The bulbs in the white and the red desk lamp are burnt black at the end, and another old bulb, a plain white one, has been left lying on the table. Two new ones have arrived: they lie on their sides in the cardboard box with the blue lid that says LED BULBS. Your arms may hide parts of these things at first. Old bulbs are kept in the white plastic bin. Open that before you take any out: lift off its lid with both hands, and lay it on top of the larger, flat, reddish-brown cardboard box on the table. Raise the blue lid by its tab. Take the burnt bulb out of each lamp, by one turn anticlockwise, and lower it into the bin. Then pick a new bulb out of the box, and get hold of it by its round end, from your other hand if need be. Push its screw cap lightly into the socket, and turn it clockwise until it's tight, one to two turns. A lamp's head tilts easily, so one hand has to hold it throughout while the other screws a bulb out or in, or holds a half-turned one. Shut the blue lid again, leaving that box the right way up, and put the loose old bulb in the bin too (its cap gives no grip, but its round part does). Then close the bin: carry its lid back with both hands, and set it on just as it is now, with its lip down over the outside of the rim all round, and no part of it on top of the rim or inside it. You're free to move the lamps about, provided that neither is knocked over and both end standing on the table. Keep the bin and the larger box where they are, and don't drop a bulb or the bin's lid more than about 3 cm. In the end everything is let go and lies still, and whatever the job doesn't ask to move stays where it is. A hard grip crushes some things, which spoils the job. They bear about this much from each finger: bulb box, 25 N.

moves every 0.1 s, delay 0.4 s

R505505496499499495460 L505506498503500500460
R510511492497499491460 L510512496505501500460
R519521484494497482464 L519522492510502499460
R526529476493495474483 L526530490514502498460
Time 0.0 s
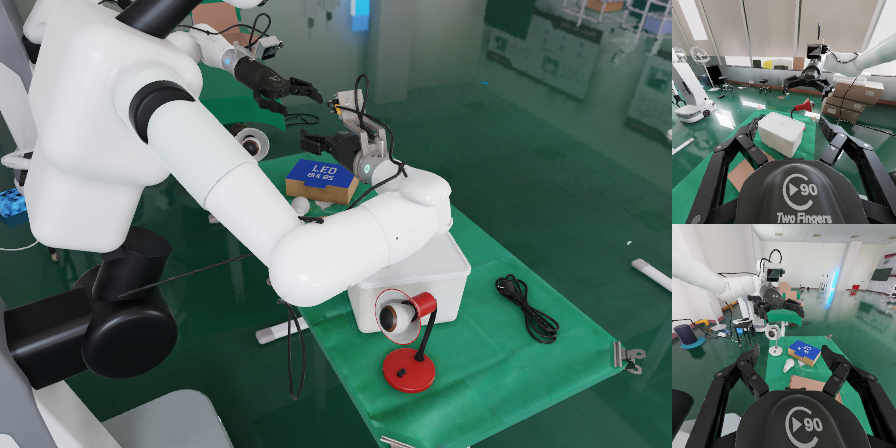C535 R493617502461514591592498540100e492611380 L485618525568511428427499432101e372612576

R532532472492494471494e516468499 L530534487516503498460
R533533471491493471500e514467497 L532536486517504498460e531499502
R536532469490492471500 L533535486518505498469e534498501
R536532469490490472500 L533534487518505498483
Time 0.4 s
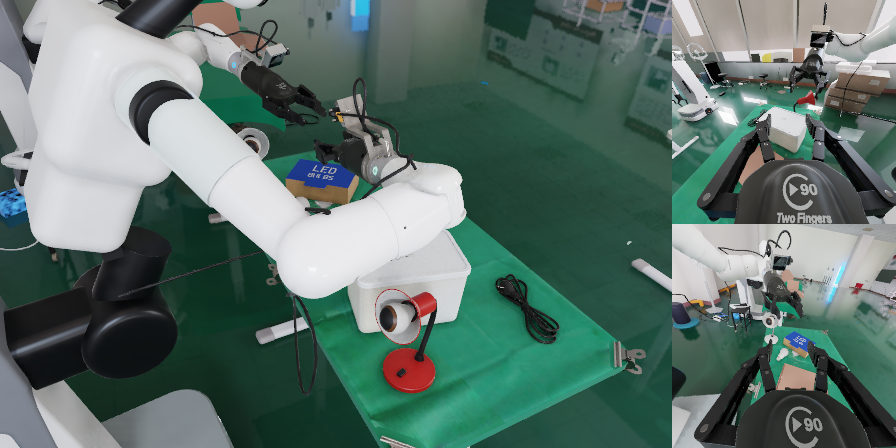C535 R498624497461526588588483544059e495607380 L490625524567519428426506433054e376613576

R535532469490489473500 L533533486518505497500
R534531469490488474500 L532534485518506496500
R536530468489486475500 L531534485518506496500
R536531468488485476500 L532535484518506497500
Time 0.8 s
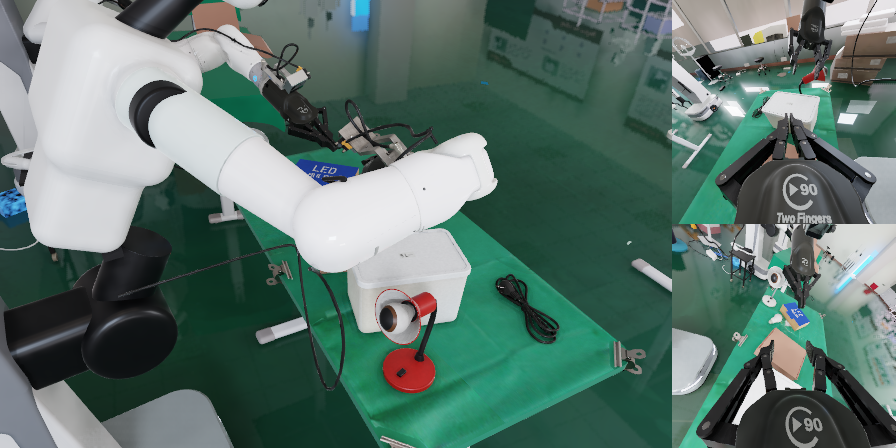C535 R511638485468552579569455557055e501596381 L502642520564536432423522440002e388613577

R537528469488483477500 L531535483519507496500
R536530469487482478500 L531534483519508496500
R535528470486482480500 L529532484519508496500
R535526472487481481500 L528530485518508496500
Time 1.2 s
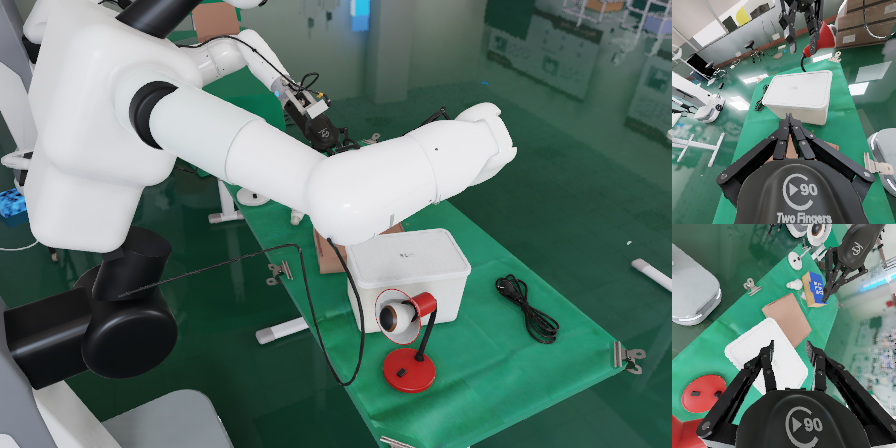C535 R525652472477574564536445576055e505587384 L514657516561550439420539453000e401614574

R526519480490486487500e505487510 L521522487513506496500
R517513487493491492500e503487504 L515514490509504497500
R510503496497496495500 L508507495505502499500
R504499501 L503501496
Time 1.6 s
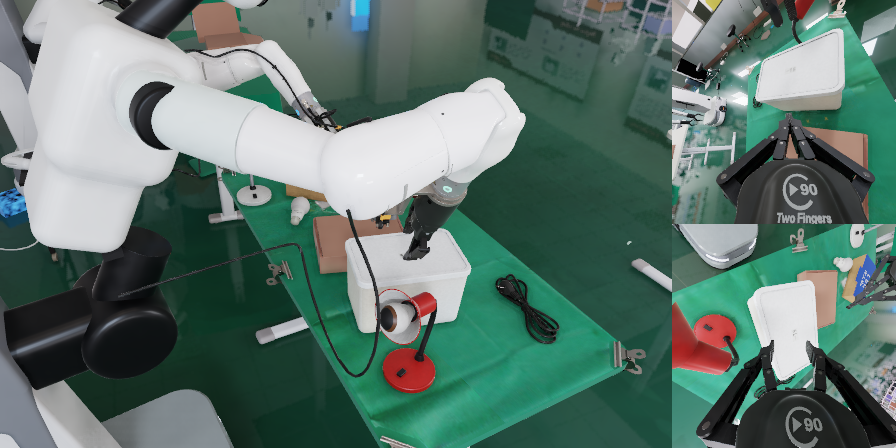C535 R539665458488589544497456590055e508581390 L526672511557563448419552474000e414614569

L502499499
hold
hold
hold
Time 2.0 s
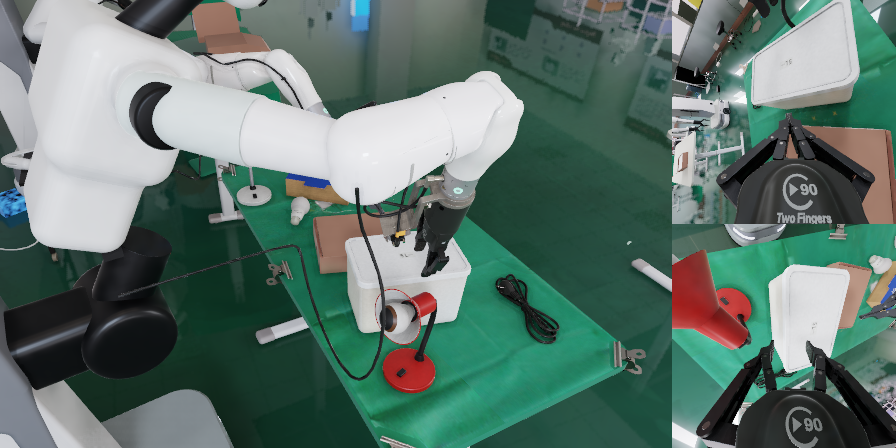C535 R545669454493594535483465592055e510578393 L531677509557567453419557484000e421615565

hold
R500505503500500499500 L502504497
R499511506499499497500 L505507495
R497517507498499496500 L508511491
R497518507498499495500 L508513489
R498516505498499496500e496500492 L506511488
R498512503499499497500e498496494 L504508491
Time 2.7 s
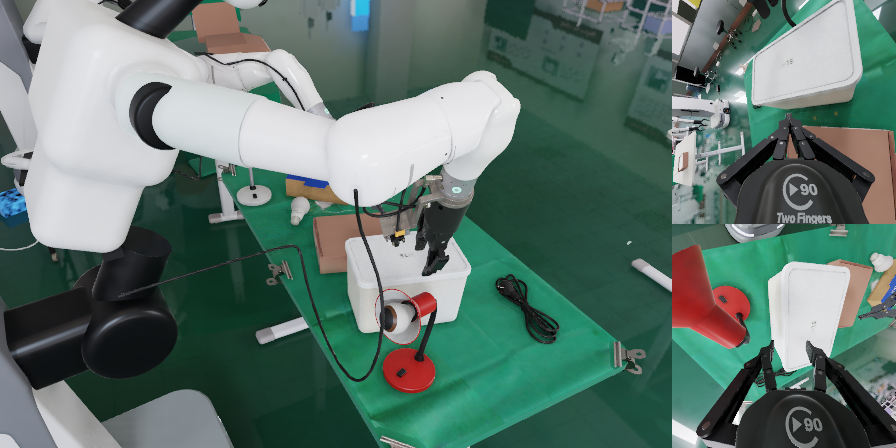C535 R545670455495594535482465592055e509578392 L532677508557568453419557484000e422615564

R500507505 L504506493499499500500e501498500
R501506505 L504506494e501497502
R499507504499500499500 L504503496
R498507504 L504502498
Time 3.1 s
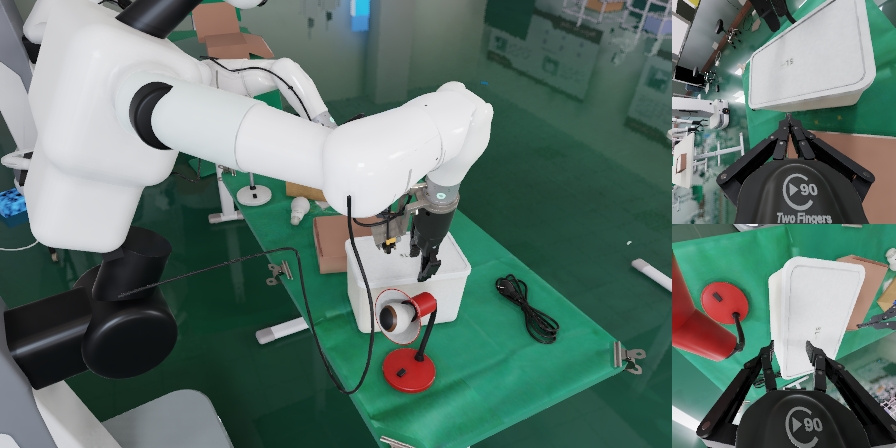C535 R544676458500595532479469593055e508580389 L535681505557568453419557484000e424616561

R498506504 L503502496
R499506503 L503502496
R499506504 L502503495
R499504502 L501502496
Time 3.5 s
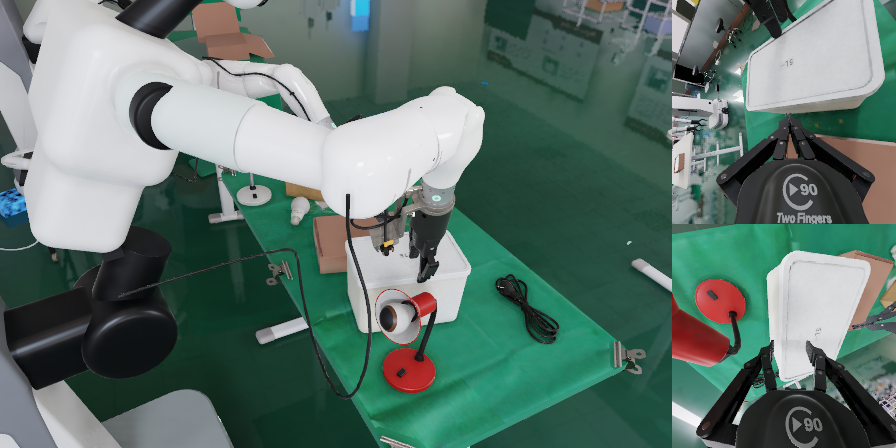C535 R544679460502595532479469593055e508580389 L536684503557567453419557483000e425616561

R499502501 L500502498e500496503
Le500496503
L501499502
L501499502
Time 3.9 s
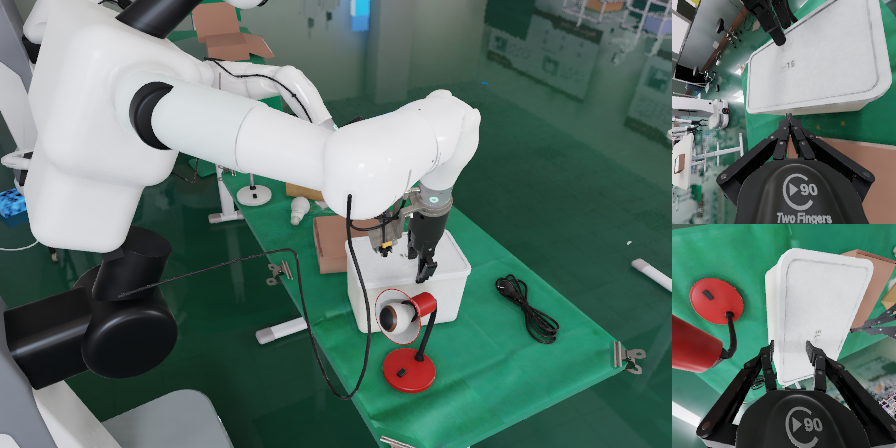C535 R544680461502595532478469593055e508581390 L537684502557567453420557483000e426616560

hold
hold
hold
hold
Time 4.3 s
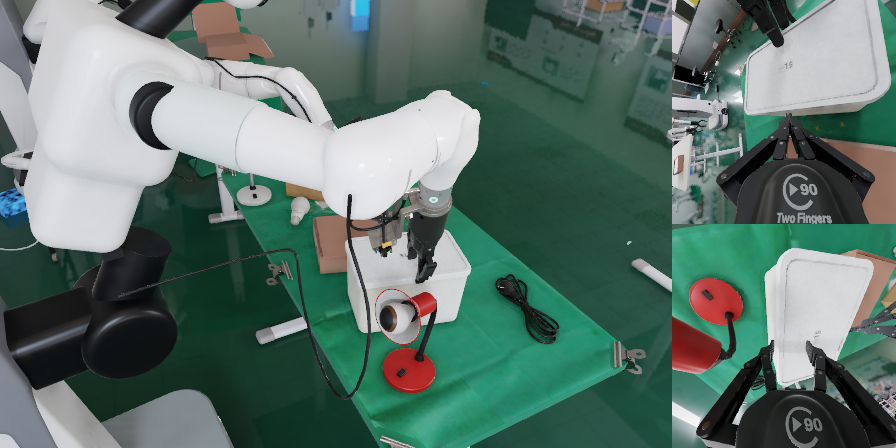C535 R544680461502595532478469593055e508581390 L537685501557567453419557483000e426615560

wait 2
R500500501 L500500498
R500500503 L501500497
R499500504 L501499496
R500500505 L501499495
R500500504 L501499495
R500500505 L502499494
R499499506 L502499492
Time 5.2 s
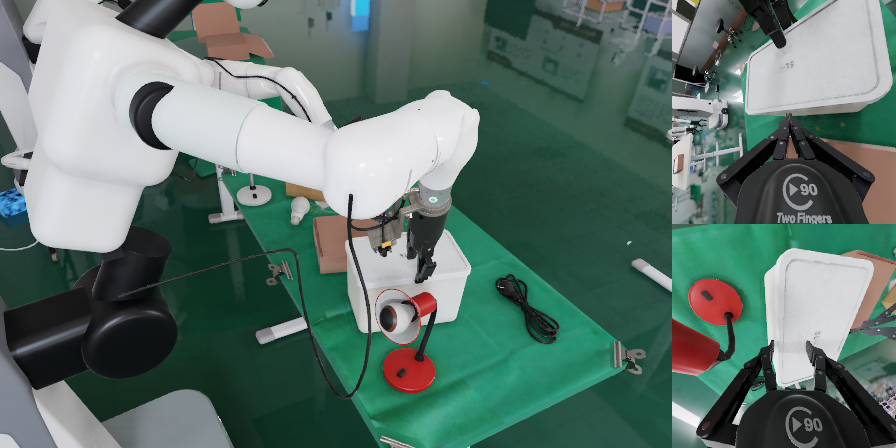C535 R544681462502595532478470593055e509581390 L537685501557567453419557482000e426615560

R499496507 L501496491
R498493509 L501492489e504492503
R498488510 L501486489e505488505
R498483513 L502480490
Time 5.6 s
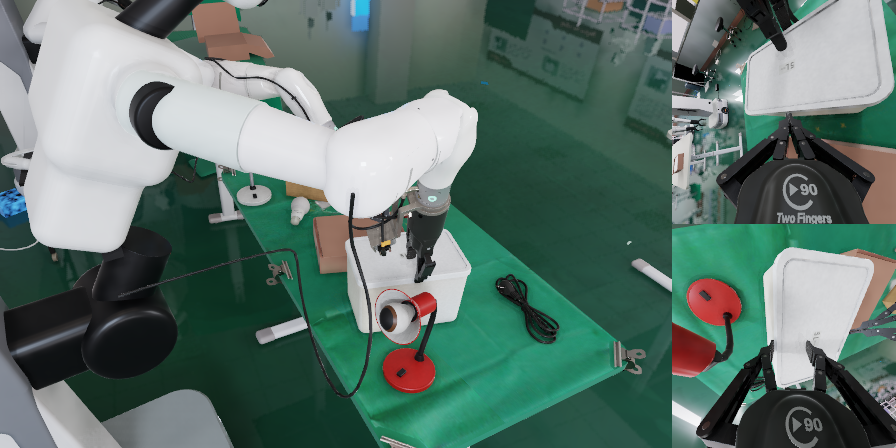C535 R544681463502595531479470593055e509581391 L538685501558568454419557482000e426615560

R499483513 L502481489
R498486514 L501486488
R498490514 L500491488
R498492515503499500500 L500493488
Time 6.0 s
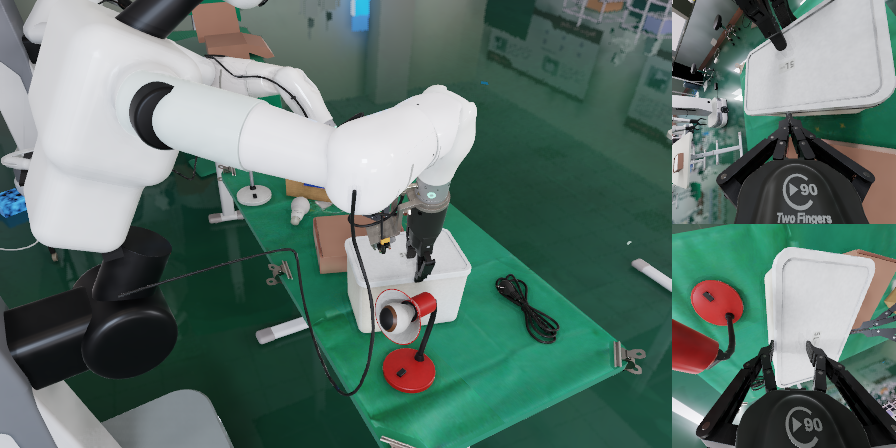C535 R543680462502596529479472594056e509580392 L538684500557568455419556483000e427613561

R497493515503499500500 L500494487
R497493515503499500500 L500494487
R498493515503499500500 L500494487
R498493514503499500500 L500494486
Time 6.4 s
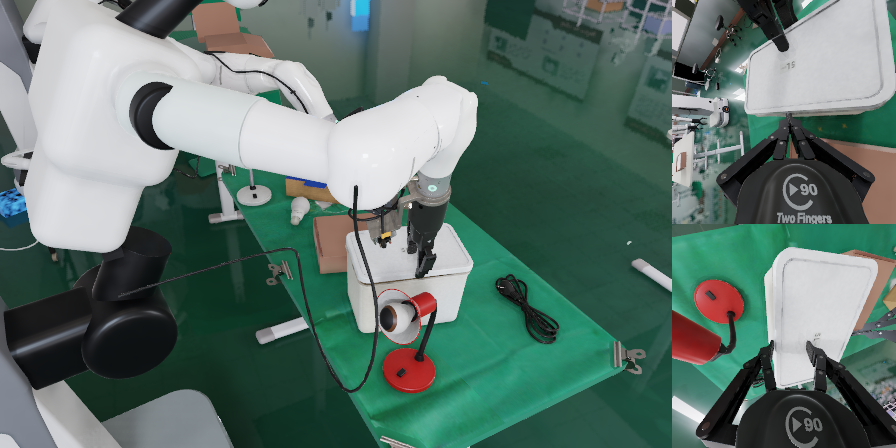C535 R544677462502596529479472594057e510579392 L538681500558568455419556482000e428611562

R498493514503499500500 L500494486
R498493514503499500500 L500494486
R498493514503499500500 L500494486
R498493514503499500500 L500494486
R498493514503499500500 L500494486
R498494514503499500500 L500494486
R498492516503499500500 L499492488
R497490517503498500500 L499490489
R496487522503498500500 L497488493
R495486525503498500500 L496486495498501500500
R493486531503497500500 L494485501498500500500
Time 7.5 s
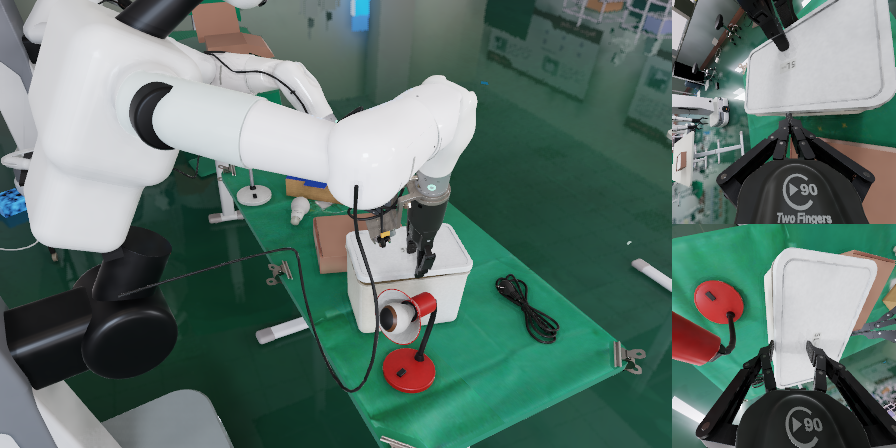C535 R543677463502596529479472594057e510579393 L538681500558568455419556482000e428611562

R491486534503497500500 L492485504
R489486540503497500500 L490486510499500499500e488489515
R487487543503497500500e507489523 L488487513e487488516
R486489547503496500500e506489525 L488489517499500500500
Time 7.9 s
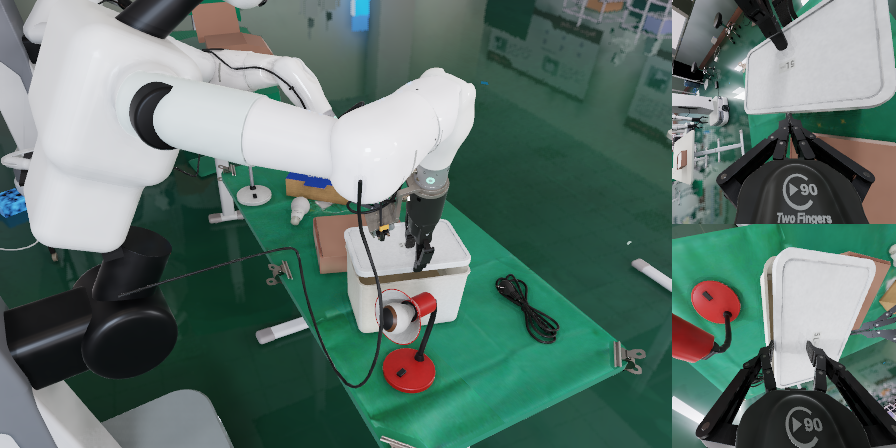C535 R542675466502596528479473594057e511578395 L537679503557569456419556483000e427609564

R486489549504496500500 L488492520
R485491550504497500500 L488493520499500500500
R485491549504497500500 L488493519499499500500
R485491550504497499500 L487493519
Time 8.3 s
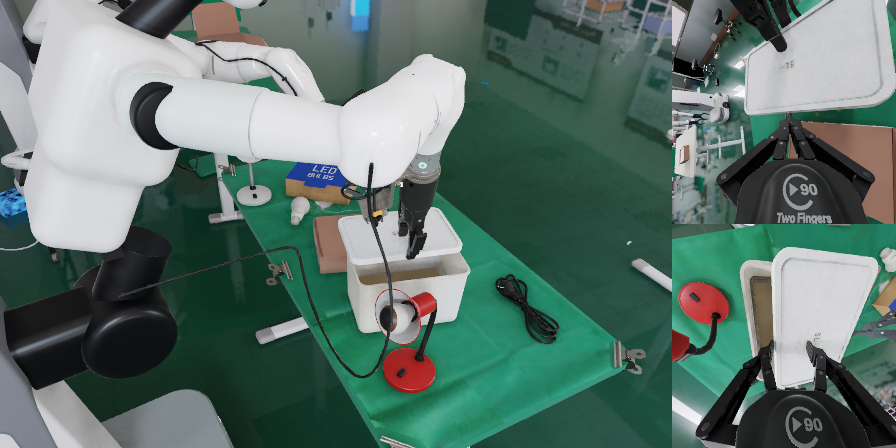C535 R539673475501596527477474594057e513576402 L533677512558570458419556482000e422606569

R485491549504497500500 L487493518499500499500
R484491550504496500500 L487494519499499500500
R484491549504497500500 L486495518
R484492549504497500500 L487495518499500500500
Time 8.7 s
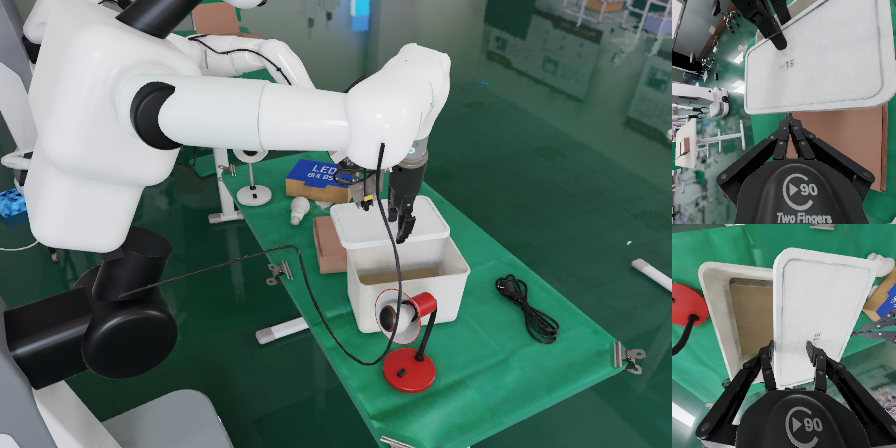C535 R535673487500596528476473593057e515574411 L528676525558571461419556482000e415604574

R485491550504497500500 L488494519
R485493548503498500500 L488496517499500500500
R484495546504498500500 L489498516
R485500541504497500500 L491504511499500500500
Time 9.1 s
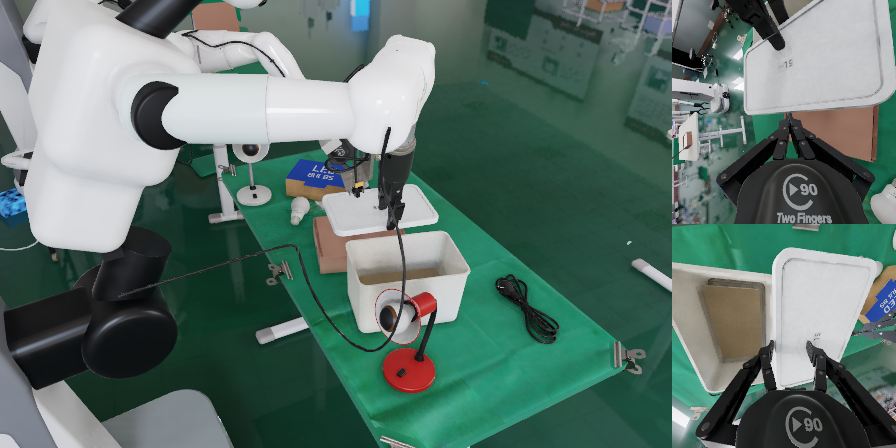C535 R530673500500596528473473593057e515574422 L522676537559572463420557482000e408602578

R486505537504498500500 L492508506
R488512532503498500500 L494515500
R489516529503498501500 L496518498
R490521524503499501500 L497523493497501501500
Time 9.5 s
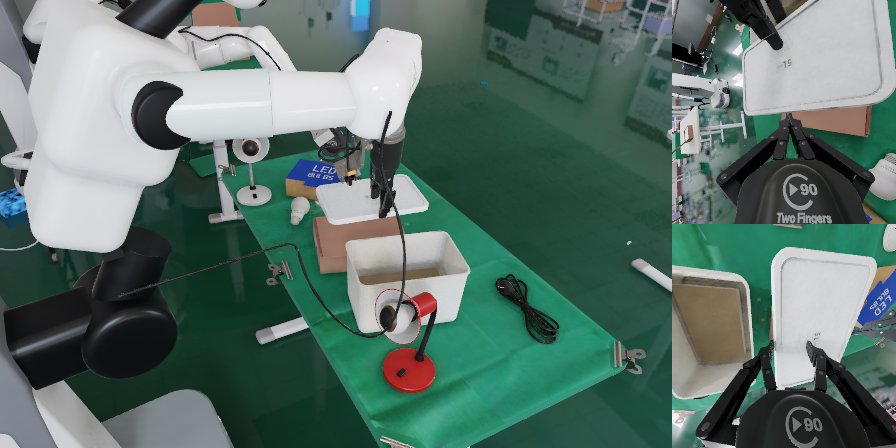C535 R526673512500596528472473592057e514574433 L517676549560573466420557482000e403601580

R491524521503499501500 L499526489
R492526518503499501500 L501528486497502500500
R492525519503499501500 L501527486497501499500
R492513517503499501500 L502515484497501500500
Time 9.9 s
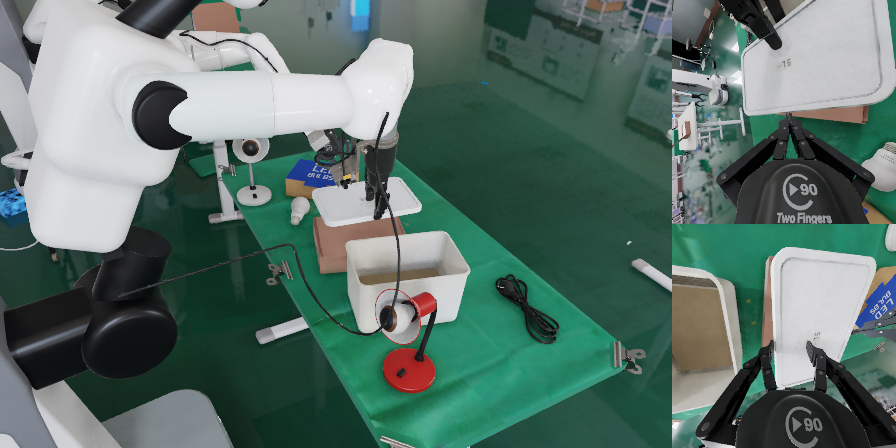C535 R524681519500596528471473592057e513578439 L515684556559573467420557482000e401604579

R491510518503499501500 L501512484497502500500
R493510519504499500500 L503512485497502499500
R492511519504499500500 L502513483497501500500
R492508518503500501500 L502510482497502500500
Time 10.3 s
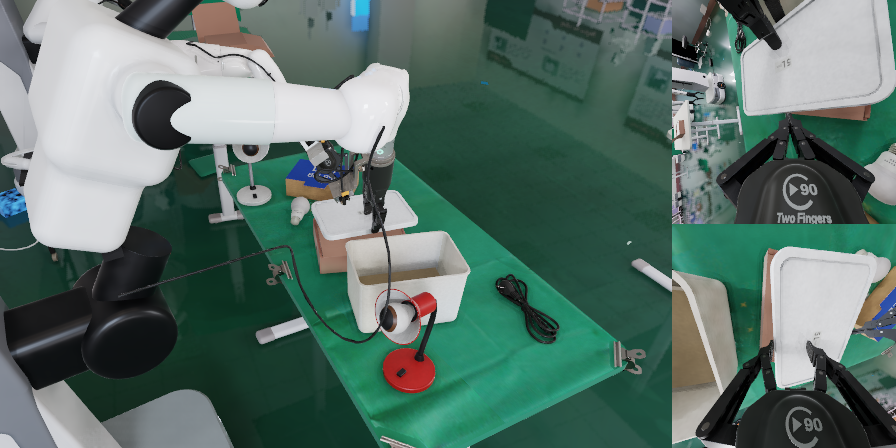C535 R523692521499596528471473592057e511585442 L514695558559574468420556481000e401609577

R493504519503500501500 L503508483497502499500
R492502519504499501500 L502506483496502499500
R493501519504499501500 L503504482497502500500
R493498518504499501500 L503500480497502500500
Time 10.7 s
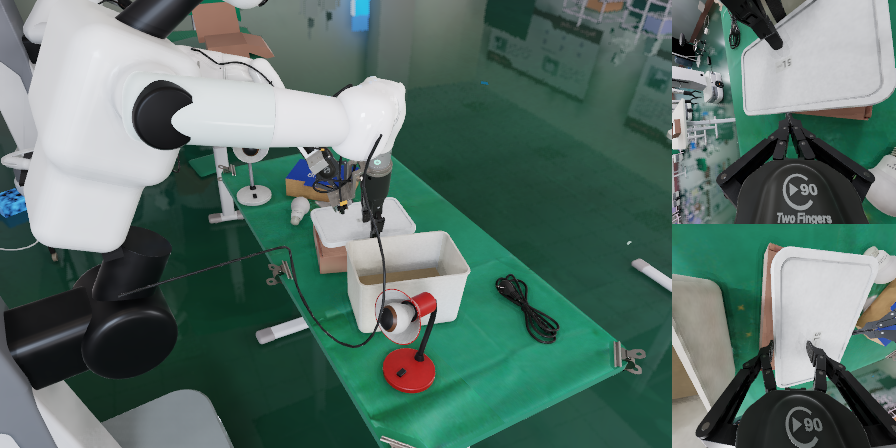C535 R523699522500596528471474592057e510589443 L513702559559574468419556482000e402612575

R493497519504499501500 L503501481497502499500
R492498519504499501500 L503502482497502499500
R492498519504499501500 L503502482497502500500
R493497518504499501500 L504499481497502499500
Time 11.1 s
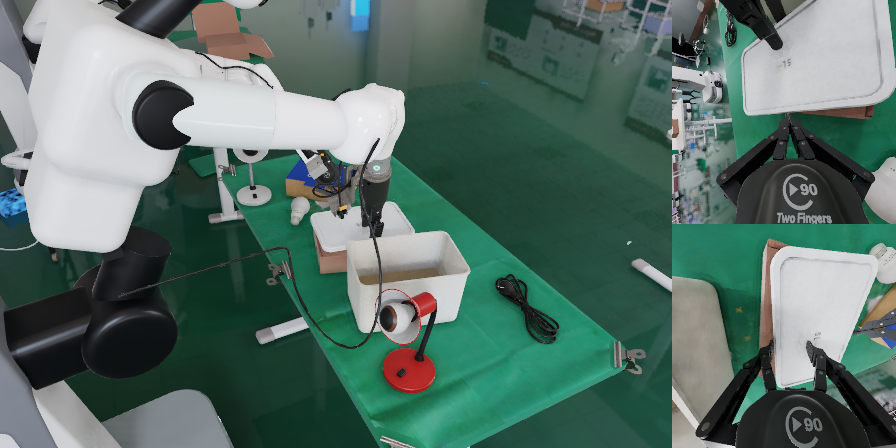C535 R523702522500596527471474592057e509591444 L513705559559574468419556481000e403613574

R494496518504499500500 L504498481497502499500
R493494518504499500500 L504497481497502499500
R493493518504499501500 L504496481497503499500
R493492518504500501500 L504496481497503499500
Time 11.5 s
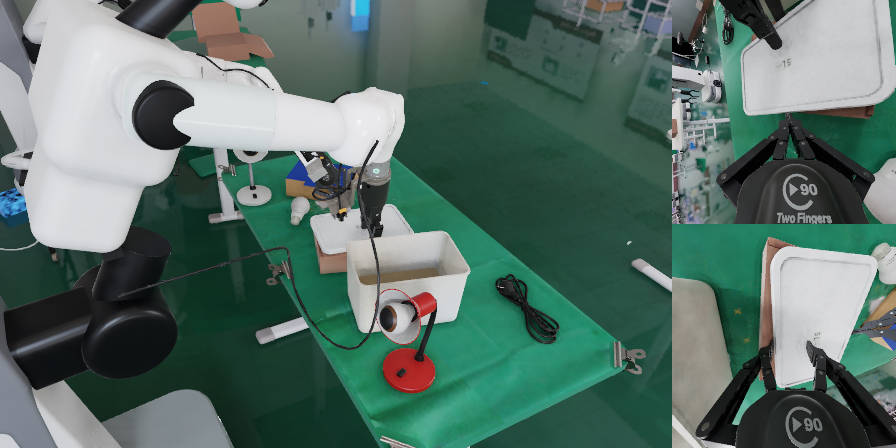C535 R522704522499596528471474592057e509592445 L513707560559574468419556481000e403614573

R493492518504500501500 L504495481497502500500
R493492518504499501500 L504494481497502500500
R494492518504499501500 L504494481497503499500
R493492518504499501500 L504495481497503499500
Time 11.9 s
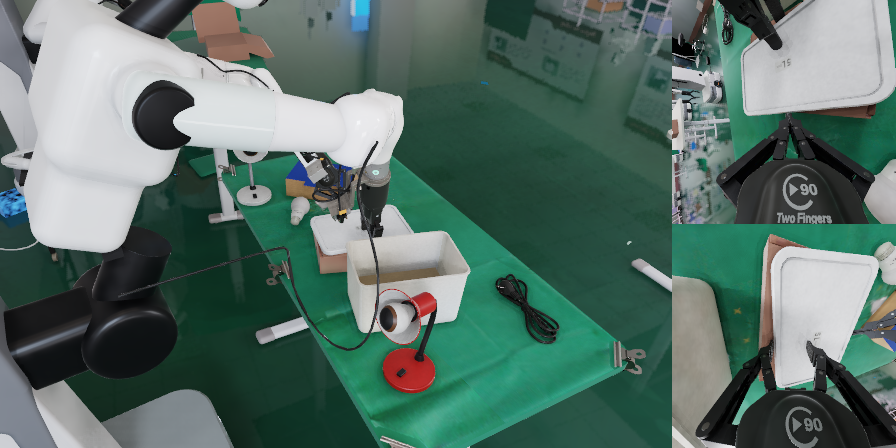C535 R522705522500596527471474592057e509593445 L513708560559574468420557482000e403615573

R492492519504499501500 L504495481497502499500
R493492519504499501500 L504495481497502499500
R492492519504499501500 L503495481497502499500
R491491519504499501500 L502496482497502500500
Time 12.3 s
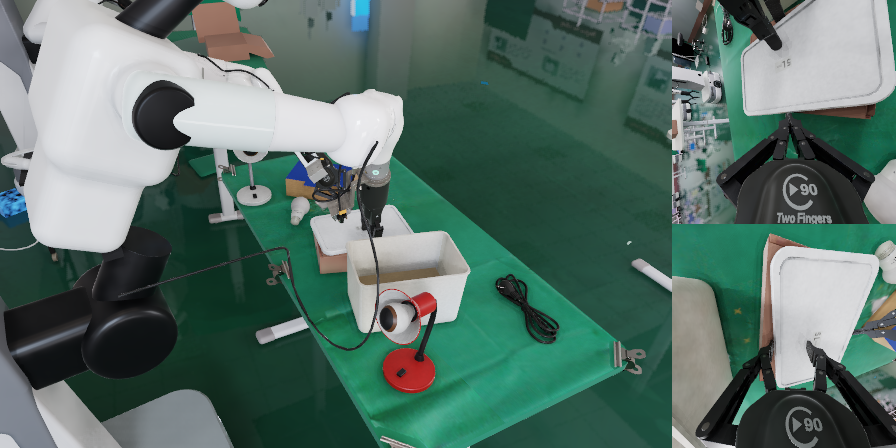C535 R523705522500596527471474592057e509593445 L513708559559574468419556482000e404615573

R491491519504499501500 L502496482497502500500
R493491515504499501500 L502496484497503500500
R495492511504499501500 L502497487497503499500
R499492503504500501500 L503495492497502499500
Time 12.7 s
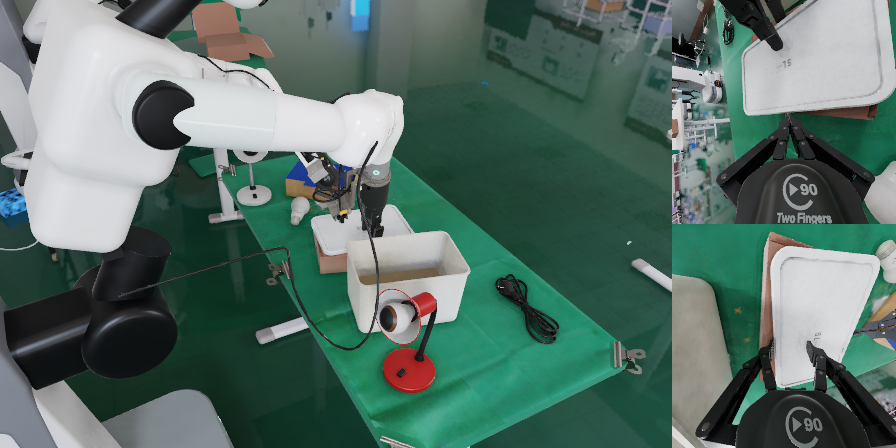C535 R523705522500596527471474592057e509593445 L513708559559574468420557481000e404615573

R501492497503500501500 L503496498
R502486492 L497490503
R503479488 L493482508
R505478488 L489481512
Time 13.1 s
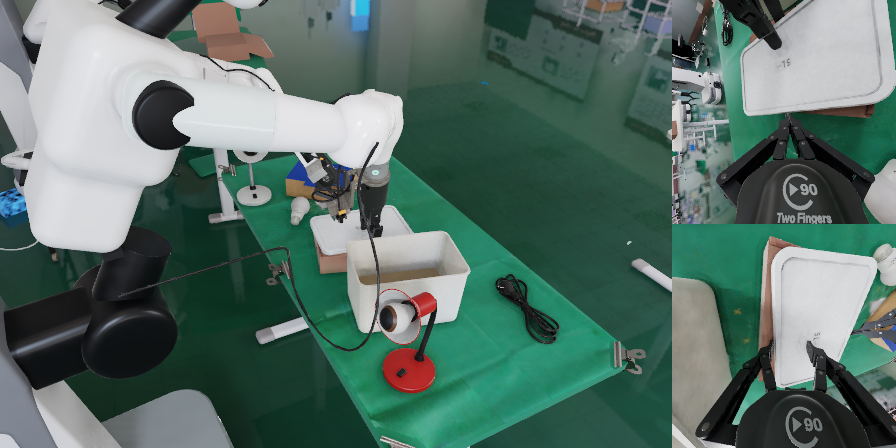C535 R522704522500596528470473591057e509593443 L513708560559574467419556482000e404614573

R505480491 L489483512
R503488496 L494490507
R502494499 L498495504
L501497500
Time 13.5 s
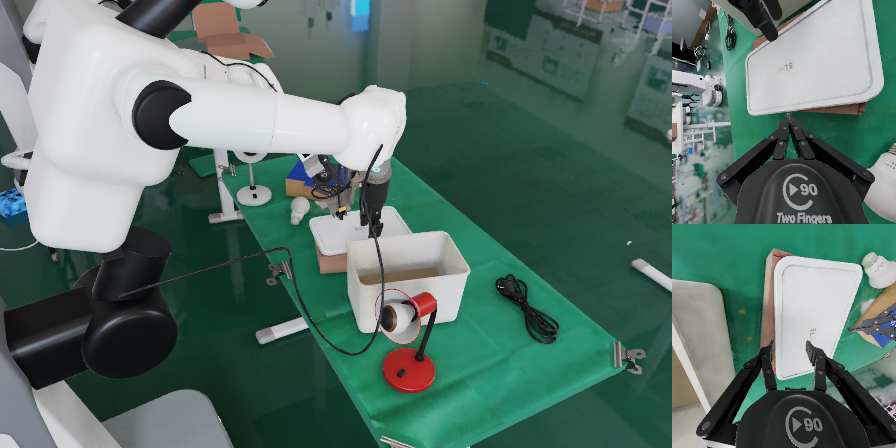C535 R522699519499595531470470591055e511590438 L510704560558573464419556482000e404613574

L501498500
hold
hold
hold
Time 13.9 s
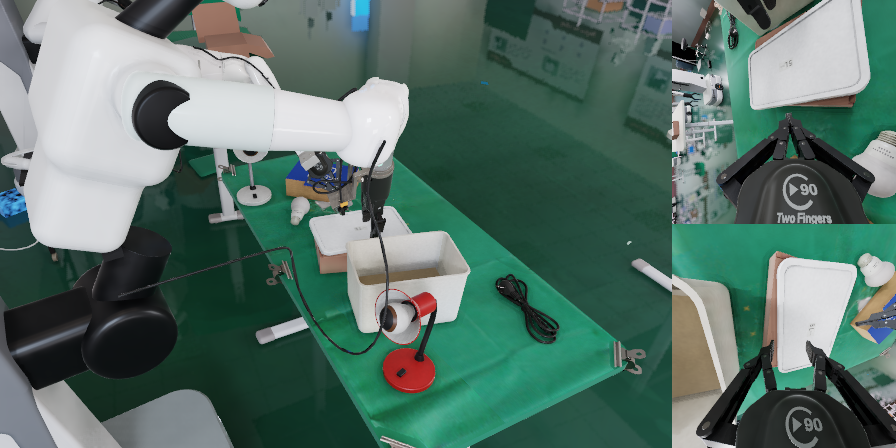C535 R523695518499595531470470591055e512588436 L508701563559573465419556482000e401611576

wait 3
R494498504502498502519 L495500503502501502540
R489495508505496504519 L489500506504503505540
R480491513509493507513 L477501513508506511540
R473488517511491508500 L470500518511507514540
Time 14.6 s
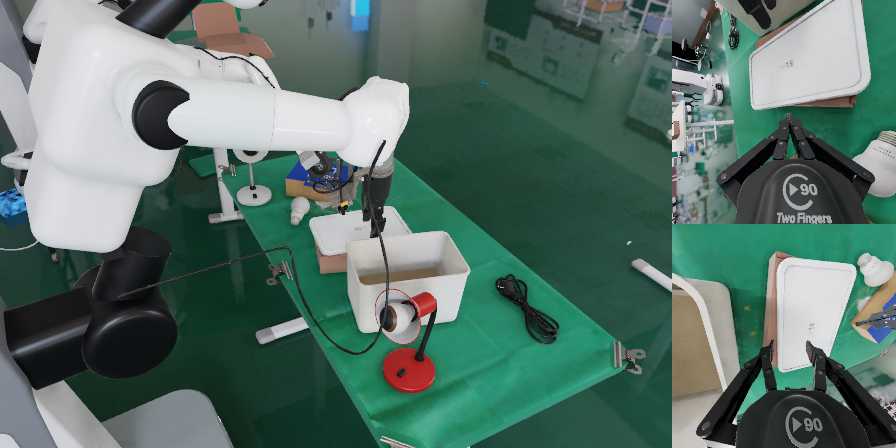C535 R523695518499595531470470591055e512588435 L508701563559573465419556481000e401611576

R469487519513491509500 L468497520513508515530
R467487519514491510500 L467497519513509516517
R467488518515492510500 L466497519514509517505
R466488518515492509500 L467496518514508517500
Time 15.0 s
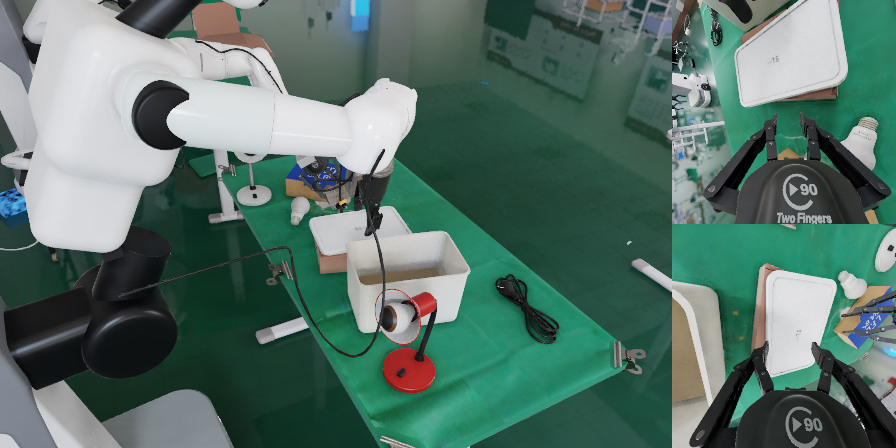C535 R517691522490592539464460584073e512590432 L501702566548581467413547489046e404606577

R466489516515493508500 L467495517513508516500
R466489516515493508500 L467495516513507516500
R475493511511495506500 L476497512510505512500
R481496508507497505500 L485498507507505508500
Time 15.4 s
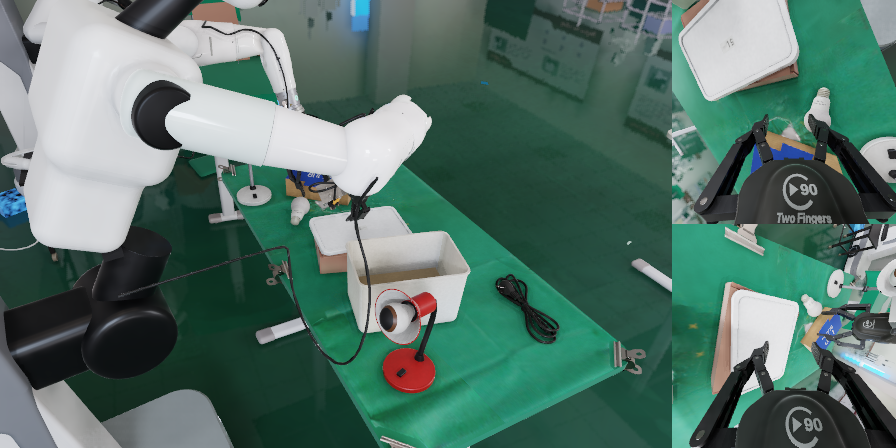C535 R504685531472579554458439567073e511597427 L486702574524595479403525506069e412596578

R489498505503499503500 L493499504504502504500e509491497
R495501501 L498499502e505492499
L502499500
hold
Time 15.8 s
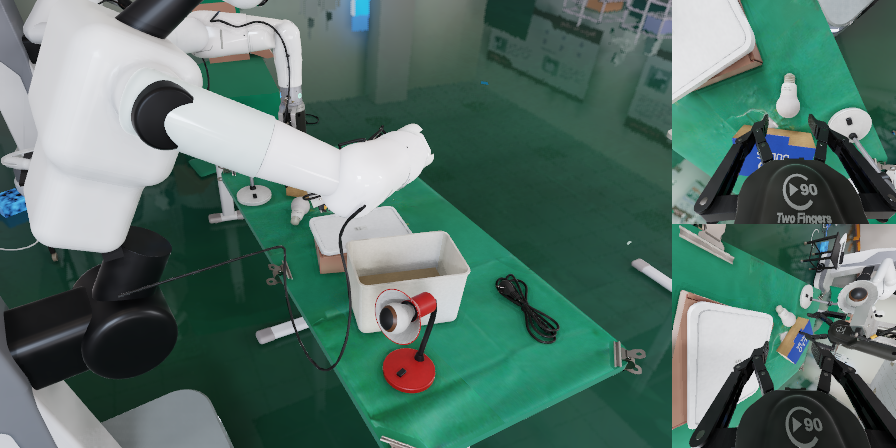C535 R493681536461565565459424551073e508605425 L474700579503600493401504516069e421590576

hold
hold
hold
hold
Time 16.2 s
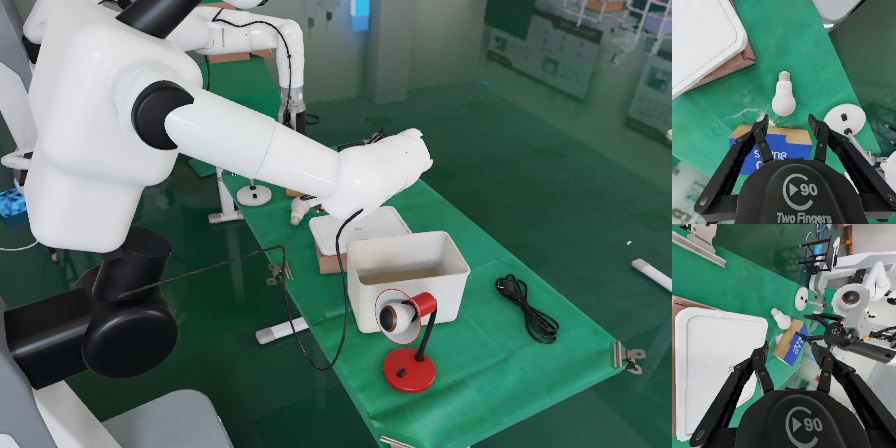C535 R491681537459563566460423549073e508607425 L473700580501600495402502517069e423588575

L501505500
L502510500500501500500
L504522499
L505527499500502501500
L502521497
L502517496
L502517499
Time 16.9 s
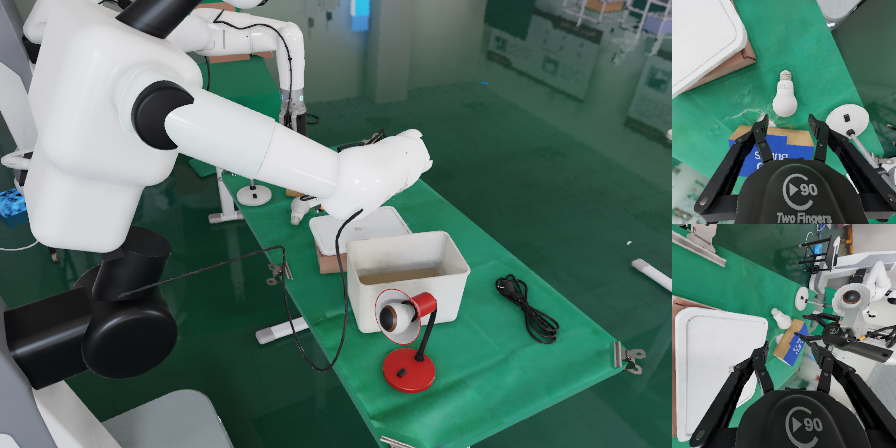C535 R491681537459563566460423549073e507607425 L474702580501600495402502518069e423589575

L501517499
L500511498e504501497
L499509498e503500498
L502507500
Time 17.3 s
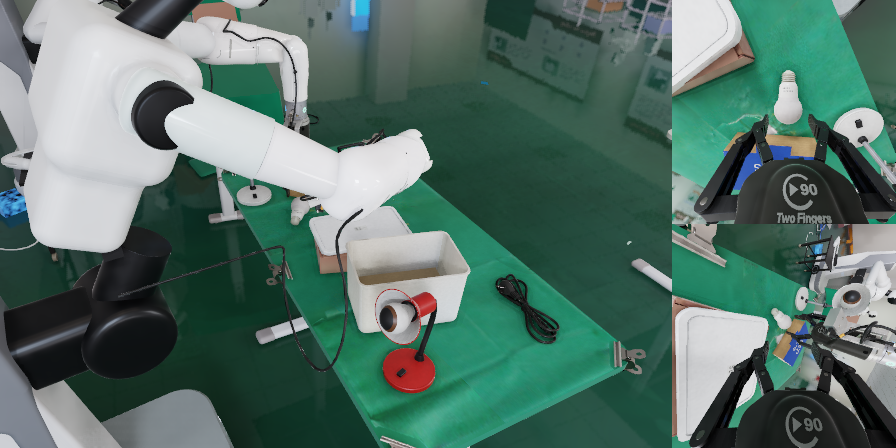C535 R491681537459563566460423549073e507607425 L475710580501600495402502519069e426593572

L502507500
L500508497
L499506498
L499506499
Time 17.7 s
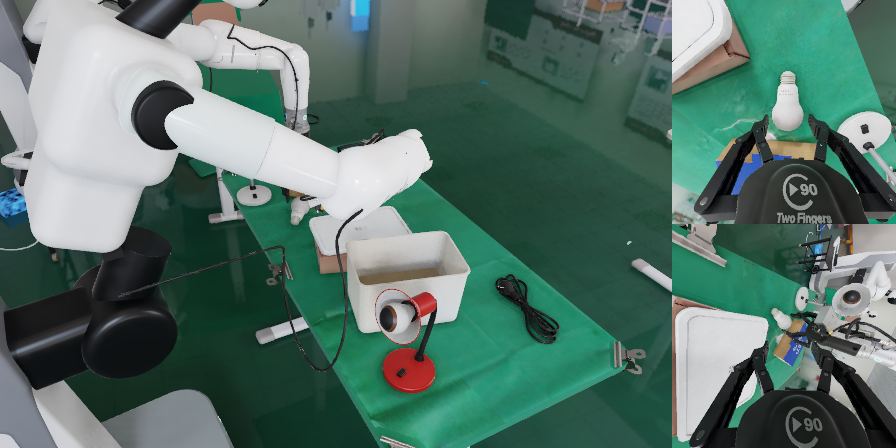C535 R491681537459563566460423550073e507607425 L475715580500600496402501519069e427595570

L499507499
L500506498
L500503499
hold
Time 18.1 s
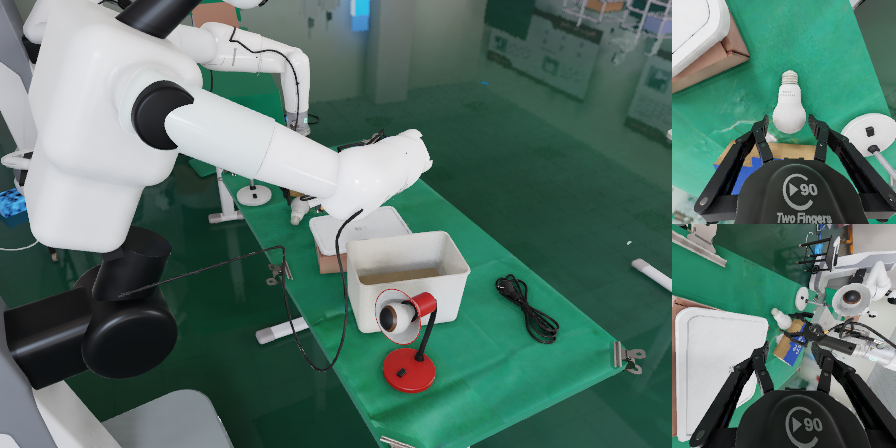C535 R491681537459563566460423550073e507607425 L476717579501600495402501519069e428596569

hold
L500501499500501500495
L500501499500501500495
L499501499500501500492
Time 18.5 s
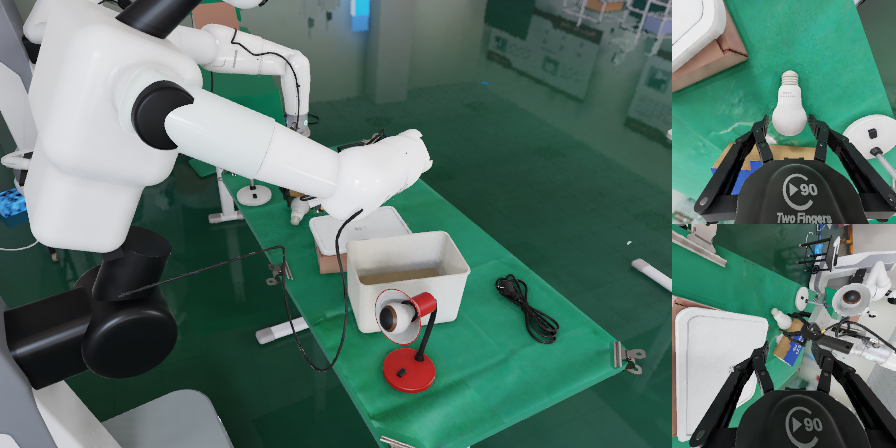C535 R491681537459563566460423550073e507607425 L476718579500600495402501519069e428597569

L500500499500501500492
L499500501500500500492
L499500501500500500492
L499500501500500500492
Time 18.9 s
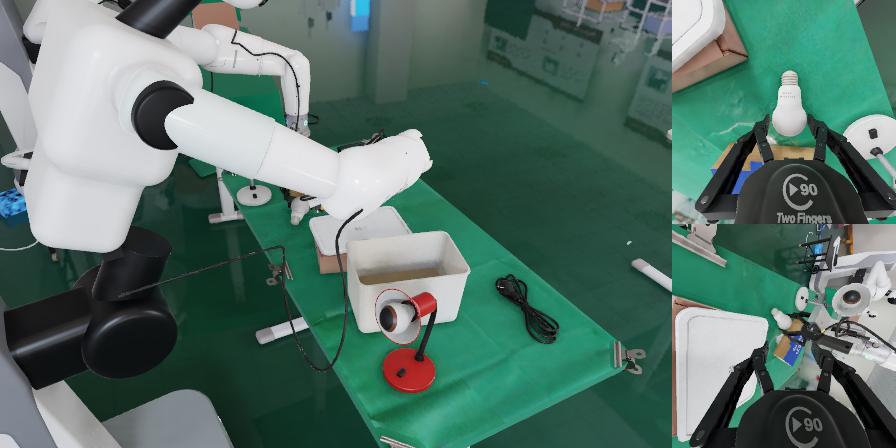C535 R491681537459563566460423550073e507607425 L476719579500600495402501519065e428597569

L500500501500500500492
L500500500500500500495
L500500500500500500495
L500494499500500500506
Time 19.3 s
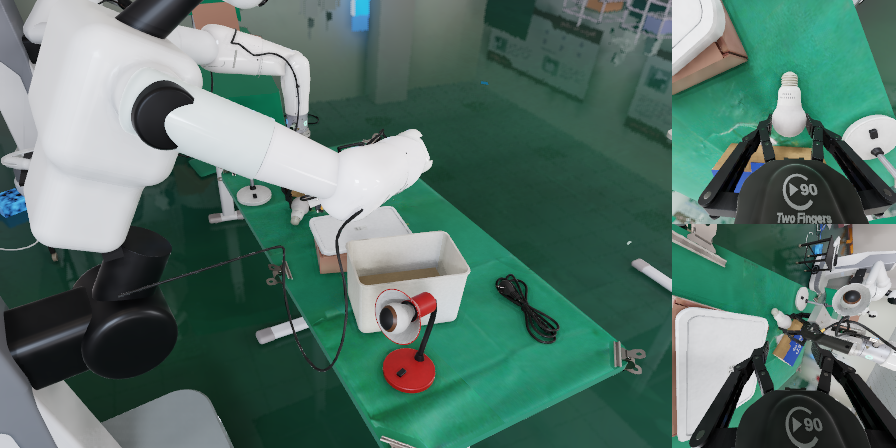C535 R491681537459563566460423550073e507607425 L476719579500600495402501520056e428597569

L500488500
L502478499500506499500
L504472497499512498500
L507475491498524495500
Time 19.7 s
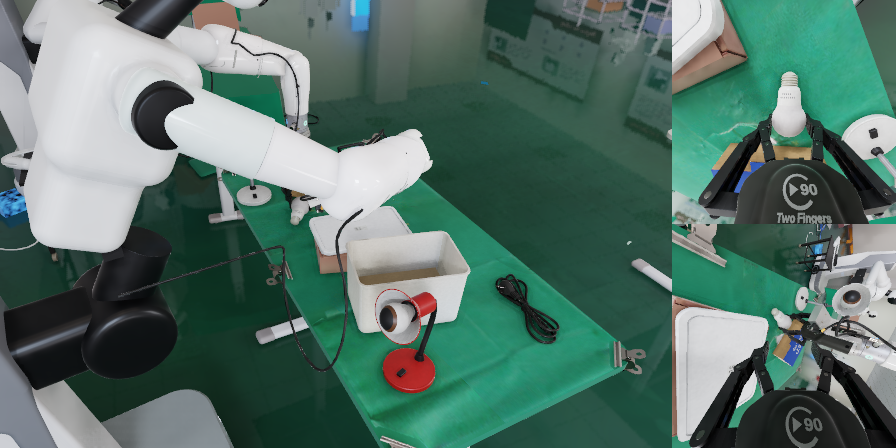C535 R491681537459563566460423550073e507607425 L475719579500600495402501520056e428596569

L510480486497533493500
L509484482497538492500
L510485481498540491500
L510485480498540490500
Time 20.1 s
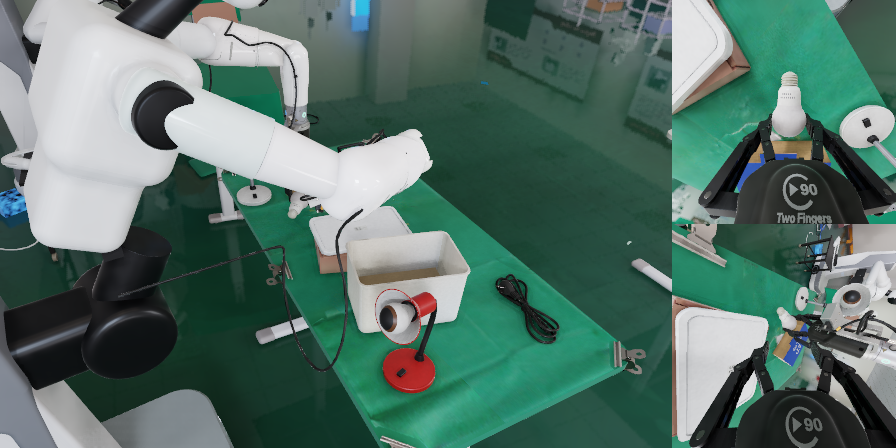C535 R491681537459563566460423550073e507607425 L476711577501600494406503535056e426593572

L510485481499539489500
L509485481500539488500
L509486480500539488500
L508486479501538488500
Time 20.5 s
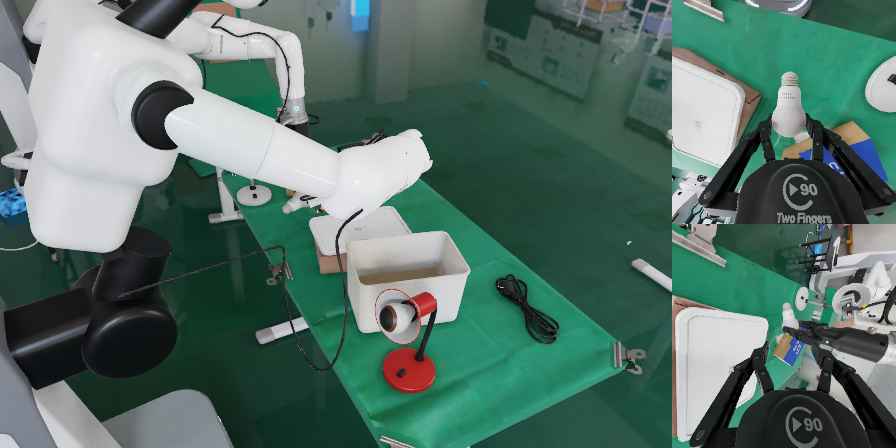C535 R491681537459563566460423550073e507607425 L480705568508599488442514580056e421591576

L508486478502538487500
L507486478503539486500
L507487479503538486500
L506487478503536486500
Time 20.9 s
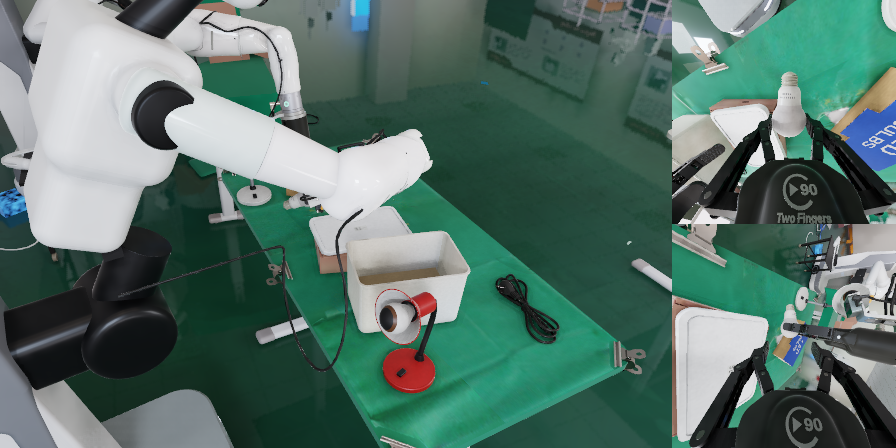C535 R491681537459563566460423550073e507607425 L484699560515597482501518598056e416590578

L506487479503534486500
L504490484503525489500
L503494489502515493500
L501497495501508496500
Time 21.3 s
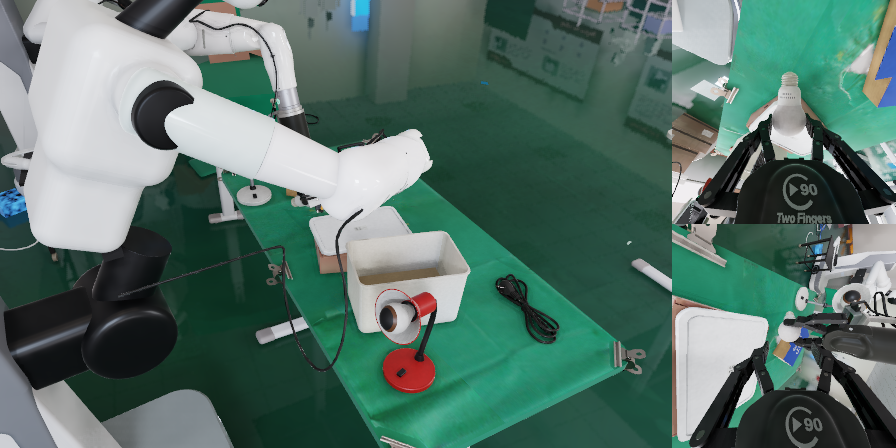C535 R491681537459563566460423550073e507607425 L487693550522594476558508581056e411590580

L501498498
hold
L501499498
hold
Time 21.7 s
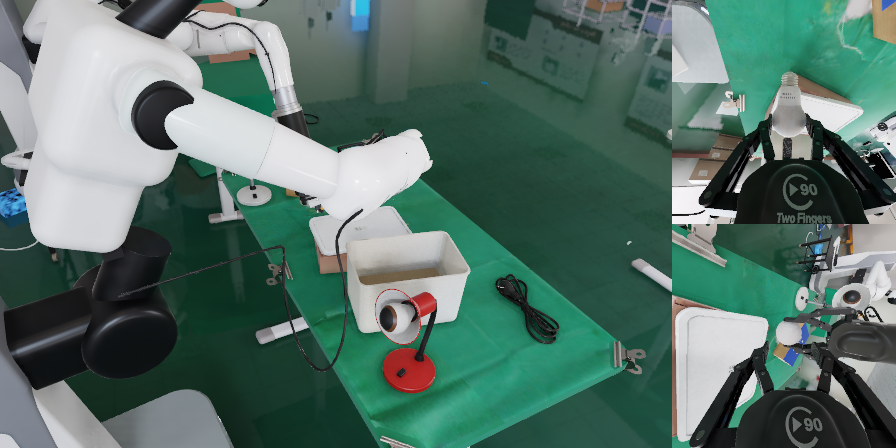C535 R491681537459563566460423550073e507607425 L488690544526592472581495558056e409591581

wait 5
R497503504
R495507507501501499500
R490511511
R490513511
R491511511501501500500
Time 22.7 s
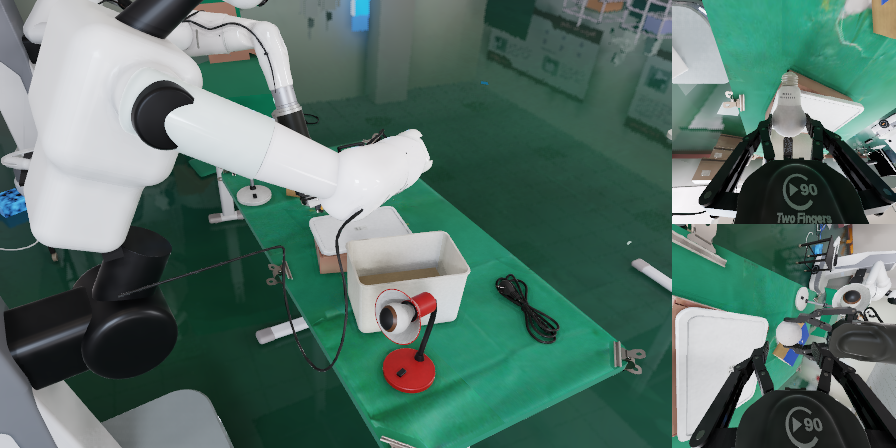C535 R491681537459563566460423550073e507607425 L488690544527592471582494557056e408591581

R494506507
R495506505
R497505506
R496505507
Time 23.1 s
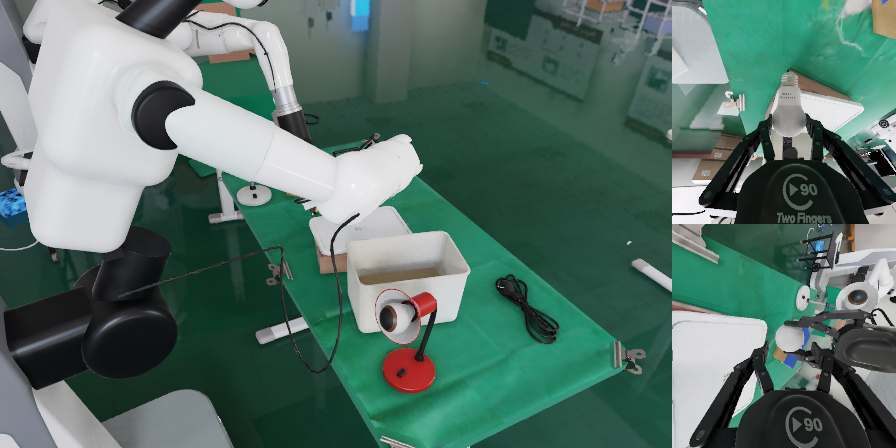C535 R488685541461563567460423549073e506610427 L488690544527592471582494557056e408591581

R496505506
R496504505
R496505504
R497505505
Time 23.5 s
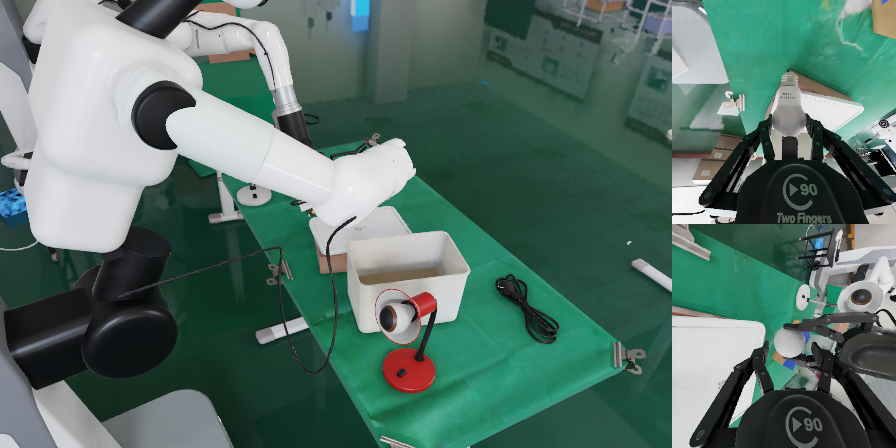C535 R487687543461563568460422549073e505612428 L488690544527592471582494557056e408591581

R498503503
R499501502
hold
hold
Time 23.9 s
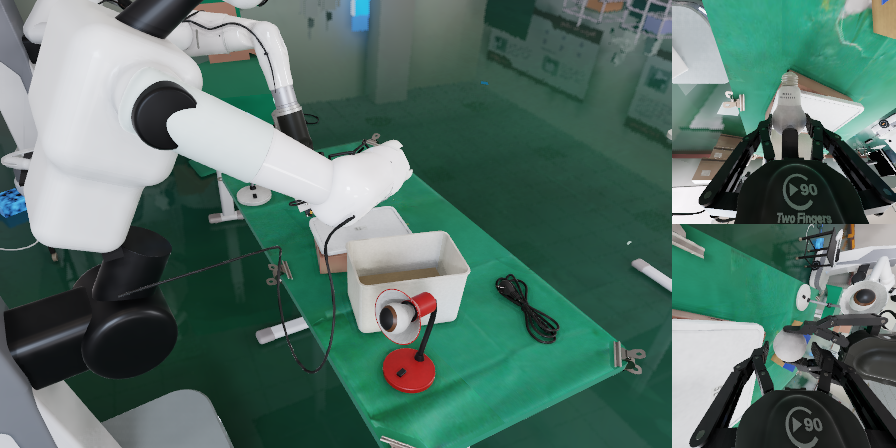C535 R485689545461563568460422549073e504613430 L488690544527592471582494557056e408591581

hold
R499500500500500500494
R499500500500500500494
R500500500500500500488
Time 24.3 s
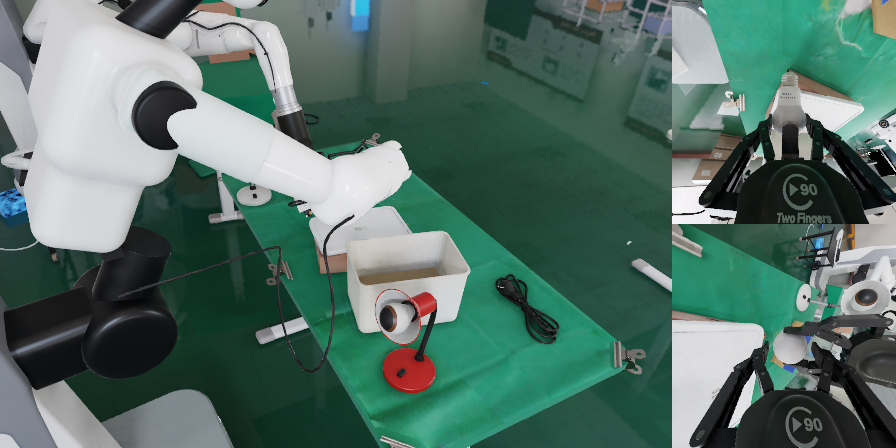C535 R485690546461563568460422549073e503613430 L488690544527592471582494557056e408591581

R501501500500500500488
R500500500500500500488
R498499500500500500488
R499499500500500500488
R500500500500500500488
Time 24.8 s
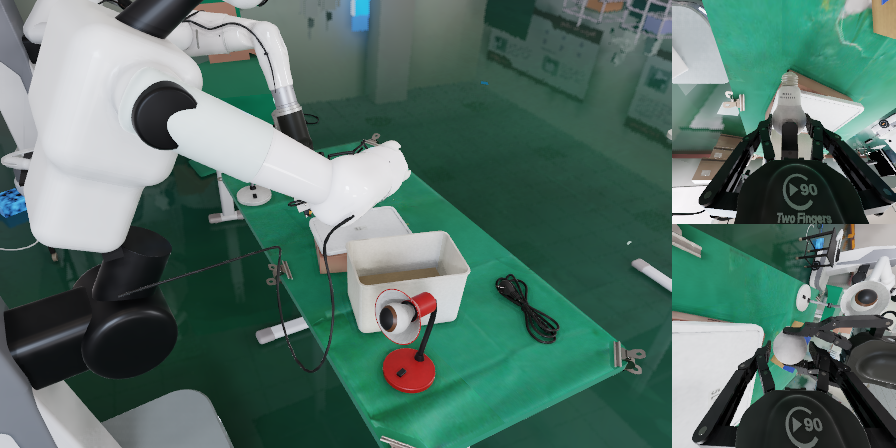C535 R485690546461563568460422549063e503613430 L488690544527592471582494557056e408591581

R500500500500500500494
R500500500500500500494 L500500501500500500519
R500500500500500500494 L500500500500500500519
R500500500500500500504 L500500500500499501514
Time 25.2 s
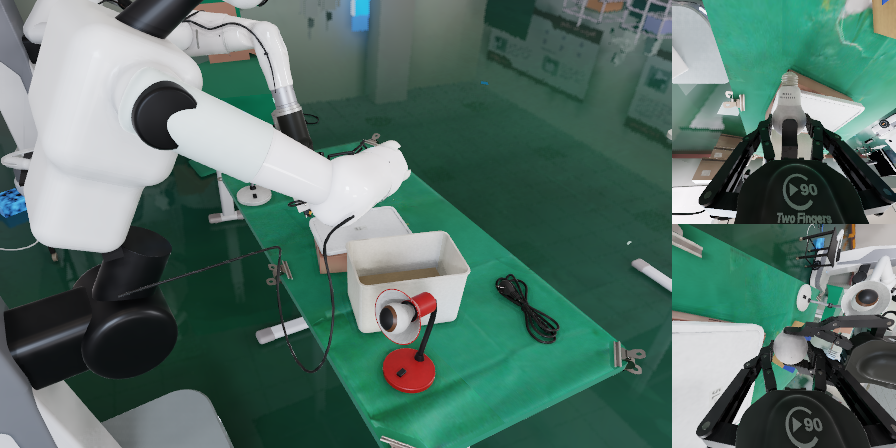C535 R485690546461563568460423549055e503613430 L488690544527592471582494557056e408591581

hold
L498495503
L496490505
L494480508
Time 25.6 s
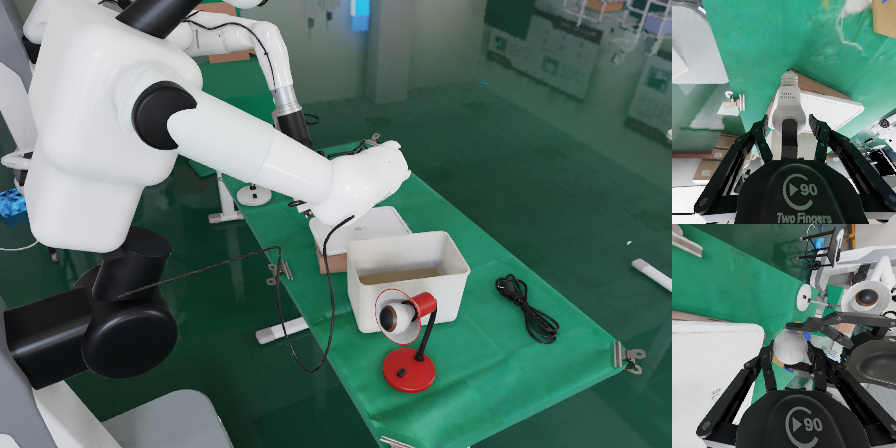C535 R485690546461563568460423549055e503613430 L488690543527592471582495558072e408591581

L493472510
L494472511
L494476509
L497486505
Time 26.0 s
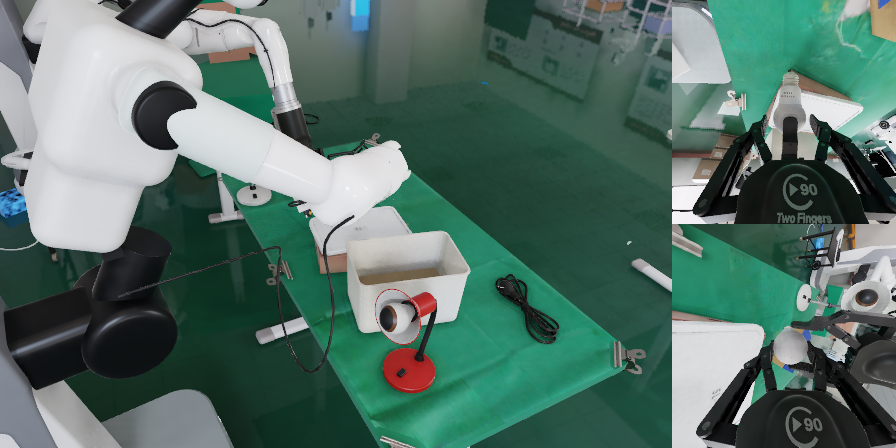C535 R485690546461563568460423549055e503613430 L487687544526592471582495558073e408589582

L499494503
hold
hold
hold
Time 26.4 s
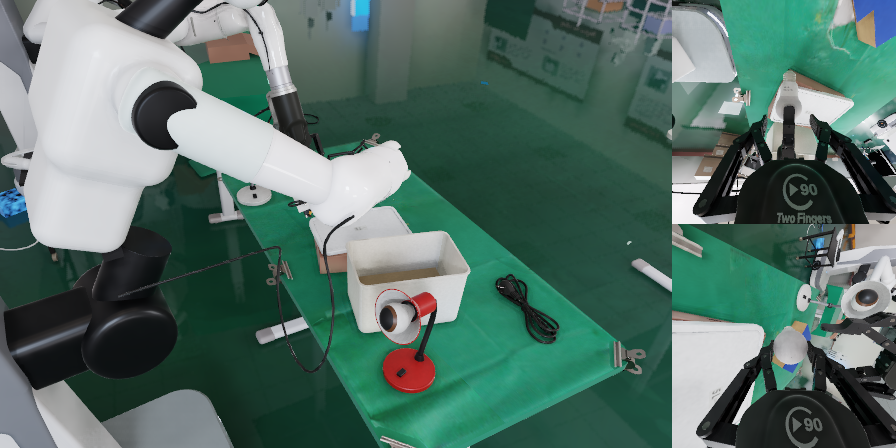C535 R485690546461563568460423549055e504613430 L484678547526592471581495558073e406584583

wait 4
R506497495500499498500 L497505507503497503495
R511495490499498496500 L493510514507494506495
R527488477498496491500 L490519528514490510492
R537484467497494487500 L489524538519485512492
R549479460496493483500 L494526543522483511492
R551478456496493482500 L498525542523482509492e543491479
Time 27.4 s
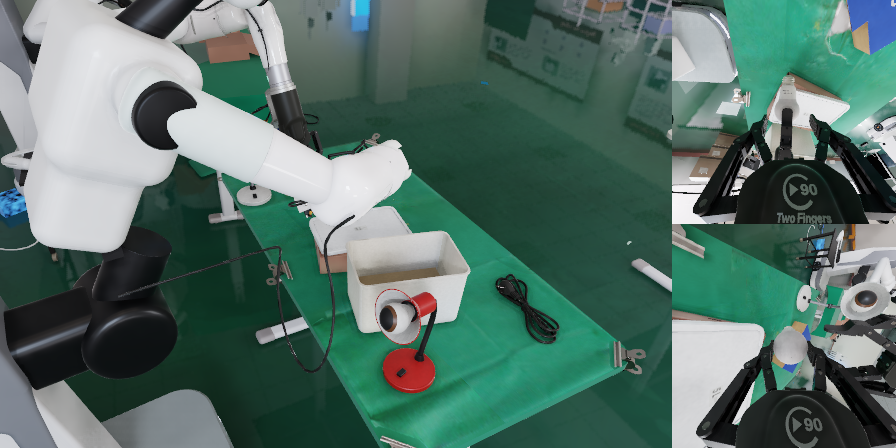C535 R486689545461563567459423549055e504612429 L483678550524594475579496561071e407583583

R553475454495493481500 L501525538524482505492e543496476
R553477452494493481500 L506523535524482501492
R552475454494493481500 L507524525522483497492
R551476453494494481500 L505527516521482495492
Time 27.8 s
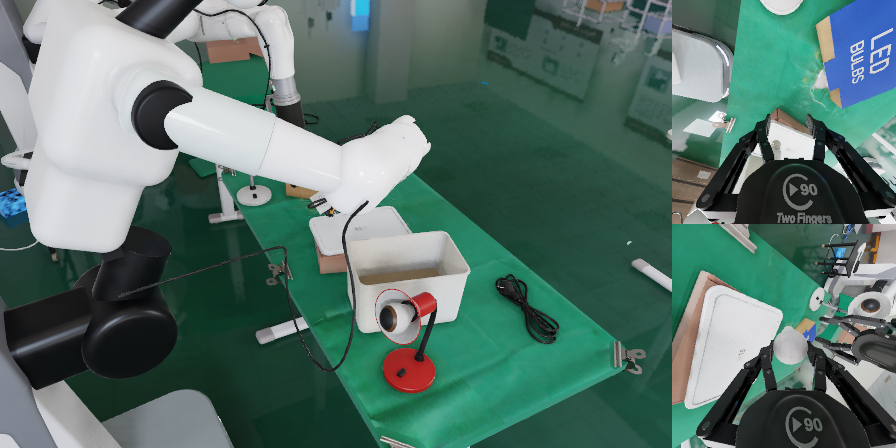C535 R499682532468573561441435547055e510601423 L479689566511599505561490579061e418581578

R550477453494494482500 L504522504515488495492e530521467
R550478451493495482500 L505517496510493495492e523513473
R549482452492495482500 L505507497505497497492
R549486452491495482500 L504503497501501500492
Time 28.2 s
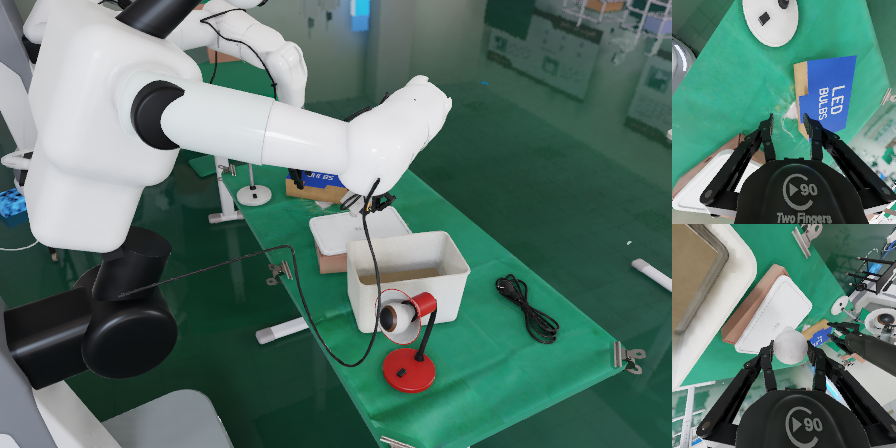C535 R518673514482584552421456544055e514587415 L480698582504592539532462587051e433584568

R546496454490495484500 L501501500500500500492
R543503456490495485500 L500501499500500500492
R533517471492497490500 L500501499500500500492e504494497
R525528486495498493500 L500501499500500500492e504493497
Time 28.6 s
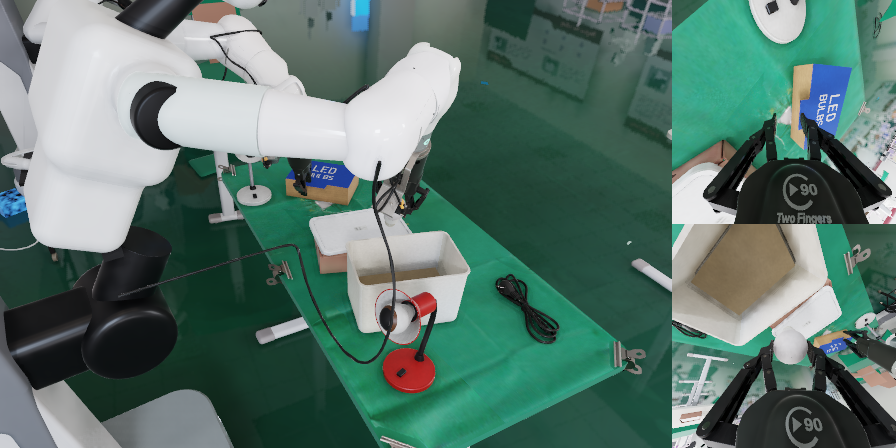C535 R537665495500591542410482539055e514577408 L481703582504586550521450584041e441589560

R514539503498499497500 L503499499500500500492
R508544510 L501500500500500500492
R504540512 L499500500500500500492
R503535511 L499500500500500500492
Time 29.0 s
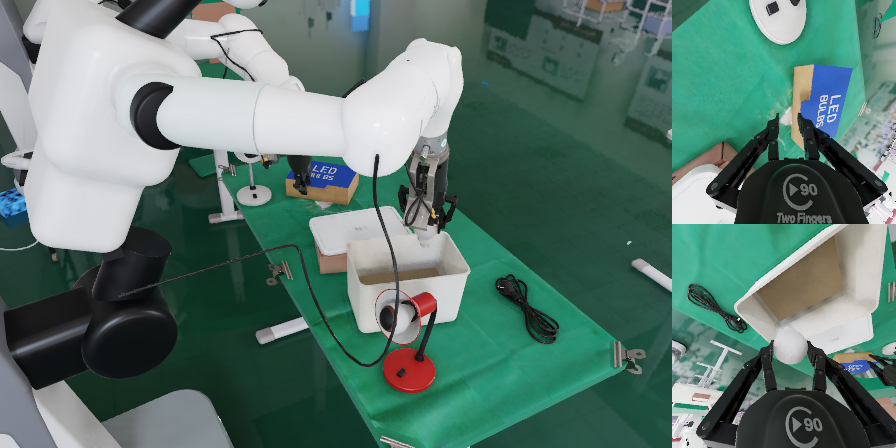C535 R552668481515594531406504535055e514575406 L481704582504586550521450584031e441589559

R502523508 L500500501500500500492
R501514505 L500500500500500500492
R501505503 L500500501500500500493
R501502501 L500500501500500500494
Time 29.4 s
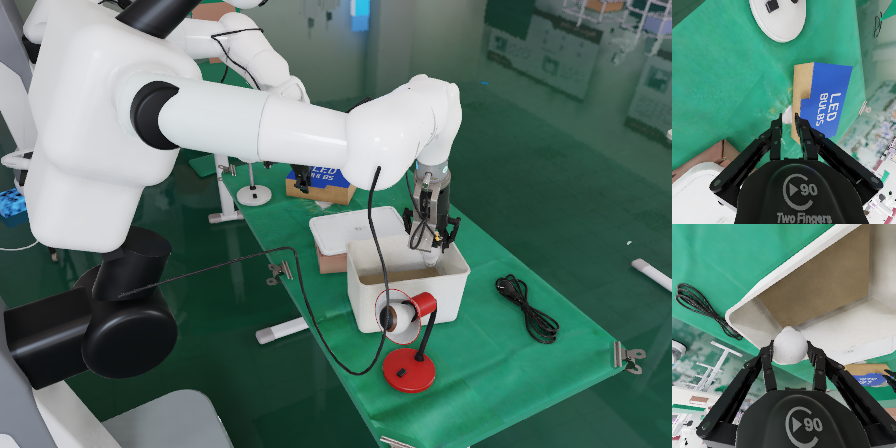C535 R556684484516594530406505534055e514582409 L481703582504586550521450584020e442588559

L500500500500500500495
L499500500500500500495e502496498
L500500500500500500495
L502500499
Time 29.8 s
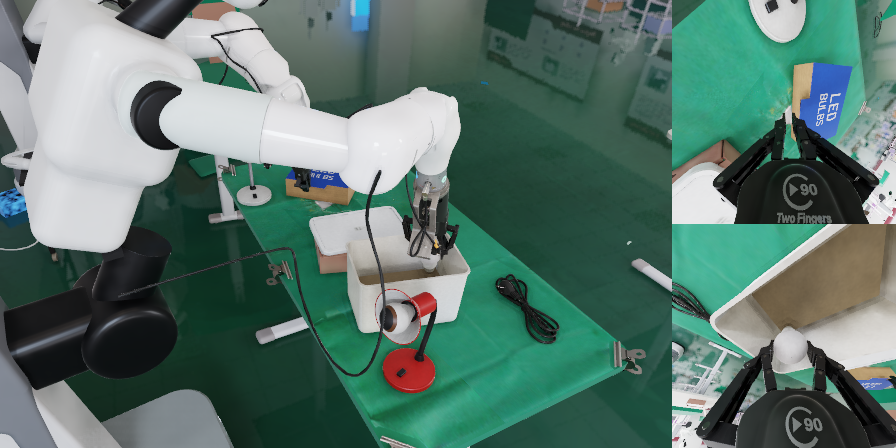C535 R556689486516594530406505534055e514585412 L481703582505586550521450584010e442588559

hold
hold
hold
L499500500500500500506
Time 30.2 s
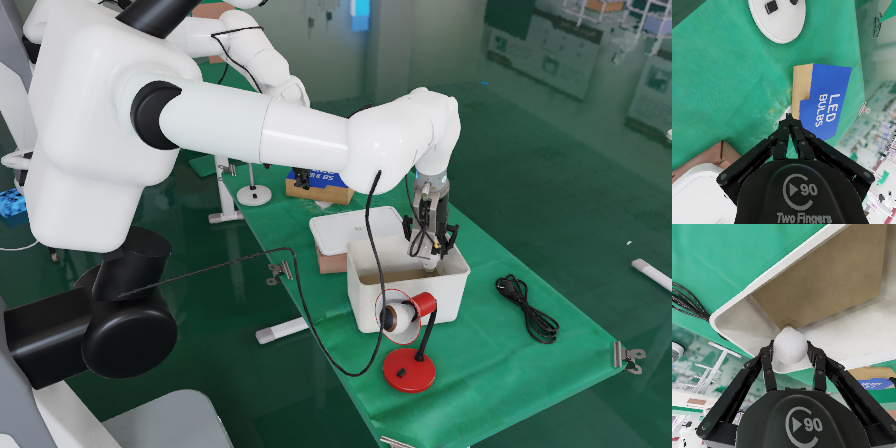C535 R556689486516594530406505534055e514586412 L481703582504586550521450584000e442587559

hold
hold
hold
hold
R500502500500500500508
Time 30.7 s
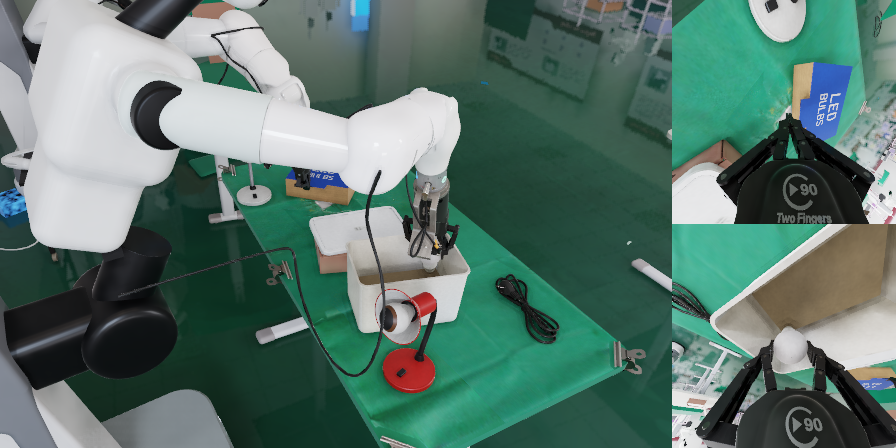C535 R557689486516594530406505534055e514586412 L481704582505586550521450584000e442587559

R500504500
R500505500
R500504500
R499504500
R499504500
R499505500
R500505500
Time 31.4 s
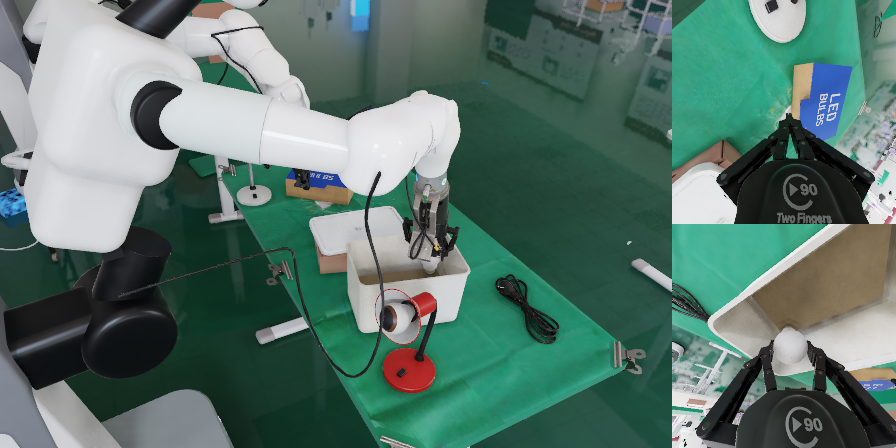C535 R557690486516594530406505534056e514586412 L481703582505586550521450584000e442587559

R500505500
R500504500
R500502501
hold
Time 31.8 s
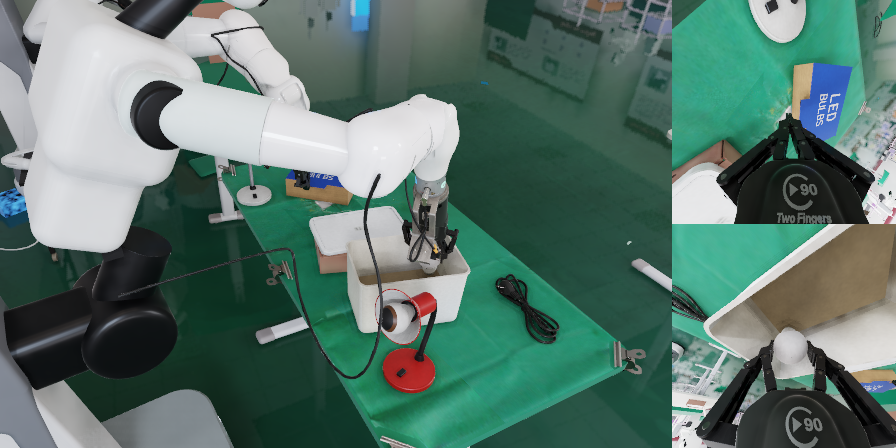C535 R557692486516594530406505534056e514587412 L481703582505586550521450584000e442587559

hold
hold
hold
R498501497 L502504501501500500500
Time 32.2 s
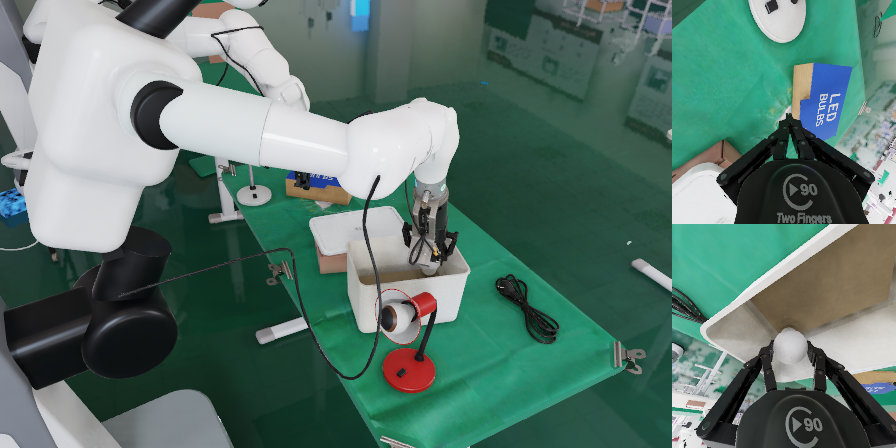C535 R557693486516594530406505534056e513588412 L481703582505586550521450584000e442587559

R497503493 L503507502
R497507488 L505513503502501499500
R497509485 L506517504503502498500
R496512484 L505519504503501498500
R494516480 L506519503502501499500
R495515484 L506516506
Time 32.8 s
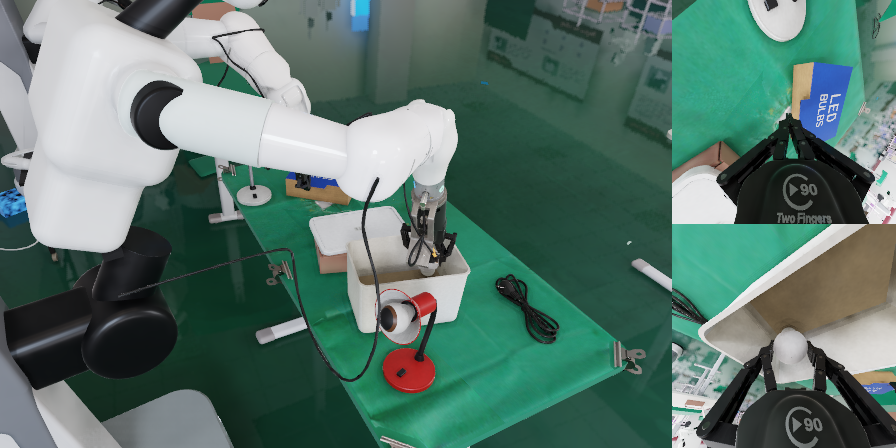C535 R556694485516594530406505533056e513588411 L482705583505586551521449584000e443588558

R496514487 L506513509501501500500
R497509492 L506507514e496513499
R497504496 L505503515501500501500e495511501
R498502498 L502493513
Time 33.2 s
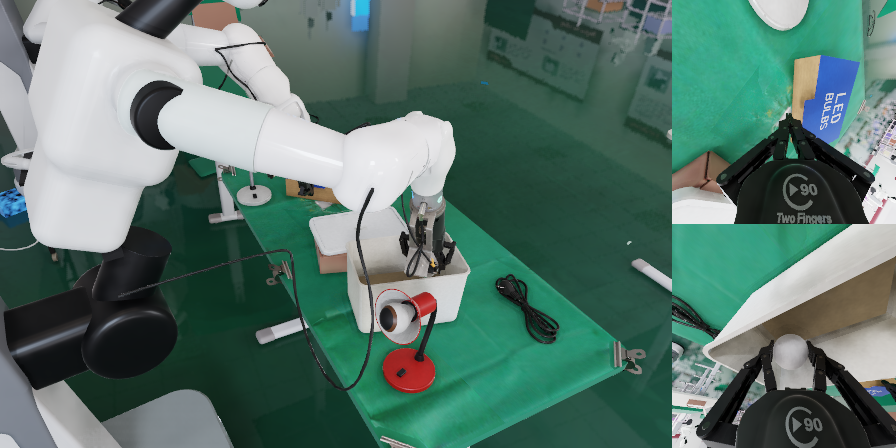C535 R555697481517594531406506534056e512590406 L484712585507584554520446582000e443594556

R498501499 L500485508
R499501499 L501478505
R499501499 L502475504
L503470508
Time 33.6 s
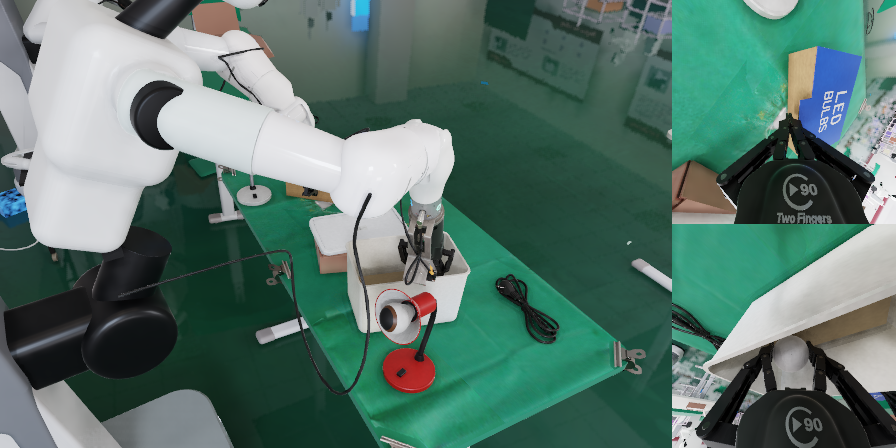C535 R554699479516594530406506534056e512591405 L487713590507583555521445581000e441597556

L504466510
L505464515
L505464517
L504474513
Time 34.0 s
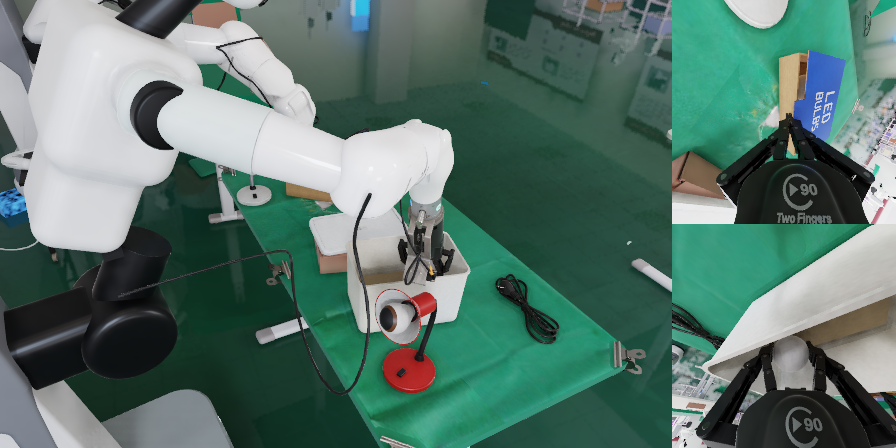C535 R554700479516594530406506534056e512591405 L487705592507583555521445581000e441591559

L505476516
L506474519
L506477518
L507480519
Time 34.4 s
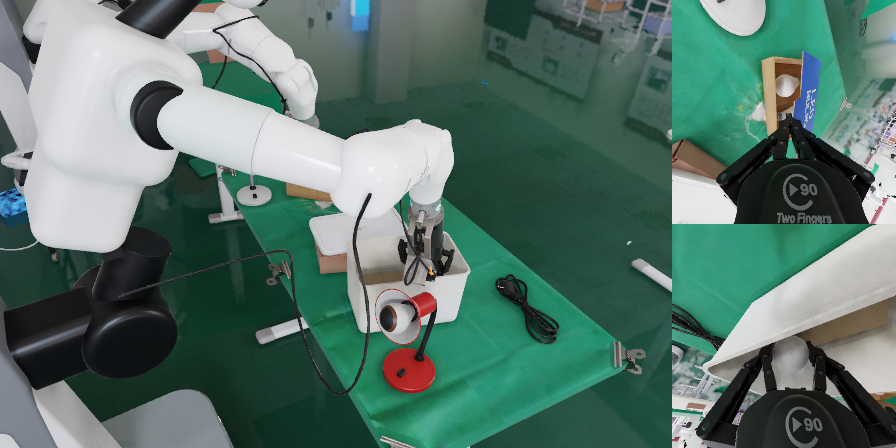C535 R554700479516594530406505534056e512591405 L488693597507583555521445581000e440583562

L508479522
L508481519e498485502
L507484520e499487501
L509483525
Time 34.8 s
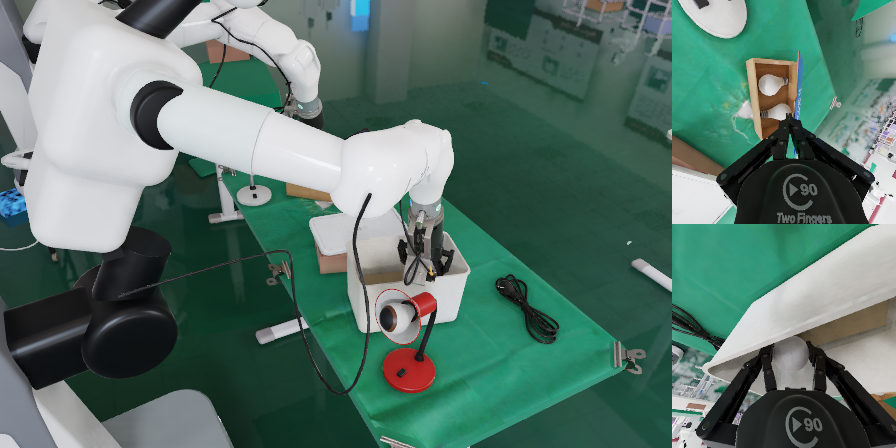C535 R554700479516594530406505534056e512591405 L490684603507583555521445581000e438577564

L511482533
L509487530
L506493518
L506496514
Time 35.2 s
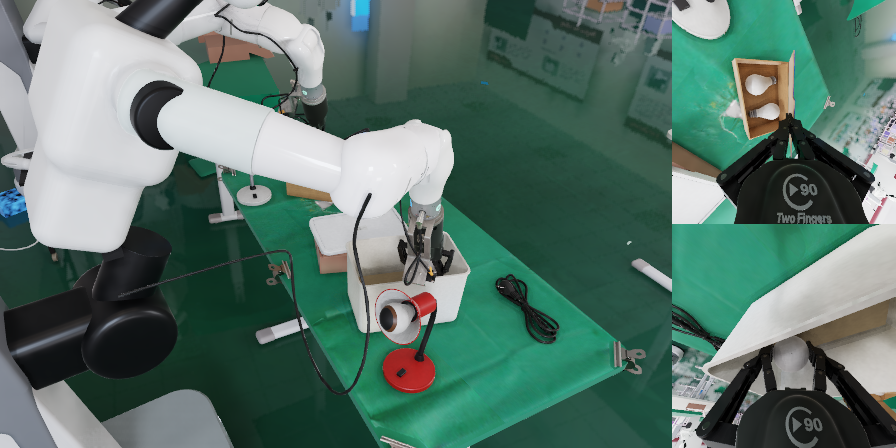C535 R554700479516594530406505534056e512591405 L493677611507583555522445581000e437572565

L507498514
L506499514
L505501510
L504501507
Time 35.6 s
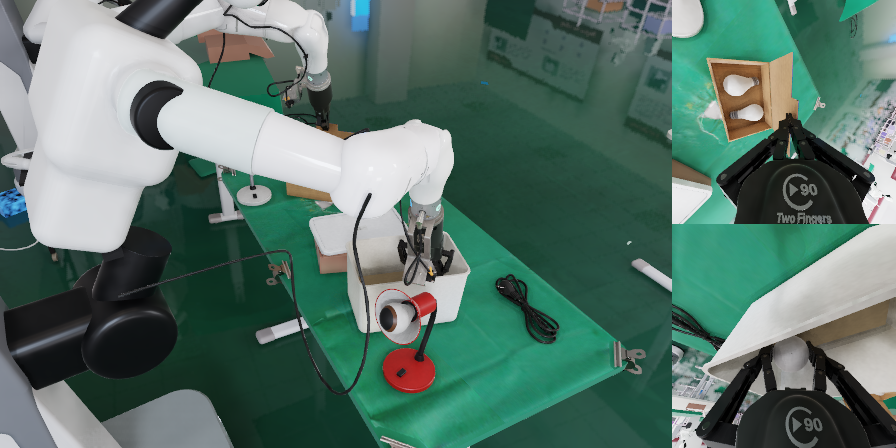C535 R554700479516594530406505534056e512591405 L496673622507583555521445581000e437571565

L503502505
L503502504
L503502504
L503502504
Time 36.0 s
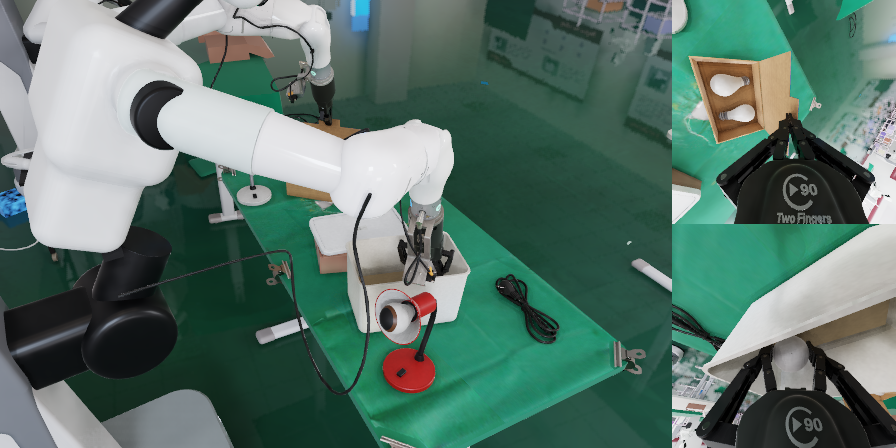C535 R554700479516594530406505534056e512591405 L497671628507583555520444581000e439572564

L503502504
L502502502
L502502499
L501503497
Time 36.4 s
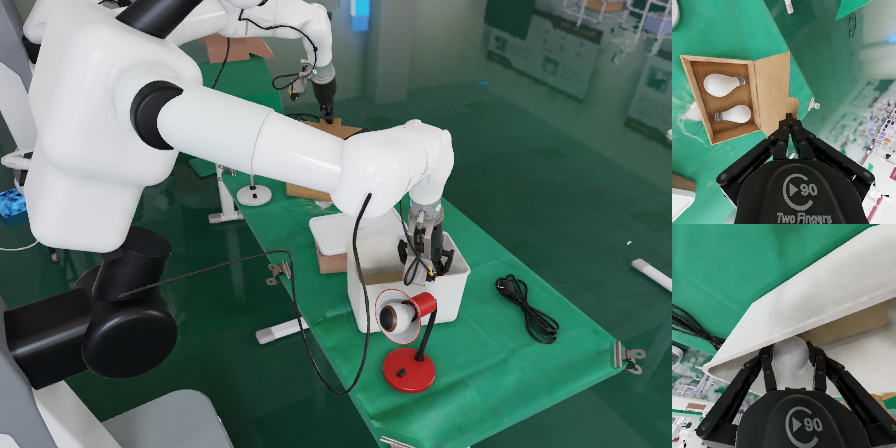C535 R554700479516594530406505534056e512591405 L498671631507583555520445581000e440573562

L501502497
L500502498
L500502499
L500502499
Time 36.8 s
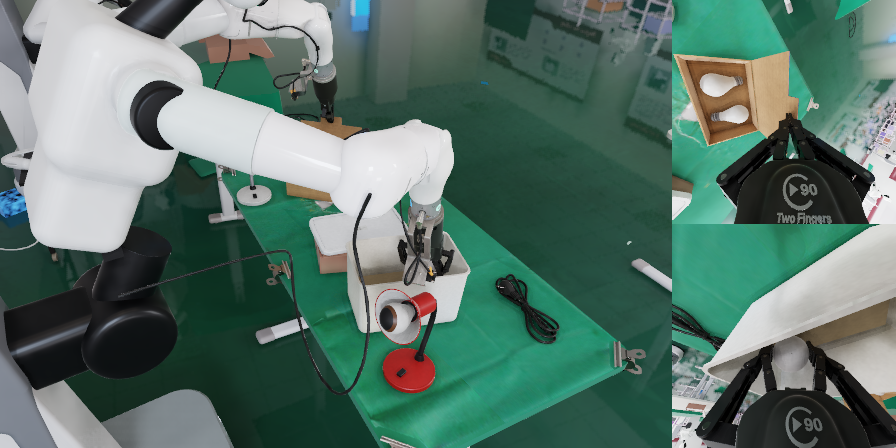C535 R554700479516594530406505534056e512591405 L499671632507583555520445581000e441573561

hold
hold
hold
R500500500500500500517 L498499493500500500540
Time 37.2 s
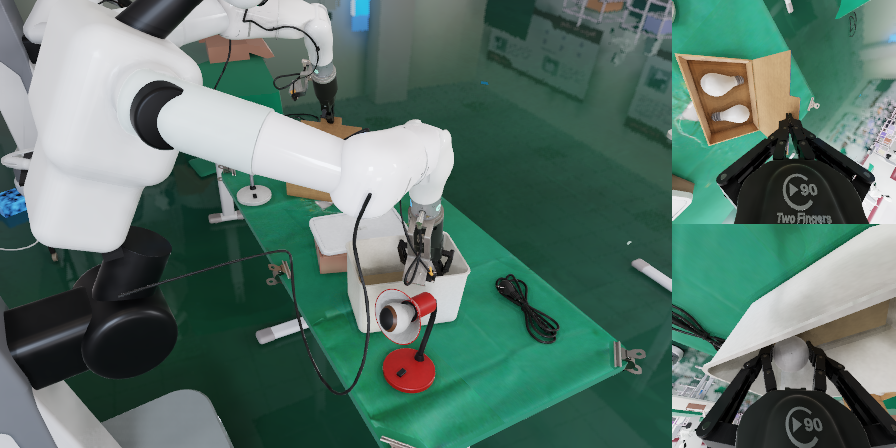C535 R554700479516594530406505534056e512591405 L499672632507583555520445581000e441574561

R500500500500500500517 L497498487500500500540
R500500500500500500513 L494495479496499497540
L492493473491498493540
R499495498 L493494469484496489531
R499490497 L493496471480495486518
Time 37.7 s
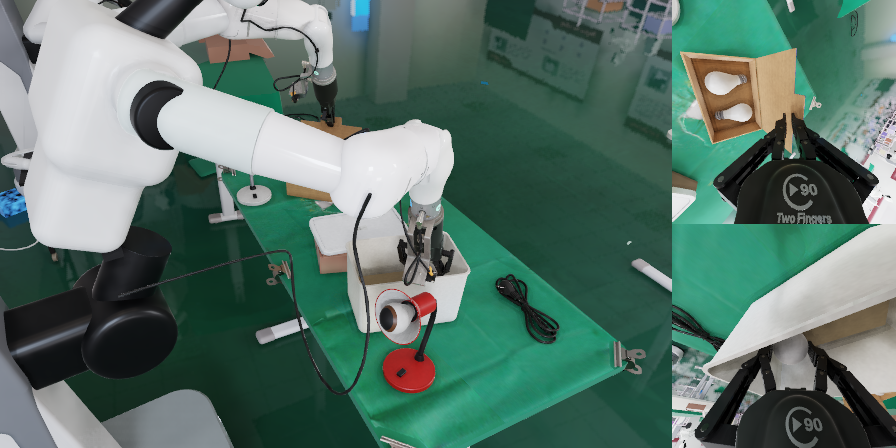C535 R554700479516594530406505534064e512591405 L499672629507584554521445581019e439573563

R499475493 L494497471478493484506
R498464490 L492498470477493484500
R496456491501505501500 L491497467477493484500
R493453493502509504500 L490499465476492484500
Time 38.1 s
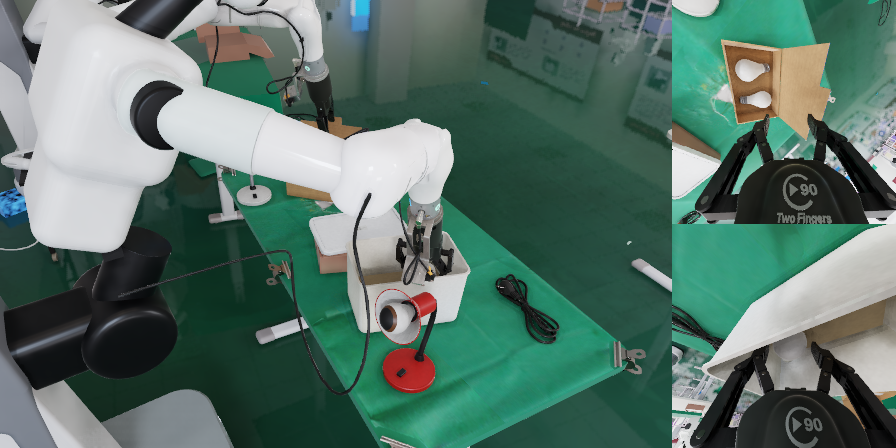C535 R553699478516594530406505534072e512590404 L498671615516590540514458590069e429568572

R486462503506520510500 L487500463475492485500
R481473510508531516500 L485500462475492485500
R474484514508534520500 L484500461474491486500
R473488517508537522500 L482501462474490487500
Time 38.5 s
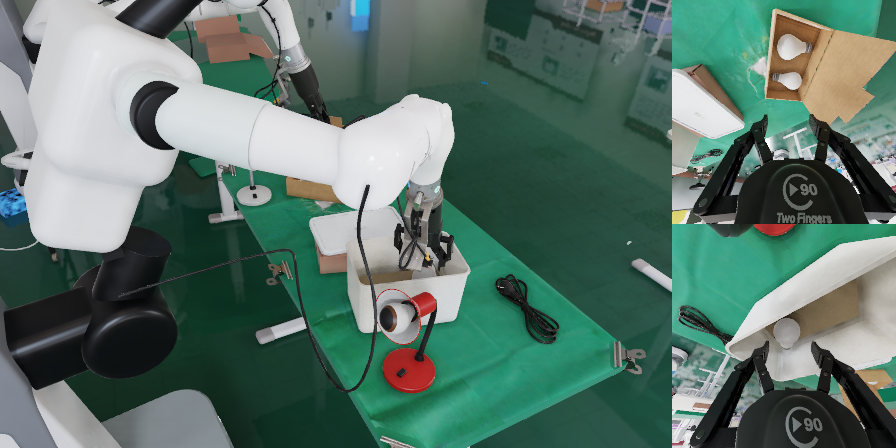C535 R550686475515595529408503538072e512584400 L497670600535593512501487599072e407570583

R472491517507537523500 L480501461474490488500e442528494
R472493516505535523500 L477502461474490488500e445526490
R472495517504535524500 L471505461472488490500
R473495518504534525500 L467507462470486491500
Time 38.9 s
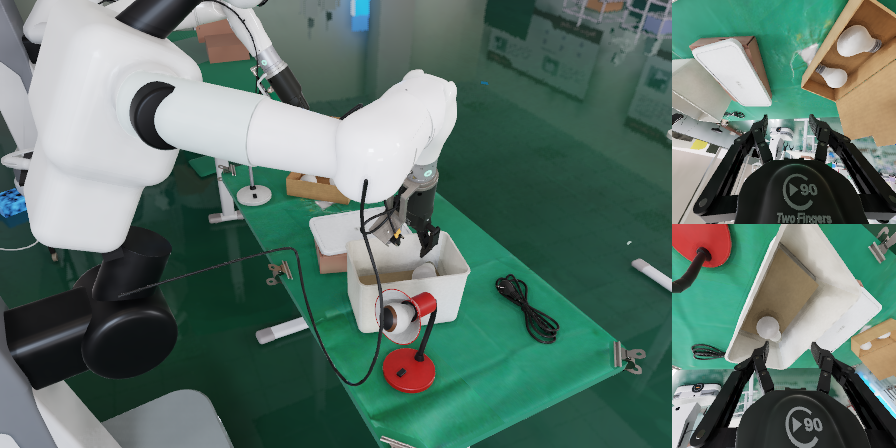C535 R541676479506594535437477574072e512580398 L494668583555582484493523597072e384579586

R473495520503534526500 L463506467469485492500
R475496520502534526500 L456510471467483494500
R475496520500533527500 L449513481467480494500
R475497520500532528500 L444514487467478494500
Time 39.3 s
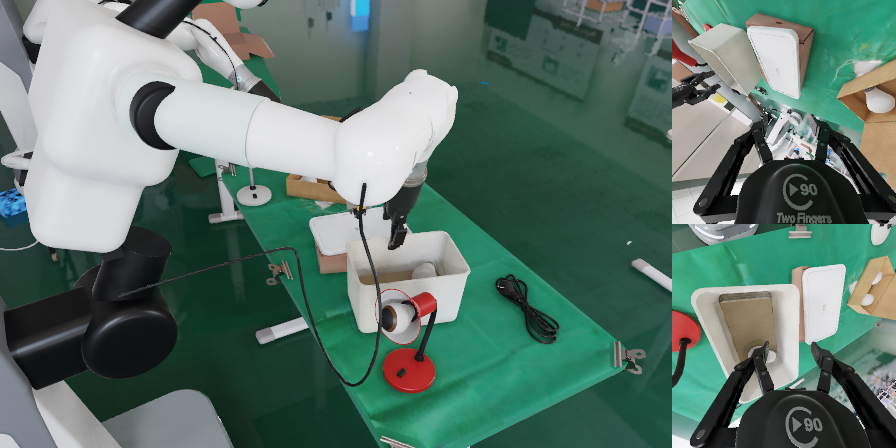C535 R529674485493591541496459591072e511581397 L488665566573559466491558581072e364588583

R474497520499531529500e499514503 L438515500469476494500e469526473
R474498519498532530500e498516502 L436514507470475494500
R474499520497530530500 L437513515475474494500
R475499520496529531500 L443512520479475494500
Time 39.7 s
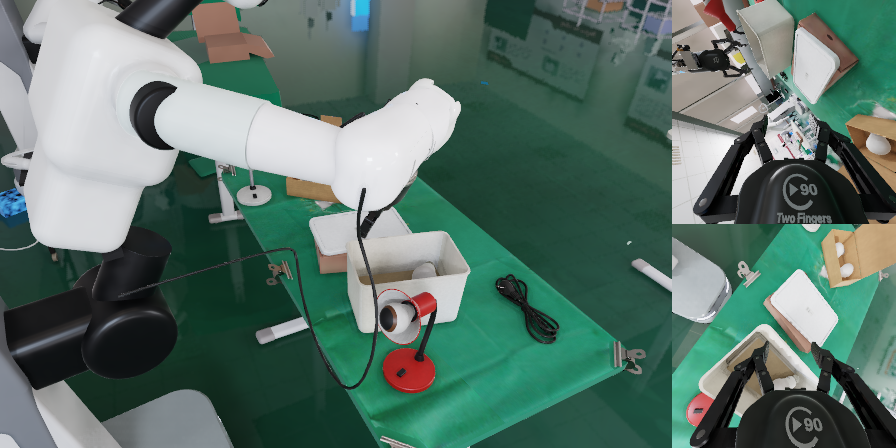C535 R519672493481585549556468577072e511584398 L474665557587533463488586549072e350594576

R476498521495530532500 L451506533484476493500e472533451
R476498520495529532500 L455505540487476493500e475531448
R476498520494527533500 L460507545491477495500
R477499519493527534500 L468507549493479495500
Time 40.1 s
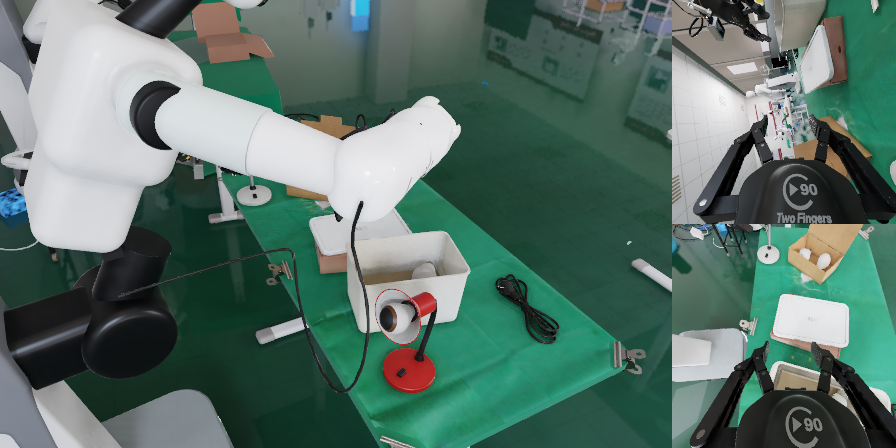C535 R508671501470576557591505541072e510589398 L450668562598513487488599512072e339606564

R477498521492527535500 L477502556496481495500
R477499520492525535500 L483501555498483496500e502517480
R477498520492524535500 L488499543500487497500e501512485
R477499520491524536500 L491502528500491498500
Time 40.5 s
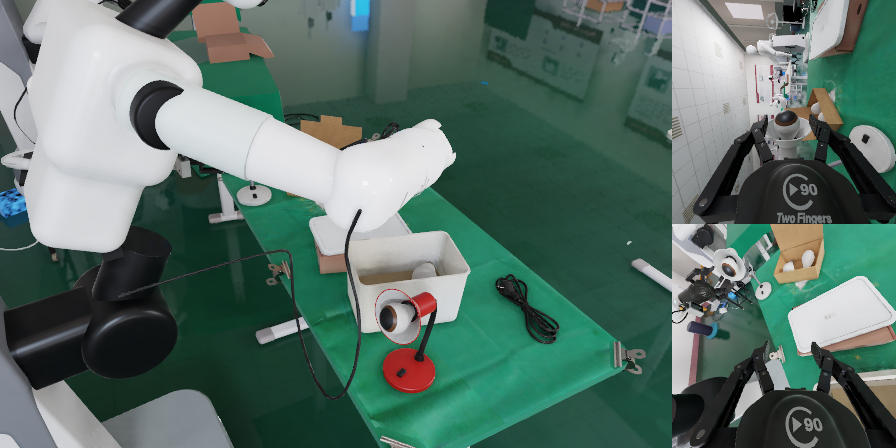C535 R499669510462565566585552499072e509593399 L433671580598505518496600493072e332617548

R478499520491523537500 L497502512499496499500
R478499520491522537500 L500499506
R478499520490521538500
R477498520490520539500
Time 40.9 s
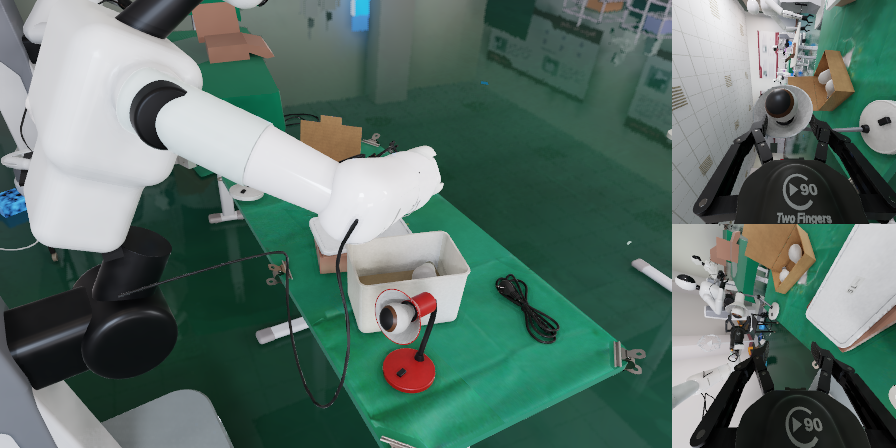C535 R491669518457552574541584464072e508599400 L426671598593501538502600491072e332622541

R478498520490519539500
R478499520489518540500 Le499502495
R478499521489517541500 Le499502494
R478499521490516541500
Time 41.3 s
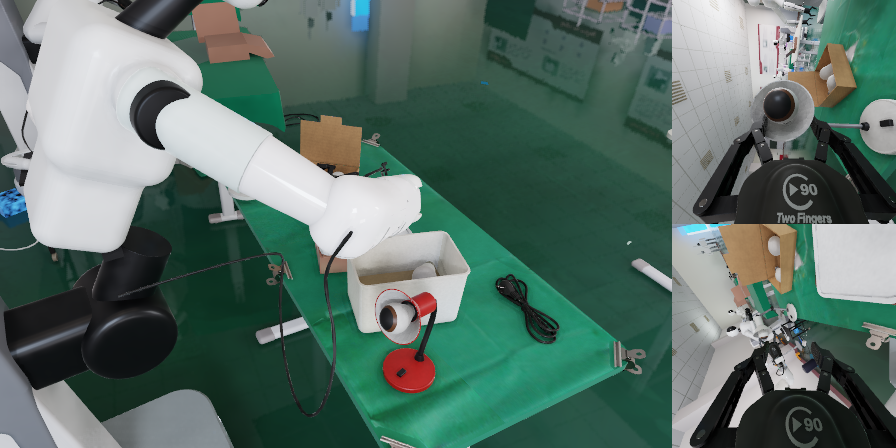C535 R483668526457539581478582448072e505606400 L426671601592501540503599490072e333623540

R478499520490515542500
R478500520489515543500
R479500520489514544500
R479500519490513544500e480526505
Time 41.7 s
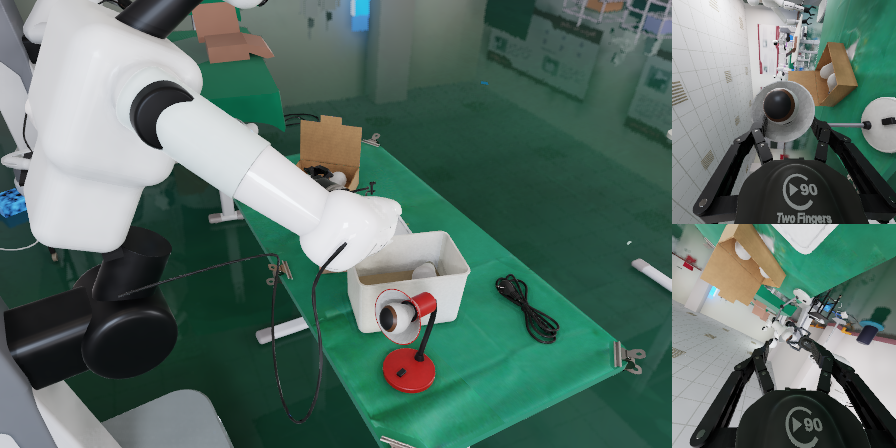C535 R475668534459528587425544451072e502613401 L426671601592501540503600491073e332623539

R481501518491512543500e479525505
R481500517492511541500
R486501513493508531500
R490500509495505521500 Le500503494
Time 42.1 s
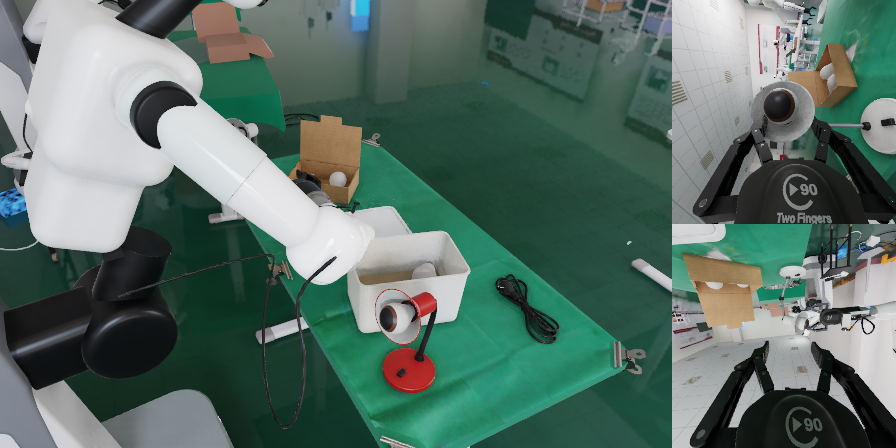C535 R466668541464517592407481467072e496621404 L426671601592501540503600491073e332624539

R496500504498503510500 Le500503494
R498501501
Re503498502
Re504497502
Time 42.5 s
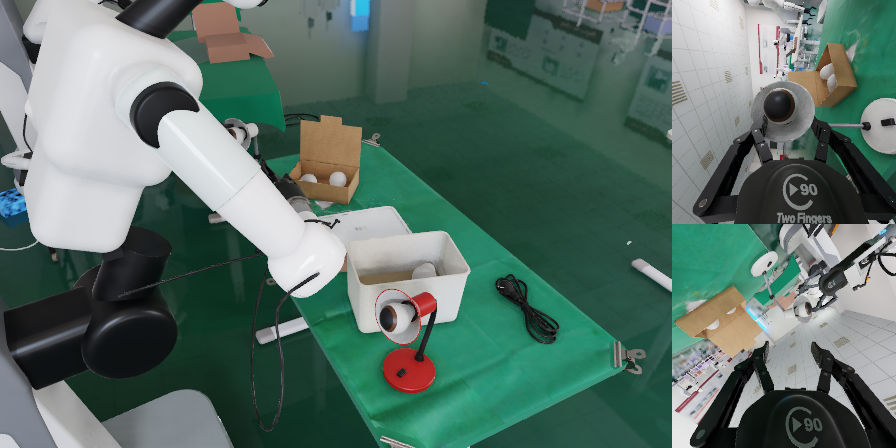C535 R460669547470510595426434484072e490629405 L426671601592501540503599491073e332624539

R501499501
hold
hold
hold
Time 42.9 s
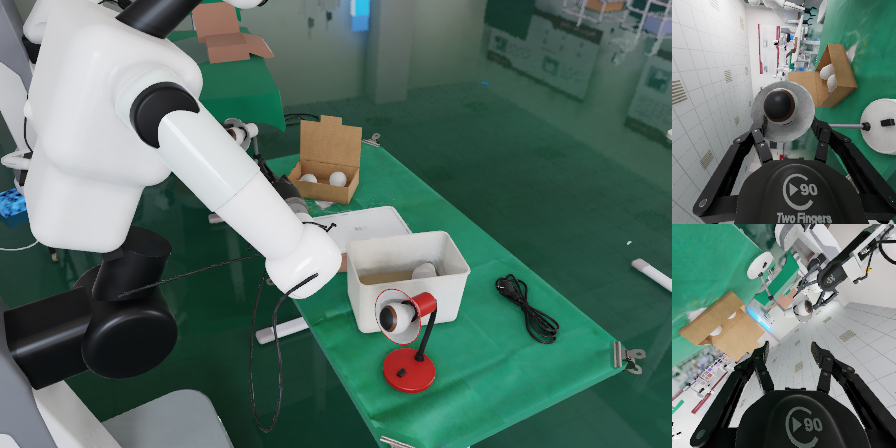C535 R458669548471510595430430486072e489630406 L426671601592501540503599490073e332624538

hold
hold
hold
L499501499
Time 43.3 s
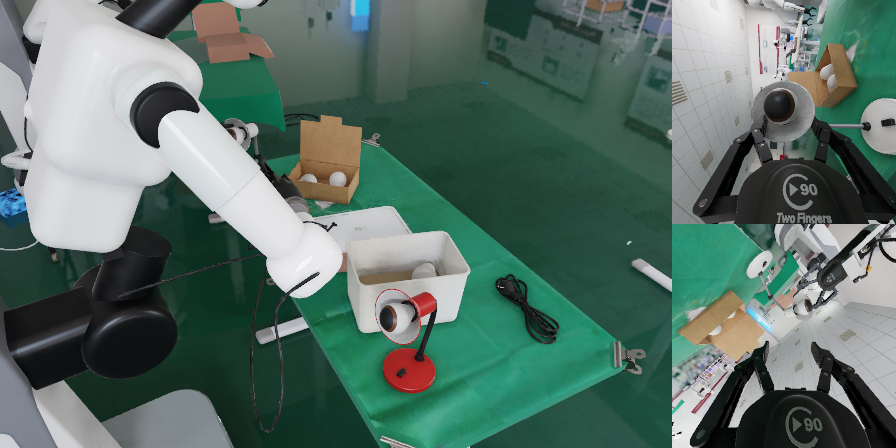C535 R459669548471510595430430486072e489629406 L426671601592501540503600491073e332624538

L498501499
L496502497
L495502496
L495502495
L496502495
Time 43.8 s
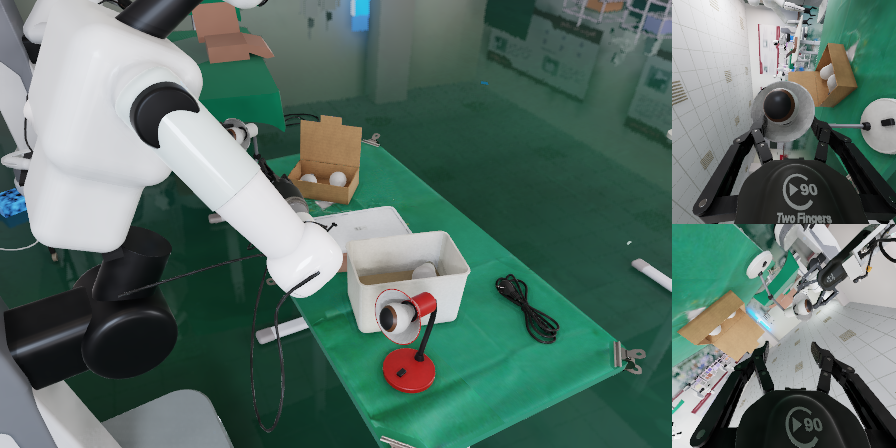C535 R459669548471510595430430486072e489629406 L425671601592501540503599491073e332624537

L496502495
L496503495
L496503495
L496503494
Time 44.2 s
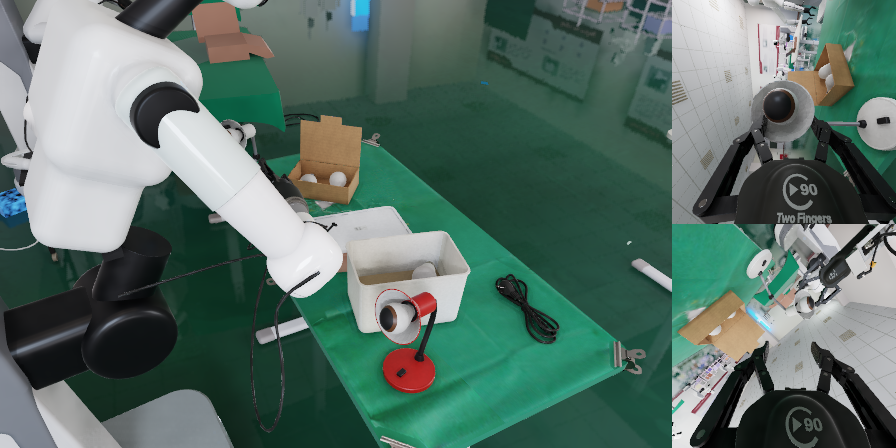C535 R459669548471510595430430486072e489629406 L423672599592501540503600491073e332625536

L496503494
L496503495
L495503495
L494503496e501505492
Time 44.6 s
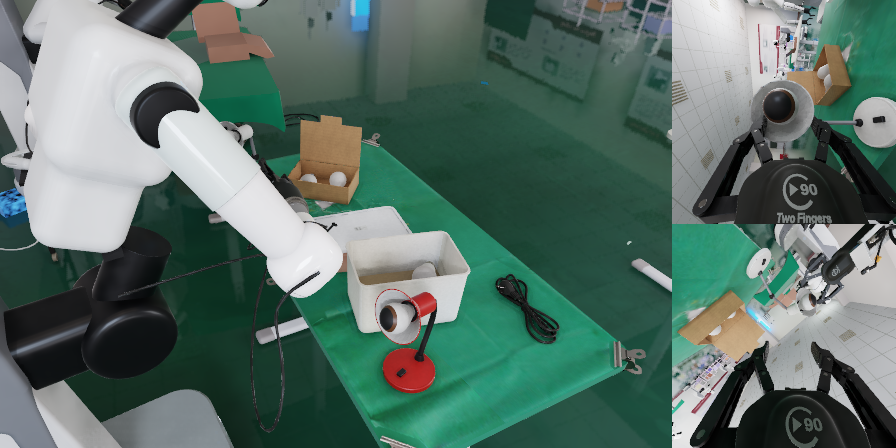C535 R459669548471510595430430486072e489629406 L421673598592501540503600491074e333626535

L492502496e497501491
L490502496500499502500
L489501496e489492493
L486501496499499502500
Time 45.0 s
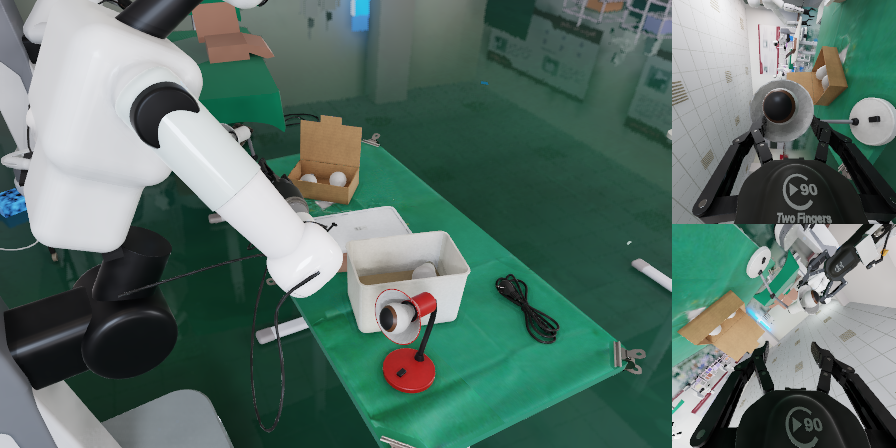C535 R459669548471510595430430486072e489629406 L419673596592501540503599491074e333628534

L486500498
L487500498499499502500
L489499500e491492495
L490500500500499502500
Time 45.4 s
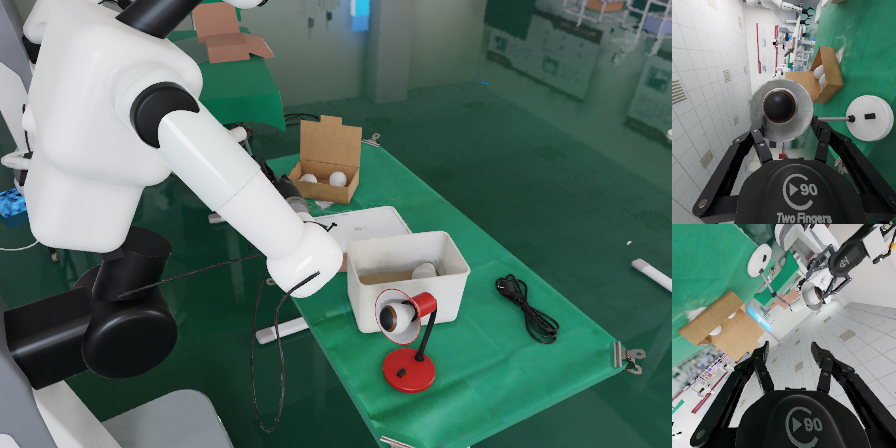C535 R459669548471510595430430486072e489629406 L415674595591502541502599490074e332627531

L494500500
L494501499
L492500500
L493499500500499501500
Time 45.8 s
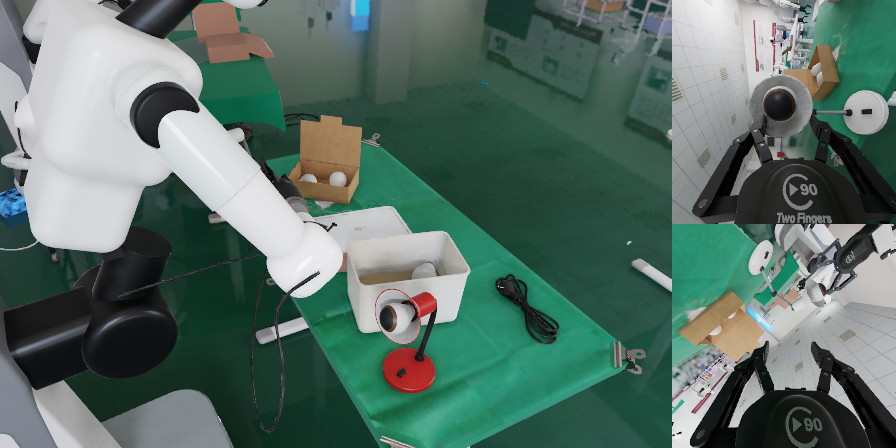C535 R459669548471510595430430486072e489629406 L411673594591504542500599489074e329625529

L496499500e494495496
L497500500
L499501500
hold
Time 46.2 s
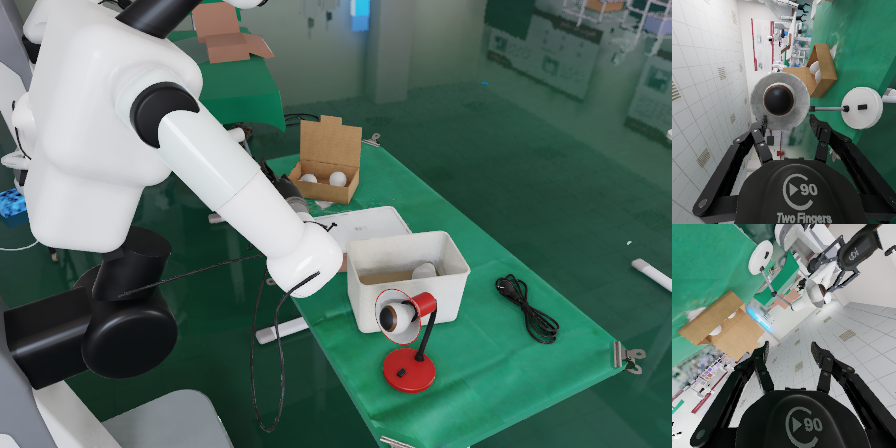C535 R459669548471510595430430486072e489629406 L408674594590505542499599489073e328624529

hold
hold
hold
hold
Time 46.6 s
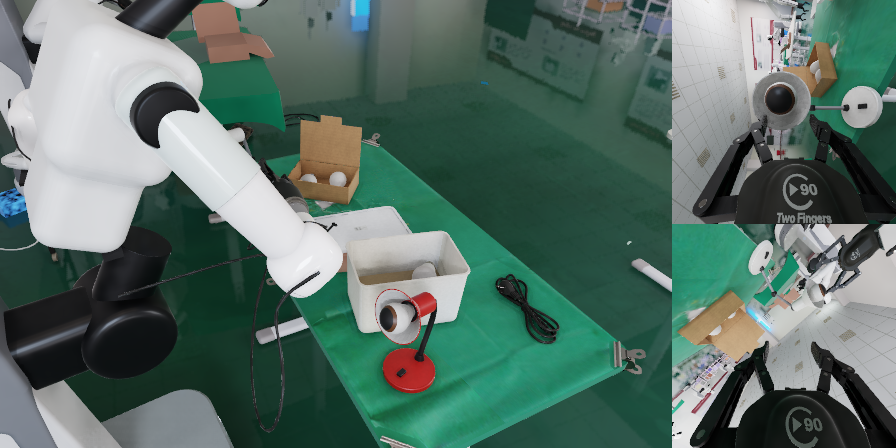C535 R459669548471510595430430486072e489629406 L407673594590506543499599489073e327623528

L497499501
L493499502499499501500
L488497505
L481495507499499502500
L487492500498503503500e487481504
L493490491495507503500
L504490478491513504500
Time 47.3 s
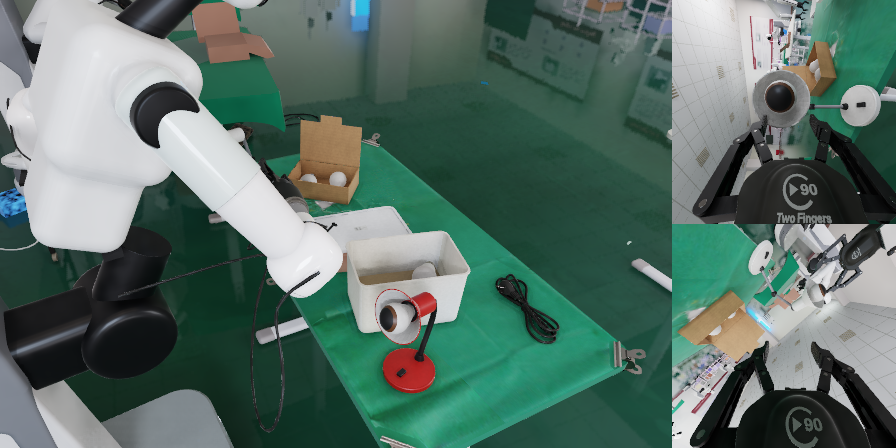C535 R459669548471510595430430486072e489629406 L405673594590507543498599488073e326622528

L513488470489518504500
L519490467488521505500
L523491468488522506500
L528492472488522507500
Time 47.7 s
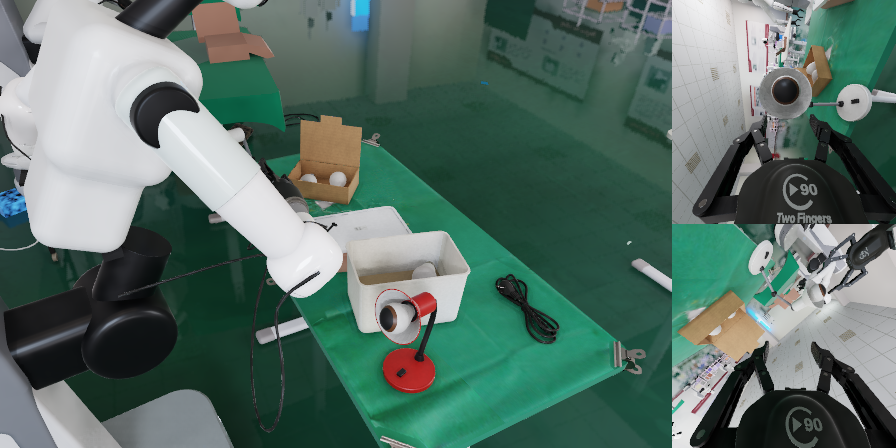C535 R459669548471510595430430486072e489629406 L402670592592512537495598482073e323616531

L532494475488523508500e518474546
L535493480489523509500e526476548
L538491485492523509500
L540487489494523511500
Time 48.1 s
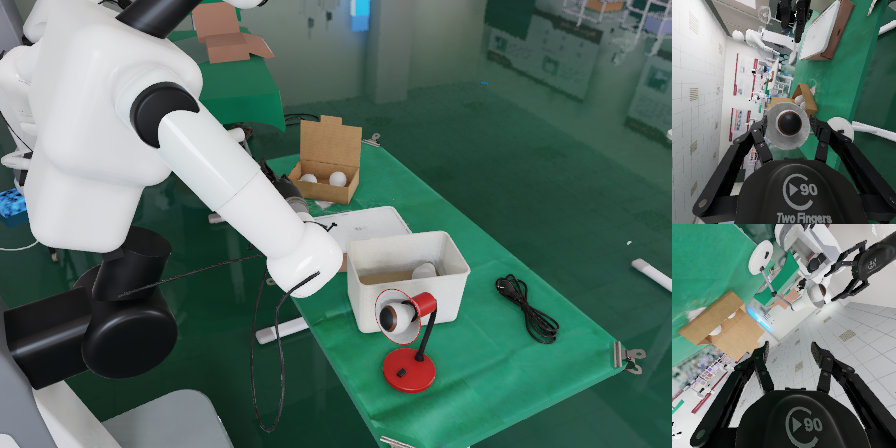C535 R459669548471510595430430486072e489629406 L410666580597522508482593468073e322602545

L541482493497522512500
L540475499503521512500
L538472504508521512500e532494523
L535472514516519512500
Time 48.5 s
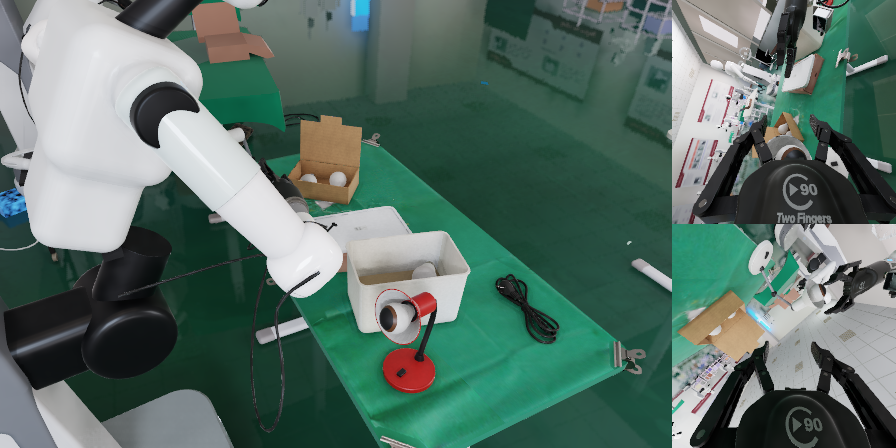C535 R459669548471510595430430486072e489629406 L424665571591533474459582460073e331593562

L534476518520520514500e539500522
L532481531527519515500e546483526
L528485543533520518500e557462529
L522487556538521521500e565444530
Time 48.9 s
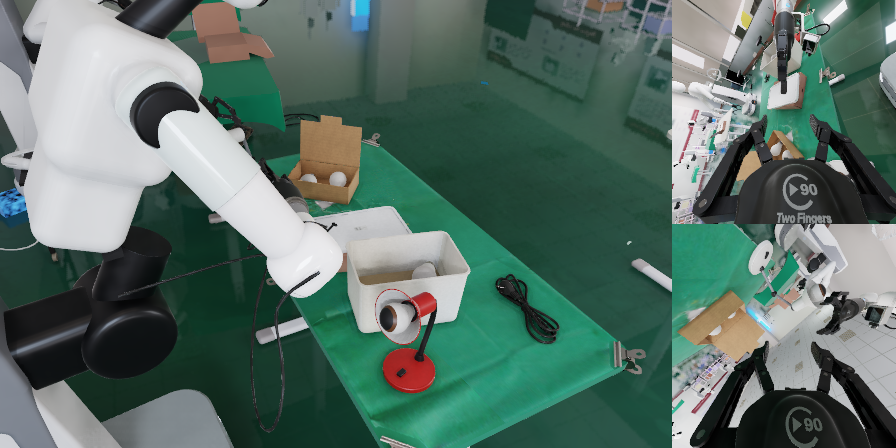C535 R459669548471510595430430486072e489629406 L435659568574547452436572473073e344586574

L515489568543523524500e572429528
L506489580547524528500e579414525
L496488592550525531500e585403519
L486485602552525534500e588395512
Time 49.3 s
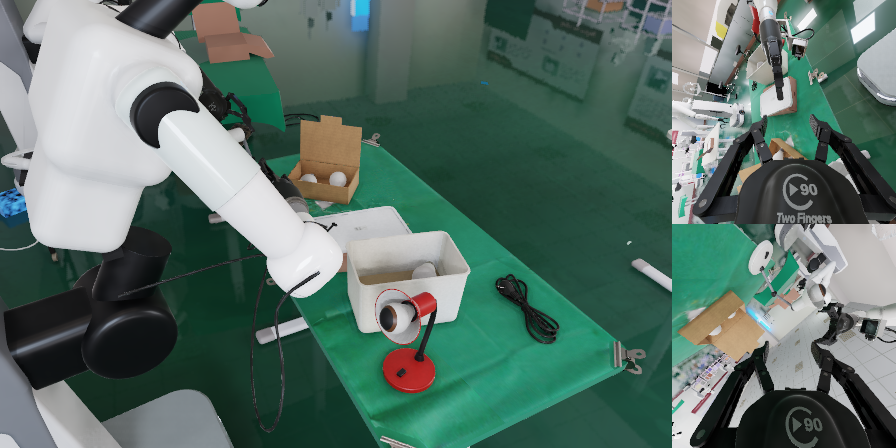C535 R459669548471510595430430486072e489629406 L440658565561557446427568489073e352587579

L477482610553524535500e588394503
L470479613552523534500e584399494
L469476607547520531500e577414486
L477478583535517525500e565441482
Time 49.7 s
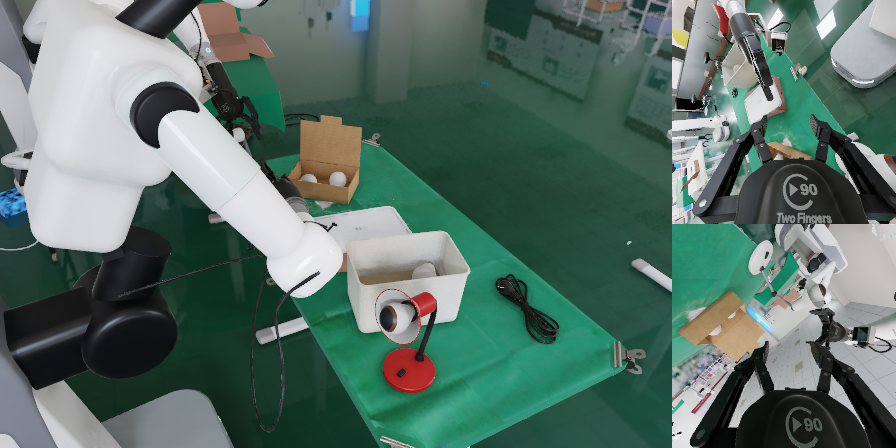C535 R459669548471510595430430486072e489629406 L444663567542573446419557514073e366580584

L488491544520513518500
L489504518510508513500
L490506511507505510500
L495504505503503505500
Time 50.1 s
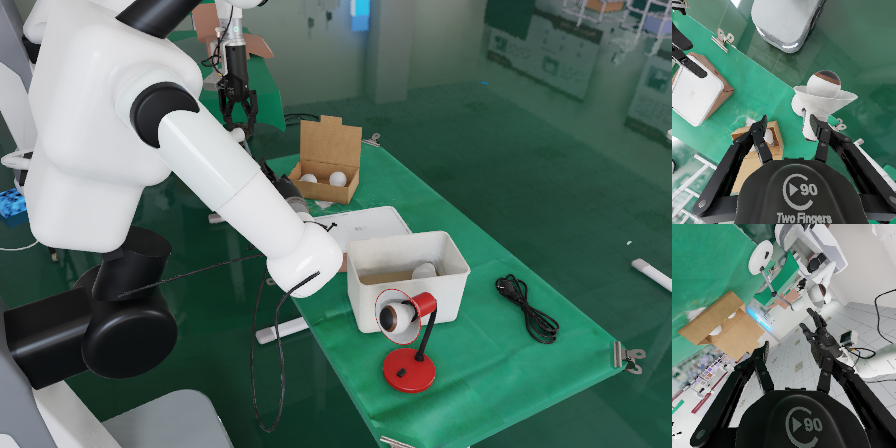C535 R459669548471510595430430486072e489629406 L433661595498599484415507552073e391557584

L499502501e506495496
Le502494497
L502499499
L502500499
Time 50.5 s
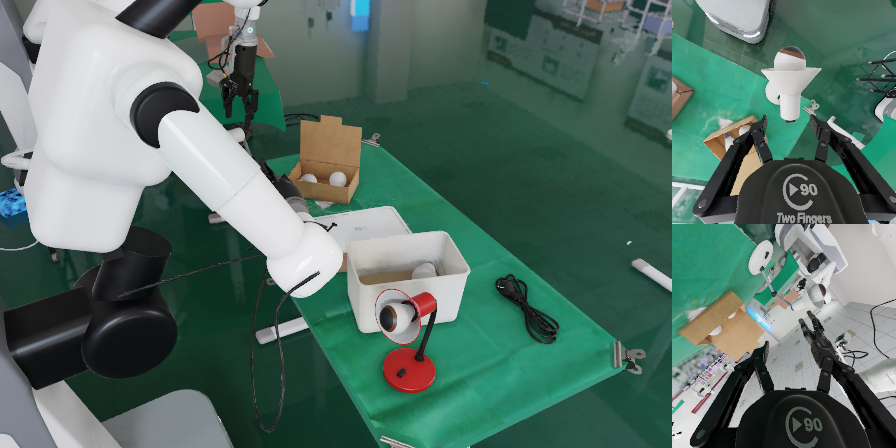C535 R459669548471510595430430486072e489629406 L429661604481598501421484560073e404551580

hold
hold
hold
hold
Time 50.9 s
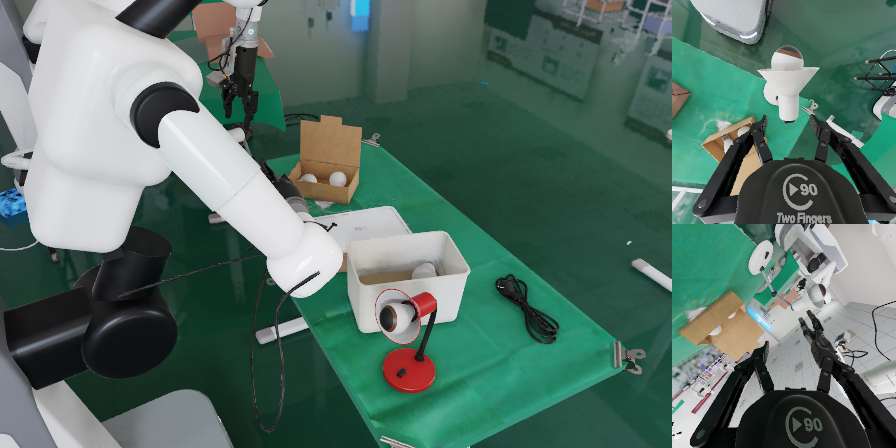C535 R459669548471510595430430486072e489629406 L429661604480598501422483561073e405550579

hold
hold
L498505500500499500500
L496510500500498501500
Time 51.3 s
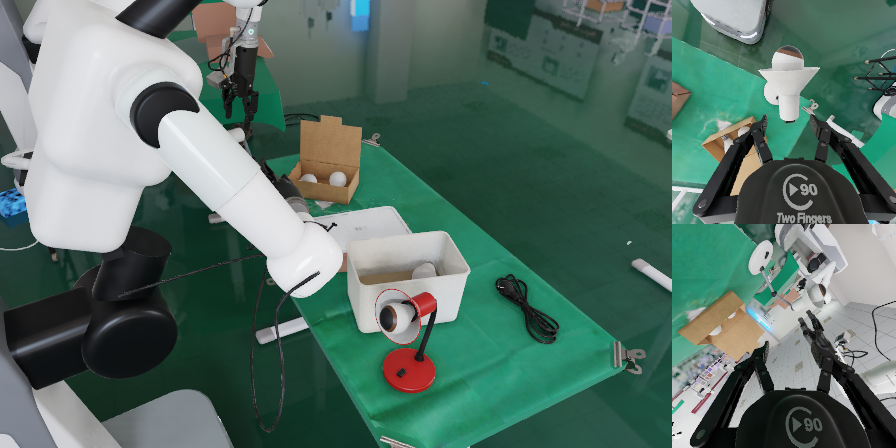C535 R459669548471510595430430486072e489629406 L429661604480598501422483561073e405550579

L493516500
L492518499499499501500
L492517500499499501500e502501500
L495510501e505496497
L500506500
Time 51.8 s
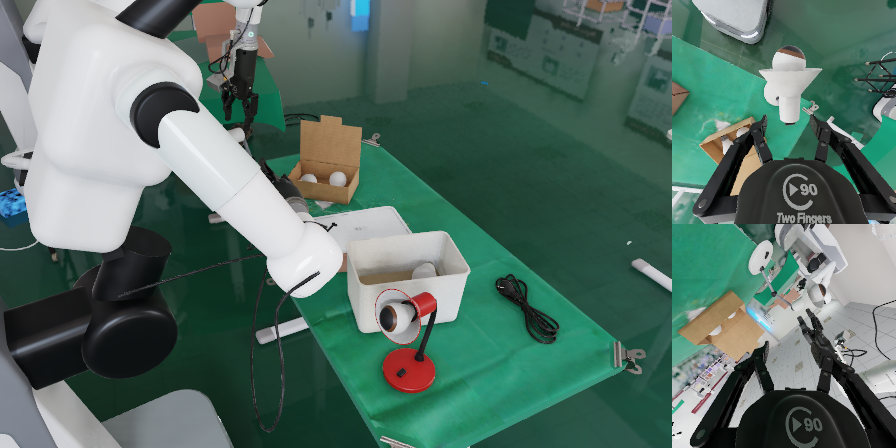C535 R459669548471510595430430486072e489629406 L429664604480598501421483559073e405551580

L502506500
L498508500
L496509500
L496507501
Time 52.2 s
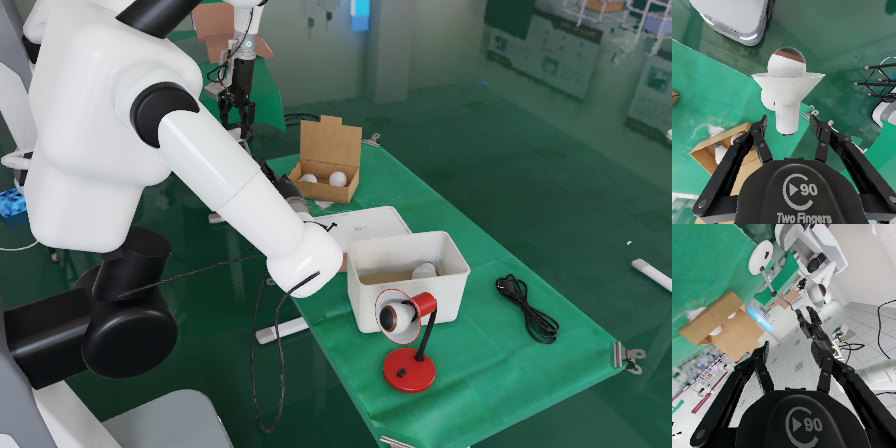C535 R459669548471510595430430486072e489629406 L426670604479598500421483558073e405552580

L496507501e504498498
L497508501e504498498
L501504500
hold
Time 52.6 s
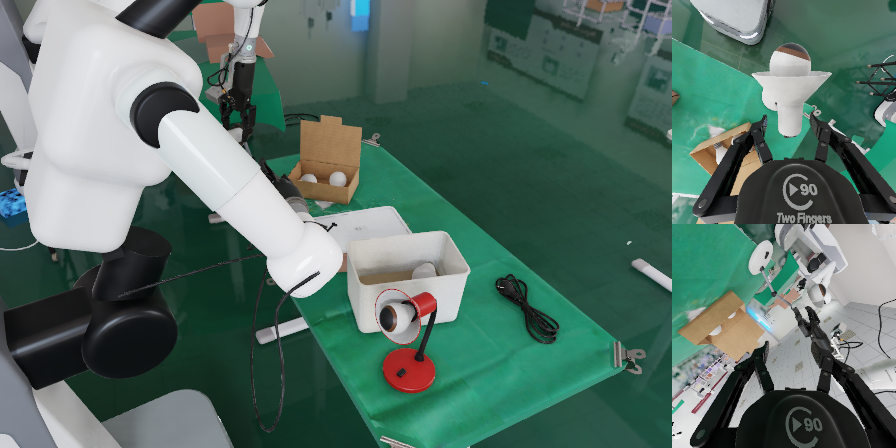C535 R459669548471510595430430486072e489629406 L426672604479598500421483559073e405552580

hold
hold
hold
L500500499499500500460
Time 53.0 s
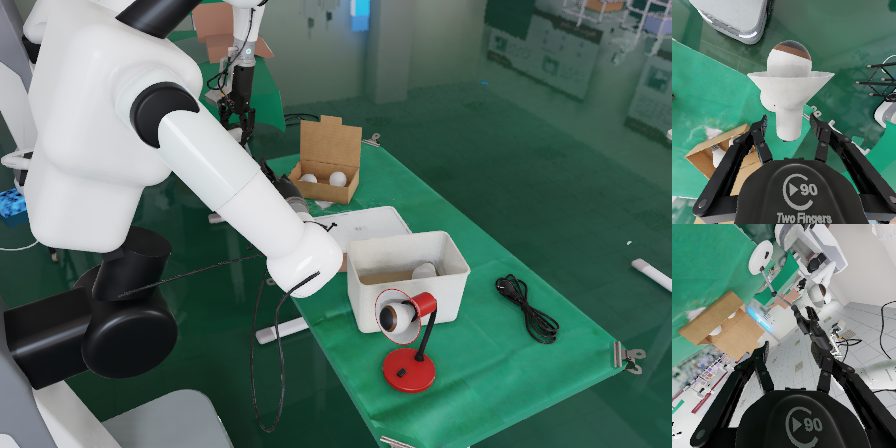C535 R459669548471510595430430486072e489629406 L425674604479598500420483558073e405552580

L500500500499500500460
L500500500500499500460
L501500499500500500460
L500500500500500500460
L500500500500500500460
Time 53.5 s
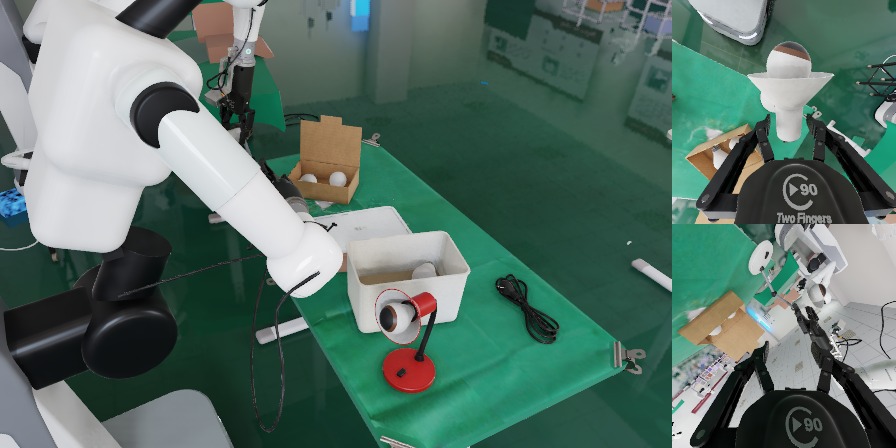C535 R459669548471510595430430486072e489629406 L425674604479598499421483559053e405552580

L500500500500500500460
hold
L500497500
L500495500
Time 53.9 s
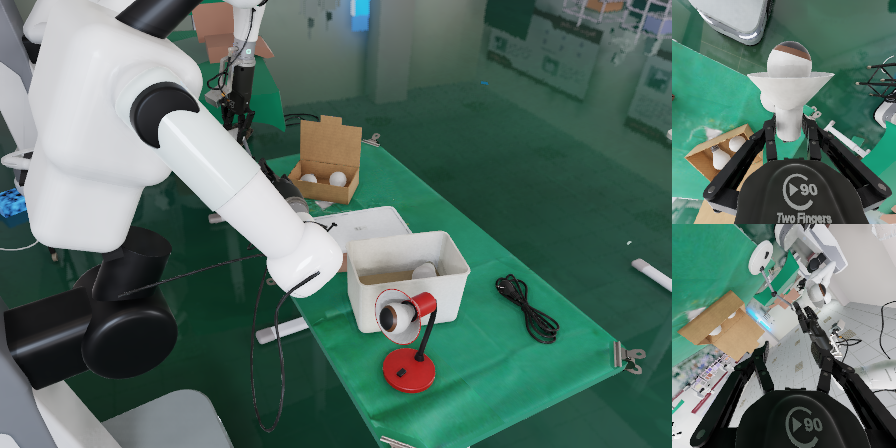C535 R459669548471510595430430486072e489629406 L425674604479598499421483558042e406552580

L501490499500498500490
L504486500500497500490
L512487494501488500490
L518490487501480500490
L525495480500474499490
L526498478500469500490
L527499477499469500490e524503490
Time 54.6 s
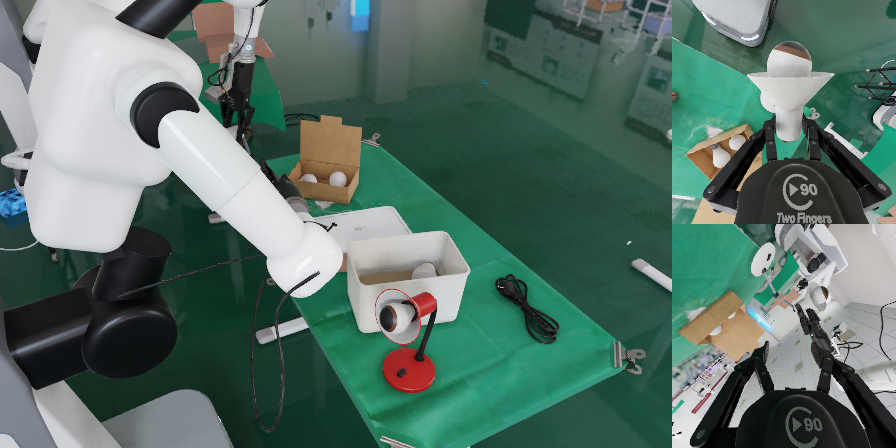C535 R459669548471510595430430486072e489629406 L426671603478598498417483554042e407551579

L526499476499470500490e520502491
L526499477500470500490
L526499478500471500490
L520503483500478500490
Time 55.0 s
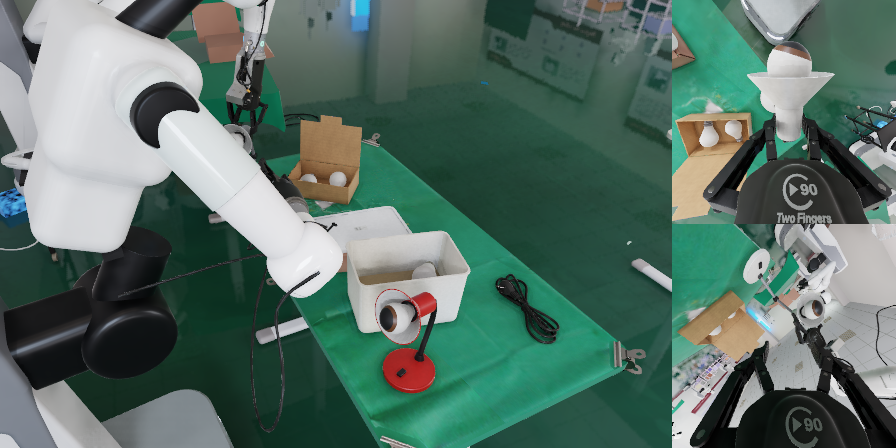C535 R459669548471510595430430486072e489629406 L435669596482598490403483516042e414552577

L516507487500483500490
L508510493500491500490
L503512497500497500490
L500509499
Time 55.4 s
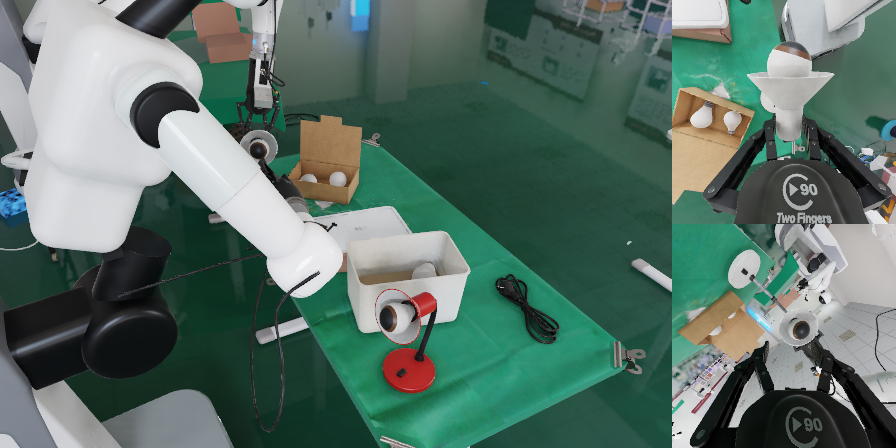C535 R459669548471510595430430486072e489629406 L444670587488598483405483474042e419553574

L499505500
L500502499
L500502498
L500502498
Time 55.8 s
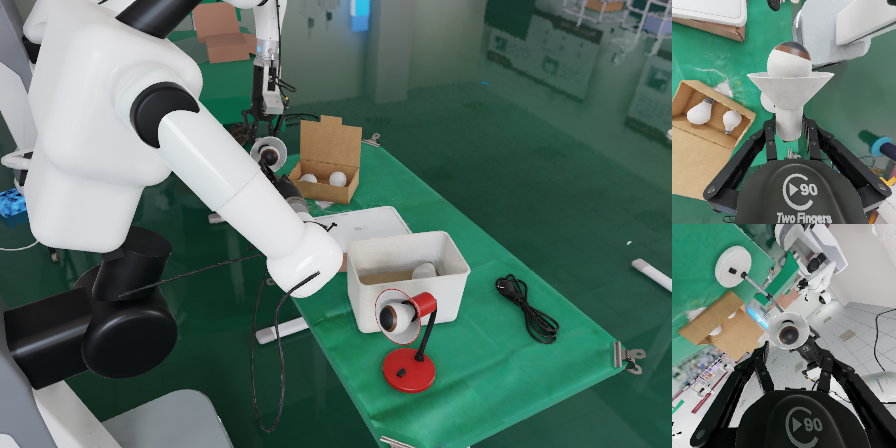C535 R459669548471510595430430486072e489629406 L447674584490598482408483463042e420554574

L500502498
L500502498
L500502498
L500502498
L500502498
R499500505498499504500 L500502498
R499500510496499508500 L500502498
R498498522493498516500 L500502498
R496499530490498523500e523481544 L500502498
R494495533492498520500e525475554 L500502498
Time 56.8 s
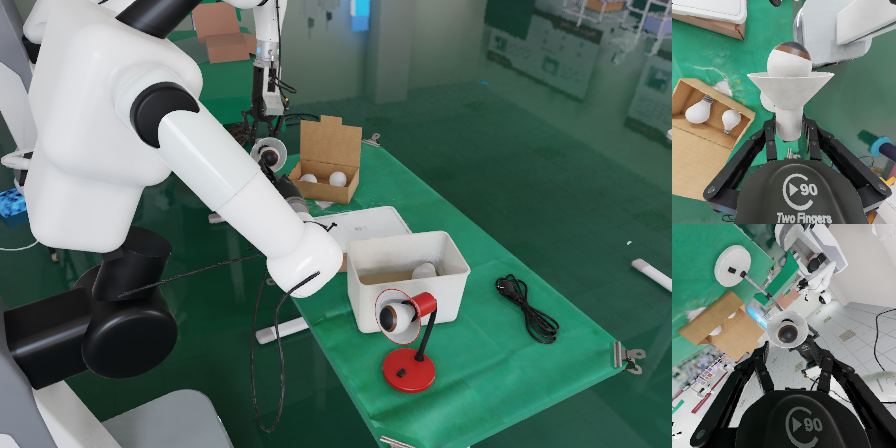C535 R459669548470510595431429486072e490629407 L447674585490598482409483463042e420555574

R495493532493498517500 L500502498
R495493527496498509500 L500502498
R494493523500499503500 L500502498
R493497514 L500502498
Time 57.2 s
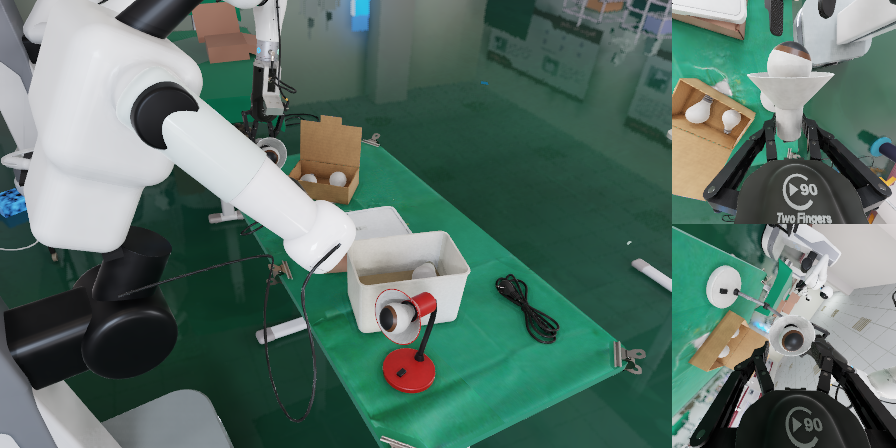C535 R457671556466514593451413495072e495625418 L447674585490598482409483463042e420555574

R494500508 L500502498
R497500504e500496510 L500502498
Re502495508 L500502498
R500498501 L500502498
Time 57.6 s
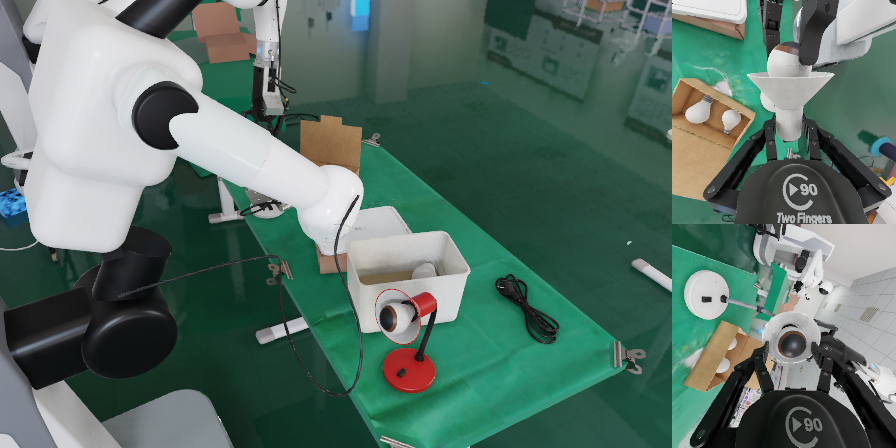C535 R455670565463514592462407499072e499619434 L447674585490598482409483463042e420555574

L500502498
L500502498
L500502498
L500502498
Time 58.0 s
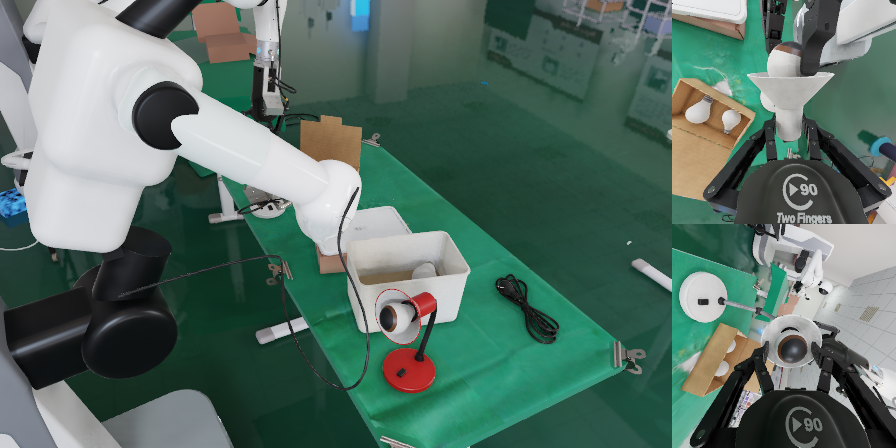C535 R454670567462514592463407499072e499618437 L447674585490598482409483463042e420555574

L500502498
R500500500500500500494 L500502498
R500500501500500500494 L500502498
R500500500500500500488 L500502498
R500499500500500500488 L500502498
R500500500500500500488e502494507 L500502498
R500500500500500500488e502494508 L500502498
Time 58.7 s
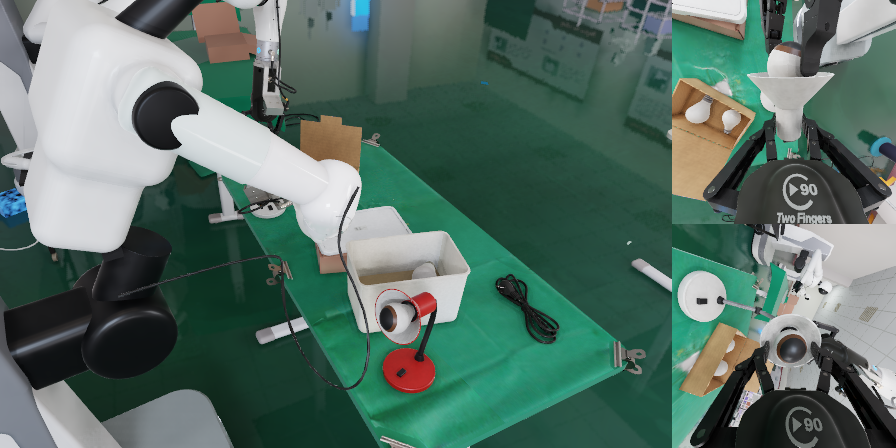C535 R454670567462514592462407498070e499618437 L447674585490598482409483463042e420555574

R500498502500500500488 L500502498
R501498501500500500488 L500502498
R501499500509497479494 L500501497
R501499500518495457494 L500501497
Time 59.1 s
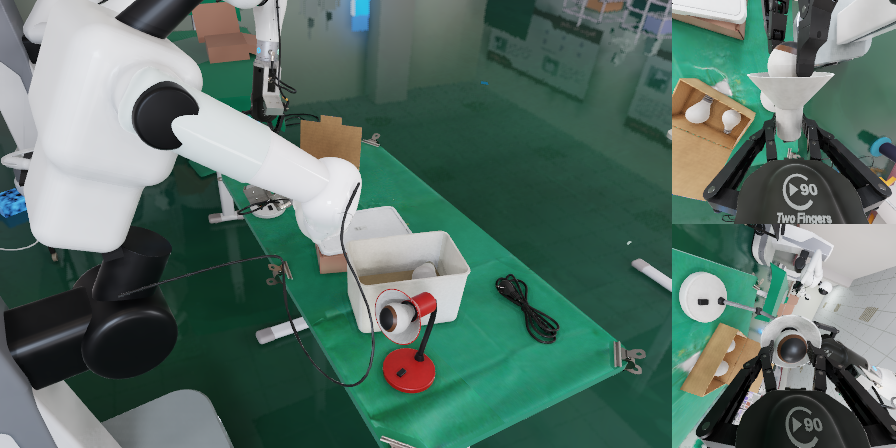C535 R454670567462514592463407499056e499618438 L447674585490598482409483463042e420555574

R500499499521494452494 L500501497
R500499499520494453504 L500501497
R500500499520494452500 L500501497
R500500499520494452500 L500501497
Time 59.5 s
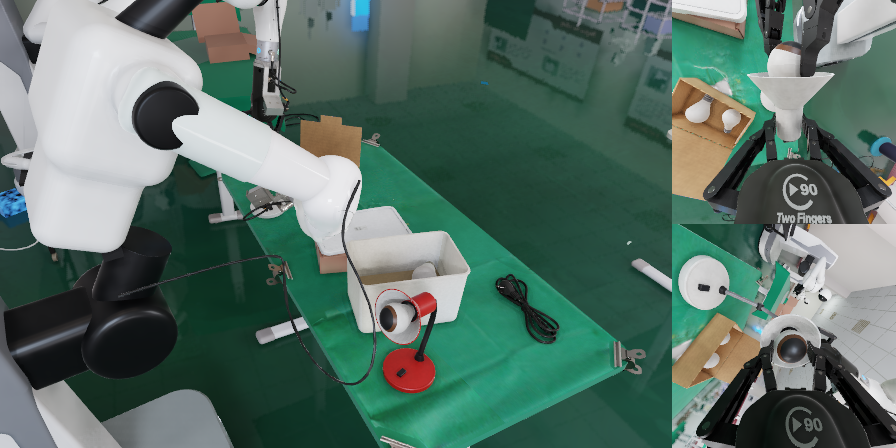C535 R454670567463514592442419489056e499617438 L447674585490598482409484463042e420555574

R500500499520494452500 L500501497
R500500499520494452500e494511488 L500501497
R500500499520494452500e492512488 L500501497
R500500499521494451500 L500501497
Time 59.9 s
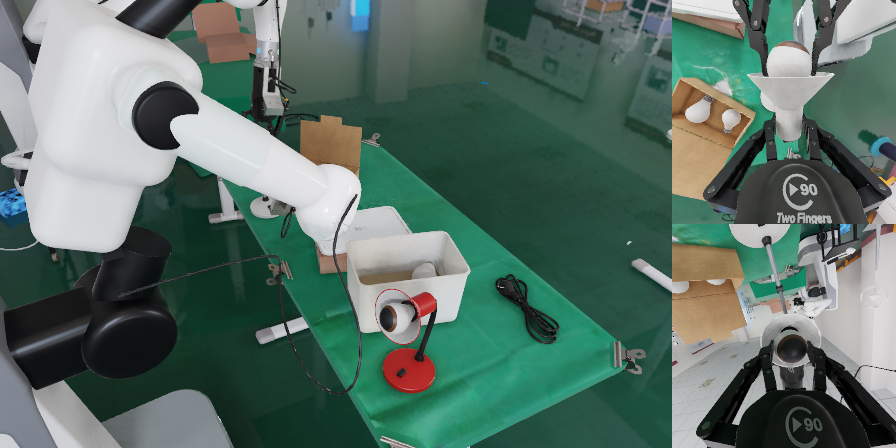C535 R455670567464512592407486465056e498620434 L447674585490598482409484463042e420555574

R500500499520494452500 L500501497
R500500499520494452500 L500501497
R500500499520493452500 L500501496
R499500499520493452500 L499501496
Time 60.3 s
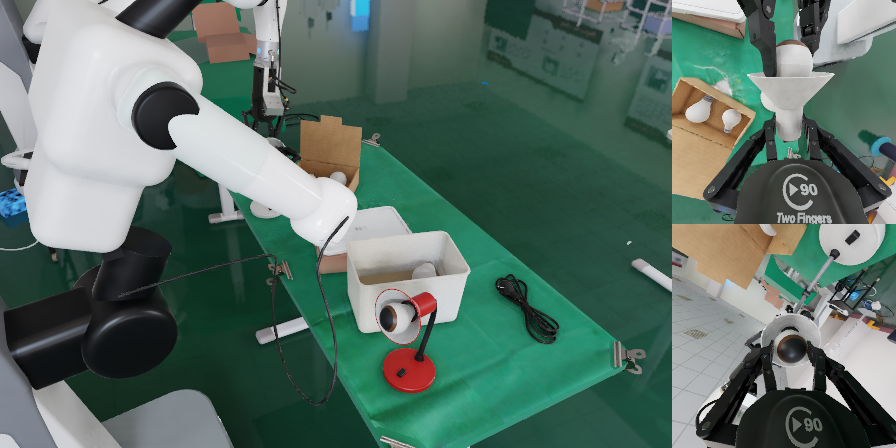C535 R455669567463511592430562465056e496624430 L447674585490598482409484463042e420555574

R499500499520494452500 L499501497
R499500499520494453500 L499501497
R499500499520493452500 L499501497
R498500499520493451500 L499501497
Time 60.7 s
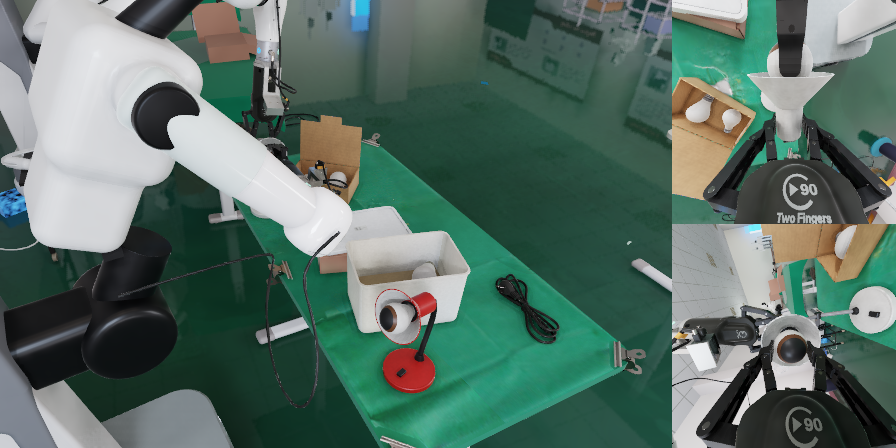C535 R455668567462510592496599487056e493627428 L447674585490598482409484463042e420555574

R499501499521494452500e487512495 L499501497
R499501499521494452500e486512496 L499501497
R498501499520494453500 L499501497
R499501500520494452500 L499501497
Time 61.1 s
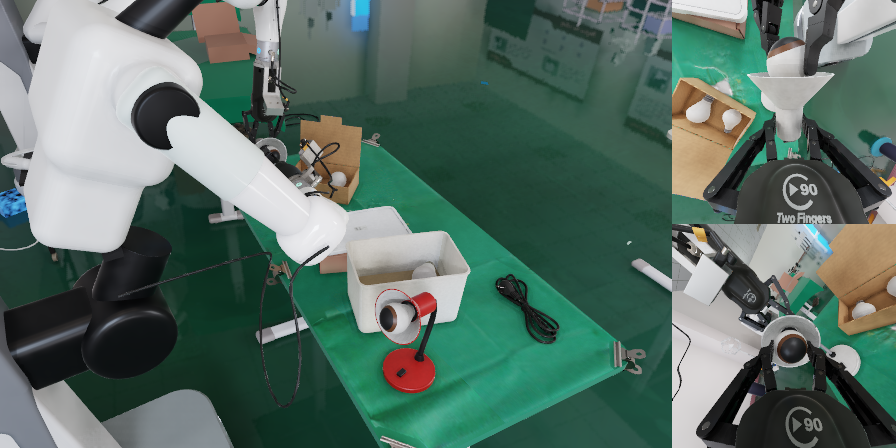C535 R455668566460511591564575519056e490630425 L447674585490598482409484463042e420555574

R499501500520494452500 L499501497
R499500500520494452500 L499501497
R499500500520494452500 L499501497
R498499500520493452500 L498501497
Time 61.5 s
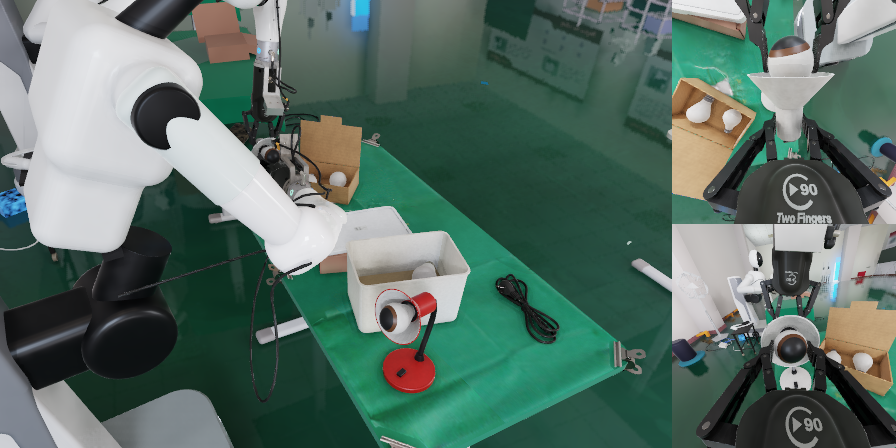C535 R454668566460511591592504540056e485634424 L447674585490598482409484463042e420555574

R498498500520493452500 L498501498
R497498500521493452500 L498501498
R496498500521493452500 L498501498
R495498500520493453500 L498501498
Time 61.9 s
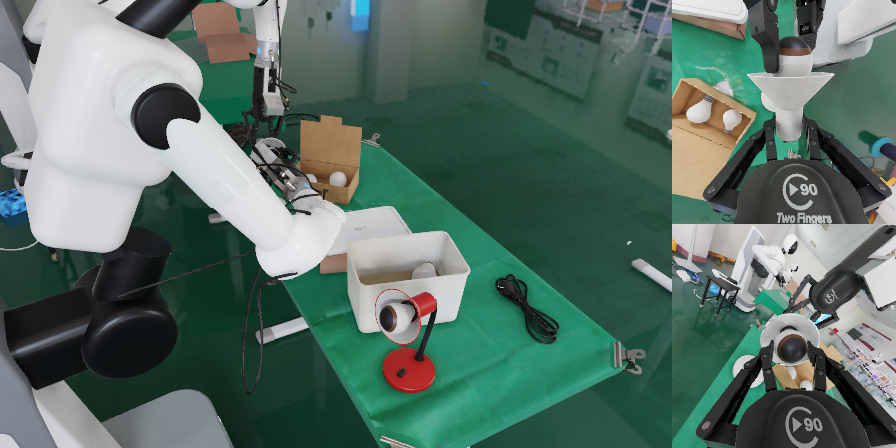C535 R455670565461514591562430537056e482637423 L448674585490598482409484463042e420555574

R495498500520493453500 L498501498
R495499500521493452500 L498501498
R495500500520493452500 L498501498
R495500500520493452500 L498501498
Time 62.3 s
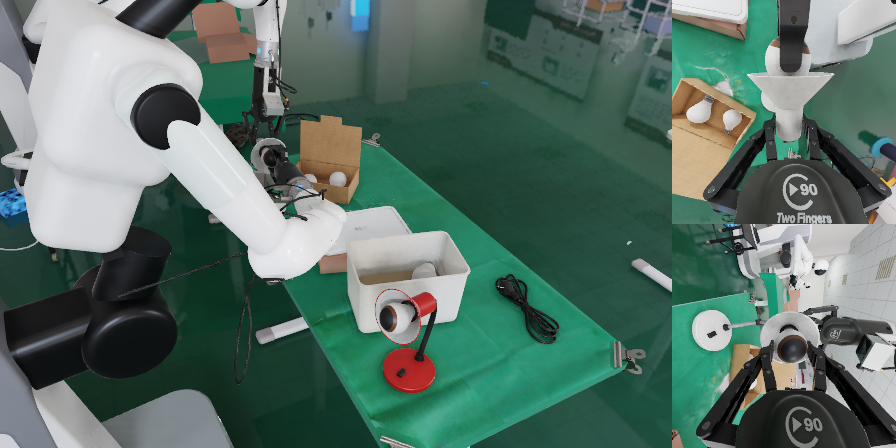C535 R456670565462514592493401512056e478639424 L448674585490598482409484463042e420555574

R496500500511496473500 L498501498
R496500500503499494500 L498501498
R497500500 L498501497
R497500500 L498501497
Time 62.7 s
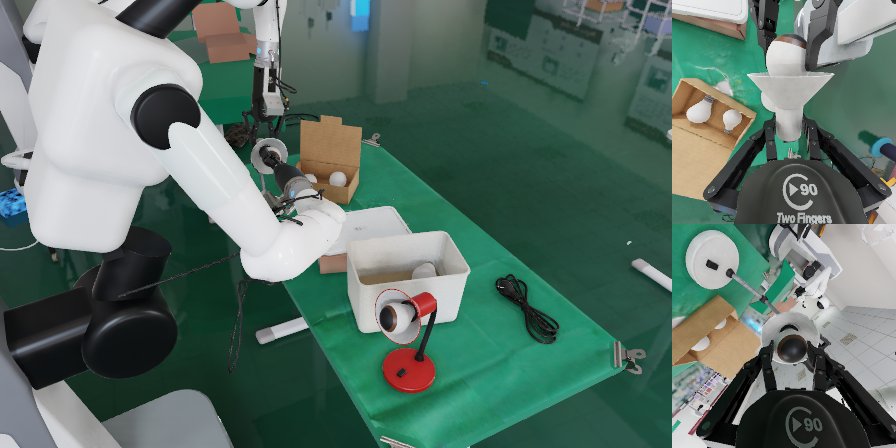C535 R456669566464513592428433481056e475641425 L448674585490598482409484463042e420555574

R497500500 L498501498
R497500500 L498501498
R497499500 L498501497
R497499500 L498501497
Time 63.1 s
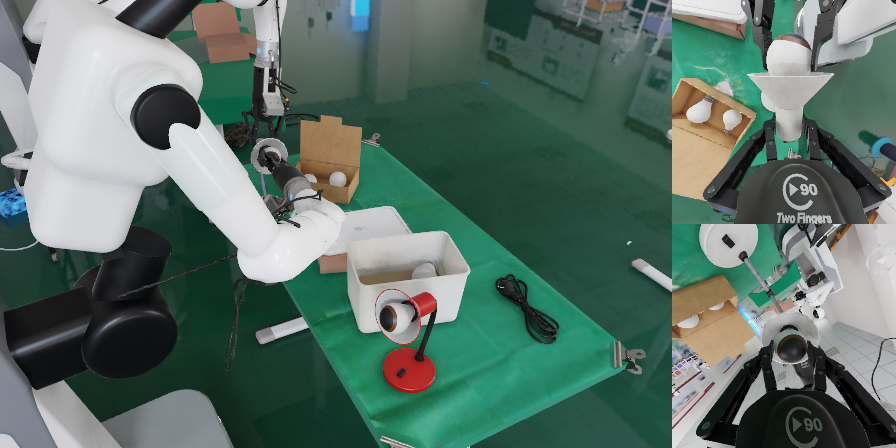C535 R456670566464513592419446476056e474642425 L448674585490598482409484463042e420555575

R497499500 L499500497
R498499500 L499500497
R498499500 L499500497
R498499500 L499500497
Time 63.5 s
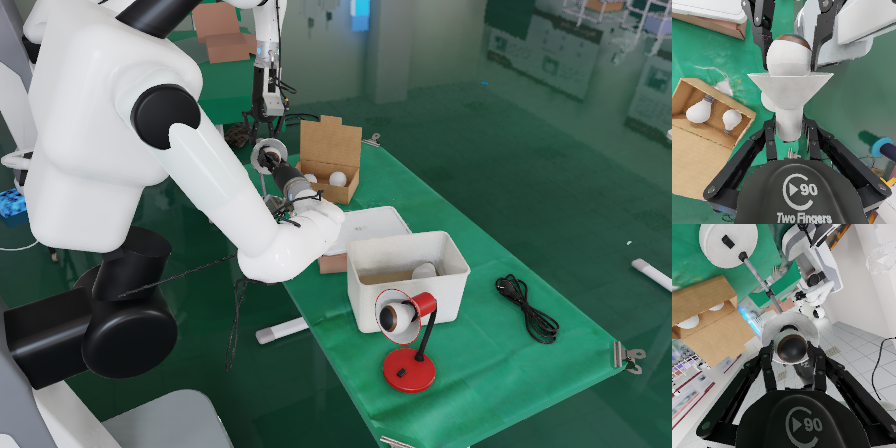C535 R456670566464513592419446476056e474642425 L448674585490598482409484463042e420555575

R498499500 L499500497
R498499500 L499500497
L499500497
L499500497
L499500497
R499499498 L499500497
R500499496 L499500497
R502499495 L499500498
R503499494
R503499494
R504498494 L500501502
R503499496 L500501502
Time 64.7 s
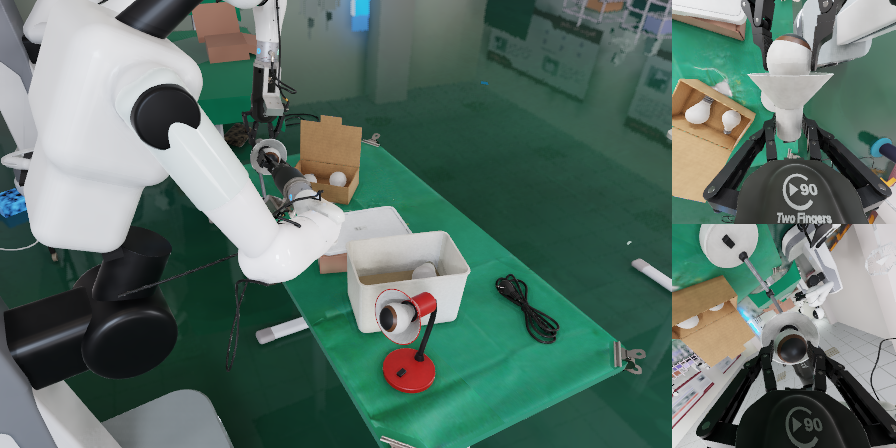C535 R456670565464513592419446476056e474642424 L447674584490598481409483463042e420555575

R502499498
R502499500
hold
hold
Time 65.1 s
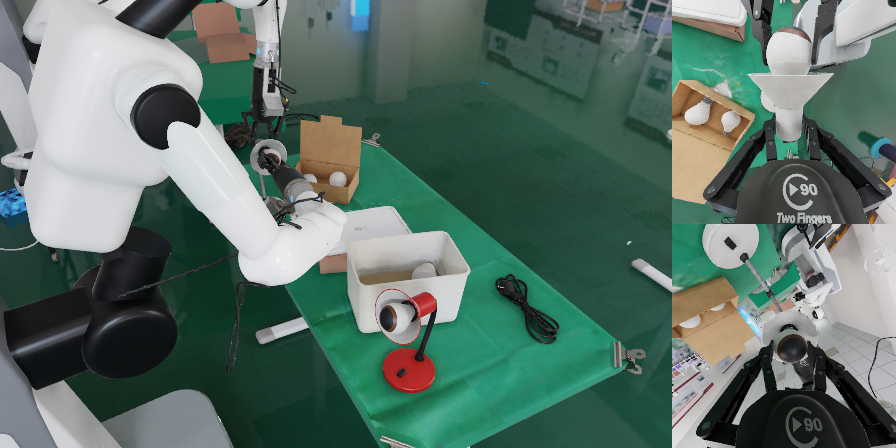C535 R456669563463513592419446476056e474641422 L447674584490598481409483463042e420555575

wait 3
R503499496
R504498493
R507497484
R510497478
R508501483
R506501486
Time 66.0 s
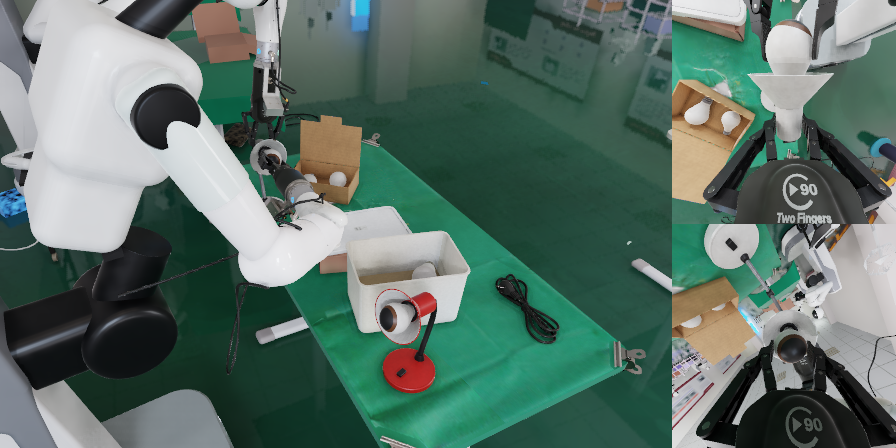C535 R457669562463513592420446476056e475641421 L447675584490598481409483463042e420555575

R505498486
R506500486
R505501488
R503500490
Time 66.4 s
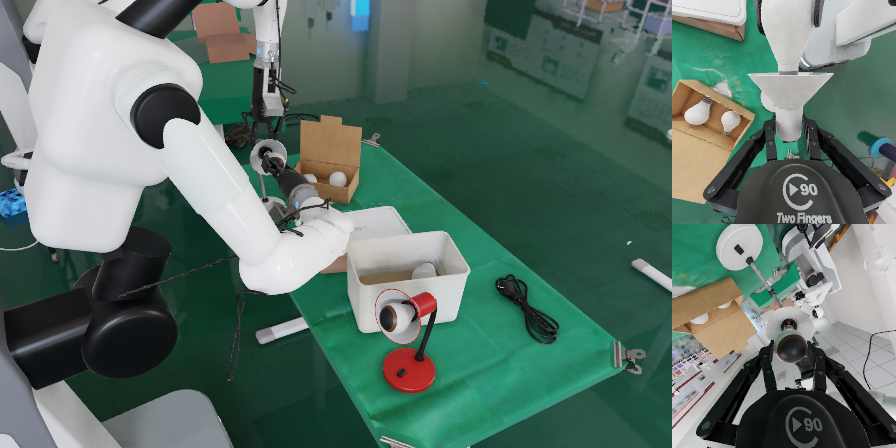C535 R460668555464513592419446476056e476640416 L447675584490598481409483463042e420555575

R503500493
R502500494
R502500494
R502500493
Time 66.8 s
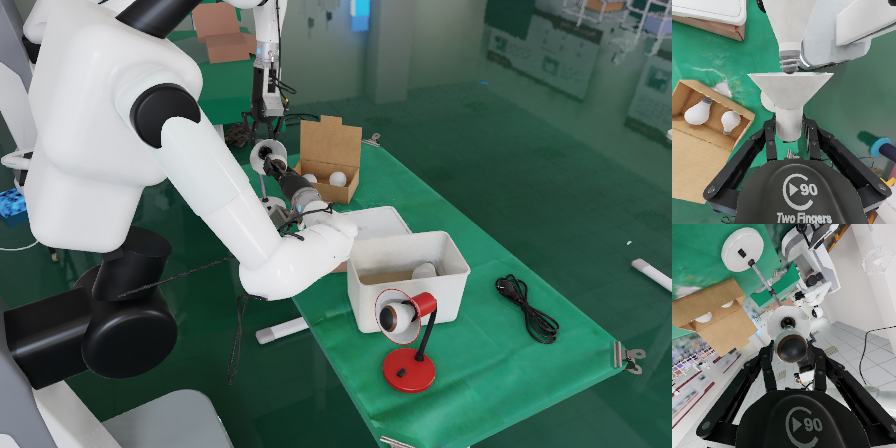C535 R462667551464513592420446476056e476640412 L447675584490598481409483463042e420555575

R503500493
R502500495
R501501498
hold
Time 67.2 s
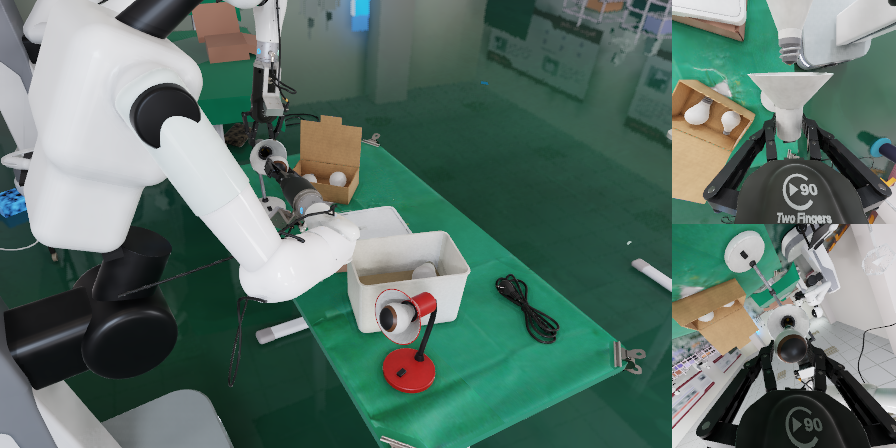C535 R463667548464513592420446476056e477639410 L447675584490598481409483463042e420555575

hold
hold
R506501495498499500500 L500500501500500500525
R513503490496498499500 L500500501500500500525
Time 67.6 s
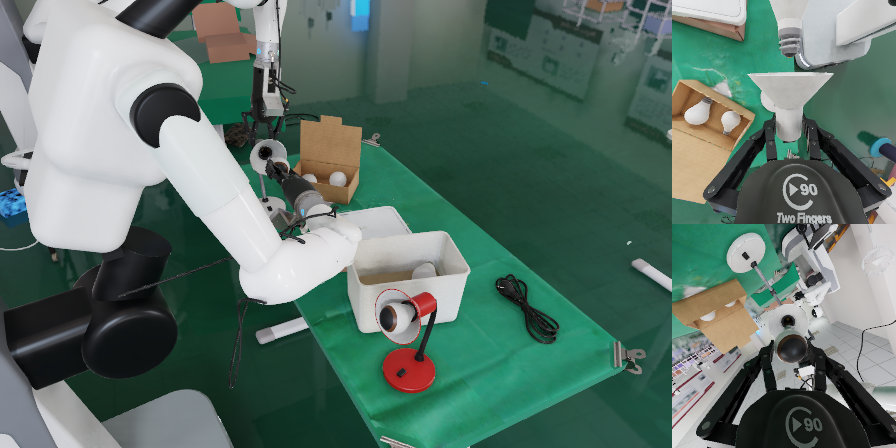C535 R464667547464513592419446476056e478639409 L447675584490598481409483463042e420555575

R524505484494498498500 L500500500500500500523
R528506479493498498500 L501499500500500500507
R529506479493498497500
R529506479492498497500 L501495501
R529507478491498497500 L501492501
R531507476491498497500 L502490502
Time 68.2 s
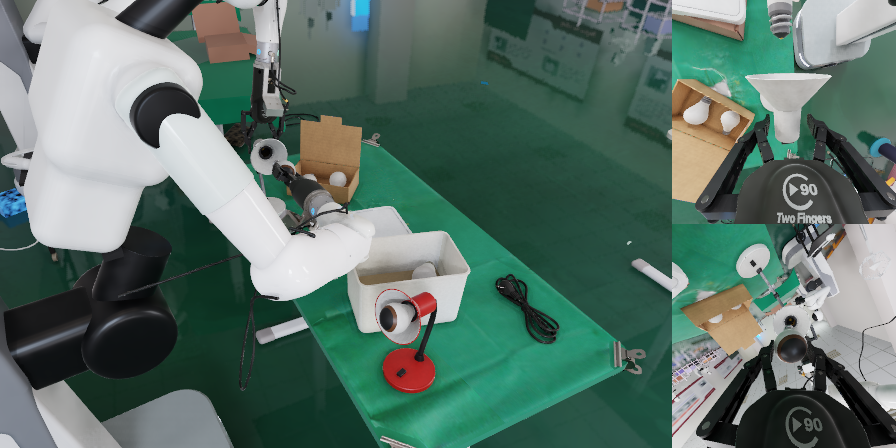C535 R469668542461518590420445477056e483635408 L447675584489598481409483463065e420555575

R520504485495499498500 L503492501
R520502485494499498500 L504486502
R522504480492499498500 L505477503501500499500
R532504476491500497500e516480501 L506473504e502484493
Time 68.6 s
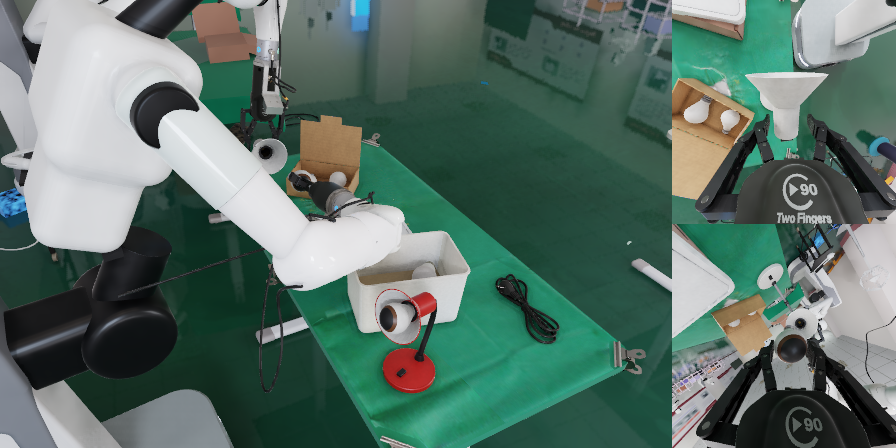C535 R480670533459529587419444481056e492627406 L447673585489598481409483463065e421555574

R520503485494500498500 L504482504
R519501485494500498500 L506487508502502498500
R522501479491500499500 L507486513504504497500
R531502474489501498500 L508482518506504496500
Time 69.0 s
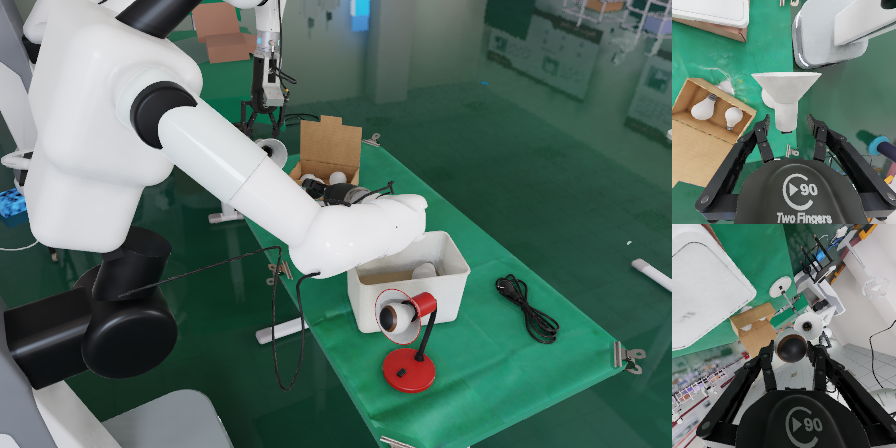C535 R489671526459539583418444485056e498620406 L448667586489598482409483463065e421553573

R530499475489501497500 L511492523507506496500
R529498474489501497500 L513502528507508496500
R529497474489501497500 L512508529507509497500
R529496474488502497500 L514514525507508497500
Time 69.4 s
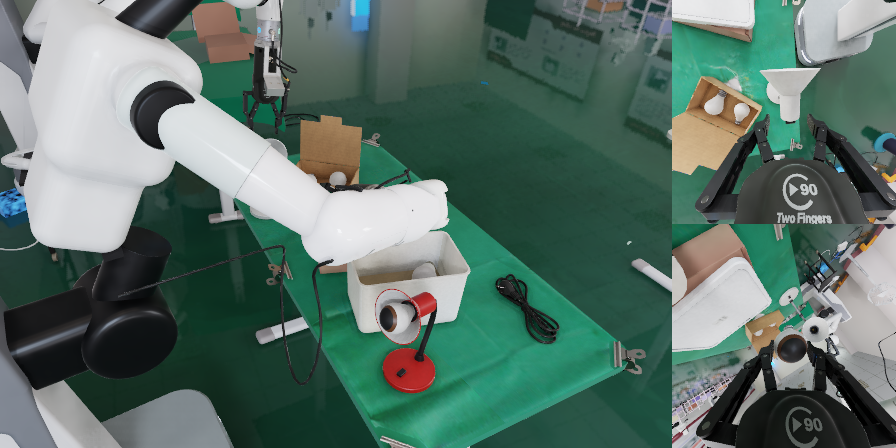C535 R497672518460548578417444492056e503613406 L450661589492599486407487466065e422549572

R528494474488502497500 L516519520506508497500
R529494474489502496500 L516522517505508497500
R528493473489502495500 L516526513505507497500
R527491473488501495500e510464505 L516529509504506498500
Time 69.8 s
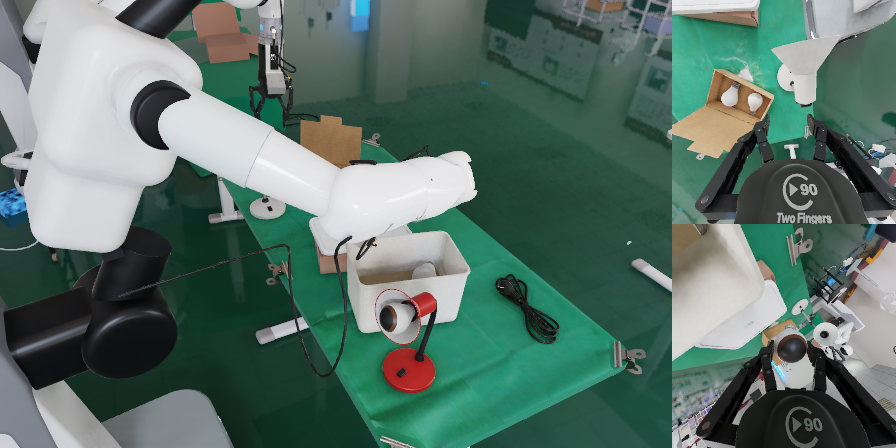C535 R508672508462561570416446502056e508603407 L455662599496600496403495476065e421548571

R528490473488501494500e509461509 L515530507504506498500
R519490487494500496500 L509520504502504499500
R517493486494499495500 L509520503502503499500
R519498475489500494500 L515526506504505497500
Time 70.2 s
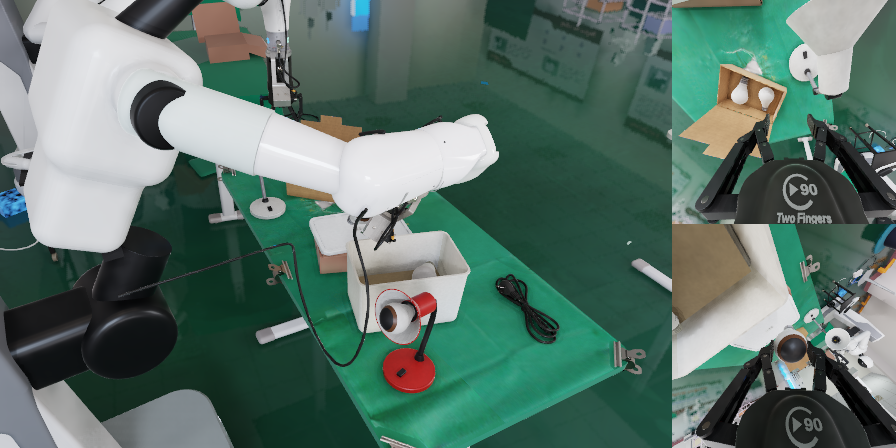C535 R518669497467574559414451513056e512592409 L463671606501600504401501486065e422550572

R524495472488500493500 L517533503504506497500
R521499474489499493500 L515534504504506498500
R518505476489499493500e501479508 L514534504504507498500
R515507478490499495500e501482506 L512531502504507498500
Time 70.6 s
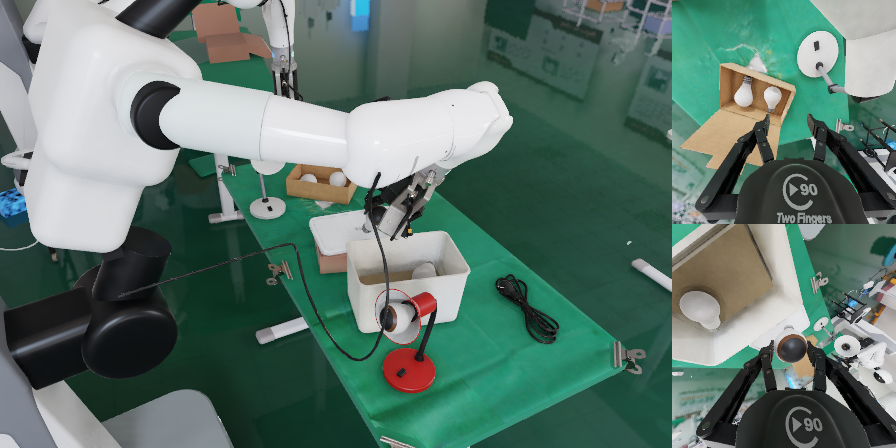C535 R526667488472583549411459519056e514582412 L468680608504600508400505493065e424555572

R510515492494499496500 L509525502504505498500
R503527502497499497500 L508521502503504498500
R497534505 L504512501501503499500e498511503
R496531505 L499505501e497507503
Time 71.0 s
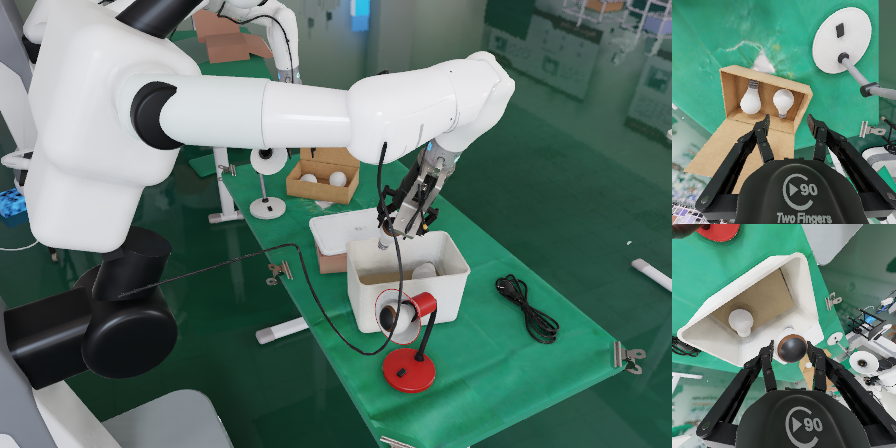C535 R534668477480592535408470524056e515575414 L476692610510599513400509503065e426561572

R496525506 L498501502
R497516504 L498500502
R498513503e500500502 L499500502
R499513503e500499502 L499500502
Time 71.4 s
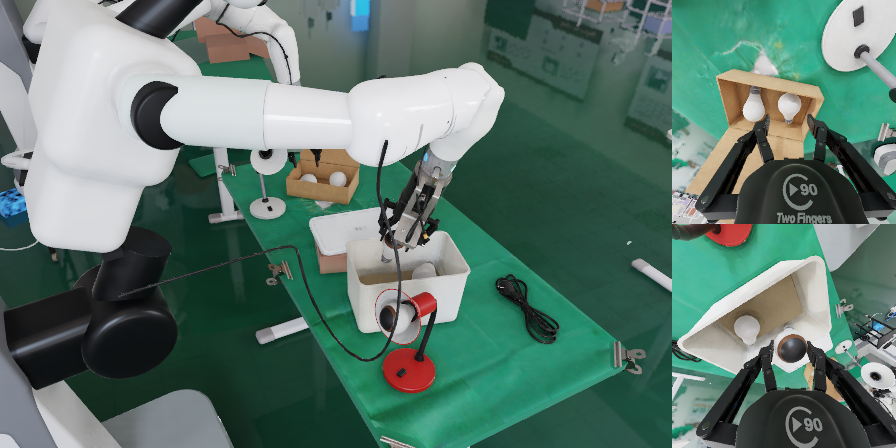C535 R534677478482593531406474524056e515577416 L479699609513598515401511509065e427565573

R499510505
R499508505
R498509503
R499508502
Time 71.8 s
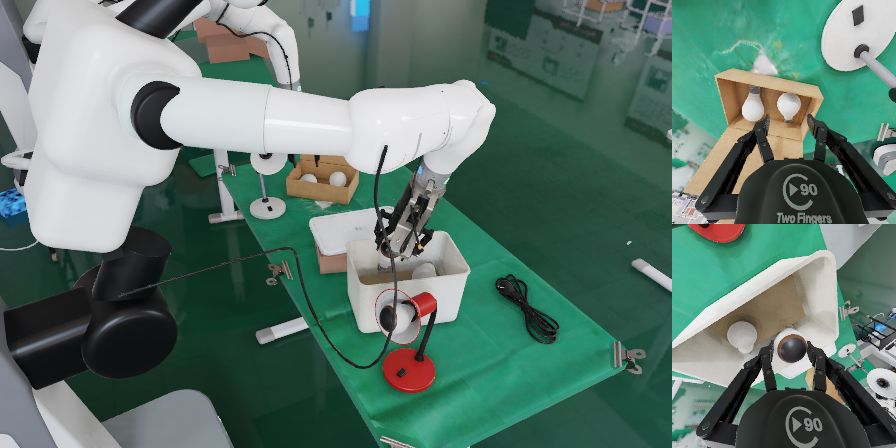C535 R533684480482594531407474525056e515580416 L478699610512598516401511508065e427565573

R499508501
R500508501
R500507501
R501504501
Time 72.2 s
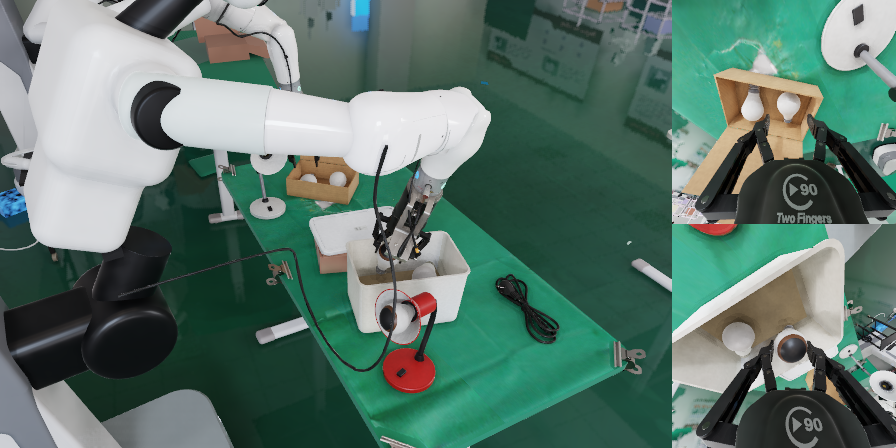C535 R532687481482593531406474524056e515581417 L478699610512598516401511508065e427565573

R501502500
R502501499
R502501499
R501501499
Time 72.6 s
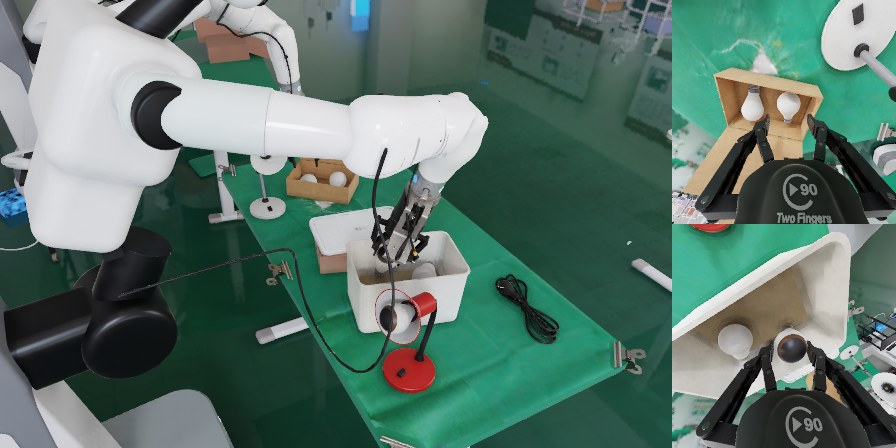C535 R531689482482593531407474524056e515582417 L478699610512598516401511508065e427565573

hold
hold
hold
hold
hold
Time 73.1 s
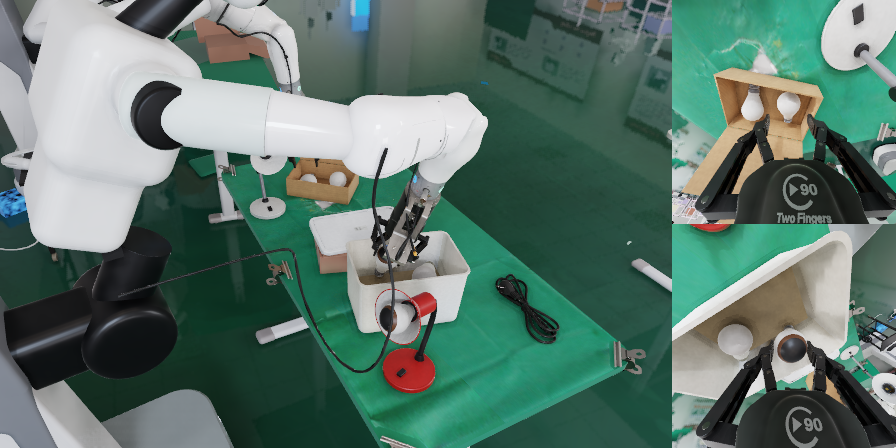C535 R531689482482593531406474524056e515582418 L478699610512598516401511508065e427565573

R501502499500501500508
R501503500
R499505500
R499505500
R500500500
R500500500
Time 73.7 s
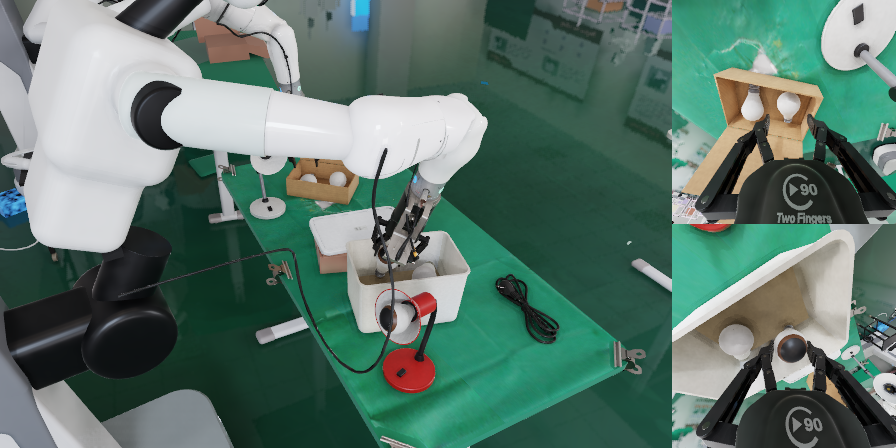C535 R532690482483593531407474525056e515582417 L478699610512598516401511508065e427565573

hold
hold
R497501497 L500506501
R496502494 L501511502
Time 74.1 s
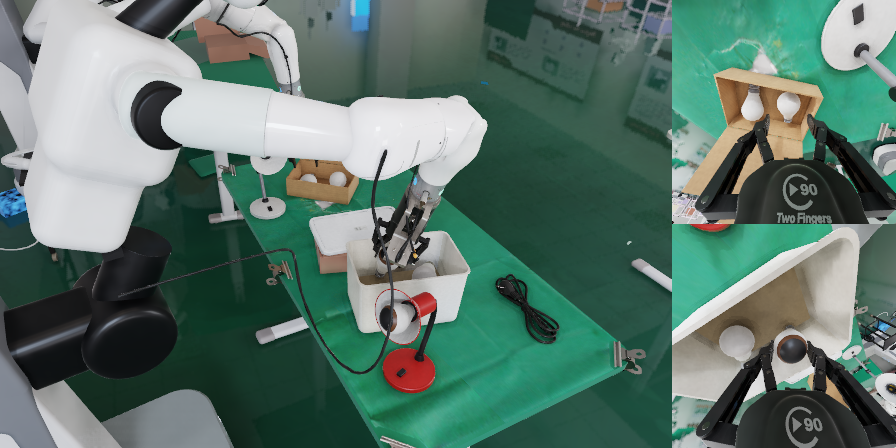C535 R532691482483593531407474525056e515583417 L478699610512598516401511508065e427566573

R496504490 L501522502
R496506488 L502527502
R497505490 L501522499
R497506492 L501518498
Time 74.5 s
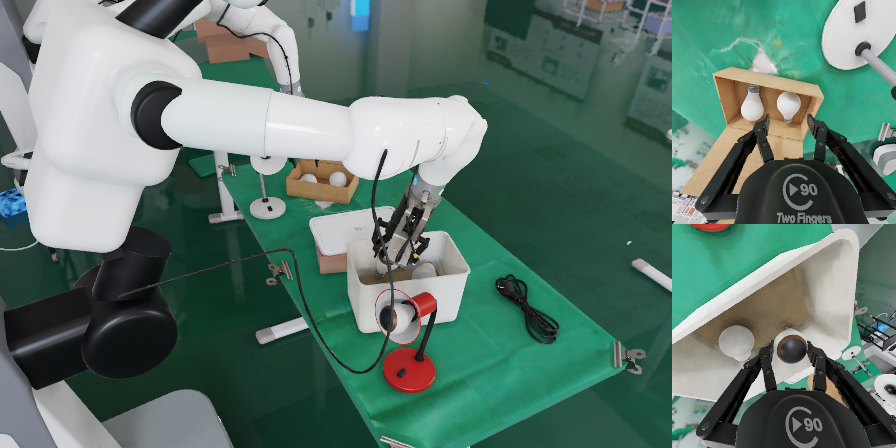C535 R532691482483593531407474525056e515583417 L478700611512598516401511508065e427567573

R497507492 L503516499
R497507491 L501516499
R498505494 L501511498
R498505495 L501509498
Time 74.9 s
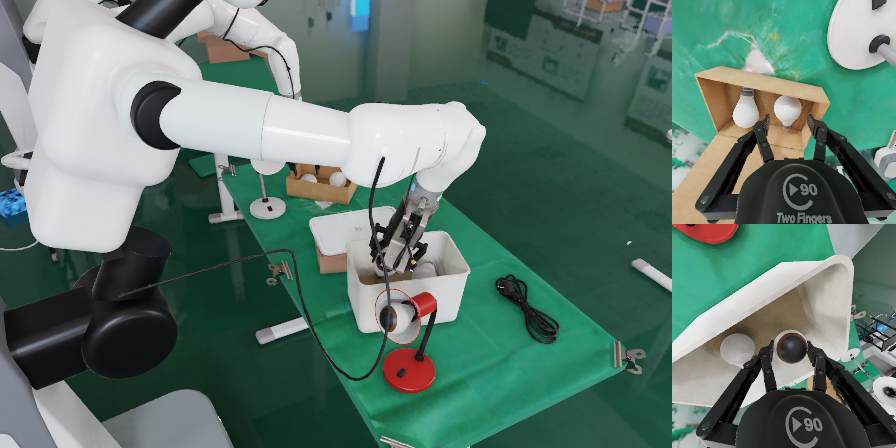C535 R531692479483593531407474525056e514584413 L479708613512598516401511508065e428575573

R497506495 L502508499
R497507494 L502509499
R497507494 L502509498
R498507494 L501508497
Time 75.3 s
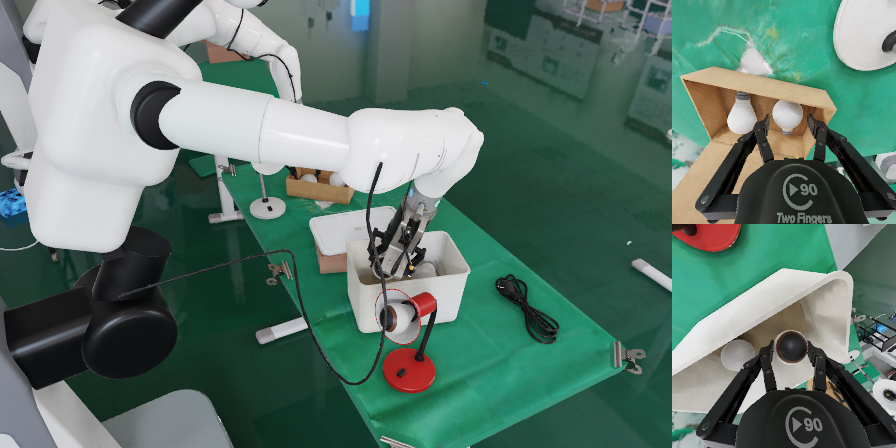C535 R530694477483593531407474525056e514584410 L479713613512598516401511508065e429580572

R498507495 L501507498
R498505496 L502504499
R499503498 L501502497
L501501497
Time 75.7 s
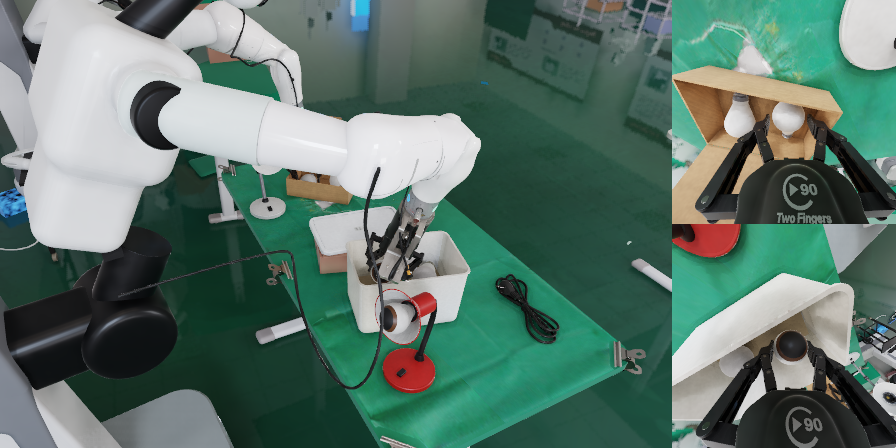C535 R528696475482593531407474525056e513585408 L480716614512598516401511508065e430584571

hold
hold
hold
hold
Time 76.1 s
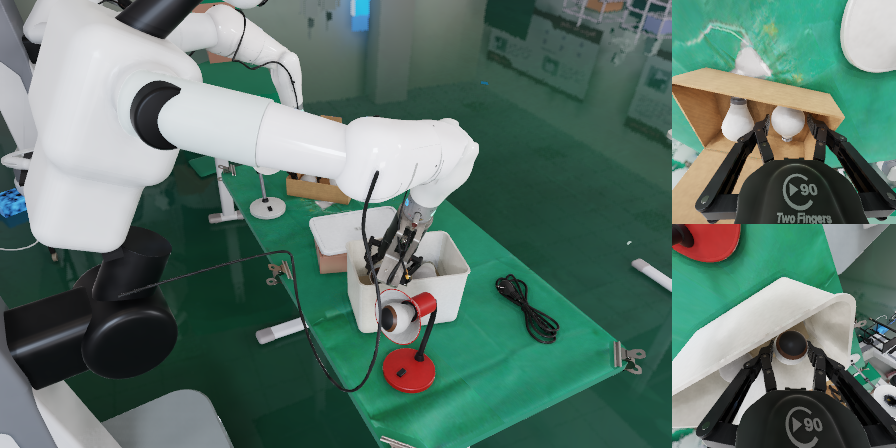C535 R528697474483593531407474525056e513586407 L480718613512598516401511508065e431586570

hold
L501500499500500500495
L501500500500500500495
L500500500500500500492
L500500500500500500492
L500500499500500500492
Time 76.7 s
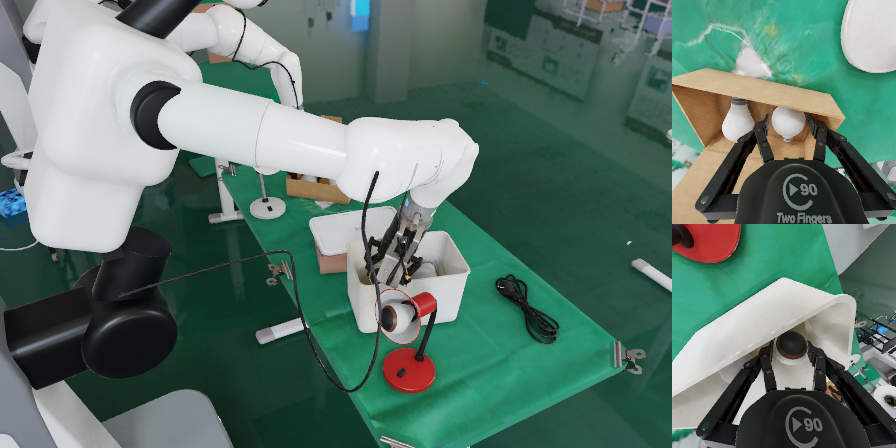C535 R528697474482593531407474525056e513586407 L480718613512598516401511508065e431586570

L500500501501500500492
L499500501501500500492
L500500501500500500495
L500500501500500500495
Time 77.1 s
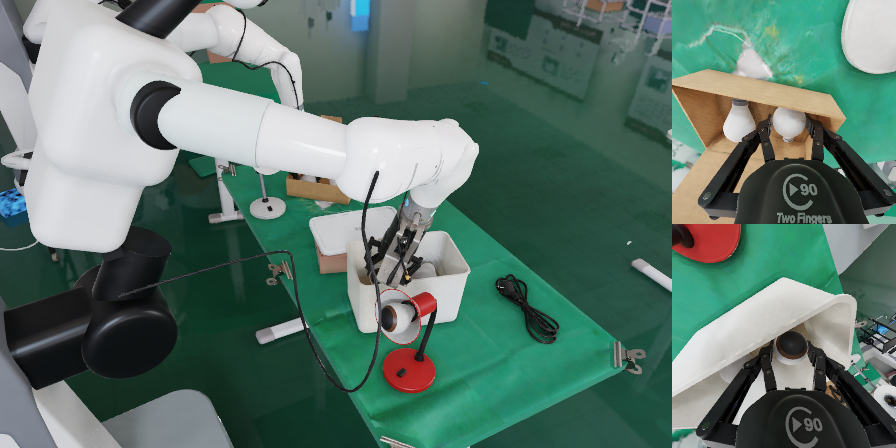C535 R528697474483593531407474525056e513586407 L480718613512598515401511508057e431586570

L500501499500500500506
L500501498
hold
hold
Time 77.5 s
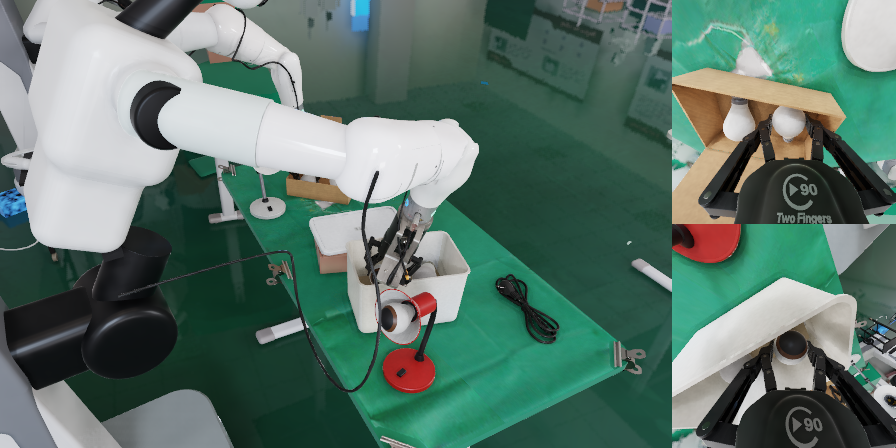C535 R528697474483593531407474525056e513586407 L480717614512598516401511508056e431585570

R500500500499499500515 L500495500
R500500500499499500515 L500490500
R499499501500499500511 L500477502
L501466504
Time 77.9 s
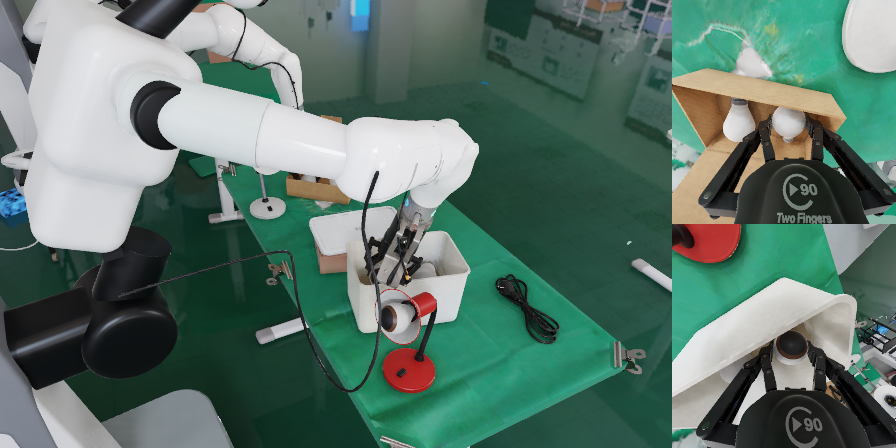C535 R528697474483593531407474525056e513586407 L480718613512598516401511508056e431585570

R501494499 L509457500499493498500
R502489498 L515454494498487497500
R504476493 L524460479497483497500
R506466490 L529467468496481497500
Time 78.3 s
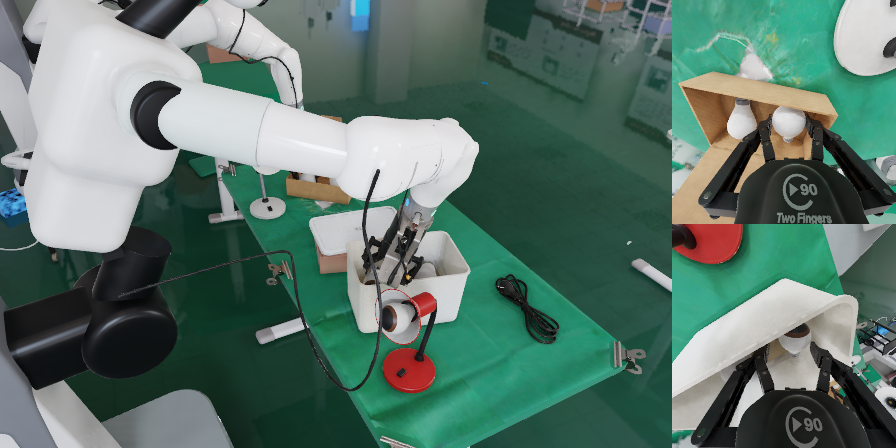C535 R528698474483594530406475525070e513586408 L479713612512598515401510508056e430580571

R504460497502502501500 L529475457497486498500e516481484
R499458506504502502500 L525479454498489499500e515483483
R488466526508503505500 L517482450499492500500
R481475542511505507500 L512483450499493501500
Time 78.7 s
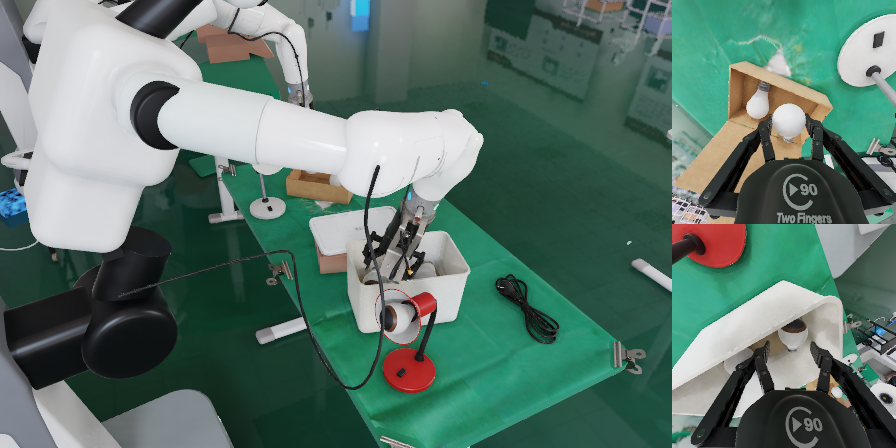C535 R529691471482594530406474524070e513583407 L484698606511598514402513486056e432568569

R475484551512506509500 L501484451499496502500
R474488553512506509500 L492486452498497502500
R472493553511507511500 L479489460498499502500e490479503
R471496552511507512500 L473489469498500501500e482482511
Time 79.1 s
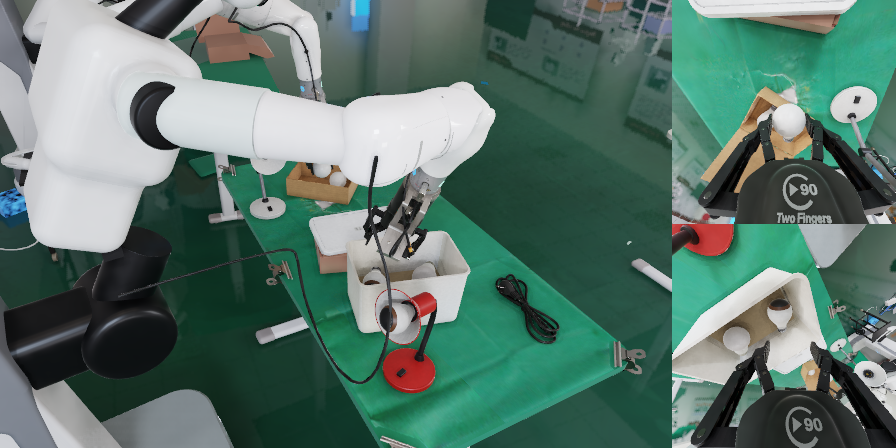C535 R526677478479590538409468526070e513578404 L491691587510599512407513467056e438561562

R472502549510508513500 L475492484
R471506548509509514500 L483493493499501500500
R470509546508510515500 L494495499
R470510546508511516500 L498497502
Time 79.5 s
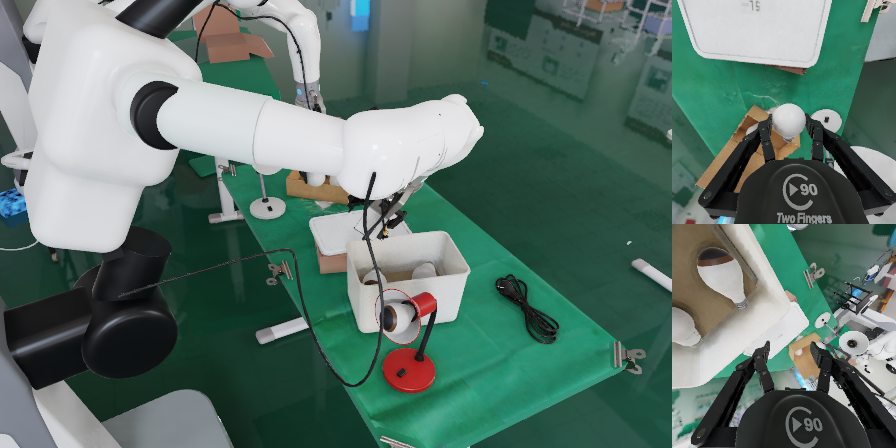C535 R516672499472579555417451527070e513584405 L485687567505599509408508462056e439552558

R470512545507511516500 L501498502e495506508
R469513544507511516500 L501499502e495508509
R468512544507511517500
R468512543506511518500 L499501501
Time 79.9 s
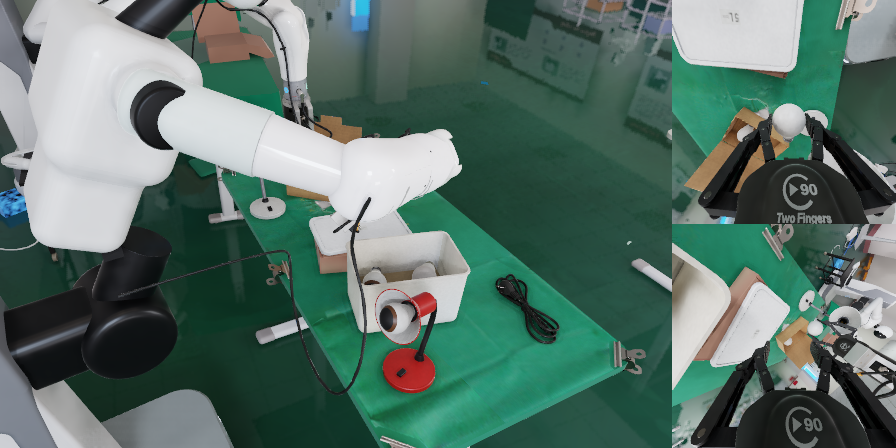C535 R505674518466564569433432530070e511596407 L478685564505600507407507463056e434548561

R469511543505511518500
R469510542505511517500
R475508531503509513500e477532511 Le496508507
R481507520502506509500 Le496510508
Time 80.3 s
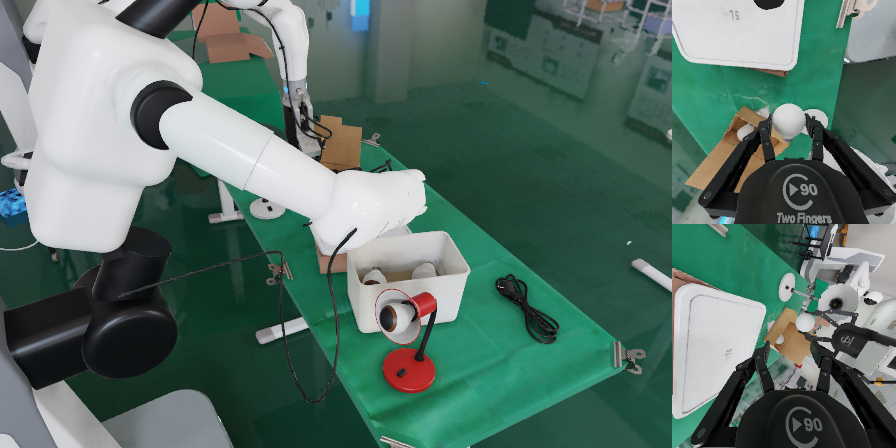C535 R494679535466549580455417532070e505610410 L478685564505600507407507463056e433550563

R492504510501502504500 L498501502
R496503503
R500499502
R499499501
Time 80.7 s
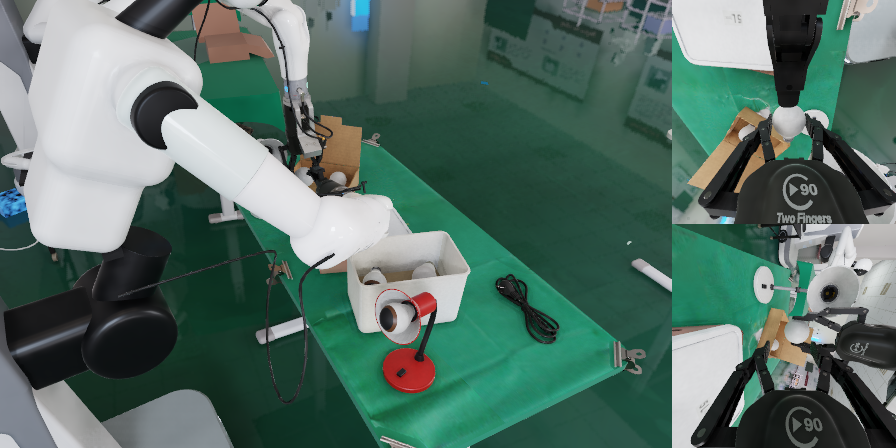C535 R484682549469537587478408531070e497623415 L479685564505600507407508463056e433551564

hold
hold
hold
hold
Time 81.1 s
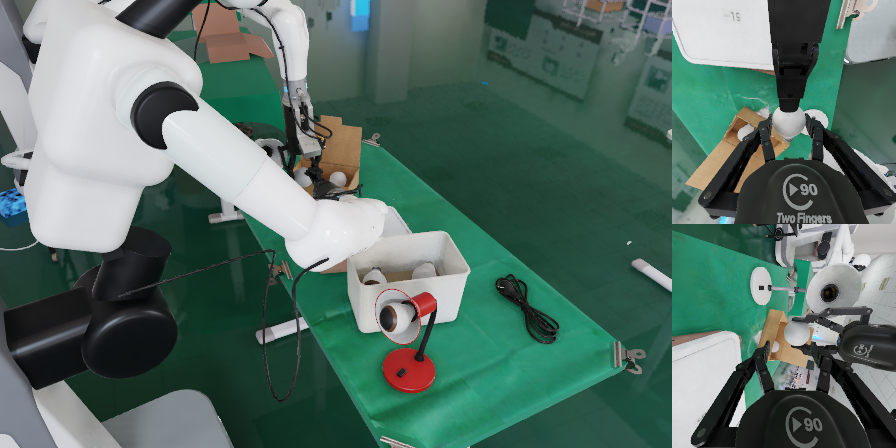C535 R483684551469536588480407532070e495625416 L479685564505600507407507463056e432552565

hold
hold
R497498506
R494497511
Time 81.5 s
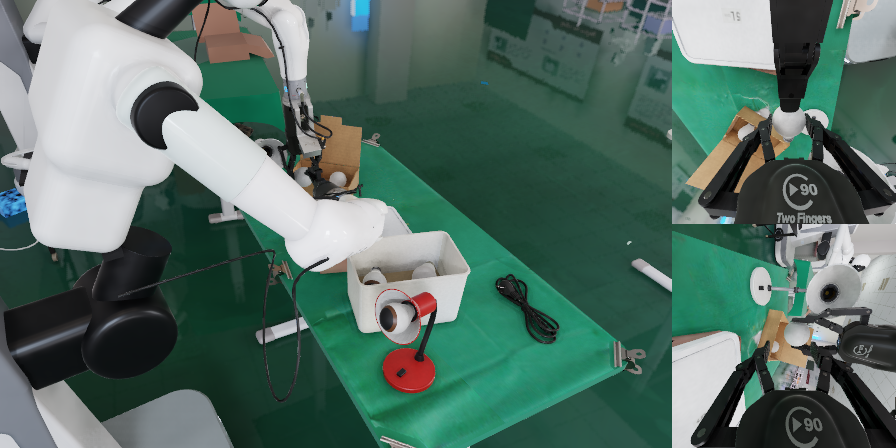C535 R483683551468536588480407531070e495625416 L479685564505600507407507463056e432552565

R491497517
R491500518499500499500
R492499516
R496500509
R498502507
R498505507
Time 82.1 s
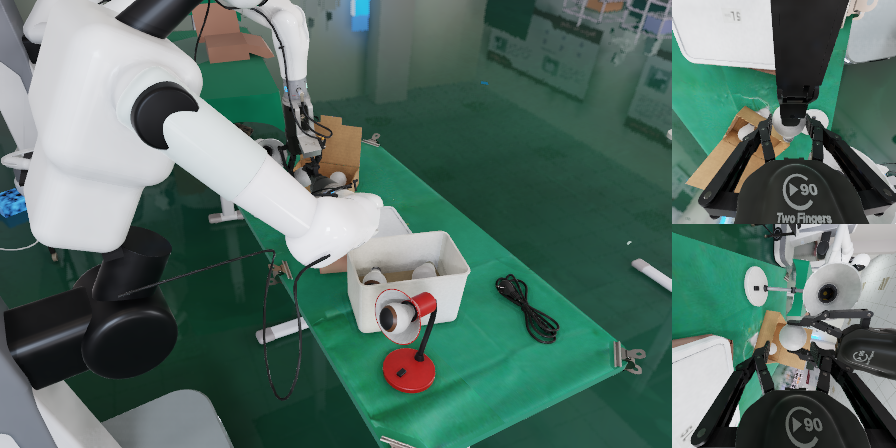C535 R480682555469536588481407532070e495625419 L479685564505600507407507463056e432552565

R497504508
R497504507
R498503506
R498504506
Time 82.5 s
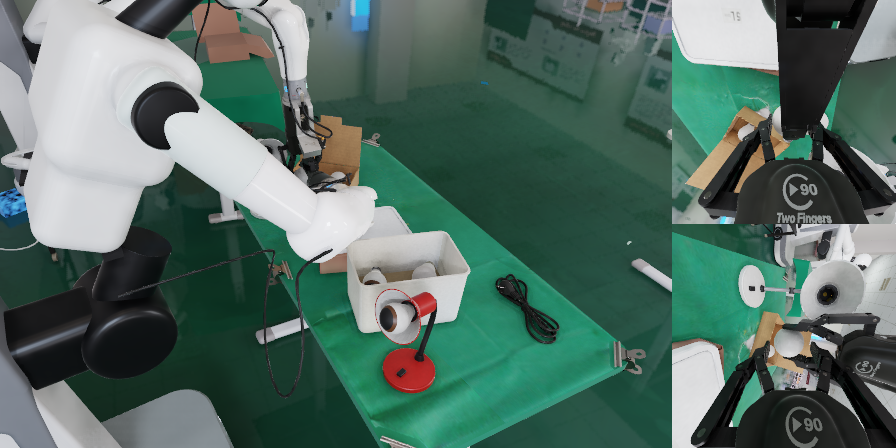C535 R478682560469537588480407532070e495625422 L479685564505600507407507463056e432552565

R498504506
R499504504
R500503502
hold
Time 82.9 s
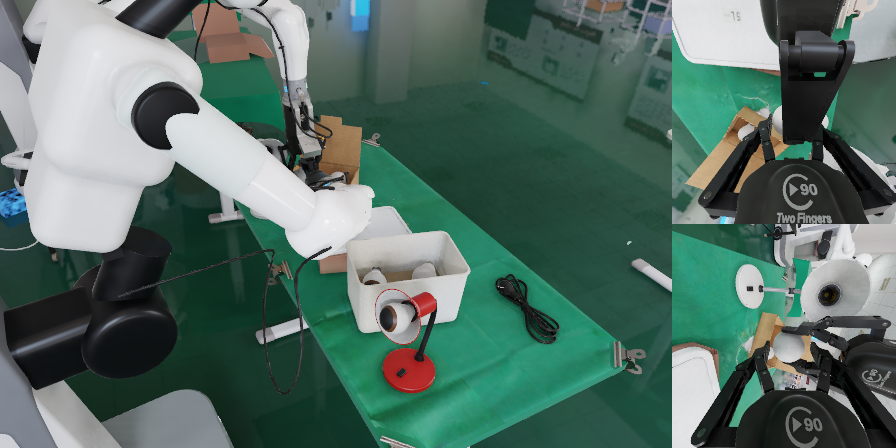C535 R477683562469537588480407532070e494626425 L479685564505600507407507463056e432552565

hold
hold
R500501499499500500494
R500501500499500500494
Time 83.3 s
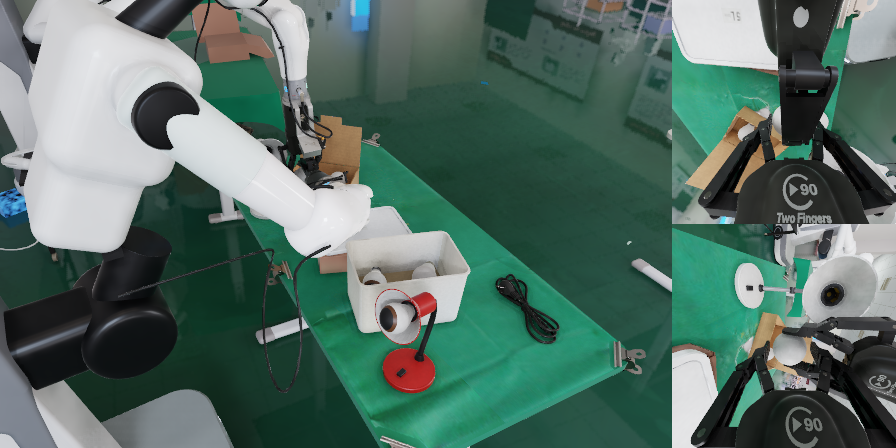C535 R477684564469537588480407532070e494626426 L479685564505600507407507463056e432552565

R501500500500500499488
R501501499500500500488
R500501499500500500488
R500500500500500500488
R499499500500500500488
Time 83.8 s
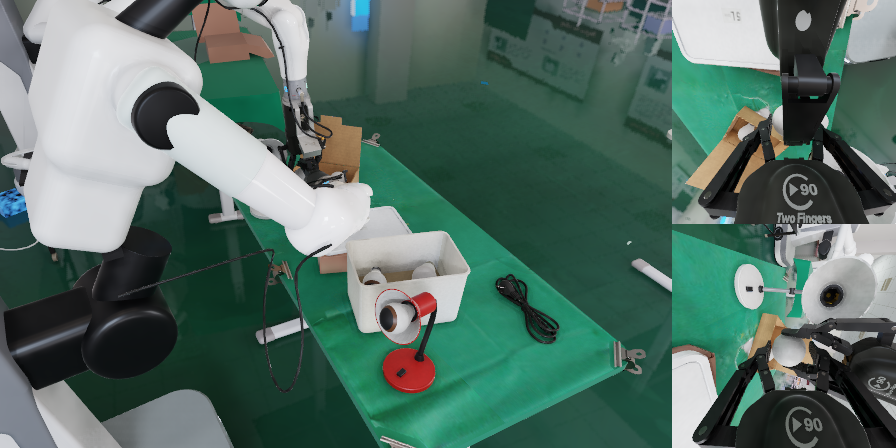C535 R477684564469537587480408532064e494626427 L479685564505600507407507463056e432552565

R499499500500500500494
R499499500500500500494 L501501499500500500519
R499499500500500500494 L501501500500500500519
R500500500500500500504 L501500500500500500514
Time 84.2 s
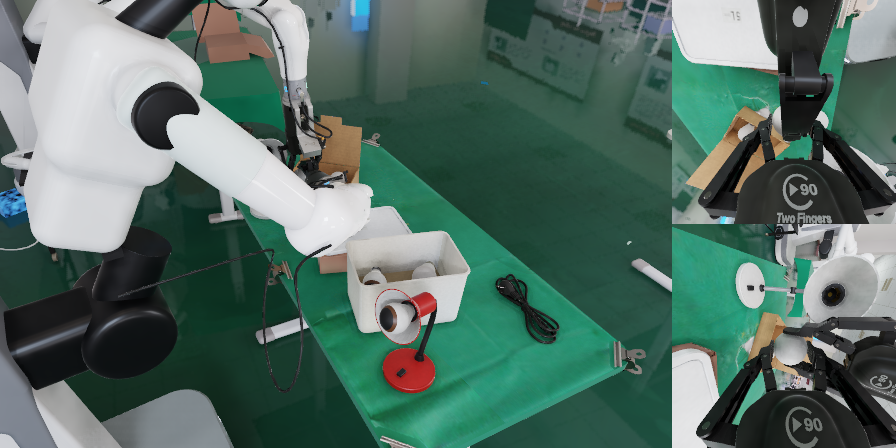C535 R477684564469538587479408532056e494626426 L479685564505600507407507463056e432552565

R502501500
L500494499e496503504
L500489499e495500505
L498480500
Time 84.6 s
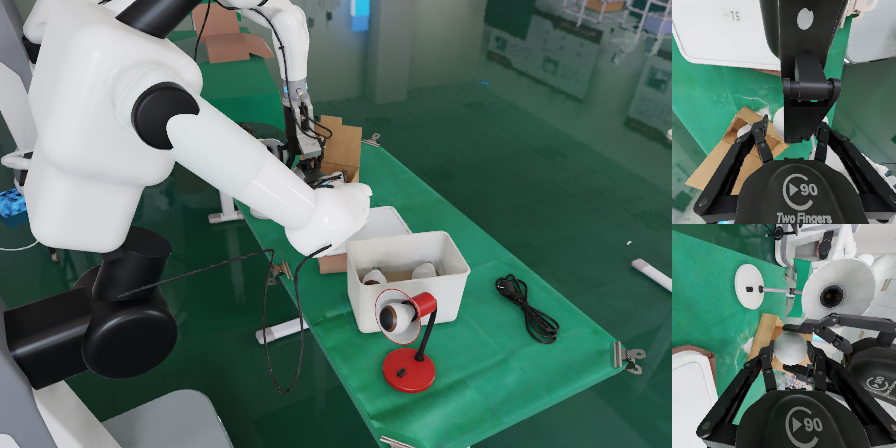C535 R476684564469537587480408532056e494626426 L479685564505600507408507463072e432552565

L497471499
L500469498
L500474499
L500485500e495498503
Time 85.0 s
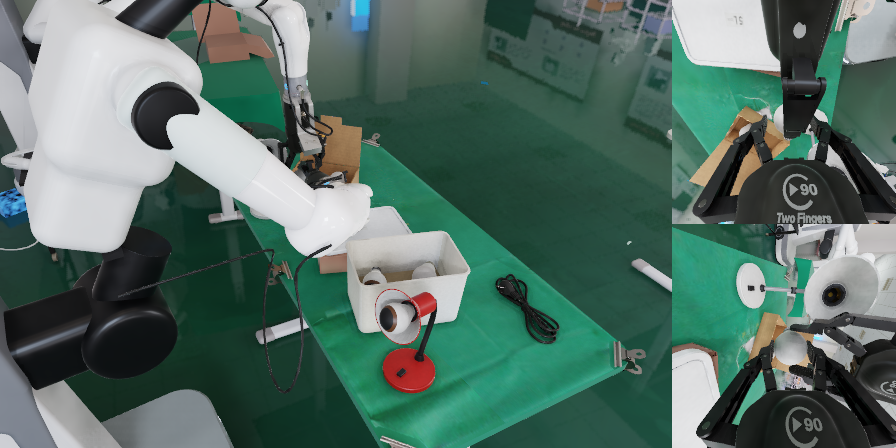C535 R477684564469538587480408533056e494626426 L479682564505600507407507463073e431552566

L501494500e497503504
L499501502
L498501502
hold
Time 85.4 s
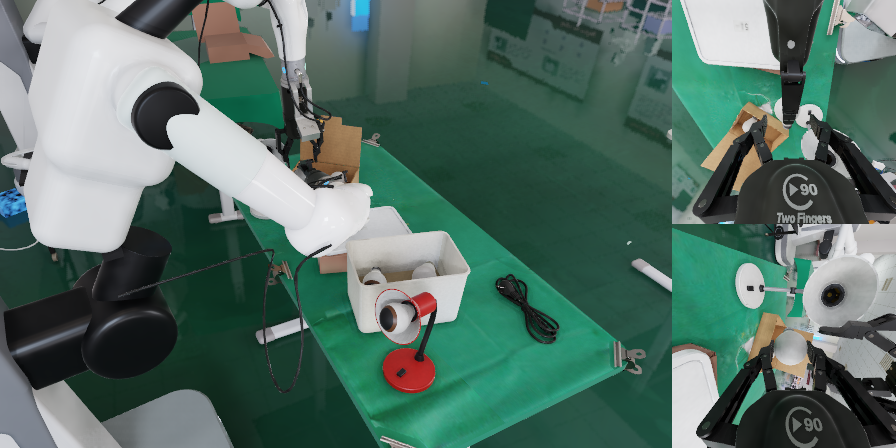C535 R477684564469537587480408532056e494626426 L478672563505600507407507463073e429547565

hold
hold
hold
L499491503499498501500
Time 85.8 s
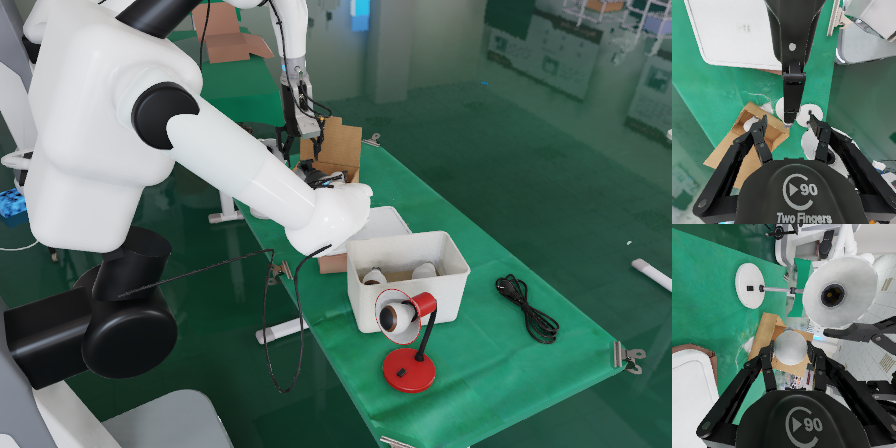C535 R477684564469537587480408532056e494626426 L478671563505600507407507463073e429547566

L498483505499496501500
L500466510499494502500
L502453515498494504500
L500452526499497504500
L494458534501501504500
L487474535501504503500
L483488530500505503500
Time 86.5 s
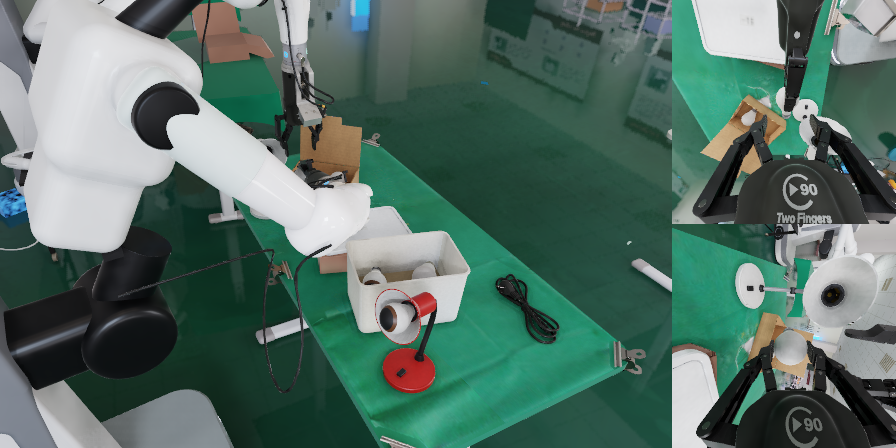C535 R477684564469537587480408532056e494626426 L477662567501600506410504457073e429545565

L479495531499505503500
L487499519
L482507510497500502500
L473513508495501503500
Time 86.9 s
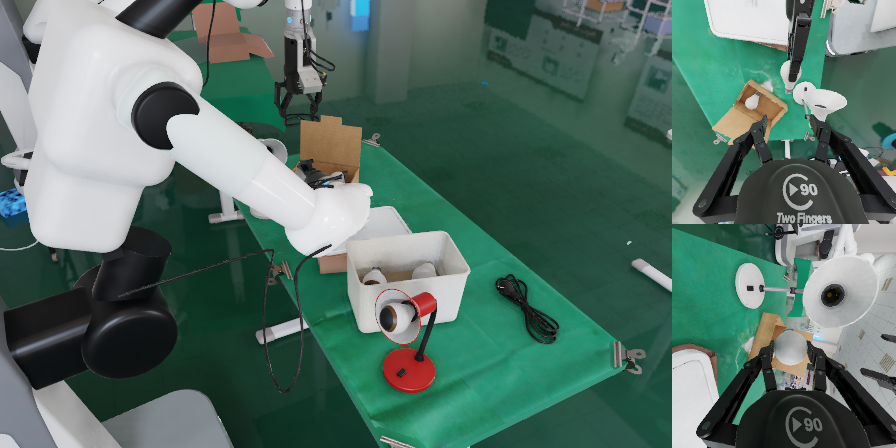C535 R477684564469537587480408532056e494626426 L474648580497600506408499461073e431543562

L467515512494500504500
L471515505493499502500
L477514499493497501500
L481512498494498501500
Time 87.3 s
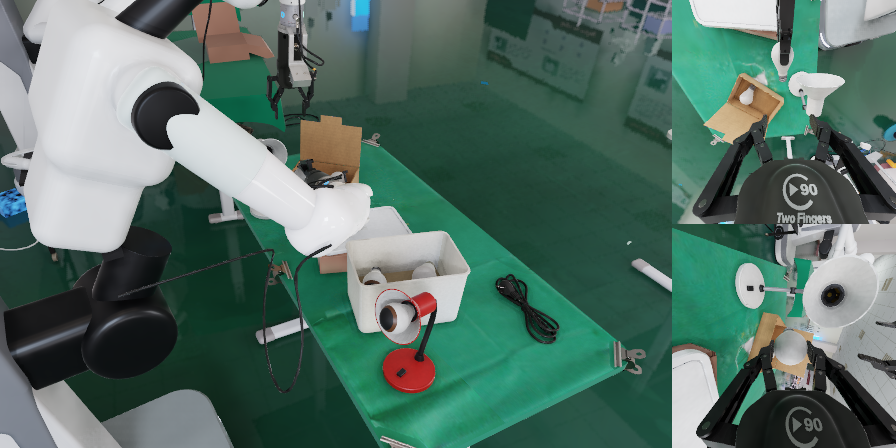C535 R477684564469537587480408532056e494626426 L467649587494600503406495465073e429545564

L484510498495498501500
L488508498496499500500
L490506499497499500500
L494503499
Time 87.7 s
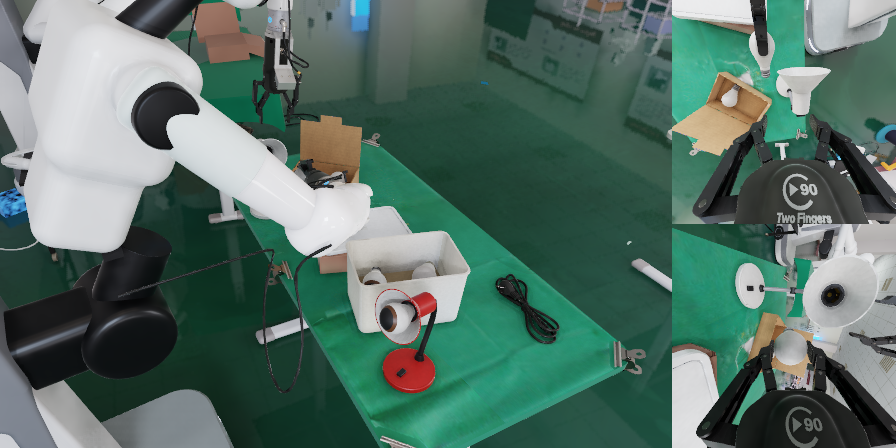C535 R477684564469537587480408532056e494626426 L456654589491599495407489465073e424548569

L496503499498499500500
L495505498497499499500
L494506499497499499500
L494506500497499499500e498500501
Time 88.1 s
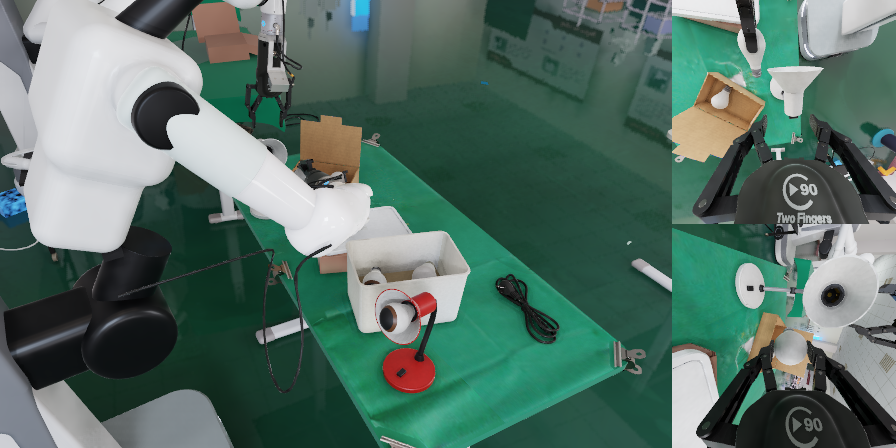C535 R477684564469537587480408532056e494626426 L452657589490599490408487464073e421550572

L495505500e500500500
L500501501
L502500499
hold
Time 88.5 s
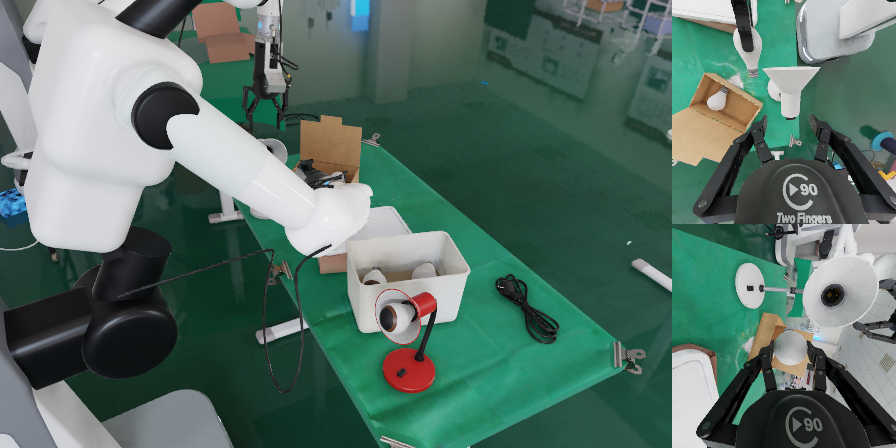C535 R477684564469537587480408532056e494626426 L449659589491599486408486463073e420550573

hold
hold
hold
hold
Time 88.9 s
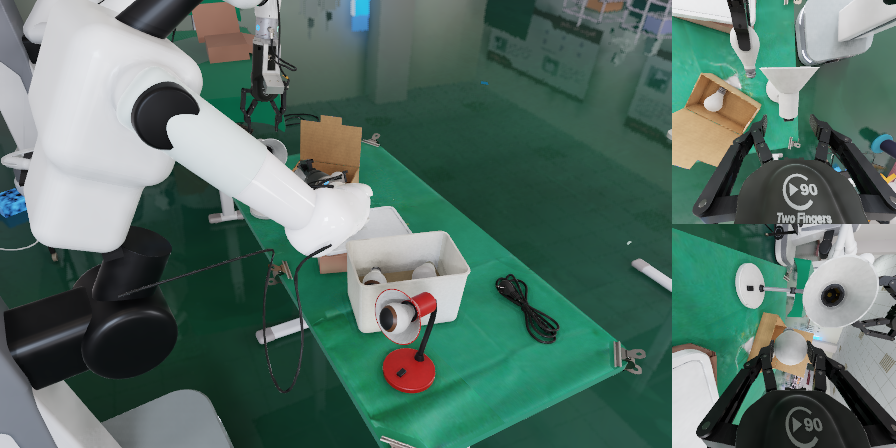C535 R477684564469537587480408532056e494626426 L449660589491598485408486463073e419550573

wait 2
R501498492502499497500 L500505498499500501500
R502496484504497495500 L499510496
R502494468508495491500 L498520491499500502500
R501489458511494487500 L498526489499500503500
R489485461513494488500 L496527491
R479480471515493489500 L496524493
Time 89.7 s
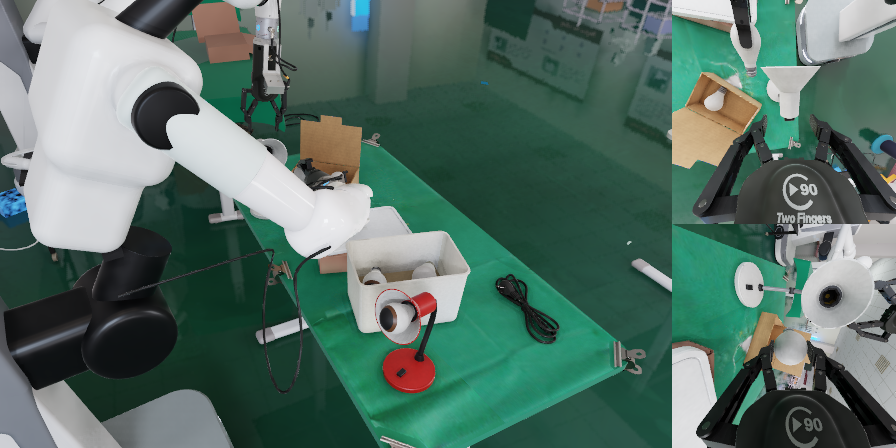C535 R477683562468536588476408529056e494627424 L449661589491598485408486462073e420551573

R467479488515494493500 L496517497
R464480500514497495500 L496512499
R469485505510498498500 L497506499e502497498
R477490505507499500500 L498503499e503496497
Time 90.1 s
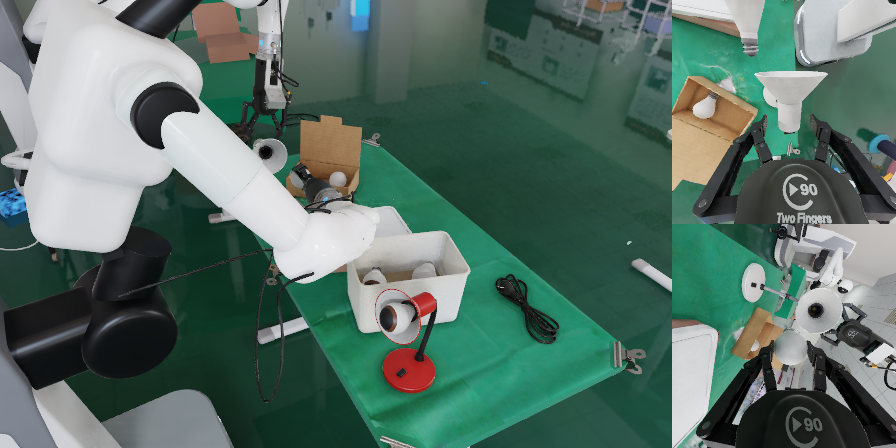C535 R475676549466526590456411509056e490630413 L449670586489598484409484463073e421554574

R490495503503500501500 L502500499
R495499501 L502500499
hold
hold
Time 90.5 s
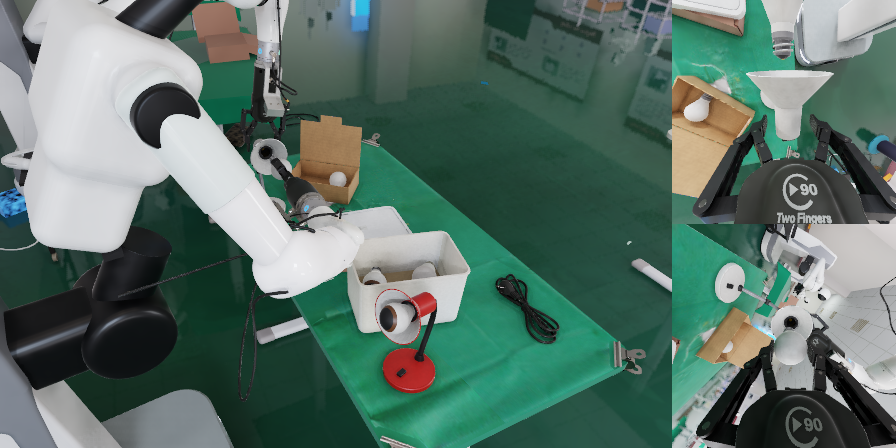C535 R464669549463513592449414492056e482636410 L447674585488598484409483462073e420555575

hold
hold
L500500499500500500460
L500500499500500500460
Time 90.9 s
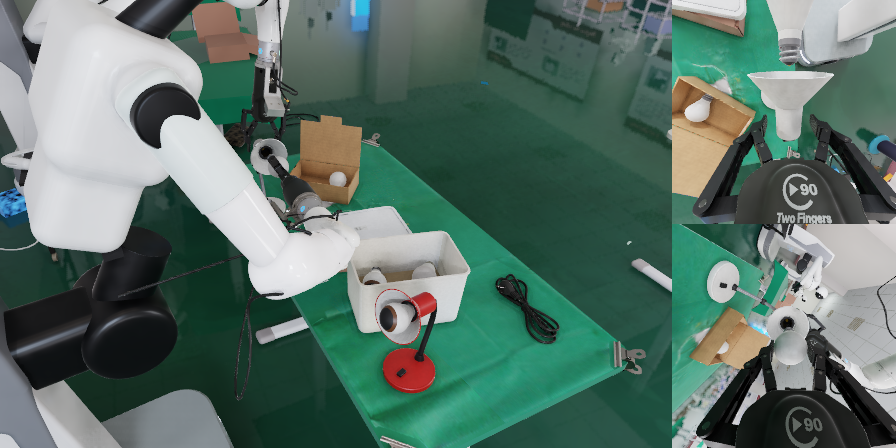C535 R462669550463511592450414490056e481637411 L448674585488598484409483462073e421555574

L500500500500500500460
L500500500500500500460
L500500500500500500460
L500500500500500500460
L500500500500500500460
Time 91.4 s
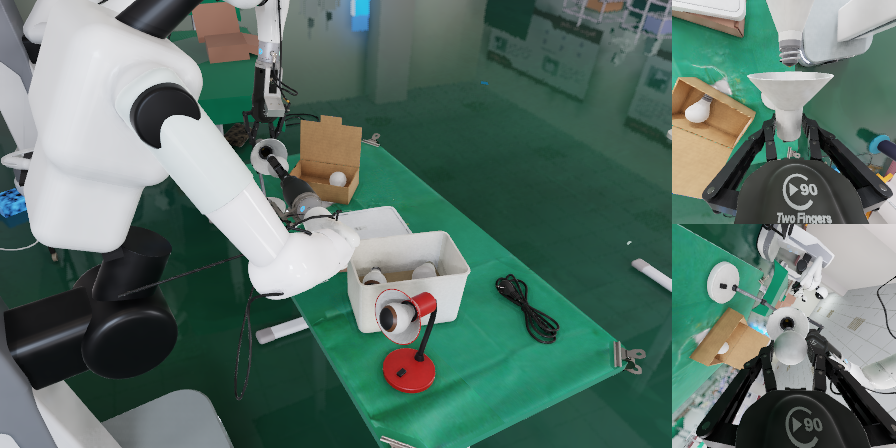C535 R462669549463511592450414490056e481637411 L448674585488598484409483463043e421555574

hold
R499501502501500498500
R497501505501499496500
R497501507501499495500
R497500507502499495500
R496500507502500495500
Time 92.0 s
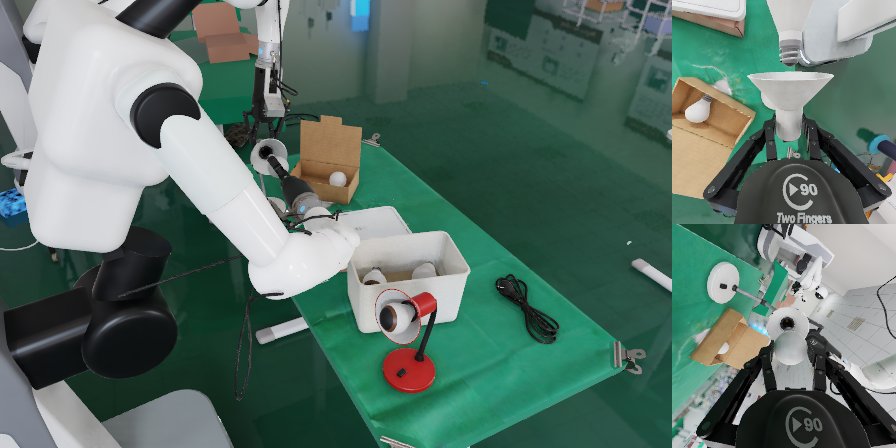C535 R462669550463511592450414490056e481637411 L448674585488598484409483463042e421555574

R497501507502500496500
R497501507502499496500
R497501507501499496500
R496498507502499495500
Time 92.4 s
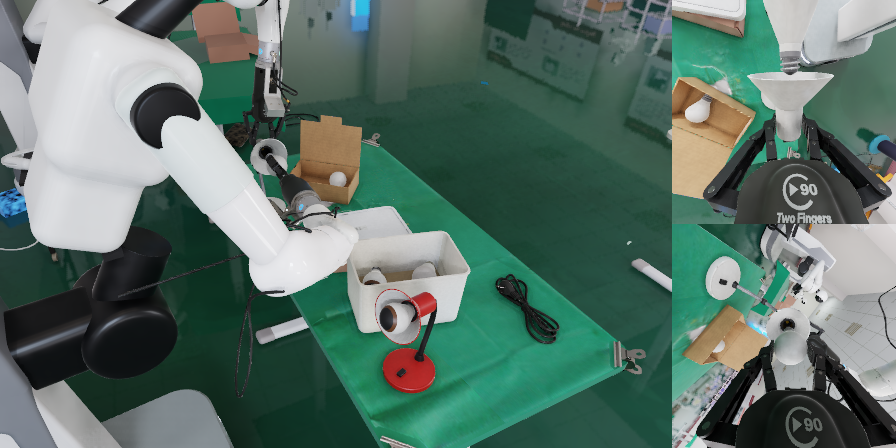C535 R461669552463511592445418488056e481637413 L448674585488598484409483463042e421555574

R497500506502500495500
R497501507501500495500
R497501507501500496500e502499504
R497501507502499496500
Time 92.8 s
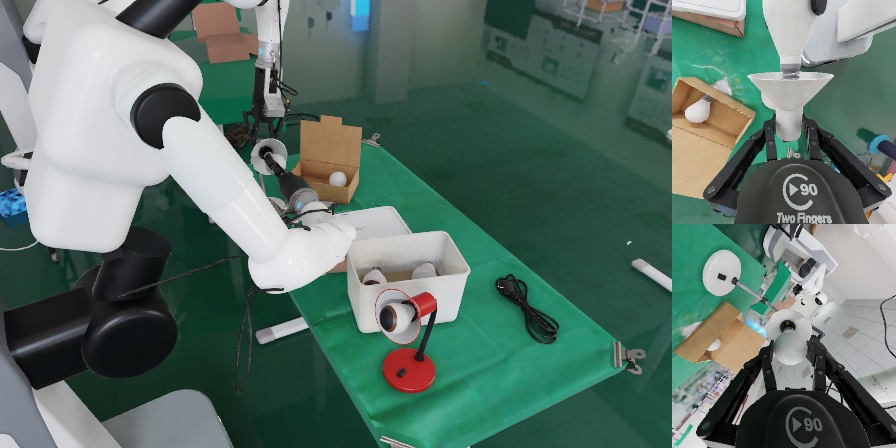C535 R459669555463511592440421486056e480638415 L448674585488598484409483463042e421555574

R498501507502499496500
R497499507502499495500
R496499507501500497500
R498500507
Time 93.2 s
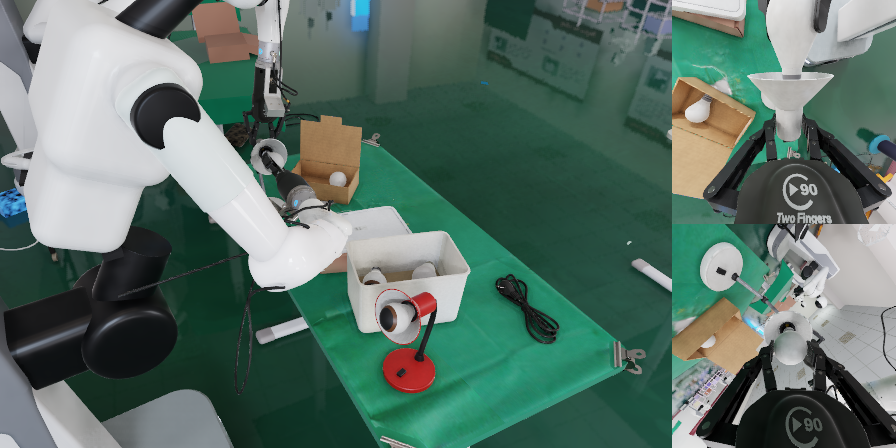C535 R458670557463512592435426484056e480638417 L448674585488598484409483463042e421555574

R497501505
R497501505
R498502506
R498501504
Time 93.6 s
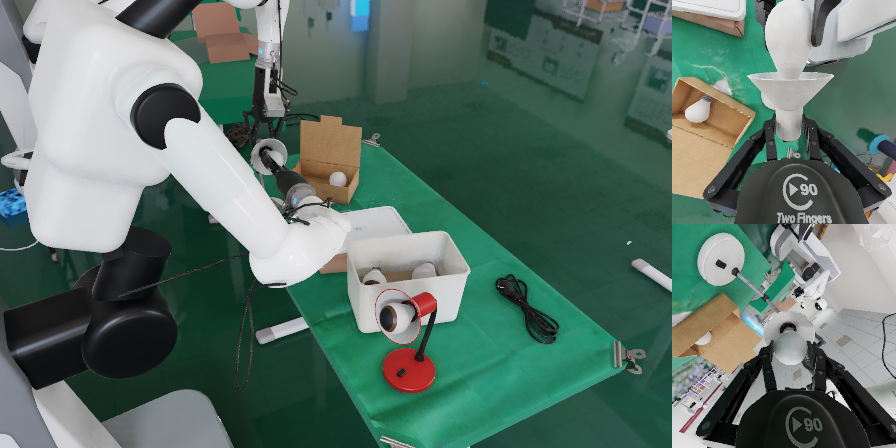C535 R457670560463512592432429482056e480638419 L448674585488598484409483463042e421555574

R498500504
R497500505
R497500506
R497501506
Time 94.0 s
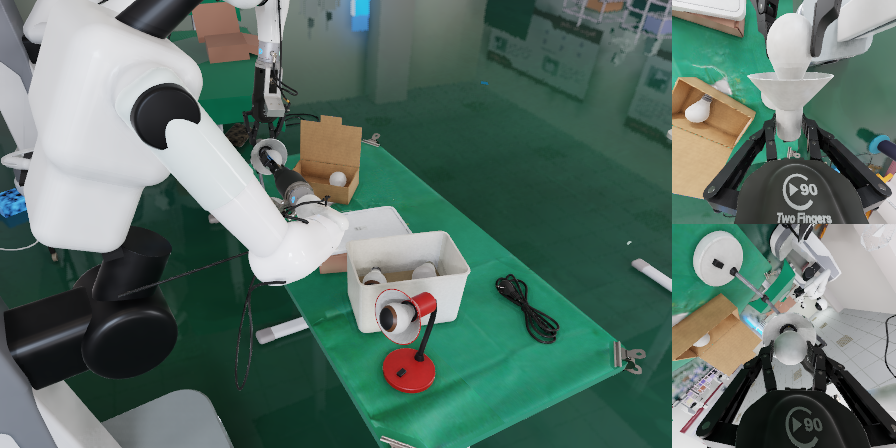C535 R456670562463512592432429482056e479639421 L448674585488598484409483463042e421555574

R496500506
R496500506
R498500504
R499500502
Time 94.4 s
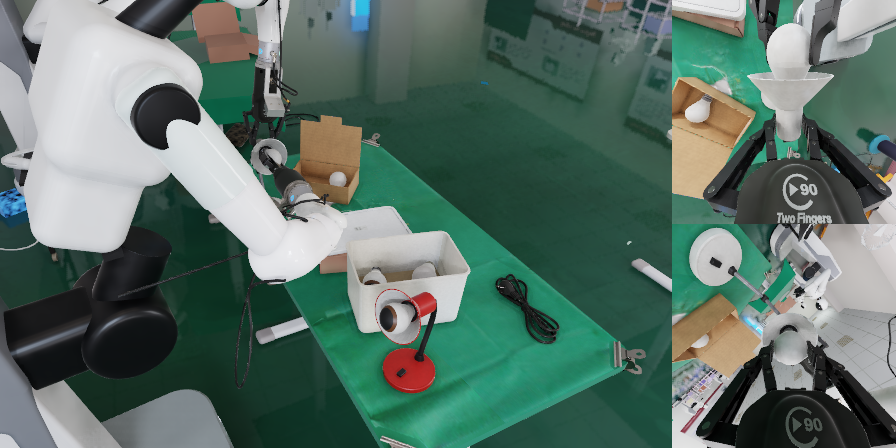C535 R456670564463512592432429482056e479639423 L448674585488598484409483463042e421555574

hold
hold
R499499500492502520500
R499499500483504541500
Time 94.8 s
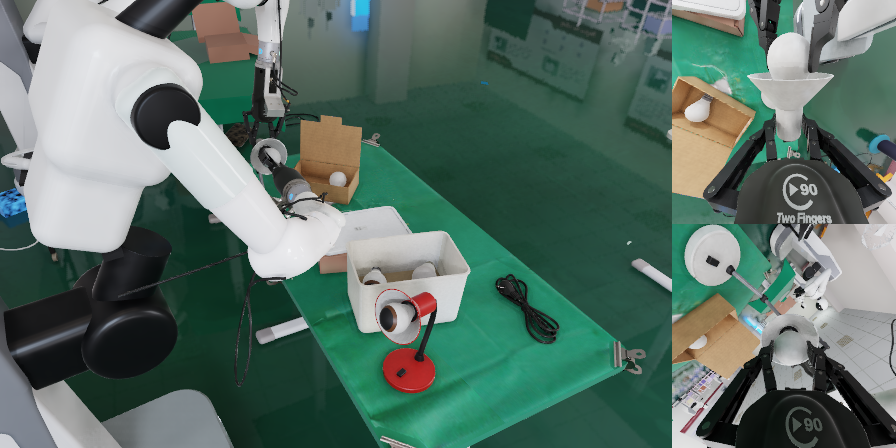C535 R455671566463512592432429482056e478639424 L447674585488598484409483463042e421555574

R500499500480505547500
R500499500480505547500
R499499501481506546500
R499500502481506546500
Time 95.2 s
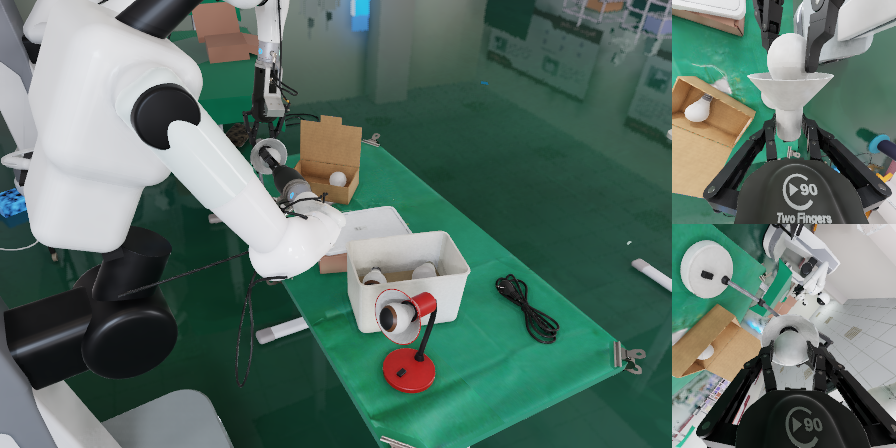C535 R455671566463513592449414491056e479638424 L447674585488598484409483463042e421555574

R499499501481505546500
R500499500481505547500
R501499499481505546500
R500499499480505547500
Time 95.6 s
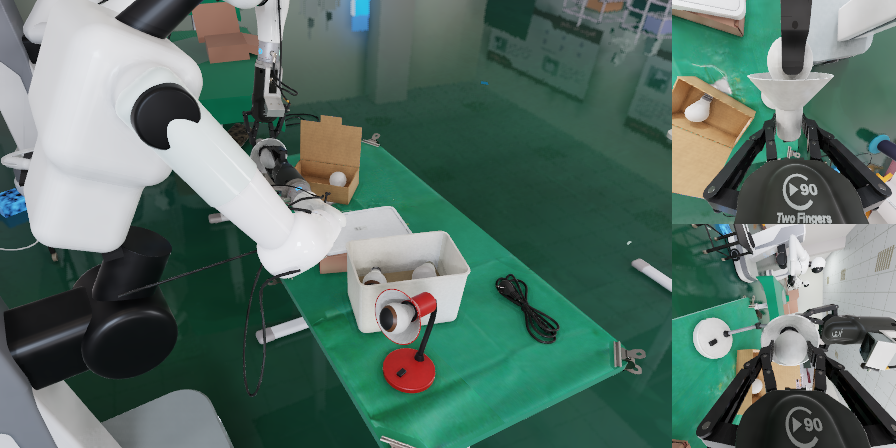C535 R454670566461513591519404521056e483636424 L447674585488598484409483463042e421555574

R500499500480505547500
R500500500481505546500
R500500500481506546500
R499500501480506547500
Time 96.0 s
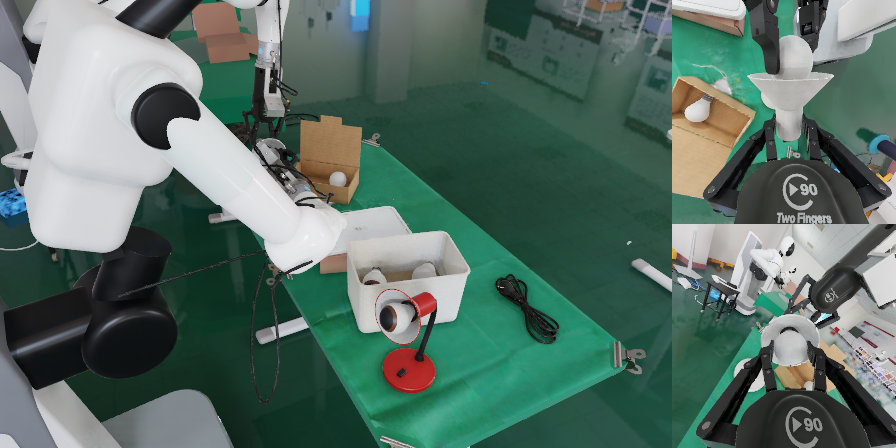C535 R454670566460511591577450540056e486634425 L447674585488598484409483463042e421555574

R500500501480505547500
R500499500481505546500
R500499499481505546500e503497501
R500499500481505547500e502497501
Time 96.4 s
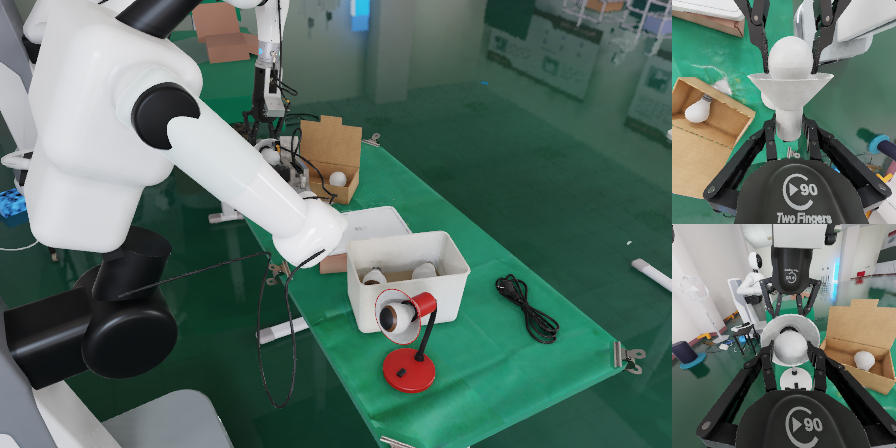C535 R454669566460510591590525537056e489631426 L447674585488598484409483463042e421555574

R499500501481505546500
R499500502480505546500
R499499502480505546500
R499499501481506547500
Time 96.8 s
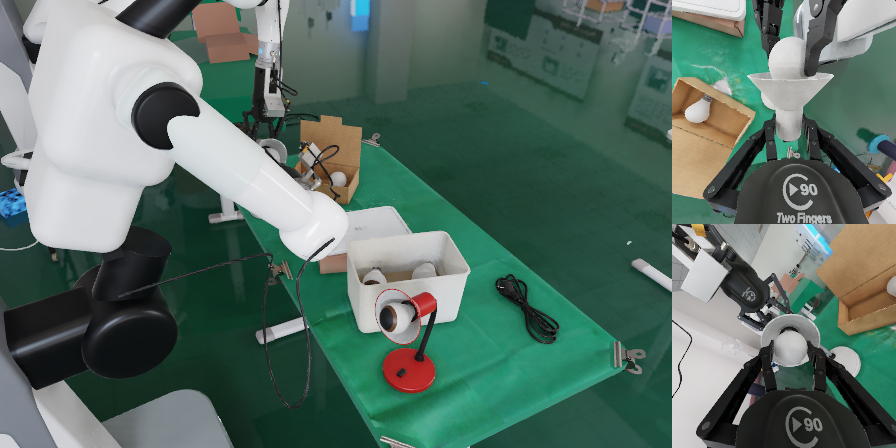C535 R455669566461509592550586513056e492628427 L447674585488598484409483463042e421555574

R499500500481506547500
R499500499480505547500
R500499500481505546500
R499499502481505546500e501498504
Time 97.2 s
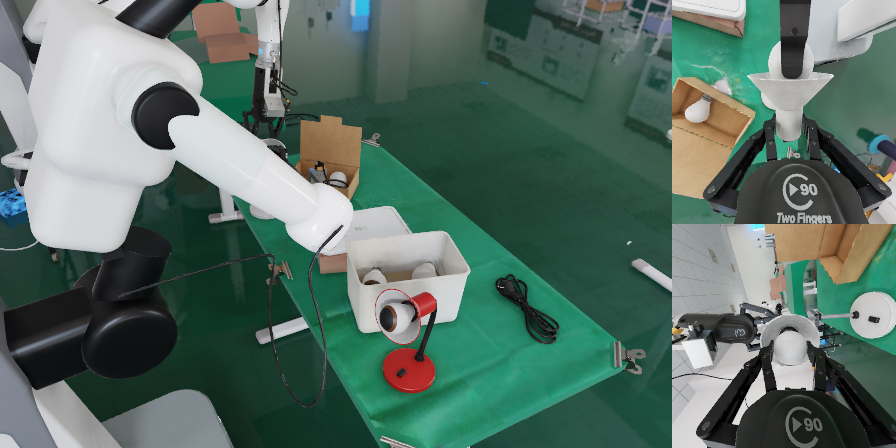C535 R455669567462509592481597483056e494625430 L447674585488598484409483463042e421555574

R498500503481505547500
R498500502481505546500
R498499501480505546500
R499498500481505546500
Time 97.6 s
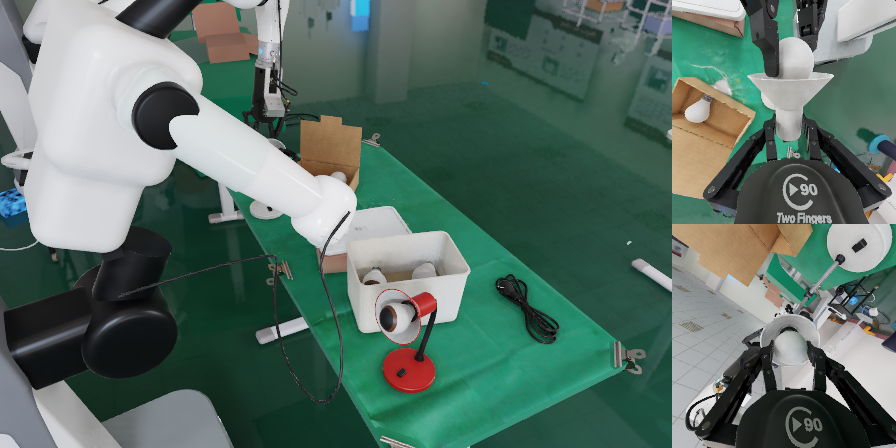C535 R455670567463510593422551464056e496623432 L447674585488598484409483463042e421555574

R499498500481506546500
R499498500481506547500
R500498501481505547500
R500498502481505546500
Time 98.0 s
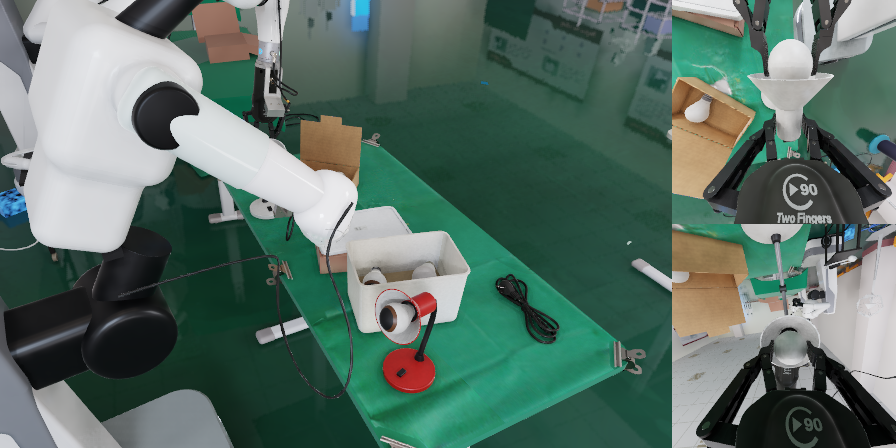C535 R455671567463512592409476467056e497622434 L447674585488598484409483463042e421555574

R499498501490503525500e501499501
R500499501498501505500e499502498
hold
R500499500
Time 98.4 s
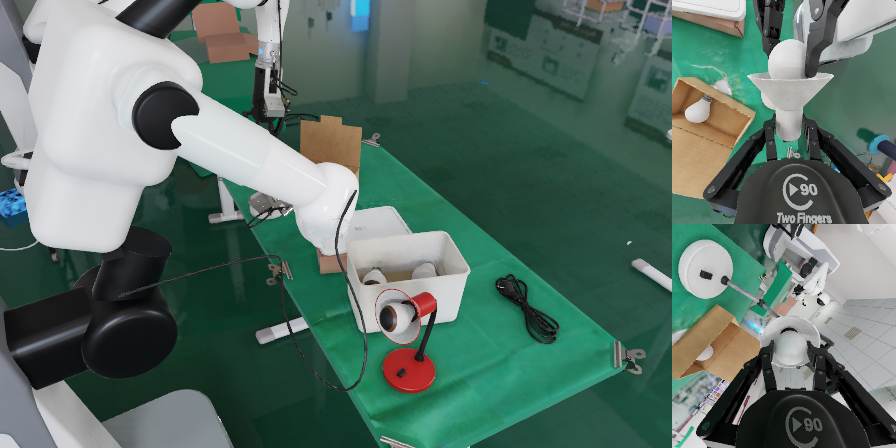C535 R454671566463513592448415491056e498620437 L447674585488598484409483463042e421555574

R500500500
hold
hold
hold
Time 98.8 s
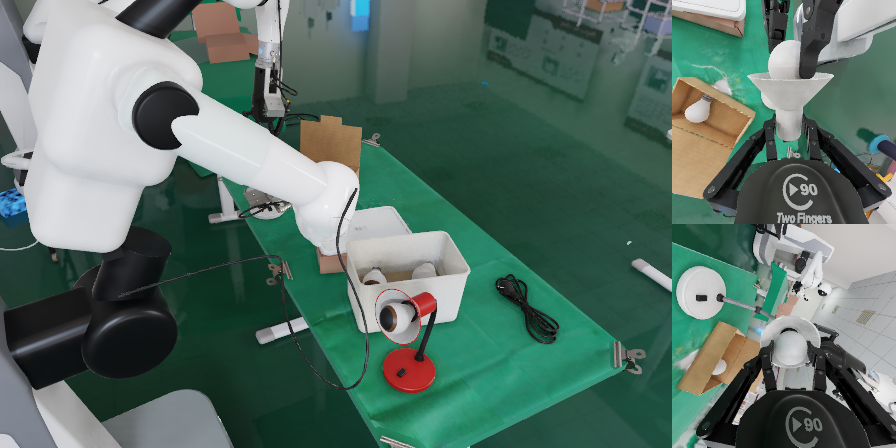C535 R454671567462513592460409496056e498619437 L447674585488598484409483463042e421555574

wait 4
R500500500500500500521
R500500500500500500521
R500500500500500500516
R500500500500500500505
R500501500508497479500e501498501
R500501500517495458500e500501497
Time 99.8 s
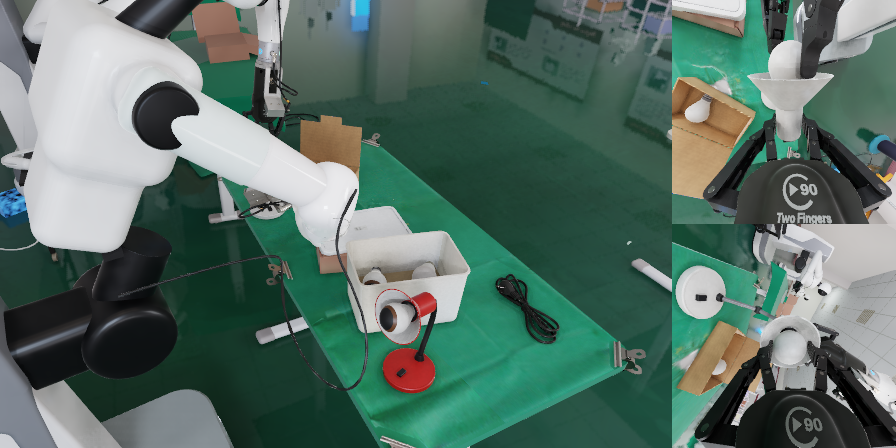C535 R454671567463513592460409496066e498620437 L447674585488598484409483463042e421555574

R500501500519494453500
R500502498519495454500
R501503498519495453500
R500504498519494453500
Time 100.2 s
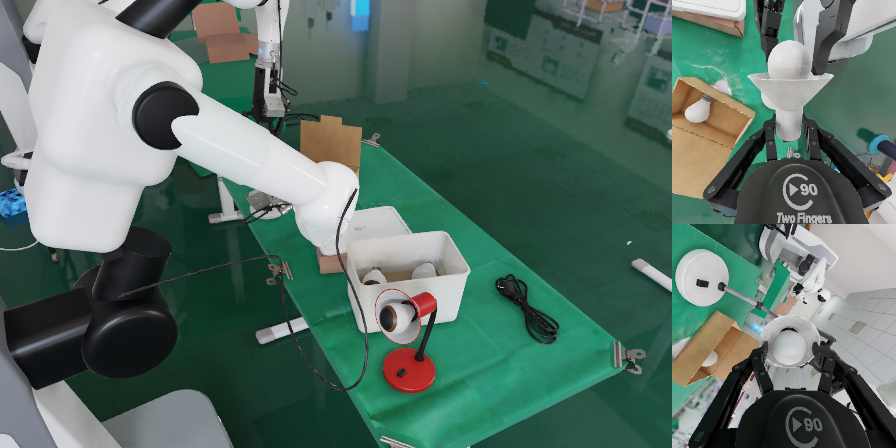C535 R454671567463512592440421487076e498620437 L447674585488598484409483463042e421555574

R500503499519494452500
R501502499519495452500e493511488
R500502498519495453500e492513487
R500505497519494453500
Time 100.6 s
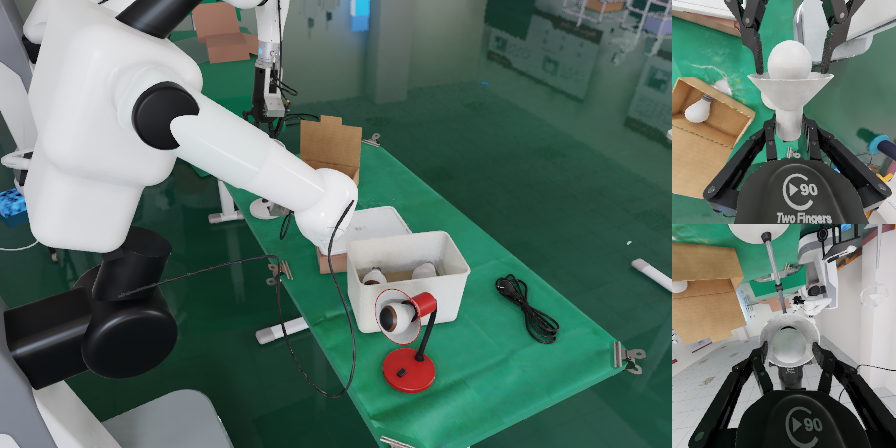C535 R455670567464511593407486465076e497622434 L447674585488598484409483463042e421555574

R500505498519494453500
R500502499520494452500
R499502499519495453500
R500503499519495453500
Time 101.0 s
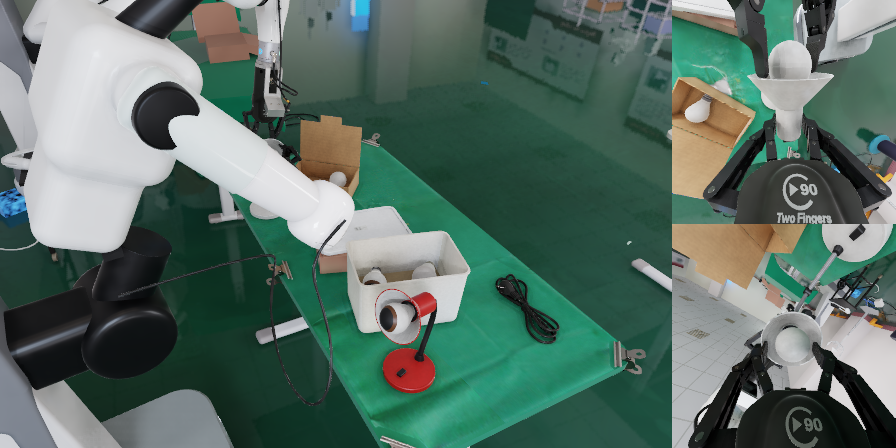C535 R455669567463510593428560465076e494625430 L447674585488598484409483463042e421555574

R500503498519494453500
R500503498519494452500
R499502499520494453500e488511494
R499502499520495453500e487512494
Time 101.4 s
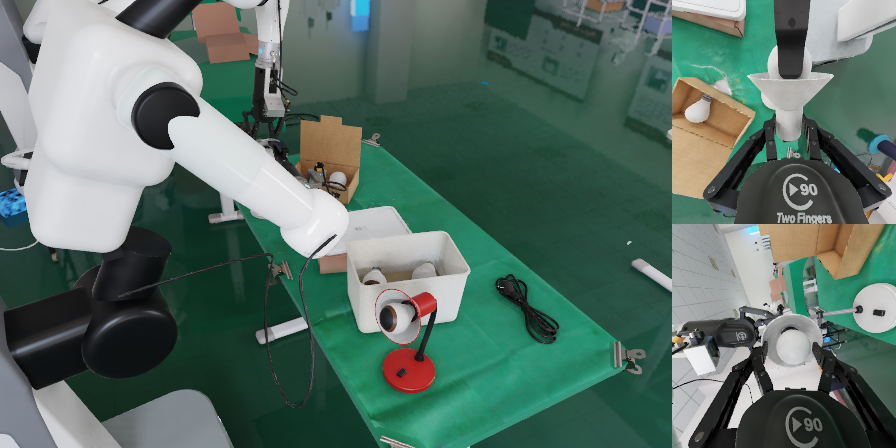C535 R455669567462509592491599487076e492628428 L447674585488598484409483463042e421555574

R497503499519495452500
R497502499519494453500
R501502499519494453500
R499502499519494453500
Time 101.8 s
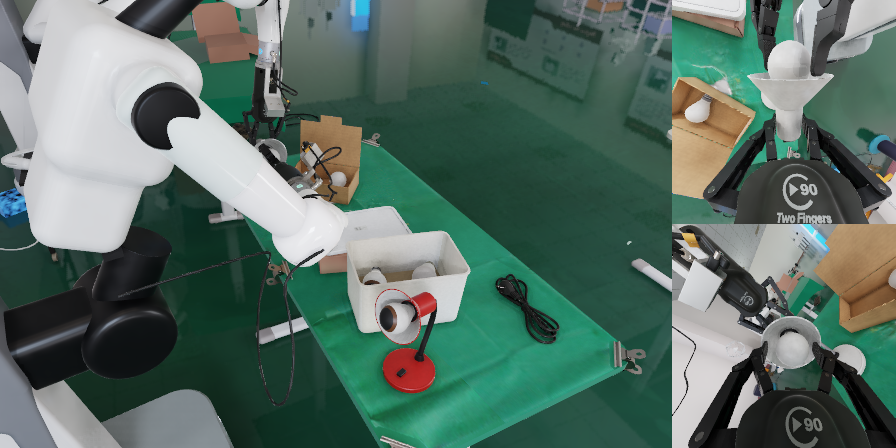C535 R455669567461509592559579518076e488632426 L447674585488598484409483463042e421555574

R497500499520494453500
R498501499520494453500
R498501499519494453500
R498501500519494453500
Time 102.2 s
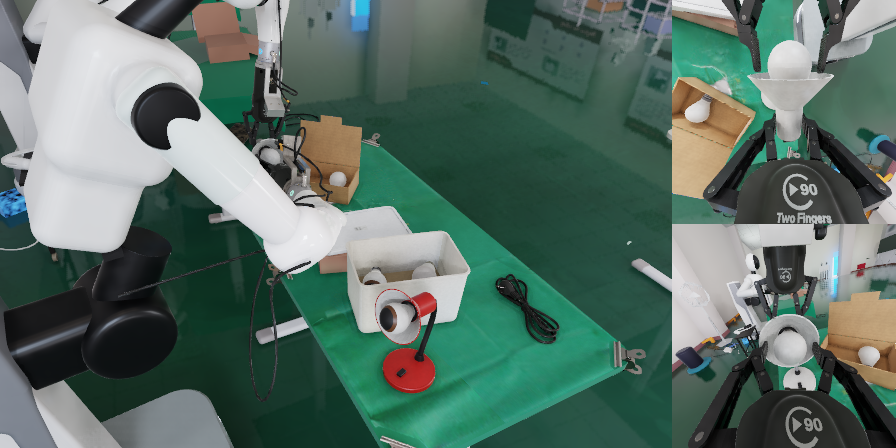C535 R454670567460511591591512539076e485635425 L447674585488598484409483463042e421555574

R498500500520494453500
R498501500520494453500
R497501499519494453500
R498501499519494453500
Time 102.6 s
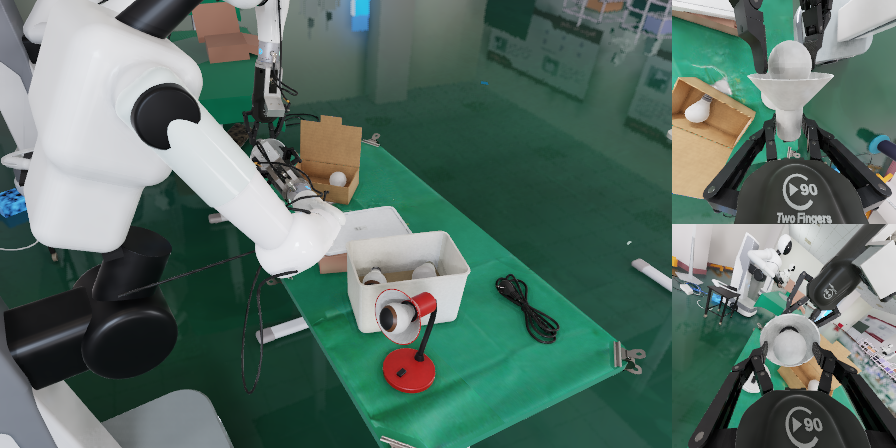C535 R454670566460512591569439538076e481637425 L447674585488598484409483463042e421555574

R498500500520494453500
R498501500520494453500
R497501500519494454500
R498501500519494454500
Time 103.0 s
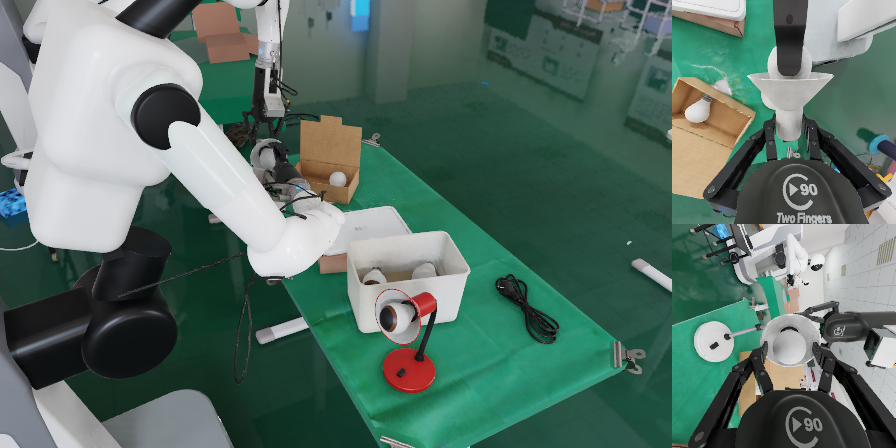C535 R454671566462513591505402517076e478639425 L447674585488598484409483463042e421555574

R498500500511497474500
R499500500503499494500
hold
hold
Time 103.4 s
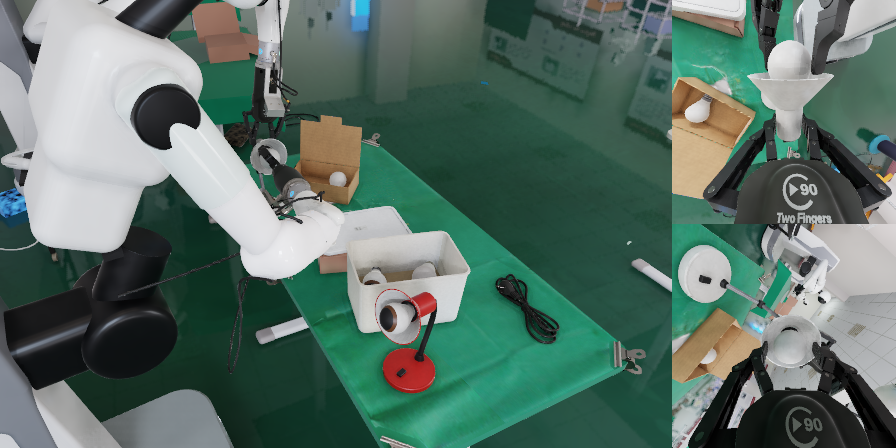C535 R455671567463513592438423486076e475641426 L447674585488598484409483463042e421555574

hold
R500499500500500500494
R499499502500500500494
R500501502500500500488
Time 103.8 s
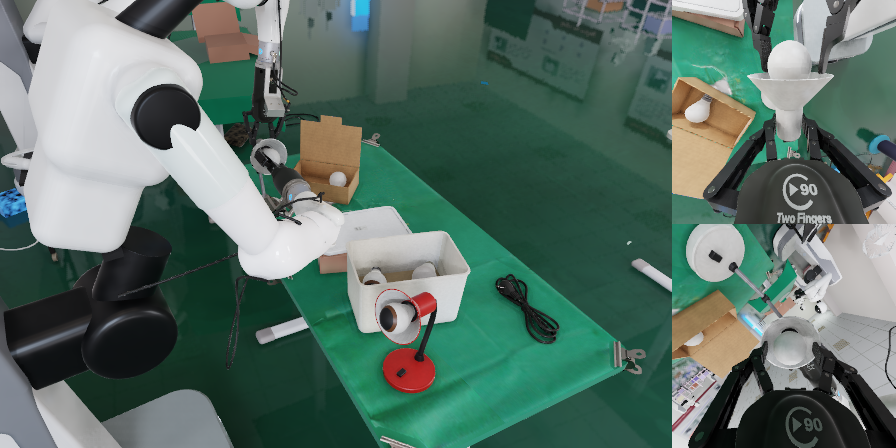C535 R454671567463513592428433480076e474642427 L447674585488598484409483463042e421555574

R499501501500500500488
R499500500500500500488
R499500500500500500488
R500501500499500500488e505498497
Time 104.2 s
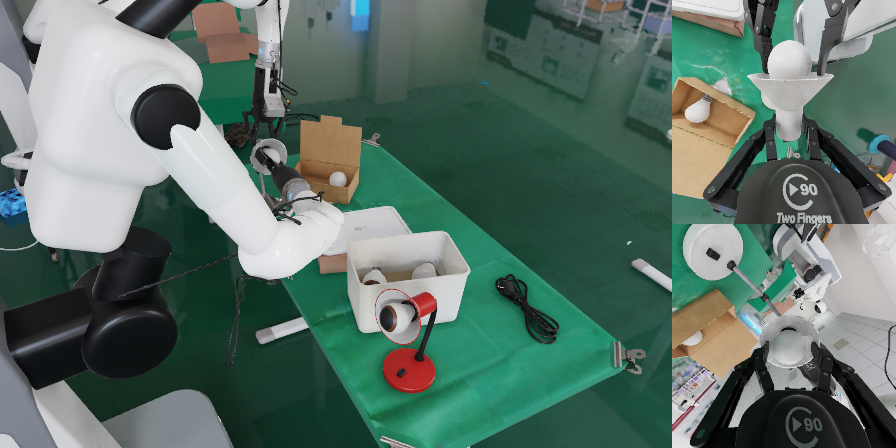C535 R454671567463512592428433480070e474642427 L447674585488598484409483463042e421555574

R500501499499500500488e506497497
R500501499491503521488
R500501499483505542494
R499502500480505547494
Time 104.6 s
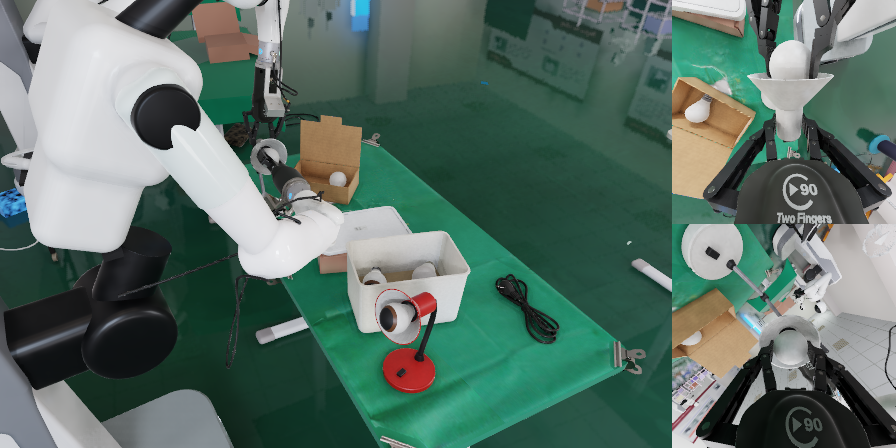C535 R454671567463512592428433480056e474641427 L447674585488598484409483463042e421555574

R498502502480505547494
R499502501480505547504
R499501500480505547500
R499501499479505547500
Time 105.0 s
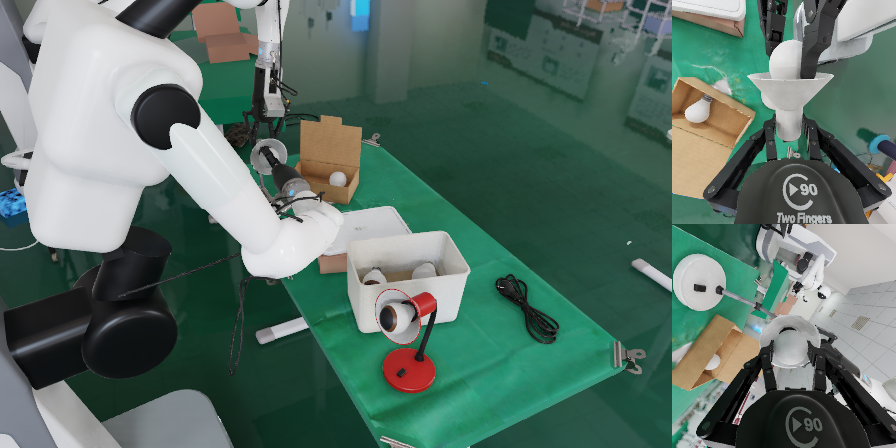C535 R454671567463512592461408496055e476640426 L447674585488598484409483463042e421555574

R499501499479506547500
R499501499480506546500
R499501499480505547500
R498501499480505548500
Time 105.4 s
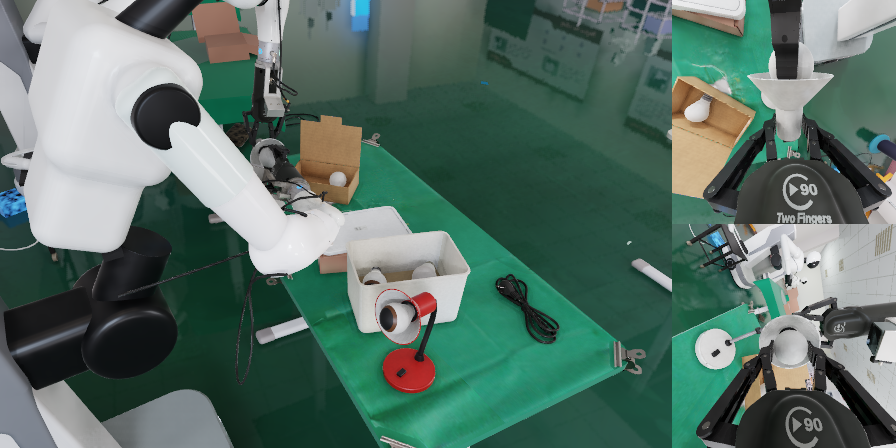C535 R453670568461512591532409526056e479639426 L447674585488598484409483463042e421555574

R498501500480505548500
R498501500480505548500
R499500500480505547500
R499500499480506547500
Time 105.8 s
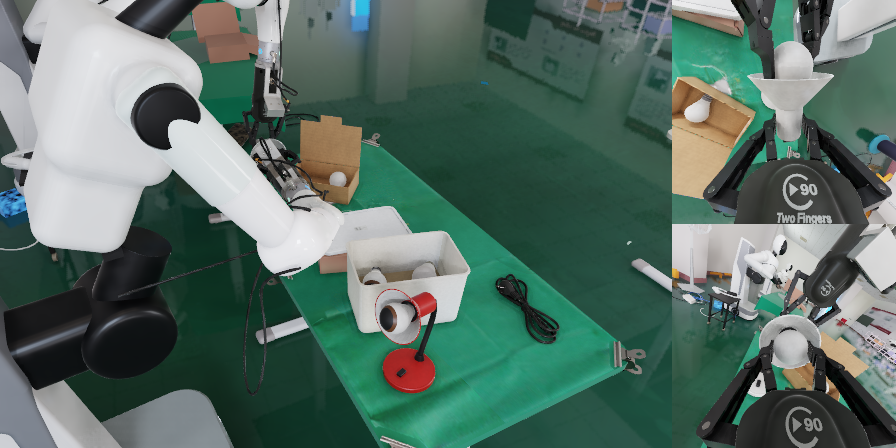C535 R453670567460512591584463541056e483636426 L447674585488598484409483463042e421555574

R499500499480506548500
R500500499480505548500
R500500499480505548500
R500500500500500500500
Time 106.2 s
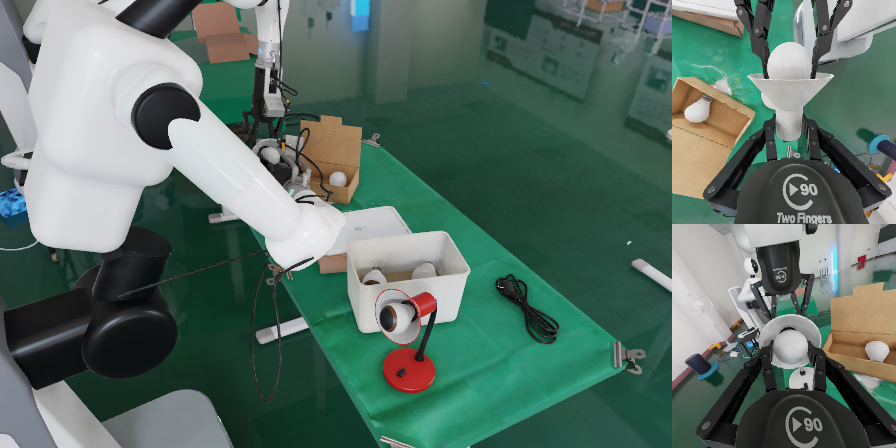C535 R453670568460510591586540533056e486633427 L447674585488598484409483463042e421555574

R500500500500500500500
R500500500494502514500
R500500500497501506500
hold
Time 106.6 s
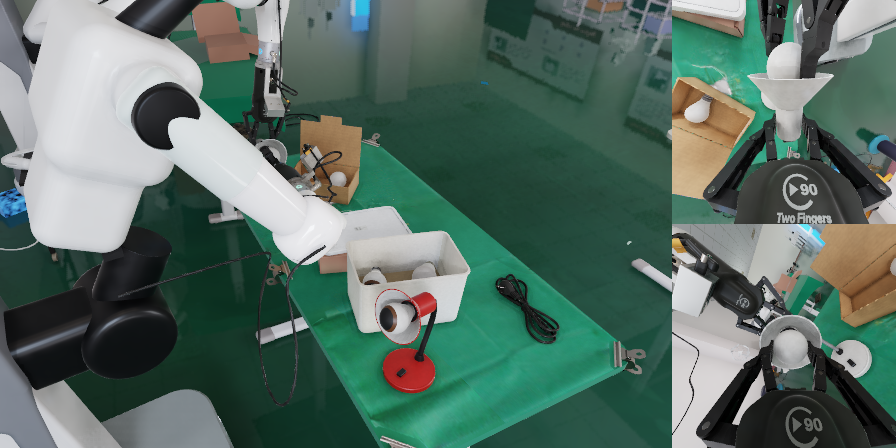C535 R454669568461509592550585514056e489631428 L447674585488598484409483463042e421555574

hold
hold
R499500500500500501517
R499501500500500501517
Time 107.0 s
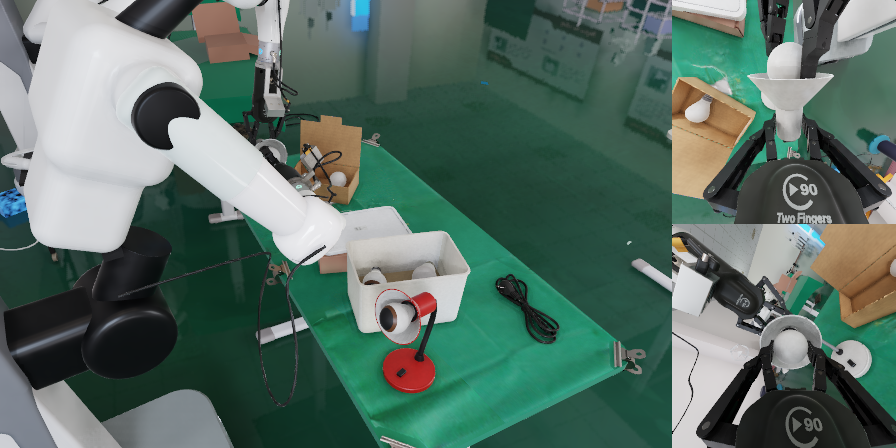C535 R454669568461508592546588511056e489631428 L448674585488598484409483463042e421555574

R500501500500500500513
R501503499
R503502493
R505501487
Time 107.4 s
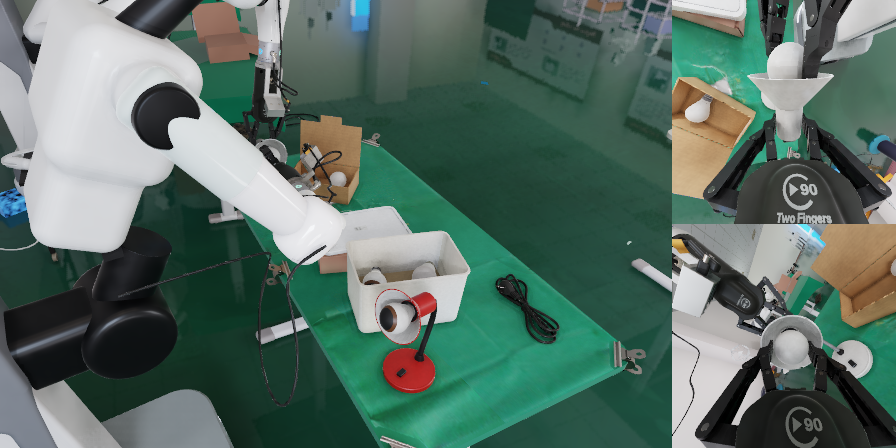C535 R454669568461508592545589511064e489631428 L448674585488598484409483463042e421555574

R511500476499499498500
R516499467500498497500
R524500461500495488500
R527503458501492480500
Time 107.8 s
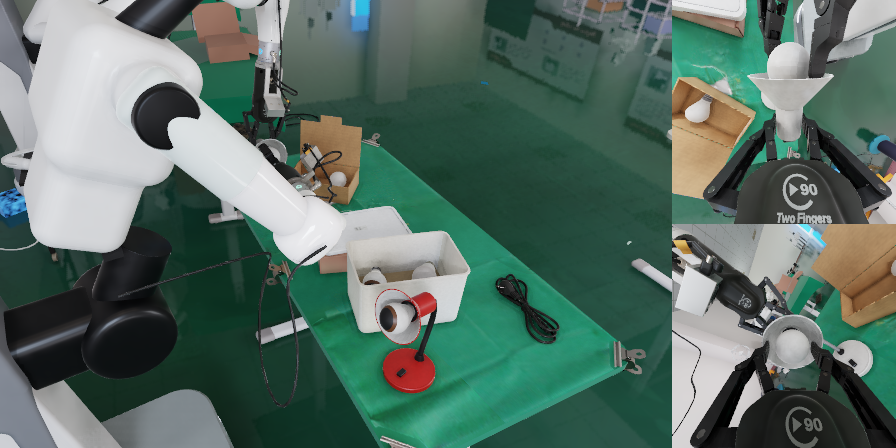C535 R454668567461508592545589512071e490630426 L448674585488598484409483463042e421555574

R534501456502488471500 Le502495497
R536503453502485466500 Le503495497
R540500451502483464500 L500497500
R539500449502482464500 L500494500
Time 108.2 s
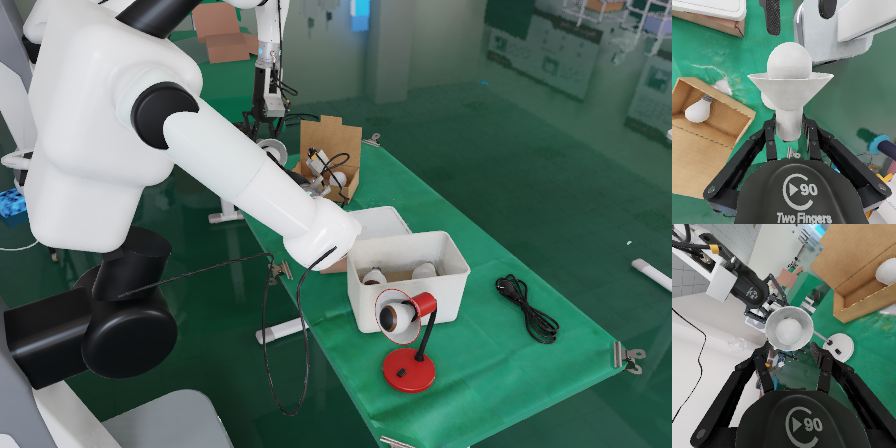C535 R459668554457512589554583515071e496624418 L448674585488598484409483463042e421555574

R540500449502480464500 L499489502500502500490
R539499448501479465500 L500486505501504499490
R539498448500478466500 L497488513501516499490
R538498448500477467500e507464491 L492491519500527500490
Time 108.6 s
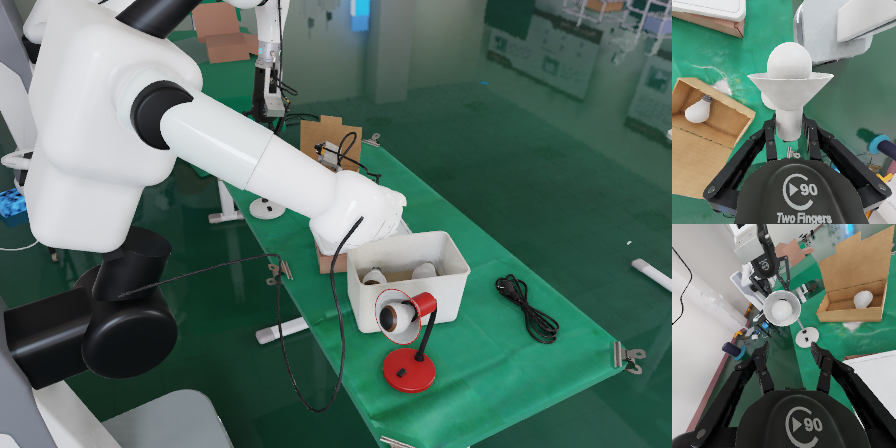C535 R472669535448532579580550533071e507607412 L447674584488598484409483463042e422554573

R538497448499476469500e505468495 L487497525501534501490
R538498447498476470500 L485501526501539501490
R538496447498475472500 L488504523501533500490
R537496447497473473500 L491506520501526500490
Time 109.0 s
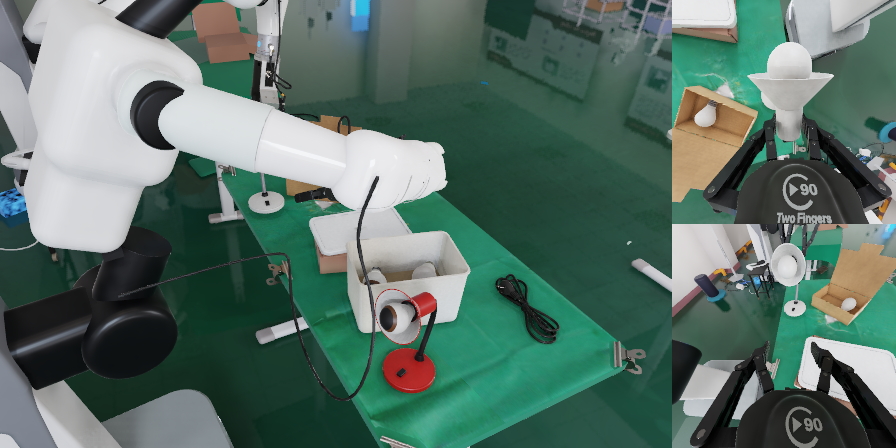C535 R486669514447557563580508560071e512590408 L446669588486598486403484480042e422552573

R537496447495472475500 L495509512500515500490
R537495448494472476500 L497511506500505500490
R537495448493471478500 L498510502
R537495446492470479500 L497507502
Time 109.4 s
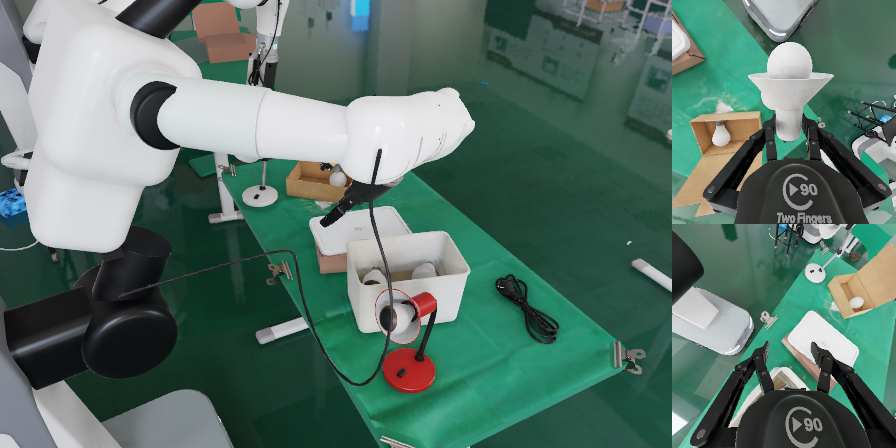C535 R500668492457579544550480585071e514577407 L442670596481598495406483529042e422553573

R538495446490470481500e497471504 L498503502
R538494446489469482500e496471503 L498501501
R539493448488469484500 L498501501
R538494448488469486500 L498501501
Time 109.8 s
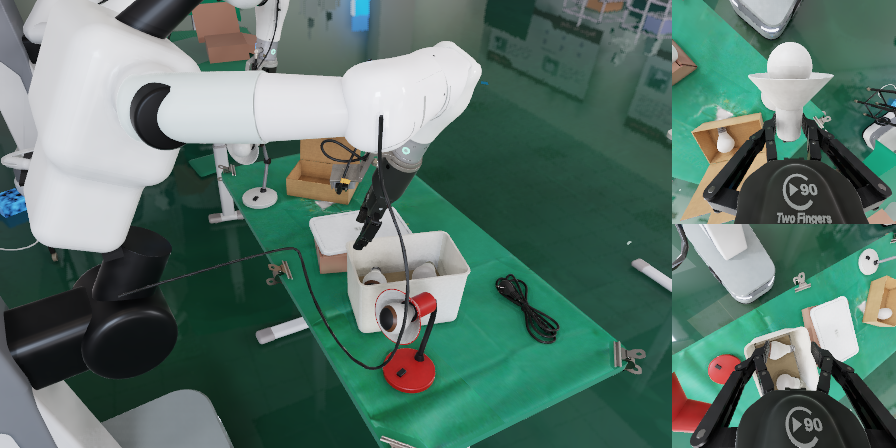C535 R515667471472594521502479598071e514566408 L442674598481598497409483538042e421554574

R535497450487472489500 L498501501e502494497
R532498453487474491500 L498501500e502494497
R523498466491482494500e496485499
R515498478494489496500e495483499
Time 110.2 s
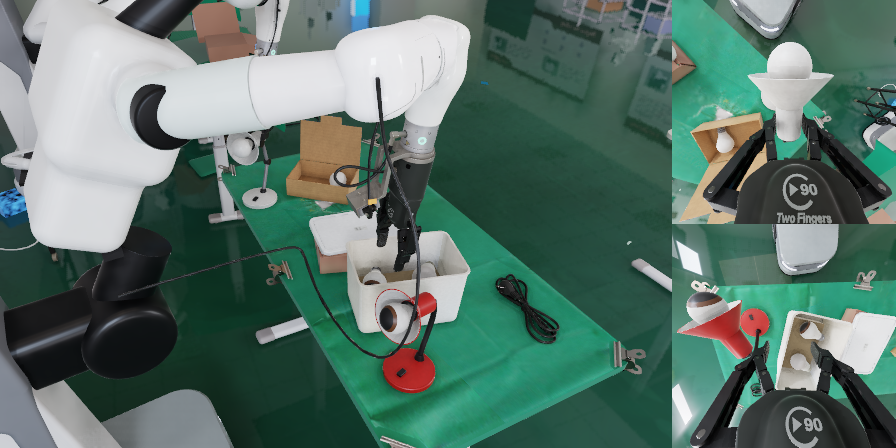C535 R530665450492600498454498589071e512557409 L442674599481598497409483538042e422554574

R509498493498495497500
R503499500
hold
R502499499
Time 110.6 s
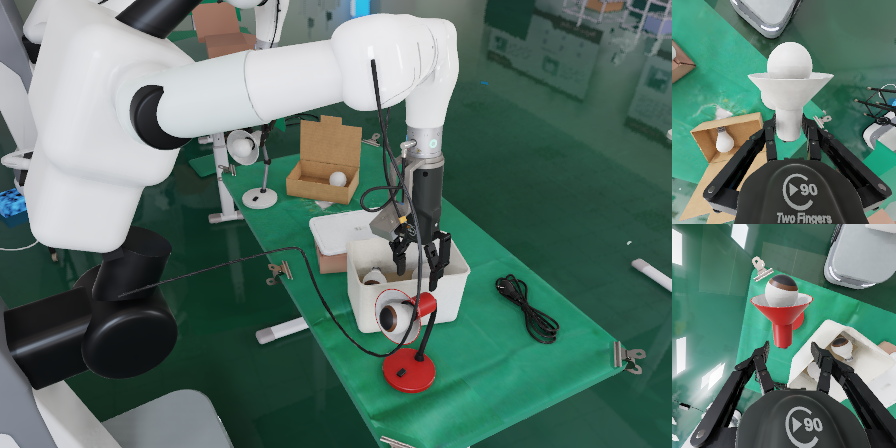C535 R541664433506598482429517569071e511553409 L442674599481598497409483538042e422554573

R502499499
hold
hold
hold
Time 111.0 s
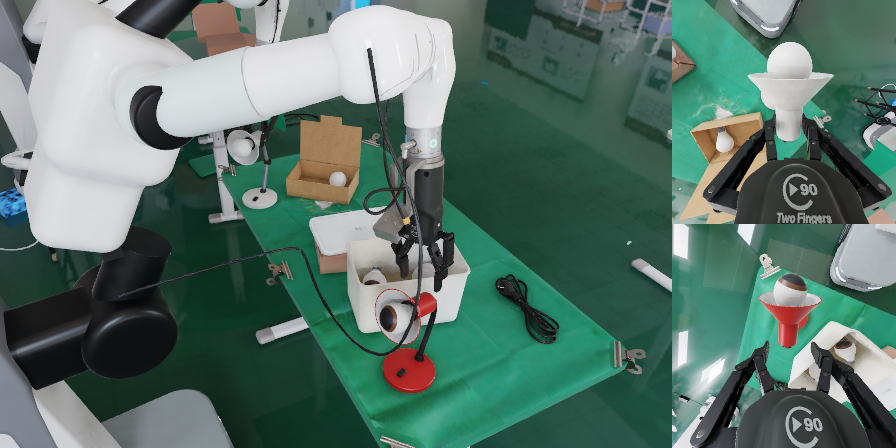C535 R542664433508598482427519566071e511551409 L442674599481598497409483537042e422554573

R500506498 L498501500500500500531
R500512496 L498501500500500500531
R500522495499500501500 L498500500500500500528
R500528493e503508503 L501499501500500500510
R500527494e502507503 L503491501
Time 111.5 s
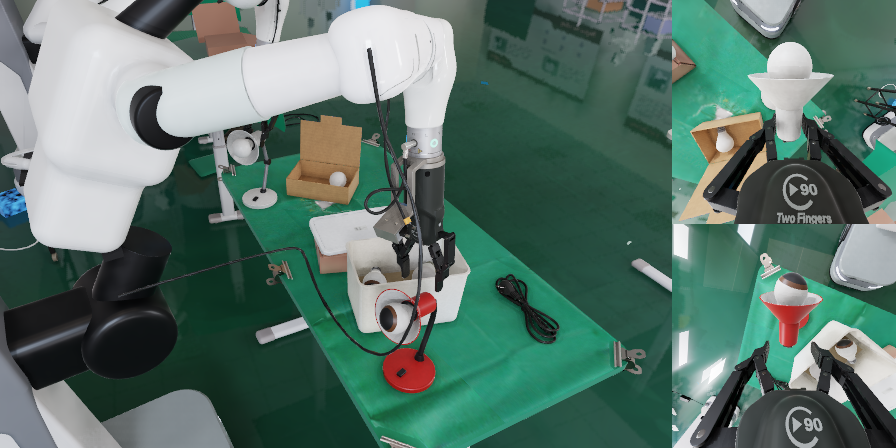C535 R542664432508598481428519566071e511551409 L442674599481598497409483538043e422554573

R499523497 L505484500
R499516499 L507477500
R499509498 L508476500
R500505500 L507478499e502488494
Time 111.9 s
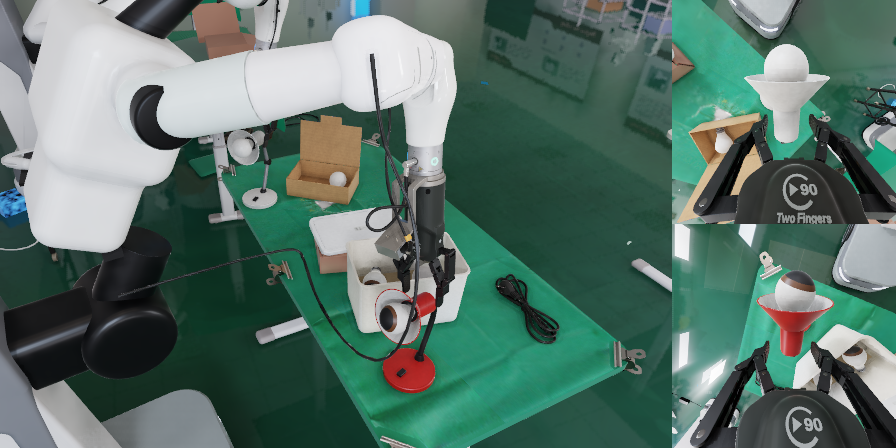C535 R543672430508598480428519566071e512554409 L441674599480598497409483538071e422553573

R500504500 L506482499501500499500e502489494
R500503500 L505487500e501491496
R500502500 L504489501
L503490500
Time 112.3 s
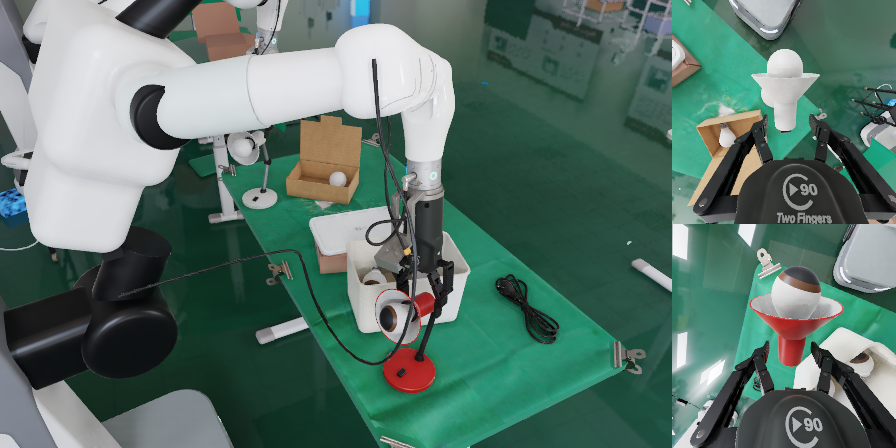C535 R543678429508598480427519566071e512556409 L442666599480598496409483538071e424551571

L504491500
L504492500
Re499495503 L503493499
Re499495503 L503493499
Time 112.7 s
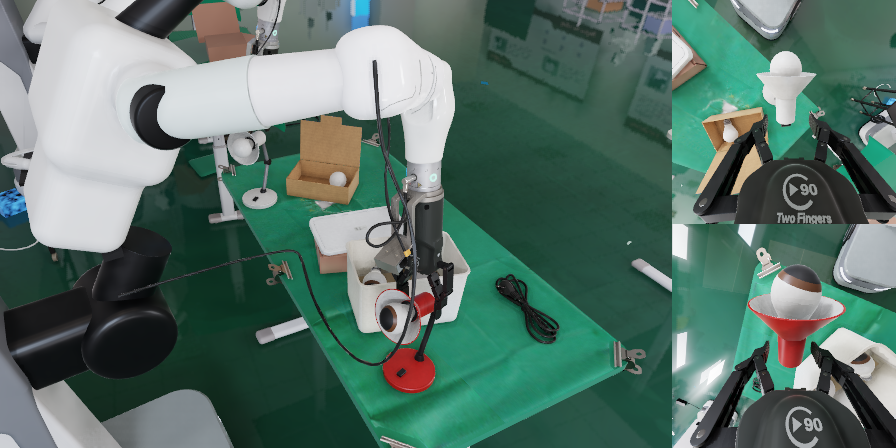C535 R543678429508598480427519566071e512557409 L443661599480598497409483537071e425549569

R501499502 L504494500
R500500501 L502498499e499495498
L501500498e498494499
hold
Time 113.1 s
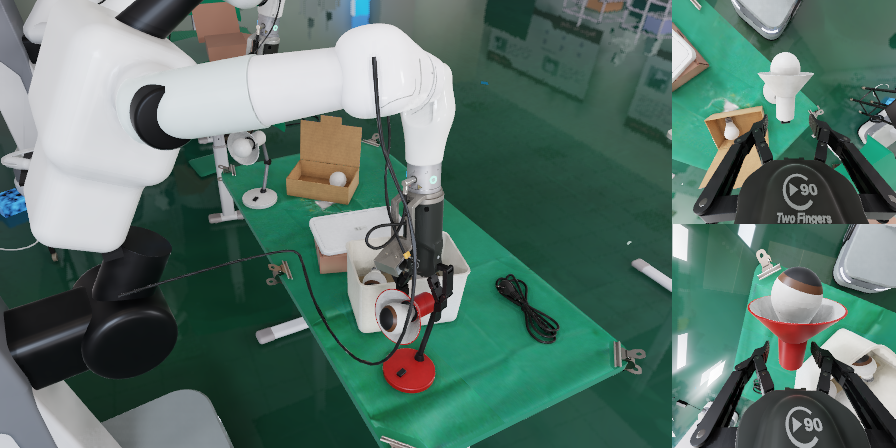C535 R543679429508598480428519566071e512556409 L444658599480598497409483537071e426549569

L502499500e497495500
Le497495500
R500500501500500500460 Le496495500
R500500500500500500460 Le497496501
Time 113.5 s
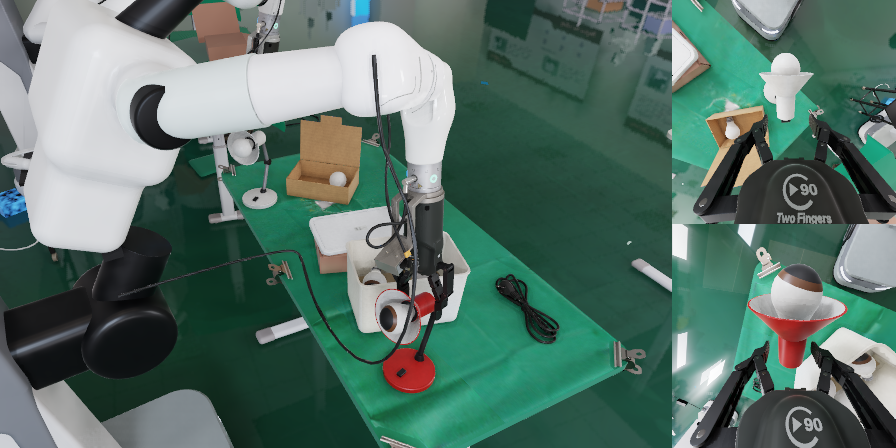C535 R543679429508598480427519566071e512556409 L444657599480598497409483537071e427549568

R500500500500501500460 Le497496501
R500500500500501500460 Le497496501
R500500500500500500460 Le497496501
R500500500500500500460 Le497496501
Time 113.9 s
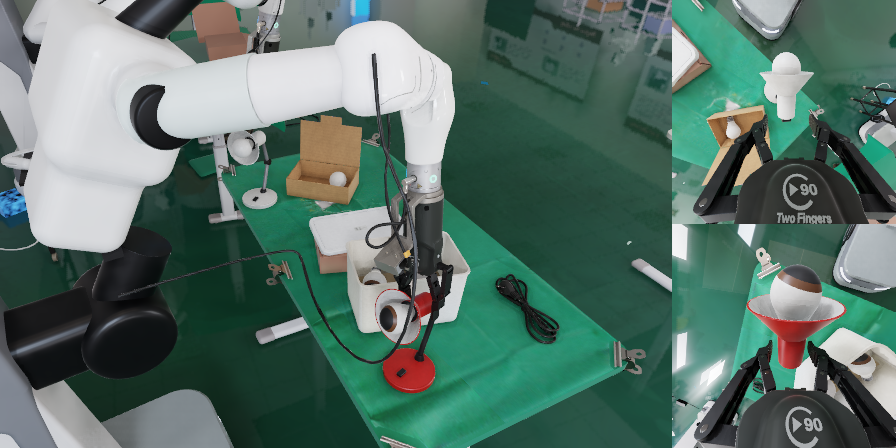C535 R543679429508598480427519566052e512556409 L445657599481598497409483537071e427548568

Le497496501
Le497496501
R500498500498500503490 L506500492498504498500e495494501
R500497499495500505490 L511500484495508496500e493492501
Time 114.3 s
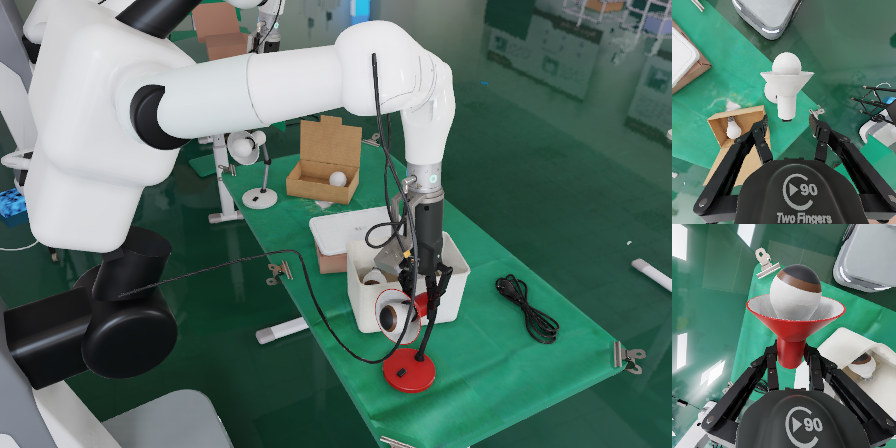C535 R543679429508598481428519566042e512556411 L445657599481598497409483537071e426548568

R498492500493500507490 L523499469491516492500
R497489502493500508490 L531500457487521489500
R496487503495507505490 L536500448485524487500
R493487503498513502490 L534502447486524486500
R489491502499525500490e499500515 L533502444486524485500
R487496501499536500490e499506515 L532502445486523485500
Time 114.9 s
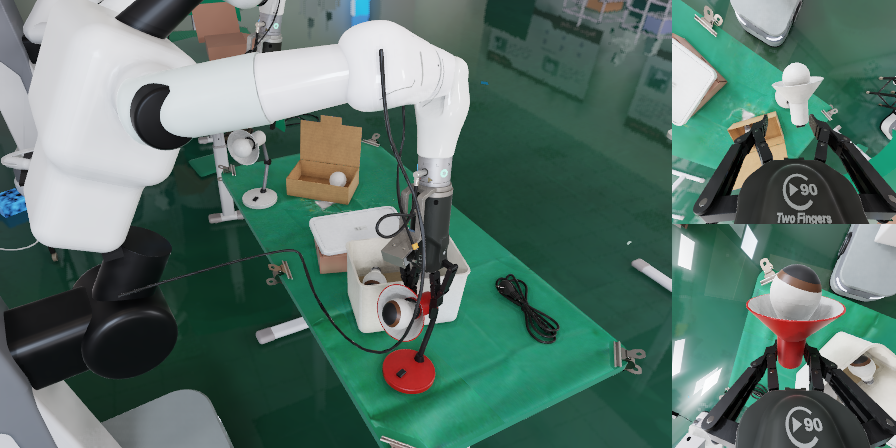C535 R543677429500597474426518565042e513558419 L451657590487599491416494554071e424546569

R485498502499540500490 L530503444487522484500
R482500502500541501490 L528505443487522484500
R481500501500541501490 L528504443488521483500
R482499500500542501490 L527505442489520483500
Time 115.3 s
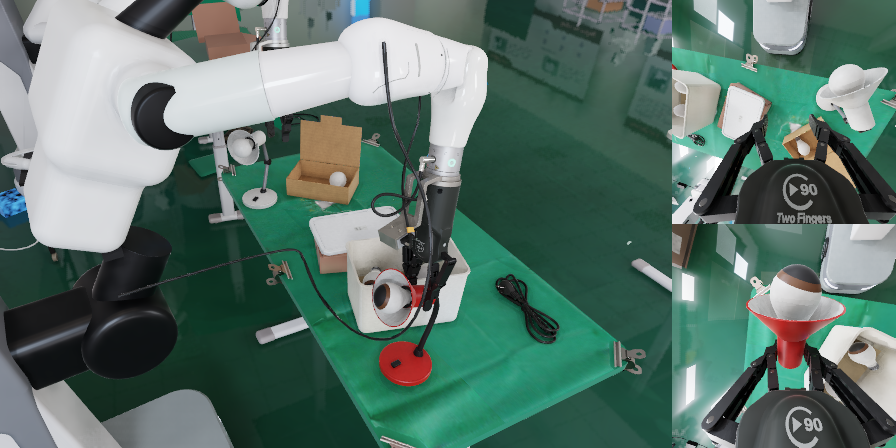C535 R541673430490596473447518583042e513560428 L465658568500596474443522579071e420546571

R482498501500542501490 L525504441489519481500e491527513
R483498502500542500490 L525504442489519481500e493533513
R483498503501541500490 L523506444491518480500
R484497503502541500490 L523507443491517480500
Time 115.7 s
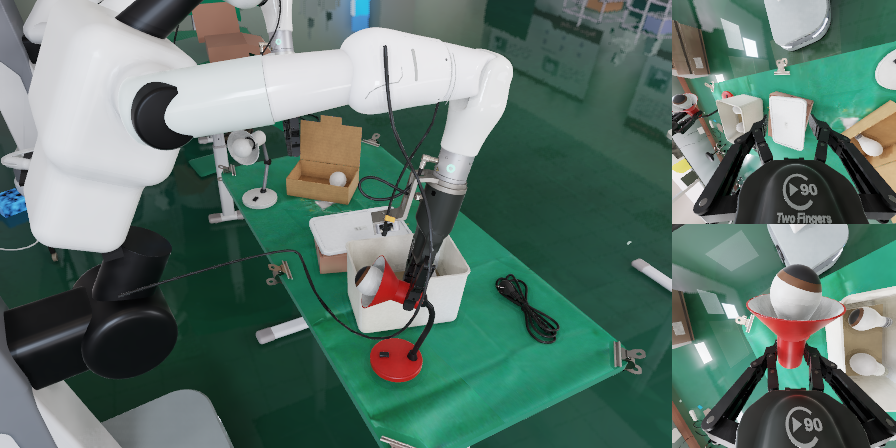C535 R534673431477596483505519598042e514562428 L477659544511589456479545587071e417551575

R488500503502536499490 L522505443492515479500
R490504503501529499490 L522504441492514479500
R495508504501516499490e494493481 L521503440493514479500
R498511503502506500490 L521503440493512479500
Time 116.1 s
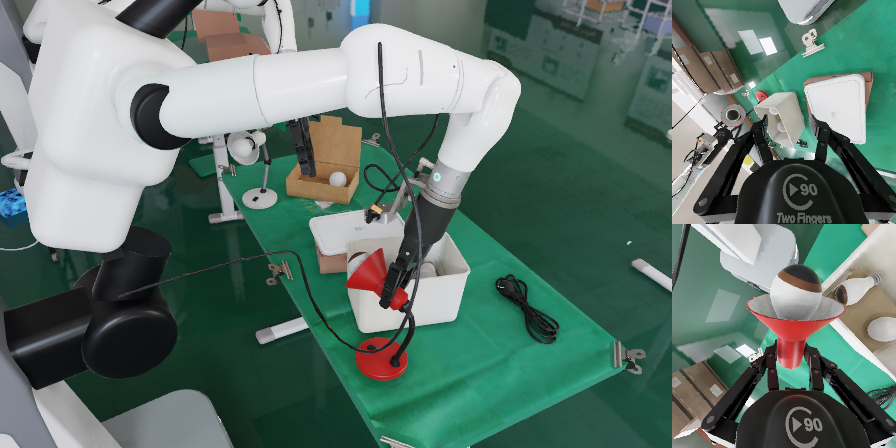C535 R526673432471596498561520577042e513558414 L488659520521578441520556580071e415563579

R500508503 L520503438493511477500e502552495
R500505501 L519504439494510477500e503557491
R500502501 L516506440495509478500
L514504440496507479500
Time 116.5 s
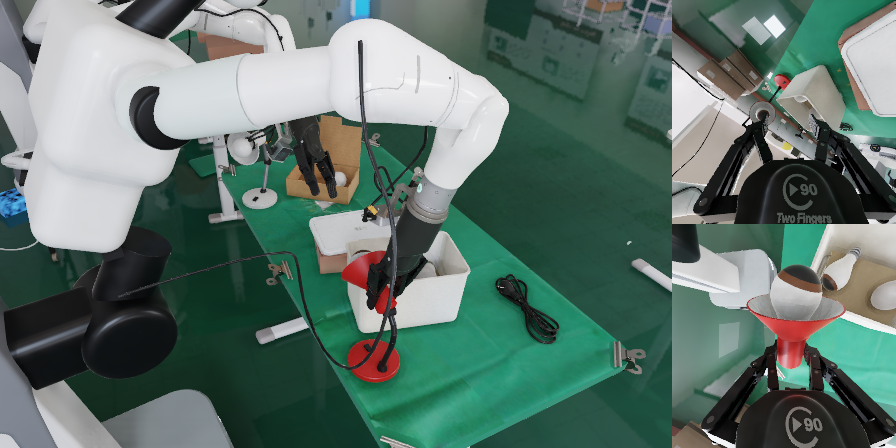C535 R522676432473596509583519552042e510554401 L498659497530563429554550567071e416577579

R500501502 L509503454497505485500
R500501502 L505502468497503490500
R500501502 L504502485498501495500e499522491
R500501502 L501503494e498513495
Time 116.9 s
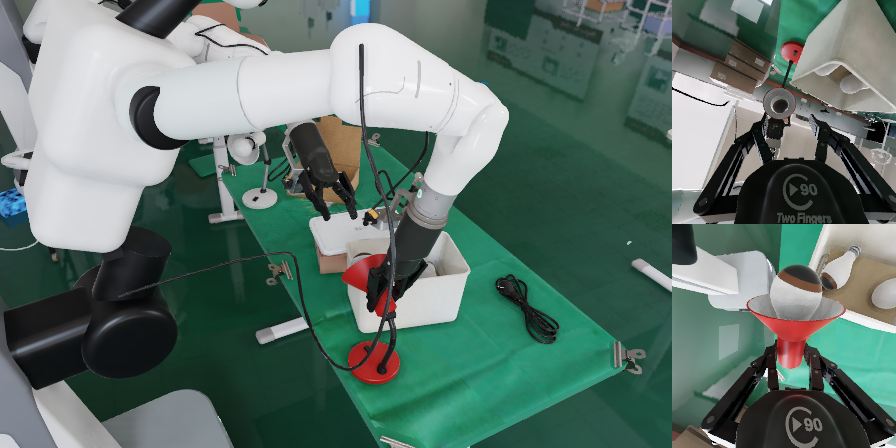C535 R522677432472596510584519551042e510555401 L507659474539547420578530555071e418595576

R500501502 L499503499
R500501502 L499502499
R500501502
R500501502
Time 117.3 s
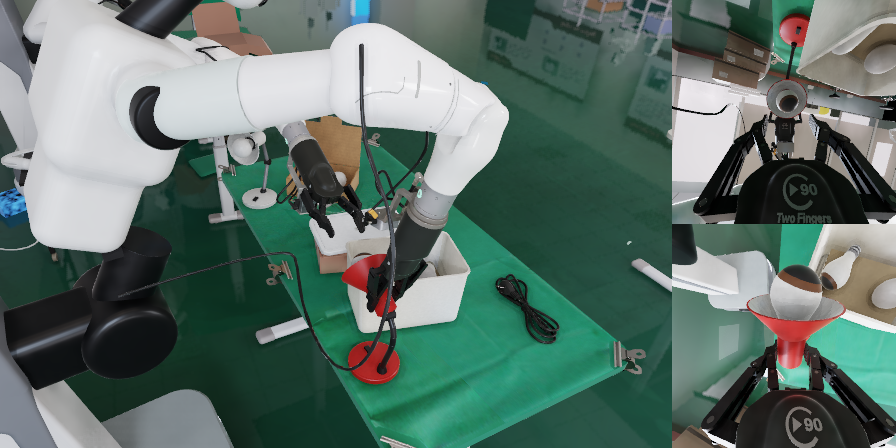C535 R522677432472596510584519551042e510555401 L509659464541539418583521551071e418606571

R500501502
R500501502
R500501502
R500501502 L503502496501501498500
R500501502 L506504491503503495500
R500501502 L510508480505506490500
R500501502 L513509474506508486500e515523476
R500501502 L507506479503506491500e508522480
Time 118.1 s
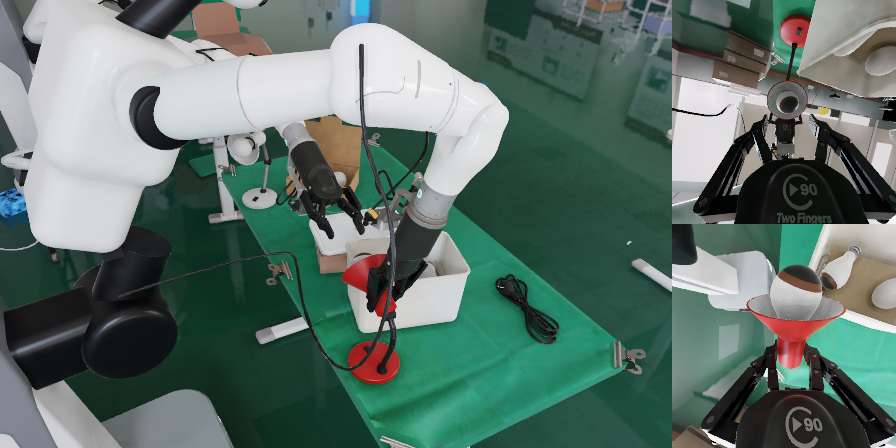C535 R522677432472596510584519551042e510555401 L509659463541539418583520551071e419607570

R500501502 L504507480502505494500
R500501502 L505508481503504494500
R500501502 L507505481503504493500
R500501502 L504503488502503495500e503515485
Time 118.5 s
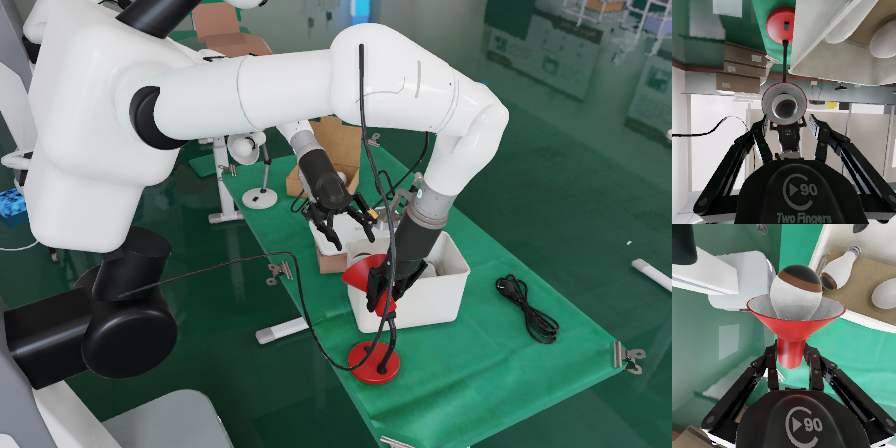C535 R522677432472596510584519551042e510555401 L513662457541539417589505546071e423612565

R500501502 L503503491e501516485
R500501502 L501506490
R500501502 L501505490
R500501502 L503502492500501499500
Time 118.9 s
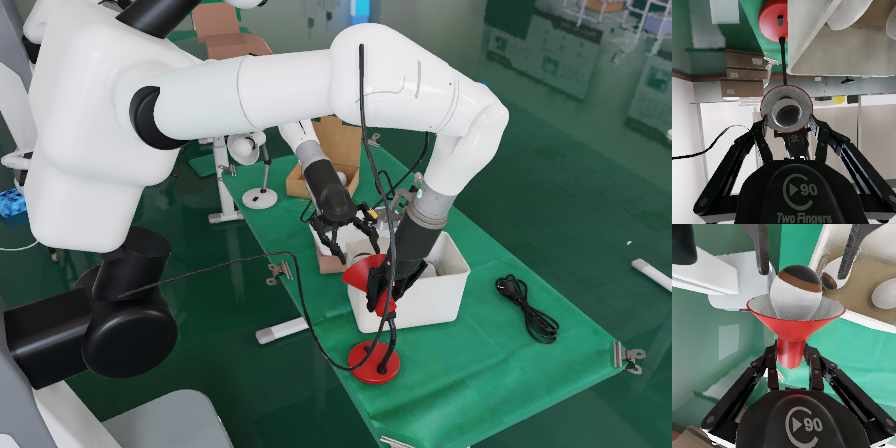C535 R522677432472596510584519551042e510555401 L516665451540539417591495541071e426616559

R500501502 L503502493
R500501502 L502502493e501508490
R500501502 L502502493e500509490
R500501502 L500502494
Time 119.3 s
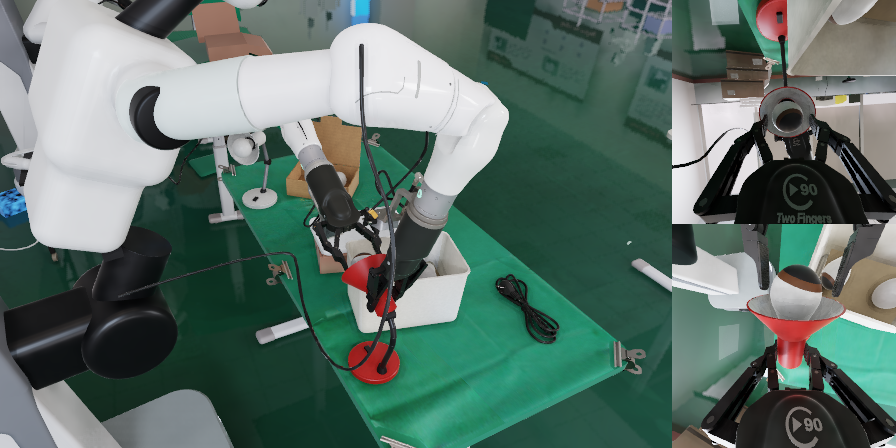C535 R522677432472596510584519551042e510555401 L517666448539539417591494540071e427620555

R500501502 L499501496
R500501502
R500501502
R500501502
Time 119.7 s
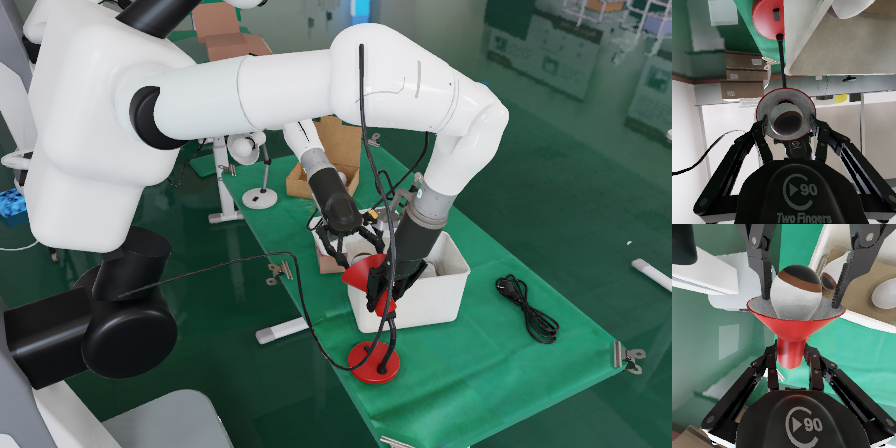C535 R522677432472596510584519551042e510555401 L518667445539539416591493540071e428622552

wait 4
L500500500500500500494
L500500500500500500494
L500500500500500500488
L500500500500500500488
L500500500500500500488
L500500500500500500488
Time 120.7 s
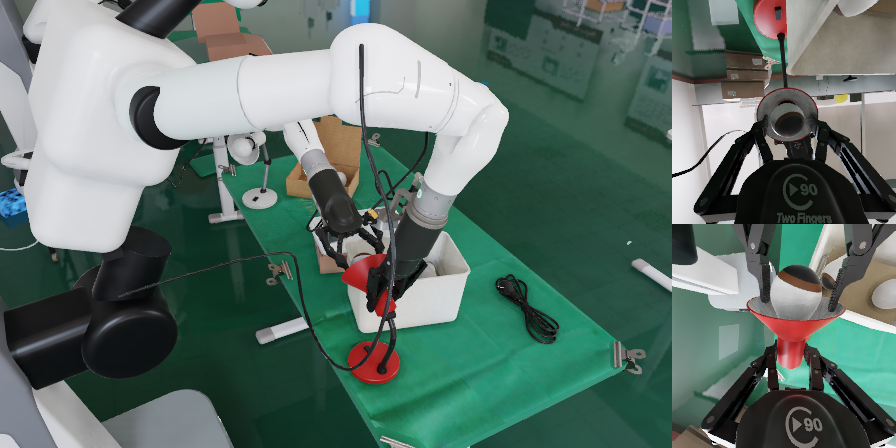C535 R522677432472596510584519551042e510555401 L518667445539539416592494540069e428622551

L501500500500500499488e498505496
L501500501500500499494e498506496
L501500501491491519494
L501500501483483538494
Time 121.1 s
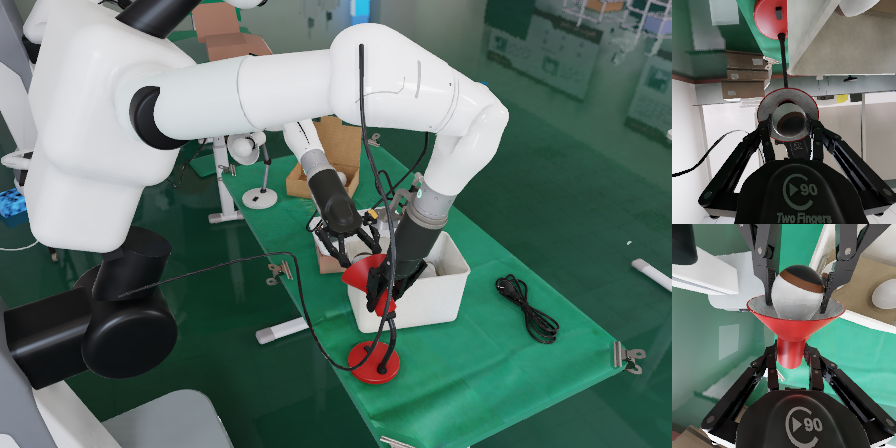C535 R522677432472596510584519551042e510555401 L518667445539539416592494540056e428623551

R500501502 L500499502480481543504
R500501503 L500499502480481542500
R500501503 L500499502480481542500
R500501503 L500498501480481543500
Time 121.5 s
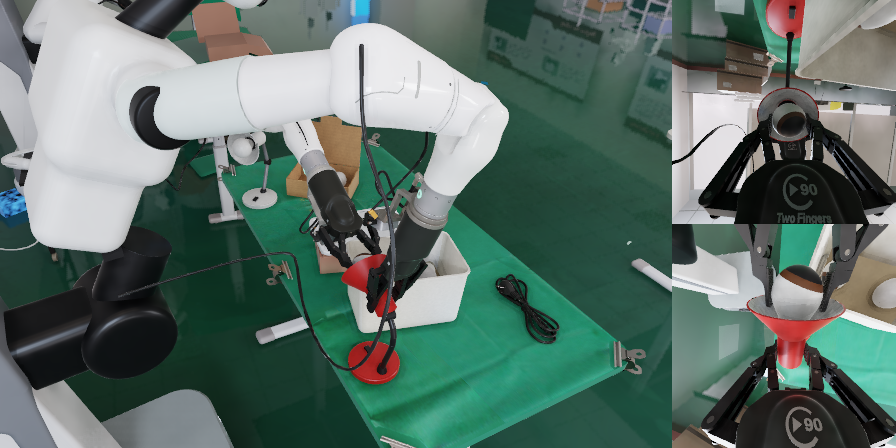C535 R522678432472596509584519551042e510555401 L518667445539538416587516547055e428623551

R500501502 L500498501480481542500
R500500502 L500497502480481542500
R500500503 L500497502480481542500
R500500503 L500497501480481542500
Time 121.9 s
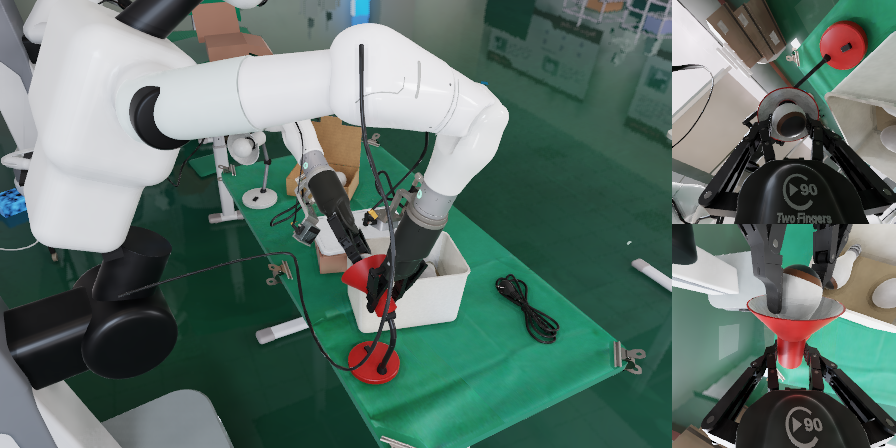C535 R522678432472596509584519551042e510555401 L519668445538538416539576552055e428621553

R500500503 L501497501479481542500
R500500502 L501496501479481542500
R500500502 L501496501479481543500
R500500502 L502496501480481542500
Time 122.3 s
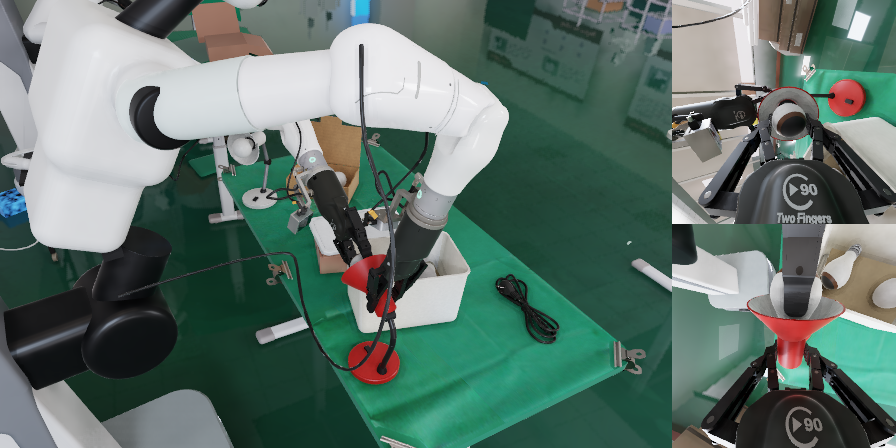C535 R522678432472596509584519551042e510555401 L519669446539537416469591526055e429618555

R501500502 L502495501480481542500
R501500502 L502495501480481542500e502494503
R500500502 L502495501479481542500e502495502
R500500502 L502496501480481541500
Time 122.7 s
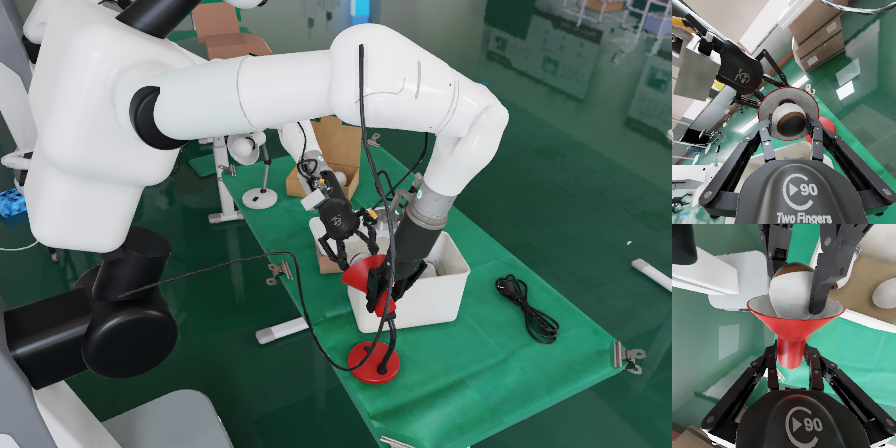C535 R522678432472596510584519551042e510555400 L518671446539536416417553484056e431614557

R501500502 L503495501479480543500
R501500502 L504495501480480542500
R501500502 L504495501480480542500
R501500502 L504496502480481542500
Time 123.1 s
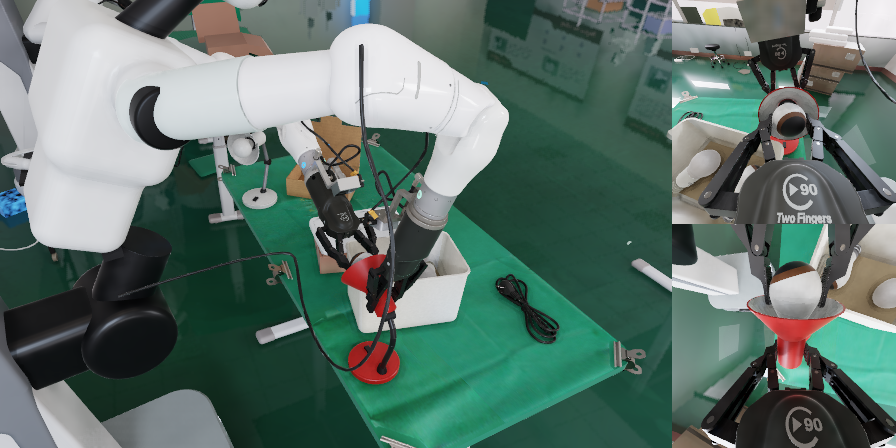C535 R522678432472596510584519551042e510555400 L516671446540537416414484452056e432610558

R501500502 L504496502480481542500e504494500
L504496502480480542500e503495500
L503497501480481541500
L503498501480481542500
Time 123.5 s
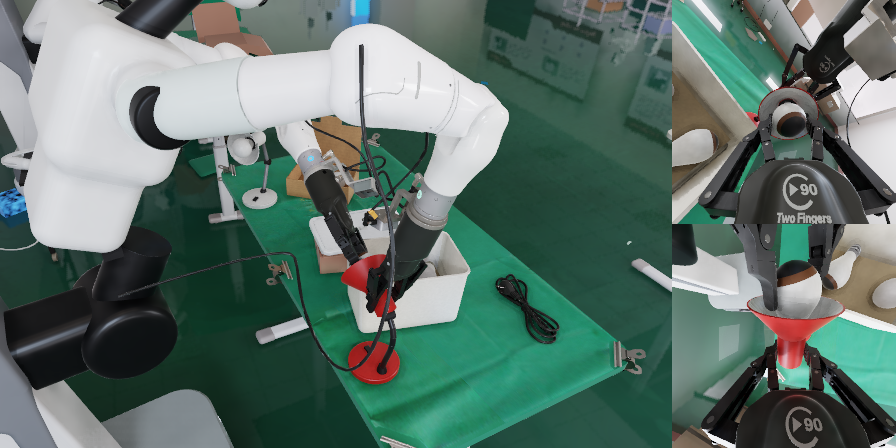C535 R522678432472596510584519551042e510555400 L515670445540537416462424448056e435605559

L502498501480481543500
L502497501480480542500
L502497501480480542500
L502497500479481543500
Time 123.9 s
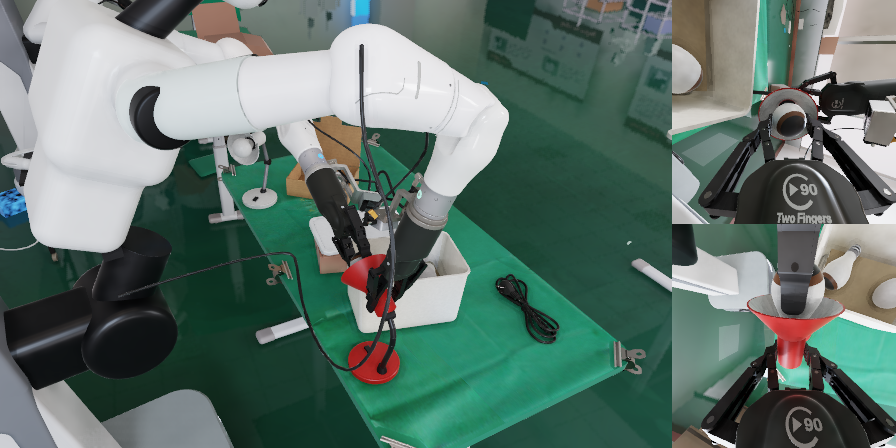C535 R522678432472596510584519551042e510555400 L516668445540538417532409474056e437602559

L502497500479481542500
L502496499479481542500
L502496499479481543500
L502495499480481542500e503496498
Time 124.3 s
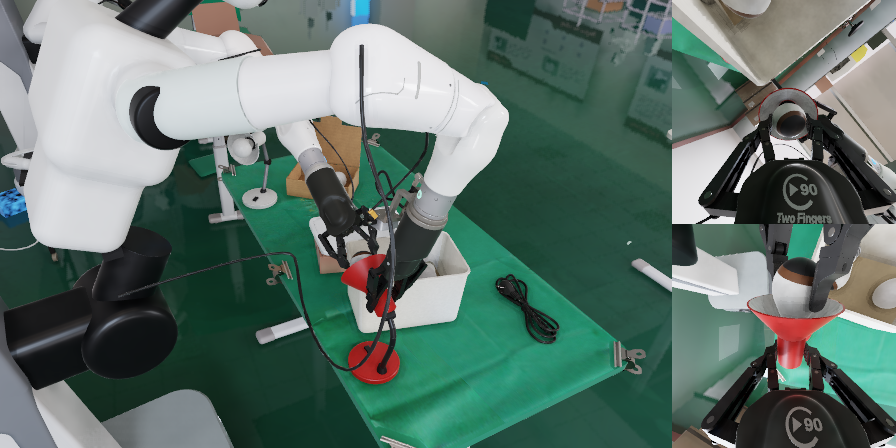C535 R522678432472596510584519551042e510555400 L516668446540539417584447515056e439598558

L502495498489489523500e499500501
L502495499497498503500
L502495499
L501495498
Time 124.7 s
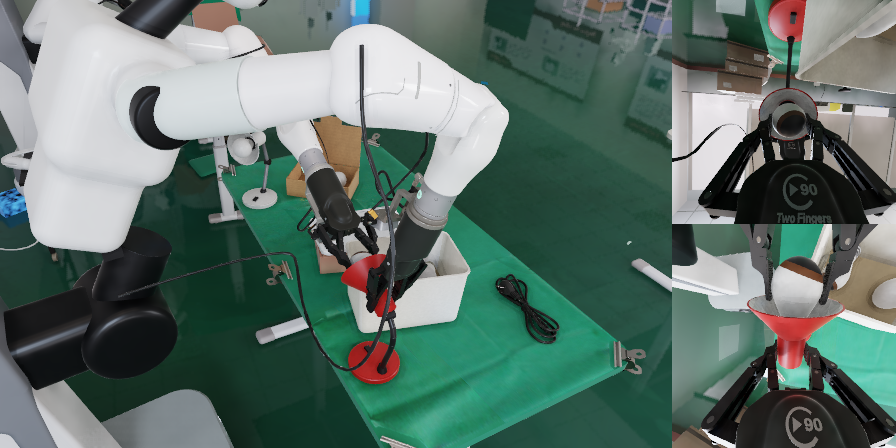C535 R522678432472596510584519551042e510555401 L517668447539539416586517548056e442594556

L500495497
L500495497
L500495497
L500496498
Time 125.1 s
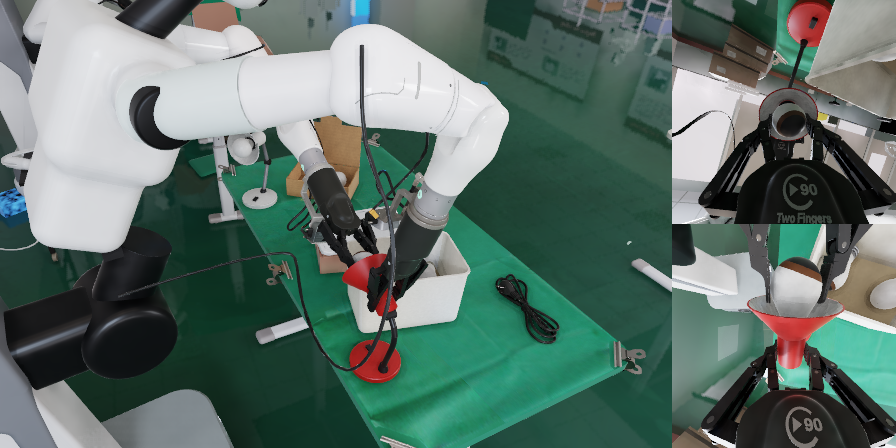C535 R523678433473596510584519551042e510555401 L518668447539539417580530552056e442594557

L500497498
L499498498
L499498498
hold
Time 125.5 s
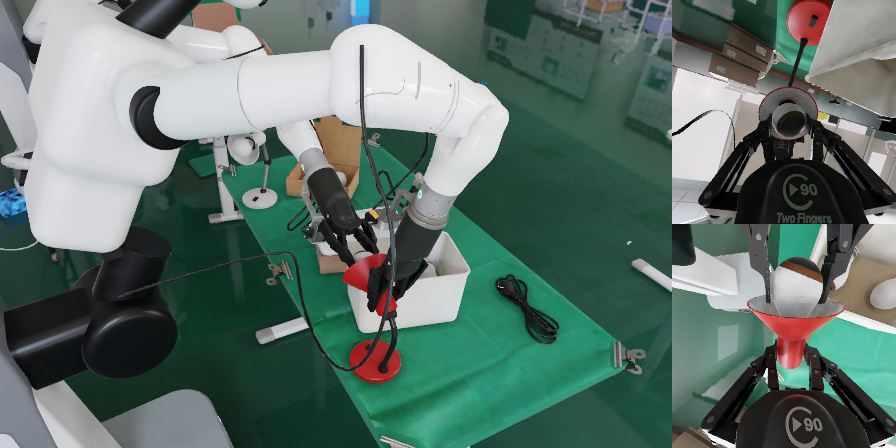C535 R523678433473596510584519551042e510555401 L518667447539539417580530551056e442595557

hold
L499499501
L498498503
L497498505
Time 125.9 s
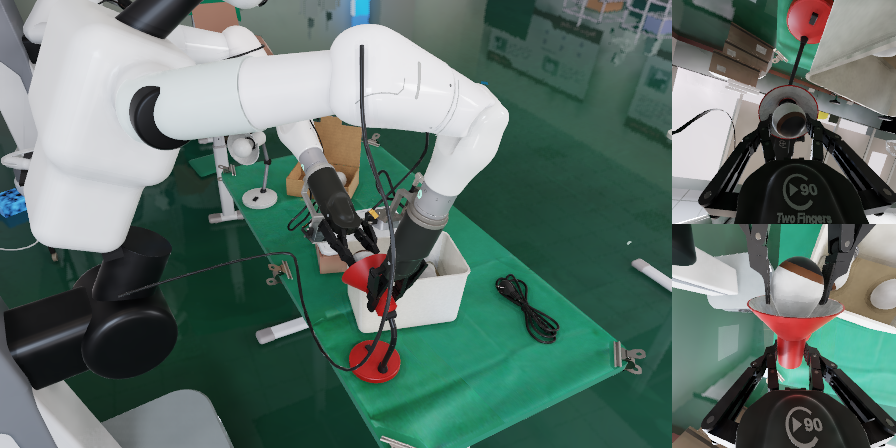C535 R522678433472596510584519551042e510555401 L518667447539538416581530551056e441595557

L497498506
L497498506
L497498506
L498500504
L498501502
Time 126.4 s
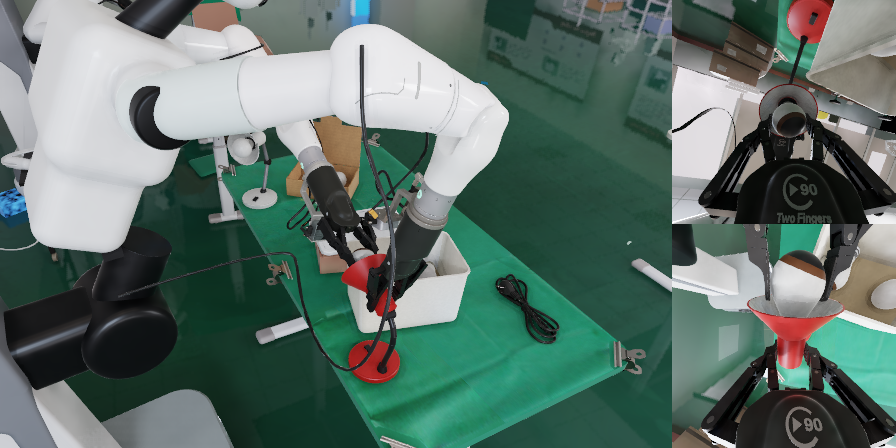C535 R522678432472596510584519551042e510555401 L518666448539538416581530551056e441594558

L498502501
L499502501
L499502501
L499502501
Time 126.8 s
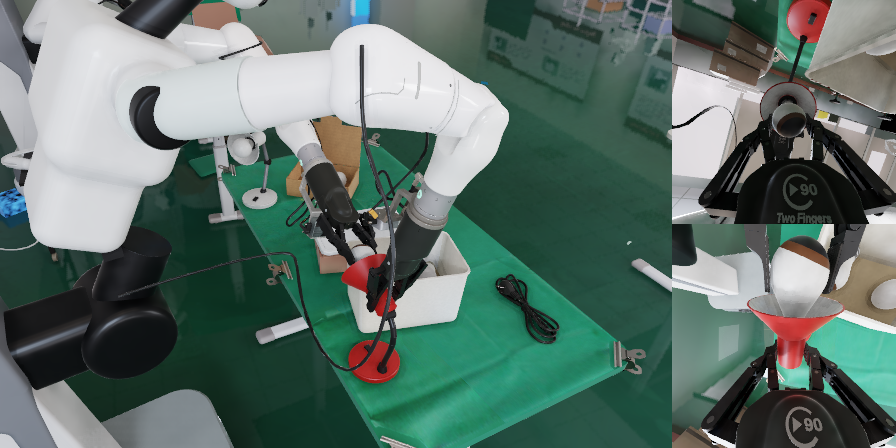C535 R522678432472596510584519551042e510555401 L517665449539538416581530551056e440593559

L499502501
hold
L497499505
L496498509
L491493519
L488488527
L489487535503501495500
L492487537506503491500
L498493532512508480500
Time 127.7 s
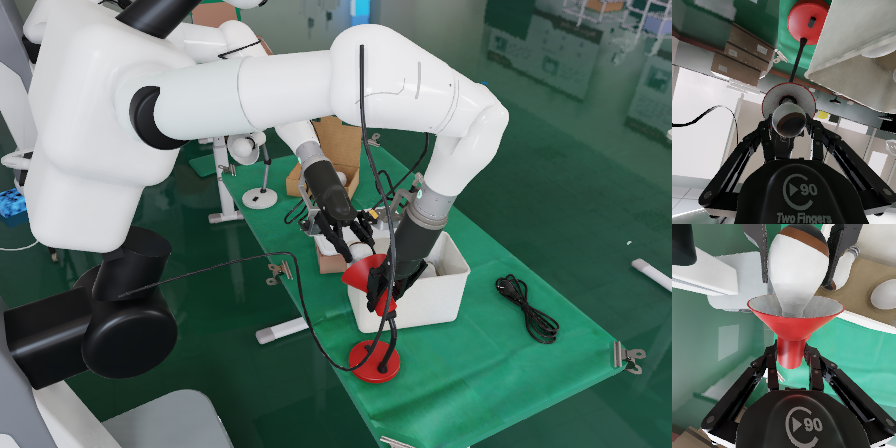C535 R522678433472596510584519551042e510555401 L515664451539538416581530551056e439592561

L505497525518513469500
L510501519521515465500
L513503515522516464500
L514505513522517464500
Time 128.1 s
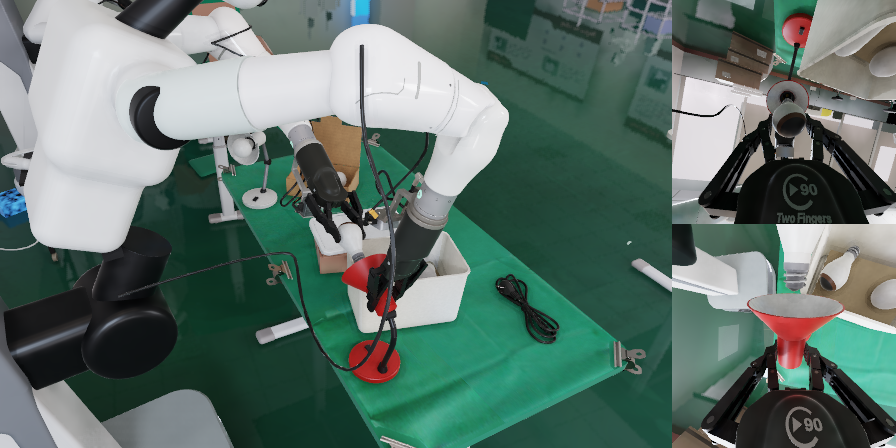C535 R522678433472596510584519551042e510555401 L510660463539540417586517548056e433587568

L514506511522517464500e496509502
L513507509523518465500e496510501
L512508509523518465500
L513507509522518466500
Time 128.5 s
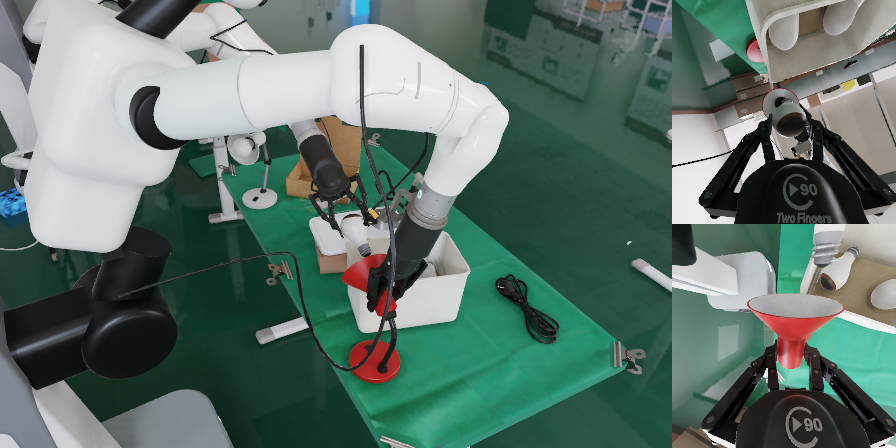C535 R522678433472596510584519551042e510555401 L513661470541544420588459522056e430586570

L512508509521517468500
L510506506516512476500
L507504503511508485500
L503502501505504493500
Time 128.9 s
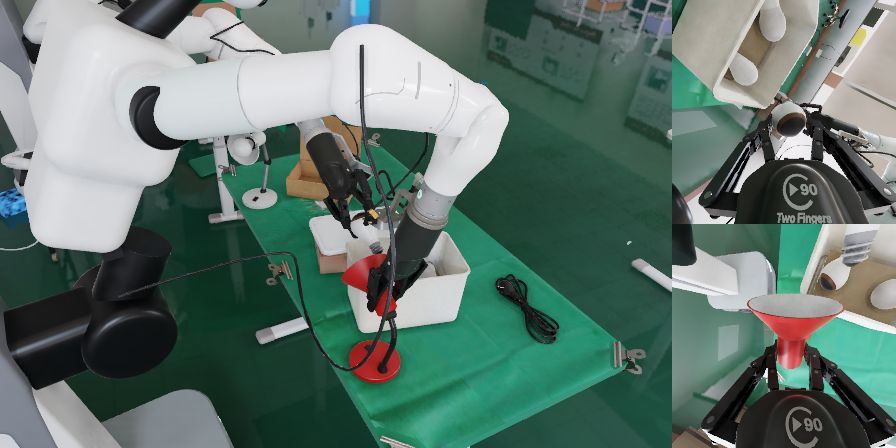C535 R522678433472596510584519551042e510555401 L517664473544548424554419480056e429589571

L502499499
hold
hold
hold
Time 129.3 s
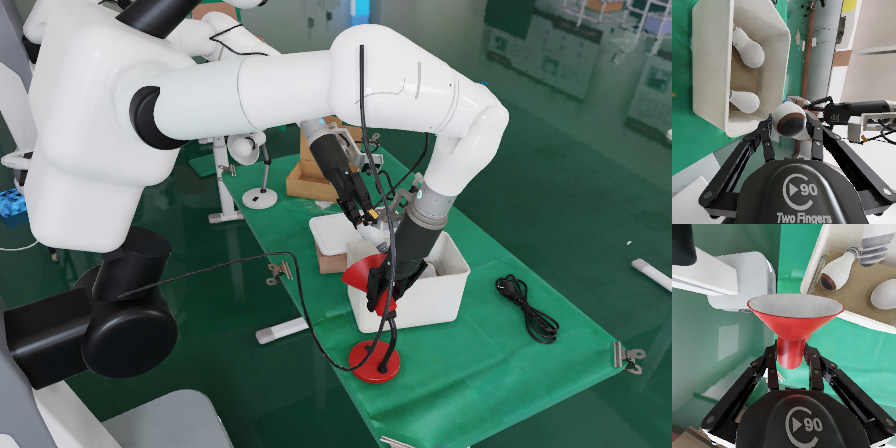C535 R522678432472596510584519551042e510555401 L520666476546550427523414455056e429591571

hold
R499501500500500500533
R499501500500500500533
R500500500500500499530
R501501499500500499512
R503496498
R503491497
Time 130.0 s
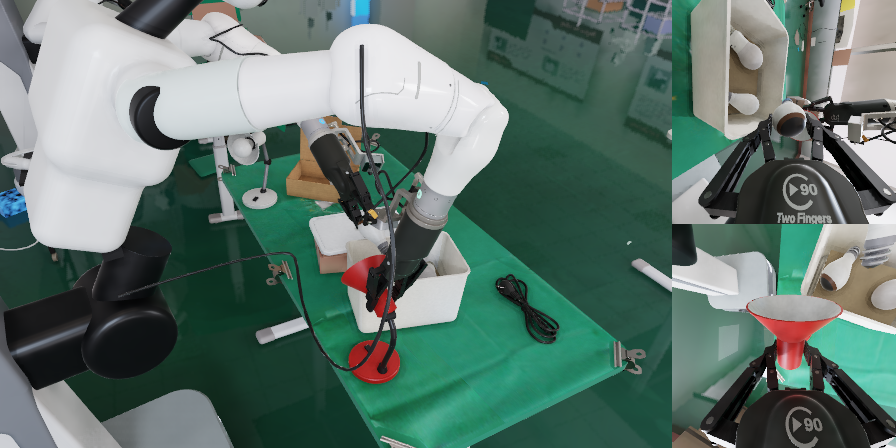C535 R522678433472596510584519551053e510555401 L520666476547550427522414455056e429591570

R504479498
R507470497
R509463500
R508460502501500500500
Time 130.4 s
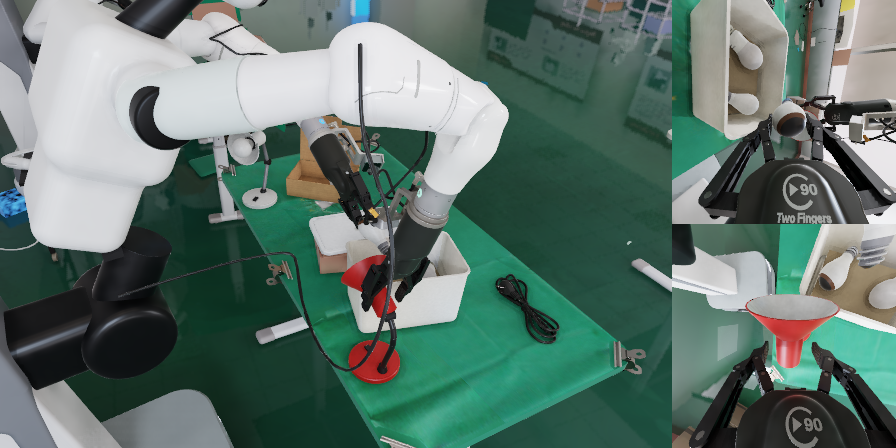C535 R523677432473596510584518551074e510554400 L520666476547550427522414455056e429591570

R504459514505500500500
R500460524509500499500
R497469531510500499500
R496477533510501499500
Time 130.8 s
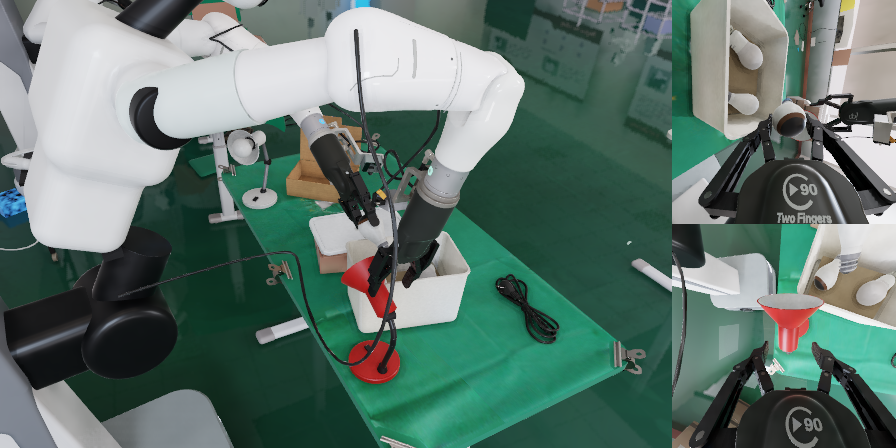C535 R526664431473596510584518551074e509550401 L520666476547550427522414455056e429591570

R495483531509501499500
R498490533509501499500e495492495
R498496536509501499500e497495497
R498500526506500499500
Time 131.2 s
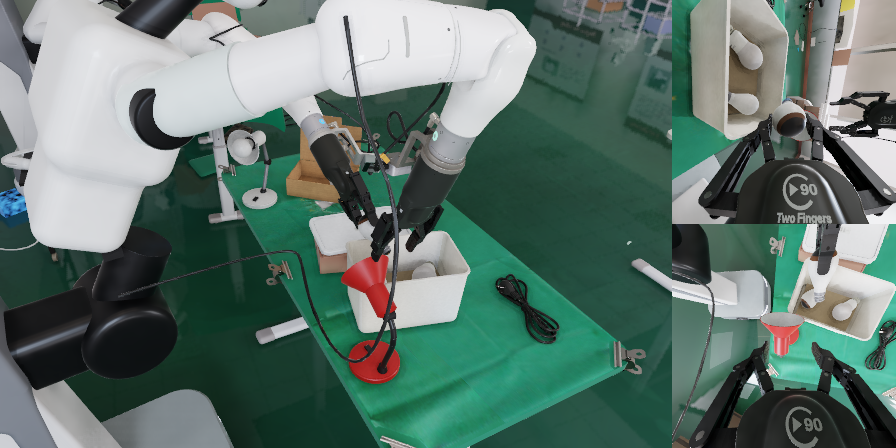C535 R526650441474594521584512552074e507545400 L520666476547550427522414455056e429591570

R498504525506500499500
R498507528506501499500
R497507525505501499500
R497507520504500499500
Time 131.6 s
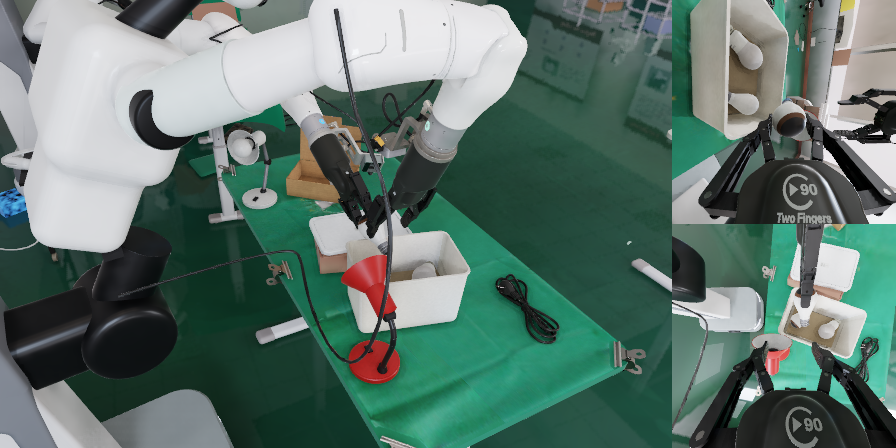C535 R525647453475591533585505552074e505543398 L520666476547550427522414455056e429591570

R497507517
R496507515502501500500
R496505513502500500500
R497504510
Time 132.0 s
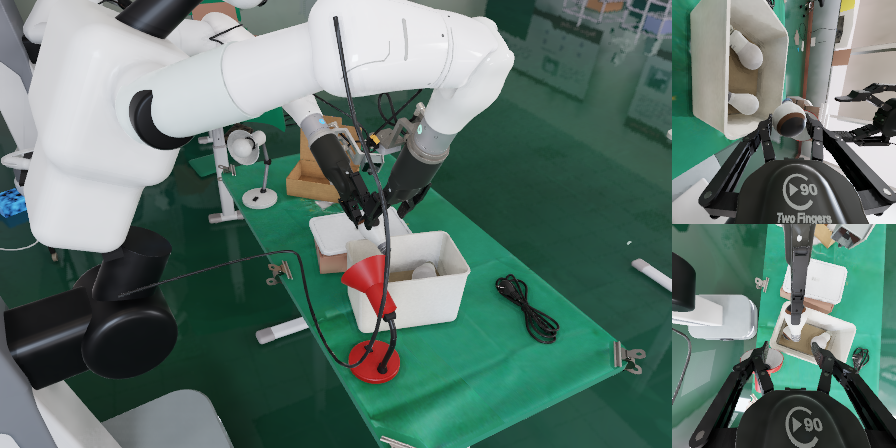C535 R524649463477589539585499552074e505544397 L520666476547550427522414455056e429591570

R498503507501500500500
R497503507501500500500
R497503507502500501500
R497504507
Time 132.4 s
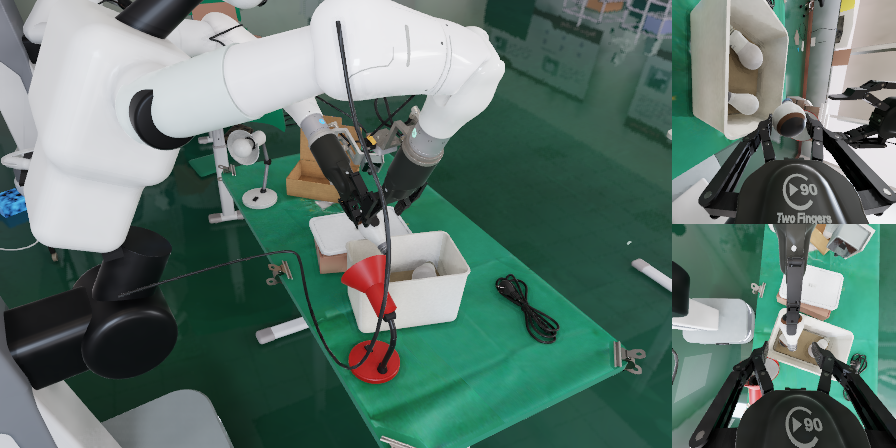C535 R523652468477588542586498552074e506545397 L520666476547550427522414455056e429591570

R497505506
R497503505
R497501503
R498500501
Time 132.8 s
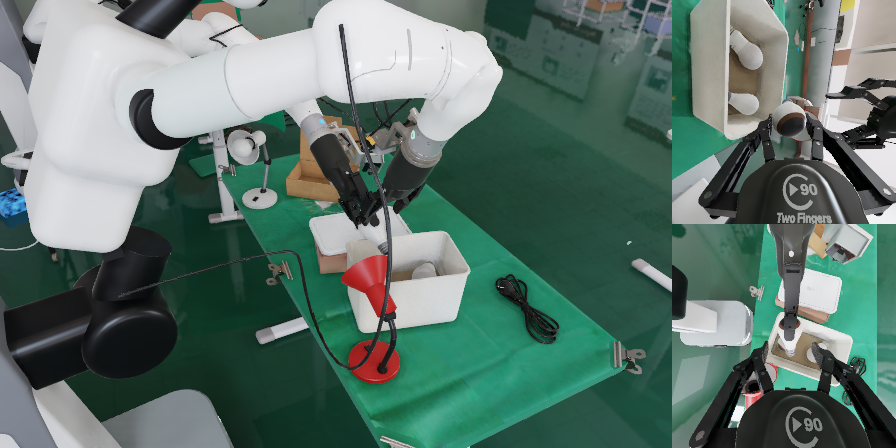C535 R523653471477587544585497552074e506546397 L520666476547550427522414455056e429591570

hold
hold
hold
hold
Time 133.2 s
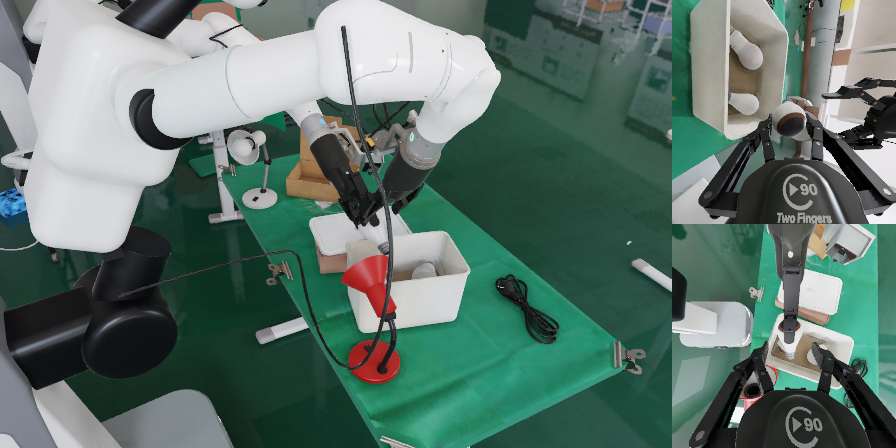C535 R522654472476587544586497552074e507547398 L520666476547550427522414455056e429591570

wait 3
R500503502501500499500
R499507505
R497513508501498499500
R496517510501496499500
R496513507
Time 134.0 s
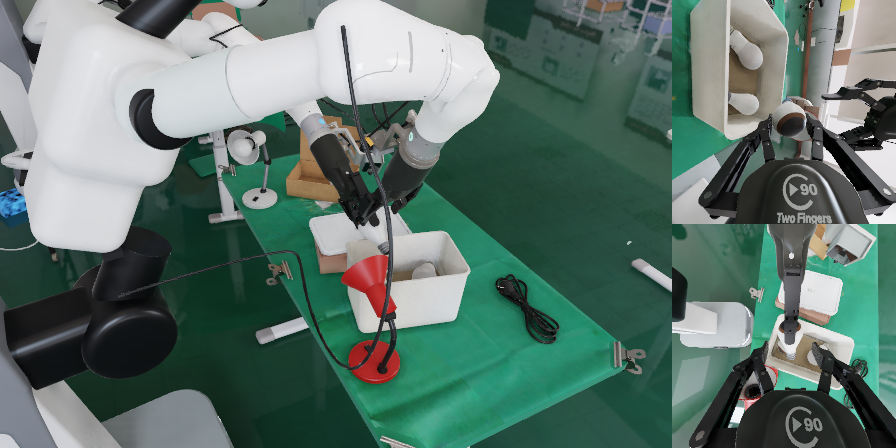C535 R522654473477587544585497552074e507547398 L520666476547550427522414455056e429591570

R496511506
R496511507501499500500
R495512506
R497507504
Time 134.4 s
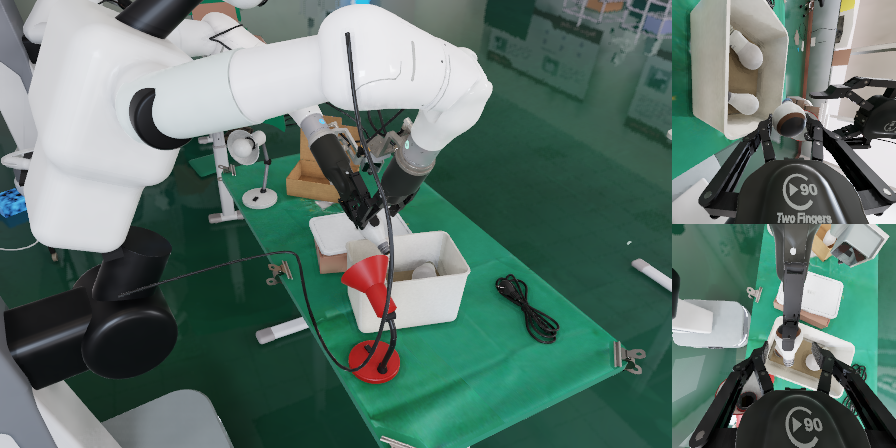C535 R521658476477586545584494554074e508549398 L520666476547550427522414455056e429591570

R498506503
R498506504
R497507504
R497506504
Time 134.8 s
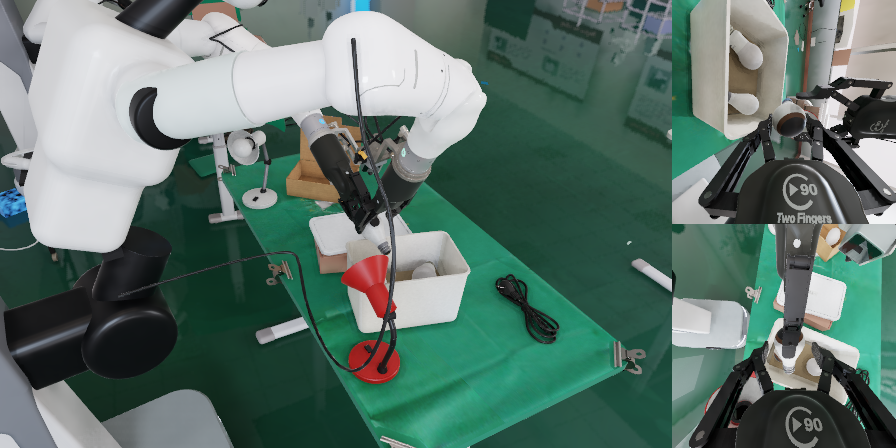C535 R520662478477586545583494555074e509551399 L520666476547550427522414455056e429591570

R497506504
R497506503
R498503502
R498501501
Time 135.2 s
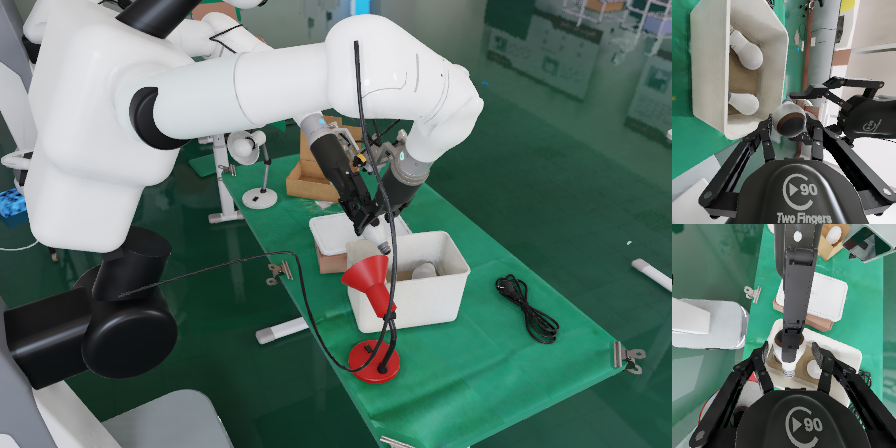C535 R520665479477586545583494555074e509552400 L520666476547550427522414455056e429591570

hold
hold
R500500501500499500494
R499501501500499500494
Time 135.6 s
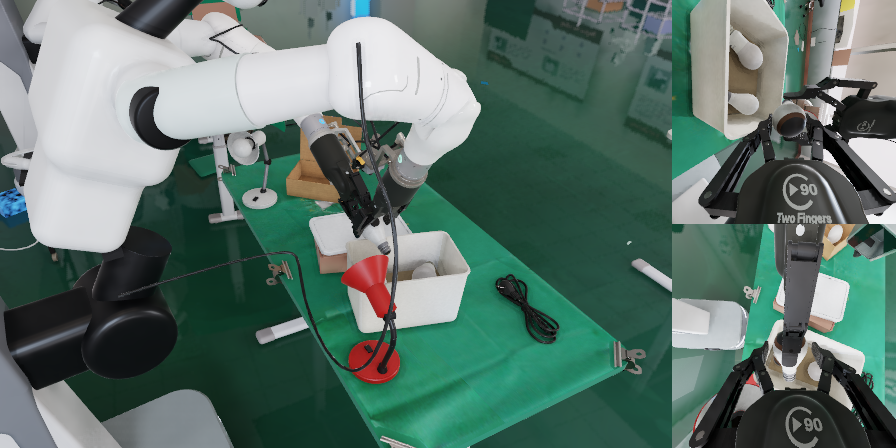C535 R519666480476586545583494555074e509553400 L520666476547550427522414455056e429591570

R498501500500500500488
R499500499500500500488
R502500499500500500488
R501500499500500500488
R499500500500500500488
R499500501500500500488
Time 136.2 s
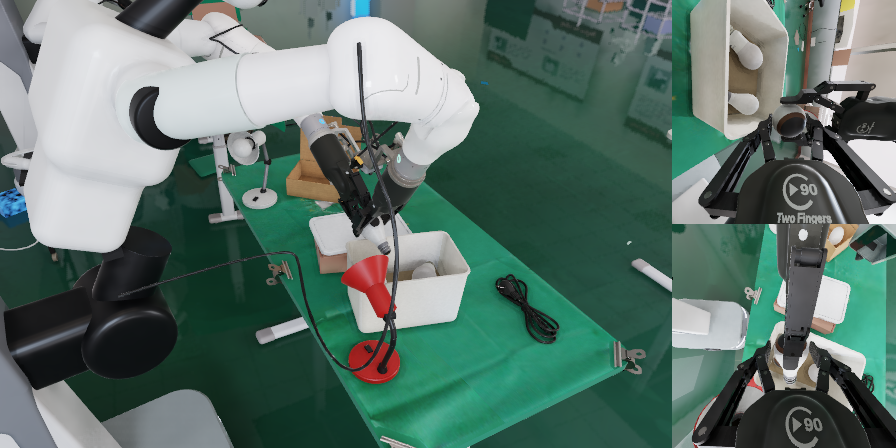C535 R519666480476586545583494555064e510553401 L520666476547550427522414455056e429591570

R500500501500500500494
R500500501500500500494
R500500501500500500494 L500500500500500500516
R500499501500500500504 L500500500500500500516
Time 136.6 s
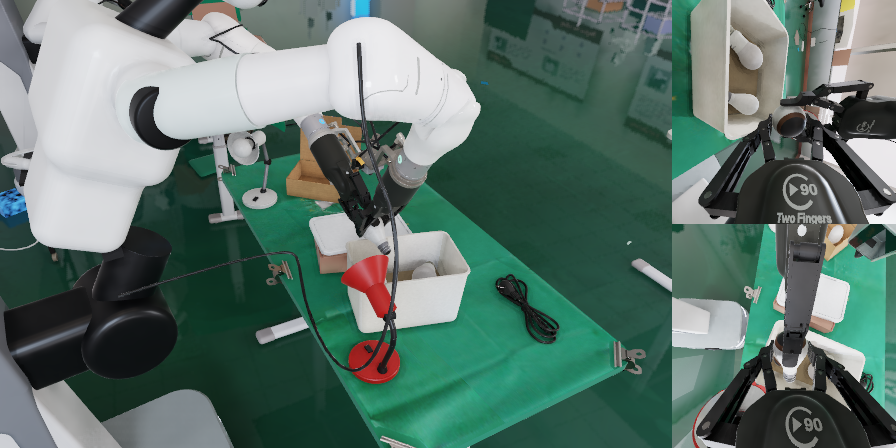C535 R519666480476586545583494555055e510553401 L520666476547550427522414455056e429591570

R500500500 L500500500500500500513
hold
L498498504
L496495507
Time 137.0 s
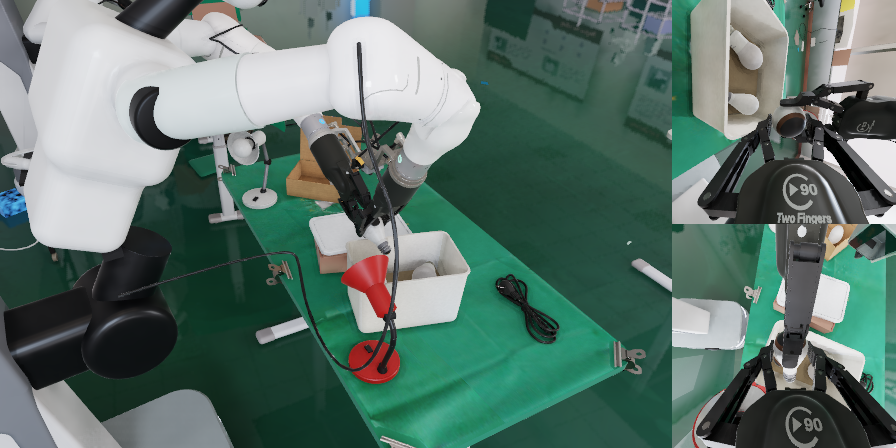C535 R519666480476586545583494555055e510553401 L520666476547550427522414455063e429591570

L492490517
L489486524
R507504500500503501500 L488488534504501497500
R513509500500507503500 L488491541508503495500
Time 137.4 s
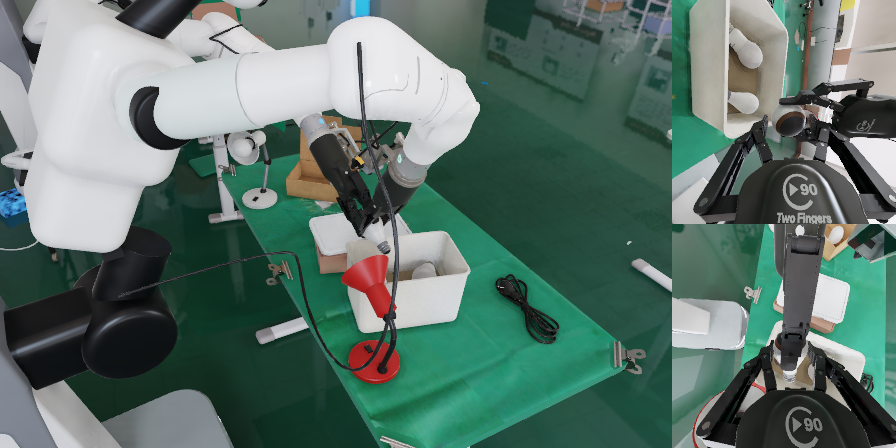C535 R519666480476586545583494555055e510553401 L519666476546550427522413455071e428590571

R523519500499514506500 L490502550516507489500
R531526500498519508500 L492511555522511485500
R530532502498518508500 L493518558524513484500
R524535504498515507500 L495520559525514484500e486494507
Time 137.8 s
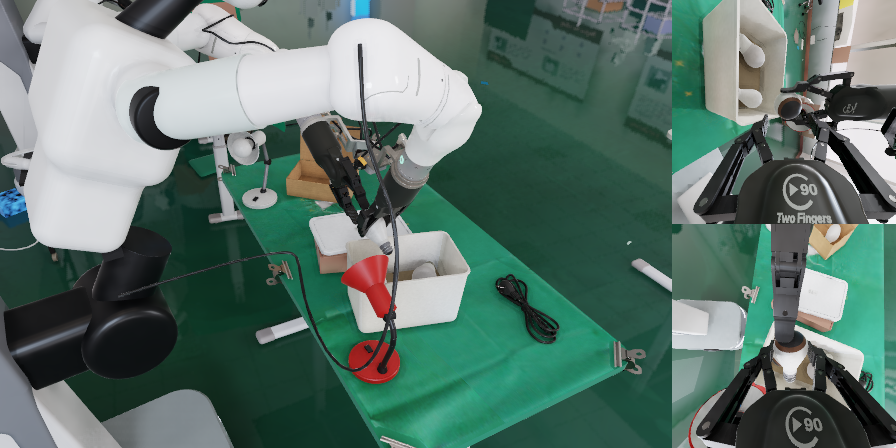C535 R521667480477586546585494553055e510554401 L514661484546551427519414452071e422586575

R511538507499509505500 L495520559526514485500
R501539509499504503500 L494519558526515486500
R496535511 L494519559525516487500
R495529512 L493520560525516488500
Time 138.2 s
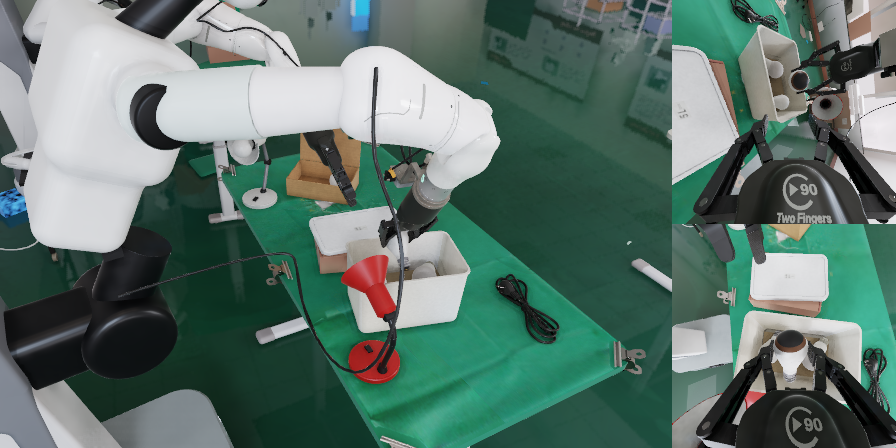C535 R535677481482585550595503530055e513564406 L510666504546562436491432428071e417581579

R495519510 L494519559525517489500
R496512507 L493517558525518490500
R498505505 L494517559525518491500
R499502503 L494517559525518492500
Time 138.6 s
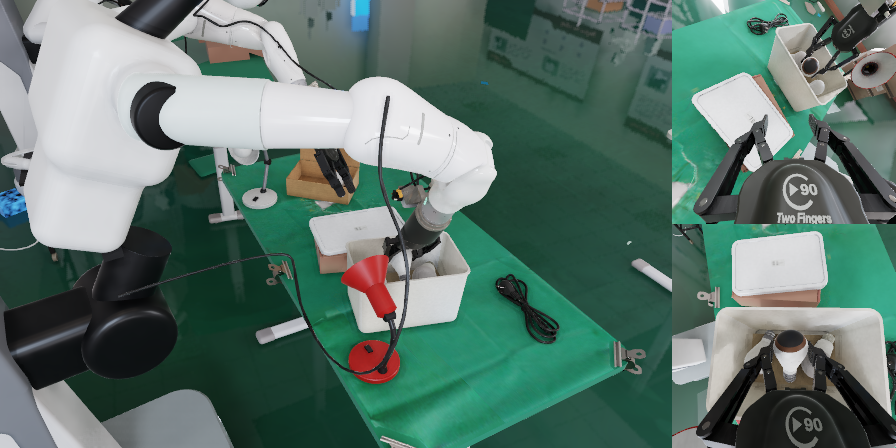C535 R537691484482585550597507523055e515575413 L508675527546573449460466415071e413579581

L493518559525518493500
L492518559525518494500
L492518559525519496500
L492517558525520497500
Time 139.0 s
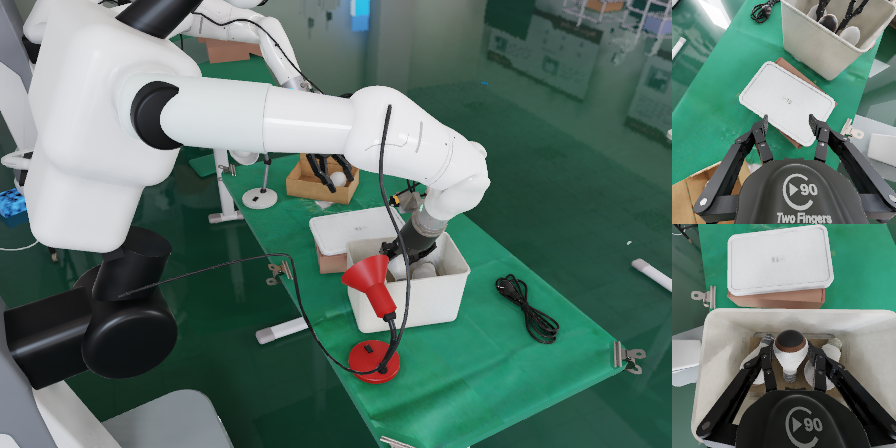C535 R536695486482585550597507524055e515578415 L505682549545582465435503424071e410577582

L493517558525520498500e496508501
L491518558525520499500e494510501
L489519557524520500500
L489518558524520501500
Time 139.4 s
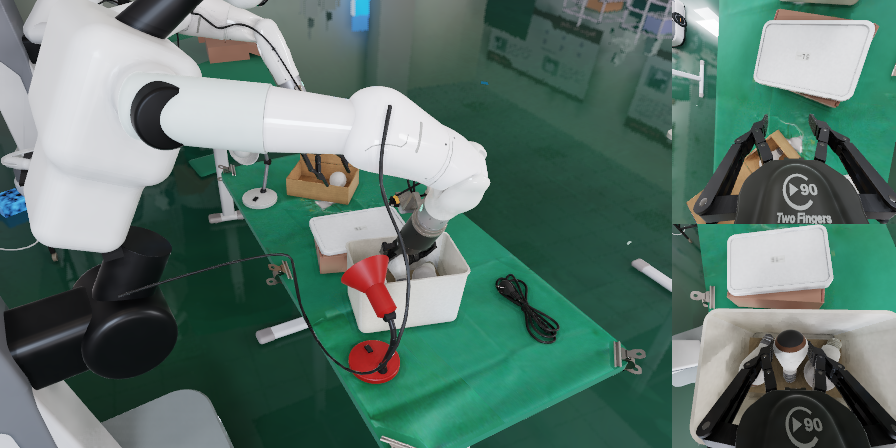C535 R536695486482585550597507524055e515579415 L503689572544588482418532453071e408578583

L489517556524519503500
L489516553524519503500
L493512539517515503500
L494509526511510502500
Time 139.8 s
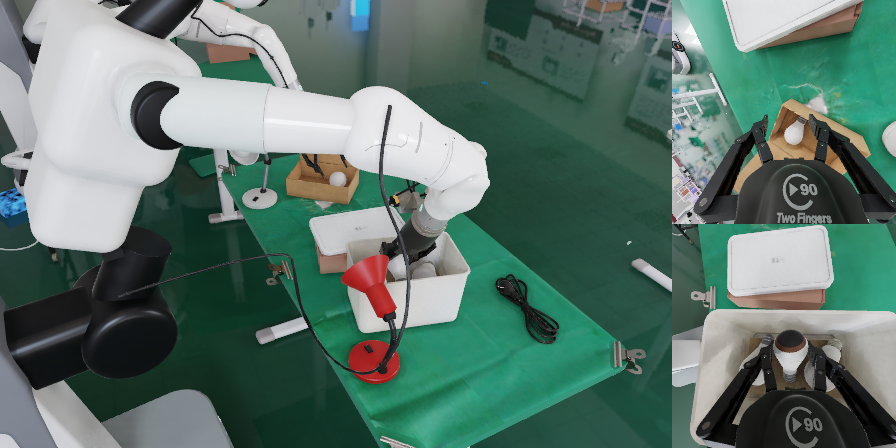C535 R536695487482585550597507524055e515579415 L501695594543590500410543494071e407580583

L497504514506504501500
L497502505
L499500503
L500499502
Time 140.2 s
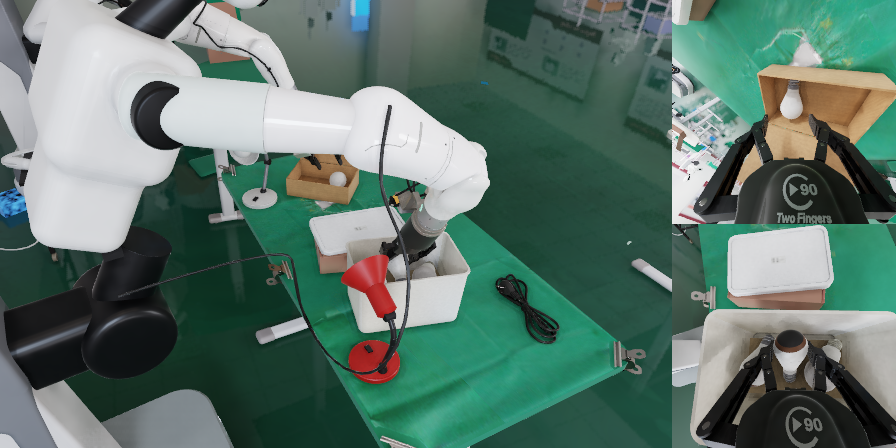C535 R536695487482585550597507524055e515579415 L498699612542589515411537528071e407583583

L500499502
L500499502
L500499502
hold
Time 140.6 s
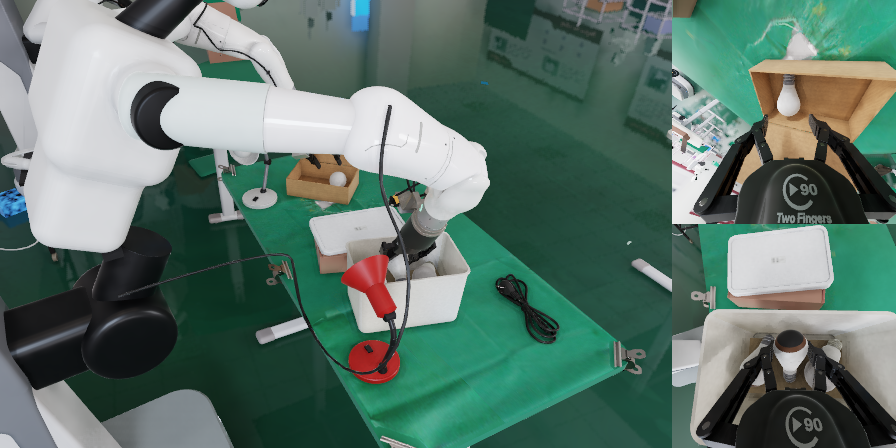C535 R536695487482585550597507524055e515579415 L498700614542589517412535531071e407583583

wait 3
R500501499500500500508
R500503499
R500505500
R500505500
R499504500
R499504500
R500505500
R500506500
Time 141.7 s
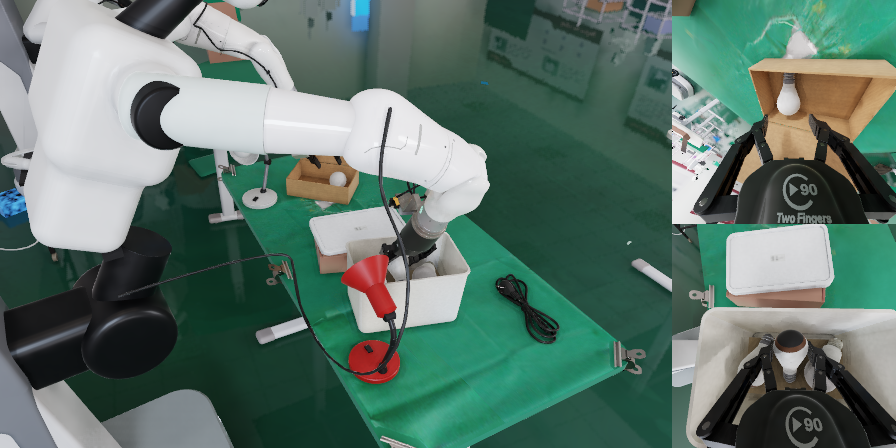C535 R536697486482585550597507524056e515580416 L498700614542589518412535531071e407583583

R500506499
R500506498
R500504498
R499502498
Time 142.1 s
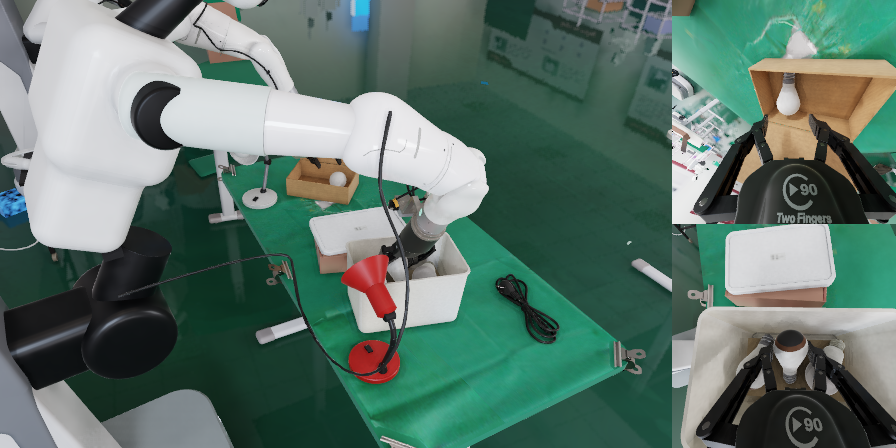C535 R536698487482585550597507524056e515581416 L497700614542589518412535531071e407583583

hold
hold
R502501499
R502501499
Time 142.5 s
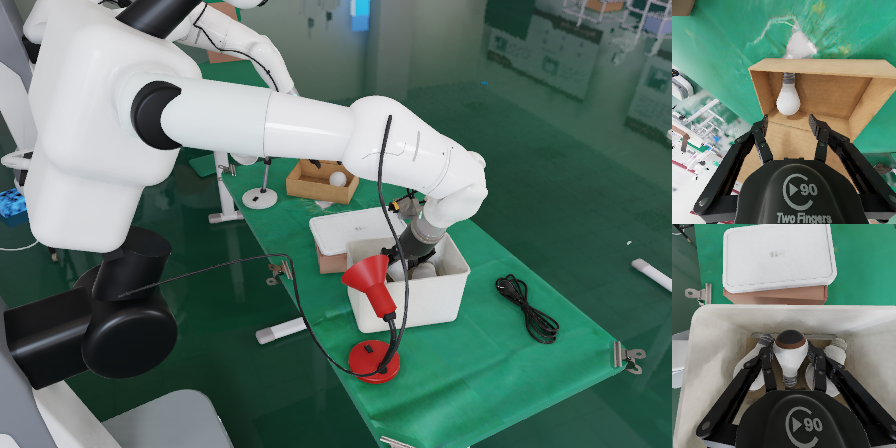C535 R536699487482585550597507524056e515582417 L497700614542589518412535531071e407583583

hold
hold
R499501500500500500514 L502505501
R499501500500500500513 L504510502
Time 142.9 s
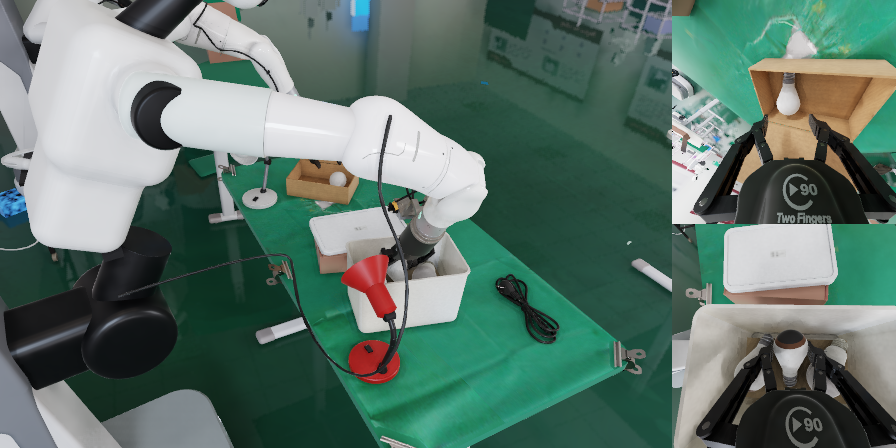C535 R536699487482585550597507524056e515582417 L497700614542589518412535531071e407583583

R500500500500500500509 L509521501
L512529500
R501495497 L512531498
R500491495 L511529496
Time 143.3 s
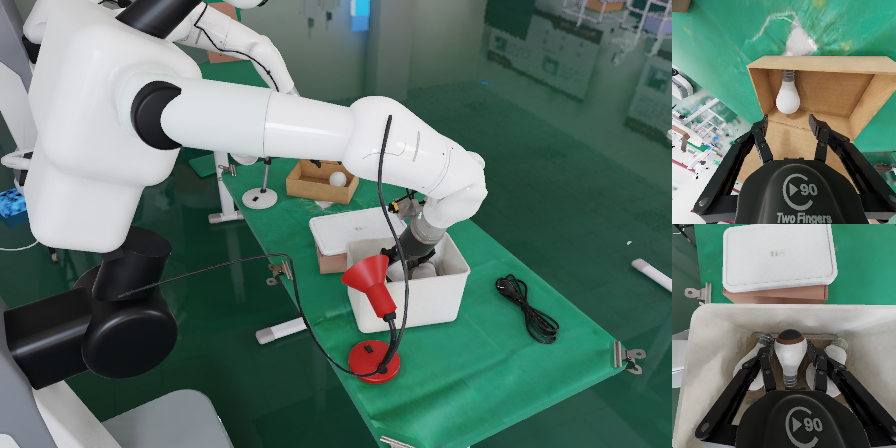C535 R536700487482585550597507524062e515582416 L498701615542589518412535531071e408584582

R504480490 L510523495
R506472486 L509520493
R507479490 L506512494
R505481493 L503508493
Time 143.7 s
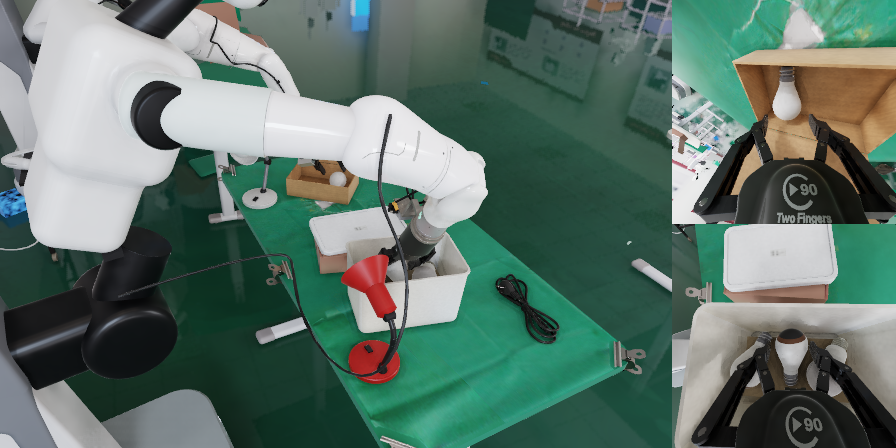C535 R536699486482585550597507524068e515581416 L502710619542589519412535532071e414592579

R502480492 L502505495
R504479493 L501505497
R504483494 L501504496
R502486495 L501504496
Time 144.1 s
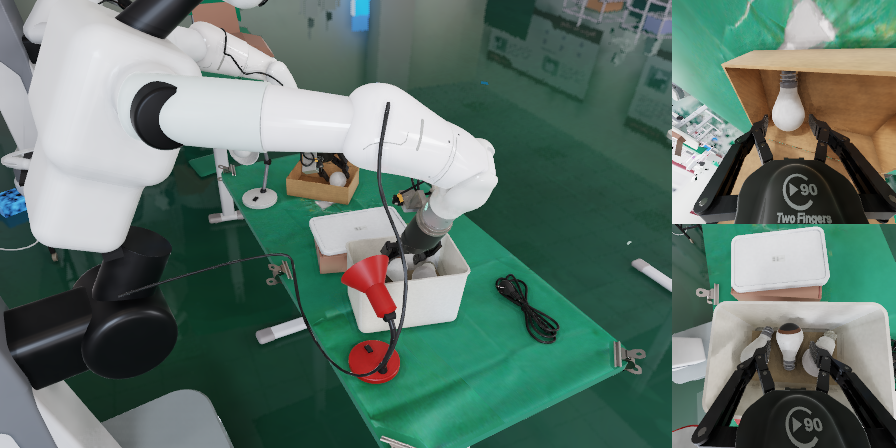C535 R537691482482585550597507524068e515576412 L504715619542589518412535531071e419597575

R502491497 L501503496
R501493498 L501503496
R501493498 L501502496
R501491497 L500502496
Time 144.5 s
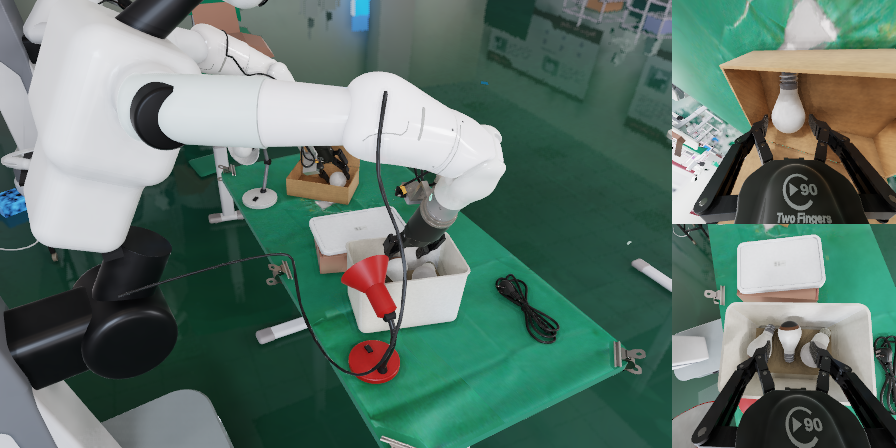C535 R538684479482585550597507524068e514571409 L505716619542589518412535531071e419598574

R501492497 L500501498
R502492497
R501493498
R501496499
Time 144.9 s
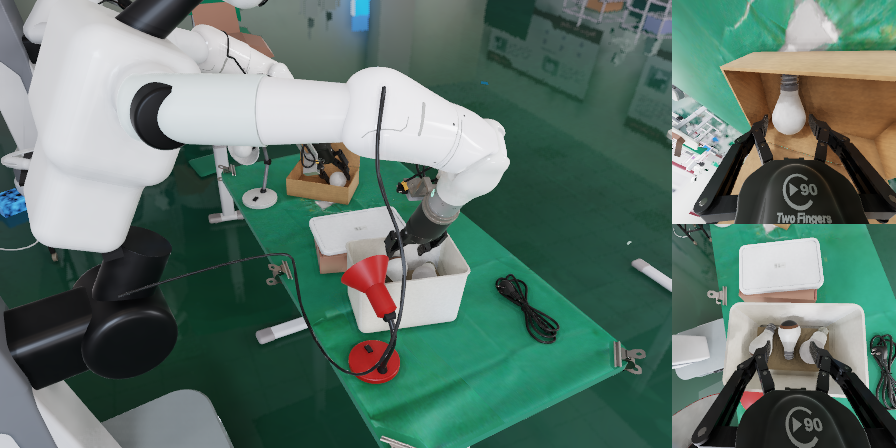C535 R539681478482585550597507524068e514570408 L505717618542589518412535531071e420599574

hold
hold
hold
hold
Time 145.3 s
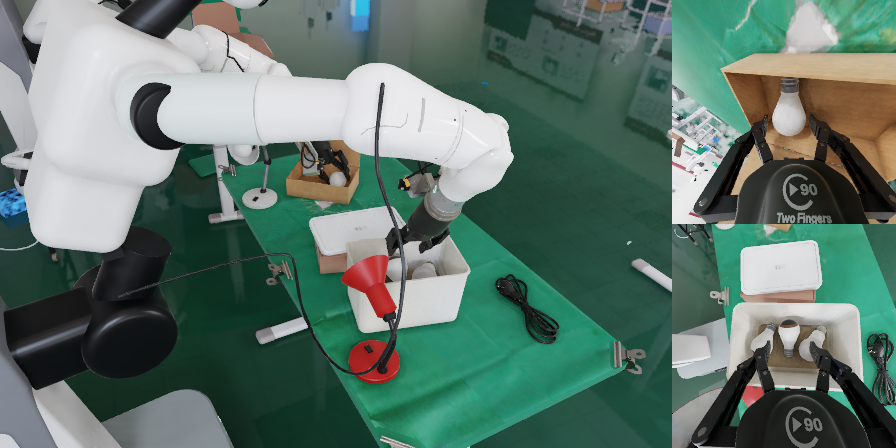C535 R539679477482585550597507524068e514568408 L505717618542589518412535531071e420599574

L500501500500500500495
L500501500500500500495
L500500499499500500492
L501499500500500500492
L500500500500500500492
L500500500500501500492
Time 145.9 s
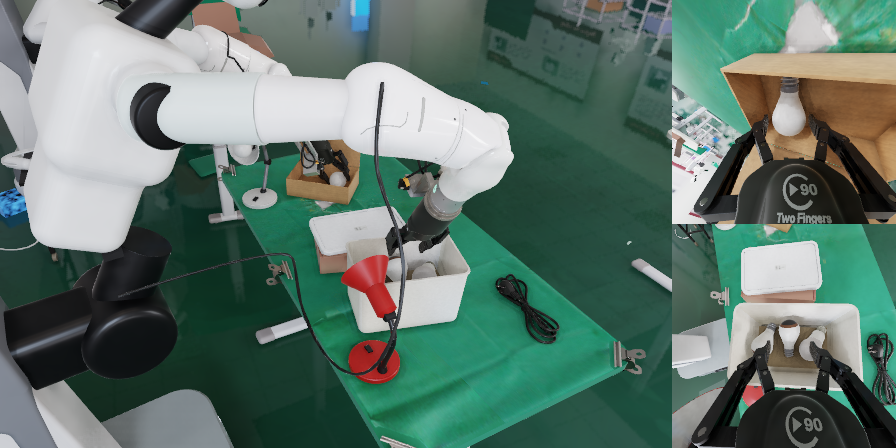C535 R539679477482585550597507524068e514568407 L505717618542589518412535531069e420599574

L500499501500500500492
L499500500500500500492
L500500499500500500492
L499501500500500500495
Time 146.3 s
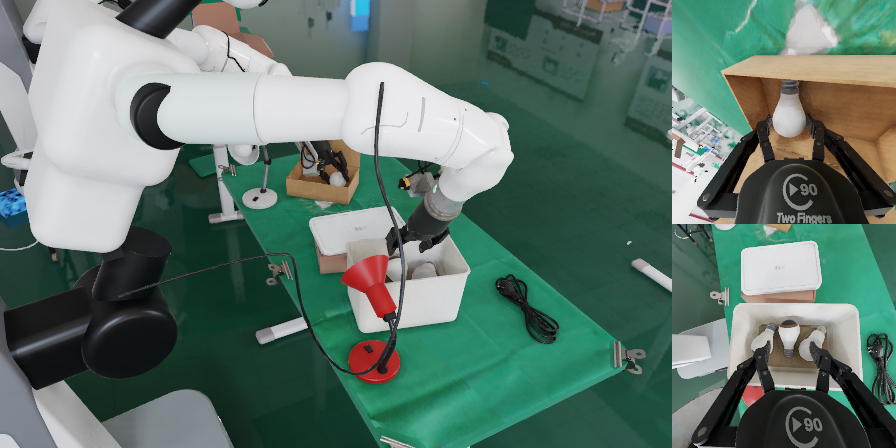C535 R539679477482585550597507524068e514568407 L505717617542589517412535531059e420599574

L499501501500500500495
L499500501500500500506
hold
hold
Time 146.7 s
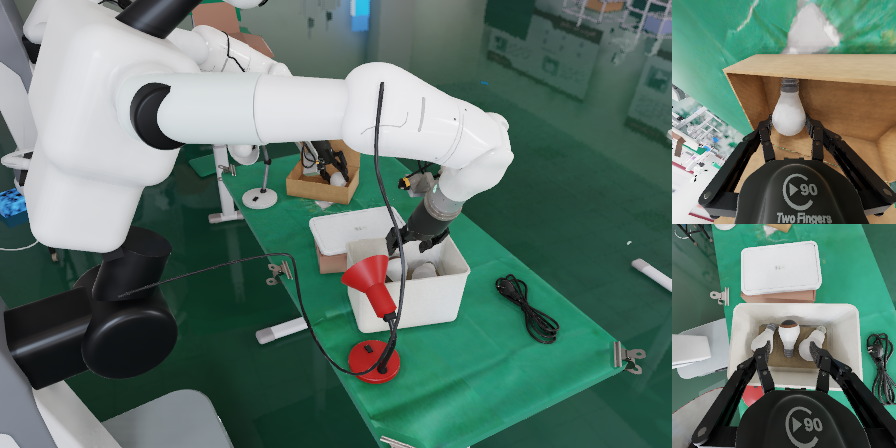C535 R539679477482585550597507524068e514568407 L505717617542589517412536531056e420599574

hold
R497494499497499501505 L500496500
R494489497494498501505 L500491500
R487476493489495501500 L501475501
R482468485485493501500 L502461504
R481457481483491499500 L503452501499497500500
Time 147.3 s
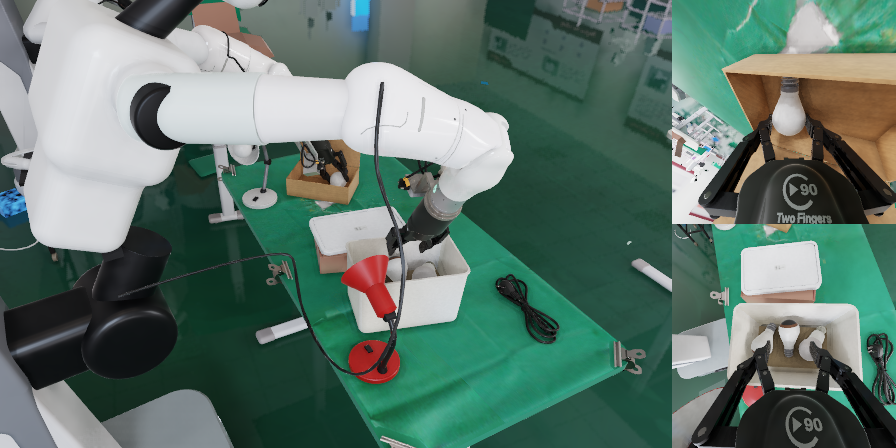C535 R539679476482585549597507523068e514567408 L505717617542589517412536531056e419598574

R479453475482490499500 L502451495497494500500
R480449471484490498500 L503461478492488501500
R480450468485491498500 L500473466488482502500
R485461461489490499500 L501484454486480503500
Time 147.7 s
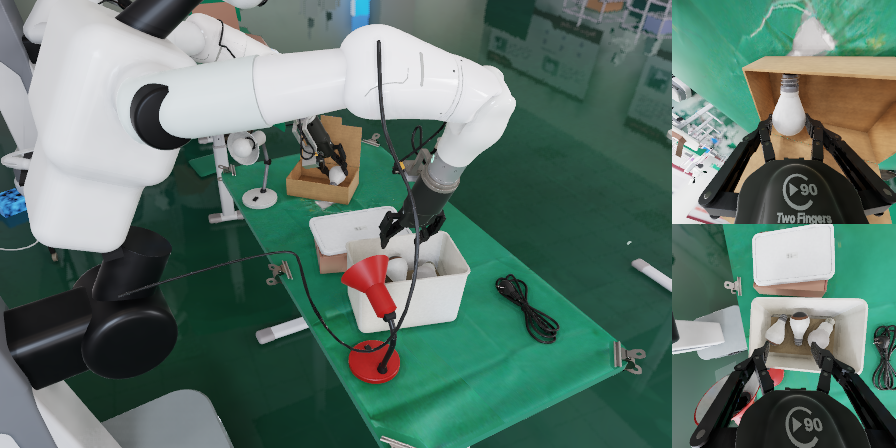C535 R533669471477592532595514527072e513556416 L504708616541590516411535529056e417591577

R490472456493489499500 L503489450486480503500
R498495451497491500500 L501493449487479504500
R504511453501492501500 L500494448487479504500
R506530458504495501500 L500495448488479504500
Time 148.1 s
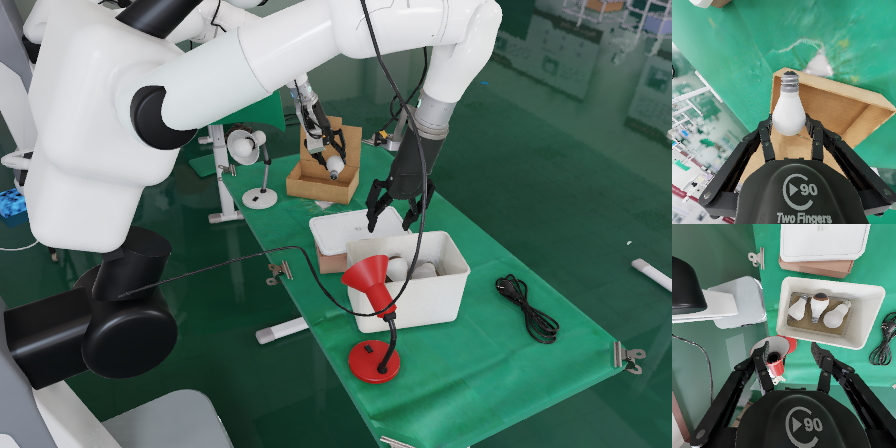C535 R525650458476597509592519535072e507541423 L502697606535593512406535503056e418580578

R505541465505497502500 L499495448488478505500
R502536477504499502500 L498496447489478506500e517499488
R500528486503501502500 L499496447489478506500e516501488
R499514495 L497498446490478506500
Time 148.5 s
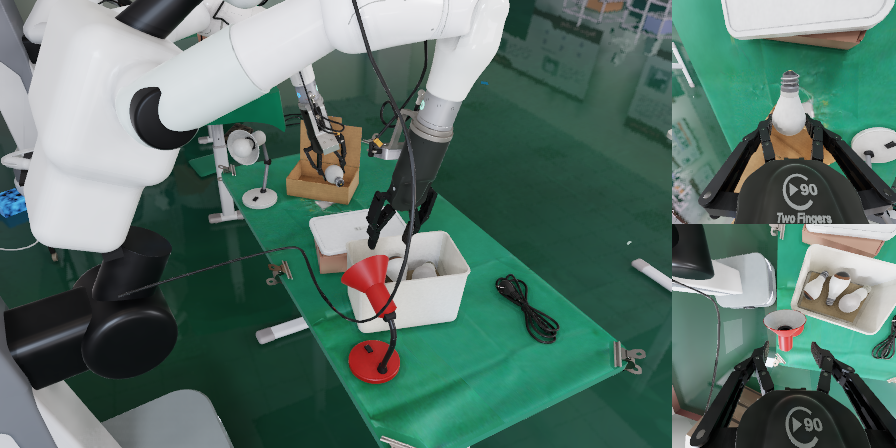C535 R525650440476597502586520547072e506538415 L500695586527596503410526464056e425576575

R499505498 L495498445490477506500
L497496445491478506500
L497496448491477507500
Re499495503 L497497448492478507500
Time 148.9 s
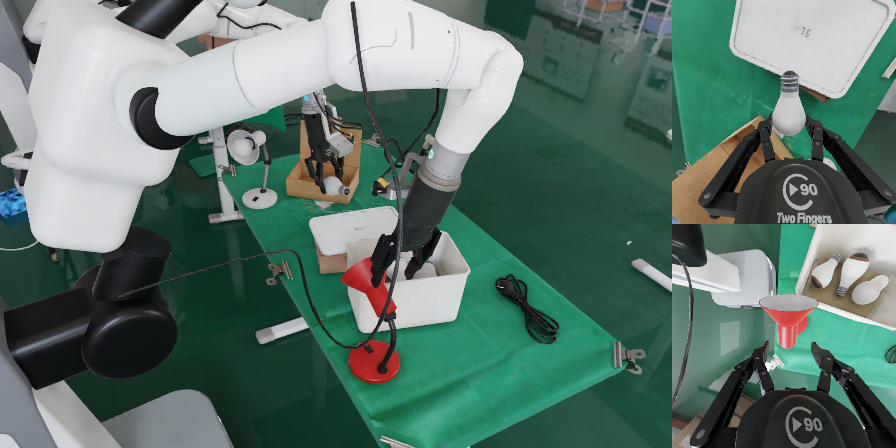C535 R526662431474596507584519550072e508546406 L497694565518598495428510431056e431575571

Re499495504 L496499450492479507500
R501499502 L497506462495486505500
L498514474497491504500
L499518486498496502500e504519495
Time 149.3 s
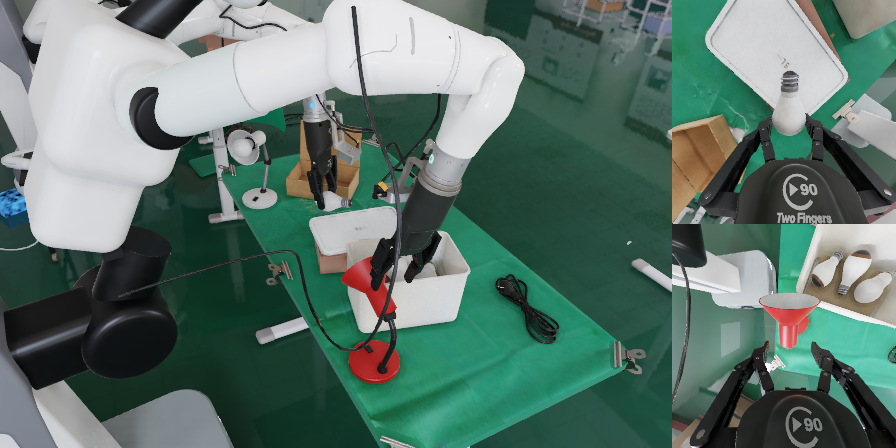C535 R526663431474596507585519550072e509546405 L494694544512598487458493410056e437574566

L501517493e501520498
L500512499
L500507500
L503502499
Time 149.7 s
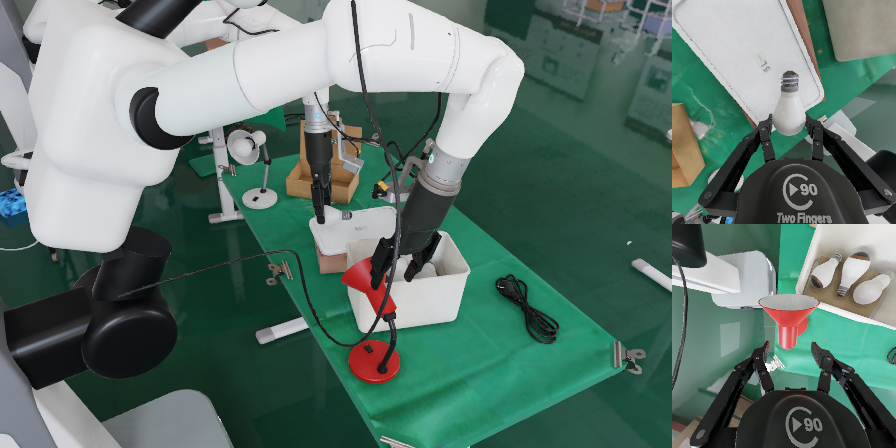C535 R526663431474596507584519550072e508546406 L493697531508598483477485404056e441576561

L503500499
L503499499
L503499499
L503499499
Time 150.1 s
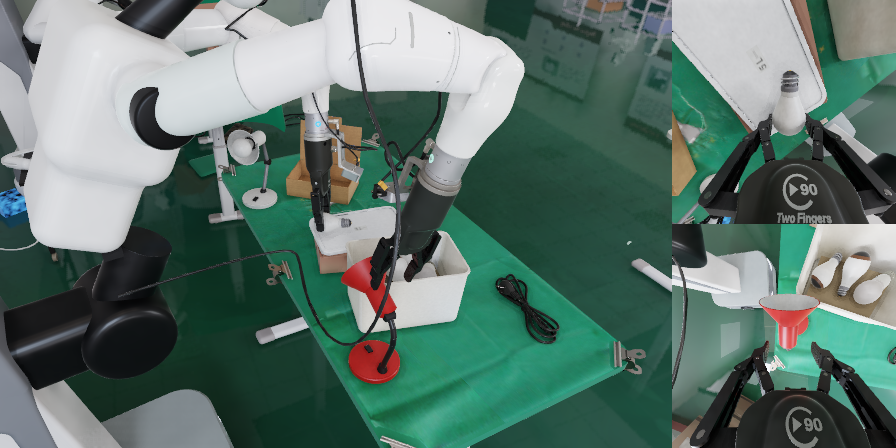C535 R526663431474596507585519550072e508546406 L492701530507598482478484404056e441581561

L503499499
L502499499
hold
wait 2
R498506500 L501500500500500500519
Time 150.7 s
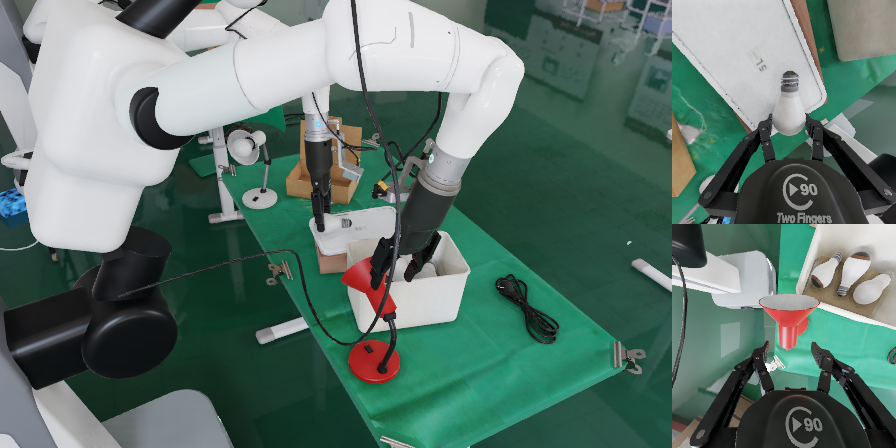C535 R526663431474596507585519550072e508545406 L493701530508598482478484404056e441581561

R497512500 L501500500500500500519
R493521499 L500500500500500500514
R491527498500499500500
R491526498 L500499500500499496500
R493523499 L501499501499499491500
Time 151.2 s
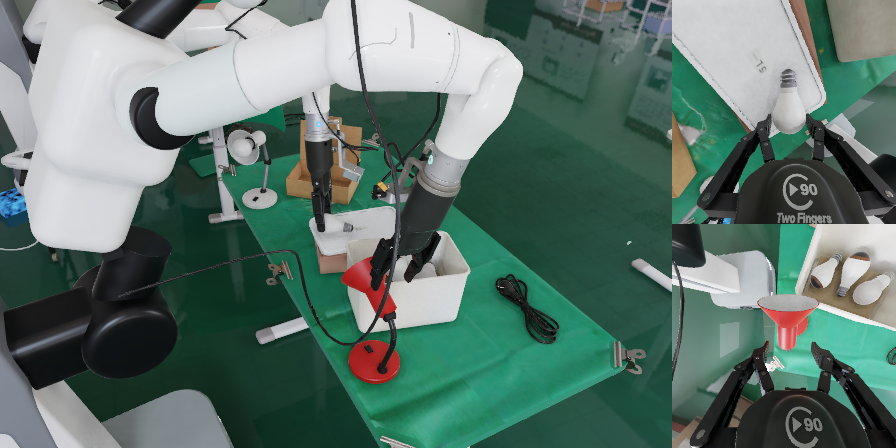C535 R526664432474596508584519550072e508546406 L493701530508598482478484404065e441581561

R495517499 L501498505496500486500e454508540
R496511498 L502498508493499482500
R498506499 L499500508489499482500
R498503499 L497501508486501483500
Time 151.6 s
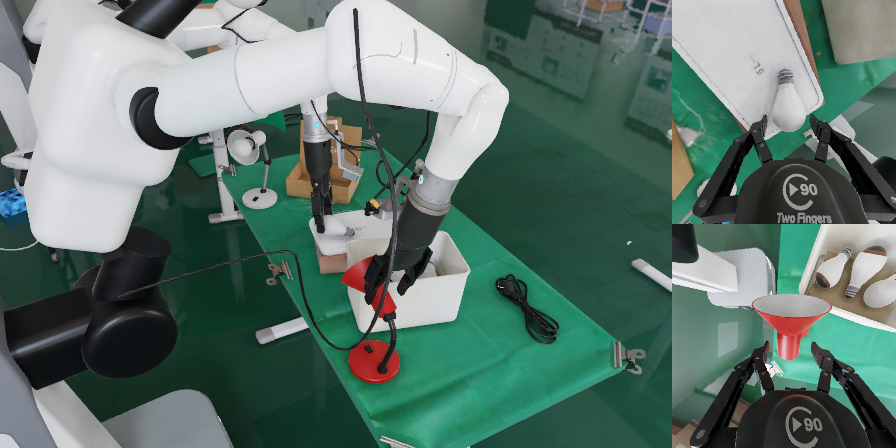C535 R524673432474596508584518551072e509548404 L494701528512598481477484404073e437581564

R498501499 L497502507487499483500
L494504506488497483500
L493506504491496481500
L493507504492494480500
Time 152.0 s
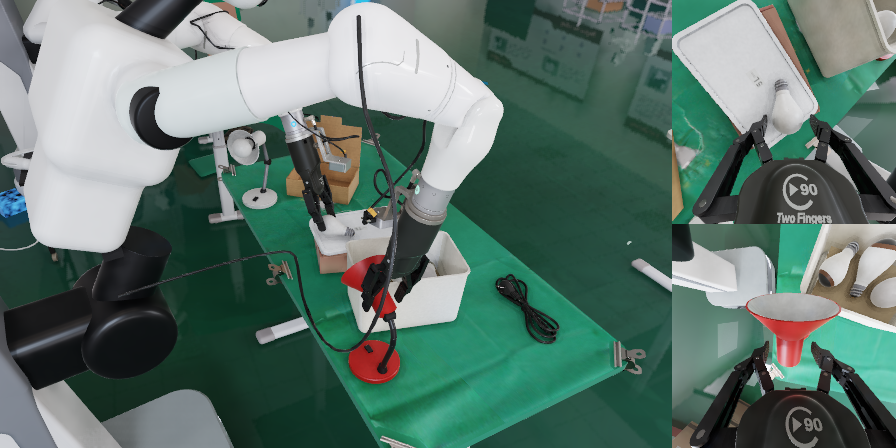C535 R523677432474596508584518551072e510550404 L496699528535589469468480407073e416588578

L490510503494492481500
L489511501495490483500
L488513498498488483500
L489515495500486483500
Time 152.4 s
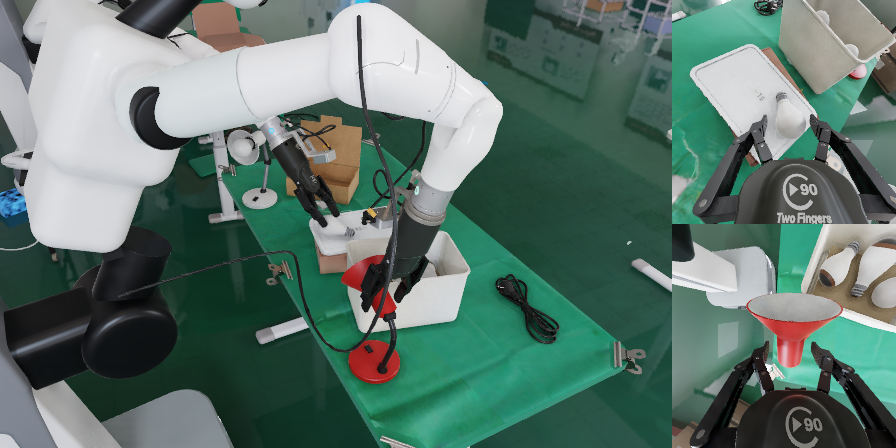C535 R522677432474596508584519551072e510550404 L499698529559569457459480411073e391603581

L491516490498486484500
L492516487496486484500
L495511485494490486500
L499505483493494489500
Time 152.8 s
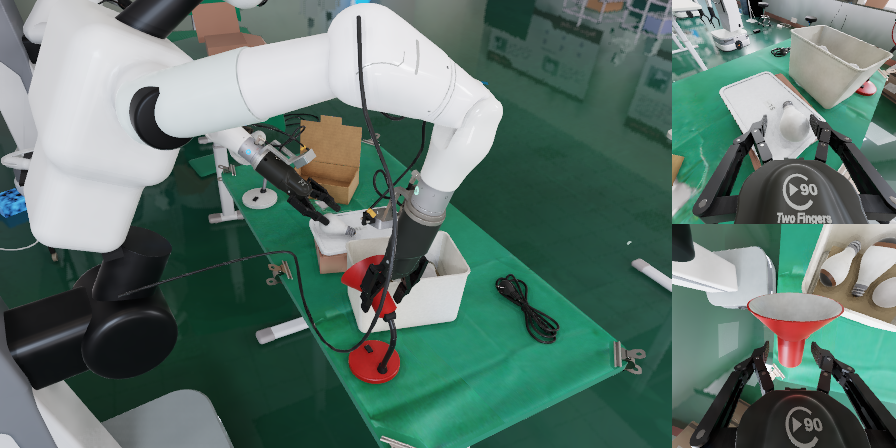C535 R522677432474596507584519551072e510550404 L500697532582546466464494407073e369622567

L503499491495497493500
L503498494497499497500
L501499499
L501498501
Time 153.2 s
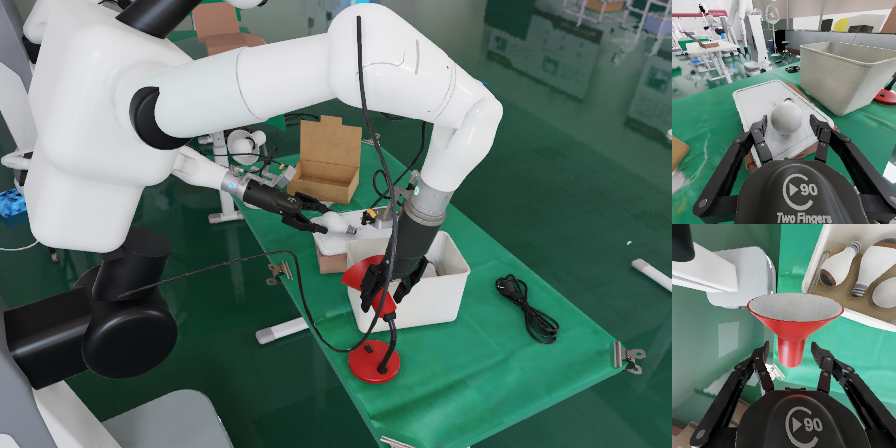C535 R522677432474596507584519551072e510550404 L498702531594527479477501403073e359641539

hold
hold
hold
hold
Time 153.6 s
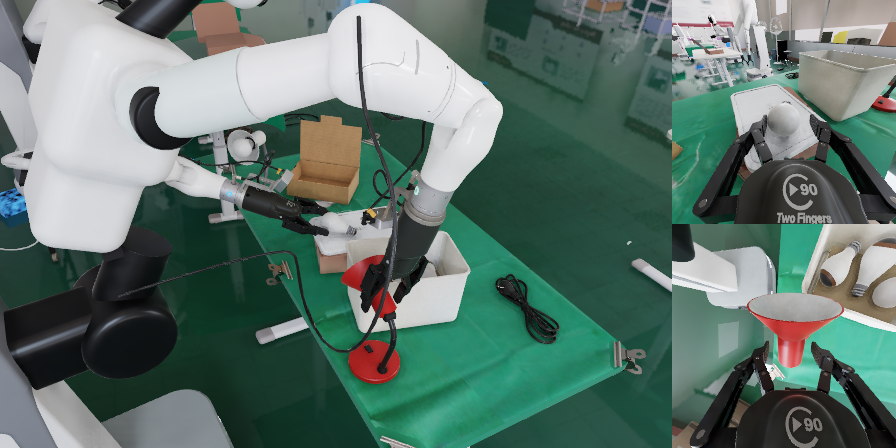C535 R522677432474596507584519551072e510550404 L499702529595522479479500402073e361645533

R500500500500500500460 L501500502
R500500500500500500460 L502500504
R500500500500500500460 L503500505
R500500500500500500460 L503500505
R500500500500500500460 L502500503
R500500500500500500460
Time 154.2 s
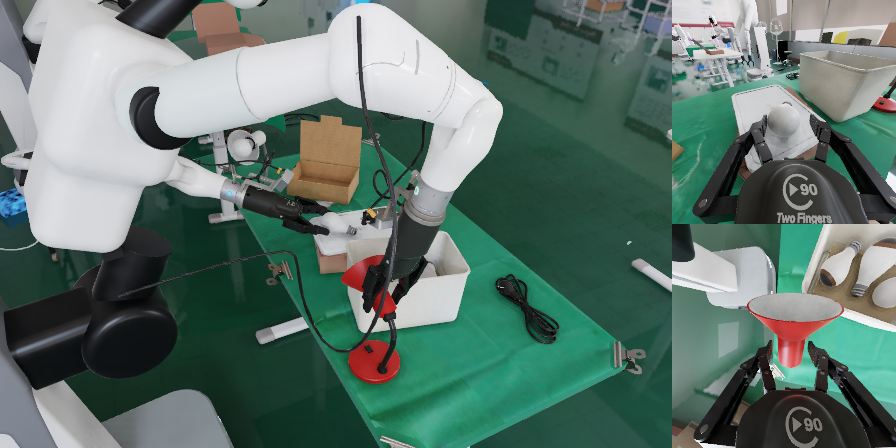C535 R522677432474596508584519551052e510550404 L500701529595522480479499402073e361645533

R500500500500500500460
hold
hold
hold
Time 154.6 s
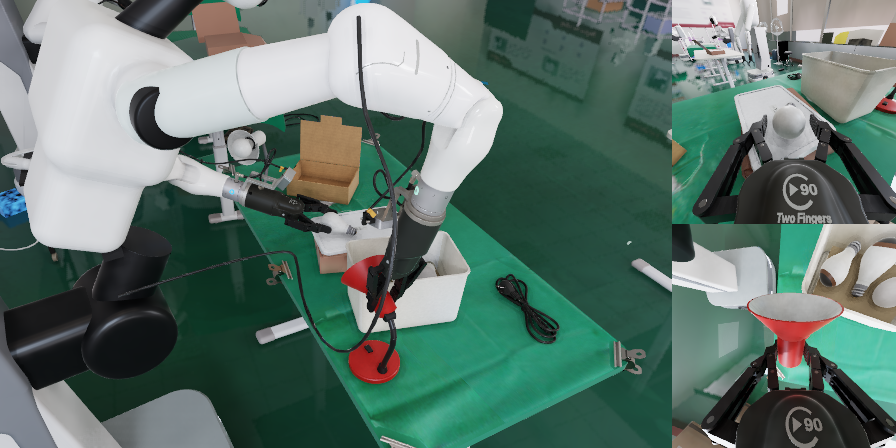C535 R522677432474596508584519551042e510550404 L501701531596521480479500402073e362645534

L500501499500501501494
L500501499500501501494
L500499501500500500488
L500499500500500500488
L500500500500500500488
L500501499500500500488
L499501499500500500488
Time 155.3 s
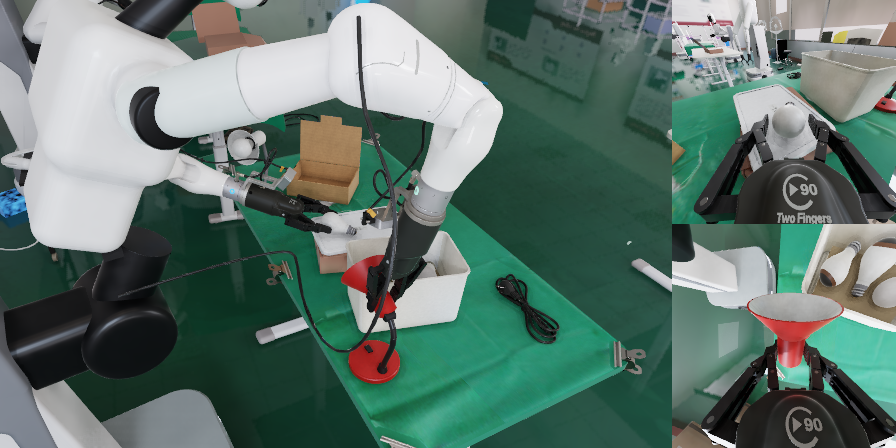C535 R522677432474596508584519551042e510550404 L500701531595522479479499402068e362644535

L499501499500500500488
L499494500500500500494
L500488500500500500494
L501477496495501501494
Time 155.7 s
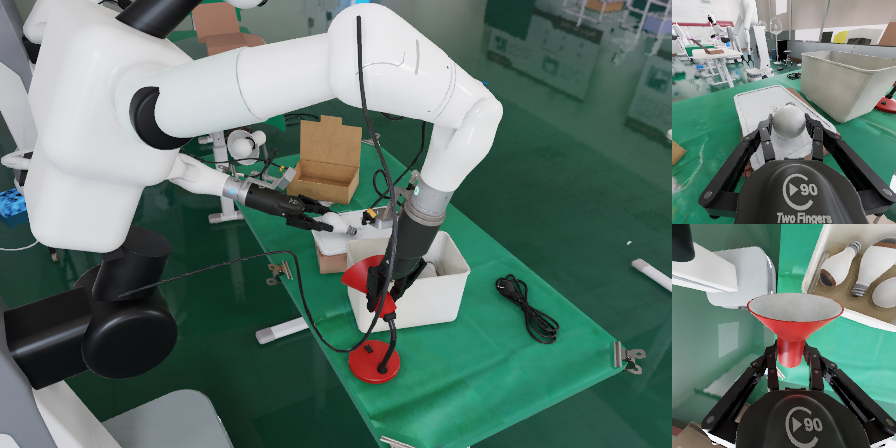C535 R522677432474596508584519551042e510550404 L501701531595522479479499402056e362644535

L501472492490501503504
L504470483479503506500
L506474475468504510500
L511472471463504513500
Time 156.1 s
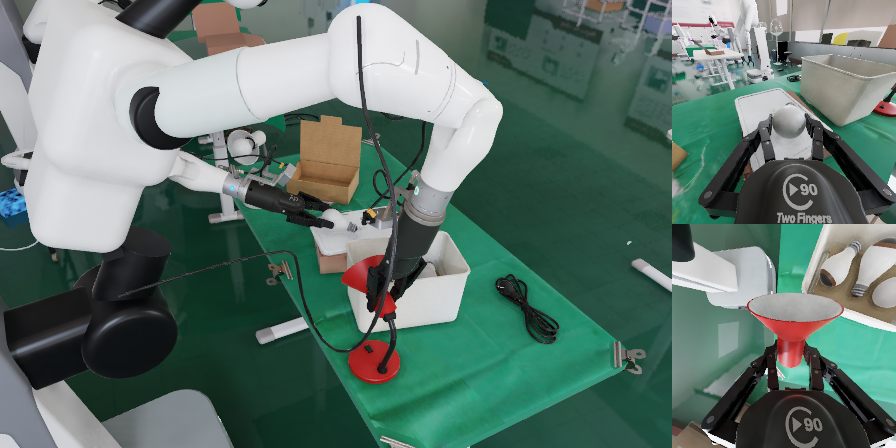C535 R522677432474596508584519551042e510550404 L501697530595521479479497402056e361643537

L513470470461504514500
L513470469461505517500
L513470468462505519500e537477539
L513470469465504522500
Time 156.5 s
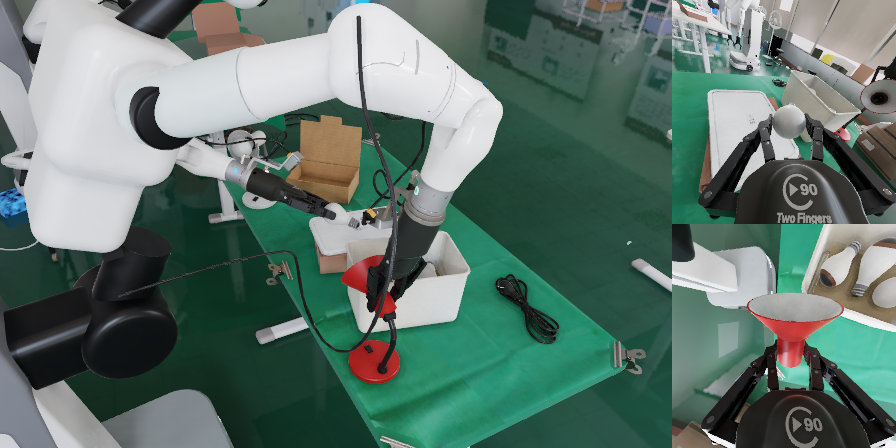C535 R522677432474596508584519551042e510550404 L502687520592522467479456413056e361637548

L513471468465504524500
L512473467469504526500
L511476464470504529500
L510477461472503530500
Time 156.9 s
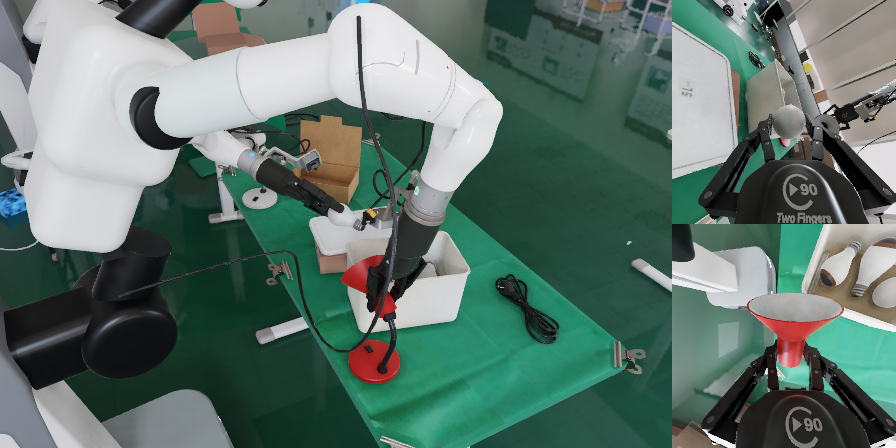C535 R522677432474596508584519551042e510550404 L505676503583522448496410456056e373629563

L508480460473502532500
L505483458476502534500
L505484457478501536500
L504484457480500536500
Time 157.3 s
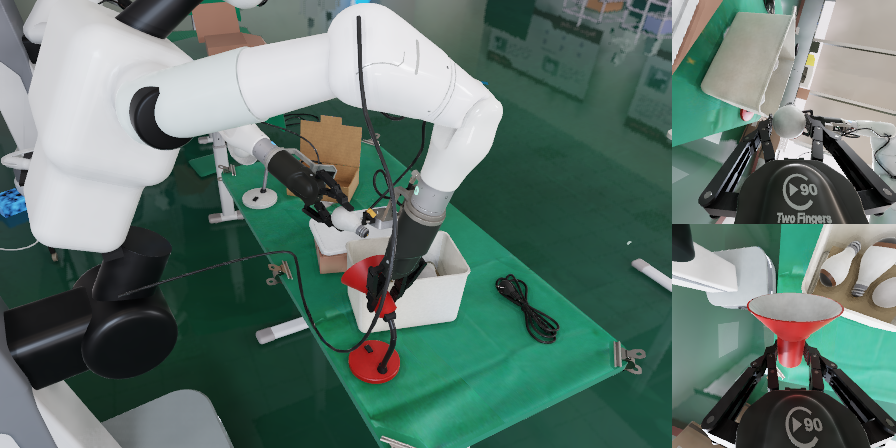C535 R522677432474596508584519551042e510550404 L508669488569526433538408503056e390618573

L502485457482499536500
L502488467488499526500
L502490476493500517500
L501494489497500508500
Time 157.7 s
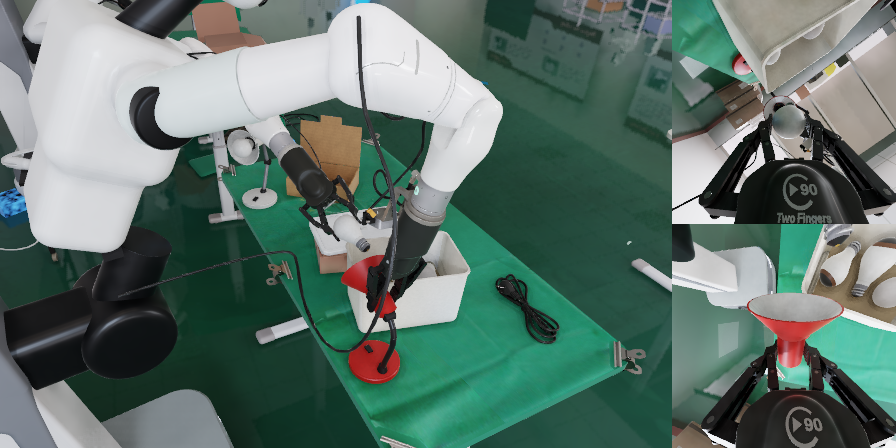C535 R522677432474596508584519551042e510550404 L508664472553533422579449532056e411606575

L501495495
L500498499
hold
hold
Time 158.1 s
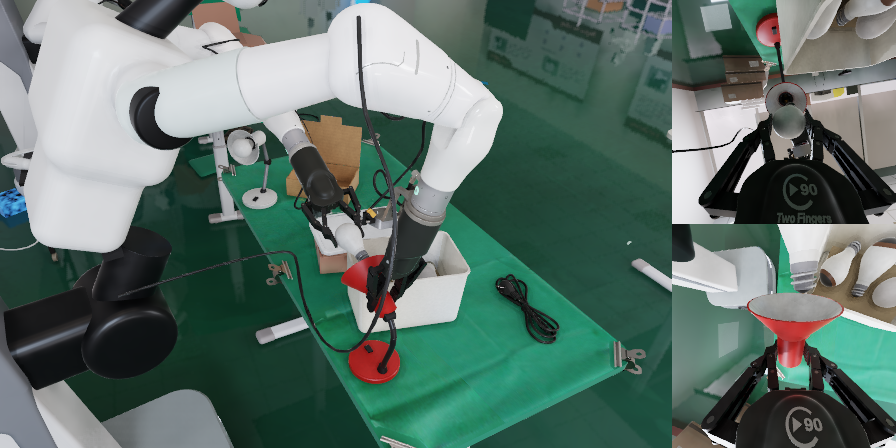C535 R522677432474596508584519551042e510550404 L509661461542537417590485540056e425597571

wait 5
L501502498498500504500
L502503495497499508500
L503503494497498507500
L502501493496499507500
L503504495496498509500
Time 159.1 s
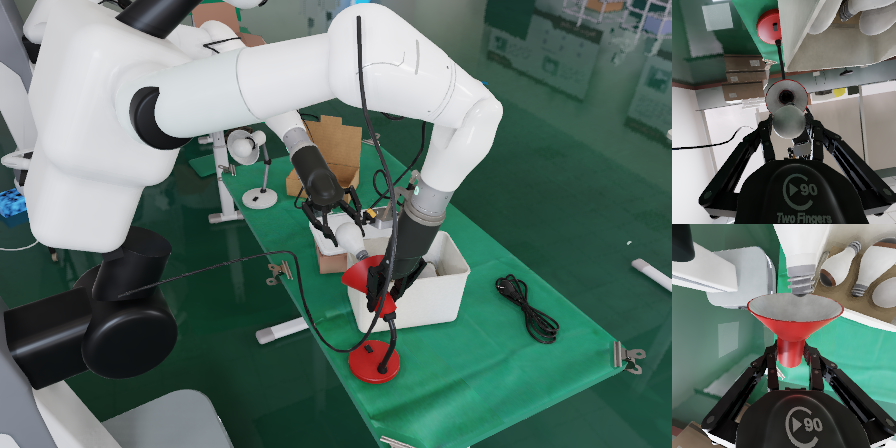C535 R522677432474596508584519551042e510550404 L509660461542537417591487540056e426596571

L501504493497499507500
L501503493497499507500
L503504494496498508500
L502503494496499507500
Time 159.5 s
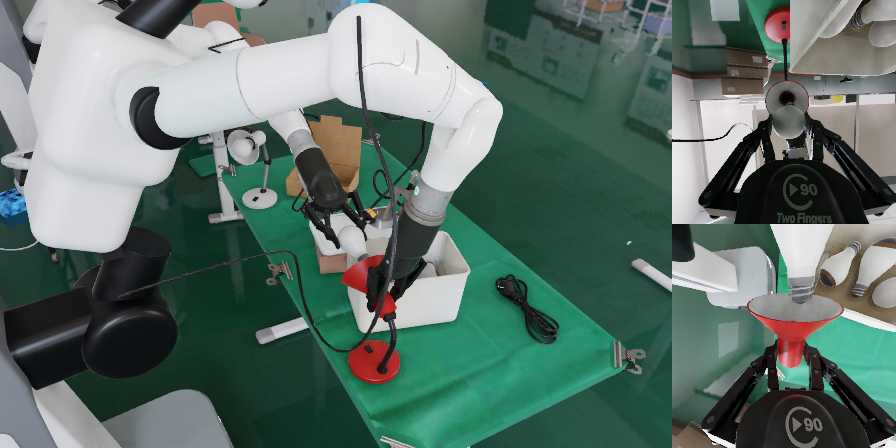C535 R522677432474596508584519551042e510550404 L511661459540538416591499542056e429595569

L501503493496499508500
L501504492496498509500
L501503492497498507500
L501504493497499507500
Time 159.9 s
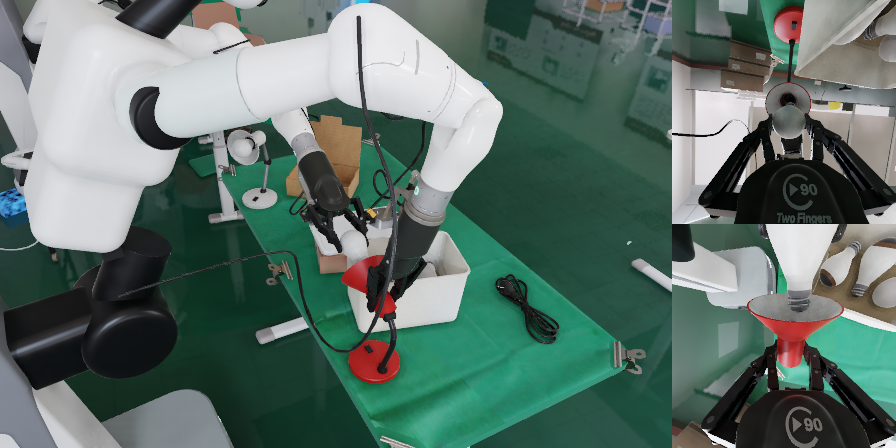C535 R522677432474596508584519551042e510550404 L512663457538538415589511544056e432596566

L502505494496499508500
L501504493496499508500
L500503491498499504500e508498492
L501503492e508497493
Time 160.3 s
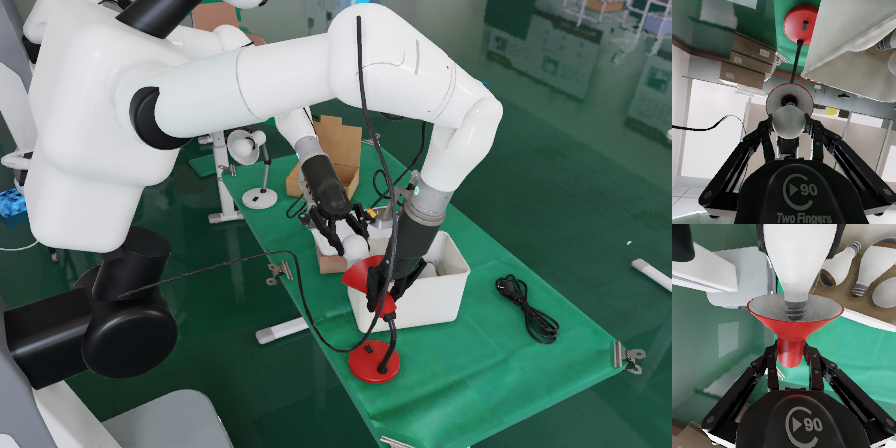C535 R522677432474596508584519551042e510550404 L512664455536537414586522546056e435596563

L502501495
L503501495
L504503495
L502502495
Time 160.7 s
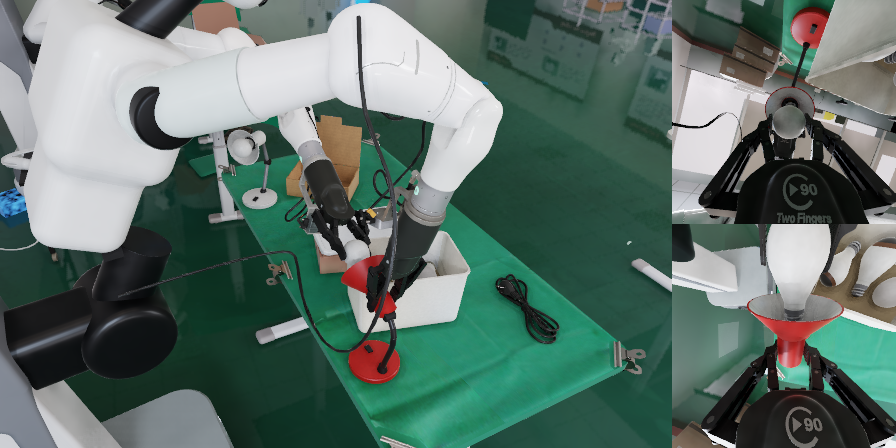C535 R522677432474596508584519551042e510550404 L513666453534537414583530546056e438597560

L501502495
L502502495
L503503494
L504503494
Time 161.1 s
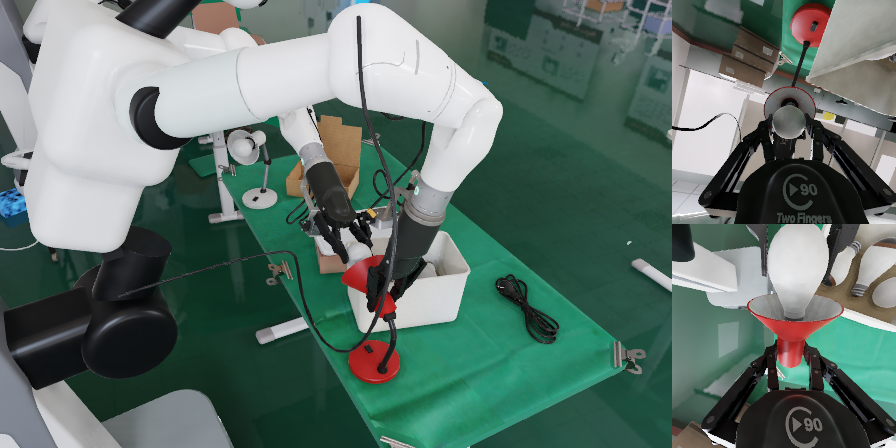C535 R522677432474596508584519551042e510550404 L514666451534537414583530546056e439597558

L504502494
L504502494
L503502496e505499494
L501501498e504498496
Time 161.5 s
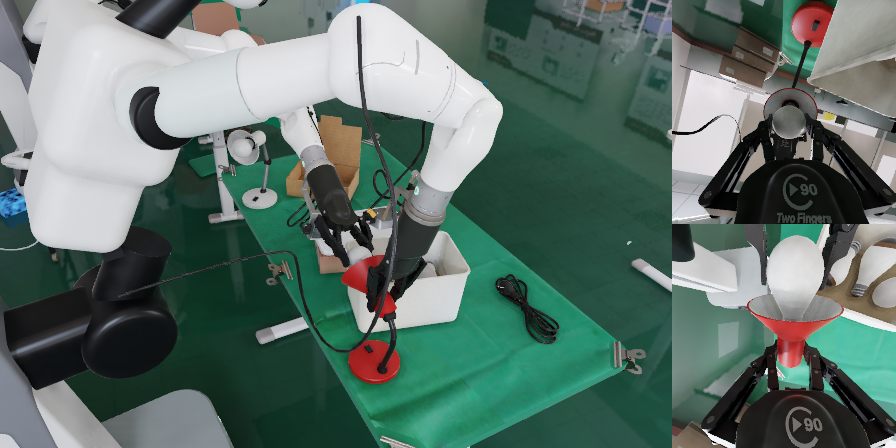C535 R522677432474596507584519551042e510550404 L515667449534537414584530546056e440597557

hold
hold
L501500500500500500508
hold
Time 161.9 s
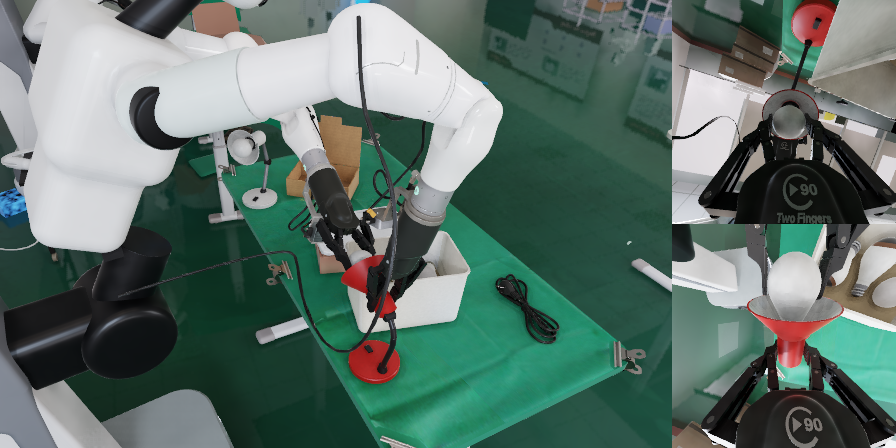C535 R522677432474596507584519551042e510550404 L516668447534537414583531546056e442598555

L501500500501498499500
L501500501501496499500
L501499502500495499500
L502500503501494499500
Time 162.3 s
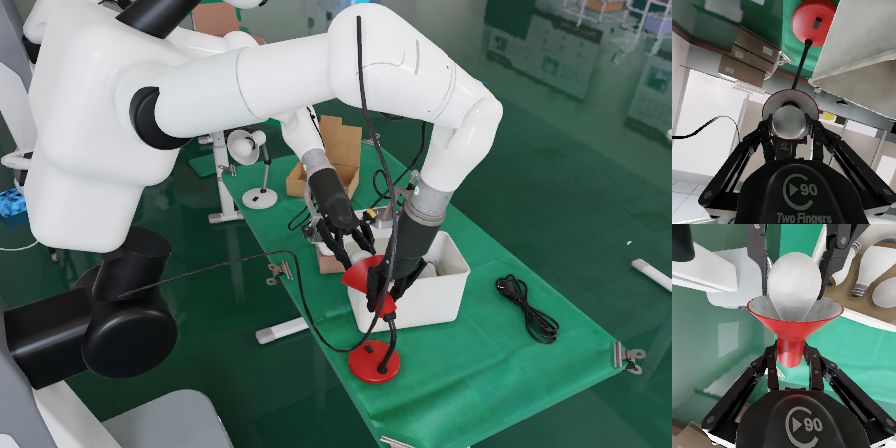C535 R522677432474596507584519551042e510550404 L516668447534537414583531546056e442597555

L501501502500496500500
L501501503
L501501502
L501501501
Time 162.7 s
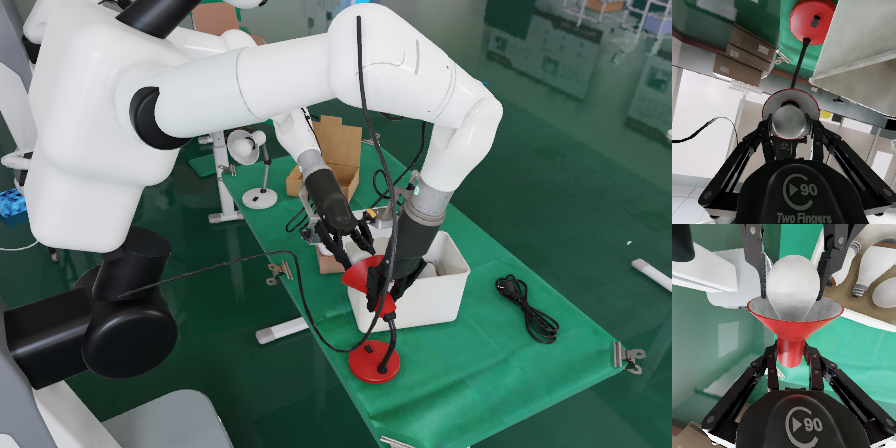C535 R522677432474596508584519551042e510550404 L516667447539537416582528550056e440597558

L501501501
L501501501
hold
hold
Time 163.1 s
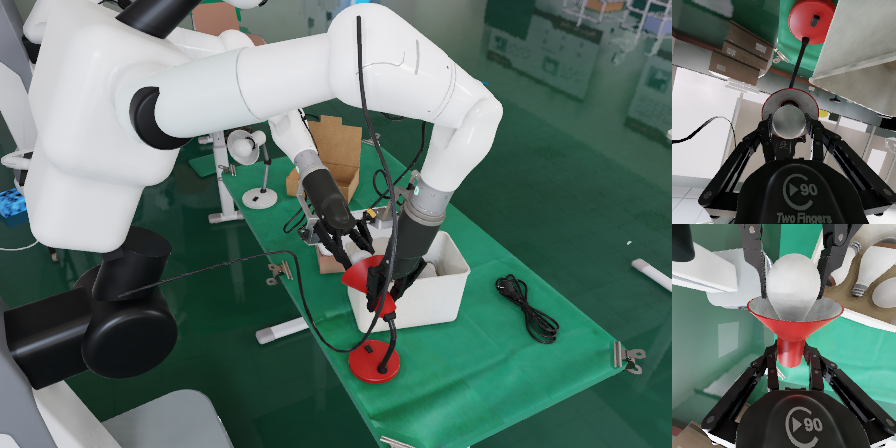C535 R522677432474596508584519551042e510550404 L516667447540537416581529551056e438598559

hold
L501501501510508481504
L501501501519516462500
L501501501522518457500
L502501500521518457500
L502502499521519457500
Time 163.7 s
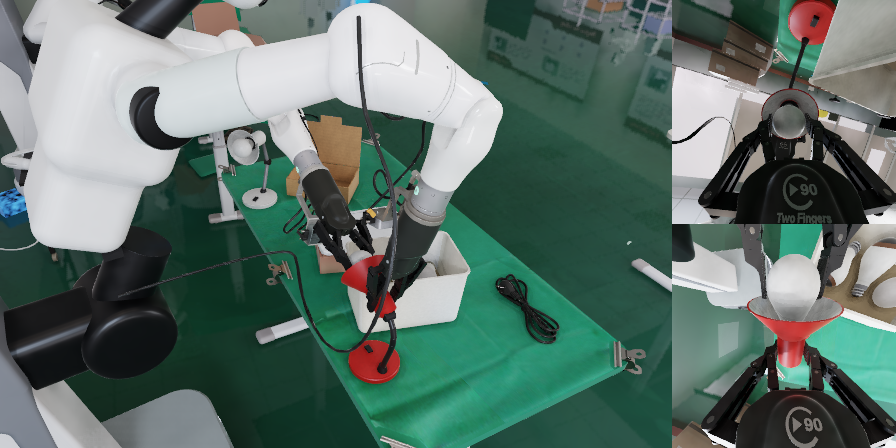C535 R522677432474596508584519551042e510550404 L516667447540537416583522550056e438598559

L502502497522519458500
L502501496522519457500
L501500497522519456500e492515499
L499500497521519458500
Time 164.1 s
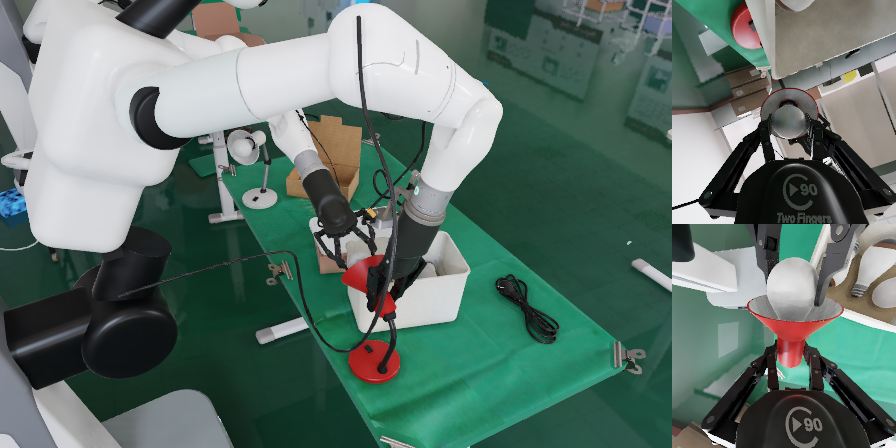C535 R522677432474596508584519551042e510550404 L516668446542537417586454523056e435602560

L497500498521520457500
L496500497521520457500
L497501496521519458500
L497502495522519458500
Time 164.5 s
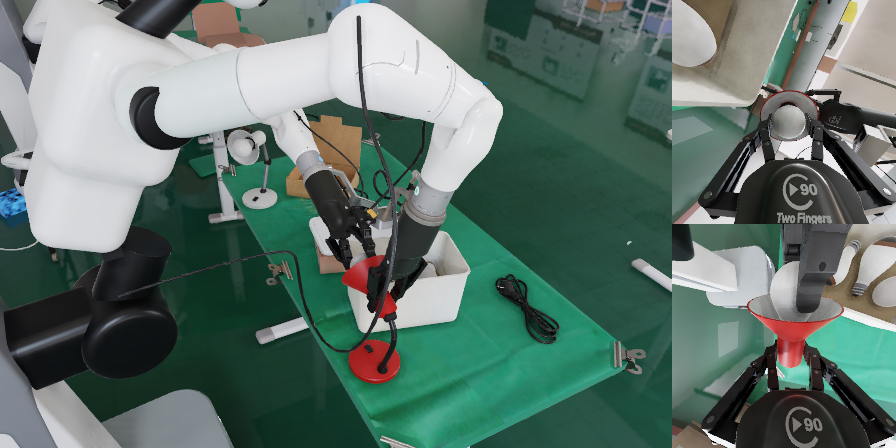C535 R523677432474596507584519551042e510550404 L516669446543537418540410480056e433607560

L497502496522520457500
L496502498522520457500
L496503498522519458500
L496503498522519458500
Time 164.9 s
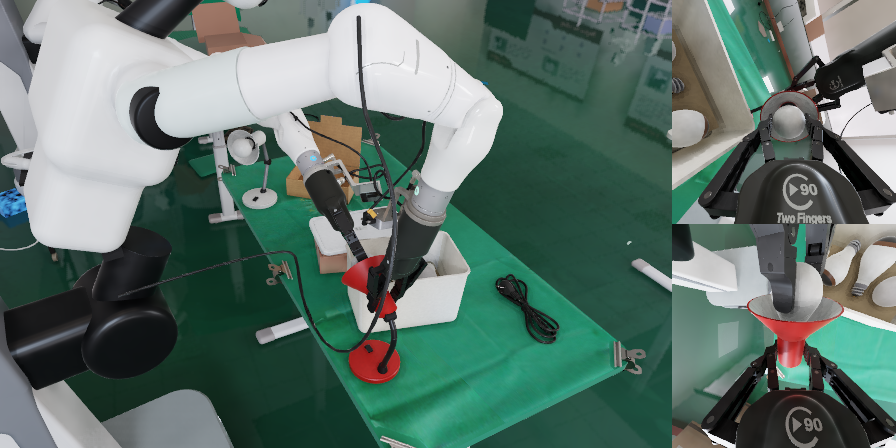C535 R523677432474596507584519551042e510550404 L517669446544536417471419450056e430612559

L496503498522519458500
L497503498522519458500e492515493
L498503497522519457500e494516491
L499504495522519457500
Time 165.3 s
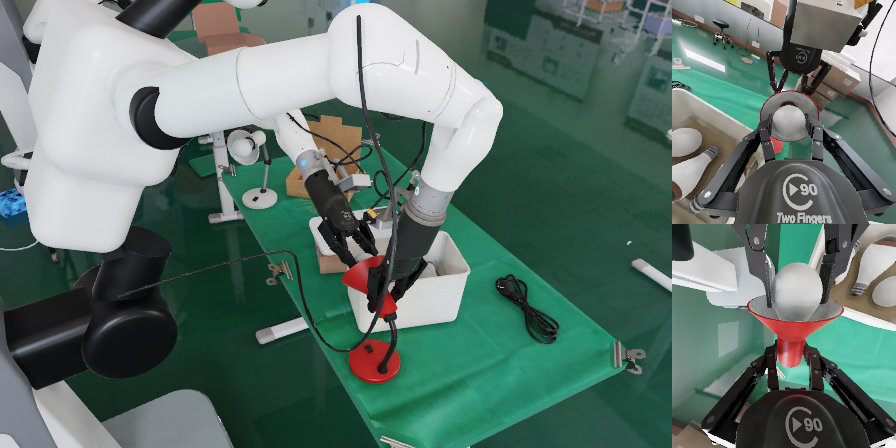C535 R523677432474596507584519551042e510550404 L517670446543535417419474448056e428616557

L499503495521519458500
L498502497521519457500
L497502499521519457500
L498502499522519458500
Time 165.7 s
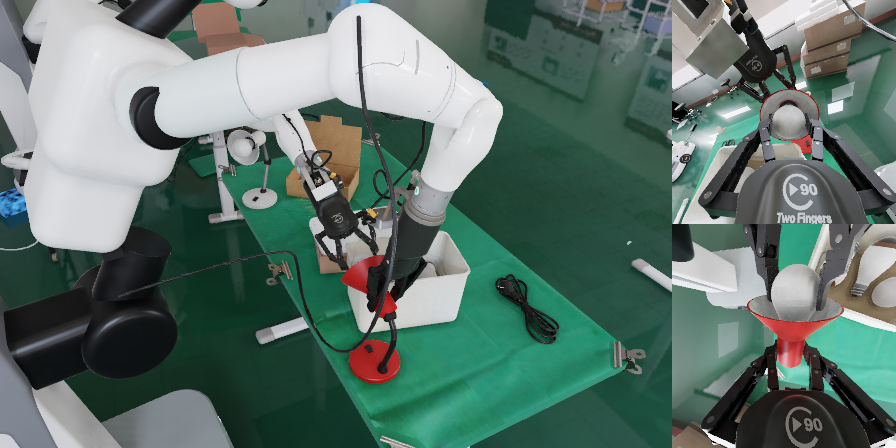C535 R523677432474596507584519551042e510550404 L517670446542535416414545476056e425621555

L498502498522519458500
L499502497522519457500
L499502497521519458500
L499502498521519458500
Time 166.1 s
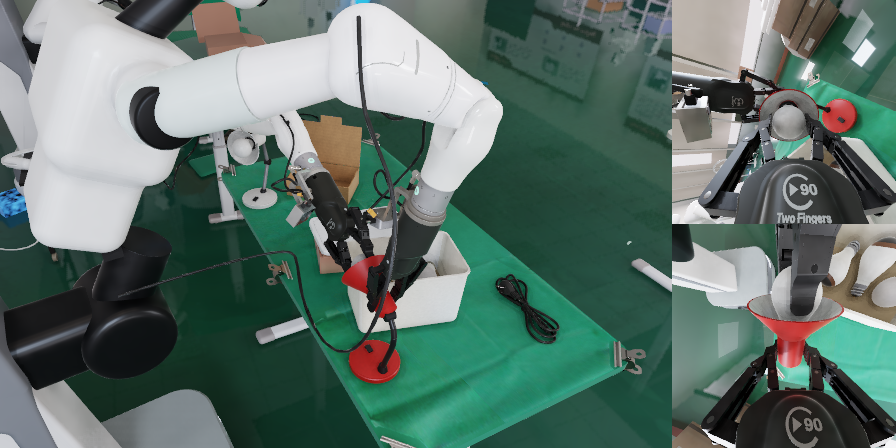C535 R523677432474596508584519551042e510550404 L518669446541535416459590518056e424625552

L499502498522519458500
L499502498522519458500
L499502498522519457500
L500503496521519458500
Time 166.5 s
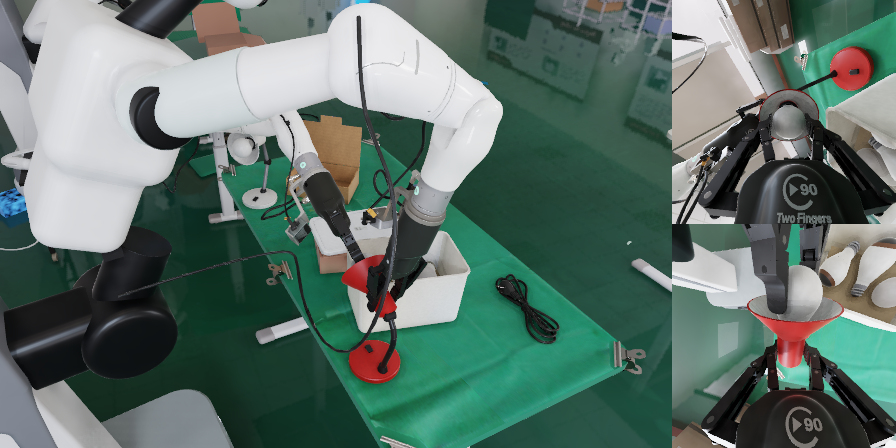C535 R522677432474596508584519551042e510550404 L518669446541536416529582550056e423628550

L500503497521519458500e503500497
L500502497512511477500e503498500
L499501499503502496500
hold
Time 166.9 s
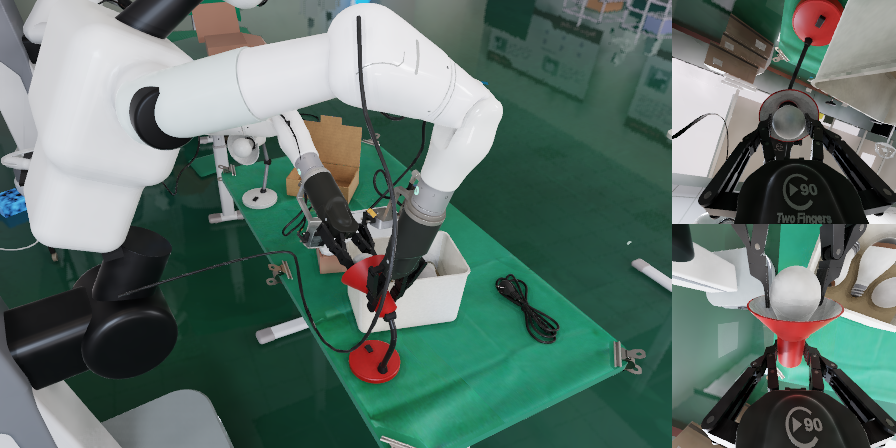C535 R523677432474596508584519551042e510550404 L517668445541537417581526552056e423629548

L498501500
L500500500
hold
hold
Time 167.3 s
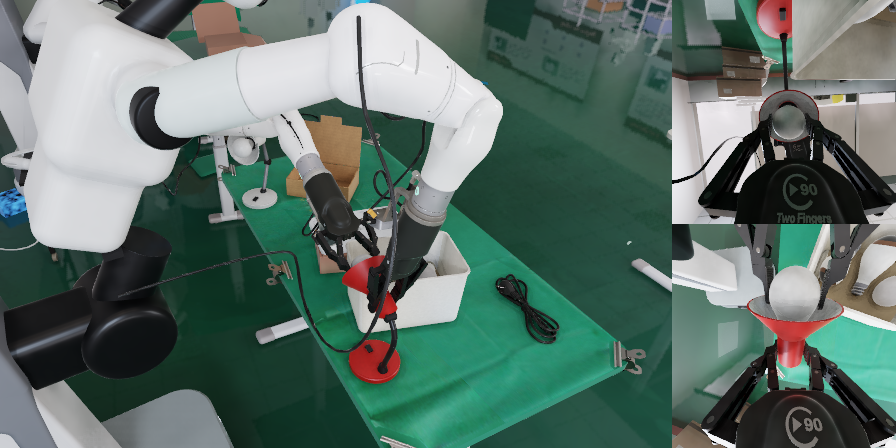C535 R523677431474596507584519551042e510550404 L517669445542537417590495543056e424629548

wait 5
L500497500500500500521
L500494501500500500521
L498495501500500500516
R502500498 L498499501
R502500499 L497501500491493518500
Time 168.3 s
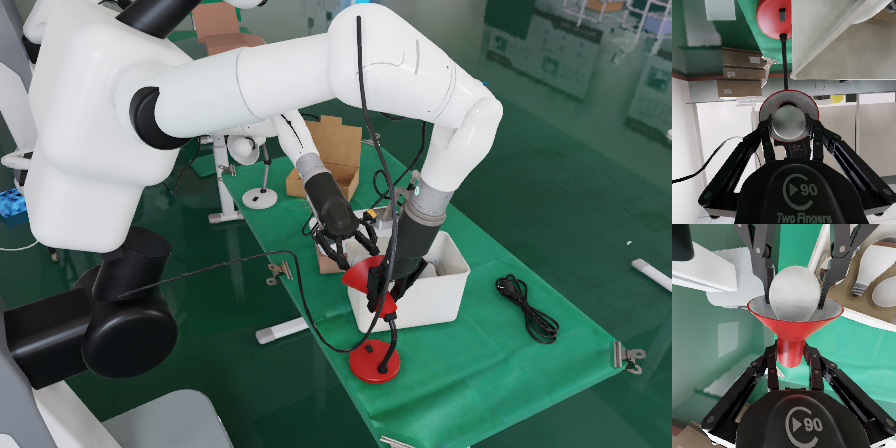C535 R522677432474596508584519551042e510550404 L517668445542537417590495543058e423629548

R502500499 L497502499481485537500
R502500499 L497502499479482543500
L498501499479482543500e503491509
L498499499479483542500
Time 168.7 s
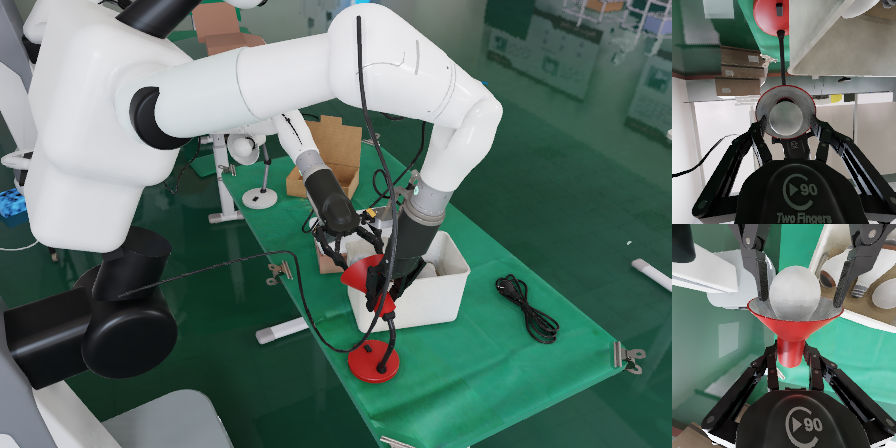C535 R522677432474596508584519551042e510550404 L518667446542537417589502546075e423628549

L499499501478482543500
L499500501479482543500
L498501499479482542500
L498499499478482542500
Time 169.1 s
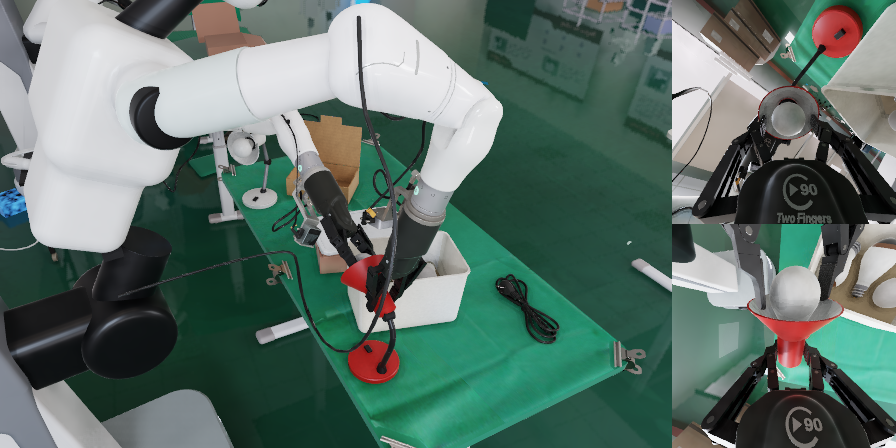C535 R522677432474596508584519551042e510550404 L518668446541537417552566555075e424626551

L497499499478483542500
L498500500479483543500
L499500500479482543500
L499499500479482543500
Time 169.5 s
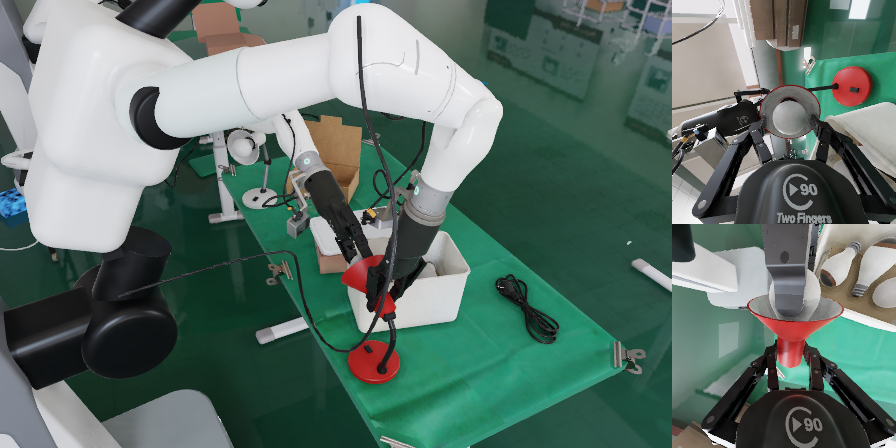C535 R522677432474596507584519551042e510550404 L519668447542536416484593532075e425623554

L497499499478482543500
L498499499478482542500
L498500499479482542500
L498499499479483543500
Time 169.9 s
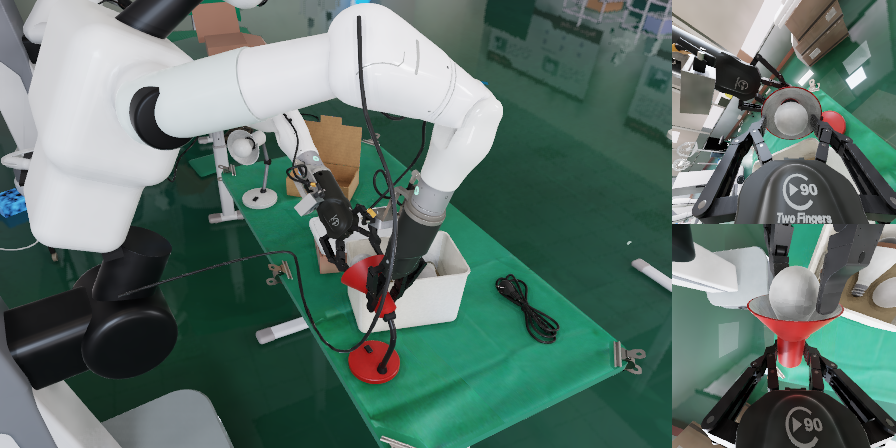C535 R522677432474596507584519551042e510550404 L518670447542535416426566490075e426620556

L498497499478483542500
L499498499478482542500e504491503
L497500498478482543500
L497499498479482543500
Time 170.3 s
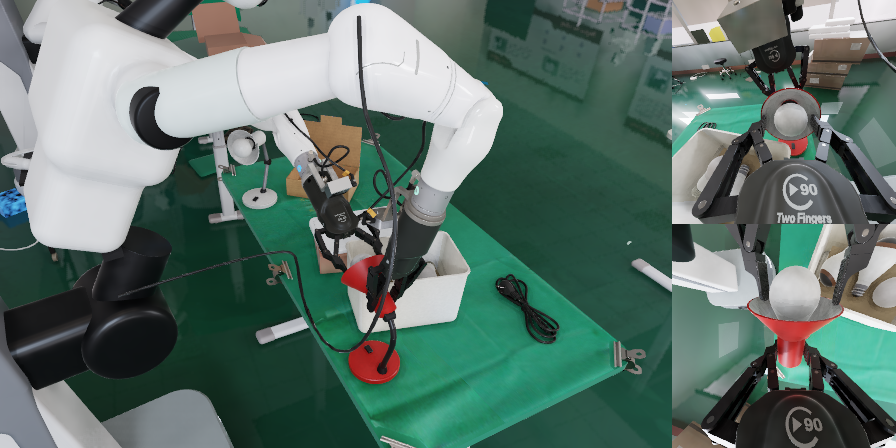C535 R522677432474596507584519551042e510550404 L517670447543535417411500454075e428616558

L498498498478483543500
L499497498478483542500
L498498497478482543500
L497498496478482543500
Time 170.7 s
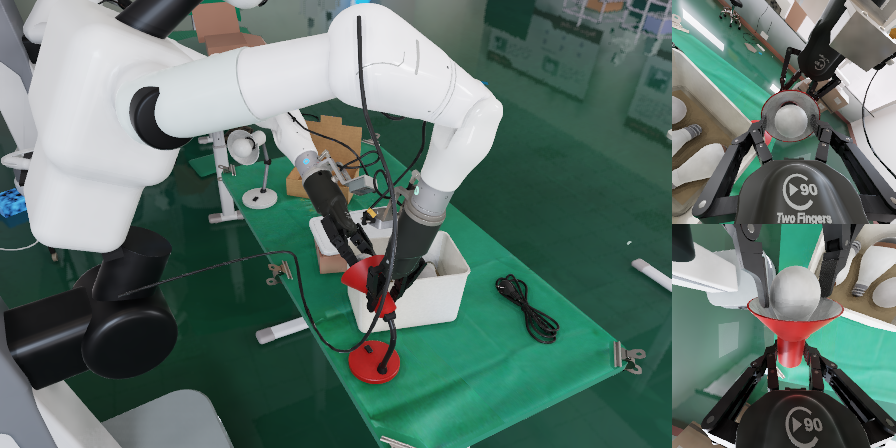C535 R522677432474596507584519551042e510550404 L516670446544535418449434445075e430611559

L497497496478483542500
L497498497478483543500
L498498497478482543500
L498497497478482543500e504494499
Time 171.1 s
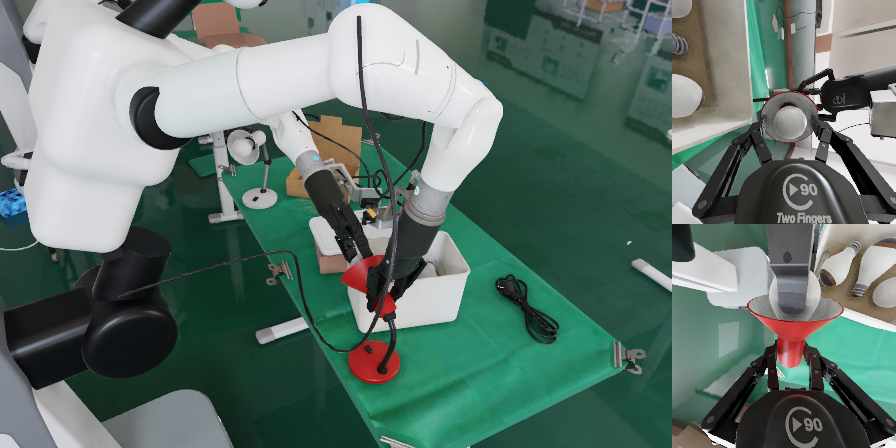C535 R522677432474596507584519551042e510550404 L517669446544537418517407468075e433606560

L497497496477482543500e504495498
L497498496478483541500
L497499497478482543500
L498497497478483543500
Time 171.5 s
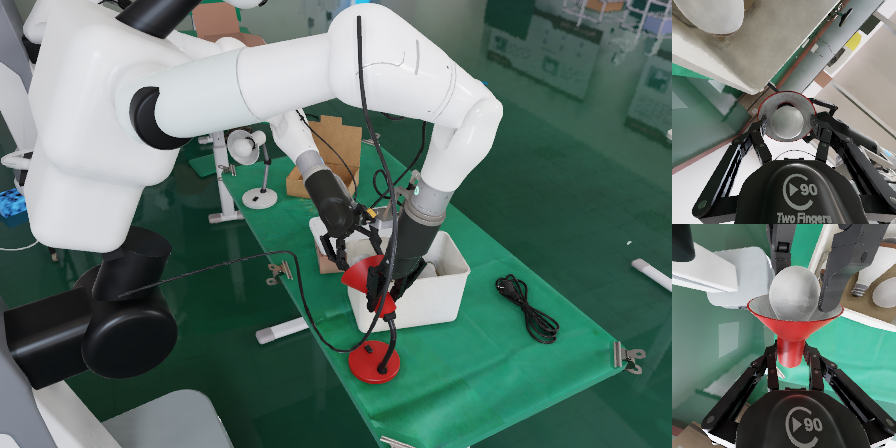C535 R522677432474596507584519551042e510550404 L517668446543538418575435510075e436602560

L497497496477483543500
L498496496487490524500e503498498
L497497496497498505500
L497498497
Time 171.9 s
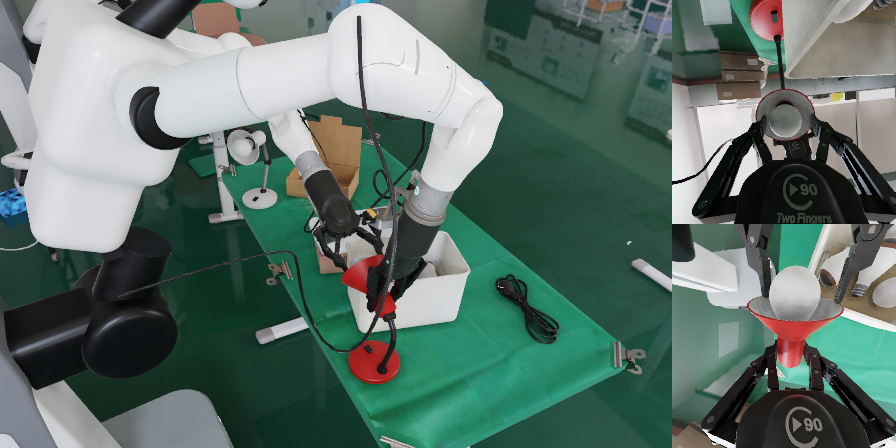C535 R522677432474596507584519551042e510550404 L518668447543538418589500546075e438599559

L496501498
L496500497
L496499497
L497499497
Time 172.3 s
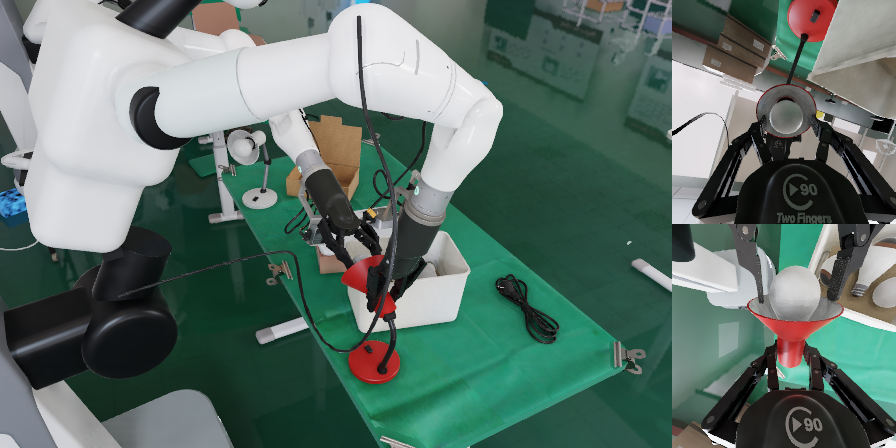C535 R522677432474596507584519551042e510550404 L519667446542537417577532554075e439597558

L499499499
L500500499
hold
L500501500500501500494
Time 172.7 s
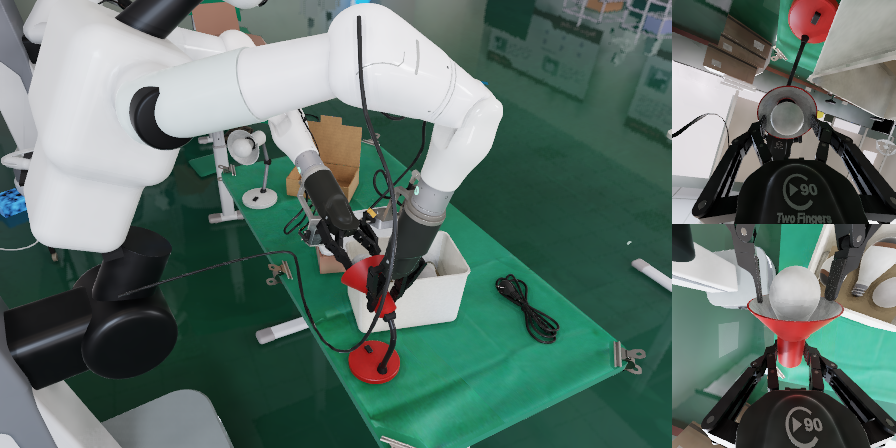C535 R522677432474596507584519551042e510550404 L518667446542537417578532554076e439598559

L501501498500501500494
L501502497500500500488
L500500497500500500488
L500500498500500501488
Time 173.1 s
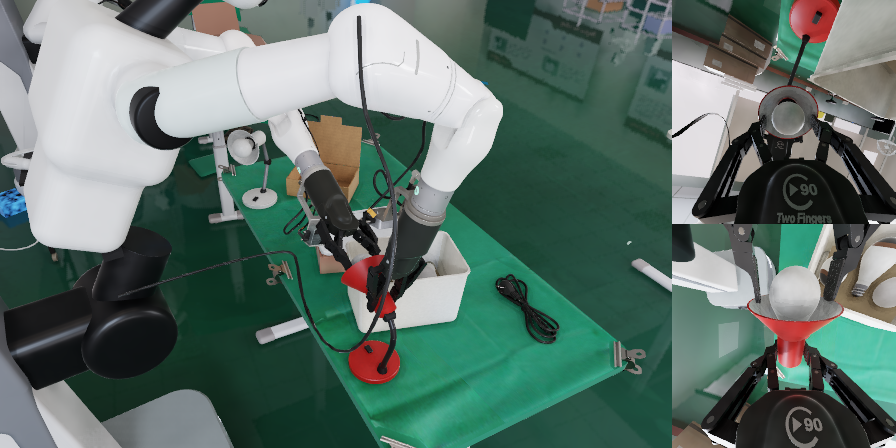C535 R522677432474596507584519551042e510550404 L518667446542537417578532554075e439598558

L500499499500500500488
L501499500500500500488
L501499501499500500488
L501499501509508481494
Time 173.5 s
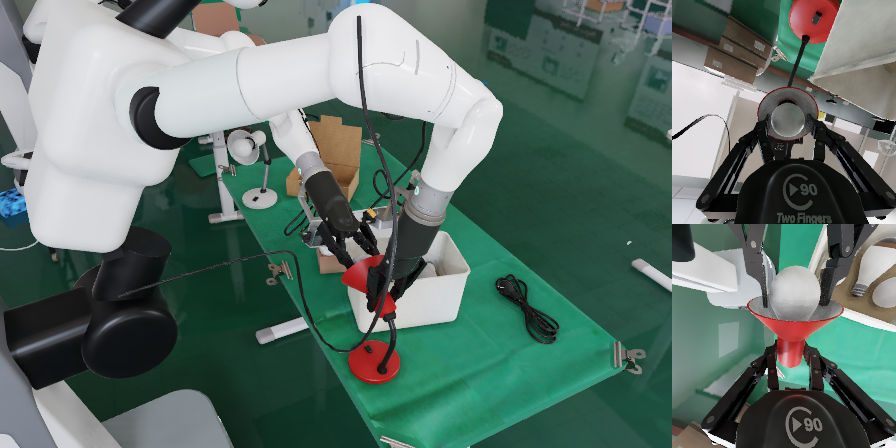C535 R522677432474596507584519551042e510550404 L518668445541537417578532553061e440598558

R498500498 L500499498519516463494
R498500498 L500500498521519457494
R498500499 L500500499521519457504
R498500499 L500500500500500500500
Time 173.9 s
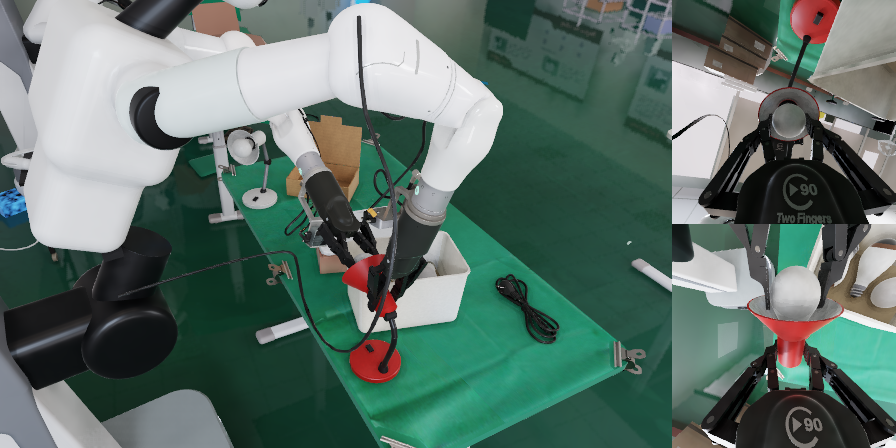C535 R523677432474596508584518551042e510550404 L518668445541537417581526552056e439598558

R498500499 L500500500500500500500
R498500499 L500500500506505489500
L500500500503502494500
hold
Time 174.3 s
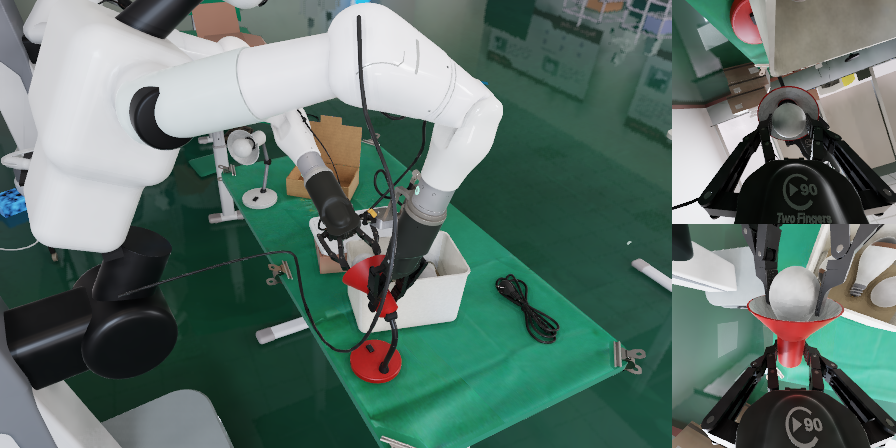C535 R523677432474596508584518551042e510550404 L518667444542537417590472533056e438602558

hold
hold
hold
L501500500500501500517
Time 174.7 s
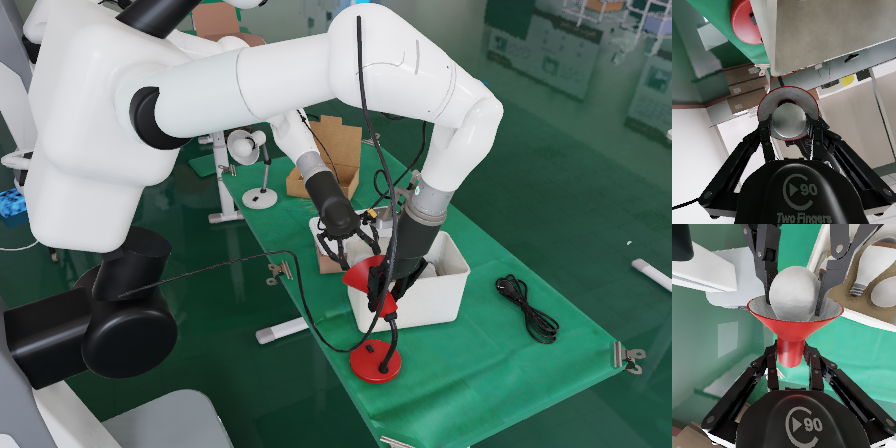C535 R523677432474596508584518551042e510550404 L517667444542537417589467531056e437601558

L501500500500500500517
L500501500500500500513
hold
L498499506
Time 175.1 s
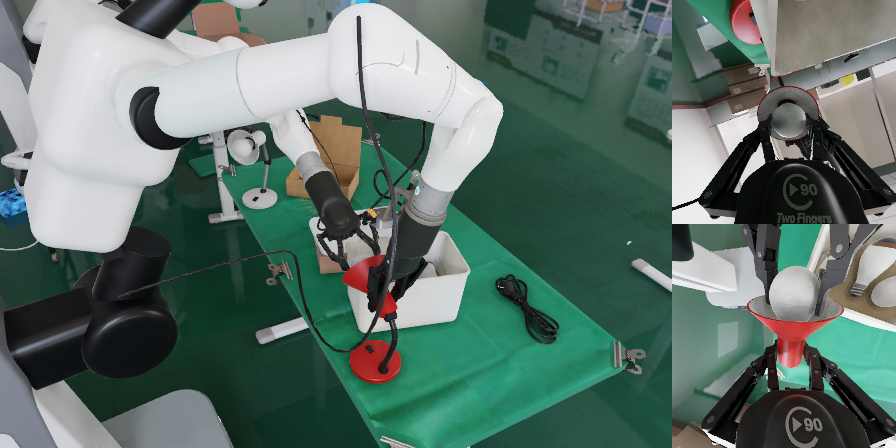C535 R523677432474596508584518551042e510550404 L517667444542537417589467530057e437602559

L496497510
L490492522
L486488531
L488490545507503493500
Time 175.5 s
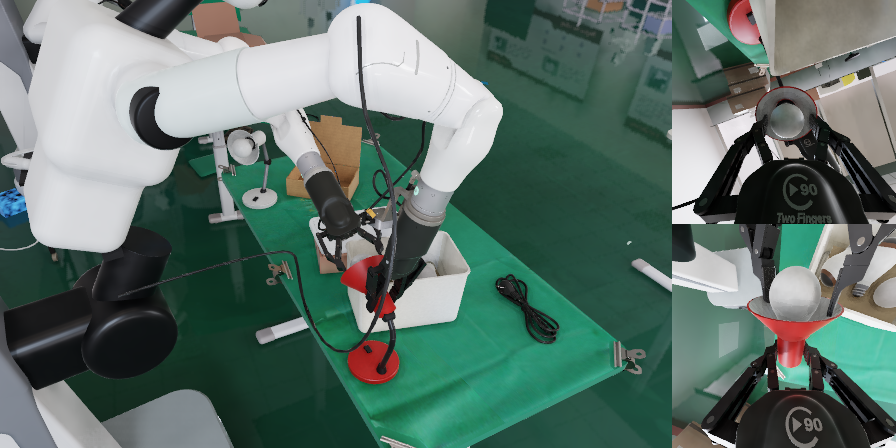C535 R522677432474596507584519551042e510550404 L517667444542537417589466530071e437601559

L490493554514507486500
L494497562521512479500
L496499567526516474500e482471520
L498501570528517472500e482472517
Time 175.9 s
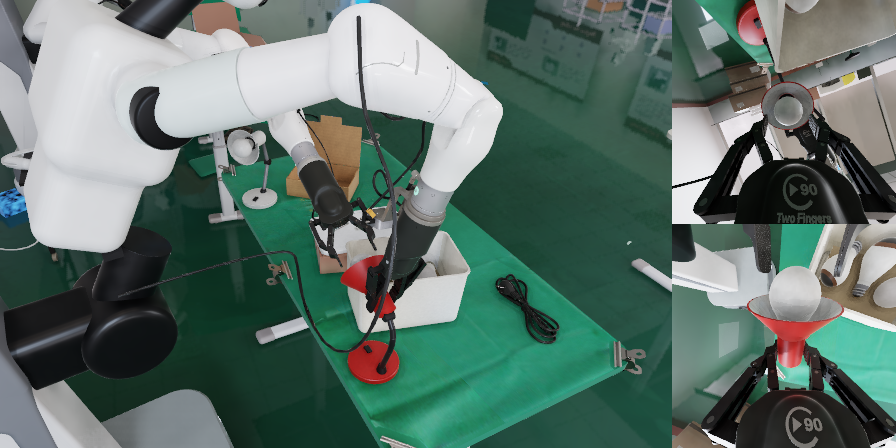C535 R522677432474596507584519551042e510550404 L513664452541537417589465528071e433597565

L497501570528518473500
L497501569528518476500
L497499569528519476500
L496499569528520478500
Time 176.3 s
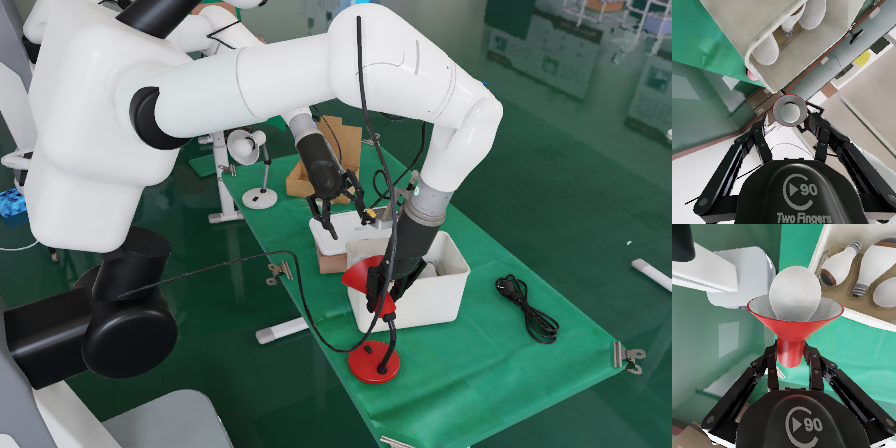C535 R522677432474596507584519551042e510550404 L509663475539549422575434496071e426586573

L496498568528520480500
L497497567528521481500
L496497568528522481500e486486506
L496497568527522483500e487489505
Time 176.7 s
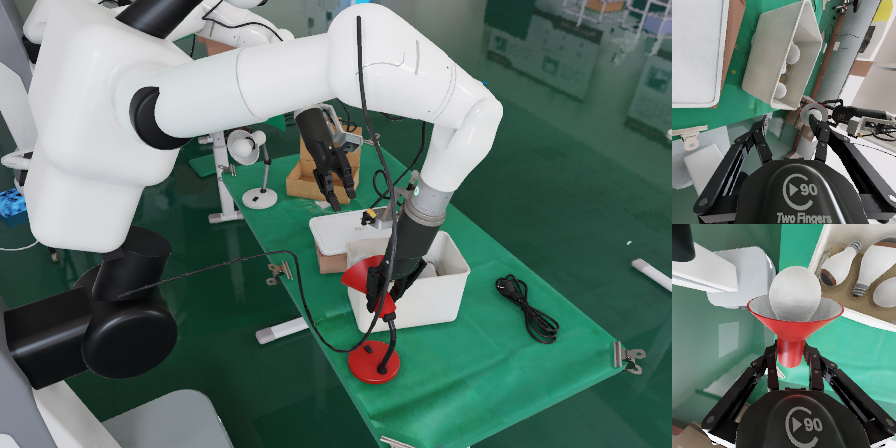C535 R522677432474596507584519551042e510550404 L506665502539564434540424449071e420576578

L495498569528523485500
L495497568528523487500
L495496567528523488500
L495496567528524490500
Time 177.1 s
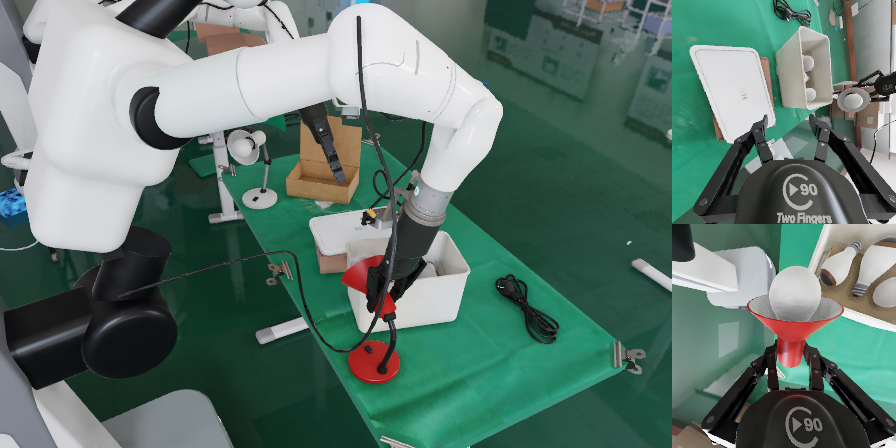C535 R522677432474596507584519551042e510550404 L504665529540577449498446416071e415568580

L494496567528525492500
L495495567527525494500
L495495567527525495500
L495495566527525496500e493500503
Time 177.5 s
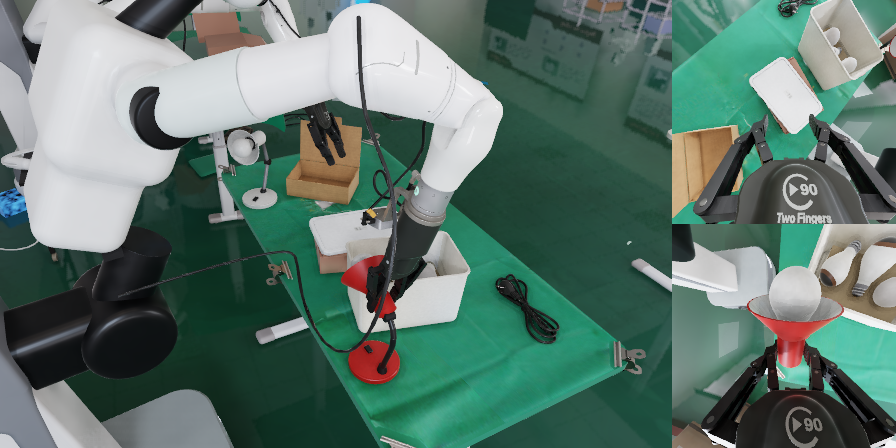C535 R522677432474596507584519551042e510550404 L501665556540586468458487410071e411563581

L494495566527525497500e491502504
L492497567527524500500
L491497567528525501500
L494494567528525503500
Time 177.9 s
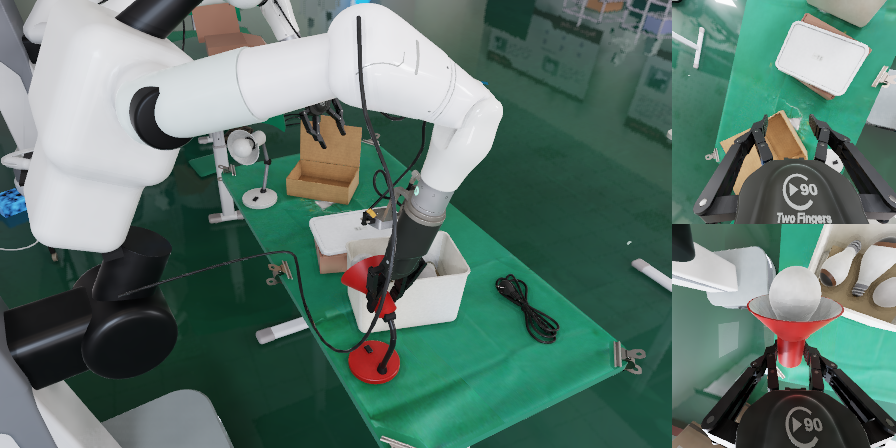C535 R522677432474596507584519551042e510550404 L500664583540591489427524436071e409560581

L493495567528525504500
L494494565527524505500
L492496562526523507500
L492498547519517506500
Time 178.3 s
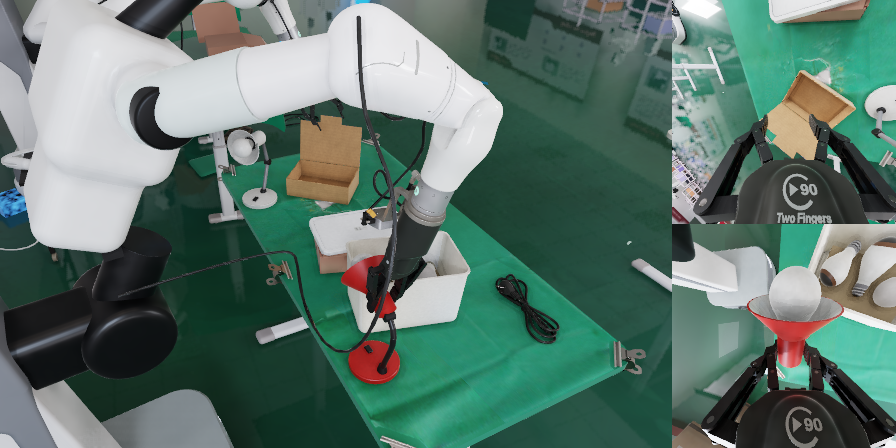C535 R522677432474596507584519551042e510550404 L498661610540591510411541482071e407561582

L494499532513511504500
L496501516506505502500
L497502505
L498502500
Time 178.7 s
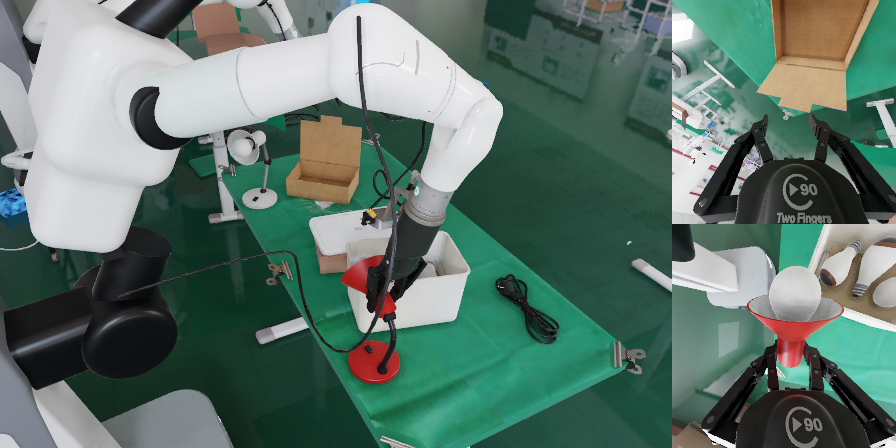C535 R522677432474596507584519551042e510550404 L496658635541587529410532530071e405562583

hold
R500497500
R500495500
R500490499500498500490
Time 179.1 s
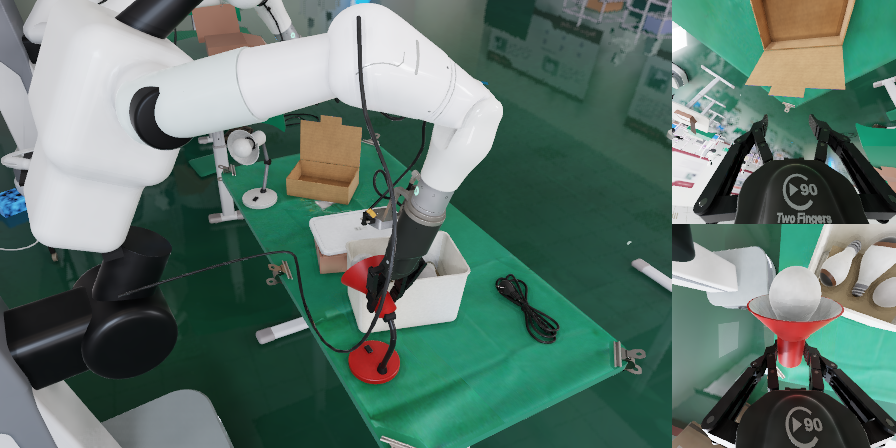C535 R522677432474596507584519551042e510550404 L495658641541585534412527539071e404563583

R499487496500495501490
R505488490500483501490
R509492484500473501490
R511498478499465501490
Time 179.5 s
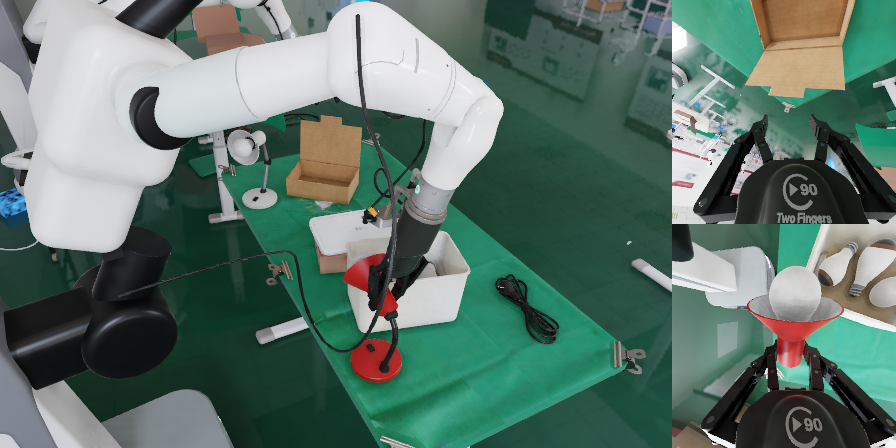C535 R523676432475596508584518551042e509550404 L495658641541585534412527539071e404563583

R510500474498460502490
R508504478498466501490
R505508483498473501490
R503511489499484501490
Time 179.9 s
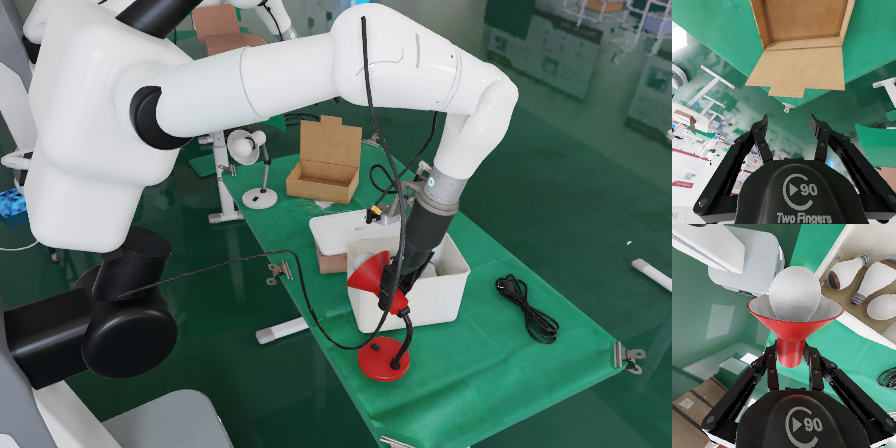C535 R528672427474597501565517574042e511551408 L495658641541585534412527539071e404563583

R501512494499494501490
R498509497
R497506498
R497503499
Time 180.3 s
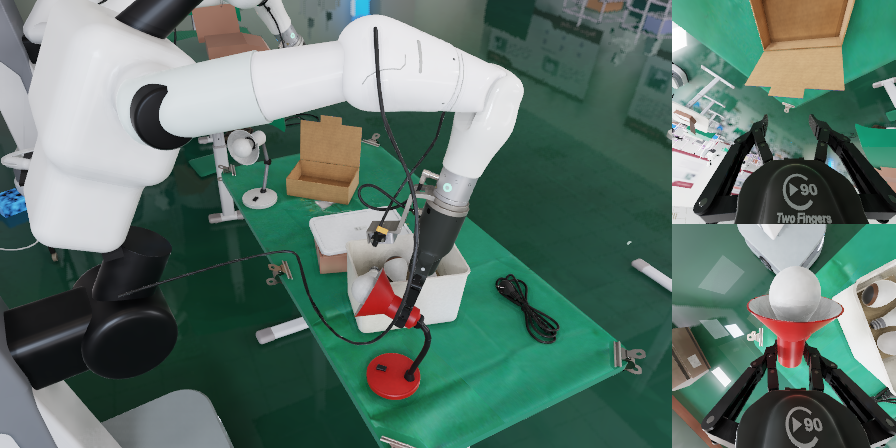C535 R532674420476596488526518595042e513556415 L495658641541585534412527539071e404563583

R495502499
R495502499
R495502499
R494502499
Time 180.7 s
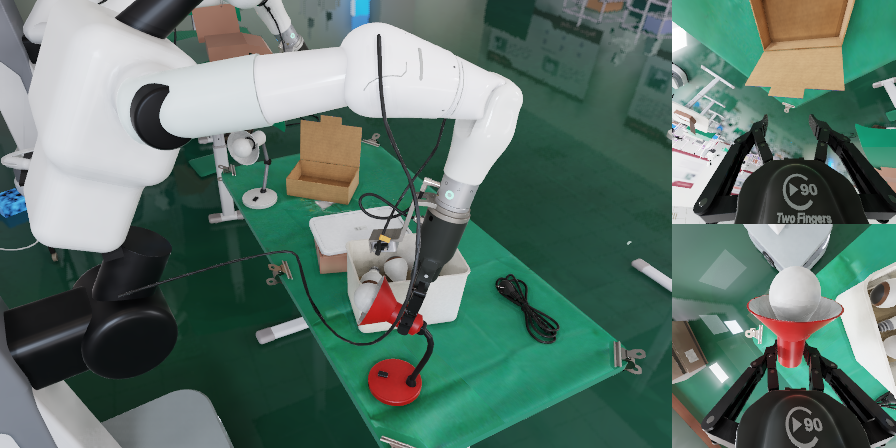C535 R533677419477596487523518596042e513558416 L495658641540585534412527539071e404563583

R494501499
R494501499
R494502499
R495502499
R494502499500500501531 L502503502500500500494
R494502499500500501531 L503507503500500500494
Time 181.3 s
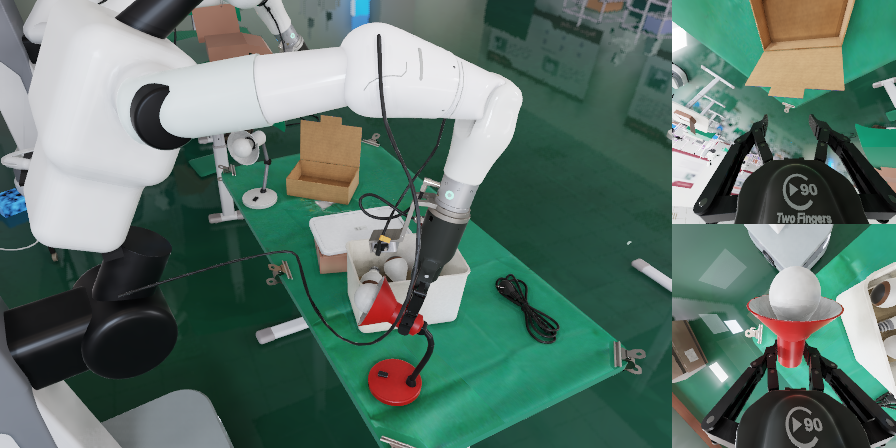C535 R533677419477596487523518596042e513558416 L495658641540585534412527539071e405563583

R495501498500500501528 L507512504500500500488
R499500498499500501510 L509516505500500500488
R500492499 L510519505500500500488
R501484501 L510519504500501500488
R506473503500500499500 L509518503500501500488
R508467505 L508517504500500500488
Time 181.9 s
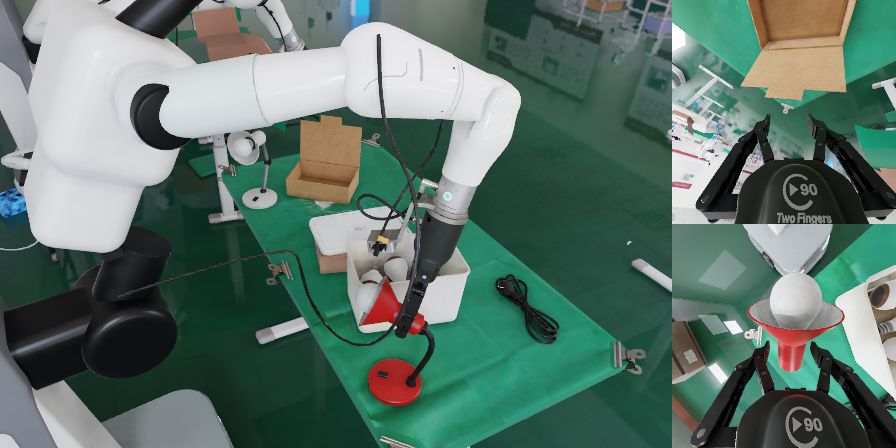C535 R532677419476596487523518596071e513558416 L496662643540585534411527538062e407565583

R508472504500500498500 L507512502500500500488
R505476503500500498500e495481503 L506509497500500500488
R506474502500499497500 L505507495500501499488
R505483503 L500503486501501500488
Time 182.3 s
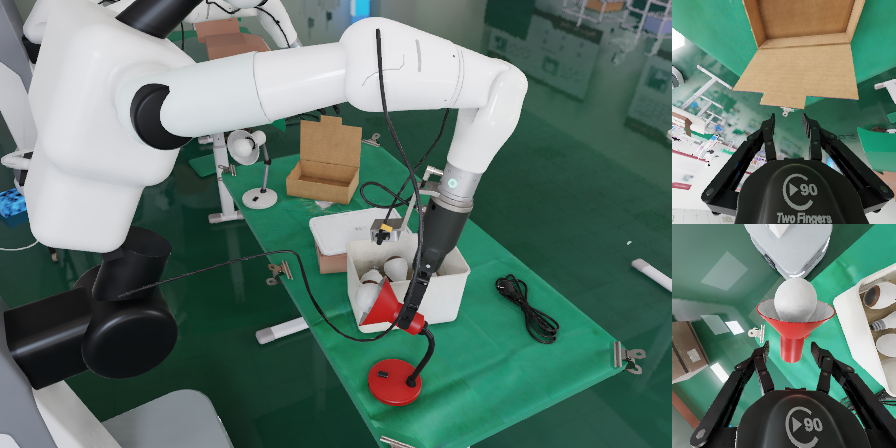C535 R534670420476596487523519596072e513556418 L498669645540585534411526538045e411570582

R501494502 L493499479501500500488
R500499499 L492493473501501500488
L491491473501501500488
L495492484502501500489
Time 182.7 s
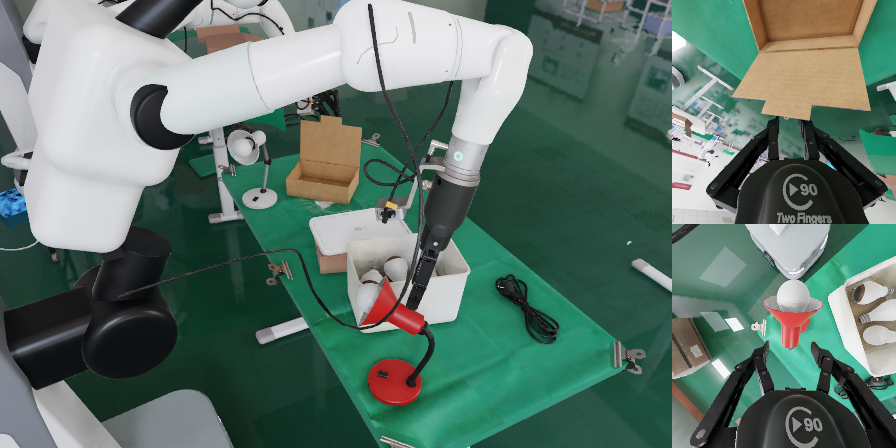C535 R536660421479597487523518596072e512550420 L500673643540585533411527538030e412572581

L495496484501501500491
L493500475500501501493
L494501480500501501495
L496503482499501502500e500502500
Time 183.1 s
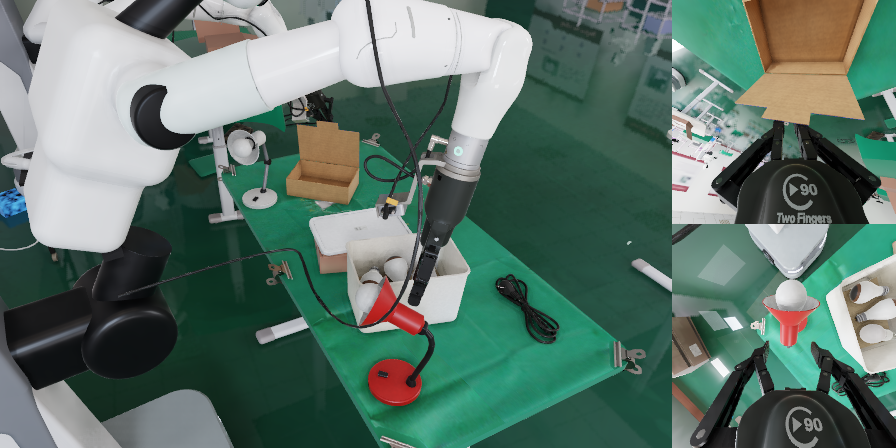C535 R537659421480597487523517596072e511549420 L497673631540586533411527537014e406567583

L493508476497501504500
L495510477497501504500
L496514477497501504500
L496519473496501504500
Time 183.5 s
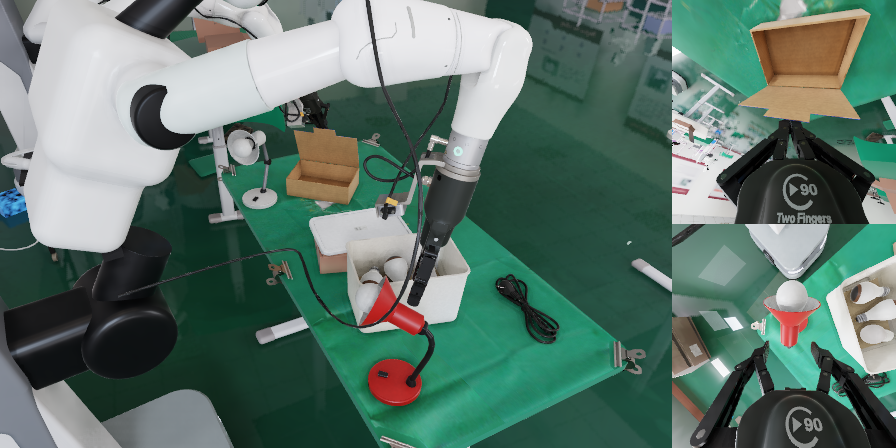C535 R536659421480597487523518596072e511549420 L494674622538587532411526537000e404565583

L496517477497501504500
L496520481498500503500
L496525480498500503500
L496521483498502503500
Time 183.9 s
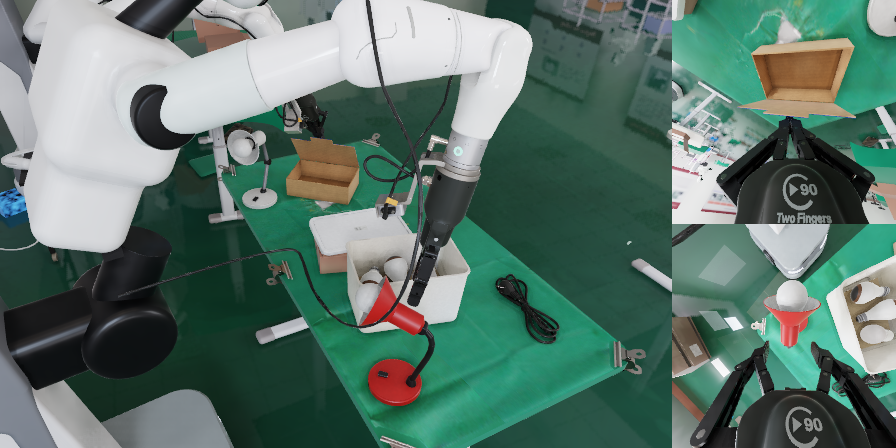C535 R536659421480597487523518596072e511549420 L491679613534590528410523536000e406566583

L499521487
L500522489500500501500
L498524489
L501514492
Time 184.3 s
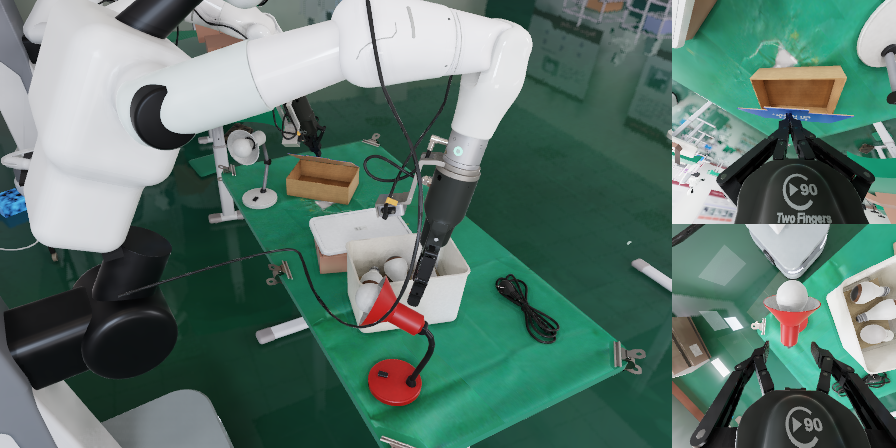C535 R536659421480597487523518596072e511549420 L489688606529592524409520535000e410569582

L501511495
L502511497
L501512496
L501510497
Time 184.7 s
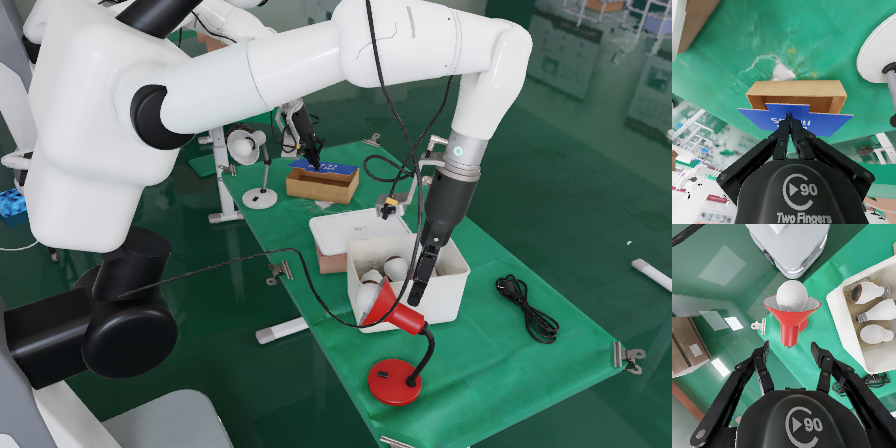C535 R536659421480597487523518596072e511549420 L488696602528593524408519535000e413573581

L501507499
L502506499
L502506500e500509500
L502506500e500510500
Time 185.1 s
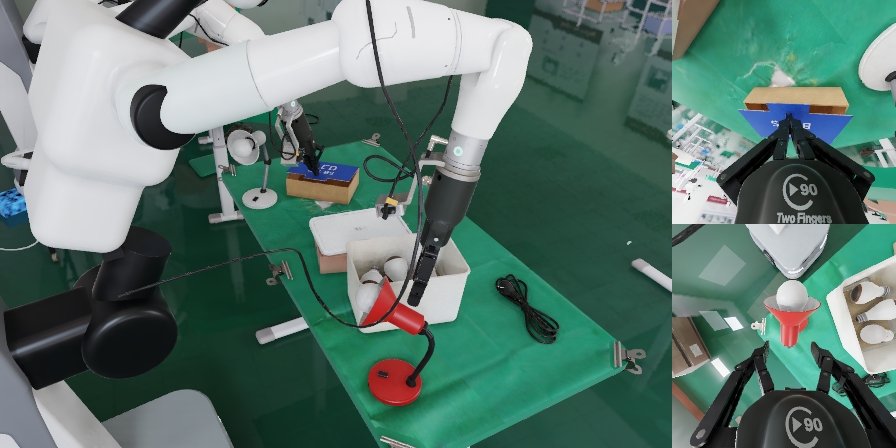C535 R536659421480597487523518596072e511549420 L488700600528593524408519535000e414576581

L501506501
L500503502
L502500501
L503499501
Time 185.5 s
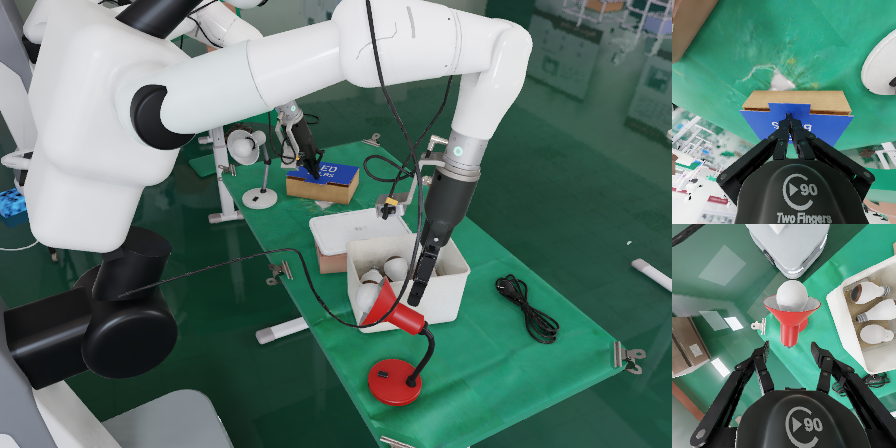C535 R536659421480597487523518596072e511549420 L488703599528593523408519535000e414578581

L503499500
L503499500
L503499501
L502499500
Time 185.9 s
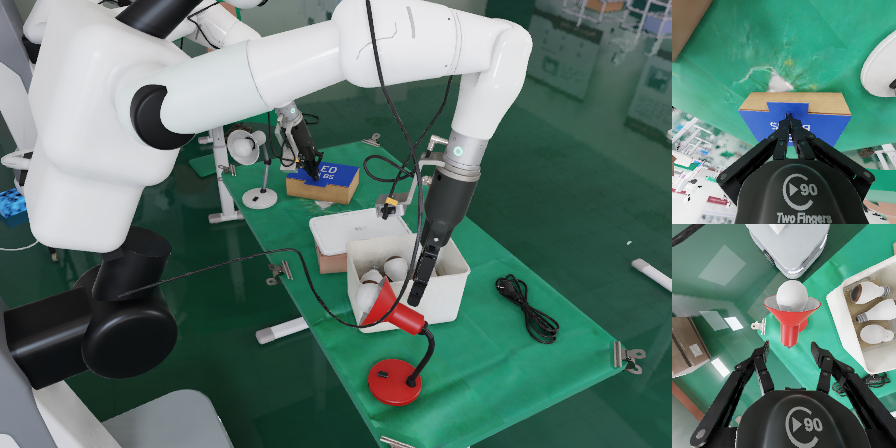C535 R536659421480597487523518596072e511549420 L487704600528593524408518535000e414580581

hold
L501500500
L501501500
L501502500
L500502500
L500502500
L500502500
L500503500
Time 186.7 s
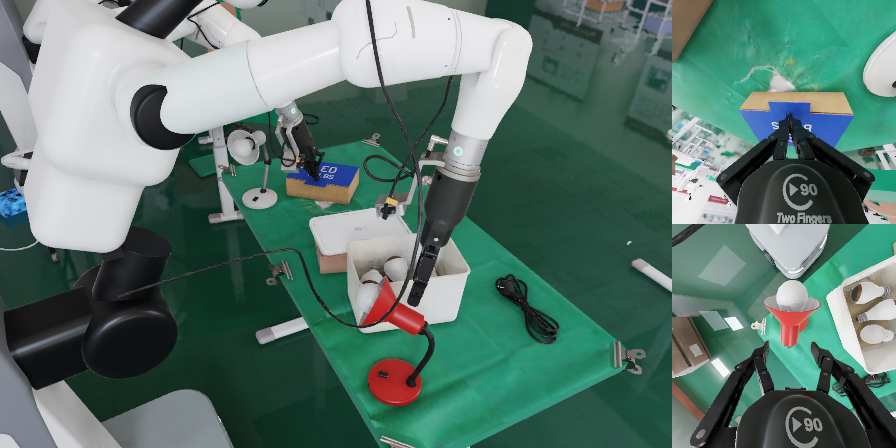C535 R536659421480597487523518596072e511549420 L488704600528593524408519535000e414580581

L500503501
L500500500
L500500500
hold
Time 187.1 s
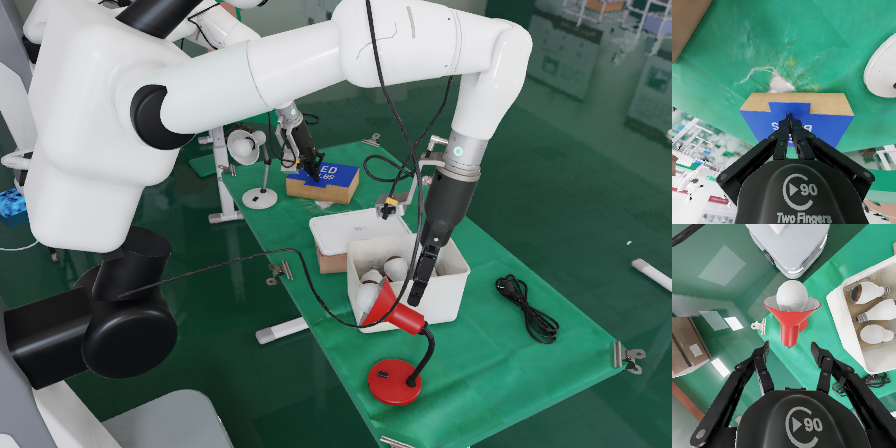C535 R536659421480597487523518596072e511549420 L488705600528593524409519536000e414580581

L499499500
hold
hold
hold
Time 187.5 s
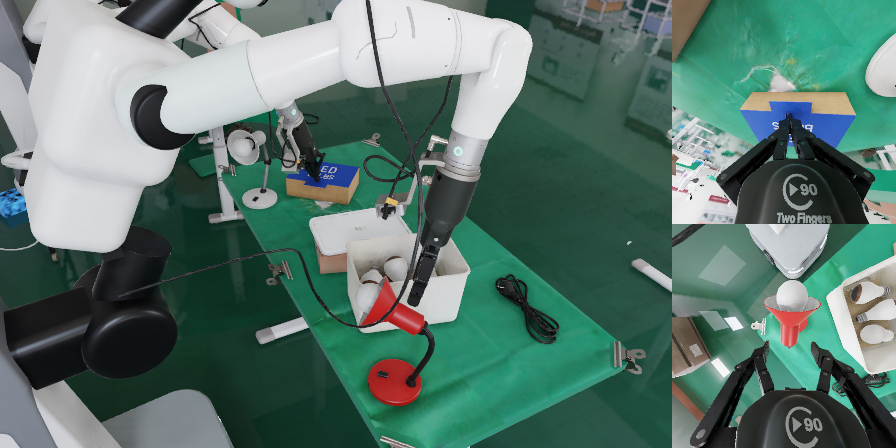C535 R536659421480597487523518596072e511549420 L488705600528593524409519536000e414580580

hold
R501501509501498500483 L500492500
R502503518502496499483 L500485500
R502505538504493497487 L504478497497499498500
R505506551506491495500 L506474493494498497500
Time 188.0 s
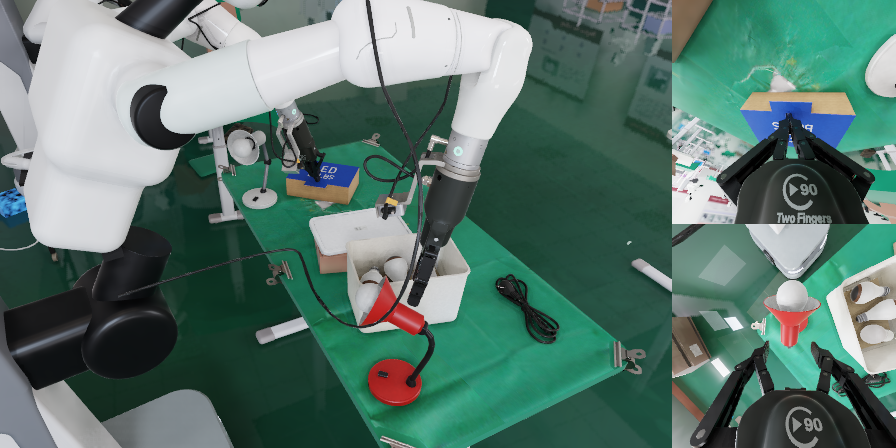C535 R536659421480597487523518596072e511549420 L488705600528593524408519536000e414580580

R504506560507489495500 L511483485488496495500
R500508560507489496500 L515493478483495493500
R494510561507489496500 L515501474480493492500
R491511559507490496500 L512506473479493492500
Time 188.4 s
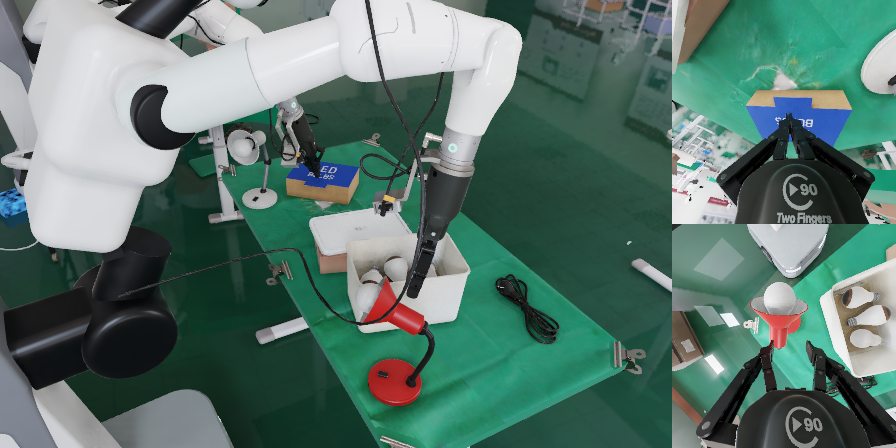C535 R537661430483598489517514598055e511548422 L489699598529593521409520535000e413577581

R490510560507490496500 L511507472479493493500
R488510561507490497500 L510508471479492493500
R486509562507490497500 L510508469479493493500
R484509562508491496500 L509509469479493493500
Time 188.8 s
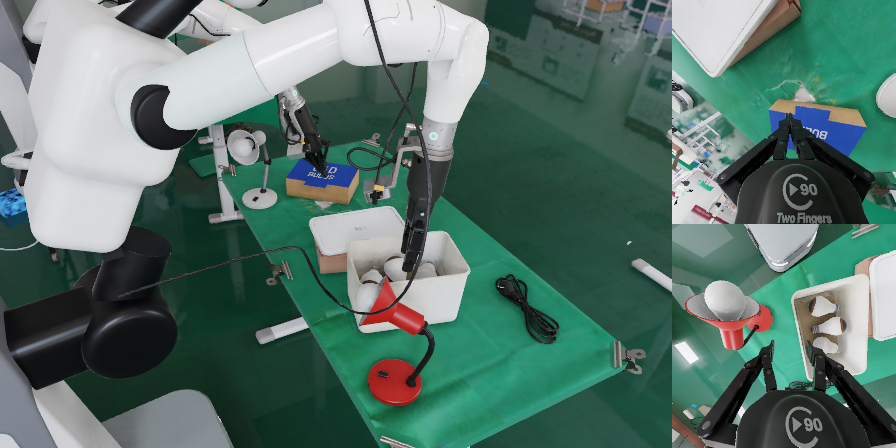C535 R536665453489599496502505600055e509545428 L495696589537593501410536525000e407579583

R483508563509491496500e500506510 L508510469479493494500
R485506563509491496500e502510509 L507510468480494494500
R485508561511492496500 L505508473485495495500
R483509560512492497500 L502507480490497497500
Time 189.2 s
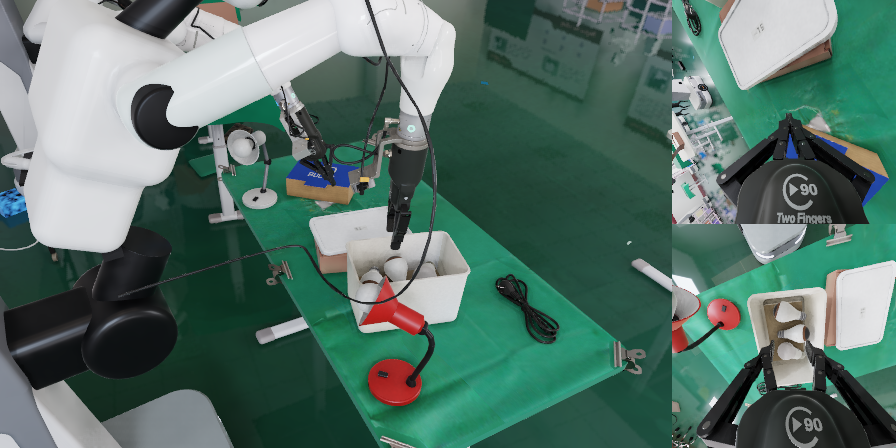C535 R531669477494600504489495599055e508544435 L501697577549585479414551506000e403589583

R485511555512493497500 L500505491495498499500
R487514550511494497500 L500503496
R492525530507496499500e509528501 L500501498
R498533515504498500500e511535498
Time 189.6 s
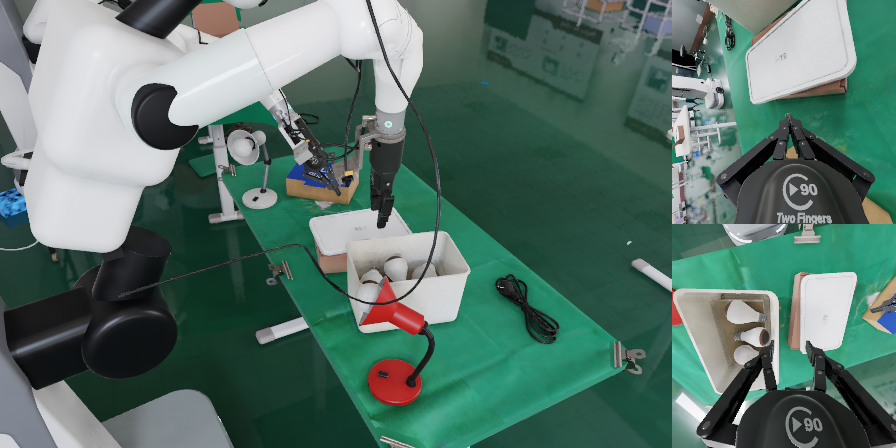C535 R525673501499598518477482596055e508547439 L504699567558573464419558487000e401600581

R502539501
R502536499
R502526499
R501518499
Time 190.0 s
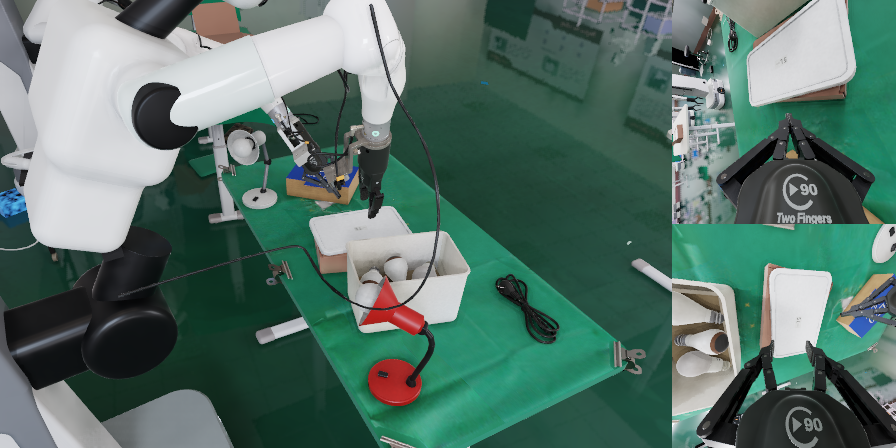C535 R521680518500595530469471591055e509554442 L504700566559572463420558485000e401602580

R501508502
R500503502e502506497
Re502504496
hold
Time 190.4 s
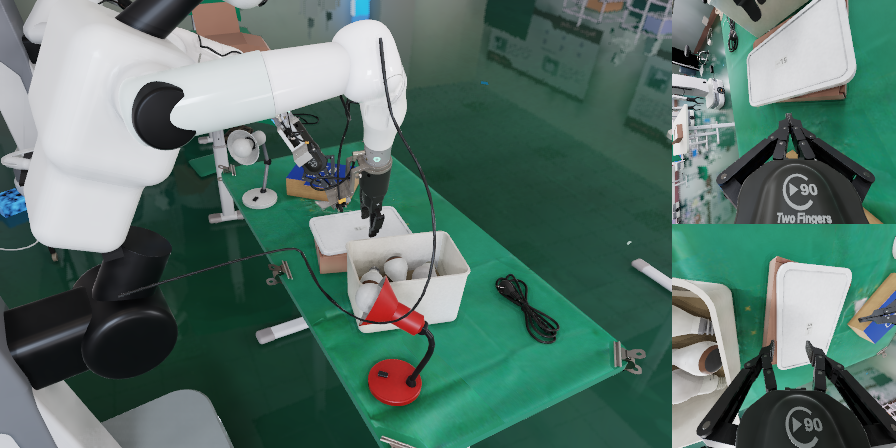C535 R522693517500595531469471590055e511564442 L504700566559572463420557484000e401602580

hold
hold
hold
hold
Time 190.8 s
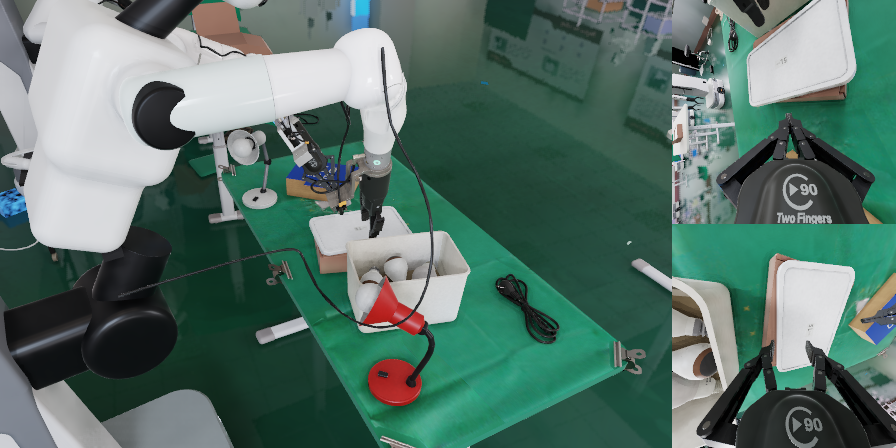C535 R522694518500595531469470590055e512566442 L504700566559572463420557484000e401602580

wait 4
R500508502 L505506496
R500516503 L510511492
R498513503 L507509493
R498510504 L506508494
R499509505 L506509496
R497511504e500514501 L507509494
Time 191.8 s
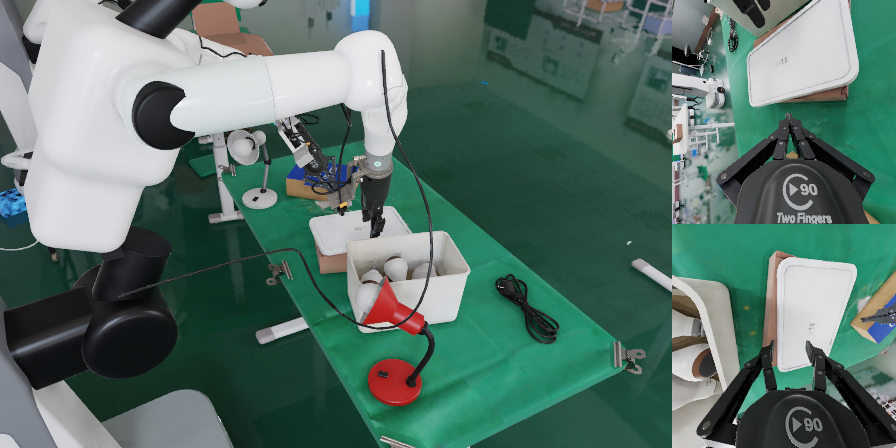C535 R523696518500595531470470591055e512568442 L506702565559572463420557484000e402602580

R498509504e500514500 L506508495
R499508502 L505506496
R499507501 L504505496
R497505503 L503505497
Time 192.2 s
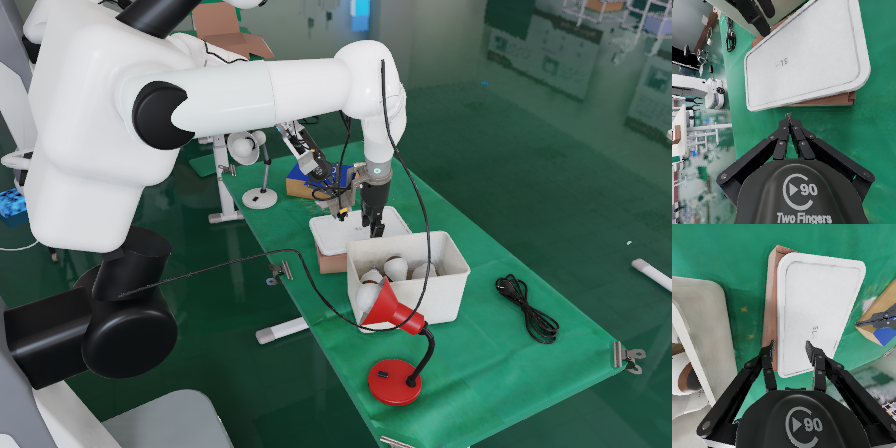C535 R523700520500595531470470590055e511572444 L508705562559572463420557484000e405605578

R497505503 L503505497
R498505504 L503505497
R498503503 L502503499
R497501502 L501502501
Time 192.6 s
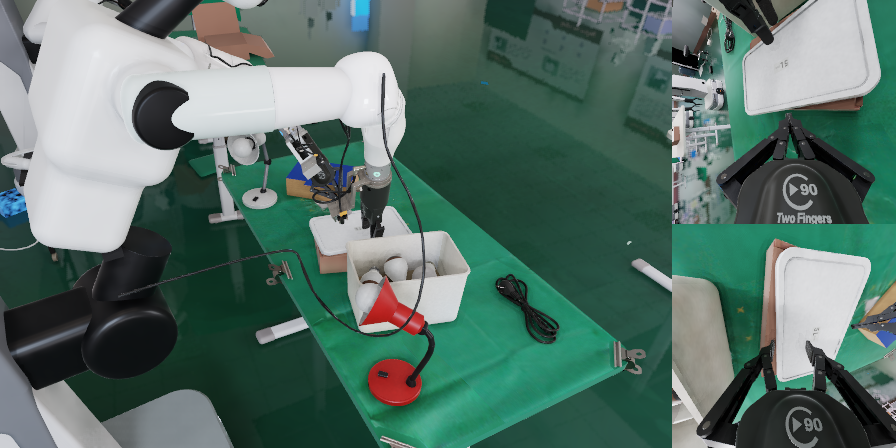C535 R523703521500595531470470591055e511576444 L510707560559572463420557484000e407607576

R498500501e501504497 L500501502
R498500501e501504497
R499502499
R499501499
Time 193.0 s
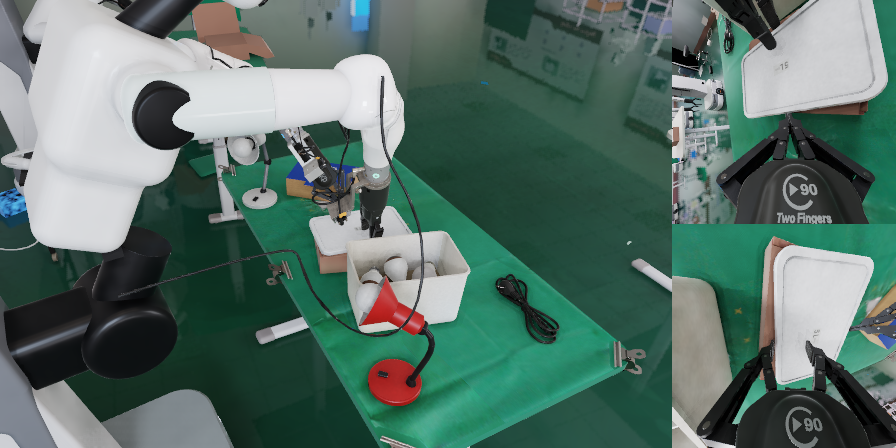C535 R522704521500595531470470591055e511577445 L512708559559572463420557484000e408607575

hold
hold
R499500502 L500500499
R499500503 L500500498
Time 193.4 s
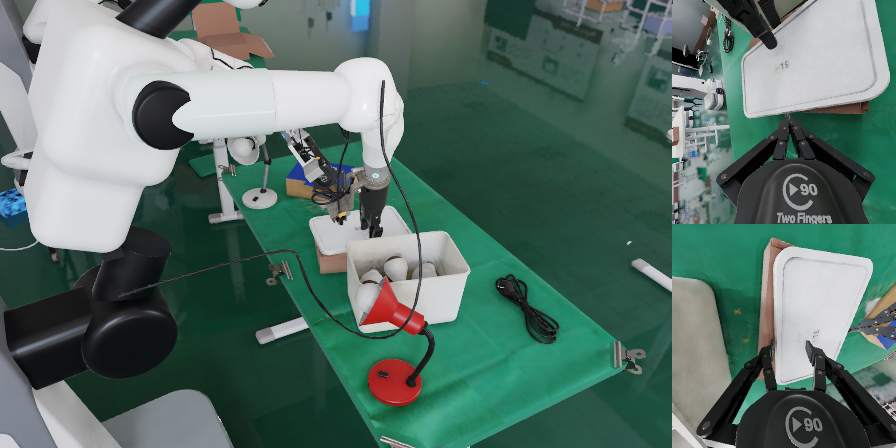C535 R522704522500595531469470590055e511578445 L512709559559572463420557484000e409607575

R498500504 L500500496
R498500506 L501500495
R497500508 L501500493
R496499509 L501499491
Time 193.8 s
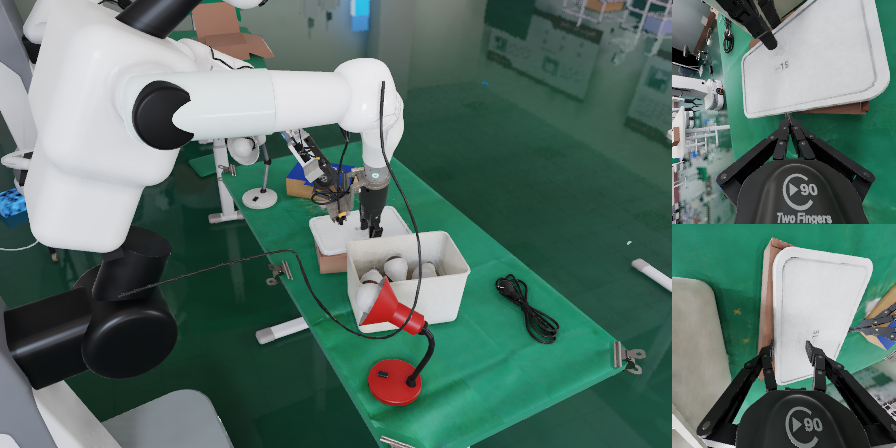C535 R522704522500595531469470590055e511578445 L512709559559572463420558484000e408607575

R496499510 L501499490
R496496510 L501496490
R495493510 L501493489
R495487511 L502487488
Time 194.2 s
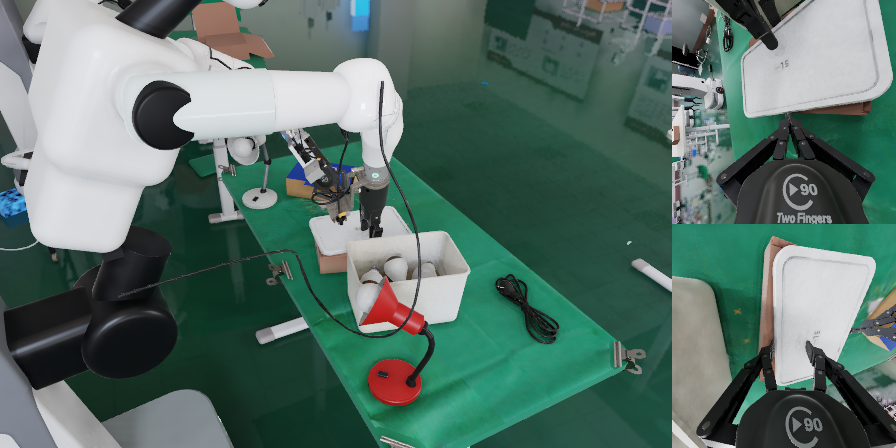C535 R522705522500595530469472591055e510578446 L512709559559572464420558484000e408607576

R496482513 L503483488
R497483514e501497497 L503484489
R496485514503499500500e501500496 L502487489
R496490513503499500500 L502492488
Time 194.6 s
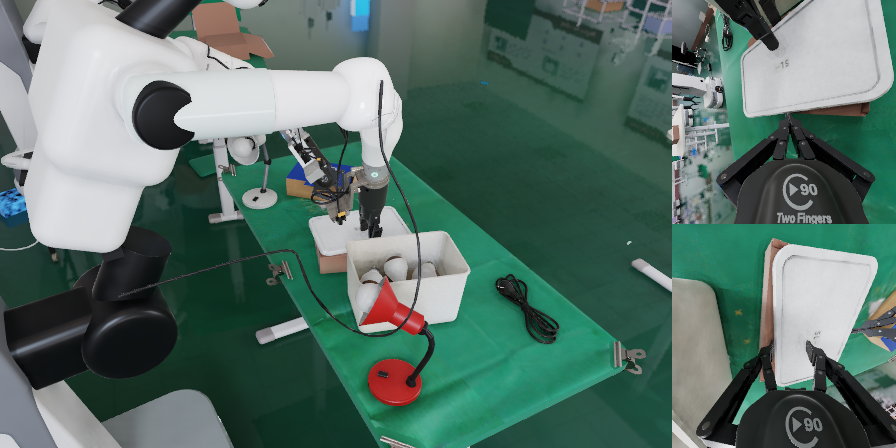C535 R522705522500596529469472591056e510578447 L512708559559573465420557484000e407606577

R495493513503500500500 L502495486
R496494514503500501500 L502496486
R497494515503499500500 L502496486
R495494515503500501500 L501496487
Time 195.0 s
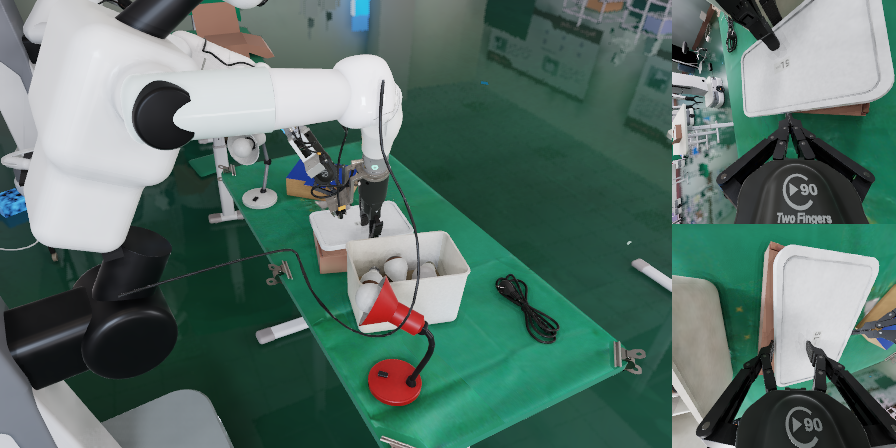C535 R522701522501596529469473591056e511577446 L512704559559573465420557484000e405603578

R494494515503500501500 L501496487
R494493514503500501500 L501496487
R494494514503500501500 L502496487
R494494514503499501500 L502496486
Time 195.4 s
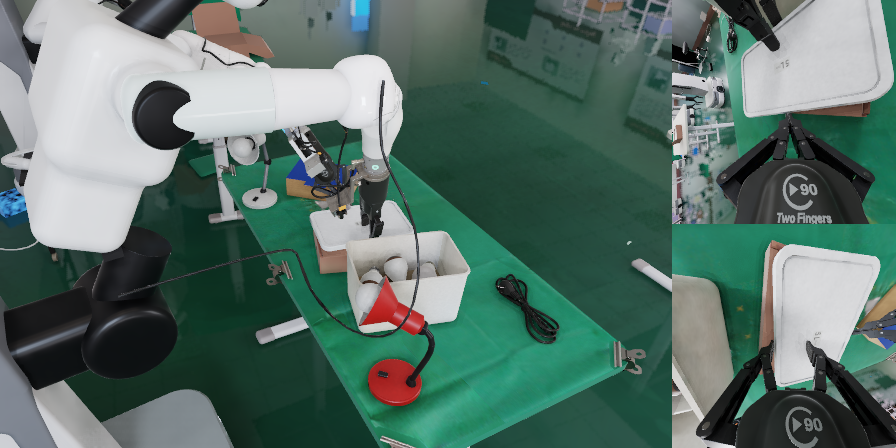C535 R522701522501596528469473591056e511577446 L512704559559573465420558484000e405603578

R495493514503500501500 L502496486
R494494514503500501500 L501496486
R494494514503500500500 L501496486
R495491514503499500500 L502494486498502500500
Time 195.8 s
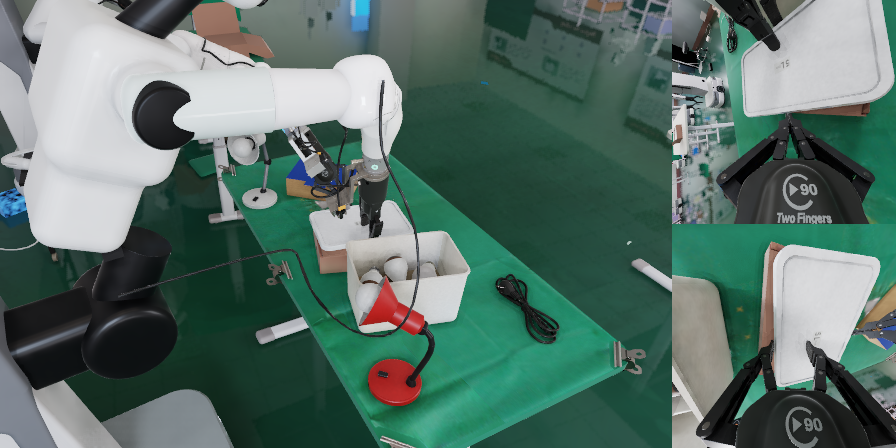C535 R522701522501596528469473591056e511577446 L512704559559573465420558484000e405603578

R497488514503499500500 L502492486498502500500
R498483513503500501500 L503487484497502499500
R497480512503500501500 L503483482497502499500
R497473513503499500500 L503477482497501499500
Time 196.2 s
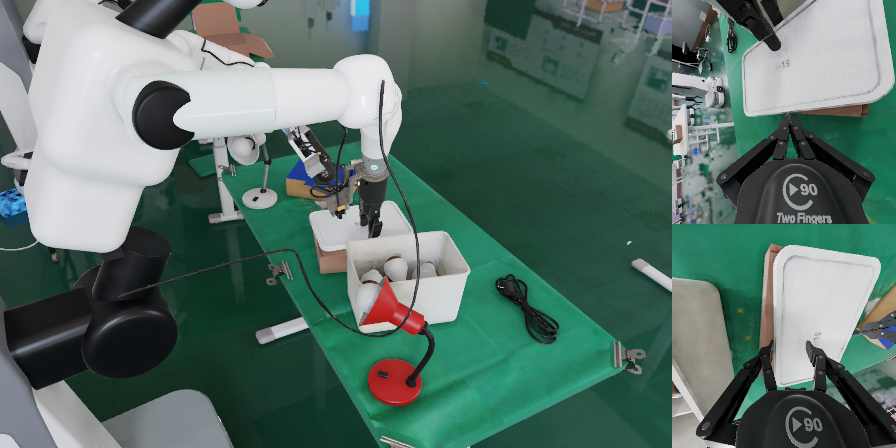C535 R522701521501596528469474591056e511576446 L512704559559573465420557484000e405603579

R497469513503499500500 L504472482497501499500
R497464513503499501500e502486493 L504467483497502499500
R497460512504500501500e502486491 L504464483497502499500
R499460511504500500500 L503463481498502499500
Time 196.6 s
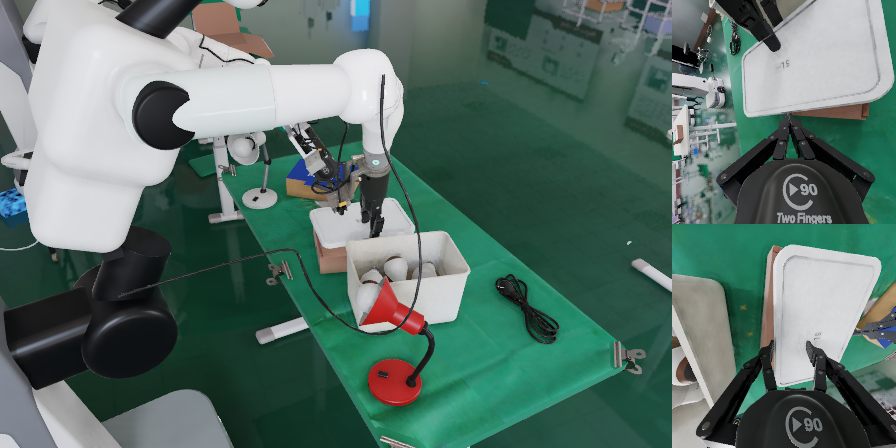C535 R523697520501596527468474591056e511574445 L513700557559572465420557484000e404601580

R499460510504499500500 L502464481498503499500
R499463509504500501500 L505467481498503499500
R499467506504500501500 L506471478498502500500
R501474499503500501500 L507477471498502499500
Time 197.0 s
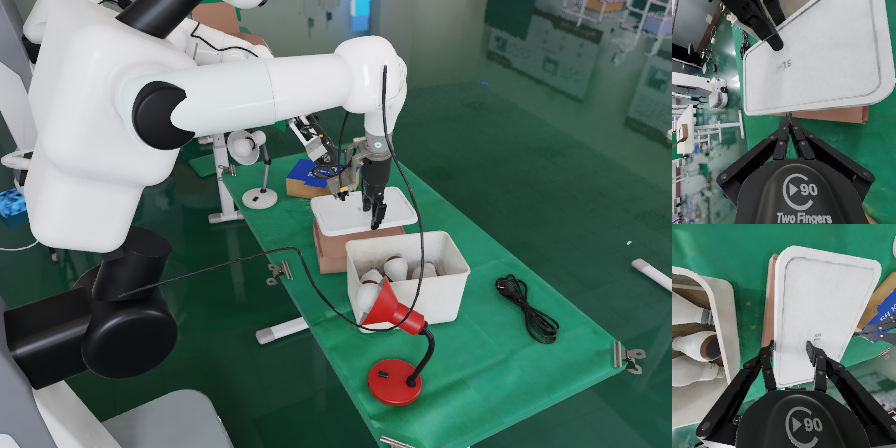C535 R523686518501596526468475591056e512568442 L514689556560572464420558482000e402594582

R503478496504500501500 L510480469497502499500
R503484492504501501500e504499476 L511486464497503499500
R506487488503501501500 L513490460497503499500
R508492484503501500500 L513494455497503499500
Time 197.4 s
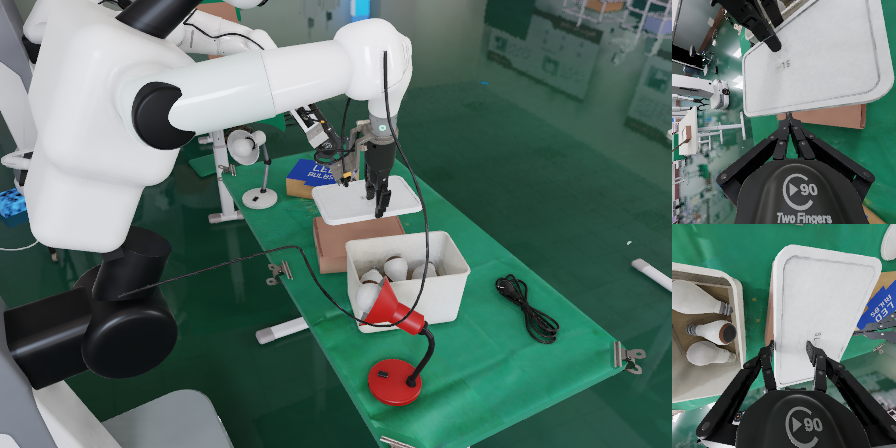C535 R525675515501596526468476591056e512562438 L515679552560571463420557482000e402588584

R508493483503502500500 L514495454497503499500
R510493483503502500500 L514495454496503499500
R511493484504501500500 L514495454496504499500e519506492
R510494482503501501500 L512497453496504499500
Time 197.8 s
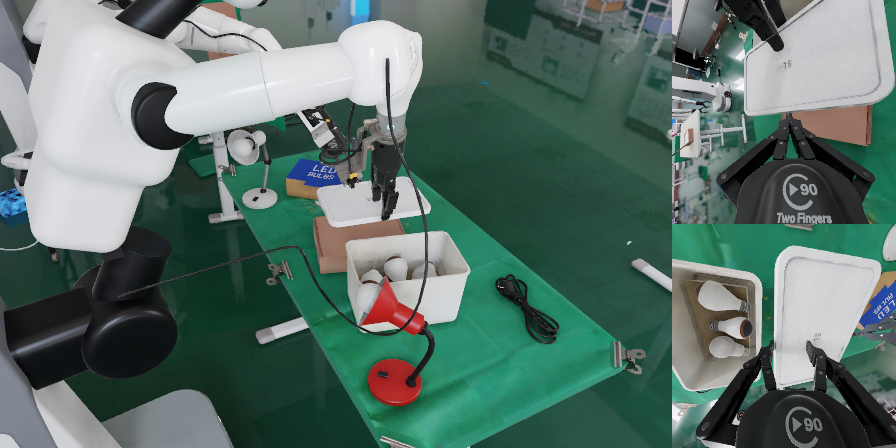C535 R528672505501597526469476592056e513560429 L519675543560570462420558481000e405586583

R510494481503501501500 L512498452496503499500
R509494482503502501500 L512498453497503500500
R509494483503502500500 L512497454497503500500
R509493483503501500500 L513494454497503499500
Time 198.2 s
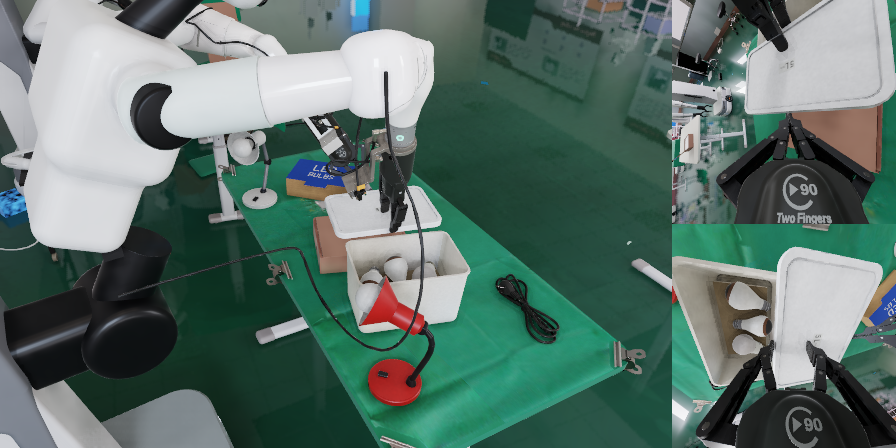C535 R532672493502597526470476592056e514560418 L525675531560569459421558480000e411586581

R510494483503501500500e497508477 L513494454497503499500
R505494495503502501500e498507486 L508494466498503499500
R504496498503501501500 L507496469498503499500e511507492
R504496497504500500500 L508498469497502499500e511509491
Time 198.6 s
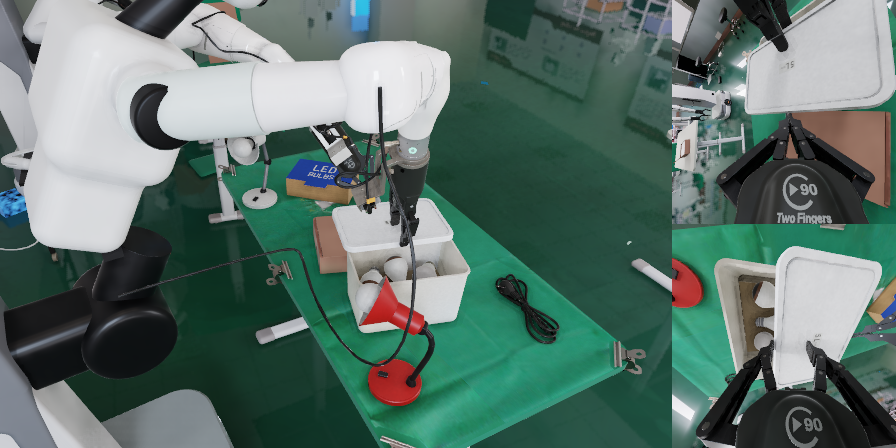C535 R537672481502597525472476593056e513562409 L530676518560568457420557479000e419587577

R503496497504501500500 L506499469497502499500
R503497502503500500500 L504500473497502499500
R504497505503499500500 L504499476497502499500
R502497505503500500500 L504499477497502500500
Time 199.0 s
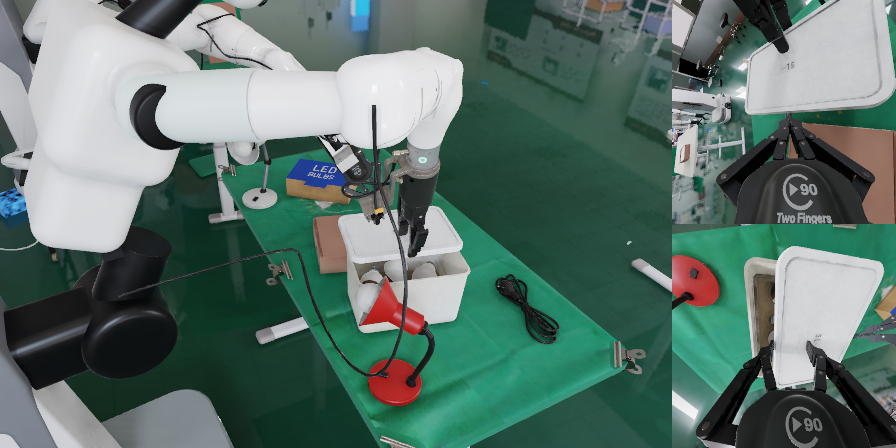C535 R540673472502597525473477594056e512564403 L534676510560567455421557480000e424587574

R500496507504500501500 L504497479
R500497508503500500500 L503498479
R499497509503500500500 L503499480
R500498510503499500500 L502500481
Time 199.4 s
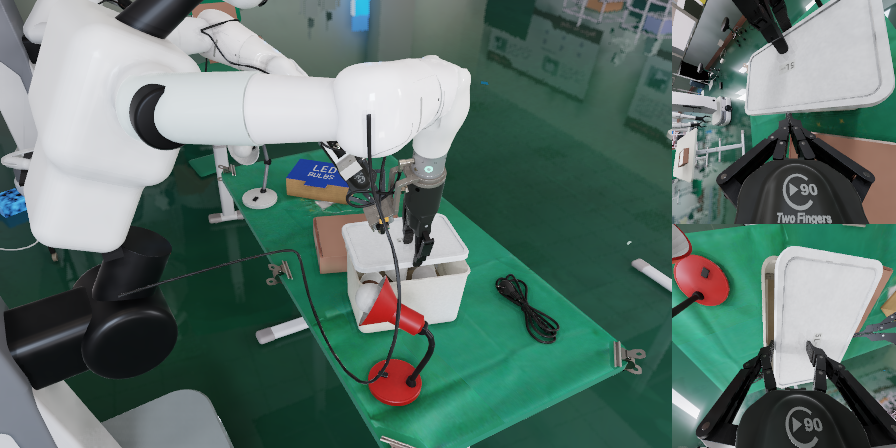C535 R542674467502597525474477594056e512565399 L535678504560566454421557480000e427589572

R501497512504500500500 L501498483
R499496514504500500500 L501498485
R499496515504499500500 L501498486
R499496515504499500500 L501498486
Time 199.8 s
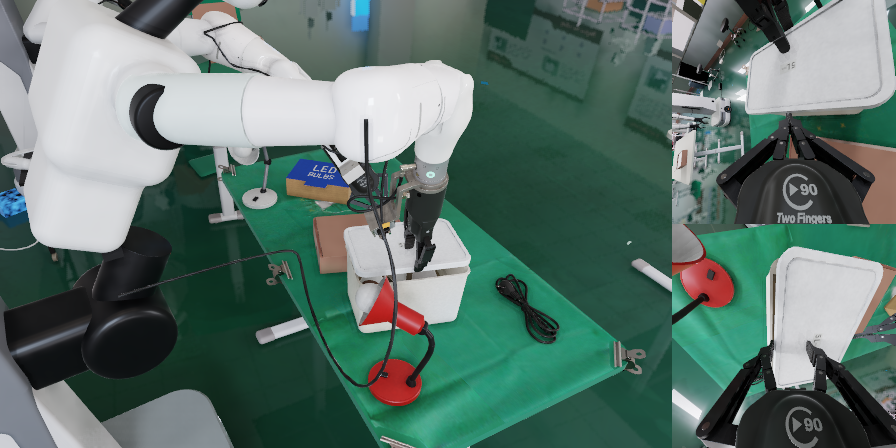C535 R543675464502597524474477594057e511565397 L537679501559566454420557480000e429590570

R499494516504500500500 L501496487
R498493517504500500500 L500496488
R498493517504500500500 L500496488
R499493517504499500500 L500496488
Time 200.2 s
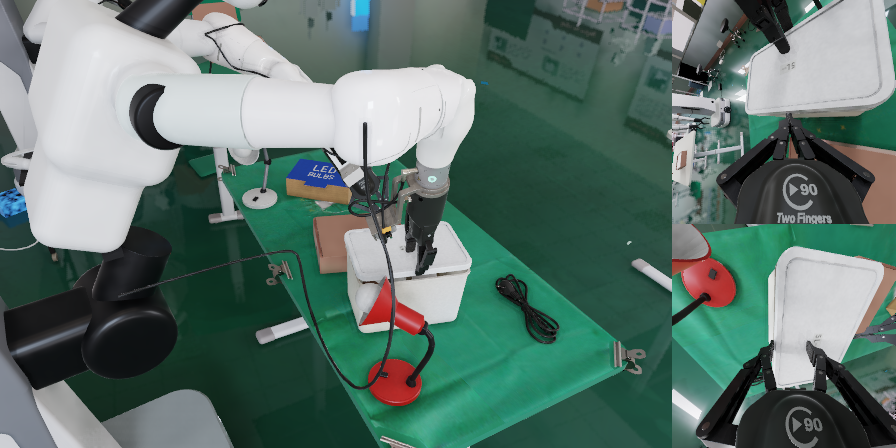C535 R543676463502597524474477594057e511566397 L537680500559566453420557480000e430591570

R499493517503499500500 L500495487
R499493517503500500500 L500495488
R498493517503499500500 L500495487
R498493516504499500500 L500495487
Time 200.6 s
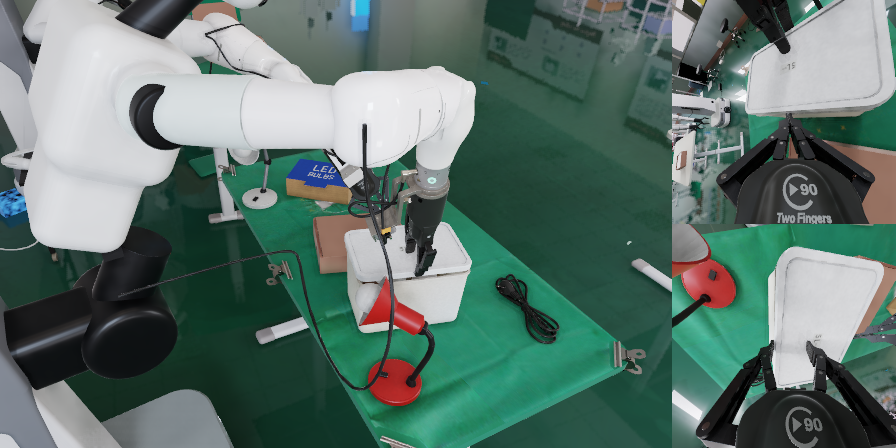C535 R543677463502597525475477594057e511566396 L537680500559566454420557480000e430591570

R498493516504499500500 L500495487
R498493516504499500500 L500495487
R499493516504499500500 L500495487
R499493516503499500500 L500495487
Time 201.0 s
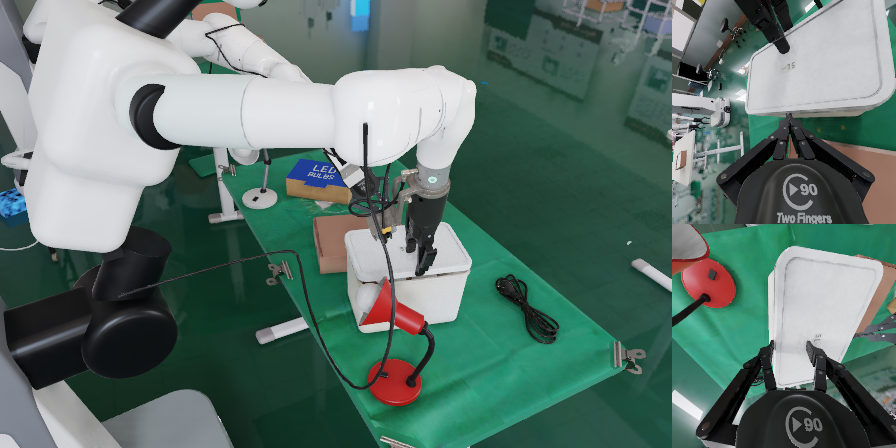C535 R543677463502597524475477594057e511566397 L537680500559566454420557480000e430591570

R498493516503500500500 L500495487
R498493516503500500500 L500495487
R498493516504499500500 L500495487
R499493516504499500500 L500495487
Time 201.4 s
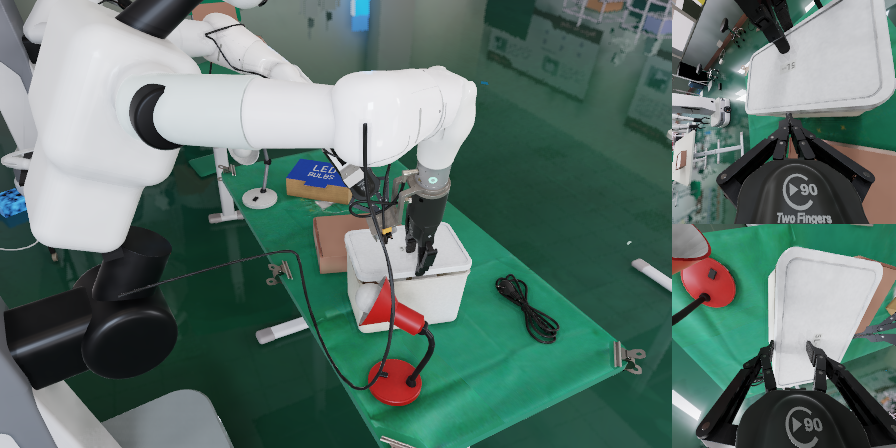C535 R543677463502597525474477594057e511566397 L537680500559566454420557480000e430591570

R499493516504499500500 L500495487
R499493517504500500500 L500495487
R498493516503500500500 L500495487
R498494516503499500500 L500495487
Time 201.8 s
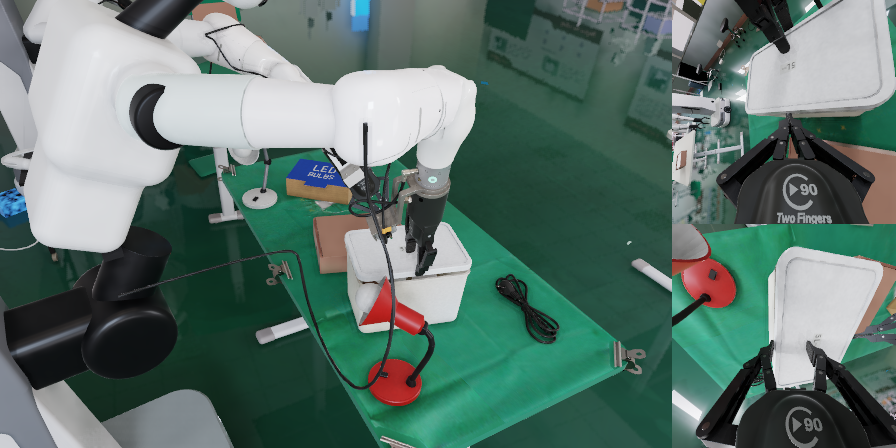C535 R543677463502597524475477594057e511566397 L537680500559566454420557480000e430591570

R498493516504499499500 L500495487
R498493516504499500500 L500495487
R499493517504499500500 L500495487
R499493517503500500500 L500495487
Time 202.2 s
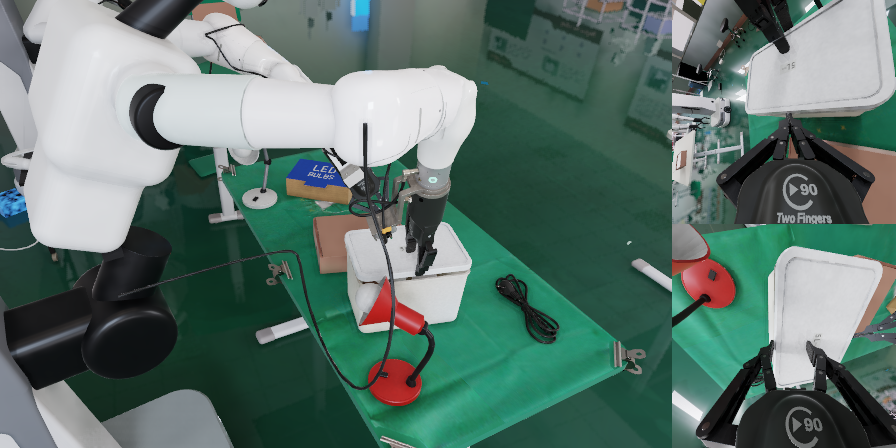C535 R543676463502597525475477594057e511566397 L537680500559566454420557480000e430591570

R497494516503499500500 L500495487
R497494516503498500500 L500495487
R498494516503499500500 L500495487
R497493516503499500500 L500495487
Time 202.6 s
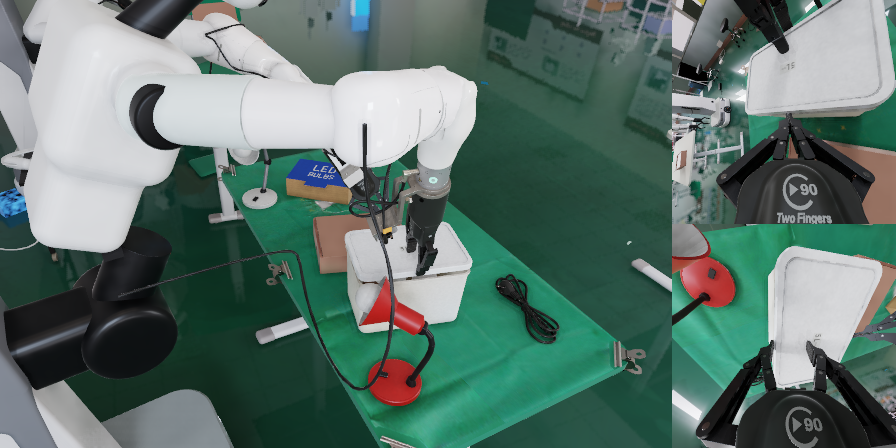C535 R544676463502597525475476594057e511566396 L537680500559566454420557480000e430591569

R497493516504499500500 L500495487
R498493516504499500500 L500495487
R498493517504500500500 L500495487
R499494517503500500500 L500495488
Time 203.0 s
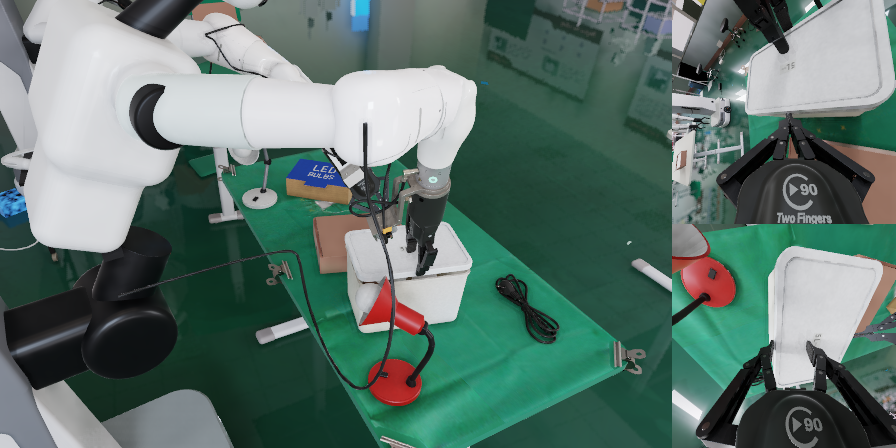C535 R544676463502597524475477594057e511566397 L537680500559566454420557480000e430591569

R499493517503499500500 L500495487
R499493517504499500500 L500495487
R498493516504499500500 L500495487
R498493516504499500500 L500495487
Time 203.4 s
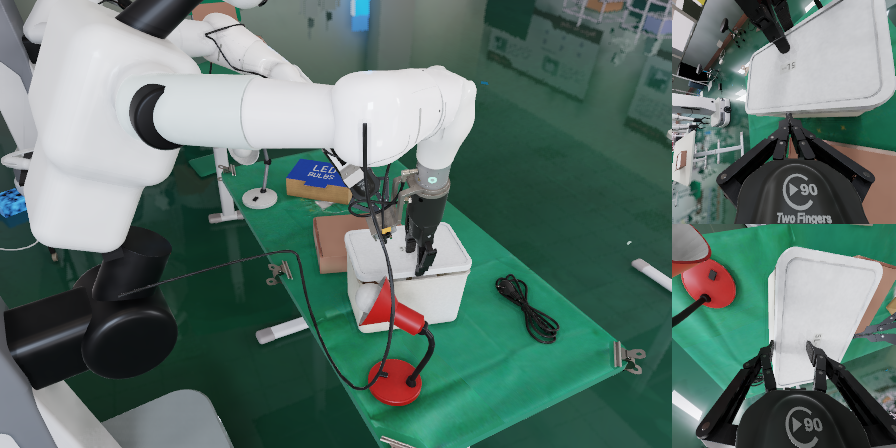C535 R543677463502597525475477594057e511566396 L537680500559566454420557480000e430591569

R498494517503499500500 L500496487
R498495517503499500500 L500496487
R499497517503499500500 L501498488497501499500
R499499517503499500500 L501500488497501499500
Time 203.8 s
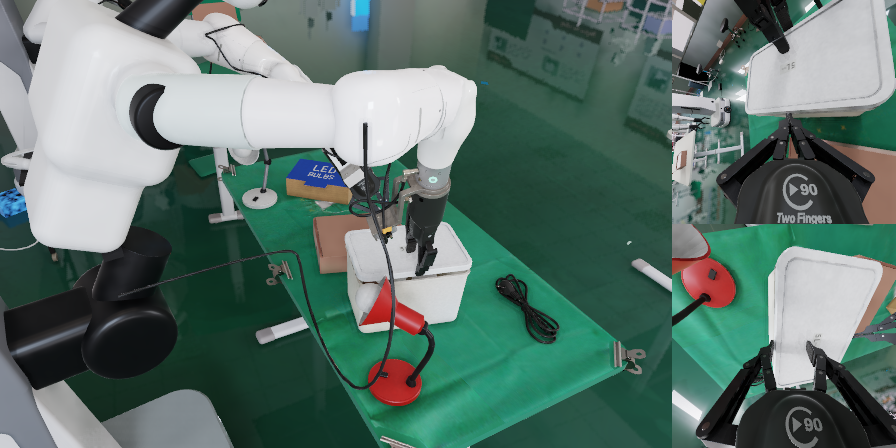C535 R543676463502597525475477594057e511566397 L537680500559566454420557480000e430591569

R500500517504499500500 L500502488496500500500
R500500517504499499500 L500502489497500500500
R499500517503500500500 L500502489
R499500517503500500500 L500502489
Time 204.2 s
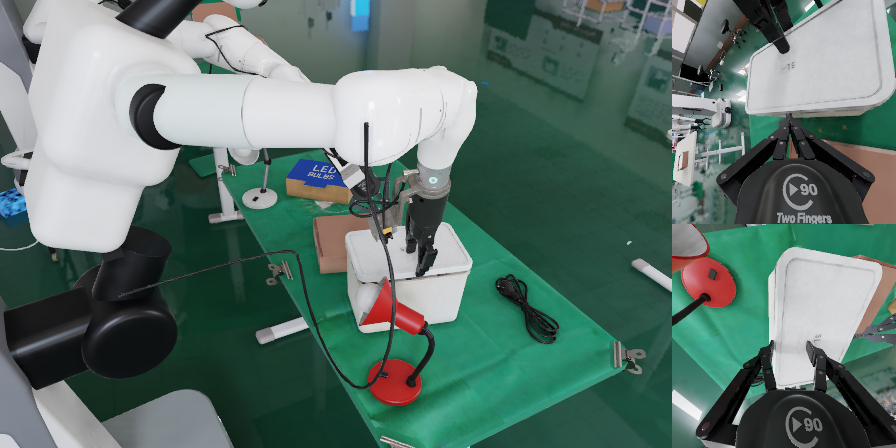C535 R543677463502597524475477594057e511567397 L537681500559566453421558480000e430592569

R499501516503499500500 L500502488
R498501515503499500500 L500501487
R499499515503499500500 L501499486
R499497516503499500500 L501497487
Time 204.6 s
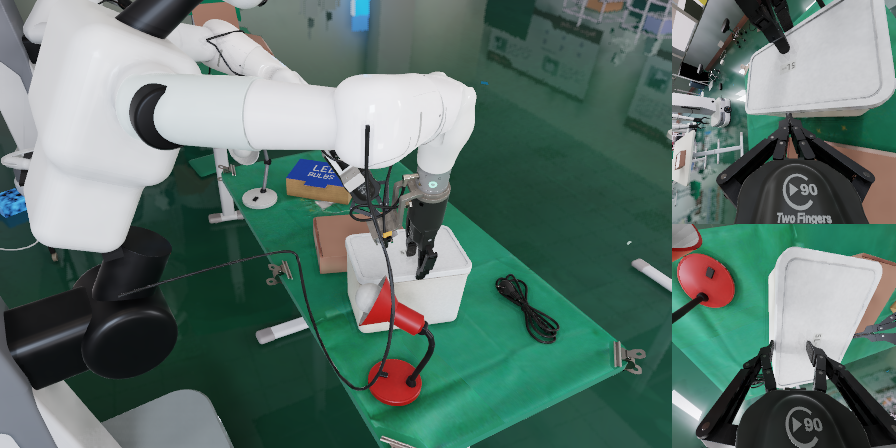C535 R544680463502597524475477594057e511568398 L537684501560565453421557479000e429595569

R499496516504500500500 L501496486
R498495516504500500500 L500496486
R498495516503499500500 L500496486
R498495515503499500500 L499496487
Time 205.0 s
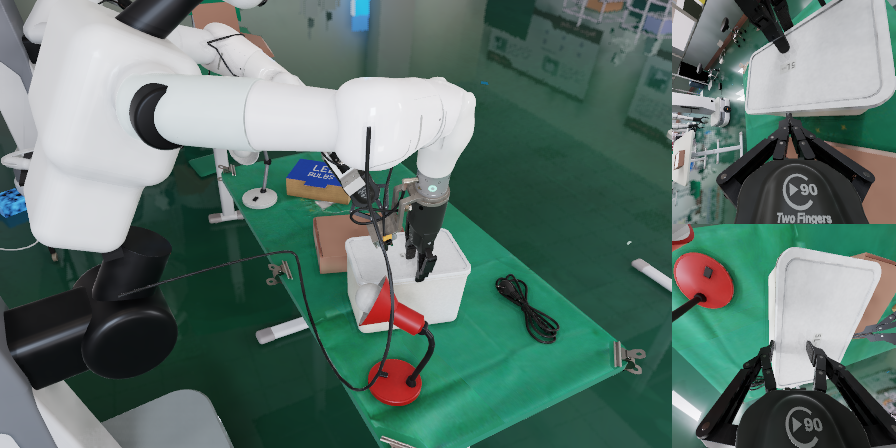C535 R544681463502597524474477594057e512569398 L538686501560565454421557479000e429596568

R498495515503499500500 L499496487
R498495514503499500500 L499496487
R498495514503499500500 L499496487
R498495514503499500500 L499496487
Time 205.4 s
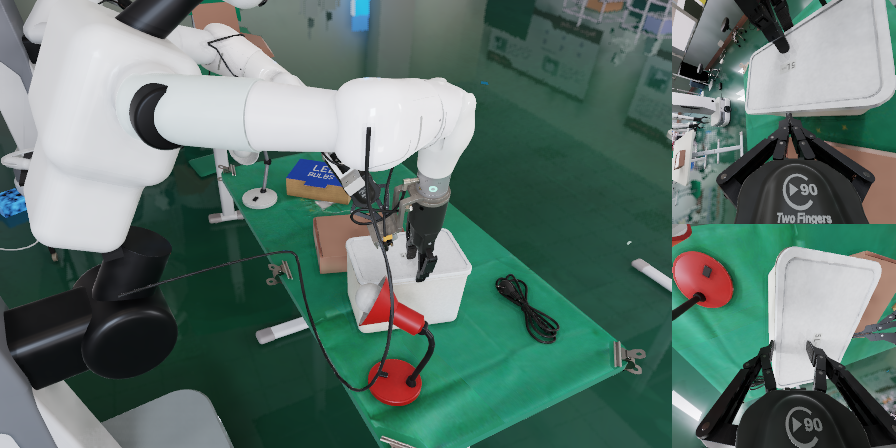C535 R544682463502597524475477594057e512569398 L538686501560565454421558479000e429596568

R498495514503499500500 L499496487
R498495514503500500500 L499496487
R498495514503500500500 L499496487
R497495514503499500500 L499496487
R497495514503499500500 L499496487
R498495514503499500500 L499496487
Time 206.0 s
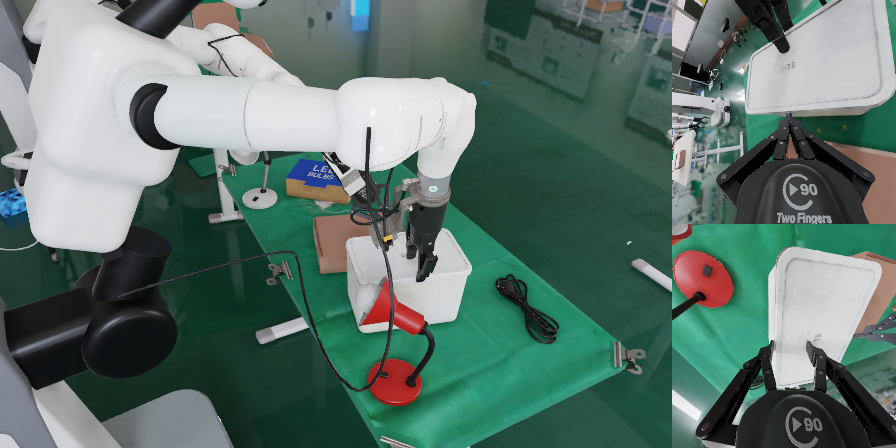C535 R544682463502597524474477594057e512569398 L538686501560565454421558479000e429597568

R498496511503499500500 L499496490
R499496507503499500500 L499496493
R500495500503500500500 L499497499
R502495495 L499498505
R503486491 L493494512
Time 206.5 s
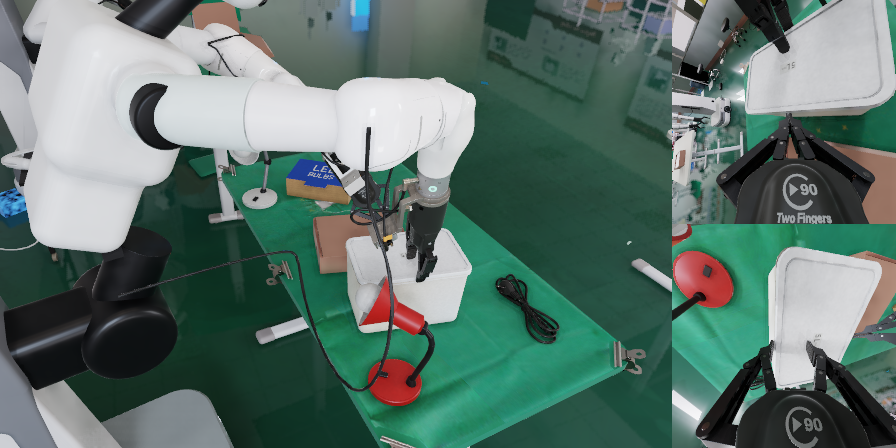C535 R544682463502597524474477594057e512569398 L538686501560565453421558479000e429597568

R503478488 L488489518
R501466487502502500500 L481477522501500501500
R499459486504503500500 L478467525503501501500
R500462487504503500500 L481468525504501500500
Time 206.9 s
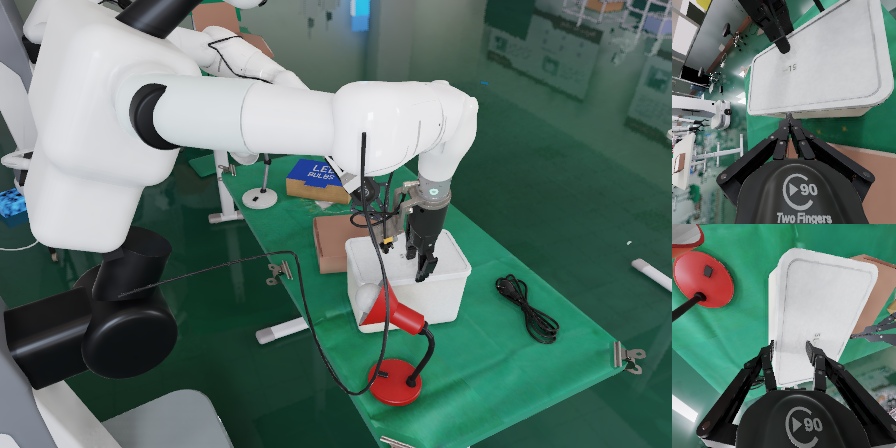C535 R544680462502596527474475593055e510568395 L537684501559564451421558479000e427597569

R500470489504504500500 L486473523504501500500
R500483495502502500500 L492486514
R501494498 L498494506
hold
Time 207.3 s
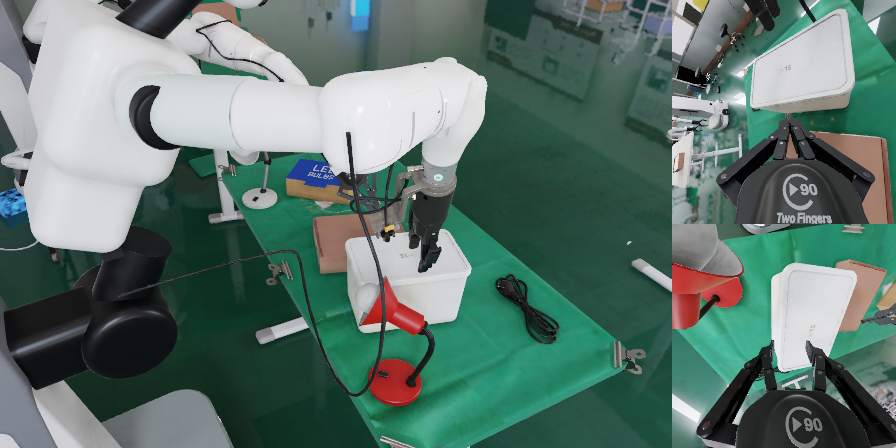C535 R543668456502596529476472593055e508564389 L529675507557566451419556481000e421591575

hold
L501499502
L501499502
hold
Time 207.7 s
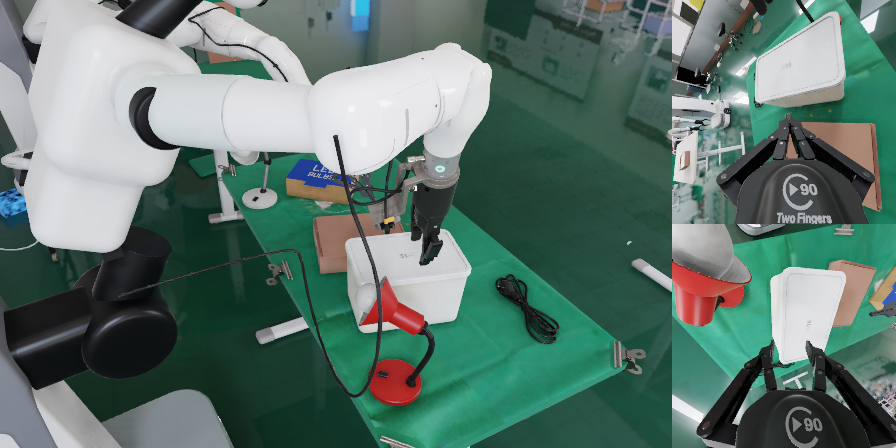C535 R543662454502595531478470593055e505562385 L526670511557567452419557484000e418585578

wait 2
R501493502501500500526 L495494508500500500540
R502486504501500500526 L489487515499501500540
R504475508500500500518 L481477524499501501540
R505467510500500500505 L476472532498500501540
R504471511 L480474530499501500539
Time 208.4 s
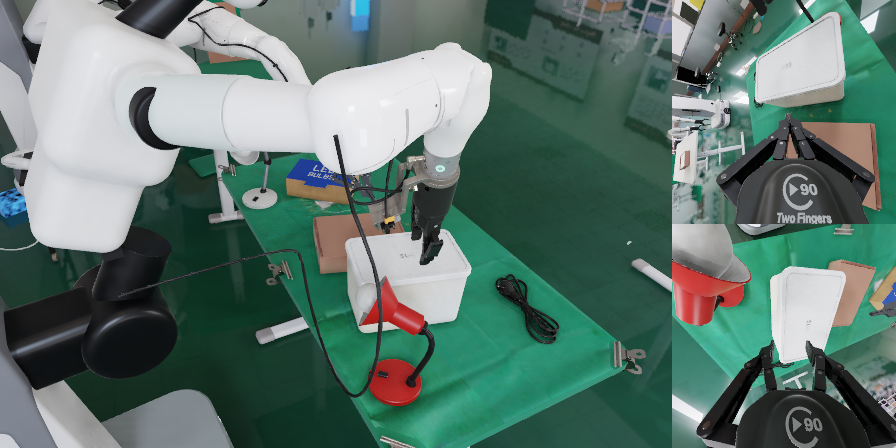C535 R543661454502595532478470593058e506562385 L525670512557567452419557484005e417585579

R503480507 L484481524499500501527
R501491503 L491489511499500501511
R501496502e499493503 L498495504
Re499495501
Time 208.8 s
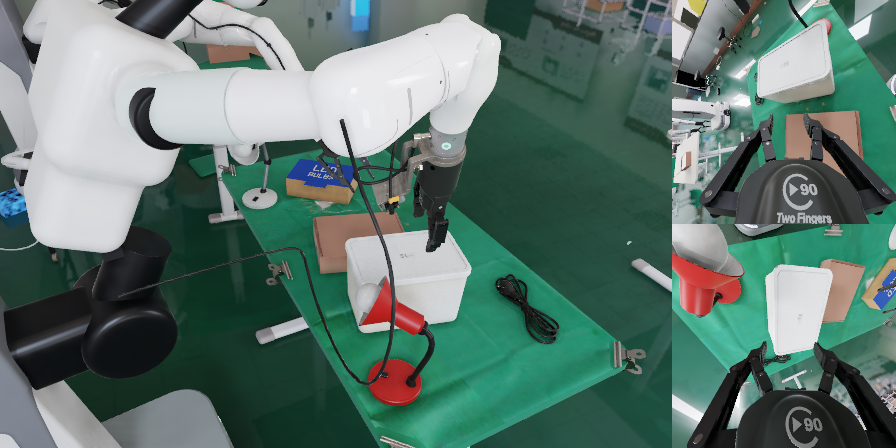C535 R545652457502595532479469593080e506558388 L518662521555567450418556486061e409582582

hold
hold
hold
hold
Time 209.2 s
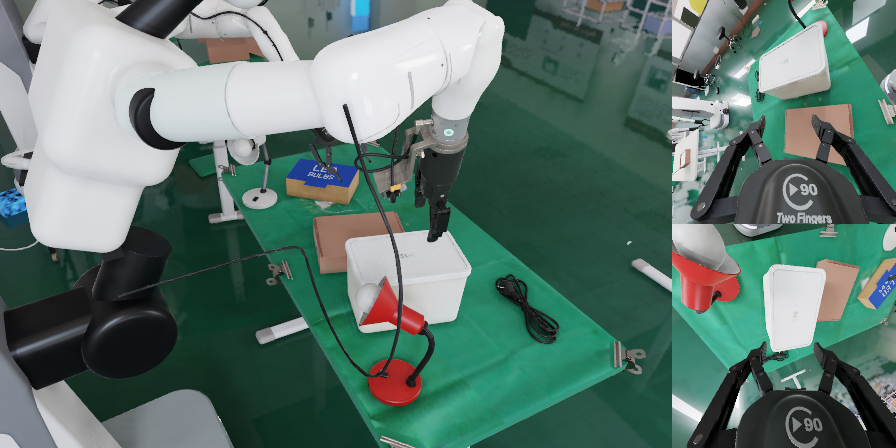C535 R545648458502595532478469593080e507555391 L514658525554567450418555485080e405580584

hold
hold
hold
hold
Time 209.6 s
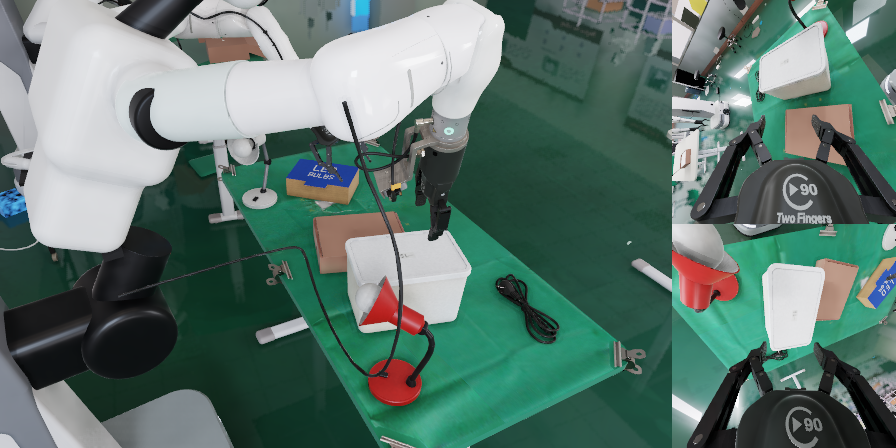C535 R545648458502595532478469593080e507555391 L515658525554567450418555485080e405580584

hold
hold
hold
hold
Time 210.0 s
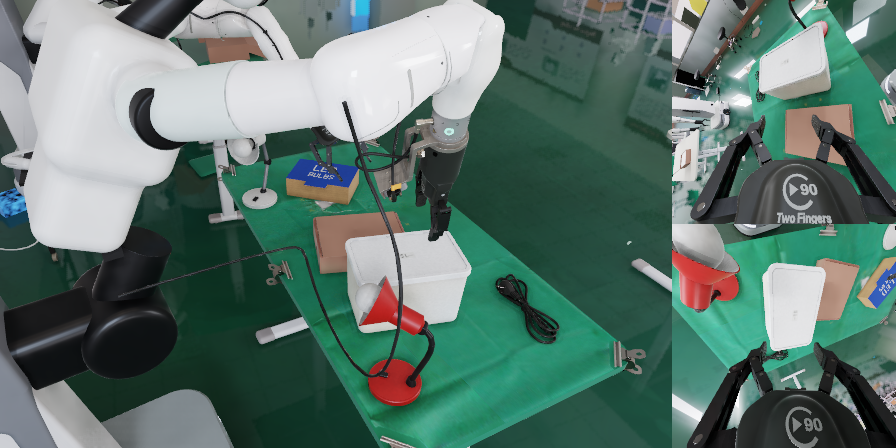C535 R545648458502595532478469593080e507555391 L515658525554567450418555485080e405580584

hold
hold
hold
hold
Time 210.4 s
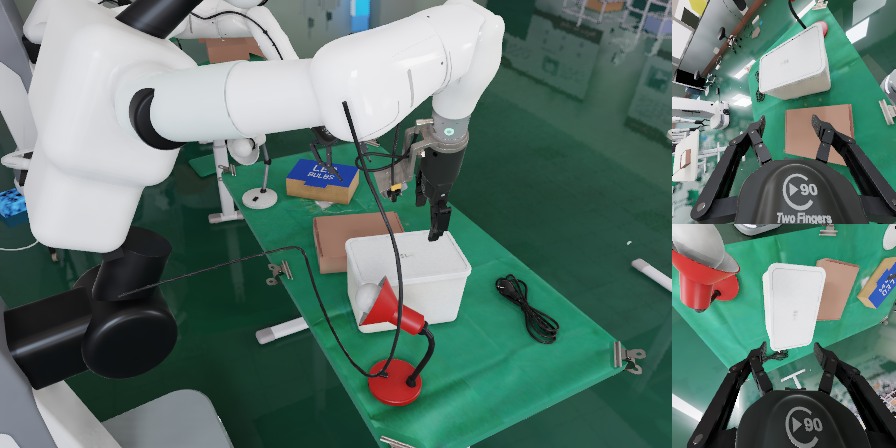C535 R545648458502595532478469593080e507555391 L515658525554567449418555485080e406580584

hold
hold
hold
hold
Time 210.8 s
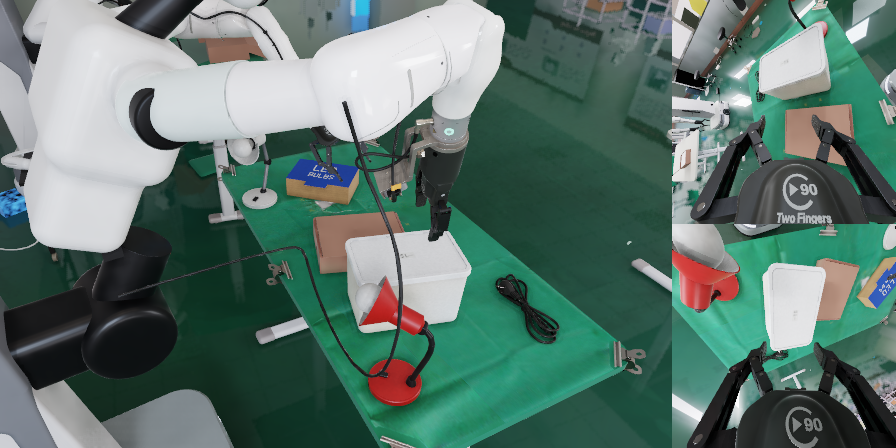C535 R545648458502595532478469593080e507555391 L515658525554567449418555485080e406580584

done
